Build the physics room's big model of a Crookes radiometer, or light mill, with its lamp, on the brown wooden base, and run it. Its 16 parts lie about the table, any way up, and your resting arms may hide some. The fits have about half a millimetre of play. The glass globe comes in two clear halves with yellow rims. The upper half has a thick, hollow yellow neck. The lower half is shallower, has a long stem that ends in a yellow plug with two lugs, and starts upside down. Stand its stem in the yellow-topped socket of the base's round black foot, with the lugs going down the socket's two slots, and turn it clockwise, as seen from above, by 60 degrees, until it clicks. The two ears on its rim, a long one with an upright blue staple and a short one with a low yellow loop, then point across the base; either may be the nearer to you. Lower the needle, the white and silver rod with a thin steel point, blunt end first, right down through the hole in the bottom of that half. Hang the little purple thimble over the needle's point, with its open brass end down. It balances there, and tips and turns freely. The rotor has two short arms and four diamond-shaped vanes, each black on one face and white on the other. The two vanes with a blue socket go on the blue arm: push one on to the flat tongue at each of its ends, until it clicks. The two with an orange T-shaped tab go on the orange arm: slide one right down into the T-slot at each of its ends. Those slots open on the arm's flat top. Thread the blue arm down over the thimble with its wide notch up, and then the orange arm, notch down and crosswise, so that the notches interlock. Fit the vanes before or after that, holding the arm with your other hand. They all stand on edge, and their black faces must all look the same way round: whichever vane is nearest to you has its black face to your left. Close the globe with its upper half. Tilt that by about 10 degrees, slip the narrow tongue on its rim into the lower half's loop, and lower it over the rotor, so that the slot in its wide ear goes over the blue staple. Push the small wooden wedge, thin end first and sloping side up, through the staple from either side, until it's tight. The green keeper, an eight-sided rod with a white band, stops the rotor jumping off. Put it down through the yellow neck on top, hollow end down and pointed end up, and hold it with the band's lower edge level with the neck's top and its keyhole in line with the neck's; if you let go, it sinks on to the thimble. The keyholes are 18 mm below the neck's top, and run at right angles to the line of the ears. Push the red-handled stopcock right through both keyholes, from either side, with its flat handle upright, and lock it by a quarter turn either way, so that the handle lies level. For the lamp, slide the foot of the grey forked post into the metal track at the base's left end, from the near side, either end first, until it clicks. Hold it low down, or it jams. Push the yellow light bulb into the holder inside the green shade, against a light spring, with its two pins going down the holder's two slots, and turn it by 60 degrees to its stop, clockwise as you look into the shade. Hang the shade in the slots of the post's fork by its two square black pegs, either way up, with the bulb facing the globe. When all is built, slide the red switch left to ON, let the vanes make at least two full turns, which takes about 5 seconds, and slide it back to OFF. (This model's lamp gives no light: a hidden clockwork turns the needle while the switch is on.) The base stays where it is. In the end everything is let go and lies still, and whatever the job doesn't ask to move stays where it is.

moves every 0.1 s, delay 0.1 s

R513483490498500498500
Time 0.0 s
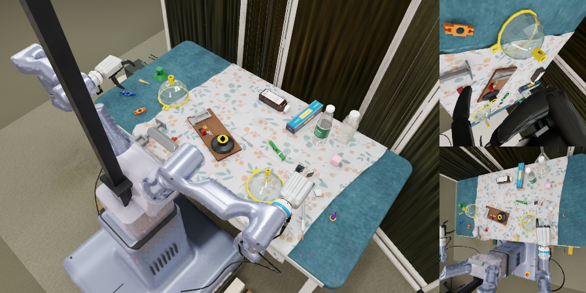C552 R566753407489569572554444562099e527686334 L401750541578562504537449577099e343682488

R526465480497501496500
R535456474494502492500
R535457475492502490500
R532464478488502488492
R528470482486502486492
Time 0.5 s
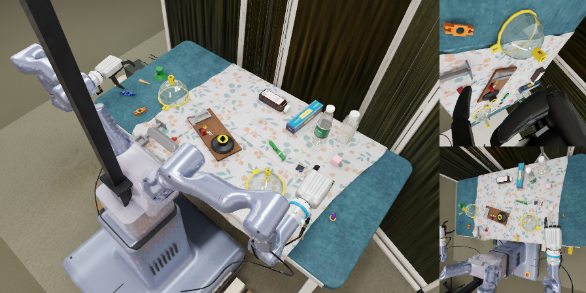C552 R579736397498576565549444567098e526671334 L401750541578562504537449577099e343682488

R519479489486502486488
R514486493486502486492
R507492498486501488489
R504495499486501488492
R498500503486501488488
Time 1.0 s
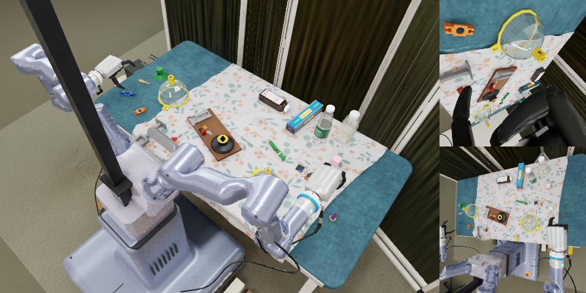C552 R587728392521588542538453579079e525659337 L401750541578562504537449577099e343682488

R495504505486501488492
R489508509486499489489
R486511510486499490493
R482515514486499490490
R478518517486498490493
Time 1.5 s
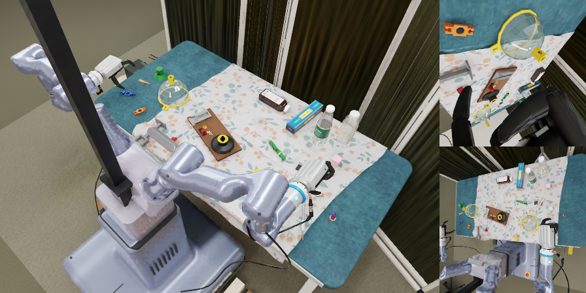C552 R583731395543589517529469591058e525659338 L401750541578562504537449577099e343682488

R475521520488498492489
R474521520489498492492
R478518517492498494500
R479518517494498496495
R478520518493498495494
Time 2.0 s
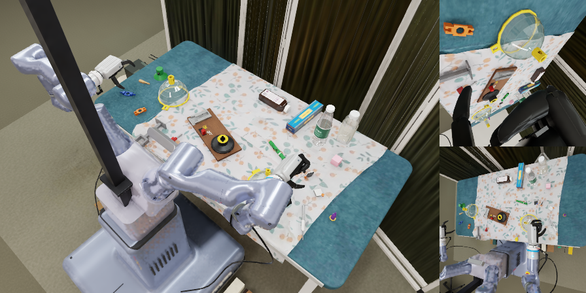C552 R572740403557582500521486597043e529670339 L401750541578562504537449577099e343682488

R474522521493498495500
R483515514496499498500
R483516513498499499500
R481519515495498496500
R475525520495498497500
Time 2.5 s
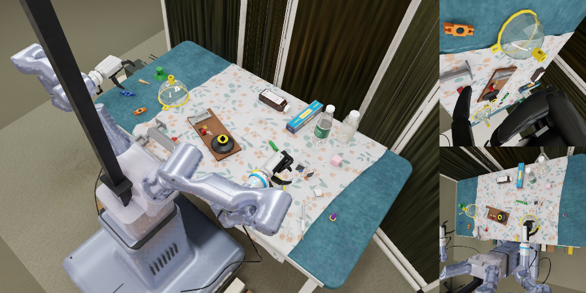C552 R563749411564576493517495598038e532685343 L401750541578562504537449577099e343682488

R484516514497499498500
R484517513498499499500
R482520515497499497500
R478525518497499498500
R484517513
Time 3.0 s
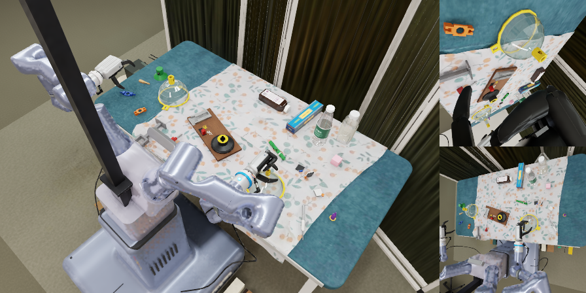C552 R553759419569572489514501599038e531702348 L401750541578562504537449577099e343682488

R488514510499499499500
R490513509
R489513509499499499500
R489513508
R488515507498499502500
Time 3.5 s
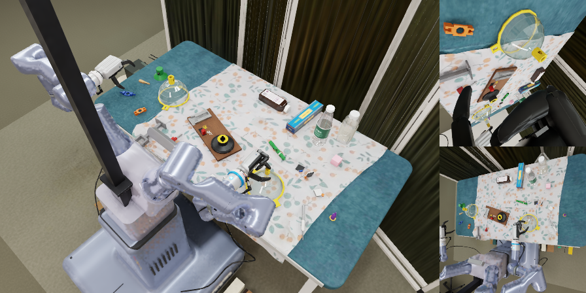C552 R549764424572568489515501599038e528713353 L401750541578562504537449577099e343682488

R488516506497498503500
R487518505496498503500
R487520505496498504500
R485522506496497505500
R484523505496497505500
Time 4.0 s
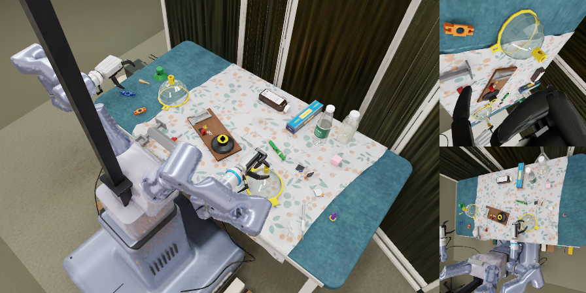C552 R548764426574566488516499599037e526717355 L401750541578562504537449577099e343682488

R485523504495497505500
R485523503495496506500
R500500500500500500500
R500500500500500500500
R502499497
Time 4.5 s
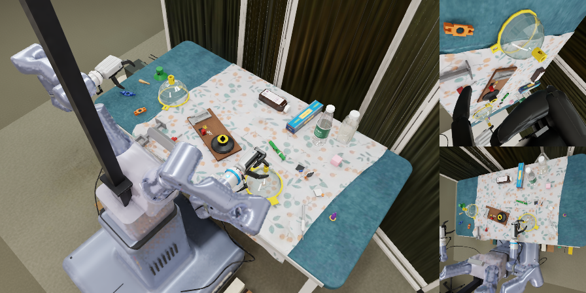C552 R548764426575565489516499599037e525718356 L401750541578562504537449577099e343682488

R502499497
R502500498e501498498
R500501499
hold
hold
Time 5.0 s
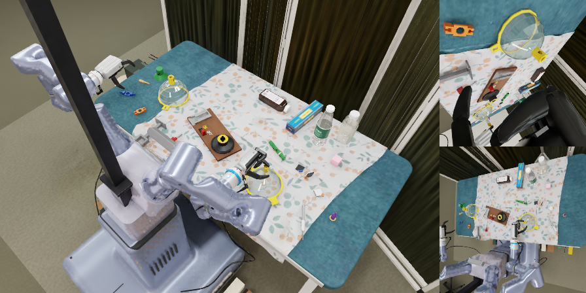C552 R548764426575566489516499599037e526716355 L401750541578562504537449577099e343682488

hold
R497492501499492497500
R494484502499485495500
R493489502498481493500
R493498503498481492500
R493509502497481492500
R493514503498480493500
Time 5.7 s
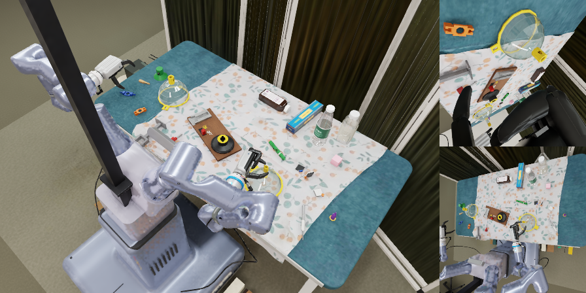C552 R545761427581559508490501599037e531708353 L401750541578562504537449577099e343682488

R495516502498485494500
R496514502498491495500
R496512503499493497500
R496510502500494498500
R497508501500496498500
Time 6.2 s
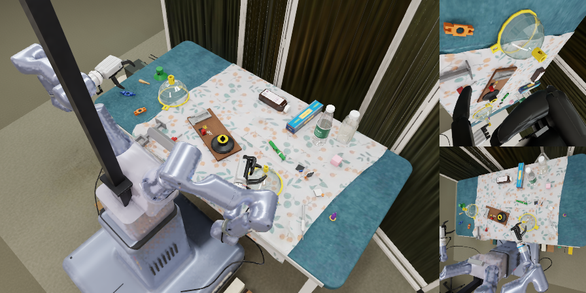C552 R544768427582553523470505595037e531707354 L401750541578562504537449577099e343682488

R497507501500496499500
R498507501500496499500
R498507501499496499500
R497505502500497499500
R498503502
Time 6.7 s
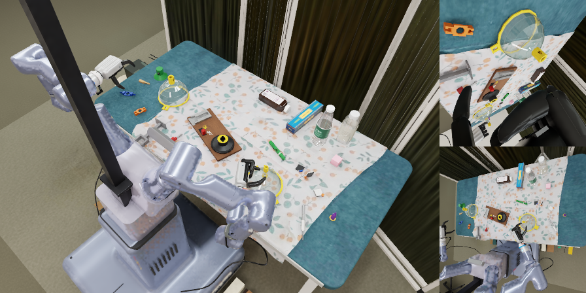C552 R543771428582551528464506593037e530710355 L401750541578562504537449577099e343682488

R498501501
hold
hold
R502501501
R504503503
R505504504
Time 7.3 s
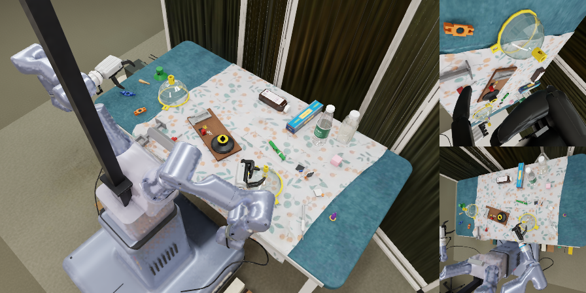C552 R543772428581551529464506593037e530710356 L401750541578562504537449577099e343682488

R505504505
R506504504
R506504504
R504502503
R504502504
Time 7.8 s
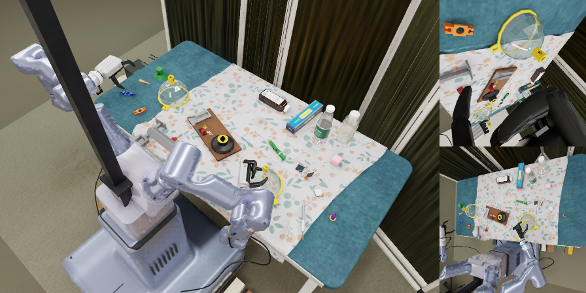C552 R546774429581551529463506593037e530711357 L401750541578562504537449577099e343682488

R505503504
R505502503
R503501502
R501500502
hold
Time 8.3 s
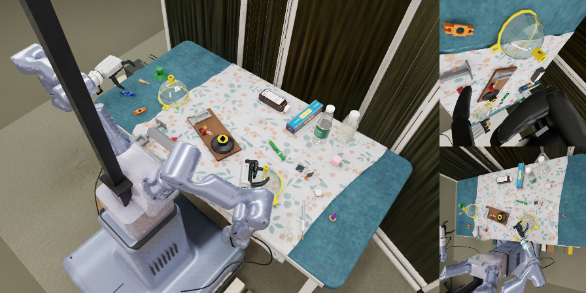C552 R547775430581551529463506593037e530712358 L401750541578562504537449577099e343682488

hold
R501499502500500500492
R501499502500499501492
R501499501500499500492
hold
R500500501500500500476
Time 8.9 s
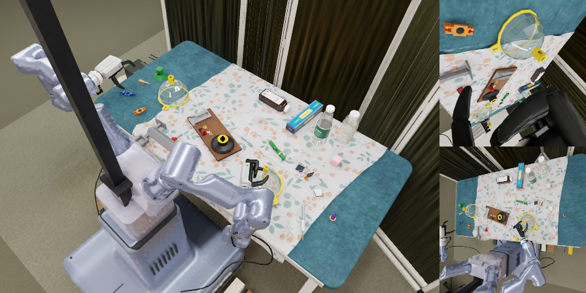C552 R547775431581551529463506593026e530711358 L401750541578562504537449577099e343682488

R500500501500500500477
R500500501500500500484
R500500501500500500484
R500500500500500500484
hold
R500485499
R501470498
R503474499
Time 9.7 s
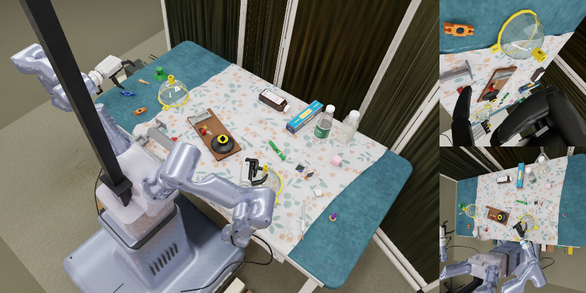C552 R547772430581552529463506593021e531709358 L401750541578562504537449577099e343682488

R497484503501499506490
R490487507502498512490
R486489511503498516490
R484493512503498518490
R483495513503498518490
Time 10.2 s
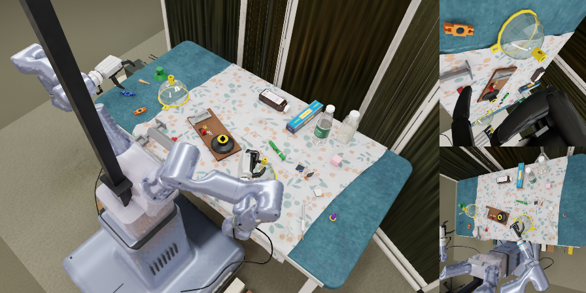C552 R543765433569565532461496592021e535700358 L401750541578562504537449577099e343682488

R485494513504498518490
R484494513504497519490
R485494514504497518490
R484494514504497518490
R483494514504498518490
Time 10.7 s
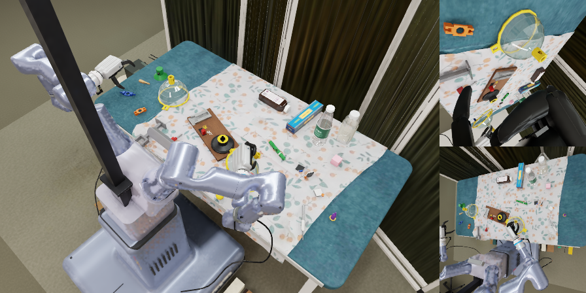C552 R534763440540583539463476590021e537696362 L401750541578562504537449577099e343682488

R486494512503498515490 L510494491504504500500
R489495511503498513490 L520488482508508499500
R491495509503499512490 L526485477509509498500
R490495510503499513490 L525488476509509499491
R488495510503498514490 L526490475509510499491
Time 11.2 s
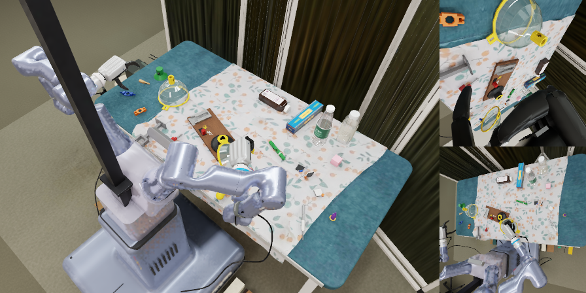C552 R527761445513589544470461587021e538694365 L410745533579562502546439565097e343686488

R489496510503498512490 L524492477508509499500
R489496510503498512490 L525492477509509498490
R488496510503498513490 L527493476510510498489
R490496509502499511490 L525494478509510499500
R489496510503499512490 L525495478509510499490
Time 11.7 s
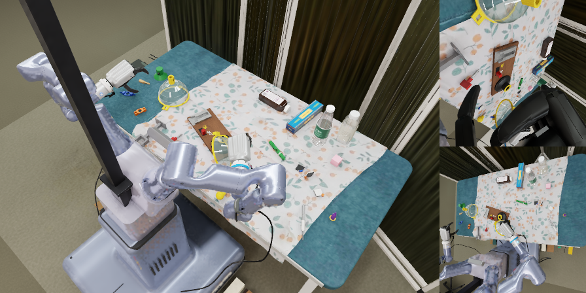C552 R521760449493588548476452585021e538695367 L421742523580560500553430548081e345692489

R488495511503498514490 L526495477510510499489
R489495510503498512490 L525496477508509499500
R490496510503499512490 L525496477508510499490
R488496510503499514490 L526496476510511499489
R490496509503499512490 L524497478509509499500
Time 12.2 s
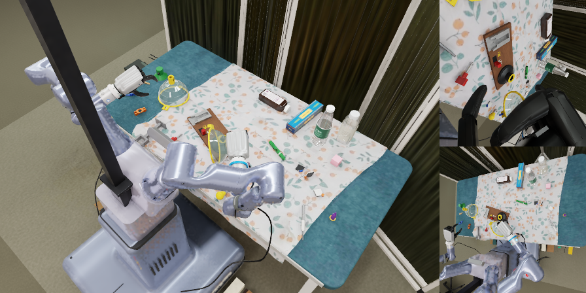C552 R515759454471581550487444582021e538697370 L434739512580560496558423526061e348698491

R490496509503499512490 L525498478509509499490
R489495510503498513490 L527498476510510499489
R490495510503498512490 L525498478509510499500
R490495510503499512490 L525498478509510499490
R489496510503499513490 L526499477510510499489
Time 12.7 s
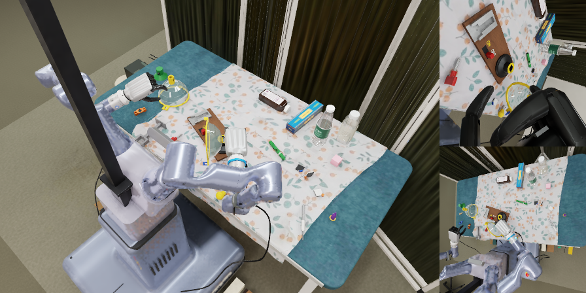C552 R509758458451570552499440580021e537700372 L446738500580559493560420504044e354703493

R489496510503499512490 L524499477509509499500
R490496510504499512490 L524500478509509499500
R488495510504499514490 L527500476510510499500
R489495509503499512490 L525500478509510500500
R489495510503499512490 L524501478509510500500
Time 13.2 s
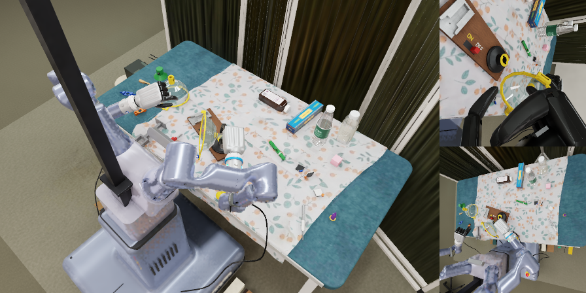C552 R503757463435554554512437577021e535706375 L459738489580560490557420480036e362708497

R489496511503499514490 L526502477511510499500
R489496509503498512490 L525502477509509499500
R490496509503498512490 L524505478509509499500
R489496510503499513490 L525507477510510499500
R489496509503499512490 L524507478510509500500
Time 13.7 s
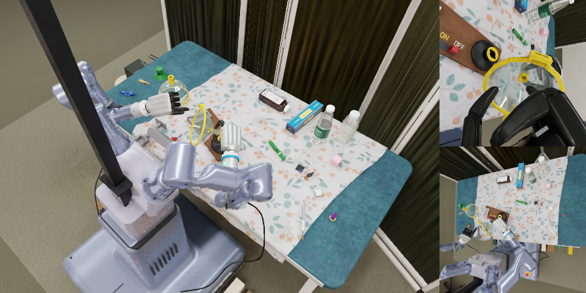C552 R497755467423535554524439575021e532711378 L471739478579561487551425459036e372710500

R494497505502499507490 L514503487505505500500
R499497502 L512506492503503500500
R501497501 L513509493503503500500
R501497501 L514509492503503500500
R501498501 L511507494502502499500
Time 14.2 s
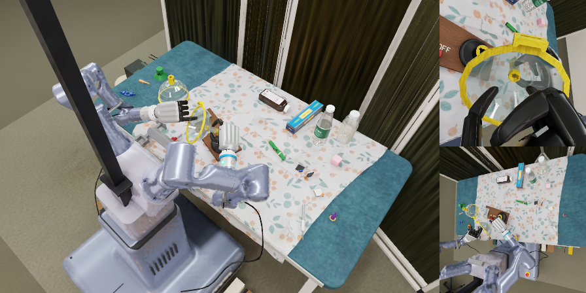C552 R495755469420528553528440575021e530713379 L479743472577562486547429448036e380713501

R501498501 L509506496
R501498501 L507505498
R500497501 L506503499
R500497501 L506503499
R500498500 L506504499
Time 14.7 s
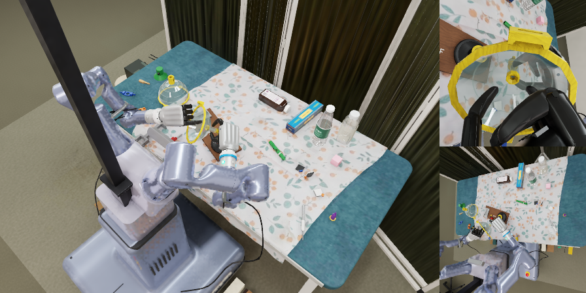C552 R495755469420528553529440574021e530713379 L482746470578561486546429447036e384716500

L506505499
L505503499
L503501500
hold
hold
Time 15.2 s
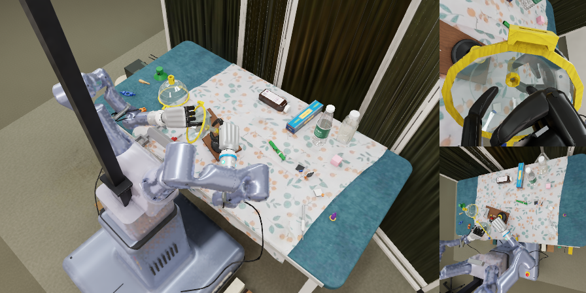C552 R495754469420528553529439574021e530713379 L484747470578561486546429447036e386718499

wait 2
L505503499
L508506498
L508506497
L507505498500500501500
L506505498
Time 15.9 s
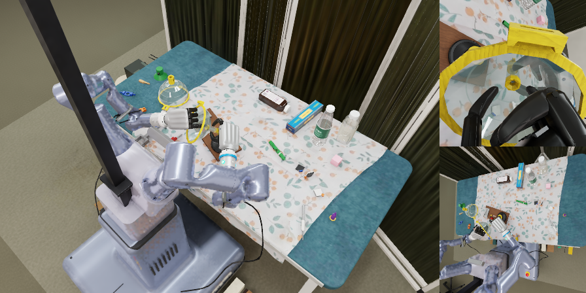C552 R495754469420527553529439574021e530713379 L487749469578561486546429447036e388720498

L504504499
L504504499
L505504499
L506504499
L503502500499500500492
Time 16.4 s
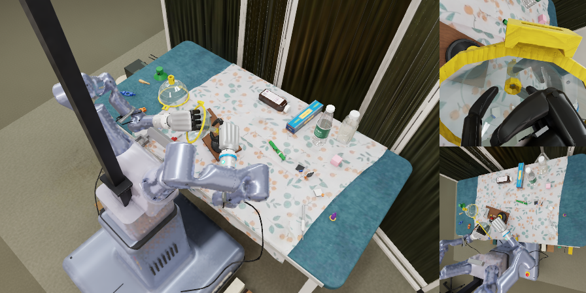C552 R495754469420527554529439574021e530713379 L489751469577562486547429447036e390721497

L501501500500500500492
hold
hold
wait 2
L500501500500500501495
L500501500500500501495
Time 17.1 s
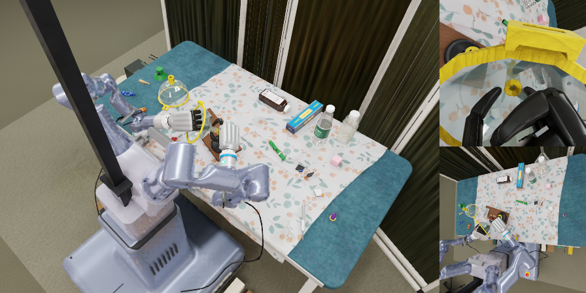C552 R495754469420528554529439574021e531713379 L490751469577562486547429447027e391722497

hold
hold
hold
hold
L500500500500500500479
L500500500500500500479
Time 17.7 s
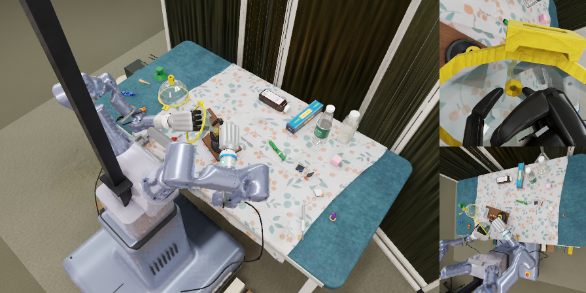C552 R495754469420527553529439574021e530713379 L490752469577562486547430447022e391722497

L500500500500500500483
L500500500500500500483
L500500500500500500483
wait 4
R501500500500501500523
R500500500500501500523
R500500500500500500517
hold
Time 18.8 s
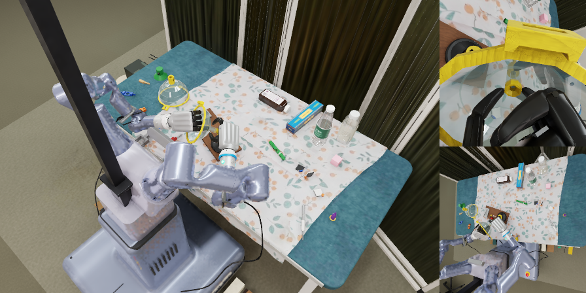C552 R495754469420527554529439574032e530713379 L490752469577563486547430447022e391722497

R501502499
R501502499
R500502500
R504501497
R508499494
R511499492
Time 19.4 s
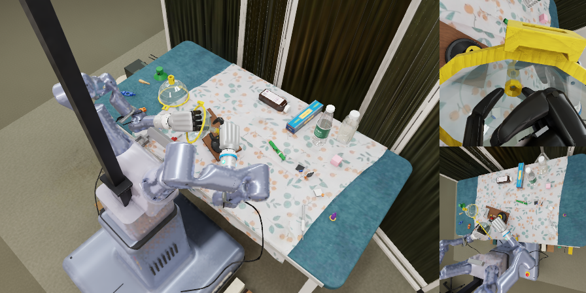C552 R497753468420527554529439574032e531713379 L490752469577562486547430447022e391722497

R510499492
R508500493
R506500494
R505501494
R506500494
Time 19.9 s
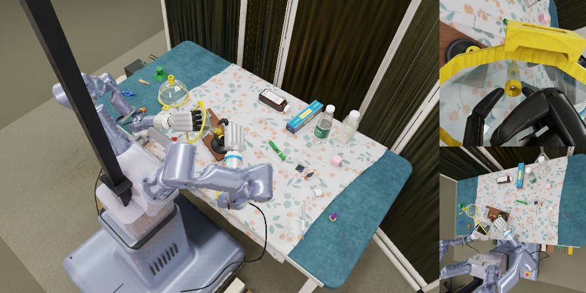C552 R500752466420527554529439573032e533710377 L490752469577562486547430447022e391722497

R506501494
R504501496
R502502497
R501502498
R500503498
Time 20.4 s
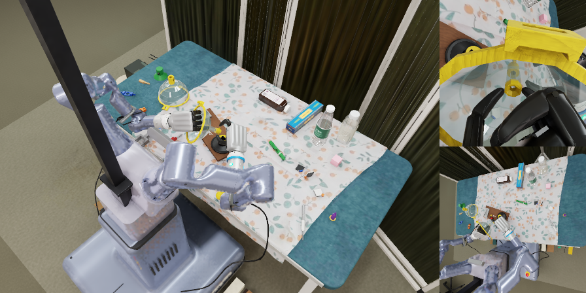C552 R502751465420527554529439573032e533709376 L490752469577562486547430447022e391721497

R500503499
R500503499
R500502499
R500502499
R500502499
R500503499
R500502499
R500502499
R500502499
R500502499
R500502499
R500502499
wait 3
R511500495500504500500 L509494510498498503490
R522500490500507500500 L519489520496495507490
R526499489500508500500 L521487524496494509490
R529499488500509500500 L519492520495493511490
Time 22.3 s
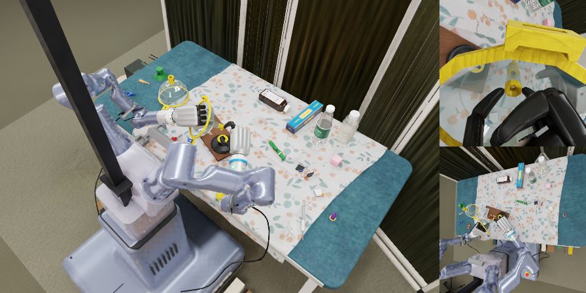C552 R507752462423527558533439572032e533709373 L495749474574566487553431451022e391718500

R533499486500511500500 L519496519494492513490
R525499489500508500500 L513498512495494510490
R525498490500508500500 L511500510495494510490
R530498488501510500500 L512502510494493512490
R527498490501509500500 L509501508495494509490
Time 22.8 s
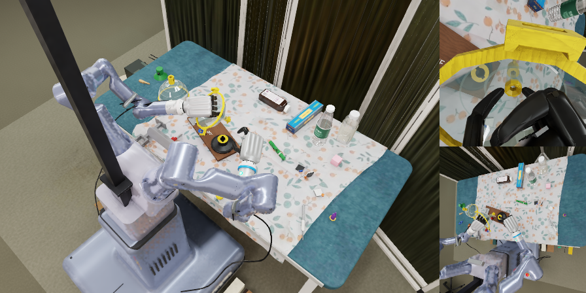C552 R521752456433528569544440567032e534707367 L502747482561578490571439465022e390711504

R512499495500504500500 L509503506494494511490
R503498500 L510506508493491514490
L511506506491490515490
L509509502489491516490
L508511499488491516490
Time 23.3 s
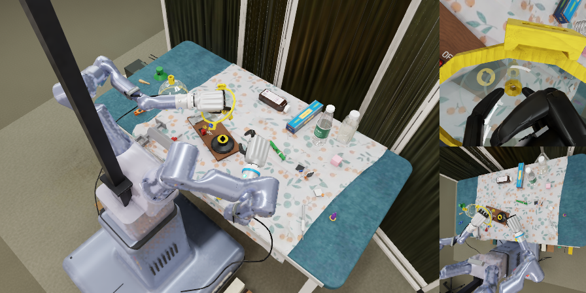C552 R525752454437528572547440564032e534707365 L507749487544589491587455482022e393708505

L506512500490490515490
L504513498491490515490
L503514497491490515490
L501517494492490515490
L499519493493490516490
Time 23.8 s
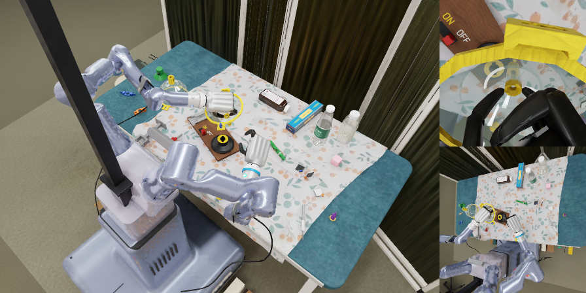C552 R525751454437527572547440564032e534707365 L510756487521596482598479504022e410698507

L496517491494493512490
L495513490496496506490
L494512492498497504490
L495510493499498504490
L496507495499498503490
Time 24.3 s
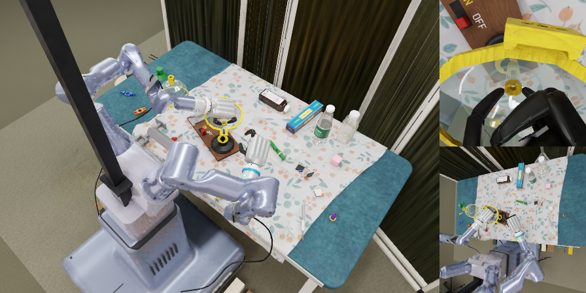C552 R525751454437527572547440564032e534707365 L508763483509597476599495515022e420694504

L497506496499498502490
L497506496499499502490
L498506495498499503490
L497507496498499503490
L498504497
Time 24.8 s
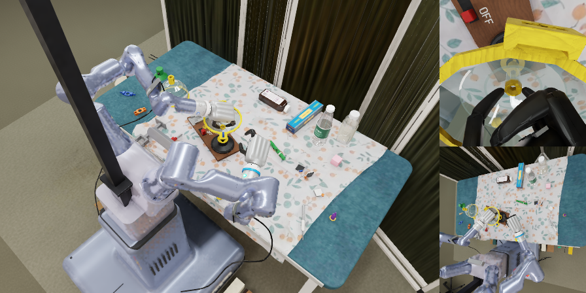C552 R525751454437527572547440564033e534707365 L506766481505597474598500518022e423695502

L499502499
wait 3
L501504499
L501506499501500501490
L501507499
L501505499
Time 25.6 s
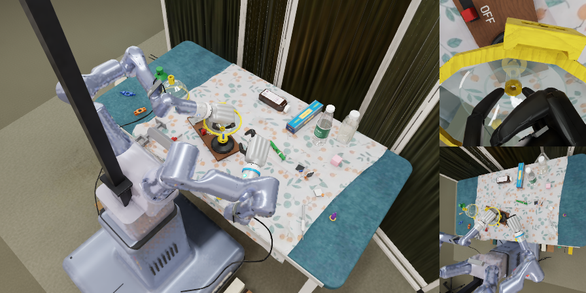C552 R525751454437527572547440564033e534707365 L506768480504597474598501518022e424695501

L501504500
L501503500
L500503500
L500503500
L500504501
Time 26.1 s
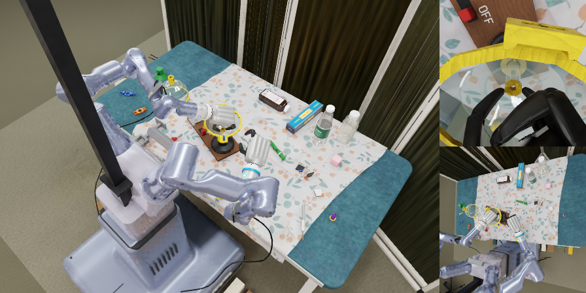C552 R525751454437527572547440564033e534707365 L506769480504597475598501518022e424697501

L500505501
L499507500
L499508501
L499508501
L499507501
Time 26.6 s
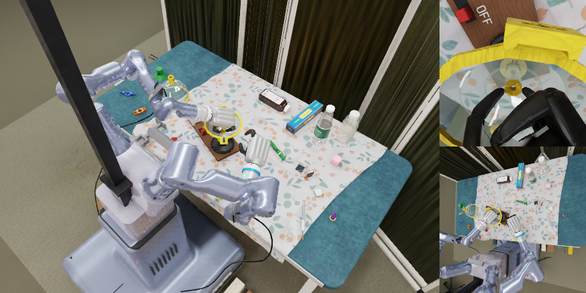C552 R525751454437527572547440564033e534707365 L506772480504597475598501518022e424698500

L499507501
L499508501
L499507501
L500504501
L500500500
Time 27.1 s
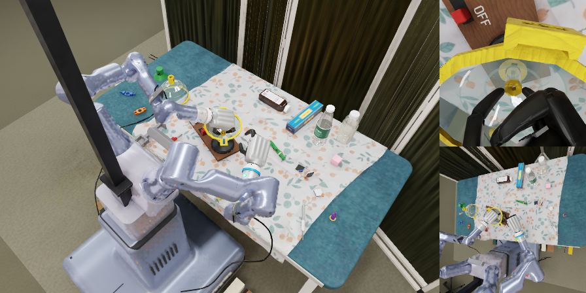C552 R525751454437527572547440564033e534707365 L506774480504597475598500518022e424700500

hold
L499500500
hold
hold
L499500500500503499490
L499499501500506499490
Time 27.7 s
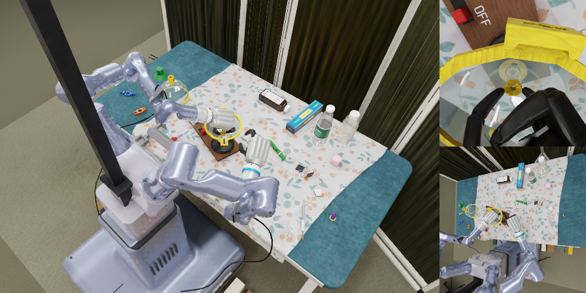C552 R525751454437527572547440564033e534707365 L506774480504597475598501517022e424700500

L499499501499507500490
L500499501499506500490
L499500501499506499490
L500499501500507499490
L500499501500507500490
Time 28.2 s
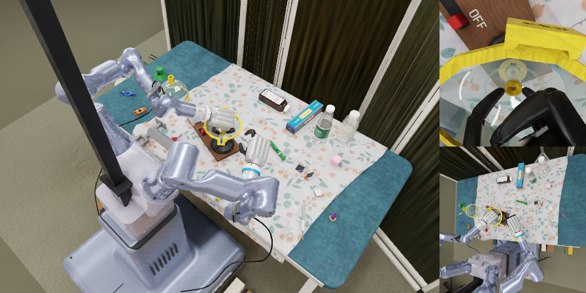C552 R525751454437527572547440564033e534707365 L506774480502596473600500506022e419697503

L500499501500507500490
L500499501500507499490
L500499502500506499490
L500499502500506500490
L500499501500507500490
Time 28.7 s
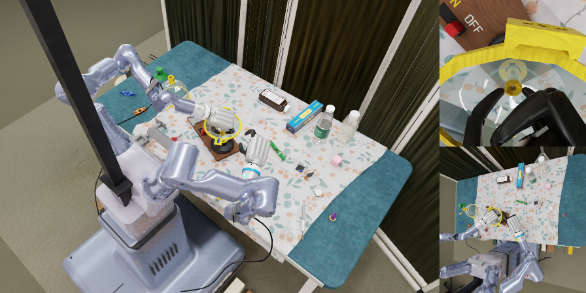C552 R525751454437527572547440564033e534707365 L506774480499596473600500494022e416695505

L500499501500507500490
L501499502500506500490
L501499502500506500490
L500499501501507499490
L500499502501507499490
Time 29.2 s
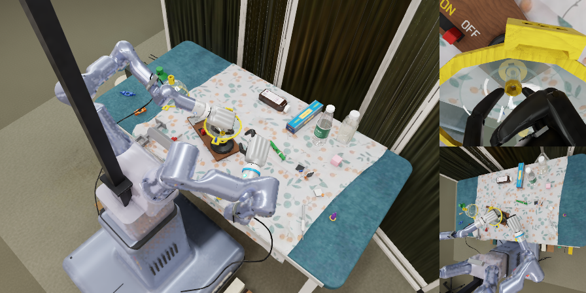C552 R525751454437527572547440564033e534707365 L506774480495596473598500482022e413693507

L501499502500506500490
L501499502500506500490
L501499502500506499490
L501499502500507499490
L501499501500507500490
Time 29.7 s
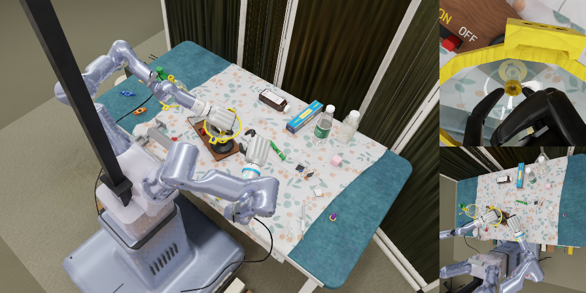C552 R525751454437527572547440564033e534707365 L506774480492596474596500471022e411693508

L501499501501506500490
L501499502501506500490
L501499502500507500490
L501499502500507499490
L500499502500506499490
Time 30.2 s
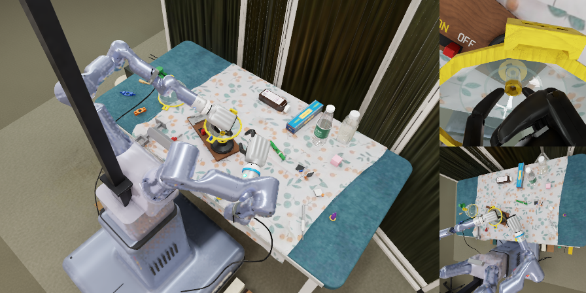C552 R525751454437527572547440564033e534707365 L506774480489596476591500459022e409694508

L501499502500506500490
L501499501500506500490
L501499501500506500490
L501499501500506499490
L501499501500506499490
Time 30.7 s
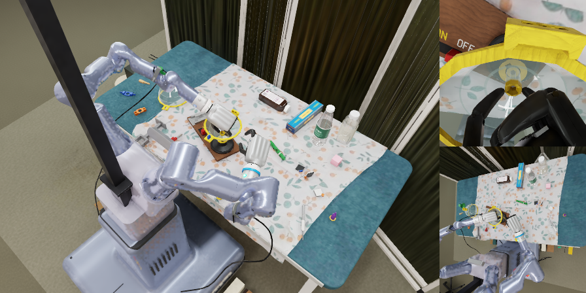C552 R525751454437527572547440564033e534707365 L506774480486596477586500449022e409696507

L501499502500506500490
L501499502500506500490
L501499501500507500490
L501499501500507500490
L501499501501506500490
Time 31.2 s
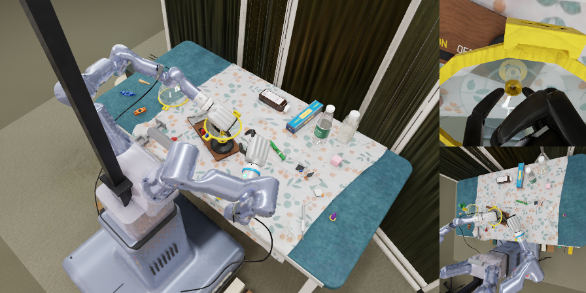C552 R525751454437527572547440564033e534707365 L506774480483596479579500438022e411698506

L501499501501506499490
L501499501500507499490
L501499502500506500490
L501499502500506500490
L501499502500506500490
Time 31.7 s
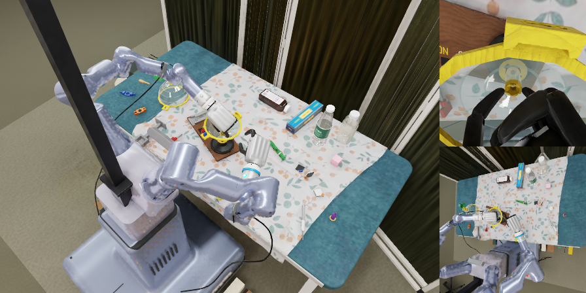C552 R525751454437527572547440564033e534707365 L506774480481596481572500430022e413699505

L501499502500503500490
L501499502
L501499502
L501499502
L501499502
L501499502
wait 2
L501499501500502499490
L501499501500505499490
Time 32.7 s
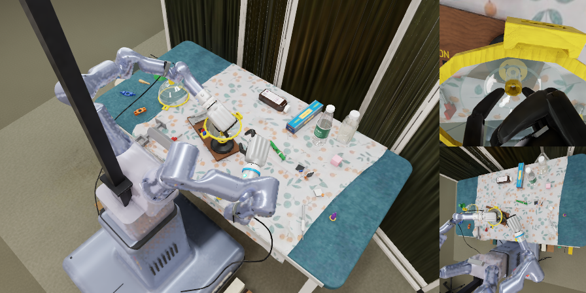C552 R525751454437527572547440564033e534707365 L506774480480596482568500427022e416699504

L501500501500505500490
L501500501500505500490
L501499501500505500490
L501499500500505500490
L501500500500505500490
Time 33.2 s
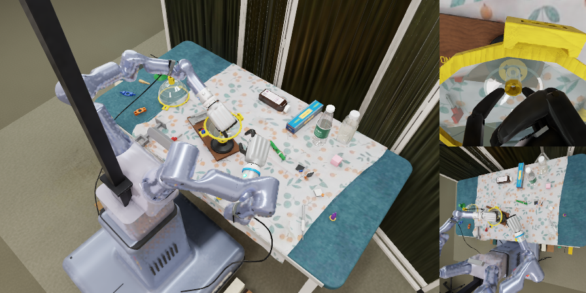C552 R525751454437527572547440564033e534707365 L506774480479596484561500421022e420700502

L501500501500505500490
L500500500500500500490
L500500500500500500490
hold
hold
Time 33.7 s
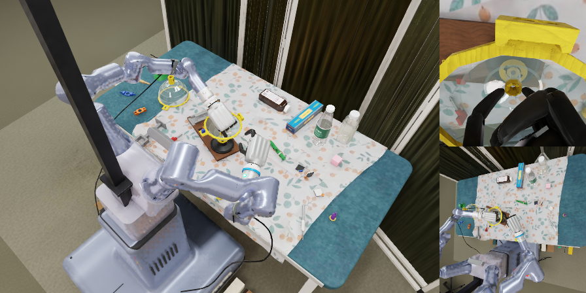C552 R525751454437527572547440564033e534707365 L506774480478596485557500418022e423700500

L500500500500500500517
L500500500500500500517
L500500500500500500514
hold
L499501498
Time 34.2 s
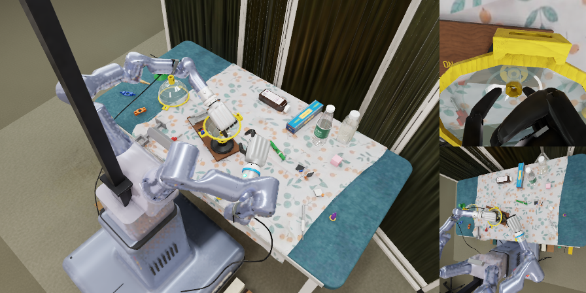C552 R525751454437527572547440564033e534707365 L506774481479597485557500418027e424700500

L499501499
hold
L500497499
L501492500
L503484501
L504478501
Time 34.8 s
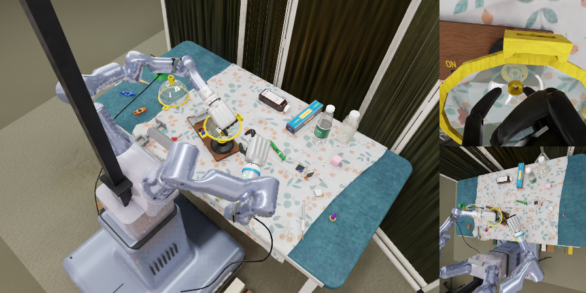C552 R525751454437527572547440564033e534707365 L507771482478597485558501418027e424699500

L503485500
L501495498
L498500498
L498501498
L499501498
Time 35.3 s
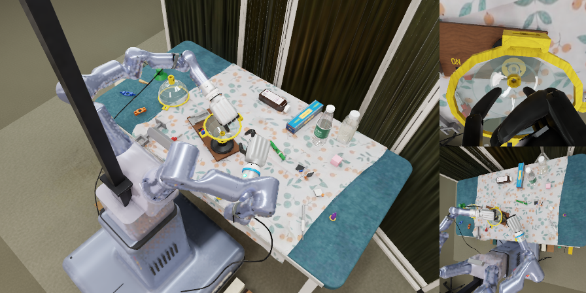C552 R525751454437527572547440564033e534707365 L508766482479597485557500418027e425696501

L499501499
L498502499
L498502499
L498501498
L498501499
L499501499
L499502499
L499502499
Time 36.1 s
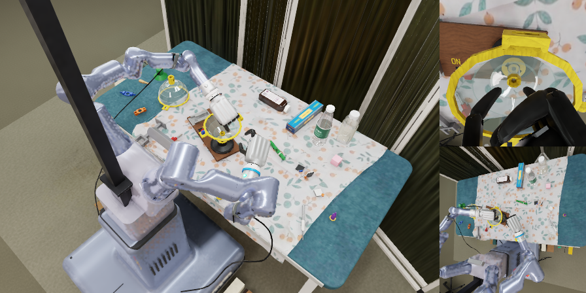C552 R525751454437527572547440564033e534707365 L508766482479597485558500418028e425696501

L498501498
L499501498
L499501498
L499501499
L498501499
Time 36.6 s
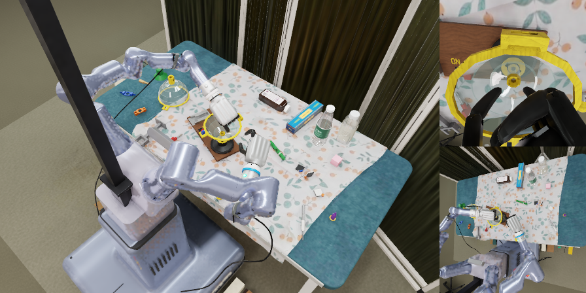C552 R525751454437527572547440564033e534707365 L508766482479597485557500418028e425696501

L498501499
L499501499
L499502500
L498502500
L498501498
L499501498
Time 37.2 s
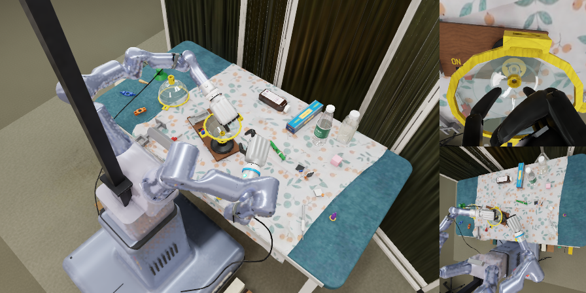C552 R525751454437527572547440564033e534707365 L508766482479597485557500418028e425696501

hold
hold
L499501498
L499501498
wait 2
R509505490494505500500
R517510480488511501500
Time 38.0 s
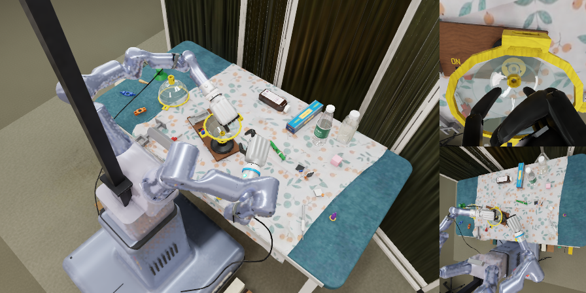C552 R526752454438529573548440564033e534706364 L508766482479597485557500418028e425696501

R522513474485514502500
R520514475485513502500
R520514476486513502500
R520515476486514502500
R520514476486514501496
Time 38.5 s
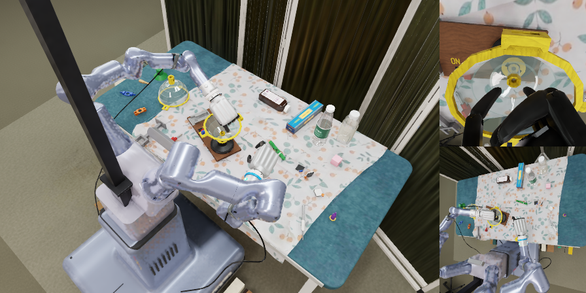C552 R536758442454547576563457565033e535698357 L508767482478597485557500418028e425696501

R520513476486514502500
R520513477486514502500
R520513477486514502500
R520512477486514501500
R521511478486513501500
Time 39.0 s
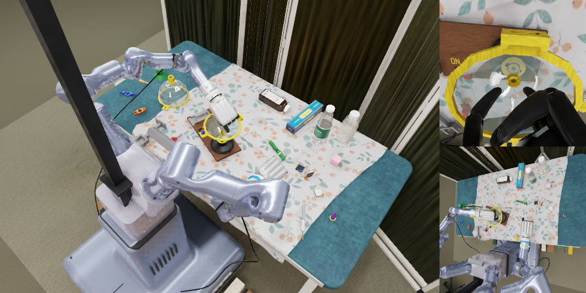C552 R547766429473568569580476555033e536693355 L508767482478597485557500418028e425696501

R520512478487513501500
R521512478487514501500
R520512478487514501500
R519512480487513501500
R519512479486514501495
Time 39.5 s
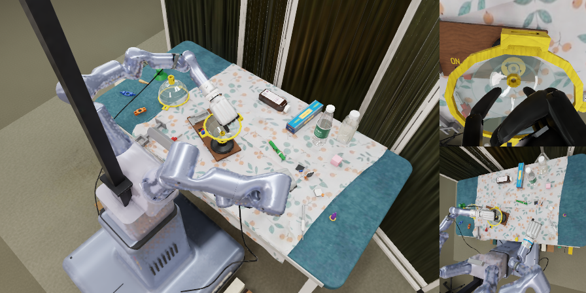C552 R557772418485581556591488541033e537691358 L508767482478597485557500418028e425696501

R519512479486514501495
R519512479487514501500
R519513479487513501500
R519513479486513501500e502501522
R520513479486514501500e501502523
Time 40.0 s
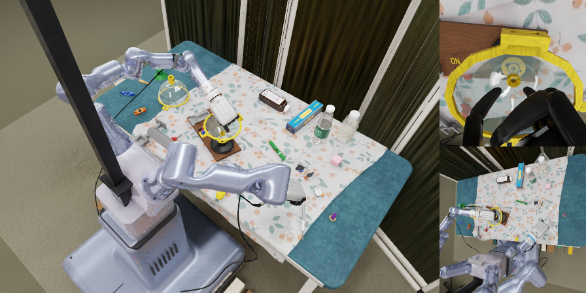C552 R566779406495593536598498520030e539692366 L508767482478597485557500418028e425696501

R519513480486514501500
R519513480487514501500
R510509490493508501500
R508507491494507501500
R510509488491508501500
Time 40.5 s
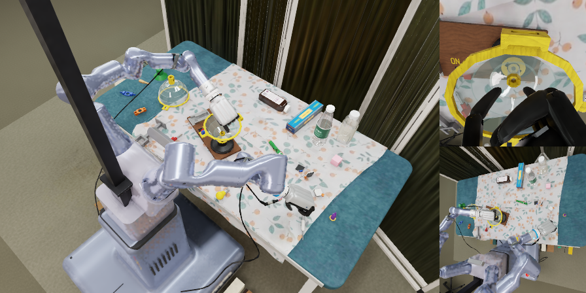C552 R575785396499599516600501499030e538694375 L508767482478597485557500418028e425696501

R512509488492508500500
R505506495496504500500
R504505495497504501500
R505505494496504501500
R506504494496504500500
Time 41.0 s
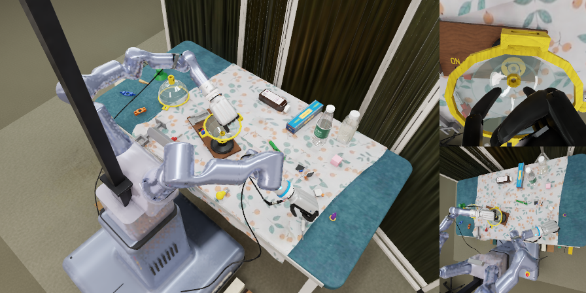C552 R580788390500600504599501488030e537697380 L508767482478597485557500418028e425696501

R503504496496503500500
R503504496497503500500
R503504496497503501500
R504504496497503501500
R503503498498503500500
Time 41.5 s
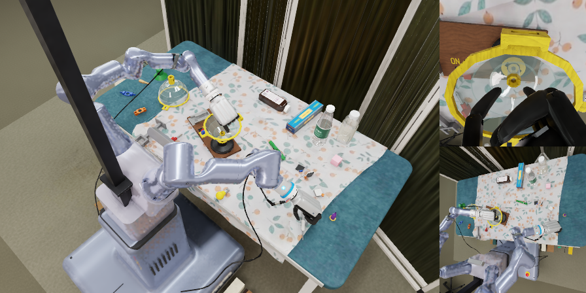C552 R582789387499600497599500483030e536700383 L508767482478597485557500418028e425696501

R501502500
hold
hold
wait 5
R499506501
R498511501
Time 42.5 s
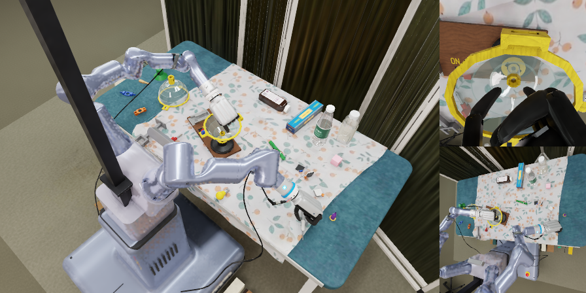C552 R583790387499600497598500481030e535701384 L508767482478597485557500418028e425696501

R498512502
R499508501
R500505500
R500505500
R501507500
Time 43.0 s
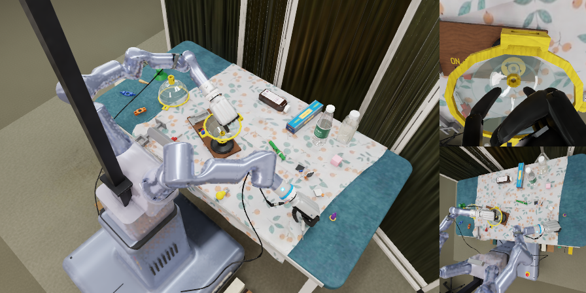C552 R582795388499600497598501481030e534704385 L508767482478597485557500418028e425696501

R501506500
R501504499500500500490
R500504499500499501490
R499504500500499501491
R499503499
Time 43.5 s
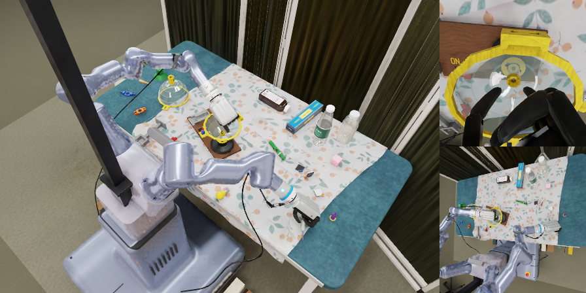C552 R582796388499600497598500481017e533706386 L508767482478597485557500418028e425696501

R499502499500500501486
R499502499500500500488
R499501498500500500493
R499501498500500500493
R499501498500500500493
R499501498
R499501498
R499501498
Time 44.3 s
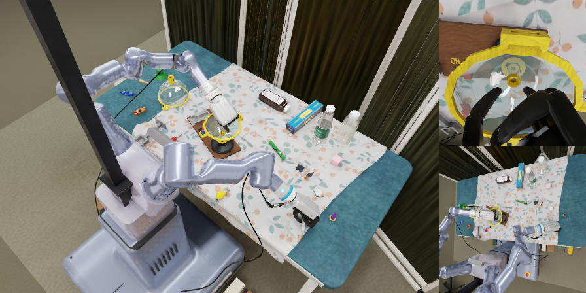C552 R582797389499600497598500482011e533706386 L508767482478597485557500418028e425696501

R499501498
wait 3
R500486499
R500471499
R504474499
R505474496498497497493
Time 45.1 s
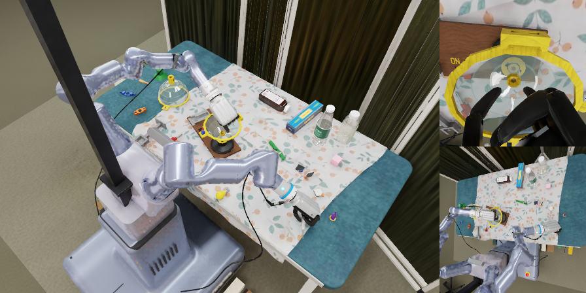C552 R581791388499600497598501482011e535701384 L508767482478597485557500418028e425696501

R504469493496494497493
R507464489495493496493
R510464490493491494493
R512465491491488493493
R511473494493490494493
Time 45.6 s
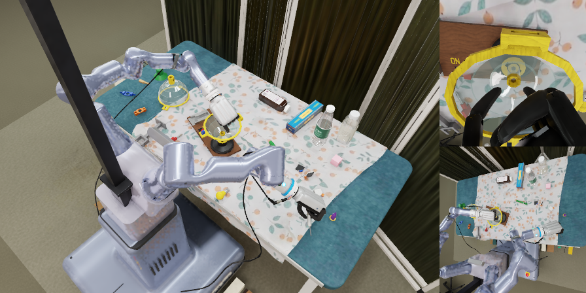C552 R583776384505599488600495494011e538692380 L508767482478597485557500418028e425696501

R512474498493489494493
R514470499491487493493
R515466502489485491493
R514467504489484491493
R512470508489484492493
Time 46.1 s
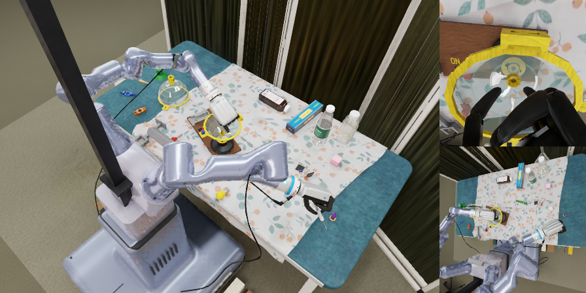C552 R589763383520595476597485518011e539685379 L508767482478597485557500418028e425696501

R511470509489485491494
R509472514490484491494
R507473515490484492494
R504475517490484492494
R503476518490484491494
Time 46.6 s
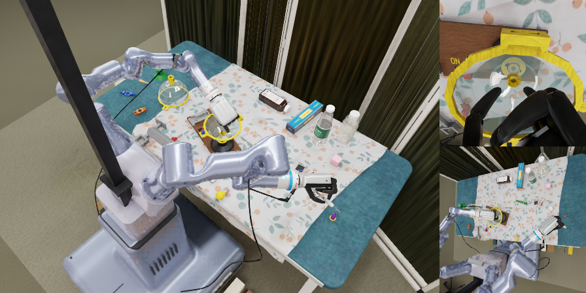C552 R593749389542584466584478550011e539681381 L508767482478597485557500418028e425696501

R500478520490484491494
R497479522490484491494
R494481524491484491494
R492483525491483491494
R489485526492483491494
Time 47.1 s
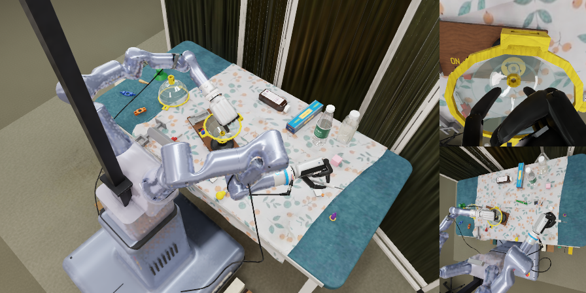C552 R591740397561572467566478572011e539681385 L508767482478597485557500418028e425696501

R487486526492483491494e499506503
R484488527492483492494e499507501
R481490526493484492494
R478492526493483492494
R475493528494482492494
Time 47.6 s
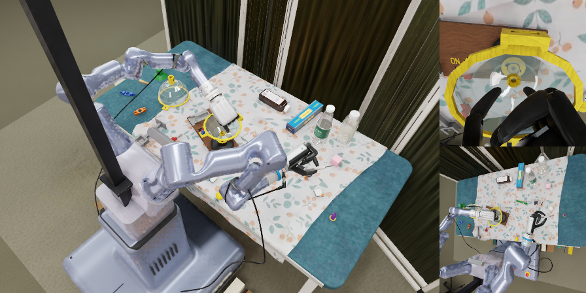C552 R584735410579557477539483591011e538685388 L508767482478597485557500418028e424696501

R477494524495485493494e503508485 L505487494499496502500
R480497518498488495494 L510474488498492504500
R481497516498488495494 L514467488498491503500
R487498511499492497494e501504490 L510479493500495502500
R485498511499492497494 L511480491499494503496
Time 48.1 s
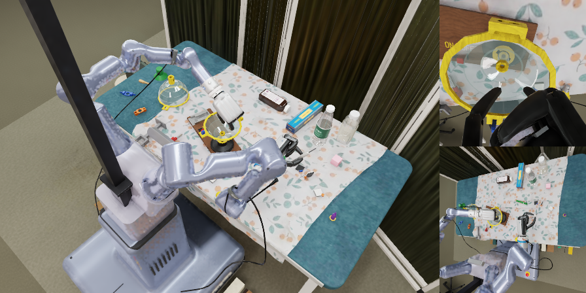C552 R573733420588547493514489598011e538689385 L511758477475595479565501424028e423689503

R480498514498490495494 L513476486498490505500
R476499516498488494494e500508494 L517471484498490504500
R474500516499487495494e500508491 L517473483498490505500
R471501515499486495494 L518473483498489506500
R474502513499487496494 L516476484499490504500
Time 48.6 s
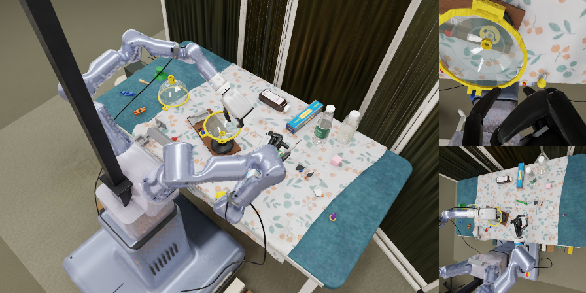C552 R562733427592539508495492600011e538693382 L517746469469590469578505437028e427677501

R472502513499487496494e500507492 L516478484499490504500
R468502514499486494494e500507488 L517478483498489506500
R471503511500488496494 L517478484498491504500
R471504510501488497494 L517480486499490504500
R468506510501486496494e498509490 L517481484498488506500
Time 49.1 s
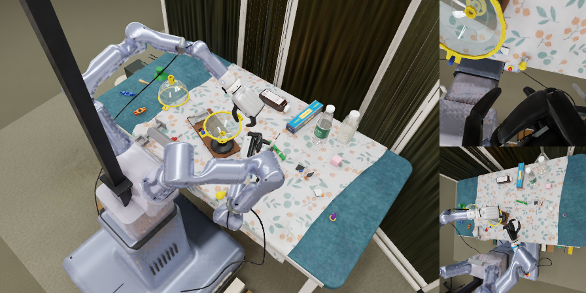C552 R547735433590532528472495596011e537697380 L524735460467585458587511453028e435664492

R470506509501487496494e499507485 L517481484498490504500
R474512510501488497494 L516485485498491504500
R477516512502488497494 L515488485498490505500
R478518512502488497494e495515492 L514490484499492505500
R485512508502492498494e497509488 L509493490500495503500
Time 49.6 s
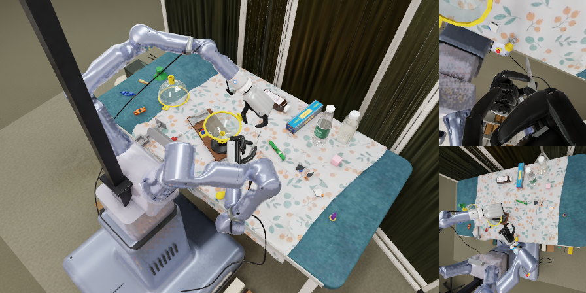C552 R534741438584527548451496587011e536703377 L532728452468579447594518470028e442657480

R494504503501497499494 L505502490499496502500
L503508489499496502500
L502509489500497501500
R500498501 L501505493
R500498501e501498490 L500504496
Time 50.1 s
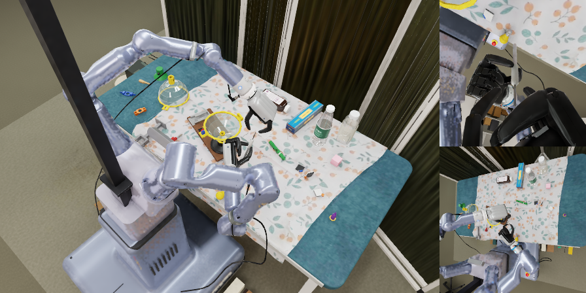C552 R531744440582526552447496585011e535705374 L534730447469577444595521476028e445656474

Re501498489 L499504496
L498505496
L499504496
L499504496
L499504496
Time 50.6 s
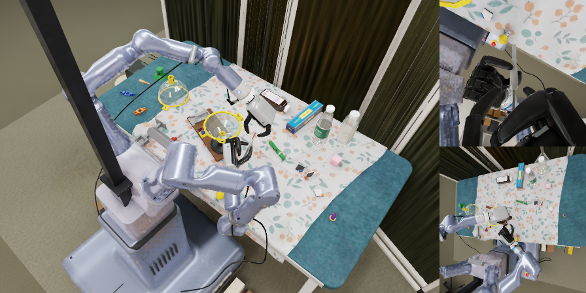C552 R531743440582526552447496585011e535704372 L533732444469577444595521477028e445656474

L499503498
hold
Re500499495
Re500500495
hold
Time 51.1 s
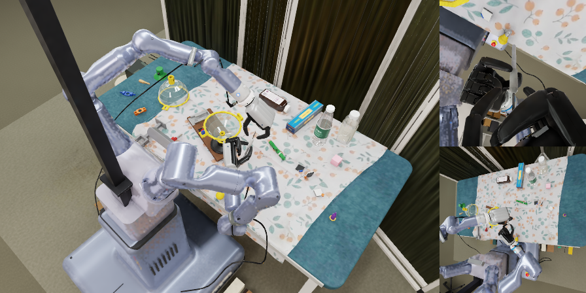C552 R531743440582525552447496585011e535704371 L533734444469577444595521476028e445655473

hold
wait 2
L499503496
L498506493
L497507493
L497506495500500501500
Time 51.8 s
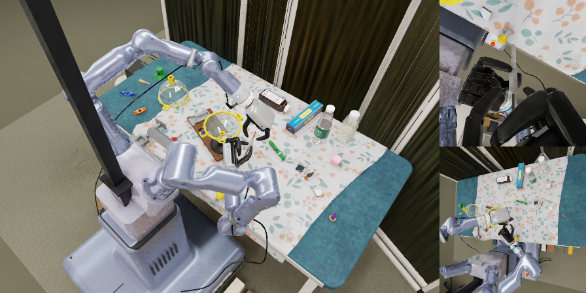C552 R531743440582525552447496585011e535704371 L532735442469577444595521477028e445655473

L497506495
L499504496
L498505496
L498505496
L498505496
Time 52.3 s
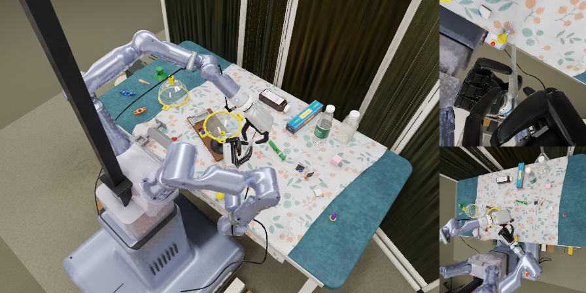C552 R531743440582525552447496585011e535704371 L531737440469577444595522477028e446655472

L500502498500500500489
L500501499500500500489
hold
hold
hold
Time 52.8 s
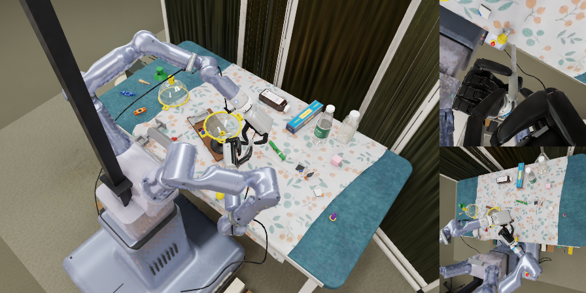C552 R531743440582525552447496585011e535704371 L531738440469577444595521477018e446655472

hold
L499501499500500500495
L499501500500500500495
L500500500
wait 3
L501499501500500500488
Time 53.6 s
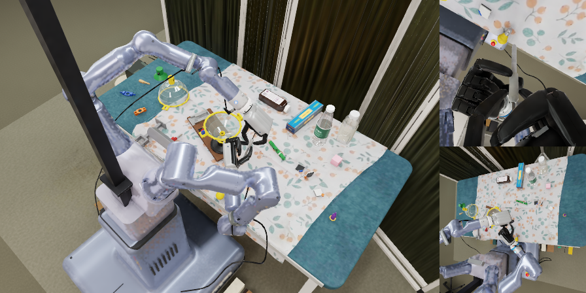C552 R531743440582525552447496585011e535704371 L531738439469577444595522477014e446655472

L500499500500500500488
L500499500500500500494
L500499500500500500494
L500499500500500500494
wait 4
R501501500500500500522
R501501500500500500522
R501501500500500500513
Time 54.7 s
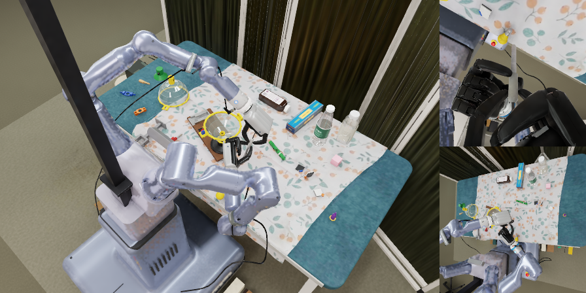C552 R531743440582525552447496585016e535704371 L531738440469577444595522477011e446655472

hold
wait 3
R495498497
R491497494
R489496493
R490497494
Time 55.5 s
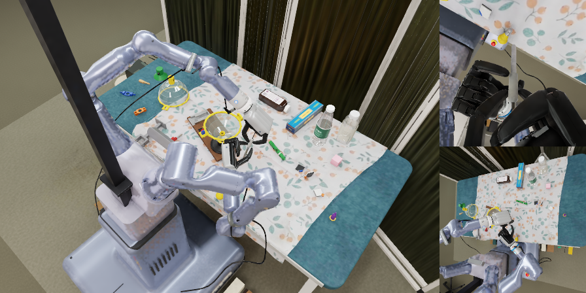C552 R529743439582525552447496585022e535704370 L531738440469577444595522477011e446655472

R491497495
R492498496
R493498496
R494498496e499500492
R494497495e499500491
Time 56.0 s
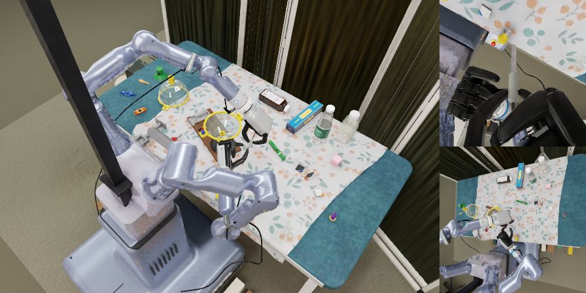C552 R525742436581525552447496585022e535705369 L531738440469577444595522477011e446655472

R496497497
R498498499
hold
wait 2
L502481511503497497494
L503462522505494495494
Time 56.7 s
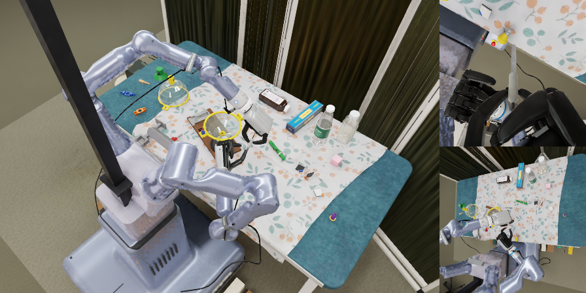C552 R524741435581525552447495585022e535705367 L530737440469577444595522478011e445653471

L504455534509493491494
L502462539511492490494
L498469544512494488494
L498470546512496486494
L493480542509499487494
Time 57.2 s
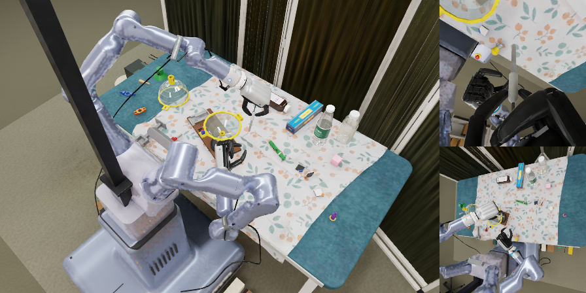C552 R524741435581525552447495585022e535705366 L532718458491588454599507492011e435639470

L490487536507502488494
L489493531506503491494
L484504526503507494494
L478514521501511496494
L477518521500510499494
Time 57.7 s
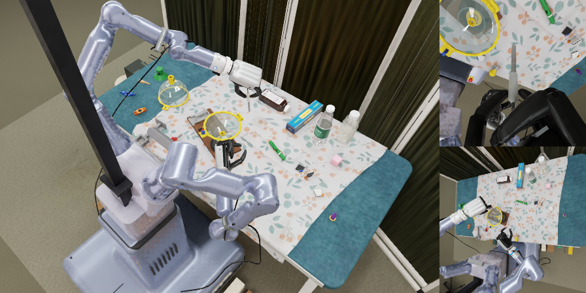C552 R524741435581525552447495585022e535705366 L525716475503593463598490482011e422642486

L478521514498509501494
L478526509497509503494
L476531509496509505494
L478531506495508506494
L479532503494506507494
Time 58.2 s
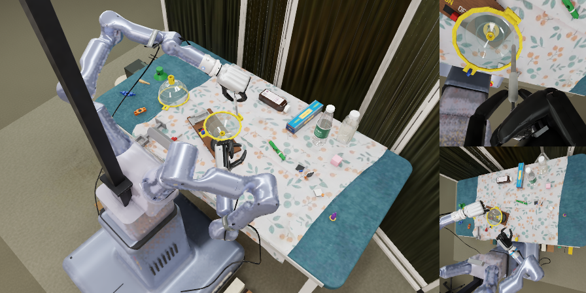C552 R524741435581525552447495585022e535705366 L516726479493592461594493467011e411665506

L481530500495505506494
L487519500496503504494
L491516500497502503494
L493516501498502502494
L492518501499502503494
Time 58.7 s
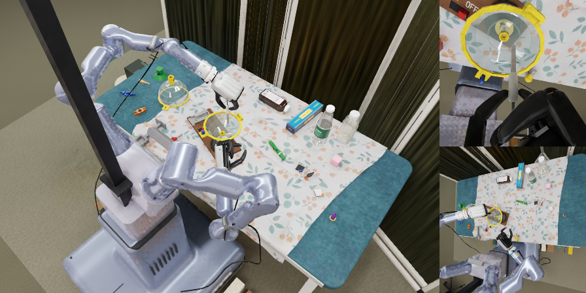C552 R524741435581525552447495585022e535705366 L509738480484589456592497460011e408679510

L494513500
L496510500499501501494
L496510500
L496508500499501502494
L496508501
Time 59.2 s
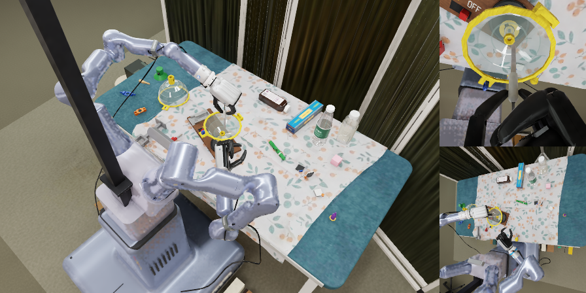C552 R524741435581525552447495585022e535705366 L507744480481587455591499459011e407684510

L497507500
L497507500499501501494
L497505500
L498503500
hold
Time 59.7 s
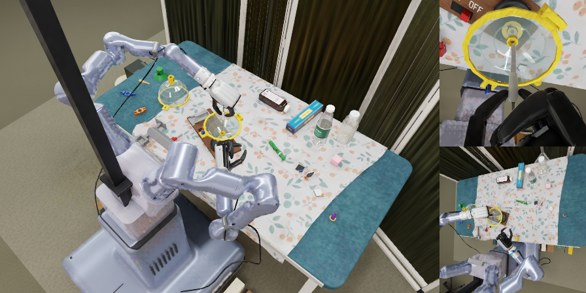C552 R524741435581525552447495585022e535705366 L506746480479587455590500457011e407686509

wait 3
L498503500
L498505500
L498506499
L499506499
L499505500
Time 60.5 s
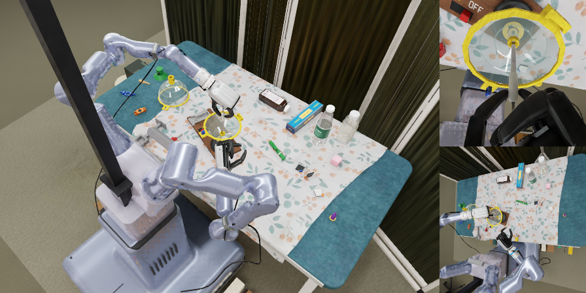C552 R524741435581525552447495585022e535705366 L505748480479587455591500457011e407688509

L499504500
L500504501
L500504500
L500504501
L500504501
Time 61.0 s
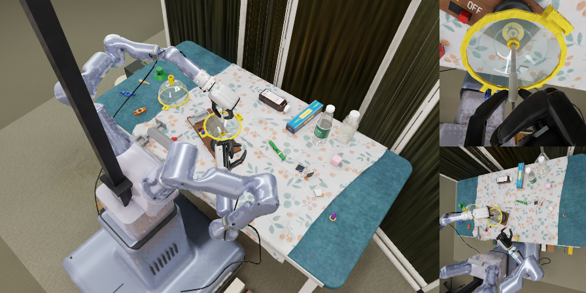C552 R524741435581525552447495585022e535705366 L505750480478587455590500457011e407689509

L499504501
L499506500
L500508501
L500507500
L499507501
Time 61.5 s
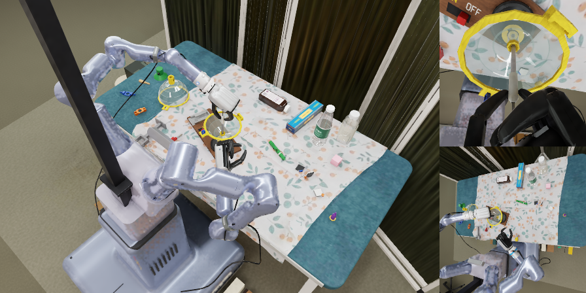C552 R524741435581525552447495585022e535705366 L505752480478586455590500457011e407691509

L500508501
L500508501
L500507501
L500508501
L500507502
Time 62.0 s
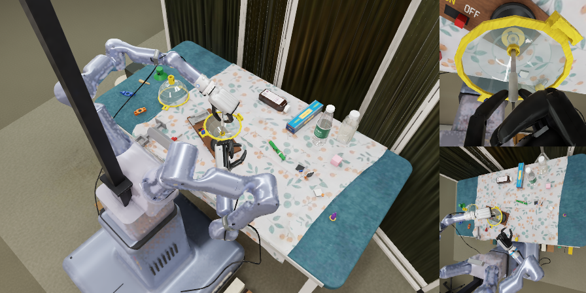C552 R524741435581525552447495585022e535705366 L505755479478586455590500457011e407693509

L499507502
L499508501
L500507501
L500507501
L500508501
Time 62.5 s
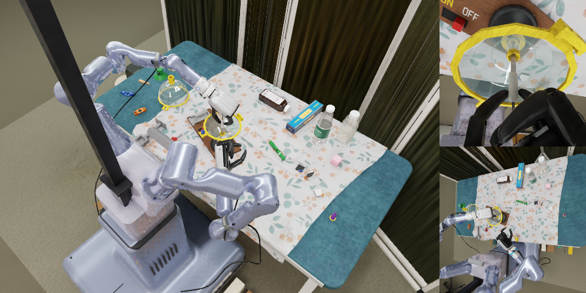C552 R524741435581525552447495585022e535705366 L505759479478586455590500457011e407695508

L500508502
L500507502
L500507501
L500507501
L500507502
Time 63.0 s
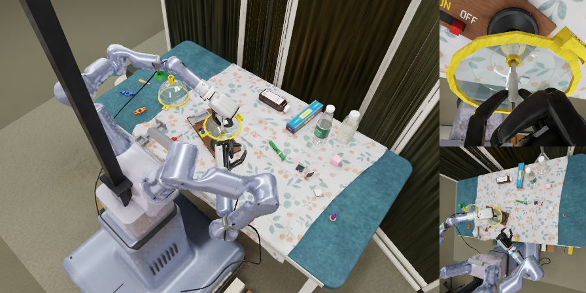C552 R524741435581525552447495585022e535705366 L505762479478586455590500457011e407698507

L500508502
L500507502
L500507501
L500507501
L500507502
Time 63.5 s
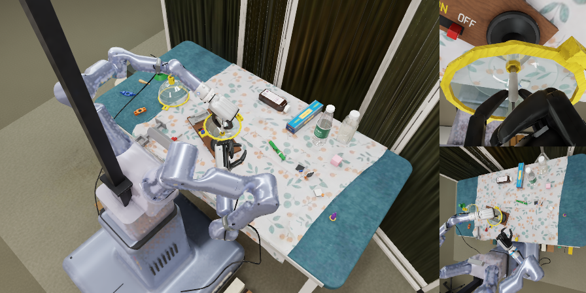C552 R524741435581525552447495585022e535705366 L505765479478586455590500457011e407700507

L500504502
L499502502
L500500500
hold
hold
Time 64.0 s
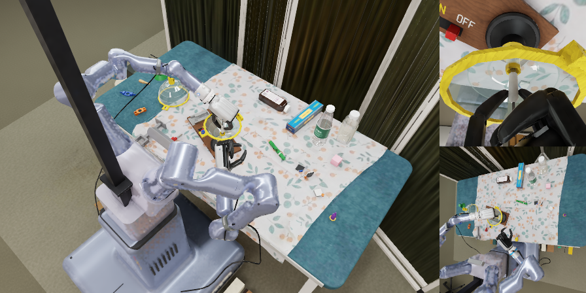C552 R524741435581525552447495585022e535705366 L505766480479586454591500458011e407701506

hold
L500500500500500500520
L500500500500500500520
L500500500500500500512
hold
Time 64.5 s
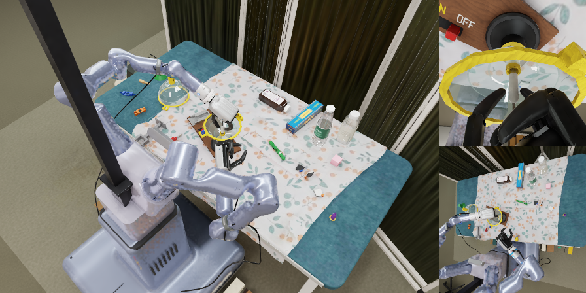C552 R524741435581525552447495585022e535705366 L505766480479586454591500458018e407701506

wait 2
L501496502
L502493504
L504484508
L505479511
L504485508
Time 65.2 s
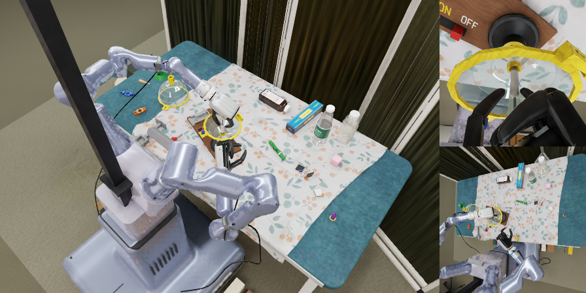C552 R524741435581525552447495585022e535705366 L506762482478586454591500457019e408699507

L502495502
hold
hold
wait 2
R512507494499505502500
R525514489499509505500
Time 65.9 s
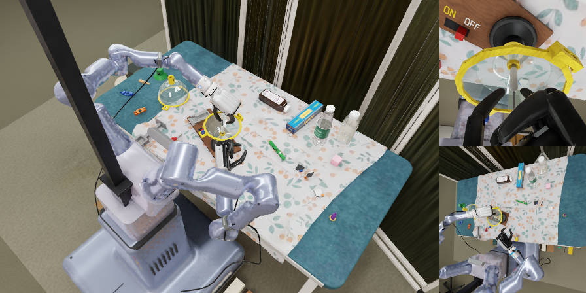C552 R525741435582526551448495585022e535705366 L507760483479586455591500458019e409697507

R531516486499511506500
R520509491500507503500
R520510491500508503500
R525514488500510505500
R530516486500512505500e494505484
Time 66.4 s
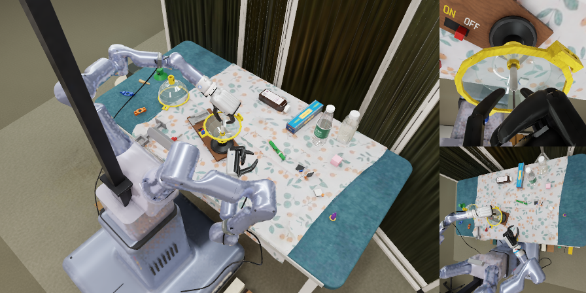C552 R536748429586534539462493592022e533708362 L507760483479586454591500458019e409697507

R520510491500507503500e496503487
R520511491499507503500
R526514488499510505500
R531517486499512505500
R519511491500508503500
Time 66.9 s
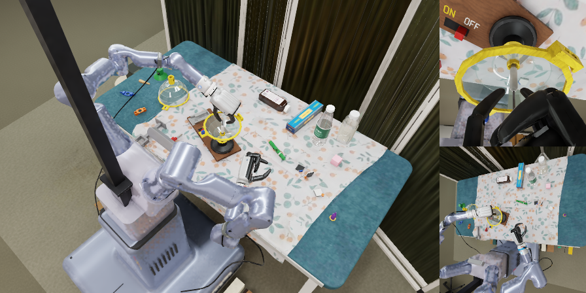C552 R549755424588541524478491597022e531709357 L507760483479586454591500458019e409697507

R519511491500507503500
R525515489500509505500
R531517486499512505500
R519511491499508504500
R519511491499507504505
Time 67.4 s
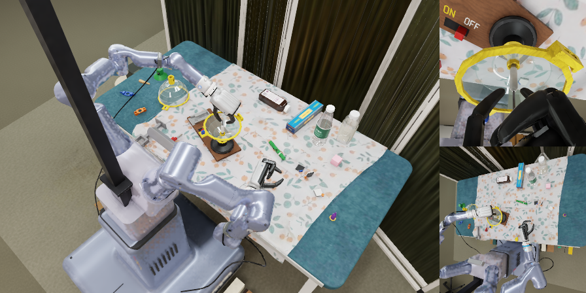C552 R561762418587548509495491599023e530711356 L507760483479586454591500458019e409697507

R525514488499509505505
R531516485499512505500
R520510491500508503500
R519511491500508503500
R525515489499509505500
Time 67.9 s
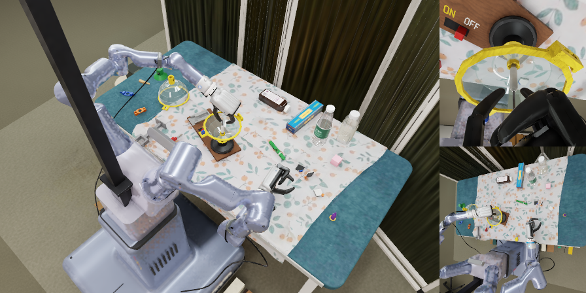C552 R572768413584555496510492599024e529711356 L507760483479586454591500458019e409697507

R531517485499511506500
R520510491499507503500
R519510492499508503500
R524515491500510505500
R530516487500511506500
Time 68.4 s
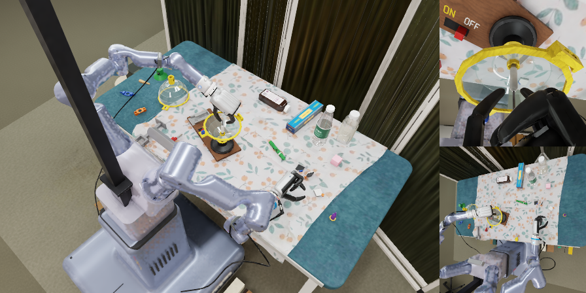C552 R583775407578561483525495597024e529712356 L507760483479586454591500458019e409697507

R519510492500507504500
R519510493499507503500
R526514490500509505500
R528515488500510505500
R519510493499507503500
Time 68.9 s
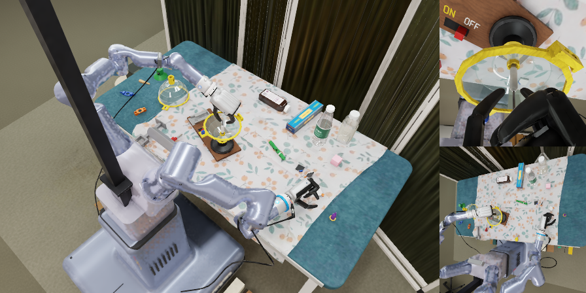C552 R598782400568567470542498591024e530713359 L507760483479586454591500458019e409697507

R514509495500506503500
R515509495500506503500
R515508494500506503500
R511507497500504503500
R509506498500503502500
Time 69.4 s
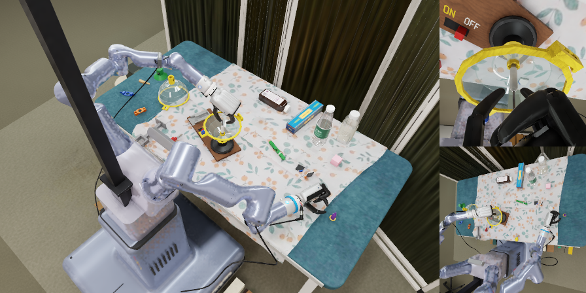C552 R604786397562570464550501587024e530714361 L507760483479586454591500458019e409697507

R507504498500503501500
R506504498501503501500
R506504499501502501500
R506504499500502502500
R506503499500502502500
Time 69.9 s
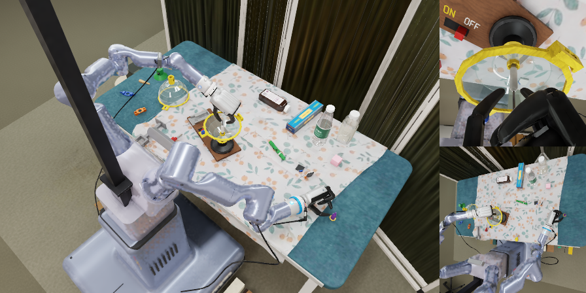C552 R607788396558571461553502585024e529715363 L507760483479586454591500458019e409697507

R504501499
R502500500
hold
hold
hold
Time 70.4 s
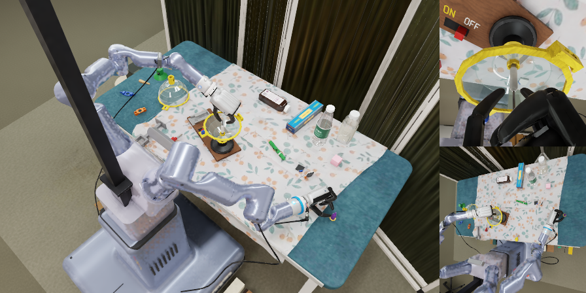C552 R609789396557572460554503584024e529715363 L507760483479586454591500458019e409697507

R503504499
R506507497501501500500
R505507497
R503507499499501500500
R503506499
R503506498
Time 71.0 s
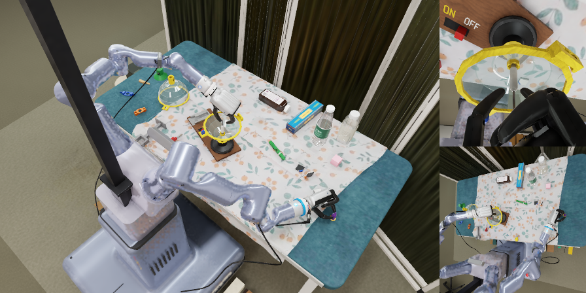C552 R611792394556572460556503583024e527718365 L507760483479586454591500458019e409697507

R504505497
R502505499
R501503500500500500493
R500501500500499500493
R500500501
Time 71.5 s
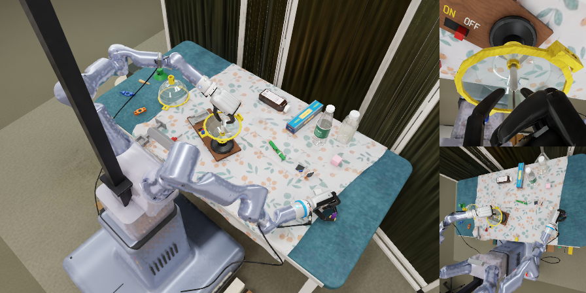C552 R612794393556572460556502582024e526720366 L507760483479586454591500458019e409697507

hold
hold
hold
R499500499500500500495
R499500499500500500495
hold
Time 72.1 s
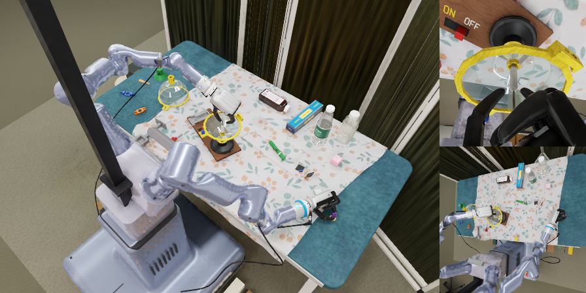C552 R612794394556572460556502583019e526720366 L507760483479586454591500458019e409697507

hold
hold
hold
R500500500500500500484
R500500500500500500484
R500500500500500500489
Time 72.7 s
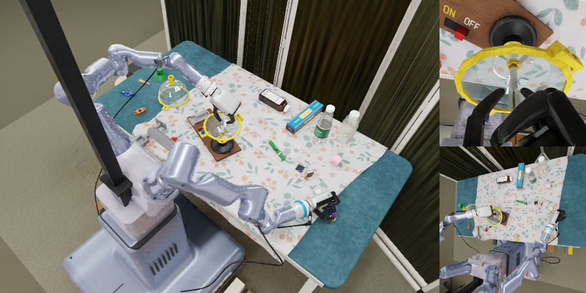C552 R612794394556572460556502583015e526719366 L507760483479586454591500458019e408697507

R500500500500500500489
R500500500500500500489
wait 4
R500484500 L492487518500496500500
R500468500 L484474536500491500500
R497466506501499500490 L482480543501489500500
R490475513500497501490 L483494537501491500500
R484483520500496503490 L483501533500492500500
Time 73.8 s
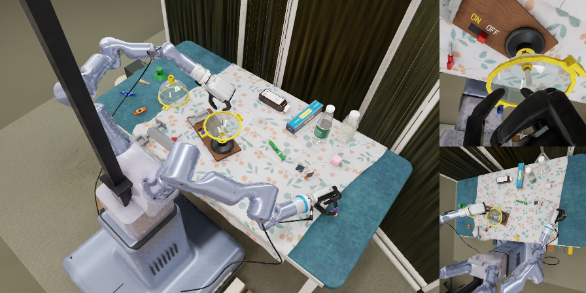C552 R610784395557572460554504584015e532710362 L502753496484586452595500468019e401692510

R491486515501497501490 L488500523500494500500
R489489517501496501490 L490509521500494500500
R481491523499495502490 L489516523500494500500
R477490529500493503490 L486521528500492500500
R485492521501495502490 L491514520500494500500
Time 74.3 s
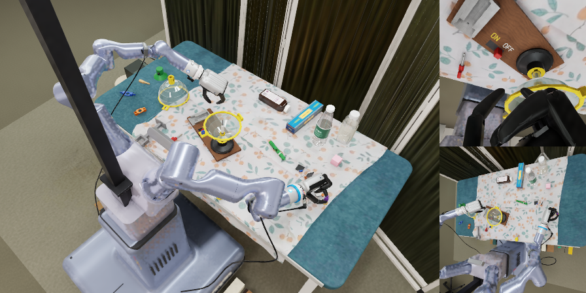C552 R602779405557574464547507588015e535702361 L496757508489587451598500478019e395694510

R485491519500495501490 L496507508
R479491524499494501490 L499501502
R476491529500493502490
R484493519501496501490
R484493518500495501490
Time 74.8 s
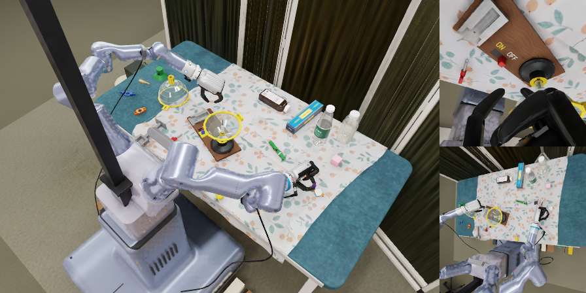C552 R592775416559575469537509592015e537698364 L494760512491586451598500482019e393696510

R479491523500494501490
R475490528500492502490
R483493519500495501490
R483493518500495501490
R478492522500494501490
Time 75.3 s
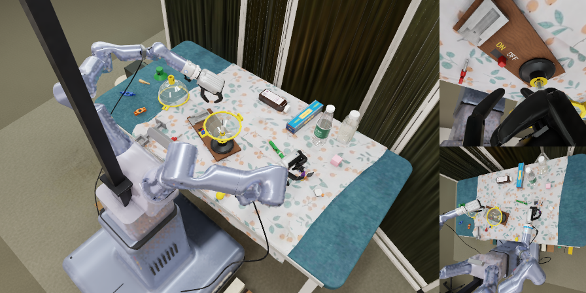C552 R582771426560576475528510596015e538695366 L494760512491587451598500482019e393696510

R473490527501492501490
R482492518501495501490
R482492518501494500490
R479490521500493500490
R473489526500491501490
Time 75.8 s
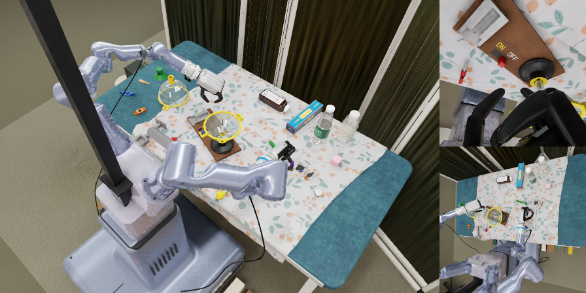C552 R572767436562577481517510598015e539694370 L494760512491587451598500482019e393696510

R481493519501494501490
R481493518501495500490
R476491521501493500490
R470489525501491501490
R480491517501494500490e500496513
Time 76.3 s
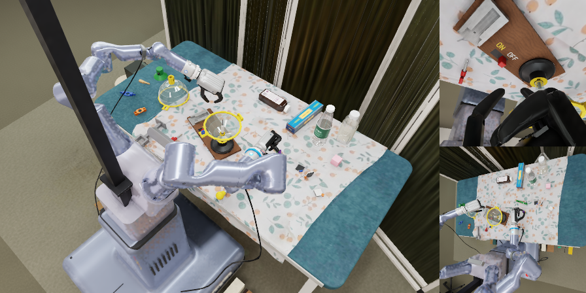C552 R560763446563577489504510599015e539692374 L494760512491587451598500482019e393696510

R480491517501494500490
R476491519501493500490
R470490523501491500490
R479492517501494500490
R478492517502494500490
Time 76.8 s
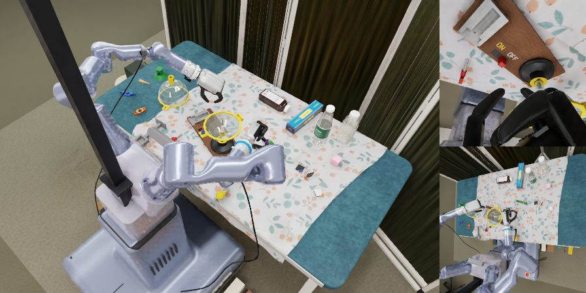C552 R548759455564577498492509599015e539691380 L494760512491587451598500482019e393696510

R474490518502493500490
R468488522502491500490
R478491516502493500490
R478491516502493500490
R473490517501492499490
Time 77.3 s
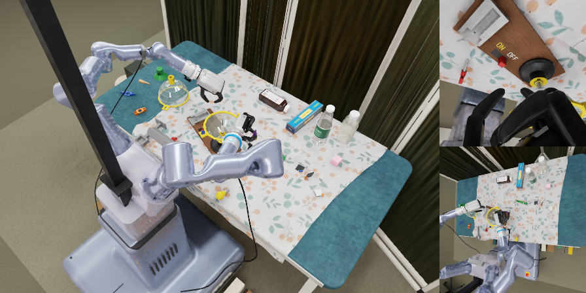C552 R537754462565576507481507598015e538691385 L494760512491587451598500482020e393696510

R467488521502491500490
R477492515502494500490
R478492514502493500490
R473490516502492499490
R468489518503490499490
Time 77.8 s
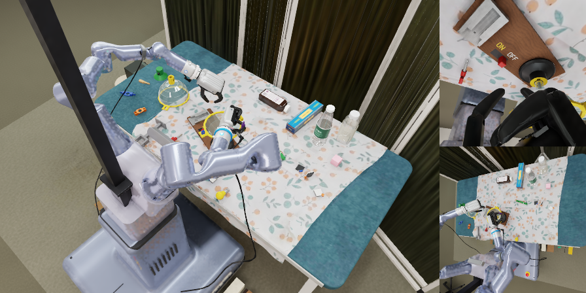C552 R525750470564575518468505595015e536691391 L494760512491587451598500482020e393696510

R475492513502493500490
R479494511502494499490e495500513
R480496510502495499490
R482497509502495500490
R486498507501496500490
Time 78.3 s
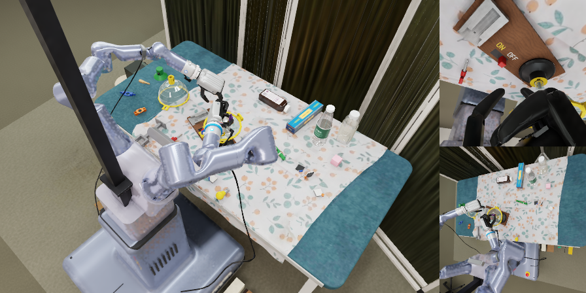C552 R514747476563573528458502591015e534691397 L494760512491587451598500482020e393696510

R488498506501496499490
R490499505501497499490
R492499504501497500490
R492499504
R492499504501498500490
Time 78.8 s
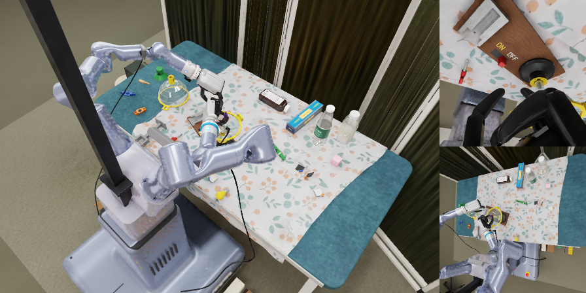C552 R509746478561572532453501588015e533692399 L494760512491587451598500482020e393696510

R492499504501498499490
R495498504
R497499503
hold
hold
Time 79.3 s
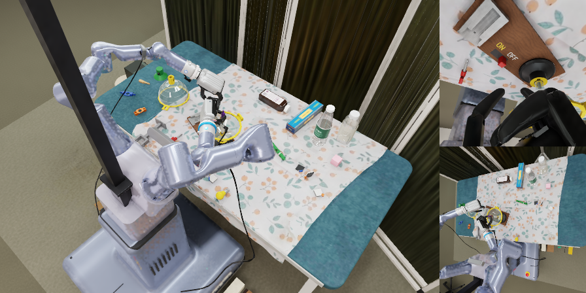C552 R507745480561571534451500587015e533693400 L494760512491587451598500482020e393696510

hold
R499502502500499501490
R499505502
R499505501
R500505499
R499505499
R500505499
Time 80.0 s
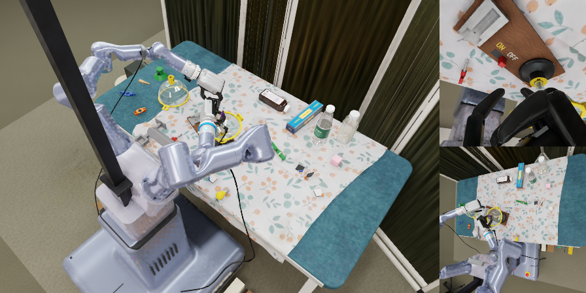C552 R507747480561572534451500587015e532694400 L494760512491587451598500482020e393696510

R499505499
R500504500
R500505500
R500507499
R499509499
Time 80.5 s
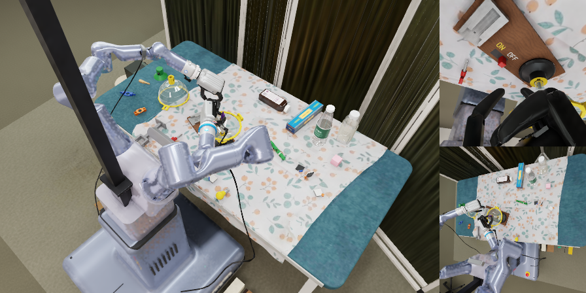C552 R507749480561572534451500587015e532695400 L494760512491587451598500482020e393696510

R499509499
R499508499
R499508499
R499509499
R499509499
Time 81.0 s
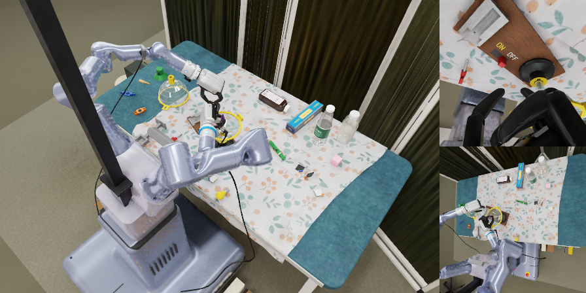C552 R506752480561572534451500587015e531698400 L494760512491587451598500482020e393696510

R500506499
R500503500
hold
hold
hold
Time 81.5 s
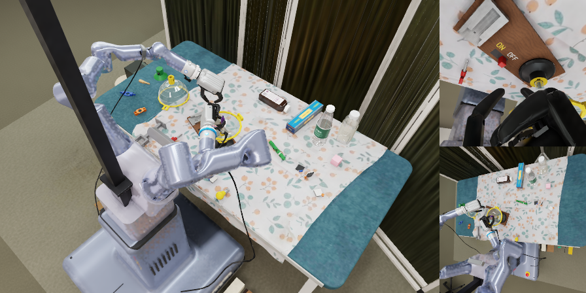C552 R507754480561572534451500587015e531699400 L494760512491587451598500482020e393696510

hold
hold
R500500499500500501519
R500500499500500501519
R500500499500500500514
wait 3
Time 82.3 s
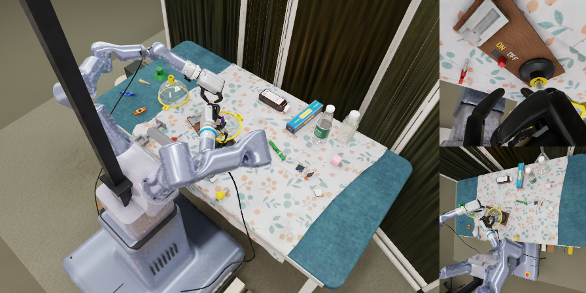C552 R506754480560572534451500587023e531699400 L494760512491587451598500482020e393696510

hold
R497497499
R495494497
R490488494
R486482493
R490487496
R497496500
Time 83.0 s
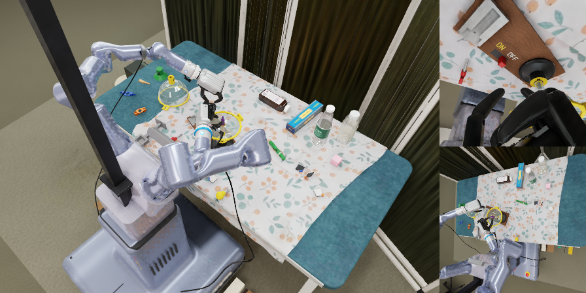C552 R502750477560572534451500587023e531699400 L494760512491587451598500482020e393696510

hold
hold
hold
L487499507501495500500
L474498513502489501500
L468499518503488502500
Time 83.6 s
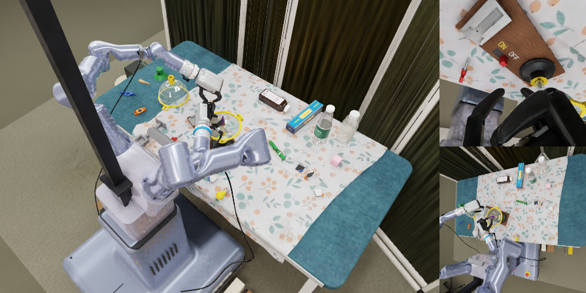C552 R502749477560572534451500587023e531699400 L491759513493587450599500487020e389694510

L468501517503488502500
L467504517503487502500
L468505516503488502500
L469505516503488501500
L468506516503487501500
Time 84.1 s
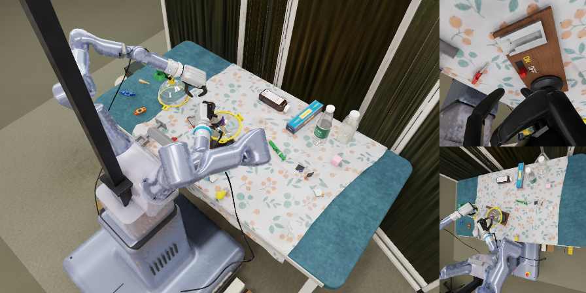C552 R502749478560572534451500587023e531699400 L475760521502588453599503510020e376682509

L468507515503488502500
L470506515503488502505
L470506515503487501505
L470507515502487501500
L470507515502487501500
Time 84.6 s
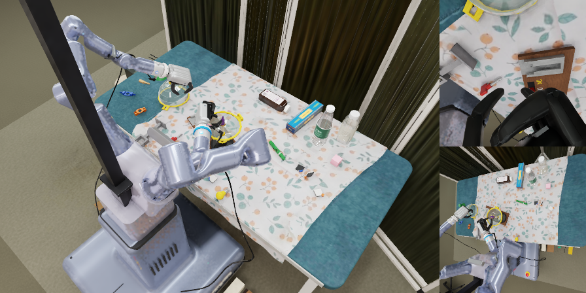C552 R502749478560572534451500587023e531699400 L459764529509591459594505532021e374668508

L470508515502487501500
L469509515501487501500
L468509515502487501500
L468510515502487502500
L468510514501487502500
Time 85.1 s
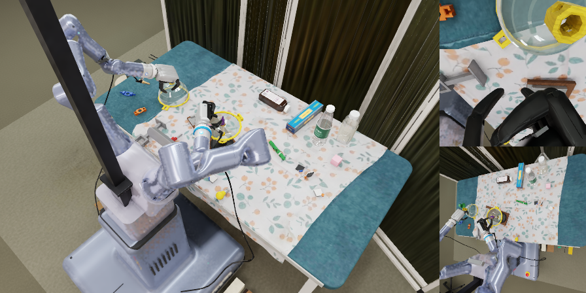C552 R502749478560572534451500587023e531699400 L443768537516592465585505553021e372667506

L469510515502487501505
L468512515502487501505
L468513513501487501500
L468512514502487502500
L468512516502487502500
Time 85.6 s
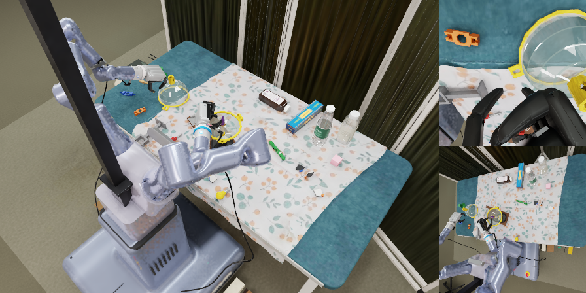C552 R502749478560572534451500587023e531699400 L428773544521594473571505570023e369670506

L468513515502487501500
L467514515502486501500
L468514515502486502500
L468514516502487502500
L480509509501492501500
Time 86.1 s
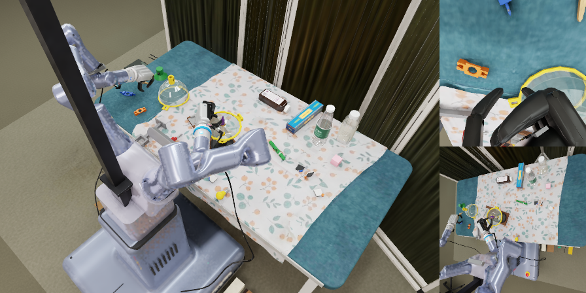C552 R502749478560572534451500587023e531699400 L412779552524595482553503585023e368676506

L480510508501492501500
L476512512502490501500
L470515514502488501500
L479510509501492501500
L484510506501494501500
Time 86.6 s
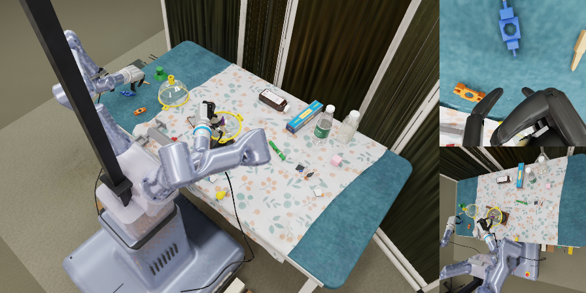C552 R502749478560572534451500587023e531699400 L401785558524596488538502592023e367681506

L486510507501494500500
L485511506500494500500
L488509505500495501500
L491508503500496501500
L493506503500497500500
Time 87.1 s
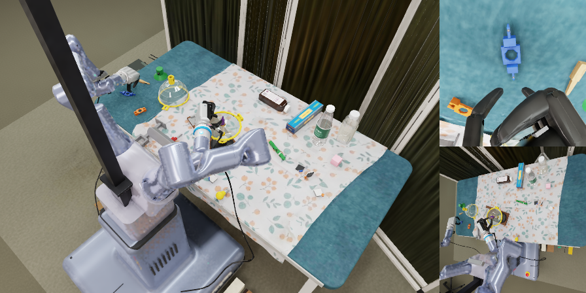C552 R502749478560572534451500587023e531699400 L394789561525597491530501595023e366686506

L493504503501497500500
L493505503
L494505502500498500500
L494505503500497501500
L496504501
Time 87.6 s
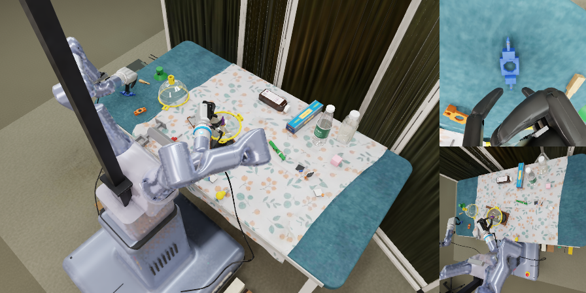C552 R502749478560572534451500587023e531699400 L391791563524597493526500597023e367688506

hold
hold
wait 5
L502505499
L503509498
L503510497
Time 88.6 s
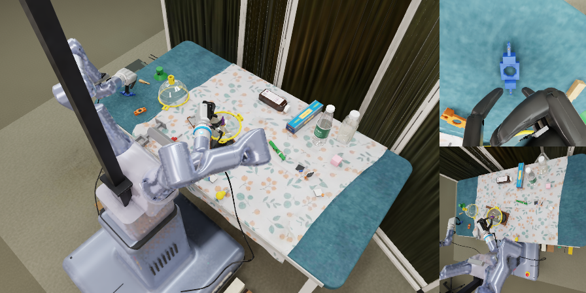C552 R502749478560572534451500587023e531699400 L391793563524597494524500597023e367690506

L502508499
L501505500
L501505499
L502506499
L502505499
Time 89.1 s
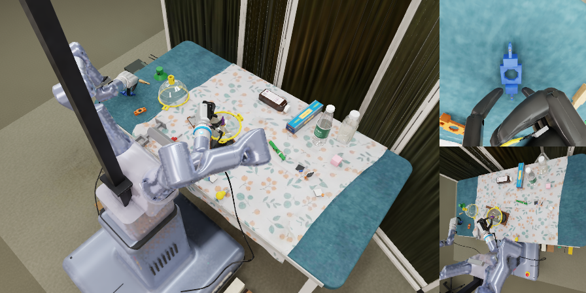C552 R502749478560572534451500587023e531699400 L392797562524597494524500597024e368693505

L501503500500500499493
L500502500500500499493
L499503499500500500493
L499503499500500500495
L499501499500500500483
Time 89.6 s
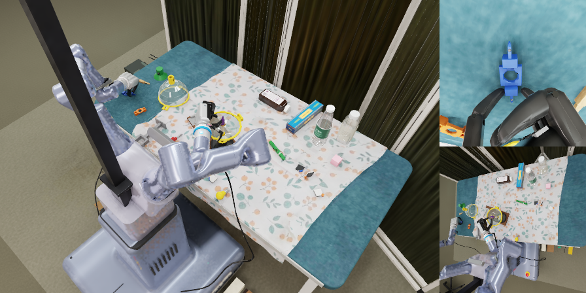C552 R502749478560572534451500587023e531699400 L392798562525597494524500597019e369695505

L498500500500500500485
L498500500500499500490
L499500499500499500490
L499500499500500500490
hold
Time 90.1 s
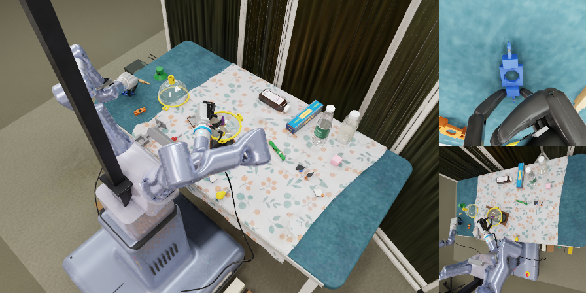C552 R502749478560572534451500587023e531699400 L392798562525597494524500597015e369695505

hold
hold
hold
hold
hold
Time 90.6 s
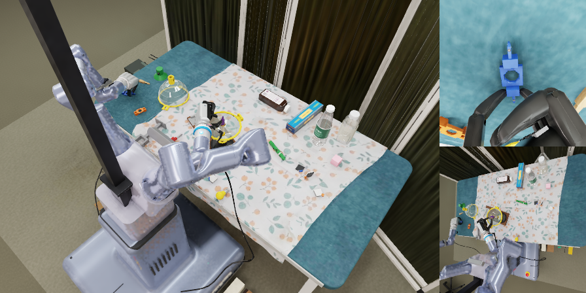C552 R502749478560572534451500587024e531697400 L392798562525597494524500597015e369695505

hold
R516488510498502502500
R533476520496504503500
R540475522497506502500
R535487516496506503500
R533494513495505503500
R535497510496507503505
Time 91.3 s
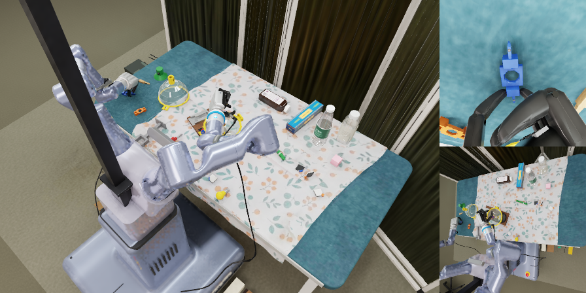C552 R517742485558578524458503591024e534681399 L392798562525597494524500597014e368695505

R536502507496508504505
R536505505495508505500
R522502504497505503500
R522504501498506504505
R527509500497508506505
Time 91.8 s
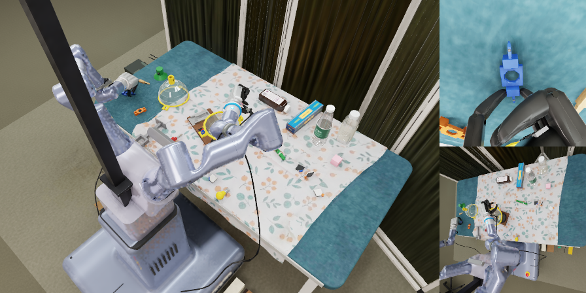C552 R532743488554583512469506595026e535674397 L392798562525597494524500597014e368695505

R538509498496510505500
R522505498498506503500
R521507497499507504506
R527511495498509506506
R534513492497511506500e499497501
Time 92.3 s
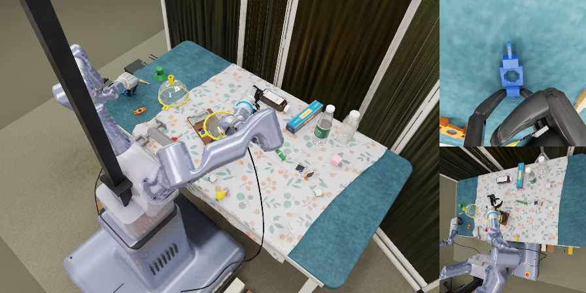C552 R546747487548588502481508598029e535672396 L392798562525597494524500597014e368695505

R531513491498511507505
R532514489499512506505
R529514489499511505500
R527516487499511506506
R527518485500512507506
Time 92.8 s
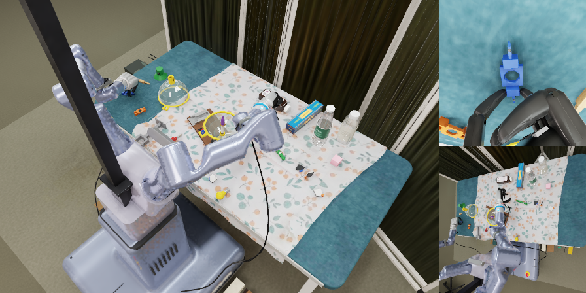C552 R561753483537592492500509600032e535673395 L392798562525597494524500597014e368695505

R525516486501511506500
R523516485501511506506
R524518484502513507505
R521516485501511506500
R519517483502511506506
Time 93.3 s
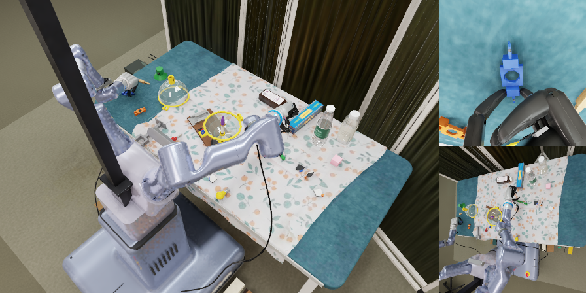C552 R574761476525596487520508598036e536678393 L392798562525597494524500597014e368695505

R520519481503512507506
R518517482502511505505
R515518482503510505500
R515522480505512506500
R516521479503511504500e501513494
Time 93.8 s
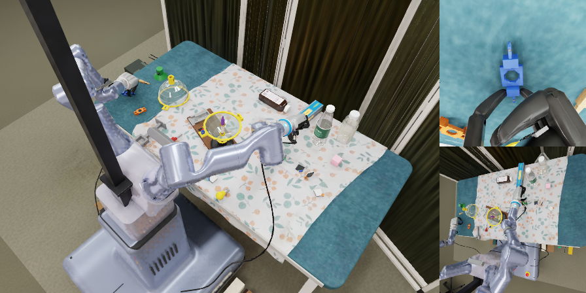C552 R584771466511599490540505591038e537685390 L392798562525597494524500597014e368695505

R510521480503509504500e500514495
R507525478503508504500
R508527476503509503500
R505516486502505501500
R501513490502503501500
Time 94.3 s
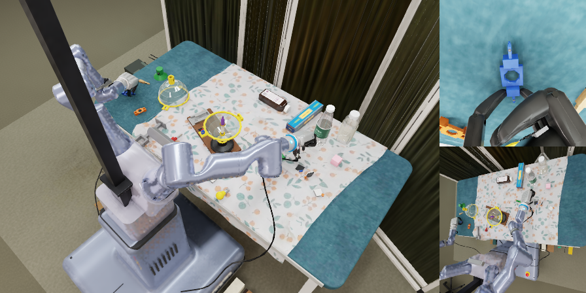C552 R588781457504600494553503585038e537693386 L392798562525597494524500597014e368695505

R500513490502503501500
R500515488501504501500
R500512491501503501500
R500510493
R500508493501501501500
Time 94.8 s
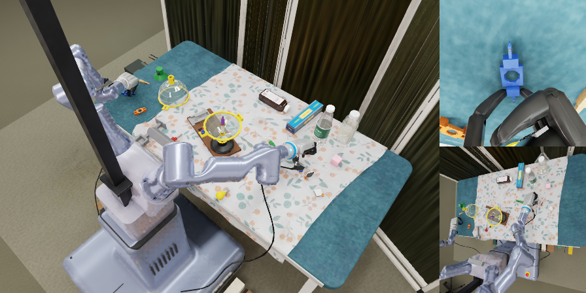C552 R588786453502600497556501583038e537698384 L392798562525597494524500597014e368695505

R499507495
R500507495500502501500
R500507495
R500507495501502500500
R500505496
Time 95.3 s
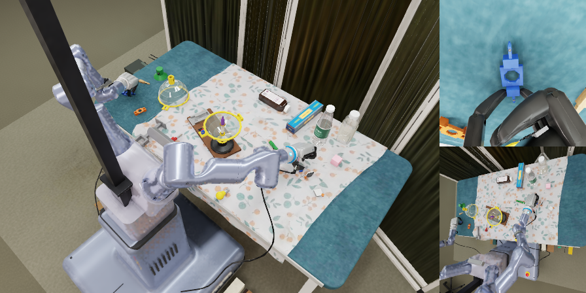C552 R588790451501600498558501581038e536700383 L392798562525597494524500597014e368695505

R499502498
hold
hold
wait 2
R500505500
R501509500
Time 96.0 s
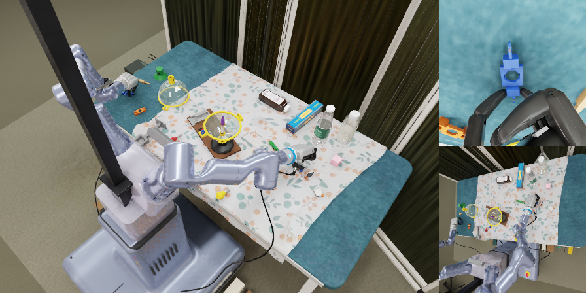C552 R588791450501600499559500581038e536702382 L392798562525597494524500597014e368695505

R499511500
R499510501
R499506501
R499505500
R500507500
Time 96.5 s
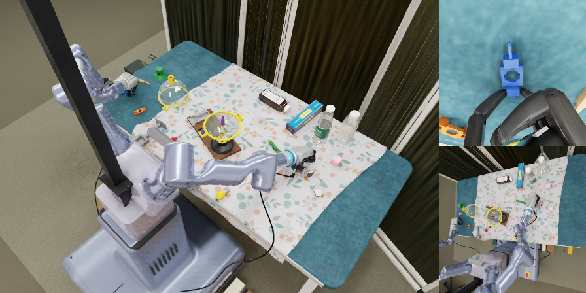C552 R588794450501600499559500581038e534705383 L392798562525597494524500597014e368695505

R499507500499499501492
R499505500499499501492
R500503500500500500492
R500502500500500500494
R499501500500499500469
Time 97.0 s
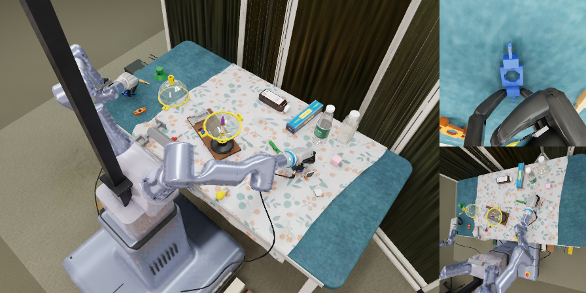C552 R588796450501600498559501581032e534706384 L392798562525597494524500597014e368695505

R500501500500500500472
R500501499500500500476
R500501500500500500476
R499500500500500500476
hold
hold
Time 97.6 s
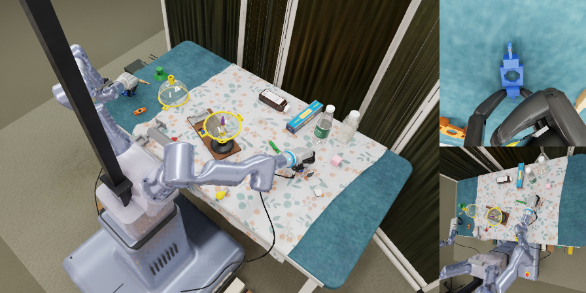C552 R588797451501600499558501581029e533706384 L392798562525597494524500597014e368695505

hold
hold
L500485501
L501470501
L501475504
L509479496503504500490
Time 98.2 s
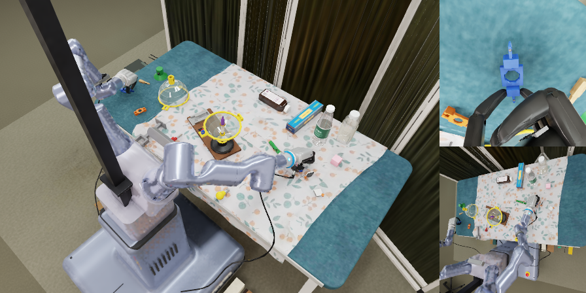C552 R588797451500600499558501581029e533706384 L392792562525597494524500597014e367689506

L516477487505507501490
L516475487506508500490
L518479485507508500490
L520481481508510501490
L523485480507510501490
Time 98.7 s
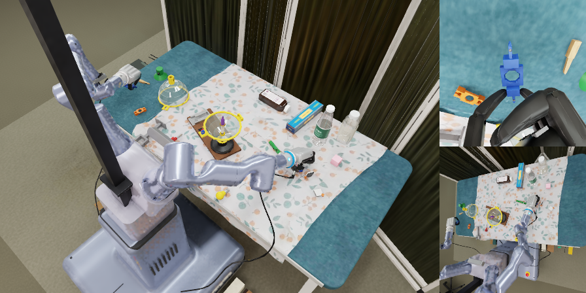C552 R588797451500600499558501581029e533706384 L400781556523597500536491593014e366685506

L522486480508511501490
L524486478509511500490
L522488480508510500490
L522488480508510500490
L524487479509511501490
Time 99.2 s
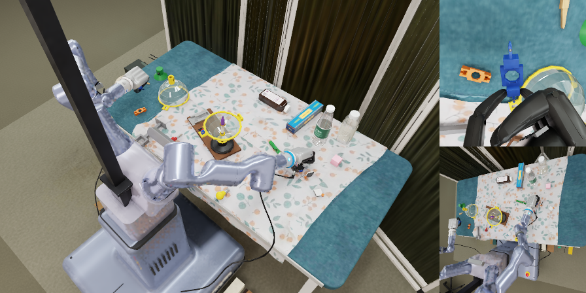C552 R588797451500600499558501581029e533706384 L411773546523597510553479582014e367691505

L522490480507510500490
L523490480507510500490
L525488478509512501490
L525490480507511499490
L523490481507510499490
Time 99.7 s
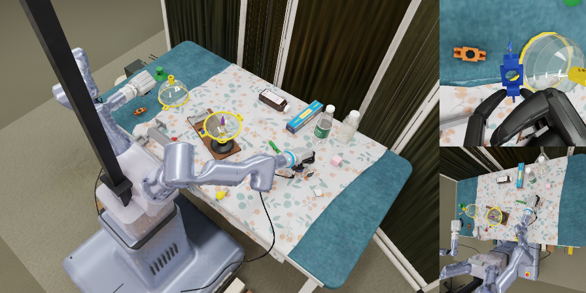C552 R588797451500600499558501581029e534706384 L422768536524595520568469566014e369698505

L525489479509511501490
L524491480508510500490
R500489500 L524491480507511500490
R500477500 L525490479509512501490
R502475500 L523491481508511500490
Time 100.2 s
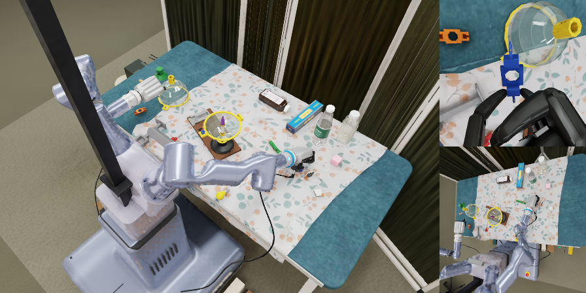C552 R587794450500600498558501581028e534704383 L434763526527592528579462548014e374705504

R497477499504501501490 L523492480507510499490
R491477498508501503490 L525491479509511500490e505510496
R492480497508501503490 L523492480507511500490e503508497
R492481495510501503490 L522493480507511500490
R487481496513501505490 L525492479509512501490
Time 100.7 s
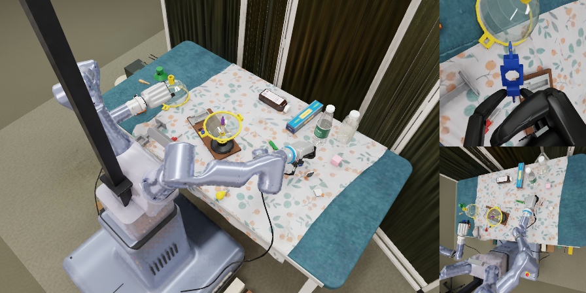C552 R584783449497600508559496581028e538697375 L445759516532588535587458526014e378709503

R489483495511501504490 L524493480508511501490
R489482495512501504490 L523493480508510500490
R486481495514501505490 L525493477509512500490
R489484494511501503490 L523494480507511501490
R489483494511501503490 L523494481508511501490
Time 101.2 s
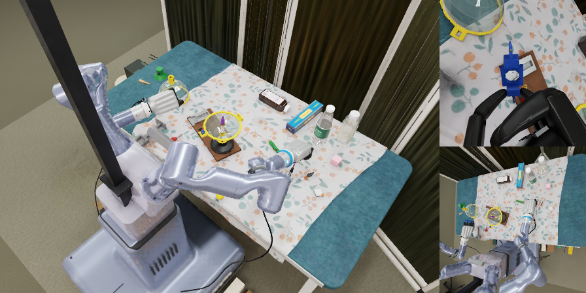C552 R576774447488594531561482577028e536696360 L458755505539582542590457501014e385712503

R486480495513501505490 L526493478509512501490
R489483495511501504490 L522495479507510500490
R489483495511501503490 L522495479507511500490e511500501
R486481494513501504490 L525494477509512501490
R488484495512501504490 L523494481508510501490
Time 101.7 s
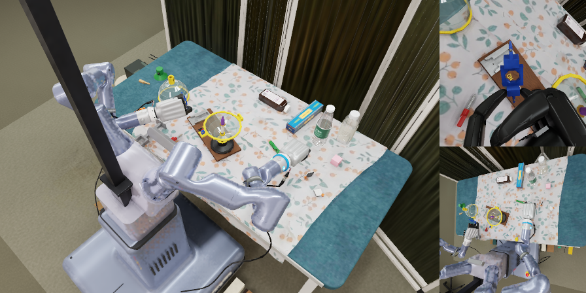C552 R570766445482585549564472571028e533698349 L468752495545577545589459480014e392711504

R488484495511501504490 L523495481508511500490
R484481495513501505490e489503481 L526495478509512501490
R487484496511501504490 L522495480508511501490
R488485494511501503490 L523495480508511500490
R485482494513501505490 L526495478510512500490
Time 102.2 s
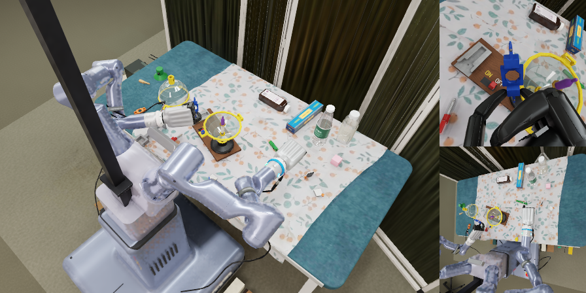C552 R563757443477571566568463563028e527700339 L480750485553572546584465458014e400708505

R488484495511501503490 L522495481508510501490
R489483495511501503490 L522496481508510501490
R485481495514501505490 L525496479509512501490
R488484496511501504490 L522497481508510500490
R488484495511501503490 L522497482508510500490
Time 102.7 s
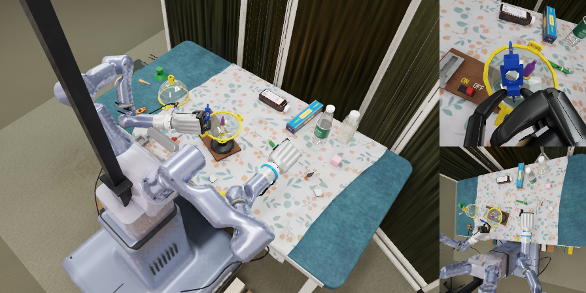C552 R555748440473552581573456553028e519703331 L492747474562565545573474437014e412703504

R485480495514502504490 L526497478510512501490
R487485495511501504490 L523496481508510501490
R486485495511501504490e490504494 L523497481508510501490
R485482494513501504490 L526498479510512501490
R486485496511501504490 L522498482508510500490
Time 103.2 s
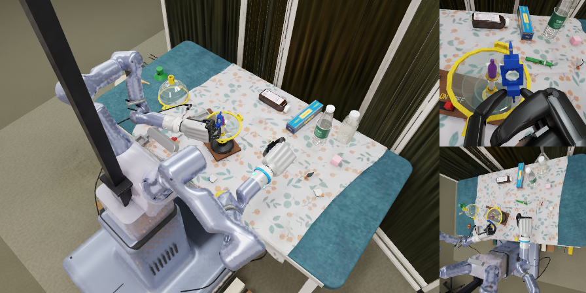C552 R549740438472532590577452542028e513706327 L503746465568561541561485422014e421697502

R487485495511501504490 L522498482508510500490
R484481495514501505490 L526499477510512500490
R487485496511501504490 L523498480509511500490
R487485496511501504490 L522500480508510500490
R485481495513501505490 L525502478510512500490e518490487
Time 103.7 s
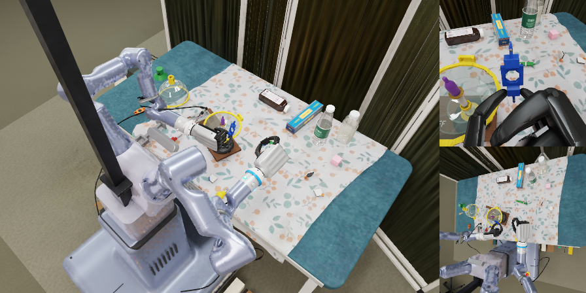C552 R542731436471511595581450530028e507710325 L514746455575556536546497411014e431690498

R486484496511501504490 L522501480509511500490
R488487497510501504490 L522505481509510500490
R488488497510501504490 L522509480508510500490
R489489498510501503490 L520510481508510500490
R493493499506501502490 L512506488506507500490
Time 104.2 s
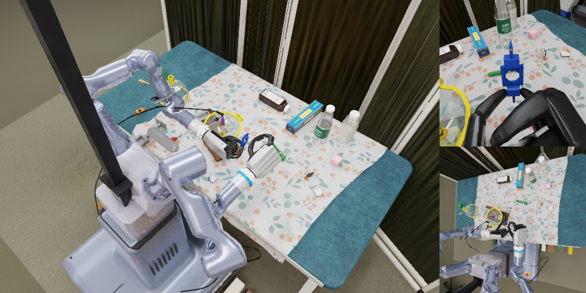C552 R536724434473490596585451519028e502714325 L525749445580552530529510405014e439688491

R496502505 L505502494503503500490
R498507510 L501501498
R497509511
R498507509
R498506507
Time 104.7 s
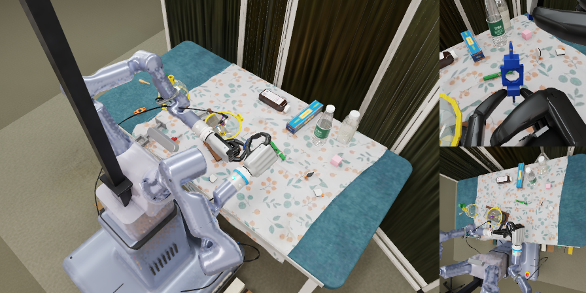C552 R534726437474487596586452517028e500720328 L527750443581551528525514404014e441687488

R499505507
R499505507
R499505506
R499505506
R500503504
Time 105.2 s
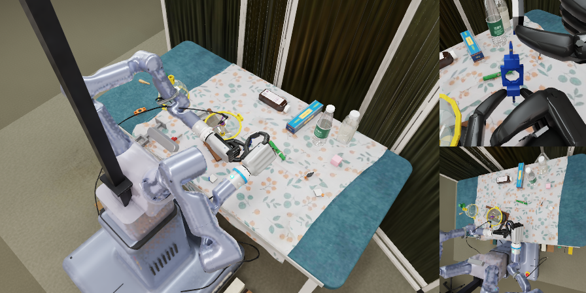C552 R533728440474487596586452517028e500722330 L527750443581551528525514404014e442687488

R500500502
hold
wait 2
R499501502501499500490
R498504502502499500490
R499505501
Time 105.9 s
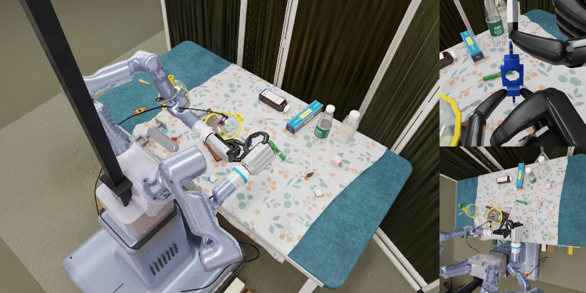C552 R533729441473486595586452517028e500723331 L527750443581551528525514404014e442687488

R499504501
R498503501
R497503501
R498503500
R498504500
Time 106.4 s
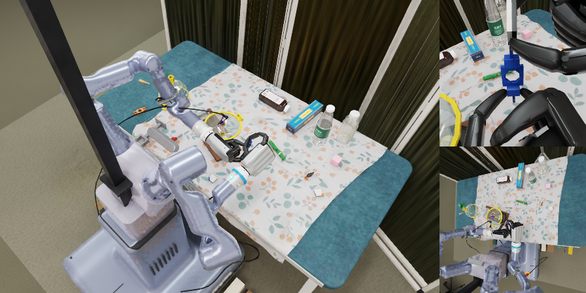C552 R533731441473485595586452517028e500724333 L527750443581551528525514404014e442688488

R498504500
R498505501
R498506501
R498507500
R498508500
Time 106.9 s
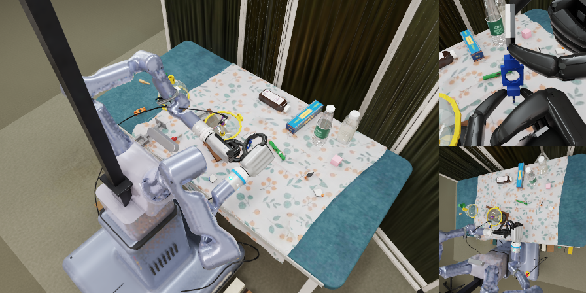C552 R532732441473485595586451517028e499725333 L527751443581552528525514404014e442688488

R498507500
R498507500
R498507500
R499506500
R499505501
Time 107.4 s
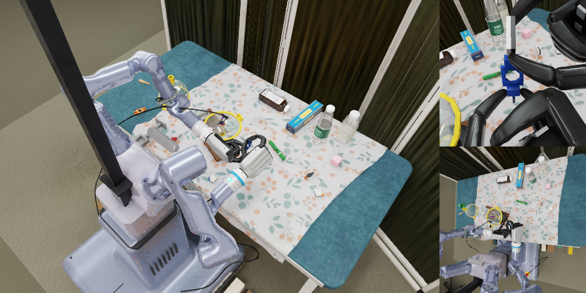C552 R531734441473484595586451516028e499726334 L527751443581552528525514404014e442688488

R499505501
R499505501
R499505501
R499505500
R499505500
R500500500500500500490
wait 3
R502501501
R504500501
R503501501
R502501500
R502501499 L499501498
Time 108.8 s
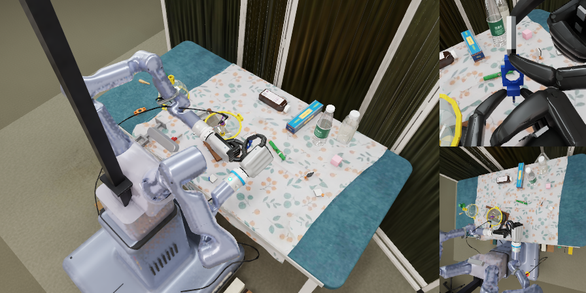C552 R532734442473484595585451516029e499726334 L528750444581551529525514404014e442687488

R502502499
R502502499
R502502499
R502502499
R502502499
R501501499
R501500499
R501500499500500500514
R501501499500500500511
R501501499499500500510
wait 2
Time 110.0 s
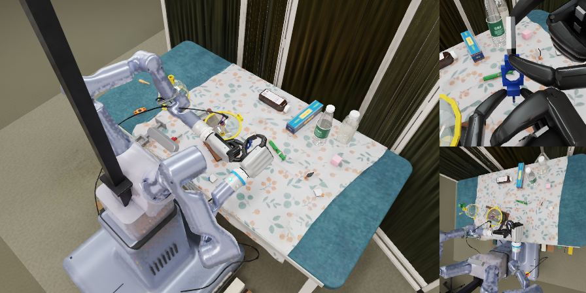C552 R532734441473485595585451517030e499726334 L528750443581551529525514404014e442688488

hold
hold
hold
R501499499500501500496
hold
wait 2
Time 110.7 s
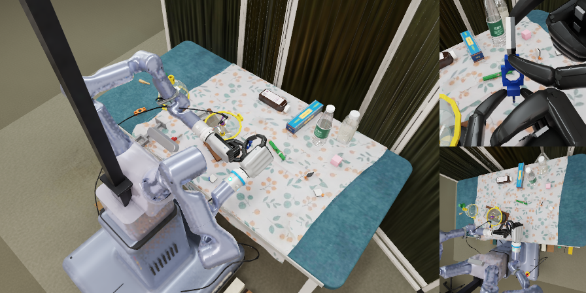C552 R532734441473485595586451517030e499726334 L527750443581551528525514404014e442688488

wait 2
R500500500501500500472
R500500500501500500472
R500500500500500500476
R500499500500500500476
R500499500500500500476
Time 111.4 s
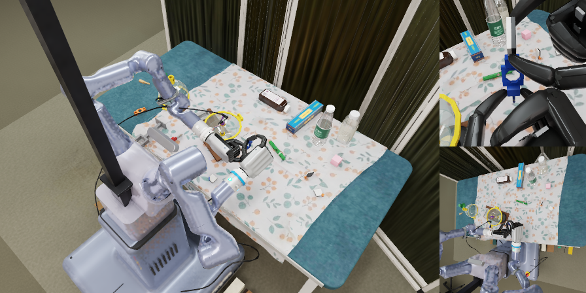C552 R532734441473484595586451516029e499726334 L527750443581551528525514404014e442688488

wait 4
R500501500
R499503500
R499505500
R499505500
R499506501
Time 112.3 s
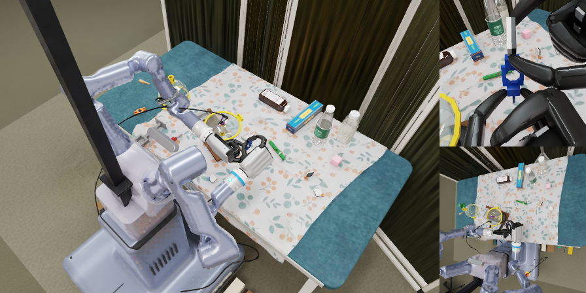C552 R532734441473484595586451516029e499727334 L527751443581551528525514404014e442688488

R499506501 L501498501
R499506501 L501498501
R499505501 L501498500
R500500500500500500490 L501497500
L501497500
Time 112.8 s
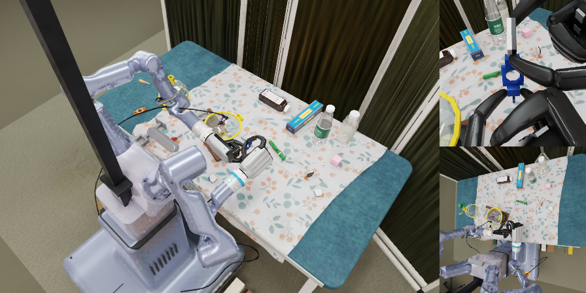C552 R532735441473483595586451515029e498727335 L527751443581552528525514404014e442688488

L501497500
L501498500
L501498500
R500501500500500500520 L501498500
R500501500500500500520 L501498500
R500501500500500500516 L501498501
R499500501500499500505
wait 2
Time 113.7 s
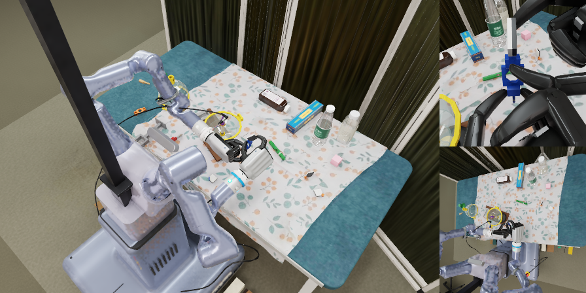C552 R532735441474484595586451515037e499727335 L527750443581551528525514404014e442687488

R498499501
R500500496
R502501491
R503502488
R502502489
R501501491
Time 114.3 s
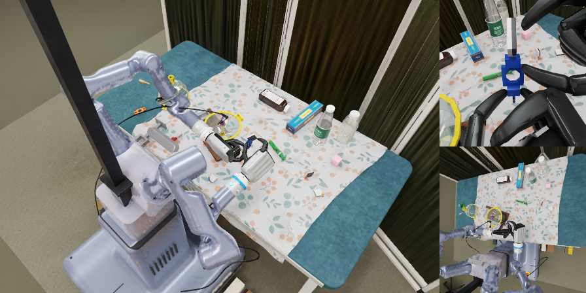C552 R533736438473483595586451516037e499725333 L527750443581551528525514404014e442687488

R501501492
R501500492
R501501492
R501501493
R501500495
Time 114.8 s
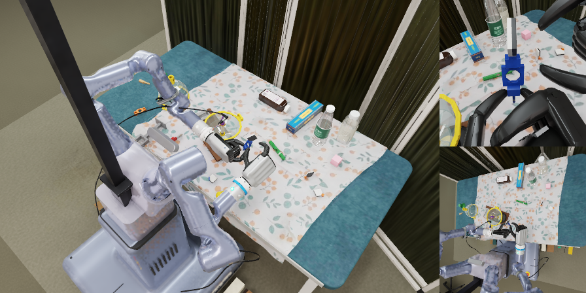C552 R534737434473483595586451516037e499723331 L527750443581551528525514404014e442687488

R500499498
hold
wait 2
R496505501498495498500 L485500499
R493511502495491495500 L470500499
R493513502494490494500 L467502499
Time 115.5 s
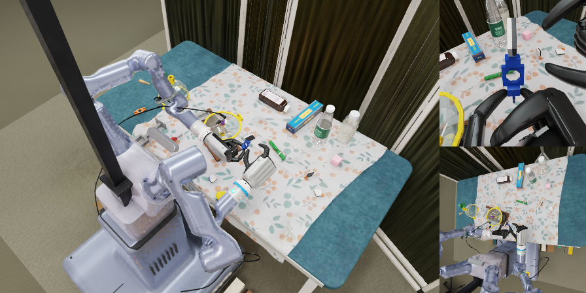C552 R533738433469486594584450520037e501722330 L524750443582550529525515404014e440687489

R492512503494489495500 L467500500
R492514503494488494500 L465499500
R492513503494489494500 L467500499
R492512503494490494500 L468500499
R491512503494488494500 L465500499
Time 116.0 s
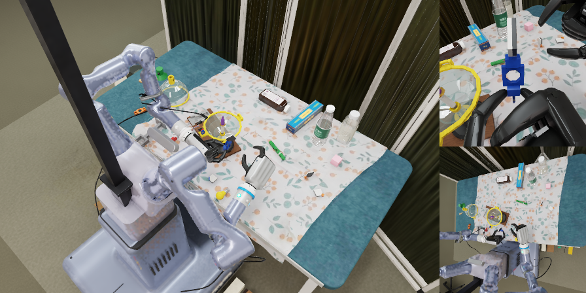C552 R530744434452499587574445540037e509717332 L507750443581551529525515404014e434686496

R492512502495489494500 L467500499
R491514503494488493500 L482499499
R489517503493485492500 L495499500
R489518503492483491500
R488518504492483491500
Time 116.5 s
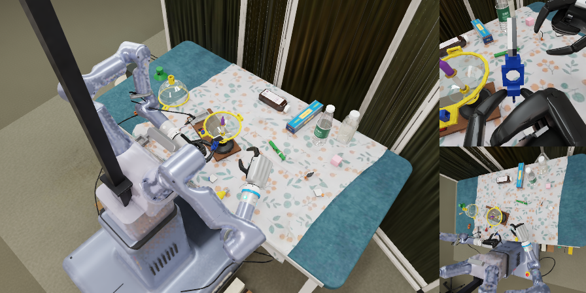C552 R525752435434514574556444561037e517713336 L497750443581551528525514404014e429687499

R488517504492484491500
R488518504492484491500
R489518503492484491500
R488519503492483491500
R488519503492483491500
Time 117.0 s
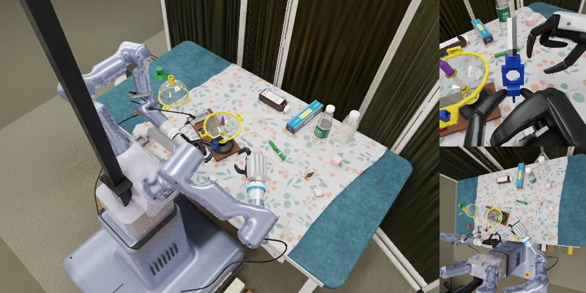C552 R519761437420534549527447580037e526708345 L497750443581551528525514404014e429687499

R488518504492483491500
R489518504492484491500
R489518504492484491500
R488519503492484491500
R489518503492483491500
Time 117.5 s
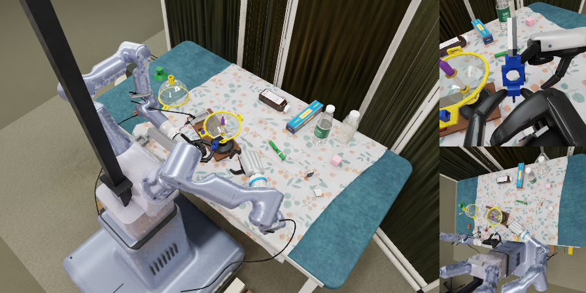C552 R513770438416551520495458591037e533705357 L497750443581551528525514404014e429687499

R489518503492483492505
R489518504492484491505
R487519503492484491500
R488519503492483492500
R489519504492483492500
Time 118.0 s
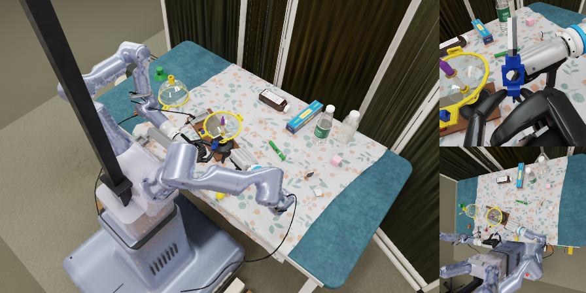C552 R507780439423563488464474590038e536702371 L497750443581551528525514404014e429687499

R487518504493483491500
R488517503493485492500
R491514503494487493500
R493512502496489494500
R495507501498494497500
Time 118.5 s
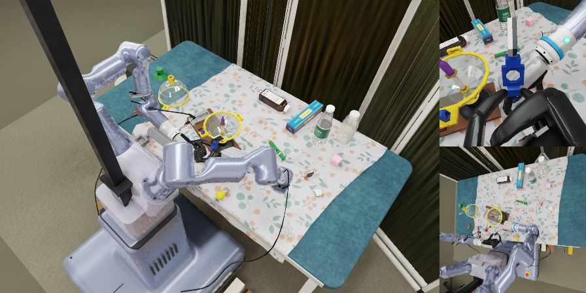C552 R503788441438569462440490580038e535701386 L497750443581551528525514404014e429687499

R496506501497495498500
R497506501497495497500
R495506502498494497500
R495507501497494497500
R495507501497494497500
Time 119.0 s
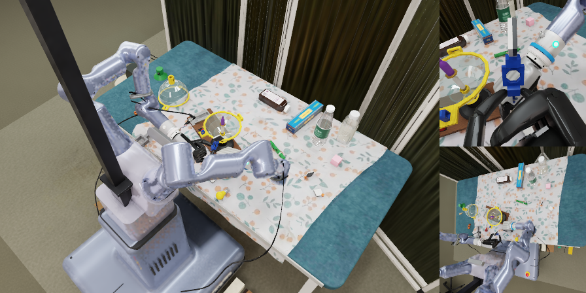C552 R501791441446570454433497574038e534701392 L497750443581551528525514404014e429687499

R495506501498494497500
R497503500499497499500
hold
hold
hold
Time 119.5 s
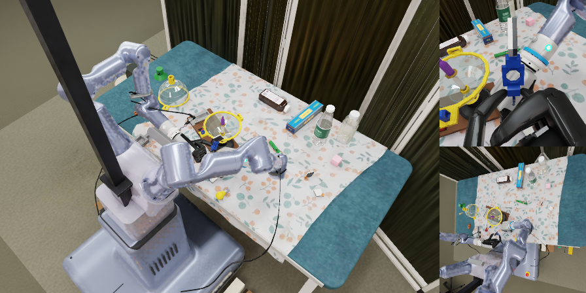C552 R500792441450570449429500570038e532701395 L497750443581551528525514404014e429687499

hold
R498502498
R497504496
R495505495
R495505496
R496504496500499499500
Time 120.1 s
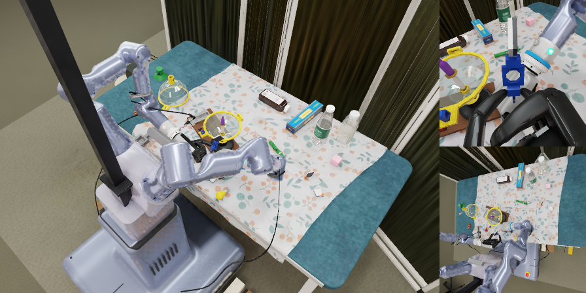C552 R498794440450570449429500570038e532702395 L497750443581551528525514404014e429687499

R498504497
R498504496
R498505496
R497504497
R498502499
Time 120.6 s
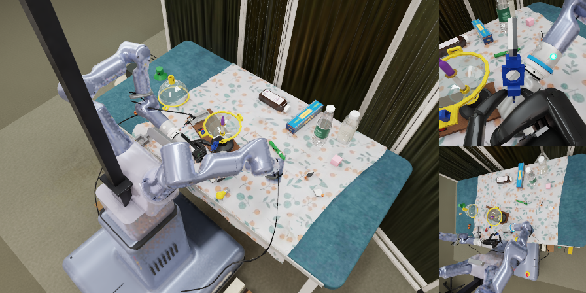C552 R496796438451570449428501570038e532702394 L497750443581551528525514404014e429687499

hold
hold
hold
hold
R501501500500501500492
R501502500500501500492
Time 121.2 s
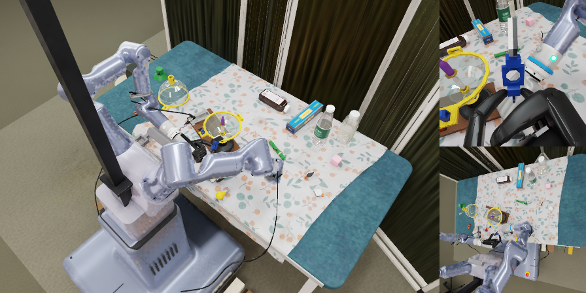C552 R496796438451570449429501570038e532702394 L497750443581551528525514404014e429687499

R501502501500501500492
R500501501501500500494
R500501501501500500470
R500501501500500500472
R500500501500500500476
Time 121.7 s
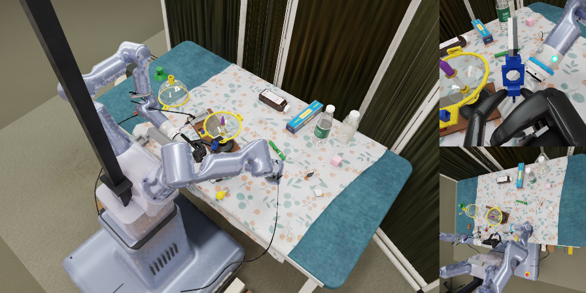C552 R496797438451571449429500570029e532702393 L497750443581551528525514404014e429687499

R500500501500500500476
R500500501500500500476
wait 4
R500486500 L512493507493499501490
R500473500 L524487514487497502490
R501475501 L522485513491497499490
R509476499500503501490 L519487510492497499490
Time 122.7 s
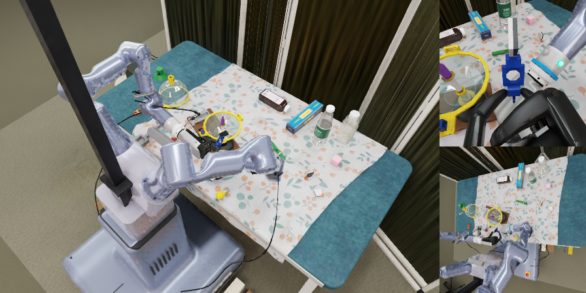C552 R496790438450570449429501570029e535695392 L503747446579556524528502404014e430686499

R516472494499505502490 L522487511489497501490
R519470494500506502490 L524485512488497501490
R519471493500506503490 L523486511489497500490
R520471492500508504490 L523487511490497500490
R523470492500509504490 L523486512490497501490
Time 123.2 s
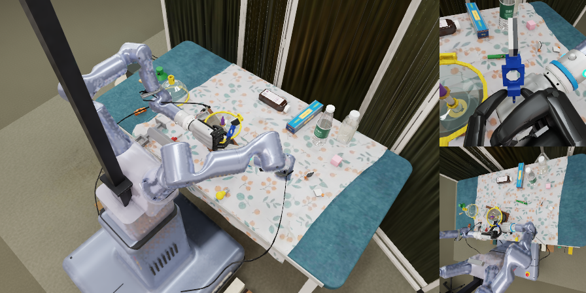C552 R504777435444568453435499576029e538686387 L513742451576563516533485407014e431686498

R515480494499506502490 L516490508493498500490
R515479497499507503490 L516490508493497500490
R518474498499511505490 L520489510489497502490
R524471498500513505490 L524485513488496501490
R523470499500513506490 L526484514488496501490
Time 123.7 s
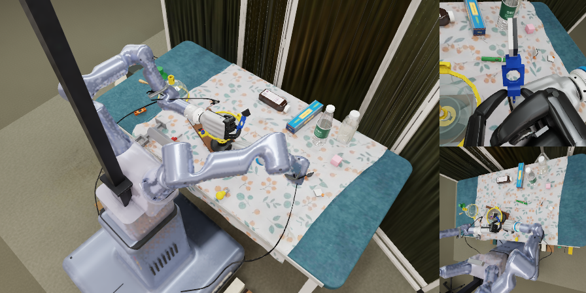C552 R514763433431562463450496587028e540678379 L523736457573568508539468414014e432687497

R523470500499514507490 L527484514487496501490
R520475502500512505490 L524486513490496500490
R519476502500512505490 L524486512489496501490
R520473503499514507490 L527485513486496502490
R517478502500511505490 L523486512489497501490
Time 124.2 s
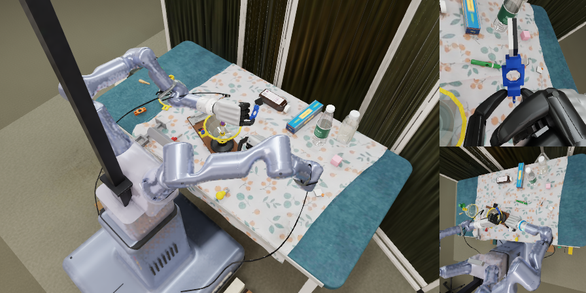C552 R523752434419554478469494595028e540673373 L534730463571570497545452425014e435688495

R516479502500511505490 L523487512490497501490
R517477503499513507490 L527485514487496502490
R517481503500511505490 L523486512490496501490
R516483503500511505490 L523487512490496501490
R517480504499514507490 L526486513486496502490
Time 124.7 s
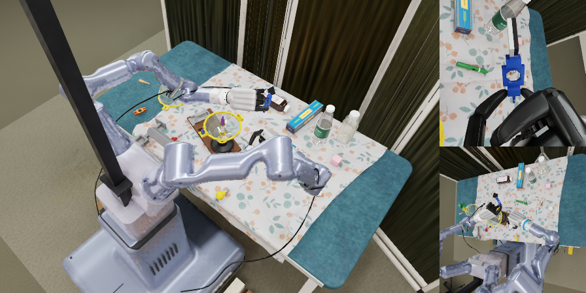C552 R531742435411545494490493599028e539668369 L546723469569571486551439439014e438689492

R515483504500511505490 L522486513489496501490
R516483504500512506490 L511493505496498500490
R519480505499516509490 L503499500
R522479506499518509490
R521481506499517509490
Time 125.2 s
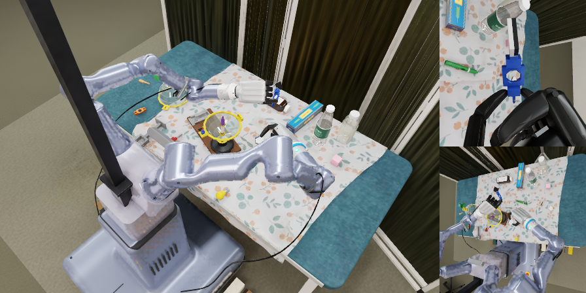C552 R540732438407532516515495599028e537663365 L553720472569570480554433449014e440691489

R519483507499517509490
R519484507500518509490
R517486507500518510490
R516488507500518511490
R513491509500517510490
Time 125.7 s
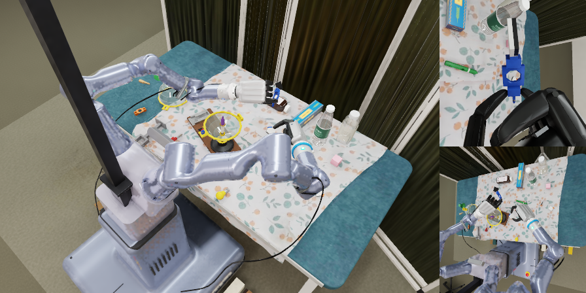C552 R550724442413515547548503588028e534656361 L553720472569570481554433449014e440691489

R512493509500517510490
R508497511500517511490
R505501513500517511490
R497509518500516510490
R492514520501514509490
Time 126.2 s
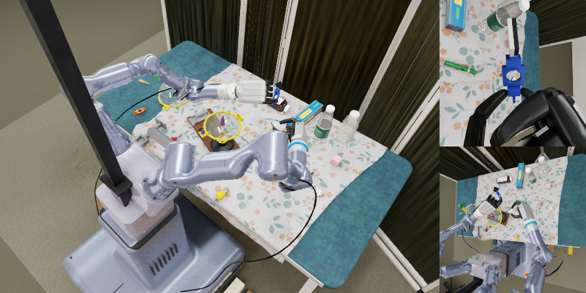C552 R553724448427503568568512572028e532652360 L553720472569570481554433449014e440691489

R491512517501511509490
R495503515500506505490e502501509
R498495516e501496511
R497493515
R499497507
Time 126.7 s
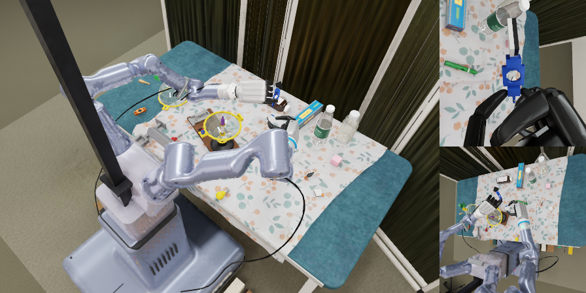C552 R550727457436497576575517564028e533653362 L553720472569570481554433449014e440691489

R499496506
R500496507
R499495508
R500495507
R500495507
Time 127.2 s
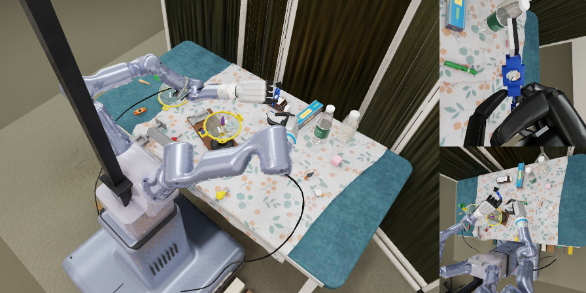C552 R550725460436497576575518564028e533652364 L553720472569570481554433449014e440691489

R500495507
R501496505
R501497503
R501498501
R500498501
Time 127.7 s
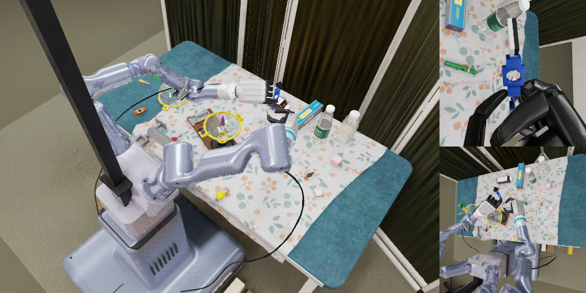C552 R550724462436497576575518564028e533652365 L553720472569570481554433449014e440691489

R500498501
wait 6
R501498501501501502490
R501496502501502503490
R501497502
R501499502
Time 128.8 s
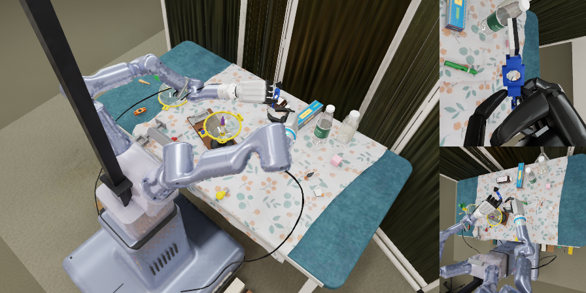C552 R550723463437495577576519563028e533652365 L553720472569570481554433449014e440691489

R501499503
R502499503
R501499503
R501500503
R501499503
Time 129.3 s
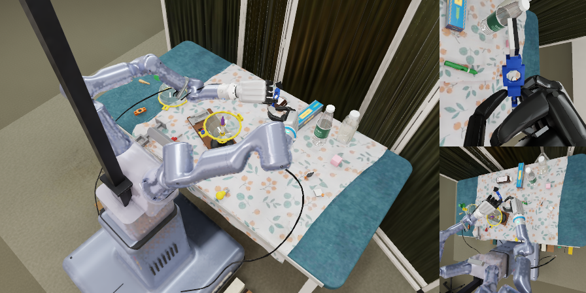C552 R550722464437495577576519563028e533651366 L553720472569570481554433449014e440691489

R502499503
R502498504
R502498505
R502497506
R502497506
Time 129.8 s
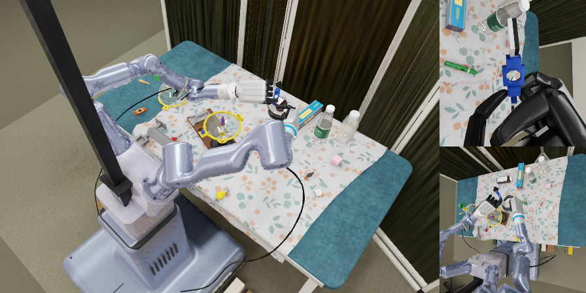C552 R551722466437495577576519563028e533651367 L553720473569570481554433449014e440691489

R502497505
R502498505
R502498504
R501498503
R500500500 L500500498
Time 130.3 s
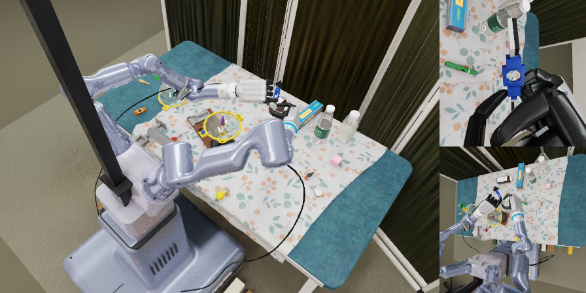C552 R552721467437495578576519563028e533651367 L553719473569570481554433449014e440691489

L500500498
L500500498
L500500498
L499500498
R499499500 L499500498
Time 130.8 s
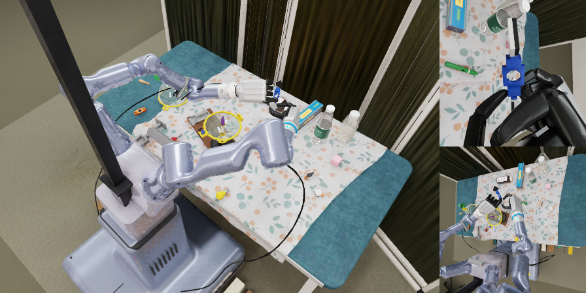C552 R552721467437495578576519563028e533651367 L553719473569570481554433449014e440691489

R497498499 L500501498
R498499499 L500501498
L500501498
hold
hold
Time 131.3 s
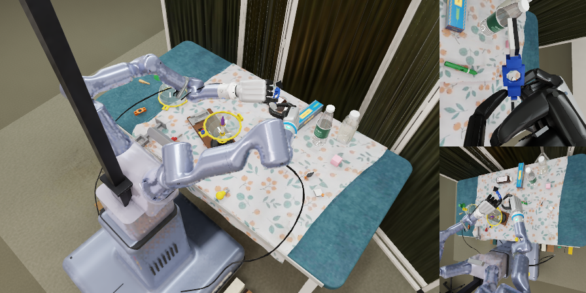C552 R551721467438495578576519562028e533651367 L553719473569569481553433449014e440691489

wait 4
R499499500499499500520
R499499500499499500520
R499499501500500499516
R501500500500501500505
R502501499
R502501499
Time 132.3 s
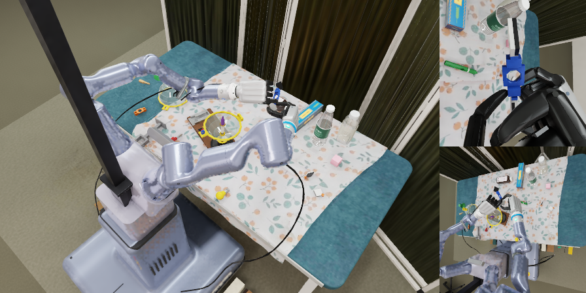C552 R551720467437495577575519563036e532650367 L553720472569570480554433449014e440691489

R502501499
R505502495
R508502491
R510502489
R509501490
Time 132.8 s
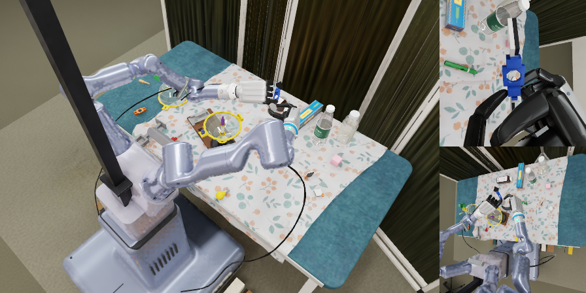C552 R552721465437495578575520563036e532651366 L553720472569570480554433449014e440691489

R507501492
R507501493
R507500493
R507501493
R506501493
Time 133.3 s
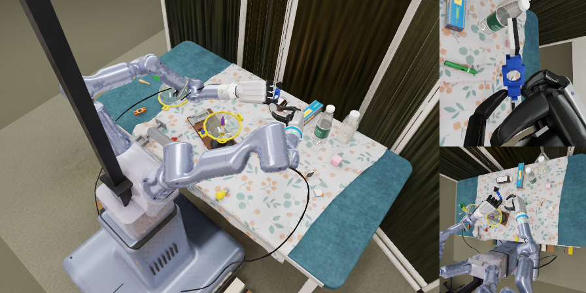C552 R555720462437495577575519563036e532651364 L553720472569570480554433449014e440691489

R505502494
R504501496
R502501498
R502501499
R502501499
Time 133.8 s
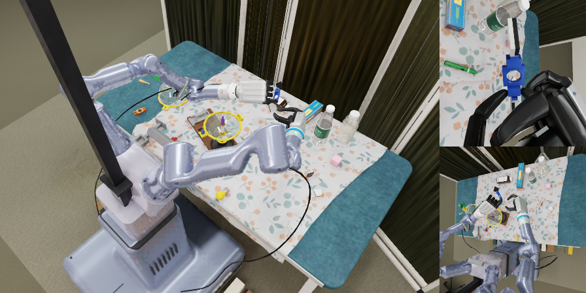C552 R556721461437495578576519563037e532651364 L553720472569570481554433449014e439689490

R502501499
R502501499
R502501499
R501501499
R501501499
R501501499
R501501499
R501501499
R501501499
R501501499
R501501499
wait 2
L487507500498497507490
L473514500496493513490
L479512500495495510490
L479513500495495511490
L473516502496492514490
L480512500495495511490
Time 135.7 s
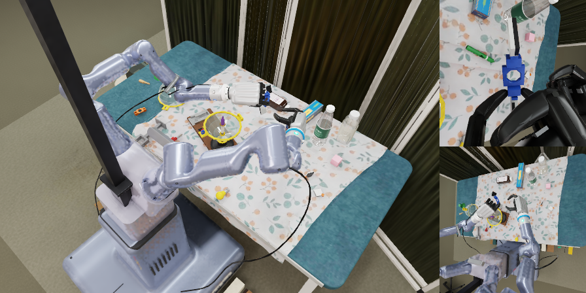C552 R556721461437495578576519563037e532651363 L543725473558580484569442458014e434681496

L479513499495494511490
L473515501495492514490
L480512498495495510490
L480511500496494510490
L473515499495493514490
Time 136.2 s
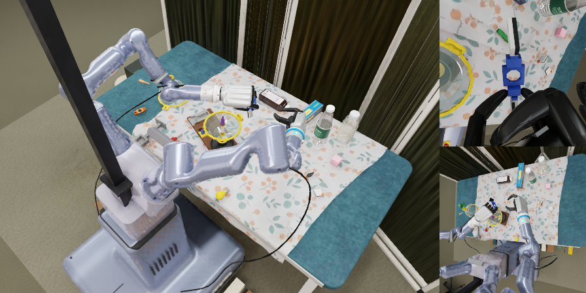C552 R556721461437495578576519563037e532651363 L531731474543589484584454470014e429672499

L481510498496495510490
L481511499497495510490
L473515499496493514490
L480511499497495510490
L483510499497495509490
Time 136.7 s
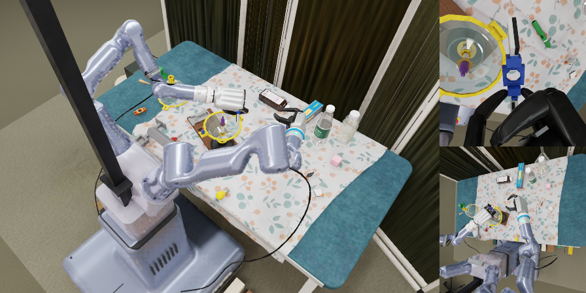C552 R556721461437495578576519563037e532651363 L520738474526595482594471483014e428663497

L480511500497494510490
L480511499497495510490
L488507499498497506490
L490506499498498505490
L489506499498498505490
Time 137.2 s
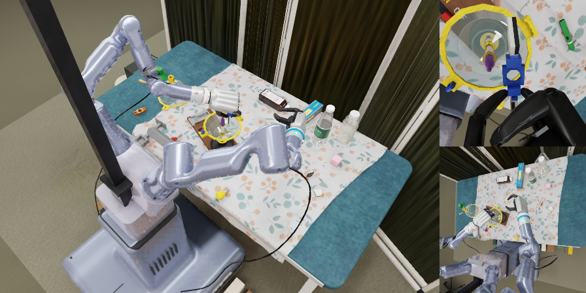C552 R556721461437495578576519563037e532651363 L512742474514597479598484492014e429658495

L490506499499498505490
L492505499499498505490
L492504498499498504490
L493504499499498504490
L493505499499499504490
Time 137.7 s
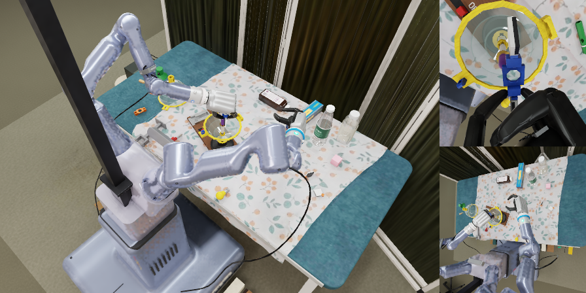C552 R556721461437495578576519562037e532651363 L508744474508597478600491496014e429655493

L494504499499499503490
L495503499
L497502499
hold
hold
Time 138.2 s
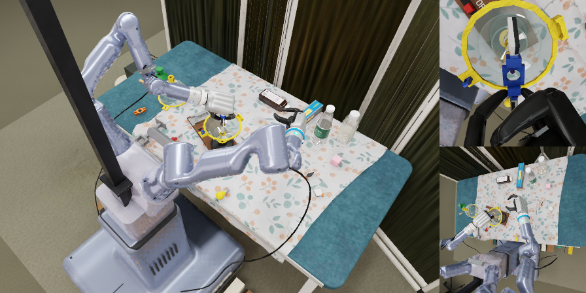C552 R556721461437495578576519562037e532651363 L506745474505597477600494498014e429654493

hold
L499503500
L500506500
L500508499500499500490
L500507500
L500507500
L501507501
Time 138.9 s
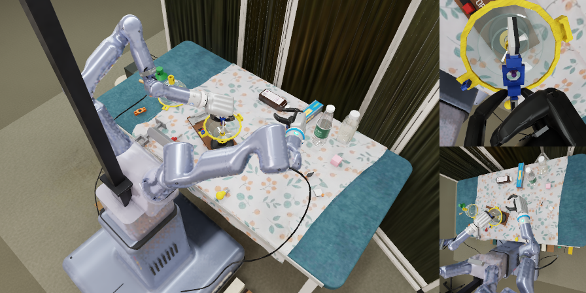C552 R556721461437495578576519562037e532651363 L505748474505597477600494498014e430656493

L501506501
L501504501
L500504500
L500504500
L500504500
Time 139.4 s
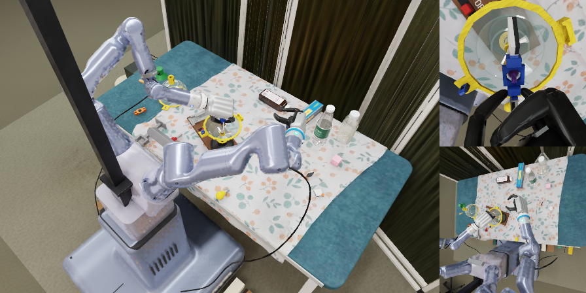C552 R556721461437495578576519562037e532651363 L506750474505597477600494498014e431659493

L501503501
L501503500
L500504500
L500505500
L500506501
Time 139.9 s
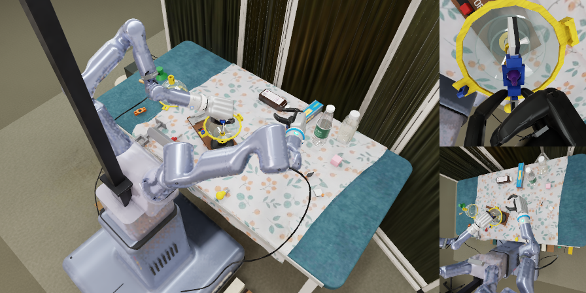C552 R556721461437495578576519562037e532651363 L506752474505597477600494498014e432660493

L501506500
L501507500
L501507500
L500507501
L500507500
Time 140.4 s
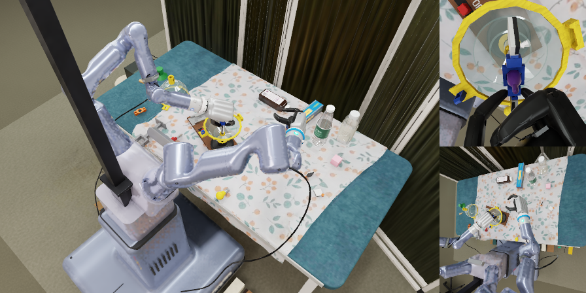C552 R556721461437495578576519562037e532651363 L506755474505597477600494498014e433663494

L500507500
L500508500
L500505501
hold
hold
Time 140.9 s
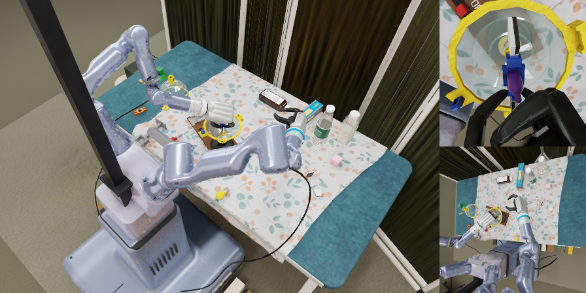C552 R556721461437495578576519562037e532651363 L506758474505597477600494499014e433666494

hold
L500501500499499500519
L500500500499499500519
L500500500500500500513
L500500499500500500505
hold
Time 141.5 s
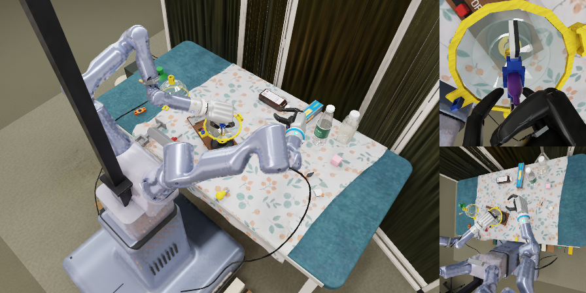C552 R556721461437495578576519562037e532651363 L506758475506597477600494499022e433666494

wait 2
L500495500
L500491501
L500482503
L499477504
L500484503
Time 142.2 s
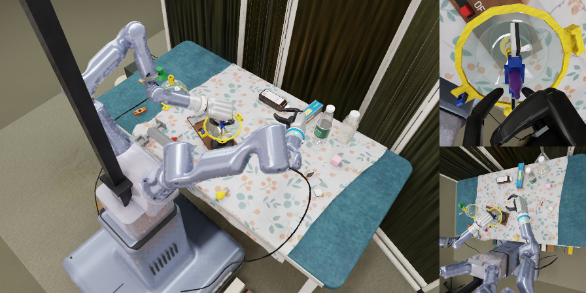C552 R556721461437495578576519562037e532651363 L505752476506597477600494500023e432662494

L500494500
L499500498
hold
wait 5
L496486509500493499500
L490472519499485498500
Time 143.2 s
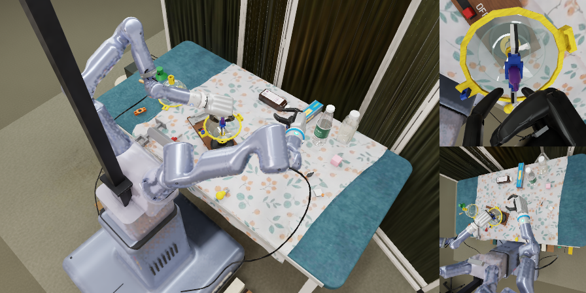C552 R556721461437495578576519562037e532651363 L505750477506597476600494501023e430658494

L491474530500481497500
L491484533500480498500
L494494521500488499500
L494495522500488499500
L490497529499485499500
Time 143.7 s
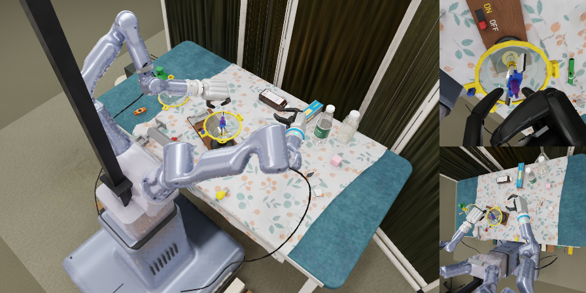C552 R556721461437495578576519562037e532651363 L501742489515597479596491528023e429652492

L493497525500488499500
L491499525500488499500
L487501530500484499500
L488501526500487499500
L486503524500487499500
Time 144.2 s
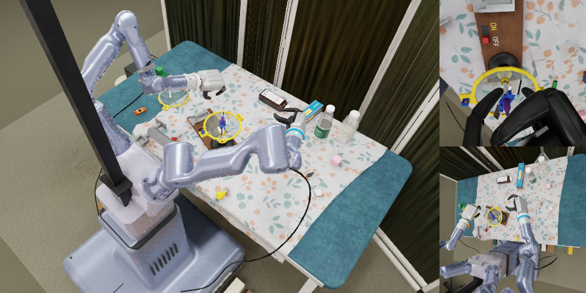C552 R556721461437495578576519562037e532651363 L496741502521596483587490549023e428652492

L483505529500484500500
L485504526500487500500
L483505524500488500500
L478507527500485500500
L480507524500486501500
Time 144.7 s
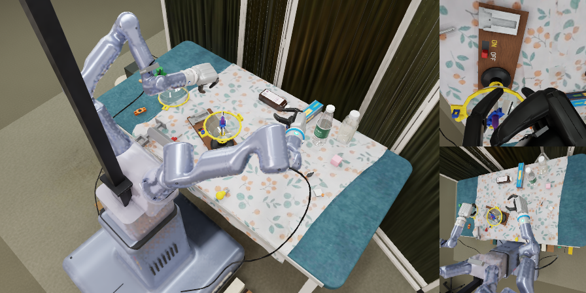C552 R556721461437495578576519562037e532651363 L489742514525596488574489567023e428654493

L480508521499487501500
L477509523499485501500
L478509521500487501500
L477509519500487501500
L472511520500485501500
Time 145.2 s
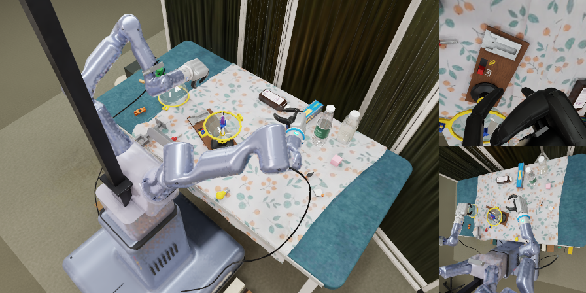C552 R556721461437495578576519562037e532651363 L479746524526596493557491582023e428657495

L474510518500487501500
L474511516499487502505
L471513517499485502505
L473512515500487501500
L473513512500487502500
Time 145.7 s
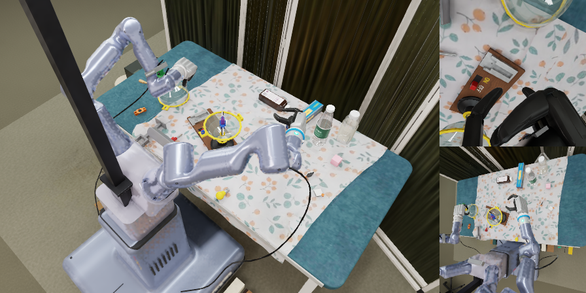C552 R556721461437495578576519562037e532651363 L466751532525597498537492593025e428662497

L469514512499485502500
L472513510499487502500
L471513509499487502500
L469515508499486503500
L470514507499487503500
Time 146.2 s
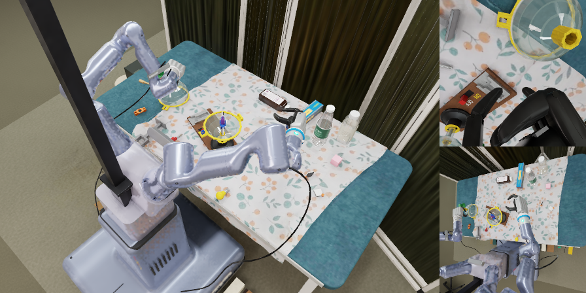C552 R556721461437495578576519562037e532651363 L453758537522598502515495599025e427667499

L471515505499487503500
L468517505499485503500
L471515503499487503500
L471515501499487503500
L469518500499485503500
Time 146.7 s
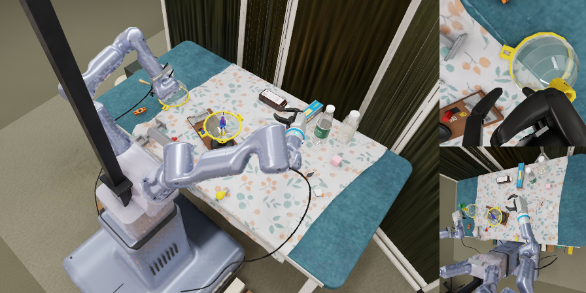C552 R556721461437495578576519562037e532651363 L439765539516599504493497600025e427674501

L471517499499487503500
L472517498499487503500
L470519497498486503500
L473518496498487503500
L475519495498487504500
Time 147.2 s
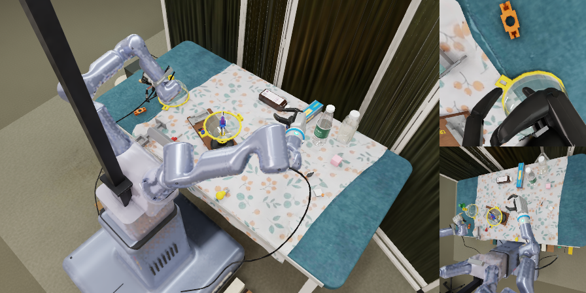C552 R556721461437495578576519562037e532651363 L425774538510599505471499596025e425682502

L475522494498487504500
L477521494498488503500
L483519496499490503500
L489517498499492502500
L492516498499493502500
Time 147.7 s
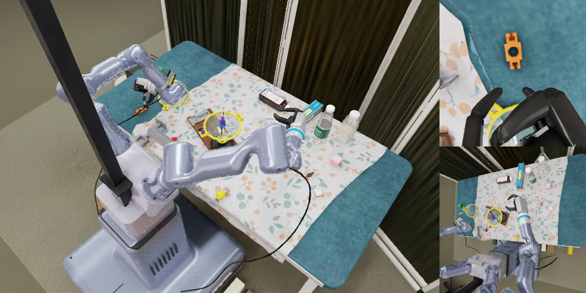C552 R556721461437495578576519562038e532651363 L416783536504600503453499589025e425692501

L493513500499494502500
L494511499499496501500
L495509499500497500500
L495508499499497501500
L496508499499497501500
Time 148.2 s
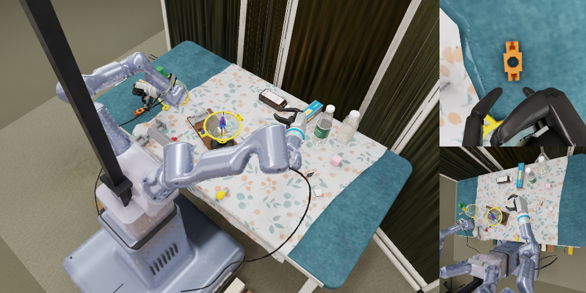C552 R556721461437495578576519562038e532651363 L413789536501600502447499585025e426698499

L496508499500496500500
L496508498500497501500
L497504499
L498502499
L498500500
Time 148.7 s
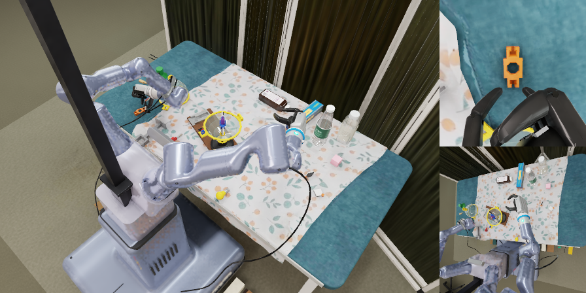C552 R556721461437495578576519562038e532651363 L412792535500600501444499583025e427703497

L498500500
L498500500
L498500501
L498500501
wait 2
L498506500
L498510499500499500500
L499511498
L499509499499499500500
L499507499
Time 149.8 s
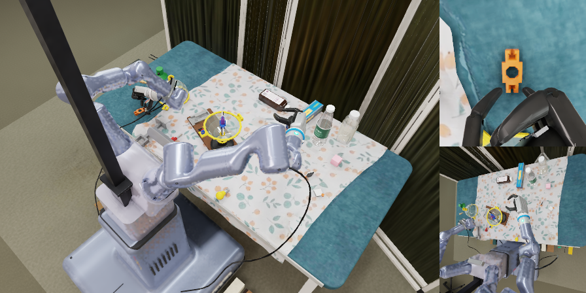C552 R556721461437495578576519562038e532651363 L411795535500600501443499582025e427705495

L499506499
L500507499
L500506500
L500504500500500500492
L500503500500500500492
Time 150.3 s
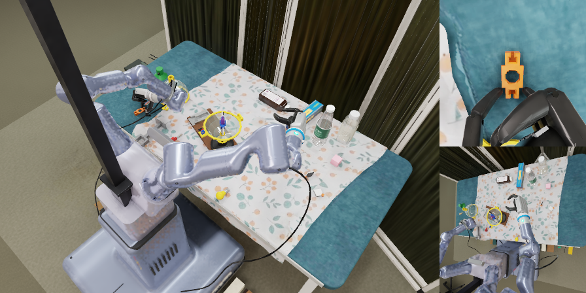C552 R556721461437495578576519562038e532651363 L411798535500600500443500582025e427708494

L500503500500500500493
L500502499500500500495
L500501500500500500482
L500500500500500500484
L500500499500500500489
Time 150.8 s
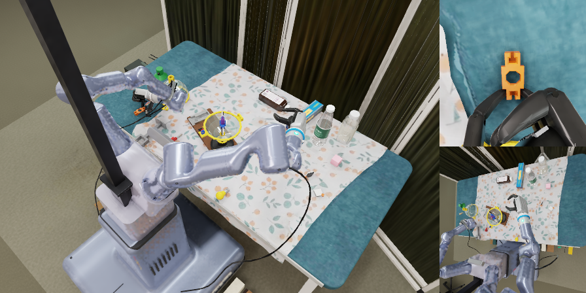C552 R556721461437495578576519562038e532651364 L411798535500600500443500582015e427709493

L500500499500500500489
L500500500500500500489
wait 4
R508513496494499499500
R516525492487498498500
R514523492487498497500
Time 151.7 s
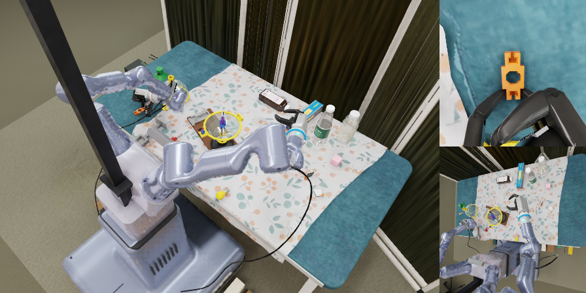C552 R559724460437499578575523562038e532651365 L411798535500600500443500582015e427709493

R512523493488497495500
R515527493486497495500
R513523493488498496500
R512522494488497495500
R515527493486497495500
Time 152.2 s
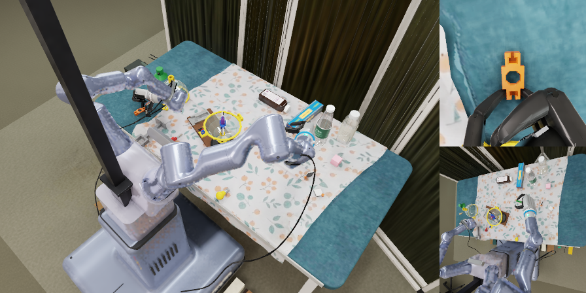C552 R566735456435519574575531558038e533651372 L411798535500600500443500582015e427709493

R512522493488497495500
R511522493488497495500
R515526492486498494500
R512521494489498495500
R511521494489497494500
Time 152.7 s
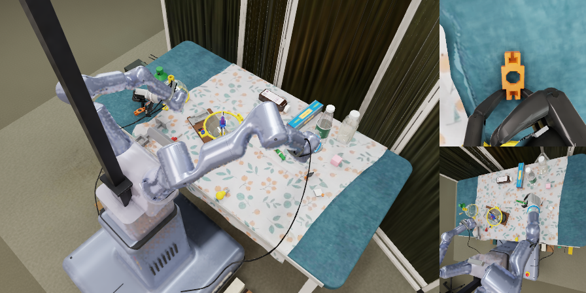C552 R574748452436541565577538552038e532653384 L411798535500600500443500582015e427709493

R515526492486497493500
R511520494489498494500
R511520495489498493500
R515526493487498492500
R511520494490498494500
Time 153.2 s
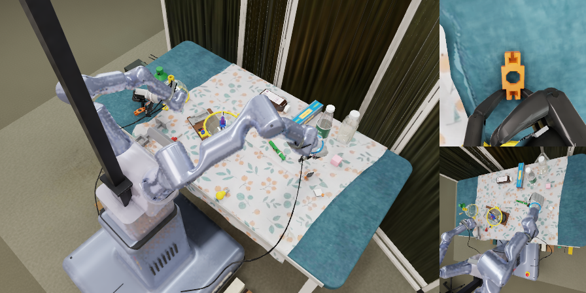C552 R580758449439558554579539547038e531656394 L411798535500600500443500582015e427709493

R511520494490498493505
R516525492487498490505
R510519494490498493500
R510519495491498492500
R517524493488498489500
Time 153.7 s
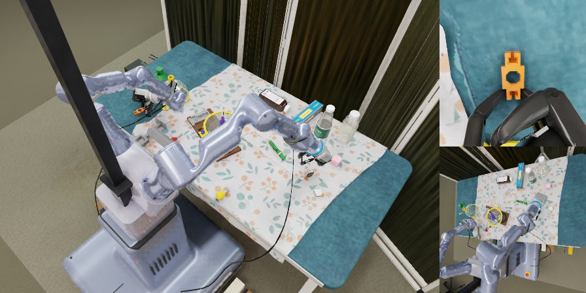C552 R586768445447574540583537542039e528664405 L411798535500600500443500582015e427709493

R510519495491498493500
R508517496492497493500
R512517494492499491500
R510519494492498492500
R506511497496498495500
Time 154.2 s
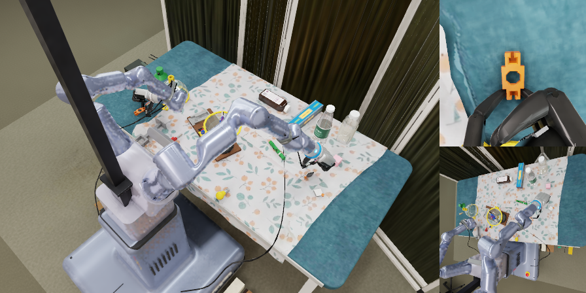C552 R593779442459588525587530539039e524674414 L411798535500600500443500582015e427709493

R506508498497499495500
R506510497496500495500
R505510497496499496500
R504507499497499496500
R505506498498500497500
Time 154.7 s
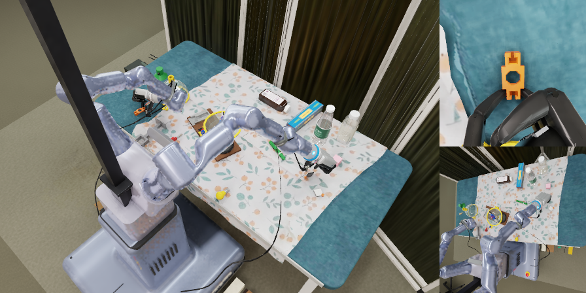C552 R596783440466592520589525538039e521681418 L411798535500600500443500582015e427709493

R503507498497499497500
R503506499497499497500
R503507498497499497500
R502504500
hold
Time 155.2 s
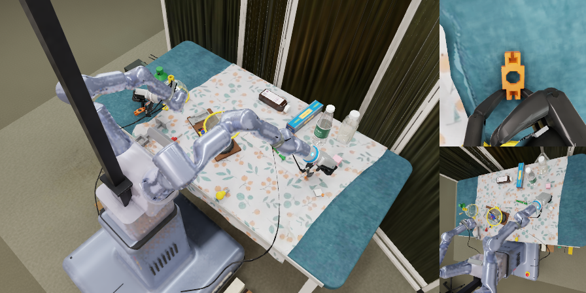C552 R598786439469594516590523538039e518687420 L411798535500600500443500582015e427709493

hold
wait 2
R499505501
R497509502501501500500
R496511501
R498509500
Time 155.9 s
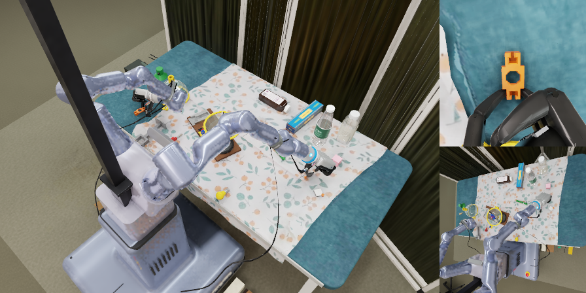C552 R597788440470594517590522538039e517689421 L411798535500600500443500582015e427709493

R498507500
R498505499
R499505500
R499506501
R497506500
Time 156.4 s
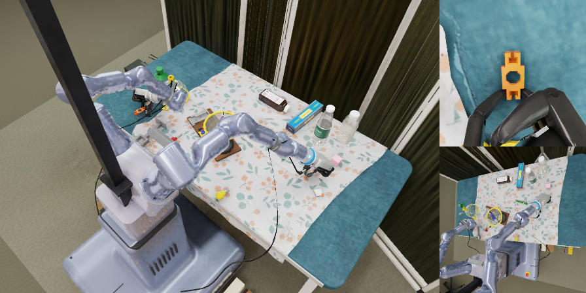C552 R596791441470594517590522538039e516693421 L411798535500600500443500582015e427709493

R498503499499500500492
R500501499500501500492
hold
hold
hold
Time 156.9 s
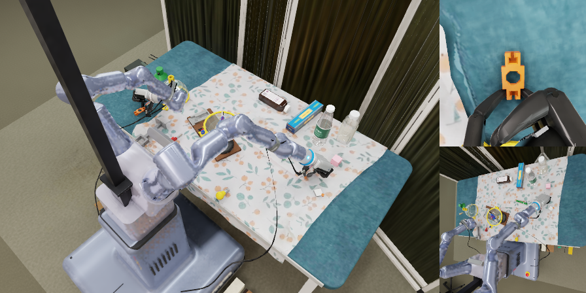C552 R596792441470594517590522537037e515695421 L411798535500600500443500582015e427709493

hold
hold
R500500500500500500495
R500500500500500500495
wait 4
R500500500500500500470
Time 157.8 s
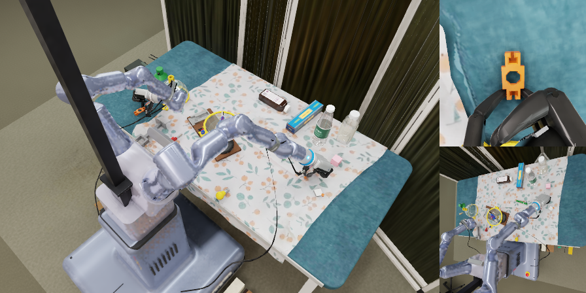C552 R596792441470594517590522537032e515695421 L411798535500600500443500582015e427709494

R500500500500500500470
R500500500500500500476
R500500500500500500476
R500500500500500500476
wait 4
L500485500
L500470501
L500475502
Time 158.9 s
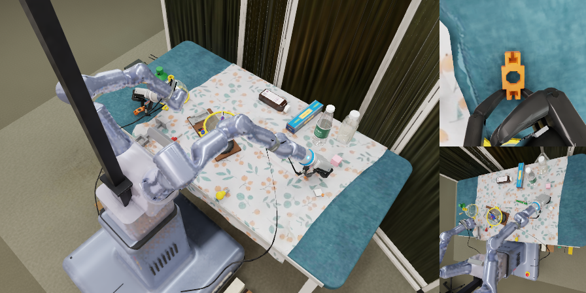C552 R596792441470594517590522537029e515695421 L411795535500600500443500582015e426706496

L503480490501498496490
L504478478500495491490
L501478482499496493490
L505484479500493491490
L510487472501490486490
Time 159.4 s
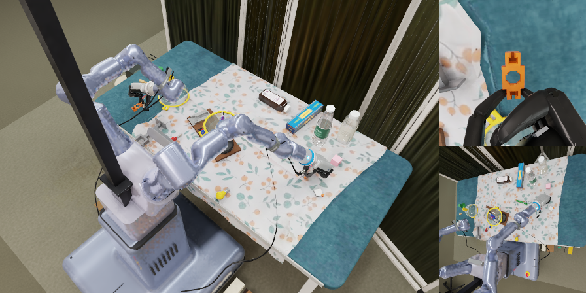C552 R596792441470594517590522537029e515695421 L413784529511599502438505578015e421692503

L506491480499494491490
L507492481499493492490
L513491476500489488490
L515490472499487486490
L516490473500487486490
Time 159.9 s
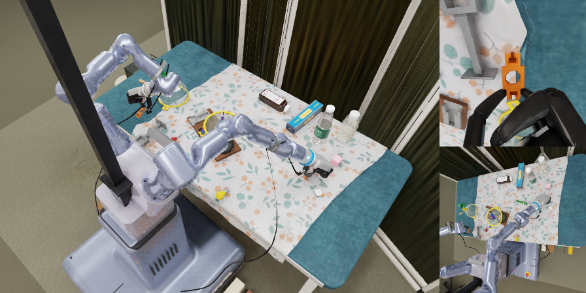C552 R596792441470594517590522537029e515695421 L419779518531595507427519566015e416685507

L517490473500486487490
L517491473499486487490
L518491474499486488490
L519491474498485488490
L519491474498485488490
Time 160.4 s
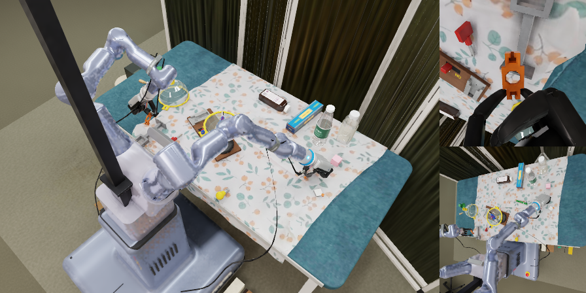C552 R596792441470594517590522537028e515695421 L428774505550585519419537545015e411681509

L519490475498484489490
L520490475497484490490
L520490476497484490490e495503501
L519491477497484490490e495504501
L519491476497484491490
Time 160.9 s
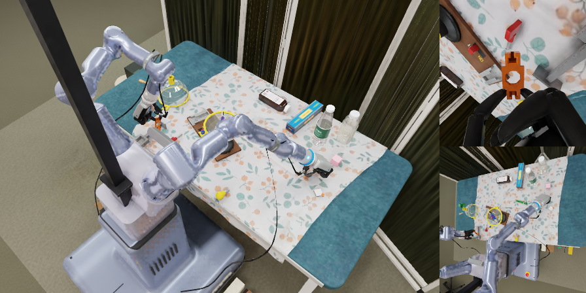C552 R596792441470594517590522537028e515695421 L439769492557574535419556516015e408680509

L520490476496483492490
L520490476495483492490
L520490477495483492490
L520489477495483493490
L520489477495483494490
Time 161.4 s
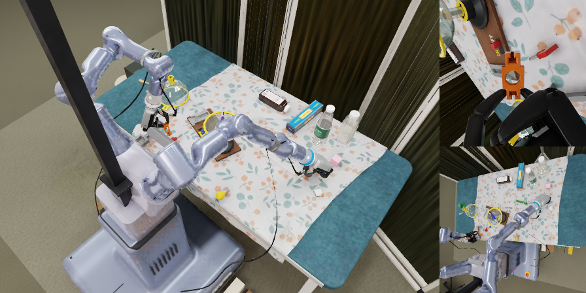C552 R596792441470594517590522537028e515695421 L449764482553569550427567485015e408681510

L520489477494483495490
L520490477493483495490
L520490478493483495490
L520489478493482496490
L520489478493483497490
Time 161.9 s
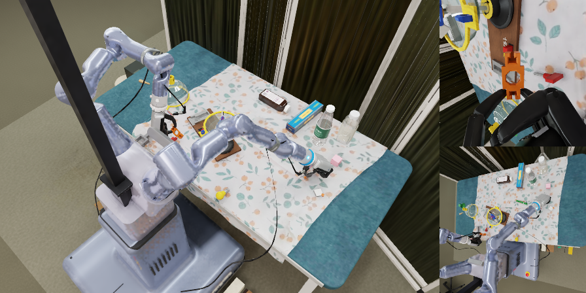C552 R596792441470594517590522537028e515695421 L459758471540571558442569456015e410682509

L520489478492483497490
L520489479491483498490
L520489479491483499490
L520489479491483499490
R500485500 L519489479490484499490e506508497
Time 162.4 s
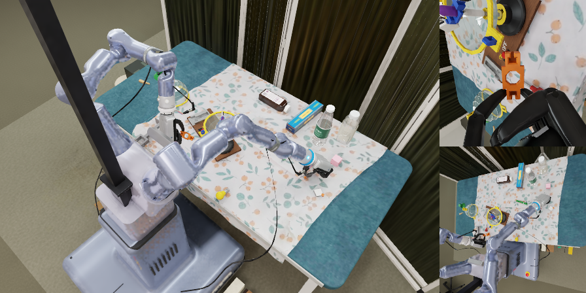C552 R596792441470594517590522537028e515694421 L467754462524578558460562433015e413683508

R500470500 L518489480490484500490e506509497
R502473504 L512493487494490500490
R490478503499501503490 L510494489494493500490
R476479499496501508490 L511494487493490501490
R477476501496501508490 L513493486492489501490
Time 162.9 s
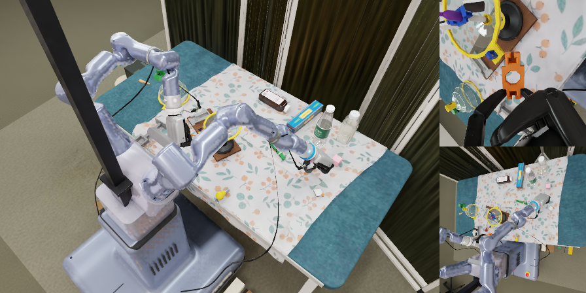C552 R592782440467593515590526536028e514683424 L474750455511585551477552418015e415685507

R476477500496501508490 L512493487492491501490
R471479498495500509490 L511493488492491501490
R470478499495501510490 L512493487493491502490
R480484500497501507490 L508495491495494501490
R480485498496500507490 L509495491494494501490
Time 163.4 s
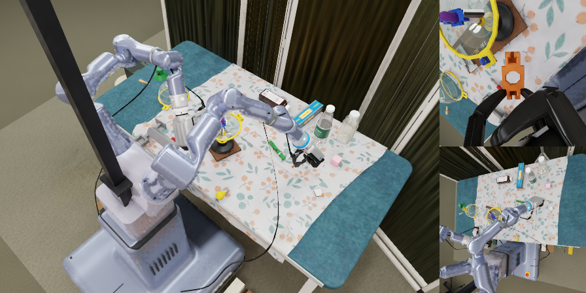C552 R579772440453588510585542532028e507674428 L479747449501591541491541409015e417687506

R473482497495501509490 L509495489492492502490
R470479498495501510490 L512493488492491502490
R480484499496500506490 L508495491494494502490
R480484499496500506490 L509495491494494502490
R474482499496501509490 L510495489492492503490
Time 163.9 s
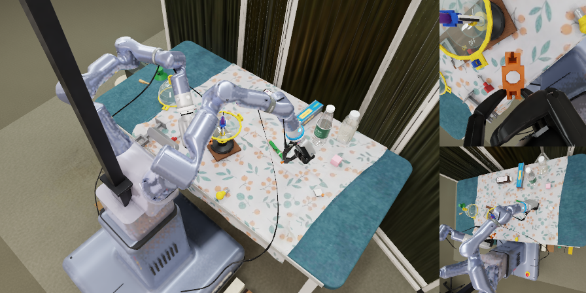C552 R567764439441581504578556527028e503668429 L484744445493595530501530405015e419688505

R470479499495501510490 L512493488491492502490
R480485499496500507490 L508495491494495501490
R479484499496500507490 L508496492494495502490
R474481498496501508490 L510496490492493504490
R470479498495501510490 L512494489491492504490
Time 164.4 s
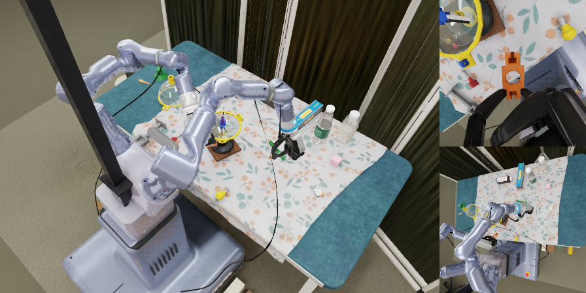C552 R554756439430571500569569521028e501665429 L488742441486598516512518402015e420691504

R480485499497501507490 L509495492493495502490
R480485498496501507490 L509496493493495502490
R474482498495501508490 L511497492491494503490
R470479499495500510490 L513497491490493504490
R480485499497500507490 L509498493493495503490
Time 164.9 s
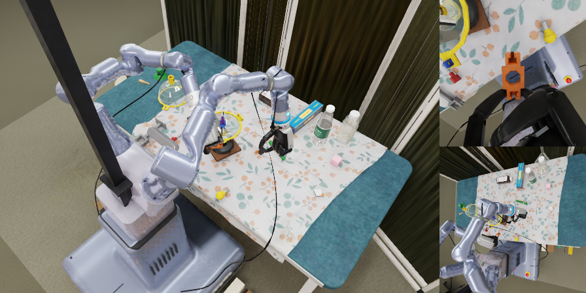C552 R541747438420559496558580514028e501662429 L494741437479598500523505403015e422694502

R479486498497501507490 L511501495493496503490
R473483498495502509490 L515504496491495504490
R472482499495501510490 L515505497491494504490
R480487499497500507490 L510503497493496503490
R484495500498501503490 L505501498497499502490
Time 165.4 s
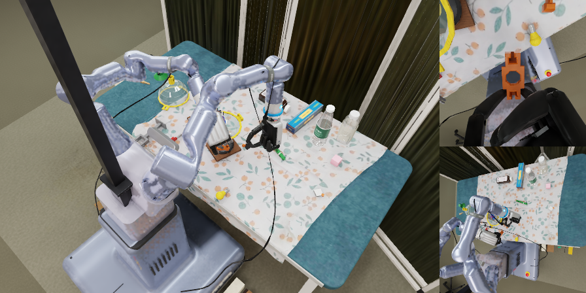C552 R529739438412547494547588508028e501661428 L500742435474595485532493405015e425698500

R484499504 L501500498
R484501504 L500499497
R491501503
R493501503
R493501503
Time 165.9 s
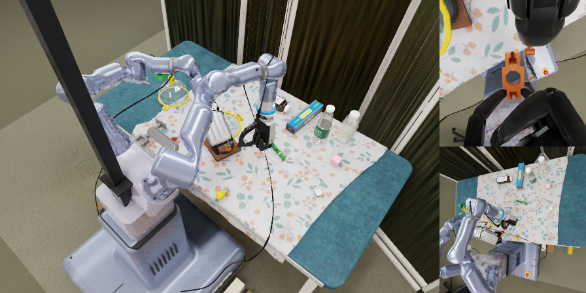C552 R523738439411546494545589506028e497660429 L501742435473595483532492406015e426699499

R491501504
R492502504
R492502503
R492501503
R494501503
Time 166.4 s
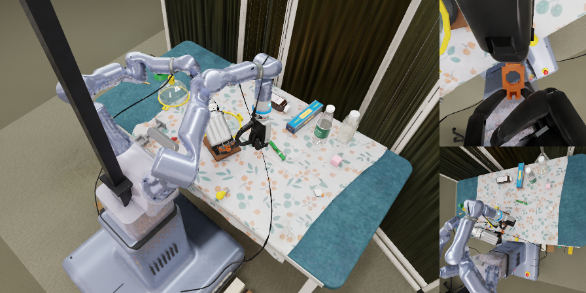C552 R519739440411546494545589506028e495659430 L501742435473595483532492406015e426699499

R497501502
hold
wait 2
R499503499
R498506498501500501490
R497507498
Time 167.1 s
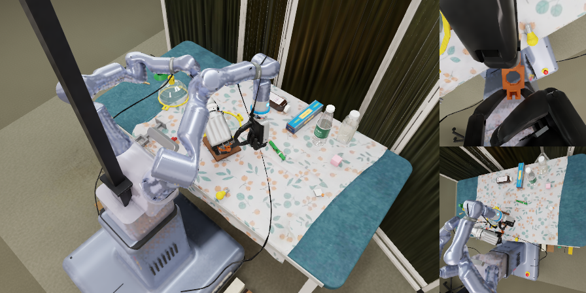C552 R518740440411546494545589507028e493659430 L501742435473595483532492406015e426699499

R498505499
R498503500
R499503499
R499503499
R499503499
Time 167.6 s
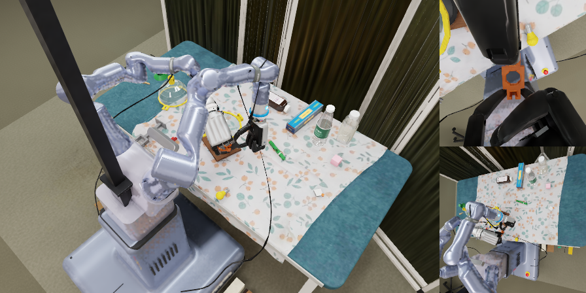C552 R517742440411545494545589507028e492659431 L501742435473595483532492406015e426699499

R498503500
R498503500
R499503500
R499503499
R499504499
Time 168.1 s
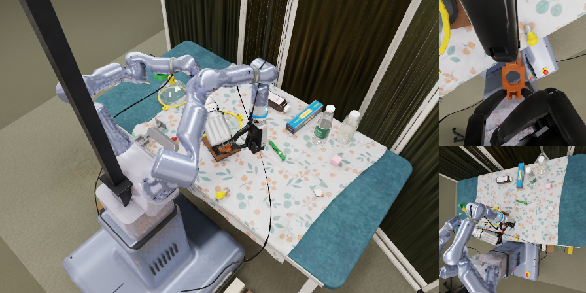C552 R516744440411545494545589507028e492660431 L501742435473595483532492406015e426699499

R498504499
R498505499
R498505499
R499503500
hold
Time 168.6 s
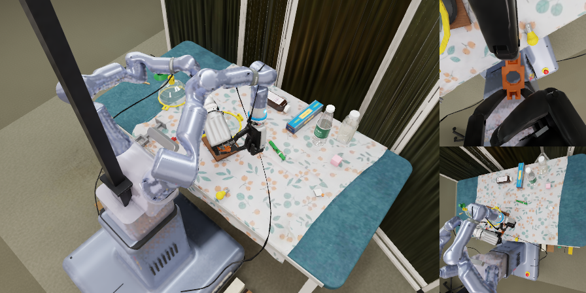C552 R516746439411545494545589507028e491660431 L501742434473595483532492406015e426699499

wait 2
R502501500
R503501501
R503500501
R502500500
hold
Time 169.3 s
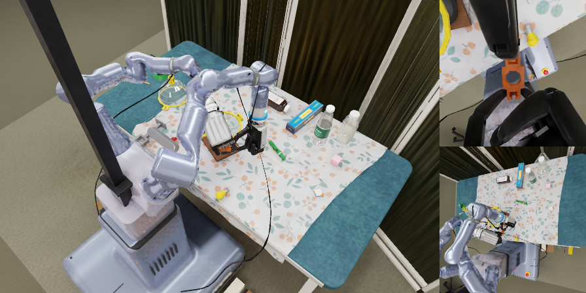C552 R516746439411544494544589507028e492661431 L501742435473595483532492406015e426699499

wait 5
R502500500501500499521
R502500501501500499521
R502500501500500500516
R499499499500500501505 L499502501
R498500498 L499502502
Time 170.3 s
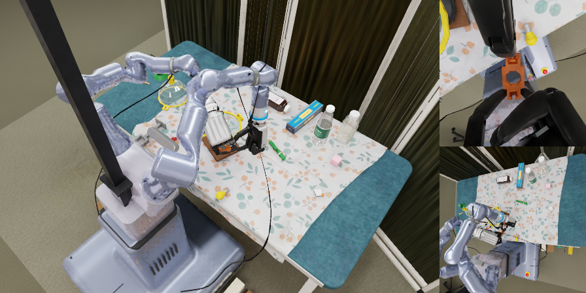C552 R517746440411545495545589508037e492660431 L501742434473595482532492406015e426699499

L500502502
L500502502
R503497500 L500502502
R508494501 L500502502
R511493500 L500502502
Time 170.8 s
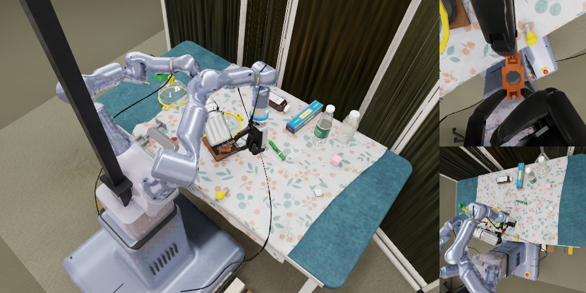C552 R518745440411545495544589509037e493661431 L501742434473595483532492406015e426699499

R511494499 L500502501
R509495498 L500502501
R508495498 L500501501
R507496499
R507496499
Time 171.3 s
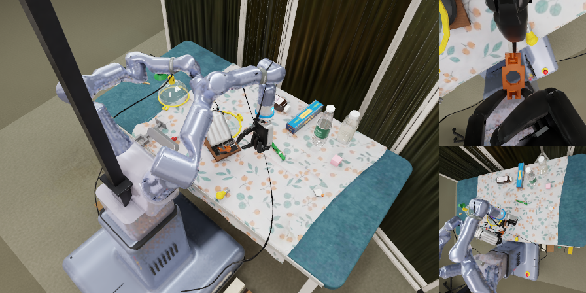C552 R522743440411545494544589509037e498661430 L501742434473595483532492406015e426699499

R507496498
R505496498
R502498498
R501499498
R501499498
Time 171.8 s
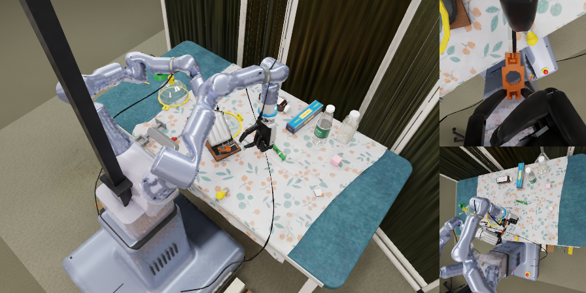C552 R524742440411545495544589509037e500662429 L501742434473595483532492406015e426699499

R501499498
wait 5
L501499503494499494490
L501498506488498489490
R491506492499504507500 L500498506486495488490
R482513484498508514500 L500497504486494487490
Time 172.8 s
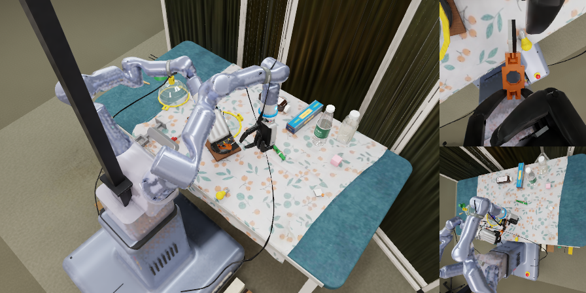C552 R524743439410542496542590507037e502663428 L501742437486595471533477408015e418708498

R476517481497510518500 L501497505487492486490
R475518482498510518500 L502497505488491487490
R474517483499510518500 L501498502493494493490
R473516484499511518500 L500498500497498499490
R473513487499511517500
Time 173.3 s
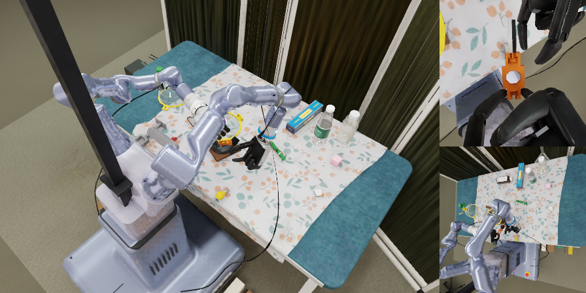C552 R512751430402513512513599499037e511670425 L502741438505590457537459417015e407721495

R473512488499512517500
R473510491500512517500 Le499494505
R474508492500512517500 Le499493506
R475505494501513517496
R476504495501513516500
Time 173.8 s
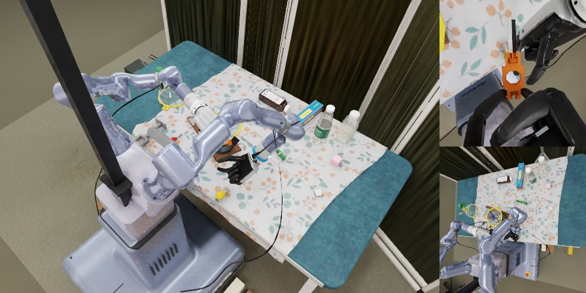C552 R501755425406488531487599498037e518678420 L502741438505590457536459417015e407720496

R477503498502513516500
R478501500502513516500
R480500501502514515500
R481498502502515515500
R484497504502515514500 Le499495504
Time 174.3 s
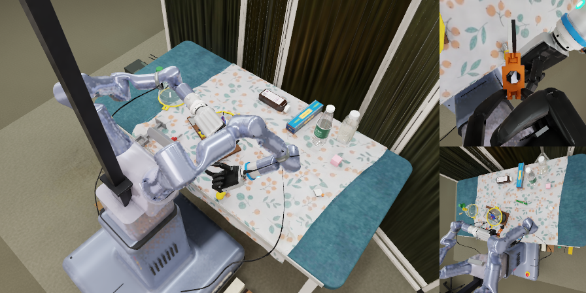C552 R490755424422464550462592507037e525688413 L502741438505590457536459417015e407720496

R486496505503515514500 Le499494505
R489496506503515514500
R490495506503515514500
R493494507504516513500
R495494508504516513500
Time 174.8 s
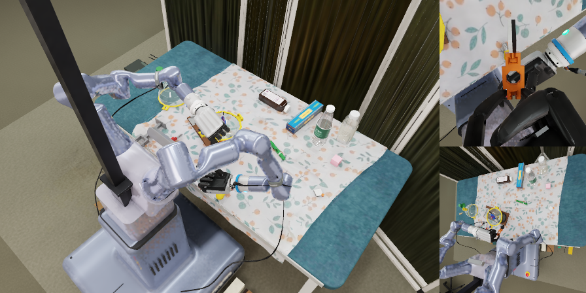C552 R485753427451444566444579526037e529698404 L502741438505590457536459417015e407718497

R498494509503516513500
R500494509504517512500
R503494508504517511500
R505494508504517511500
R508494508504517511500
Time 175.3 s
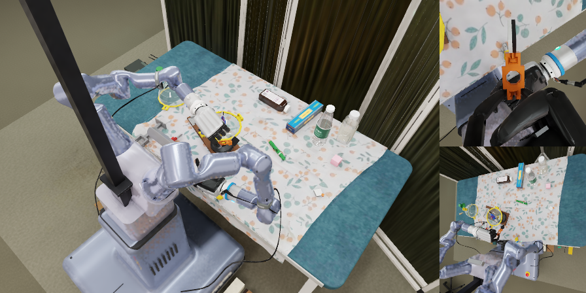C552 R485751430480433572440566545037e530706395 L502741438505590457536459417015e407718497

R510495507504518511500
R513496505504518510500 Le499495504
R514496505504518510500 Le499495504
R516497504504518509500
R518499502504518509500
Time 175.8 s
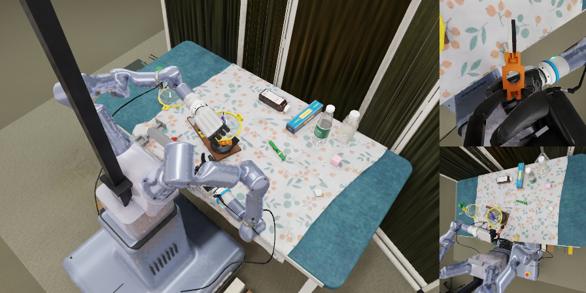C552 R491748433514428568447552566037e528715385 L502741438505590457536459417015e407717498

R521502500504519508500
R521504499504519508500
R513503499503511505500
R510498503502506503500
R511494506501506502500
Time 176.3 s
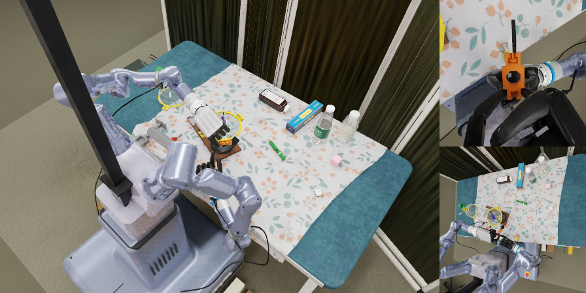C552 R500749433538428557460543581037e524723376 L502741438505590457536459417015e407717498

R510495505501505501500
R506495505
R505494506
R504493506e506493498
R504494506e506493497
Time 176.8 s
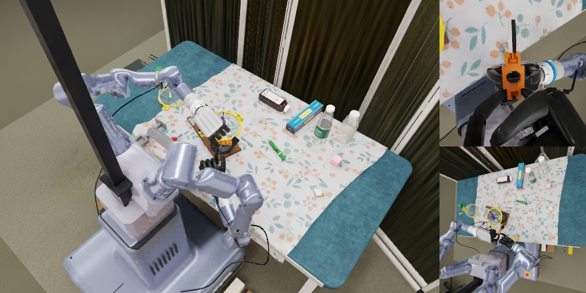C552 R503747435542428555463541583037e525721376 L502741438505590457536459417015e407717498

R503495505
R503495505
R502496504
R501498502
hold
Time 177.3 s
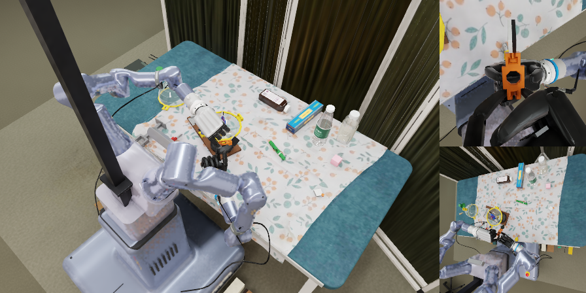C552 R505744436542427554464542583037e527718376 L502741438505590457536459417015e407717498

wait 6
R504493507502499505500
R507486513503499511500
R507486512503499507500
R504491507
R503496503500500500493
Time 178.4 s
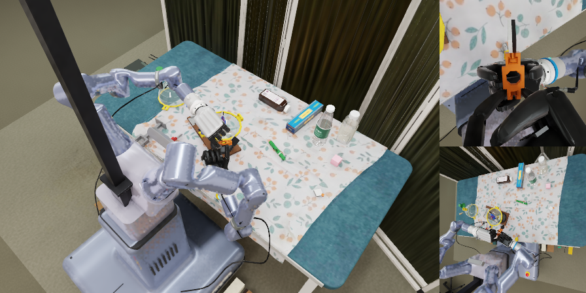C552 R507740440548430553459536584037e528717379 L502741438505590457536459417015e407717498

R501498501500500500493
hold
hold
hold
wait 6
R500500500500500500470
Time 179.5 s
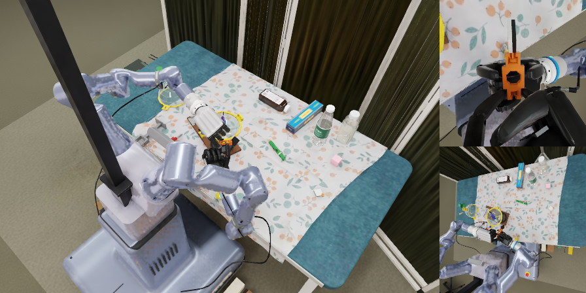C552 R507739441548430553459536584032e529716380 L502741438505590457536459417015e407717498

R500500500500500500470
R500501500499500500479
R500501500500500500479
R500501500500500500479
hold
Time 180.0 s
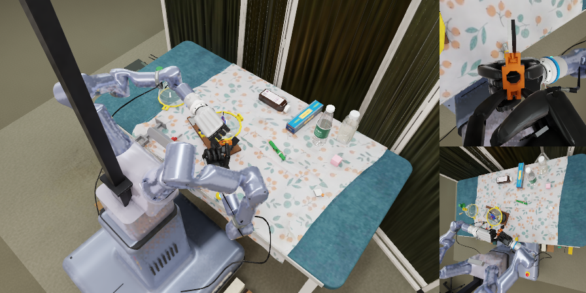C552 R507739441548430553459536584025e529716380 L502741438505590457536459417015e407717498

hold
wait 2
L500500500500500500522
L500500500500500500522
L500500500500500500515
hold
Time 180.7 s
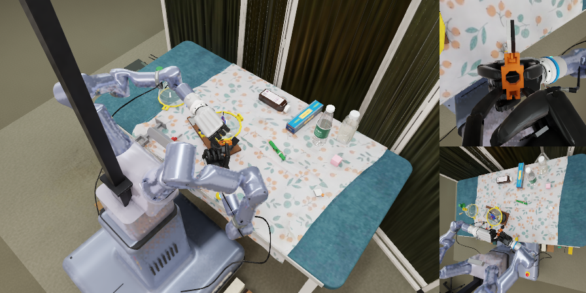C552 R507740441548430553459536584025e529716380 L502741438505590457536459417025e407717498

hold
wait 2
L500495502
L499491505
L499481509
L498475511
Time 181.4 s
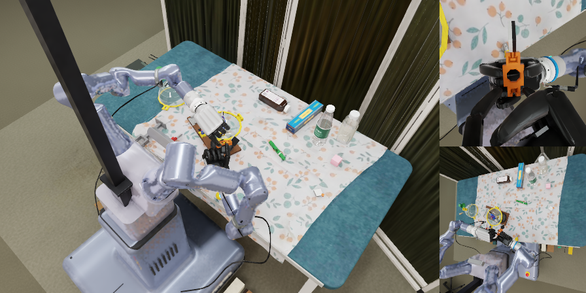C552 R507740441548430553459536584025e529716380 L502737440504590457537459417026e407715499

L499482507
L500494502
hold
hold
hold
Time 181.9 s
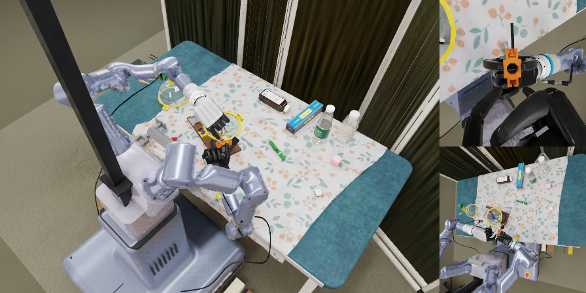C552 R507740441548430553459536584025e528717380 L501733442505590457536458417026e407712501

hold
R490502501502498494490
R481504503505496488490
R476505504506494485490
R475505504506494485490
R477504504505495486490 L494489508500501502500
R479504504504496488490 L489477515500502504500
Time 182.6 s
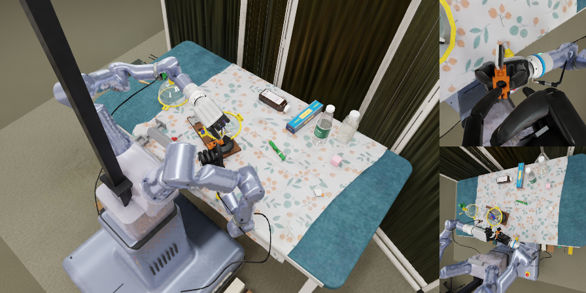C552 R498741442528417549462537585025e526719382 L501732442504590457536459416026e407712502

R484503503504497490490 L490474516500502502500
R484503503504496490490 L488495516500502503500
R483503503504496489490 L486512517499502504500
R484503503504496490490 L487516517499502504500
R491502502502498495490 L492509509
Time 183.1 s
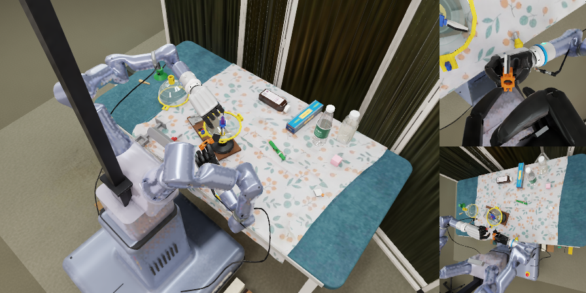C552 R490743443509411544464538585025e525719385 L495729451497590457536461415026e405706505

R496501501 L496509500
L497512496
L497514496
L499508498
L500506498
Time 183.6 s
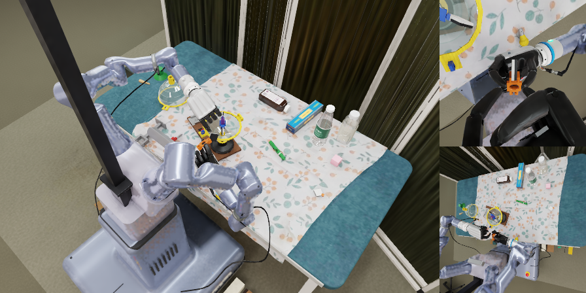C552 R488743444506410543464538585025e525720386 L493734451495590456536461415026e404708504

L500507497
L499508497
L499507497
L500507496
L500506497
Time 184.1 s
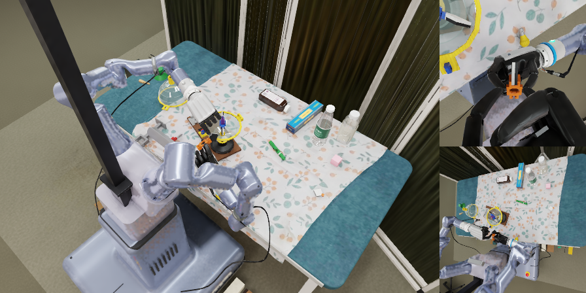C552 R488743444506410543464538585025e525720386 L493737450495590456536461415026e404710503

L500503498
L500501500
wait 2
L499506497
L499510494501499499500
L498511494
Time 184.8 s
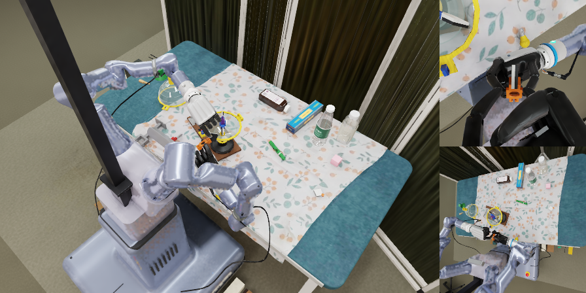C552 R488743444506410543464538585025e525720386 L493739449495590457536461415026e403712502

L499508495501499499500
L500507496
L500504497
L499505498
L499506497
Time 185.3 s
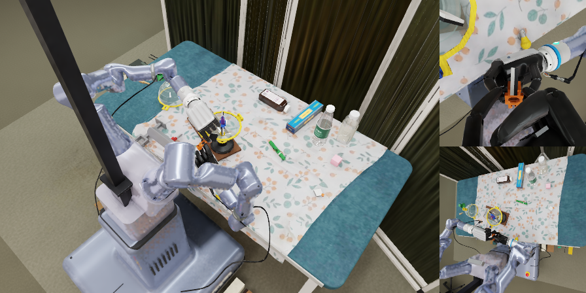C552 R488743444506410543464538585025e525720386 L492743447497591458536462415026e402714501

L499506497
L500503498500499500491
L500501499500499500491
hold
hold
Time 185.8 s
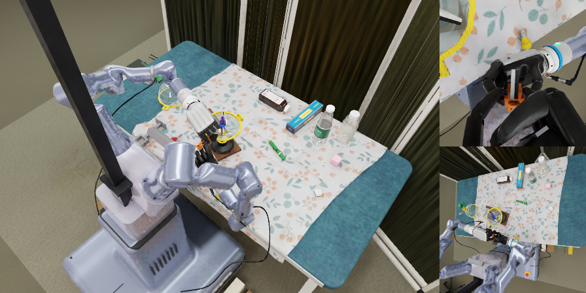C552 R488743444506410543464538585025e525720386 L492744446497591458537462415024e401715501

hold
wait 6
L500500500500500500479
L500500500500500500479
L500500500500500500486
L500500500500500500487
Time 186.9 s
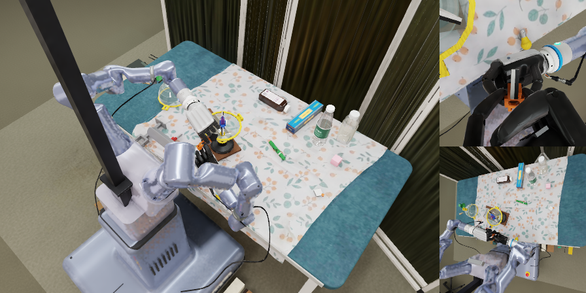C552 R488743444506410543464538585025e525720386 L492745446497591458537462415018e401715501

L500500500500500500487
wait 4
R500500500500500500521
R500500500500500500521
R500500500500500500516
R500500500500500500505
L501500500500500500489
L501500500500500500489
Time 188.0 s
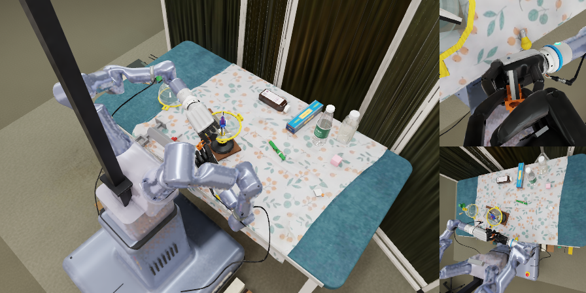C552 R488743444506410543464538585034e524720386 L492745446497591458537462415015e401715501

L500500500500500500489
R500505497
R500509495
R500511494
R499510494
R499509495
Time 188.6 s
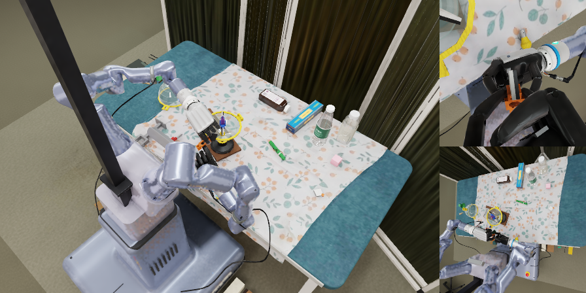C552 R488747442505410543464538585034e523723384 L492745446497591458537462415015e401715501

R500508495
R500507496
R499507496
R499507496
R500504496
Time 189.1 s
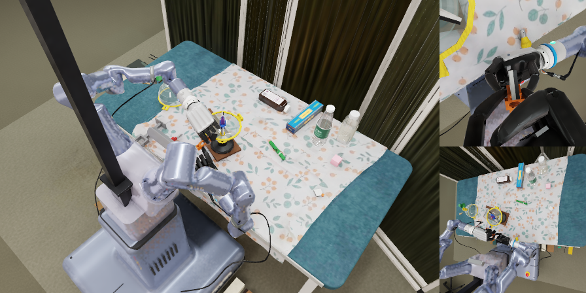C552 R488750441505410543464538585034e520726382 L492745446497591458537462415015e401715501

R500502498
hold
hold
hold
hold
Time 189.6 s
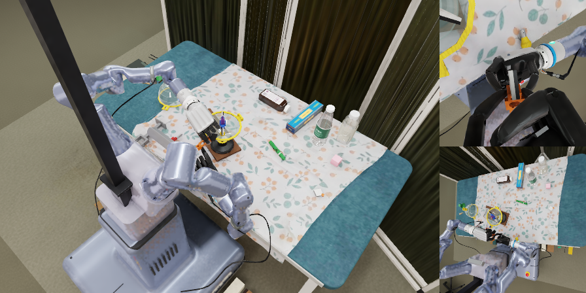C552 R488751440505410543464538585034e519726381 L492745446497591458537462415015e401715501

R514497504497499495500
R528494510495498489500
R531494511495499487500
R531497509494498486500
R533500506492497484500
R523500504495499489500
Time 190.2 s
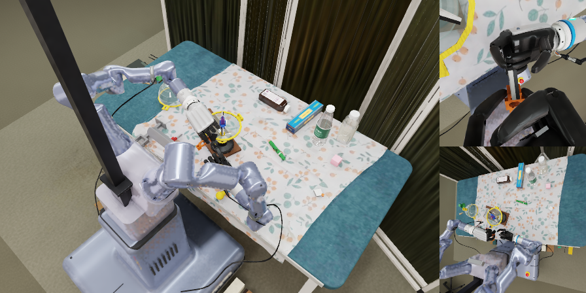C552 R500750444488415551470552580035e528715384 L492745446497591458537462415015e401715501

R521501503495499489500
R527503502492498486500
R536503503491497482500
R534504502491497482500
R533505501492497481500
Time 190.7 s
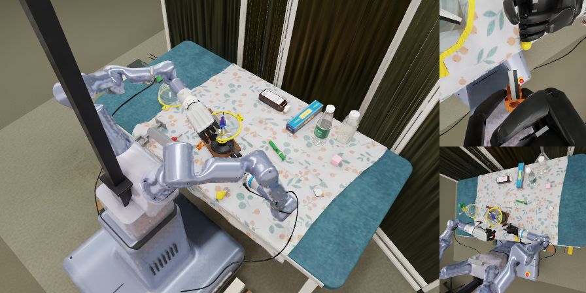C552 R514751445467427560482568571035e534702387 L492745446497591458537462415015e401715501

R532505500492497482500
R532506500491497482505
R532506499491497482505
R532506499491497481500
R531506499492497482500
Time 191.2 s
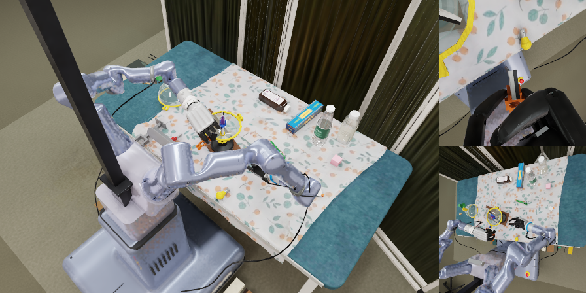C552 R530754445444452568502580559036e537690389 L492745446497591458537462415015e401715501

R530507499492497482500
R530508497491498482500
R530507497491498482500
R530507497491497482500
R530508497492497482500
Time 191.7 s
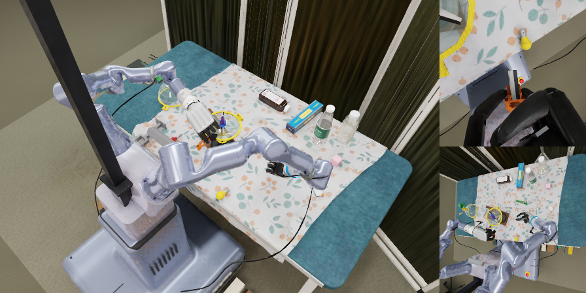C552 R545758443431482570526585547036e536681393 L492745446497591458537462415015e401715501

R530508497492497482500
R529508496491497482505
R528508496491497482505
R528509496492497482500
R528509495492497482500
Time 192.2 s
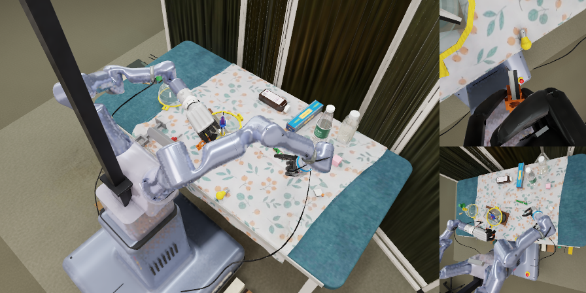C552 R560763441427515567549579536037e534674399 L492745446497591458537462415015e401715501

R528510495491498482500
R528509495491498482500
R527510494491497482500
R526511494491497483500
R525511494492498483505
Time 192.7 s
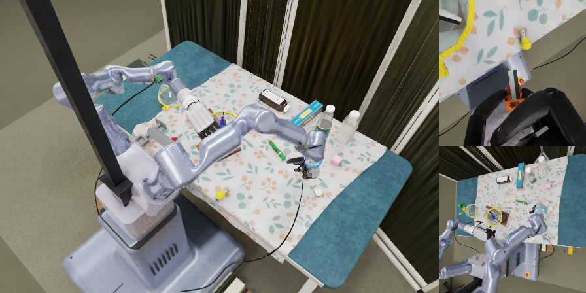C552 R574769437434547558571565528037e529670407 L492745446497591458537462415015e401715501

R525511494492498482505
R525512493492498483500
R524513494492498483500
R523514493492498483500
R522514493492498483500
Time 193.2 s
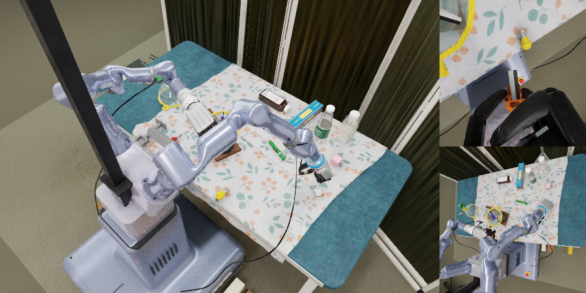C552 R588776432452576544588542523039e526671411 L492745446497591458537462415015e401715501

R522514492492498483500
R521515490493499483500
R520515488494501484500
R519513489493498485500
R512511492495498489500
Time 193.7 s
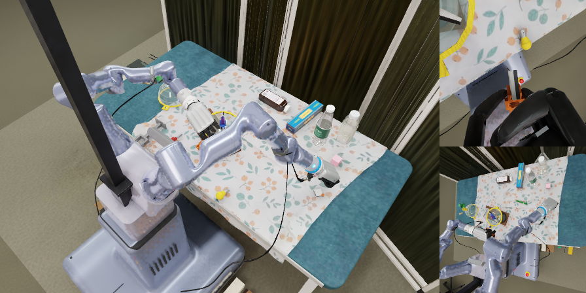C552 R598783427473591532595520522039e530674406 L492745446497591458537462415015e401715501

R506511492496498492500
R504509491496499493500
R502509492497499495500
R502507495498499496500
R502507495498499496500
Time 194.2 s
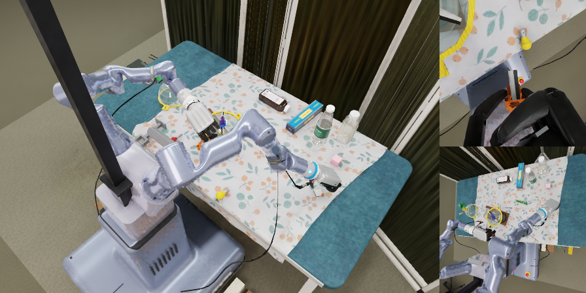C552 R601788423485595526597509523039e531682406 L492745446497591458537462415015e401715501

R502506496498500496500
R502505495498500497500
R502505495498500497500
R503503495
R501502498
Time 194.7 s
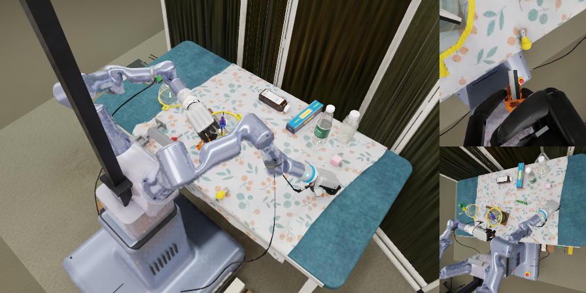C552 R602791421490597523597505523039e530686406 L492745446497591458537462415015e401715501

hold
hold
hold
R500504501500499499500
R500507502
R499509502
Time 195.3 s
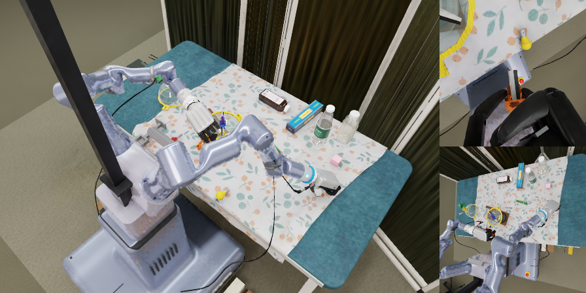C552 R602792421491597523597504524039e530688406 L492745446497591458537462415015e401715501

R499508502
R499505501
R499505500
R500506501
R499507500500500500492
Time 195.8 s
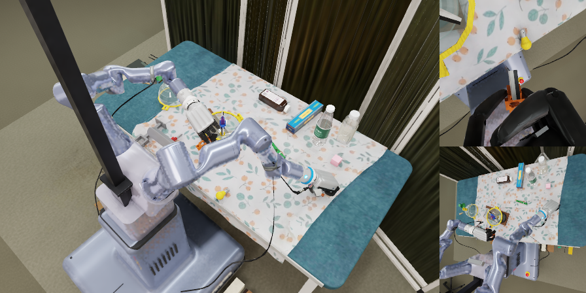C552 R602794422491597523597503524039e529691407 L492745446497591458537462415015e401715501

R498505499500500500492
R499502499500500500492
R499502499500500500494
R500502500500500500469
R500501500500500501471
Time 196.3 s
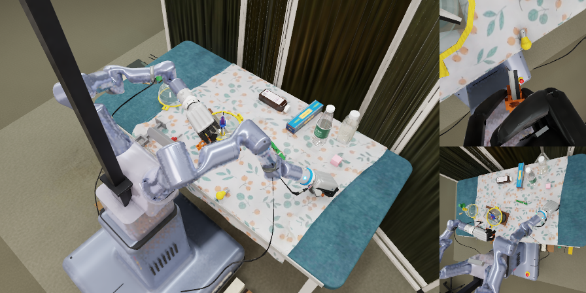C552 R602796422492597523597503524029e529693406 L492745446497591458537462415015e401715501

R499501499500500501476
R499501499500500501476
R499501499500500500476
hold
hold
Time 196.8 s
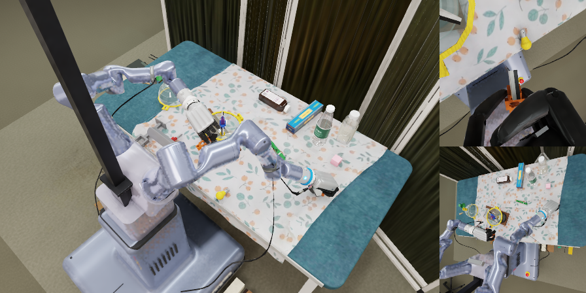C552 R602796423491597523597503524029e529692406 L492745446497591458537462415015e401715501

hold
hold
R499486500 L503497498498497506490
R500471500 L506493495496494513490
R504473503 L506494496498496508490
R507472508501499499490 L506494496498496506490
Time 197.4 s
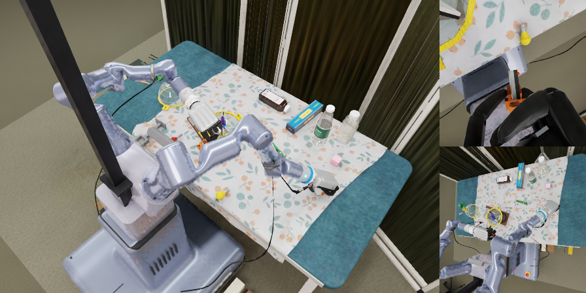C552 R601791422491597523597504524029e530686407 L493743445489588454545463419015e402713502

R504470511501498501490 L505494495496494510490
R507464513502498500490 L507493495496494509490
R507465514503498500490 L507494495496494508490
R505467515503498501490 L506494495496494508490
R507464518502498500490 L506493495496494508490
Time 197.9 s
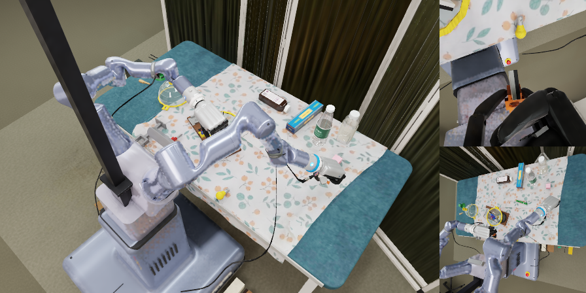C552 R604776427489596525596504527029e530673407 L496740443481582446559466427015e404708504

R505475512e500482494 L504495497497496505490
R502475512503498501490e502480489 L505495496497496504490
R499471513506498503490 L505495495495495507490
R501463516505496502490 L506493494494494507490
R500474513503497501490 L504495496496496504490
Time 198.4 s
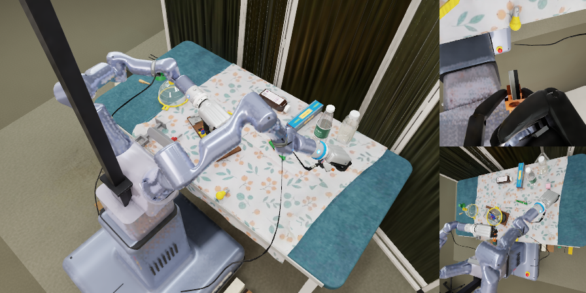C552 R605762432486595529595505530028e529662403 L499738441477575438570469436015e406704506

R497475511504497501490 L504495496496496504490
R495470511505496502490 L506494495494494506490
R496462515506495502490 L507493495493493507490
R497474512504497502490 L504496496496496504490
R494475511505497502490 L504496496496496503490
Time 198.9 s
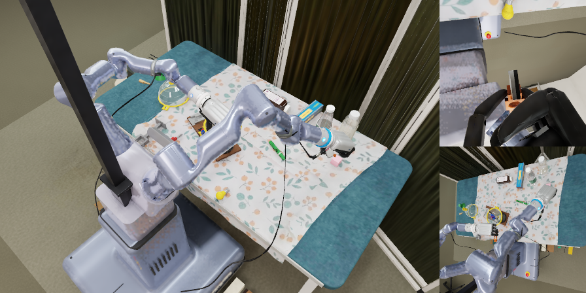C552 R603748438481592535593506536028e527651398 L502735439476566429579470446015e407701506

R492470511506495503490e496480480 L505494495493495505490
R492462513508494503490 L506493495492494506490
R494474510506497502490 L504495496495496504490
R492477507505496502490 L501498498
R487471510507494504490 Le499505499
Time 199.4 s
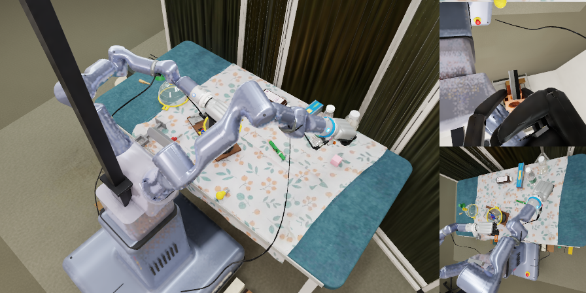C552 R599734443473587542589507544028e524642390 L504733437478557421585472456015e408699507

R487464511508494503490 Le499505499
R491475507505496502490
R488477508506495503490
R484472508508493504490
R483466508509493503490
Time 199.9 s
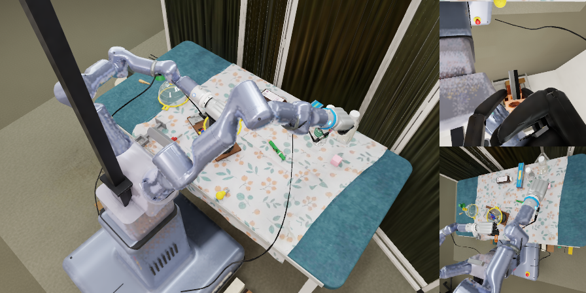C552 R593722446465580548585506552028e521636383 L504733437478557421585472456015e408700507

R488477505506495502490
R486478504506495503490
R481475504508493504490
R478469506510492504490
R486480504507496503490
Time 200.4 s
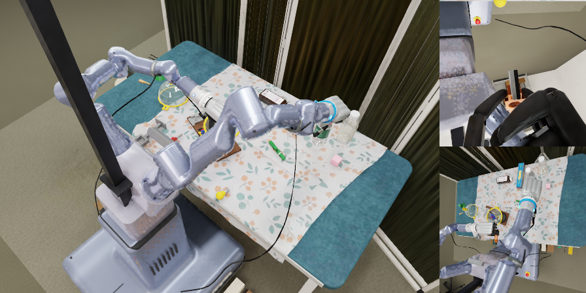C552 R584708449453570554578503563028e518632372 L504733437477557421585472456015e408700507

R484482503507495503490
R477478502509493504490
R475474503510493505490
R474476501510492505490
R470478500511491505490
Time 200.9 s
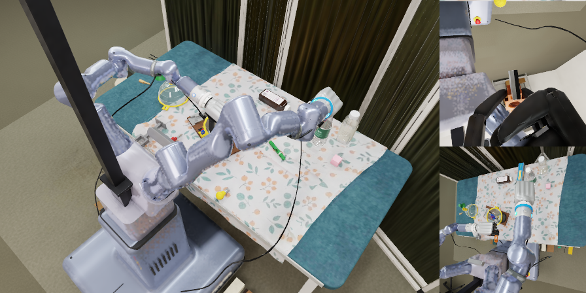C552 R574699450444560557571500570028e516631365 L504733437477557421585472456015e408700507

R472480500511493505490
R472482499510493505490
R469483497511492505490
R470485497510493505490
R470487495510493506490
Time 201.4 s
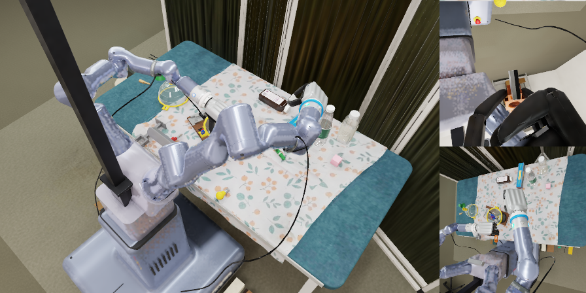C552 R559691449431544557561492579028e513630358 L504733437477557421585472456015e408700507

R467489494511492505490
R468491493510493505490
R467494492510493505490
R467497491510493504490
R466499490510493505490
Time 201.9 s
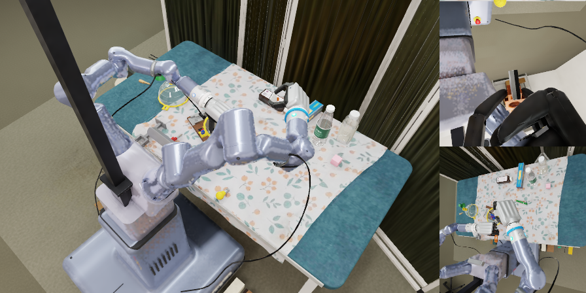C552 R541688445420528553549482585028e512631355 L504733437477557421585472456015e408700507

R479499493506496504490
R480502492505496504490
R474506489507495503490
R467508487508494504490
R480504491505497504490
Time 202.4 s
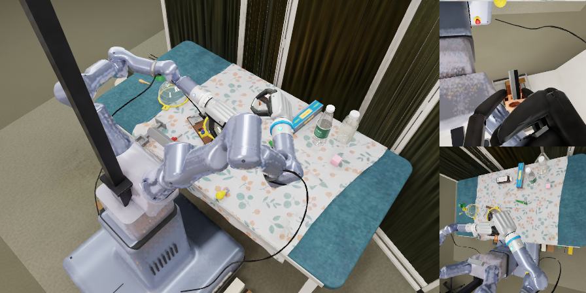C552 R526690440413517547542474587028e516634354 L504733437477557421585472456015e408700507

R481507491504497503490
R475512488506496502490
R470515485506495504490
R481509490504497504490
R483513489503498503490
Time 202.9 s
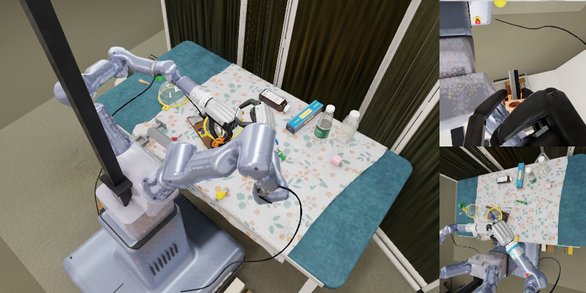C552 R515695435410508542538469587028e522640353 L504733437477557421585472456015e408700507

R480519486504498501490
R476523483503497503490
R485513489502498503490
R486515490502498502490
R483519488503498501490
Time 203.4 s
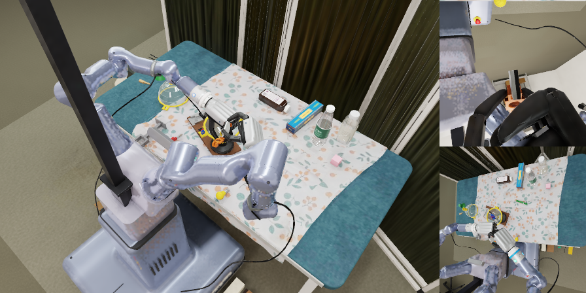C552 R507703429408505539535466587028e527649351 L504733437477557421585472456015e408700507

R482522487502498502490
R488514491
R491513498
R492513503
R493513504
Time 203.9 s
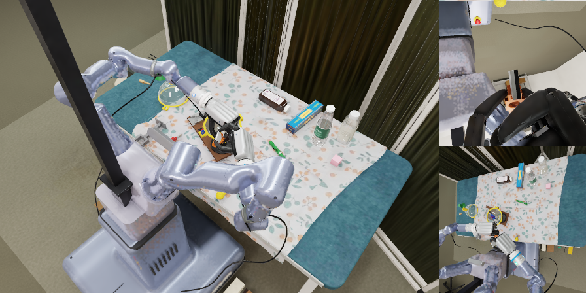C552 R500712425407503537534464587028e531660348 L504733437477557421585472456015e408700507

R496507503
R497505503
R498505503
R498506503
R498506503
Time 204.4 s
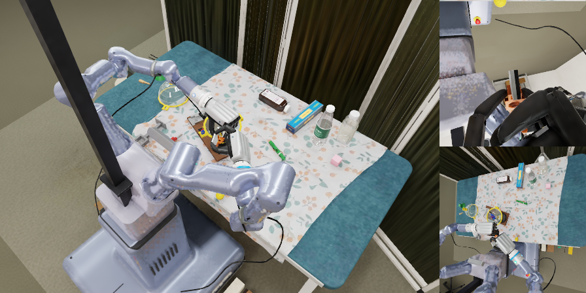C552 R497716426407502537534464587028e533665348 L504733437477557421585472456015e408700507

R498507503
R498507503
R499505502
R500502501
hold
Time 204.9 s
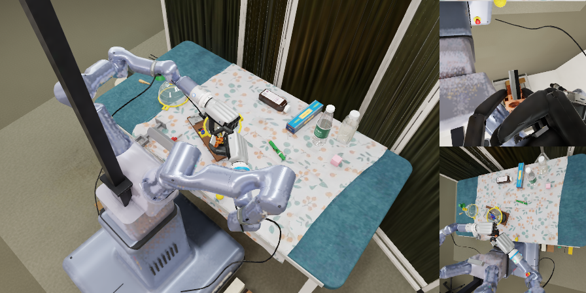C552 R496718427407502537534464587028e534668348 L504733437477557421585472456015e408700507

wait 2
R500503500501500500490
R500506499502500500490
R499506498
R499504498
R500504498
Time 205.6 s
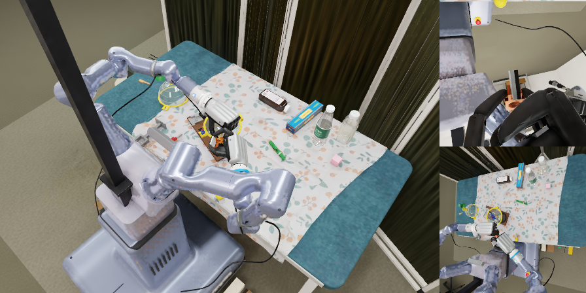C552 R496720427407501538534463586028e534671347 L504733437477557421585472455015e408700507

R500504498
R500505498
R500500500500500500490
hold
hold
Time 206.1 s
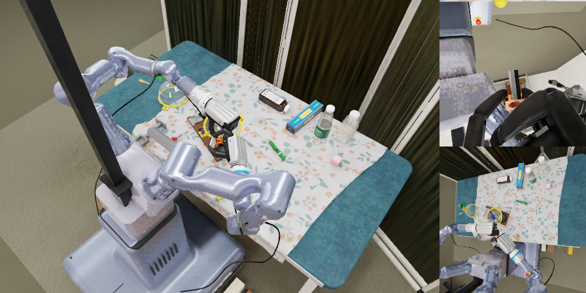C552 R496720427407501537534462586028e534672347 L504733437477557421585472455015e408700507

hold
R500502499
R501503498499500500490
R501504497
R501504497
R501505498
R500500500
R500500500500500500490
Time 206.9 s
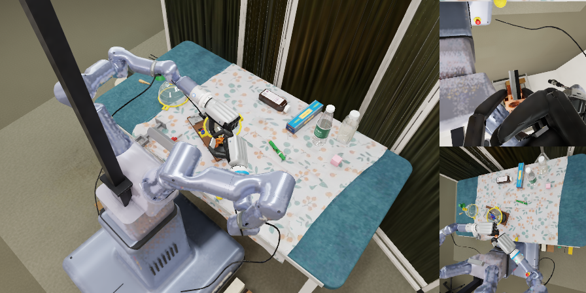C552 R496720426407500537534462586028e534672347 L504733437478557421585472456015e408700507

hold
hold
hold
R500502499
R500503498498500500490
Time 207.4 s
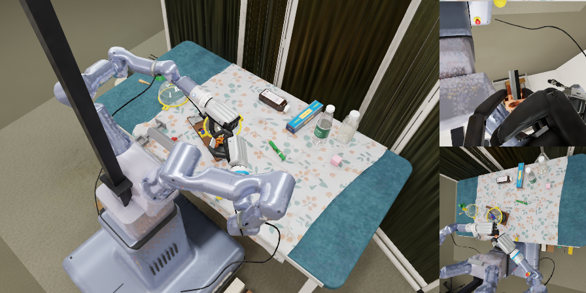C552 R496720426407500537534462586028e534672347 L504733437478557421585472456015e408700507

R500503497
R500504497
R500503498
R501504497
R500500500
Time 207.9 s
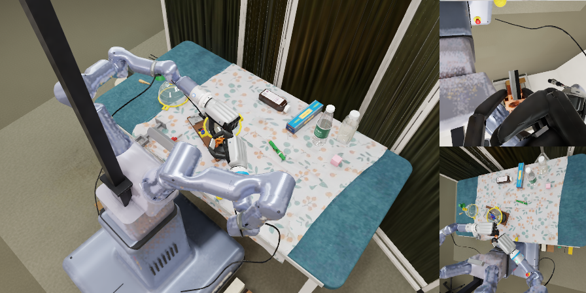C552 R495721425407500537534463586028e534672347 L504733437477557421585472455015e408700507

R500500500500500500490
hold
hold
hold
hold
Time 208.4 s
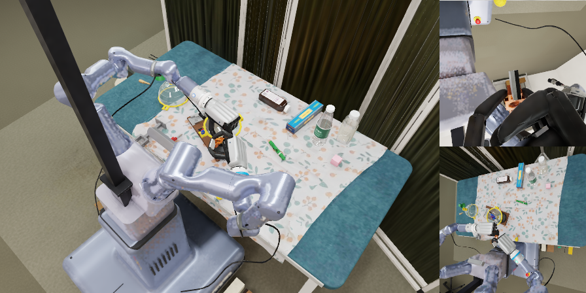C552 R495721425407500537534463586028e534673347 L504733437477557421585472456015e408700507

R500499502500501500490
R499497505499502501490
R499497504
R500499501
R500501500
R500502500
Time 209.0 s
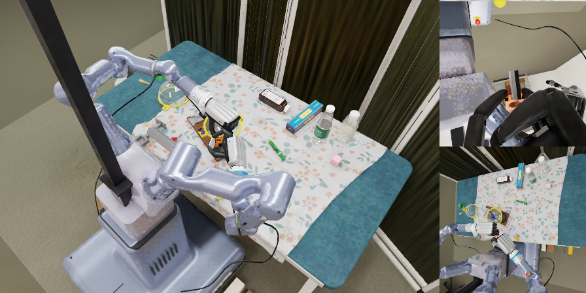C552 R495721426408500538536464586028e534672347 L504733437478557421585472456015e408700507

R500502499
R500500500
R500500500
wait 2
R500501499
R500502498
R499503498
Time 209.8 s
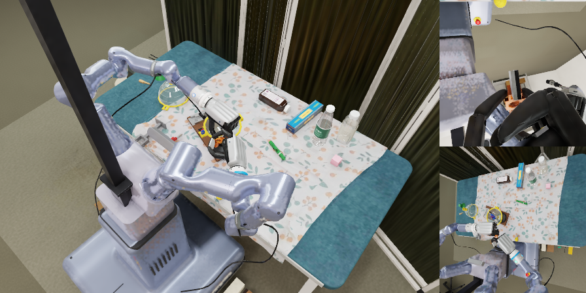C552 R495721426408500538536464586028e534673346 L504733437478557421585472456015e408700507

R499503498
R499504498
R500504497
R499505497
R499504498
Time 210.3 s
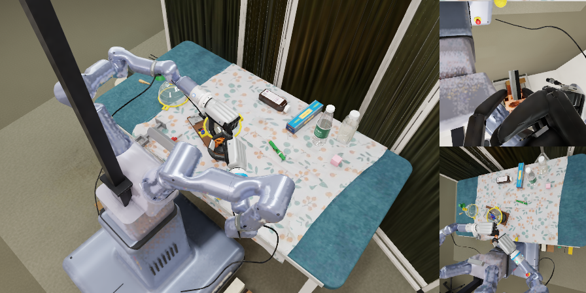C552 R495722425408500539536463586028e534674346 L504733437477557421585472456015e408700507

R500504498
R500500500
R500500500500500500490
hold
hold
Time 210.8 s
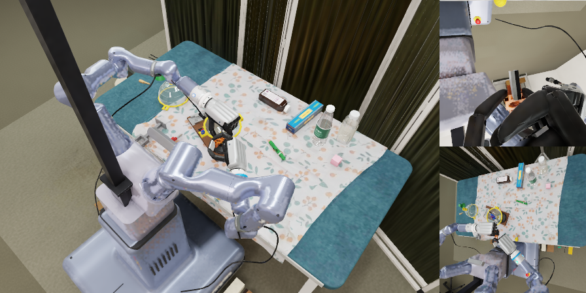C552 R495722425408499539536463586028e534675346 L504733437477557421585472456015e408700507

hold
R500501499
R500502498
R500503498
R500504498
R500500500
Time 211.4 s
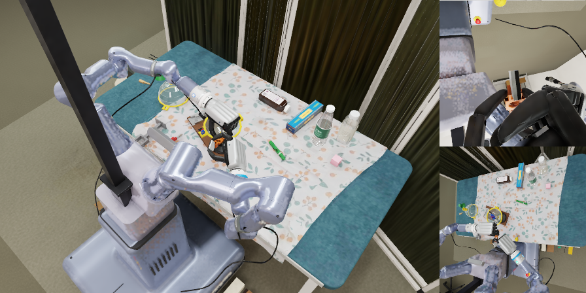C552 R495722425408499539536462585028e534675346 L504733437477557421585472455015e408700507

R500500500500500500490
hold
hold
R500501499
R499502498498500499490
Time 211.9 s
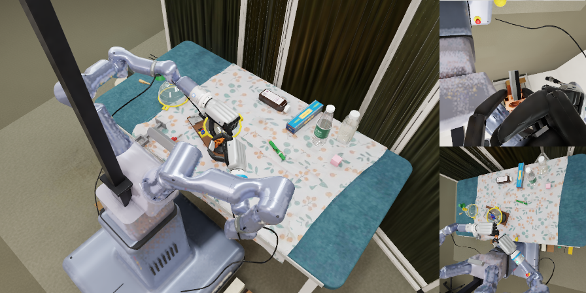C552 R495722425408499539536462585028e534676345 L504733437477557421585472455015e408700507

R499503498
R500500500500500500490
hold
hold
hold
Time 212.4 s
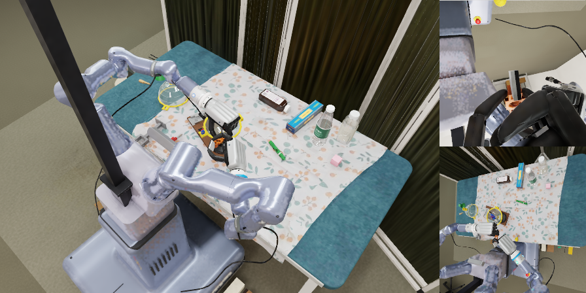C552 R495722425408500539536462585028e534675345 L504733437477557421585472455015e408700507

hold
R499499499
R498498498
R498498498
R498499498
R498499499
R498499499
R498499499
R498499499
R498499499
R498499499
R499499499500500500520
R499499499500500500520
R499499499500499500517
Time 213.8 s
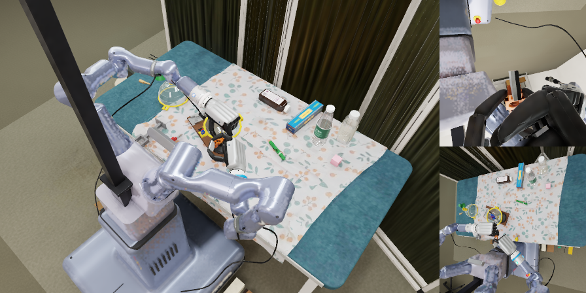C552 R495722424408500539536462585032e534675345 L504732437477556421585472456015e408700507

R499499500500500500506
hold
hold
hold
R505498499
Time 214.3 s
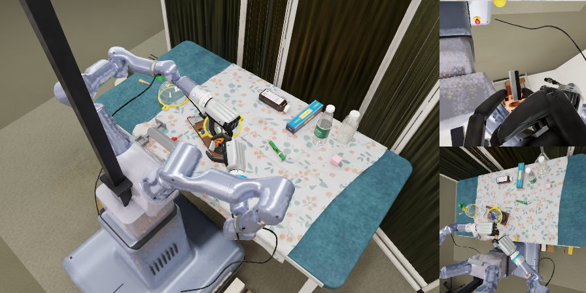C552 R494722424408500539536463586037e533675345 L504732437478557421585472456015e408700507

R510499496
R513499495
R511499496
R509499497
R507499498
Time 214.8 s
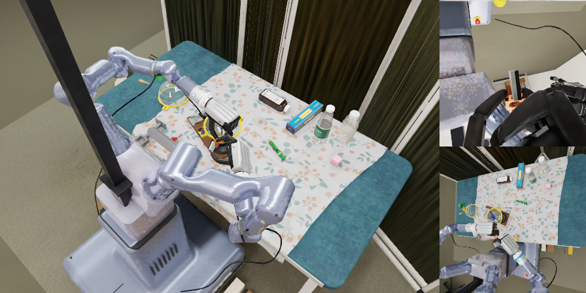C552 R499722422408500539537463585037e533673345 L504733437478557421585472456015e408700507

R507498498
R507498498
R507498498
R505498499
R503498500
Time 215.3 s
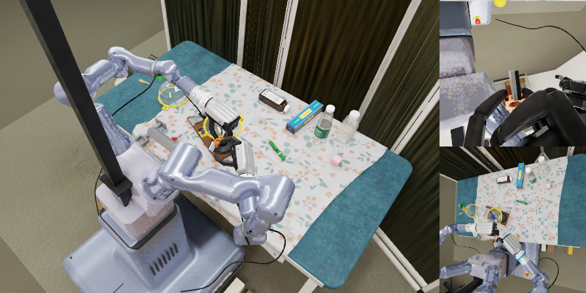C552 R502722421408500539537463586037e533673345 L504733437477557421585472456015e408700507

R501498501
hold
hold
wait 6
R512502504500505499500 L506488506500501504490
R524505507499511498500 L511476513500502507490
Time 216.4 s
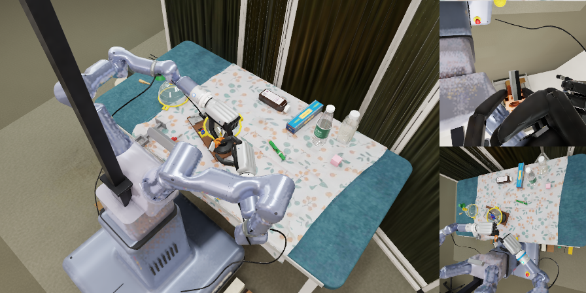C552 R504722421409500541538462585038e533672345 L504732438475556421586475455015e410696506

R529507508498513497500 L516467517500502507490
R531507508497514498500 L513475513500501511490
R534507507497515497500 L511481510501500514490
R529507505498513498500 L508487507502501512490
R530507503498513498496 L507491506502500511490
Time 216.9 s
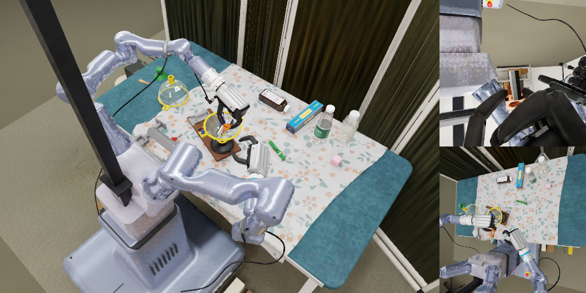C552 R519725425420506560554463576038e532672343 L510721444465550421589490455015e420682505

R533509503497514498500 L506495506502498514490
R530508502497513498500 L506496506502498512490
R529508500497513498500 L507498505503496511490
R532509498497514498500 L507500505503494512490
R530509497497513499500 L506501506504495510490
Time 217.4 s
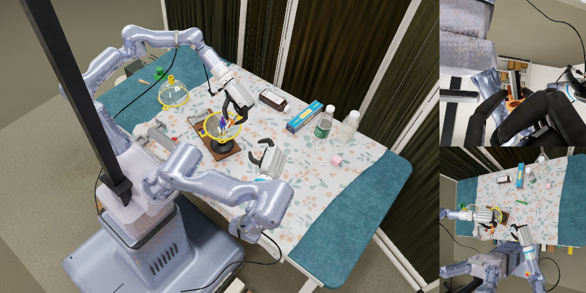C552 R535728426437513576568463563038e531673341 L513720448459544420591512460015e429672499

R530510496496513499500 L506503506504494510490
R532511494495514498500 L507504506504492510490
R529510494495512499500 L508504505504492508490
R528510493495512499500 L509505506504491507490
R531511491494513498500 L509507506505489507490
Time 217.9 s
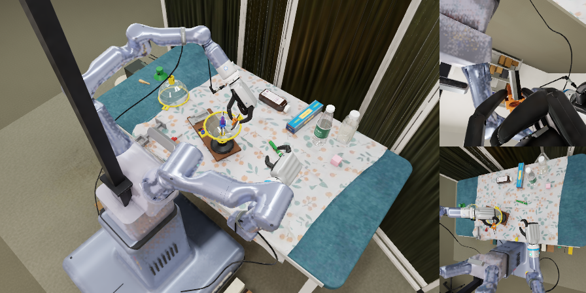C552 R550733424456521587580464549038e531674341 L516722451462542417592530474015e435666492

R527510492495512499500 L509506506504490505490
R525511491494512500500 L510507504504489503490
R528512489492513500500 L512510504504486502490
R524510490493511500500 L510508503504490501490
R523510490493511499500 L511509503503489499490
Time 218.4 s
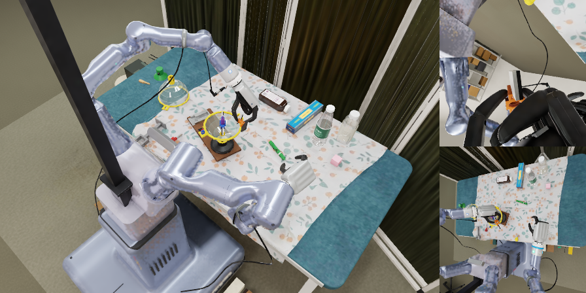C552 R565738418477532592588467534038e532674342 L521726454478544413592539496015e436660489

R526513488491512499500 L514511502503485497490
R520510491493510500500 L510509501503490497490
R519510491492510500495 L511509499502490495490e499489494
R523513488488512500495 L515512497500485492490
R524513489486513501500 L513517494500486489490
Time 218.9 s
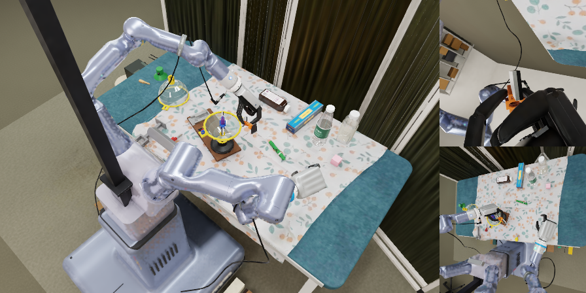C552 R578745412498550587594470519035e534672347 L528733454507544411591534524015e438654481

R521510493485512501500 L512516491499488487490
R516506499484510501500 L509519485499491486490
R512504504483509501500 L508520480496490484490
R506500510485506501500 L503523479495492486490
R500497513487504502500 L497526480496494490490
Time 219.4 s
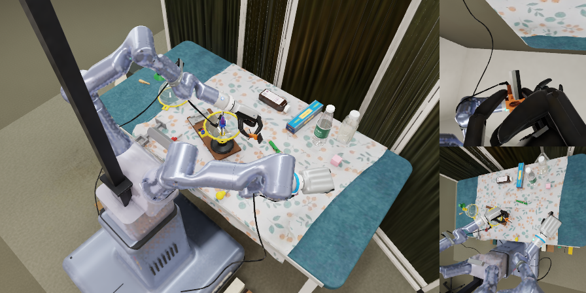C552 R586748411511573567596476511035e537668360 L532744447533534412590515540015e449651453

R498495514488503502500 L494528479496496492490
R492490522486501502500 L496516487497498495490
R486487528483500503500 L499504495
R489489522490500502500 L502496499
R486489518493499502500e496491517 L501498499
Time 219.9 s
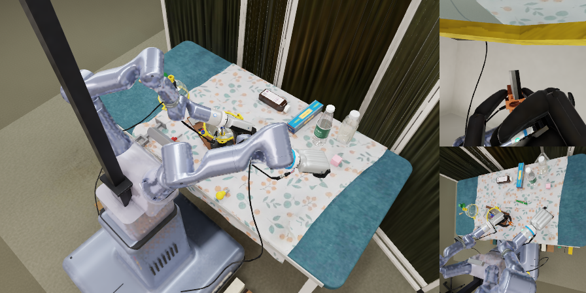C552 R583745419509587548597483514035e537661375 L530751442538528412590511543015e453661446

R480489516488499504500e494490520 L501498499
R476486525489497504500 Le500501492
R473487523490497504500 Le500501492
R470488518490497505500
R468488518491497505500
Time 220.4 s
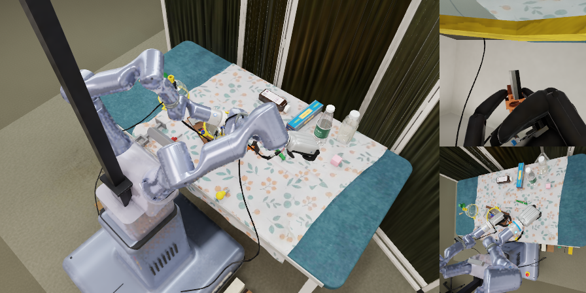C552 R572739428501595530598492520035e533655385 L530751442539528412590511543015e453661444

R479492513494498503500
R477493510494497504500
R470493507491496505500
R465490512492495506500
R476493508494497504500
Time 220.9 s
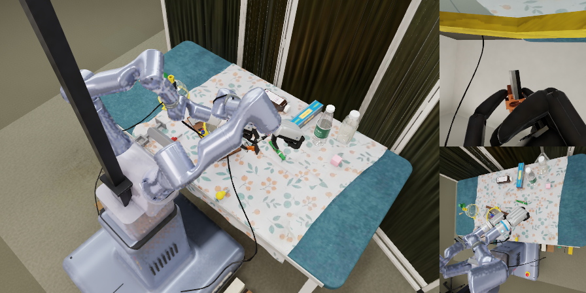C552 R557735433492598516596504526035e528650394 L530751442539528412590510543015e453661444

R475494505494497504500 Le500502494
R469493503492496505500 Le500502493
R466493505492495506500
R475494504494496504500
R480500502496497503500
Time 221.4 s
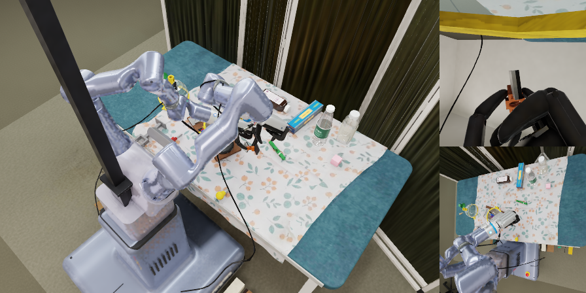C552 R543731436483599502594515532035e524647399 L530751442539528412590510543015e453662442

R483505500496497503500
R484507500496498503500
R490504500498499501500
R495506500
R497508499
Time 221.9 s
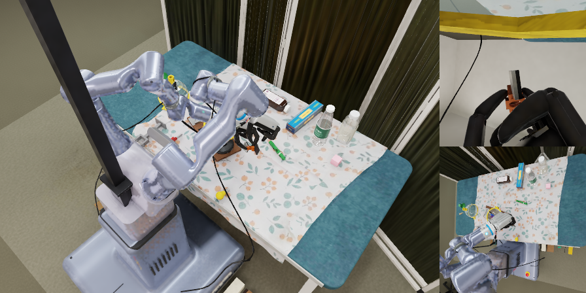C552 R536732436480598497592520534035e522648403 L530751442539528412590510543015e453662442

R498509499 Le500502494
R499508499 Le500502493
R500508499
R500508499
R500507499
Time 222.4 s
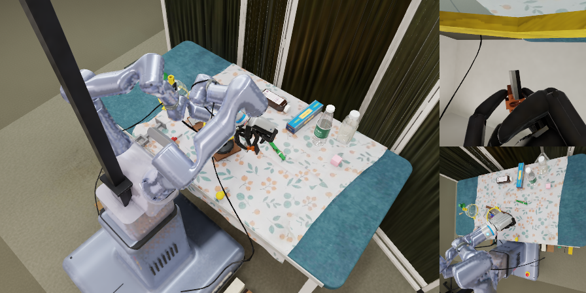C552 R535736436480598497592520534035e522650405 L530751442539528412590510543015e453662440

R500504499
R500502499
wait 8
R499506500
R499510499499500501500
R498510499
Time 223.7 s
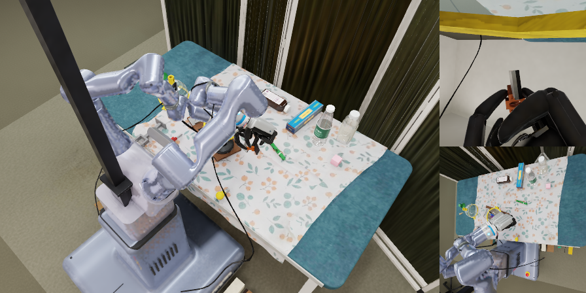C552 R535739436480598497592520534035e522652407 L530751442539528412590510543015e453662440

R499508500
R499508500
R500505499
R499504499
R499506500
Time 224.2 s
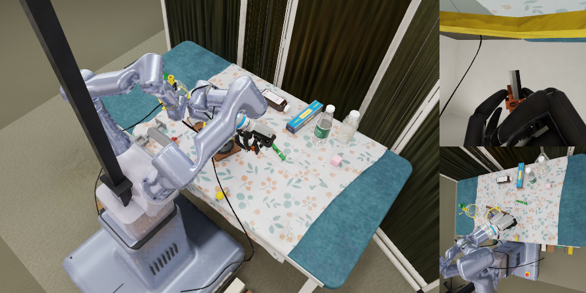C552 R534742436479598496592521534035e522654408 L530751442539528412590510543015e453662440

R499506500
R499503500500500500489
R500501500500500500489
hold
hold
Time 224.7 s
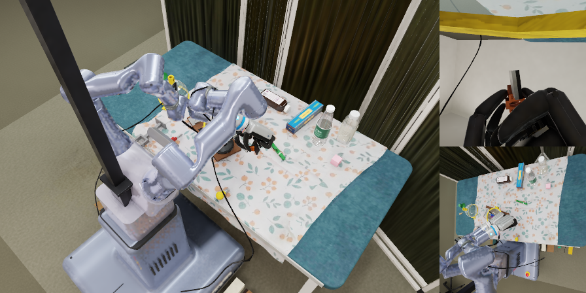C552 R534744436479598496592521534023e522655409 L530751442539528412590510543015e453662440

hold
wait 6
R500500500500500500479
R500500500500500500479
R500499500500500500488
R500499500500500500488
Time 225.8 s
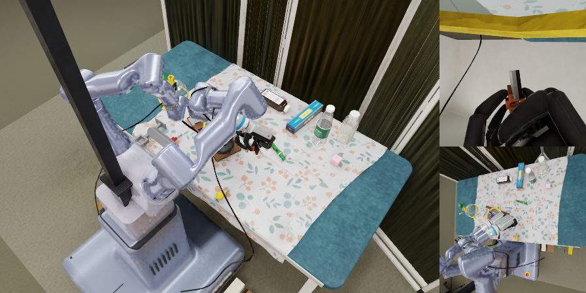C552 R534744436479598496592521534016e522655409 L530751442539528412590510543015e453662440

R500500500500500500488
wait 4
L500500500500500500522
L500500500500500500522
L500500500500500500515
hold
hold
hold
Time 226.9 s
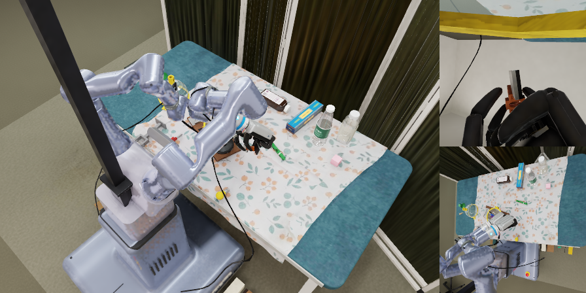C552 R534744436479598496592521534016e522655409 L530751442539528412590510543026e453662441

hold
L498499505
L496497509
L496496513
L496496512
L496497510
L497498508
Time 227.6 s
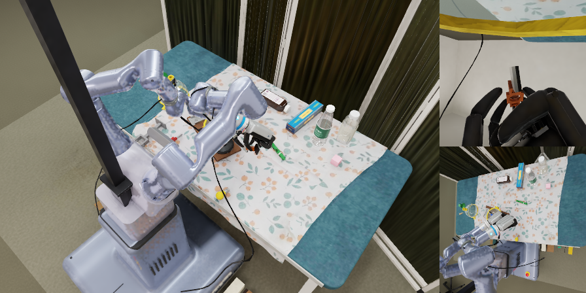C552 R534744436479598496592521534016e522655409 L528750446538528412590510542026e453661444

L498498508
L497497508
L497497508
L498498506
L499499504
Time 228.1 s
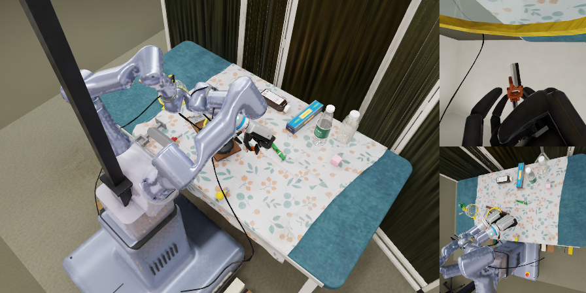C552 R534744436479598496592521534016e522655409 L527749449538528412590510542026e453659446

hold
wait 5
L495487504498499504500
L490473508495498508500
L488465511495497509500
L484470512494498510500
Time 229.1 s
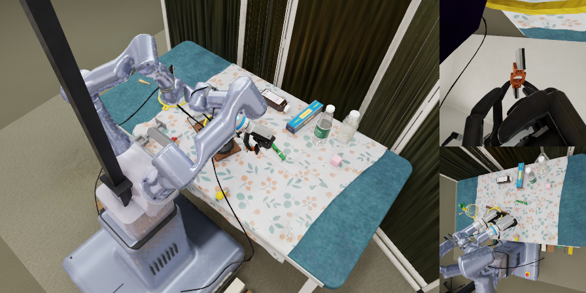C552 R534744436479598496592521534016e522655409 L524741452539526412588519544026e448651451

L481473513493498511500e464462544
L485481513495499509500e468474543
R495484509503494503490 L482480518491499509500
R490469517507488506490 L475486513489500509500
R493477514507492504490 L483487523496499504500
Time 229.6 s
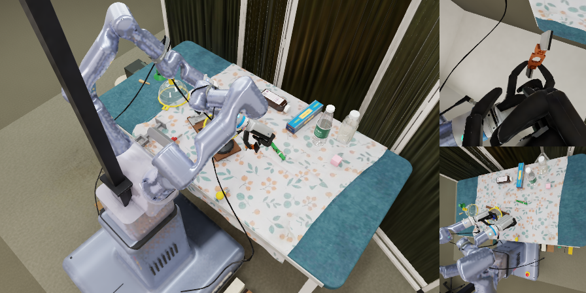C552 R533740438476597496589523540016e523653406 L515729457538517409581542541026e432637471

R498493504503498501490 L494493515500502502500e486501516
R496496506503495503490 L489493515496503502500e501494491
R493492513505491505490 L475494517495508502500e496496499
R492489516507490505490 L471494522493506501500
R492492515507490505490 L473495524493503497500
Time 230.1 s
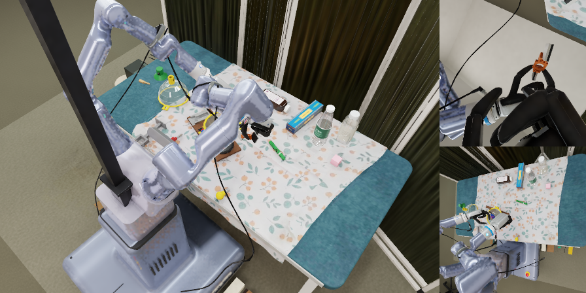C552 R530734443471596501582525552016e525647397 L507725466535509407580550535026e423637482

R492493515507490505490 L473498524495503494500
R492494516507490505490 L473499525495501492500
R492495516507490505490 L474503523499500490500
R492496516507489505490 L474506523502499489500
R492497515506490505490 L477506521502498490500
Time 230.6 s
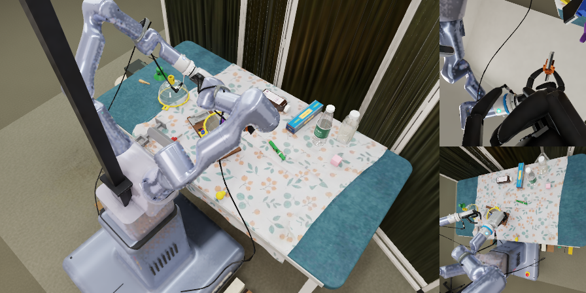C552 R526732450462592506569524568016e527645388 L492725478531501405587540529026e411642494

R492498516507490505490 L478510521506498491500
R491499518508488506490 L478515520509498492500
R492499514506490505490 L483512515507497494500
R492500514506491505490 L485516514508497496500e477512510
R492501517507489505490 L485521514511497496500e477516511
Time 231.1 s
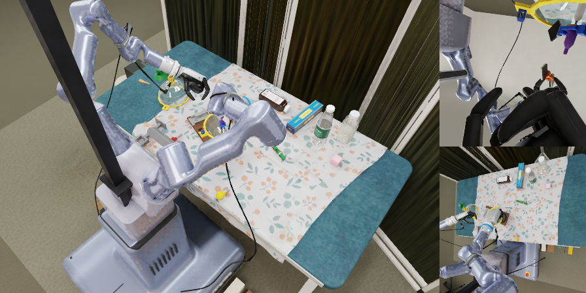C552 R522731458452587508551521583016e531648378 L481733488533512406592521535026e398649502

R493502515506490505490 L486520513509496497500
R492503513506491505490 L488523510506497498500
R492504514507491505490 L490528510508498499500
R491504515507490505490 L489532510509497499500
R490507518508488506490 L494517505504498499500
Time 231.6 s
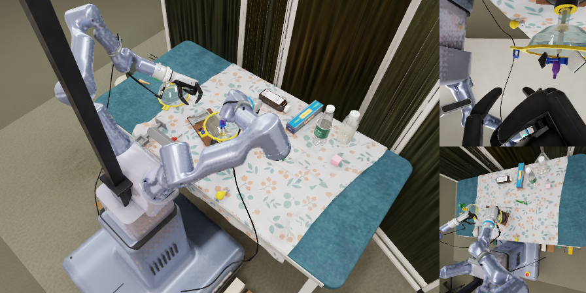C552 R518733465444583508536515592016e534653374 L474746494536527411591511540026e392656506

R488510522509486508490 L499504500
R488515522509485508490
R489517520508486508490
R491512512505491506490
R493511508504495504490
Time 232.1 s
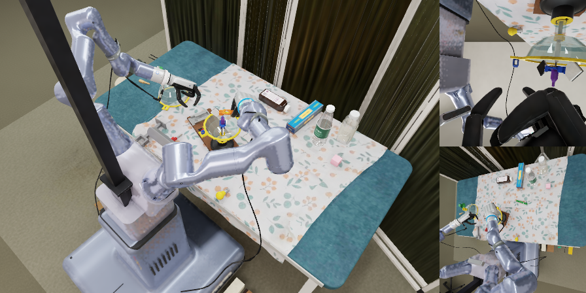C552 R514738475434575505512504599016e538665373 L473748495538528412590510542026e391659508

R494512507504495503490
R496513506503495503490
R497510505502496502490
R496508505502497502490
R495506505502497501490
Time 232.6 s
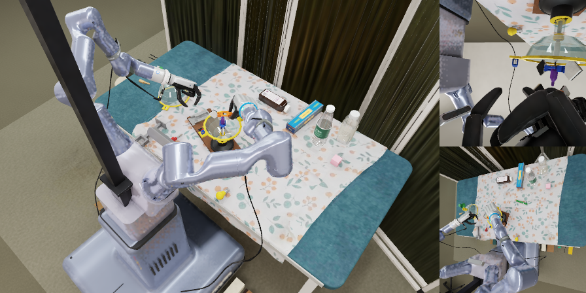C552 R512744478431572504505499600016e539671375 L473748495538528412590510542026e391659508

R496507503501497501490
R498507503501497501490
R497506504502497501490
R497504503
R497502501
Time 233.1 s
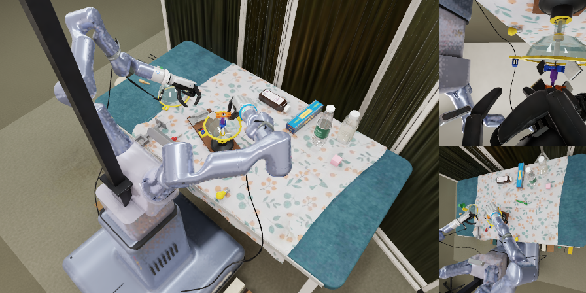C552 R511747479429571503501497600016e540674377 L473748495538528412590510542026e391659508

hold
hold
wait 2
R500502500
R500505500
R500507500500500501490
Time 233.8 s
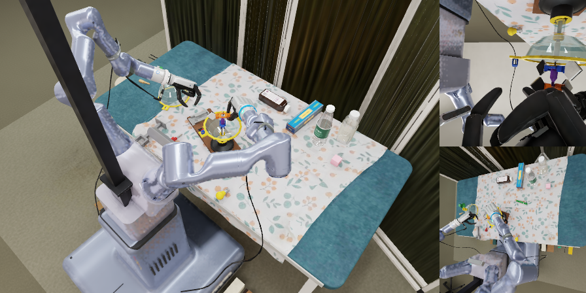C552 R511748479429571503500497600016e540675377 L473748495538528412590510542026e391659508

R500507500
R500507499501500501490
R500508499
R500507500
R499504501
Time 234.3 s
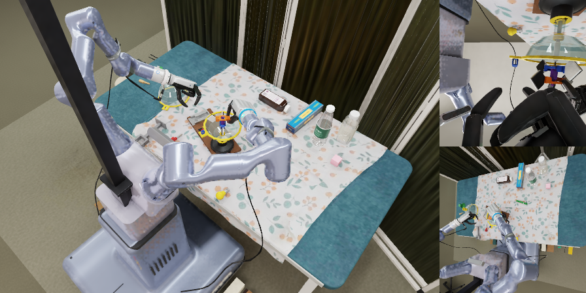C552 R510752479428570503500496600016e540680376 L473748495538528412590510542026e391659508

R500503500
R501503500
R501503500
R500503501
R500503501
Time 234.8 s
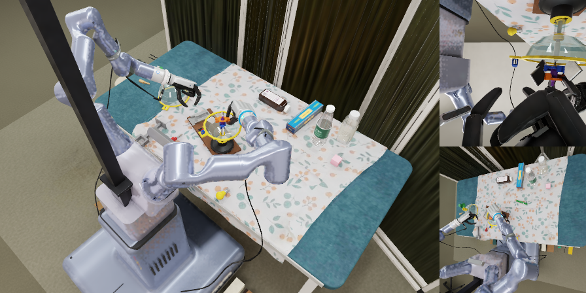C552 R510754479428570503500496600016e540682376 L473748495538528412590510542026e391659508

R500503500
R500503500
R501503500
R501504501
R501506501
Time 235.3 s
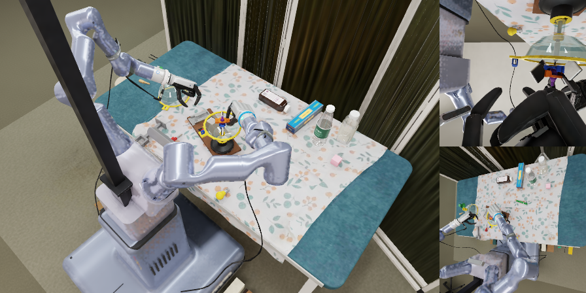C552 R510755479428570503500496600016e540684376 L473748495538528412590510542026e391659508

R500507500
R500507499
R500507500
R500507500
R500504500
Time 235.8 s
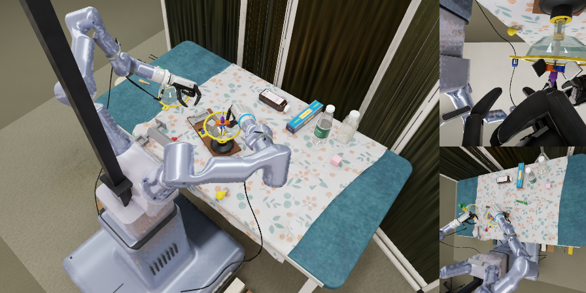C552 R510758479428570503500496600016e540686376 L473748495538528412590510542026e391659508

R501502500
R500500500
R500500500
hold
hold
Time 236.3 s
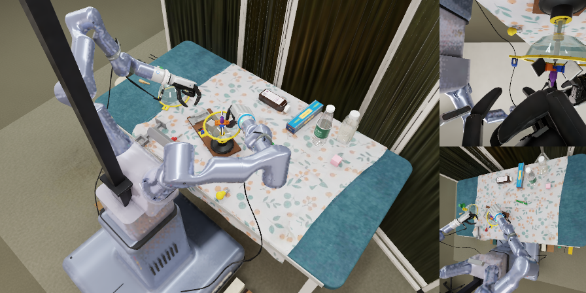C552 R510758479428569503500496600016e540687376 L473748495538528412590510542026e391659508

R501500500500500500519
R501500500500500500519
R500500500500500500514
hold
hold
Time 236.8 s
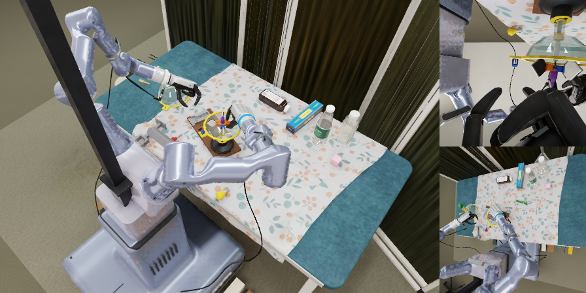C552 R510758479428569503500496600024e540686377 L473748495538528412590510542027e391659508

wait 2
R503497500
R506494500
R513488499
R518484499
R513489500
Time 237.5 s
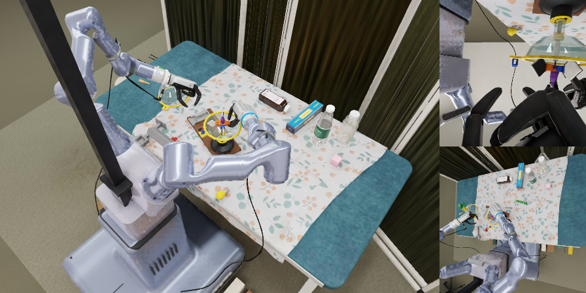C552 R513755479428569503501496600024e540682377 L473748495538528412590510542027e391659508

R504496500
hold
hold
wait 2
L494504514505500502500
L488507527510501504500
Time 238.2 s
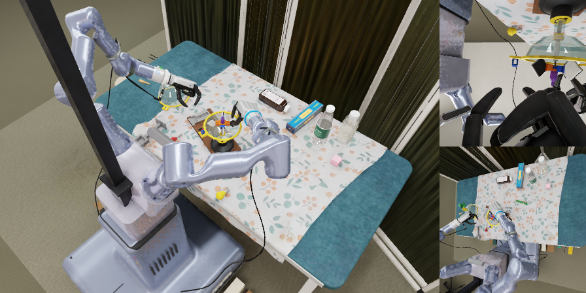C552 R515753479428570503500496600024e540678378 L473748495537529412590510542027e391658507

L486507532512501504500
L486506531512502504505
L485507532513501505505
L486507532513501505500
L486507531512501504506
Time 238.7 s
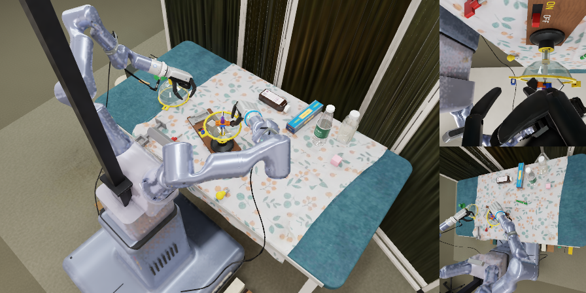C552 R515753479428569503500496600024e540678378 L467752511533550420590508542028e390656506

L485507532513501504505e491502500
L485507531512500504500e490502500
L485507532511500504506
L484508533512500505506
L484508531512501505500
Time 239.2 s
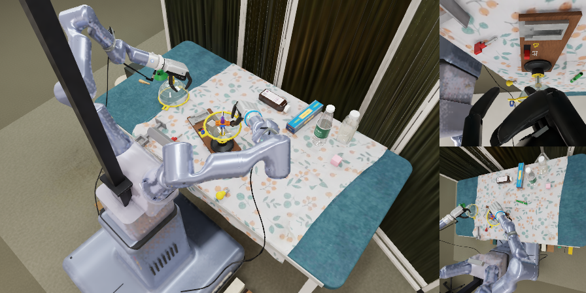C552 R515753479428569503500496600024e540678378 L460755527527568432591505542033e387657506

L485508530511500504505
L484509532512500504505
L485508530511500504500
L485508531511500504500
L485508531511500504500e491511503
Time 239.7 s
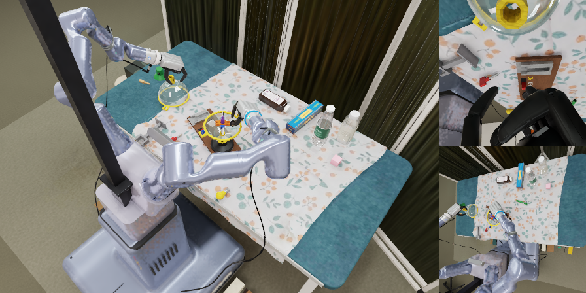C552 R515753479428569503500496600024e540678378 L453759543521583449591503541036e386659507

L485508528510500504500e491511502
L490505518507500503500
L492504514505500502500
L493504514505500502500
L492504514506500502500
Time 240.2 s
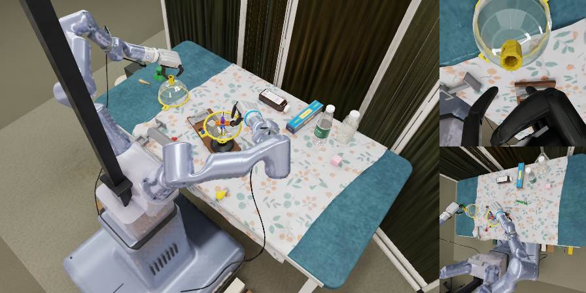C552 R515753479428569503500496600024e540678378 L448762554516591462591502541036e384663508

L494503511504500501500
L495503509503500501500
L496502508503500501500
L496502506502500501500
L496502507502500501500
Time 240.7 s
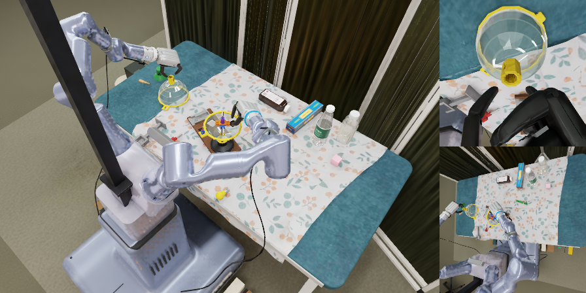C552 R515753479428569503500496600024e540678378 L446763560513594468592501540036e384665509

L495502507503500501500
L495503506
L497501503
hold
hold
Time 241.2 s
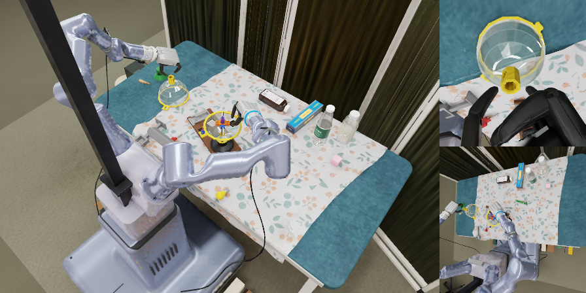C552 R515753479428569503500496600024e540678378 L445764562512595471592500540036e384666509

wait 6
L500505498
L501509496
L502511495
L502509496500499500500
L501508497
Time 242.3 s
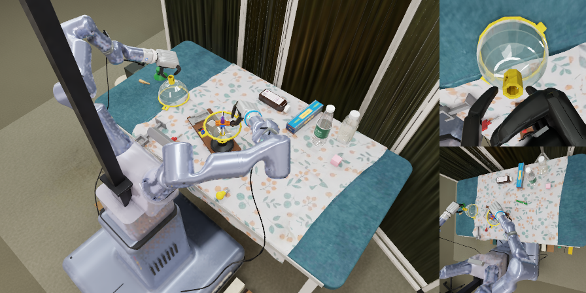C552 R515753479428569503500496600024e540678378 L444767561512595472592500540036e383668510

L501505496
L501505497
L501506497
L502506497
L501503499499500500492
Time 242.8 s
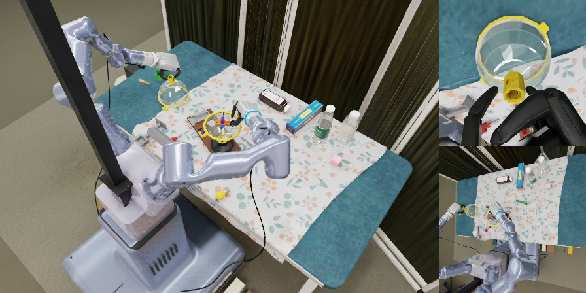C552 R515753479428569503500496600024e540678378 L444770560512595472591501541036e383670510

L501501500500500500492
hold
L502500499
L501501498
hold
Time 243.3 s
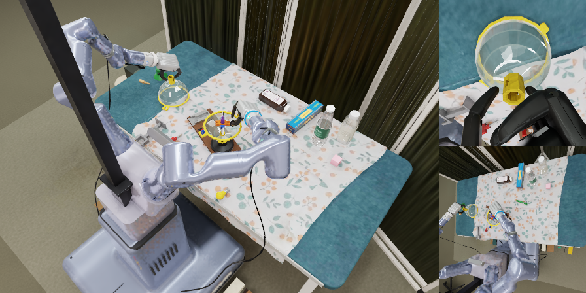C552 R515753479428569503500496600024e540678378 L444770560512595472591501541034e383670510

hold
hold
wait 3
L501500500499500500468
L501500500500500500468
L500500500500501500477
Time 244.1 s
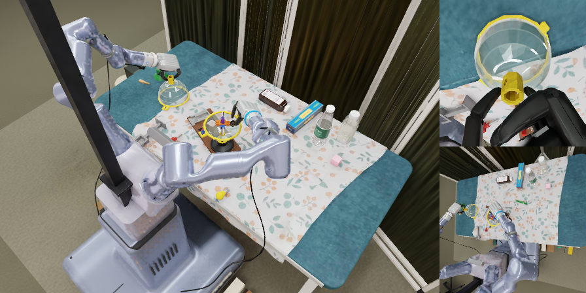C552 R515753479428569503500496600024e540678378 L444770560512595472591501541028e383670510

L501500500500500500477
L500500500500500500477
hold
hold
hold
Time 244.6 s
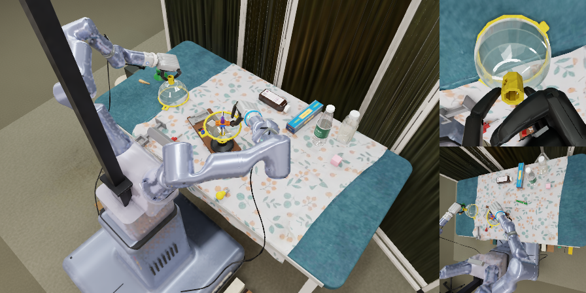C552 R515753479428569503500496600024e540678377 L444770560512595471591501541028e383670510

hold
R510488488502504499500 L501485501
R519476476503509497500 L501469501
R527478472504511496500 L512462503
R526486472504511497500 L521467502503502500490
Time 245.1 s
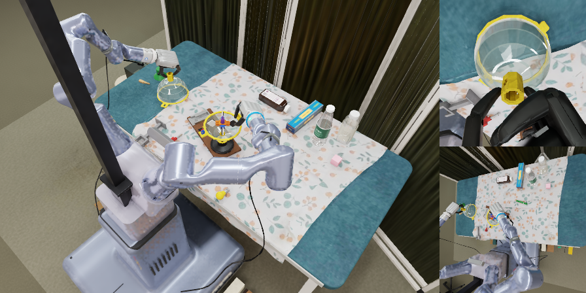C552 R519747473430571510507492599024e539679367 L445763560512595470591501542028e383665509

R522492475503510497500 L524474500
R520494477502509497500 L525475496
R520495477503509497500e488511466 L527475492502501499490
R522497475503509497500 L531474489502502499490e502487495
R515499483502506497500 L521482493e500493497
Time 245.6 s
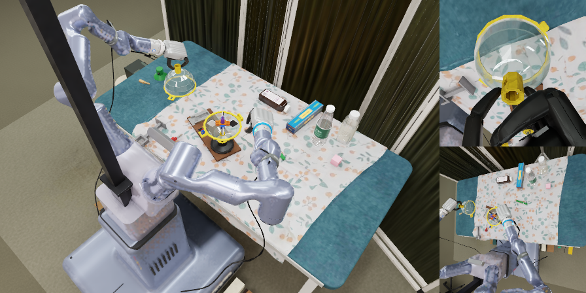C552 R529743461436573525523486596025e534685347 L456751558511596473592500539028e386656506

R514500484502506498500 L519483491501501499490
R517501480503507497500 L521482486
R522503475503509497500 L530476481500502498490
R514502483502507498500 L521483488
R512506485502506498500 L518485488501502500490
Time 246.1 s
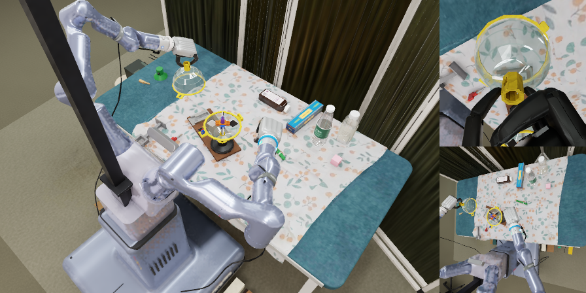C552 R538744451444574536534481592025e526692334 L468741551512596474593499537028e390649503

R514510483503507498500 L521483483501503500490
R519515478503508498500 L528478478500503499490
R513509485502506499500 L518485486
R506503494 L517486485499503500490
L519484481499504500490e504491494
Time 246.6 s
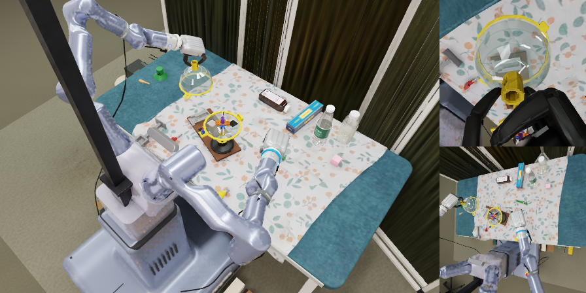C552 R543748444449574544542477588025e518699328 L476735544510596474594500534028e394644500

L526479477500505500490
L519484483500504500490
L516486483500504500490
L518485479499505501490
L524481473499507500490
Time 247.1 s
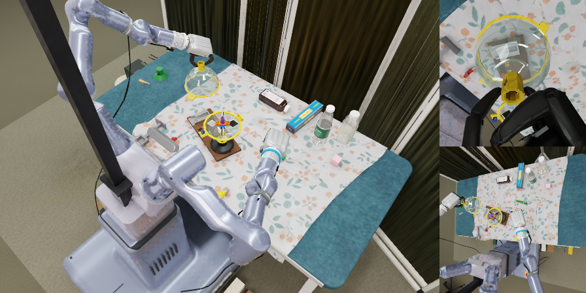C552 R543748444449574544542477588025e518699328 L484729534507596471596501527028e397641497

L517486483500505500490
L515487484500505500490
L518485478499506501490
L523483472499508501490
L515488482499506500490
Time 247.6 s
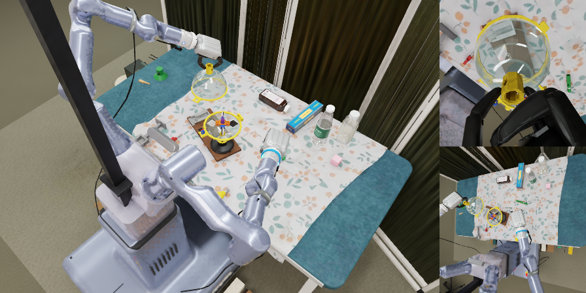C552 R544748444449574544542477588025e518699328 L493722523502595469599503517028e398640496

L514489481499506500490
L515489478499507502490
L520486470499509502490
L514489479499506500490
L512491478499507500490
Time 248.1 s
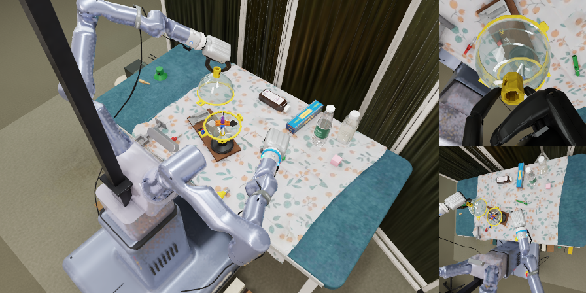C552 R544748444449574544542477588025e518699328 L501717511496594467600506504028e401642498

L514490473499510502490
L517488466498511502490
L512491477498507501490
L509494476499507501490
L509495471499509501490
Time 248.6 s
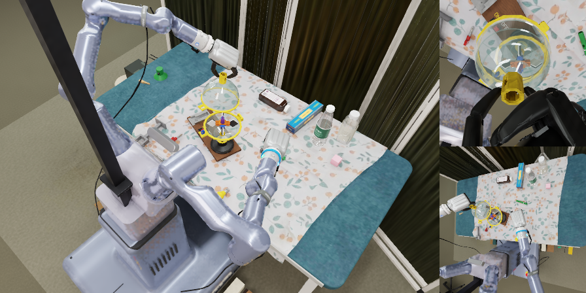C552 R544748444449574544542477588025e518699328 L506713499488593466599509490028e405645499

L510494463499511501490
L507496475499507501490
L504501481499506500490
L502505483500505500490
L501506482499504500490
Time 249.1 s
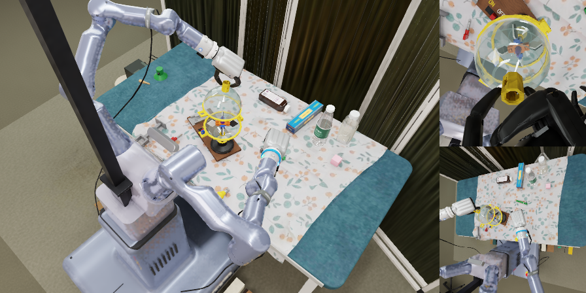C552 R544748444449574544542477588025e518699328 L509713487482593467597511477028e409646498

L501505485500504500490
L501501491
L501503496
L502505499
L501507499
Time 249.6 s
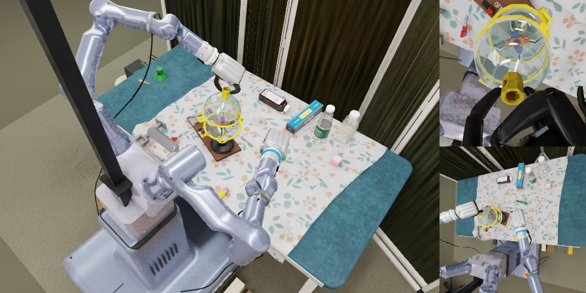C552 R544748444449574544542477588025e518699328 L508716482480592467596511473028e410646498

L500507500
L500506500
L501506500
L501504499
hold
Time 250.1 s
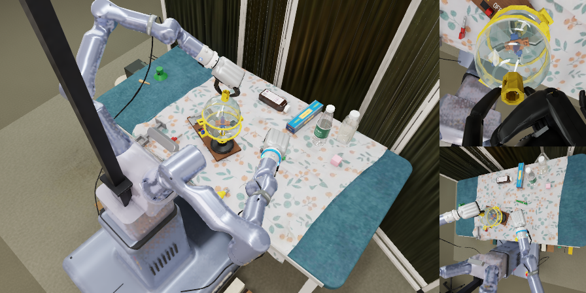C552 R544748444449574544542477588025e518699328 L508719482480592467596511473028e411647499

hold
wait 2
L498504499501500499490
L496509498502501499490
L496509498
L499506499
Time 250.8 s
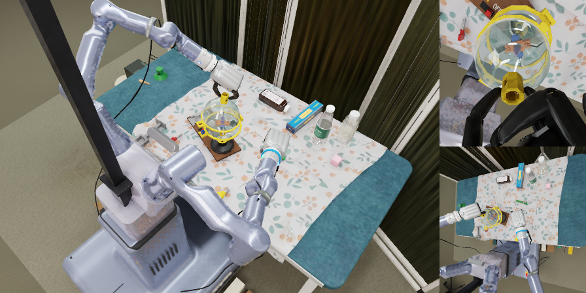C552 R544748444449574544542477588025e518699328 L507722481480593469595511472028e411647499

L500505500
L500506500
L499507499
L499507499
L500506500
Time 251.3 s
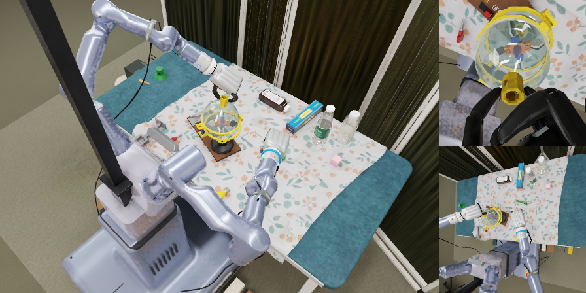C552 R544748444449574544542477588025e518699328 L507725481480593469595511472028e411647499

L500503500
hold
hold
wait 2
L500503500501500499490
L500506500
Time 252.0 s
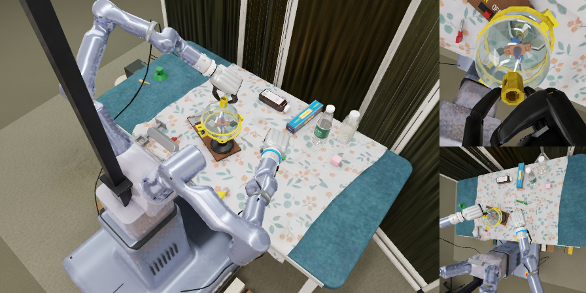C552 R544748444449574544542477588025e518699328 L507727481481593469595511472028e411648499

L500505499
L501504498
L501505498
L501504498
L501502498
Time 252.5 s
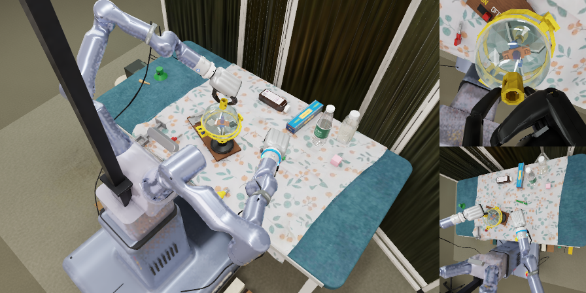C552 R544748444449574544542477588025e518699328 L506730481481593470596510473028e412648499

L501502498
L500502498
L500502498
L500503498
L500503498
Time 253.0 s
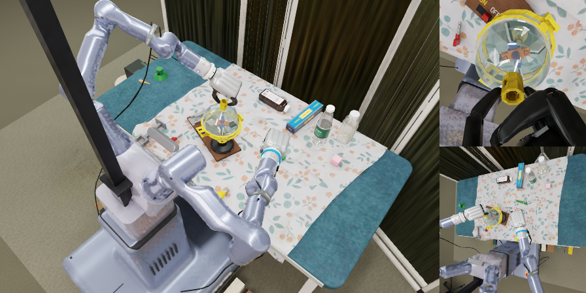C552 R544748444449574544542477588025e518699328 L507730481482594470596510473028e412648499

L500503498
L500504498
L499504498
L500500500
L500500500500500500490
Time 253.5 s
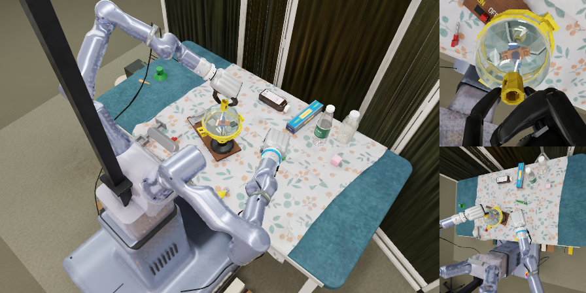C552 R544748444449574544542477588025e518699328 L507731481482594470596509472028e413648499

hold
hold
hold
L501500500
L501500501500501502490
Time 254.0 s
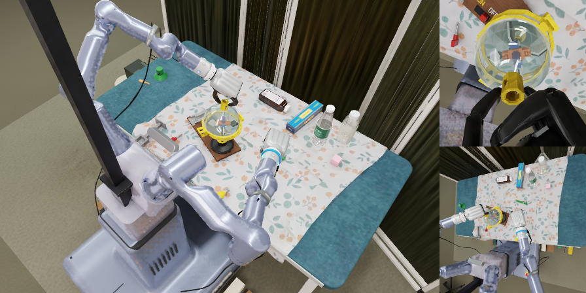C552 R544748444449574544542477588025e518699328 L507731481482594470596509473028e413648499

L502500501
L503500502
L503500502
L503500502
L503500502
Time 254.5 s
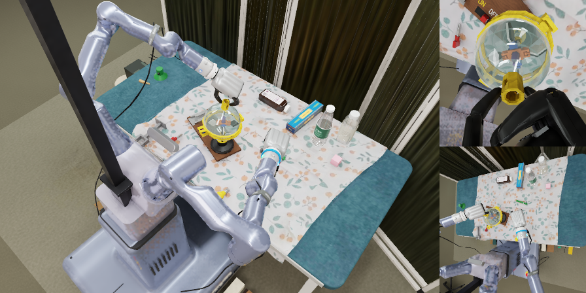C552 R544748444449574544542477588025e518699328 L509731482481593470595511472028e413650500

L503500502
L502500502
L502500502
L502500502
hold
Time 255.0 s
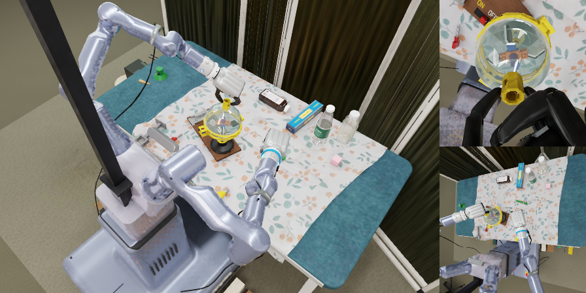C552 R544748444449574544542477588025e518699328 L510731482480593470595511472028e414651500

hold
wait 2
L499501500501499498490
L497502499502499497490
L497502498503501497490
L498501498502501498490
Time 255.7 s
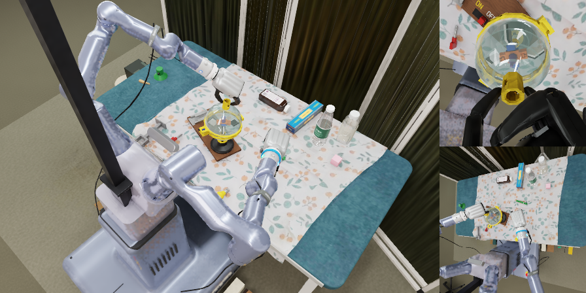C552 R544748444449574544542477588025e518699328 L509731482483594471596509473028e414649499

L498501499501500498490
L497501499501500498490
L500500500500500500490
L500500500
hold
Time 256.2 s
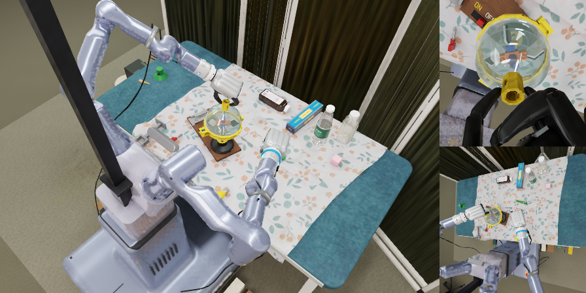C552 R544748444449574544542477588025e518699328 L509731482485595472596507473028e414647497

hold
L498501499501500499490
L497502498502501498490
L497502497502501498490
L497502497502500498490
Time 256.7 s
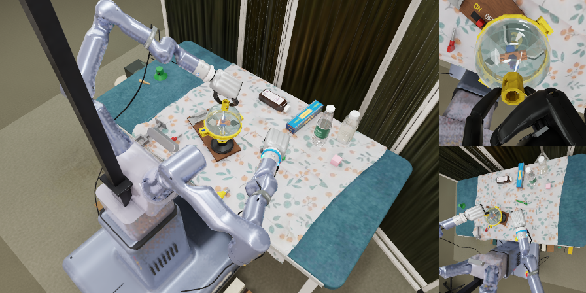C552 R544748444449574544542477588025e518699328 L508732482487595473596505473028e414645496

L496502497502500497490
L496502497502501497490
L496503498502500497490
L497503498502500497490
L496503498501500497490
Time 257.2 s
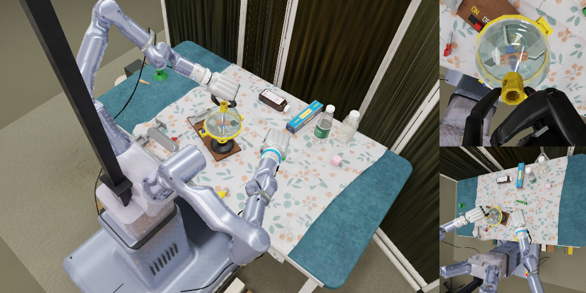C552 R544748444449574544542477588025e518699328 L507733481493597477596500473028e416641492

L500500500500500500490
L500500500500500500490
hold
hold
hold
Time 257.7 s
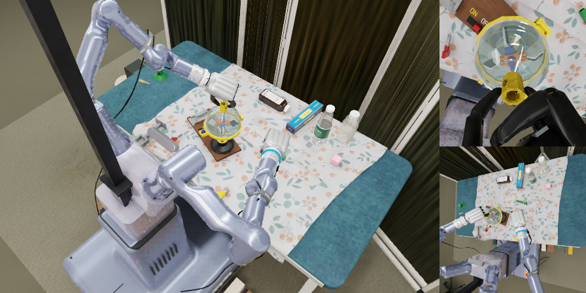C552 R544748444449574544542477588025e518699328 L507733481494597477596499473028e416640491

L500501499500500500519
L500500499500500500519
L499500500500500500516
L499500499500500500505
hold
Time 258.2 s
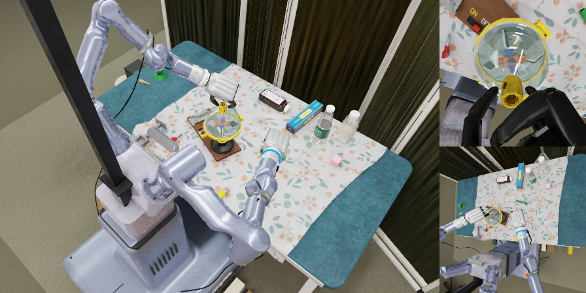C552 R544748444449574544542477588025e518699328 L506733481494597477596499473035e417640491

hold
hold
L501495501
L501491502
L502483505
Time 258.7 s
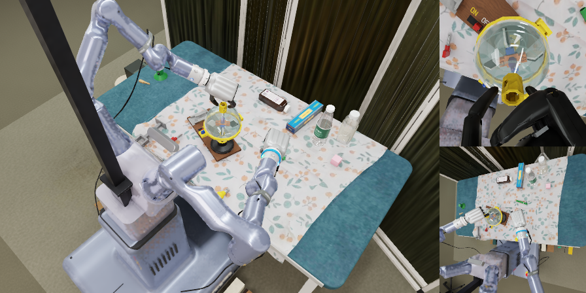C552 R544748444449574544542477588025e518699328 L506732481494597477596499473035e416640491

L502477507
L502484506
L500495504
L498501501
hold
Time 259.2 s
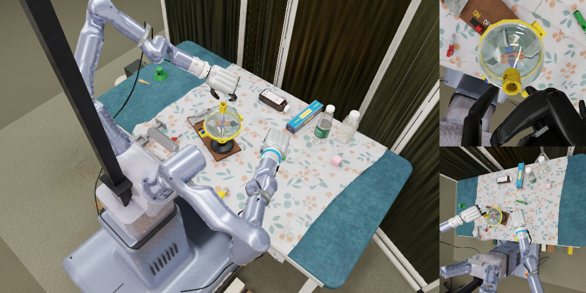C552 R544748444449574544542477588025e518699328 L507726482495597478596499473035e410639492

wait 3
L495497514499497498500
L489492527499494497500
L487490535500492496500
L492493520500496497500
L491501521500495497500
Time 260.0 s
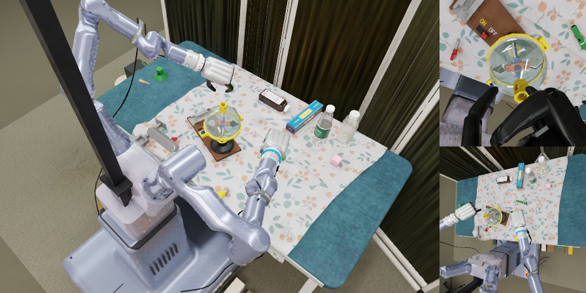C552 R544748444449574544542477588025e518699328 L503723492500597476598495480036e405639494

L488505527500494497500
L484507534499491497500
L489504523500494498500
L489505522500494498496
L487507527500493497500
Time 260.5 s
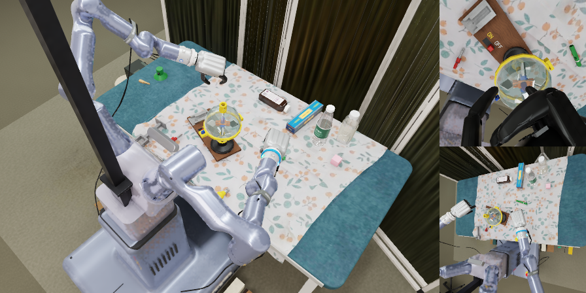C552 R544748444449574544542477588026e518699328 L498725504507597477599490490036e400640496

L482511534500491497500
L488508522500494498500
L488509520500494499500
L485511524500493499500
L481514530500491499500e490512509
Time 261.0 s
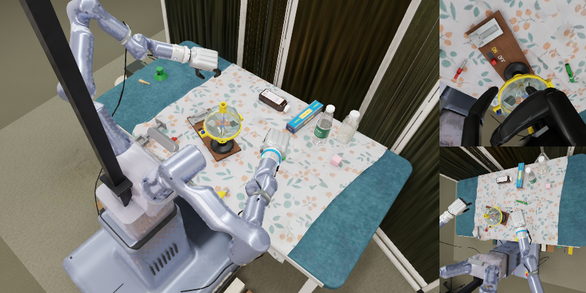C552 R544748444449574544542477588026e518699328 L490729518514597478599486504036e396643499

L487509521501494499500
L488508520500493498500
L485511524501492498500
L479516529500490499500
L486511520500494500500
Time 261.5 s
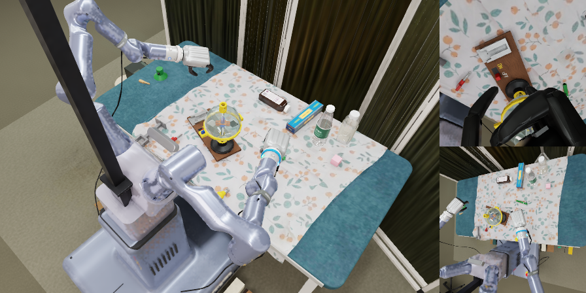C552 R544748444449574544542477588026e518699328 L483734529519597482598484515036e394647502

L486510520501494500495
L482512523501492500495
L477516528501490500500
L485510519501494499500
L485511518501494500500
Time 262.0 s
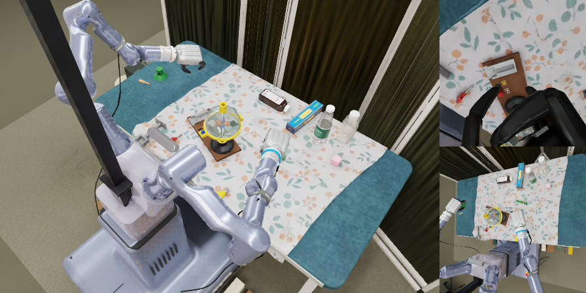C552 R544748444449574544542477588026e518699328 L474740540521597485595484527033e392651504

L481514521501492501500
L476517525501490501500e492515506
L484512518501494500500e492512505
L484512516500494500500
L480514519501492501500
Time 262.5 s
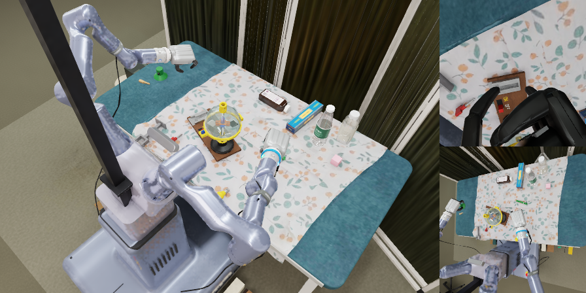C552 R544748444449574544542477588026e518699328 L466747550522597490591484538033e390657507

L474518523501490502500
L483512516501493501500
L483512515501494501494
L479515518501493501494e492514504
L472519522501491502500e491516504
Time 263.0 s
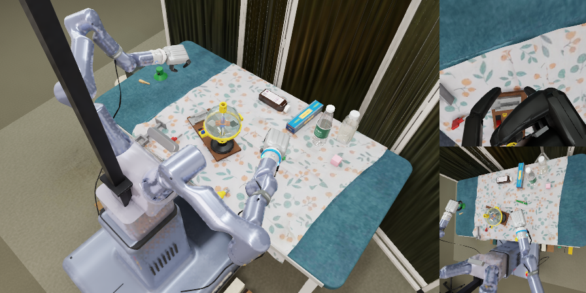C552 R544748444449574544542477588026e518699328 L456753558521598494586485549028e389661508

L482513514500493501500
L482512513500493501500
L477515516501492502500
L471520519501491503500
L481514512500494502500
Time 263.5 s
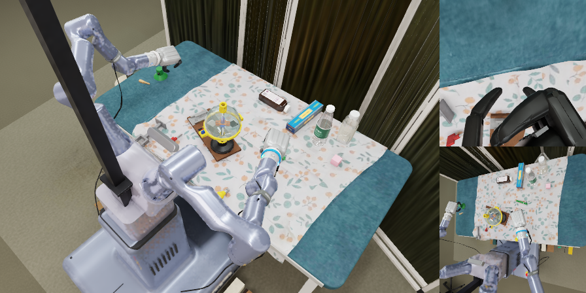C552 R544748444449574544542477588026e518699328 L445761567518598498579487560027e387668510

L481513511500494502500
L477516514501492503500
L471521516500491504500
L480514510500494502500e493513501
L480514509500494502500e492514501
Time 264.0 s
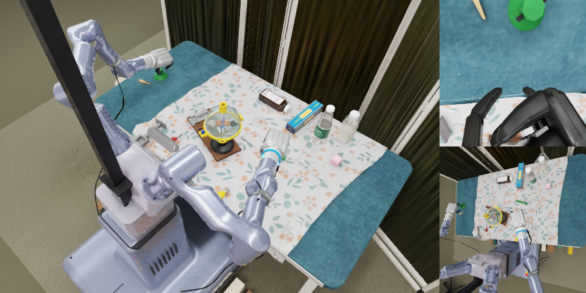C552 R544748444449574544542477588026e518699328 L434769573514599500571490570027e387674511

L476518511500492502500
L471522513500491504500
L480515508500494503500
L481516507500494502500
L476520509500493503500
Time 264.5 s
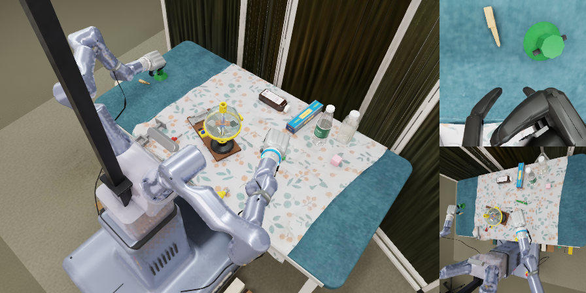C552 R544748444449574544542477588026e518699328 L423777578509600502563493577027e386680511

L471523509499492504500
L480516507499494503500
L485514505500495502500
L487514504500496502500e495515498
L487515503499497502500e494515497
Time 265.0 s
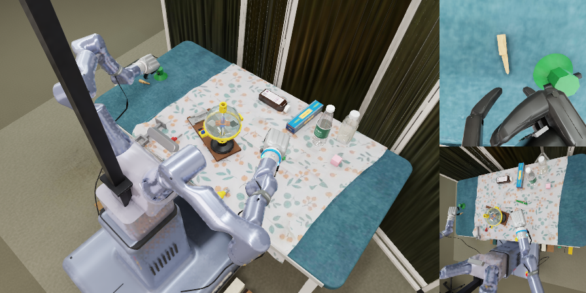C552 R544748444449574544542477588026e518699328 L413785582504600502555496584027e386687511

L490512503499497501500
L492509502500498501500
L493507501500498501500
L493506501
L494506502500498501500
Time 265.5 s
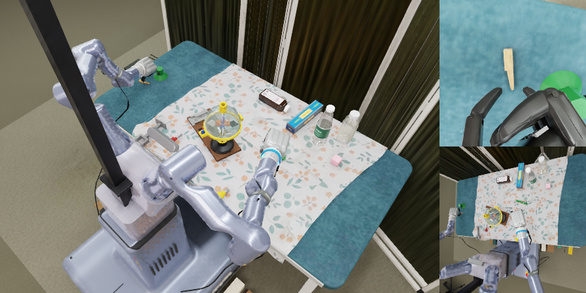C552 R544748444449574544542477588026e518699328 L409790583502600502551498586026e385692510

L494507501
L495507501500498501500e495508498
L496505501e494507498
L499502500
hold
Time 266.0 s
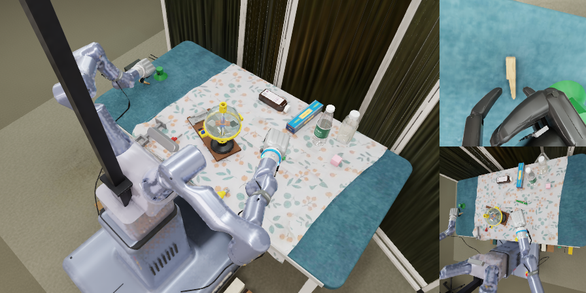C552 R544748444449574544542477588026e518699328 L406793583501600502549498587026e384696509

hold
hold
L499505500
L499510500
L499512499499500500500
L499509500
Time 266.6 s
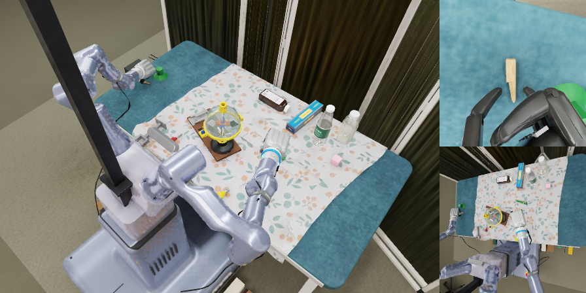C552 R544748444449574544542477588026e518699328 L406796583501600501549498587026e384698509

L499505500
L500505500
L500507500
L500505500
L500504499499500501489e495505497
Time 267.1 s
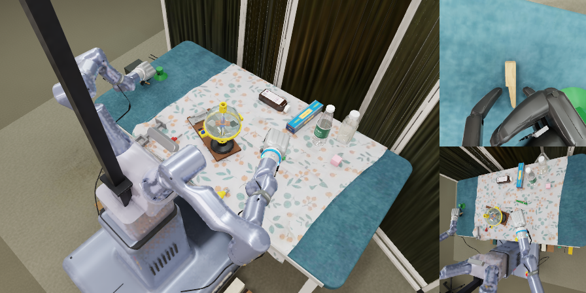C552 R544748444449574544542477588026e518699328 L406798584501600501549499587026e385701508

L500503500500500501489e494505497
L500504499500500499492
L499503499
L499501501500500500490
L500500501500500500492
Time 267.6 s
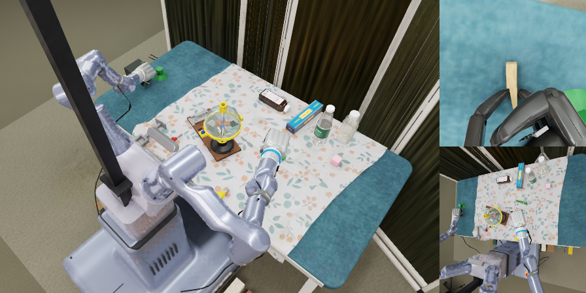C552 R544748444449574544542477588026e518699328 L406799583500600501549499587008e383701507

hold
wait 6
L500485500
L500470500
L501475503
L505482506501503504497
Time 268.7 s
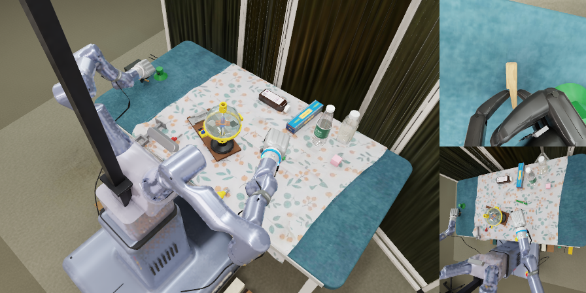C552 R544748444449574544542477588026e518699328 L406792584500600501549499587007e382696509

L508484507501508510497
L513481513503511513497e508488503
L514484514503512514497e510492503
L519485514503512513497
L521482516504513514497
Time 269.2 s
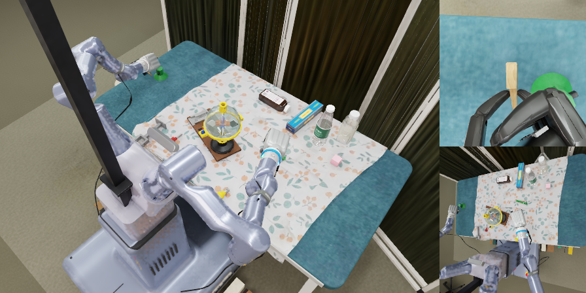C552 R544748444449574544542477588026e518699328 L411785589481598506562507578007e385690510

L525480514504513514497
L527479513505513513497
L518487509503508507497
L518488507503508506497
L523484508504511509497
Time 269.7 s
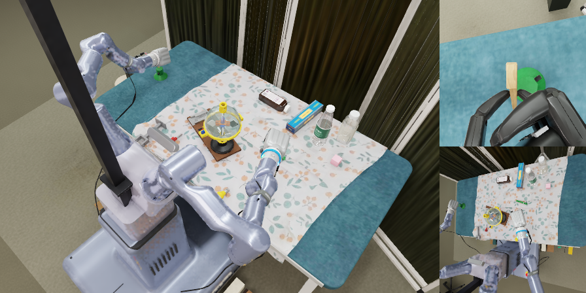C552 R544748444449574544542477588026e518699328 L422776595464592518574516565007e394686511

L524483507503510508497
L523483507504509507497
L526482506504510508497
L527483505504510507497
L527483504504510507497
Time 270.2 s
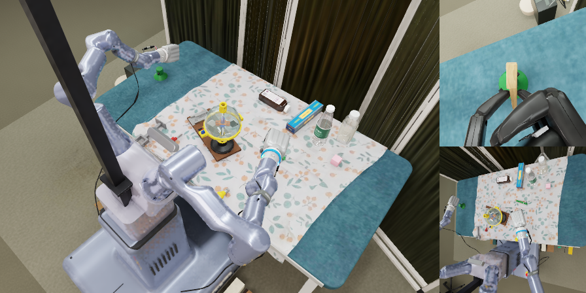C552 R544748444449574544542477588026e518699328 L434768598456584531582523552007e400682511

L528482504505511508497
L530481503505511507497
L530481501505510507497
L531481500505510507497
L533480500505511506497
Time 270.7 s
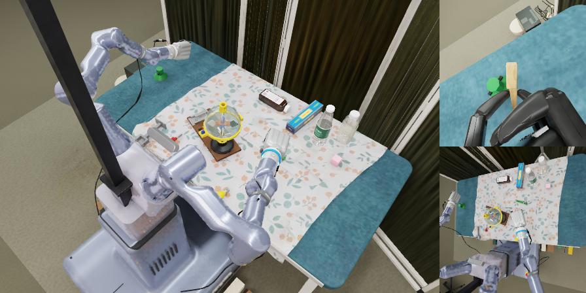C552 R544748444449574544542477588026e518699328 L449760599453576546587530539007e406679510

L519487500503507504497
L520487498503506504497
L526485497504508505497
L533481496505510505497e507495498
L522487497503507504497
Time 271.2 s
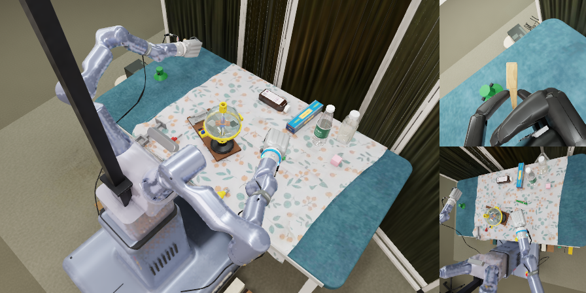C552 R544748444449574544542477588026e518699328 L462752598455568558589536528007e411676509

L522488495503507503497
L527484494505509504497
L533481492505510504497
L522486495503507503497
L521487494504507503497
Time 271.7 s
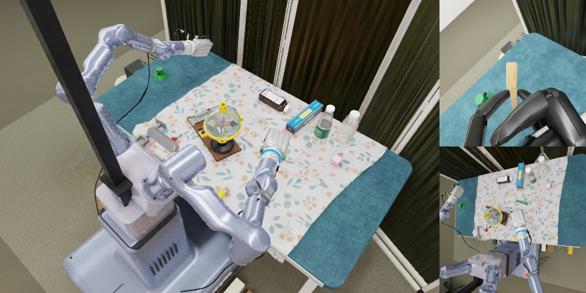C552 R544748444449574544542477588026e518699328 L475745595459561568590540517007e414674507

L526485491505508504497
L533482487505510505497
L522488491503507504497
R499498498499502504500 L521488491504507503497
R498495496498505508500 L525485489505509503497
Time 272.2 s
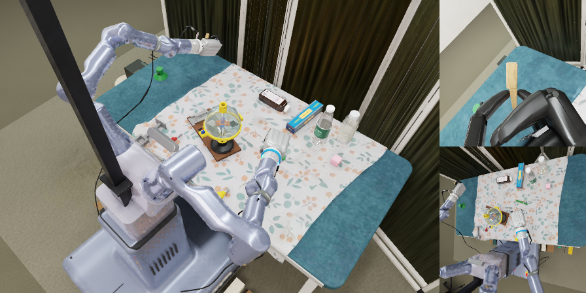C552 R543748444448573544544478587026e518698328 L487739590466553578588546508007e417672506

R499493496498506510500 L532482485505510504497
R499495497499504507500 L521488490504506503497
R499497497498504506500 L521488489504507502497
R498497496498505509500 L525488485504509504497
R498497496498506510500 L529486482505509504497
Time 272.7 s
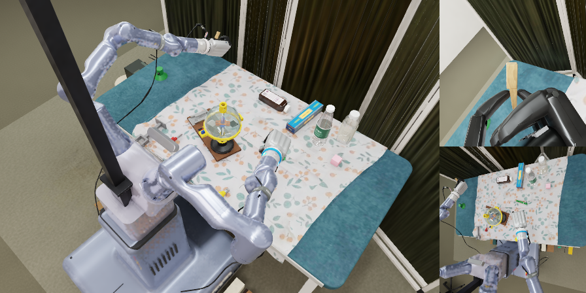C552 R542746442441566547554489583026e520693328 L500732583475545586586551498007e419670505

R499498497498504507500 L520490488504506503497
R498498497498504507500 L520490486504507503497
R498498496498505509500 L523488483504509503497
R498498496497505510500 L528486479505510503497
R498498498498504506500 L518492486503506502497
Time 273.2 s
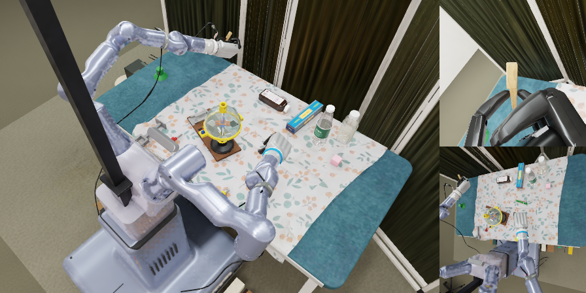C552 R542745440436558550562500579026e521688328 L511726576485538591583555491007e421670504

R498499497498504506500 L517493484503506503497
R497499496498505509500 L522489479505508503497
R498499495497506510500 L527487475506510503497
R499500497498504507500 L519492482504507503497
R498500497498504507500 L517494482503507503497
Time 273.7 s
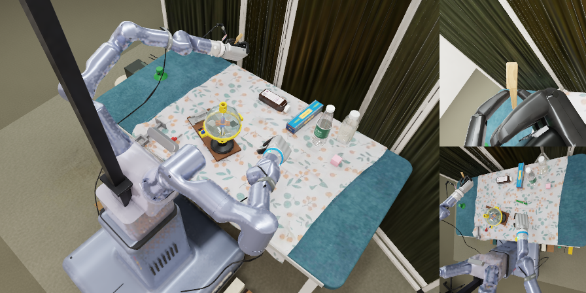C552 R540745438433550554568512573026e523681329 L522721565496530595578560484007e423669502

R497500496498505509500 L520491478505509503497
R498501495497506510500 L523490473504509503497
R499501496498504507500e503484505 L516494480503506503497
R499501496498504507500e503483505 L517494478503507502497
R497501496498505509500 L519494475505509503497e503504499
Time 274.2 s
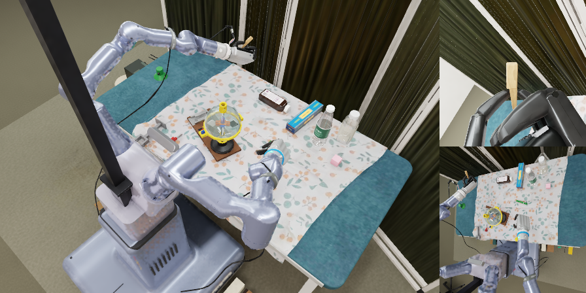C552 R539745436431542558571524567026e524675331 L531717556506523597573565480007e426669501

R497501495498506511500 L522493469505510504497
R499501497498504507500 L515495479504507503497
R499500497498504507500 L514496478503507503497
R498500496498505509500 L516495473505509503497
R498501495498506510500 L520494467505510503497
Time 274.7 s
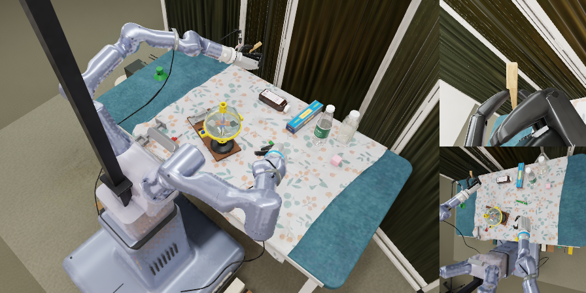C552 R538745435430534563571537559026e525668333 L539714544519516597566571475007e428669499

R499501497498504507500 L514496477503507503497
R498501497498504507496e501486508 L512498476503507503497
R498500496498505509500 L513497472505508503497
R498501495498506511500 L517497464506511503497
R500500498499505508500 L512498475504508503497e505503497
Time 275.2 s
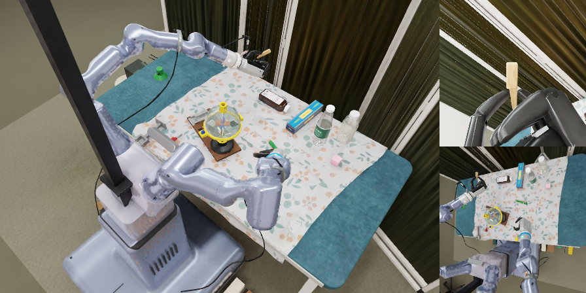C552 R537746432431525568569550552026e526662336 L547712530533509594558577472007e431669497

R499501497498505508500 L509501476503507503497
R498501496497506509500 L510500471505509503497
R497501496498507511500 L512501463506511504497
R498500498499504507500 L509500473504507503497
R499501497499505508500 L508502473504507503497
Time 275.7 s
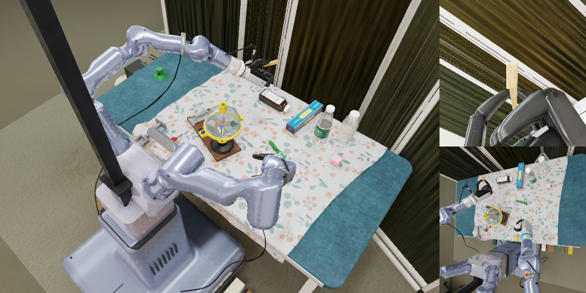C552 R536746431434517573565562544026e526662337 L552712516546504589549582471007e434669495

R498502496498506510500 L508503468505510504497
R497502495497506511500 L508505462506511505497
R498501497498504507500 L505503475503507503497
R499501498499504507500 L504505474504508503497
R498501497498505510500 L504508470505509504497
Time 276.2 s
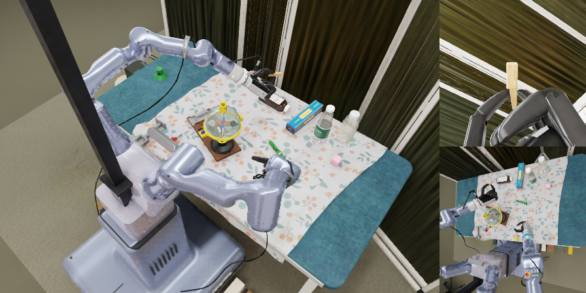C552 R535747429439511578559572536026e526664336 L555713503558500581540587471007e437668491

R497502496498507511500 L505509462506511505497
R498501498499504507500 L503505475503507503497
R498502497499504507500 L500506476503507503497
R498502496498506510500 L499510470505510505497
R497503495497507512500 L500513463506511506497e507506494
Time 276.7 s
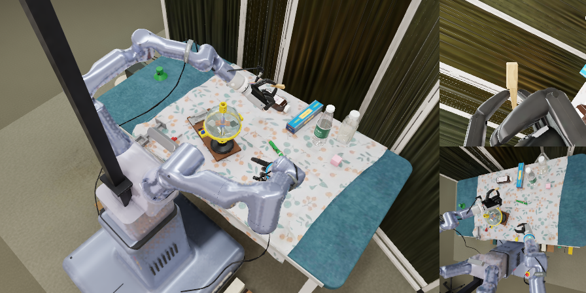C552 R534748427445504583550582529026e527667336 L556717489570498572530592473007e440668489

R497503495497506512500 L498514464505511506497e506507494
R496503495497506512500 L496515465506511505497
R496503495497507511500 L495516467505511505497
R496504495498507511500e501511498 L493518467506512506497
R496504495498506512500e501513498 L491519469505511506497
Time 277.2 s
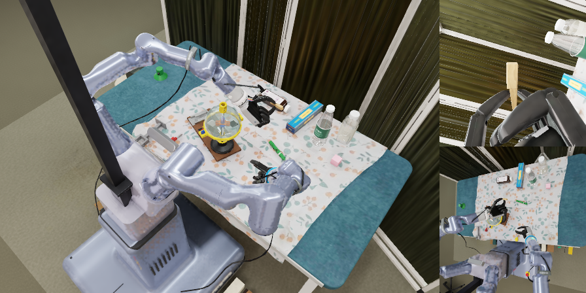C552 R533749424455498589535592520026e527669336 L555724472582499557516596479007e443670486

R497504495498506512500 L490519468505511506497
R497503496497507511500 L488521470505511507497
R496504496497507512500 L487522471505511507497
R496505495498506512500 L486523472505510507497
R498503497499504507500 L491514482503506504497
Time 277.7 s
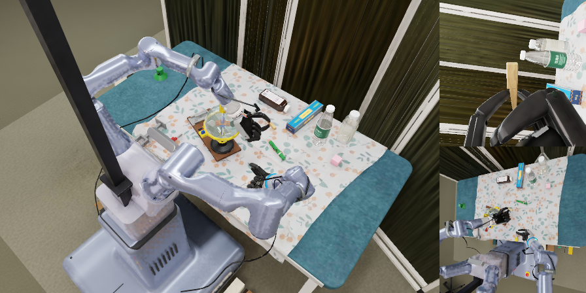C552 R531751422467494594518598513026e528674336 L550734458591504540502599486007e445672483

R498503497498504507500 L489514484503507504497e501507500
R498504496498505509500 L485519481504509505497e502509500
R496505495497506511500 L480525476504511507497
R497503498498504508500 L488516485502507505497
R497504497499504507500 L487516487502506505497
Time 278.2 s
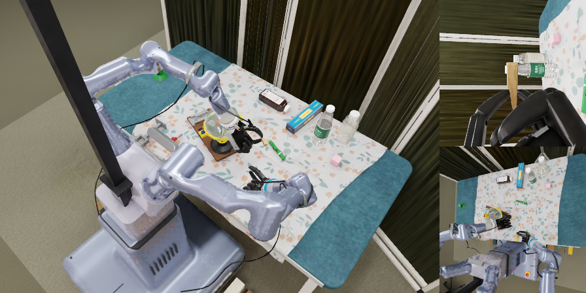C552 R530753420476493597504600508026e528677336 L543743448596510527491599493007e447675481

R498505497498505509500 L483519483503508505497
R496506494497506511500 L477525479503511507497
R497504497498504508500 L484517486502508505497
R497505497499504508500 L484517489502506505497
R498507496498505509500 L481519487502507506497
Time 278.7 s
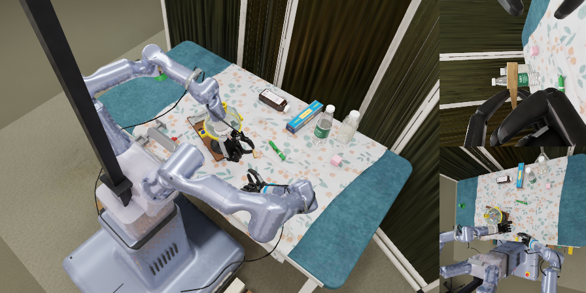C552 R529756418485493599489599506026e529681336 L535752441597518515482598499007e448677480

R497507496498505509500 L478521486502508507497
R497506497498504507500 L483516488502507505497
R498504499499503505500 L489510493501504503497
R498504505499503505500e500511502 L495504496
R498505510499503506500 L498501498
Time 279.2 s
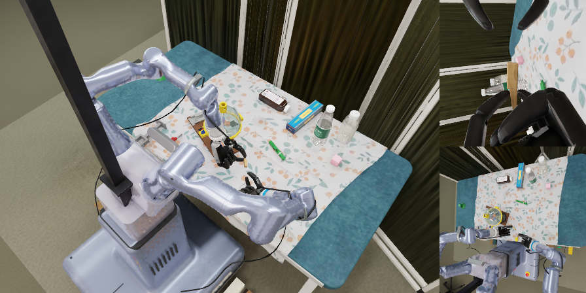C552 R528758417493494600478598504026e529684337 L528759437597525507475597503007e448679479

R498503508500501503500 L499501499
R499501507
R499500507
R499500508
R499500508
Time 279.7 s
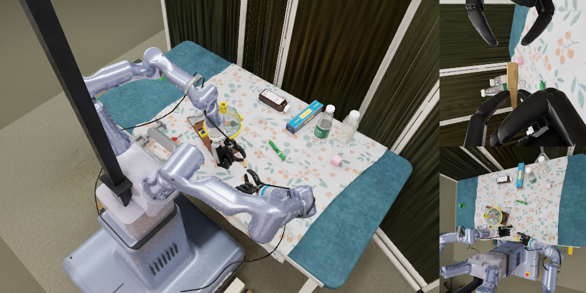C552 R528759421495494600475597504026e530687339 L528759436597525506475597503007e448679479

R499500508
R499500507
R499501505
R499501502
hold
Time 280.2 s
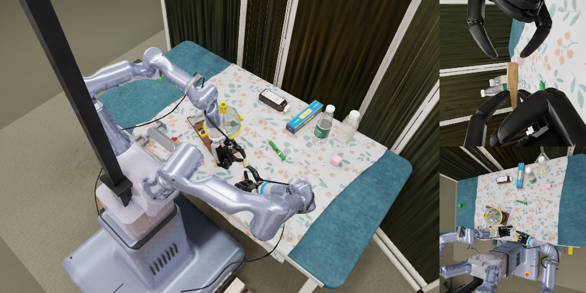C552 R527759424495494600475597504026e531688340 L527759436597525506474597503007e448679479

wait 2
R499501506501501500500
R498501511502503500500
R498500511502503500500
R499500508
R499500507502502500500
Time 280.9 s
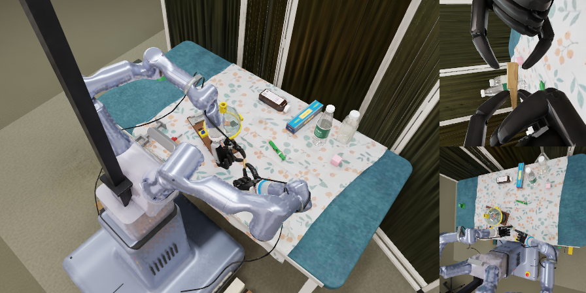C552 R527759428498493600475597507026e531689340 L527759436597525506474597503007e448679479

R499500506
R500500505
R501499507
R500499507
R500500504500500500493
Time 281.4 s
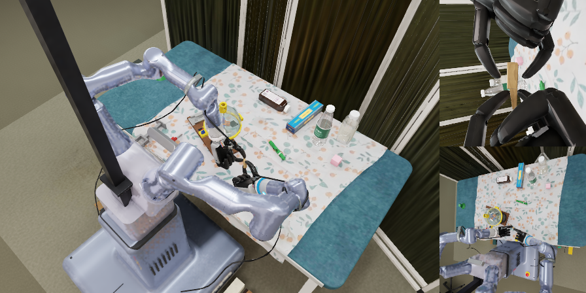C552 R527759431499491600475596508026e531689341 L527759436597525506474597503007e448679479

R500500501500500500493
hold
hold
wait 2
R500500500500500500495
R500500500500500500495
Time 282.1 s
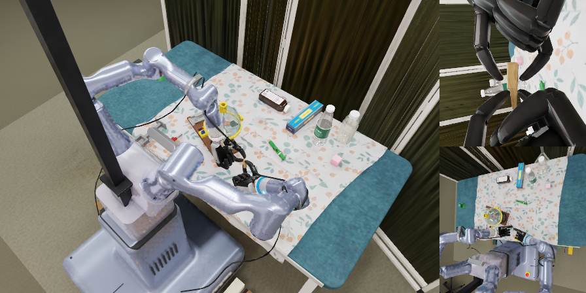C552 R526759432499491600475596509019e531690341 L527759436597525506474597503007e448679479

hold
hold
hold
hold
R500500500500500500487
R500500500500500500487
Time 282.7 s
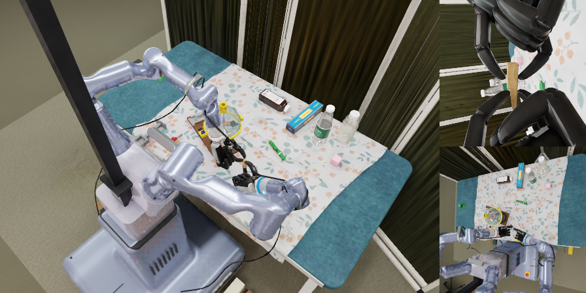C552 R526759432499491600475596509014e531690341 L527759436597525506474597503007e448679479

R500500500500500500492
R500500500500500500492
R500500500500500500492
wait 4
L500500500500500500522
L500500500500500500522
L500500500500500500512
hold
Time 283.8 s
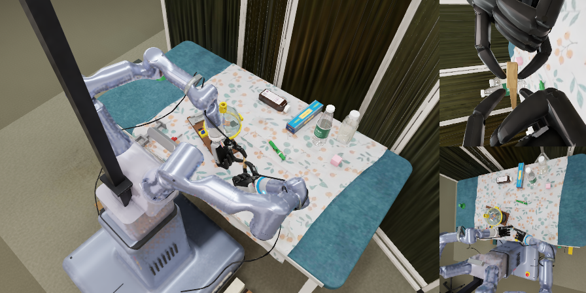C552 R526759432499491600475596509012e531690341 L527759436597525506474597503017e448679479

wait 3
L495498499
L490497499
L488497499
L489497500
L491497500
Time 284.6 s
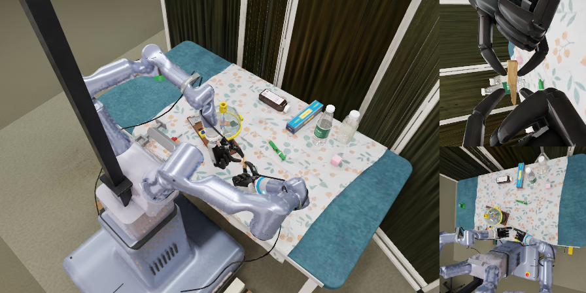C552 R526759432499491600475596509012e531690341 L523758436596526506474597503018e447677481

L492498500
L493498500
L493498499
L493498500
L494499500
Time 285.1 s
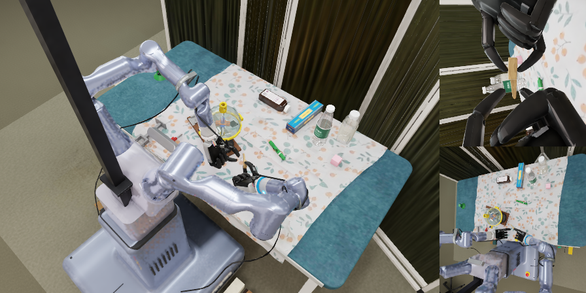C552 R526759432499491600475596509012e531690341 L520757436597525506474597503018e445675483

L497500500
hold
hold
hold
R509498492499502492492
R518495484498504484492
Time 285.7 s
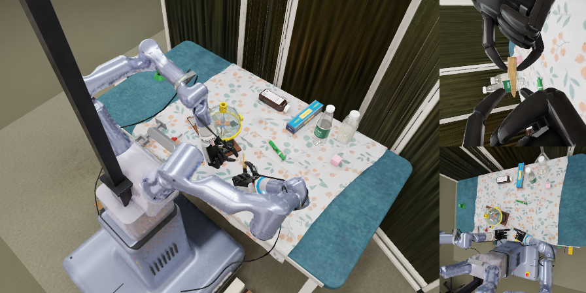C552 R527759431500491600478597508012e530688339 L519757436597525506474597503018e445674484

R523501480498505480492
R521509480499504480493
R517512480500502481493
R515511481500501480493
R513509483501501480493
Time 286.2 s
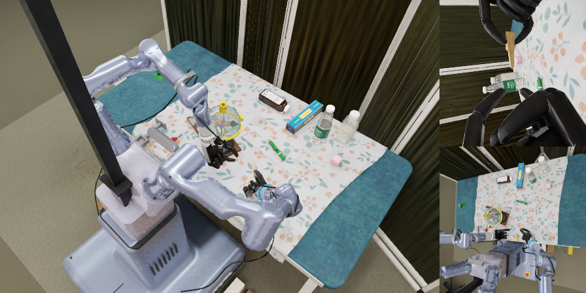C552 R536762422503492600510599507012e524680331 L519757436597525506474597503018e445674484

R511507484501501480493e483497483
R509503487502500481493
R506499490503499481493
R505495493504499481493
R502494493505498481493
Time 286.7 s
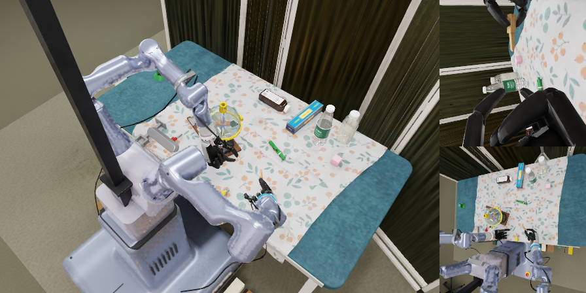C552 R541763416500488599543590511012e517677324 L519757436597525506474597503018e445674484

R501489496506498480493
R498487498506499481493e509480511
R497483501506500481493
R503480500507504484493
R498476502508502483493
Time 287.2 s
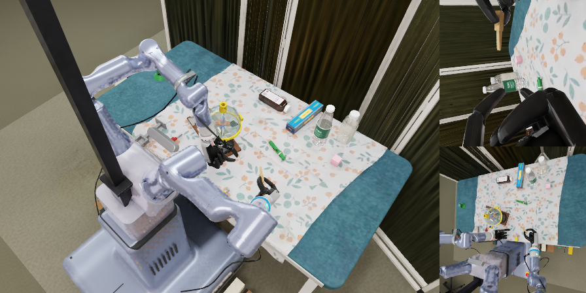C552 R541756415490479597570568521012e517672324 L519757436597525506474597503018e445674484

R493475503509501483493
R492472503510501484493
R492470502510501484493
R491468502511502484493
R490467501511503484493
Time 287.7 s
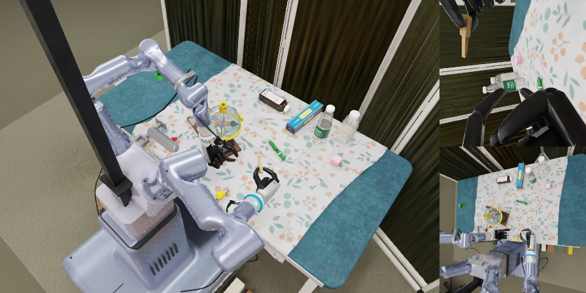C552 R538742416483468593587539529012e509678318 L519757436597525506474597503018e445674484

R489466500511503484493
R489466499512504485493
R488466496512504485493
R488467494512505485493
R488470492512506485493e470523494
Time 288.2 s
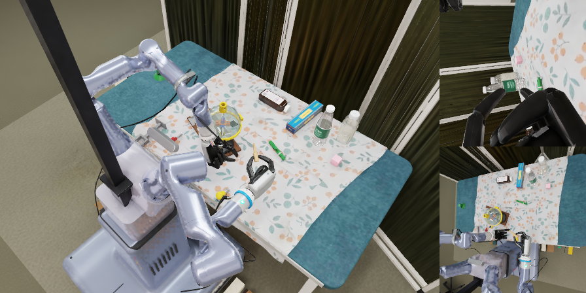C552 R532725416478455587596507528012e497688313 L519757436597525506474597503018e445674484

R487472490512506486493
R490484491509505489493
R493494493506503493493
R494499494504502495493
R495498494504502495493
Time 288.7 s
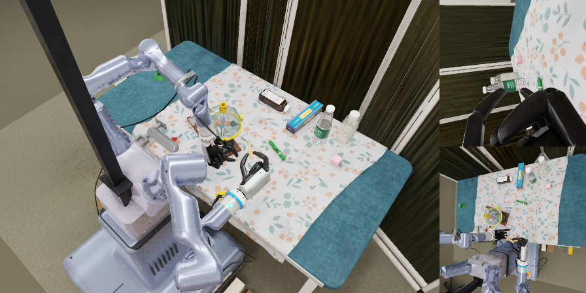C552 R527716412474447581597484520012e487698312 L519757436597525506474597503018e445674484

R495499495504503495493
R496499496504502496493
R497500498
hold
hold
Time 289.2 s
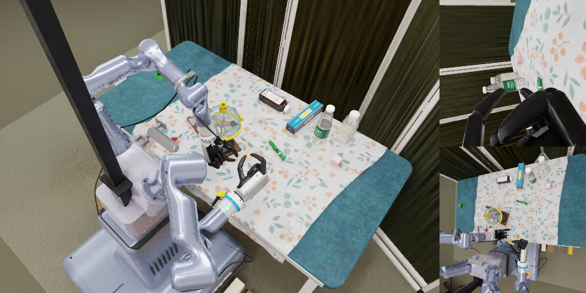C552 R525715410473444579596477517012e485701313 L519757436597525506474597503018e444673485

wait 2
R497500501498497504493 L494487505
R494501502496494507493 L488474510
R493502502494492509493 L486467512
R496502501496495506493 L491481507
R497506504496495505493 L491481507
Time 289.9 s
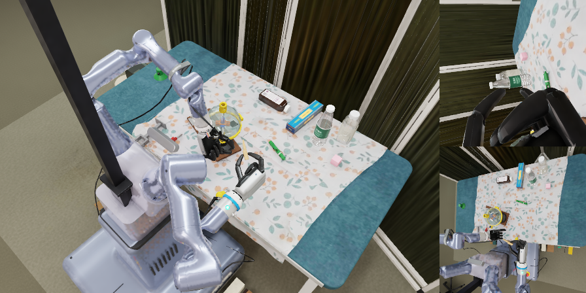C552 R523715411472445579596487525012e488695311 L515748439597525506475597504018e440668488

R497511508495493508493 L487474509
R496514510494492509493 L487467511
R498509506496496505493 L492480506
R498510506496496506493 L491480506
R497513508494494508493 L487474509
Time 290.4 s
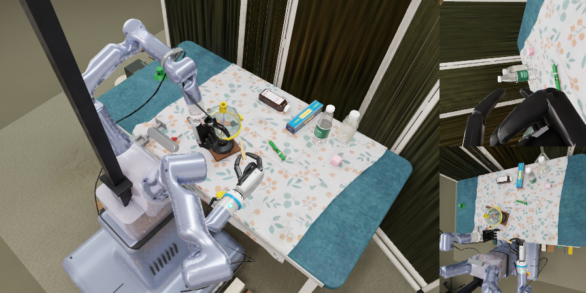C552 R521720414470448580594500535012e493690312 L510737443597525506475597503018e434661492

R496517510493492509493 L486467512e481489510
R498510507496495506493 L491481507e489496507
R498510507496496505493e505495501 L491481507
R497513508494495508493e508493502 L487474509
R496517509493493509493 L486467511
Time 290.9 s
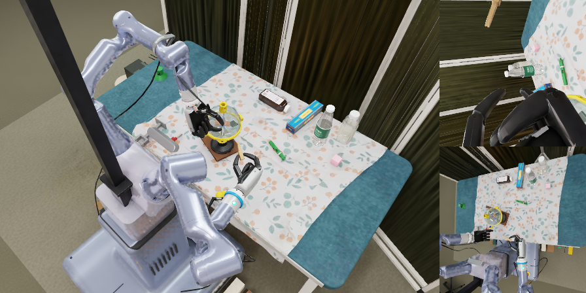C552 R520727418469451581589515543012e498686313 L505724448597525506475597503018e427656495

R498510506496495505493 L491480506
R497514509494494507493 L497493502
R496521512491493511493
R494524514489491513493
R494523514489491514493
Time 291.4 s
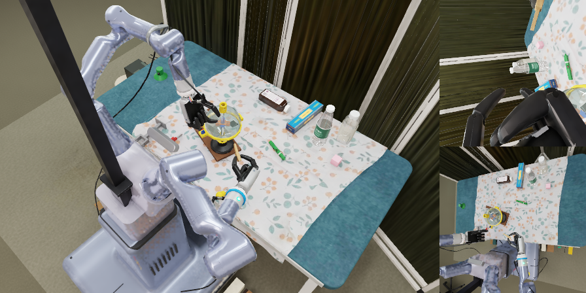C552 R518736423467456584579535550012e507681316 L502718450597525506474597504018e422652496

R493522514488491514493
R492521514488491514493
R492519514488492513493e521491517
R491518514488492513493e521492519
R490514514488493514493
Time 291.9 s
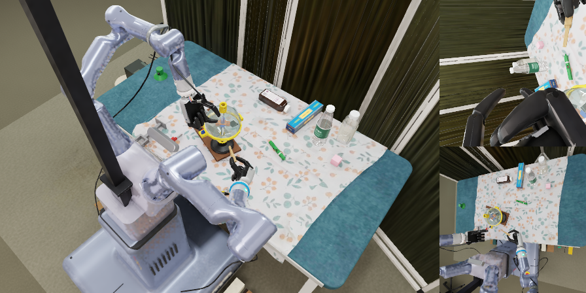C552 R514747430465465587560563549012e519676326 L502717450597525506474597503018e422652496

R490513514487493513493
R490510515487493513493
R488509514486493513493
R486506514486493513493
R485504515486493513493
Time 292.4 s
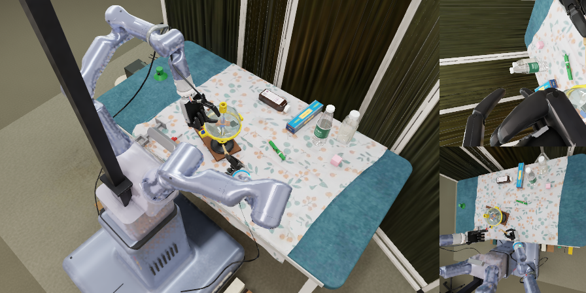C552 R509753437463476590536586537012e531669342 L502717450597525506474597503018e422652496

R483501516487493512493
R482498517487493512493
R479496518487492512493
R478494519487492512493
R481499518488493511493
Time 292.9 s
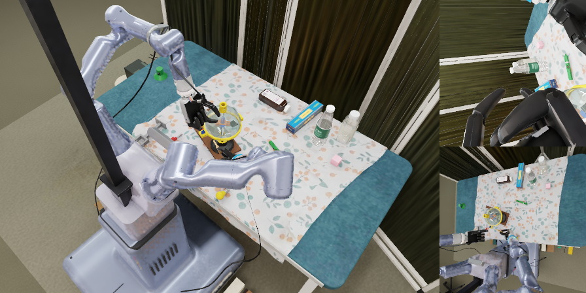C552 R501753445457489590512598517012e537667358 L502717450597525506474597503018e422652496

R487503516491494508493
R490505514493495506493
R492503512494496506493e503516519
R495501506497498504493e502511509
R496501505
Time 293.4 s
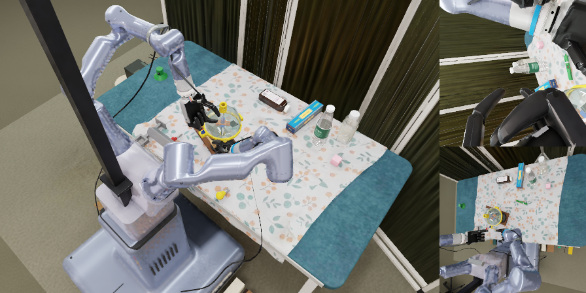C552 R496755452451496587499600504012e540672372 L502717450597525506474597503018e422652496

R496503505
R496503506
R497504505499499500493
R497503506
R497503505
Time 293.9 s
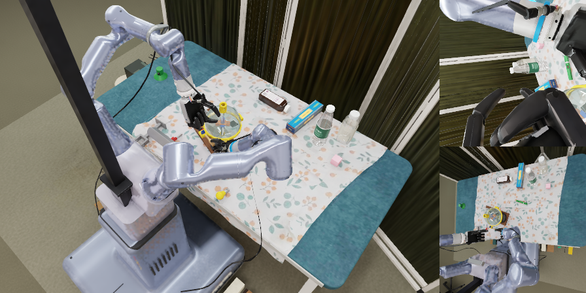C552 R494756455450496587498600503012e540674375 L502717450597525506474597503018e422652496

R497502502
hold
hold
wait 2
R498500502500502501493
R497501505500505501493
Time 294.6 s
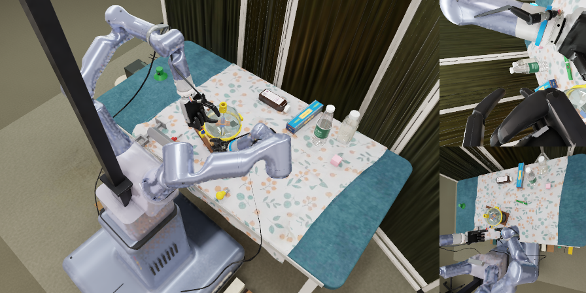C552 R493757456451496587498600503012e540675376 L502717450597525506474597503018e422652496

R498502503500504500493
R499502501
R501502500
R500502500
R500503500
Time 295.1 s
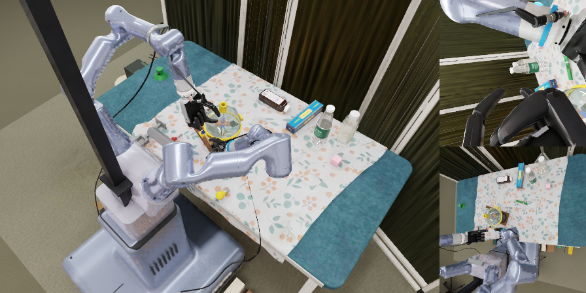C552 R493758457454496589498600503012e540675377 L502717450597525506474597503018e422652496

R500503500
R501503500
R502504500
R500500500
R500500500
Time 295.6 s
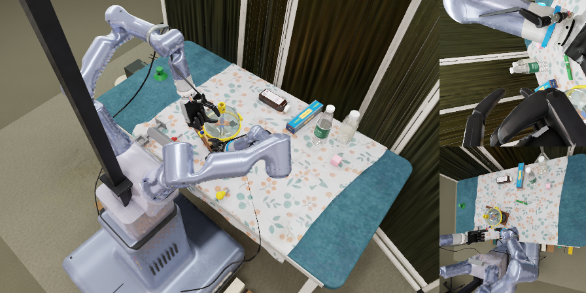C552 R492759457454496589497600503012e540676377 L502717450597525506474597503018e422652496

hold
hold
R502500499
R503499500500500499493
R502499501
R501499502
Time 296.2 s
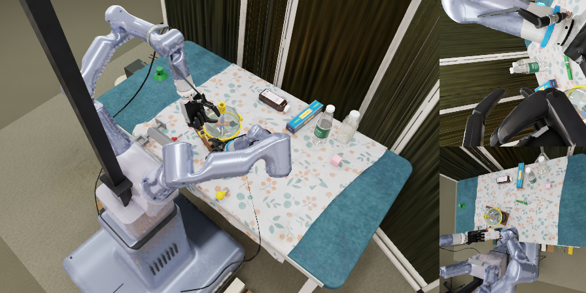C552 R492758457454496589498600503012e540675377 L502717450597525506474597503018e422652496

R499499502
R499500503
R499500503
R499500503
R499500503
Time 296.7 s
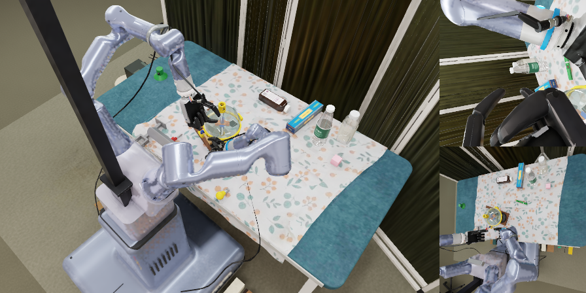C552 R492758458454497589498600503012e540675378 L502717450597525506474597503018e422652496

R499500503
R499500504
R500500500
hold
hold
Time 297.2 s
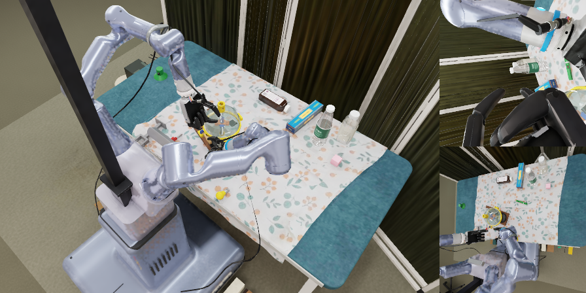C552 R491758459454497589498600503012e539675379 L502717450597525506474597503018e422652496

R501499499
R501498499
R501498499
hold
hold
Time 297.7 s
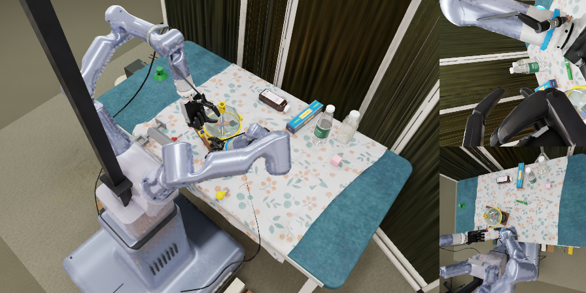C552 R492758458454497589499600503012e539675378 L502717450597525506474597503018e422652496

hold
hold
hold
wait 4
R502500498
R504500496
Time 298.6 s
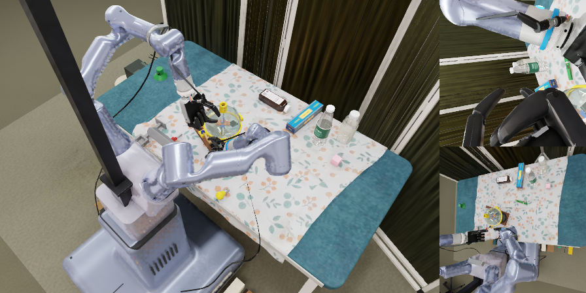C552 R492758458454497589498600503012e540675378 L502717450597525506474597503018e422652496

R504500496500501500493
R502500500
R500500502
R499500504
R498500504
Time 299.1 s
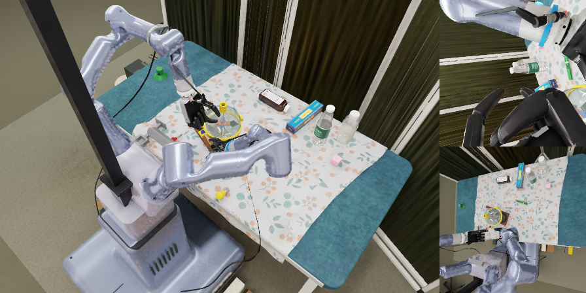C552 R493758457454497589498600503012e540674377 L502717450597525506474597503019e422652496

R499500504
R499501503
R499501503
R498501503
R499501504
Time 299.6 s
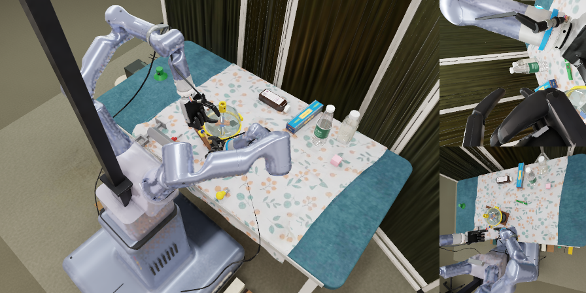C552 R492757459454496589498600503012e540674378 L502717450597525506474597503019e422652496

R499501504
R500500500
hold
hold
hold
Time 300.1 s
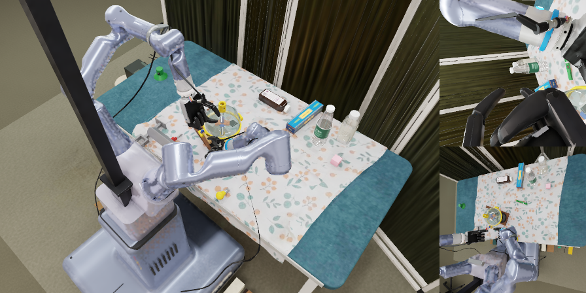C552 R491758459454497589498600503012e539674378 L502717450597525506474597503019e422652496

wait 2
R502501498
R503501496
R503500495
R502501498
R501502500500500501493
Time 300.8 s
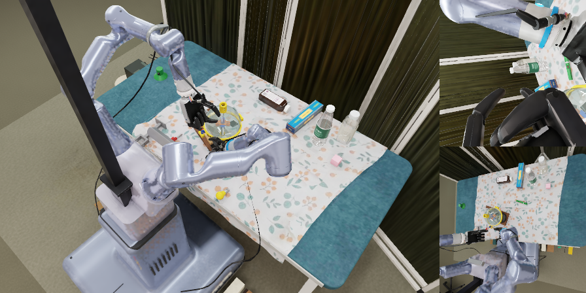C552 R493758457454496589499600503012e540674377 L502717450597525506474597503019e422652496

R500502502
R498501502
R497501503
R497500503
R498501503
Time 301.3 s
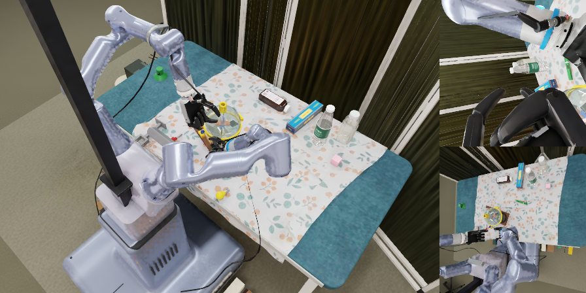C552 R492758459455496589498600504012e540675378 L502717450597525506474597503019e422652496

R498501503
R498501503
R500500500
hold
hold
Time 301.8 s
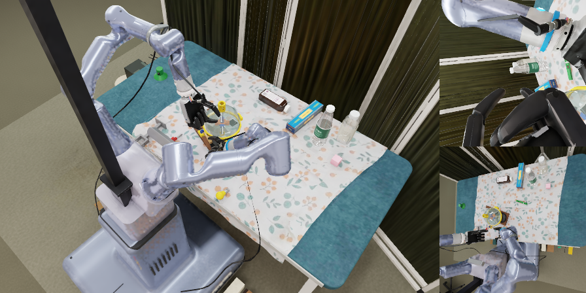C552 R492758459455496589498600503012e540675378 L502717450597525506474597503019e422652496

R500499499
R500498498
R500499499
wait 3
R501500497
R502501494
R502501494
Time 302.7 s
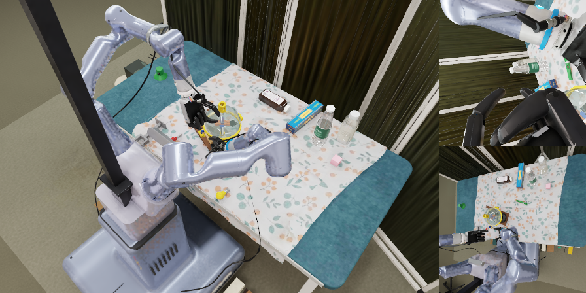C552 R493758458455496589498600504012e540675377 L502717450597525506474597503019e422652496

R500501498501500500493
R498502501
R497502502
R497501502
R498501502
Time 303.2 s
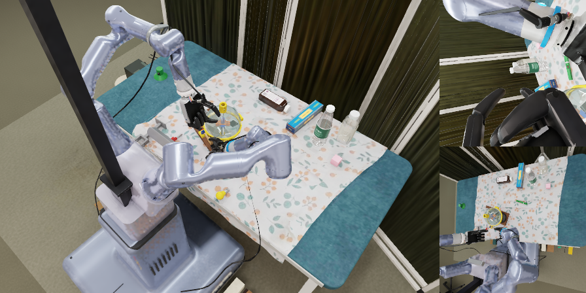C552 R493758458455495589498600505012e540676376 L502717450597525506474597503019e422652496

R498501502
R498501502
R498501502
R500500500
hold
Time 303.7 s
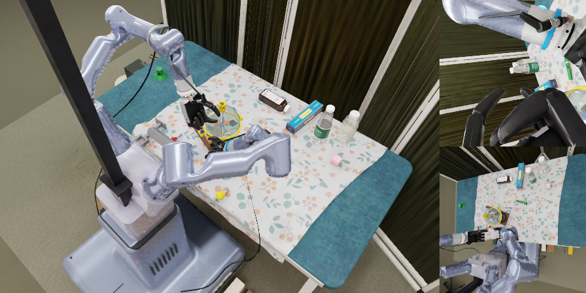C552 R492758459455495589498600505012e540676378 L502717450597525506474597503019e422652496

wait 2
R500499500
R499499501
R498499502
R498499503
R497499504
R500500500
hold
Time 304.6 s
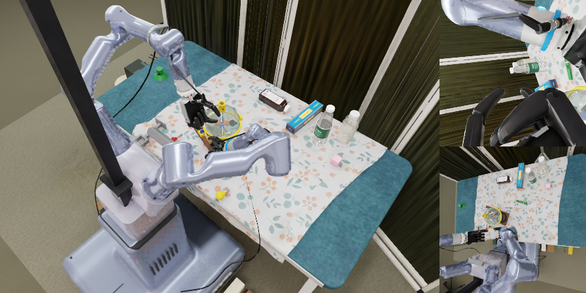C552 R492758459455496589498600504012e540675378 L502717450597525506474597503019e422652496

hold
hold
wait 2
R501499498
R503499495
R503500494
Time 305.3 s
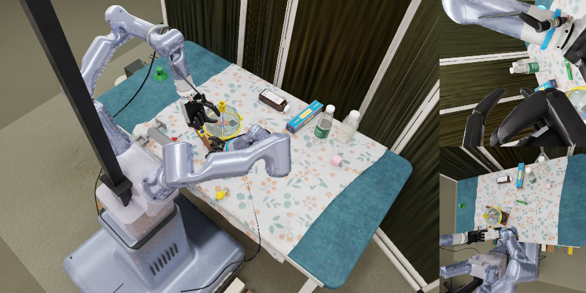C552 R492758459455495589498600505012e540676377 L502717450597525506474597503019e422652496

R500502496
R498502498
R498502500
R497502500
R497501501
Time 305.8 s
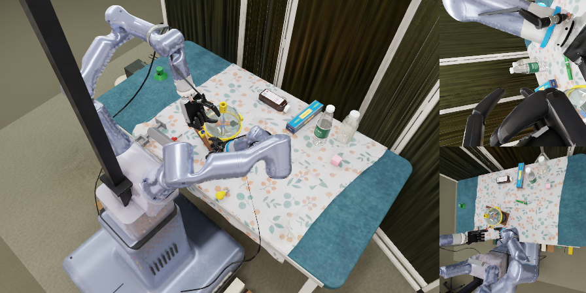C552 R492758458455494589498600505012e540676376 L502717450597525506474597503019e422652496

R498501501
R498501501
R498502502
R500500500
R500500500
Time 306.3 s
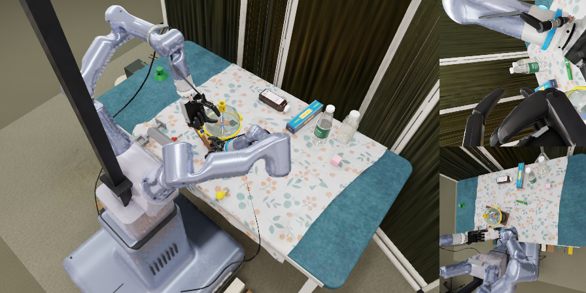C552 R492758459455495589498600505012e540676377 L502717450597525506474597503019e422652496

R501500499
R501499499
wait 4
R501500497
R503500494
R503501493
R500501496
R496500498501500501493
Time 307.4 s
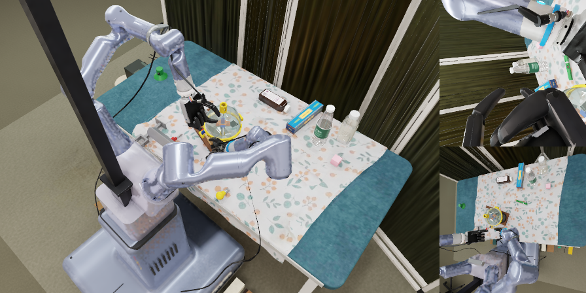C552 R492758457455495589498600505012e540675376 L502717450597525506474597503019e422652496

R497500500
R498501501
R498501503
R498501503
R498501503
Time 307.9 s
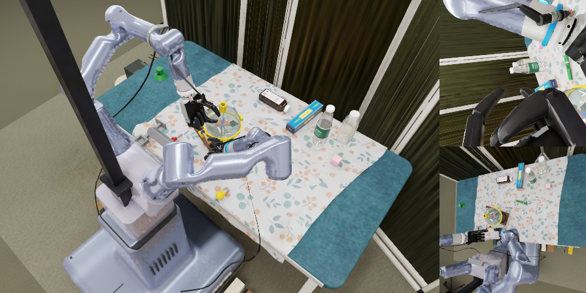C552 R491758458455493589497600506012e540676376 L502717450597525506474597503019e422652496

R499501503
R499502502
R498502502
R498502502
R498501503
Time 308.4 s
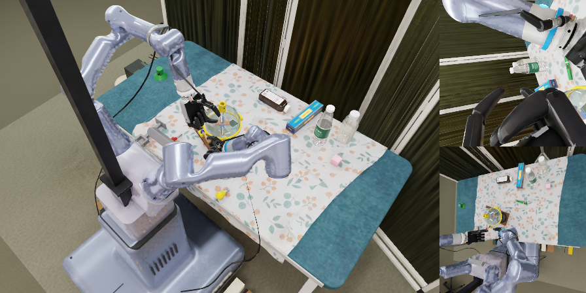C552 R491757459455493589497600506012e540676377 L502717450597525506474597503019e422652496

R498501503
R498501503
R497501502
R497501502
R497501503
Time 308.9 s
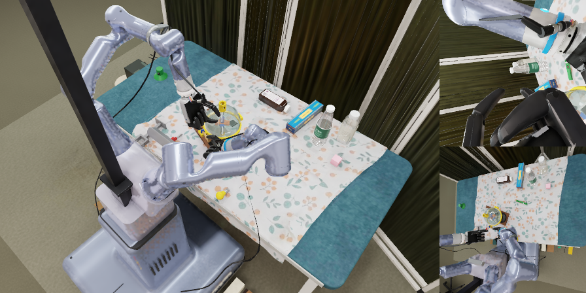C552 R490758461455493589497600506012e540676379 L502717450597525506474597503019e422652496

R497501503
R497501503
R496501504
R497501503
R498500501
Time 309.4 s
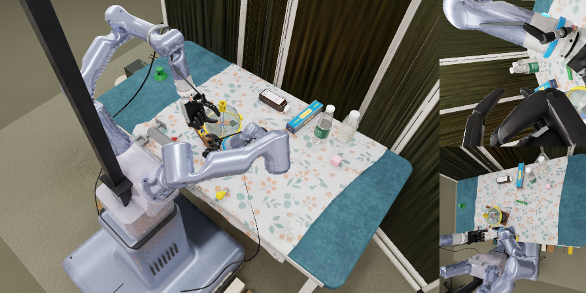C552 R489758462455494589497600506012e539676380 L502717450597525506474597503019e422652496

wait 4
R500500500
hold
hold
hold
R500500500500500500519
R500500500500500500519
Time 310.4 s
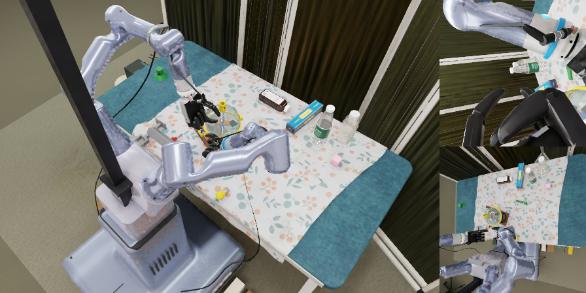C552 R489758462455494589497600506012e539676381 L502717450597525506474597503019e422652496

R500500500500500500511
hold
hold
hold
R502500496
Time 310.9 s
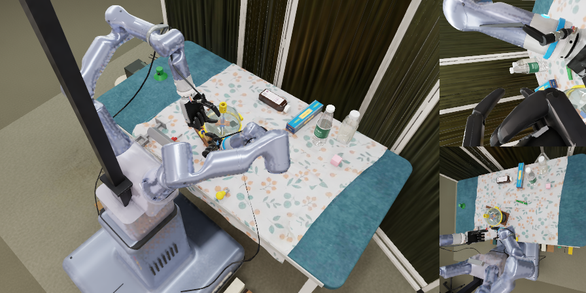C552 R489758462455494589497600506020e539676380 L502717450597525506474597503019e422652496

R505501491
R507501488
R507501490
R506500492
R505500493
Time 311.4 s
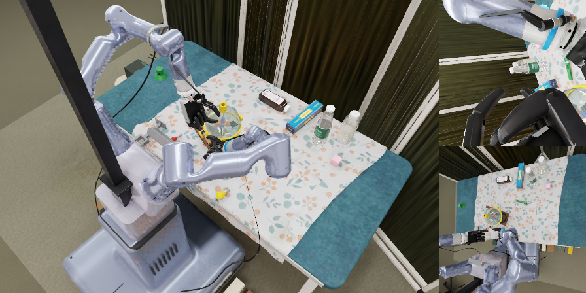C552 R491758459455494589497600506020e540676377 L502717450597525506474597503019e422652496

R505500493
R505500493
R505500493
R503500495
R502501498
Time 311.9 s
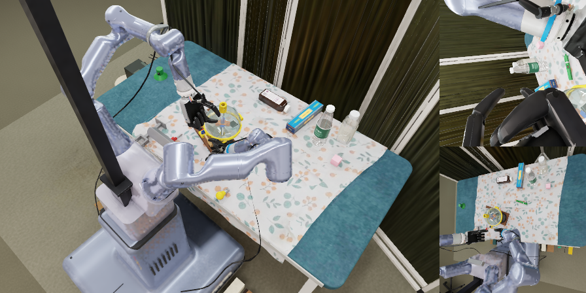C552 R493758455455494589497600506020e540676374 L502717450597525506474597503019e422652496

hold
hold
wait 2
R504499495501499494487 L510501511
R506499491501498489487 L518501521
R506499490501497488494 L519501525
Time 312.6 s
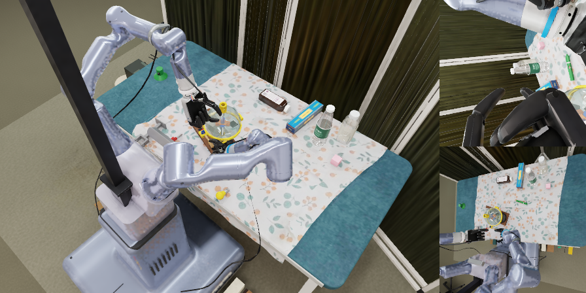C552 R494758453454496589504600506013e540673373 L505717454597525505475597504019e423654496

R504499495501497492500 L511502515
R501500500501499496490 L509502512
R499500504500500499490 L509501512
R497500503500499499492 L509500512
R498500503500500499492 L508500509
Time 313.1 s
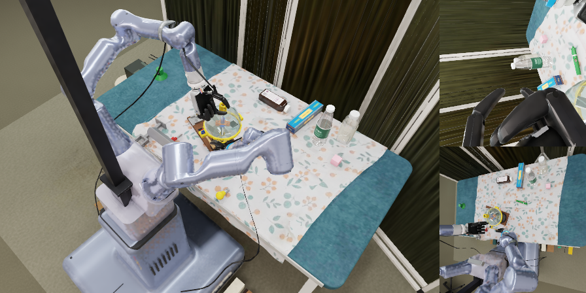C552 R494757453452499587511599508013e539667374 L510717461597525506475597503019e426656496

R498500502500500499492 L506501507
R499500502 L505501506
R499500502 L505501505
R499501502 L505500505
R499501502 L505500506
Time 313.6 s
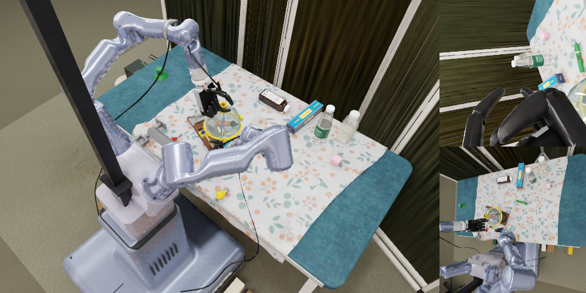C552 R493757454452499587512599508012e538667376 L513718464597525506475597503019e428657496

L503500505
L502501502
hold
hold
hold
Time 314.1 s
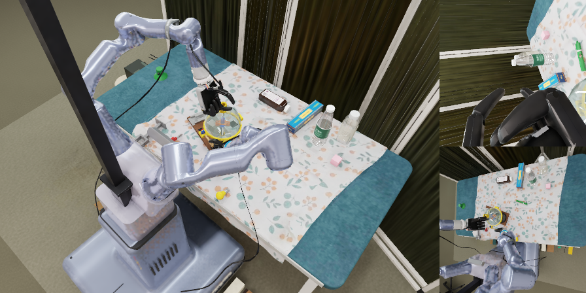C552 R493757455451499587512599508012e538667377 L515718465597525506474597503019e428658495

hold
R500500502
R499500503
R498500503
R498500503
R498500503
R498500503
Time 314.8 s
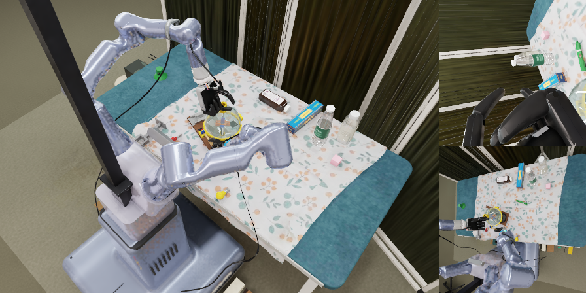C552 R493757456452499587512599507012e538667378 L515718465597525506474597503019e429658495

R498500503
R499500503
R499500503
R498500503
R498500503
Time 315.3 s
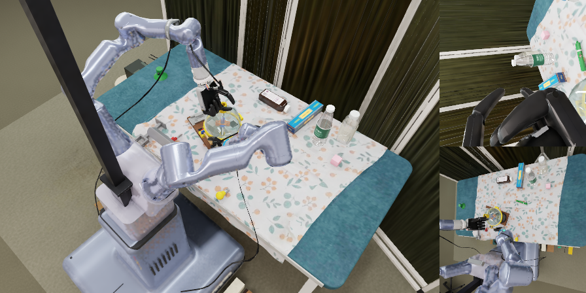C552 R492757458452499587512599507012e538667380 L515718465597525506474597503019e429658495

R498500503500499499492
R498500503
R498500503
R499500503
R499500503
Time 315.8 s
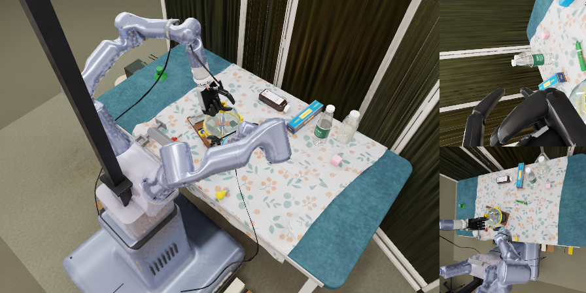C552 R491757459451500587512599507012e538666382 L515718465597525506474597503019e429658495

R498500503
R497500503
R498499504
R498499504
R497499504
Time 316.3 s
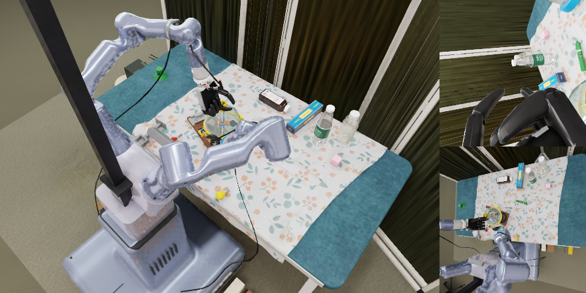C552 R491758461451500587513599507012e537667384 L515718465597525506474597503019e429658495

R497499504
R497498504
R497498504
R498498504
R498498503
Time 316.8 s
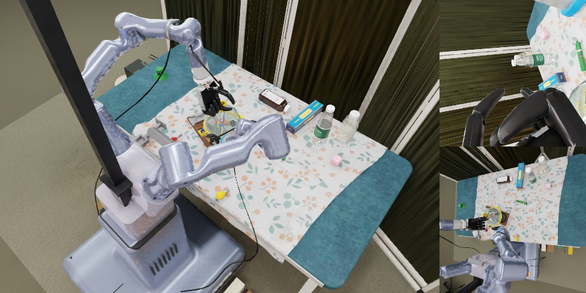C552 R490758461451501587513599506012e537666385 L515718465597525506474597503020e429658495

R500500500500500500492
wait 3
R499499501
R499499502
R499498503
R499498503501500501492
R498497503
R498497504
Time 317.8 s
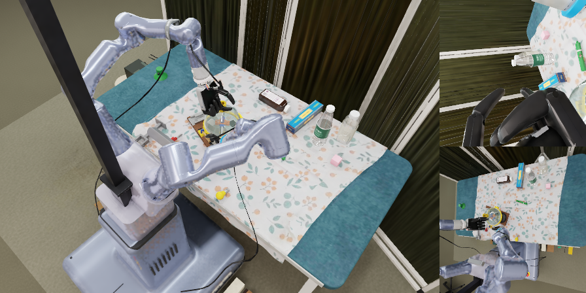C552 R490758461450501587513599506012e537667385 L515718465597525506474597503020e429658495

R498497504
R498497503
R500500500500500500492
hold
R500499499
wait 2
R504499492
R507498487
R507498487
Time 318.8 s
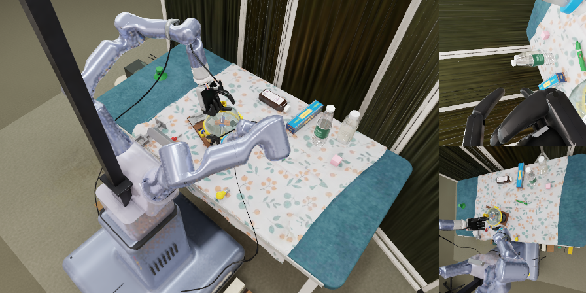C552 R491758460451501587513599507012e537667384 L515718465597525506474597503020e429658495

R503499492
R502499493501500501492
R502498493
R503498493
R503498493
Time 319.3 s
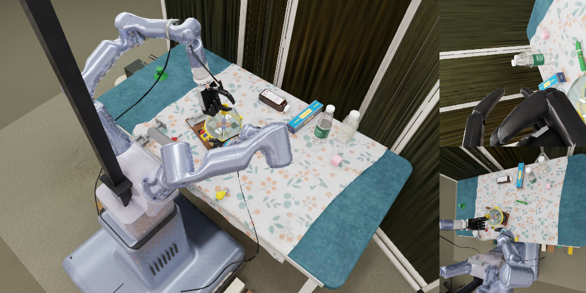C552 R493758456451500587512599507012e538667378 L515718465597525506474597503020e429658495

R503499493
R503499492
R502499495
R501499497
hold
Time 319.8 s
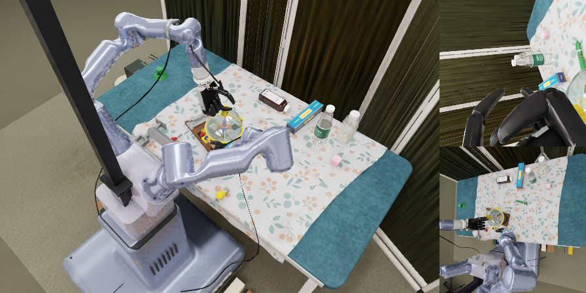C552 R494758453451500587512599507012e538667375 L515718465597525506474597503020e429658495

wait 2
R499499502
R498499504
R496500506
R496500507
R497500507
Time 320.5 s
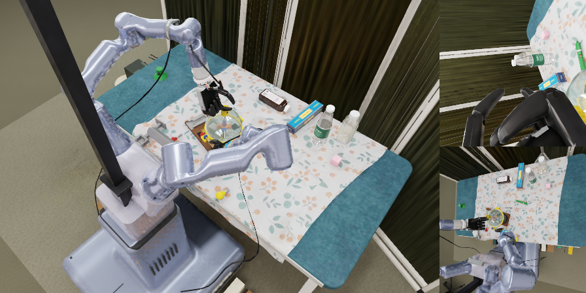C552 R493757455451500587512599507012e538667377 L515718465597525506474597503020e429658495

R497501506
R497501506
R498501506
R498501506
R498500507
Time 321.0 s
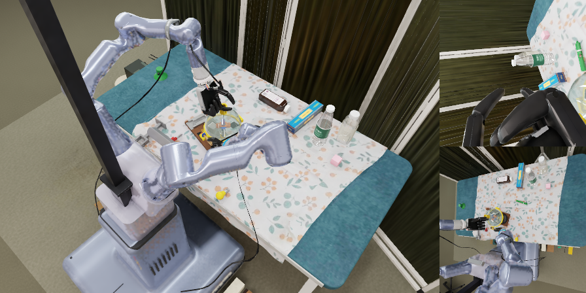C552 R491758457450500587512599507012e538667380 L515718465597525506474597503020e429658495

R500500500
R500500500500500500493
hold
hold
hold
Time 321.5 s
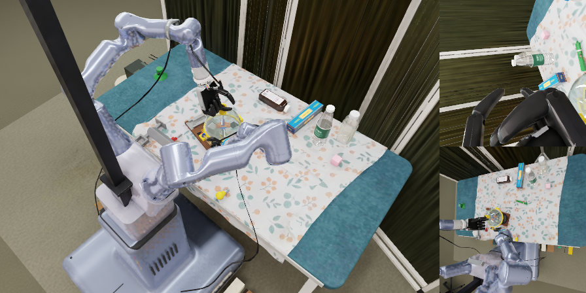C552 R491758457450500587512599507012e538667381 L515718465597525506474597503020e429658495

hold
R500500501500500500530
R500500501500500500530
R500500500500500500517
R499500499500500500505
R499500500
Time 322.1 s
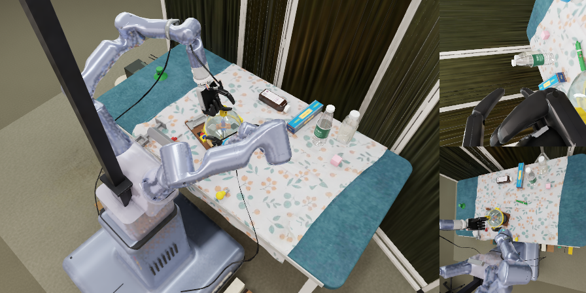C552 R491758458450500587512599507031e538667381 L515718465597525506474597503020e429658495

R500500499
hold
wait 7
R504500492
R507500486
R509500485
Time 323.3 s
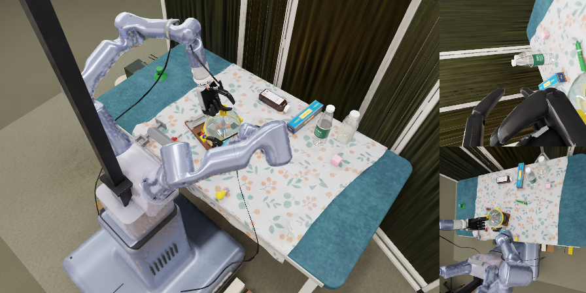C552 R492758455450500587512599507031e538667379 L515718465597525506474597503020e429658495

R505499492
R504499494
R503499494
R504500493
R504499494
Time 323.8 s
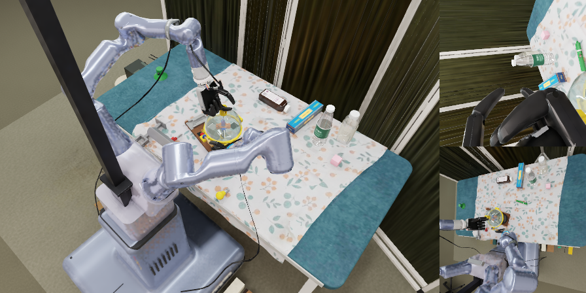C552 R495758451450500587512599507031e538666374 L515718465597525506474597503020e429658495

R504499494
R503500494
R503500494
R501499497
hold
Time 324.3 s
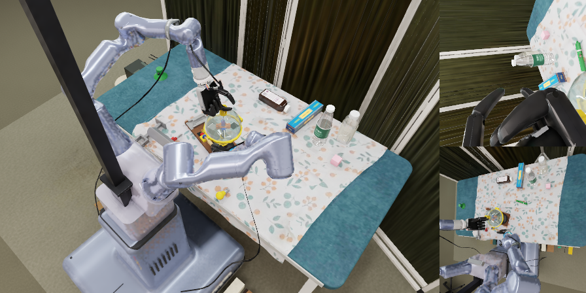C552 R497758448450501587512599506031e538666370 L515718465597525506474597503020e429658495

hold
hold
hold
R500499502500499500489
R500498502500498500489
R500498502500498500485
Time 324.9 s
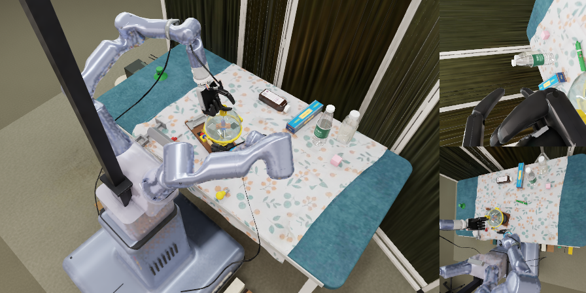C552 R497758448450501586512599506029e538666370 L515718465597525506474597503020e429658495

R500498502500498500489
R500498502500497500490
R499498503500497500494
R499499502499497500494
R499499502
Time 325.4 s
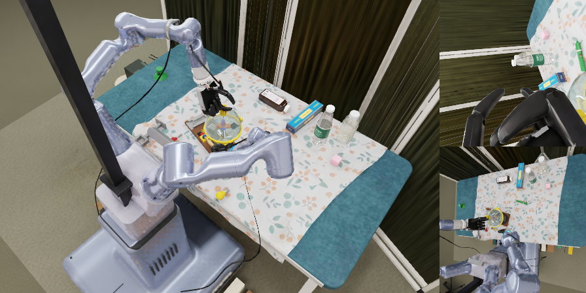C552 R497757449446501584512599506000e539667371 L515718465597525506474597503020e429658495

hold
hold
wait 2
R499500502
R498500503
R498500503
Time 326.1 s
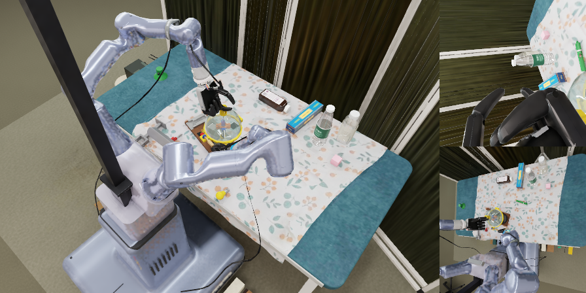C552 R496756449445501583512599506000e539667372 L515718465597525506474597503020e429658495

R498500503
R499501502
R499501502
R499501502
R499501503
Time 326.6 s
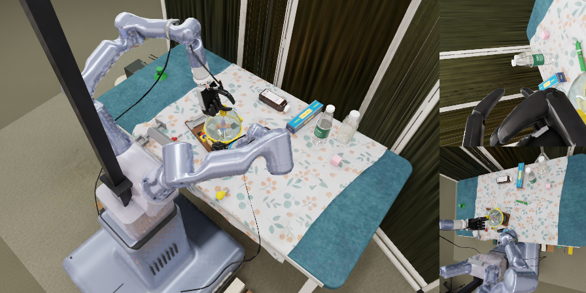C552 R495756451445501583512599506000e539667374 L515718465597525506474597503020e429658495

R499502503500499500500
R499502503
R498501502
R497500502
R498500503
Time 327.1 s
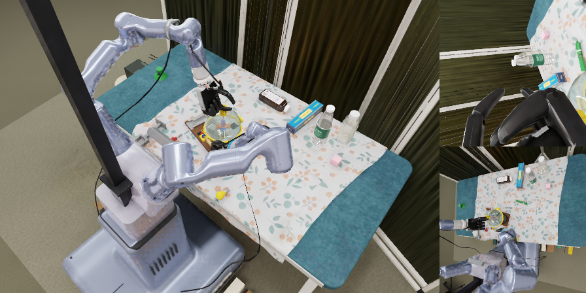C552 R495756453444501583511599507000e539668376 L515718465597525506474597503020e429658495

R498501502
R498501503
R498501503
R500500500
R500500500
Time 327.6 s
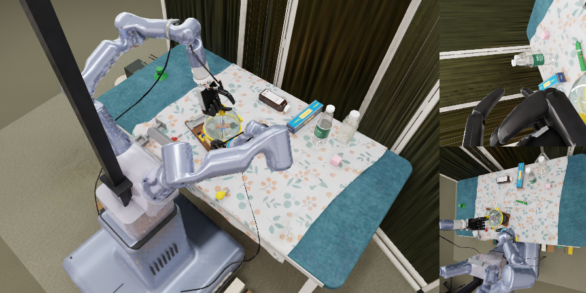C552 R494756453444502583512599506000e539667377 L515718465597525506474597503020e429658495

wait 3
R500499501
R499498501
R499498501
R499498502
R499497502
R499497501
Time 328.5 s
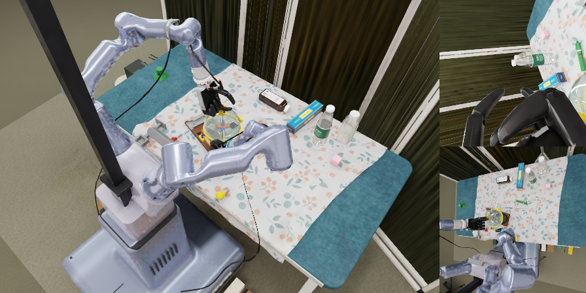C552 R493756453444501583512599506000e538667377 L515718465597525506474597503020e429658495

R500498501
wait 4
R499500501
R499499501
R498500501
R498500502
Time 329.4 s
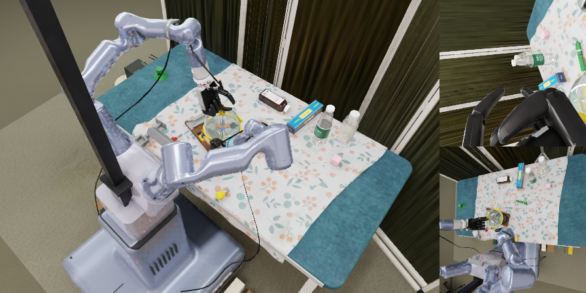C552 R493755454444501583512599507000e538667377 L515718465597525506474597503020e429658495

R498500502
R498500501
R498501501
R498501501
R498501502
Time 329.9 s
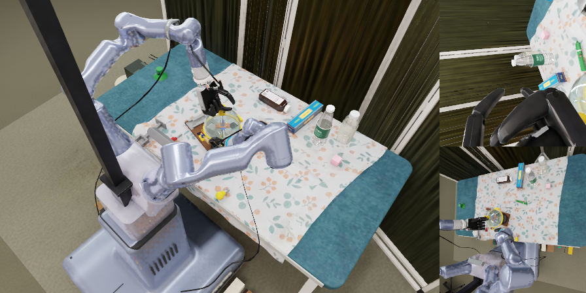C552 R492755455444501583512599507000e538666378 L515718465597525506474597503020e429658495

R497500502
R497500502
R500500500
hold
hold
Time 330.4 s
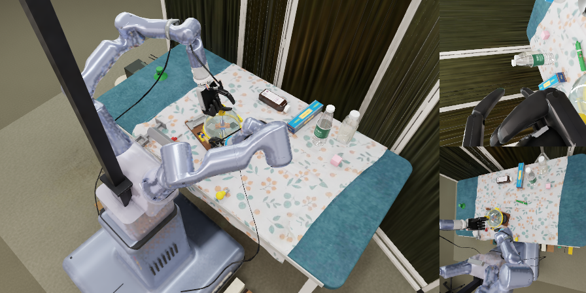C552 R492755455444501583512599506000e538666379 L515718465597525506474597503020e429658495

hold
hold
R500499500
R499498500
R499498501
R499498501
R499498501
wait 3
R499499501
R499499502
R498499503
R498500503
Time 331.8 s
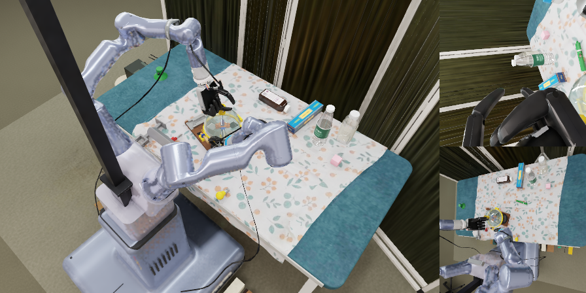C552 R492754456444501583512599506000e538666379 L515718465597525506474597503020e429658495

R498500503
R500500500
hold
hold
hold
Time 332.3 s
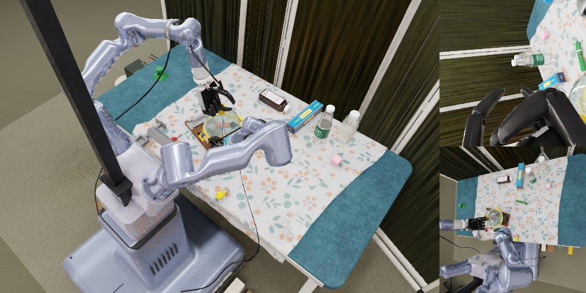C552 R492754456444502583512599506000e538666379 L515718465597525506474597503020e429658495

hold
R506500494
R511501489
R513503486
R509503490
R508502492
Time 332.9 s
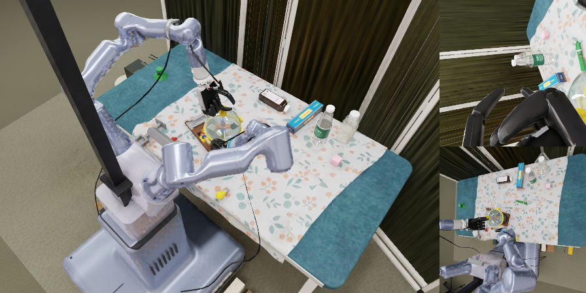C552 R495754452444500583511599507000e538666375 L515718465597525506474597503020e429658495

R508502492
R509503492
R507502493
R507502493
R507502492
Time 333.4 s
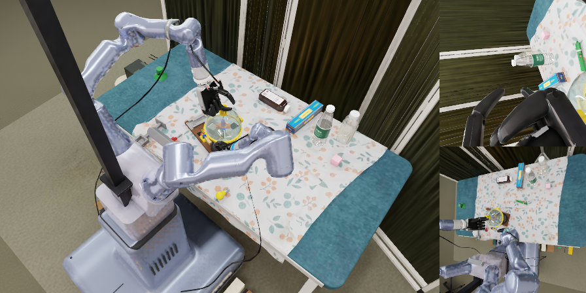C552 R497754450444500583511599507000e539667372 L515718465597525506474597503020e429658495

R507503492
R505502495
R503502497
R502501498
R502502498
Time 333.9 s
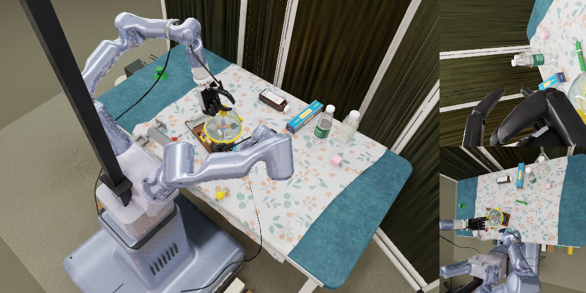C552 R499754448444501583511599507000e538667370 L515718465597525506474597503020e429657494

R501502498
R501502497
R501502497
R501502498
R501502498
R501502498
R501502498
R501502498
R501501498
R501501498
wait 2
L492494509506500506500
L484488518511499511500
L480496522514499513500
L478511522514500513500
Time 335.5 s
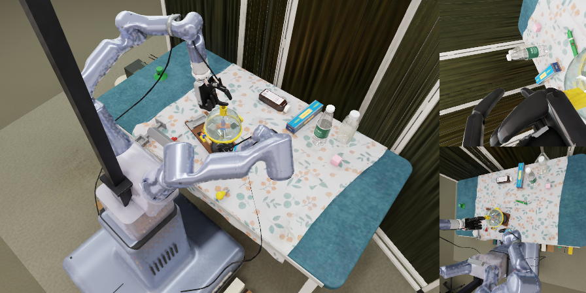C552 R499755448444501583511599507000e538667370 L511716470594534510465593513020e431654491

L478520522514501512509
L478521521514502511509
L485515514509502508506
L485516513509502508509
L483520517511502509509
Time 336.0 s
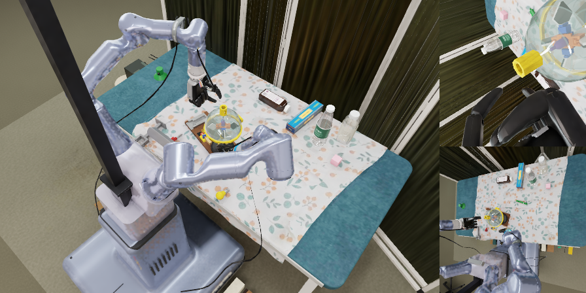C552 R499755447444501583512599507000e538667370 L500725480586548517449579533028e435653487

L484518515510502507506
L485518514510503507509
L482522516511505508508
L484519514510504507505e504510502
L485520514509504506509e504511503
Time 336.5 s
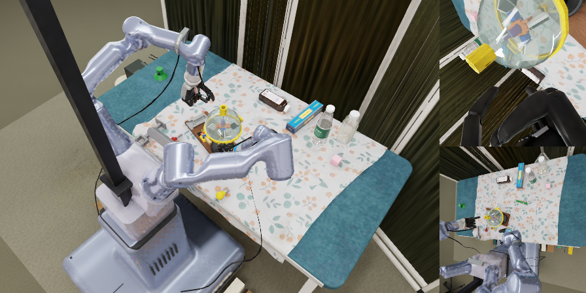C552 R499755447444501583512599507000e538667370 L492734488580555522442565548036e437655485

L483524517511505507509
L485522515510505506506
L486522514509506506509
L484525516510507506508
L485523514509506506506
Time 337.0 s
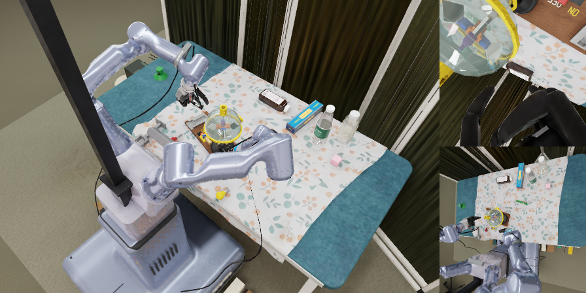C552 R499755447444501583512599507000e538667370 L485745495576559525441549564046e439660486

L487524513509506506509
L487528515510507505508
L487526513509507505505
L488527512508508505505
L489530513509509505505
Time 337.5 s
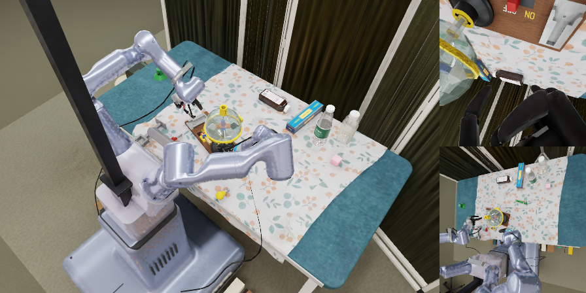C552 R499755447444501583512599507000e538667370 L478759503574562527446530578053e443669485

L488531512508508505500e505527500
L490532510507508504500e504530500
L491533510507508504500
L492533508506508503500
L495522506504505502500
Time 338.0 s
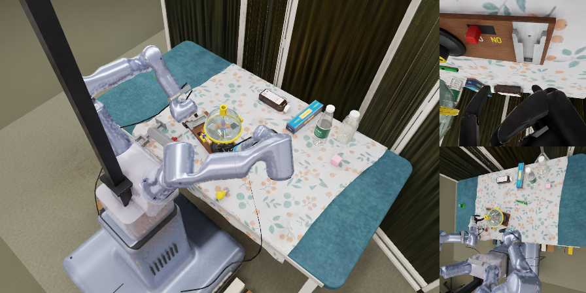C552 R499755447444501583512599507000e538667370 L473773508573564525455517588054e445680484

L496518504503503502500
L498517504503502501500
L497518502502502501500
L498514503501502500500
L498511503501502500500
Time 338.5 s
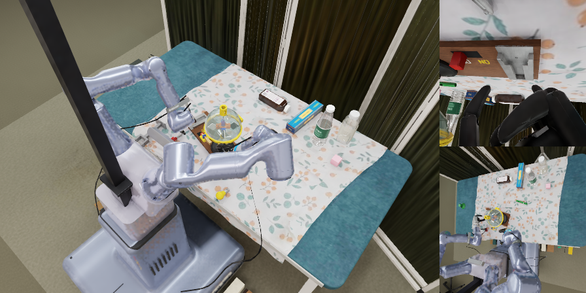C552 R499755447444501583512599507000e538667370 L472783510573564524460511591054e446689482

L499509502
L499508501501501501500
L499508502
L499508502501501500500
L499508502
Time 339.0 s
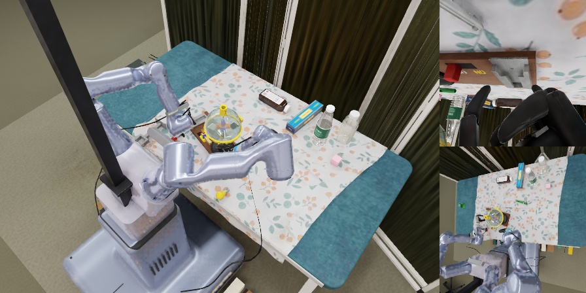C552 R499755447444501583512599507000e538667370 L471787511573564524462509592054e446692481

L499505501
L499502501
hold
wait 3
L502502500
L504504501
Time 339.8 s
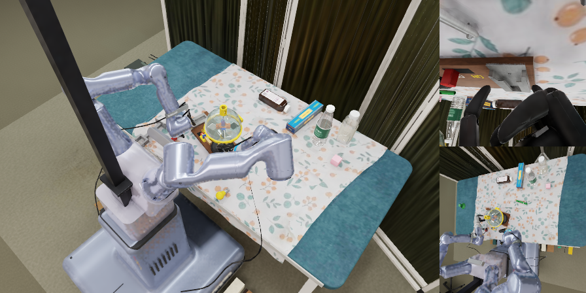C552 R499755447444501583512599507000e538667370 L471789511573564524462509592054e446694480

L506505502500501501500
L506505502
L506504502
L506504501
L506503501
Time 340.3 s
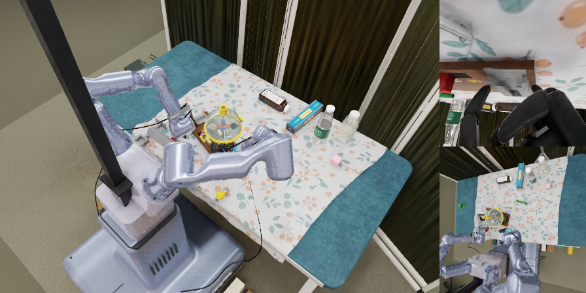C552 R499755447444501583512599507000e538667370 L473791512572565523462509592054e446696479

L500500500
L500500500500500500500
hold
hold
hold
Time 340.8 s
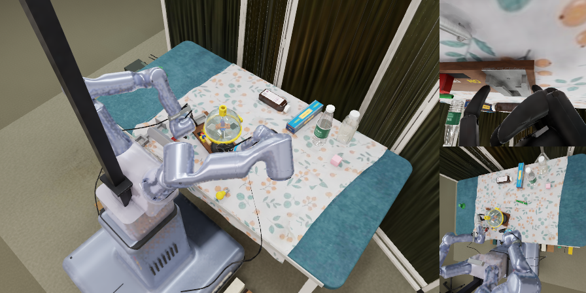C552 R499755447444501583512599507000e538667370 L473791512572565524462508592055e446696479

hold
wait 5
L501500499500500500507
L501500499500500500507
L501499498500500500509
L501499498500500500507
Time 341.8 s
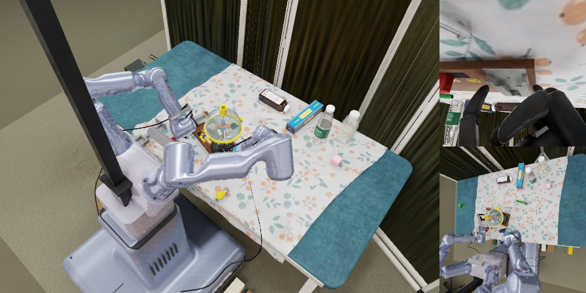C552 R499755447444501583512599507000e538667370 L473791512572565524462508592059e446696478

L502501499500500500507
L503502500500500500505
L504503500
L505505500
L504504500
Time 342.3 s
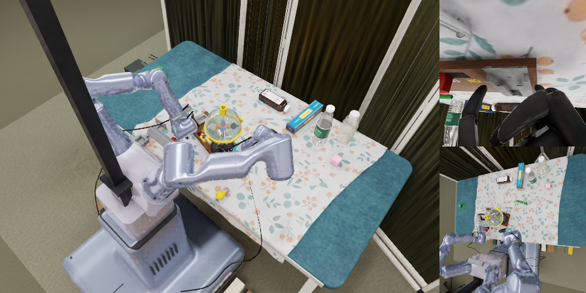C552 R499755447444501583512599507000e538667370 L475791512572565524462507592063e447697477

L505504500499500499500
L506504501
L505504500
L500500500500500500500
L500500500
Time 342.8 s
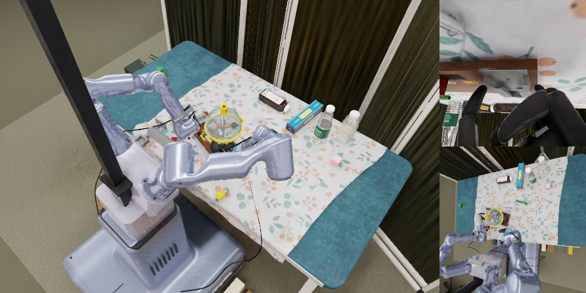C552 R499755447444501583512599507000e538667370 L476792513572565525461507592063e447699476

hold
hold
hold
hold
hold
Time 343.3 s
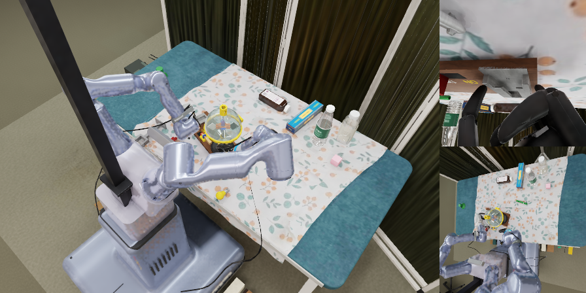C552 R499755447444501583512599507000e538667370 L476792513572565525462507592063e447698476

hold
hold
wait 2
L501503499499500499496
L501505498498501498500
L501504498
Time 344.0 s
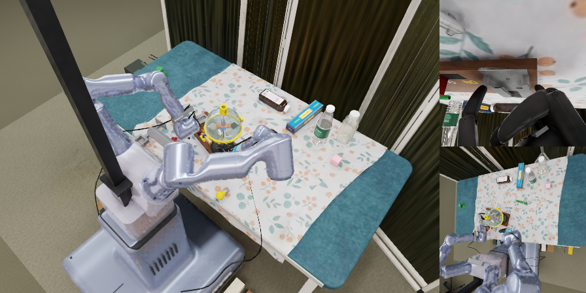C552 R499755447444501583512599507000e538667370 L476792513572565525462508592064e447698476

L501504497
L501504497
L500500500500500500500
hold
L500500499
hold
L500499499500500500518
L500498499500500500518
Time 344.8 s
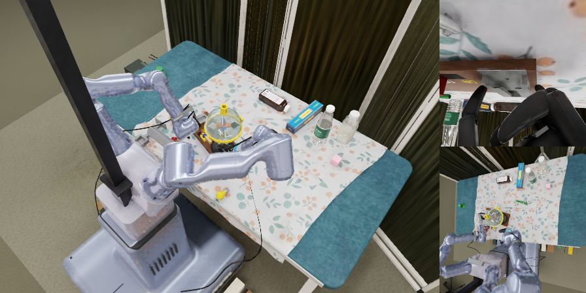C552 R499755447444501583512599507000e538667370 L476792513573564525462508592065e446698477

L500498500500500500511
L500498500500500500505
hold
hold
hold
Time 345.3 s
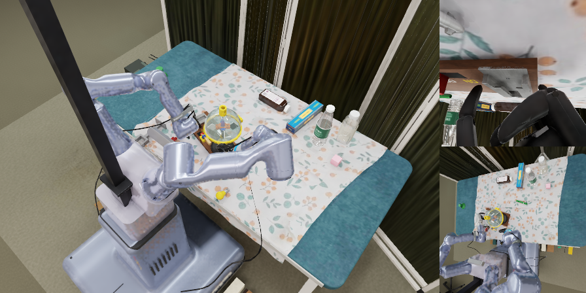C552 R499755447444501583512599507000e538667370 L476792513573564524462508592076e446698477

hold
L499502501
L498505501499500500500
L498504501
L499501501
hold
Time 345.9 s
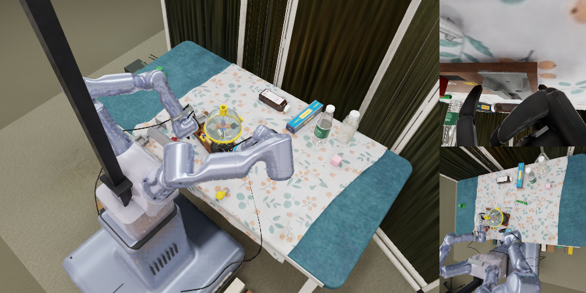C552 R499755447444501583512599507000e538667370 L476793513573564523462509592076e446698477

hold
L499501501500500500460
L499501501500500500460
L500500499500500500460
L500500499500500500460
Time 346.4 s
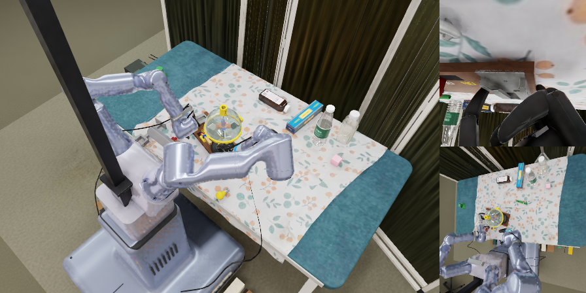C552 R499755447444501583512599507000e538667370 L476793514573564524462509592061e446698478

L500500499500500500460
L501500499500500500460
L501500500
hold
L500500500
L500500500
L501500502
L502500504500501500490
L503501507500502500490
L503500508
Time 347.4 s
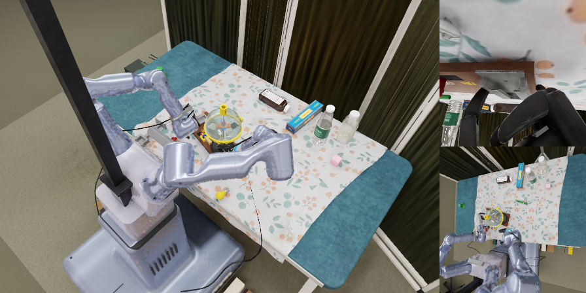C552 R499755447444501583512599507000e538667370 L476793514573565523462509592061e446698478

L500500500500500500490
L500500500
L498500495
L498500496
L499500497
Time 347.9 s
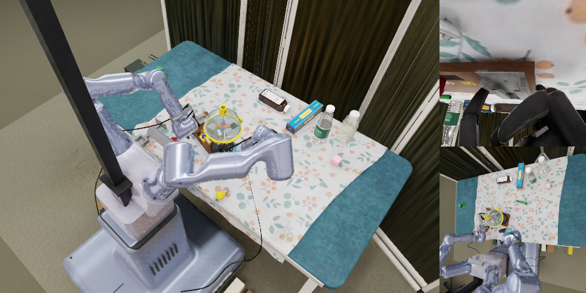C552 R499755447444501583512599507000e538667370 L476793513573564524462509592061e446698478

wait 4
L501499499
L501497499
L501498500
L503497503500502500490
L504497506
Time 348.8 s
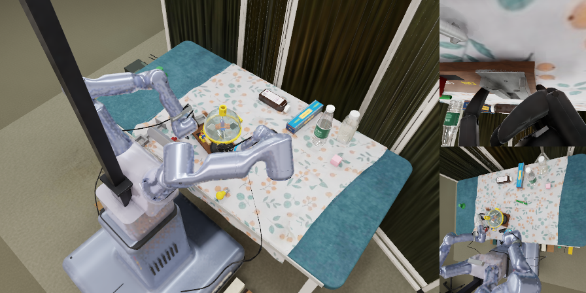C552 R499755447444501583512599507000e538667370 L475793513572565523462510592061e446698478

L504498508501502500490
L504498508
L504497509501502499490
L504497510
L504497510
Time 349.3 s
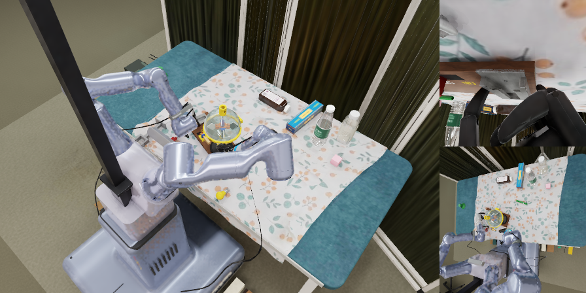C552 R499755447444501583512599507000e538667370 L476793514573566520465510593061e446697479

L504498510501501499490
L504498511
L503497512501501499490
L500500500500500500490
L500500500
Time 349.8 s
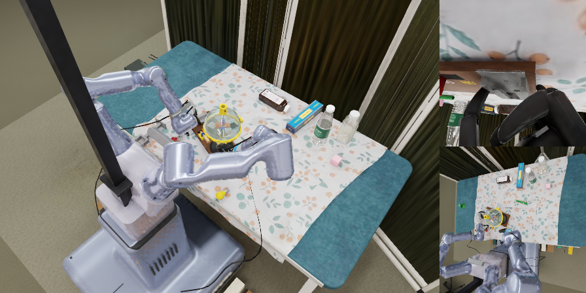C552 R499755447444501583512599507000e538667370 L478793516574565518468511594061e445696480

hold
hold
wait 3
L500498501
L500497501
L500496501
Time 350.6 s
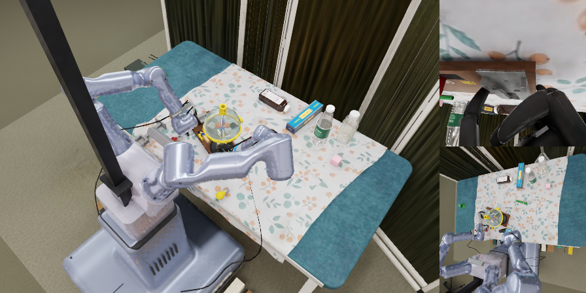C552 R499755447444501583512599507000e538667370 L477793516573566518467511594061e445696480

L501495502
L502495503
L502495504
L503495506
L503495507
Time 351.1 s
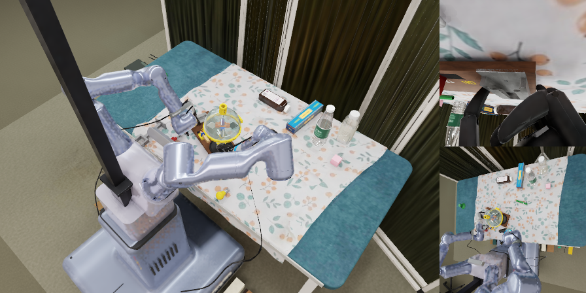C552 R499755447444501583512599507000e538667370 L477793515573566518467511594061e445696481

L503496508
L502496509
L502495509
L502495510
L502495510
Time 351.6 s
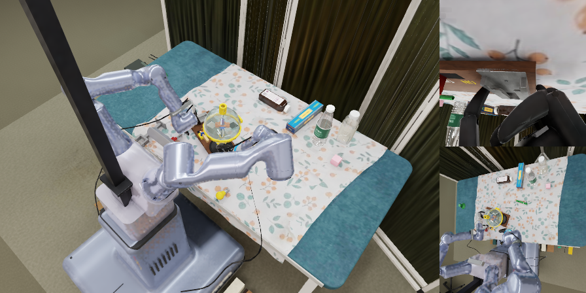C552 R499755447444501583512599507000e538667370 L478793516573566517468512594061e445696481

L502495511
L501495510
L501495510
L501495509
L501495509
L500495509
L500495509
L500495509
L500495509
L500496506502500499490
L500498504501500499490
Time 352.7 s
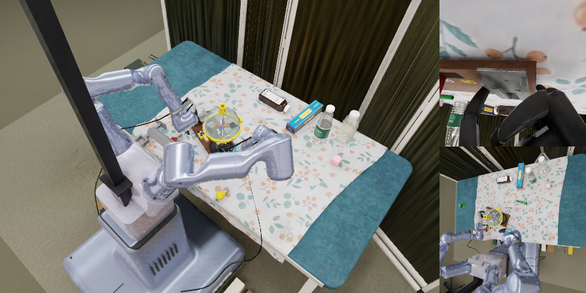C552 R499755447444501583512599507000e538667370 L478793517573566516468512594061e445695481

L500499503
L500499501500500500490
L500499501500500500524
L501499502500500500524
L501499502500500500518
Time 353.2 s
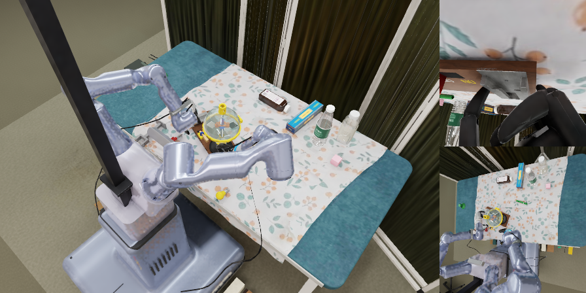C552 R499755447444501583512599507000e538667370 L478793517573566516468512594070e445695482

L500500501500500500505
hold
hold
hold
hold
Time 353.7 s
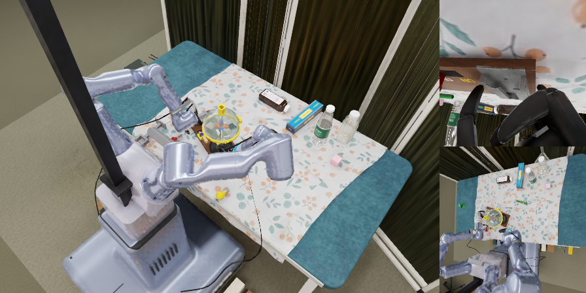C552 R499755447444501583512599507000e538667370 L478793517573566516468512594072e445695482

hold
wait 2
L498495500
L496491499
L493485499500500500496
L491482497
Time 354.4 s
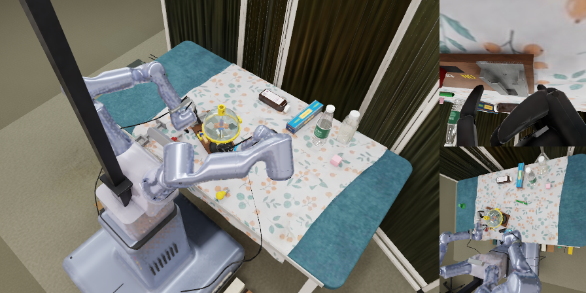C552 R499755447444501583512599507000e538667370 L477790517574566516468512594072e444693483

L489478497
L488476496
L493484498
L498494499
hold
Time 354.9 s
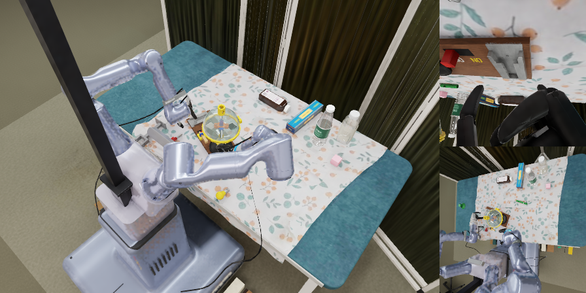C552 R499755447444501583512599507000e538667370 L472782517573566516468512594072e443685487

hold
hold
R511505503499496493500
R522511506498492486500
R528513508497491483514
R526513506497490483507
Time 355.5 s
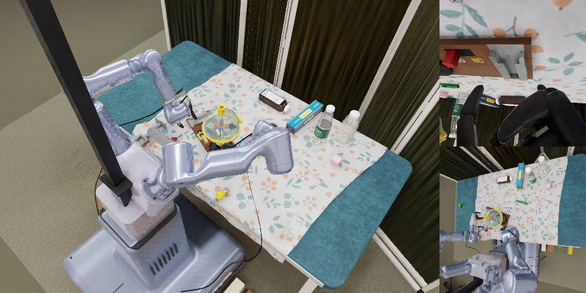C552 R505757449440510579523597506000e538665374 L473781516573566516468512594072e443684487

R525513505497490483500
R526514506497490483500
R526514506497490483507
R526514506497490483507
R526514506497490483507e496503518
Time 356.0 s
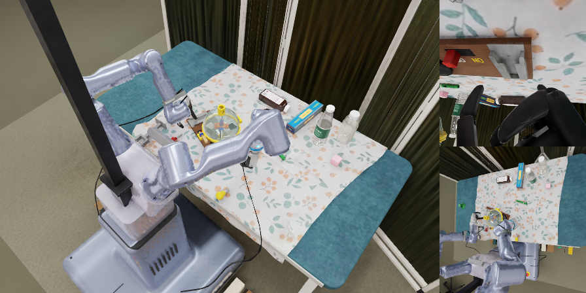C552 R519764452434533567550586507004e536662386 L473781516573566516468512594072e443684487

R527514506497490483506e496505518
R526514506497490484508
R526513506497490484507
R526514506497490483509
R526514506497490483507
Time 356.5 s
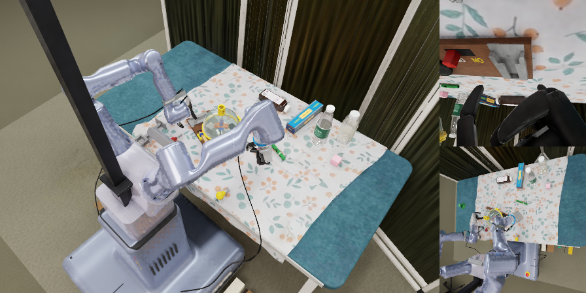C552 R533771455437556554572569513012e533663395 L473781516573566516468512594072e443684487

R525514506497490483509
R526514506497490483507
R526514506497489483508
R526514506497489483507
R526514506497490483508
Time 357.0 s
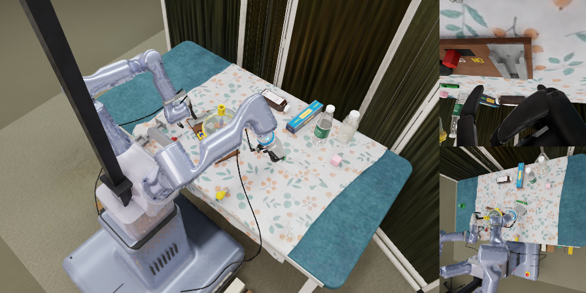C552 R547778458449575541586546524021e530668405 L473781516573566516468512594072e443684487

R526514506497490483506
R526514505496490483500
R526515505496490483500
R524513505497490485500e495526508
R520511504497492487500e497523505
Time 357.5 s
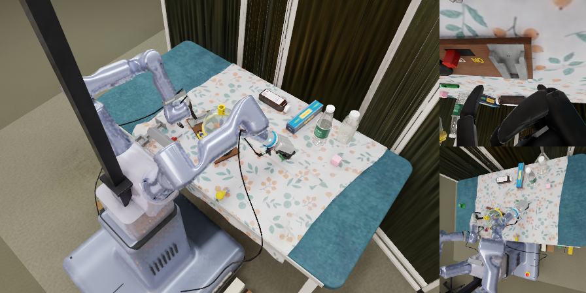C552 R560785461467590530590521537025e526677412 L473781516573566516468512594072e443684487

R517510502498494489500
R508507501499497494500
R507505500499497496500
R509504501499497495500
R509505500499497495500
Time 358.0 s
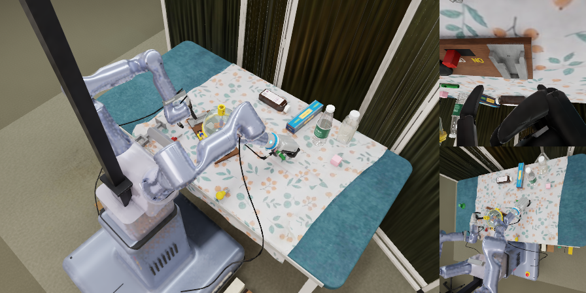C552 R567788462478594525589509545025e525685414 L473781516573566516468512594072e443684487

R506505500499498496500
R507505500499498496500
R507504501499498495500
R507504500499498496500
R504503500499498497500
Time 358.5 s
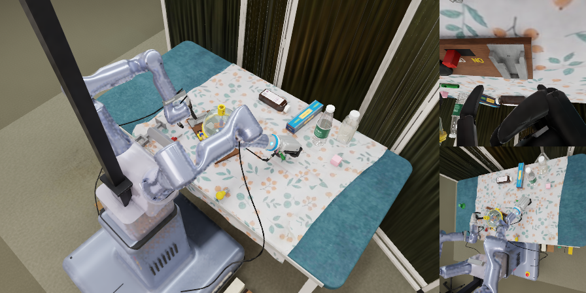C552 R571790463484596523588503548025e523689415 L473781516573566516468512594072e443684487

R502502500
hold
hold
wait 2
R500504500
R499506500
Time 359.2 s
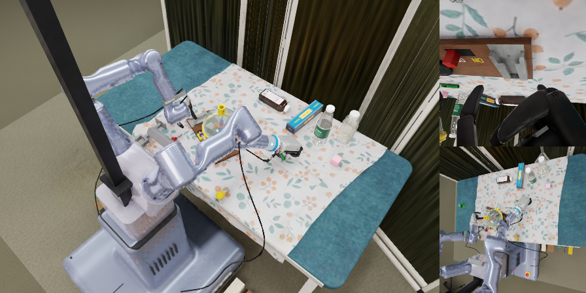C552 R572790463486596522587501549025e523690415 L473781516573566516468512594072e443684487

R498508500
R499508501
R499508501
R499509501
R499507500
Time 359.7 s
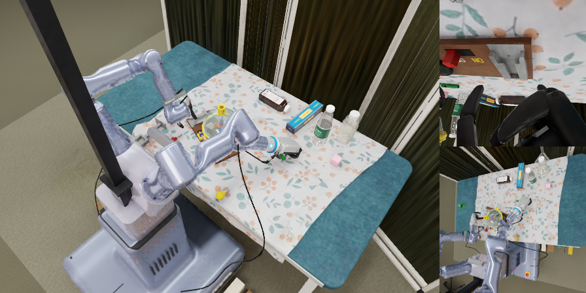C552 R571794464486596523587501549025e522694415 L473781516573566516468512594072e443684487

R498506500
R499507501
R499506501
R499504500
hold
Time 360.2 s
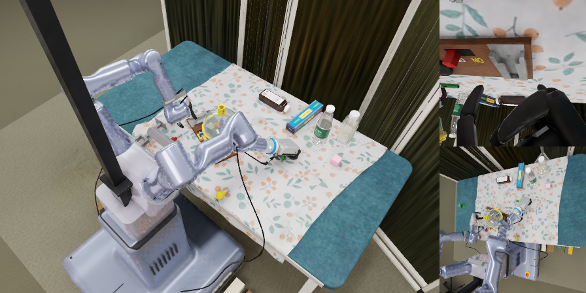C552 R571797464486596522587501549025e520697416 L473781516573566516468512594072e443684487

hold
hold
R500500499500500501492
R500500499500500501492
R500500499500501500492
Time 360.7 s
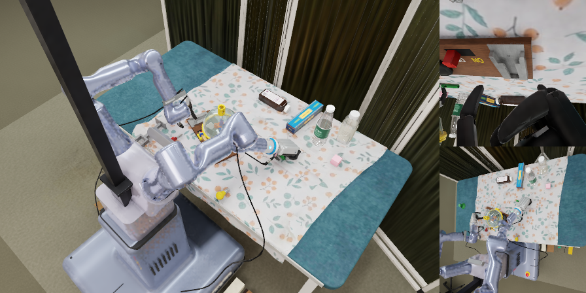C552 R571797464486596522587502549024e520697416 L473781516573566516468512594072e443684487

R500500500500500500495
hold
hold
hold
hold
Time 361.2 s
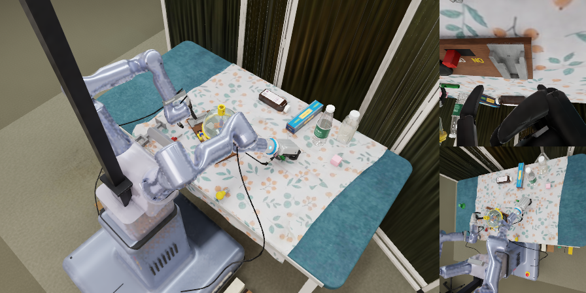C552 R571797464486596522587502549018e520697416 L473781516573566516468512594072e443684487

R500500500500500500484
R500500500500500500484
R500500500500501500489
R500500500500501500489
R500500500501500500489
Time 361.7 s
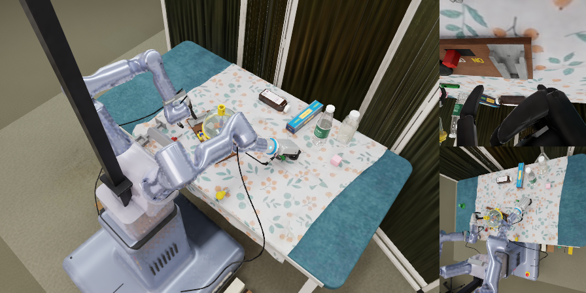C552 R571797464486596522587502549016e520697416 L473781516573566516468512594072e443684487

hold
hold
hold
hold
L498491498495497495500
L496482495489494491500
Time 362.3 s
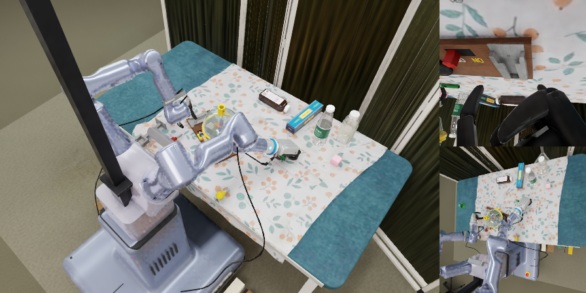C552 R571797464486596523587501549016e521697415 L473780515575564515468516593072e440682489

L494482495486491489500
L494488493485490489500
L493492493485490489500
L494493493486490489500
L494494493486490489500
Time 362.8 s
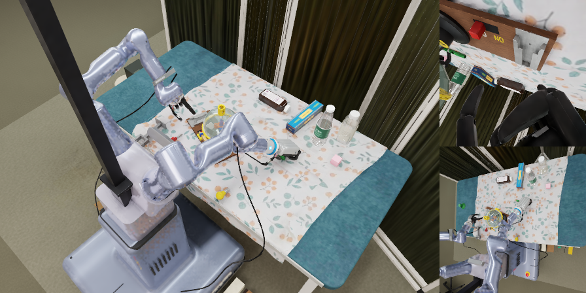C552 R571797464486596523587501549015e521697415 L470773512584552514459545580072e428672500

L494495493486490489500
L493496494486489490493
L494497493486488490493
L494497493487488490494
L494497493487488490500e466503511
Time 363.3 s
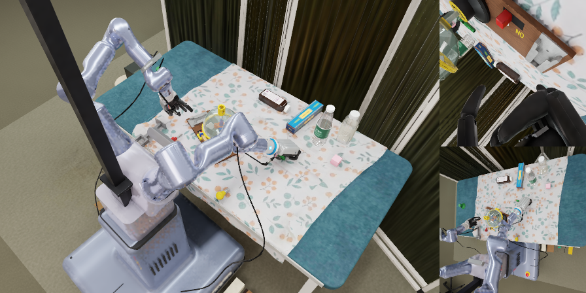C552 R571797464486596523587501549015e521697415 L467771509590540520456569557066e412669507

L494498493487488490500e466505510
L494498493487487491500
L494499493486488491493
L495499493486488490493
L493500494487487491495
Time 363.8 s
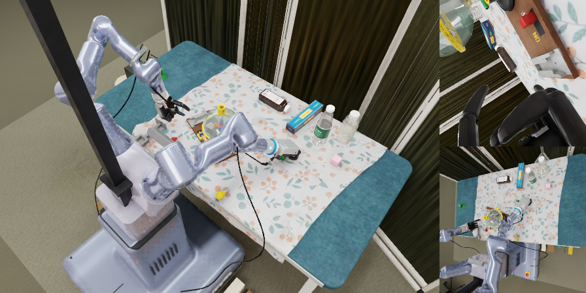C552 R571797464486596523587501549015e521697415 L465770505590531530460585533058e398670510

L494499493487487492500
L494500493487486492495
L495500493487486491500
L494501493487487491495
L494500494487487492500
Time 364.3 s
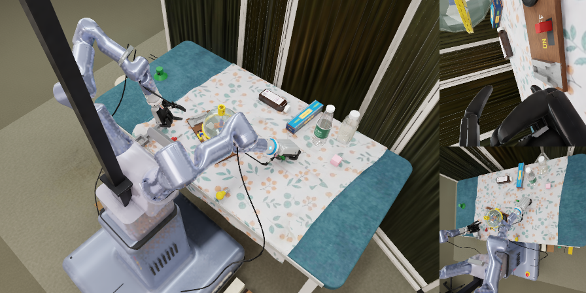C552 R571797464486596523587501549015e521697415 L462770502586526544469595503050e385674510

L494501494486486492500
L495501494486486492500
L495502493487486492494
L495502493487487492494
L495502492486487492494
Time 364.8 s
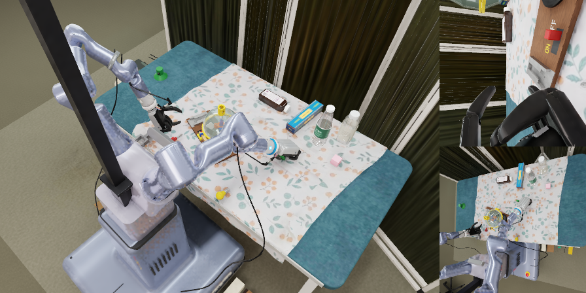C552 R571797464486596523587501549015e521697415 L460770498578527557485596475042e372679508

L495503494486486493500
L495503495486486493495
L494504495486486492500e472524483
L494504496485485493500e472527480
L493505495485485493500
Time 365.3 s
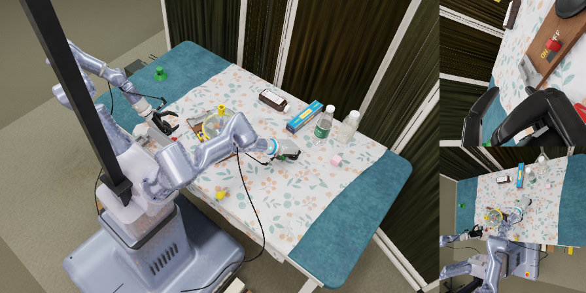C552 R571797464486596523587501549015e521697415 L457772494567533567508586449033e359689500

L494505495486486493494
L493506495485486493494
L494506495485486493494
L493507494485486493500
L494507494485487493500
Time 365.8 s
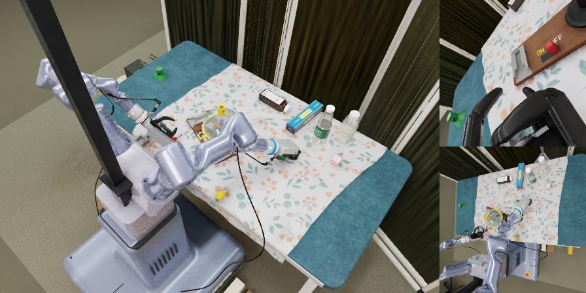C552 R571797464486596523587501549015e521697415 L455774491557541571529570435024e349701489

L493508495484487493500
L493508495485487492500
L493509494485487492500
L493509493484488492500
L494510494484488492500
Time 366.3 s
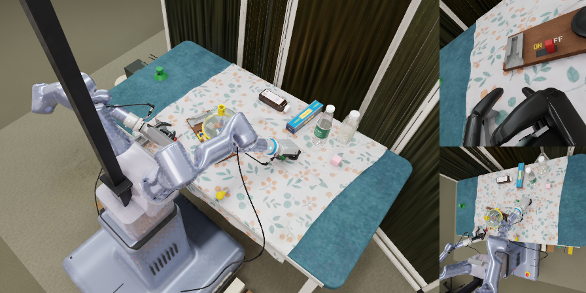C552 R571797464486596523587501549015e521697415 L452777488549552570552547428024e343714471

L494511494484488492500
L494511493485489492500
L493513493485489491500
L494514494485489491500e512519470
L496509496490493495500
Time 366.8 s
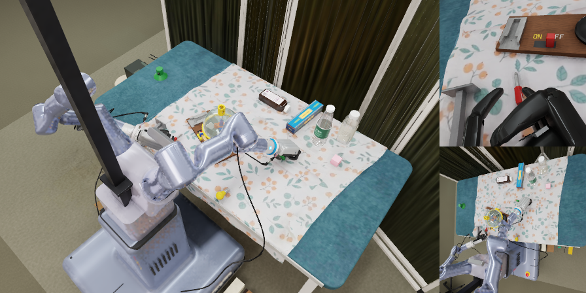C552 R571797464486596523587501549015e521697415 L449783484545563563570518431023e346723456

L497507497494496496500
L497509499495496496500
L497510498495496497500
L498508498496497498500
L498507498496497498500
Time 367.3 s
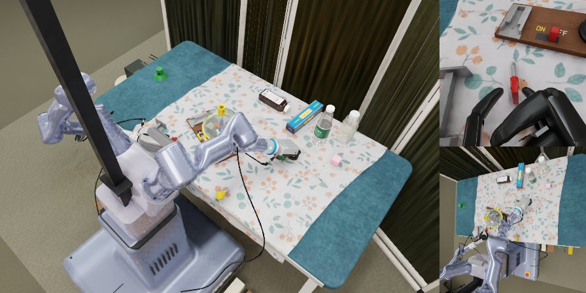C552 R571797464486596523587501549015e521697415 L448787482545566559576506435023e350728450

L497507499496497498500
L497508499496497497500
L498505499498498498500
Le499499505
Le497497506
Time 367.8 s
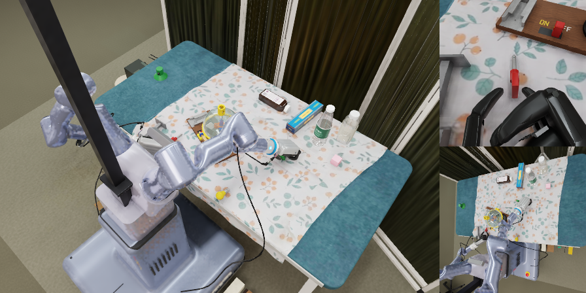C552 R571797464486596523587501549015e521697415 L447789482546567558579500438023e352731449

hold
hold
hold
L501503502
L502505503
L503506504
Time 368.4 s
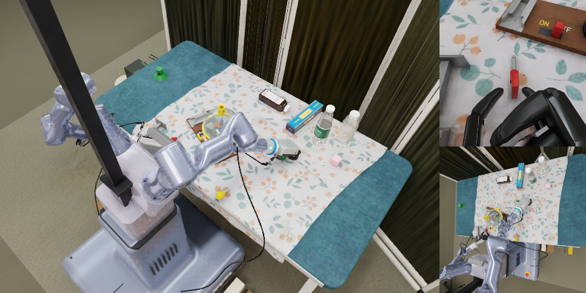C552 R571797464486596523587501549015e521697415 L448790482545568558579500438023e352731451

L504505504500500501500
L504505505
L503506505
L502505503e501500509
L502504503e501499510
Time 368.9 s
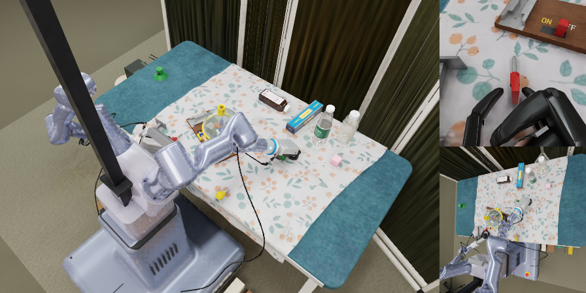C552 R571797464486596523587501549015e521697415 L449793484545568558579501438023e354732453

L502506503
L502505503
L502502501
hold
hold
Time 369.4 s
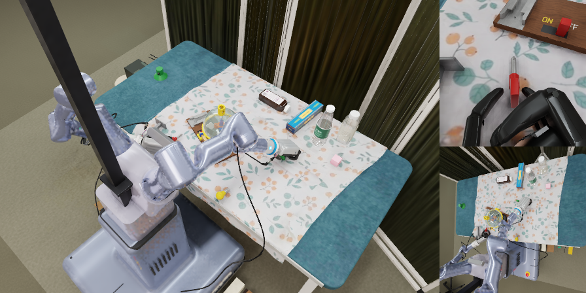C552 R571797464486596523587501549015e521697415 L450794485545568558579501438023e355732456

hold
L500499501500499500492
L500498501499499500492
L500499501499500500493
hold
L499501500500500500490
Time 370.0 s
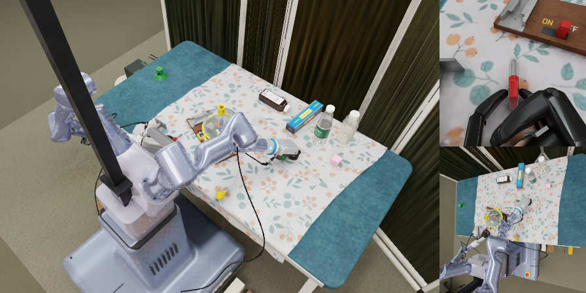C552 R571797464486596523587501549015e521697415 L451794485545569558579500438011e355732456

L499500500500500500493
Le498498505
Le498498505
hold
hold
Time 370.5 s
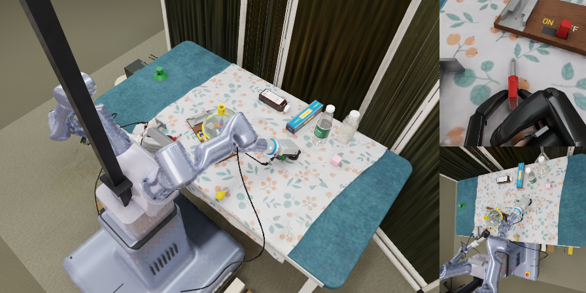C552 R571797464486596523587501549015e521696415 L450794485545568557579500438009e355732457

hold
R499484500
R499469500
R503453500500497496490
R503448497499494492490
R507447498497490488490
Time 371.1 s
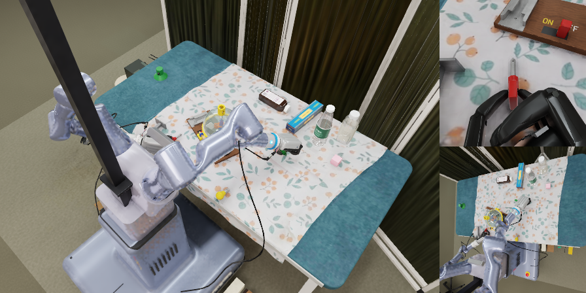C552 R571784463488597522586499551015e524685415 L450794485545569557579500438009e355732457

R510447500497488486490
R511450503497487485490
R511453505497487484490
R509455508496487484490
R507456509496488485490
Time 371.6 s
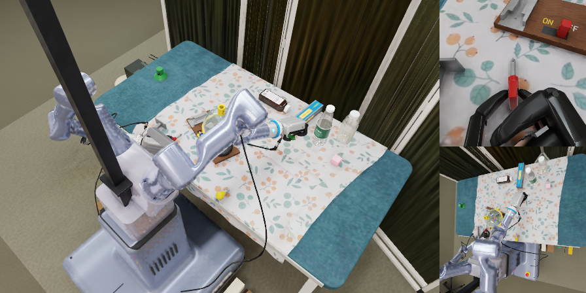C552 R575759463508598516571483569015e524669413 L450794485545569557579500438009e355732457

R505457511497487485490e501483493
R504458512498487484490e502485492
R501460512498487485490
R499461512497487485490
R496461514498487485490
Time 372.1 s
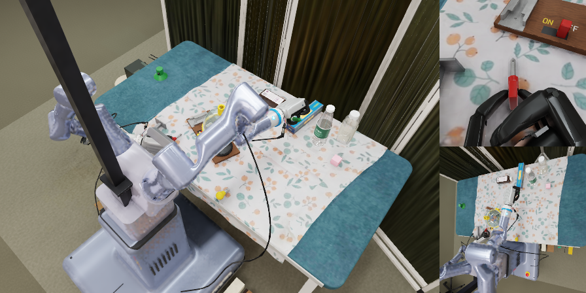C552 R577737470533593515544471585015e524660410 L450794485545569557579500438009e355732457

R494462514498487485490
R491464514498487485490
R490464515499487485490
R487466515499486485490
R484467514498486485490
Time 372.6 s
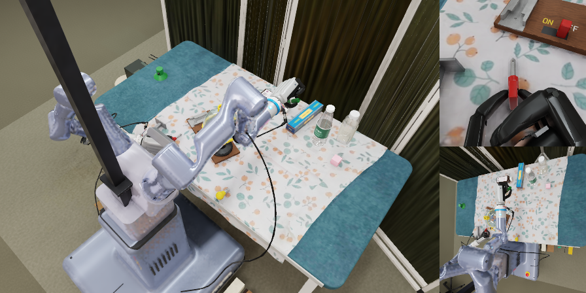C552 R573718477552582523515465593015e522654409 L450794485545569557579500438009e355732457

R481470513499486485490
R479471513500486485490
R477474512499486485490
R475474512499486486490
R472477510500486486490
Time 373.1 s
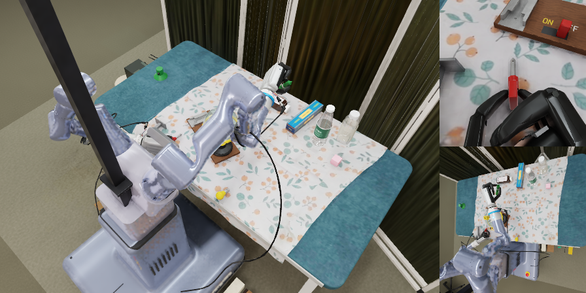C552 R564706483564569534486467593015e520650408 L450794485545569557579500438009e355732457

R471478509500485486490
R468482508500485487490e501496495
R468483506501485487490
R480492503500491493490
R480493501500491493490
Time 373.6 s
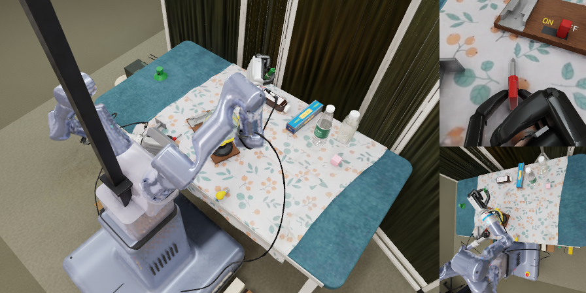C552 R549696487567554551456473586015e520648406 L450794485545569557579500438009e355732457

R471491501501487490490
R477493501501490493490
R478496499500491493490
R470496498500487490490
R476496499501490493490
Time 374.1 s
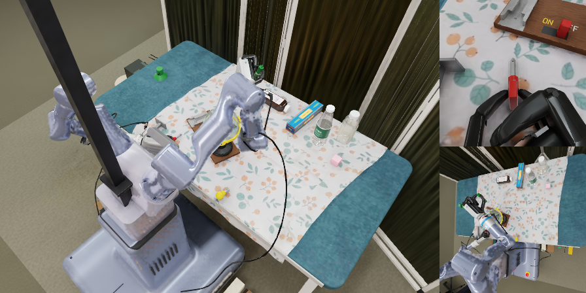C552 R537693487564544563438480576015e519648406 L450794485545569557579500438009e355732457

R477499497501490494490
R469501495501486492490
R476501496501489494490
R477503494501490494490
R471505491501487493490
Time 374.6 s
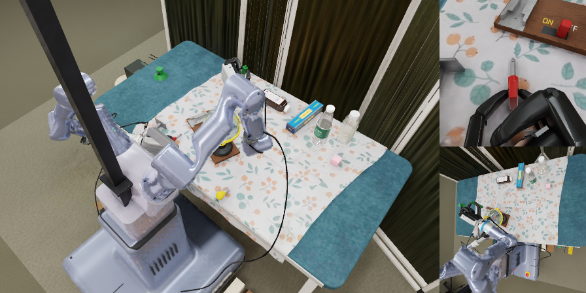C552 R524692485555535576423487562015e519649407 L450794485545569557579500438009e355732457

R476506492500489495490
R479508491500489495490
R477510489501488494490
R477511490501489495490e509508496
R484512493500491497490e510509494
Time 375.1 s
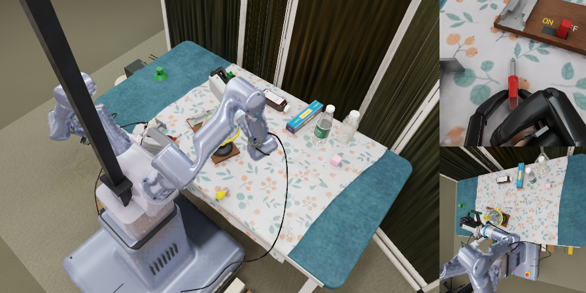C552 R510696480540529587410496543015e521653409 L450794485545569557579500438009e355732457

R490512496500493498490
R493513497500494498490
R493510497501495499490
R495507498501496499490
R495507499500497499490e506506496
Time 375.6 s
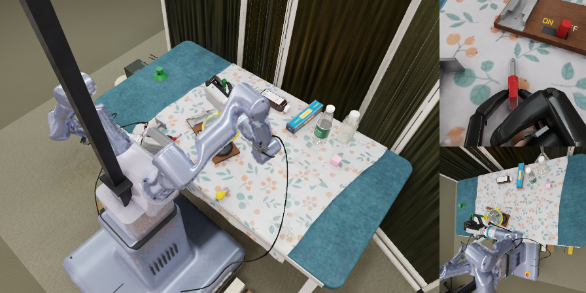C552 R507701478532527591406499534015e524657408 L450794485545569557579500438009e355732457

R495506499500497499490e506505494
R496506498500497499490
R497506498501497499490
R497505499
R498502500
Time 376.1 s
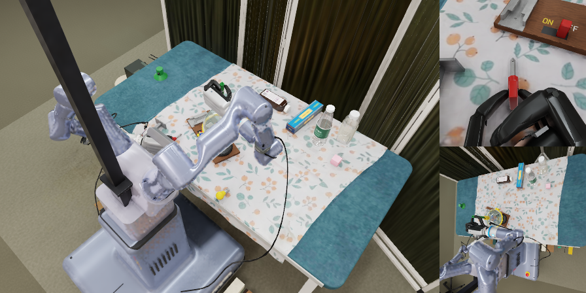C552 R505704477528526592404500529015e526659407 L450794485545569557579500438009e355732457

hold
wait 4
R501502499
R502504499
R501504499
R500503500
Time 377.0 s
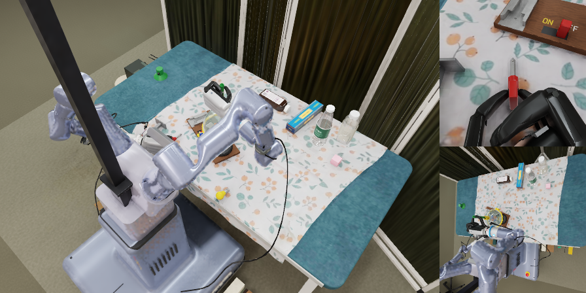C552 R505705477528526592404500529015e526661407 L450794485545569557579500438009e355732457

R500503500
R500504500
R500504500e504502495
R500503500e504502494
R501503500
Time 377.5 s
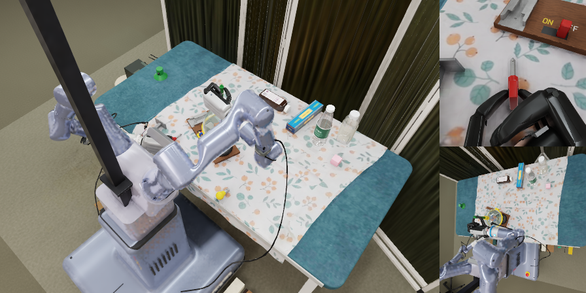C552 R505707477528526593404500529015e527663407 L450794485545569557579500438009e355732457

R501503500
R500506500
R500508501
R500506501
R501505500
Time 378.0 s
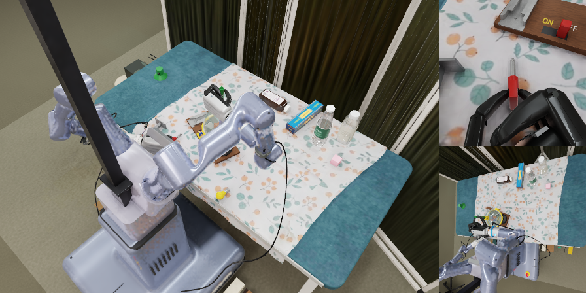C552 R505709477528526593404500529015e528664406 L450794485545569557579500438009e355732457

R501506500
R501506500
R500507500
R500500500
R500500500500500500490
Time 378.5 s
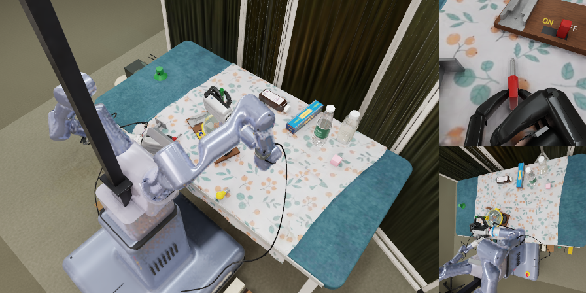C552 R505711477528525593404499529015e528667407 L450794485545569557579500438009e355732457

hold
hold
hold
R500503500
R500506500
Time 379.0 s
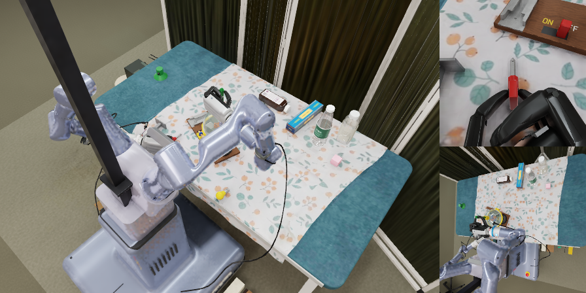C552 R505711477528525593404499529015e528667407 L450794485545569557579500438009e355732457

R500508500
R500510500
R500509500
R500509500
R500509500
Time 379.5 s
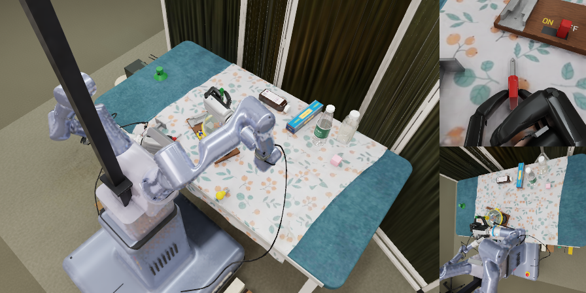C552 R505711477527522594404498528015e529668407 L450794485545569557579500438009e355732457

R500509500
R500509500497500499490
R500509500497500499490
R500509500497500499490
R500509500497500499490
R498508500496500497490
R496506500495500495490
R497504500497500496490
R500503501
R501505500
R501506500
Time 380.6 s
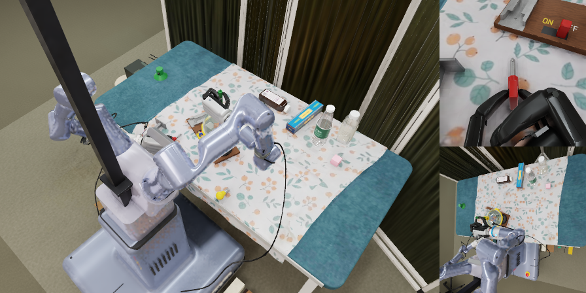C552 R504713477528525593404504528015e528667407 L450794485545569557579500438009e355732457

R501507500
R501507500
R501506500
R501504500
R501503500
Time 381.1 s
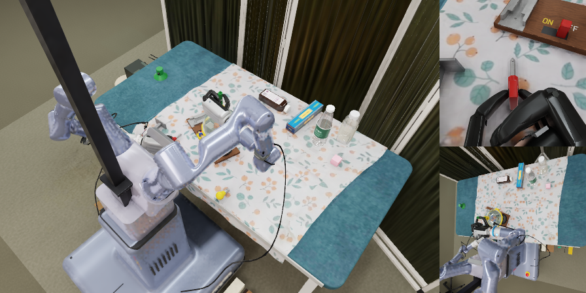C552 R504715477528525593404504528015e528669408 L450794485545569557579500438009e355732457

R501502500
R501502500
R501502500
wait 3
R501503500500500501490
R501505500
R501505499501500502490
R500504499
R500503500501500502490
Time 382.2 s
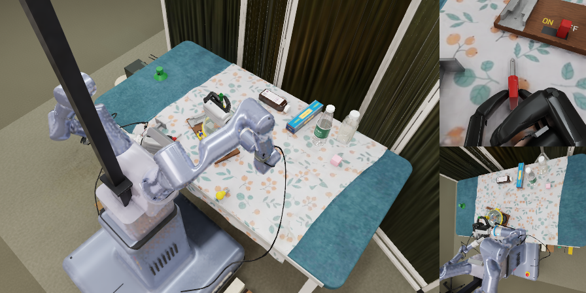C552 R504717477528525593404503529015e529671408 L450794485545569557579500438009e355732457

R500502500502500502490
hold
R500497500
R499496501
R499496501
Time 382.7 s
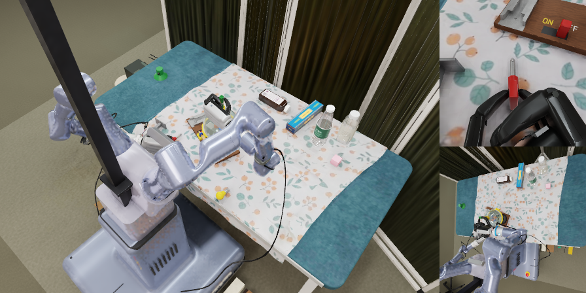C552 R505719477528525593404501529015e529674407 L450794485545569557579500438009e355732457

R499496500
R499496500
R499496500
R499496500
R499496500
R500497501
R500497501
R500498500
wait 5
R499501500
R499503500
R499505501
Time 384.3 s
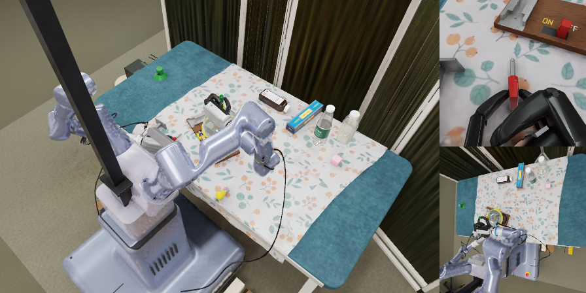C552 R505719477528524593404500529015e529674407 L450794485545569557579500438009e355732457

R499507501
R500500500
R500500500500500500490
hold
hold
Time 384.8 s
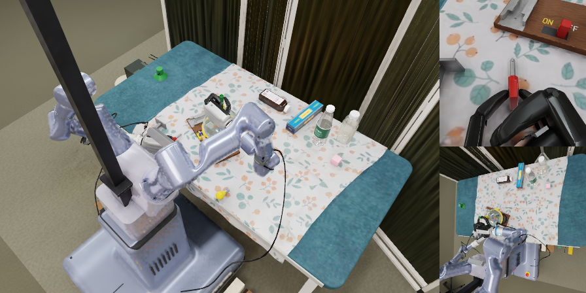C552 R505718477528523593404499529015e529675407 L450794485545569557579500438009e355732457

R499503500
R499505500499500498490
R499507501
R499508501498500497490
R498509501497500497490
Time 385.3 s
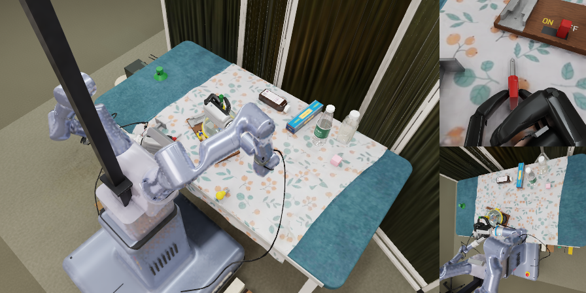C552 R504718477528522594404500529015e529676408 L450794485545569557579500438009e355732457

R498511500497500497490
R500510500497500497490
R500504500
R500502500
R500502500
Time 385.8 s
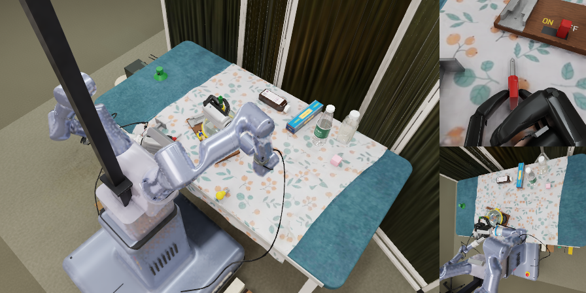C552 R504721477528523593404503529015e529676408 L450794485545569557579500438008e355732457

R500503500
R501503500
R501502500
R500502499
R500502499
R500503500
R500502500
R500502500
R500502500
R500502500
R500502500
R501502500
R501502500
R501502500
R501502500
R500502500
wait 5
R501503500500500501490
R501505499
R501505499500500502490
R501504500501500503490
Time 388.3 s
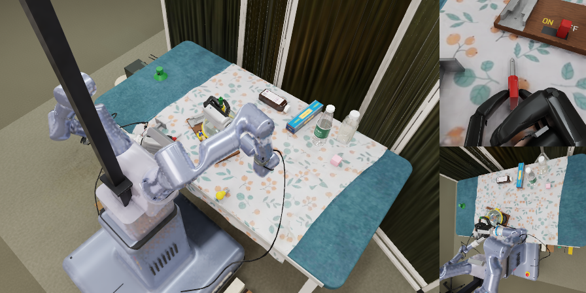C552 R504722477528523593404503528015e529677408 L450794485545569557579500438008e355732457

R501504500501500503490
R501502500501500503490
hold
R500497500
R499497500
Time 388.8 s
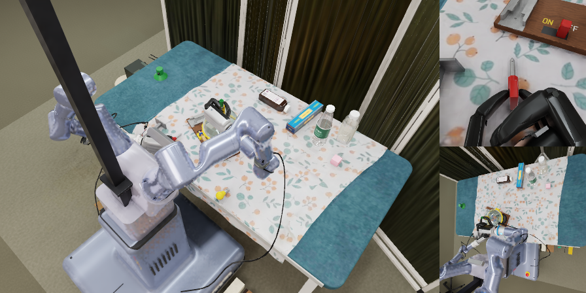C552 R505725477528524593404501528015e530680408 L450794485545569557579500438008e355732457

R499497500
R499497500
R500497500
R500497500
R499497500
R499497500
R499497500
R499497500
R500497500
R500497500
R500497500
R500497500
R500497500
R500497500
R499497500
R499497500
R500498500
R500498500
R500497500
R499497500
R499498500
R500498500
R499498501501500499490
R499499501500500498490
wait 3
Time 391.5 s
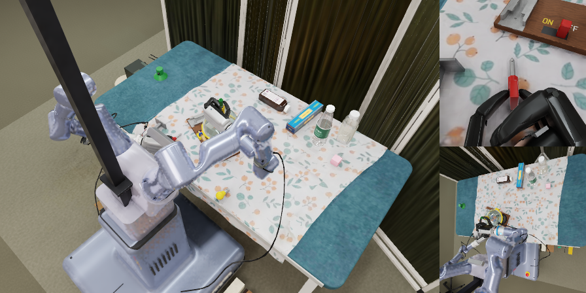C552 R504724477528524593404500528015e529679408 L450794485545569557579500438008e354731457

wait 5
L500485500
L500469501
L500469501504503504496
L500478501508505508496
L501487502511506511496
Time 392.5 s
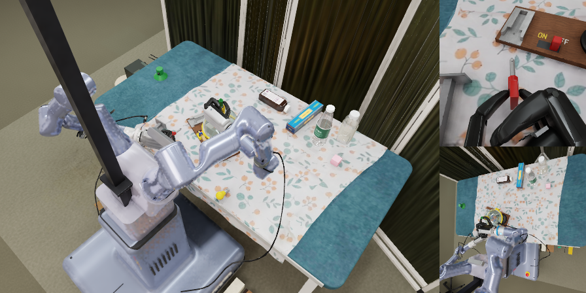C552 R504724477528524593404501528015e529679408 L451784486544568558577505436009e348725459

L502492502513507513496
L501496503514508513496
L501497504515508512496
L501499506515508512496
L501499507515508511496
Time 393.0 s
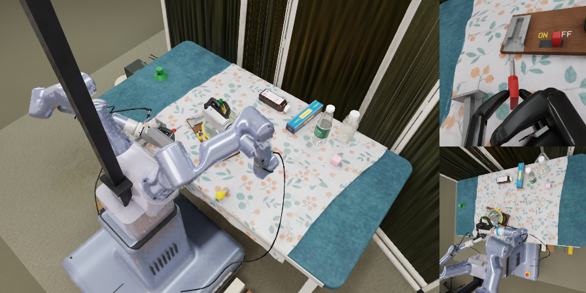C552 R504724477528524593404501528015e529679408 L451781487537563568565535432009e343714471

L501498508516508510496e506480532
L501498508517508510496
L502496510518509509496
L502496511517509509496
L503495512517509508496
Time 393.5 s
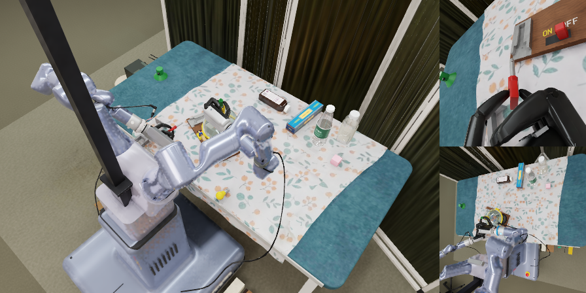C552 R504724477528524593404501528015e529679408 L451780492537549579546564438009e349701489

L504494512518509507496
L504494513518508507496
L504493514518508506496
L504493515518508506496
L504493514517508506496e541481515
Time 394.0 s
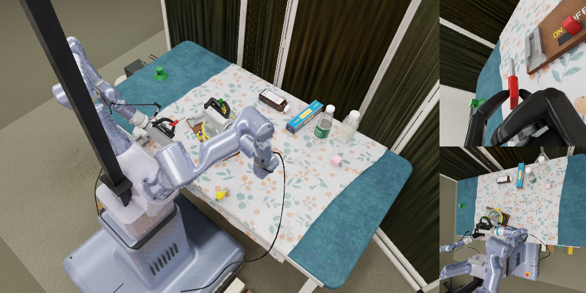C552 R504724477528524593404501528015e529679408 L453777498545528585529585457009e369687506

L506491514517507505496
L507490514518508504496
L507490514518508503496
L507490514517508503496
L508489513517508503496
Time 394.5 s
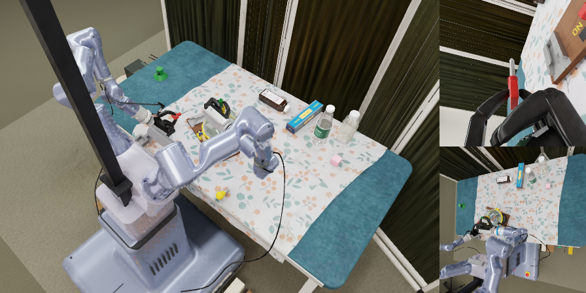C552 R504724477528524593404501528015e529679408 L456773505556505583517597483009e385680511

L509488512517508502496
L510487511517508501496
L511487511517508501496
L511486510517508501496
L512486510518509500496
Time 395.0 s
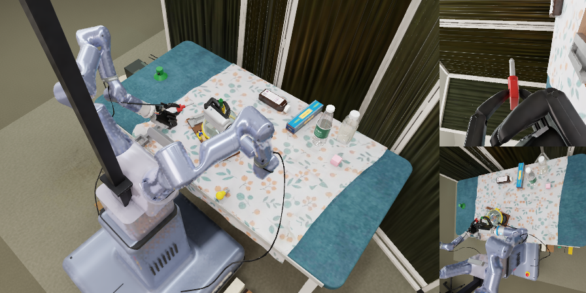C552 R504724477528524593404501528015e529679408 L461766511568482571514598511009e394678511

L512485509518509500496
L513484509518509499496
L514484507517509498496
L514484507517509498496
L515483505517510498496
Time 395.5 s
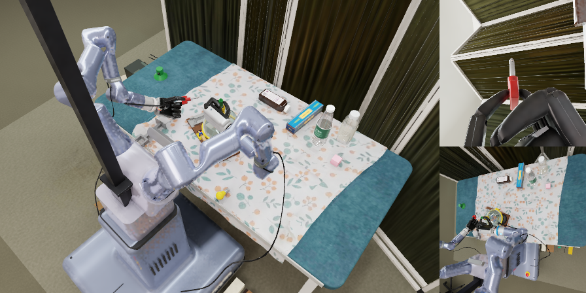C552 R504724477528524593404501528015e529679408 L467758515578462550519590539009e398678511

L515483504518510498496
L515483502517510497496
L515483501516510496496
L515483499517511496496
L515484498517511496496
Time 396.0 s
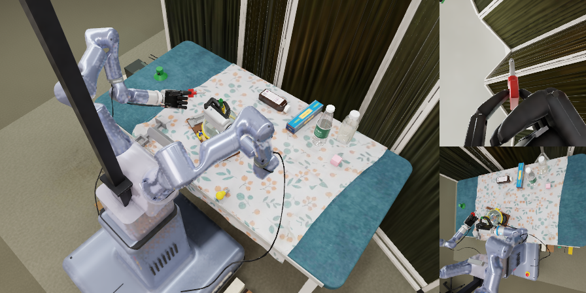C552 R504724477528524593404501528015e529679408 L474750516582447521532574560009e401679511

L515484497516511496496
L515484496516511496496
L514484494516512495496
L514485493516512495496
L513486491516512495496
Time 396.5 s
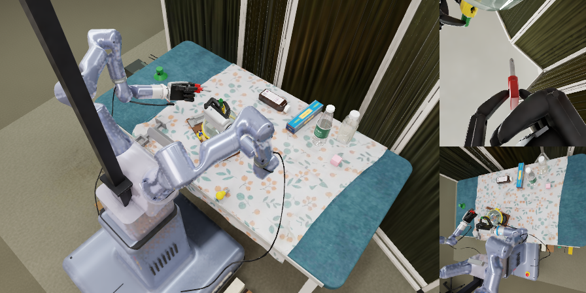C552 R504724477528524593404501528015e529679408 L482742514579440488550552570009e403680511

L512486490515512494496
L511488489515513494496
L511489489515513494496
L510490487514513494496
L510491486514513494496
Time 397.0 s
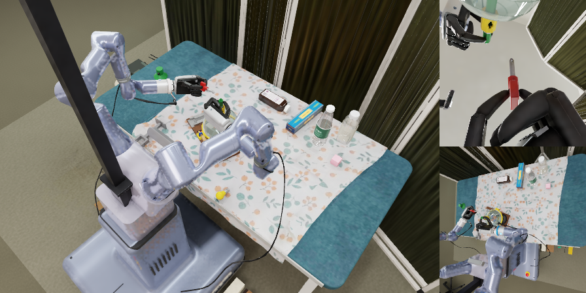C552 R504724477528524593404501528015e529679408 L487736509567440456569527568009e405683510

L509494485514514494496
L507496485514514493496e502513499
L506500485513513494496e502517498
L504503488510511495496
L503504490508509496496
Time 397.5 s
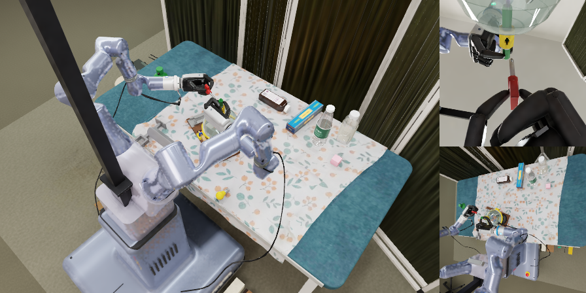C552 R504724477528524593404501528015e529679408 L491734501545448428586503552009e408688509

L502503492504505497496
L502501493
L503501493
L504500493
L504500493
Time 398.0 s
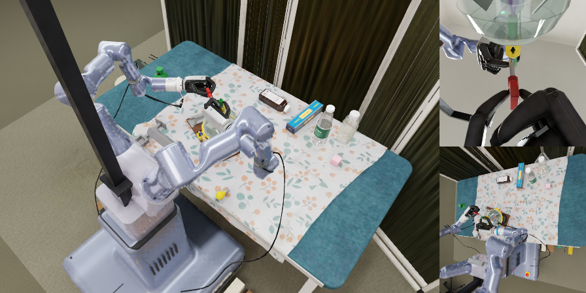C552 R504724477528524593404501528015e529679408 L492735498541450424588499548009e409692508

L503500495
L502500498
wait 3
R500501500
hold
R500502500
R500503500
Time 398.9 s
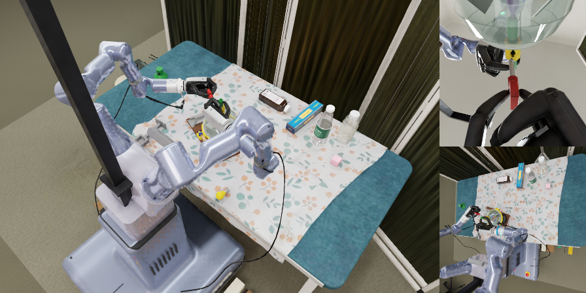C552 R504724477528524593404502528015e529679408 L493735496541449424588499548008e410691508

R500503500
R501503500
R501502500
hold
hold
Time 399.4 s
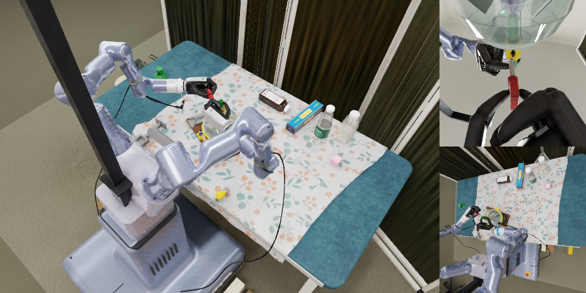C552 R504725477528524593404502528015e529680408 L493735496541449424588499548008e410691508

hold
L501500497
L502500495
L503500493
L503500494501500501496
L502500495
L501499497
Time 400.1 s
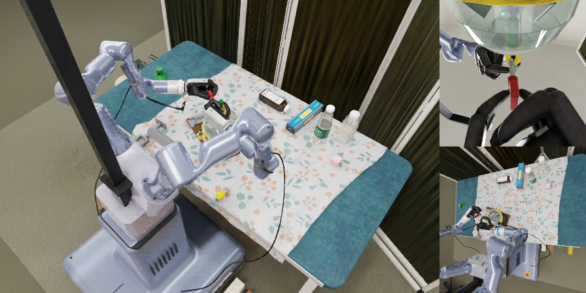C552 R504725477528524593404502528015e529680408 L494735494541450424588499548008e411691508

L501500498
L501500498
L501500497
L501500496
L502500496
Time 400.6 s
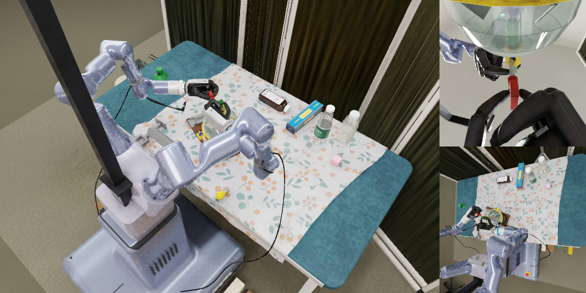C552 R504725477528524593404502528015e529680408 L495735493541451424588499548008e411690508

L502500496
L501501496
L501501495
L502501494
L502501492
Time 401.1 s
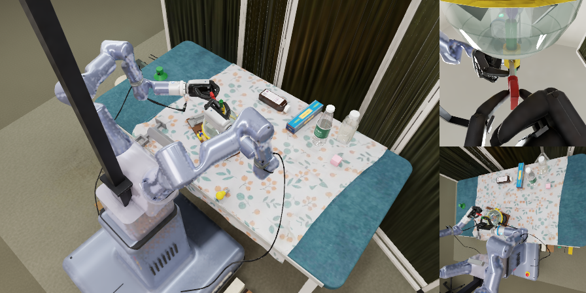C552 R504725477528524593404502528015e529680408 L496735492542450424587498549008e412690508

L500500500
L500500500500500500496
hold
hold
hold
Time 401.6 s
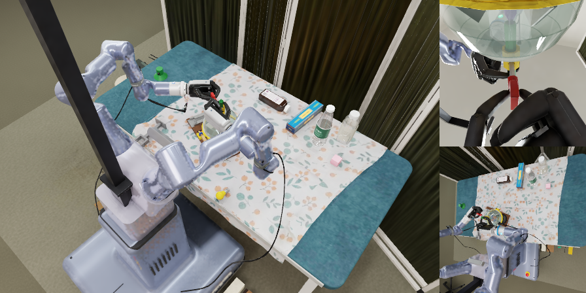C552 R505725477528524593404501528015e529680408 L497735491542451424587498549008e412690508

L500501498
L501501497499501500496
L501501496
L501500495
L500500500
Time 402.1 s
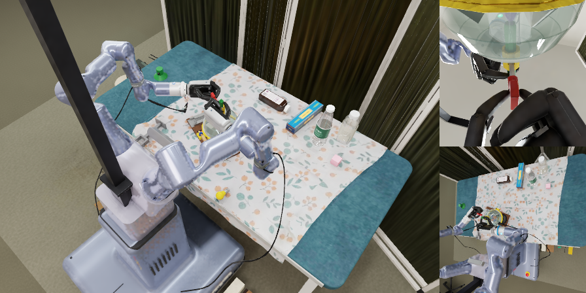C552 R505725477528524593404501529015e529680408 L497735491542450424587499549008e412690507

L500500500500500500496
hold
hold
L500500498
L500500497
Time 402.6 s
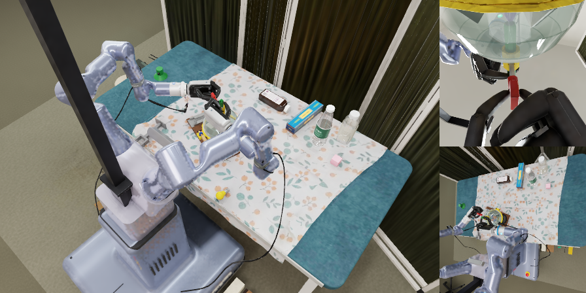C552 R505725477528524593404501529015e529680408 L497735491542450424587499549008e413690507

L501500496
L501500495500502500496
L502500494
L502500492
L500500500500500500496
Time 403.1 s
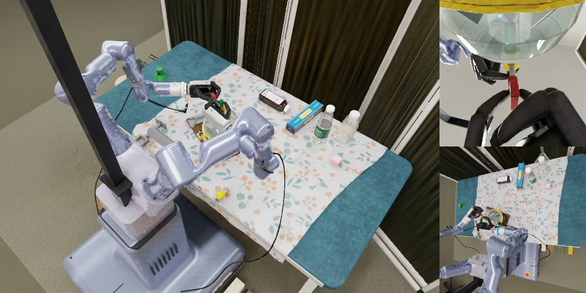C552 R505725477528524593404501529015e529680408 L497735491542450424587499549008e413690507

L500500500
L499500500
hold
hold
R499500500 L499500500
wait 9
L501500499
L501500497
L502500496
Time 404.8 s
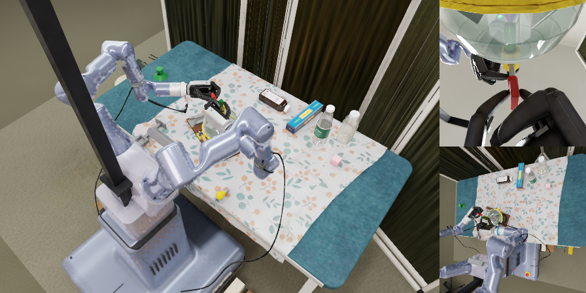C552 R505725477528524593404502528015e529680408 L497735491542450424587499549008e413690507

L503500494
L500500500
L500500500500500500496
hold
hold
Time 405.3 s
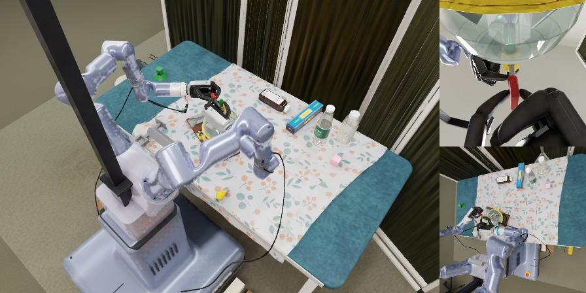C552 R505725477528524593404502528015e529680408 L497735490542450424587498549008e413690507

hold
R501500500 L500500501
hold
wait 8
L501500498
L501500497
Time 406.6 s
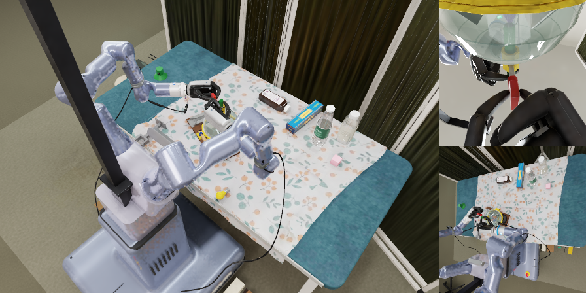C552 R505725477528524593404502528015e529680408 L497735491542450424587498550008e413690507

L502500495
L503500494
L500500500
L500500500
hold
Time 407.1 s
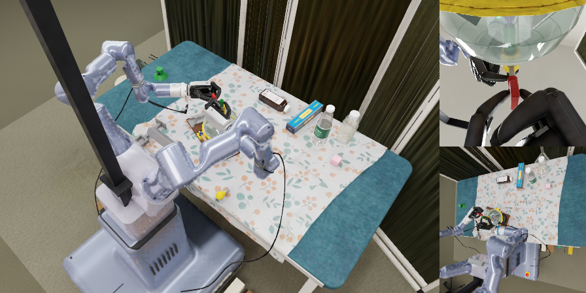C552 R505725477528524593404501529015e530680408 L498735490543450425587499550008e413690507

hold
R500499500
R500498501
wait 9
L501500498
L502500497
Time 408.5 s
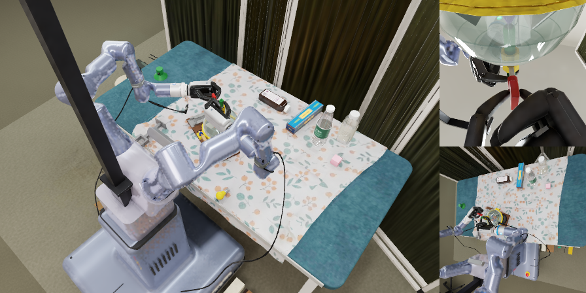C552 R505725477528524593404502528015e529680408 L498735490542450424587498550008e413690507

L502500496
L503500495
L503500495
L503500494
L503500494
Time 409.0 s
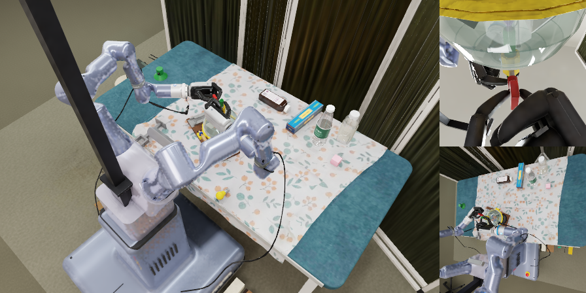C552 R505725477528524593404502529015e529680408 L499735488543450424586498550008e414690507

L500500500
L500500500
hold
hold
R499501500 L498500500500496499496
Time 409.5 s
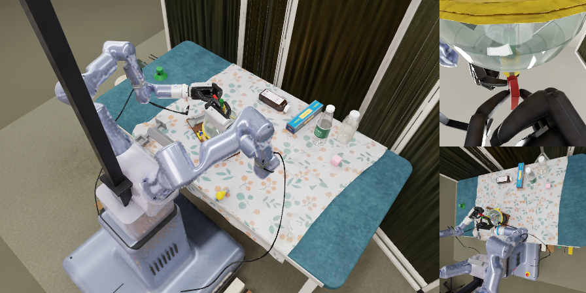C552 R505725477528524593404502529015e529680408 L499735488543450424587499550008e414690507

L496501500499493499496
L497501501497495500496
hold
hold
hold
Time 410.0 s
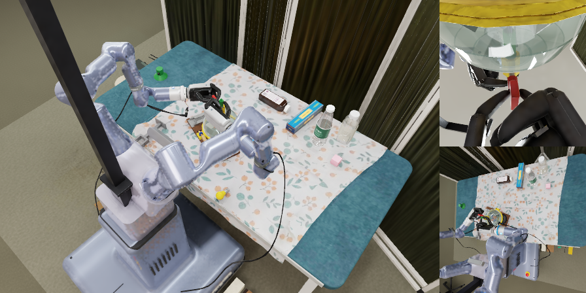C552 R505725477528524593404502528015e529680408 L498735488546449427584498555008e413691507

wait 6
L501500499
L502500497
L502499496
L503499495
L503499494
L503500494
L503500494
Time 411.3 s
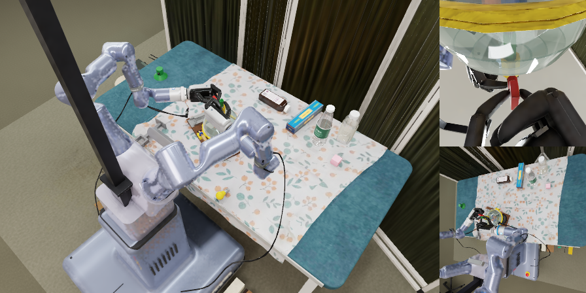C552 R505725477528524593404502529015e529680408 L499735487547449428583499555008e413691507

L503499494
L500500500500500500496
hold
hold
hold
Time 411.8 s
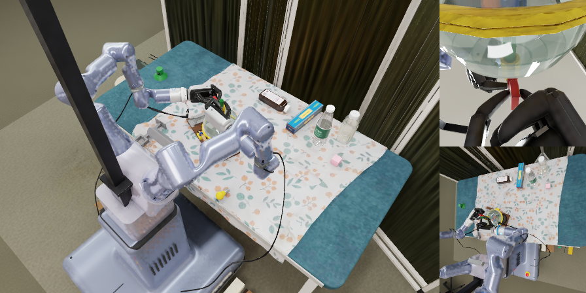C552 R505725477528524593404502529015e529680408 L499735486547449429583499556008e413691507

R500500500
R501500500
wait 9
L501500498
L502500496
L502500495
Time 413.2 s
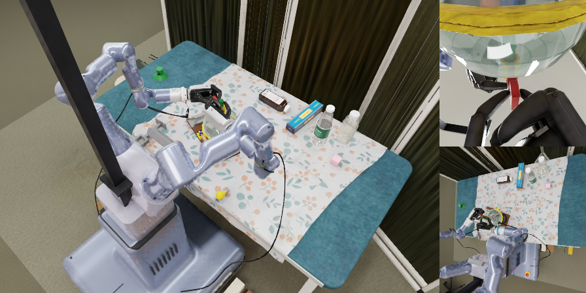C552 R505725477528524593404502528015e529680408 L499735486547449428583499556008e413691507

L503500494
L503500493
L503500492
L503500493
L503500493
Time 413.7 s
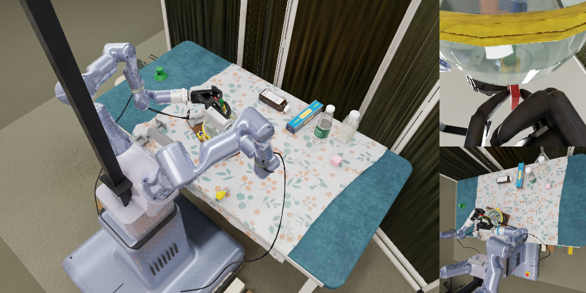C552 R505725477528524593404502528015e530680408 L500735485548449428583498556008e414692507

L503500493
L503500492
L500500500500500500496
L500500500
hold
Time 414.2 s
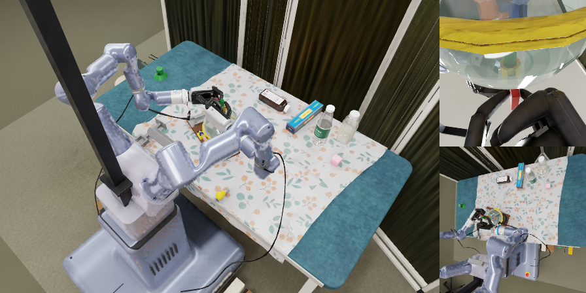C552 R505725477528524593404502529015e530680408 L501735484548449429582499557008e414692507

hold
hold
R499501500500500499519
R499501500500500499519
R499501500500500500514
hold
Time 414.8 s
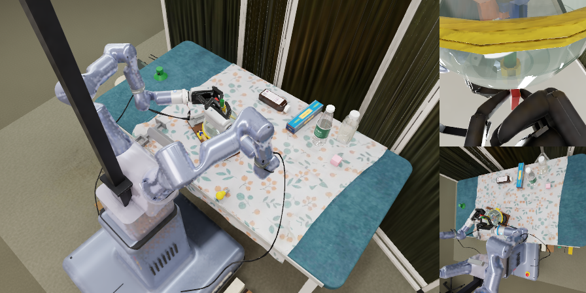C552 R505725477528524593404502528022e529680408 L501735484548449429582498557008e414692507

hold
R502499501
R502499501
R501498496
R499497491
R499497488
R500498488
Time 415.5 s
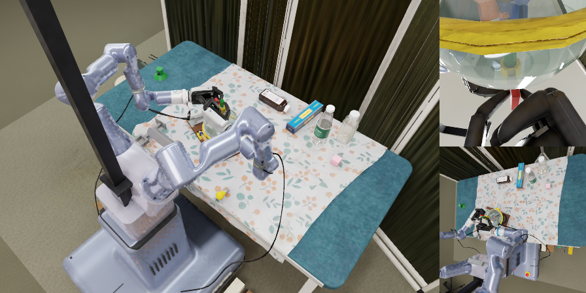C552 R503724475528523593404502528023e530679407 L501735484548449429582499557008e414692507

R500498490
R500498492
R500498493
R500499493
R500499492e505496492
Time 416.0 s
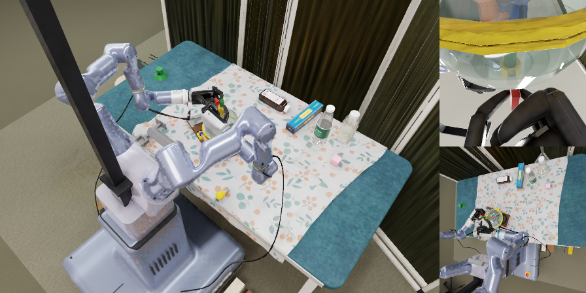C552 R502723471528523593404502528023e530678406 L501735484548449429582499557008e414692507

R501499494e505497492
R502499498
R502500500
R502500500
R502500500
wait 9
L500499501496499507496
L500499501493499514496
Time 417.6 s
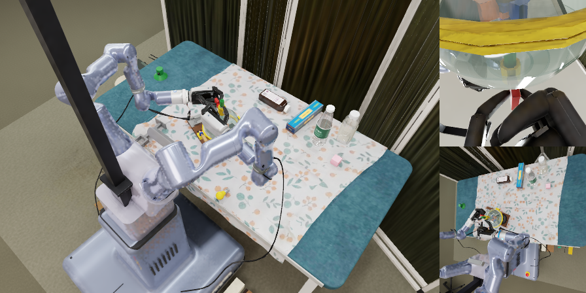C552 R502723469528524593404502529023e532677404 L501735484550449430582503557008e415688507

L500499500491500516496
L500499500491500516496
L500500500491500517496
L500499500491500517496
L500499500492500516496e496463494
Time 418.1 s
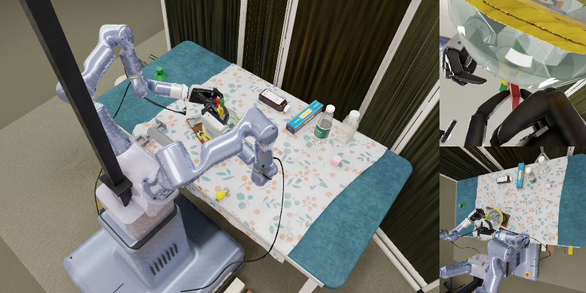C552 R502723469528524593404502529023e532677404 L501735484565455438576536554008e415670506

L500500500492500516496e494465492
L500500500493500513496
L500500499496501510496
L499500498496501509496
L499500499496501508496
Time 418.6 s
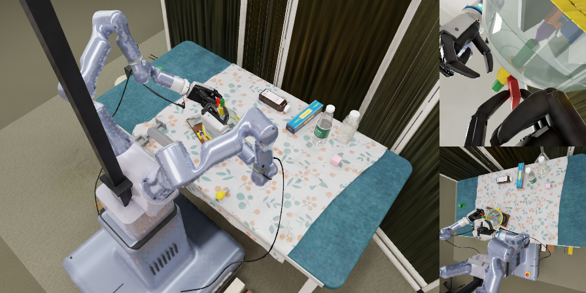C552 R502723469528524593404502529023e532677404 L501735484573463443566557548008e414657503

L500500500497501508496
L500500500497501508496
L500500499497501508496
L500500500497501508496
L500500499498501506496
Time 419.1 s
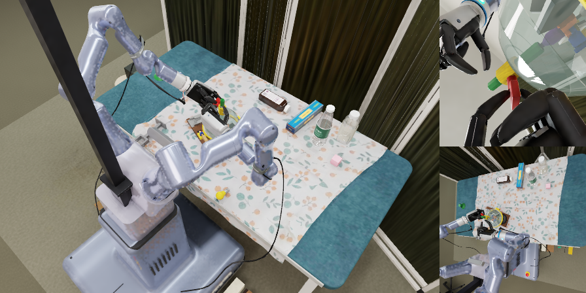C552 R502723469528524593404502529023e532677404 L501735484579469447557570543008e412651501

L500500498499502504496
L500500499498501504496
L500500499499502504496
L500500498499502504496
L499500498500502504496
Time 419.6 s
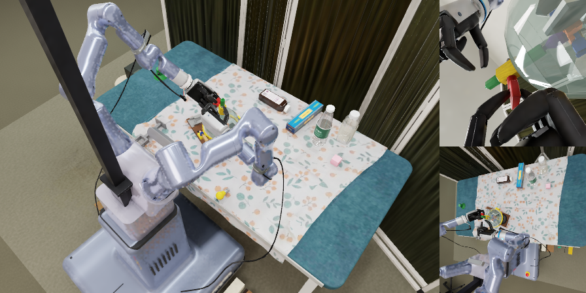C552 R502723469528524593404502529023e532677404 L501735485582474448549578539008e413648498

L499500498499502504496
L500500499499501504496
L500500498499502504496
L500500498498501504496
L499500498498502504496
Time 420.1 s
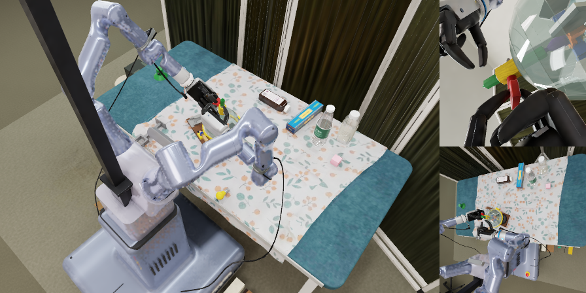C552 R502723469528524593404502529023e532677404 L501735485583478449544582536008e418645494

L500500498498502504496
L500500498499502503496
L500500498499501503496
L499501499498500504496
L499501498498501504496
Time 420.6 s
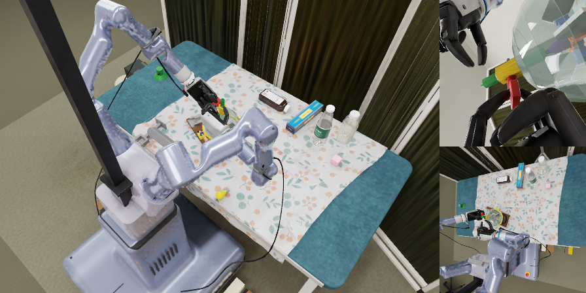C552 R502723469528524593404502529023e532677404 L501735485584482450538586533008e423644490

L500500498497501505496
L500500498497501506496
L499500498498502505496
L499501498497502505496
L499501499497501506496
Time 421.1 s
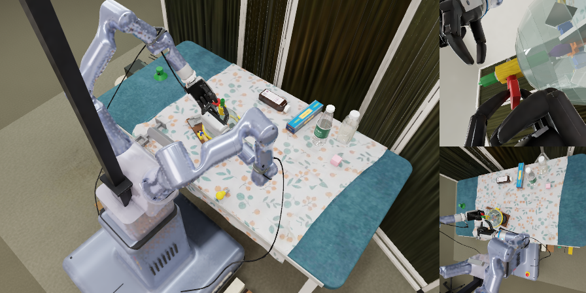C552 R502723469528524593404502529023e532677404 L501735485586487450530591529008e428644485

L499500498497501506496
L499500498496501507496
L500501498496501508496
L500501498496502508496
L499501498496502508496e507510501
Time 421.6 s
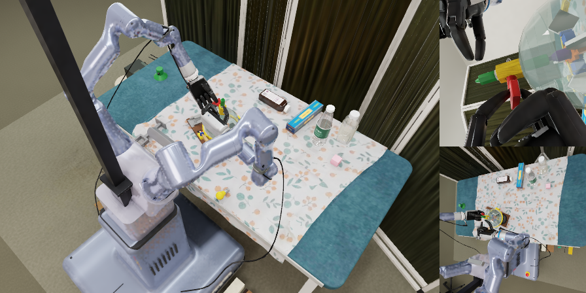C552 R502723469528524593404502529023e532677404 L501734485587494451519596522008e433646483

L498501498495501508496e506511503
L498501499495501508496
L499501499495501509496
L499501499495501509496
L498501499496501507496
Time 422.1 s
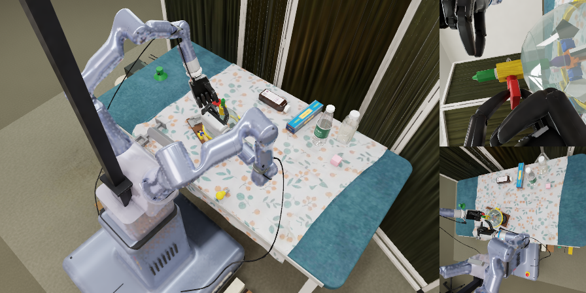C552 R502723469528524593404502529024e532677404 L502734485587503451505599515008e437652483

L498501499496501506496
L498501499496500506496
L498501499496500506496
L498501499496500506496
L498501499497501506496
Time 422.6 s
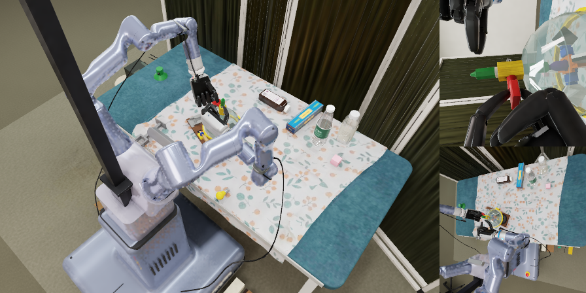C552 R502723469528524593404502529024e532677404 L501734484586510450494599508008e439660485

L498501499498501503496
hold
hold
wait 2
L499501500499500501519
L499500500500500501519
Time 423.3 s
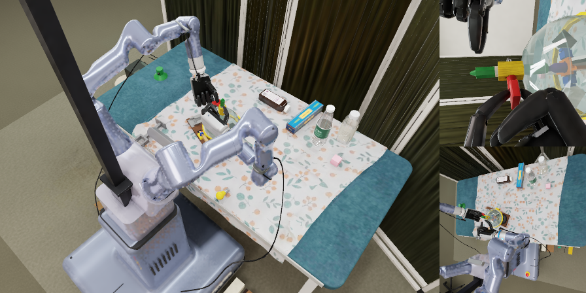C552 R502723469528524593404502529024e532677404 L501735484586512450490599506009e440664487

L500500499500500500512
hold
hold
hold
hold
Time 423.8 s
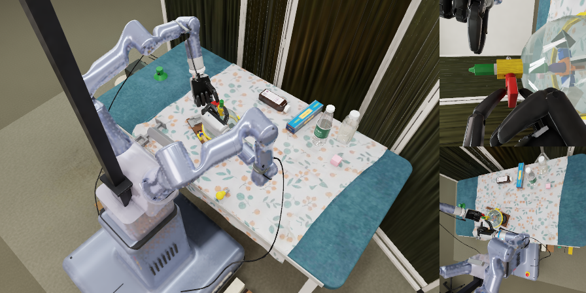C552 R502723469528524593404502529024e532677404 L501735484586512450490599506016e440664487

L497499502
L493499504
L491499506
L491499506
L492500506
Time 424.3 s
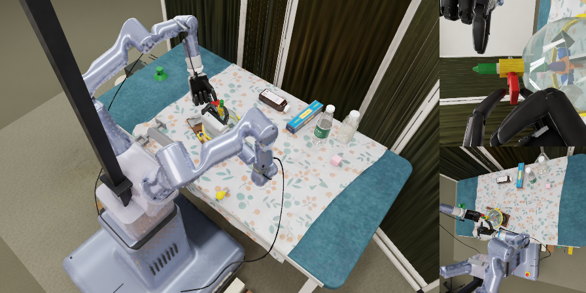C552 R502723469528524593404502529024e532677404 L498734485585511449490599506016e439663488

L493500506
L493500506
L492500505
L493501504
L496501503
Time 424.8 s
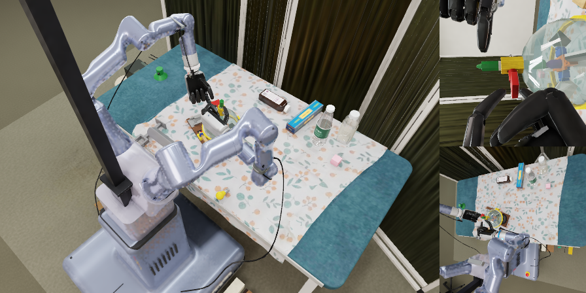C552 R502723469528524593404502529024e532677404 L495733487585511449490599506016e437661488

L498501502
L498501502
L499501502
L499501502
hold
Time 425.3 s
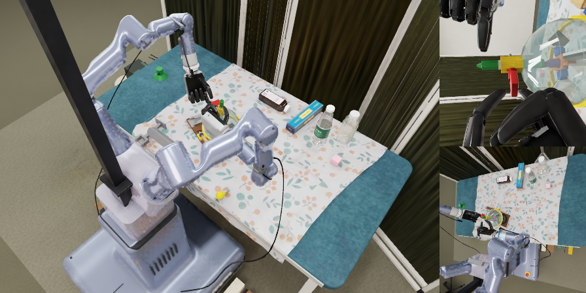C552 R502723469528524593404502529024e532677404 L495734488586511449490599506016e437661489

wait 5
L493506501495494502500
L486512502489488503500
L483515503487486503500
L485513504487485503500
L485513504487485503500
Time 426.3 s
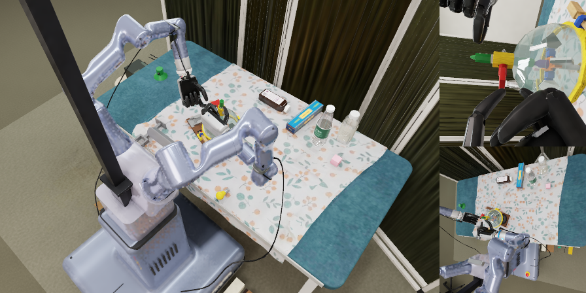C552 R502723469528524593404502529024e532677404 L489738489592509462486599490017e434662492

L484513504487485503500
L484514504486485504500
L484514504486486504500
L483514503486486503500
L483513502487485503500
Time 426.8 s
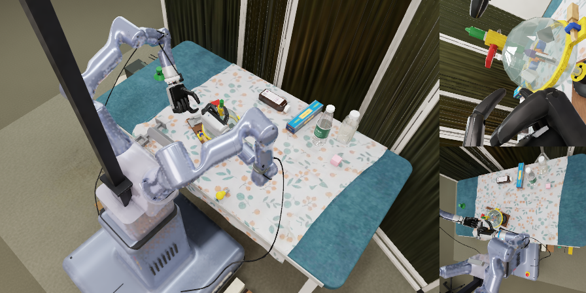C552 R502723469528524593404502529024e532677404 L481746491598510484485592464017e427668499

L484514503487485504500
L484514504487486504500
L484514503486486503505
L484513502486485503505e478515512
L484513503487485504505e477515511
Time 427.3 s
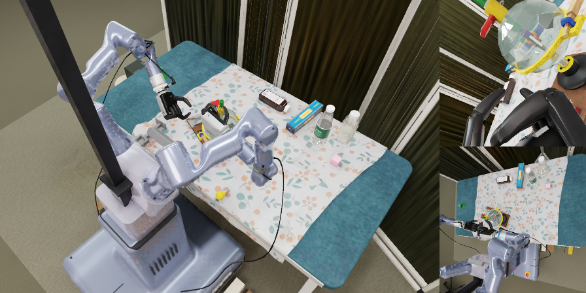C552 R502723469528524593404502529024e532677404 L472753493599516507492580441018e420675505

L483514504487486504500
L483514504487486503500
L483514503487486503500
L484514504487485503500
L484514503486485503500
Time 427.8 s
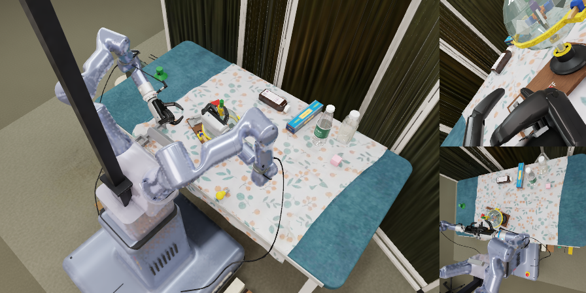C552 R502723469528524593404502529024e532677404 L463760496593526527504564423019e409683509

L484513503486485504500
L484513503487486504500
L484513503487486503505
L484514503487486503505
L484514504487485503500
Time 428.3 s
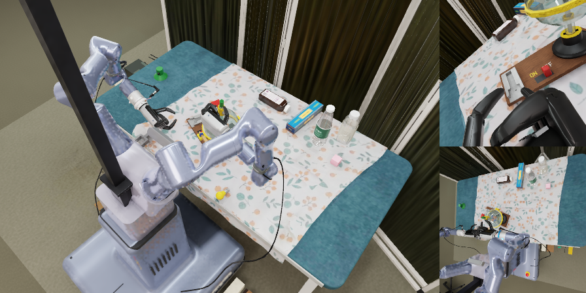C552 R502723469528524593404502529024e532677404 L455768497582541541521545413021e400692510

L484513505488485503500
L484513504487485503500
L484513504487486503500
L484513504487486503500
L484513505488485503500e477510495
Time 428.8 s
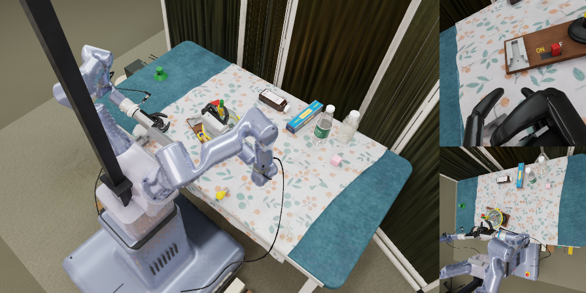C552 R502723469528524593404502529024e532677404 L446775499567557548541527413021e390700508

L484514504488485503500e477509494
L483514504487486504500
L484514504487486504500
L485513505488486503500
L485513504489486503500
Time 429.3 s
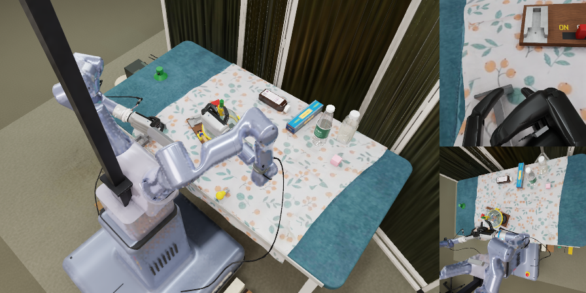C552 R502723469528524593404502529024e532677404 L437783501549572548561511421022e381705506

L488510503491488503500
L491508503492491502500
L495504502495495501500
L496503502497496501500
L495504502496495501500
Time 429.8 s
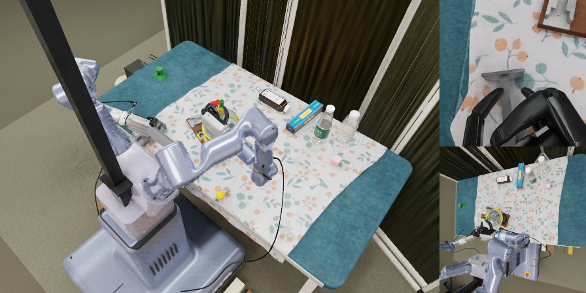C552 R502723469528524593404502529024e532677404 L432787502539581544572503431022e377708503

L494505503496495501500
L495505502496495501500
L496504503497495501500
L495504502496495501500
L497503501497497501500
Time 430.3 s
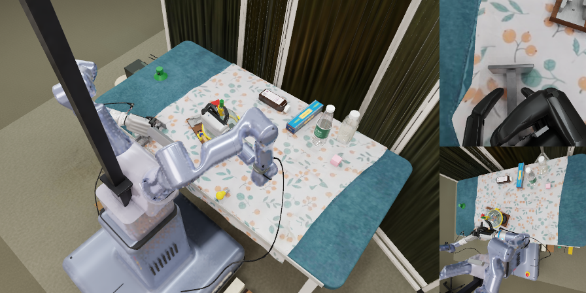C552 R502723469528524593404502529024e532677404 L429789503534584542577500437022e375709502

hold
hold
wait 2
L503504503
L504507505
L504507506
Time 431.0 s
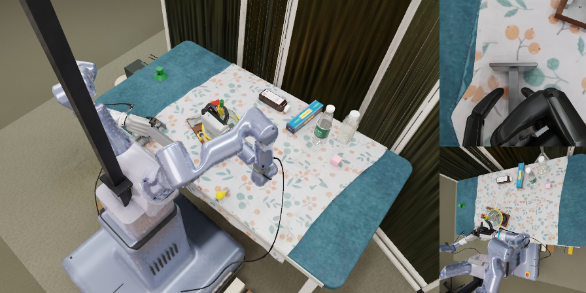C552 R502723469528524593404502529024e532677404 L429791504532586540579499438022e375709502

L503506505501500499500
L502506504
L501504502
L502503502
L502504503
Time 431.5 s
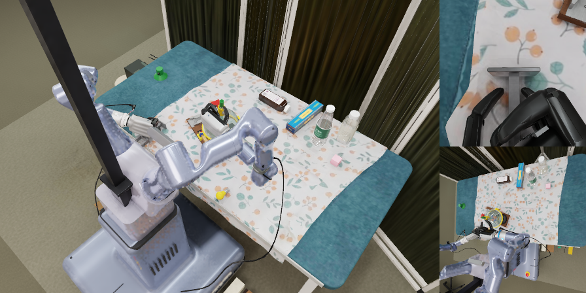C552 R502723469528524593404502529024e532677404 L431794506533585541578499438022e375713500

L502505503
L501502502501499500493
L500500500500499500493
hold
hold
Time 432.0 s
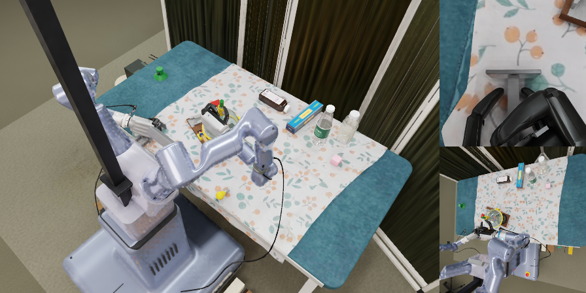C552 R502723469528524593404502529024e532677404 L431795506533585541579499439021e376714499

hold
hold
L500500501500500500495
L500500501500500500495
hold
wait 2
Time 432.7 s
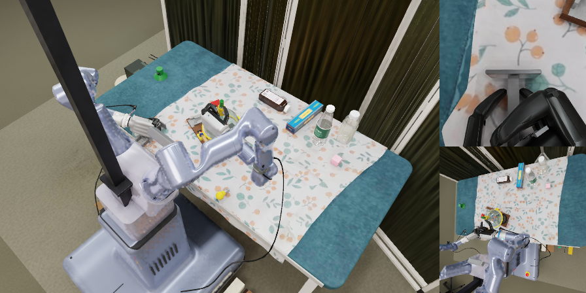C552 R502723469528524593404502529024e532677404 L431795506532585541579499439015e376714500

hold
L500500500500500500487
L500500500500500500487
L500500500500500500491
L500500500500500500491
L500500500500500500491
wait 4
R514501494500504500500 L500486499
R528502489500509500500 L500473499
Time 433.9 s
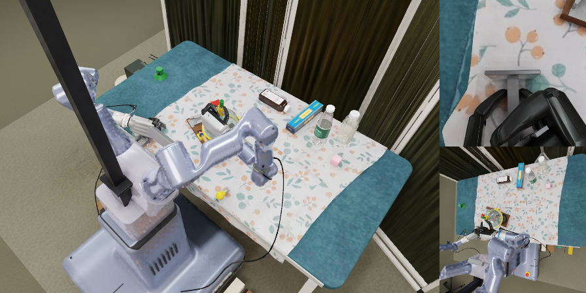C552 R503723469529524593404502529024e532677403 L431794506532585541579500439013e376713500

R526502490500508499500 L501476500
R526501489500508500500 L504486499500495501491
R531499487500509500500 L506491498500490502491
R526500489500508500500e508498481 L505493499499491502491
R526500489500508500500e508498480 L506497500498489503491
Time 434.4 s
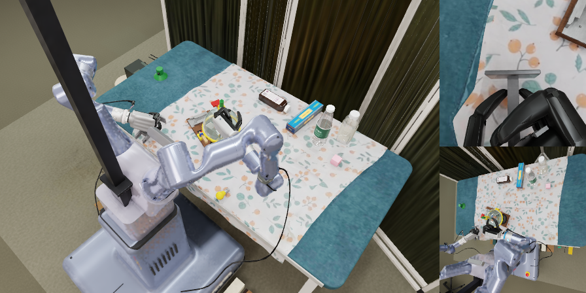C552 R517723463542523588410502543024e535678397 L432786506528585544584501446013e376703505

R530500487500509500500 L509499500497485504491
R525500490500508500500 L508500499497488503491e493495500
R512499496500504500500 L508500500496487503491e492497499
R503500499 L507500500495483504491
L510500498492482503491
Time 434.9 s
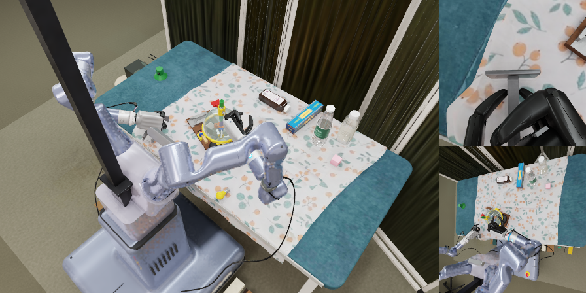C552 R526723459551523583415502552024e537677390 L436785507512588546594505467013e374701505

L509501499491482503491
Re502499494 L510500498490482503491
Re502499494 L511500497489482502491
L511500498488483501491e501505498
L511500498487484501491e501504499
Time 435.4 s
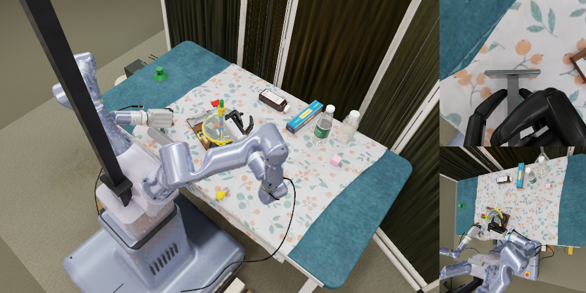C552 R527723459551524582415502552024e538677389 L441785507494595532600507497013e375702505

L510500498486485500491
L510500498486485500491
L511499499486486499491
L511499498485487498491
L511499499485488497491
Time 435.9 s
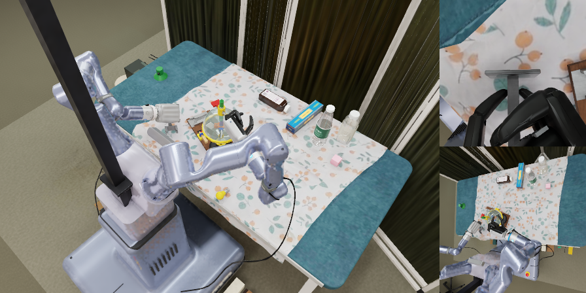C552 R527723459551524583415502552024e538677389 L445785507489599505597509523013e378702506

L511498499485488497491
L511498499484489496491
L511499499484490495491
L510499501484492495491
L510499501484492494491
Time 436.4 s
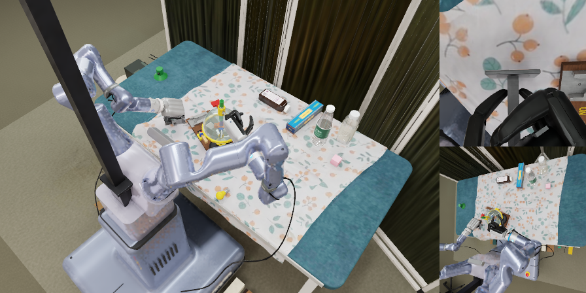C552 R527723459551524583415502552024e538677389 L450785506499597475591512539013e379697508

L509499502484493493491e486491498
L508500501484493493491
L508500501484494492491
L509500500484495490491
L508500501485496489492
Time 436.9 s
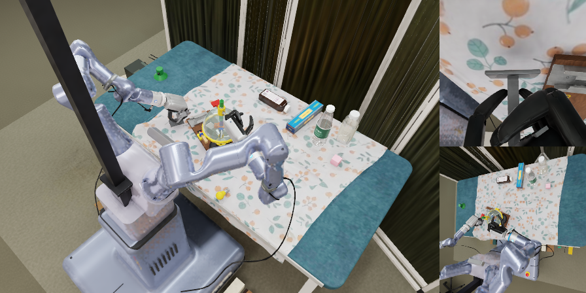C552 R527723459551524583415502552025e538677389 L456785506517584448587512548013e371694506

L508500501485497489492
L508501500486498489492
L507501500488499490492
L505501499491499492492
L505500499492500491492
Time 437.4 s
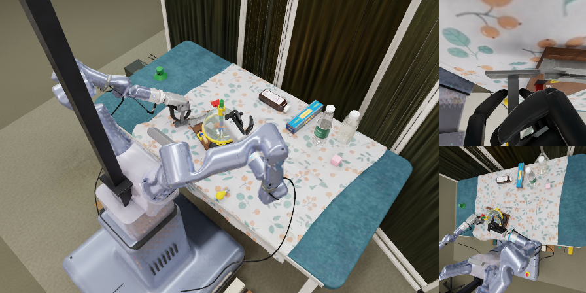C552 R527723459551524583415502552025e538677389 L460785506534564431586508550013e361703498

L506500499491500490492
L505500499491500491492
L504500499495500495492
L502500499
hold
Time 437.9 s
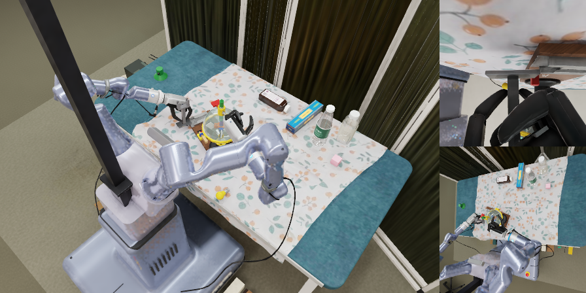C552 R527723459551524583415502552025e538677389 L462785506541550424587503550013e358715489

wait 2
L500503500500500499492
L500506500500499498492
L500507500500498498492
L500505500
L500504500
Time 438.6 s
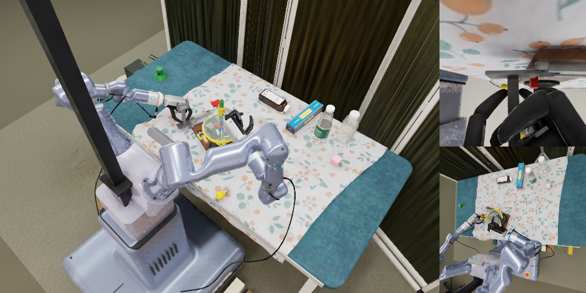C552 R527723459551524583415502552025e538677389 L462787506543550425586501551013e358718486

L500504500
L500504500
L500503500
L500503500
L500503500
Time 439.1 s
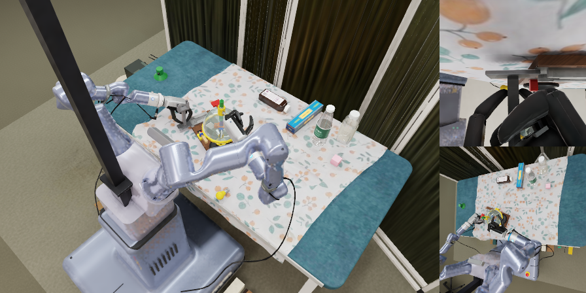C552 R527723459551524583415502552025e538677389 L463788506544550425586501551013e358720485

L500500500
hold
hold
hold
hold
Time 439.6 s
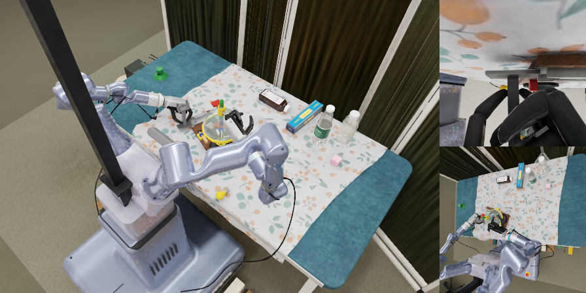C552 R527723459551524583415502552025e538677389 L463788506544550425586501551013e359720485

L503500501
L505500502
L506500503
L506500504
L507500504
L507500504
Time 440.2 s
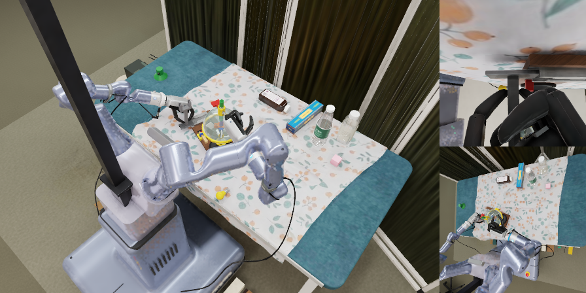C552 R527723459551524583415502552025e538677389 L465788507543550425586501551013e360720487

L507500504
L507500504
L507500504
L507500504
L507500503
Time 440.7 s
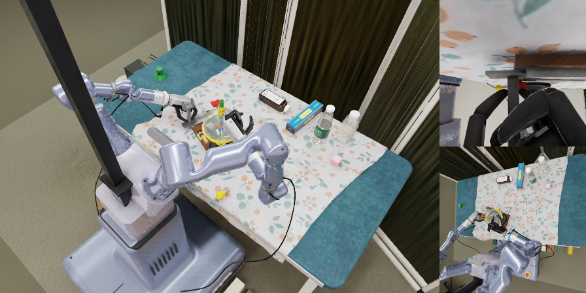C552 R527723459551524583415502552025e538677389 L468788509543550425586501551013e363720489

L507500503
L505500502
L502500501
hold
hold
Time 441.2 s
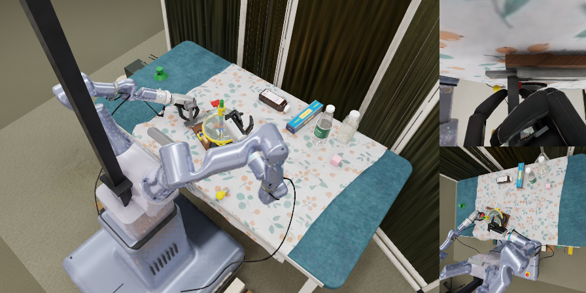C552 R527723459551524583415502552025e538677389 L470788510544550425586501551013e365720490

L500500500500499499520
L500500500500499499520
L500500499500500500513
hold
hold
hold
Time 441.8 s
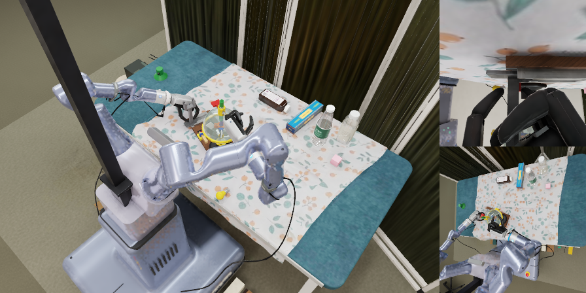C552 R527723459551524583415502552025e538677389 L470789510544550425586501551021e365721489

hold
L498497503
L496495507
L495493509
L495494509
L496496508
L497496507
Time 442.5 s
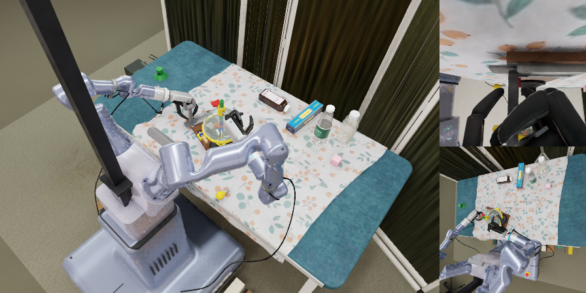C552 R527723459551524583415502552025e538677389 L468786513544550425586500551021e364719491

L497496506
L497496506
L496497506
L498498504
L499499502
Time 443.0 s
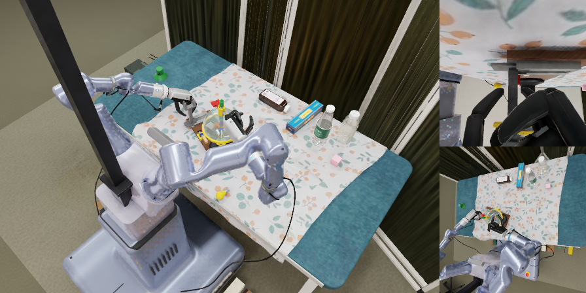C552 R527723459551524583415502552025e538677389 L467785516544550425586500551021e363717492

hold
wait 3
L488496509503500504500
L476492517507501508500
L471489523510501509500
L482493513506501506500
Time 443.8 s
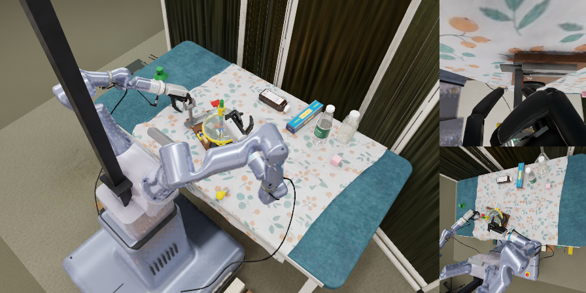C552 R527723459551524583415502552025e538677389 L459782522539559429586504551022e361708495

L481498512508501508500
L475499514513502512500
L473499519516503513500
L475499518516504512500
L477500516516505512496
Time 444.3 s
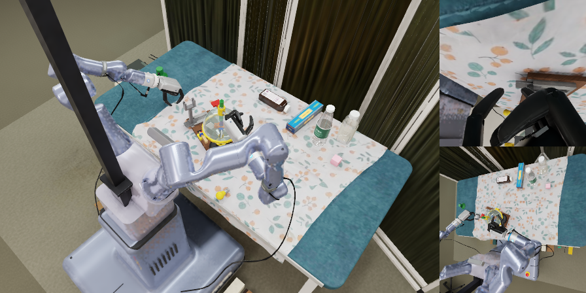C552 R527723459551524583415502552025e538677389 L449781529526576441587509549022e358695500

L479500515517505512500
L482499514517505510500
L484498513517506509500
L485498512517507509500e510483506
L488497511517507508500e510486506
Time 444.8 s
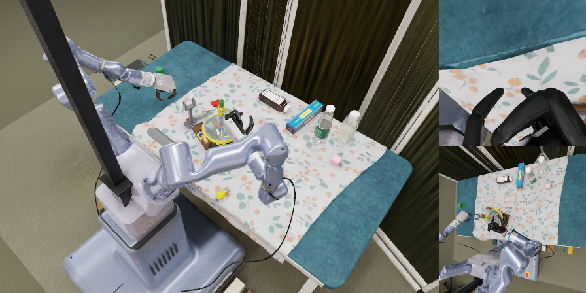C552 R527723459551524583415502552025e538677389 L438781537503595468589512543022e361683503

L491496510517508507494
L492496508517508507494
L495496506517509506500
L497495505516510504500
L499496502516511503500
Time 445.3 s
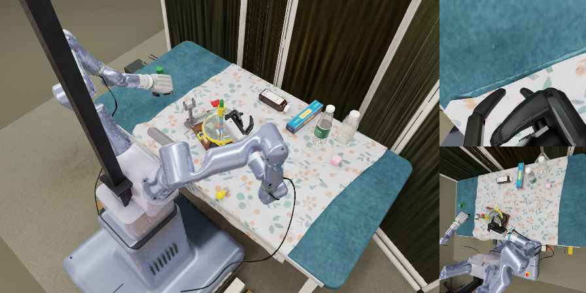C552 R527723459551524583415502552025e538677389 L434778542490599499594510532018e364682505

L499497500516511504500
L503497497515512503494
L505496496515512501494
L505497494515513501500e489517492
L506498493514513501500
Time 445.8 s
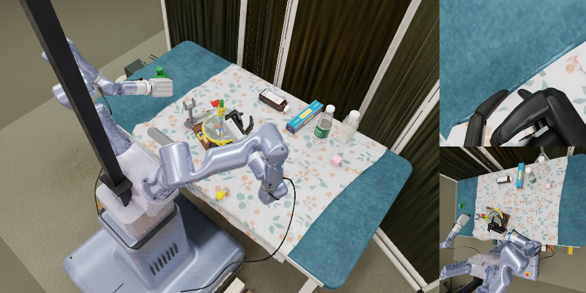C552 R527723459551524583415502552025e538677389 L436776541488596526599508515011e361687503

L509499490513514499500
L510499488514515499500
L511500484513516499500
L513501482512516498500
L514502478512517497491
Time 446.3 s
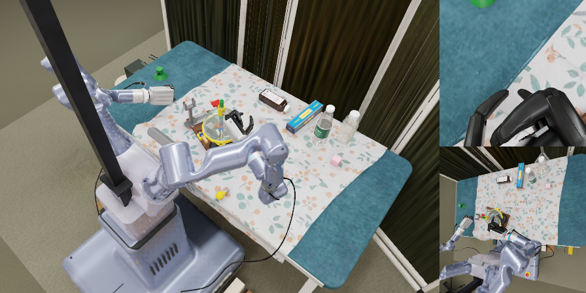C552 R527723459551524583415502552025e538677389 L441775535500587550599506490011e359694501

L515504475511517496491
L517506471509518496500
L518507469508518495500
L511504480505511497500e503514496
L511506480504509497500e503515495
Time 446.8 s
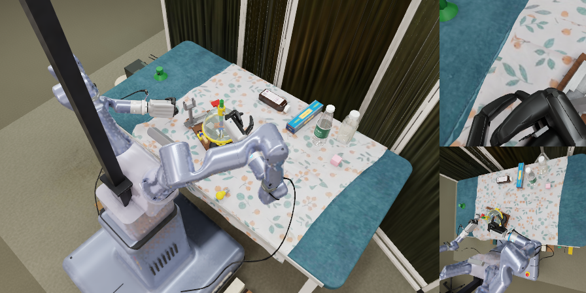C552 R527723459551524583415502552025e538677389 L449778523522577560593503463000e363703500

L514509476504511497500
L514512473503512497500
L516512475503510497500
L516514476503509497500
L516514476502509497500
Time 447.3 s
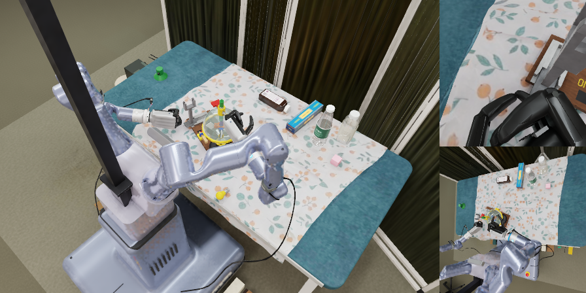C552 R527723459551524583415502552025e538677389 L456784510537572559584501446000e368711498

L512510483502506498500
L511508494501503499500
L511508503
L510507506
L506503503
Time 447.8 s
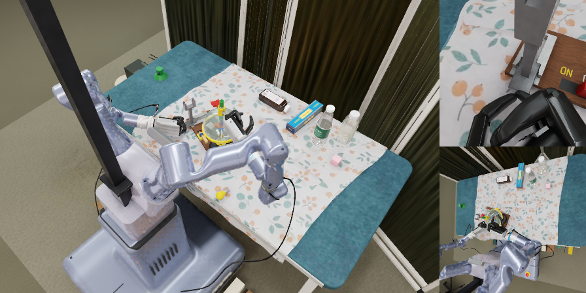C552 R527723459551524583415502552025e538677389 L461788508541570558581501442000e374717497

L505502503
L505502504
L506502504
L505503504
L505503504
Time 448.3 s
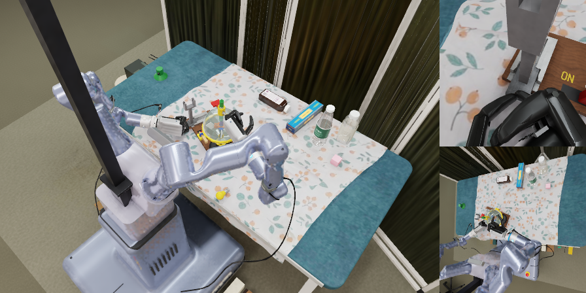C552 R527723459551524583415502552025e538677389 L464790510541570558581501442000e376719496

L505503504
L504501502
L502500500
hold
hold
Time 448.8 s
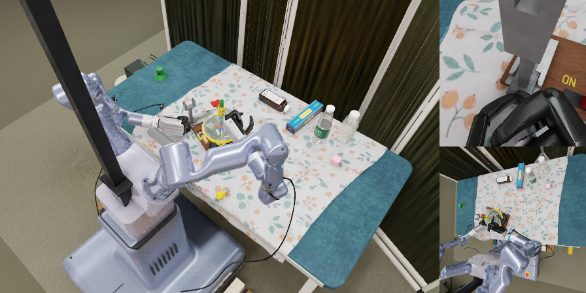C552 R527723459551524583415502552025e538677389 L465791511541570558581501442000e378720496

L503499501
L506499503
L505500503
L504500502
L505500502
L505500502
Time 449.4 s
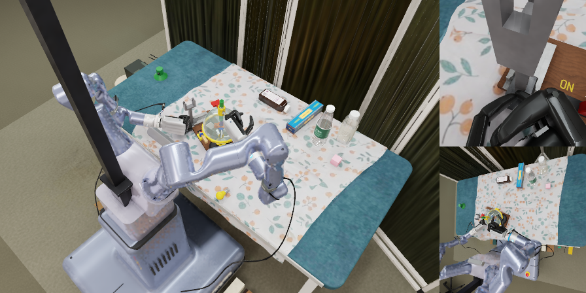C552 R527723459551524583415502552025e538677389 L467791512541570558581500442000e380721496

L505500503
L506501503
L504500503
L504500502
L505500503
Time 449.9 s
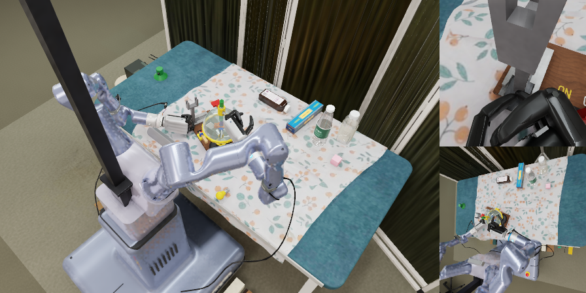C552 R527723459551524583415502552025e538677389 L469791513541570558581500442000e382721496

L505500503
L505501503
L506500503
L505500503
L505500503
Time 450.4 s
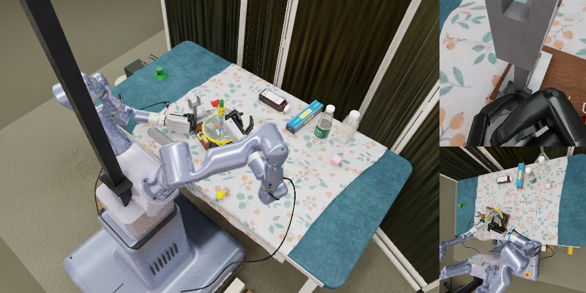C552 R527723459551524583415502552025e538677389 L472791514541570558581500442000e384721496

L506499503
L505499503
L505500503
L506500504
L505499503
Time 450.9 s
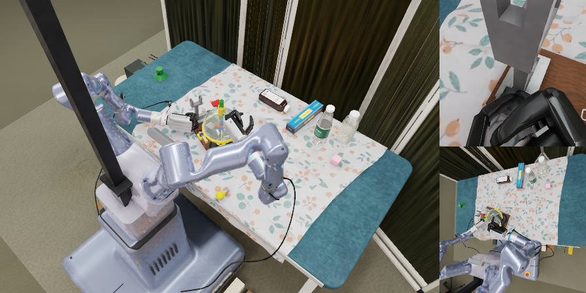C552 R527723459551524583415502552025e538677389 L474791515541570558581500442000e385721497

L505499503
L506499503
L500500500
L500500500
hold
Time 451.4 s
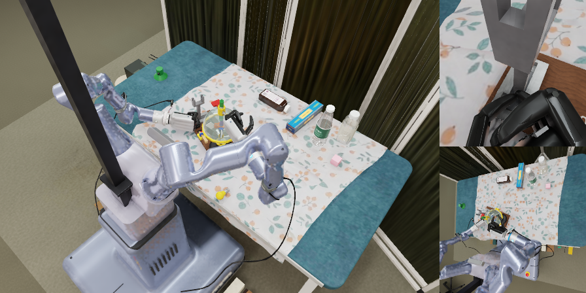C552 R527723459551524583415502552025e538677389 L476790516541570558581500442000e387721497

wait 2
L502500501
L503500502
L504500502
L505500503
L505500503
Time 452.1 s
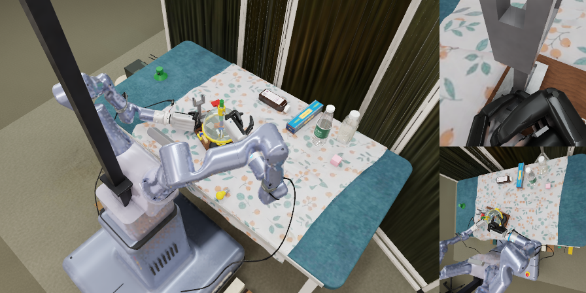C552 R527723459551524583415502552025e538677389 L477791517541570558581500442000e388722496

L504500503
L504500503
L504500503
L504500503
L504500503
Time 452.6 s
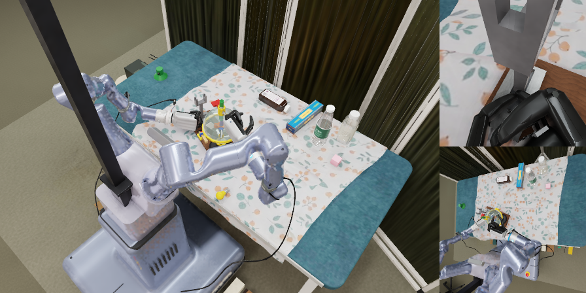C552 R527723459551524583415502552025e538677389 L479791518541570558581500442000e390722496

L503500502
L500500500
L500500500
hold
hold
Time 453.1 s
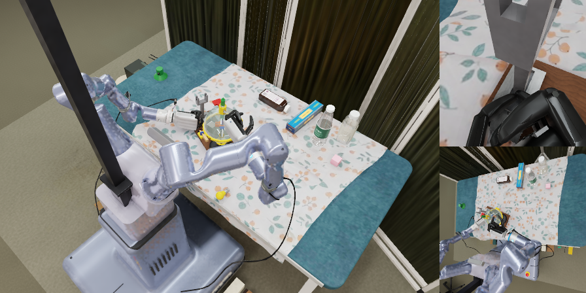C552 R527723459551524583415502552025e538677389 L480791519541570558581501442000e390722496

L496500498
L492500496
L491500495
L493501497
L494501497
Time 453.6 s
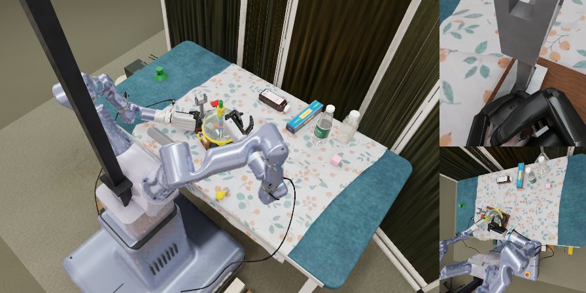C552 R527723459551524583415502552025e538677389 L478790518541570558581500442000e388722496

L493501497
L492501496
L492501496
L494500496
L497500498
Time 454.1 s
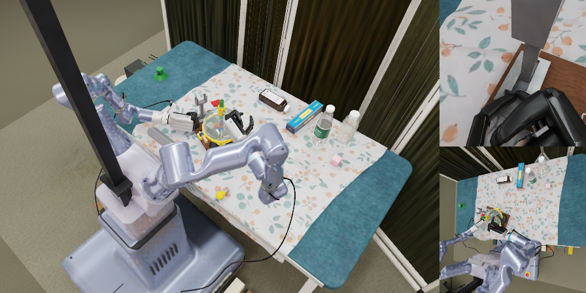C552 R527723459551524583415502552025e538677389 L475790516541570558581500442000e386721497

L498501499
L498501500
L498501500
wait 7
L495489507506502506500
L491479514512504511500
L489478519513505513500
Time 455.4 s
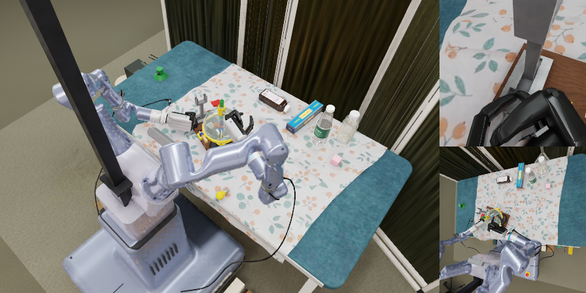C552 R527723459551524583415502552026e538677389 L472788518539569562580508440000e384716500

L490483517513505513500
L489487517514505513500
L489490516514506513500
L489491517514506513514
L490492516514507513508
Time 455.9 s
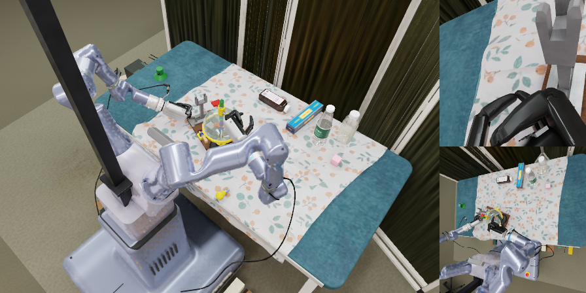C552 R527723459551524583415502552026e538677389 L466780528530558576567544440000e381694509

L490493515514507513506
L490493515515508513500
L490493515514508513505
L490494516514508512505
L490494516514509512507e504480500
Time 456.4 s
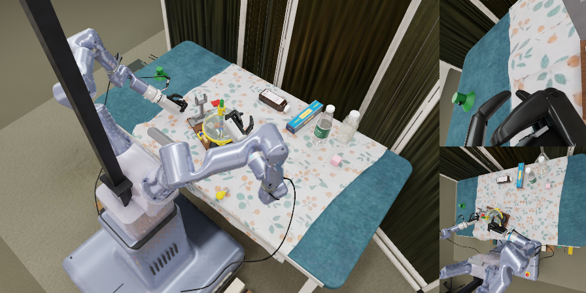C552 R527723459551524583415502552026e538677389 L460777536529544585547571447005e384680511

L490495515514509512506
L491494516515509512508
L491496515514509512506
L490496515514509512508
L491496515514509512506
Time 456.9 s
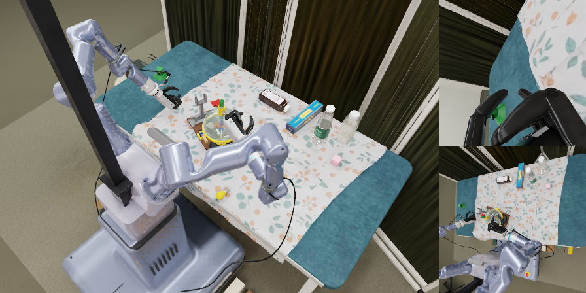C552 R527723459551524583415502552026e538677389 L454775544533531589525588461013e387672511

L491497515514509513508
L491497515513510513506
L491497515513510512508
L490497516513510512507
L490498517513510513508
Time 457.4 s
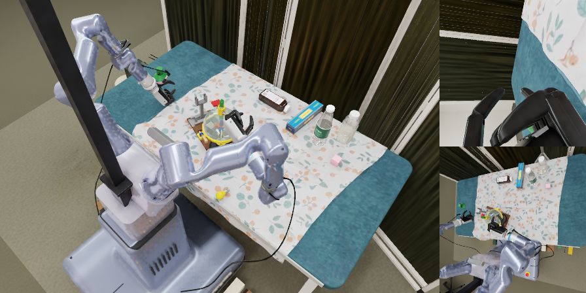C552 R527723459551524583415502552026e538677389 L449774552542518589499598481021e394666510

L491498516514510513506
L492498516514510513508
L491500514512509513507
L491500515512510513508
L491500516512510513506
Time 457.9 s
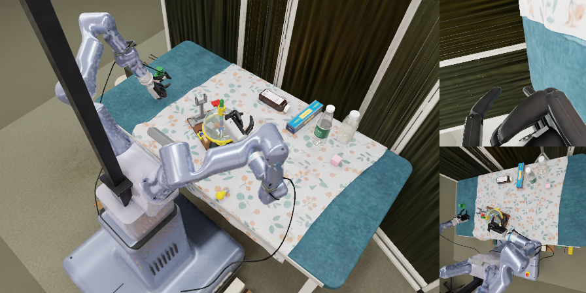C552 R527723459551524583415502552026e538677389 L443773560553509584475597505029e402663508

L491500516513510513508
L492500515513510513507
L491501516512509514508
L491502515512509514506
L492501516512509514508
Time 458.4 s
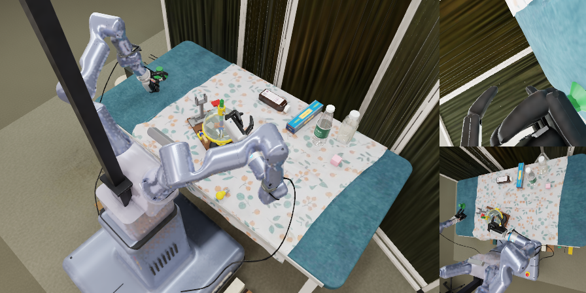C552 R527723459551524583415502552026e538677389 L437774568565506576456584531038e411665507

L491502516512509514507
L492502517512509514505
L491503516512508514500
L491503516512508515500
L492504516512508515500
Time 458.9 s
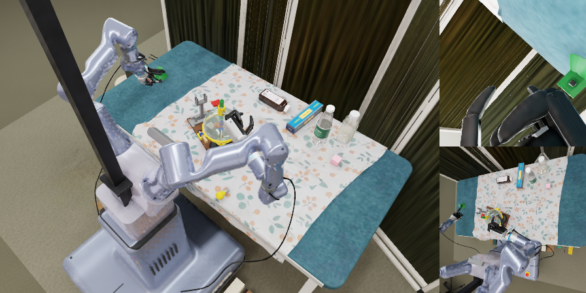C552 R527723459551524583415502552026e538677389 L431775577573509567443563554042e421672504

L492504517512508515500
L491505516512507515500
L491506516512507515500
L492507516512507515500
L491509516512505514500
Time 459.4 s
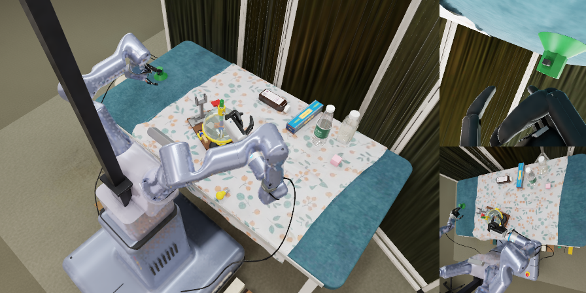C552 R527723459551524583415502552026e538677389 L426778585578516560439533572042e430687499

L490510514511504512500
L493508509507503508500
L494507507505501506500
L496507506505501505500
L497507505504501503500
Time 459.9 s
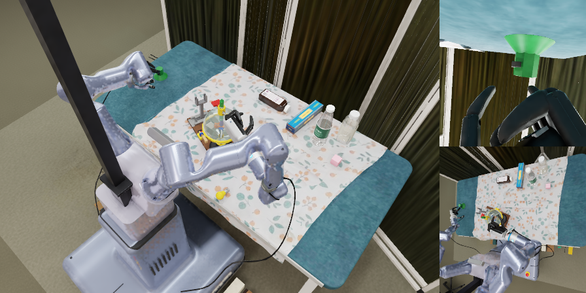C552 R527723459551524583415502552026e538677389 L422782591579522557439511579042e430703494

L497506504504501504500
L497505504503501503500
L497506503503500502500
L496506504503500504500
L498504503503500502500
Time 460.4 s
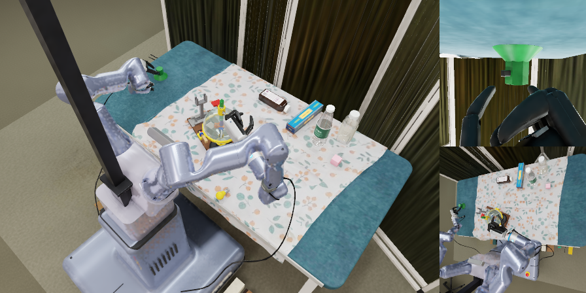C552 R527723459551524583415502552026e538677389 L420785593578525557441502580042e427709494

L499502501
hold
Le499497503
Le499497503
hold
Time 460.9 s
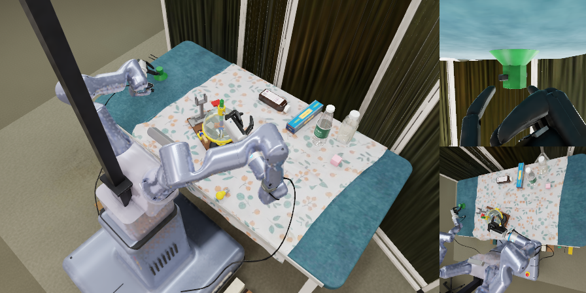C552 R527723459551524583415502552026e538677389 L420786593578524558441500580042e425711494

hold
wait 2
L504501503
L507501506
L508501506500500499500
L506501505
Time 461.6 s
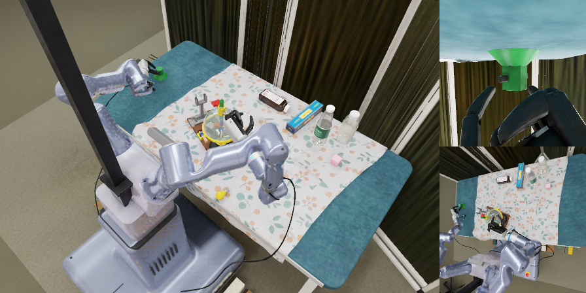C552 R527723459551524583415502552026e538677389 L422787595578525557441499581042e423711495

L505502504
L503501502
L503501502
L504502503
L504502503
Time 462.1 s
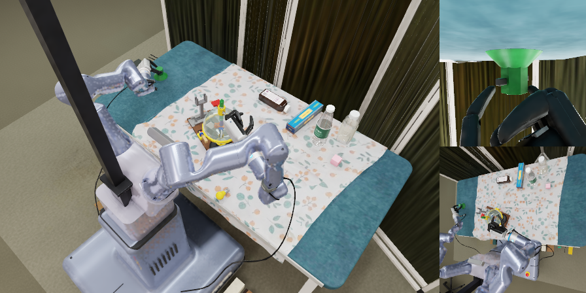C552 R527723459551524583415502552026e538677389 L425787597578525557441499581043e421712495

L502502501500500499492
L500502499500500500492
hold
hold
hold
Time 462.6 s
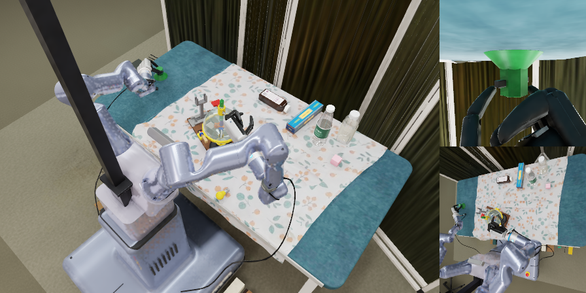C552 R527723459551524583415502552026e538677389 L425788597578525557441499581041e420713495

hold
L500500500500500500495
L500500500500500500495
L500500500500500500465
L500500500500500500467
L501500500499500500472
L501500500499500500472
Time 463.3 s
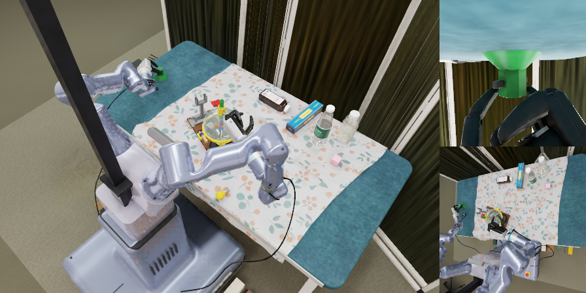C552 R527723459551524583415502552026e538677389 L425788597578525557441499581034e420713495

L501500500500500499472
hold
hold
hold
hold
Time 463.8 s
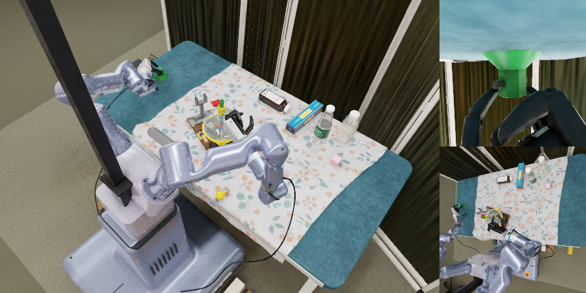C552 R527723459551524583415502552026e538678389 L425788597578524557441500581033e420713495

R496512492496501505500
R492524484491503509500
R491525484491503509500
R491524484491502509500
R490527481490503511500
R491524483491503510500
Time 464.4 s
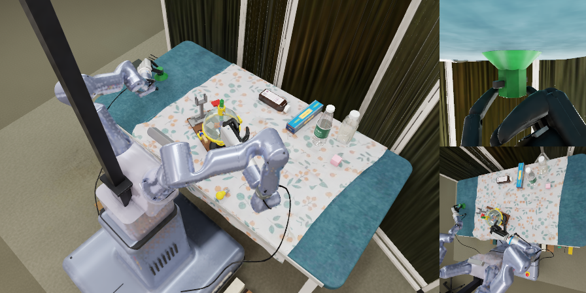C552 R523733453550541576417497556026e538680387 L425788597578524557441500581033e420713495

R491524484491503510508
R490527482490503511508
R492524484492503509505
R492524483492503509507
R491527481490503511507
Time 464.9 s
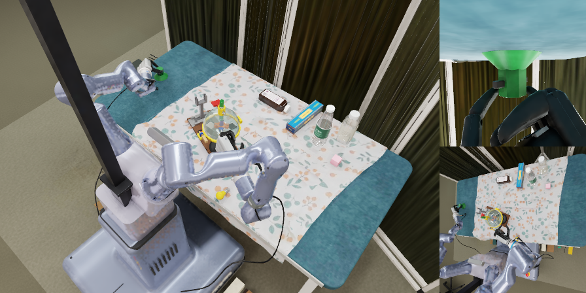C552 R518746444544561565421491561031e539686383 L425788597578524557441500581033e420713495

R492524484491503509505
R492523484492503509507
R490527481490504512507
R492523483491503509505e500508490
R492523484492503509507e500508490
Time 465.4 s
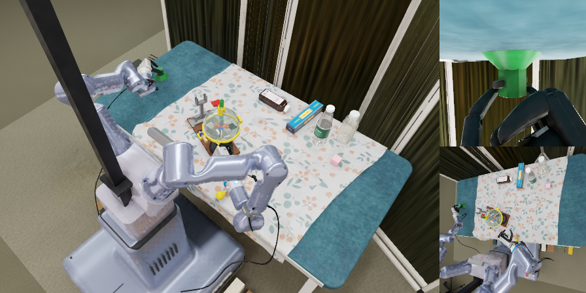C552 R514758436536577553426488566036e539690381 L425788597578524557441500581033e420713495

R491526482491503511507
R492523484492503509505
R493523484492503508506
R491527481490503511506
R492524483491502509505
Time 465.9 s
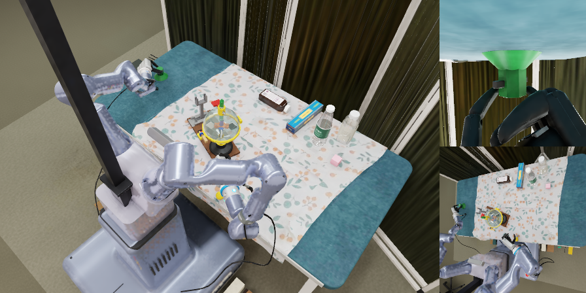C552 R510769428523589540432486572041e538695377 L425788597578524557441500581033e420713495

R492523484492503508500
R492523484492503509500
R492523484492503508500
R496513491495501504500
R496511492496501504500
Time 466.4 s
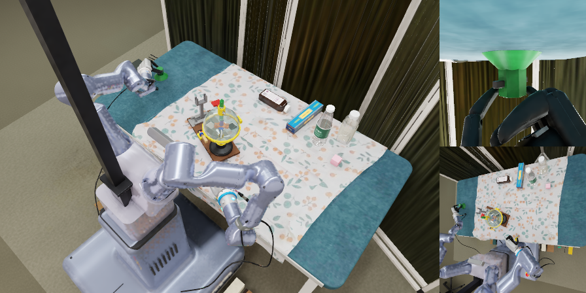C552 R506780420511596526438486577042e537700376 L425788597578524557441500581033e420713495

R496511492496501505500
R496512491496501505500
R497510493496501503500
R498508494497501502500
R497507495497501503500
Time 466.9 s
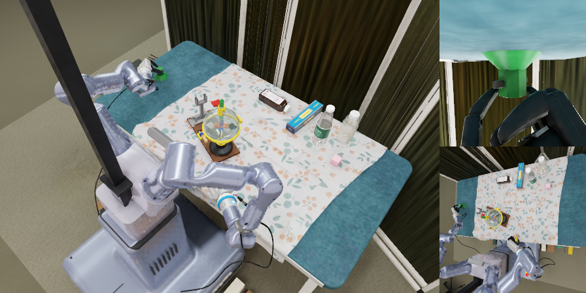C552 R504785417504598520440487579042e536702375 L425788597578524557441500581033e420713495

R497507495498501503500
R498507495498501502500
R498507495497501502500
R499504496
R499502498
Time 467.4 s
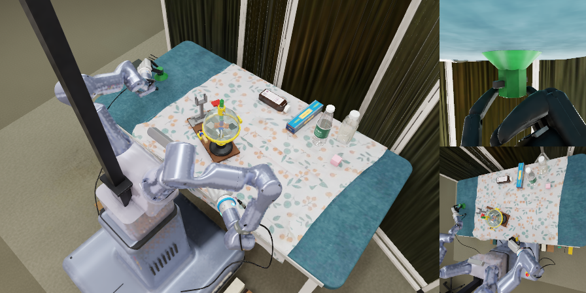C552 R503787415501599517442487580042e536703375 L425788597578524557441500581033e420713495

hold
hold
R499503500
R499506501
R499508501
R499508501501500501500
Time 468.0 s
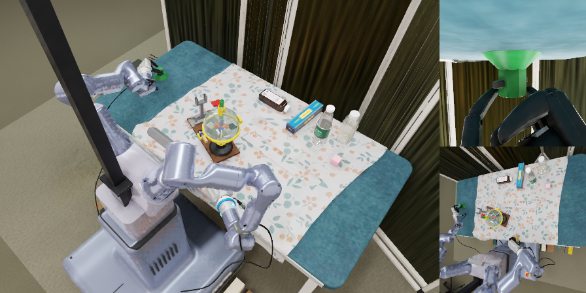C552 R503789415501599516442488580042e536704375 L425788597578524557441500581033e420713495

R499508502
R499507502
R500504502
R500505501
R500506502
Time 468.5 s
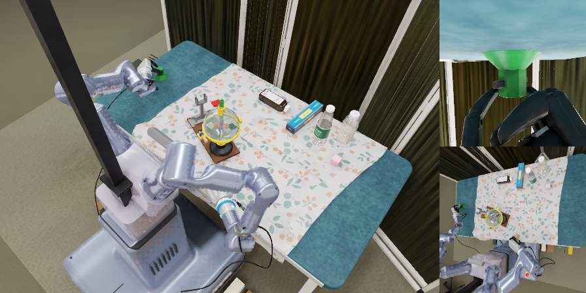C552 R503793416500599517441486580042e534707374 L425788597578524557441500581033e420713495

R500506501
R500503501
hold
hold
hold
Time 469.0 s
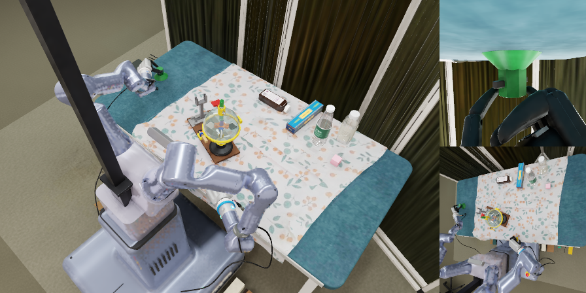C552 R503794416500599517441486580042e534708374 L425788597578524557441500581033e420713495

R501500500500501500492
R502500500500501500492
R501500500500501500493
R501500501500500500495
hold
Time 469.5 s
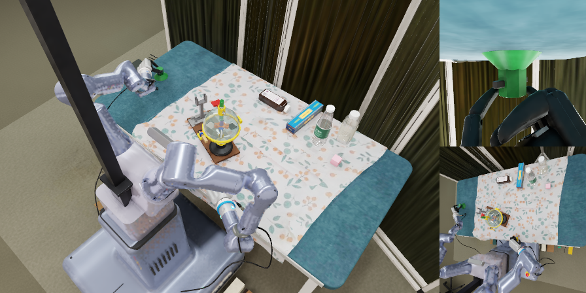C552 R503794416500599516442486580037e534708374 L425788597578524557441500581033e420713495

hold
hold
hold
R500499500500500499467
R500499500500500499467
R500500500500500500473
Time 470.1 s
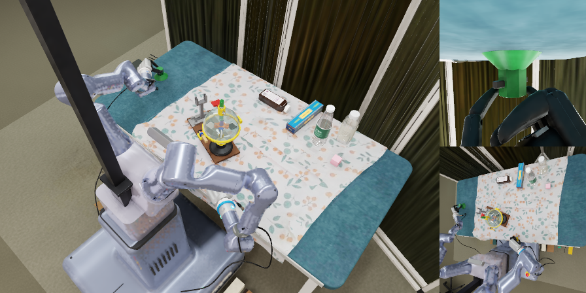C552 R503794416500599516442487580032e534708374 L425788597578524557441500581033e420713495

R501500500500500500473
R500500500500500500473
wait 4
R500484500
R501469500
R501457494502502496490
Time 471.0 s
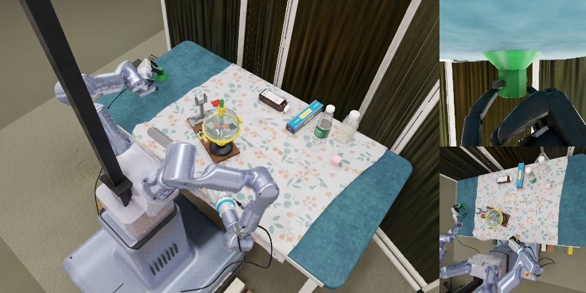C552 R503790416500599516442487581032e535705374 L425788597578524557441500581033e420713495

R500452487503505493490
R499450483505508492490
R502450483506510489490
R505454484506511489490
R508456487507512488490
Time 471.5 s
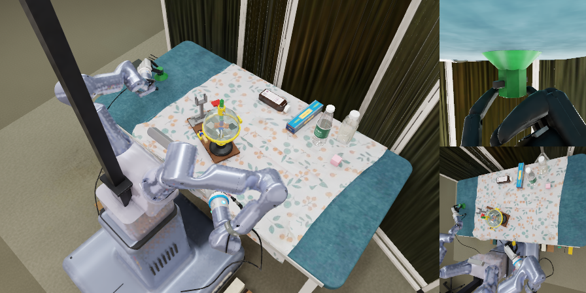C552 R504766410520595524448490585032e538695365 L425788597578524557441500581033e420713495

R510460489508512487490e492494459
R510461489508512488490e489495459
R512463491508511488490
R513464493508511488490
R514465494508512487490
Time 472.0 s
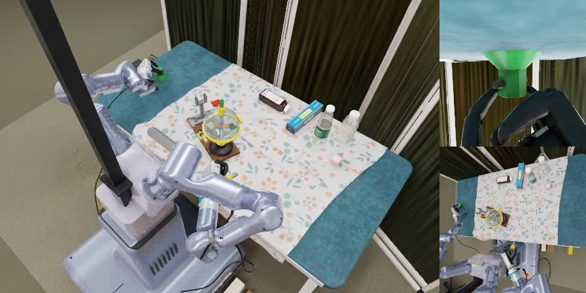C552 R509746405547583530462489592032e533693347 L425788597578524557441500581033e420713495

R514466494508512487490
R514468494508511487490
R515469495508511487490
R515470496509511487490e483503478
R516470497509511487490e483504480
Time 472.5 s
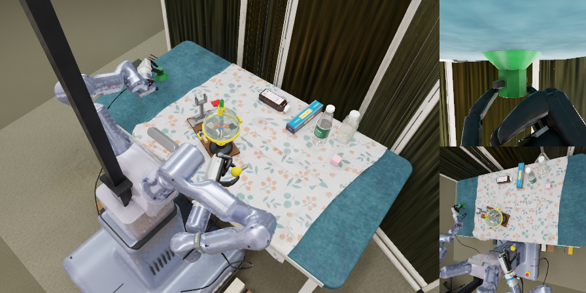C552 R517729403572564528477483596032e526695336 L425788597578524557441500581033e420713495

R516471497508511486490
R516472498508511486490
R517473498509511487490
R518473498509511487490
R518474499508511486490e491511496
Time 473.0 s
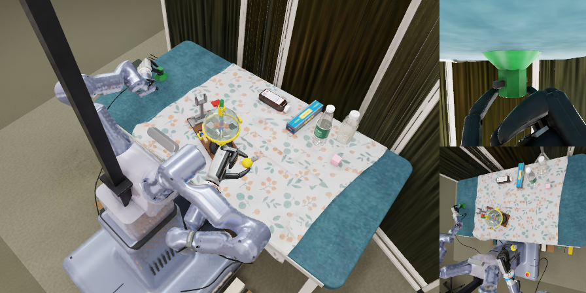C552 R525714402590539520490474596032e520699330 L425788597578524557441500581033e420713495

R518476500508511486490e492511497
R519478500508511486490
R519479501508511486490
R520479502508511486490
R521479502509510486490
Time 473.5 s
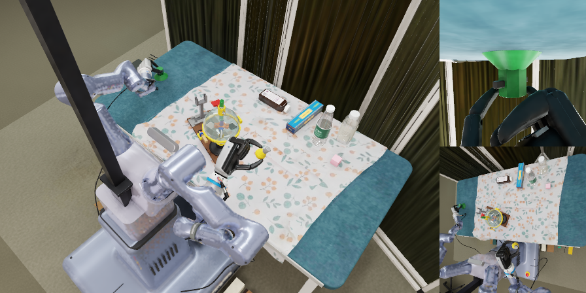C552 R535702402599513505500463593032e519705332 L425788597578524557441500581033e420713495

R521481503508510486490
R522482503508511485490e501513512
R523484505508511485490e501514513
R523485505508511486490
R524489508508510486490
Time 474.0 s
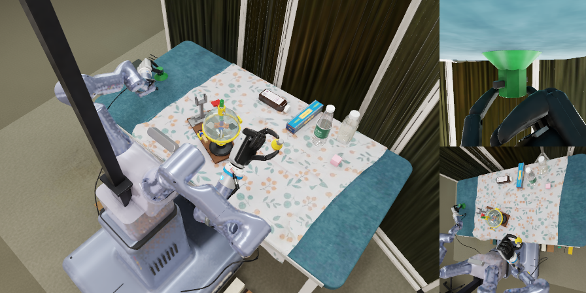C552 R546693404598487486506449586032e521712339 L425788597578524557441500581033e420713495

R524492508508509487490
R516495506505507491490
R512499505504505494490e496512511
R512503506503504495490e494514510
R511504506502504496490
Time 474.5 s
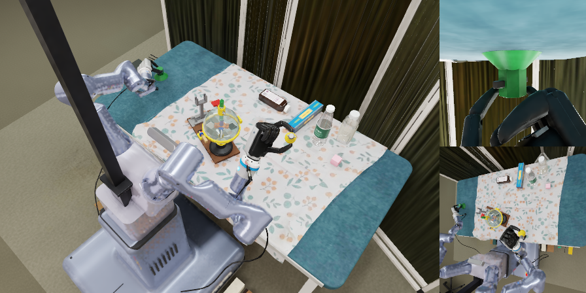C552 R556691408592472472506440580032e523718350 L425787597578524557441500581033e420713495

R508503505502503496490
R507502504502502497490
R506502503502502498490
R506501503502502498490e495508506
R506502503502502497490e495509506
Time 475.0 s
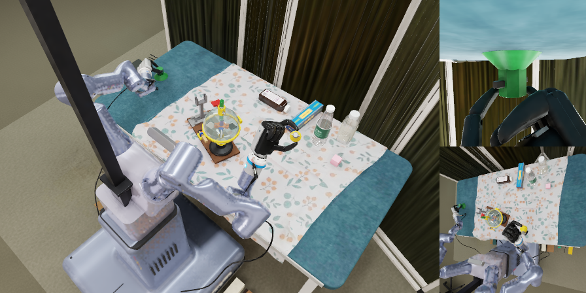C552 R560692410589469468506437578032e522721355 L425787597578524557441500581033e420713495

R505502502501502497490
R502501501
hold
hold
hold
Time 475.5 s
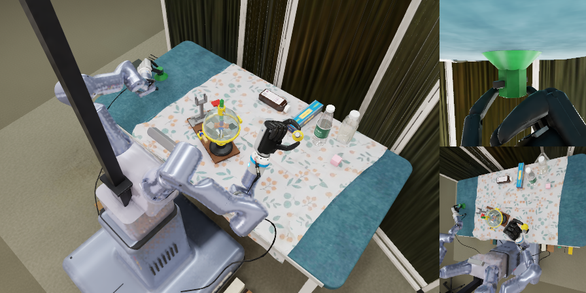C552 R561692411588467466506436577032e521723357 L425787597578524557441500581033e421712495

L500485500
L500470500
L502473502
L506473499
L506470495499501499490
L509462497
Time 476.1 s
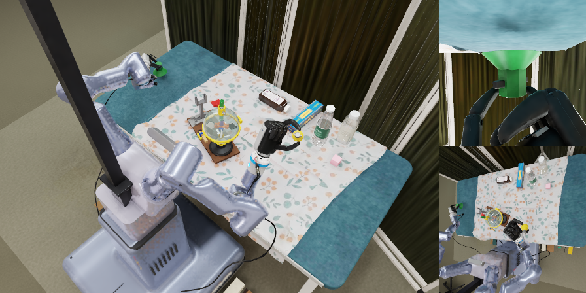C552 R561692410588467465506436577032e521723357 L425777596578523558441501580033e429702495

Re495504497 L511464495499502500490e515460500
Re495504496 L512465492498501498490e511458500
L513463492499501497490
L510475494
L512478491499501498490
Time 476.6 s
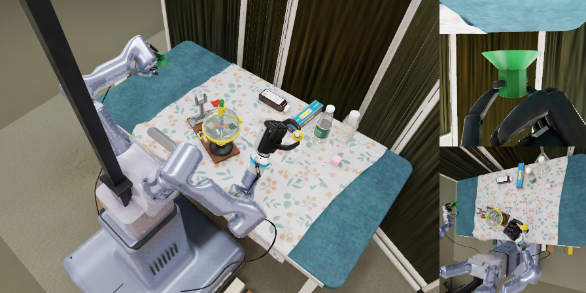C552 R561692410588467466506436576032e520724356 L430759593580522556442504581033e437683493

L516474488499501497490
L520467487499502496490
L514477491499501497490e501472495
L514480489499501497490
L518477485498501495490
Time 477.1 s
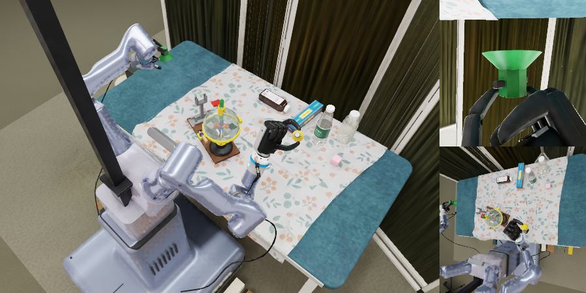C552 R561692410588467466506436577032e520724356 L437748588582520554444509582033e439670490

L523472484498502495490
L517480489499502496490
L517483487499502496490
L520480484498502495490
Re496503498 L526475482498503494490
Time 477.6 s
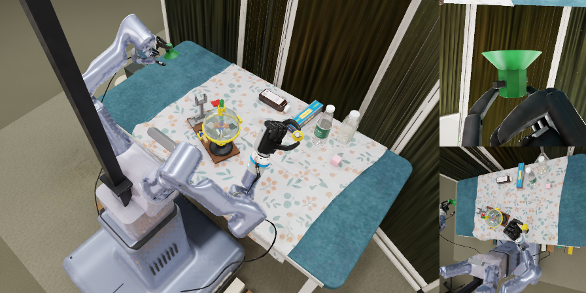C552 R561692410588467466506436577032e520724356 L445738580584515551447516583033e439658484

Re496503498 L517483487498502496490
R501502502496502498490 L517485485498502496490
R502504505492503496490 L521483482497502495490
R502505506489504495490 L526479480497503494490
R501504505492503496490 L518485486498502496490
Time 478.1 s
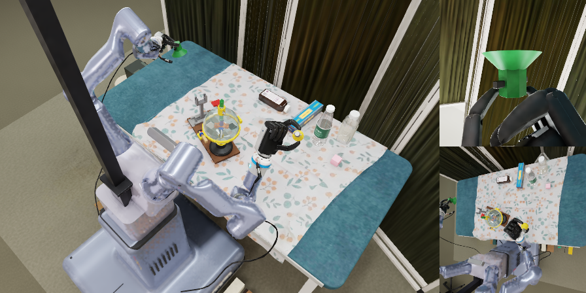C552 R562694412585460466506443582032e519724355 L457728571588510547452525584033e439647476

R501504504493503496490 L517487486498502496490
R501505505491504495490 L521485482498502494490
R502505506490504495490 L527482479498503493490
R502504504493503497490 L519487484498502495490
R501504504492503496490 L519488484498502496490
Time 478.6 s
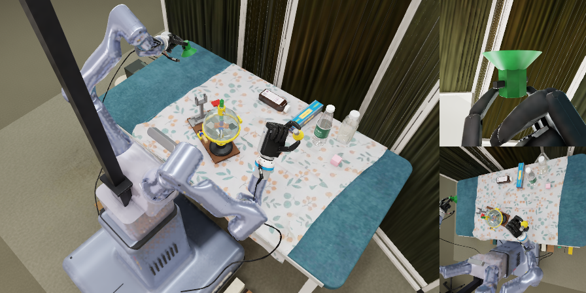C552 R563696414580451467508453588032e520723354 L466722563590504543458531585033e438641469

R501505505490504495490 L521487481497502495490
R502506506490505495490 L527485477497503493490e494487485
R502504504493503497490 L518489484498502495490e493490492
R502504504492503497490 L518488485498502494490
R502505505491504495490 L522488480497503494490
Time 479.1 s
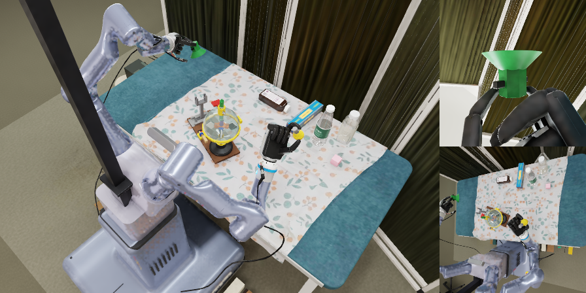C552 R564698416575441469511465593032e521721352 L476716554592499540464538585033e436637462

R502506506490504495490 L528487476496504493490
R501504504493503496490 L519491484498503495490
R501503504493503496490 L518491484498503495490
R501504505491504495490 L522489479497503494490
R502506505489504495490 L527488475497504493490
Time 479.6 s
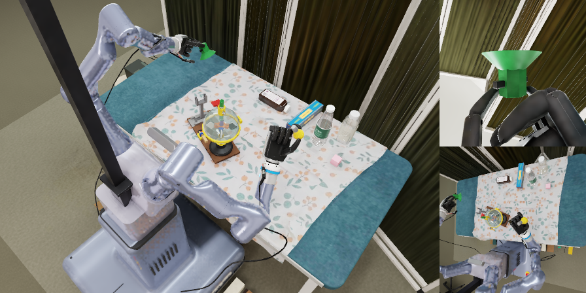C552 R564700418568432474515478596032e522719350 L486712545593492535473546584033e435634457

R502505504492502497490 L519491483498503495490
R502504504493503497490 L519491483498502495490
R501504505491504496490 L523489479497503493490
R502506506490504495490 L528488474496505492490e495495493
R501504504493502496490 L519491483498503495490
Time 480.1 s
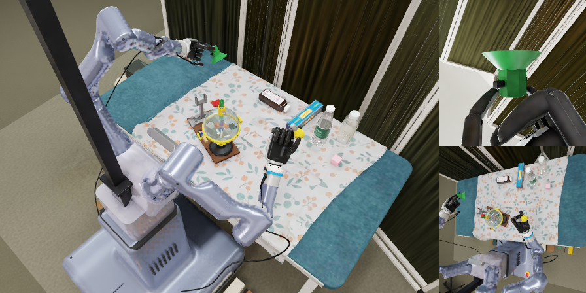C552 R565702421562424481520491598032e523716347 L497707534594483531482553583033e434633451

R501504504492503497490 L519492481498503495490
R502505504491504496490 L523491478497504493490e493494501
R503506505490504495490 L527489473496505492490e491493504
R502504504493503496490 L518491483498503494490
R502504504493503497490 L517492483498502494490
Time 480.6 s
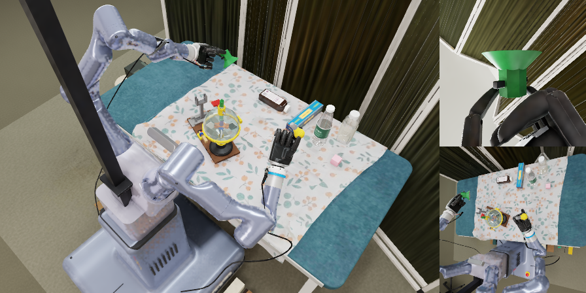C552 R566704423555417488526504597032e524713345 L508704523593475525494559580033e432631450

R501505505491504496490 L521492479497503493490
R503506505489504495490 L525492473496505492490
R503504503493503497490 L518493482498504495490
R502504503493503497490 L517493483498503495490
R502505504491504496490 L521492478497503492490
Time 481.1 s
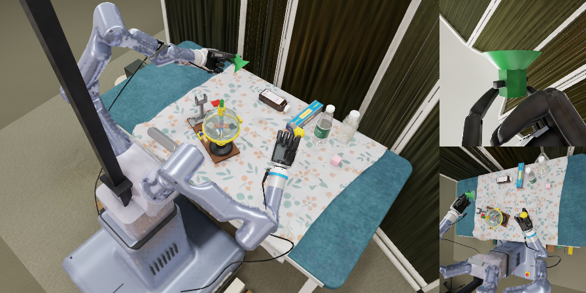C552 R567707425549413497532515593032e524709342 L518701513592467522505564577033e431630452

R503506504490504495490 L525493471496505491490
R503504503493503497490 L516495482498504495490
R502504503493503497490 L516495482498504494490
R502504504491504496490 L520494478496504492490
R504505505490505496490 L524494471496505492490
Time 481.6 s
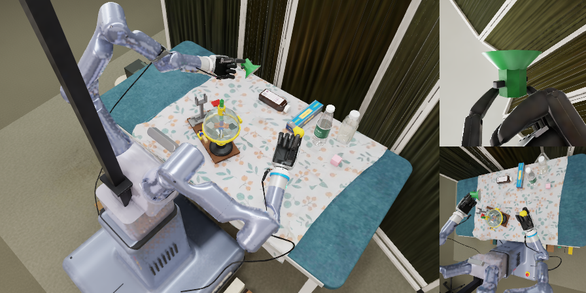C552 R568709428542410508539526588032e525705339 L527698501588457519518567572033e432631456

R503503503493503497490 L516495481497503494490
R503503503493503497490 L516498480497504494490e505507511
R503504504491504495490 L519498477496504492490
R504505504491505496490 L522498471496505491490
R503503503494503497490 L515498480498504494490
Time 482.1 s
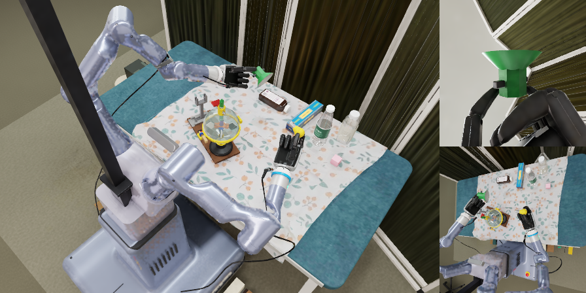C552 R569712430536409519547536580032e525701336 L537697489583447517532569565033e435635460

R503503503493503497490 L515500480497504493490
R503503504491504495490 L518501476495504491490
R504504504491505496490 L520505469495506491490
R503503503494503497490 L514502480497504493490
R503503503493503497490 L513507481497503493490
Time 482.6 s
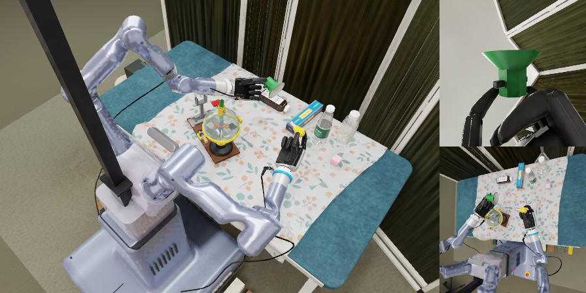C552 R570714432532410530555543572032e524697334 L545698476577437515546569556033e441643463

R503504504491504496490 L515512478496504491490
R504505505490505496490 L516519471495506491490e519537509
R503503503494503497490 L510511483497503494490e511526507
R502502503495503498490 L507515488498502496490
R501503505493504497490 L508522489498502495490
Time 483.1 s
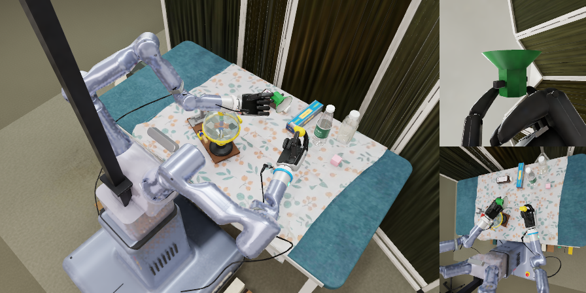C552 R571716434527413540562548562032e523695332 L551705466569430515557566548033e449657465

R502502505493504498490 L507529487497502496490
R502502503494503498490 L506522490498502496490
R498499507497501499490 L504509496
R495496511
R494495513 L500497501
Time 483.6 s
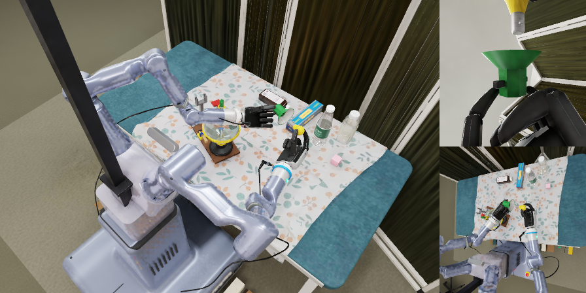C552 R570717437525416548567551554032e522695331 L554715461566427515562565544033e453669465

R495496511 L500497501
R496497508 L500498501
R497496507 L500498501
R497496507 L500498501
R496497508
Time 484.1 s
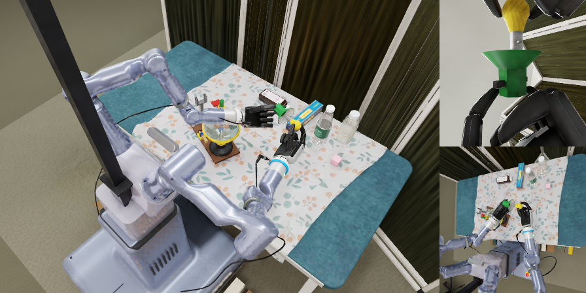C552 R568715442526416548567551554032e522697332 L554715461566426515562565544033e453669465

R496497508
R498498505
R499498502
hold
hold
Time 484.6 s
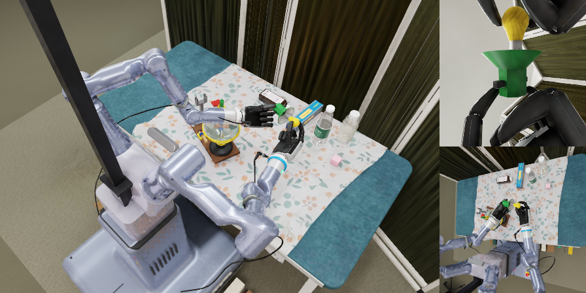C552 R567715444526416547567551554032e523700333 L554714461566426515562564544033e453669465

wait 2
R497500502504501496490
R495500504509502492490
R494503505508502493490
R494502504505501495490
R496500503503501498490
R498501503
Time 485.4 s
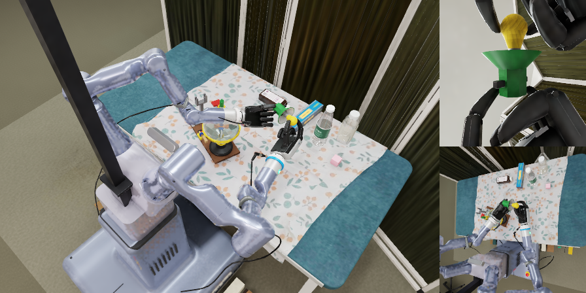C552 R565714445519409538572539557032e521708337 L554714461566426515562564544033e453669465

R498501503
R498501503
R497500503
R497500504
R496500505
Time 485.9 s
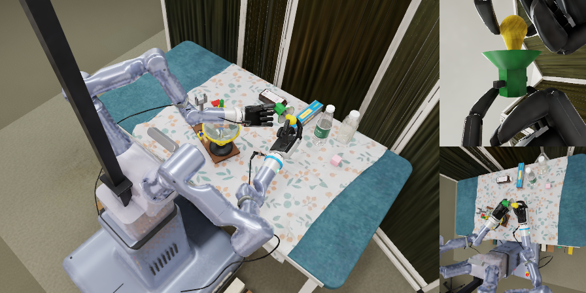C552 R565714446519409537573538557032e521709337 L554714462565426516562564544033e453669465

R500500500 L500501498
R500500500500500500490 L500501497
L500501497
L500501498
R499501501 L500501497
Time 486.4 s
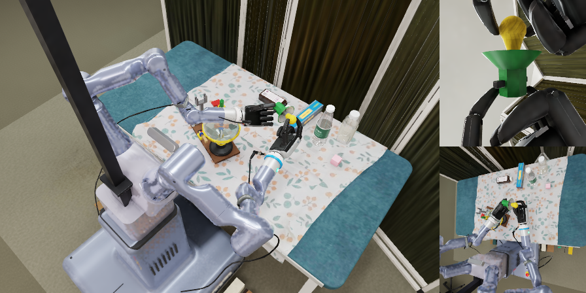C552 R565714446519409536573538556032e521710338 L554714462565426516562564545033e453669465

R498501502499499500490 L500501497
R497501502 L500501497
R497501503499498500490 L500501497
R496501504 L500501497
R495501505 L501501497
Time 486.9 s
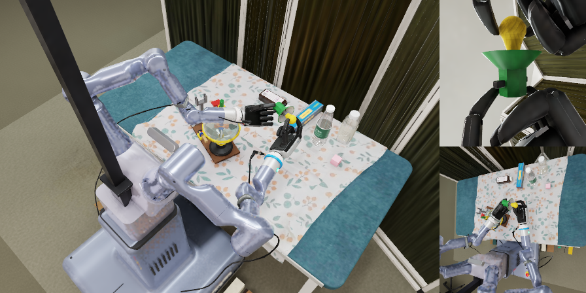C552 R565714447519409537573538557032e521709338 L554714462565426516562564545033e453669465

R495501506 L501501497
R494500506 L501501497
R494500506 L500500496
R500500500500500500490 L500501496
R500500500 L500501495
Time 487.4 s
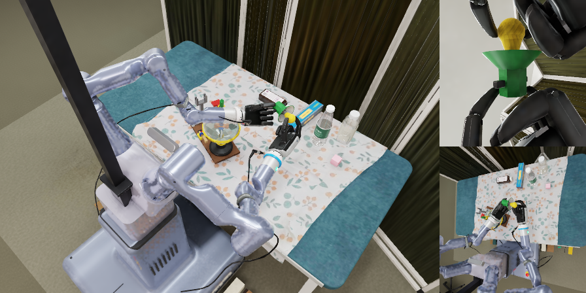C552 R564714448519409537573538557032e521710338 L554714463565426516562564545033e453669465

R500500499 L500501495
R500501498 L500501496
R499501498 L500501496
L500501496
L500501497
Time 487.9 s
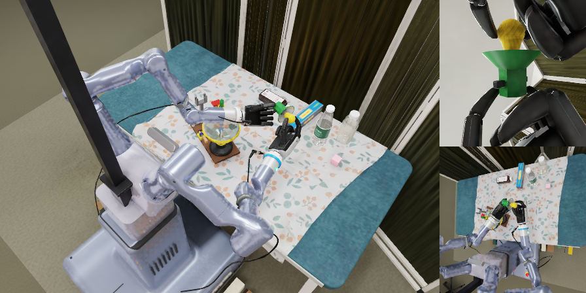C552 R564714447519409537573538556032e521709337 L554714462565426516562564545033e453669465

R501500499498497502490 L500501497
R502500498496495505490 L500501497
R501500498495497506490 L500501498
R501500499495499507490
R502500499495500507490
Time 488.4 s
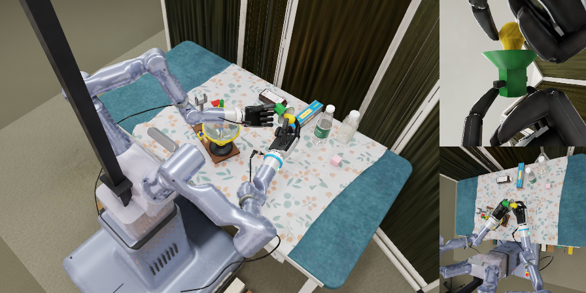C552 R564714447523413542568546558032e522703335 L554714461566426515563564544033e453669465

R502499499495500507490
R502499498495500508490
R502499498495501508490
R501499499495501507490
R501499500495500508490
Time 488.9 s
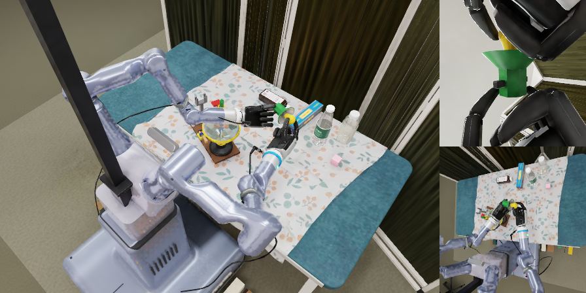C552 R564714447535422551560561552032e525693333 L554714461566426515563564544033e453669465

R501499500497500504490
hold
hold
hold
R500499501
R499499503
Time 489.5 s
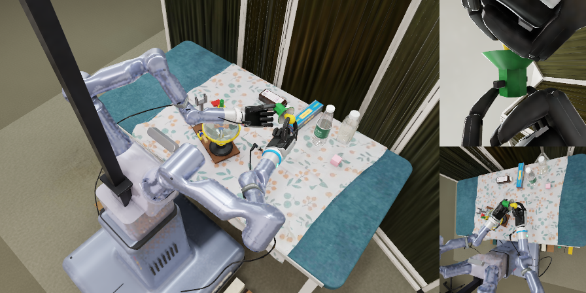C552 R564714447538424553558564550032e526688334 L554714461566426515563564544033e453669465

R498500504
R498500503
R497500503
R496500504501500501490
R500500500500500500490
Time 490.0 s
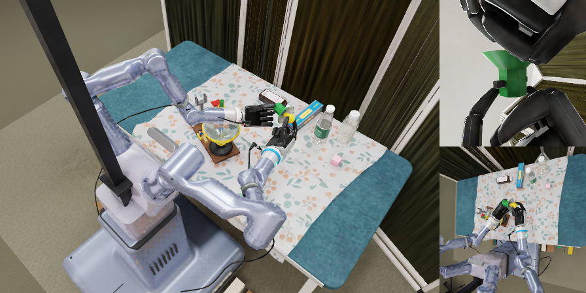C552 R563714448539424553558564550032e527688335 L554714462565426516562564544033e453669465

R500500500
hold
hold
hold
R499501500500500502490
R500501499501500504490
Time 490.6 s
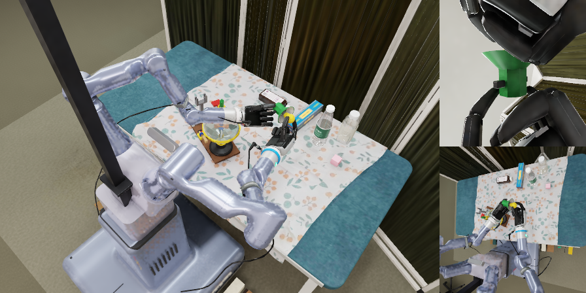C552 R563714448539424552558564550032e528688335 L554714462565426516562564544033e453669465

R499501501501500503490
R498500502
R497500503
R500500500
hold
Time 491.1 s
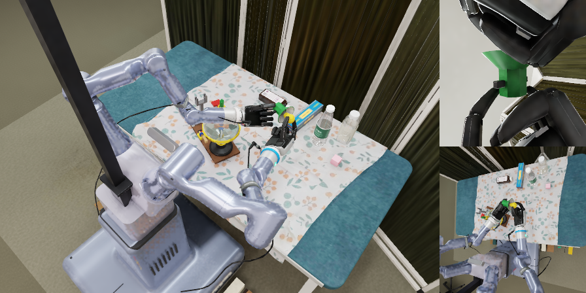C552 R563714448541425552556566550032e528687336 L554714462565426516562564544033e453669465

hold
hold
R500500499498500502490
R500500498496500505490
R499500500496500505490
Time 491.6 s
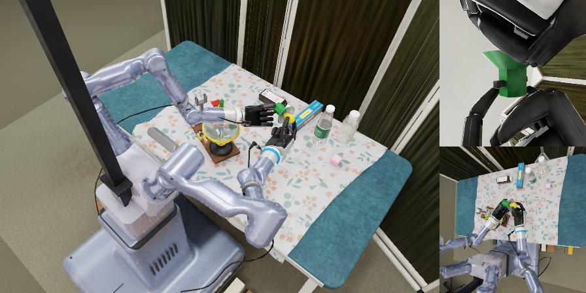C552 R564714447543427553555567549032e528685336 L554714462565426515562564544033e453669465

R498500502497500504490
R497500504
R497500505
R496500505
R500500500
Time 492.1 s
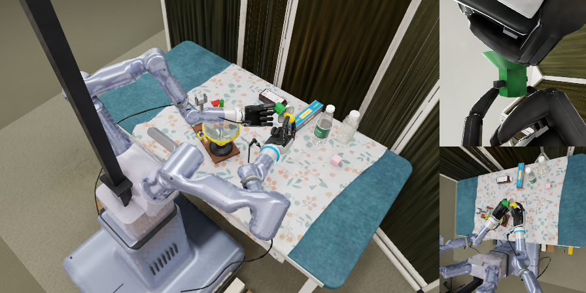C552 R564714448546431555553572546032e530679338 L554714462565426516562565545033e453669465

R500500500500500500490 L501500497
R499500500 L501500498
R499500499 L500500498
R499500498 L500500498
R499500499
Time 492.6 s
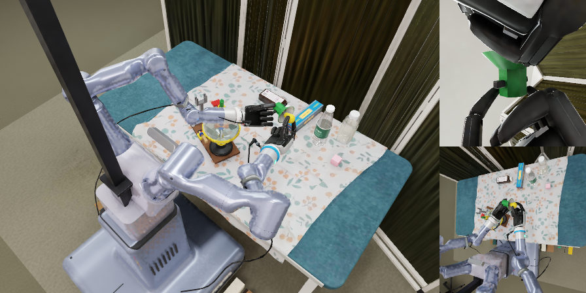C552 R564714448546430555553571546032e530680338 L554714462565426516562564544033e453669465

hold
R499500499502499498490
R499500498505498496490
R499501498505498495490
R499501499504499495490
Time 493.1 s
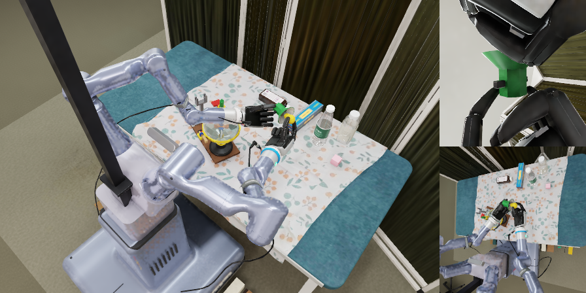C552 R564714447542427553555567549032e528684335 L554714461566426515563564544033e453669465

R499500500504500495490 L500500502
R499500500504500494490 L500500502
R499500500506500493490 L500500502
R499500501507500492490
R498500502504500494490 L500500502
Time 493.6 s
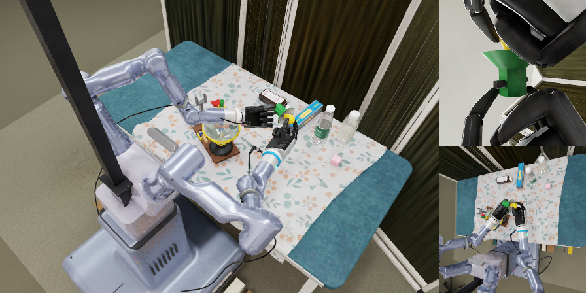C552 R563714447534418547562557555032e525695334 L554714461566426515563564544033e453669465

R497499502
R498499503
R497499504
R496500504
R497500503
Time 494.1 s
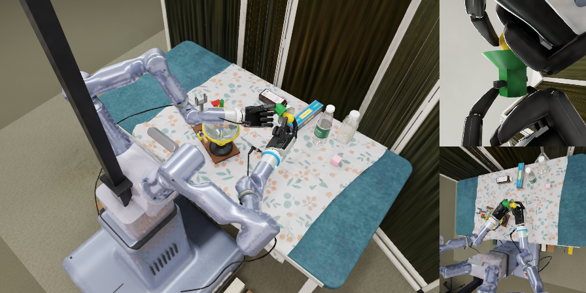C552 R563714448530416545564553556032e524700335 L554714461566426515563564544033e453669465

R496500504
R496500504
R496500504
R495499505
R496499503
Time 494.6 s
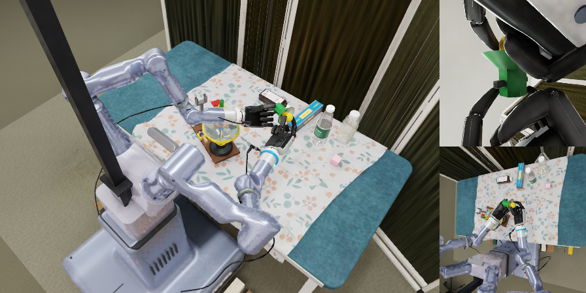C552 R562714450531416545564553555032e525701336 L554714462566426515562564544033e453669465

R497500502
R497500502
R497500502
R497500502
R497500502
R497500502
R500500500
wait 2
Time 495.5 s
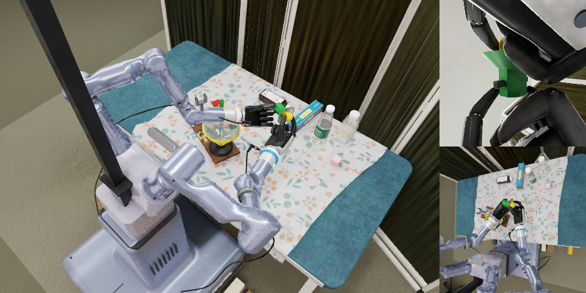C552 R562714450531416545564553556032e525701337 L554714462565426515562564544033e453669465

hold
hold
R499500500498501502490
R499500500497501505490
R499500500496501507490
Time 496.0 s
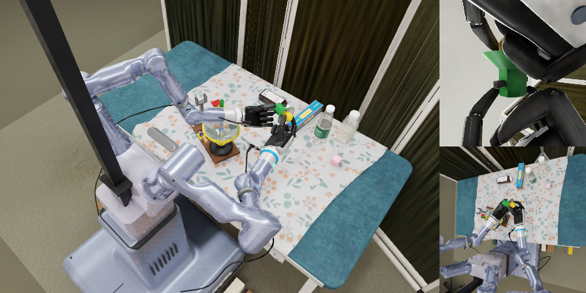C552 R562714450532417546563555554032e525699336 L554714462566426515562565544033e453669465

R499500501496501506490
R499500501496500506490
R499500501495500507490
R499500501495500508490
R499500501495500508490
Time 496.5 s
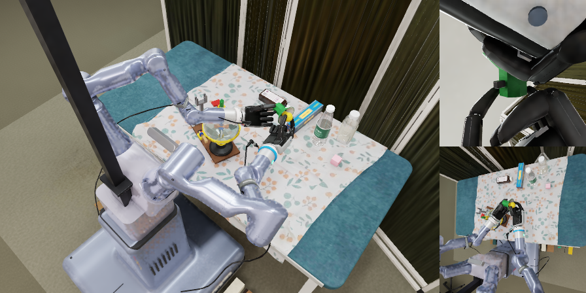C552 R562714450542426552557566549032e529688338 L554714462566426515562564544033e453669465

R499500501495499508490
R499500501495499508490
R499500501494500507490
R499500501495500507490
R499500501495499508490
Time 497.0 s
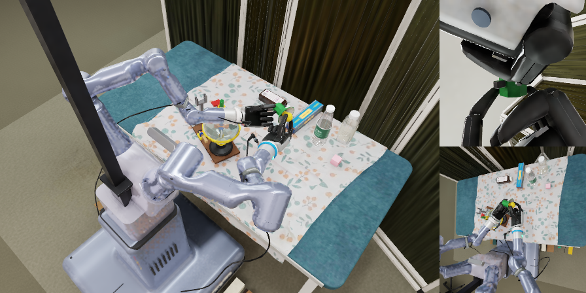C552 R562714450552437558547577543032e531673341 L554714462566426515562564544033e453669465

R499500501495499508490
R499499501495500508490
R499499501495500508490
R499499501494500507490
R499500501494499507490
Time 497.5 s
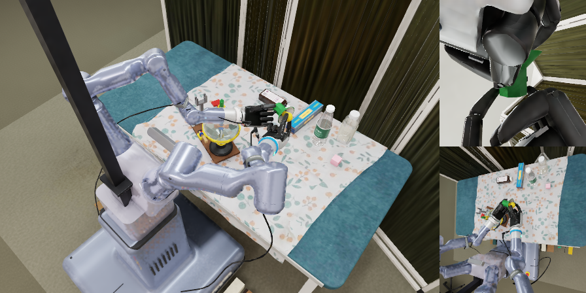C552 R562715450560451563534587534032e529657345 L554714462565426515562564544033e453669465

R499500501495499508490
R499500501495500508490
R499500501495500507490
R499499501495499507490
R499499501495499508490
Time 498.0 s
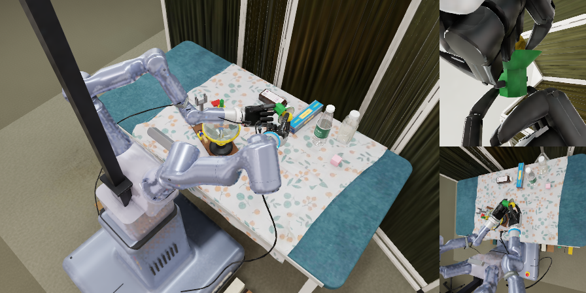C552 R562715450565464567524593527032e525646350 L554714462566426515562564544033e453669465

R499499501495500508490
R499499501495500508490
R499499501495500508490
R499499501495500508490
R499499501496499507490
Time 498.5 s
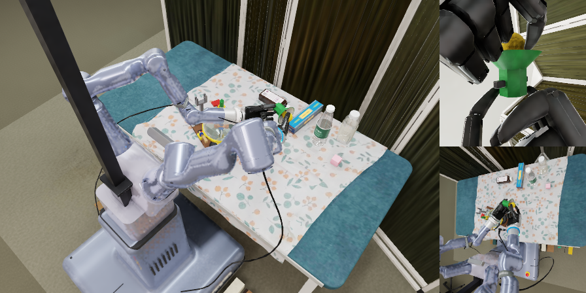C552 R562715450569480570510598518032e520637356 L554714462566426515562564544033e453669465

R499499502496499506490
R499499502496500506490
R499498502496499505490
R499498502496499505490
R499499502496499507490
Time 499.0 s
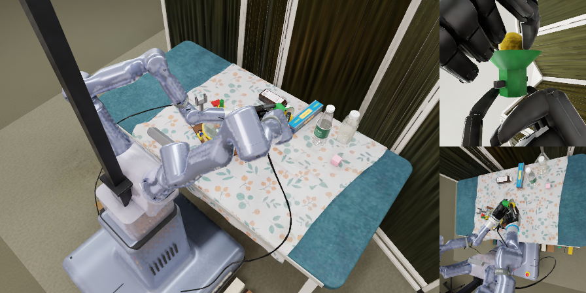C552 R562715450571495571497599510032e518633361 L554714462566426515562564544033e453669465

R499499502495499508490
R499499502495500509490
R499499502495499509490
R499499503495499509490
R500500500500500500490
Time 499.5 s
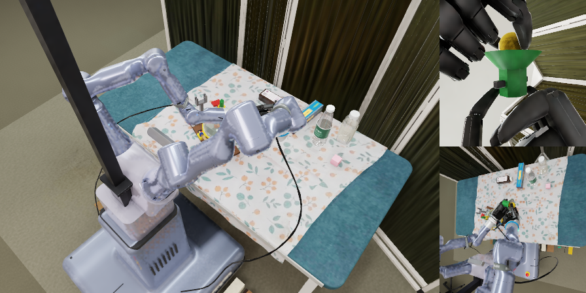C552 R562715449570511571484599501032e518633364 L554714461566426515562564544033e453669465

R500500500500500500490
hold
R500499502
hold
hold
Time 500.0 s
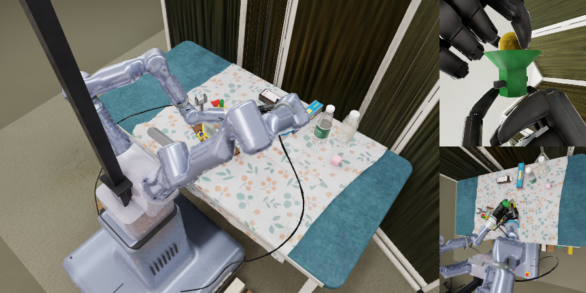C552 R562715449569513571483598499031e519634365 L554714461566426515563564544033e453669465

R500499501
R501499500
R501499499
R502499498
R502499499
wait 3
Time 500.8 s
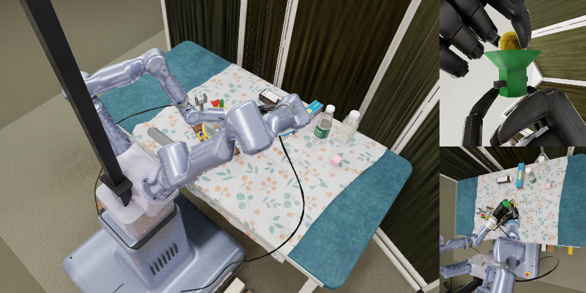C552 R562715449569513571482598500031e519634365 L554714461566426515563564544033e453669465

R500499501
R499499502
R499499502
R499499502
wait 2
R499500501500500500522
R499500501500500500522
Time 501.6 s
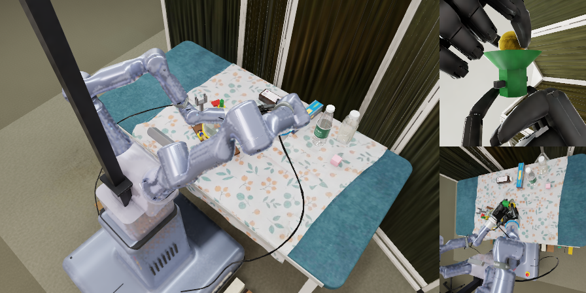C552 R562715449569513571482598500031e519634365 L554714461566426515562564544033e453669465

R500500501501500501517
R501499500501500500506
R502499500
hold
R502499500
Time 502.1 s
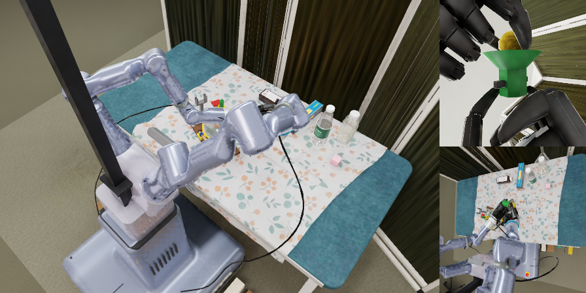C552 R562715449569513571481598500042e519634364 L554714461566426515562564544033e453669465

R499498497
R495498493
R494498491
R495497492
R497497493
R497497494
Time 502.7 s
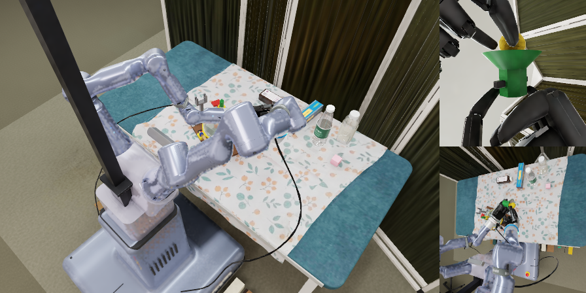C552 R558715446569513572482598500042e516632362 L554714461566426515562564544033e453669465

R497498495
R497498495
R497498495
R499498497
R501498499
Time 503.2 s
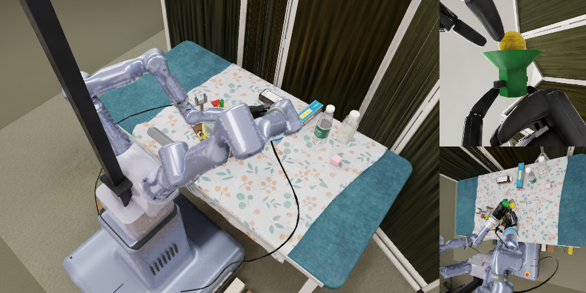C552 R556714443569513571482598500042e514631360 L554714461566426515562564544033e453669465

R503499500
R503499500
R502499500
R502499500
R502499500
R502499500
R502499501
R502499501
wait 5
R500513497496495496500
R500527495492490491500
R499533494490487489500 L494492497492501502490
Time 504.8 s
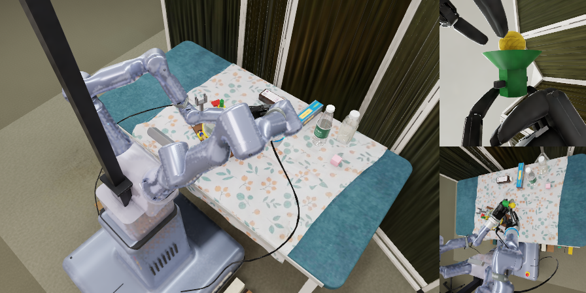C552 R556717443566512574486599496042e515631360 L554714461566426515562564544033e452668466

R500532495490487489500 L488485494484502504490
R502529496491487488500 L486486493481502504490
R502527497493486488500 L485494493481502505490
R503525500494486488500 L485502492480502506490
R504525501494486488500 L485503493480502505490
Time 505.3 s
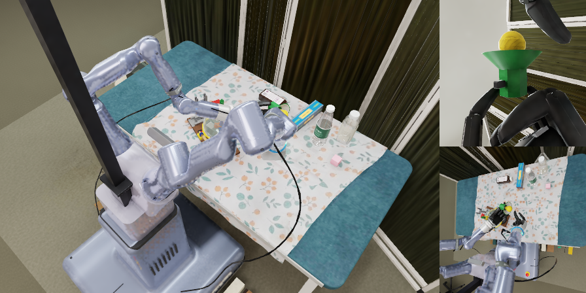C552 R557731441550511586510598481042e520635366 L548710458571438533559578521033e447659472

R504523504496485487500 L485506492481502505490
R505522506497485487500 L485507492481503505490
R506519509499486487500 L485508492481503505490e485508527
R506518511500485487500 L485509493481502505490e485512527
R507516513502486486500 L485511493480502505490
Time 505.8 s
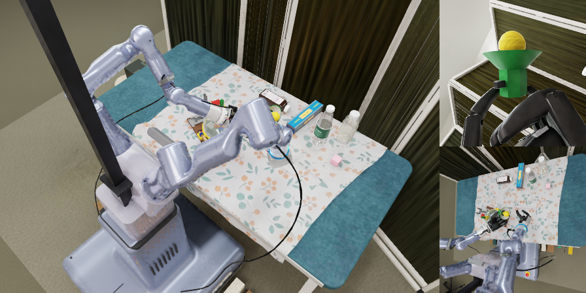C552 R560742444530507595537591482042e525640373 L541713454577459548551585490033e440660484

R510515513503487486500 L484512492480502504490
R512511514505487486500 L484513492480502504490
R514509513506487486500 L485515491480503505490
R517507511508489486500 L485516491481503505490
R521506507509491486500 L484516491481502505490
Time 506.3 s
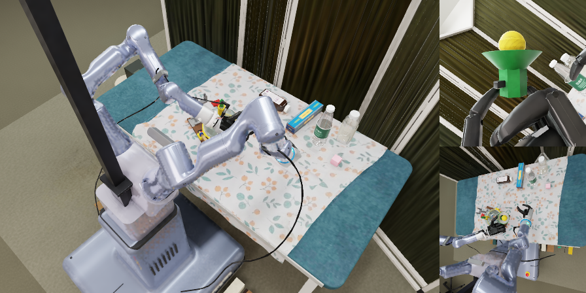C552 R566747452507493600561580501042e530648381 L533720451582484555544580459033e433669496

R523502503509492486500 L484518490480503505490
R523499500509492486500 L485519491480503505490
R521498497509491486500 L485521492480502505490
R518497495509491486500 L485520492480502505490
R512495493509489487500 L485522491480502505490
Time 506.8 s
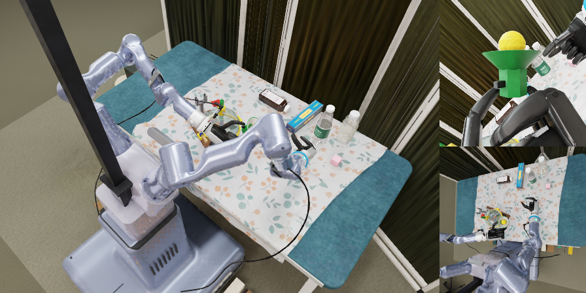C552 R578746453485476596578557526042e537662379 L525730446584513552534562429033e421688503

R507495492509488487500 L485524492480502504490
R499496491507487488500 L485527492480502504490
R492497491507486490500 L485529492480502505490
R487499491506486492500 L486532492482502504490
R484503491504487494500 L488533493484502503490
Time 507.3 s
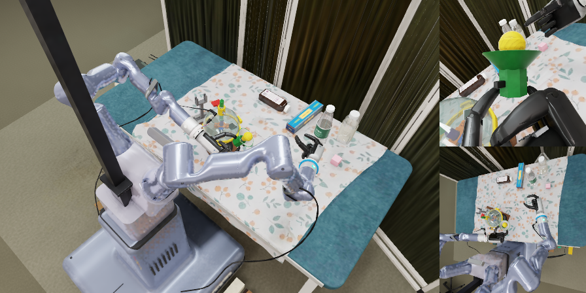C552 R578743450461469587579538549042e540674374 L518743443584534542528539412033e411705503

R484503492503489495500 L490532494486502504490
R477503491504486496500 L494517496493501502490
R470505489504483496500 L498504498
R464507487504483498500 L499499498
R464507487504484499500 L499499498
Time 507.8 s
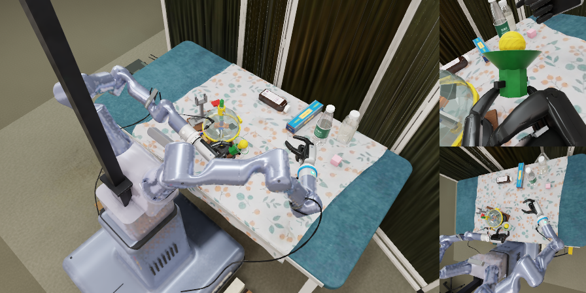C552 R567743446439466571566527570042e540685371 L515753441583543536525528407033e406716499

R473506490502488500500 L499499498
R474506490502488501500 L500499498
R469505488502487501500 L500499498
R469506488502488501500
R471505487502488502500
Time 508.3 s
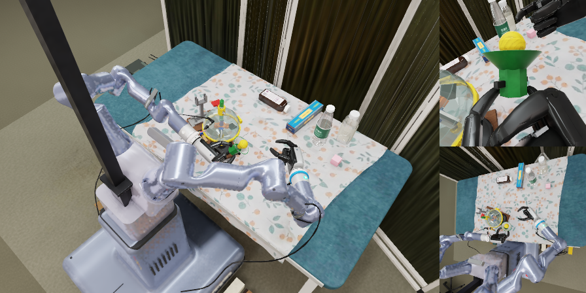C552 R552745441424462553548523585042e539694370 L515753441583543535525527407033e406716499

R470505486502487502500
R469506487501488502500
R481504492501493502500
R485501496501496501500
R484499498500496500500
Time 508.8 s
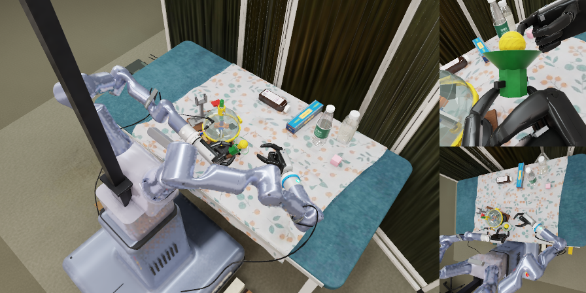C552 R539746436418458538532521592042e537700370 L515752441583543535525527407033e406716499

R484497499500496501500
R489498499
R491498500
R493498502
R494498502
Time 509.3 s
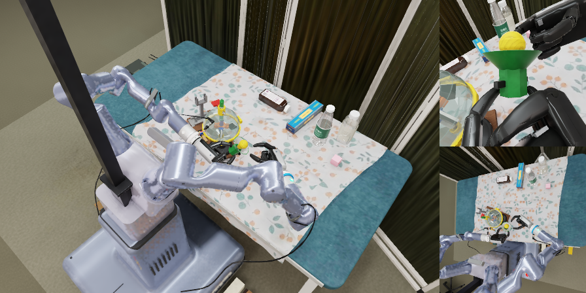C552 R533745436417457535529520594042e538696371 L515752441583543535525527407033e406716499

R494498502
R494497502
R494497502
R496499502
hold
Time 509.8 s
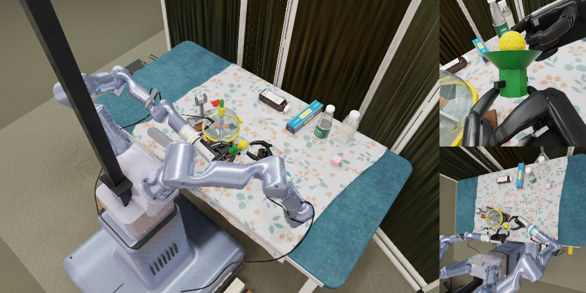C552 R530744437417457535529521594042e539692371 L515752441583543535525527407033e406716499

hold
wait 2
R496498501499498500500
R493496502499497500500
R492496503500496500500
R493498502500497500500
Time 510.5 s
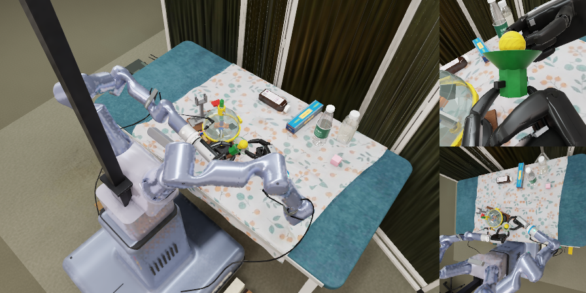C552 R528742438416457533526521594042e539690373 L515752441583543535525527407033e406716499

R493498502500498501500
R493497502
R494497502
R496498501
R498500501499500500492
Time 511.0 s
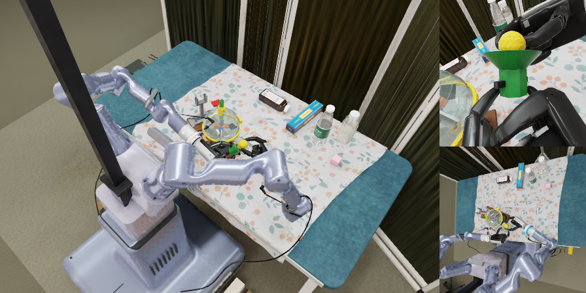C552 R525741440415457531524521595043e540688374 L515752441583543535525527407033e406716499

R500500500499500499492
hold
hold
hold
hold
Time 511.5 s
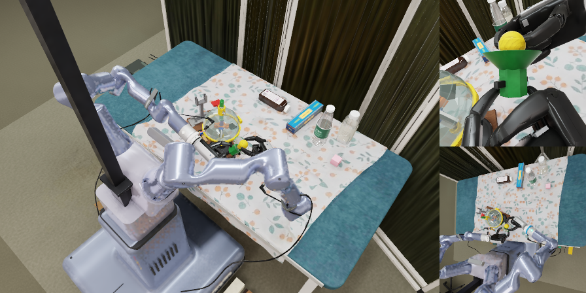C552 R525741440415458531524521595041e540687374 L515752441583543535525527407033e406716499

R500501500500499500496
R500501500500500500495
hold
hold
hold
hold
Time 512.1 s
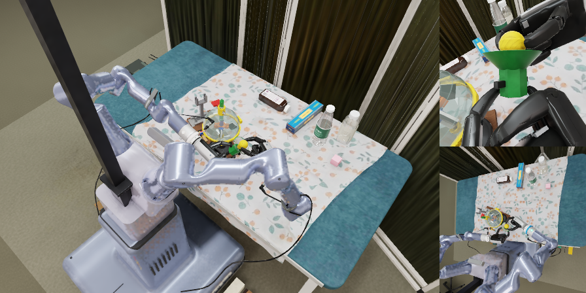C552 R524741440415458531523522595036e540687374 L515752441583543535525527407033e406716499

R500499500500500500467
R500500500500500500467
R500500500500500500472
R500500500500500500472
R500500500500500500472
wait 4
L500501500500500500521
L500500500500500500521
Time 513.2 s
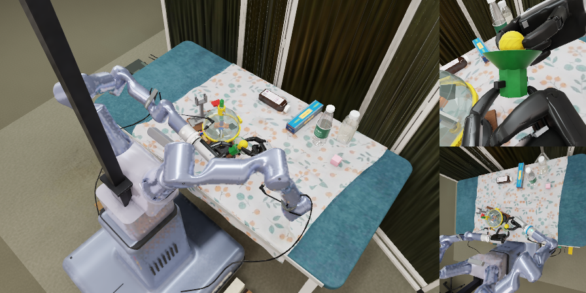C552 R524741440415458531524522595032e540687374 L515752441583543535525527407033e406716499

L500500500500500500517
L500500500500500500505
hold
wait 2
L495498499
L491496497
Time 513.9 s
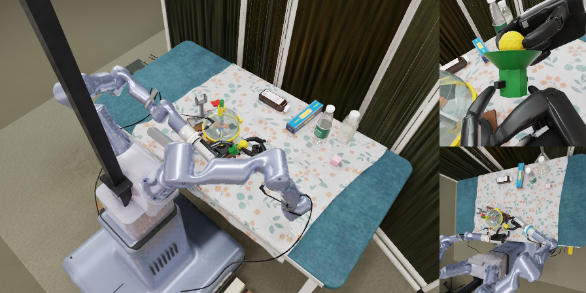C552 R524741440415458531524522595032e540687374 L515752441583543535525527407043e406716499

L489495496
L490496497
L492497497
L493497498
L493497498
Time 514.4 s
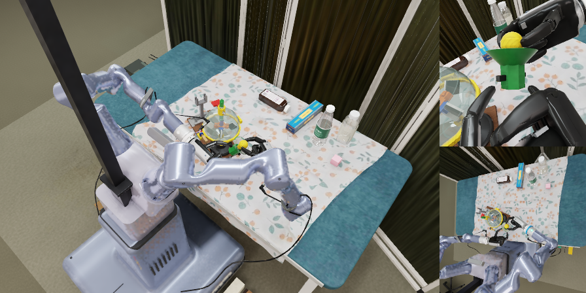C552 R524741440415458531524522595032e540687374 L511750439583543535525527407043e402715501

L493498498
L494498498
L495498499
L497499500
hold
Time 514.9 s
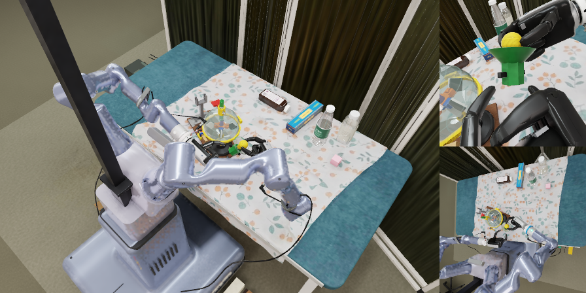C552 R524741440415458531524522595032e540686374 L508748438583543535525527407043e400714501

hold
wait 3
R508481514503501500490 L492486517499498501500
R515462528506503500490 L485472534498496503500
R516459531508504499490 L485473537498496503500
R513467525506503500490 L486480530498497502500
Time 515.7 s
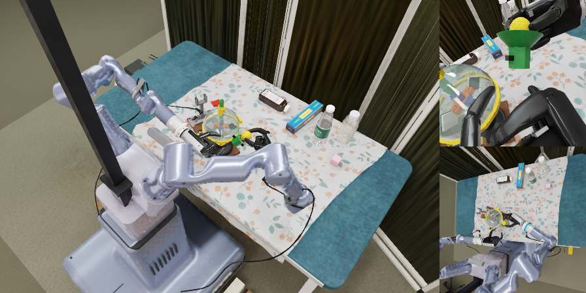C552 R528732446416456531526517595032e540683376 L504742446581545537528527408043e395707505

R511472522504503500490 L486484528498496502500
R508479517504502500490 L491488520498497501500
R508480517505503501490 L491488520498497501500
R509477520506504501490 L488486524498496501500
R510471524507504501490 L486485529498495501500
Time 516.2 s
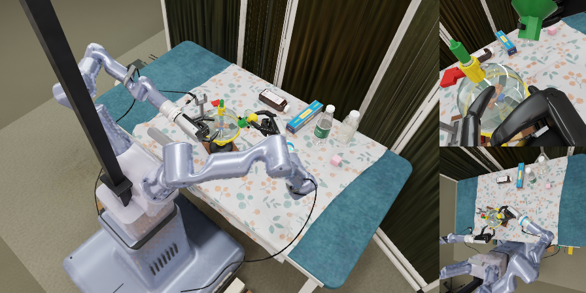C552 R533720456417453531531509595032e540678378 L498735459577549540532525409043e385697509

R507480517505503500490 L490489520498496501500
R507480518506504500490 L491489520498496500500
R509476521507505501490 L488487524498495500500
R510470525509505502490 L486487530498494501500
R507480517506503502490 L491490520498496501500
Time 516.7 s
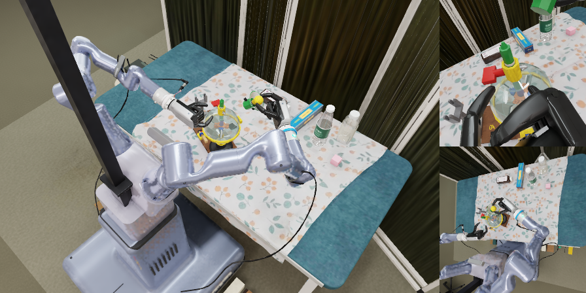C552 R537708466420449531537498593032e539676380 L492729472573551546540523411043e375690508

R506481517506504502490 L491490520499495500500
R508477521507506502490 L488488525499493500500
R509471524509507503490 L486487530498492501500
R506480517507504503490 L490490521498495500500
R506481517507505504490 L490490521499495500500
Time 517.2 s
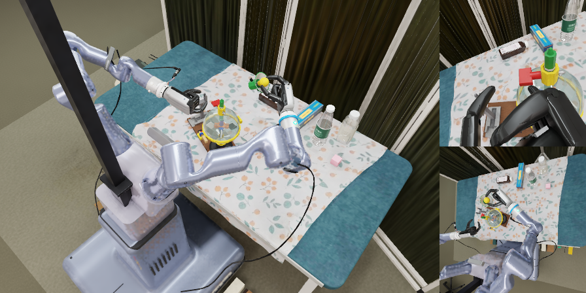C552 R541697475425442531546488588032e539675383 L486724484567553552549521415043e366683506

R509477521508507504490 L487489527499492500500
R509470524510507505490 L485488532500490500500
R505481516506504504490 L491492519499494500500
R505483515506505504490 L491492520500494500500
R509480518507507505490 L488489527500491500500
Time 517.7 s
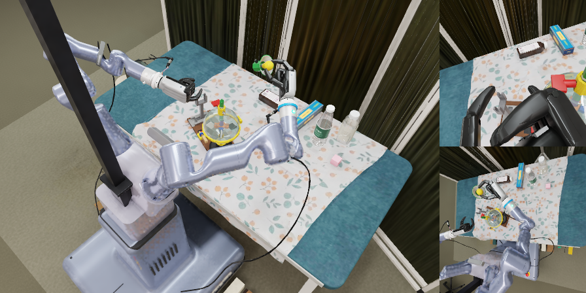C552 R545686484431434530555480581032e538677387 L481719496560553559558521422043e359678502

R508475521509507507490 L485489533500489500500
R505484513506505505490 L490493520500493500500
R505486512505505506490 L490493520500493500500
R507484515506506507490 L488490526501490499500
R507480518508507508490 L485490533501488499500
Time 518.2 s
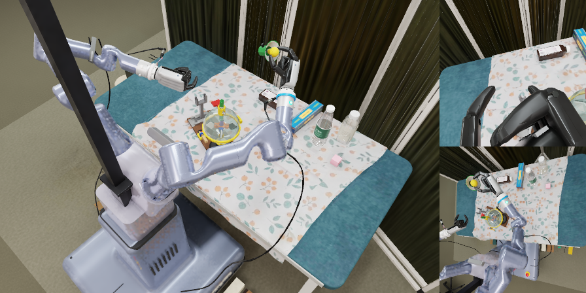C552 R549677491441425530566476572032e537678391 L475715508551552568569522431043e353674497

R504488512505504505490 L490494521501492500500
R505489511504504507490 L490494521501492500500
R507487514505507509490 L487491527502489500500
R505484516507507510490 L485491533503487500500
R505487516506507512490 L485492532503487500500
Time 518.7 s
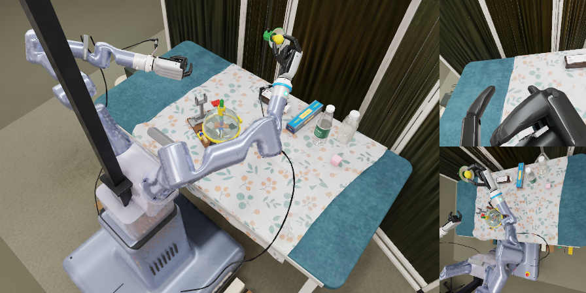C552 R553669499455415527577478560032e535681398 L468711524536550579582524448043e348674493

R506489516506507512490 L485493532503486500500
R505491514505506512490 L487494529503488500500
R504494514504506512490e489500519 L486497529503488500500
R504495514504506514490 L485500532504486500500
R501496512503505512490 L487501526504488500500
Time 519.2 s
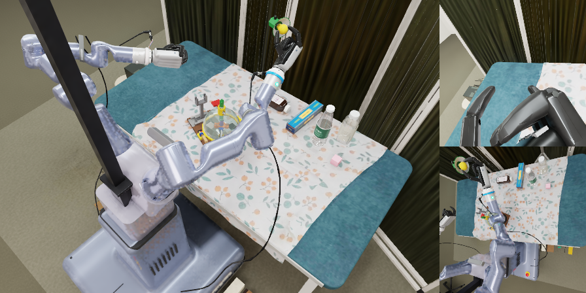C552 R556665505475406525587490549032e531683406 L461709538519545587591527467043e345676490

R501499512503505514490 L494500512502494500500
R501502514503507517490 L499499503
R497508517501506520490
R495510516500505521490
R493514514500504521490
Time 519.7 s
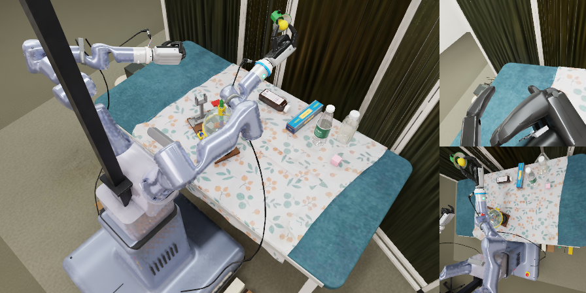C552 R557667512505403523591513538032e524683415 L458709543511543590593528475043e345681490

R490517514499503520490
R487522513497502520490
R485523512496502520490
R480526512495500520490
R478528511495500520490
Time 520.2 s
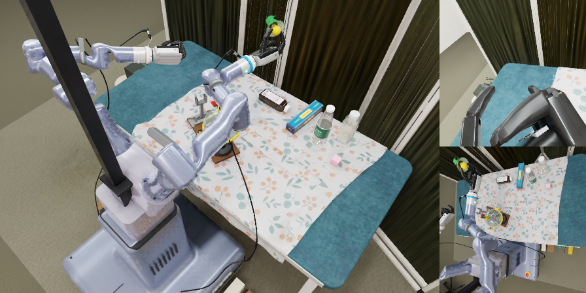C552 R552677518539412527583546531032e516683423 L458709543511542590593528475043e345681490

R485517506497499512490
R484517505497498511490
R482522505495499514490
R481520506496498512490
R479520505496497511490
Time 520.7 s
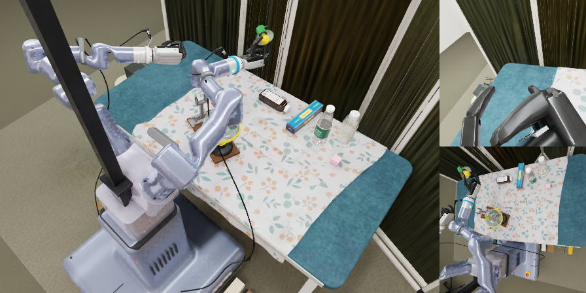C552 R544688521559427534568568528032e511682426 L458709543511542590593528475043e345681490

R478524503495498513490e494495504
R475523504495497513490e493495504
R475522502495496511490
R476523500495496511490
R473526501494496512490
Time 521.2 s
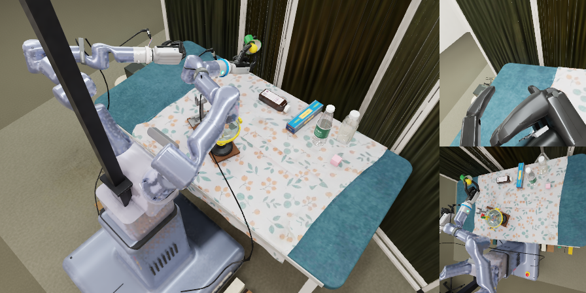C552 R533700522571443542552582524032e508681428 L458709543511542590593528475043e345681490

R473525500494496511490
R471525499495496511490
R471526498495495511490
R479517499497496507490
R481517497497497506490
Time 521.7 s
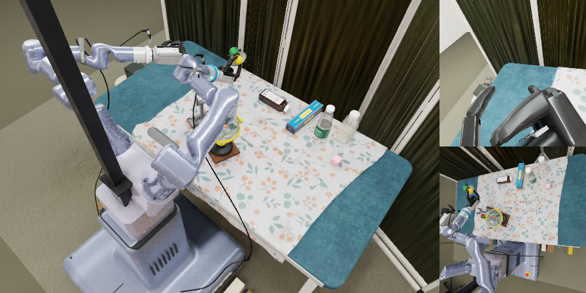C552 R520713521576461552534592518032e507683428 L458709543511542590593528475043e345681490

R478522495495497508490
R472527494494495510490
R481518496497497507490
R482518495497497506490
R478522493496496507490e500502500
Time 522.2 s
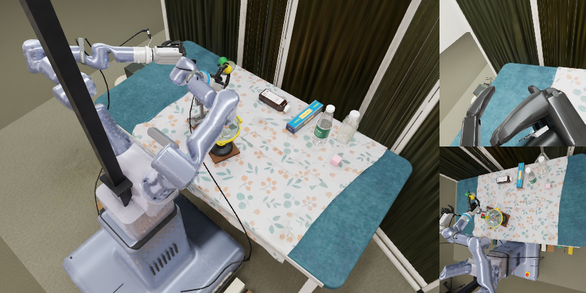C552 R510723519577475558522597513032e506686429 L458709543511542590593528475043e345681490

R473526492495495508490e500504500
R481517495497497505490
R483518493498498504490
R479523490498497505490
R476528488497496505490
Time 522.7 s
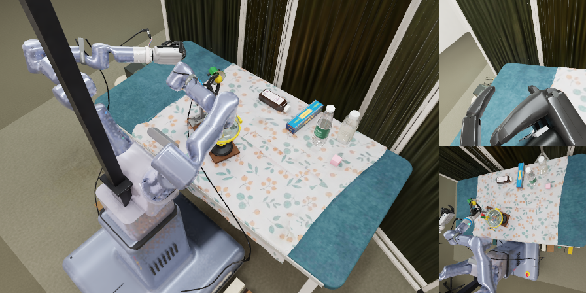C552 R500733515576486563511599508032e506688428 L458709543511542590593528475043e345681490

R484520492498497503490
R485518493498498503490
R485518493498498503490
R484519492498498503490
R488515493499498503490
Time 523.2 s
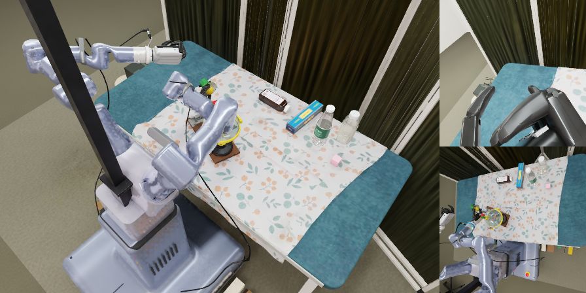C552 R492744511574494567505600504032e506694428 L458709543511542590593528475043e345681490

R490512495
R493509497500499502490
R495508499e501499500
R497508499499499501490e501497500
R497507500
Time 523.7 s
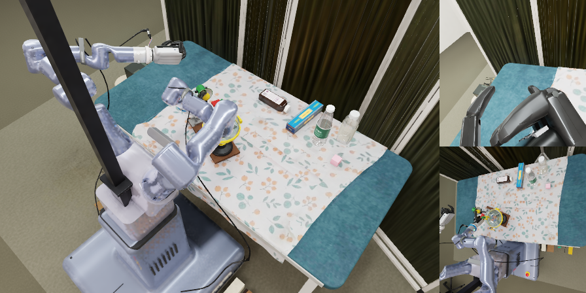C552 R488750508573497568502600502032e506696427 L458709543511542590593528475043e345681490

R498506501500499502490
R497506500
R498507499
R497505500
R498502501
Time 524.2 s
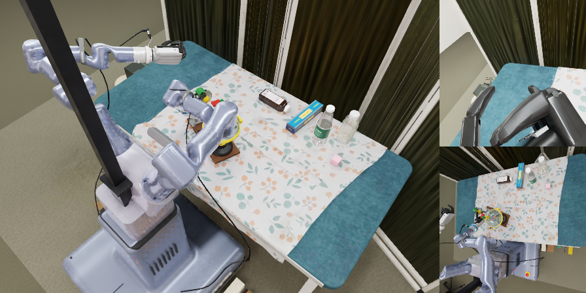C552 R488753508572498569501600502032e506697427 L458709543511542590593528475043e345681490

hold
hold
hold
hold
hold
hold
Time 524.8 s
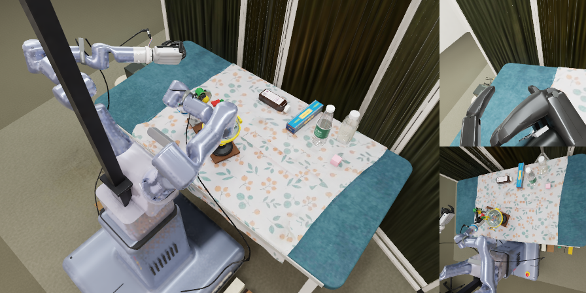C552 R487753508572498569500600502032e506697427 L458709543511542590593528475043e345681490

hold
R500503500
R501506499500501499490
R501506499
R501504499
R500502500
R500503500e500495502
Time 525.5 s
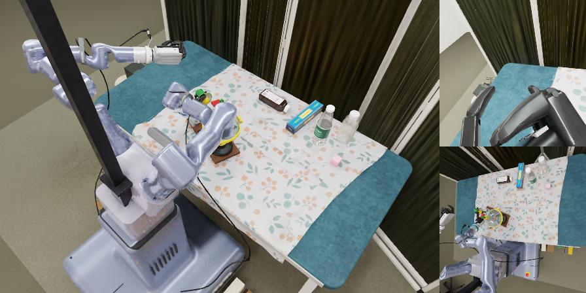C552 R488755508573498568501600502032e505698427 L458709543511542590593528475043e345681490

R500504500e500494502
R500503500
R501504499
R500500500
R500500500500500500490
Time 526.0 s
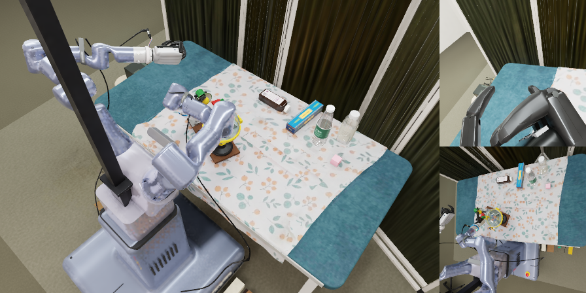C552 R488756509573497568501600503032e505697427 L458709543511542590593528475044e345681490

hold
hold
hold
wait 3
R501499497499500499490
R502497495498501498490
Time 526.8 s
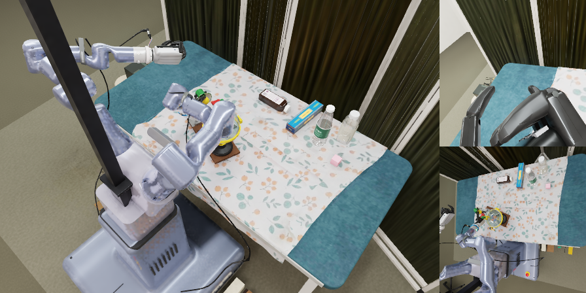C552 R487755509573497569502600503032e505697427 L458709543511542590593528475044e345681490

R502497496
R500499499
R500501501
R499501501
R499502501
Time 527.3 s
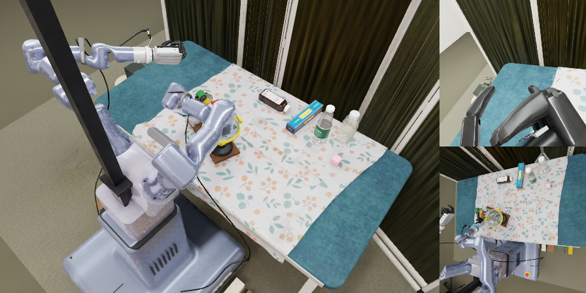C552 R488756507573497568503600501032e505696427 L458709543511542590593528475044e345681490

R500502501
R500502501
R500502501e501495501
R500502501e501495501
R500501501
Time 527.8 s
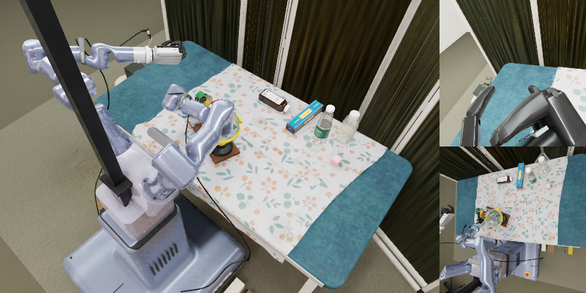C552 R488757507574497568503600501032e505696428 L458709543511542590593528475044e345681490

R500501501
R500502502
R500504501
R500505501
R500505501
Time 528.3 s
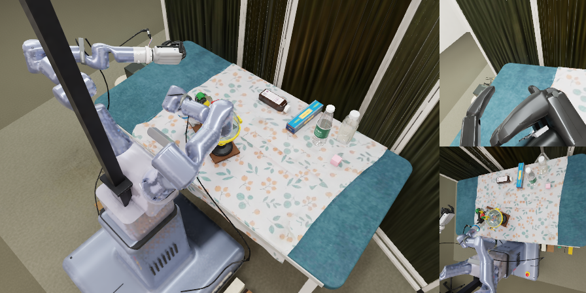C552 R488759507573497568503600501032e504697428 L458709543511542590593528475044e345681490

R500504501
R500505500e500496501
R500505500e500496501
R500500500500500500490
R500500500
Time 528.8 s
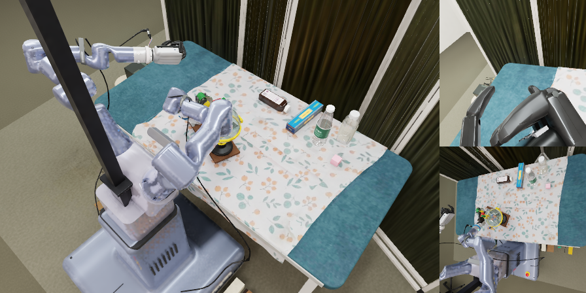C552 R488760508573496568503600502032e504696428 L458709543511542590593528475044e345681490

hold
hold
R500500500500500500521
R500500500500500500521
R500500500500500500518
R500500500500500500506
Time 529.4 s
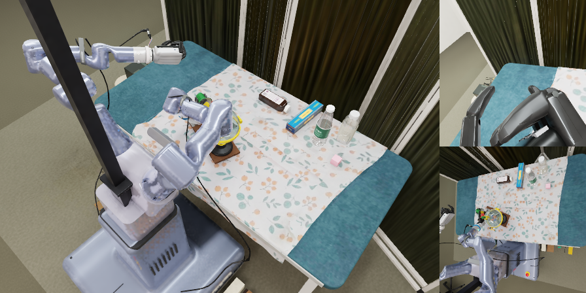C552 R488760508574496568503600502040e504696428 L458709543511542590593528475044e345681490

hold
hold
hold
R496500497
R492500493
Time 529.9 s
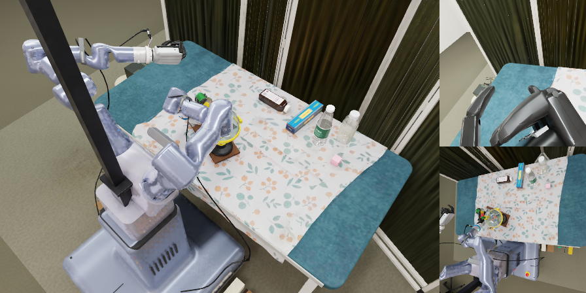C552 R488760508574496567503600502042e504696428 L458709543511542590593528475044e345681490

R489500492
R490500493
R492499494
R493499495
R493499496e497493503
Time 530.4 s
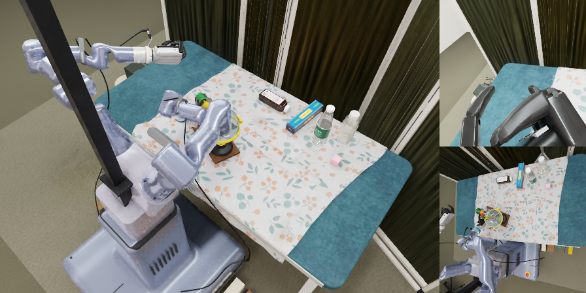C552 R485761504574497567503600502042e503697428 L458709543511542590593528475044e345681490

R493500496e496493504
R493499496
R495499497
R498499499
hold
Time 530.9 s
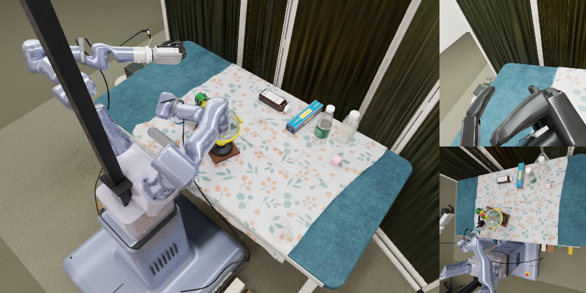C552 R482761502574497567503600502042e502695429 L458709543511542590593528475044e345681490

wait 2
R507488505
R515476509
R522469512500500501500
R516479508
R518477509
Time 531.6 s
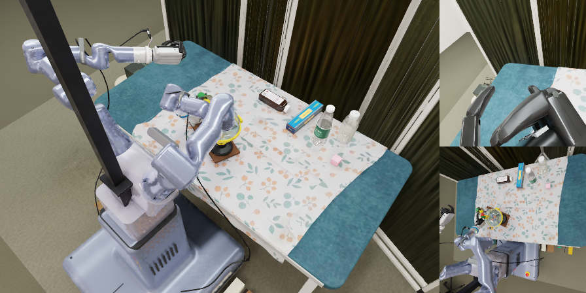C552 R486754505572498569502600501042e506690428 L458709543511542590593528475044e345681490

R523470512
R529464515501502500500
R521476509
R517481504 L505503489497504499500
R521478504 L509506478495507499500
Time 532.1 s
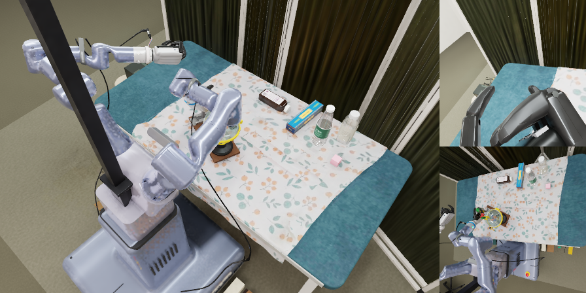C552 R496741509573498569503600500042e511682426 L459709542512543589593527474044e345681490

R528471507500501501500 L510508473494508500500
R520480504 L507506480495506500500
R519481502 L507512482496506500496
R523478501500500502500 L508520480496507500500
R530473501 L509523477495507499500
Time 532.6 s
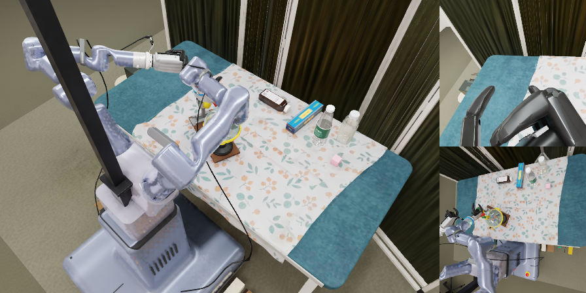C552 R506731511572499569502600499043e516676422 L463714532523551583589524461044e345679491

R521481500 L506515484496505499500
R520483499500500501500 L506517485497505499500
R525480497 L507522483497506500500
R533475496500501502500 L508526479495506500500
R522483497 L506517486497504500500
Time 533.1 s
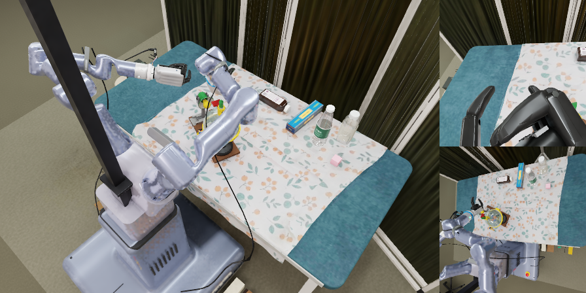C552 R518720511571500570501600499043e521671417 L466724522531556577585520451044e347685492

R521484494 L506518487497504499493
R524483491 L507523484496506499493
R533479489 L507528481496506500500
R523486492 L505518487498504500500
R522488488 L505519487497504500500
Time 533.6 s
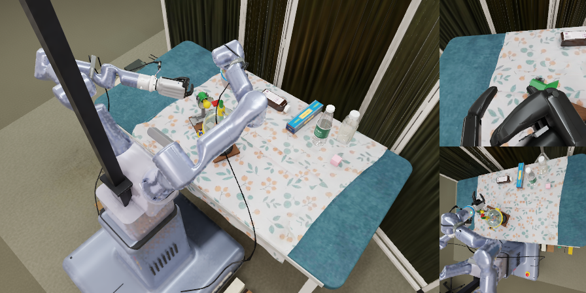C552 R530712507572501570500600499043e526668410 L469735514538561570581516443038e349692493

R524488483 L507524484496505499500
R531486479 L507528482496506499500
R520490486 L505519487498505500500
R517495482501501500500 L505519488498504500492
R518499475 L506524485497505499492
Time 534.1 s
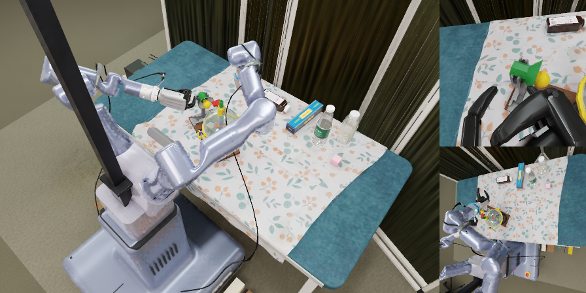C552 R541707500572501569500600499043e531666402 L472746508544564563576512436036e353699494

R524500469501501499500 L506530483496505500500
R516499480 L505520488498504500500
R509505480501501499500 L505520488498504499500
R506512474 L505525486497504499500
R509517468501501498500 L506531484496505500500
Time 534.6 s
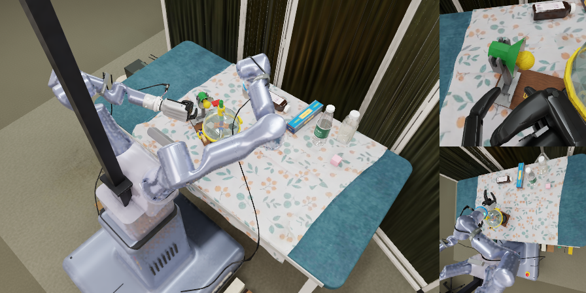C552 R548709487572499569501600500043e536667389 L475758501549567557571507430030e358707495

R507510479 L505519489498504500500
R501513482 L504519490498503500500
R497518480 L504525488498504499500
R497524476500501499500 L504530487498504500500
R499518482 L504521490498503500500
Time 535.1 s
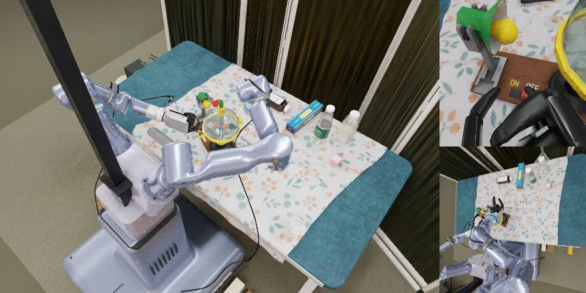C552 R549717475573497568503600501043e539671377 L477771495552569550566504425030e364715494

R499509492 L503517492498503500500
R500502498 L503517494
L502516494499502500500
L502513494
L501510496
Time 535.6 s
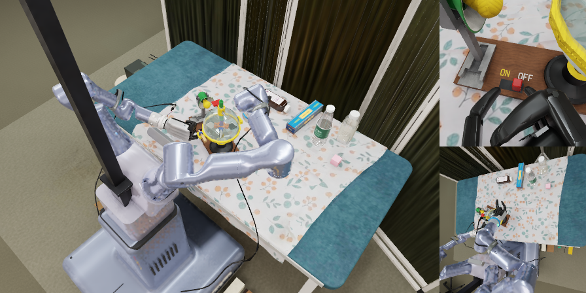C552 R548721472574497568504600501043e540673373 L478780492554570546564502423030e370720492

L501508496499501500500
L501507497
L501507497
L501507497500501500500
L501507497
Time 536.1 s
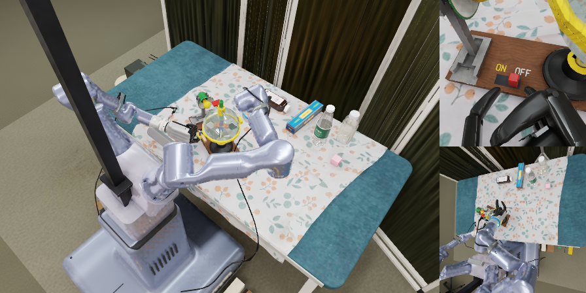C552 R548721472574496568503600501043e540673373 L479784491555571545563501422030e372723491

L501504498
L500502499
hold
hold
hold
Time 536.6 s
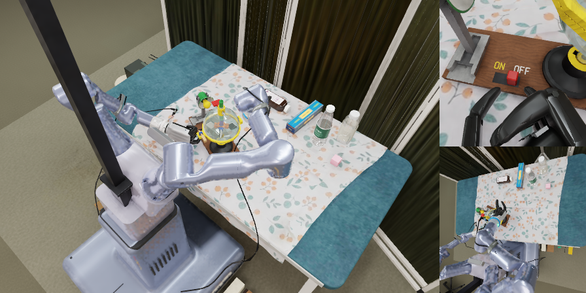C552 R548721472574496568503600501043e540673373 L479785490555571545563501422030e374724491

hold
L504504502500502500500
L508508506
L506505505
L505503504500501499500
L506505505
L506506506
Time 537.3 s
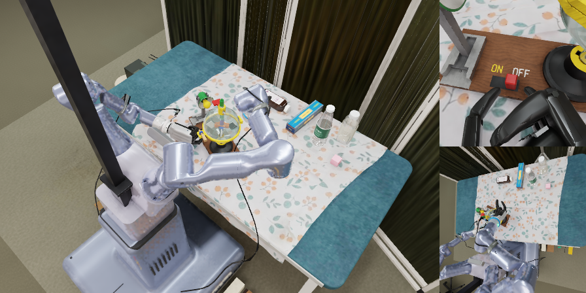C552 R548721472574496568503600501043e540673373 L482788492556570544560501420030e380726491

L504502503
L503502503
L504503504499501500500
L505504505
L506503505500501499500
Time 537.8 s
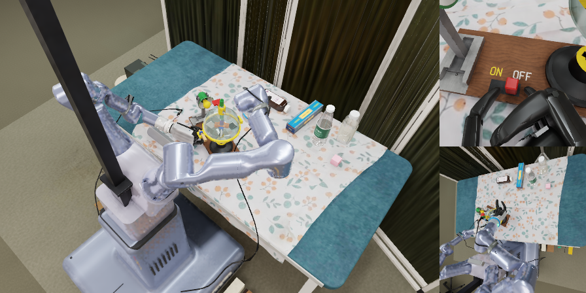C552 R548721472574496568503600501043e540673373 L483790494557571543560501420030e384727491

L504502503
L502500501
hold
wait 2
L499499504
L498499506
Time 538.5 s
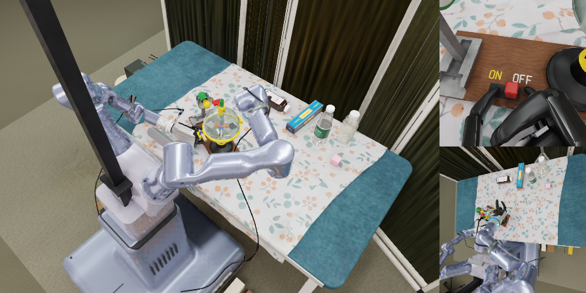C552 R548721472574496568503600501043e540673373 L484791495558570542559500419030e388728490

L498500505
L498500505
L498500506
L499499505
L498499506500499500500
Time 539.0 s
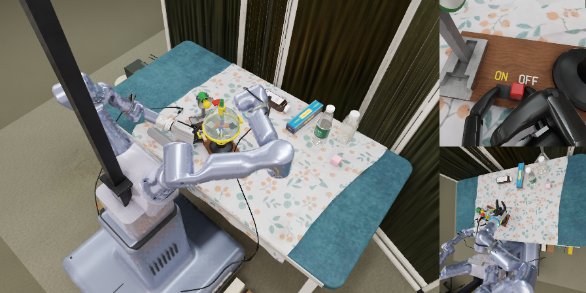C552 R548721472574496568503600501043e540673373 L483791497558570542559500419030e389728490

L497500507
L497500507
L498500506
L498500506
L498500505500499500500
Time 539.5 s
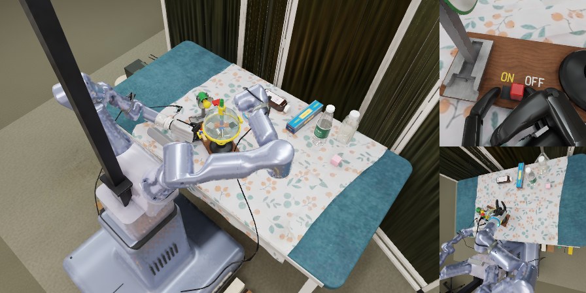C552 R548721472574496568503600501043e540673373 L482791499557570542559500419030e389728491

L499500504
L498500505
L498500506
L498500505
L498500504
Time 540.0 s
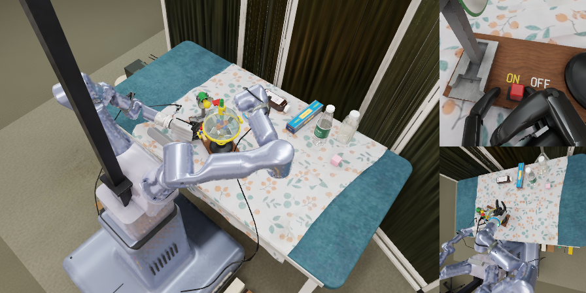C552 R548721472574496568503600501043e540673373 L482791501557570542560500420030e390728490

L498500504
L499500504
L499500504
L500500500
hold
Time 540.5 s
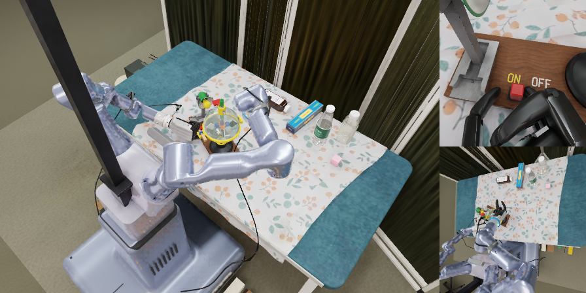C552 R548721472574496568503600501043e540673373 L482791501557570542559500420030e390728490

hold
L499501501
hold
hold
hold
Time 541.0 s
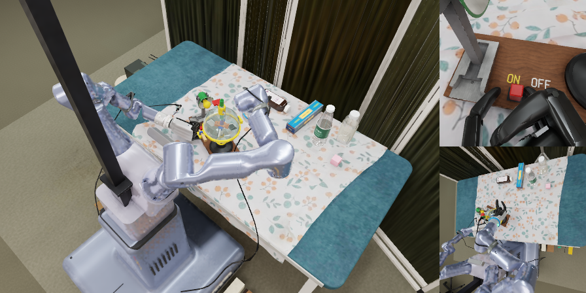C552 R548721472574496568503600501043e540673373 L482791501557570542560500420030e390728491

hold
hold
hold
hold
hold
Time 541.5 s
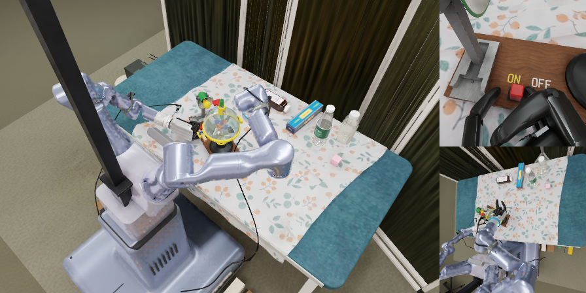C552 R548721472574496568503600501043e540673373 L482791501557570543560500420030e390728491

hold
hold
hold
hold
hold
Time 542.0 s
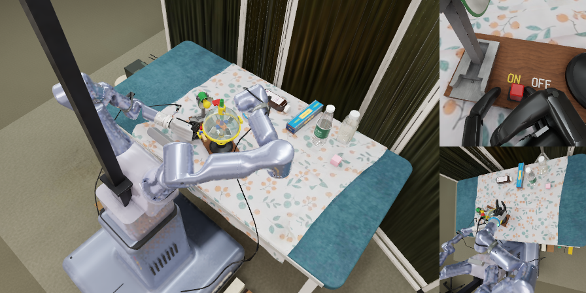C552 R548721472574496568503600501043e540673373 L482791501557570543560500420030e390728491

hold
hold
hold
hold
hold
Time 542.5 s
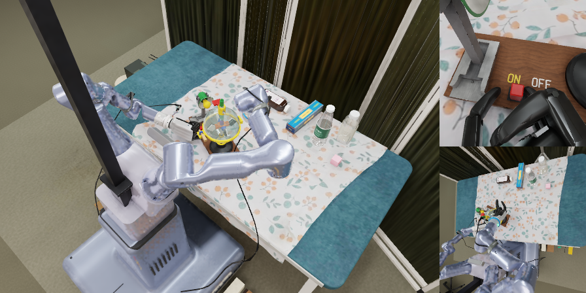C552 R548721472574496568503600501043e540673373 L482791501557570543560500420030e390728491

hold
hold
hold
hold
hold
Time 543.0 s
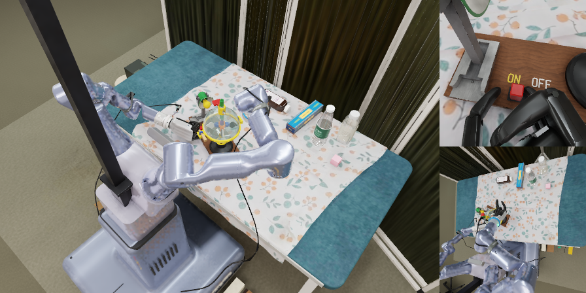C552 R548721472574496568503600501043e540673373 L482791501557570543560500420030e390728491

hold
hold
hold
hold
hold
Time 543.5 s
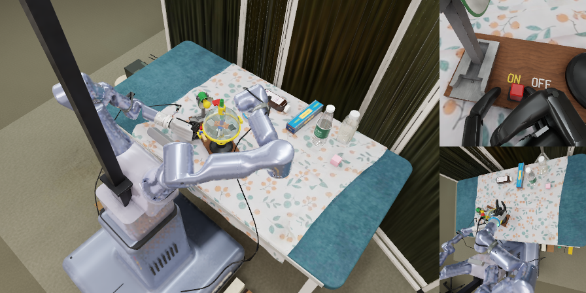C552 R548721472574496568503600501043e540673373 L482791501557570543560500420030e390728491

hold
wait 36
L501500498
L502500495
L502500495
L502500495
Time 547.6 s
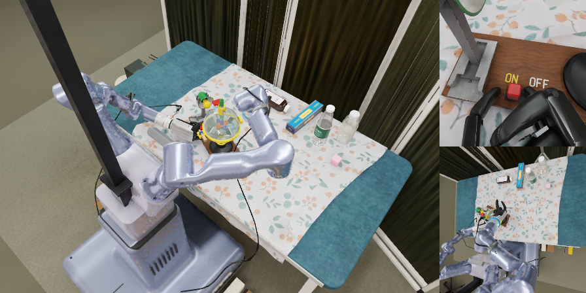C552 R548721472574496568503600501044e540673373 L482791500557570543560500420030e389728490

L503500494
L502500495
L502500495
L502500494
L502500494
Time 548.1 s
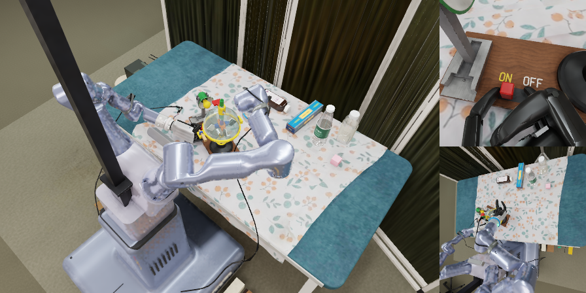C552 R548721472574496568503600501044e540673373 L483791498557570543560500420030e388728490

L502500494
L503500492
L502500493
L502500495
L500500500
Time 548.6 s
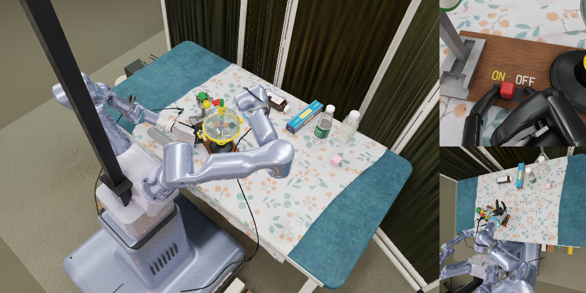C552 R548721472574496568503600501044e540673373 L484791496557570543560500420030e387728490

L500500500
hold
L501499498
L502499497
L503499495
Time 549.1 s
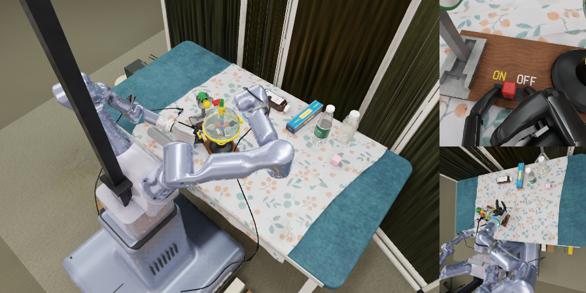C552 R548721472574496568503600501044e540673373 L484791496557570543560500420030e387728490

L503499495
L502499495
L502499495
L502499495
L502499494
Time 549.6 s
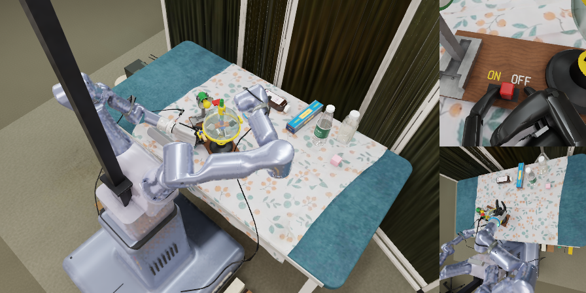C552 R548721472574496568503600501044e540673373 L485791494557570543560500420030e387728490

L502499494
L502499496
L501499497
L501499497
L501499497
L501499497
L501499497
L501499497
L501499497
L501499497
L501499497
L501499497
L499498499
L496496501
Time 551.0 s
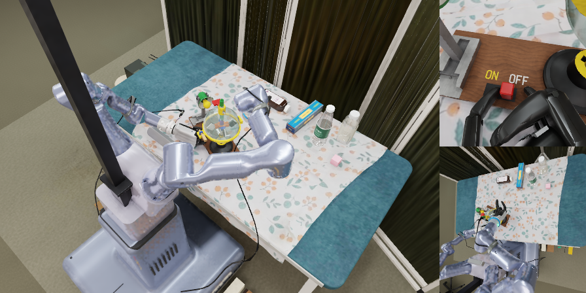C552 R548721472574496568503600501044e540673373 L486791493556570543561500420029e385728490

L490489496
L485483491
L483481489
L482482491
L488490496
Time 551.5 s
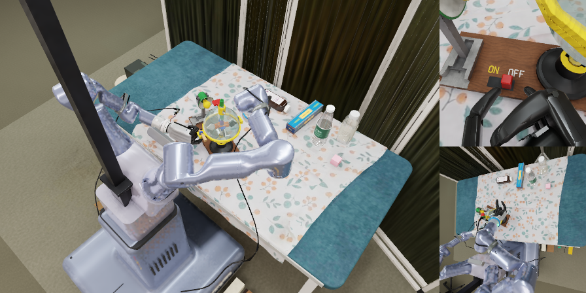C552 R548721472574496568503600501044e540673373 L480783489558570542559499420029e377724492

L495498501
L499501504
L499501503
L499501503
L499500502
L499500502
L499501503
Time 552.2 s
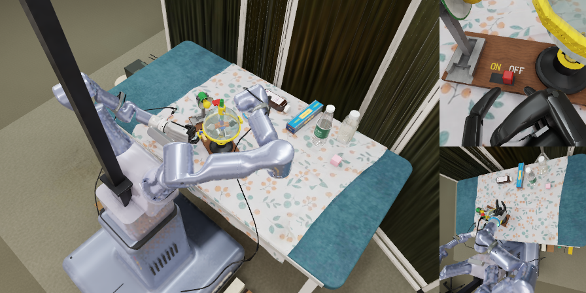C552 R548721472574496568503600501044e540673373 L478782488558570542560499420029e372722492

L499501503
L499501503
L499501503
L499501503
L499501503
L499501503
L499501503
L499501502
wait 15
L490491493500500500513
L480482487500500500513
L475479482500501500521
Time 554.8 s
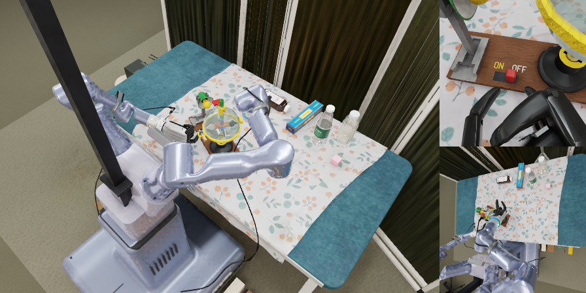C552 R548721472574496568503600501044e540673373 L474778486557570543560500420034e367719492

L474480482500500501517
L474480481500500501523
L474479481500500500517
L485488489500500500510
L495497496
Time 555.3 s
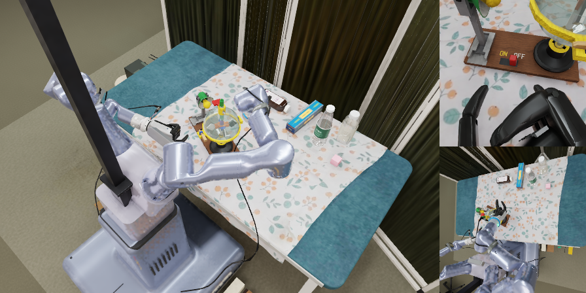C552 R548721472574496568503600501044e540673373 L463770479557570543560501420060e355711489

hold
hold
hold
hold
hold
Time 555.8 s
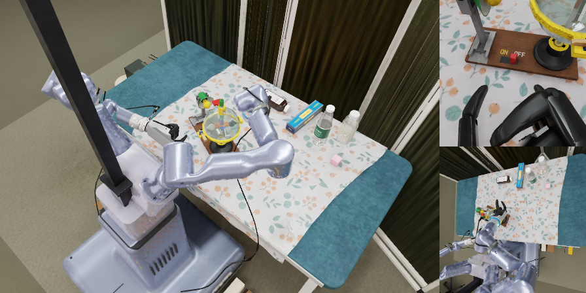C552 R548721472574496568503600501044e540673373 L462769479557570543560501420061e354710489

hold
hold
hold
hold
hold
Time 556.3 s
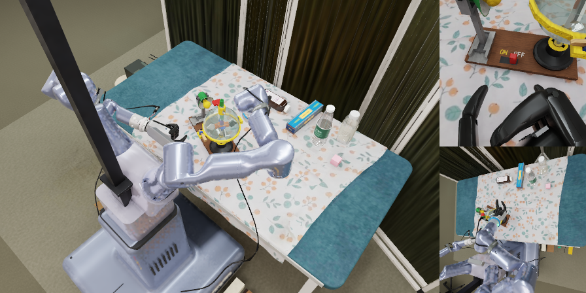C552 R548721472574496568503600501044e540673373 L462769479557570543560501420061e354710489

hold
hold
hold
hold
hold
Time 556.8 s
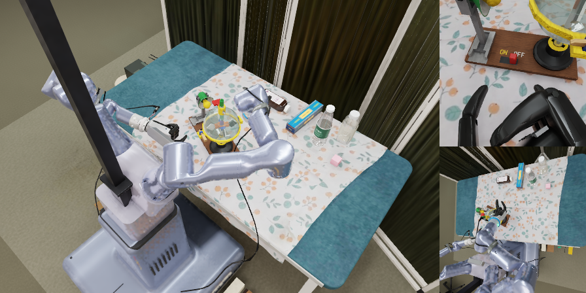C552 R548721472574496568503600501044e540673373 L462769478557570543560501420061e354710489

done
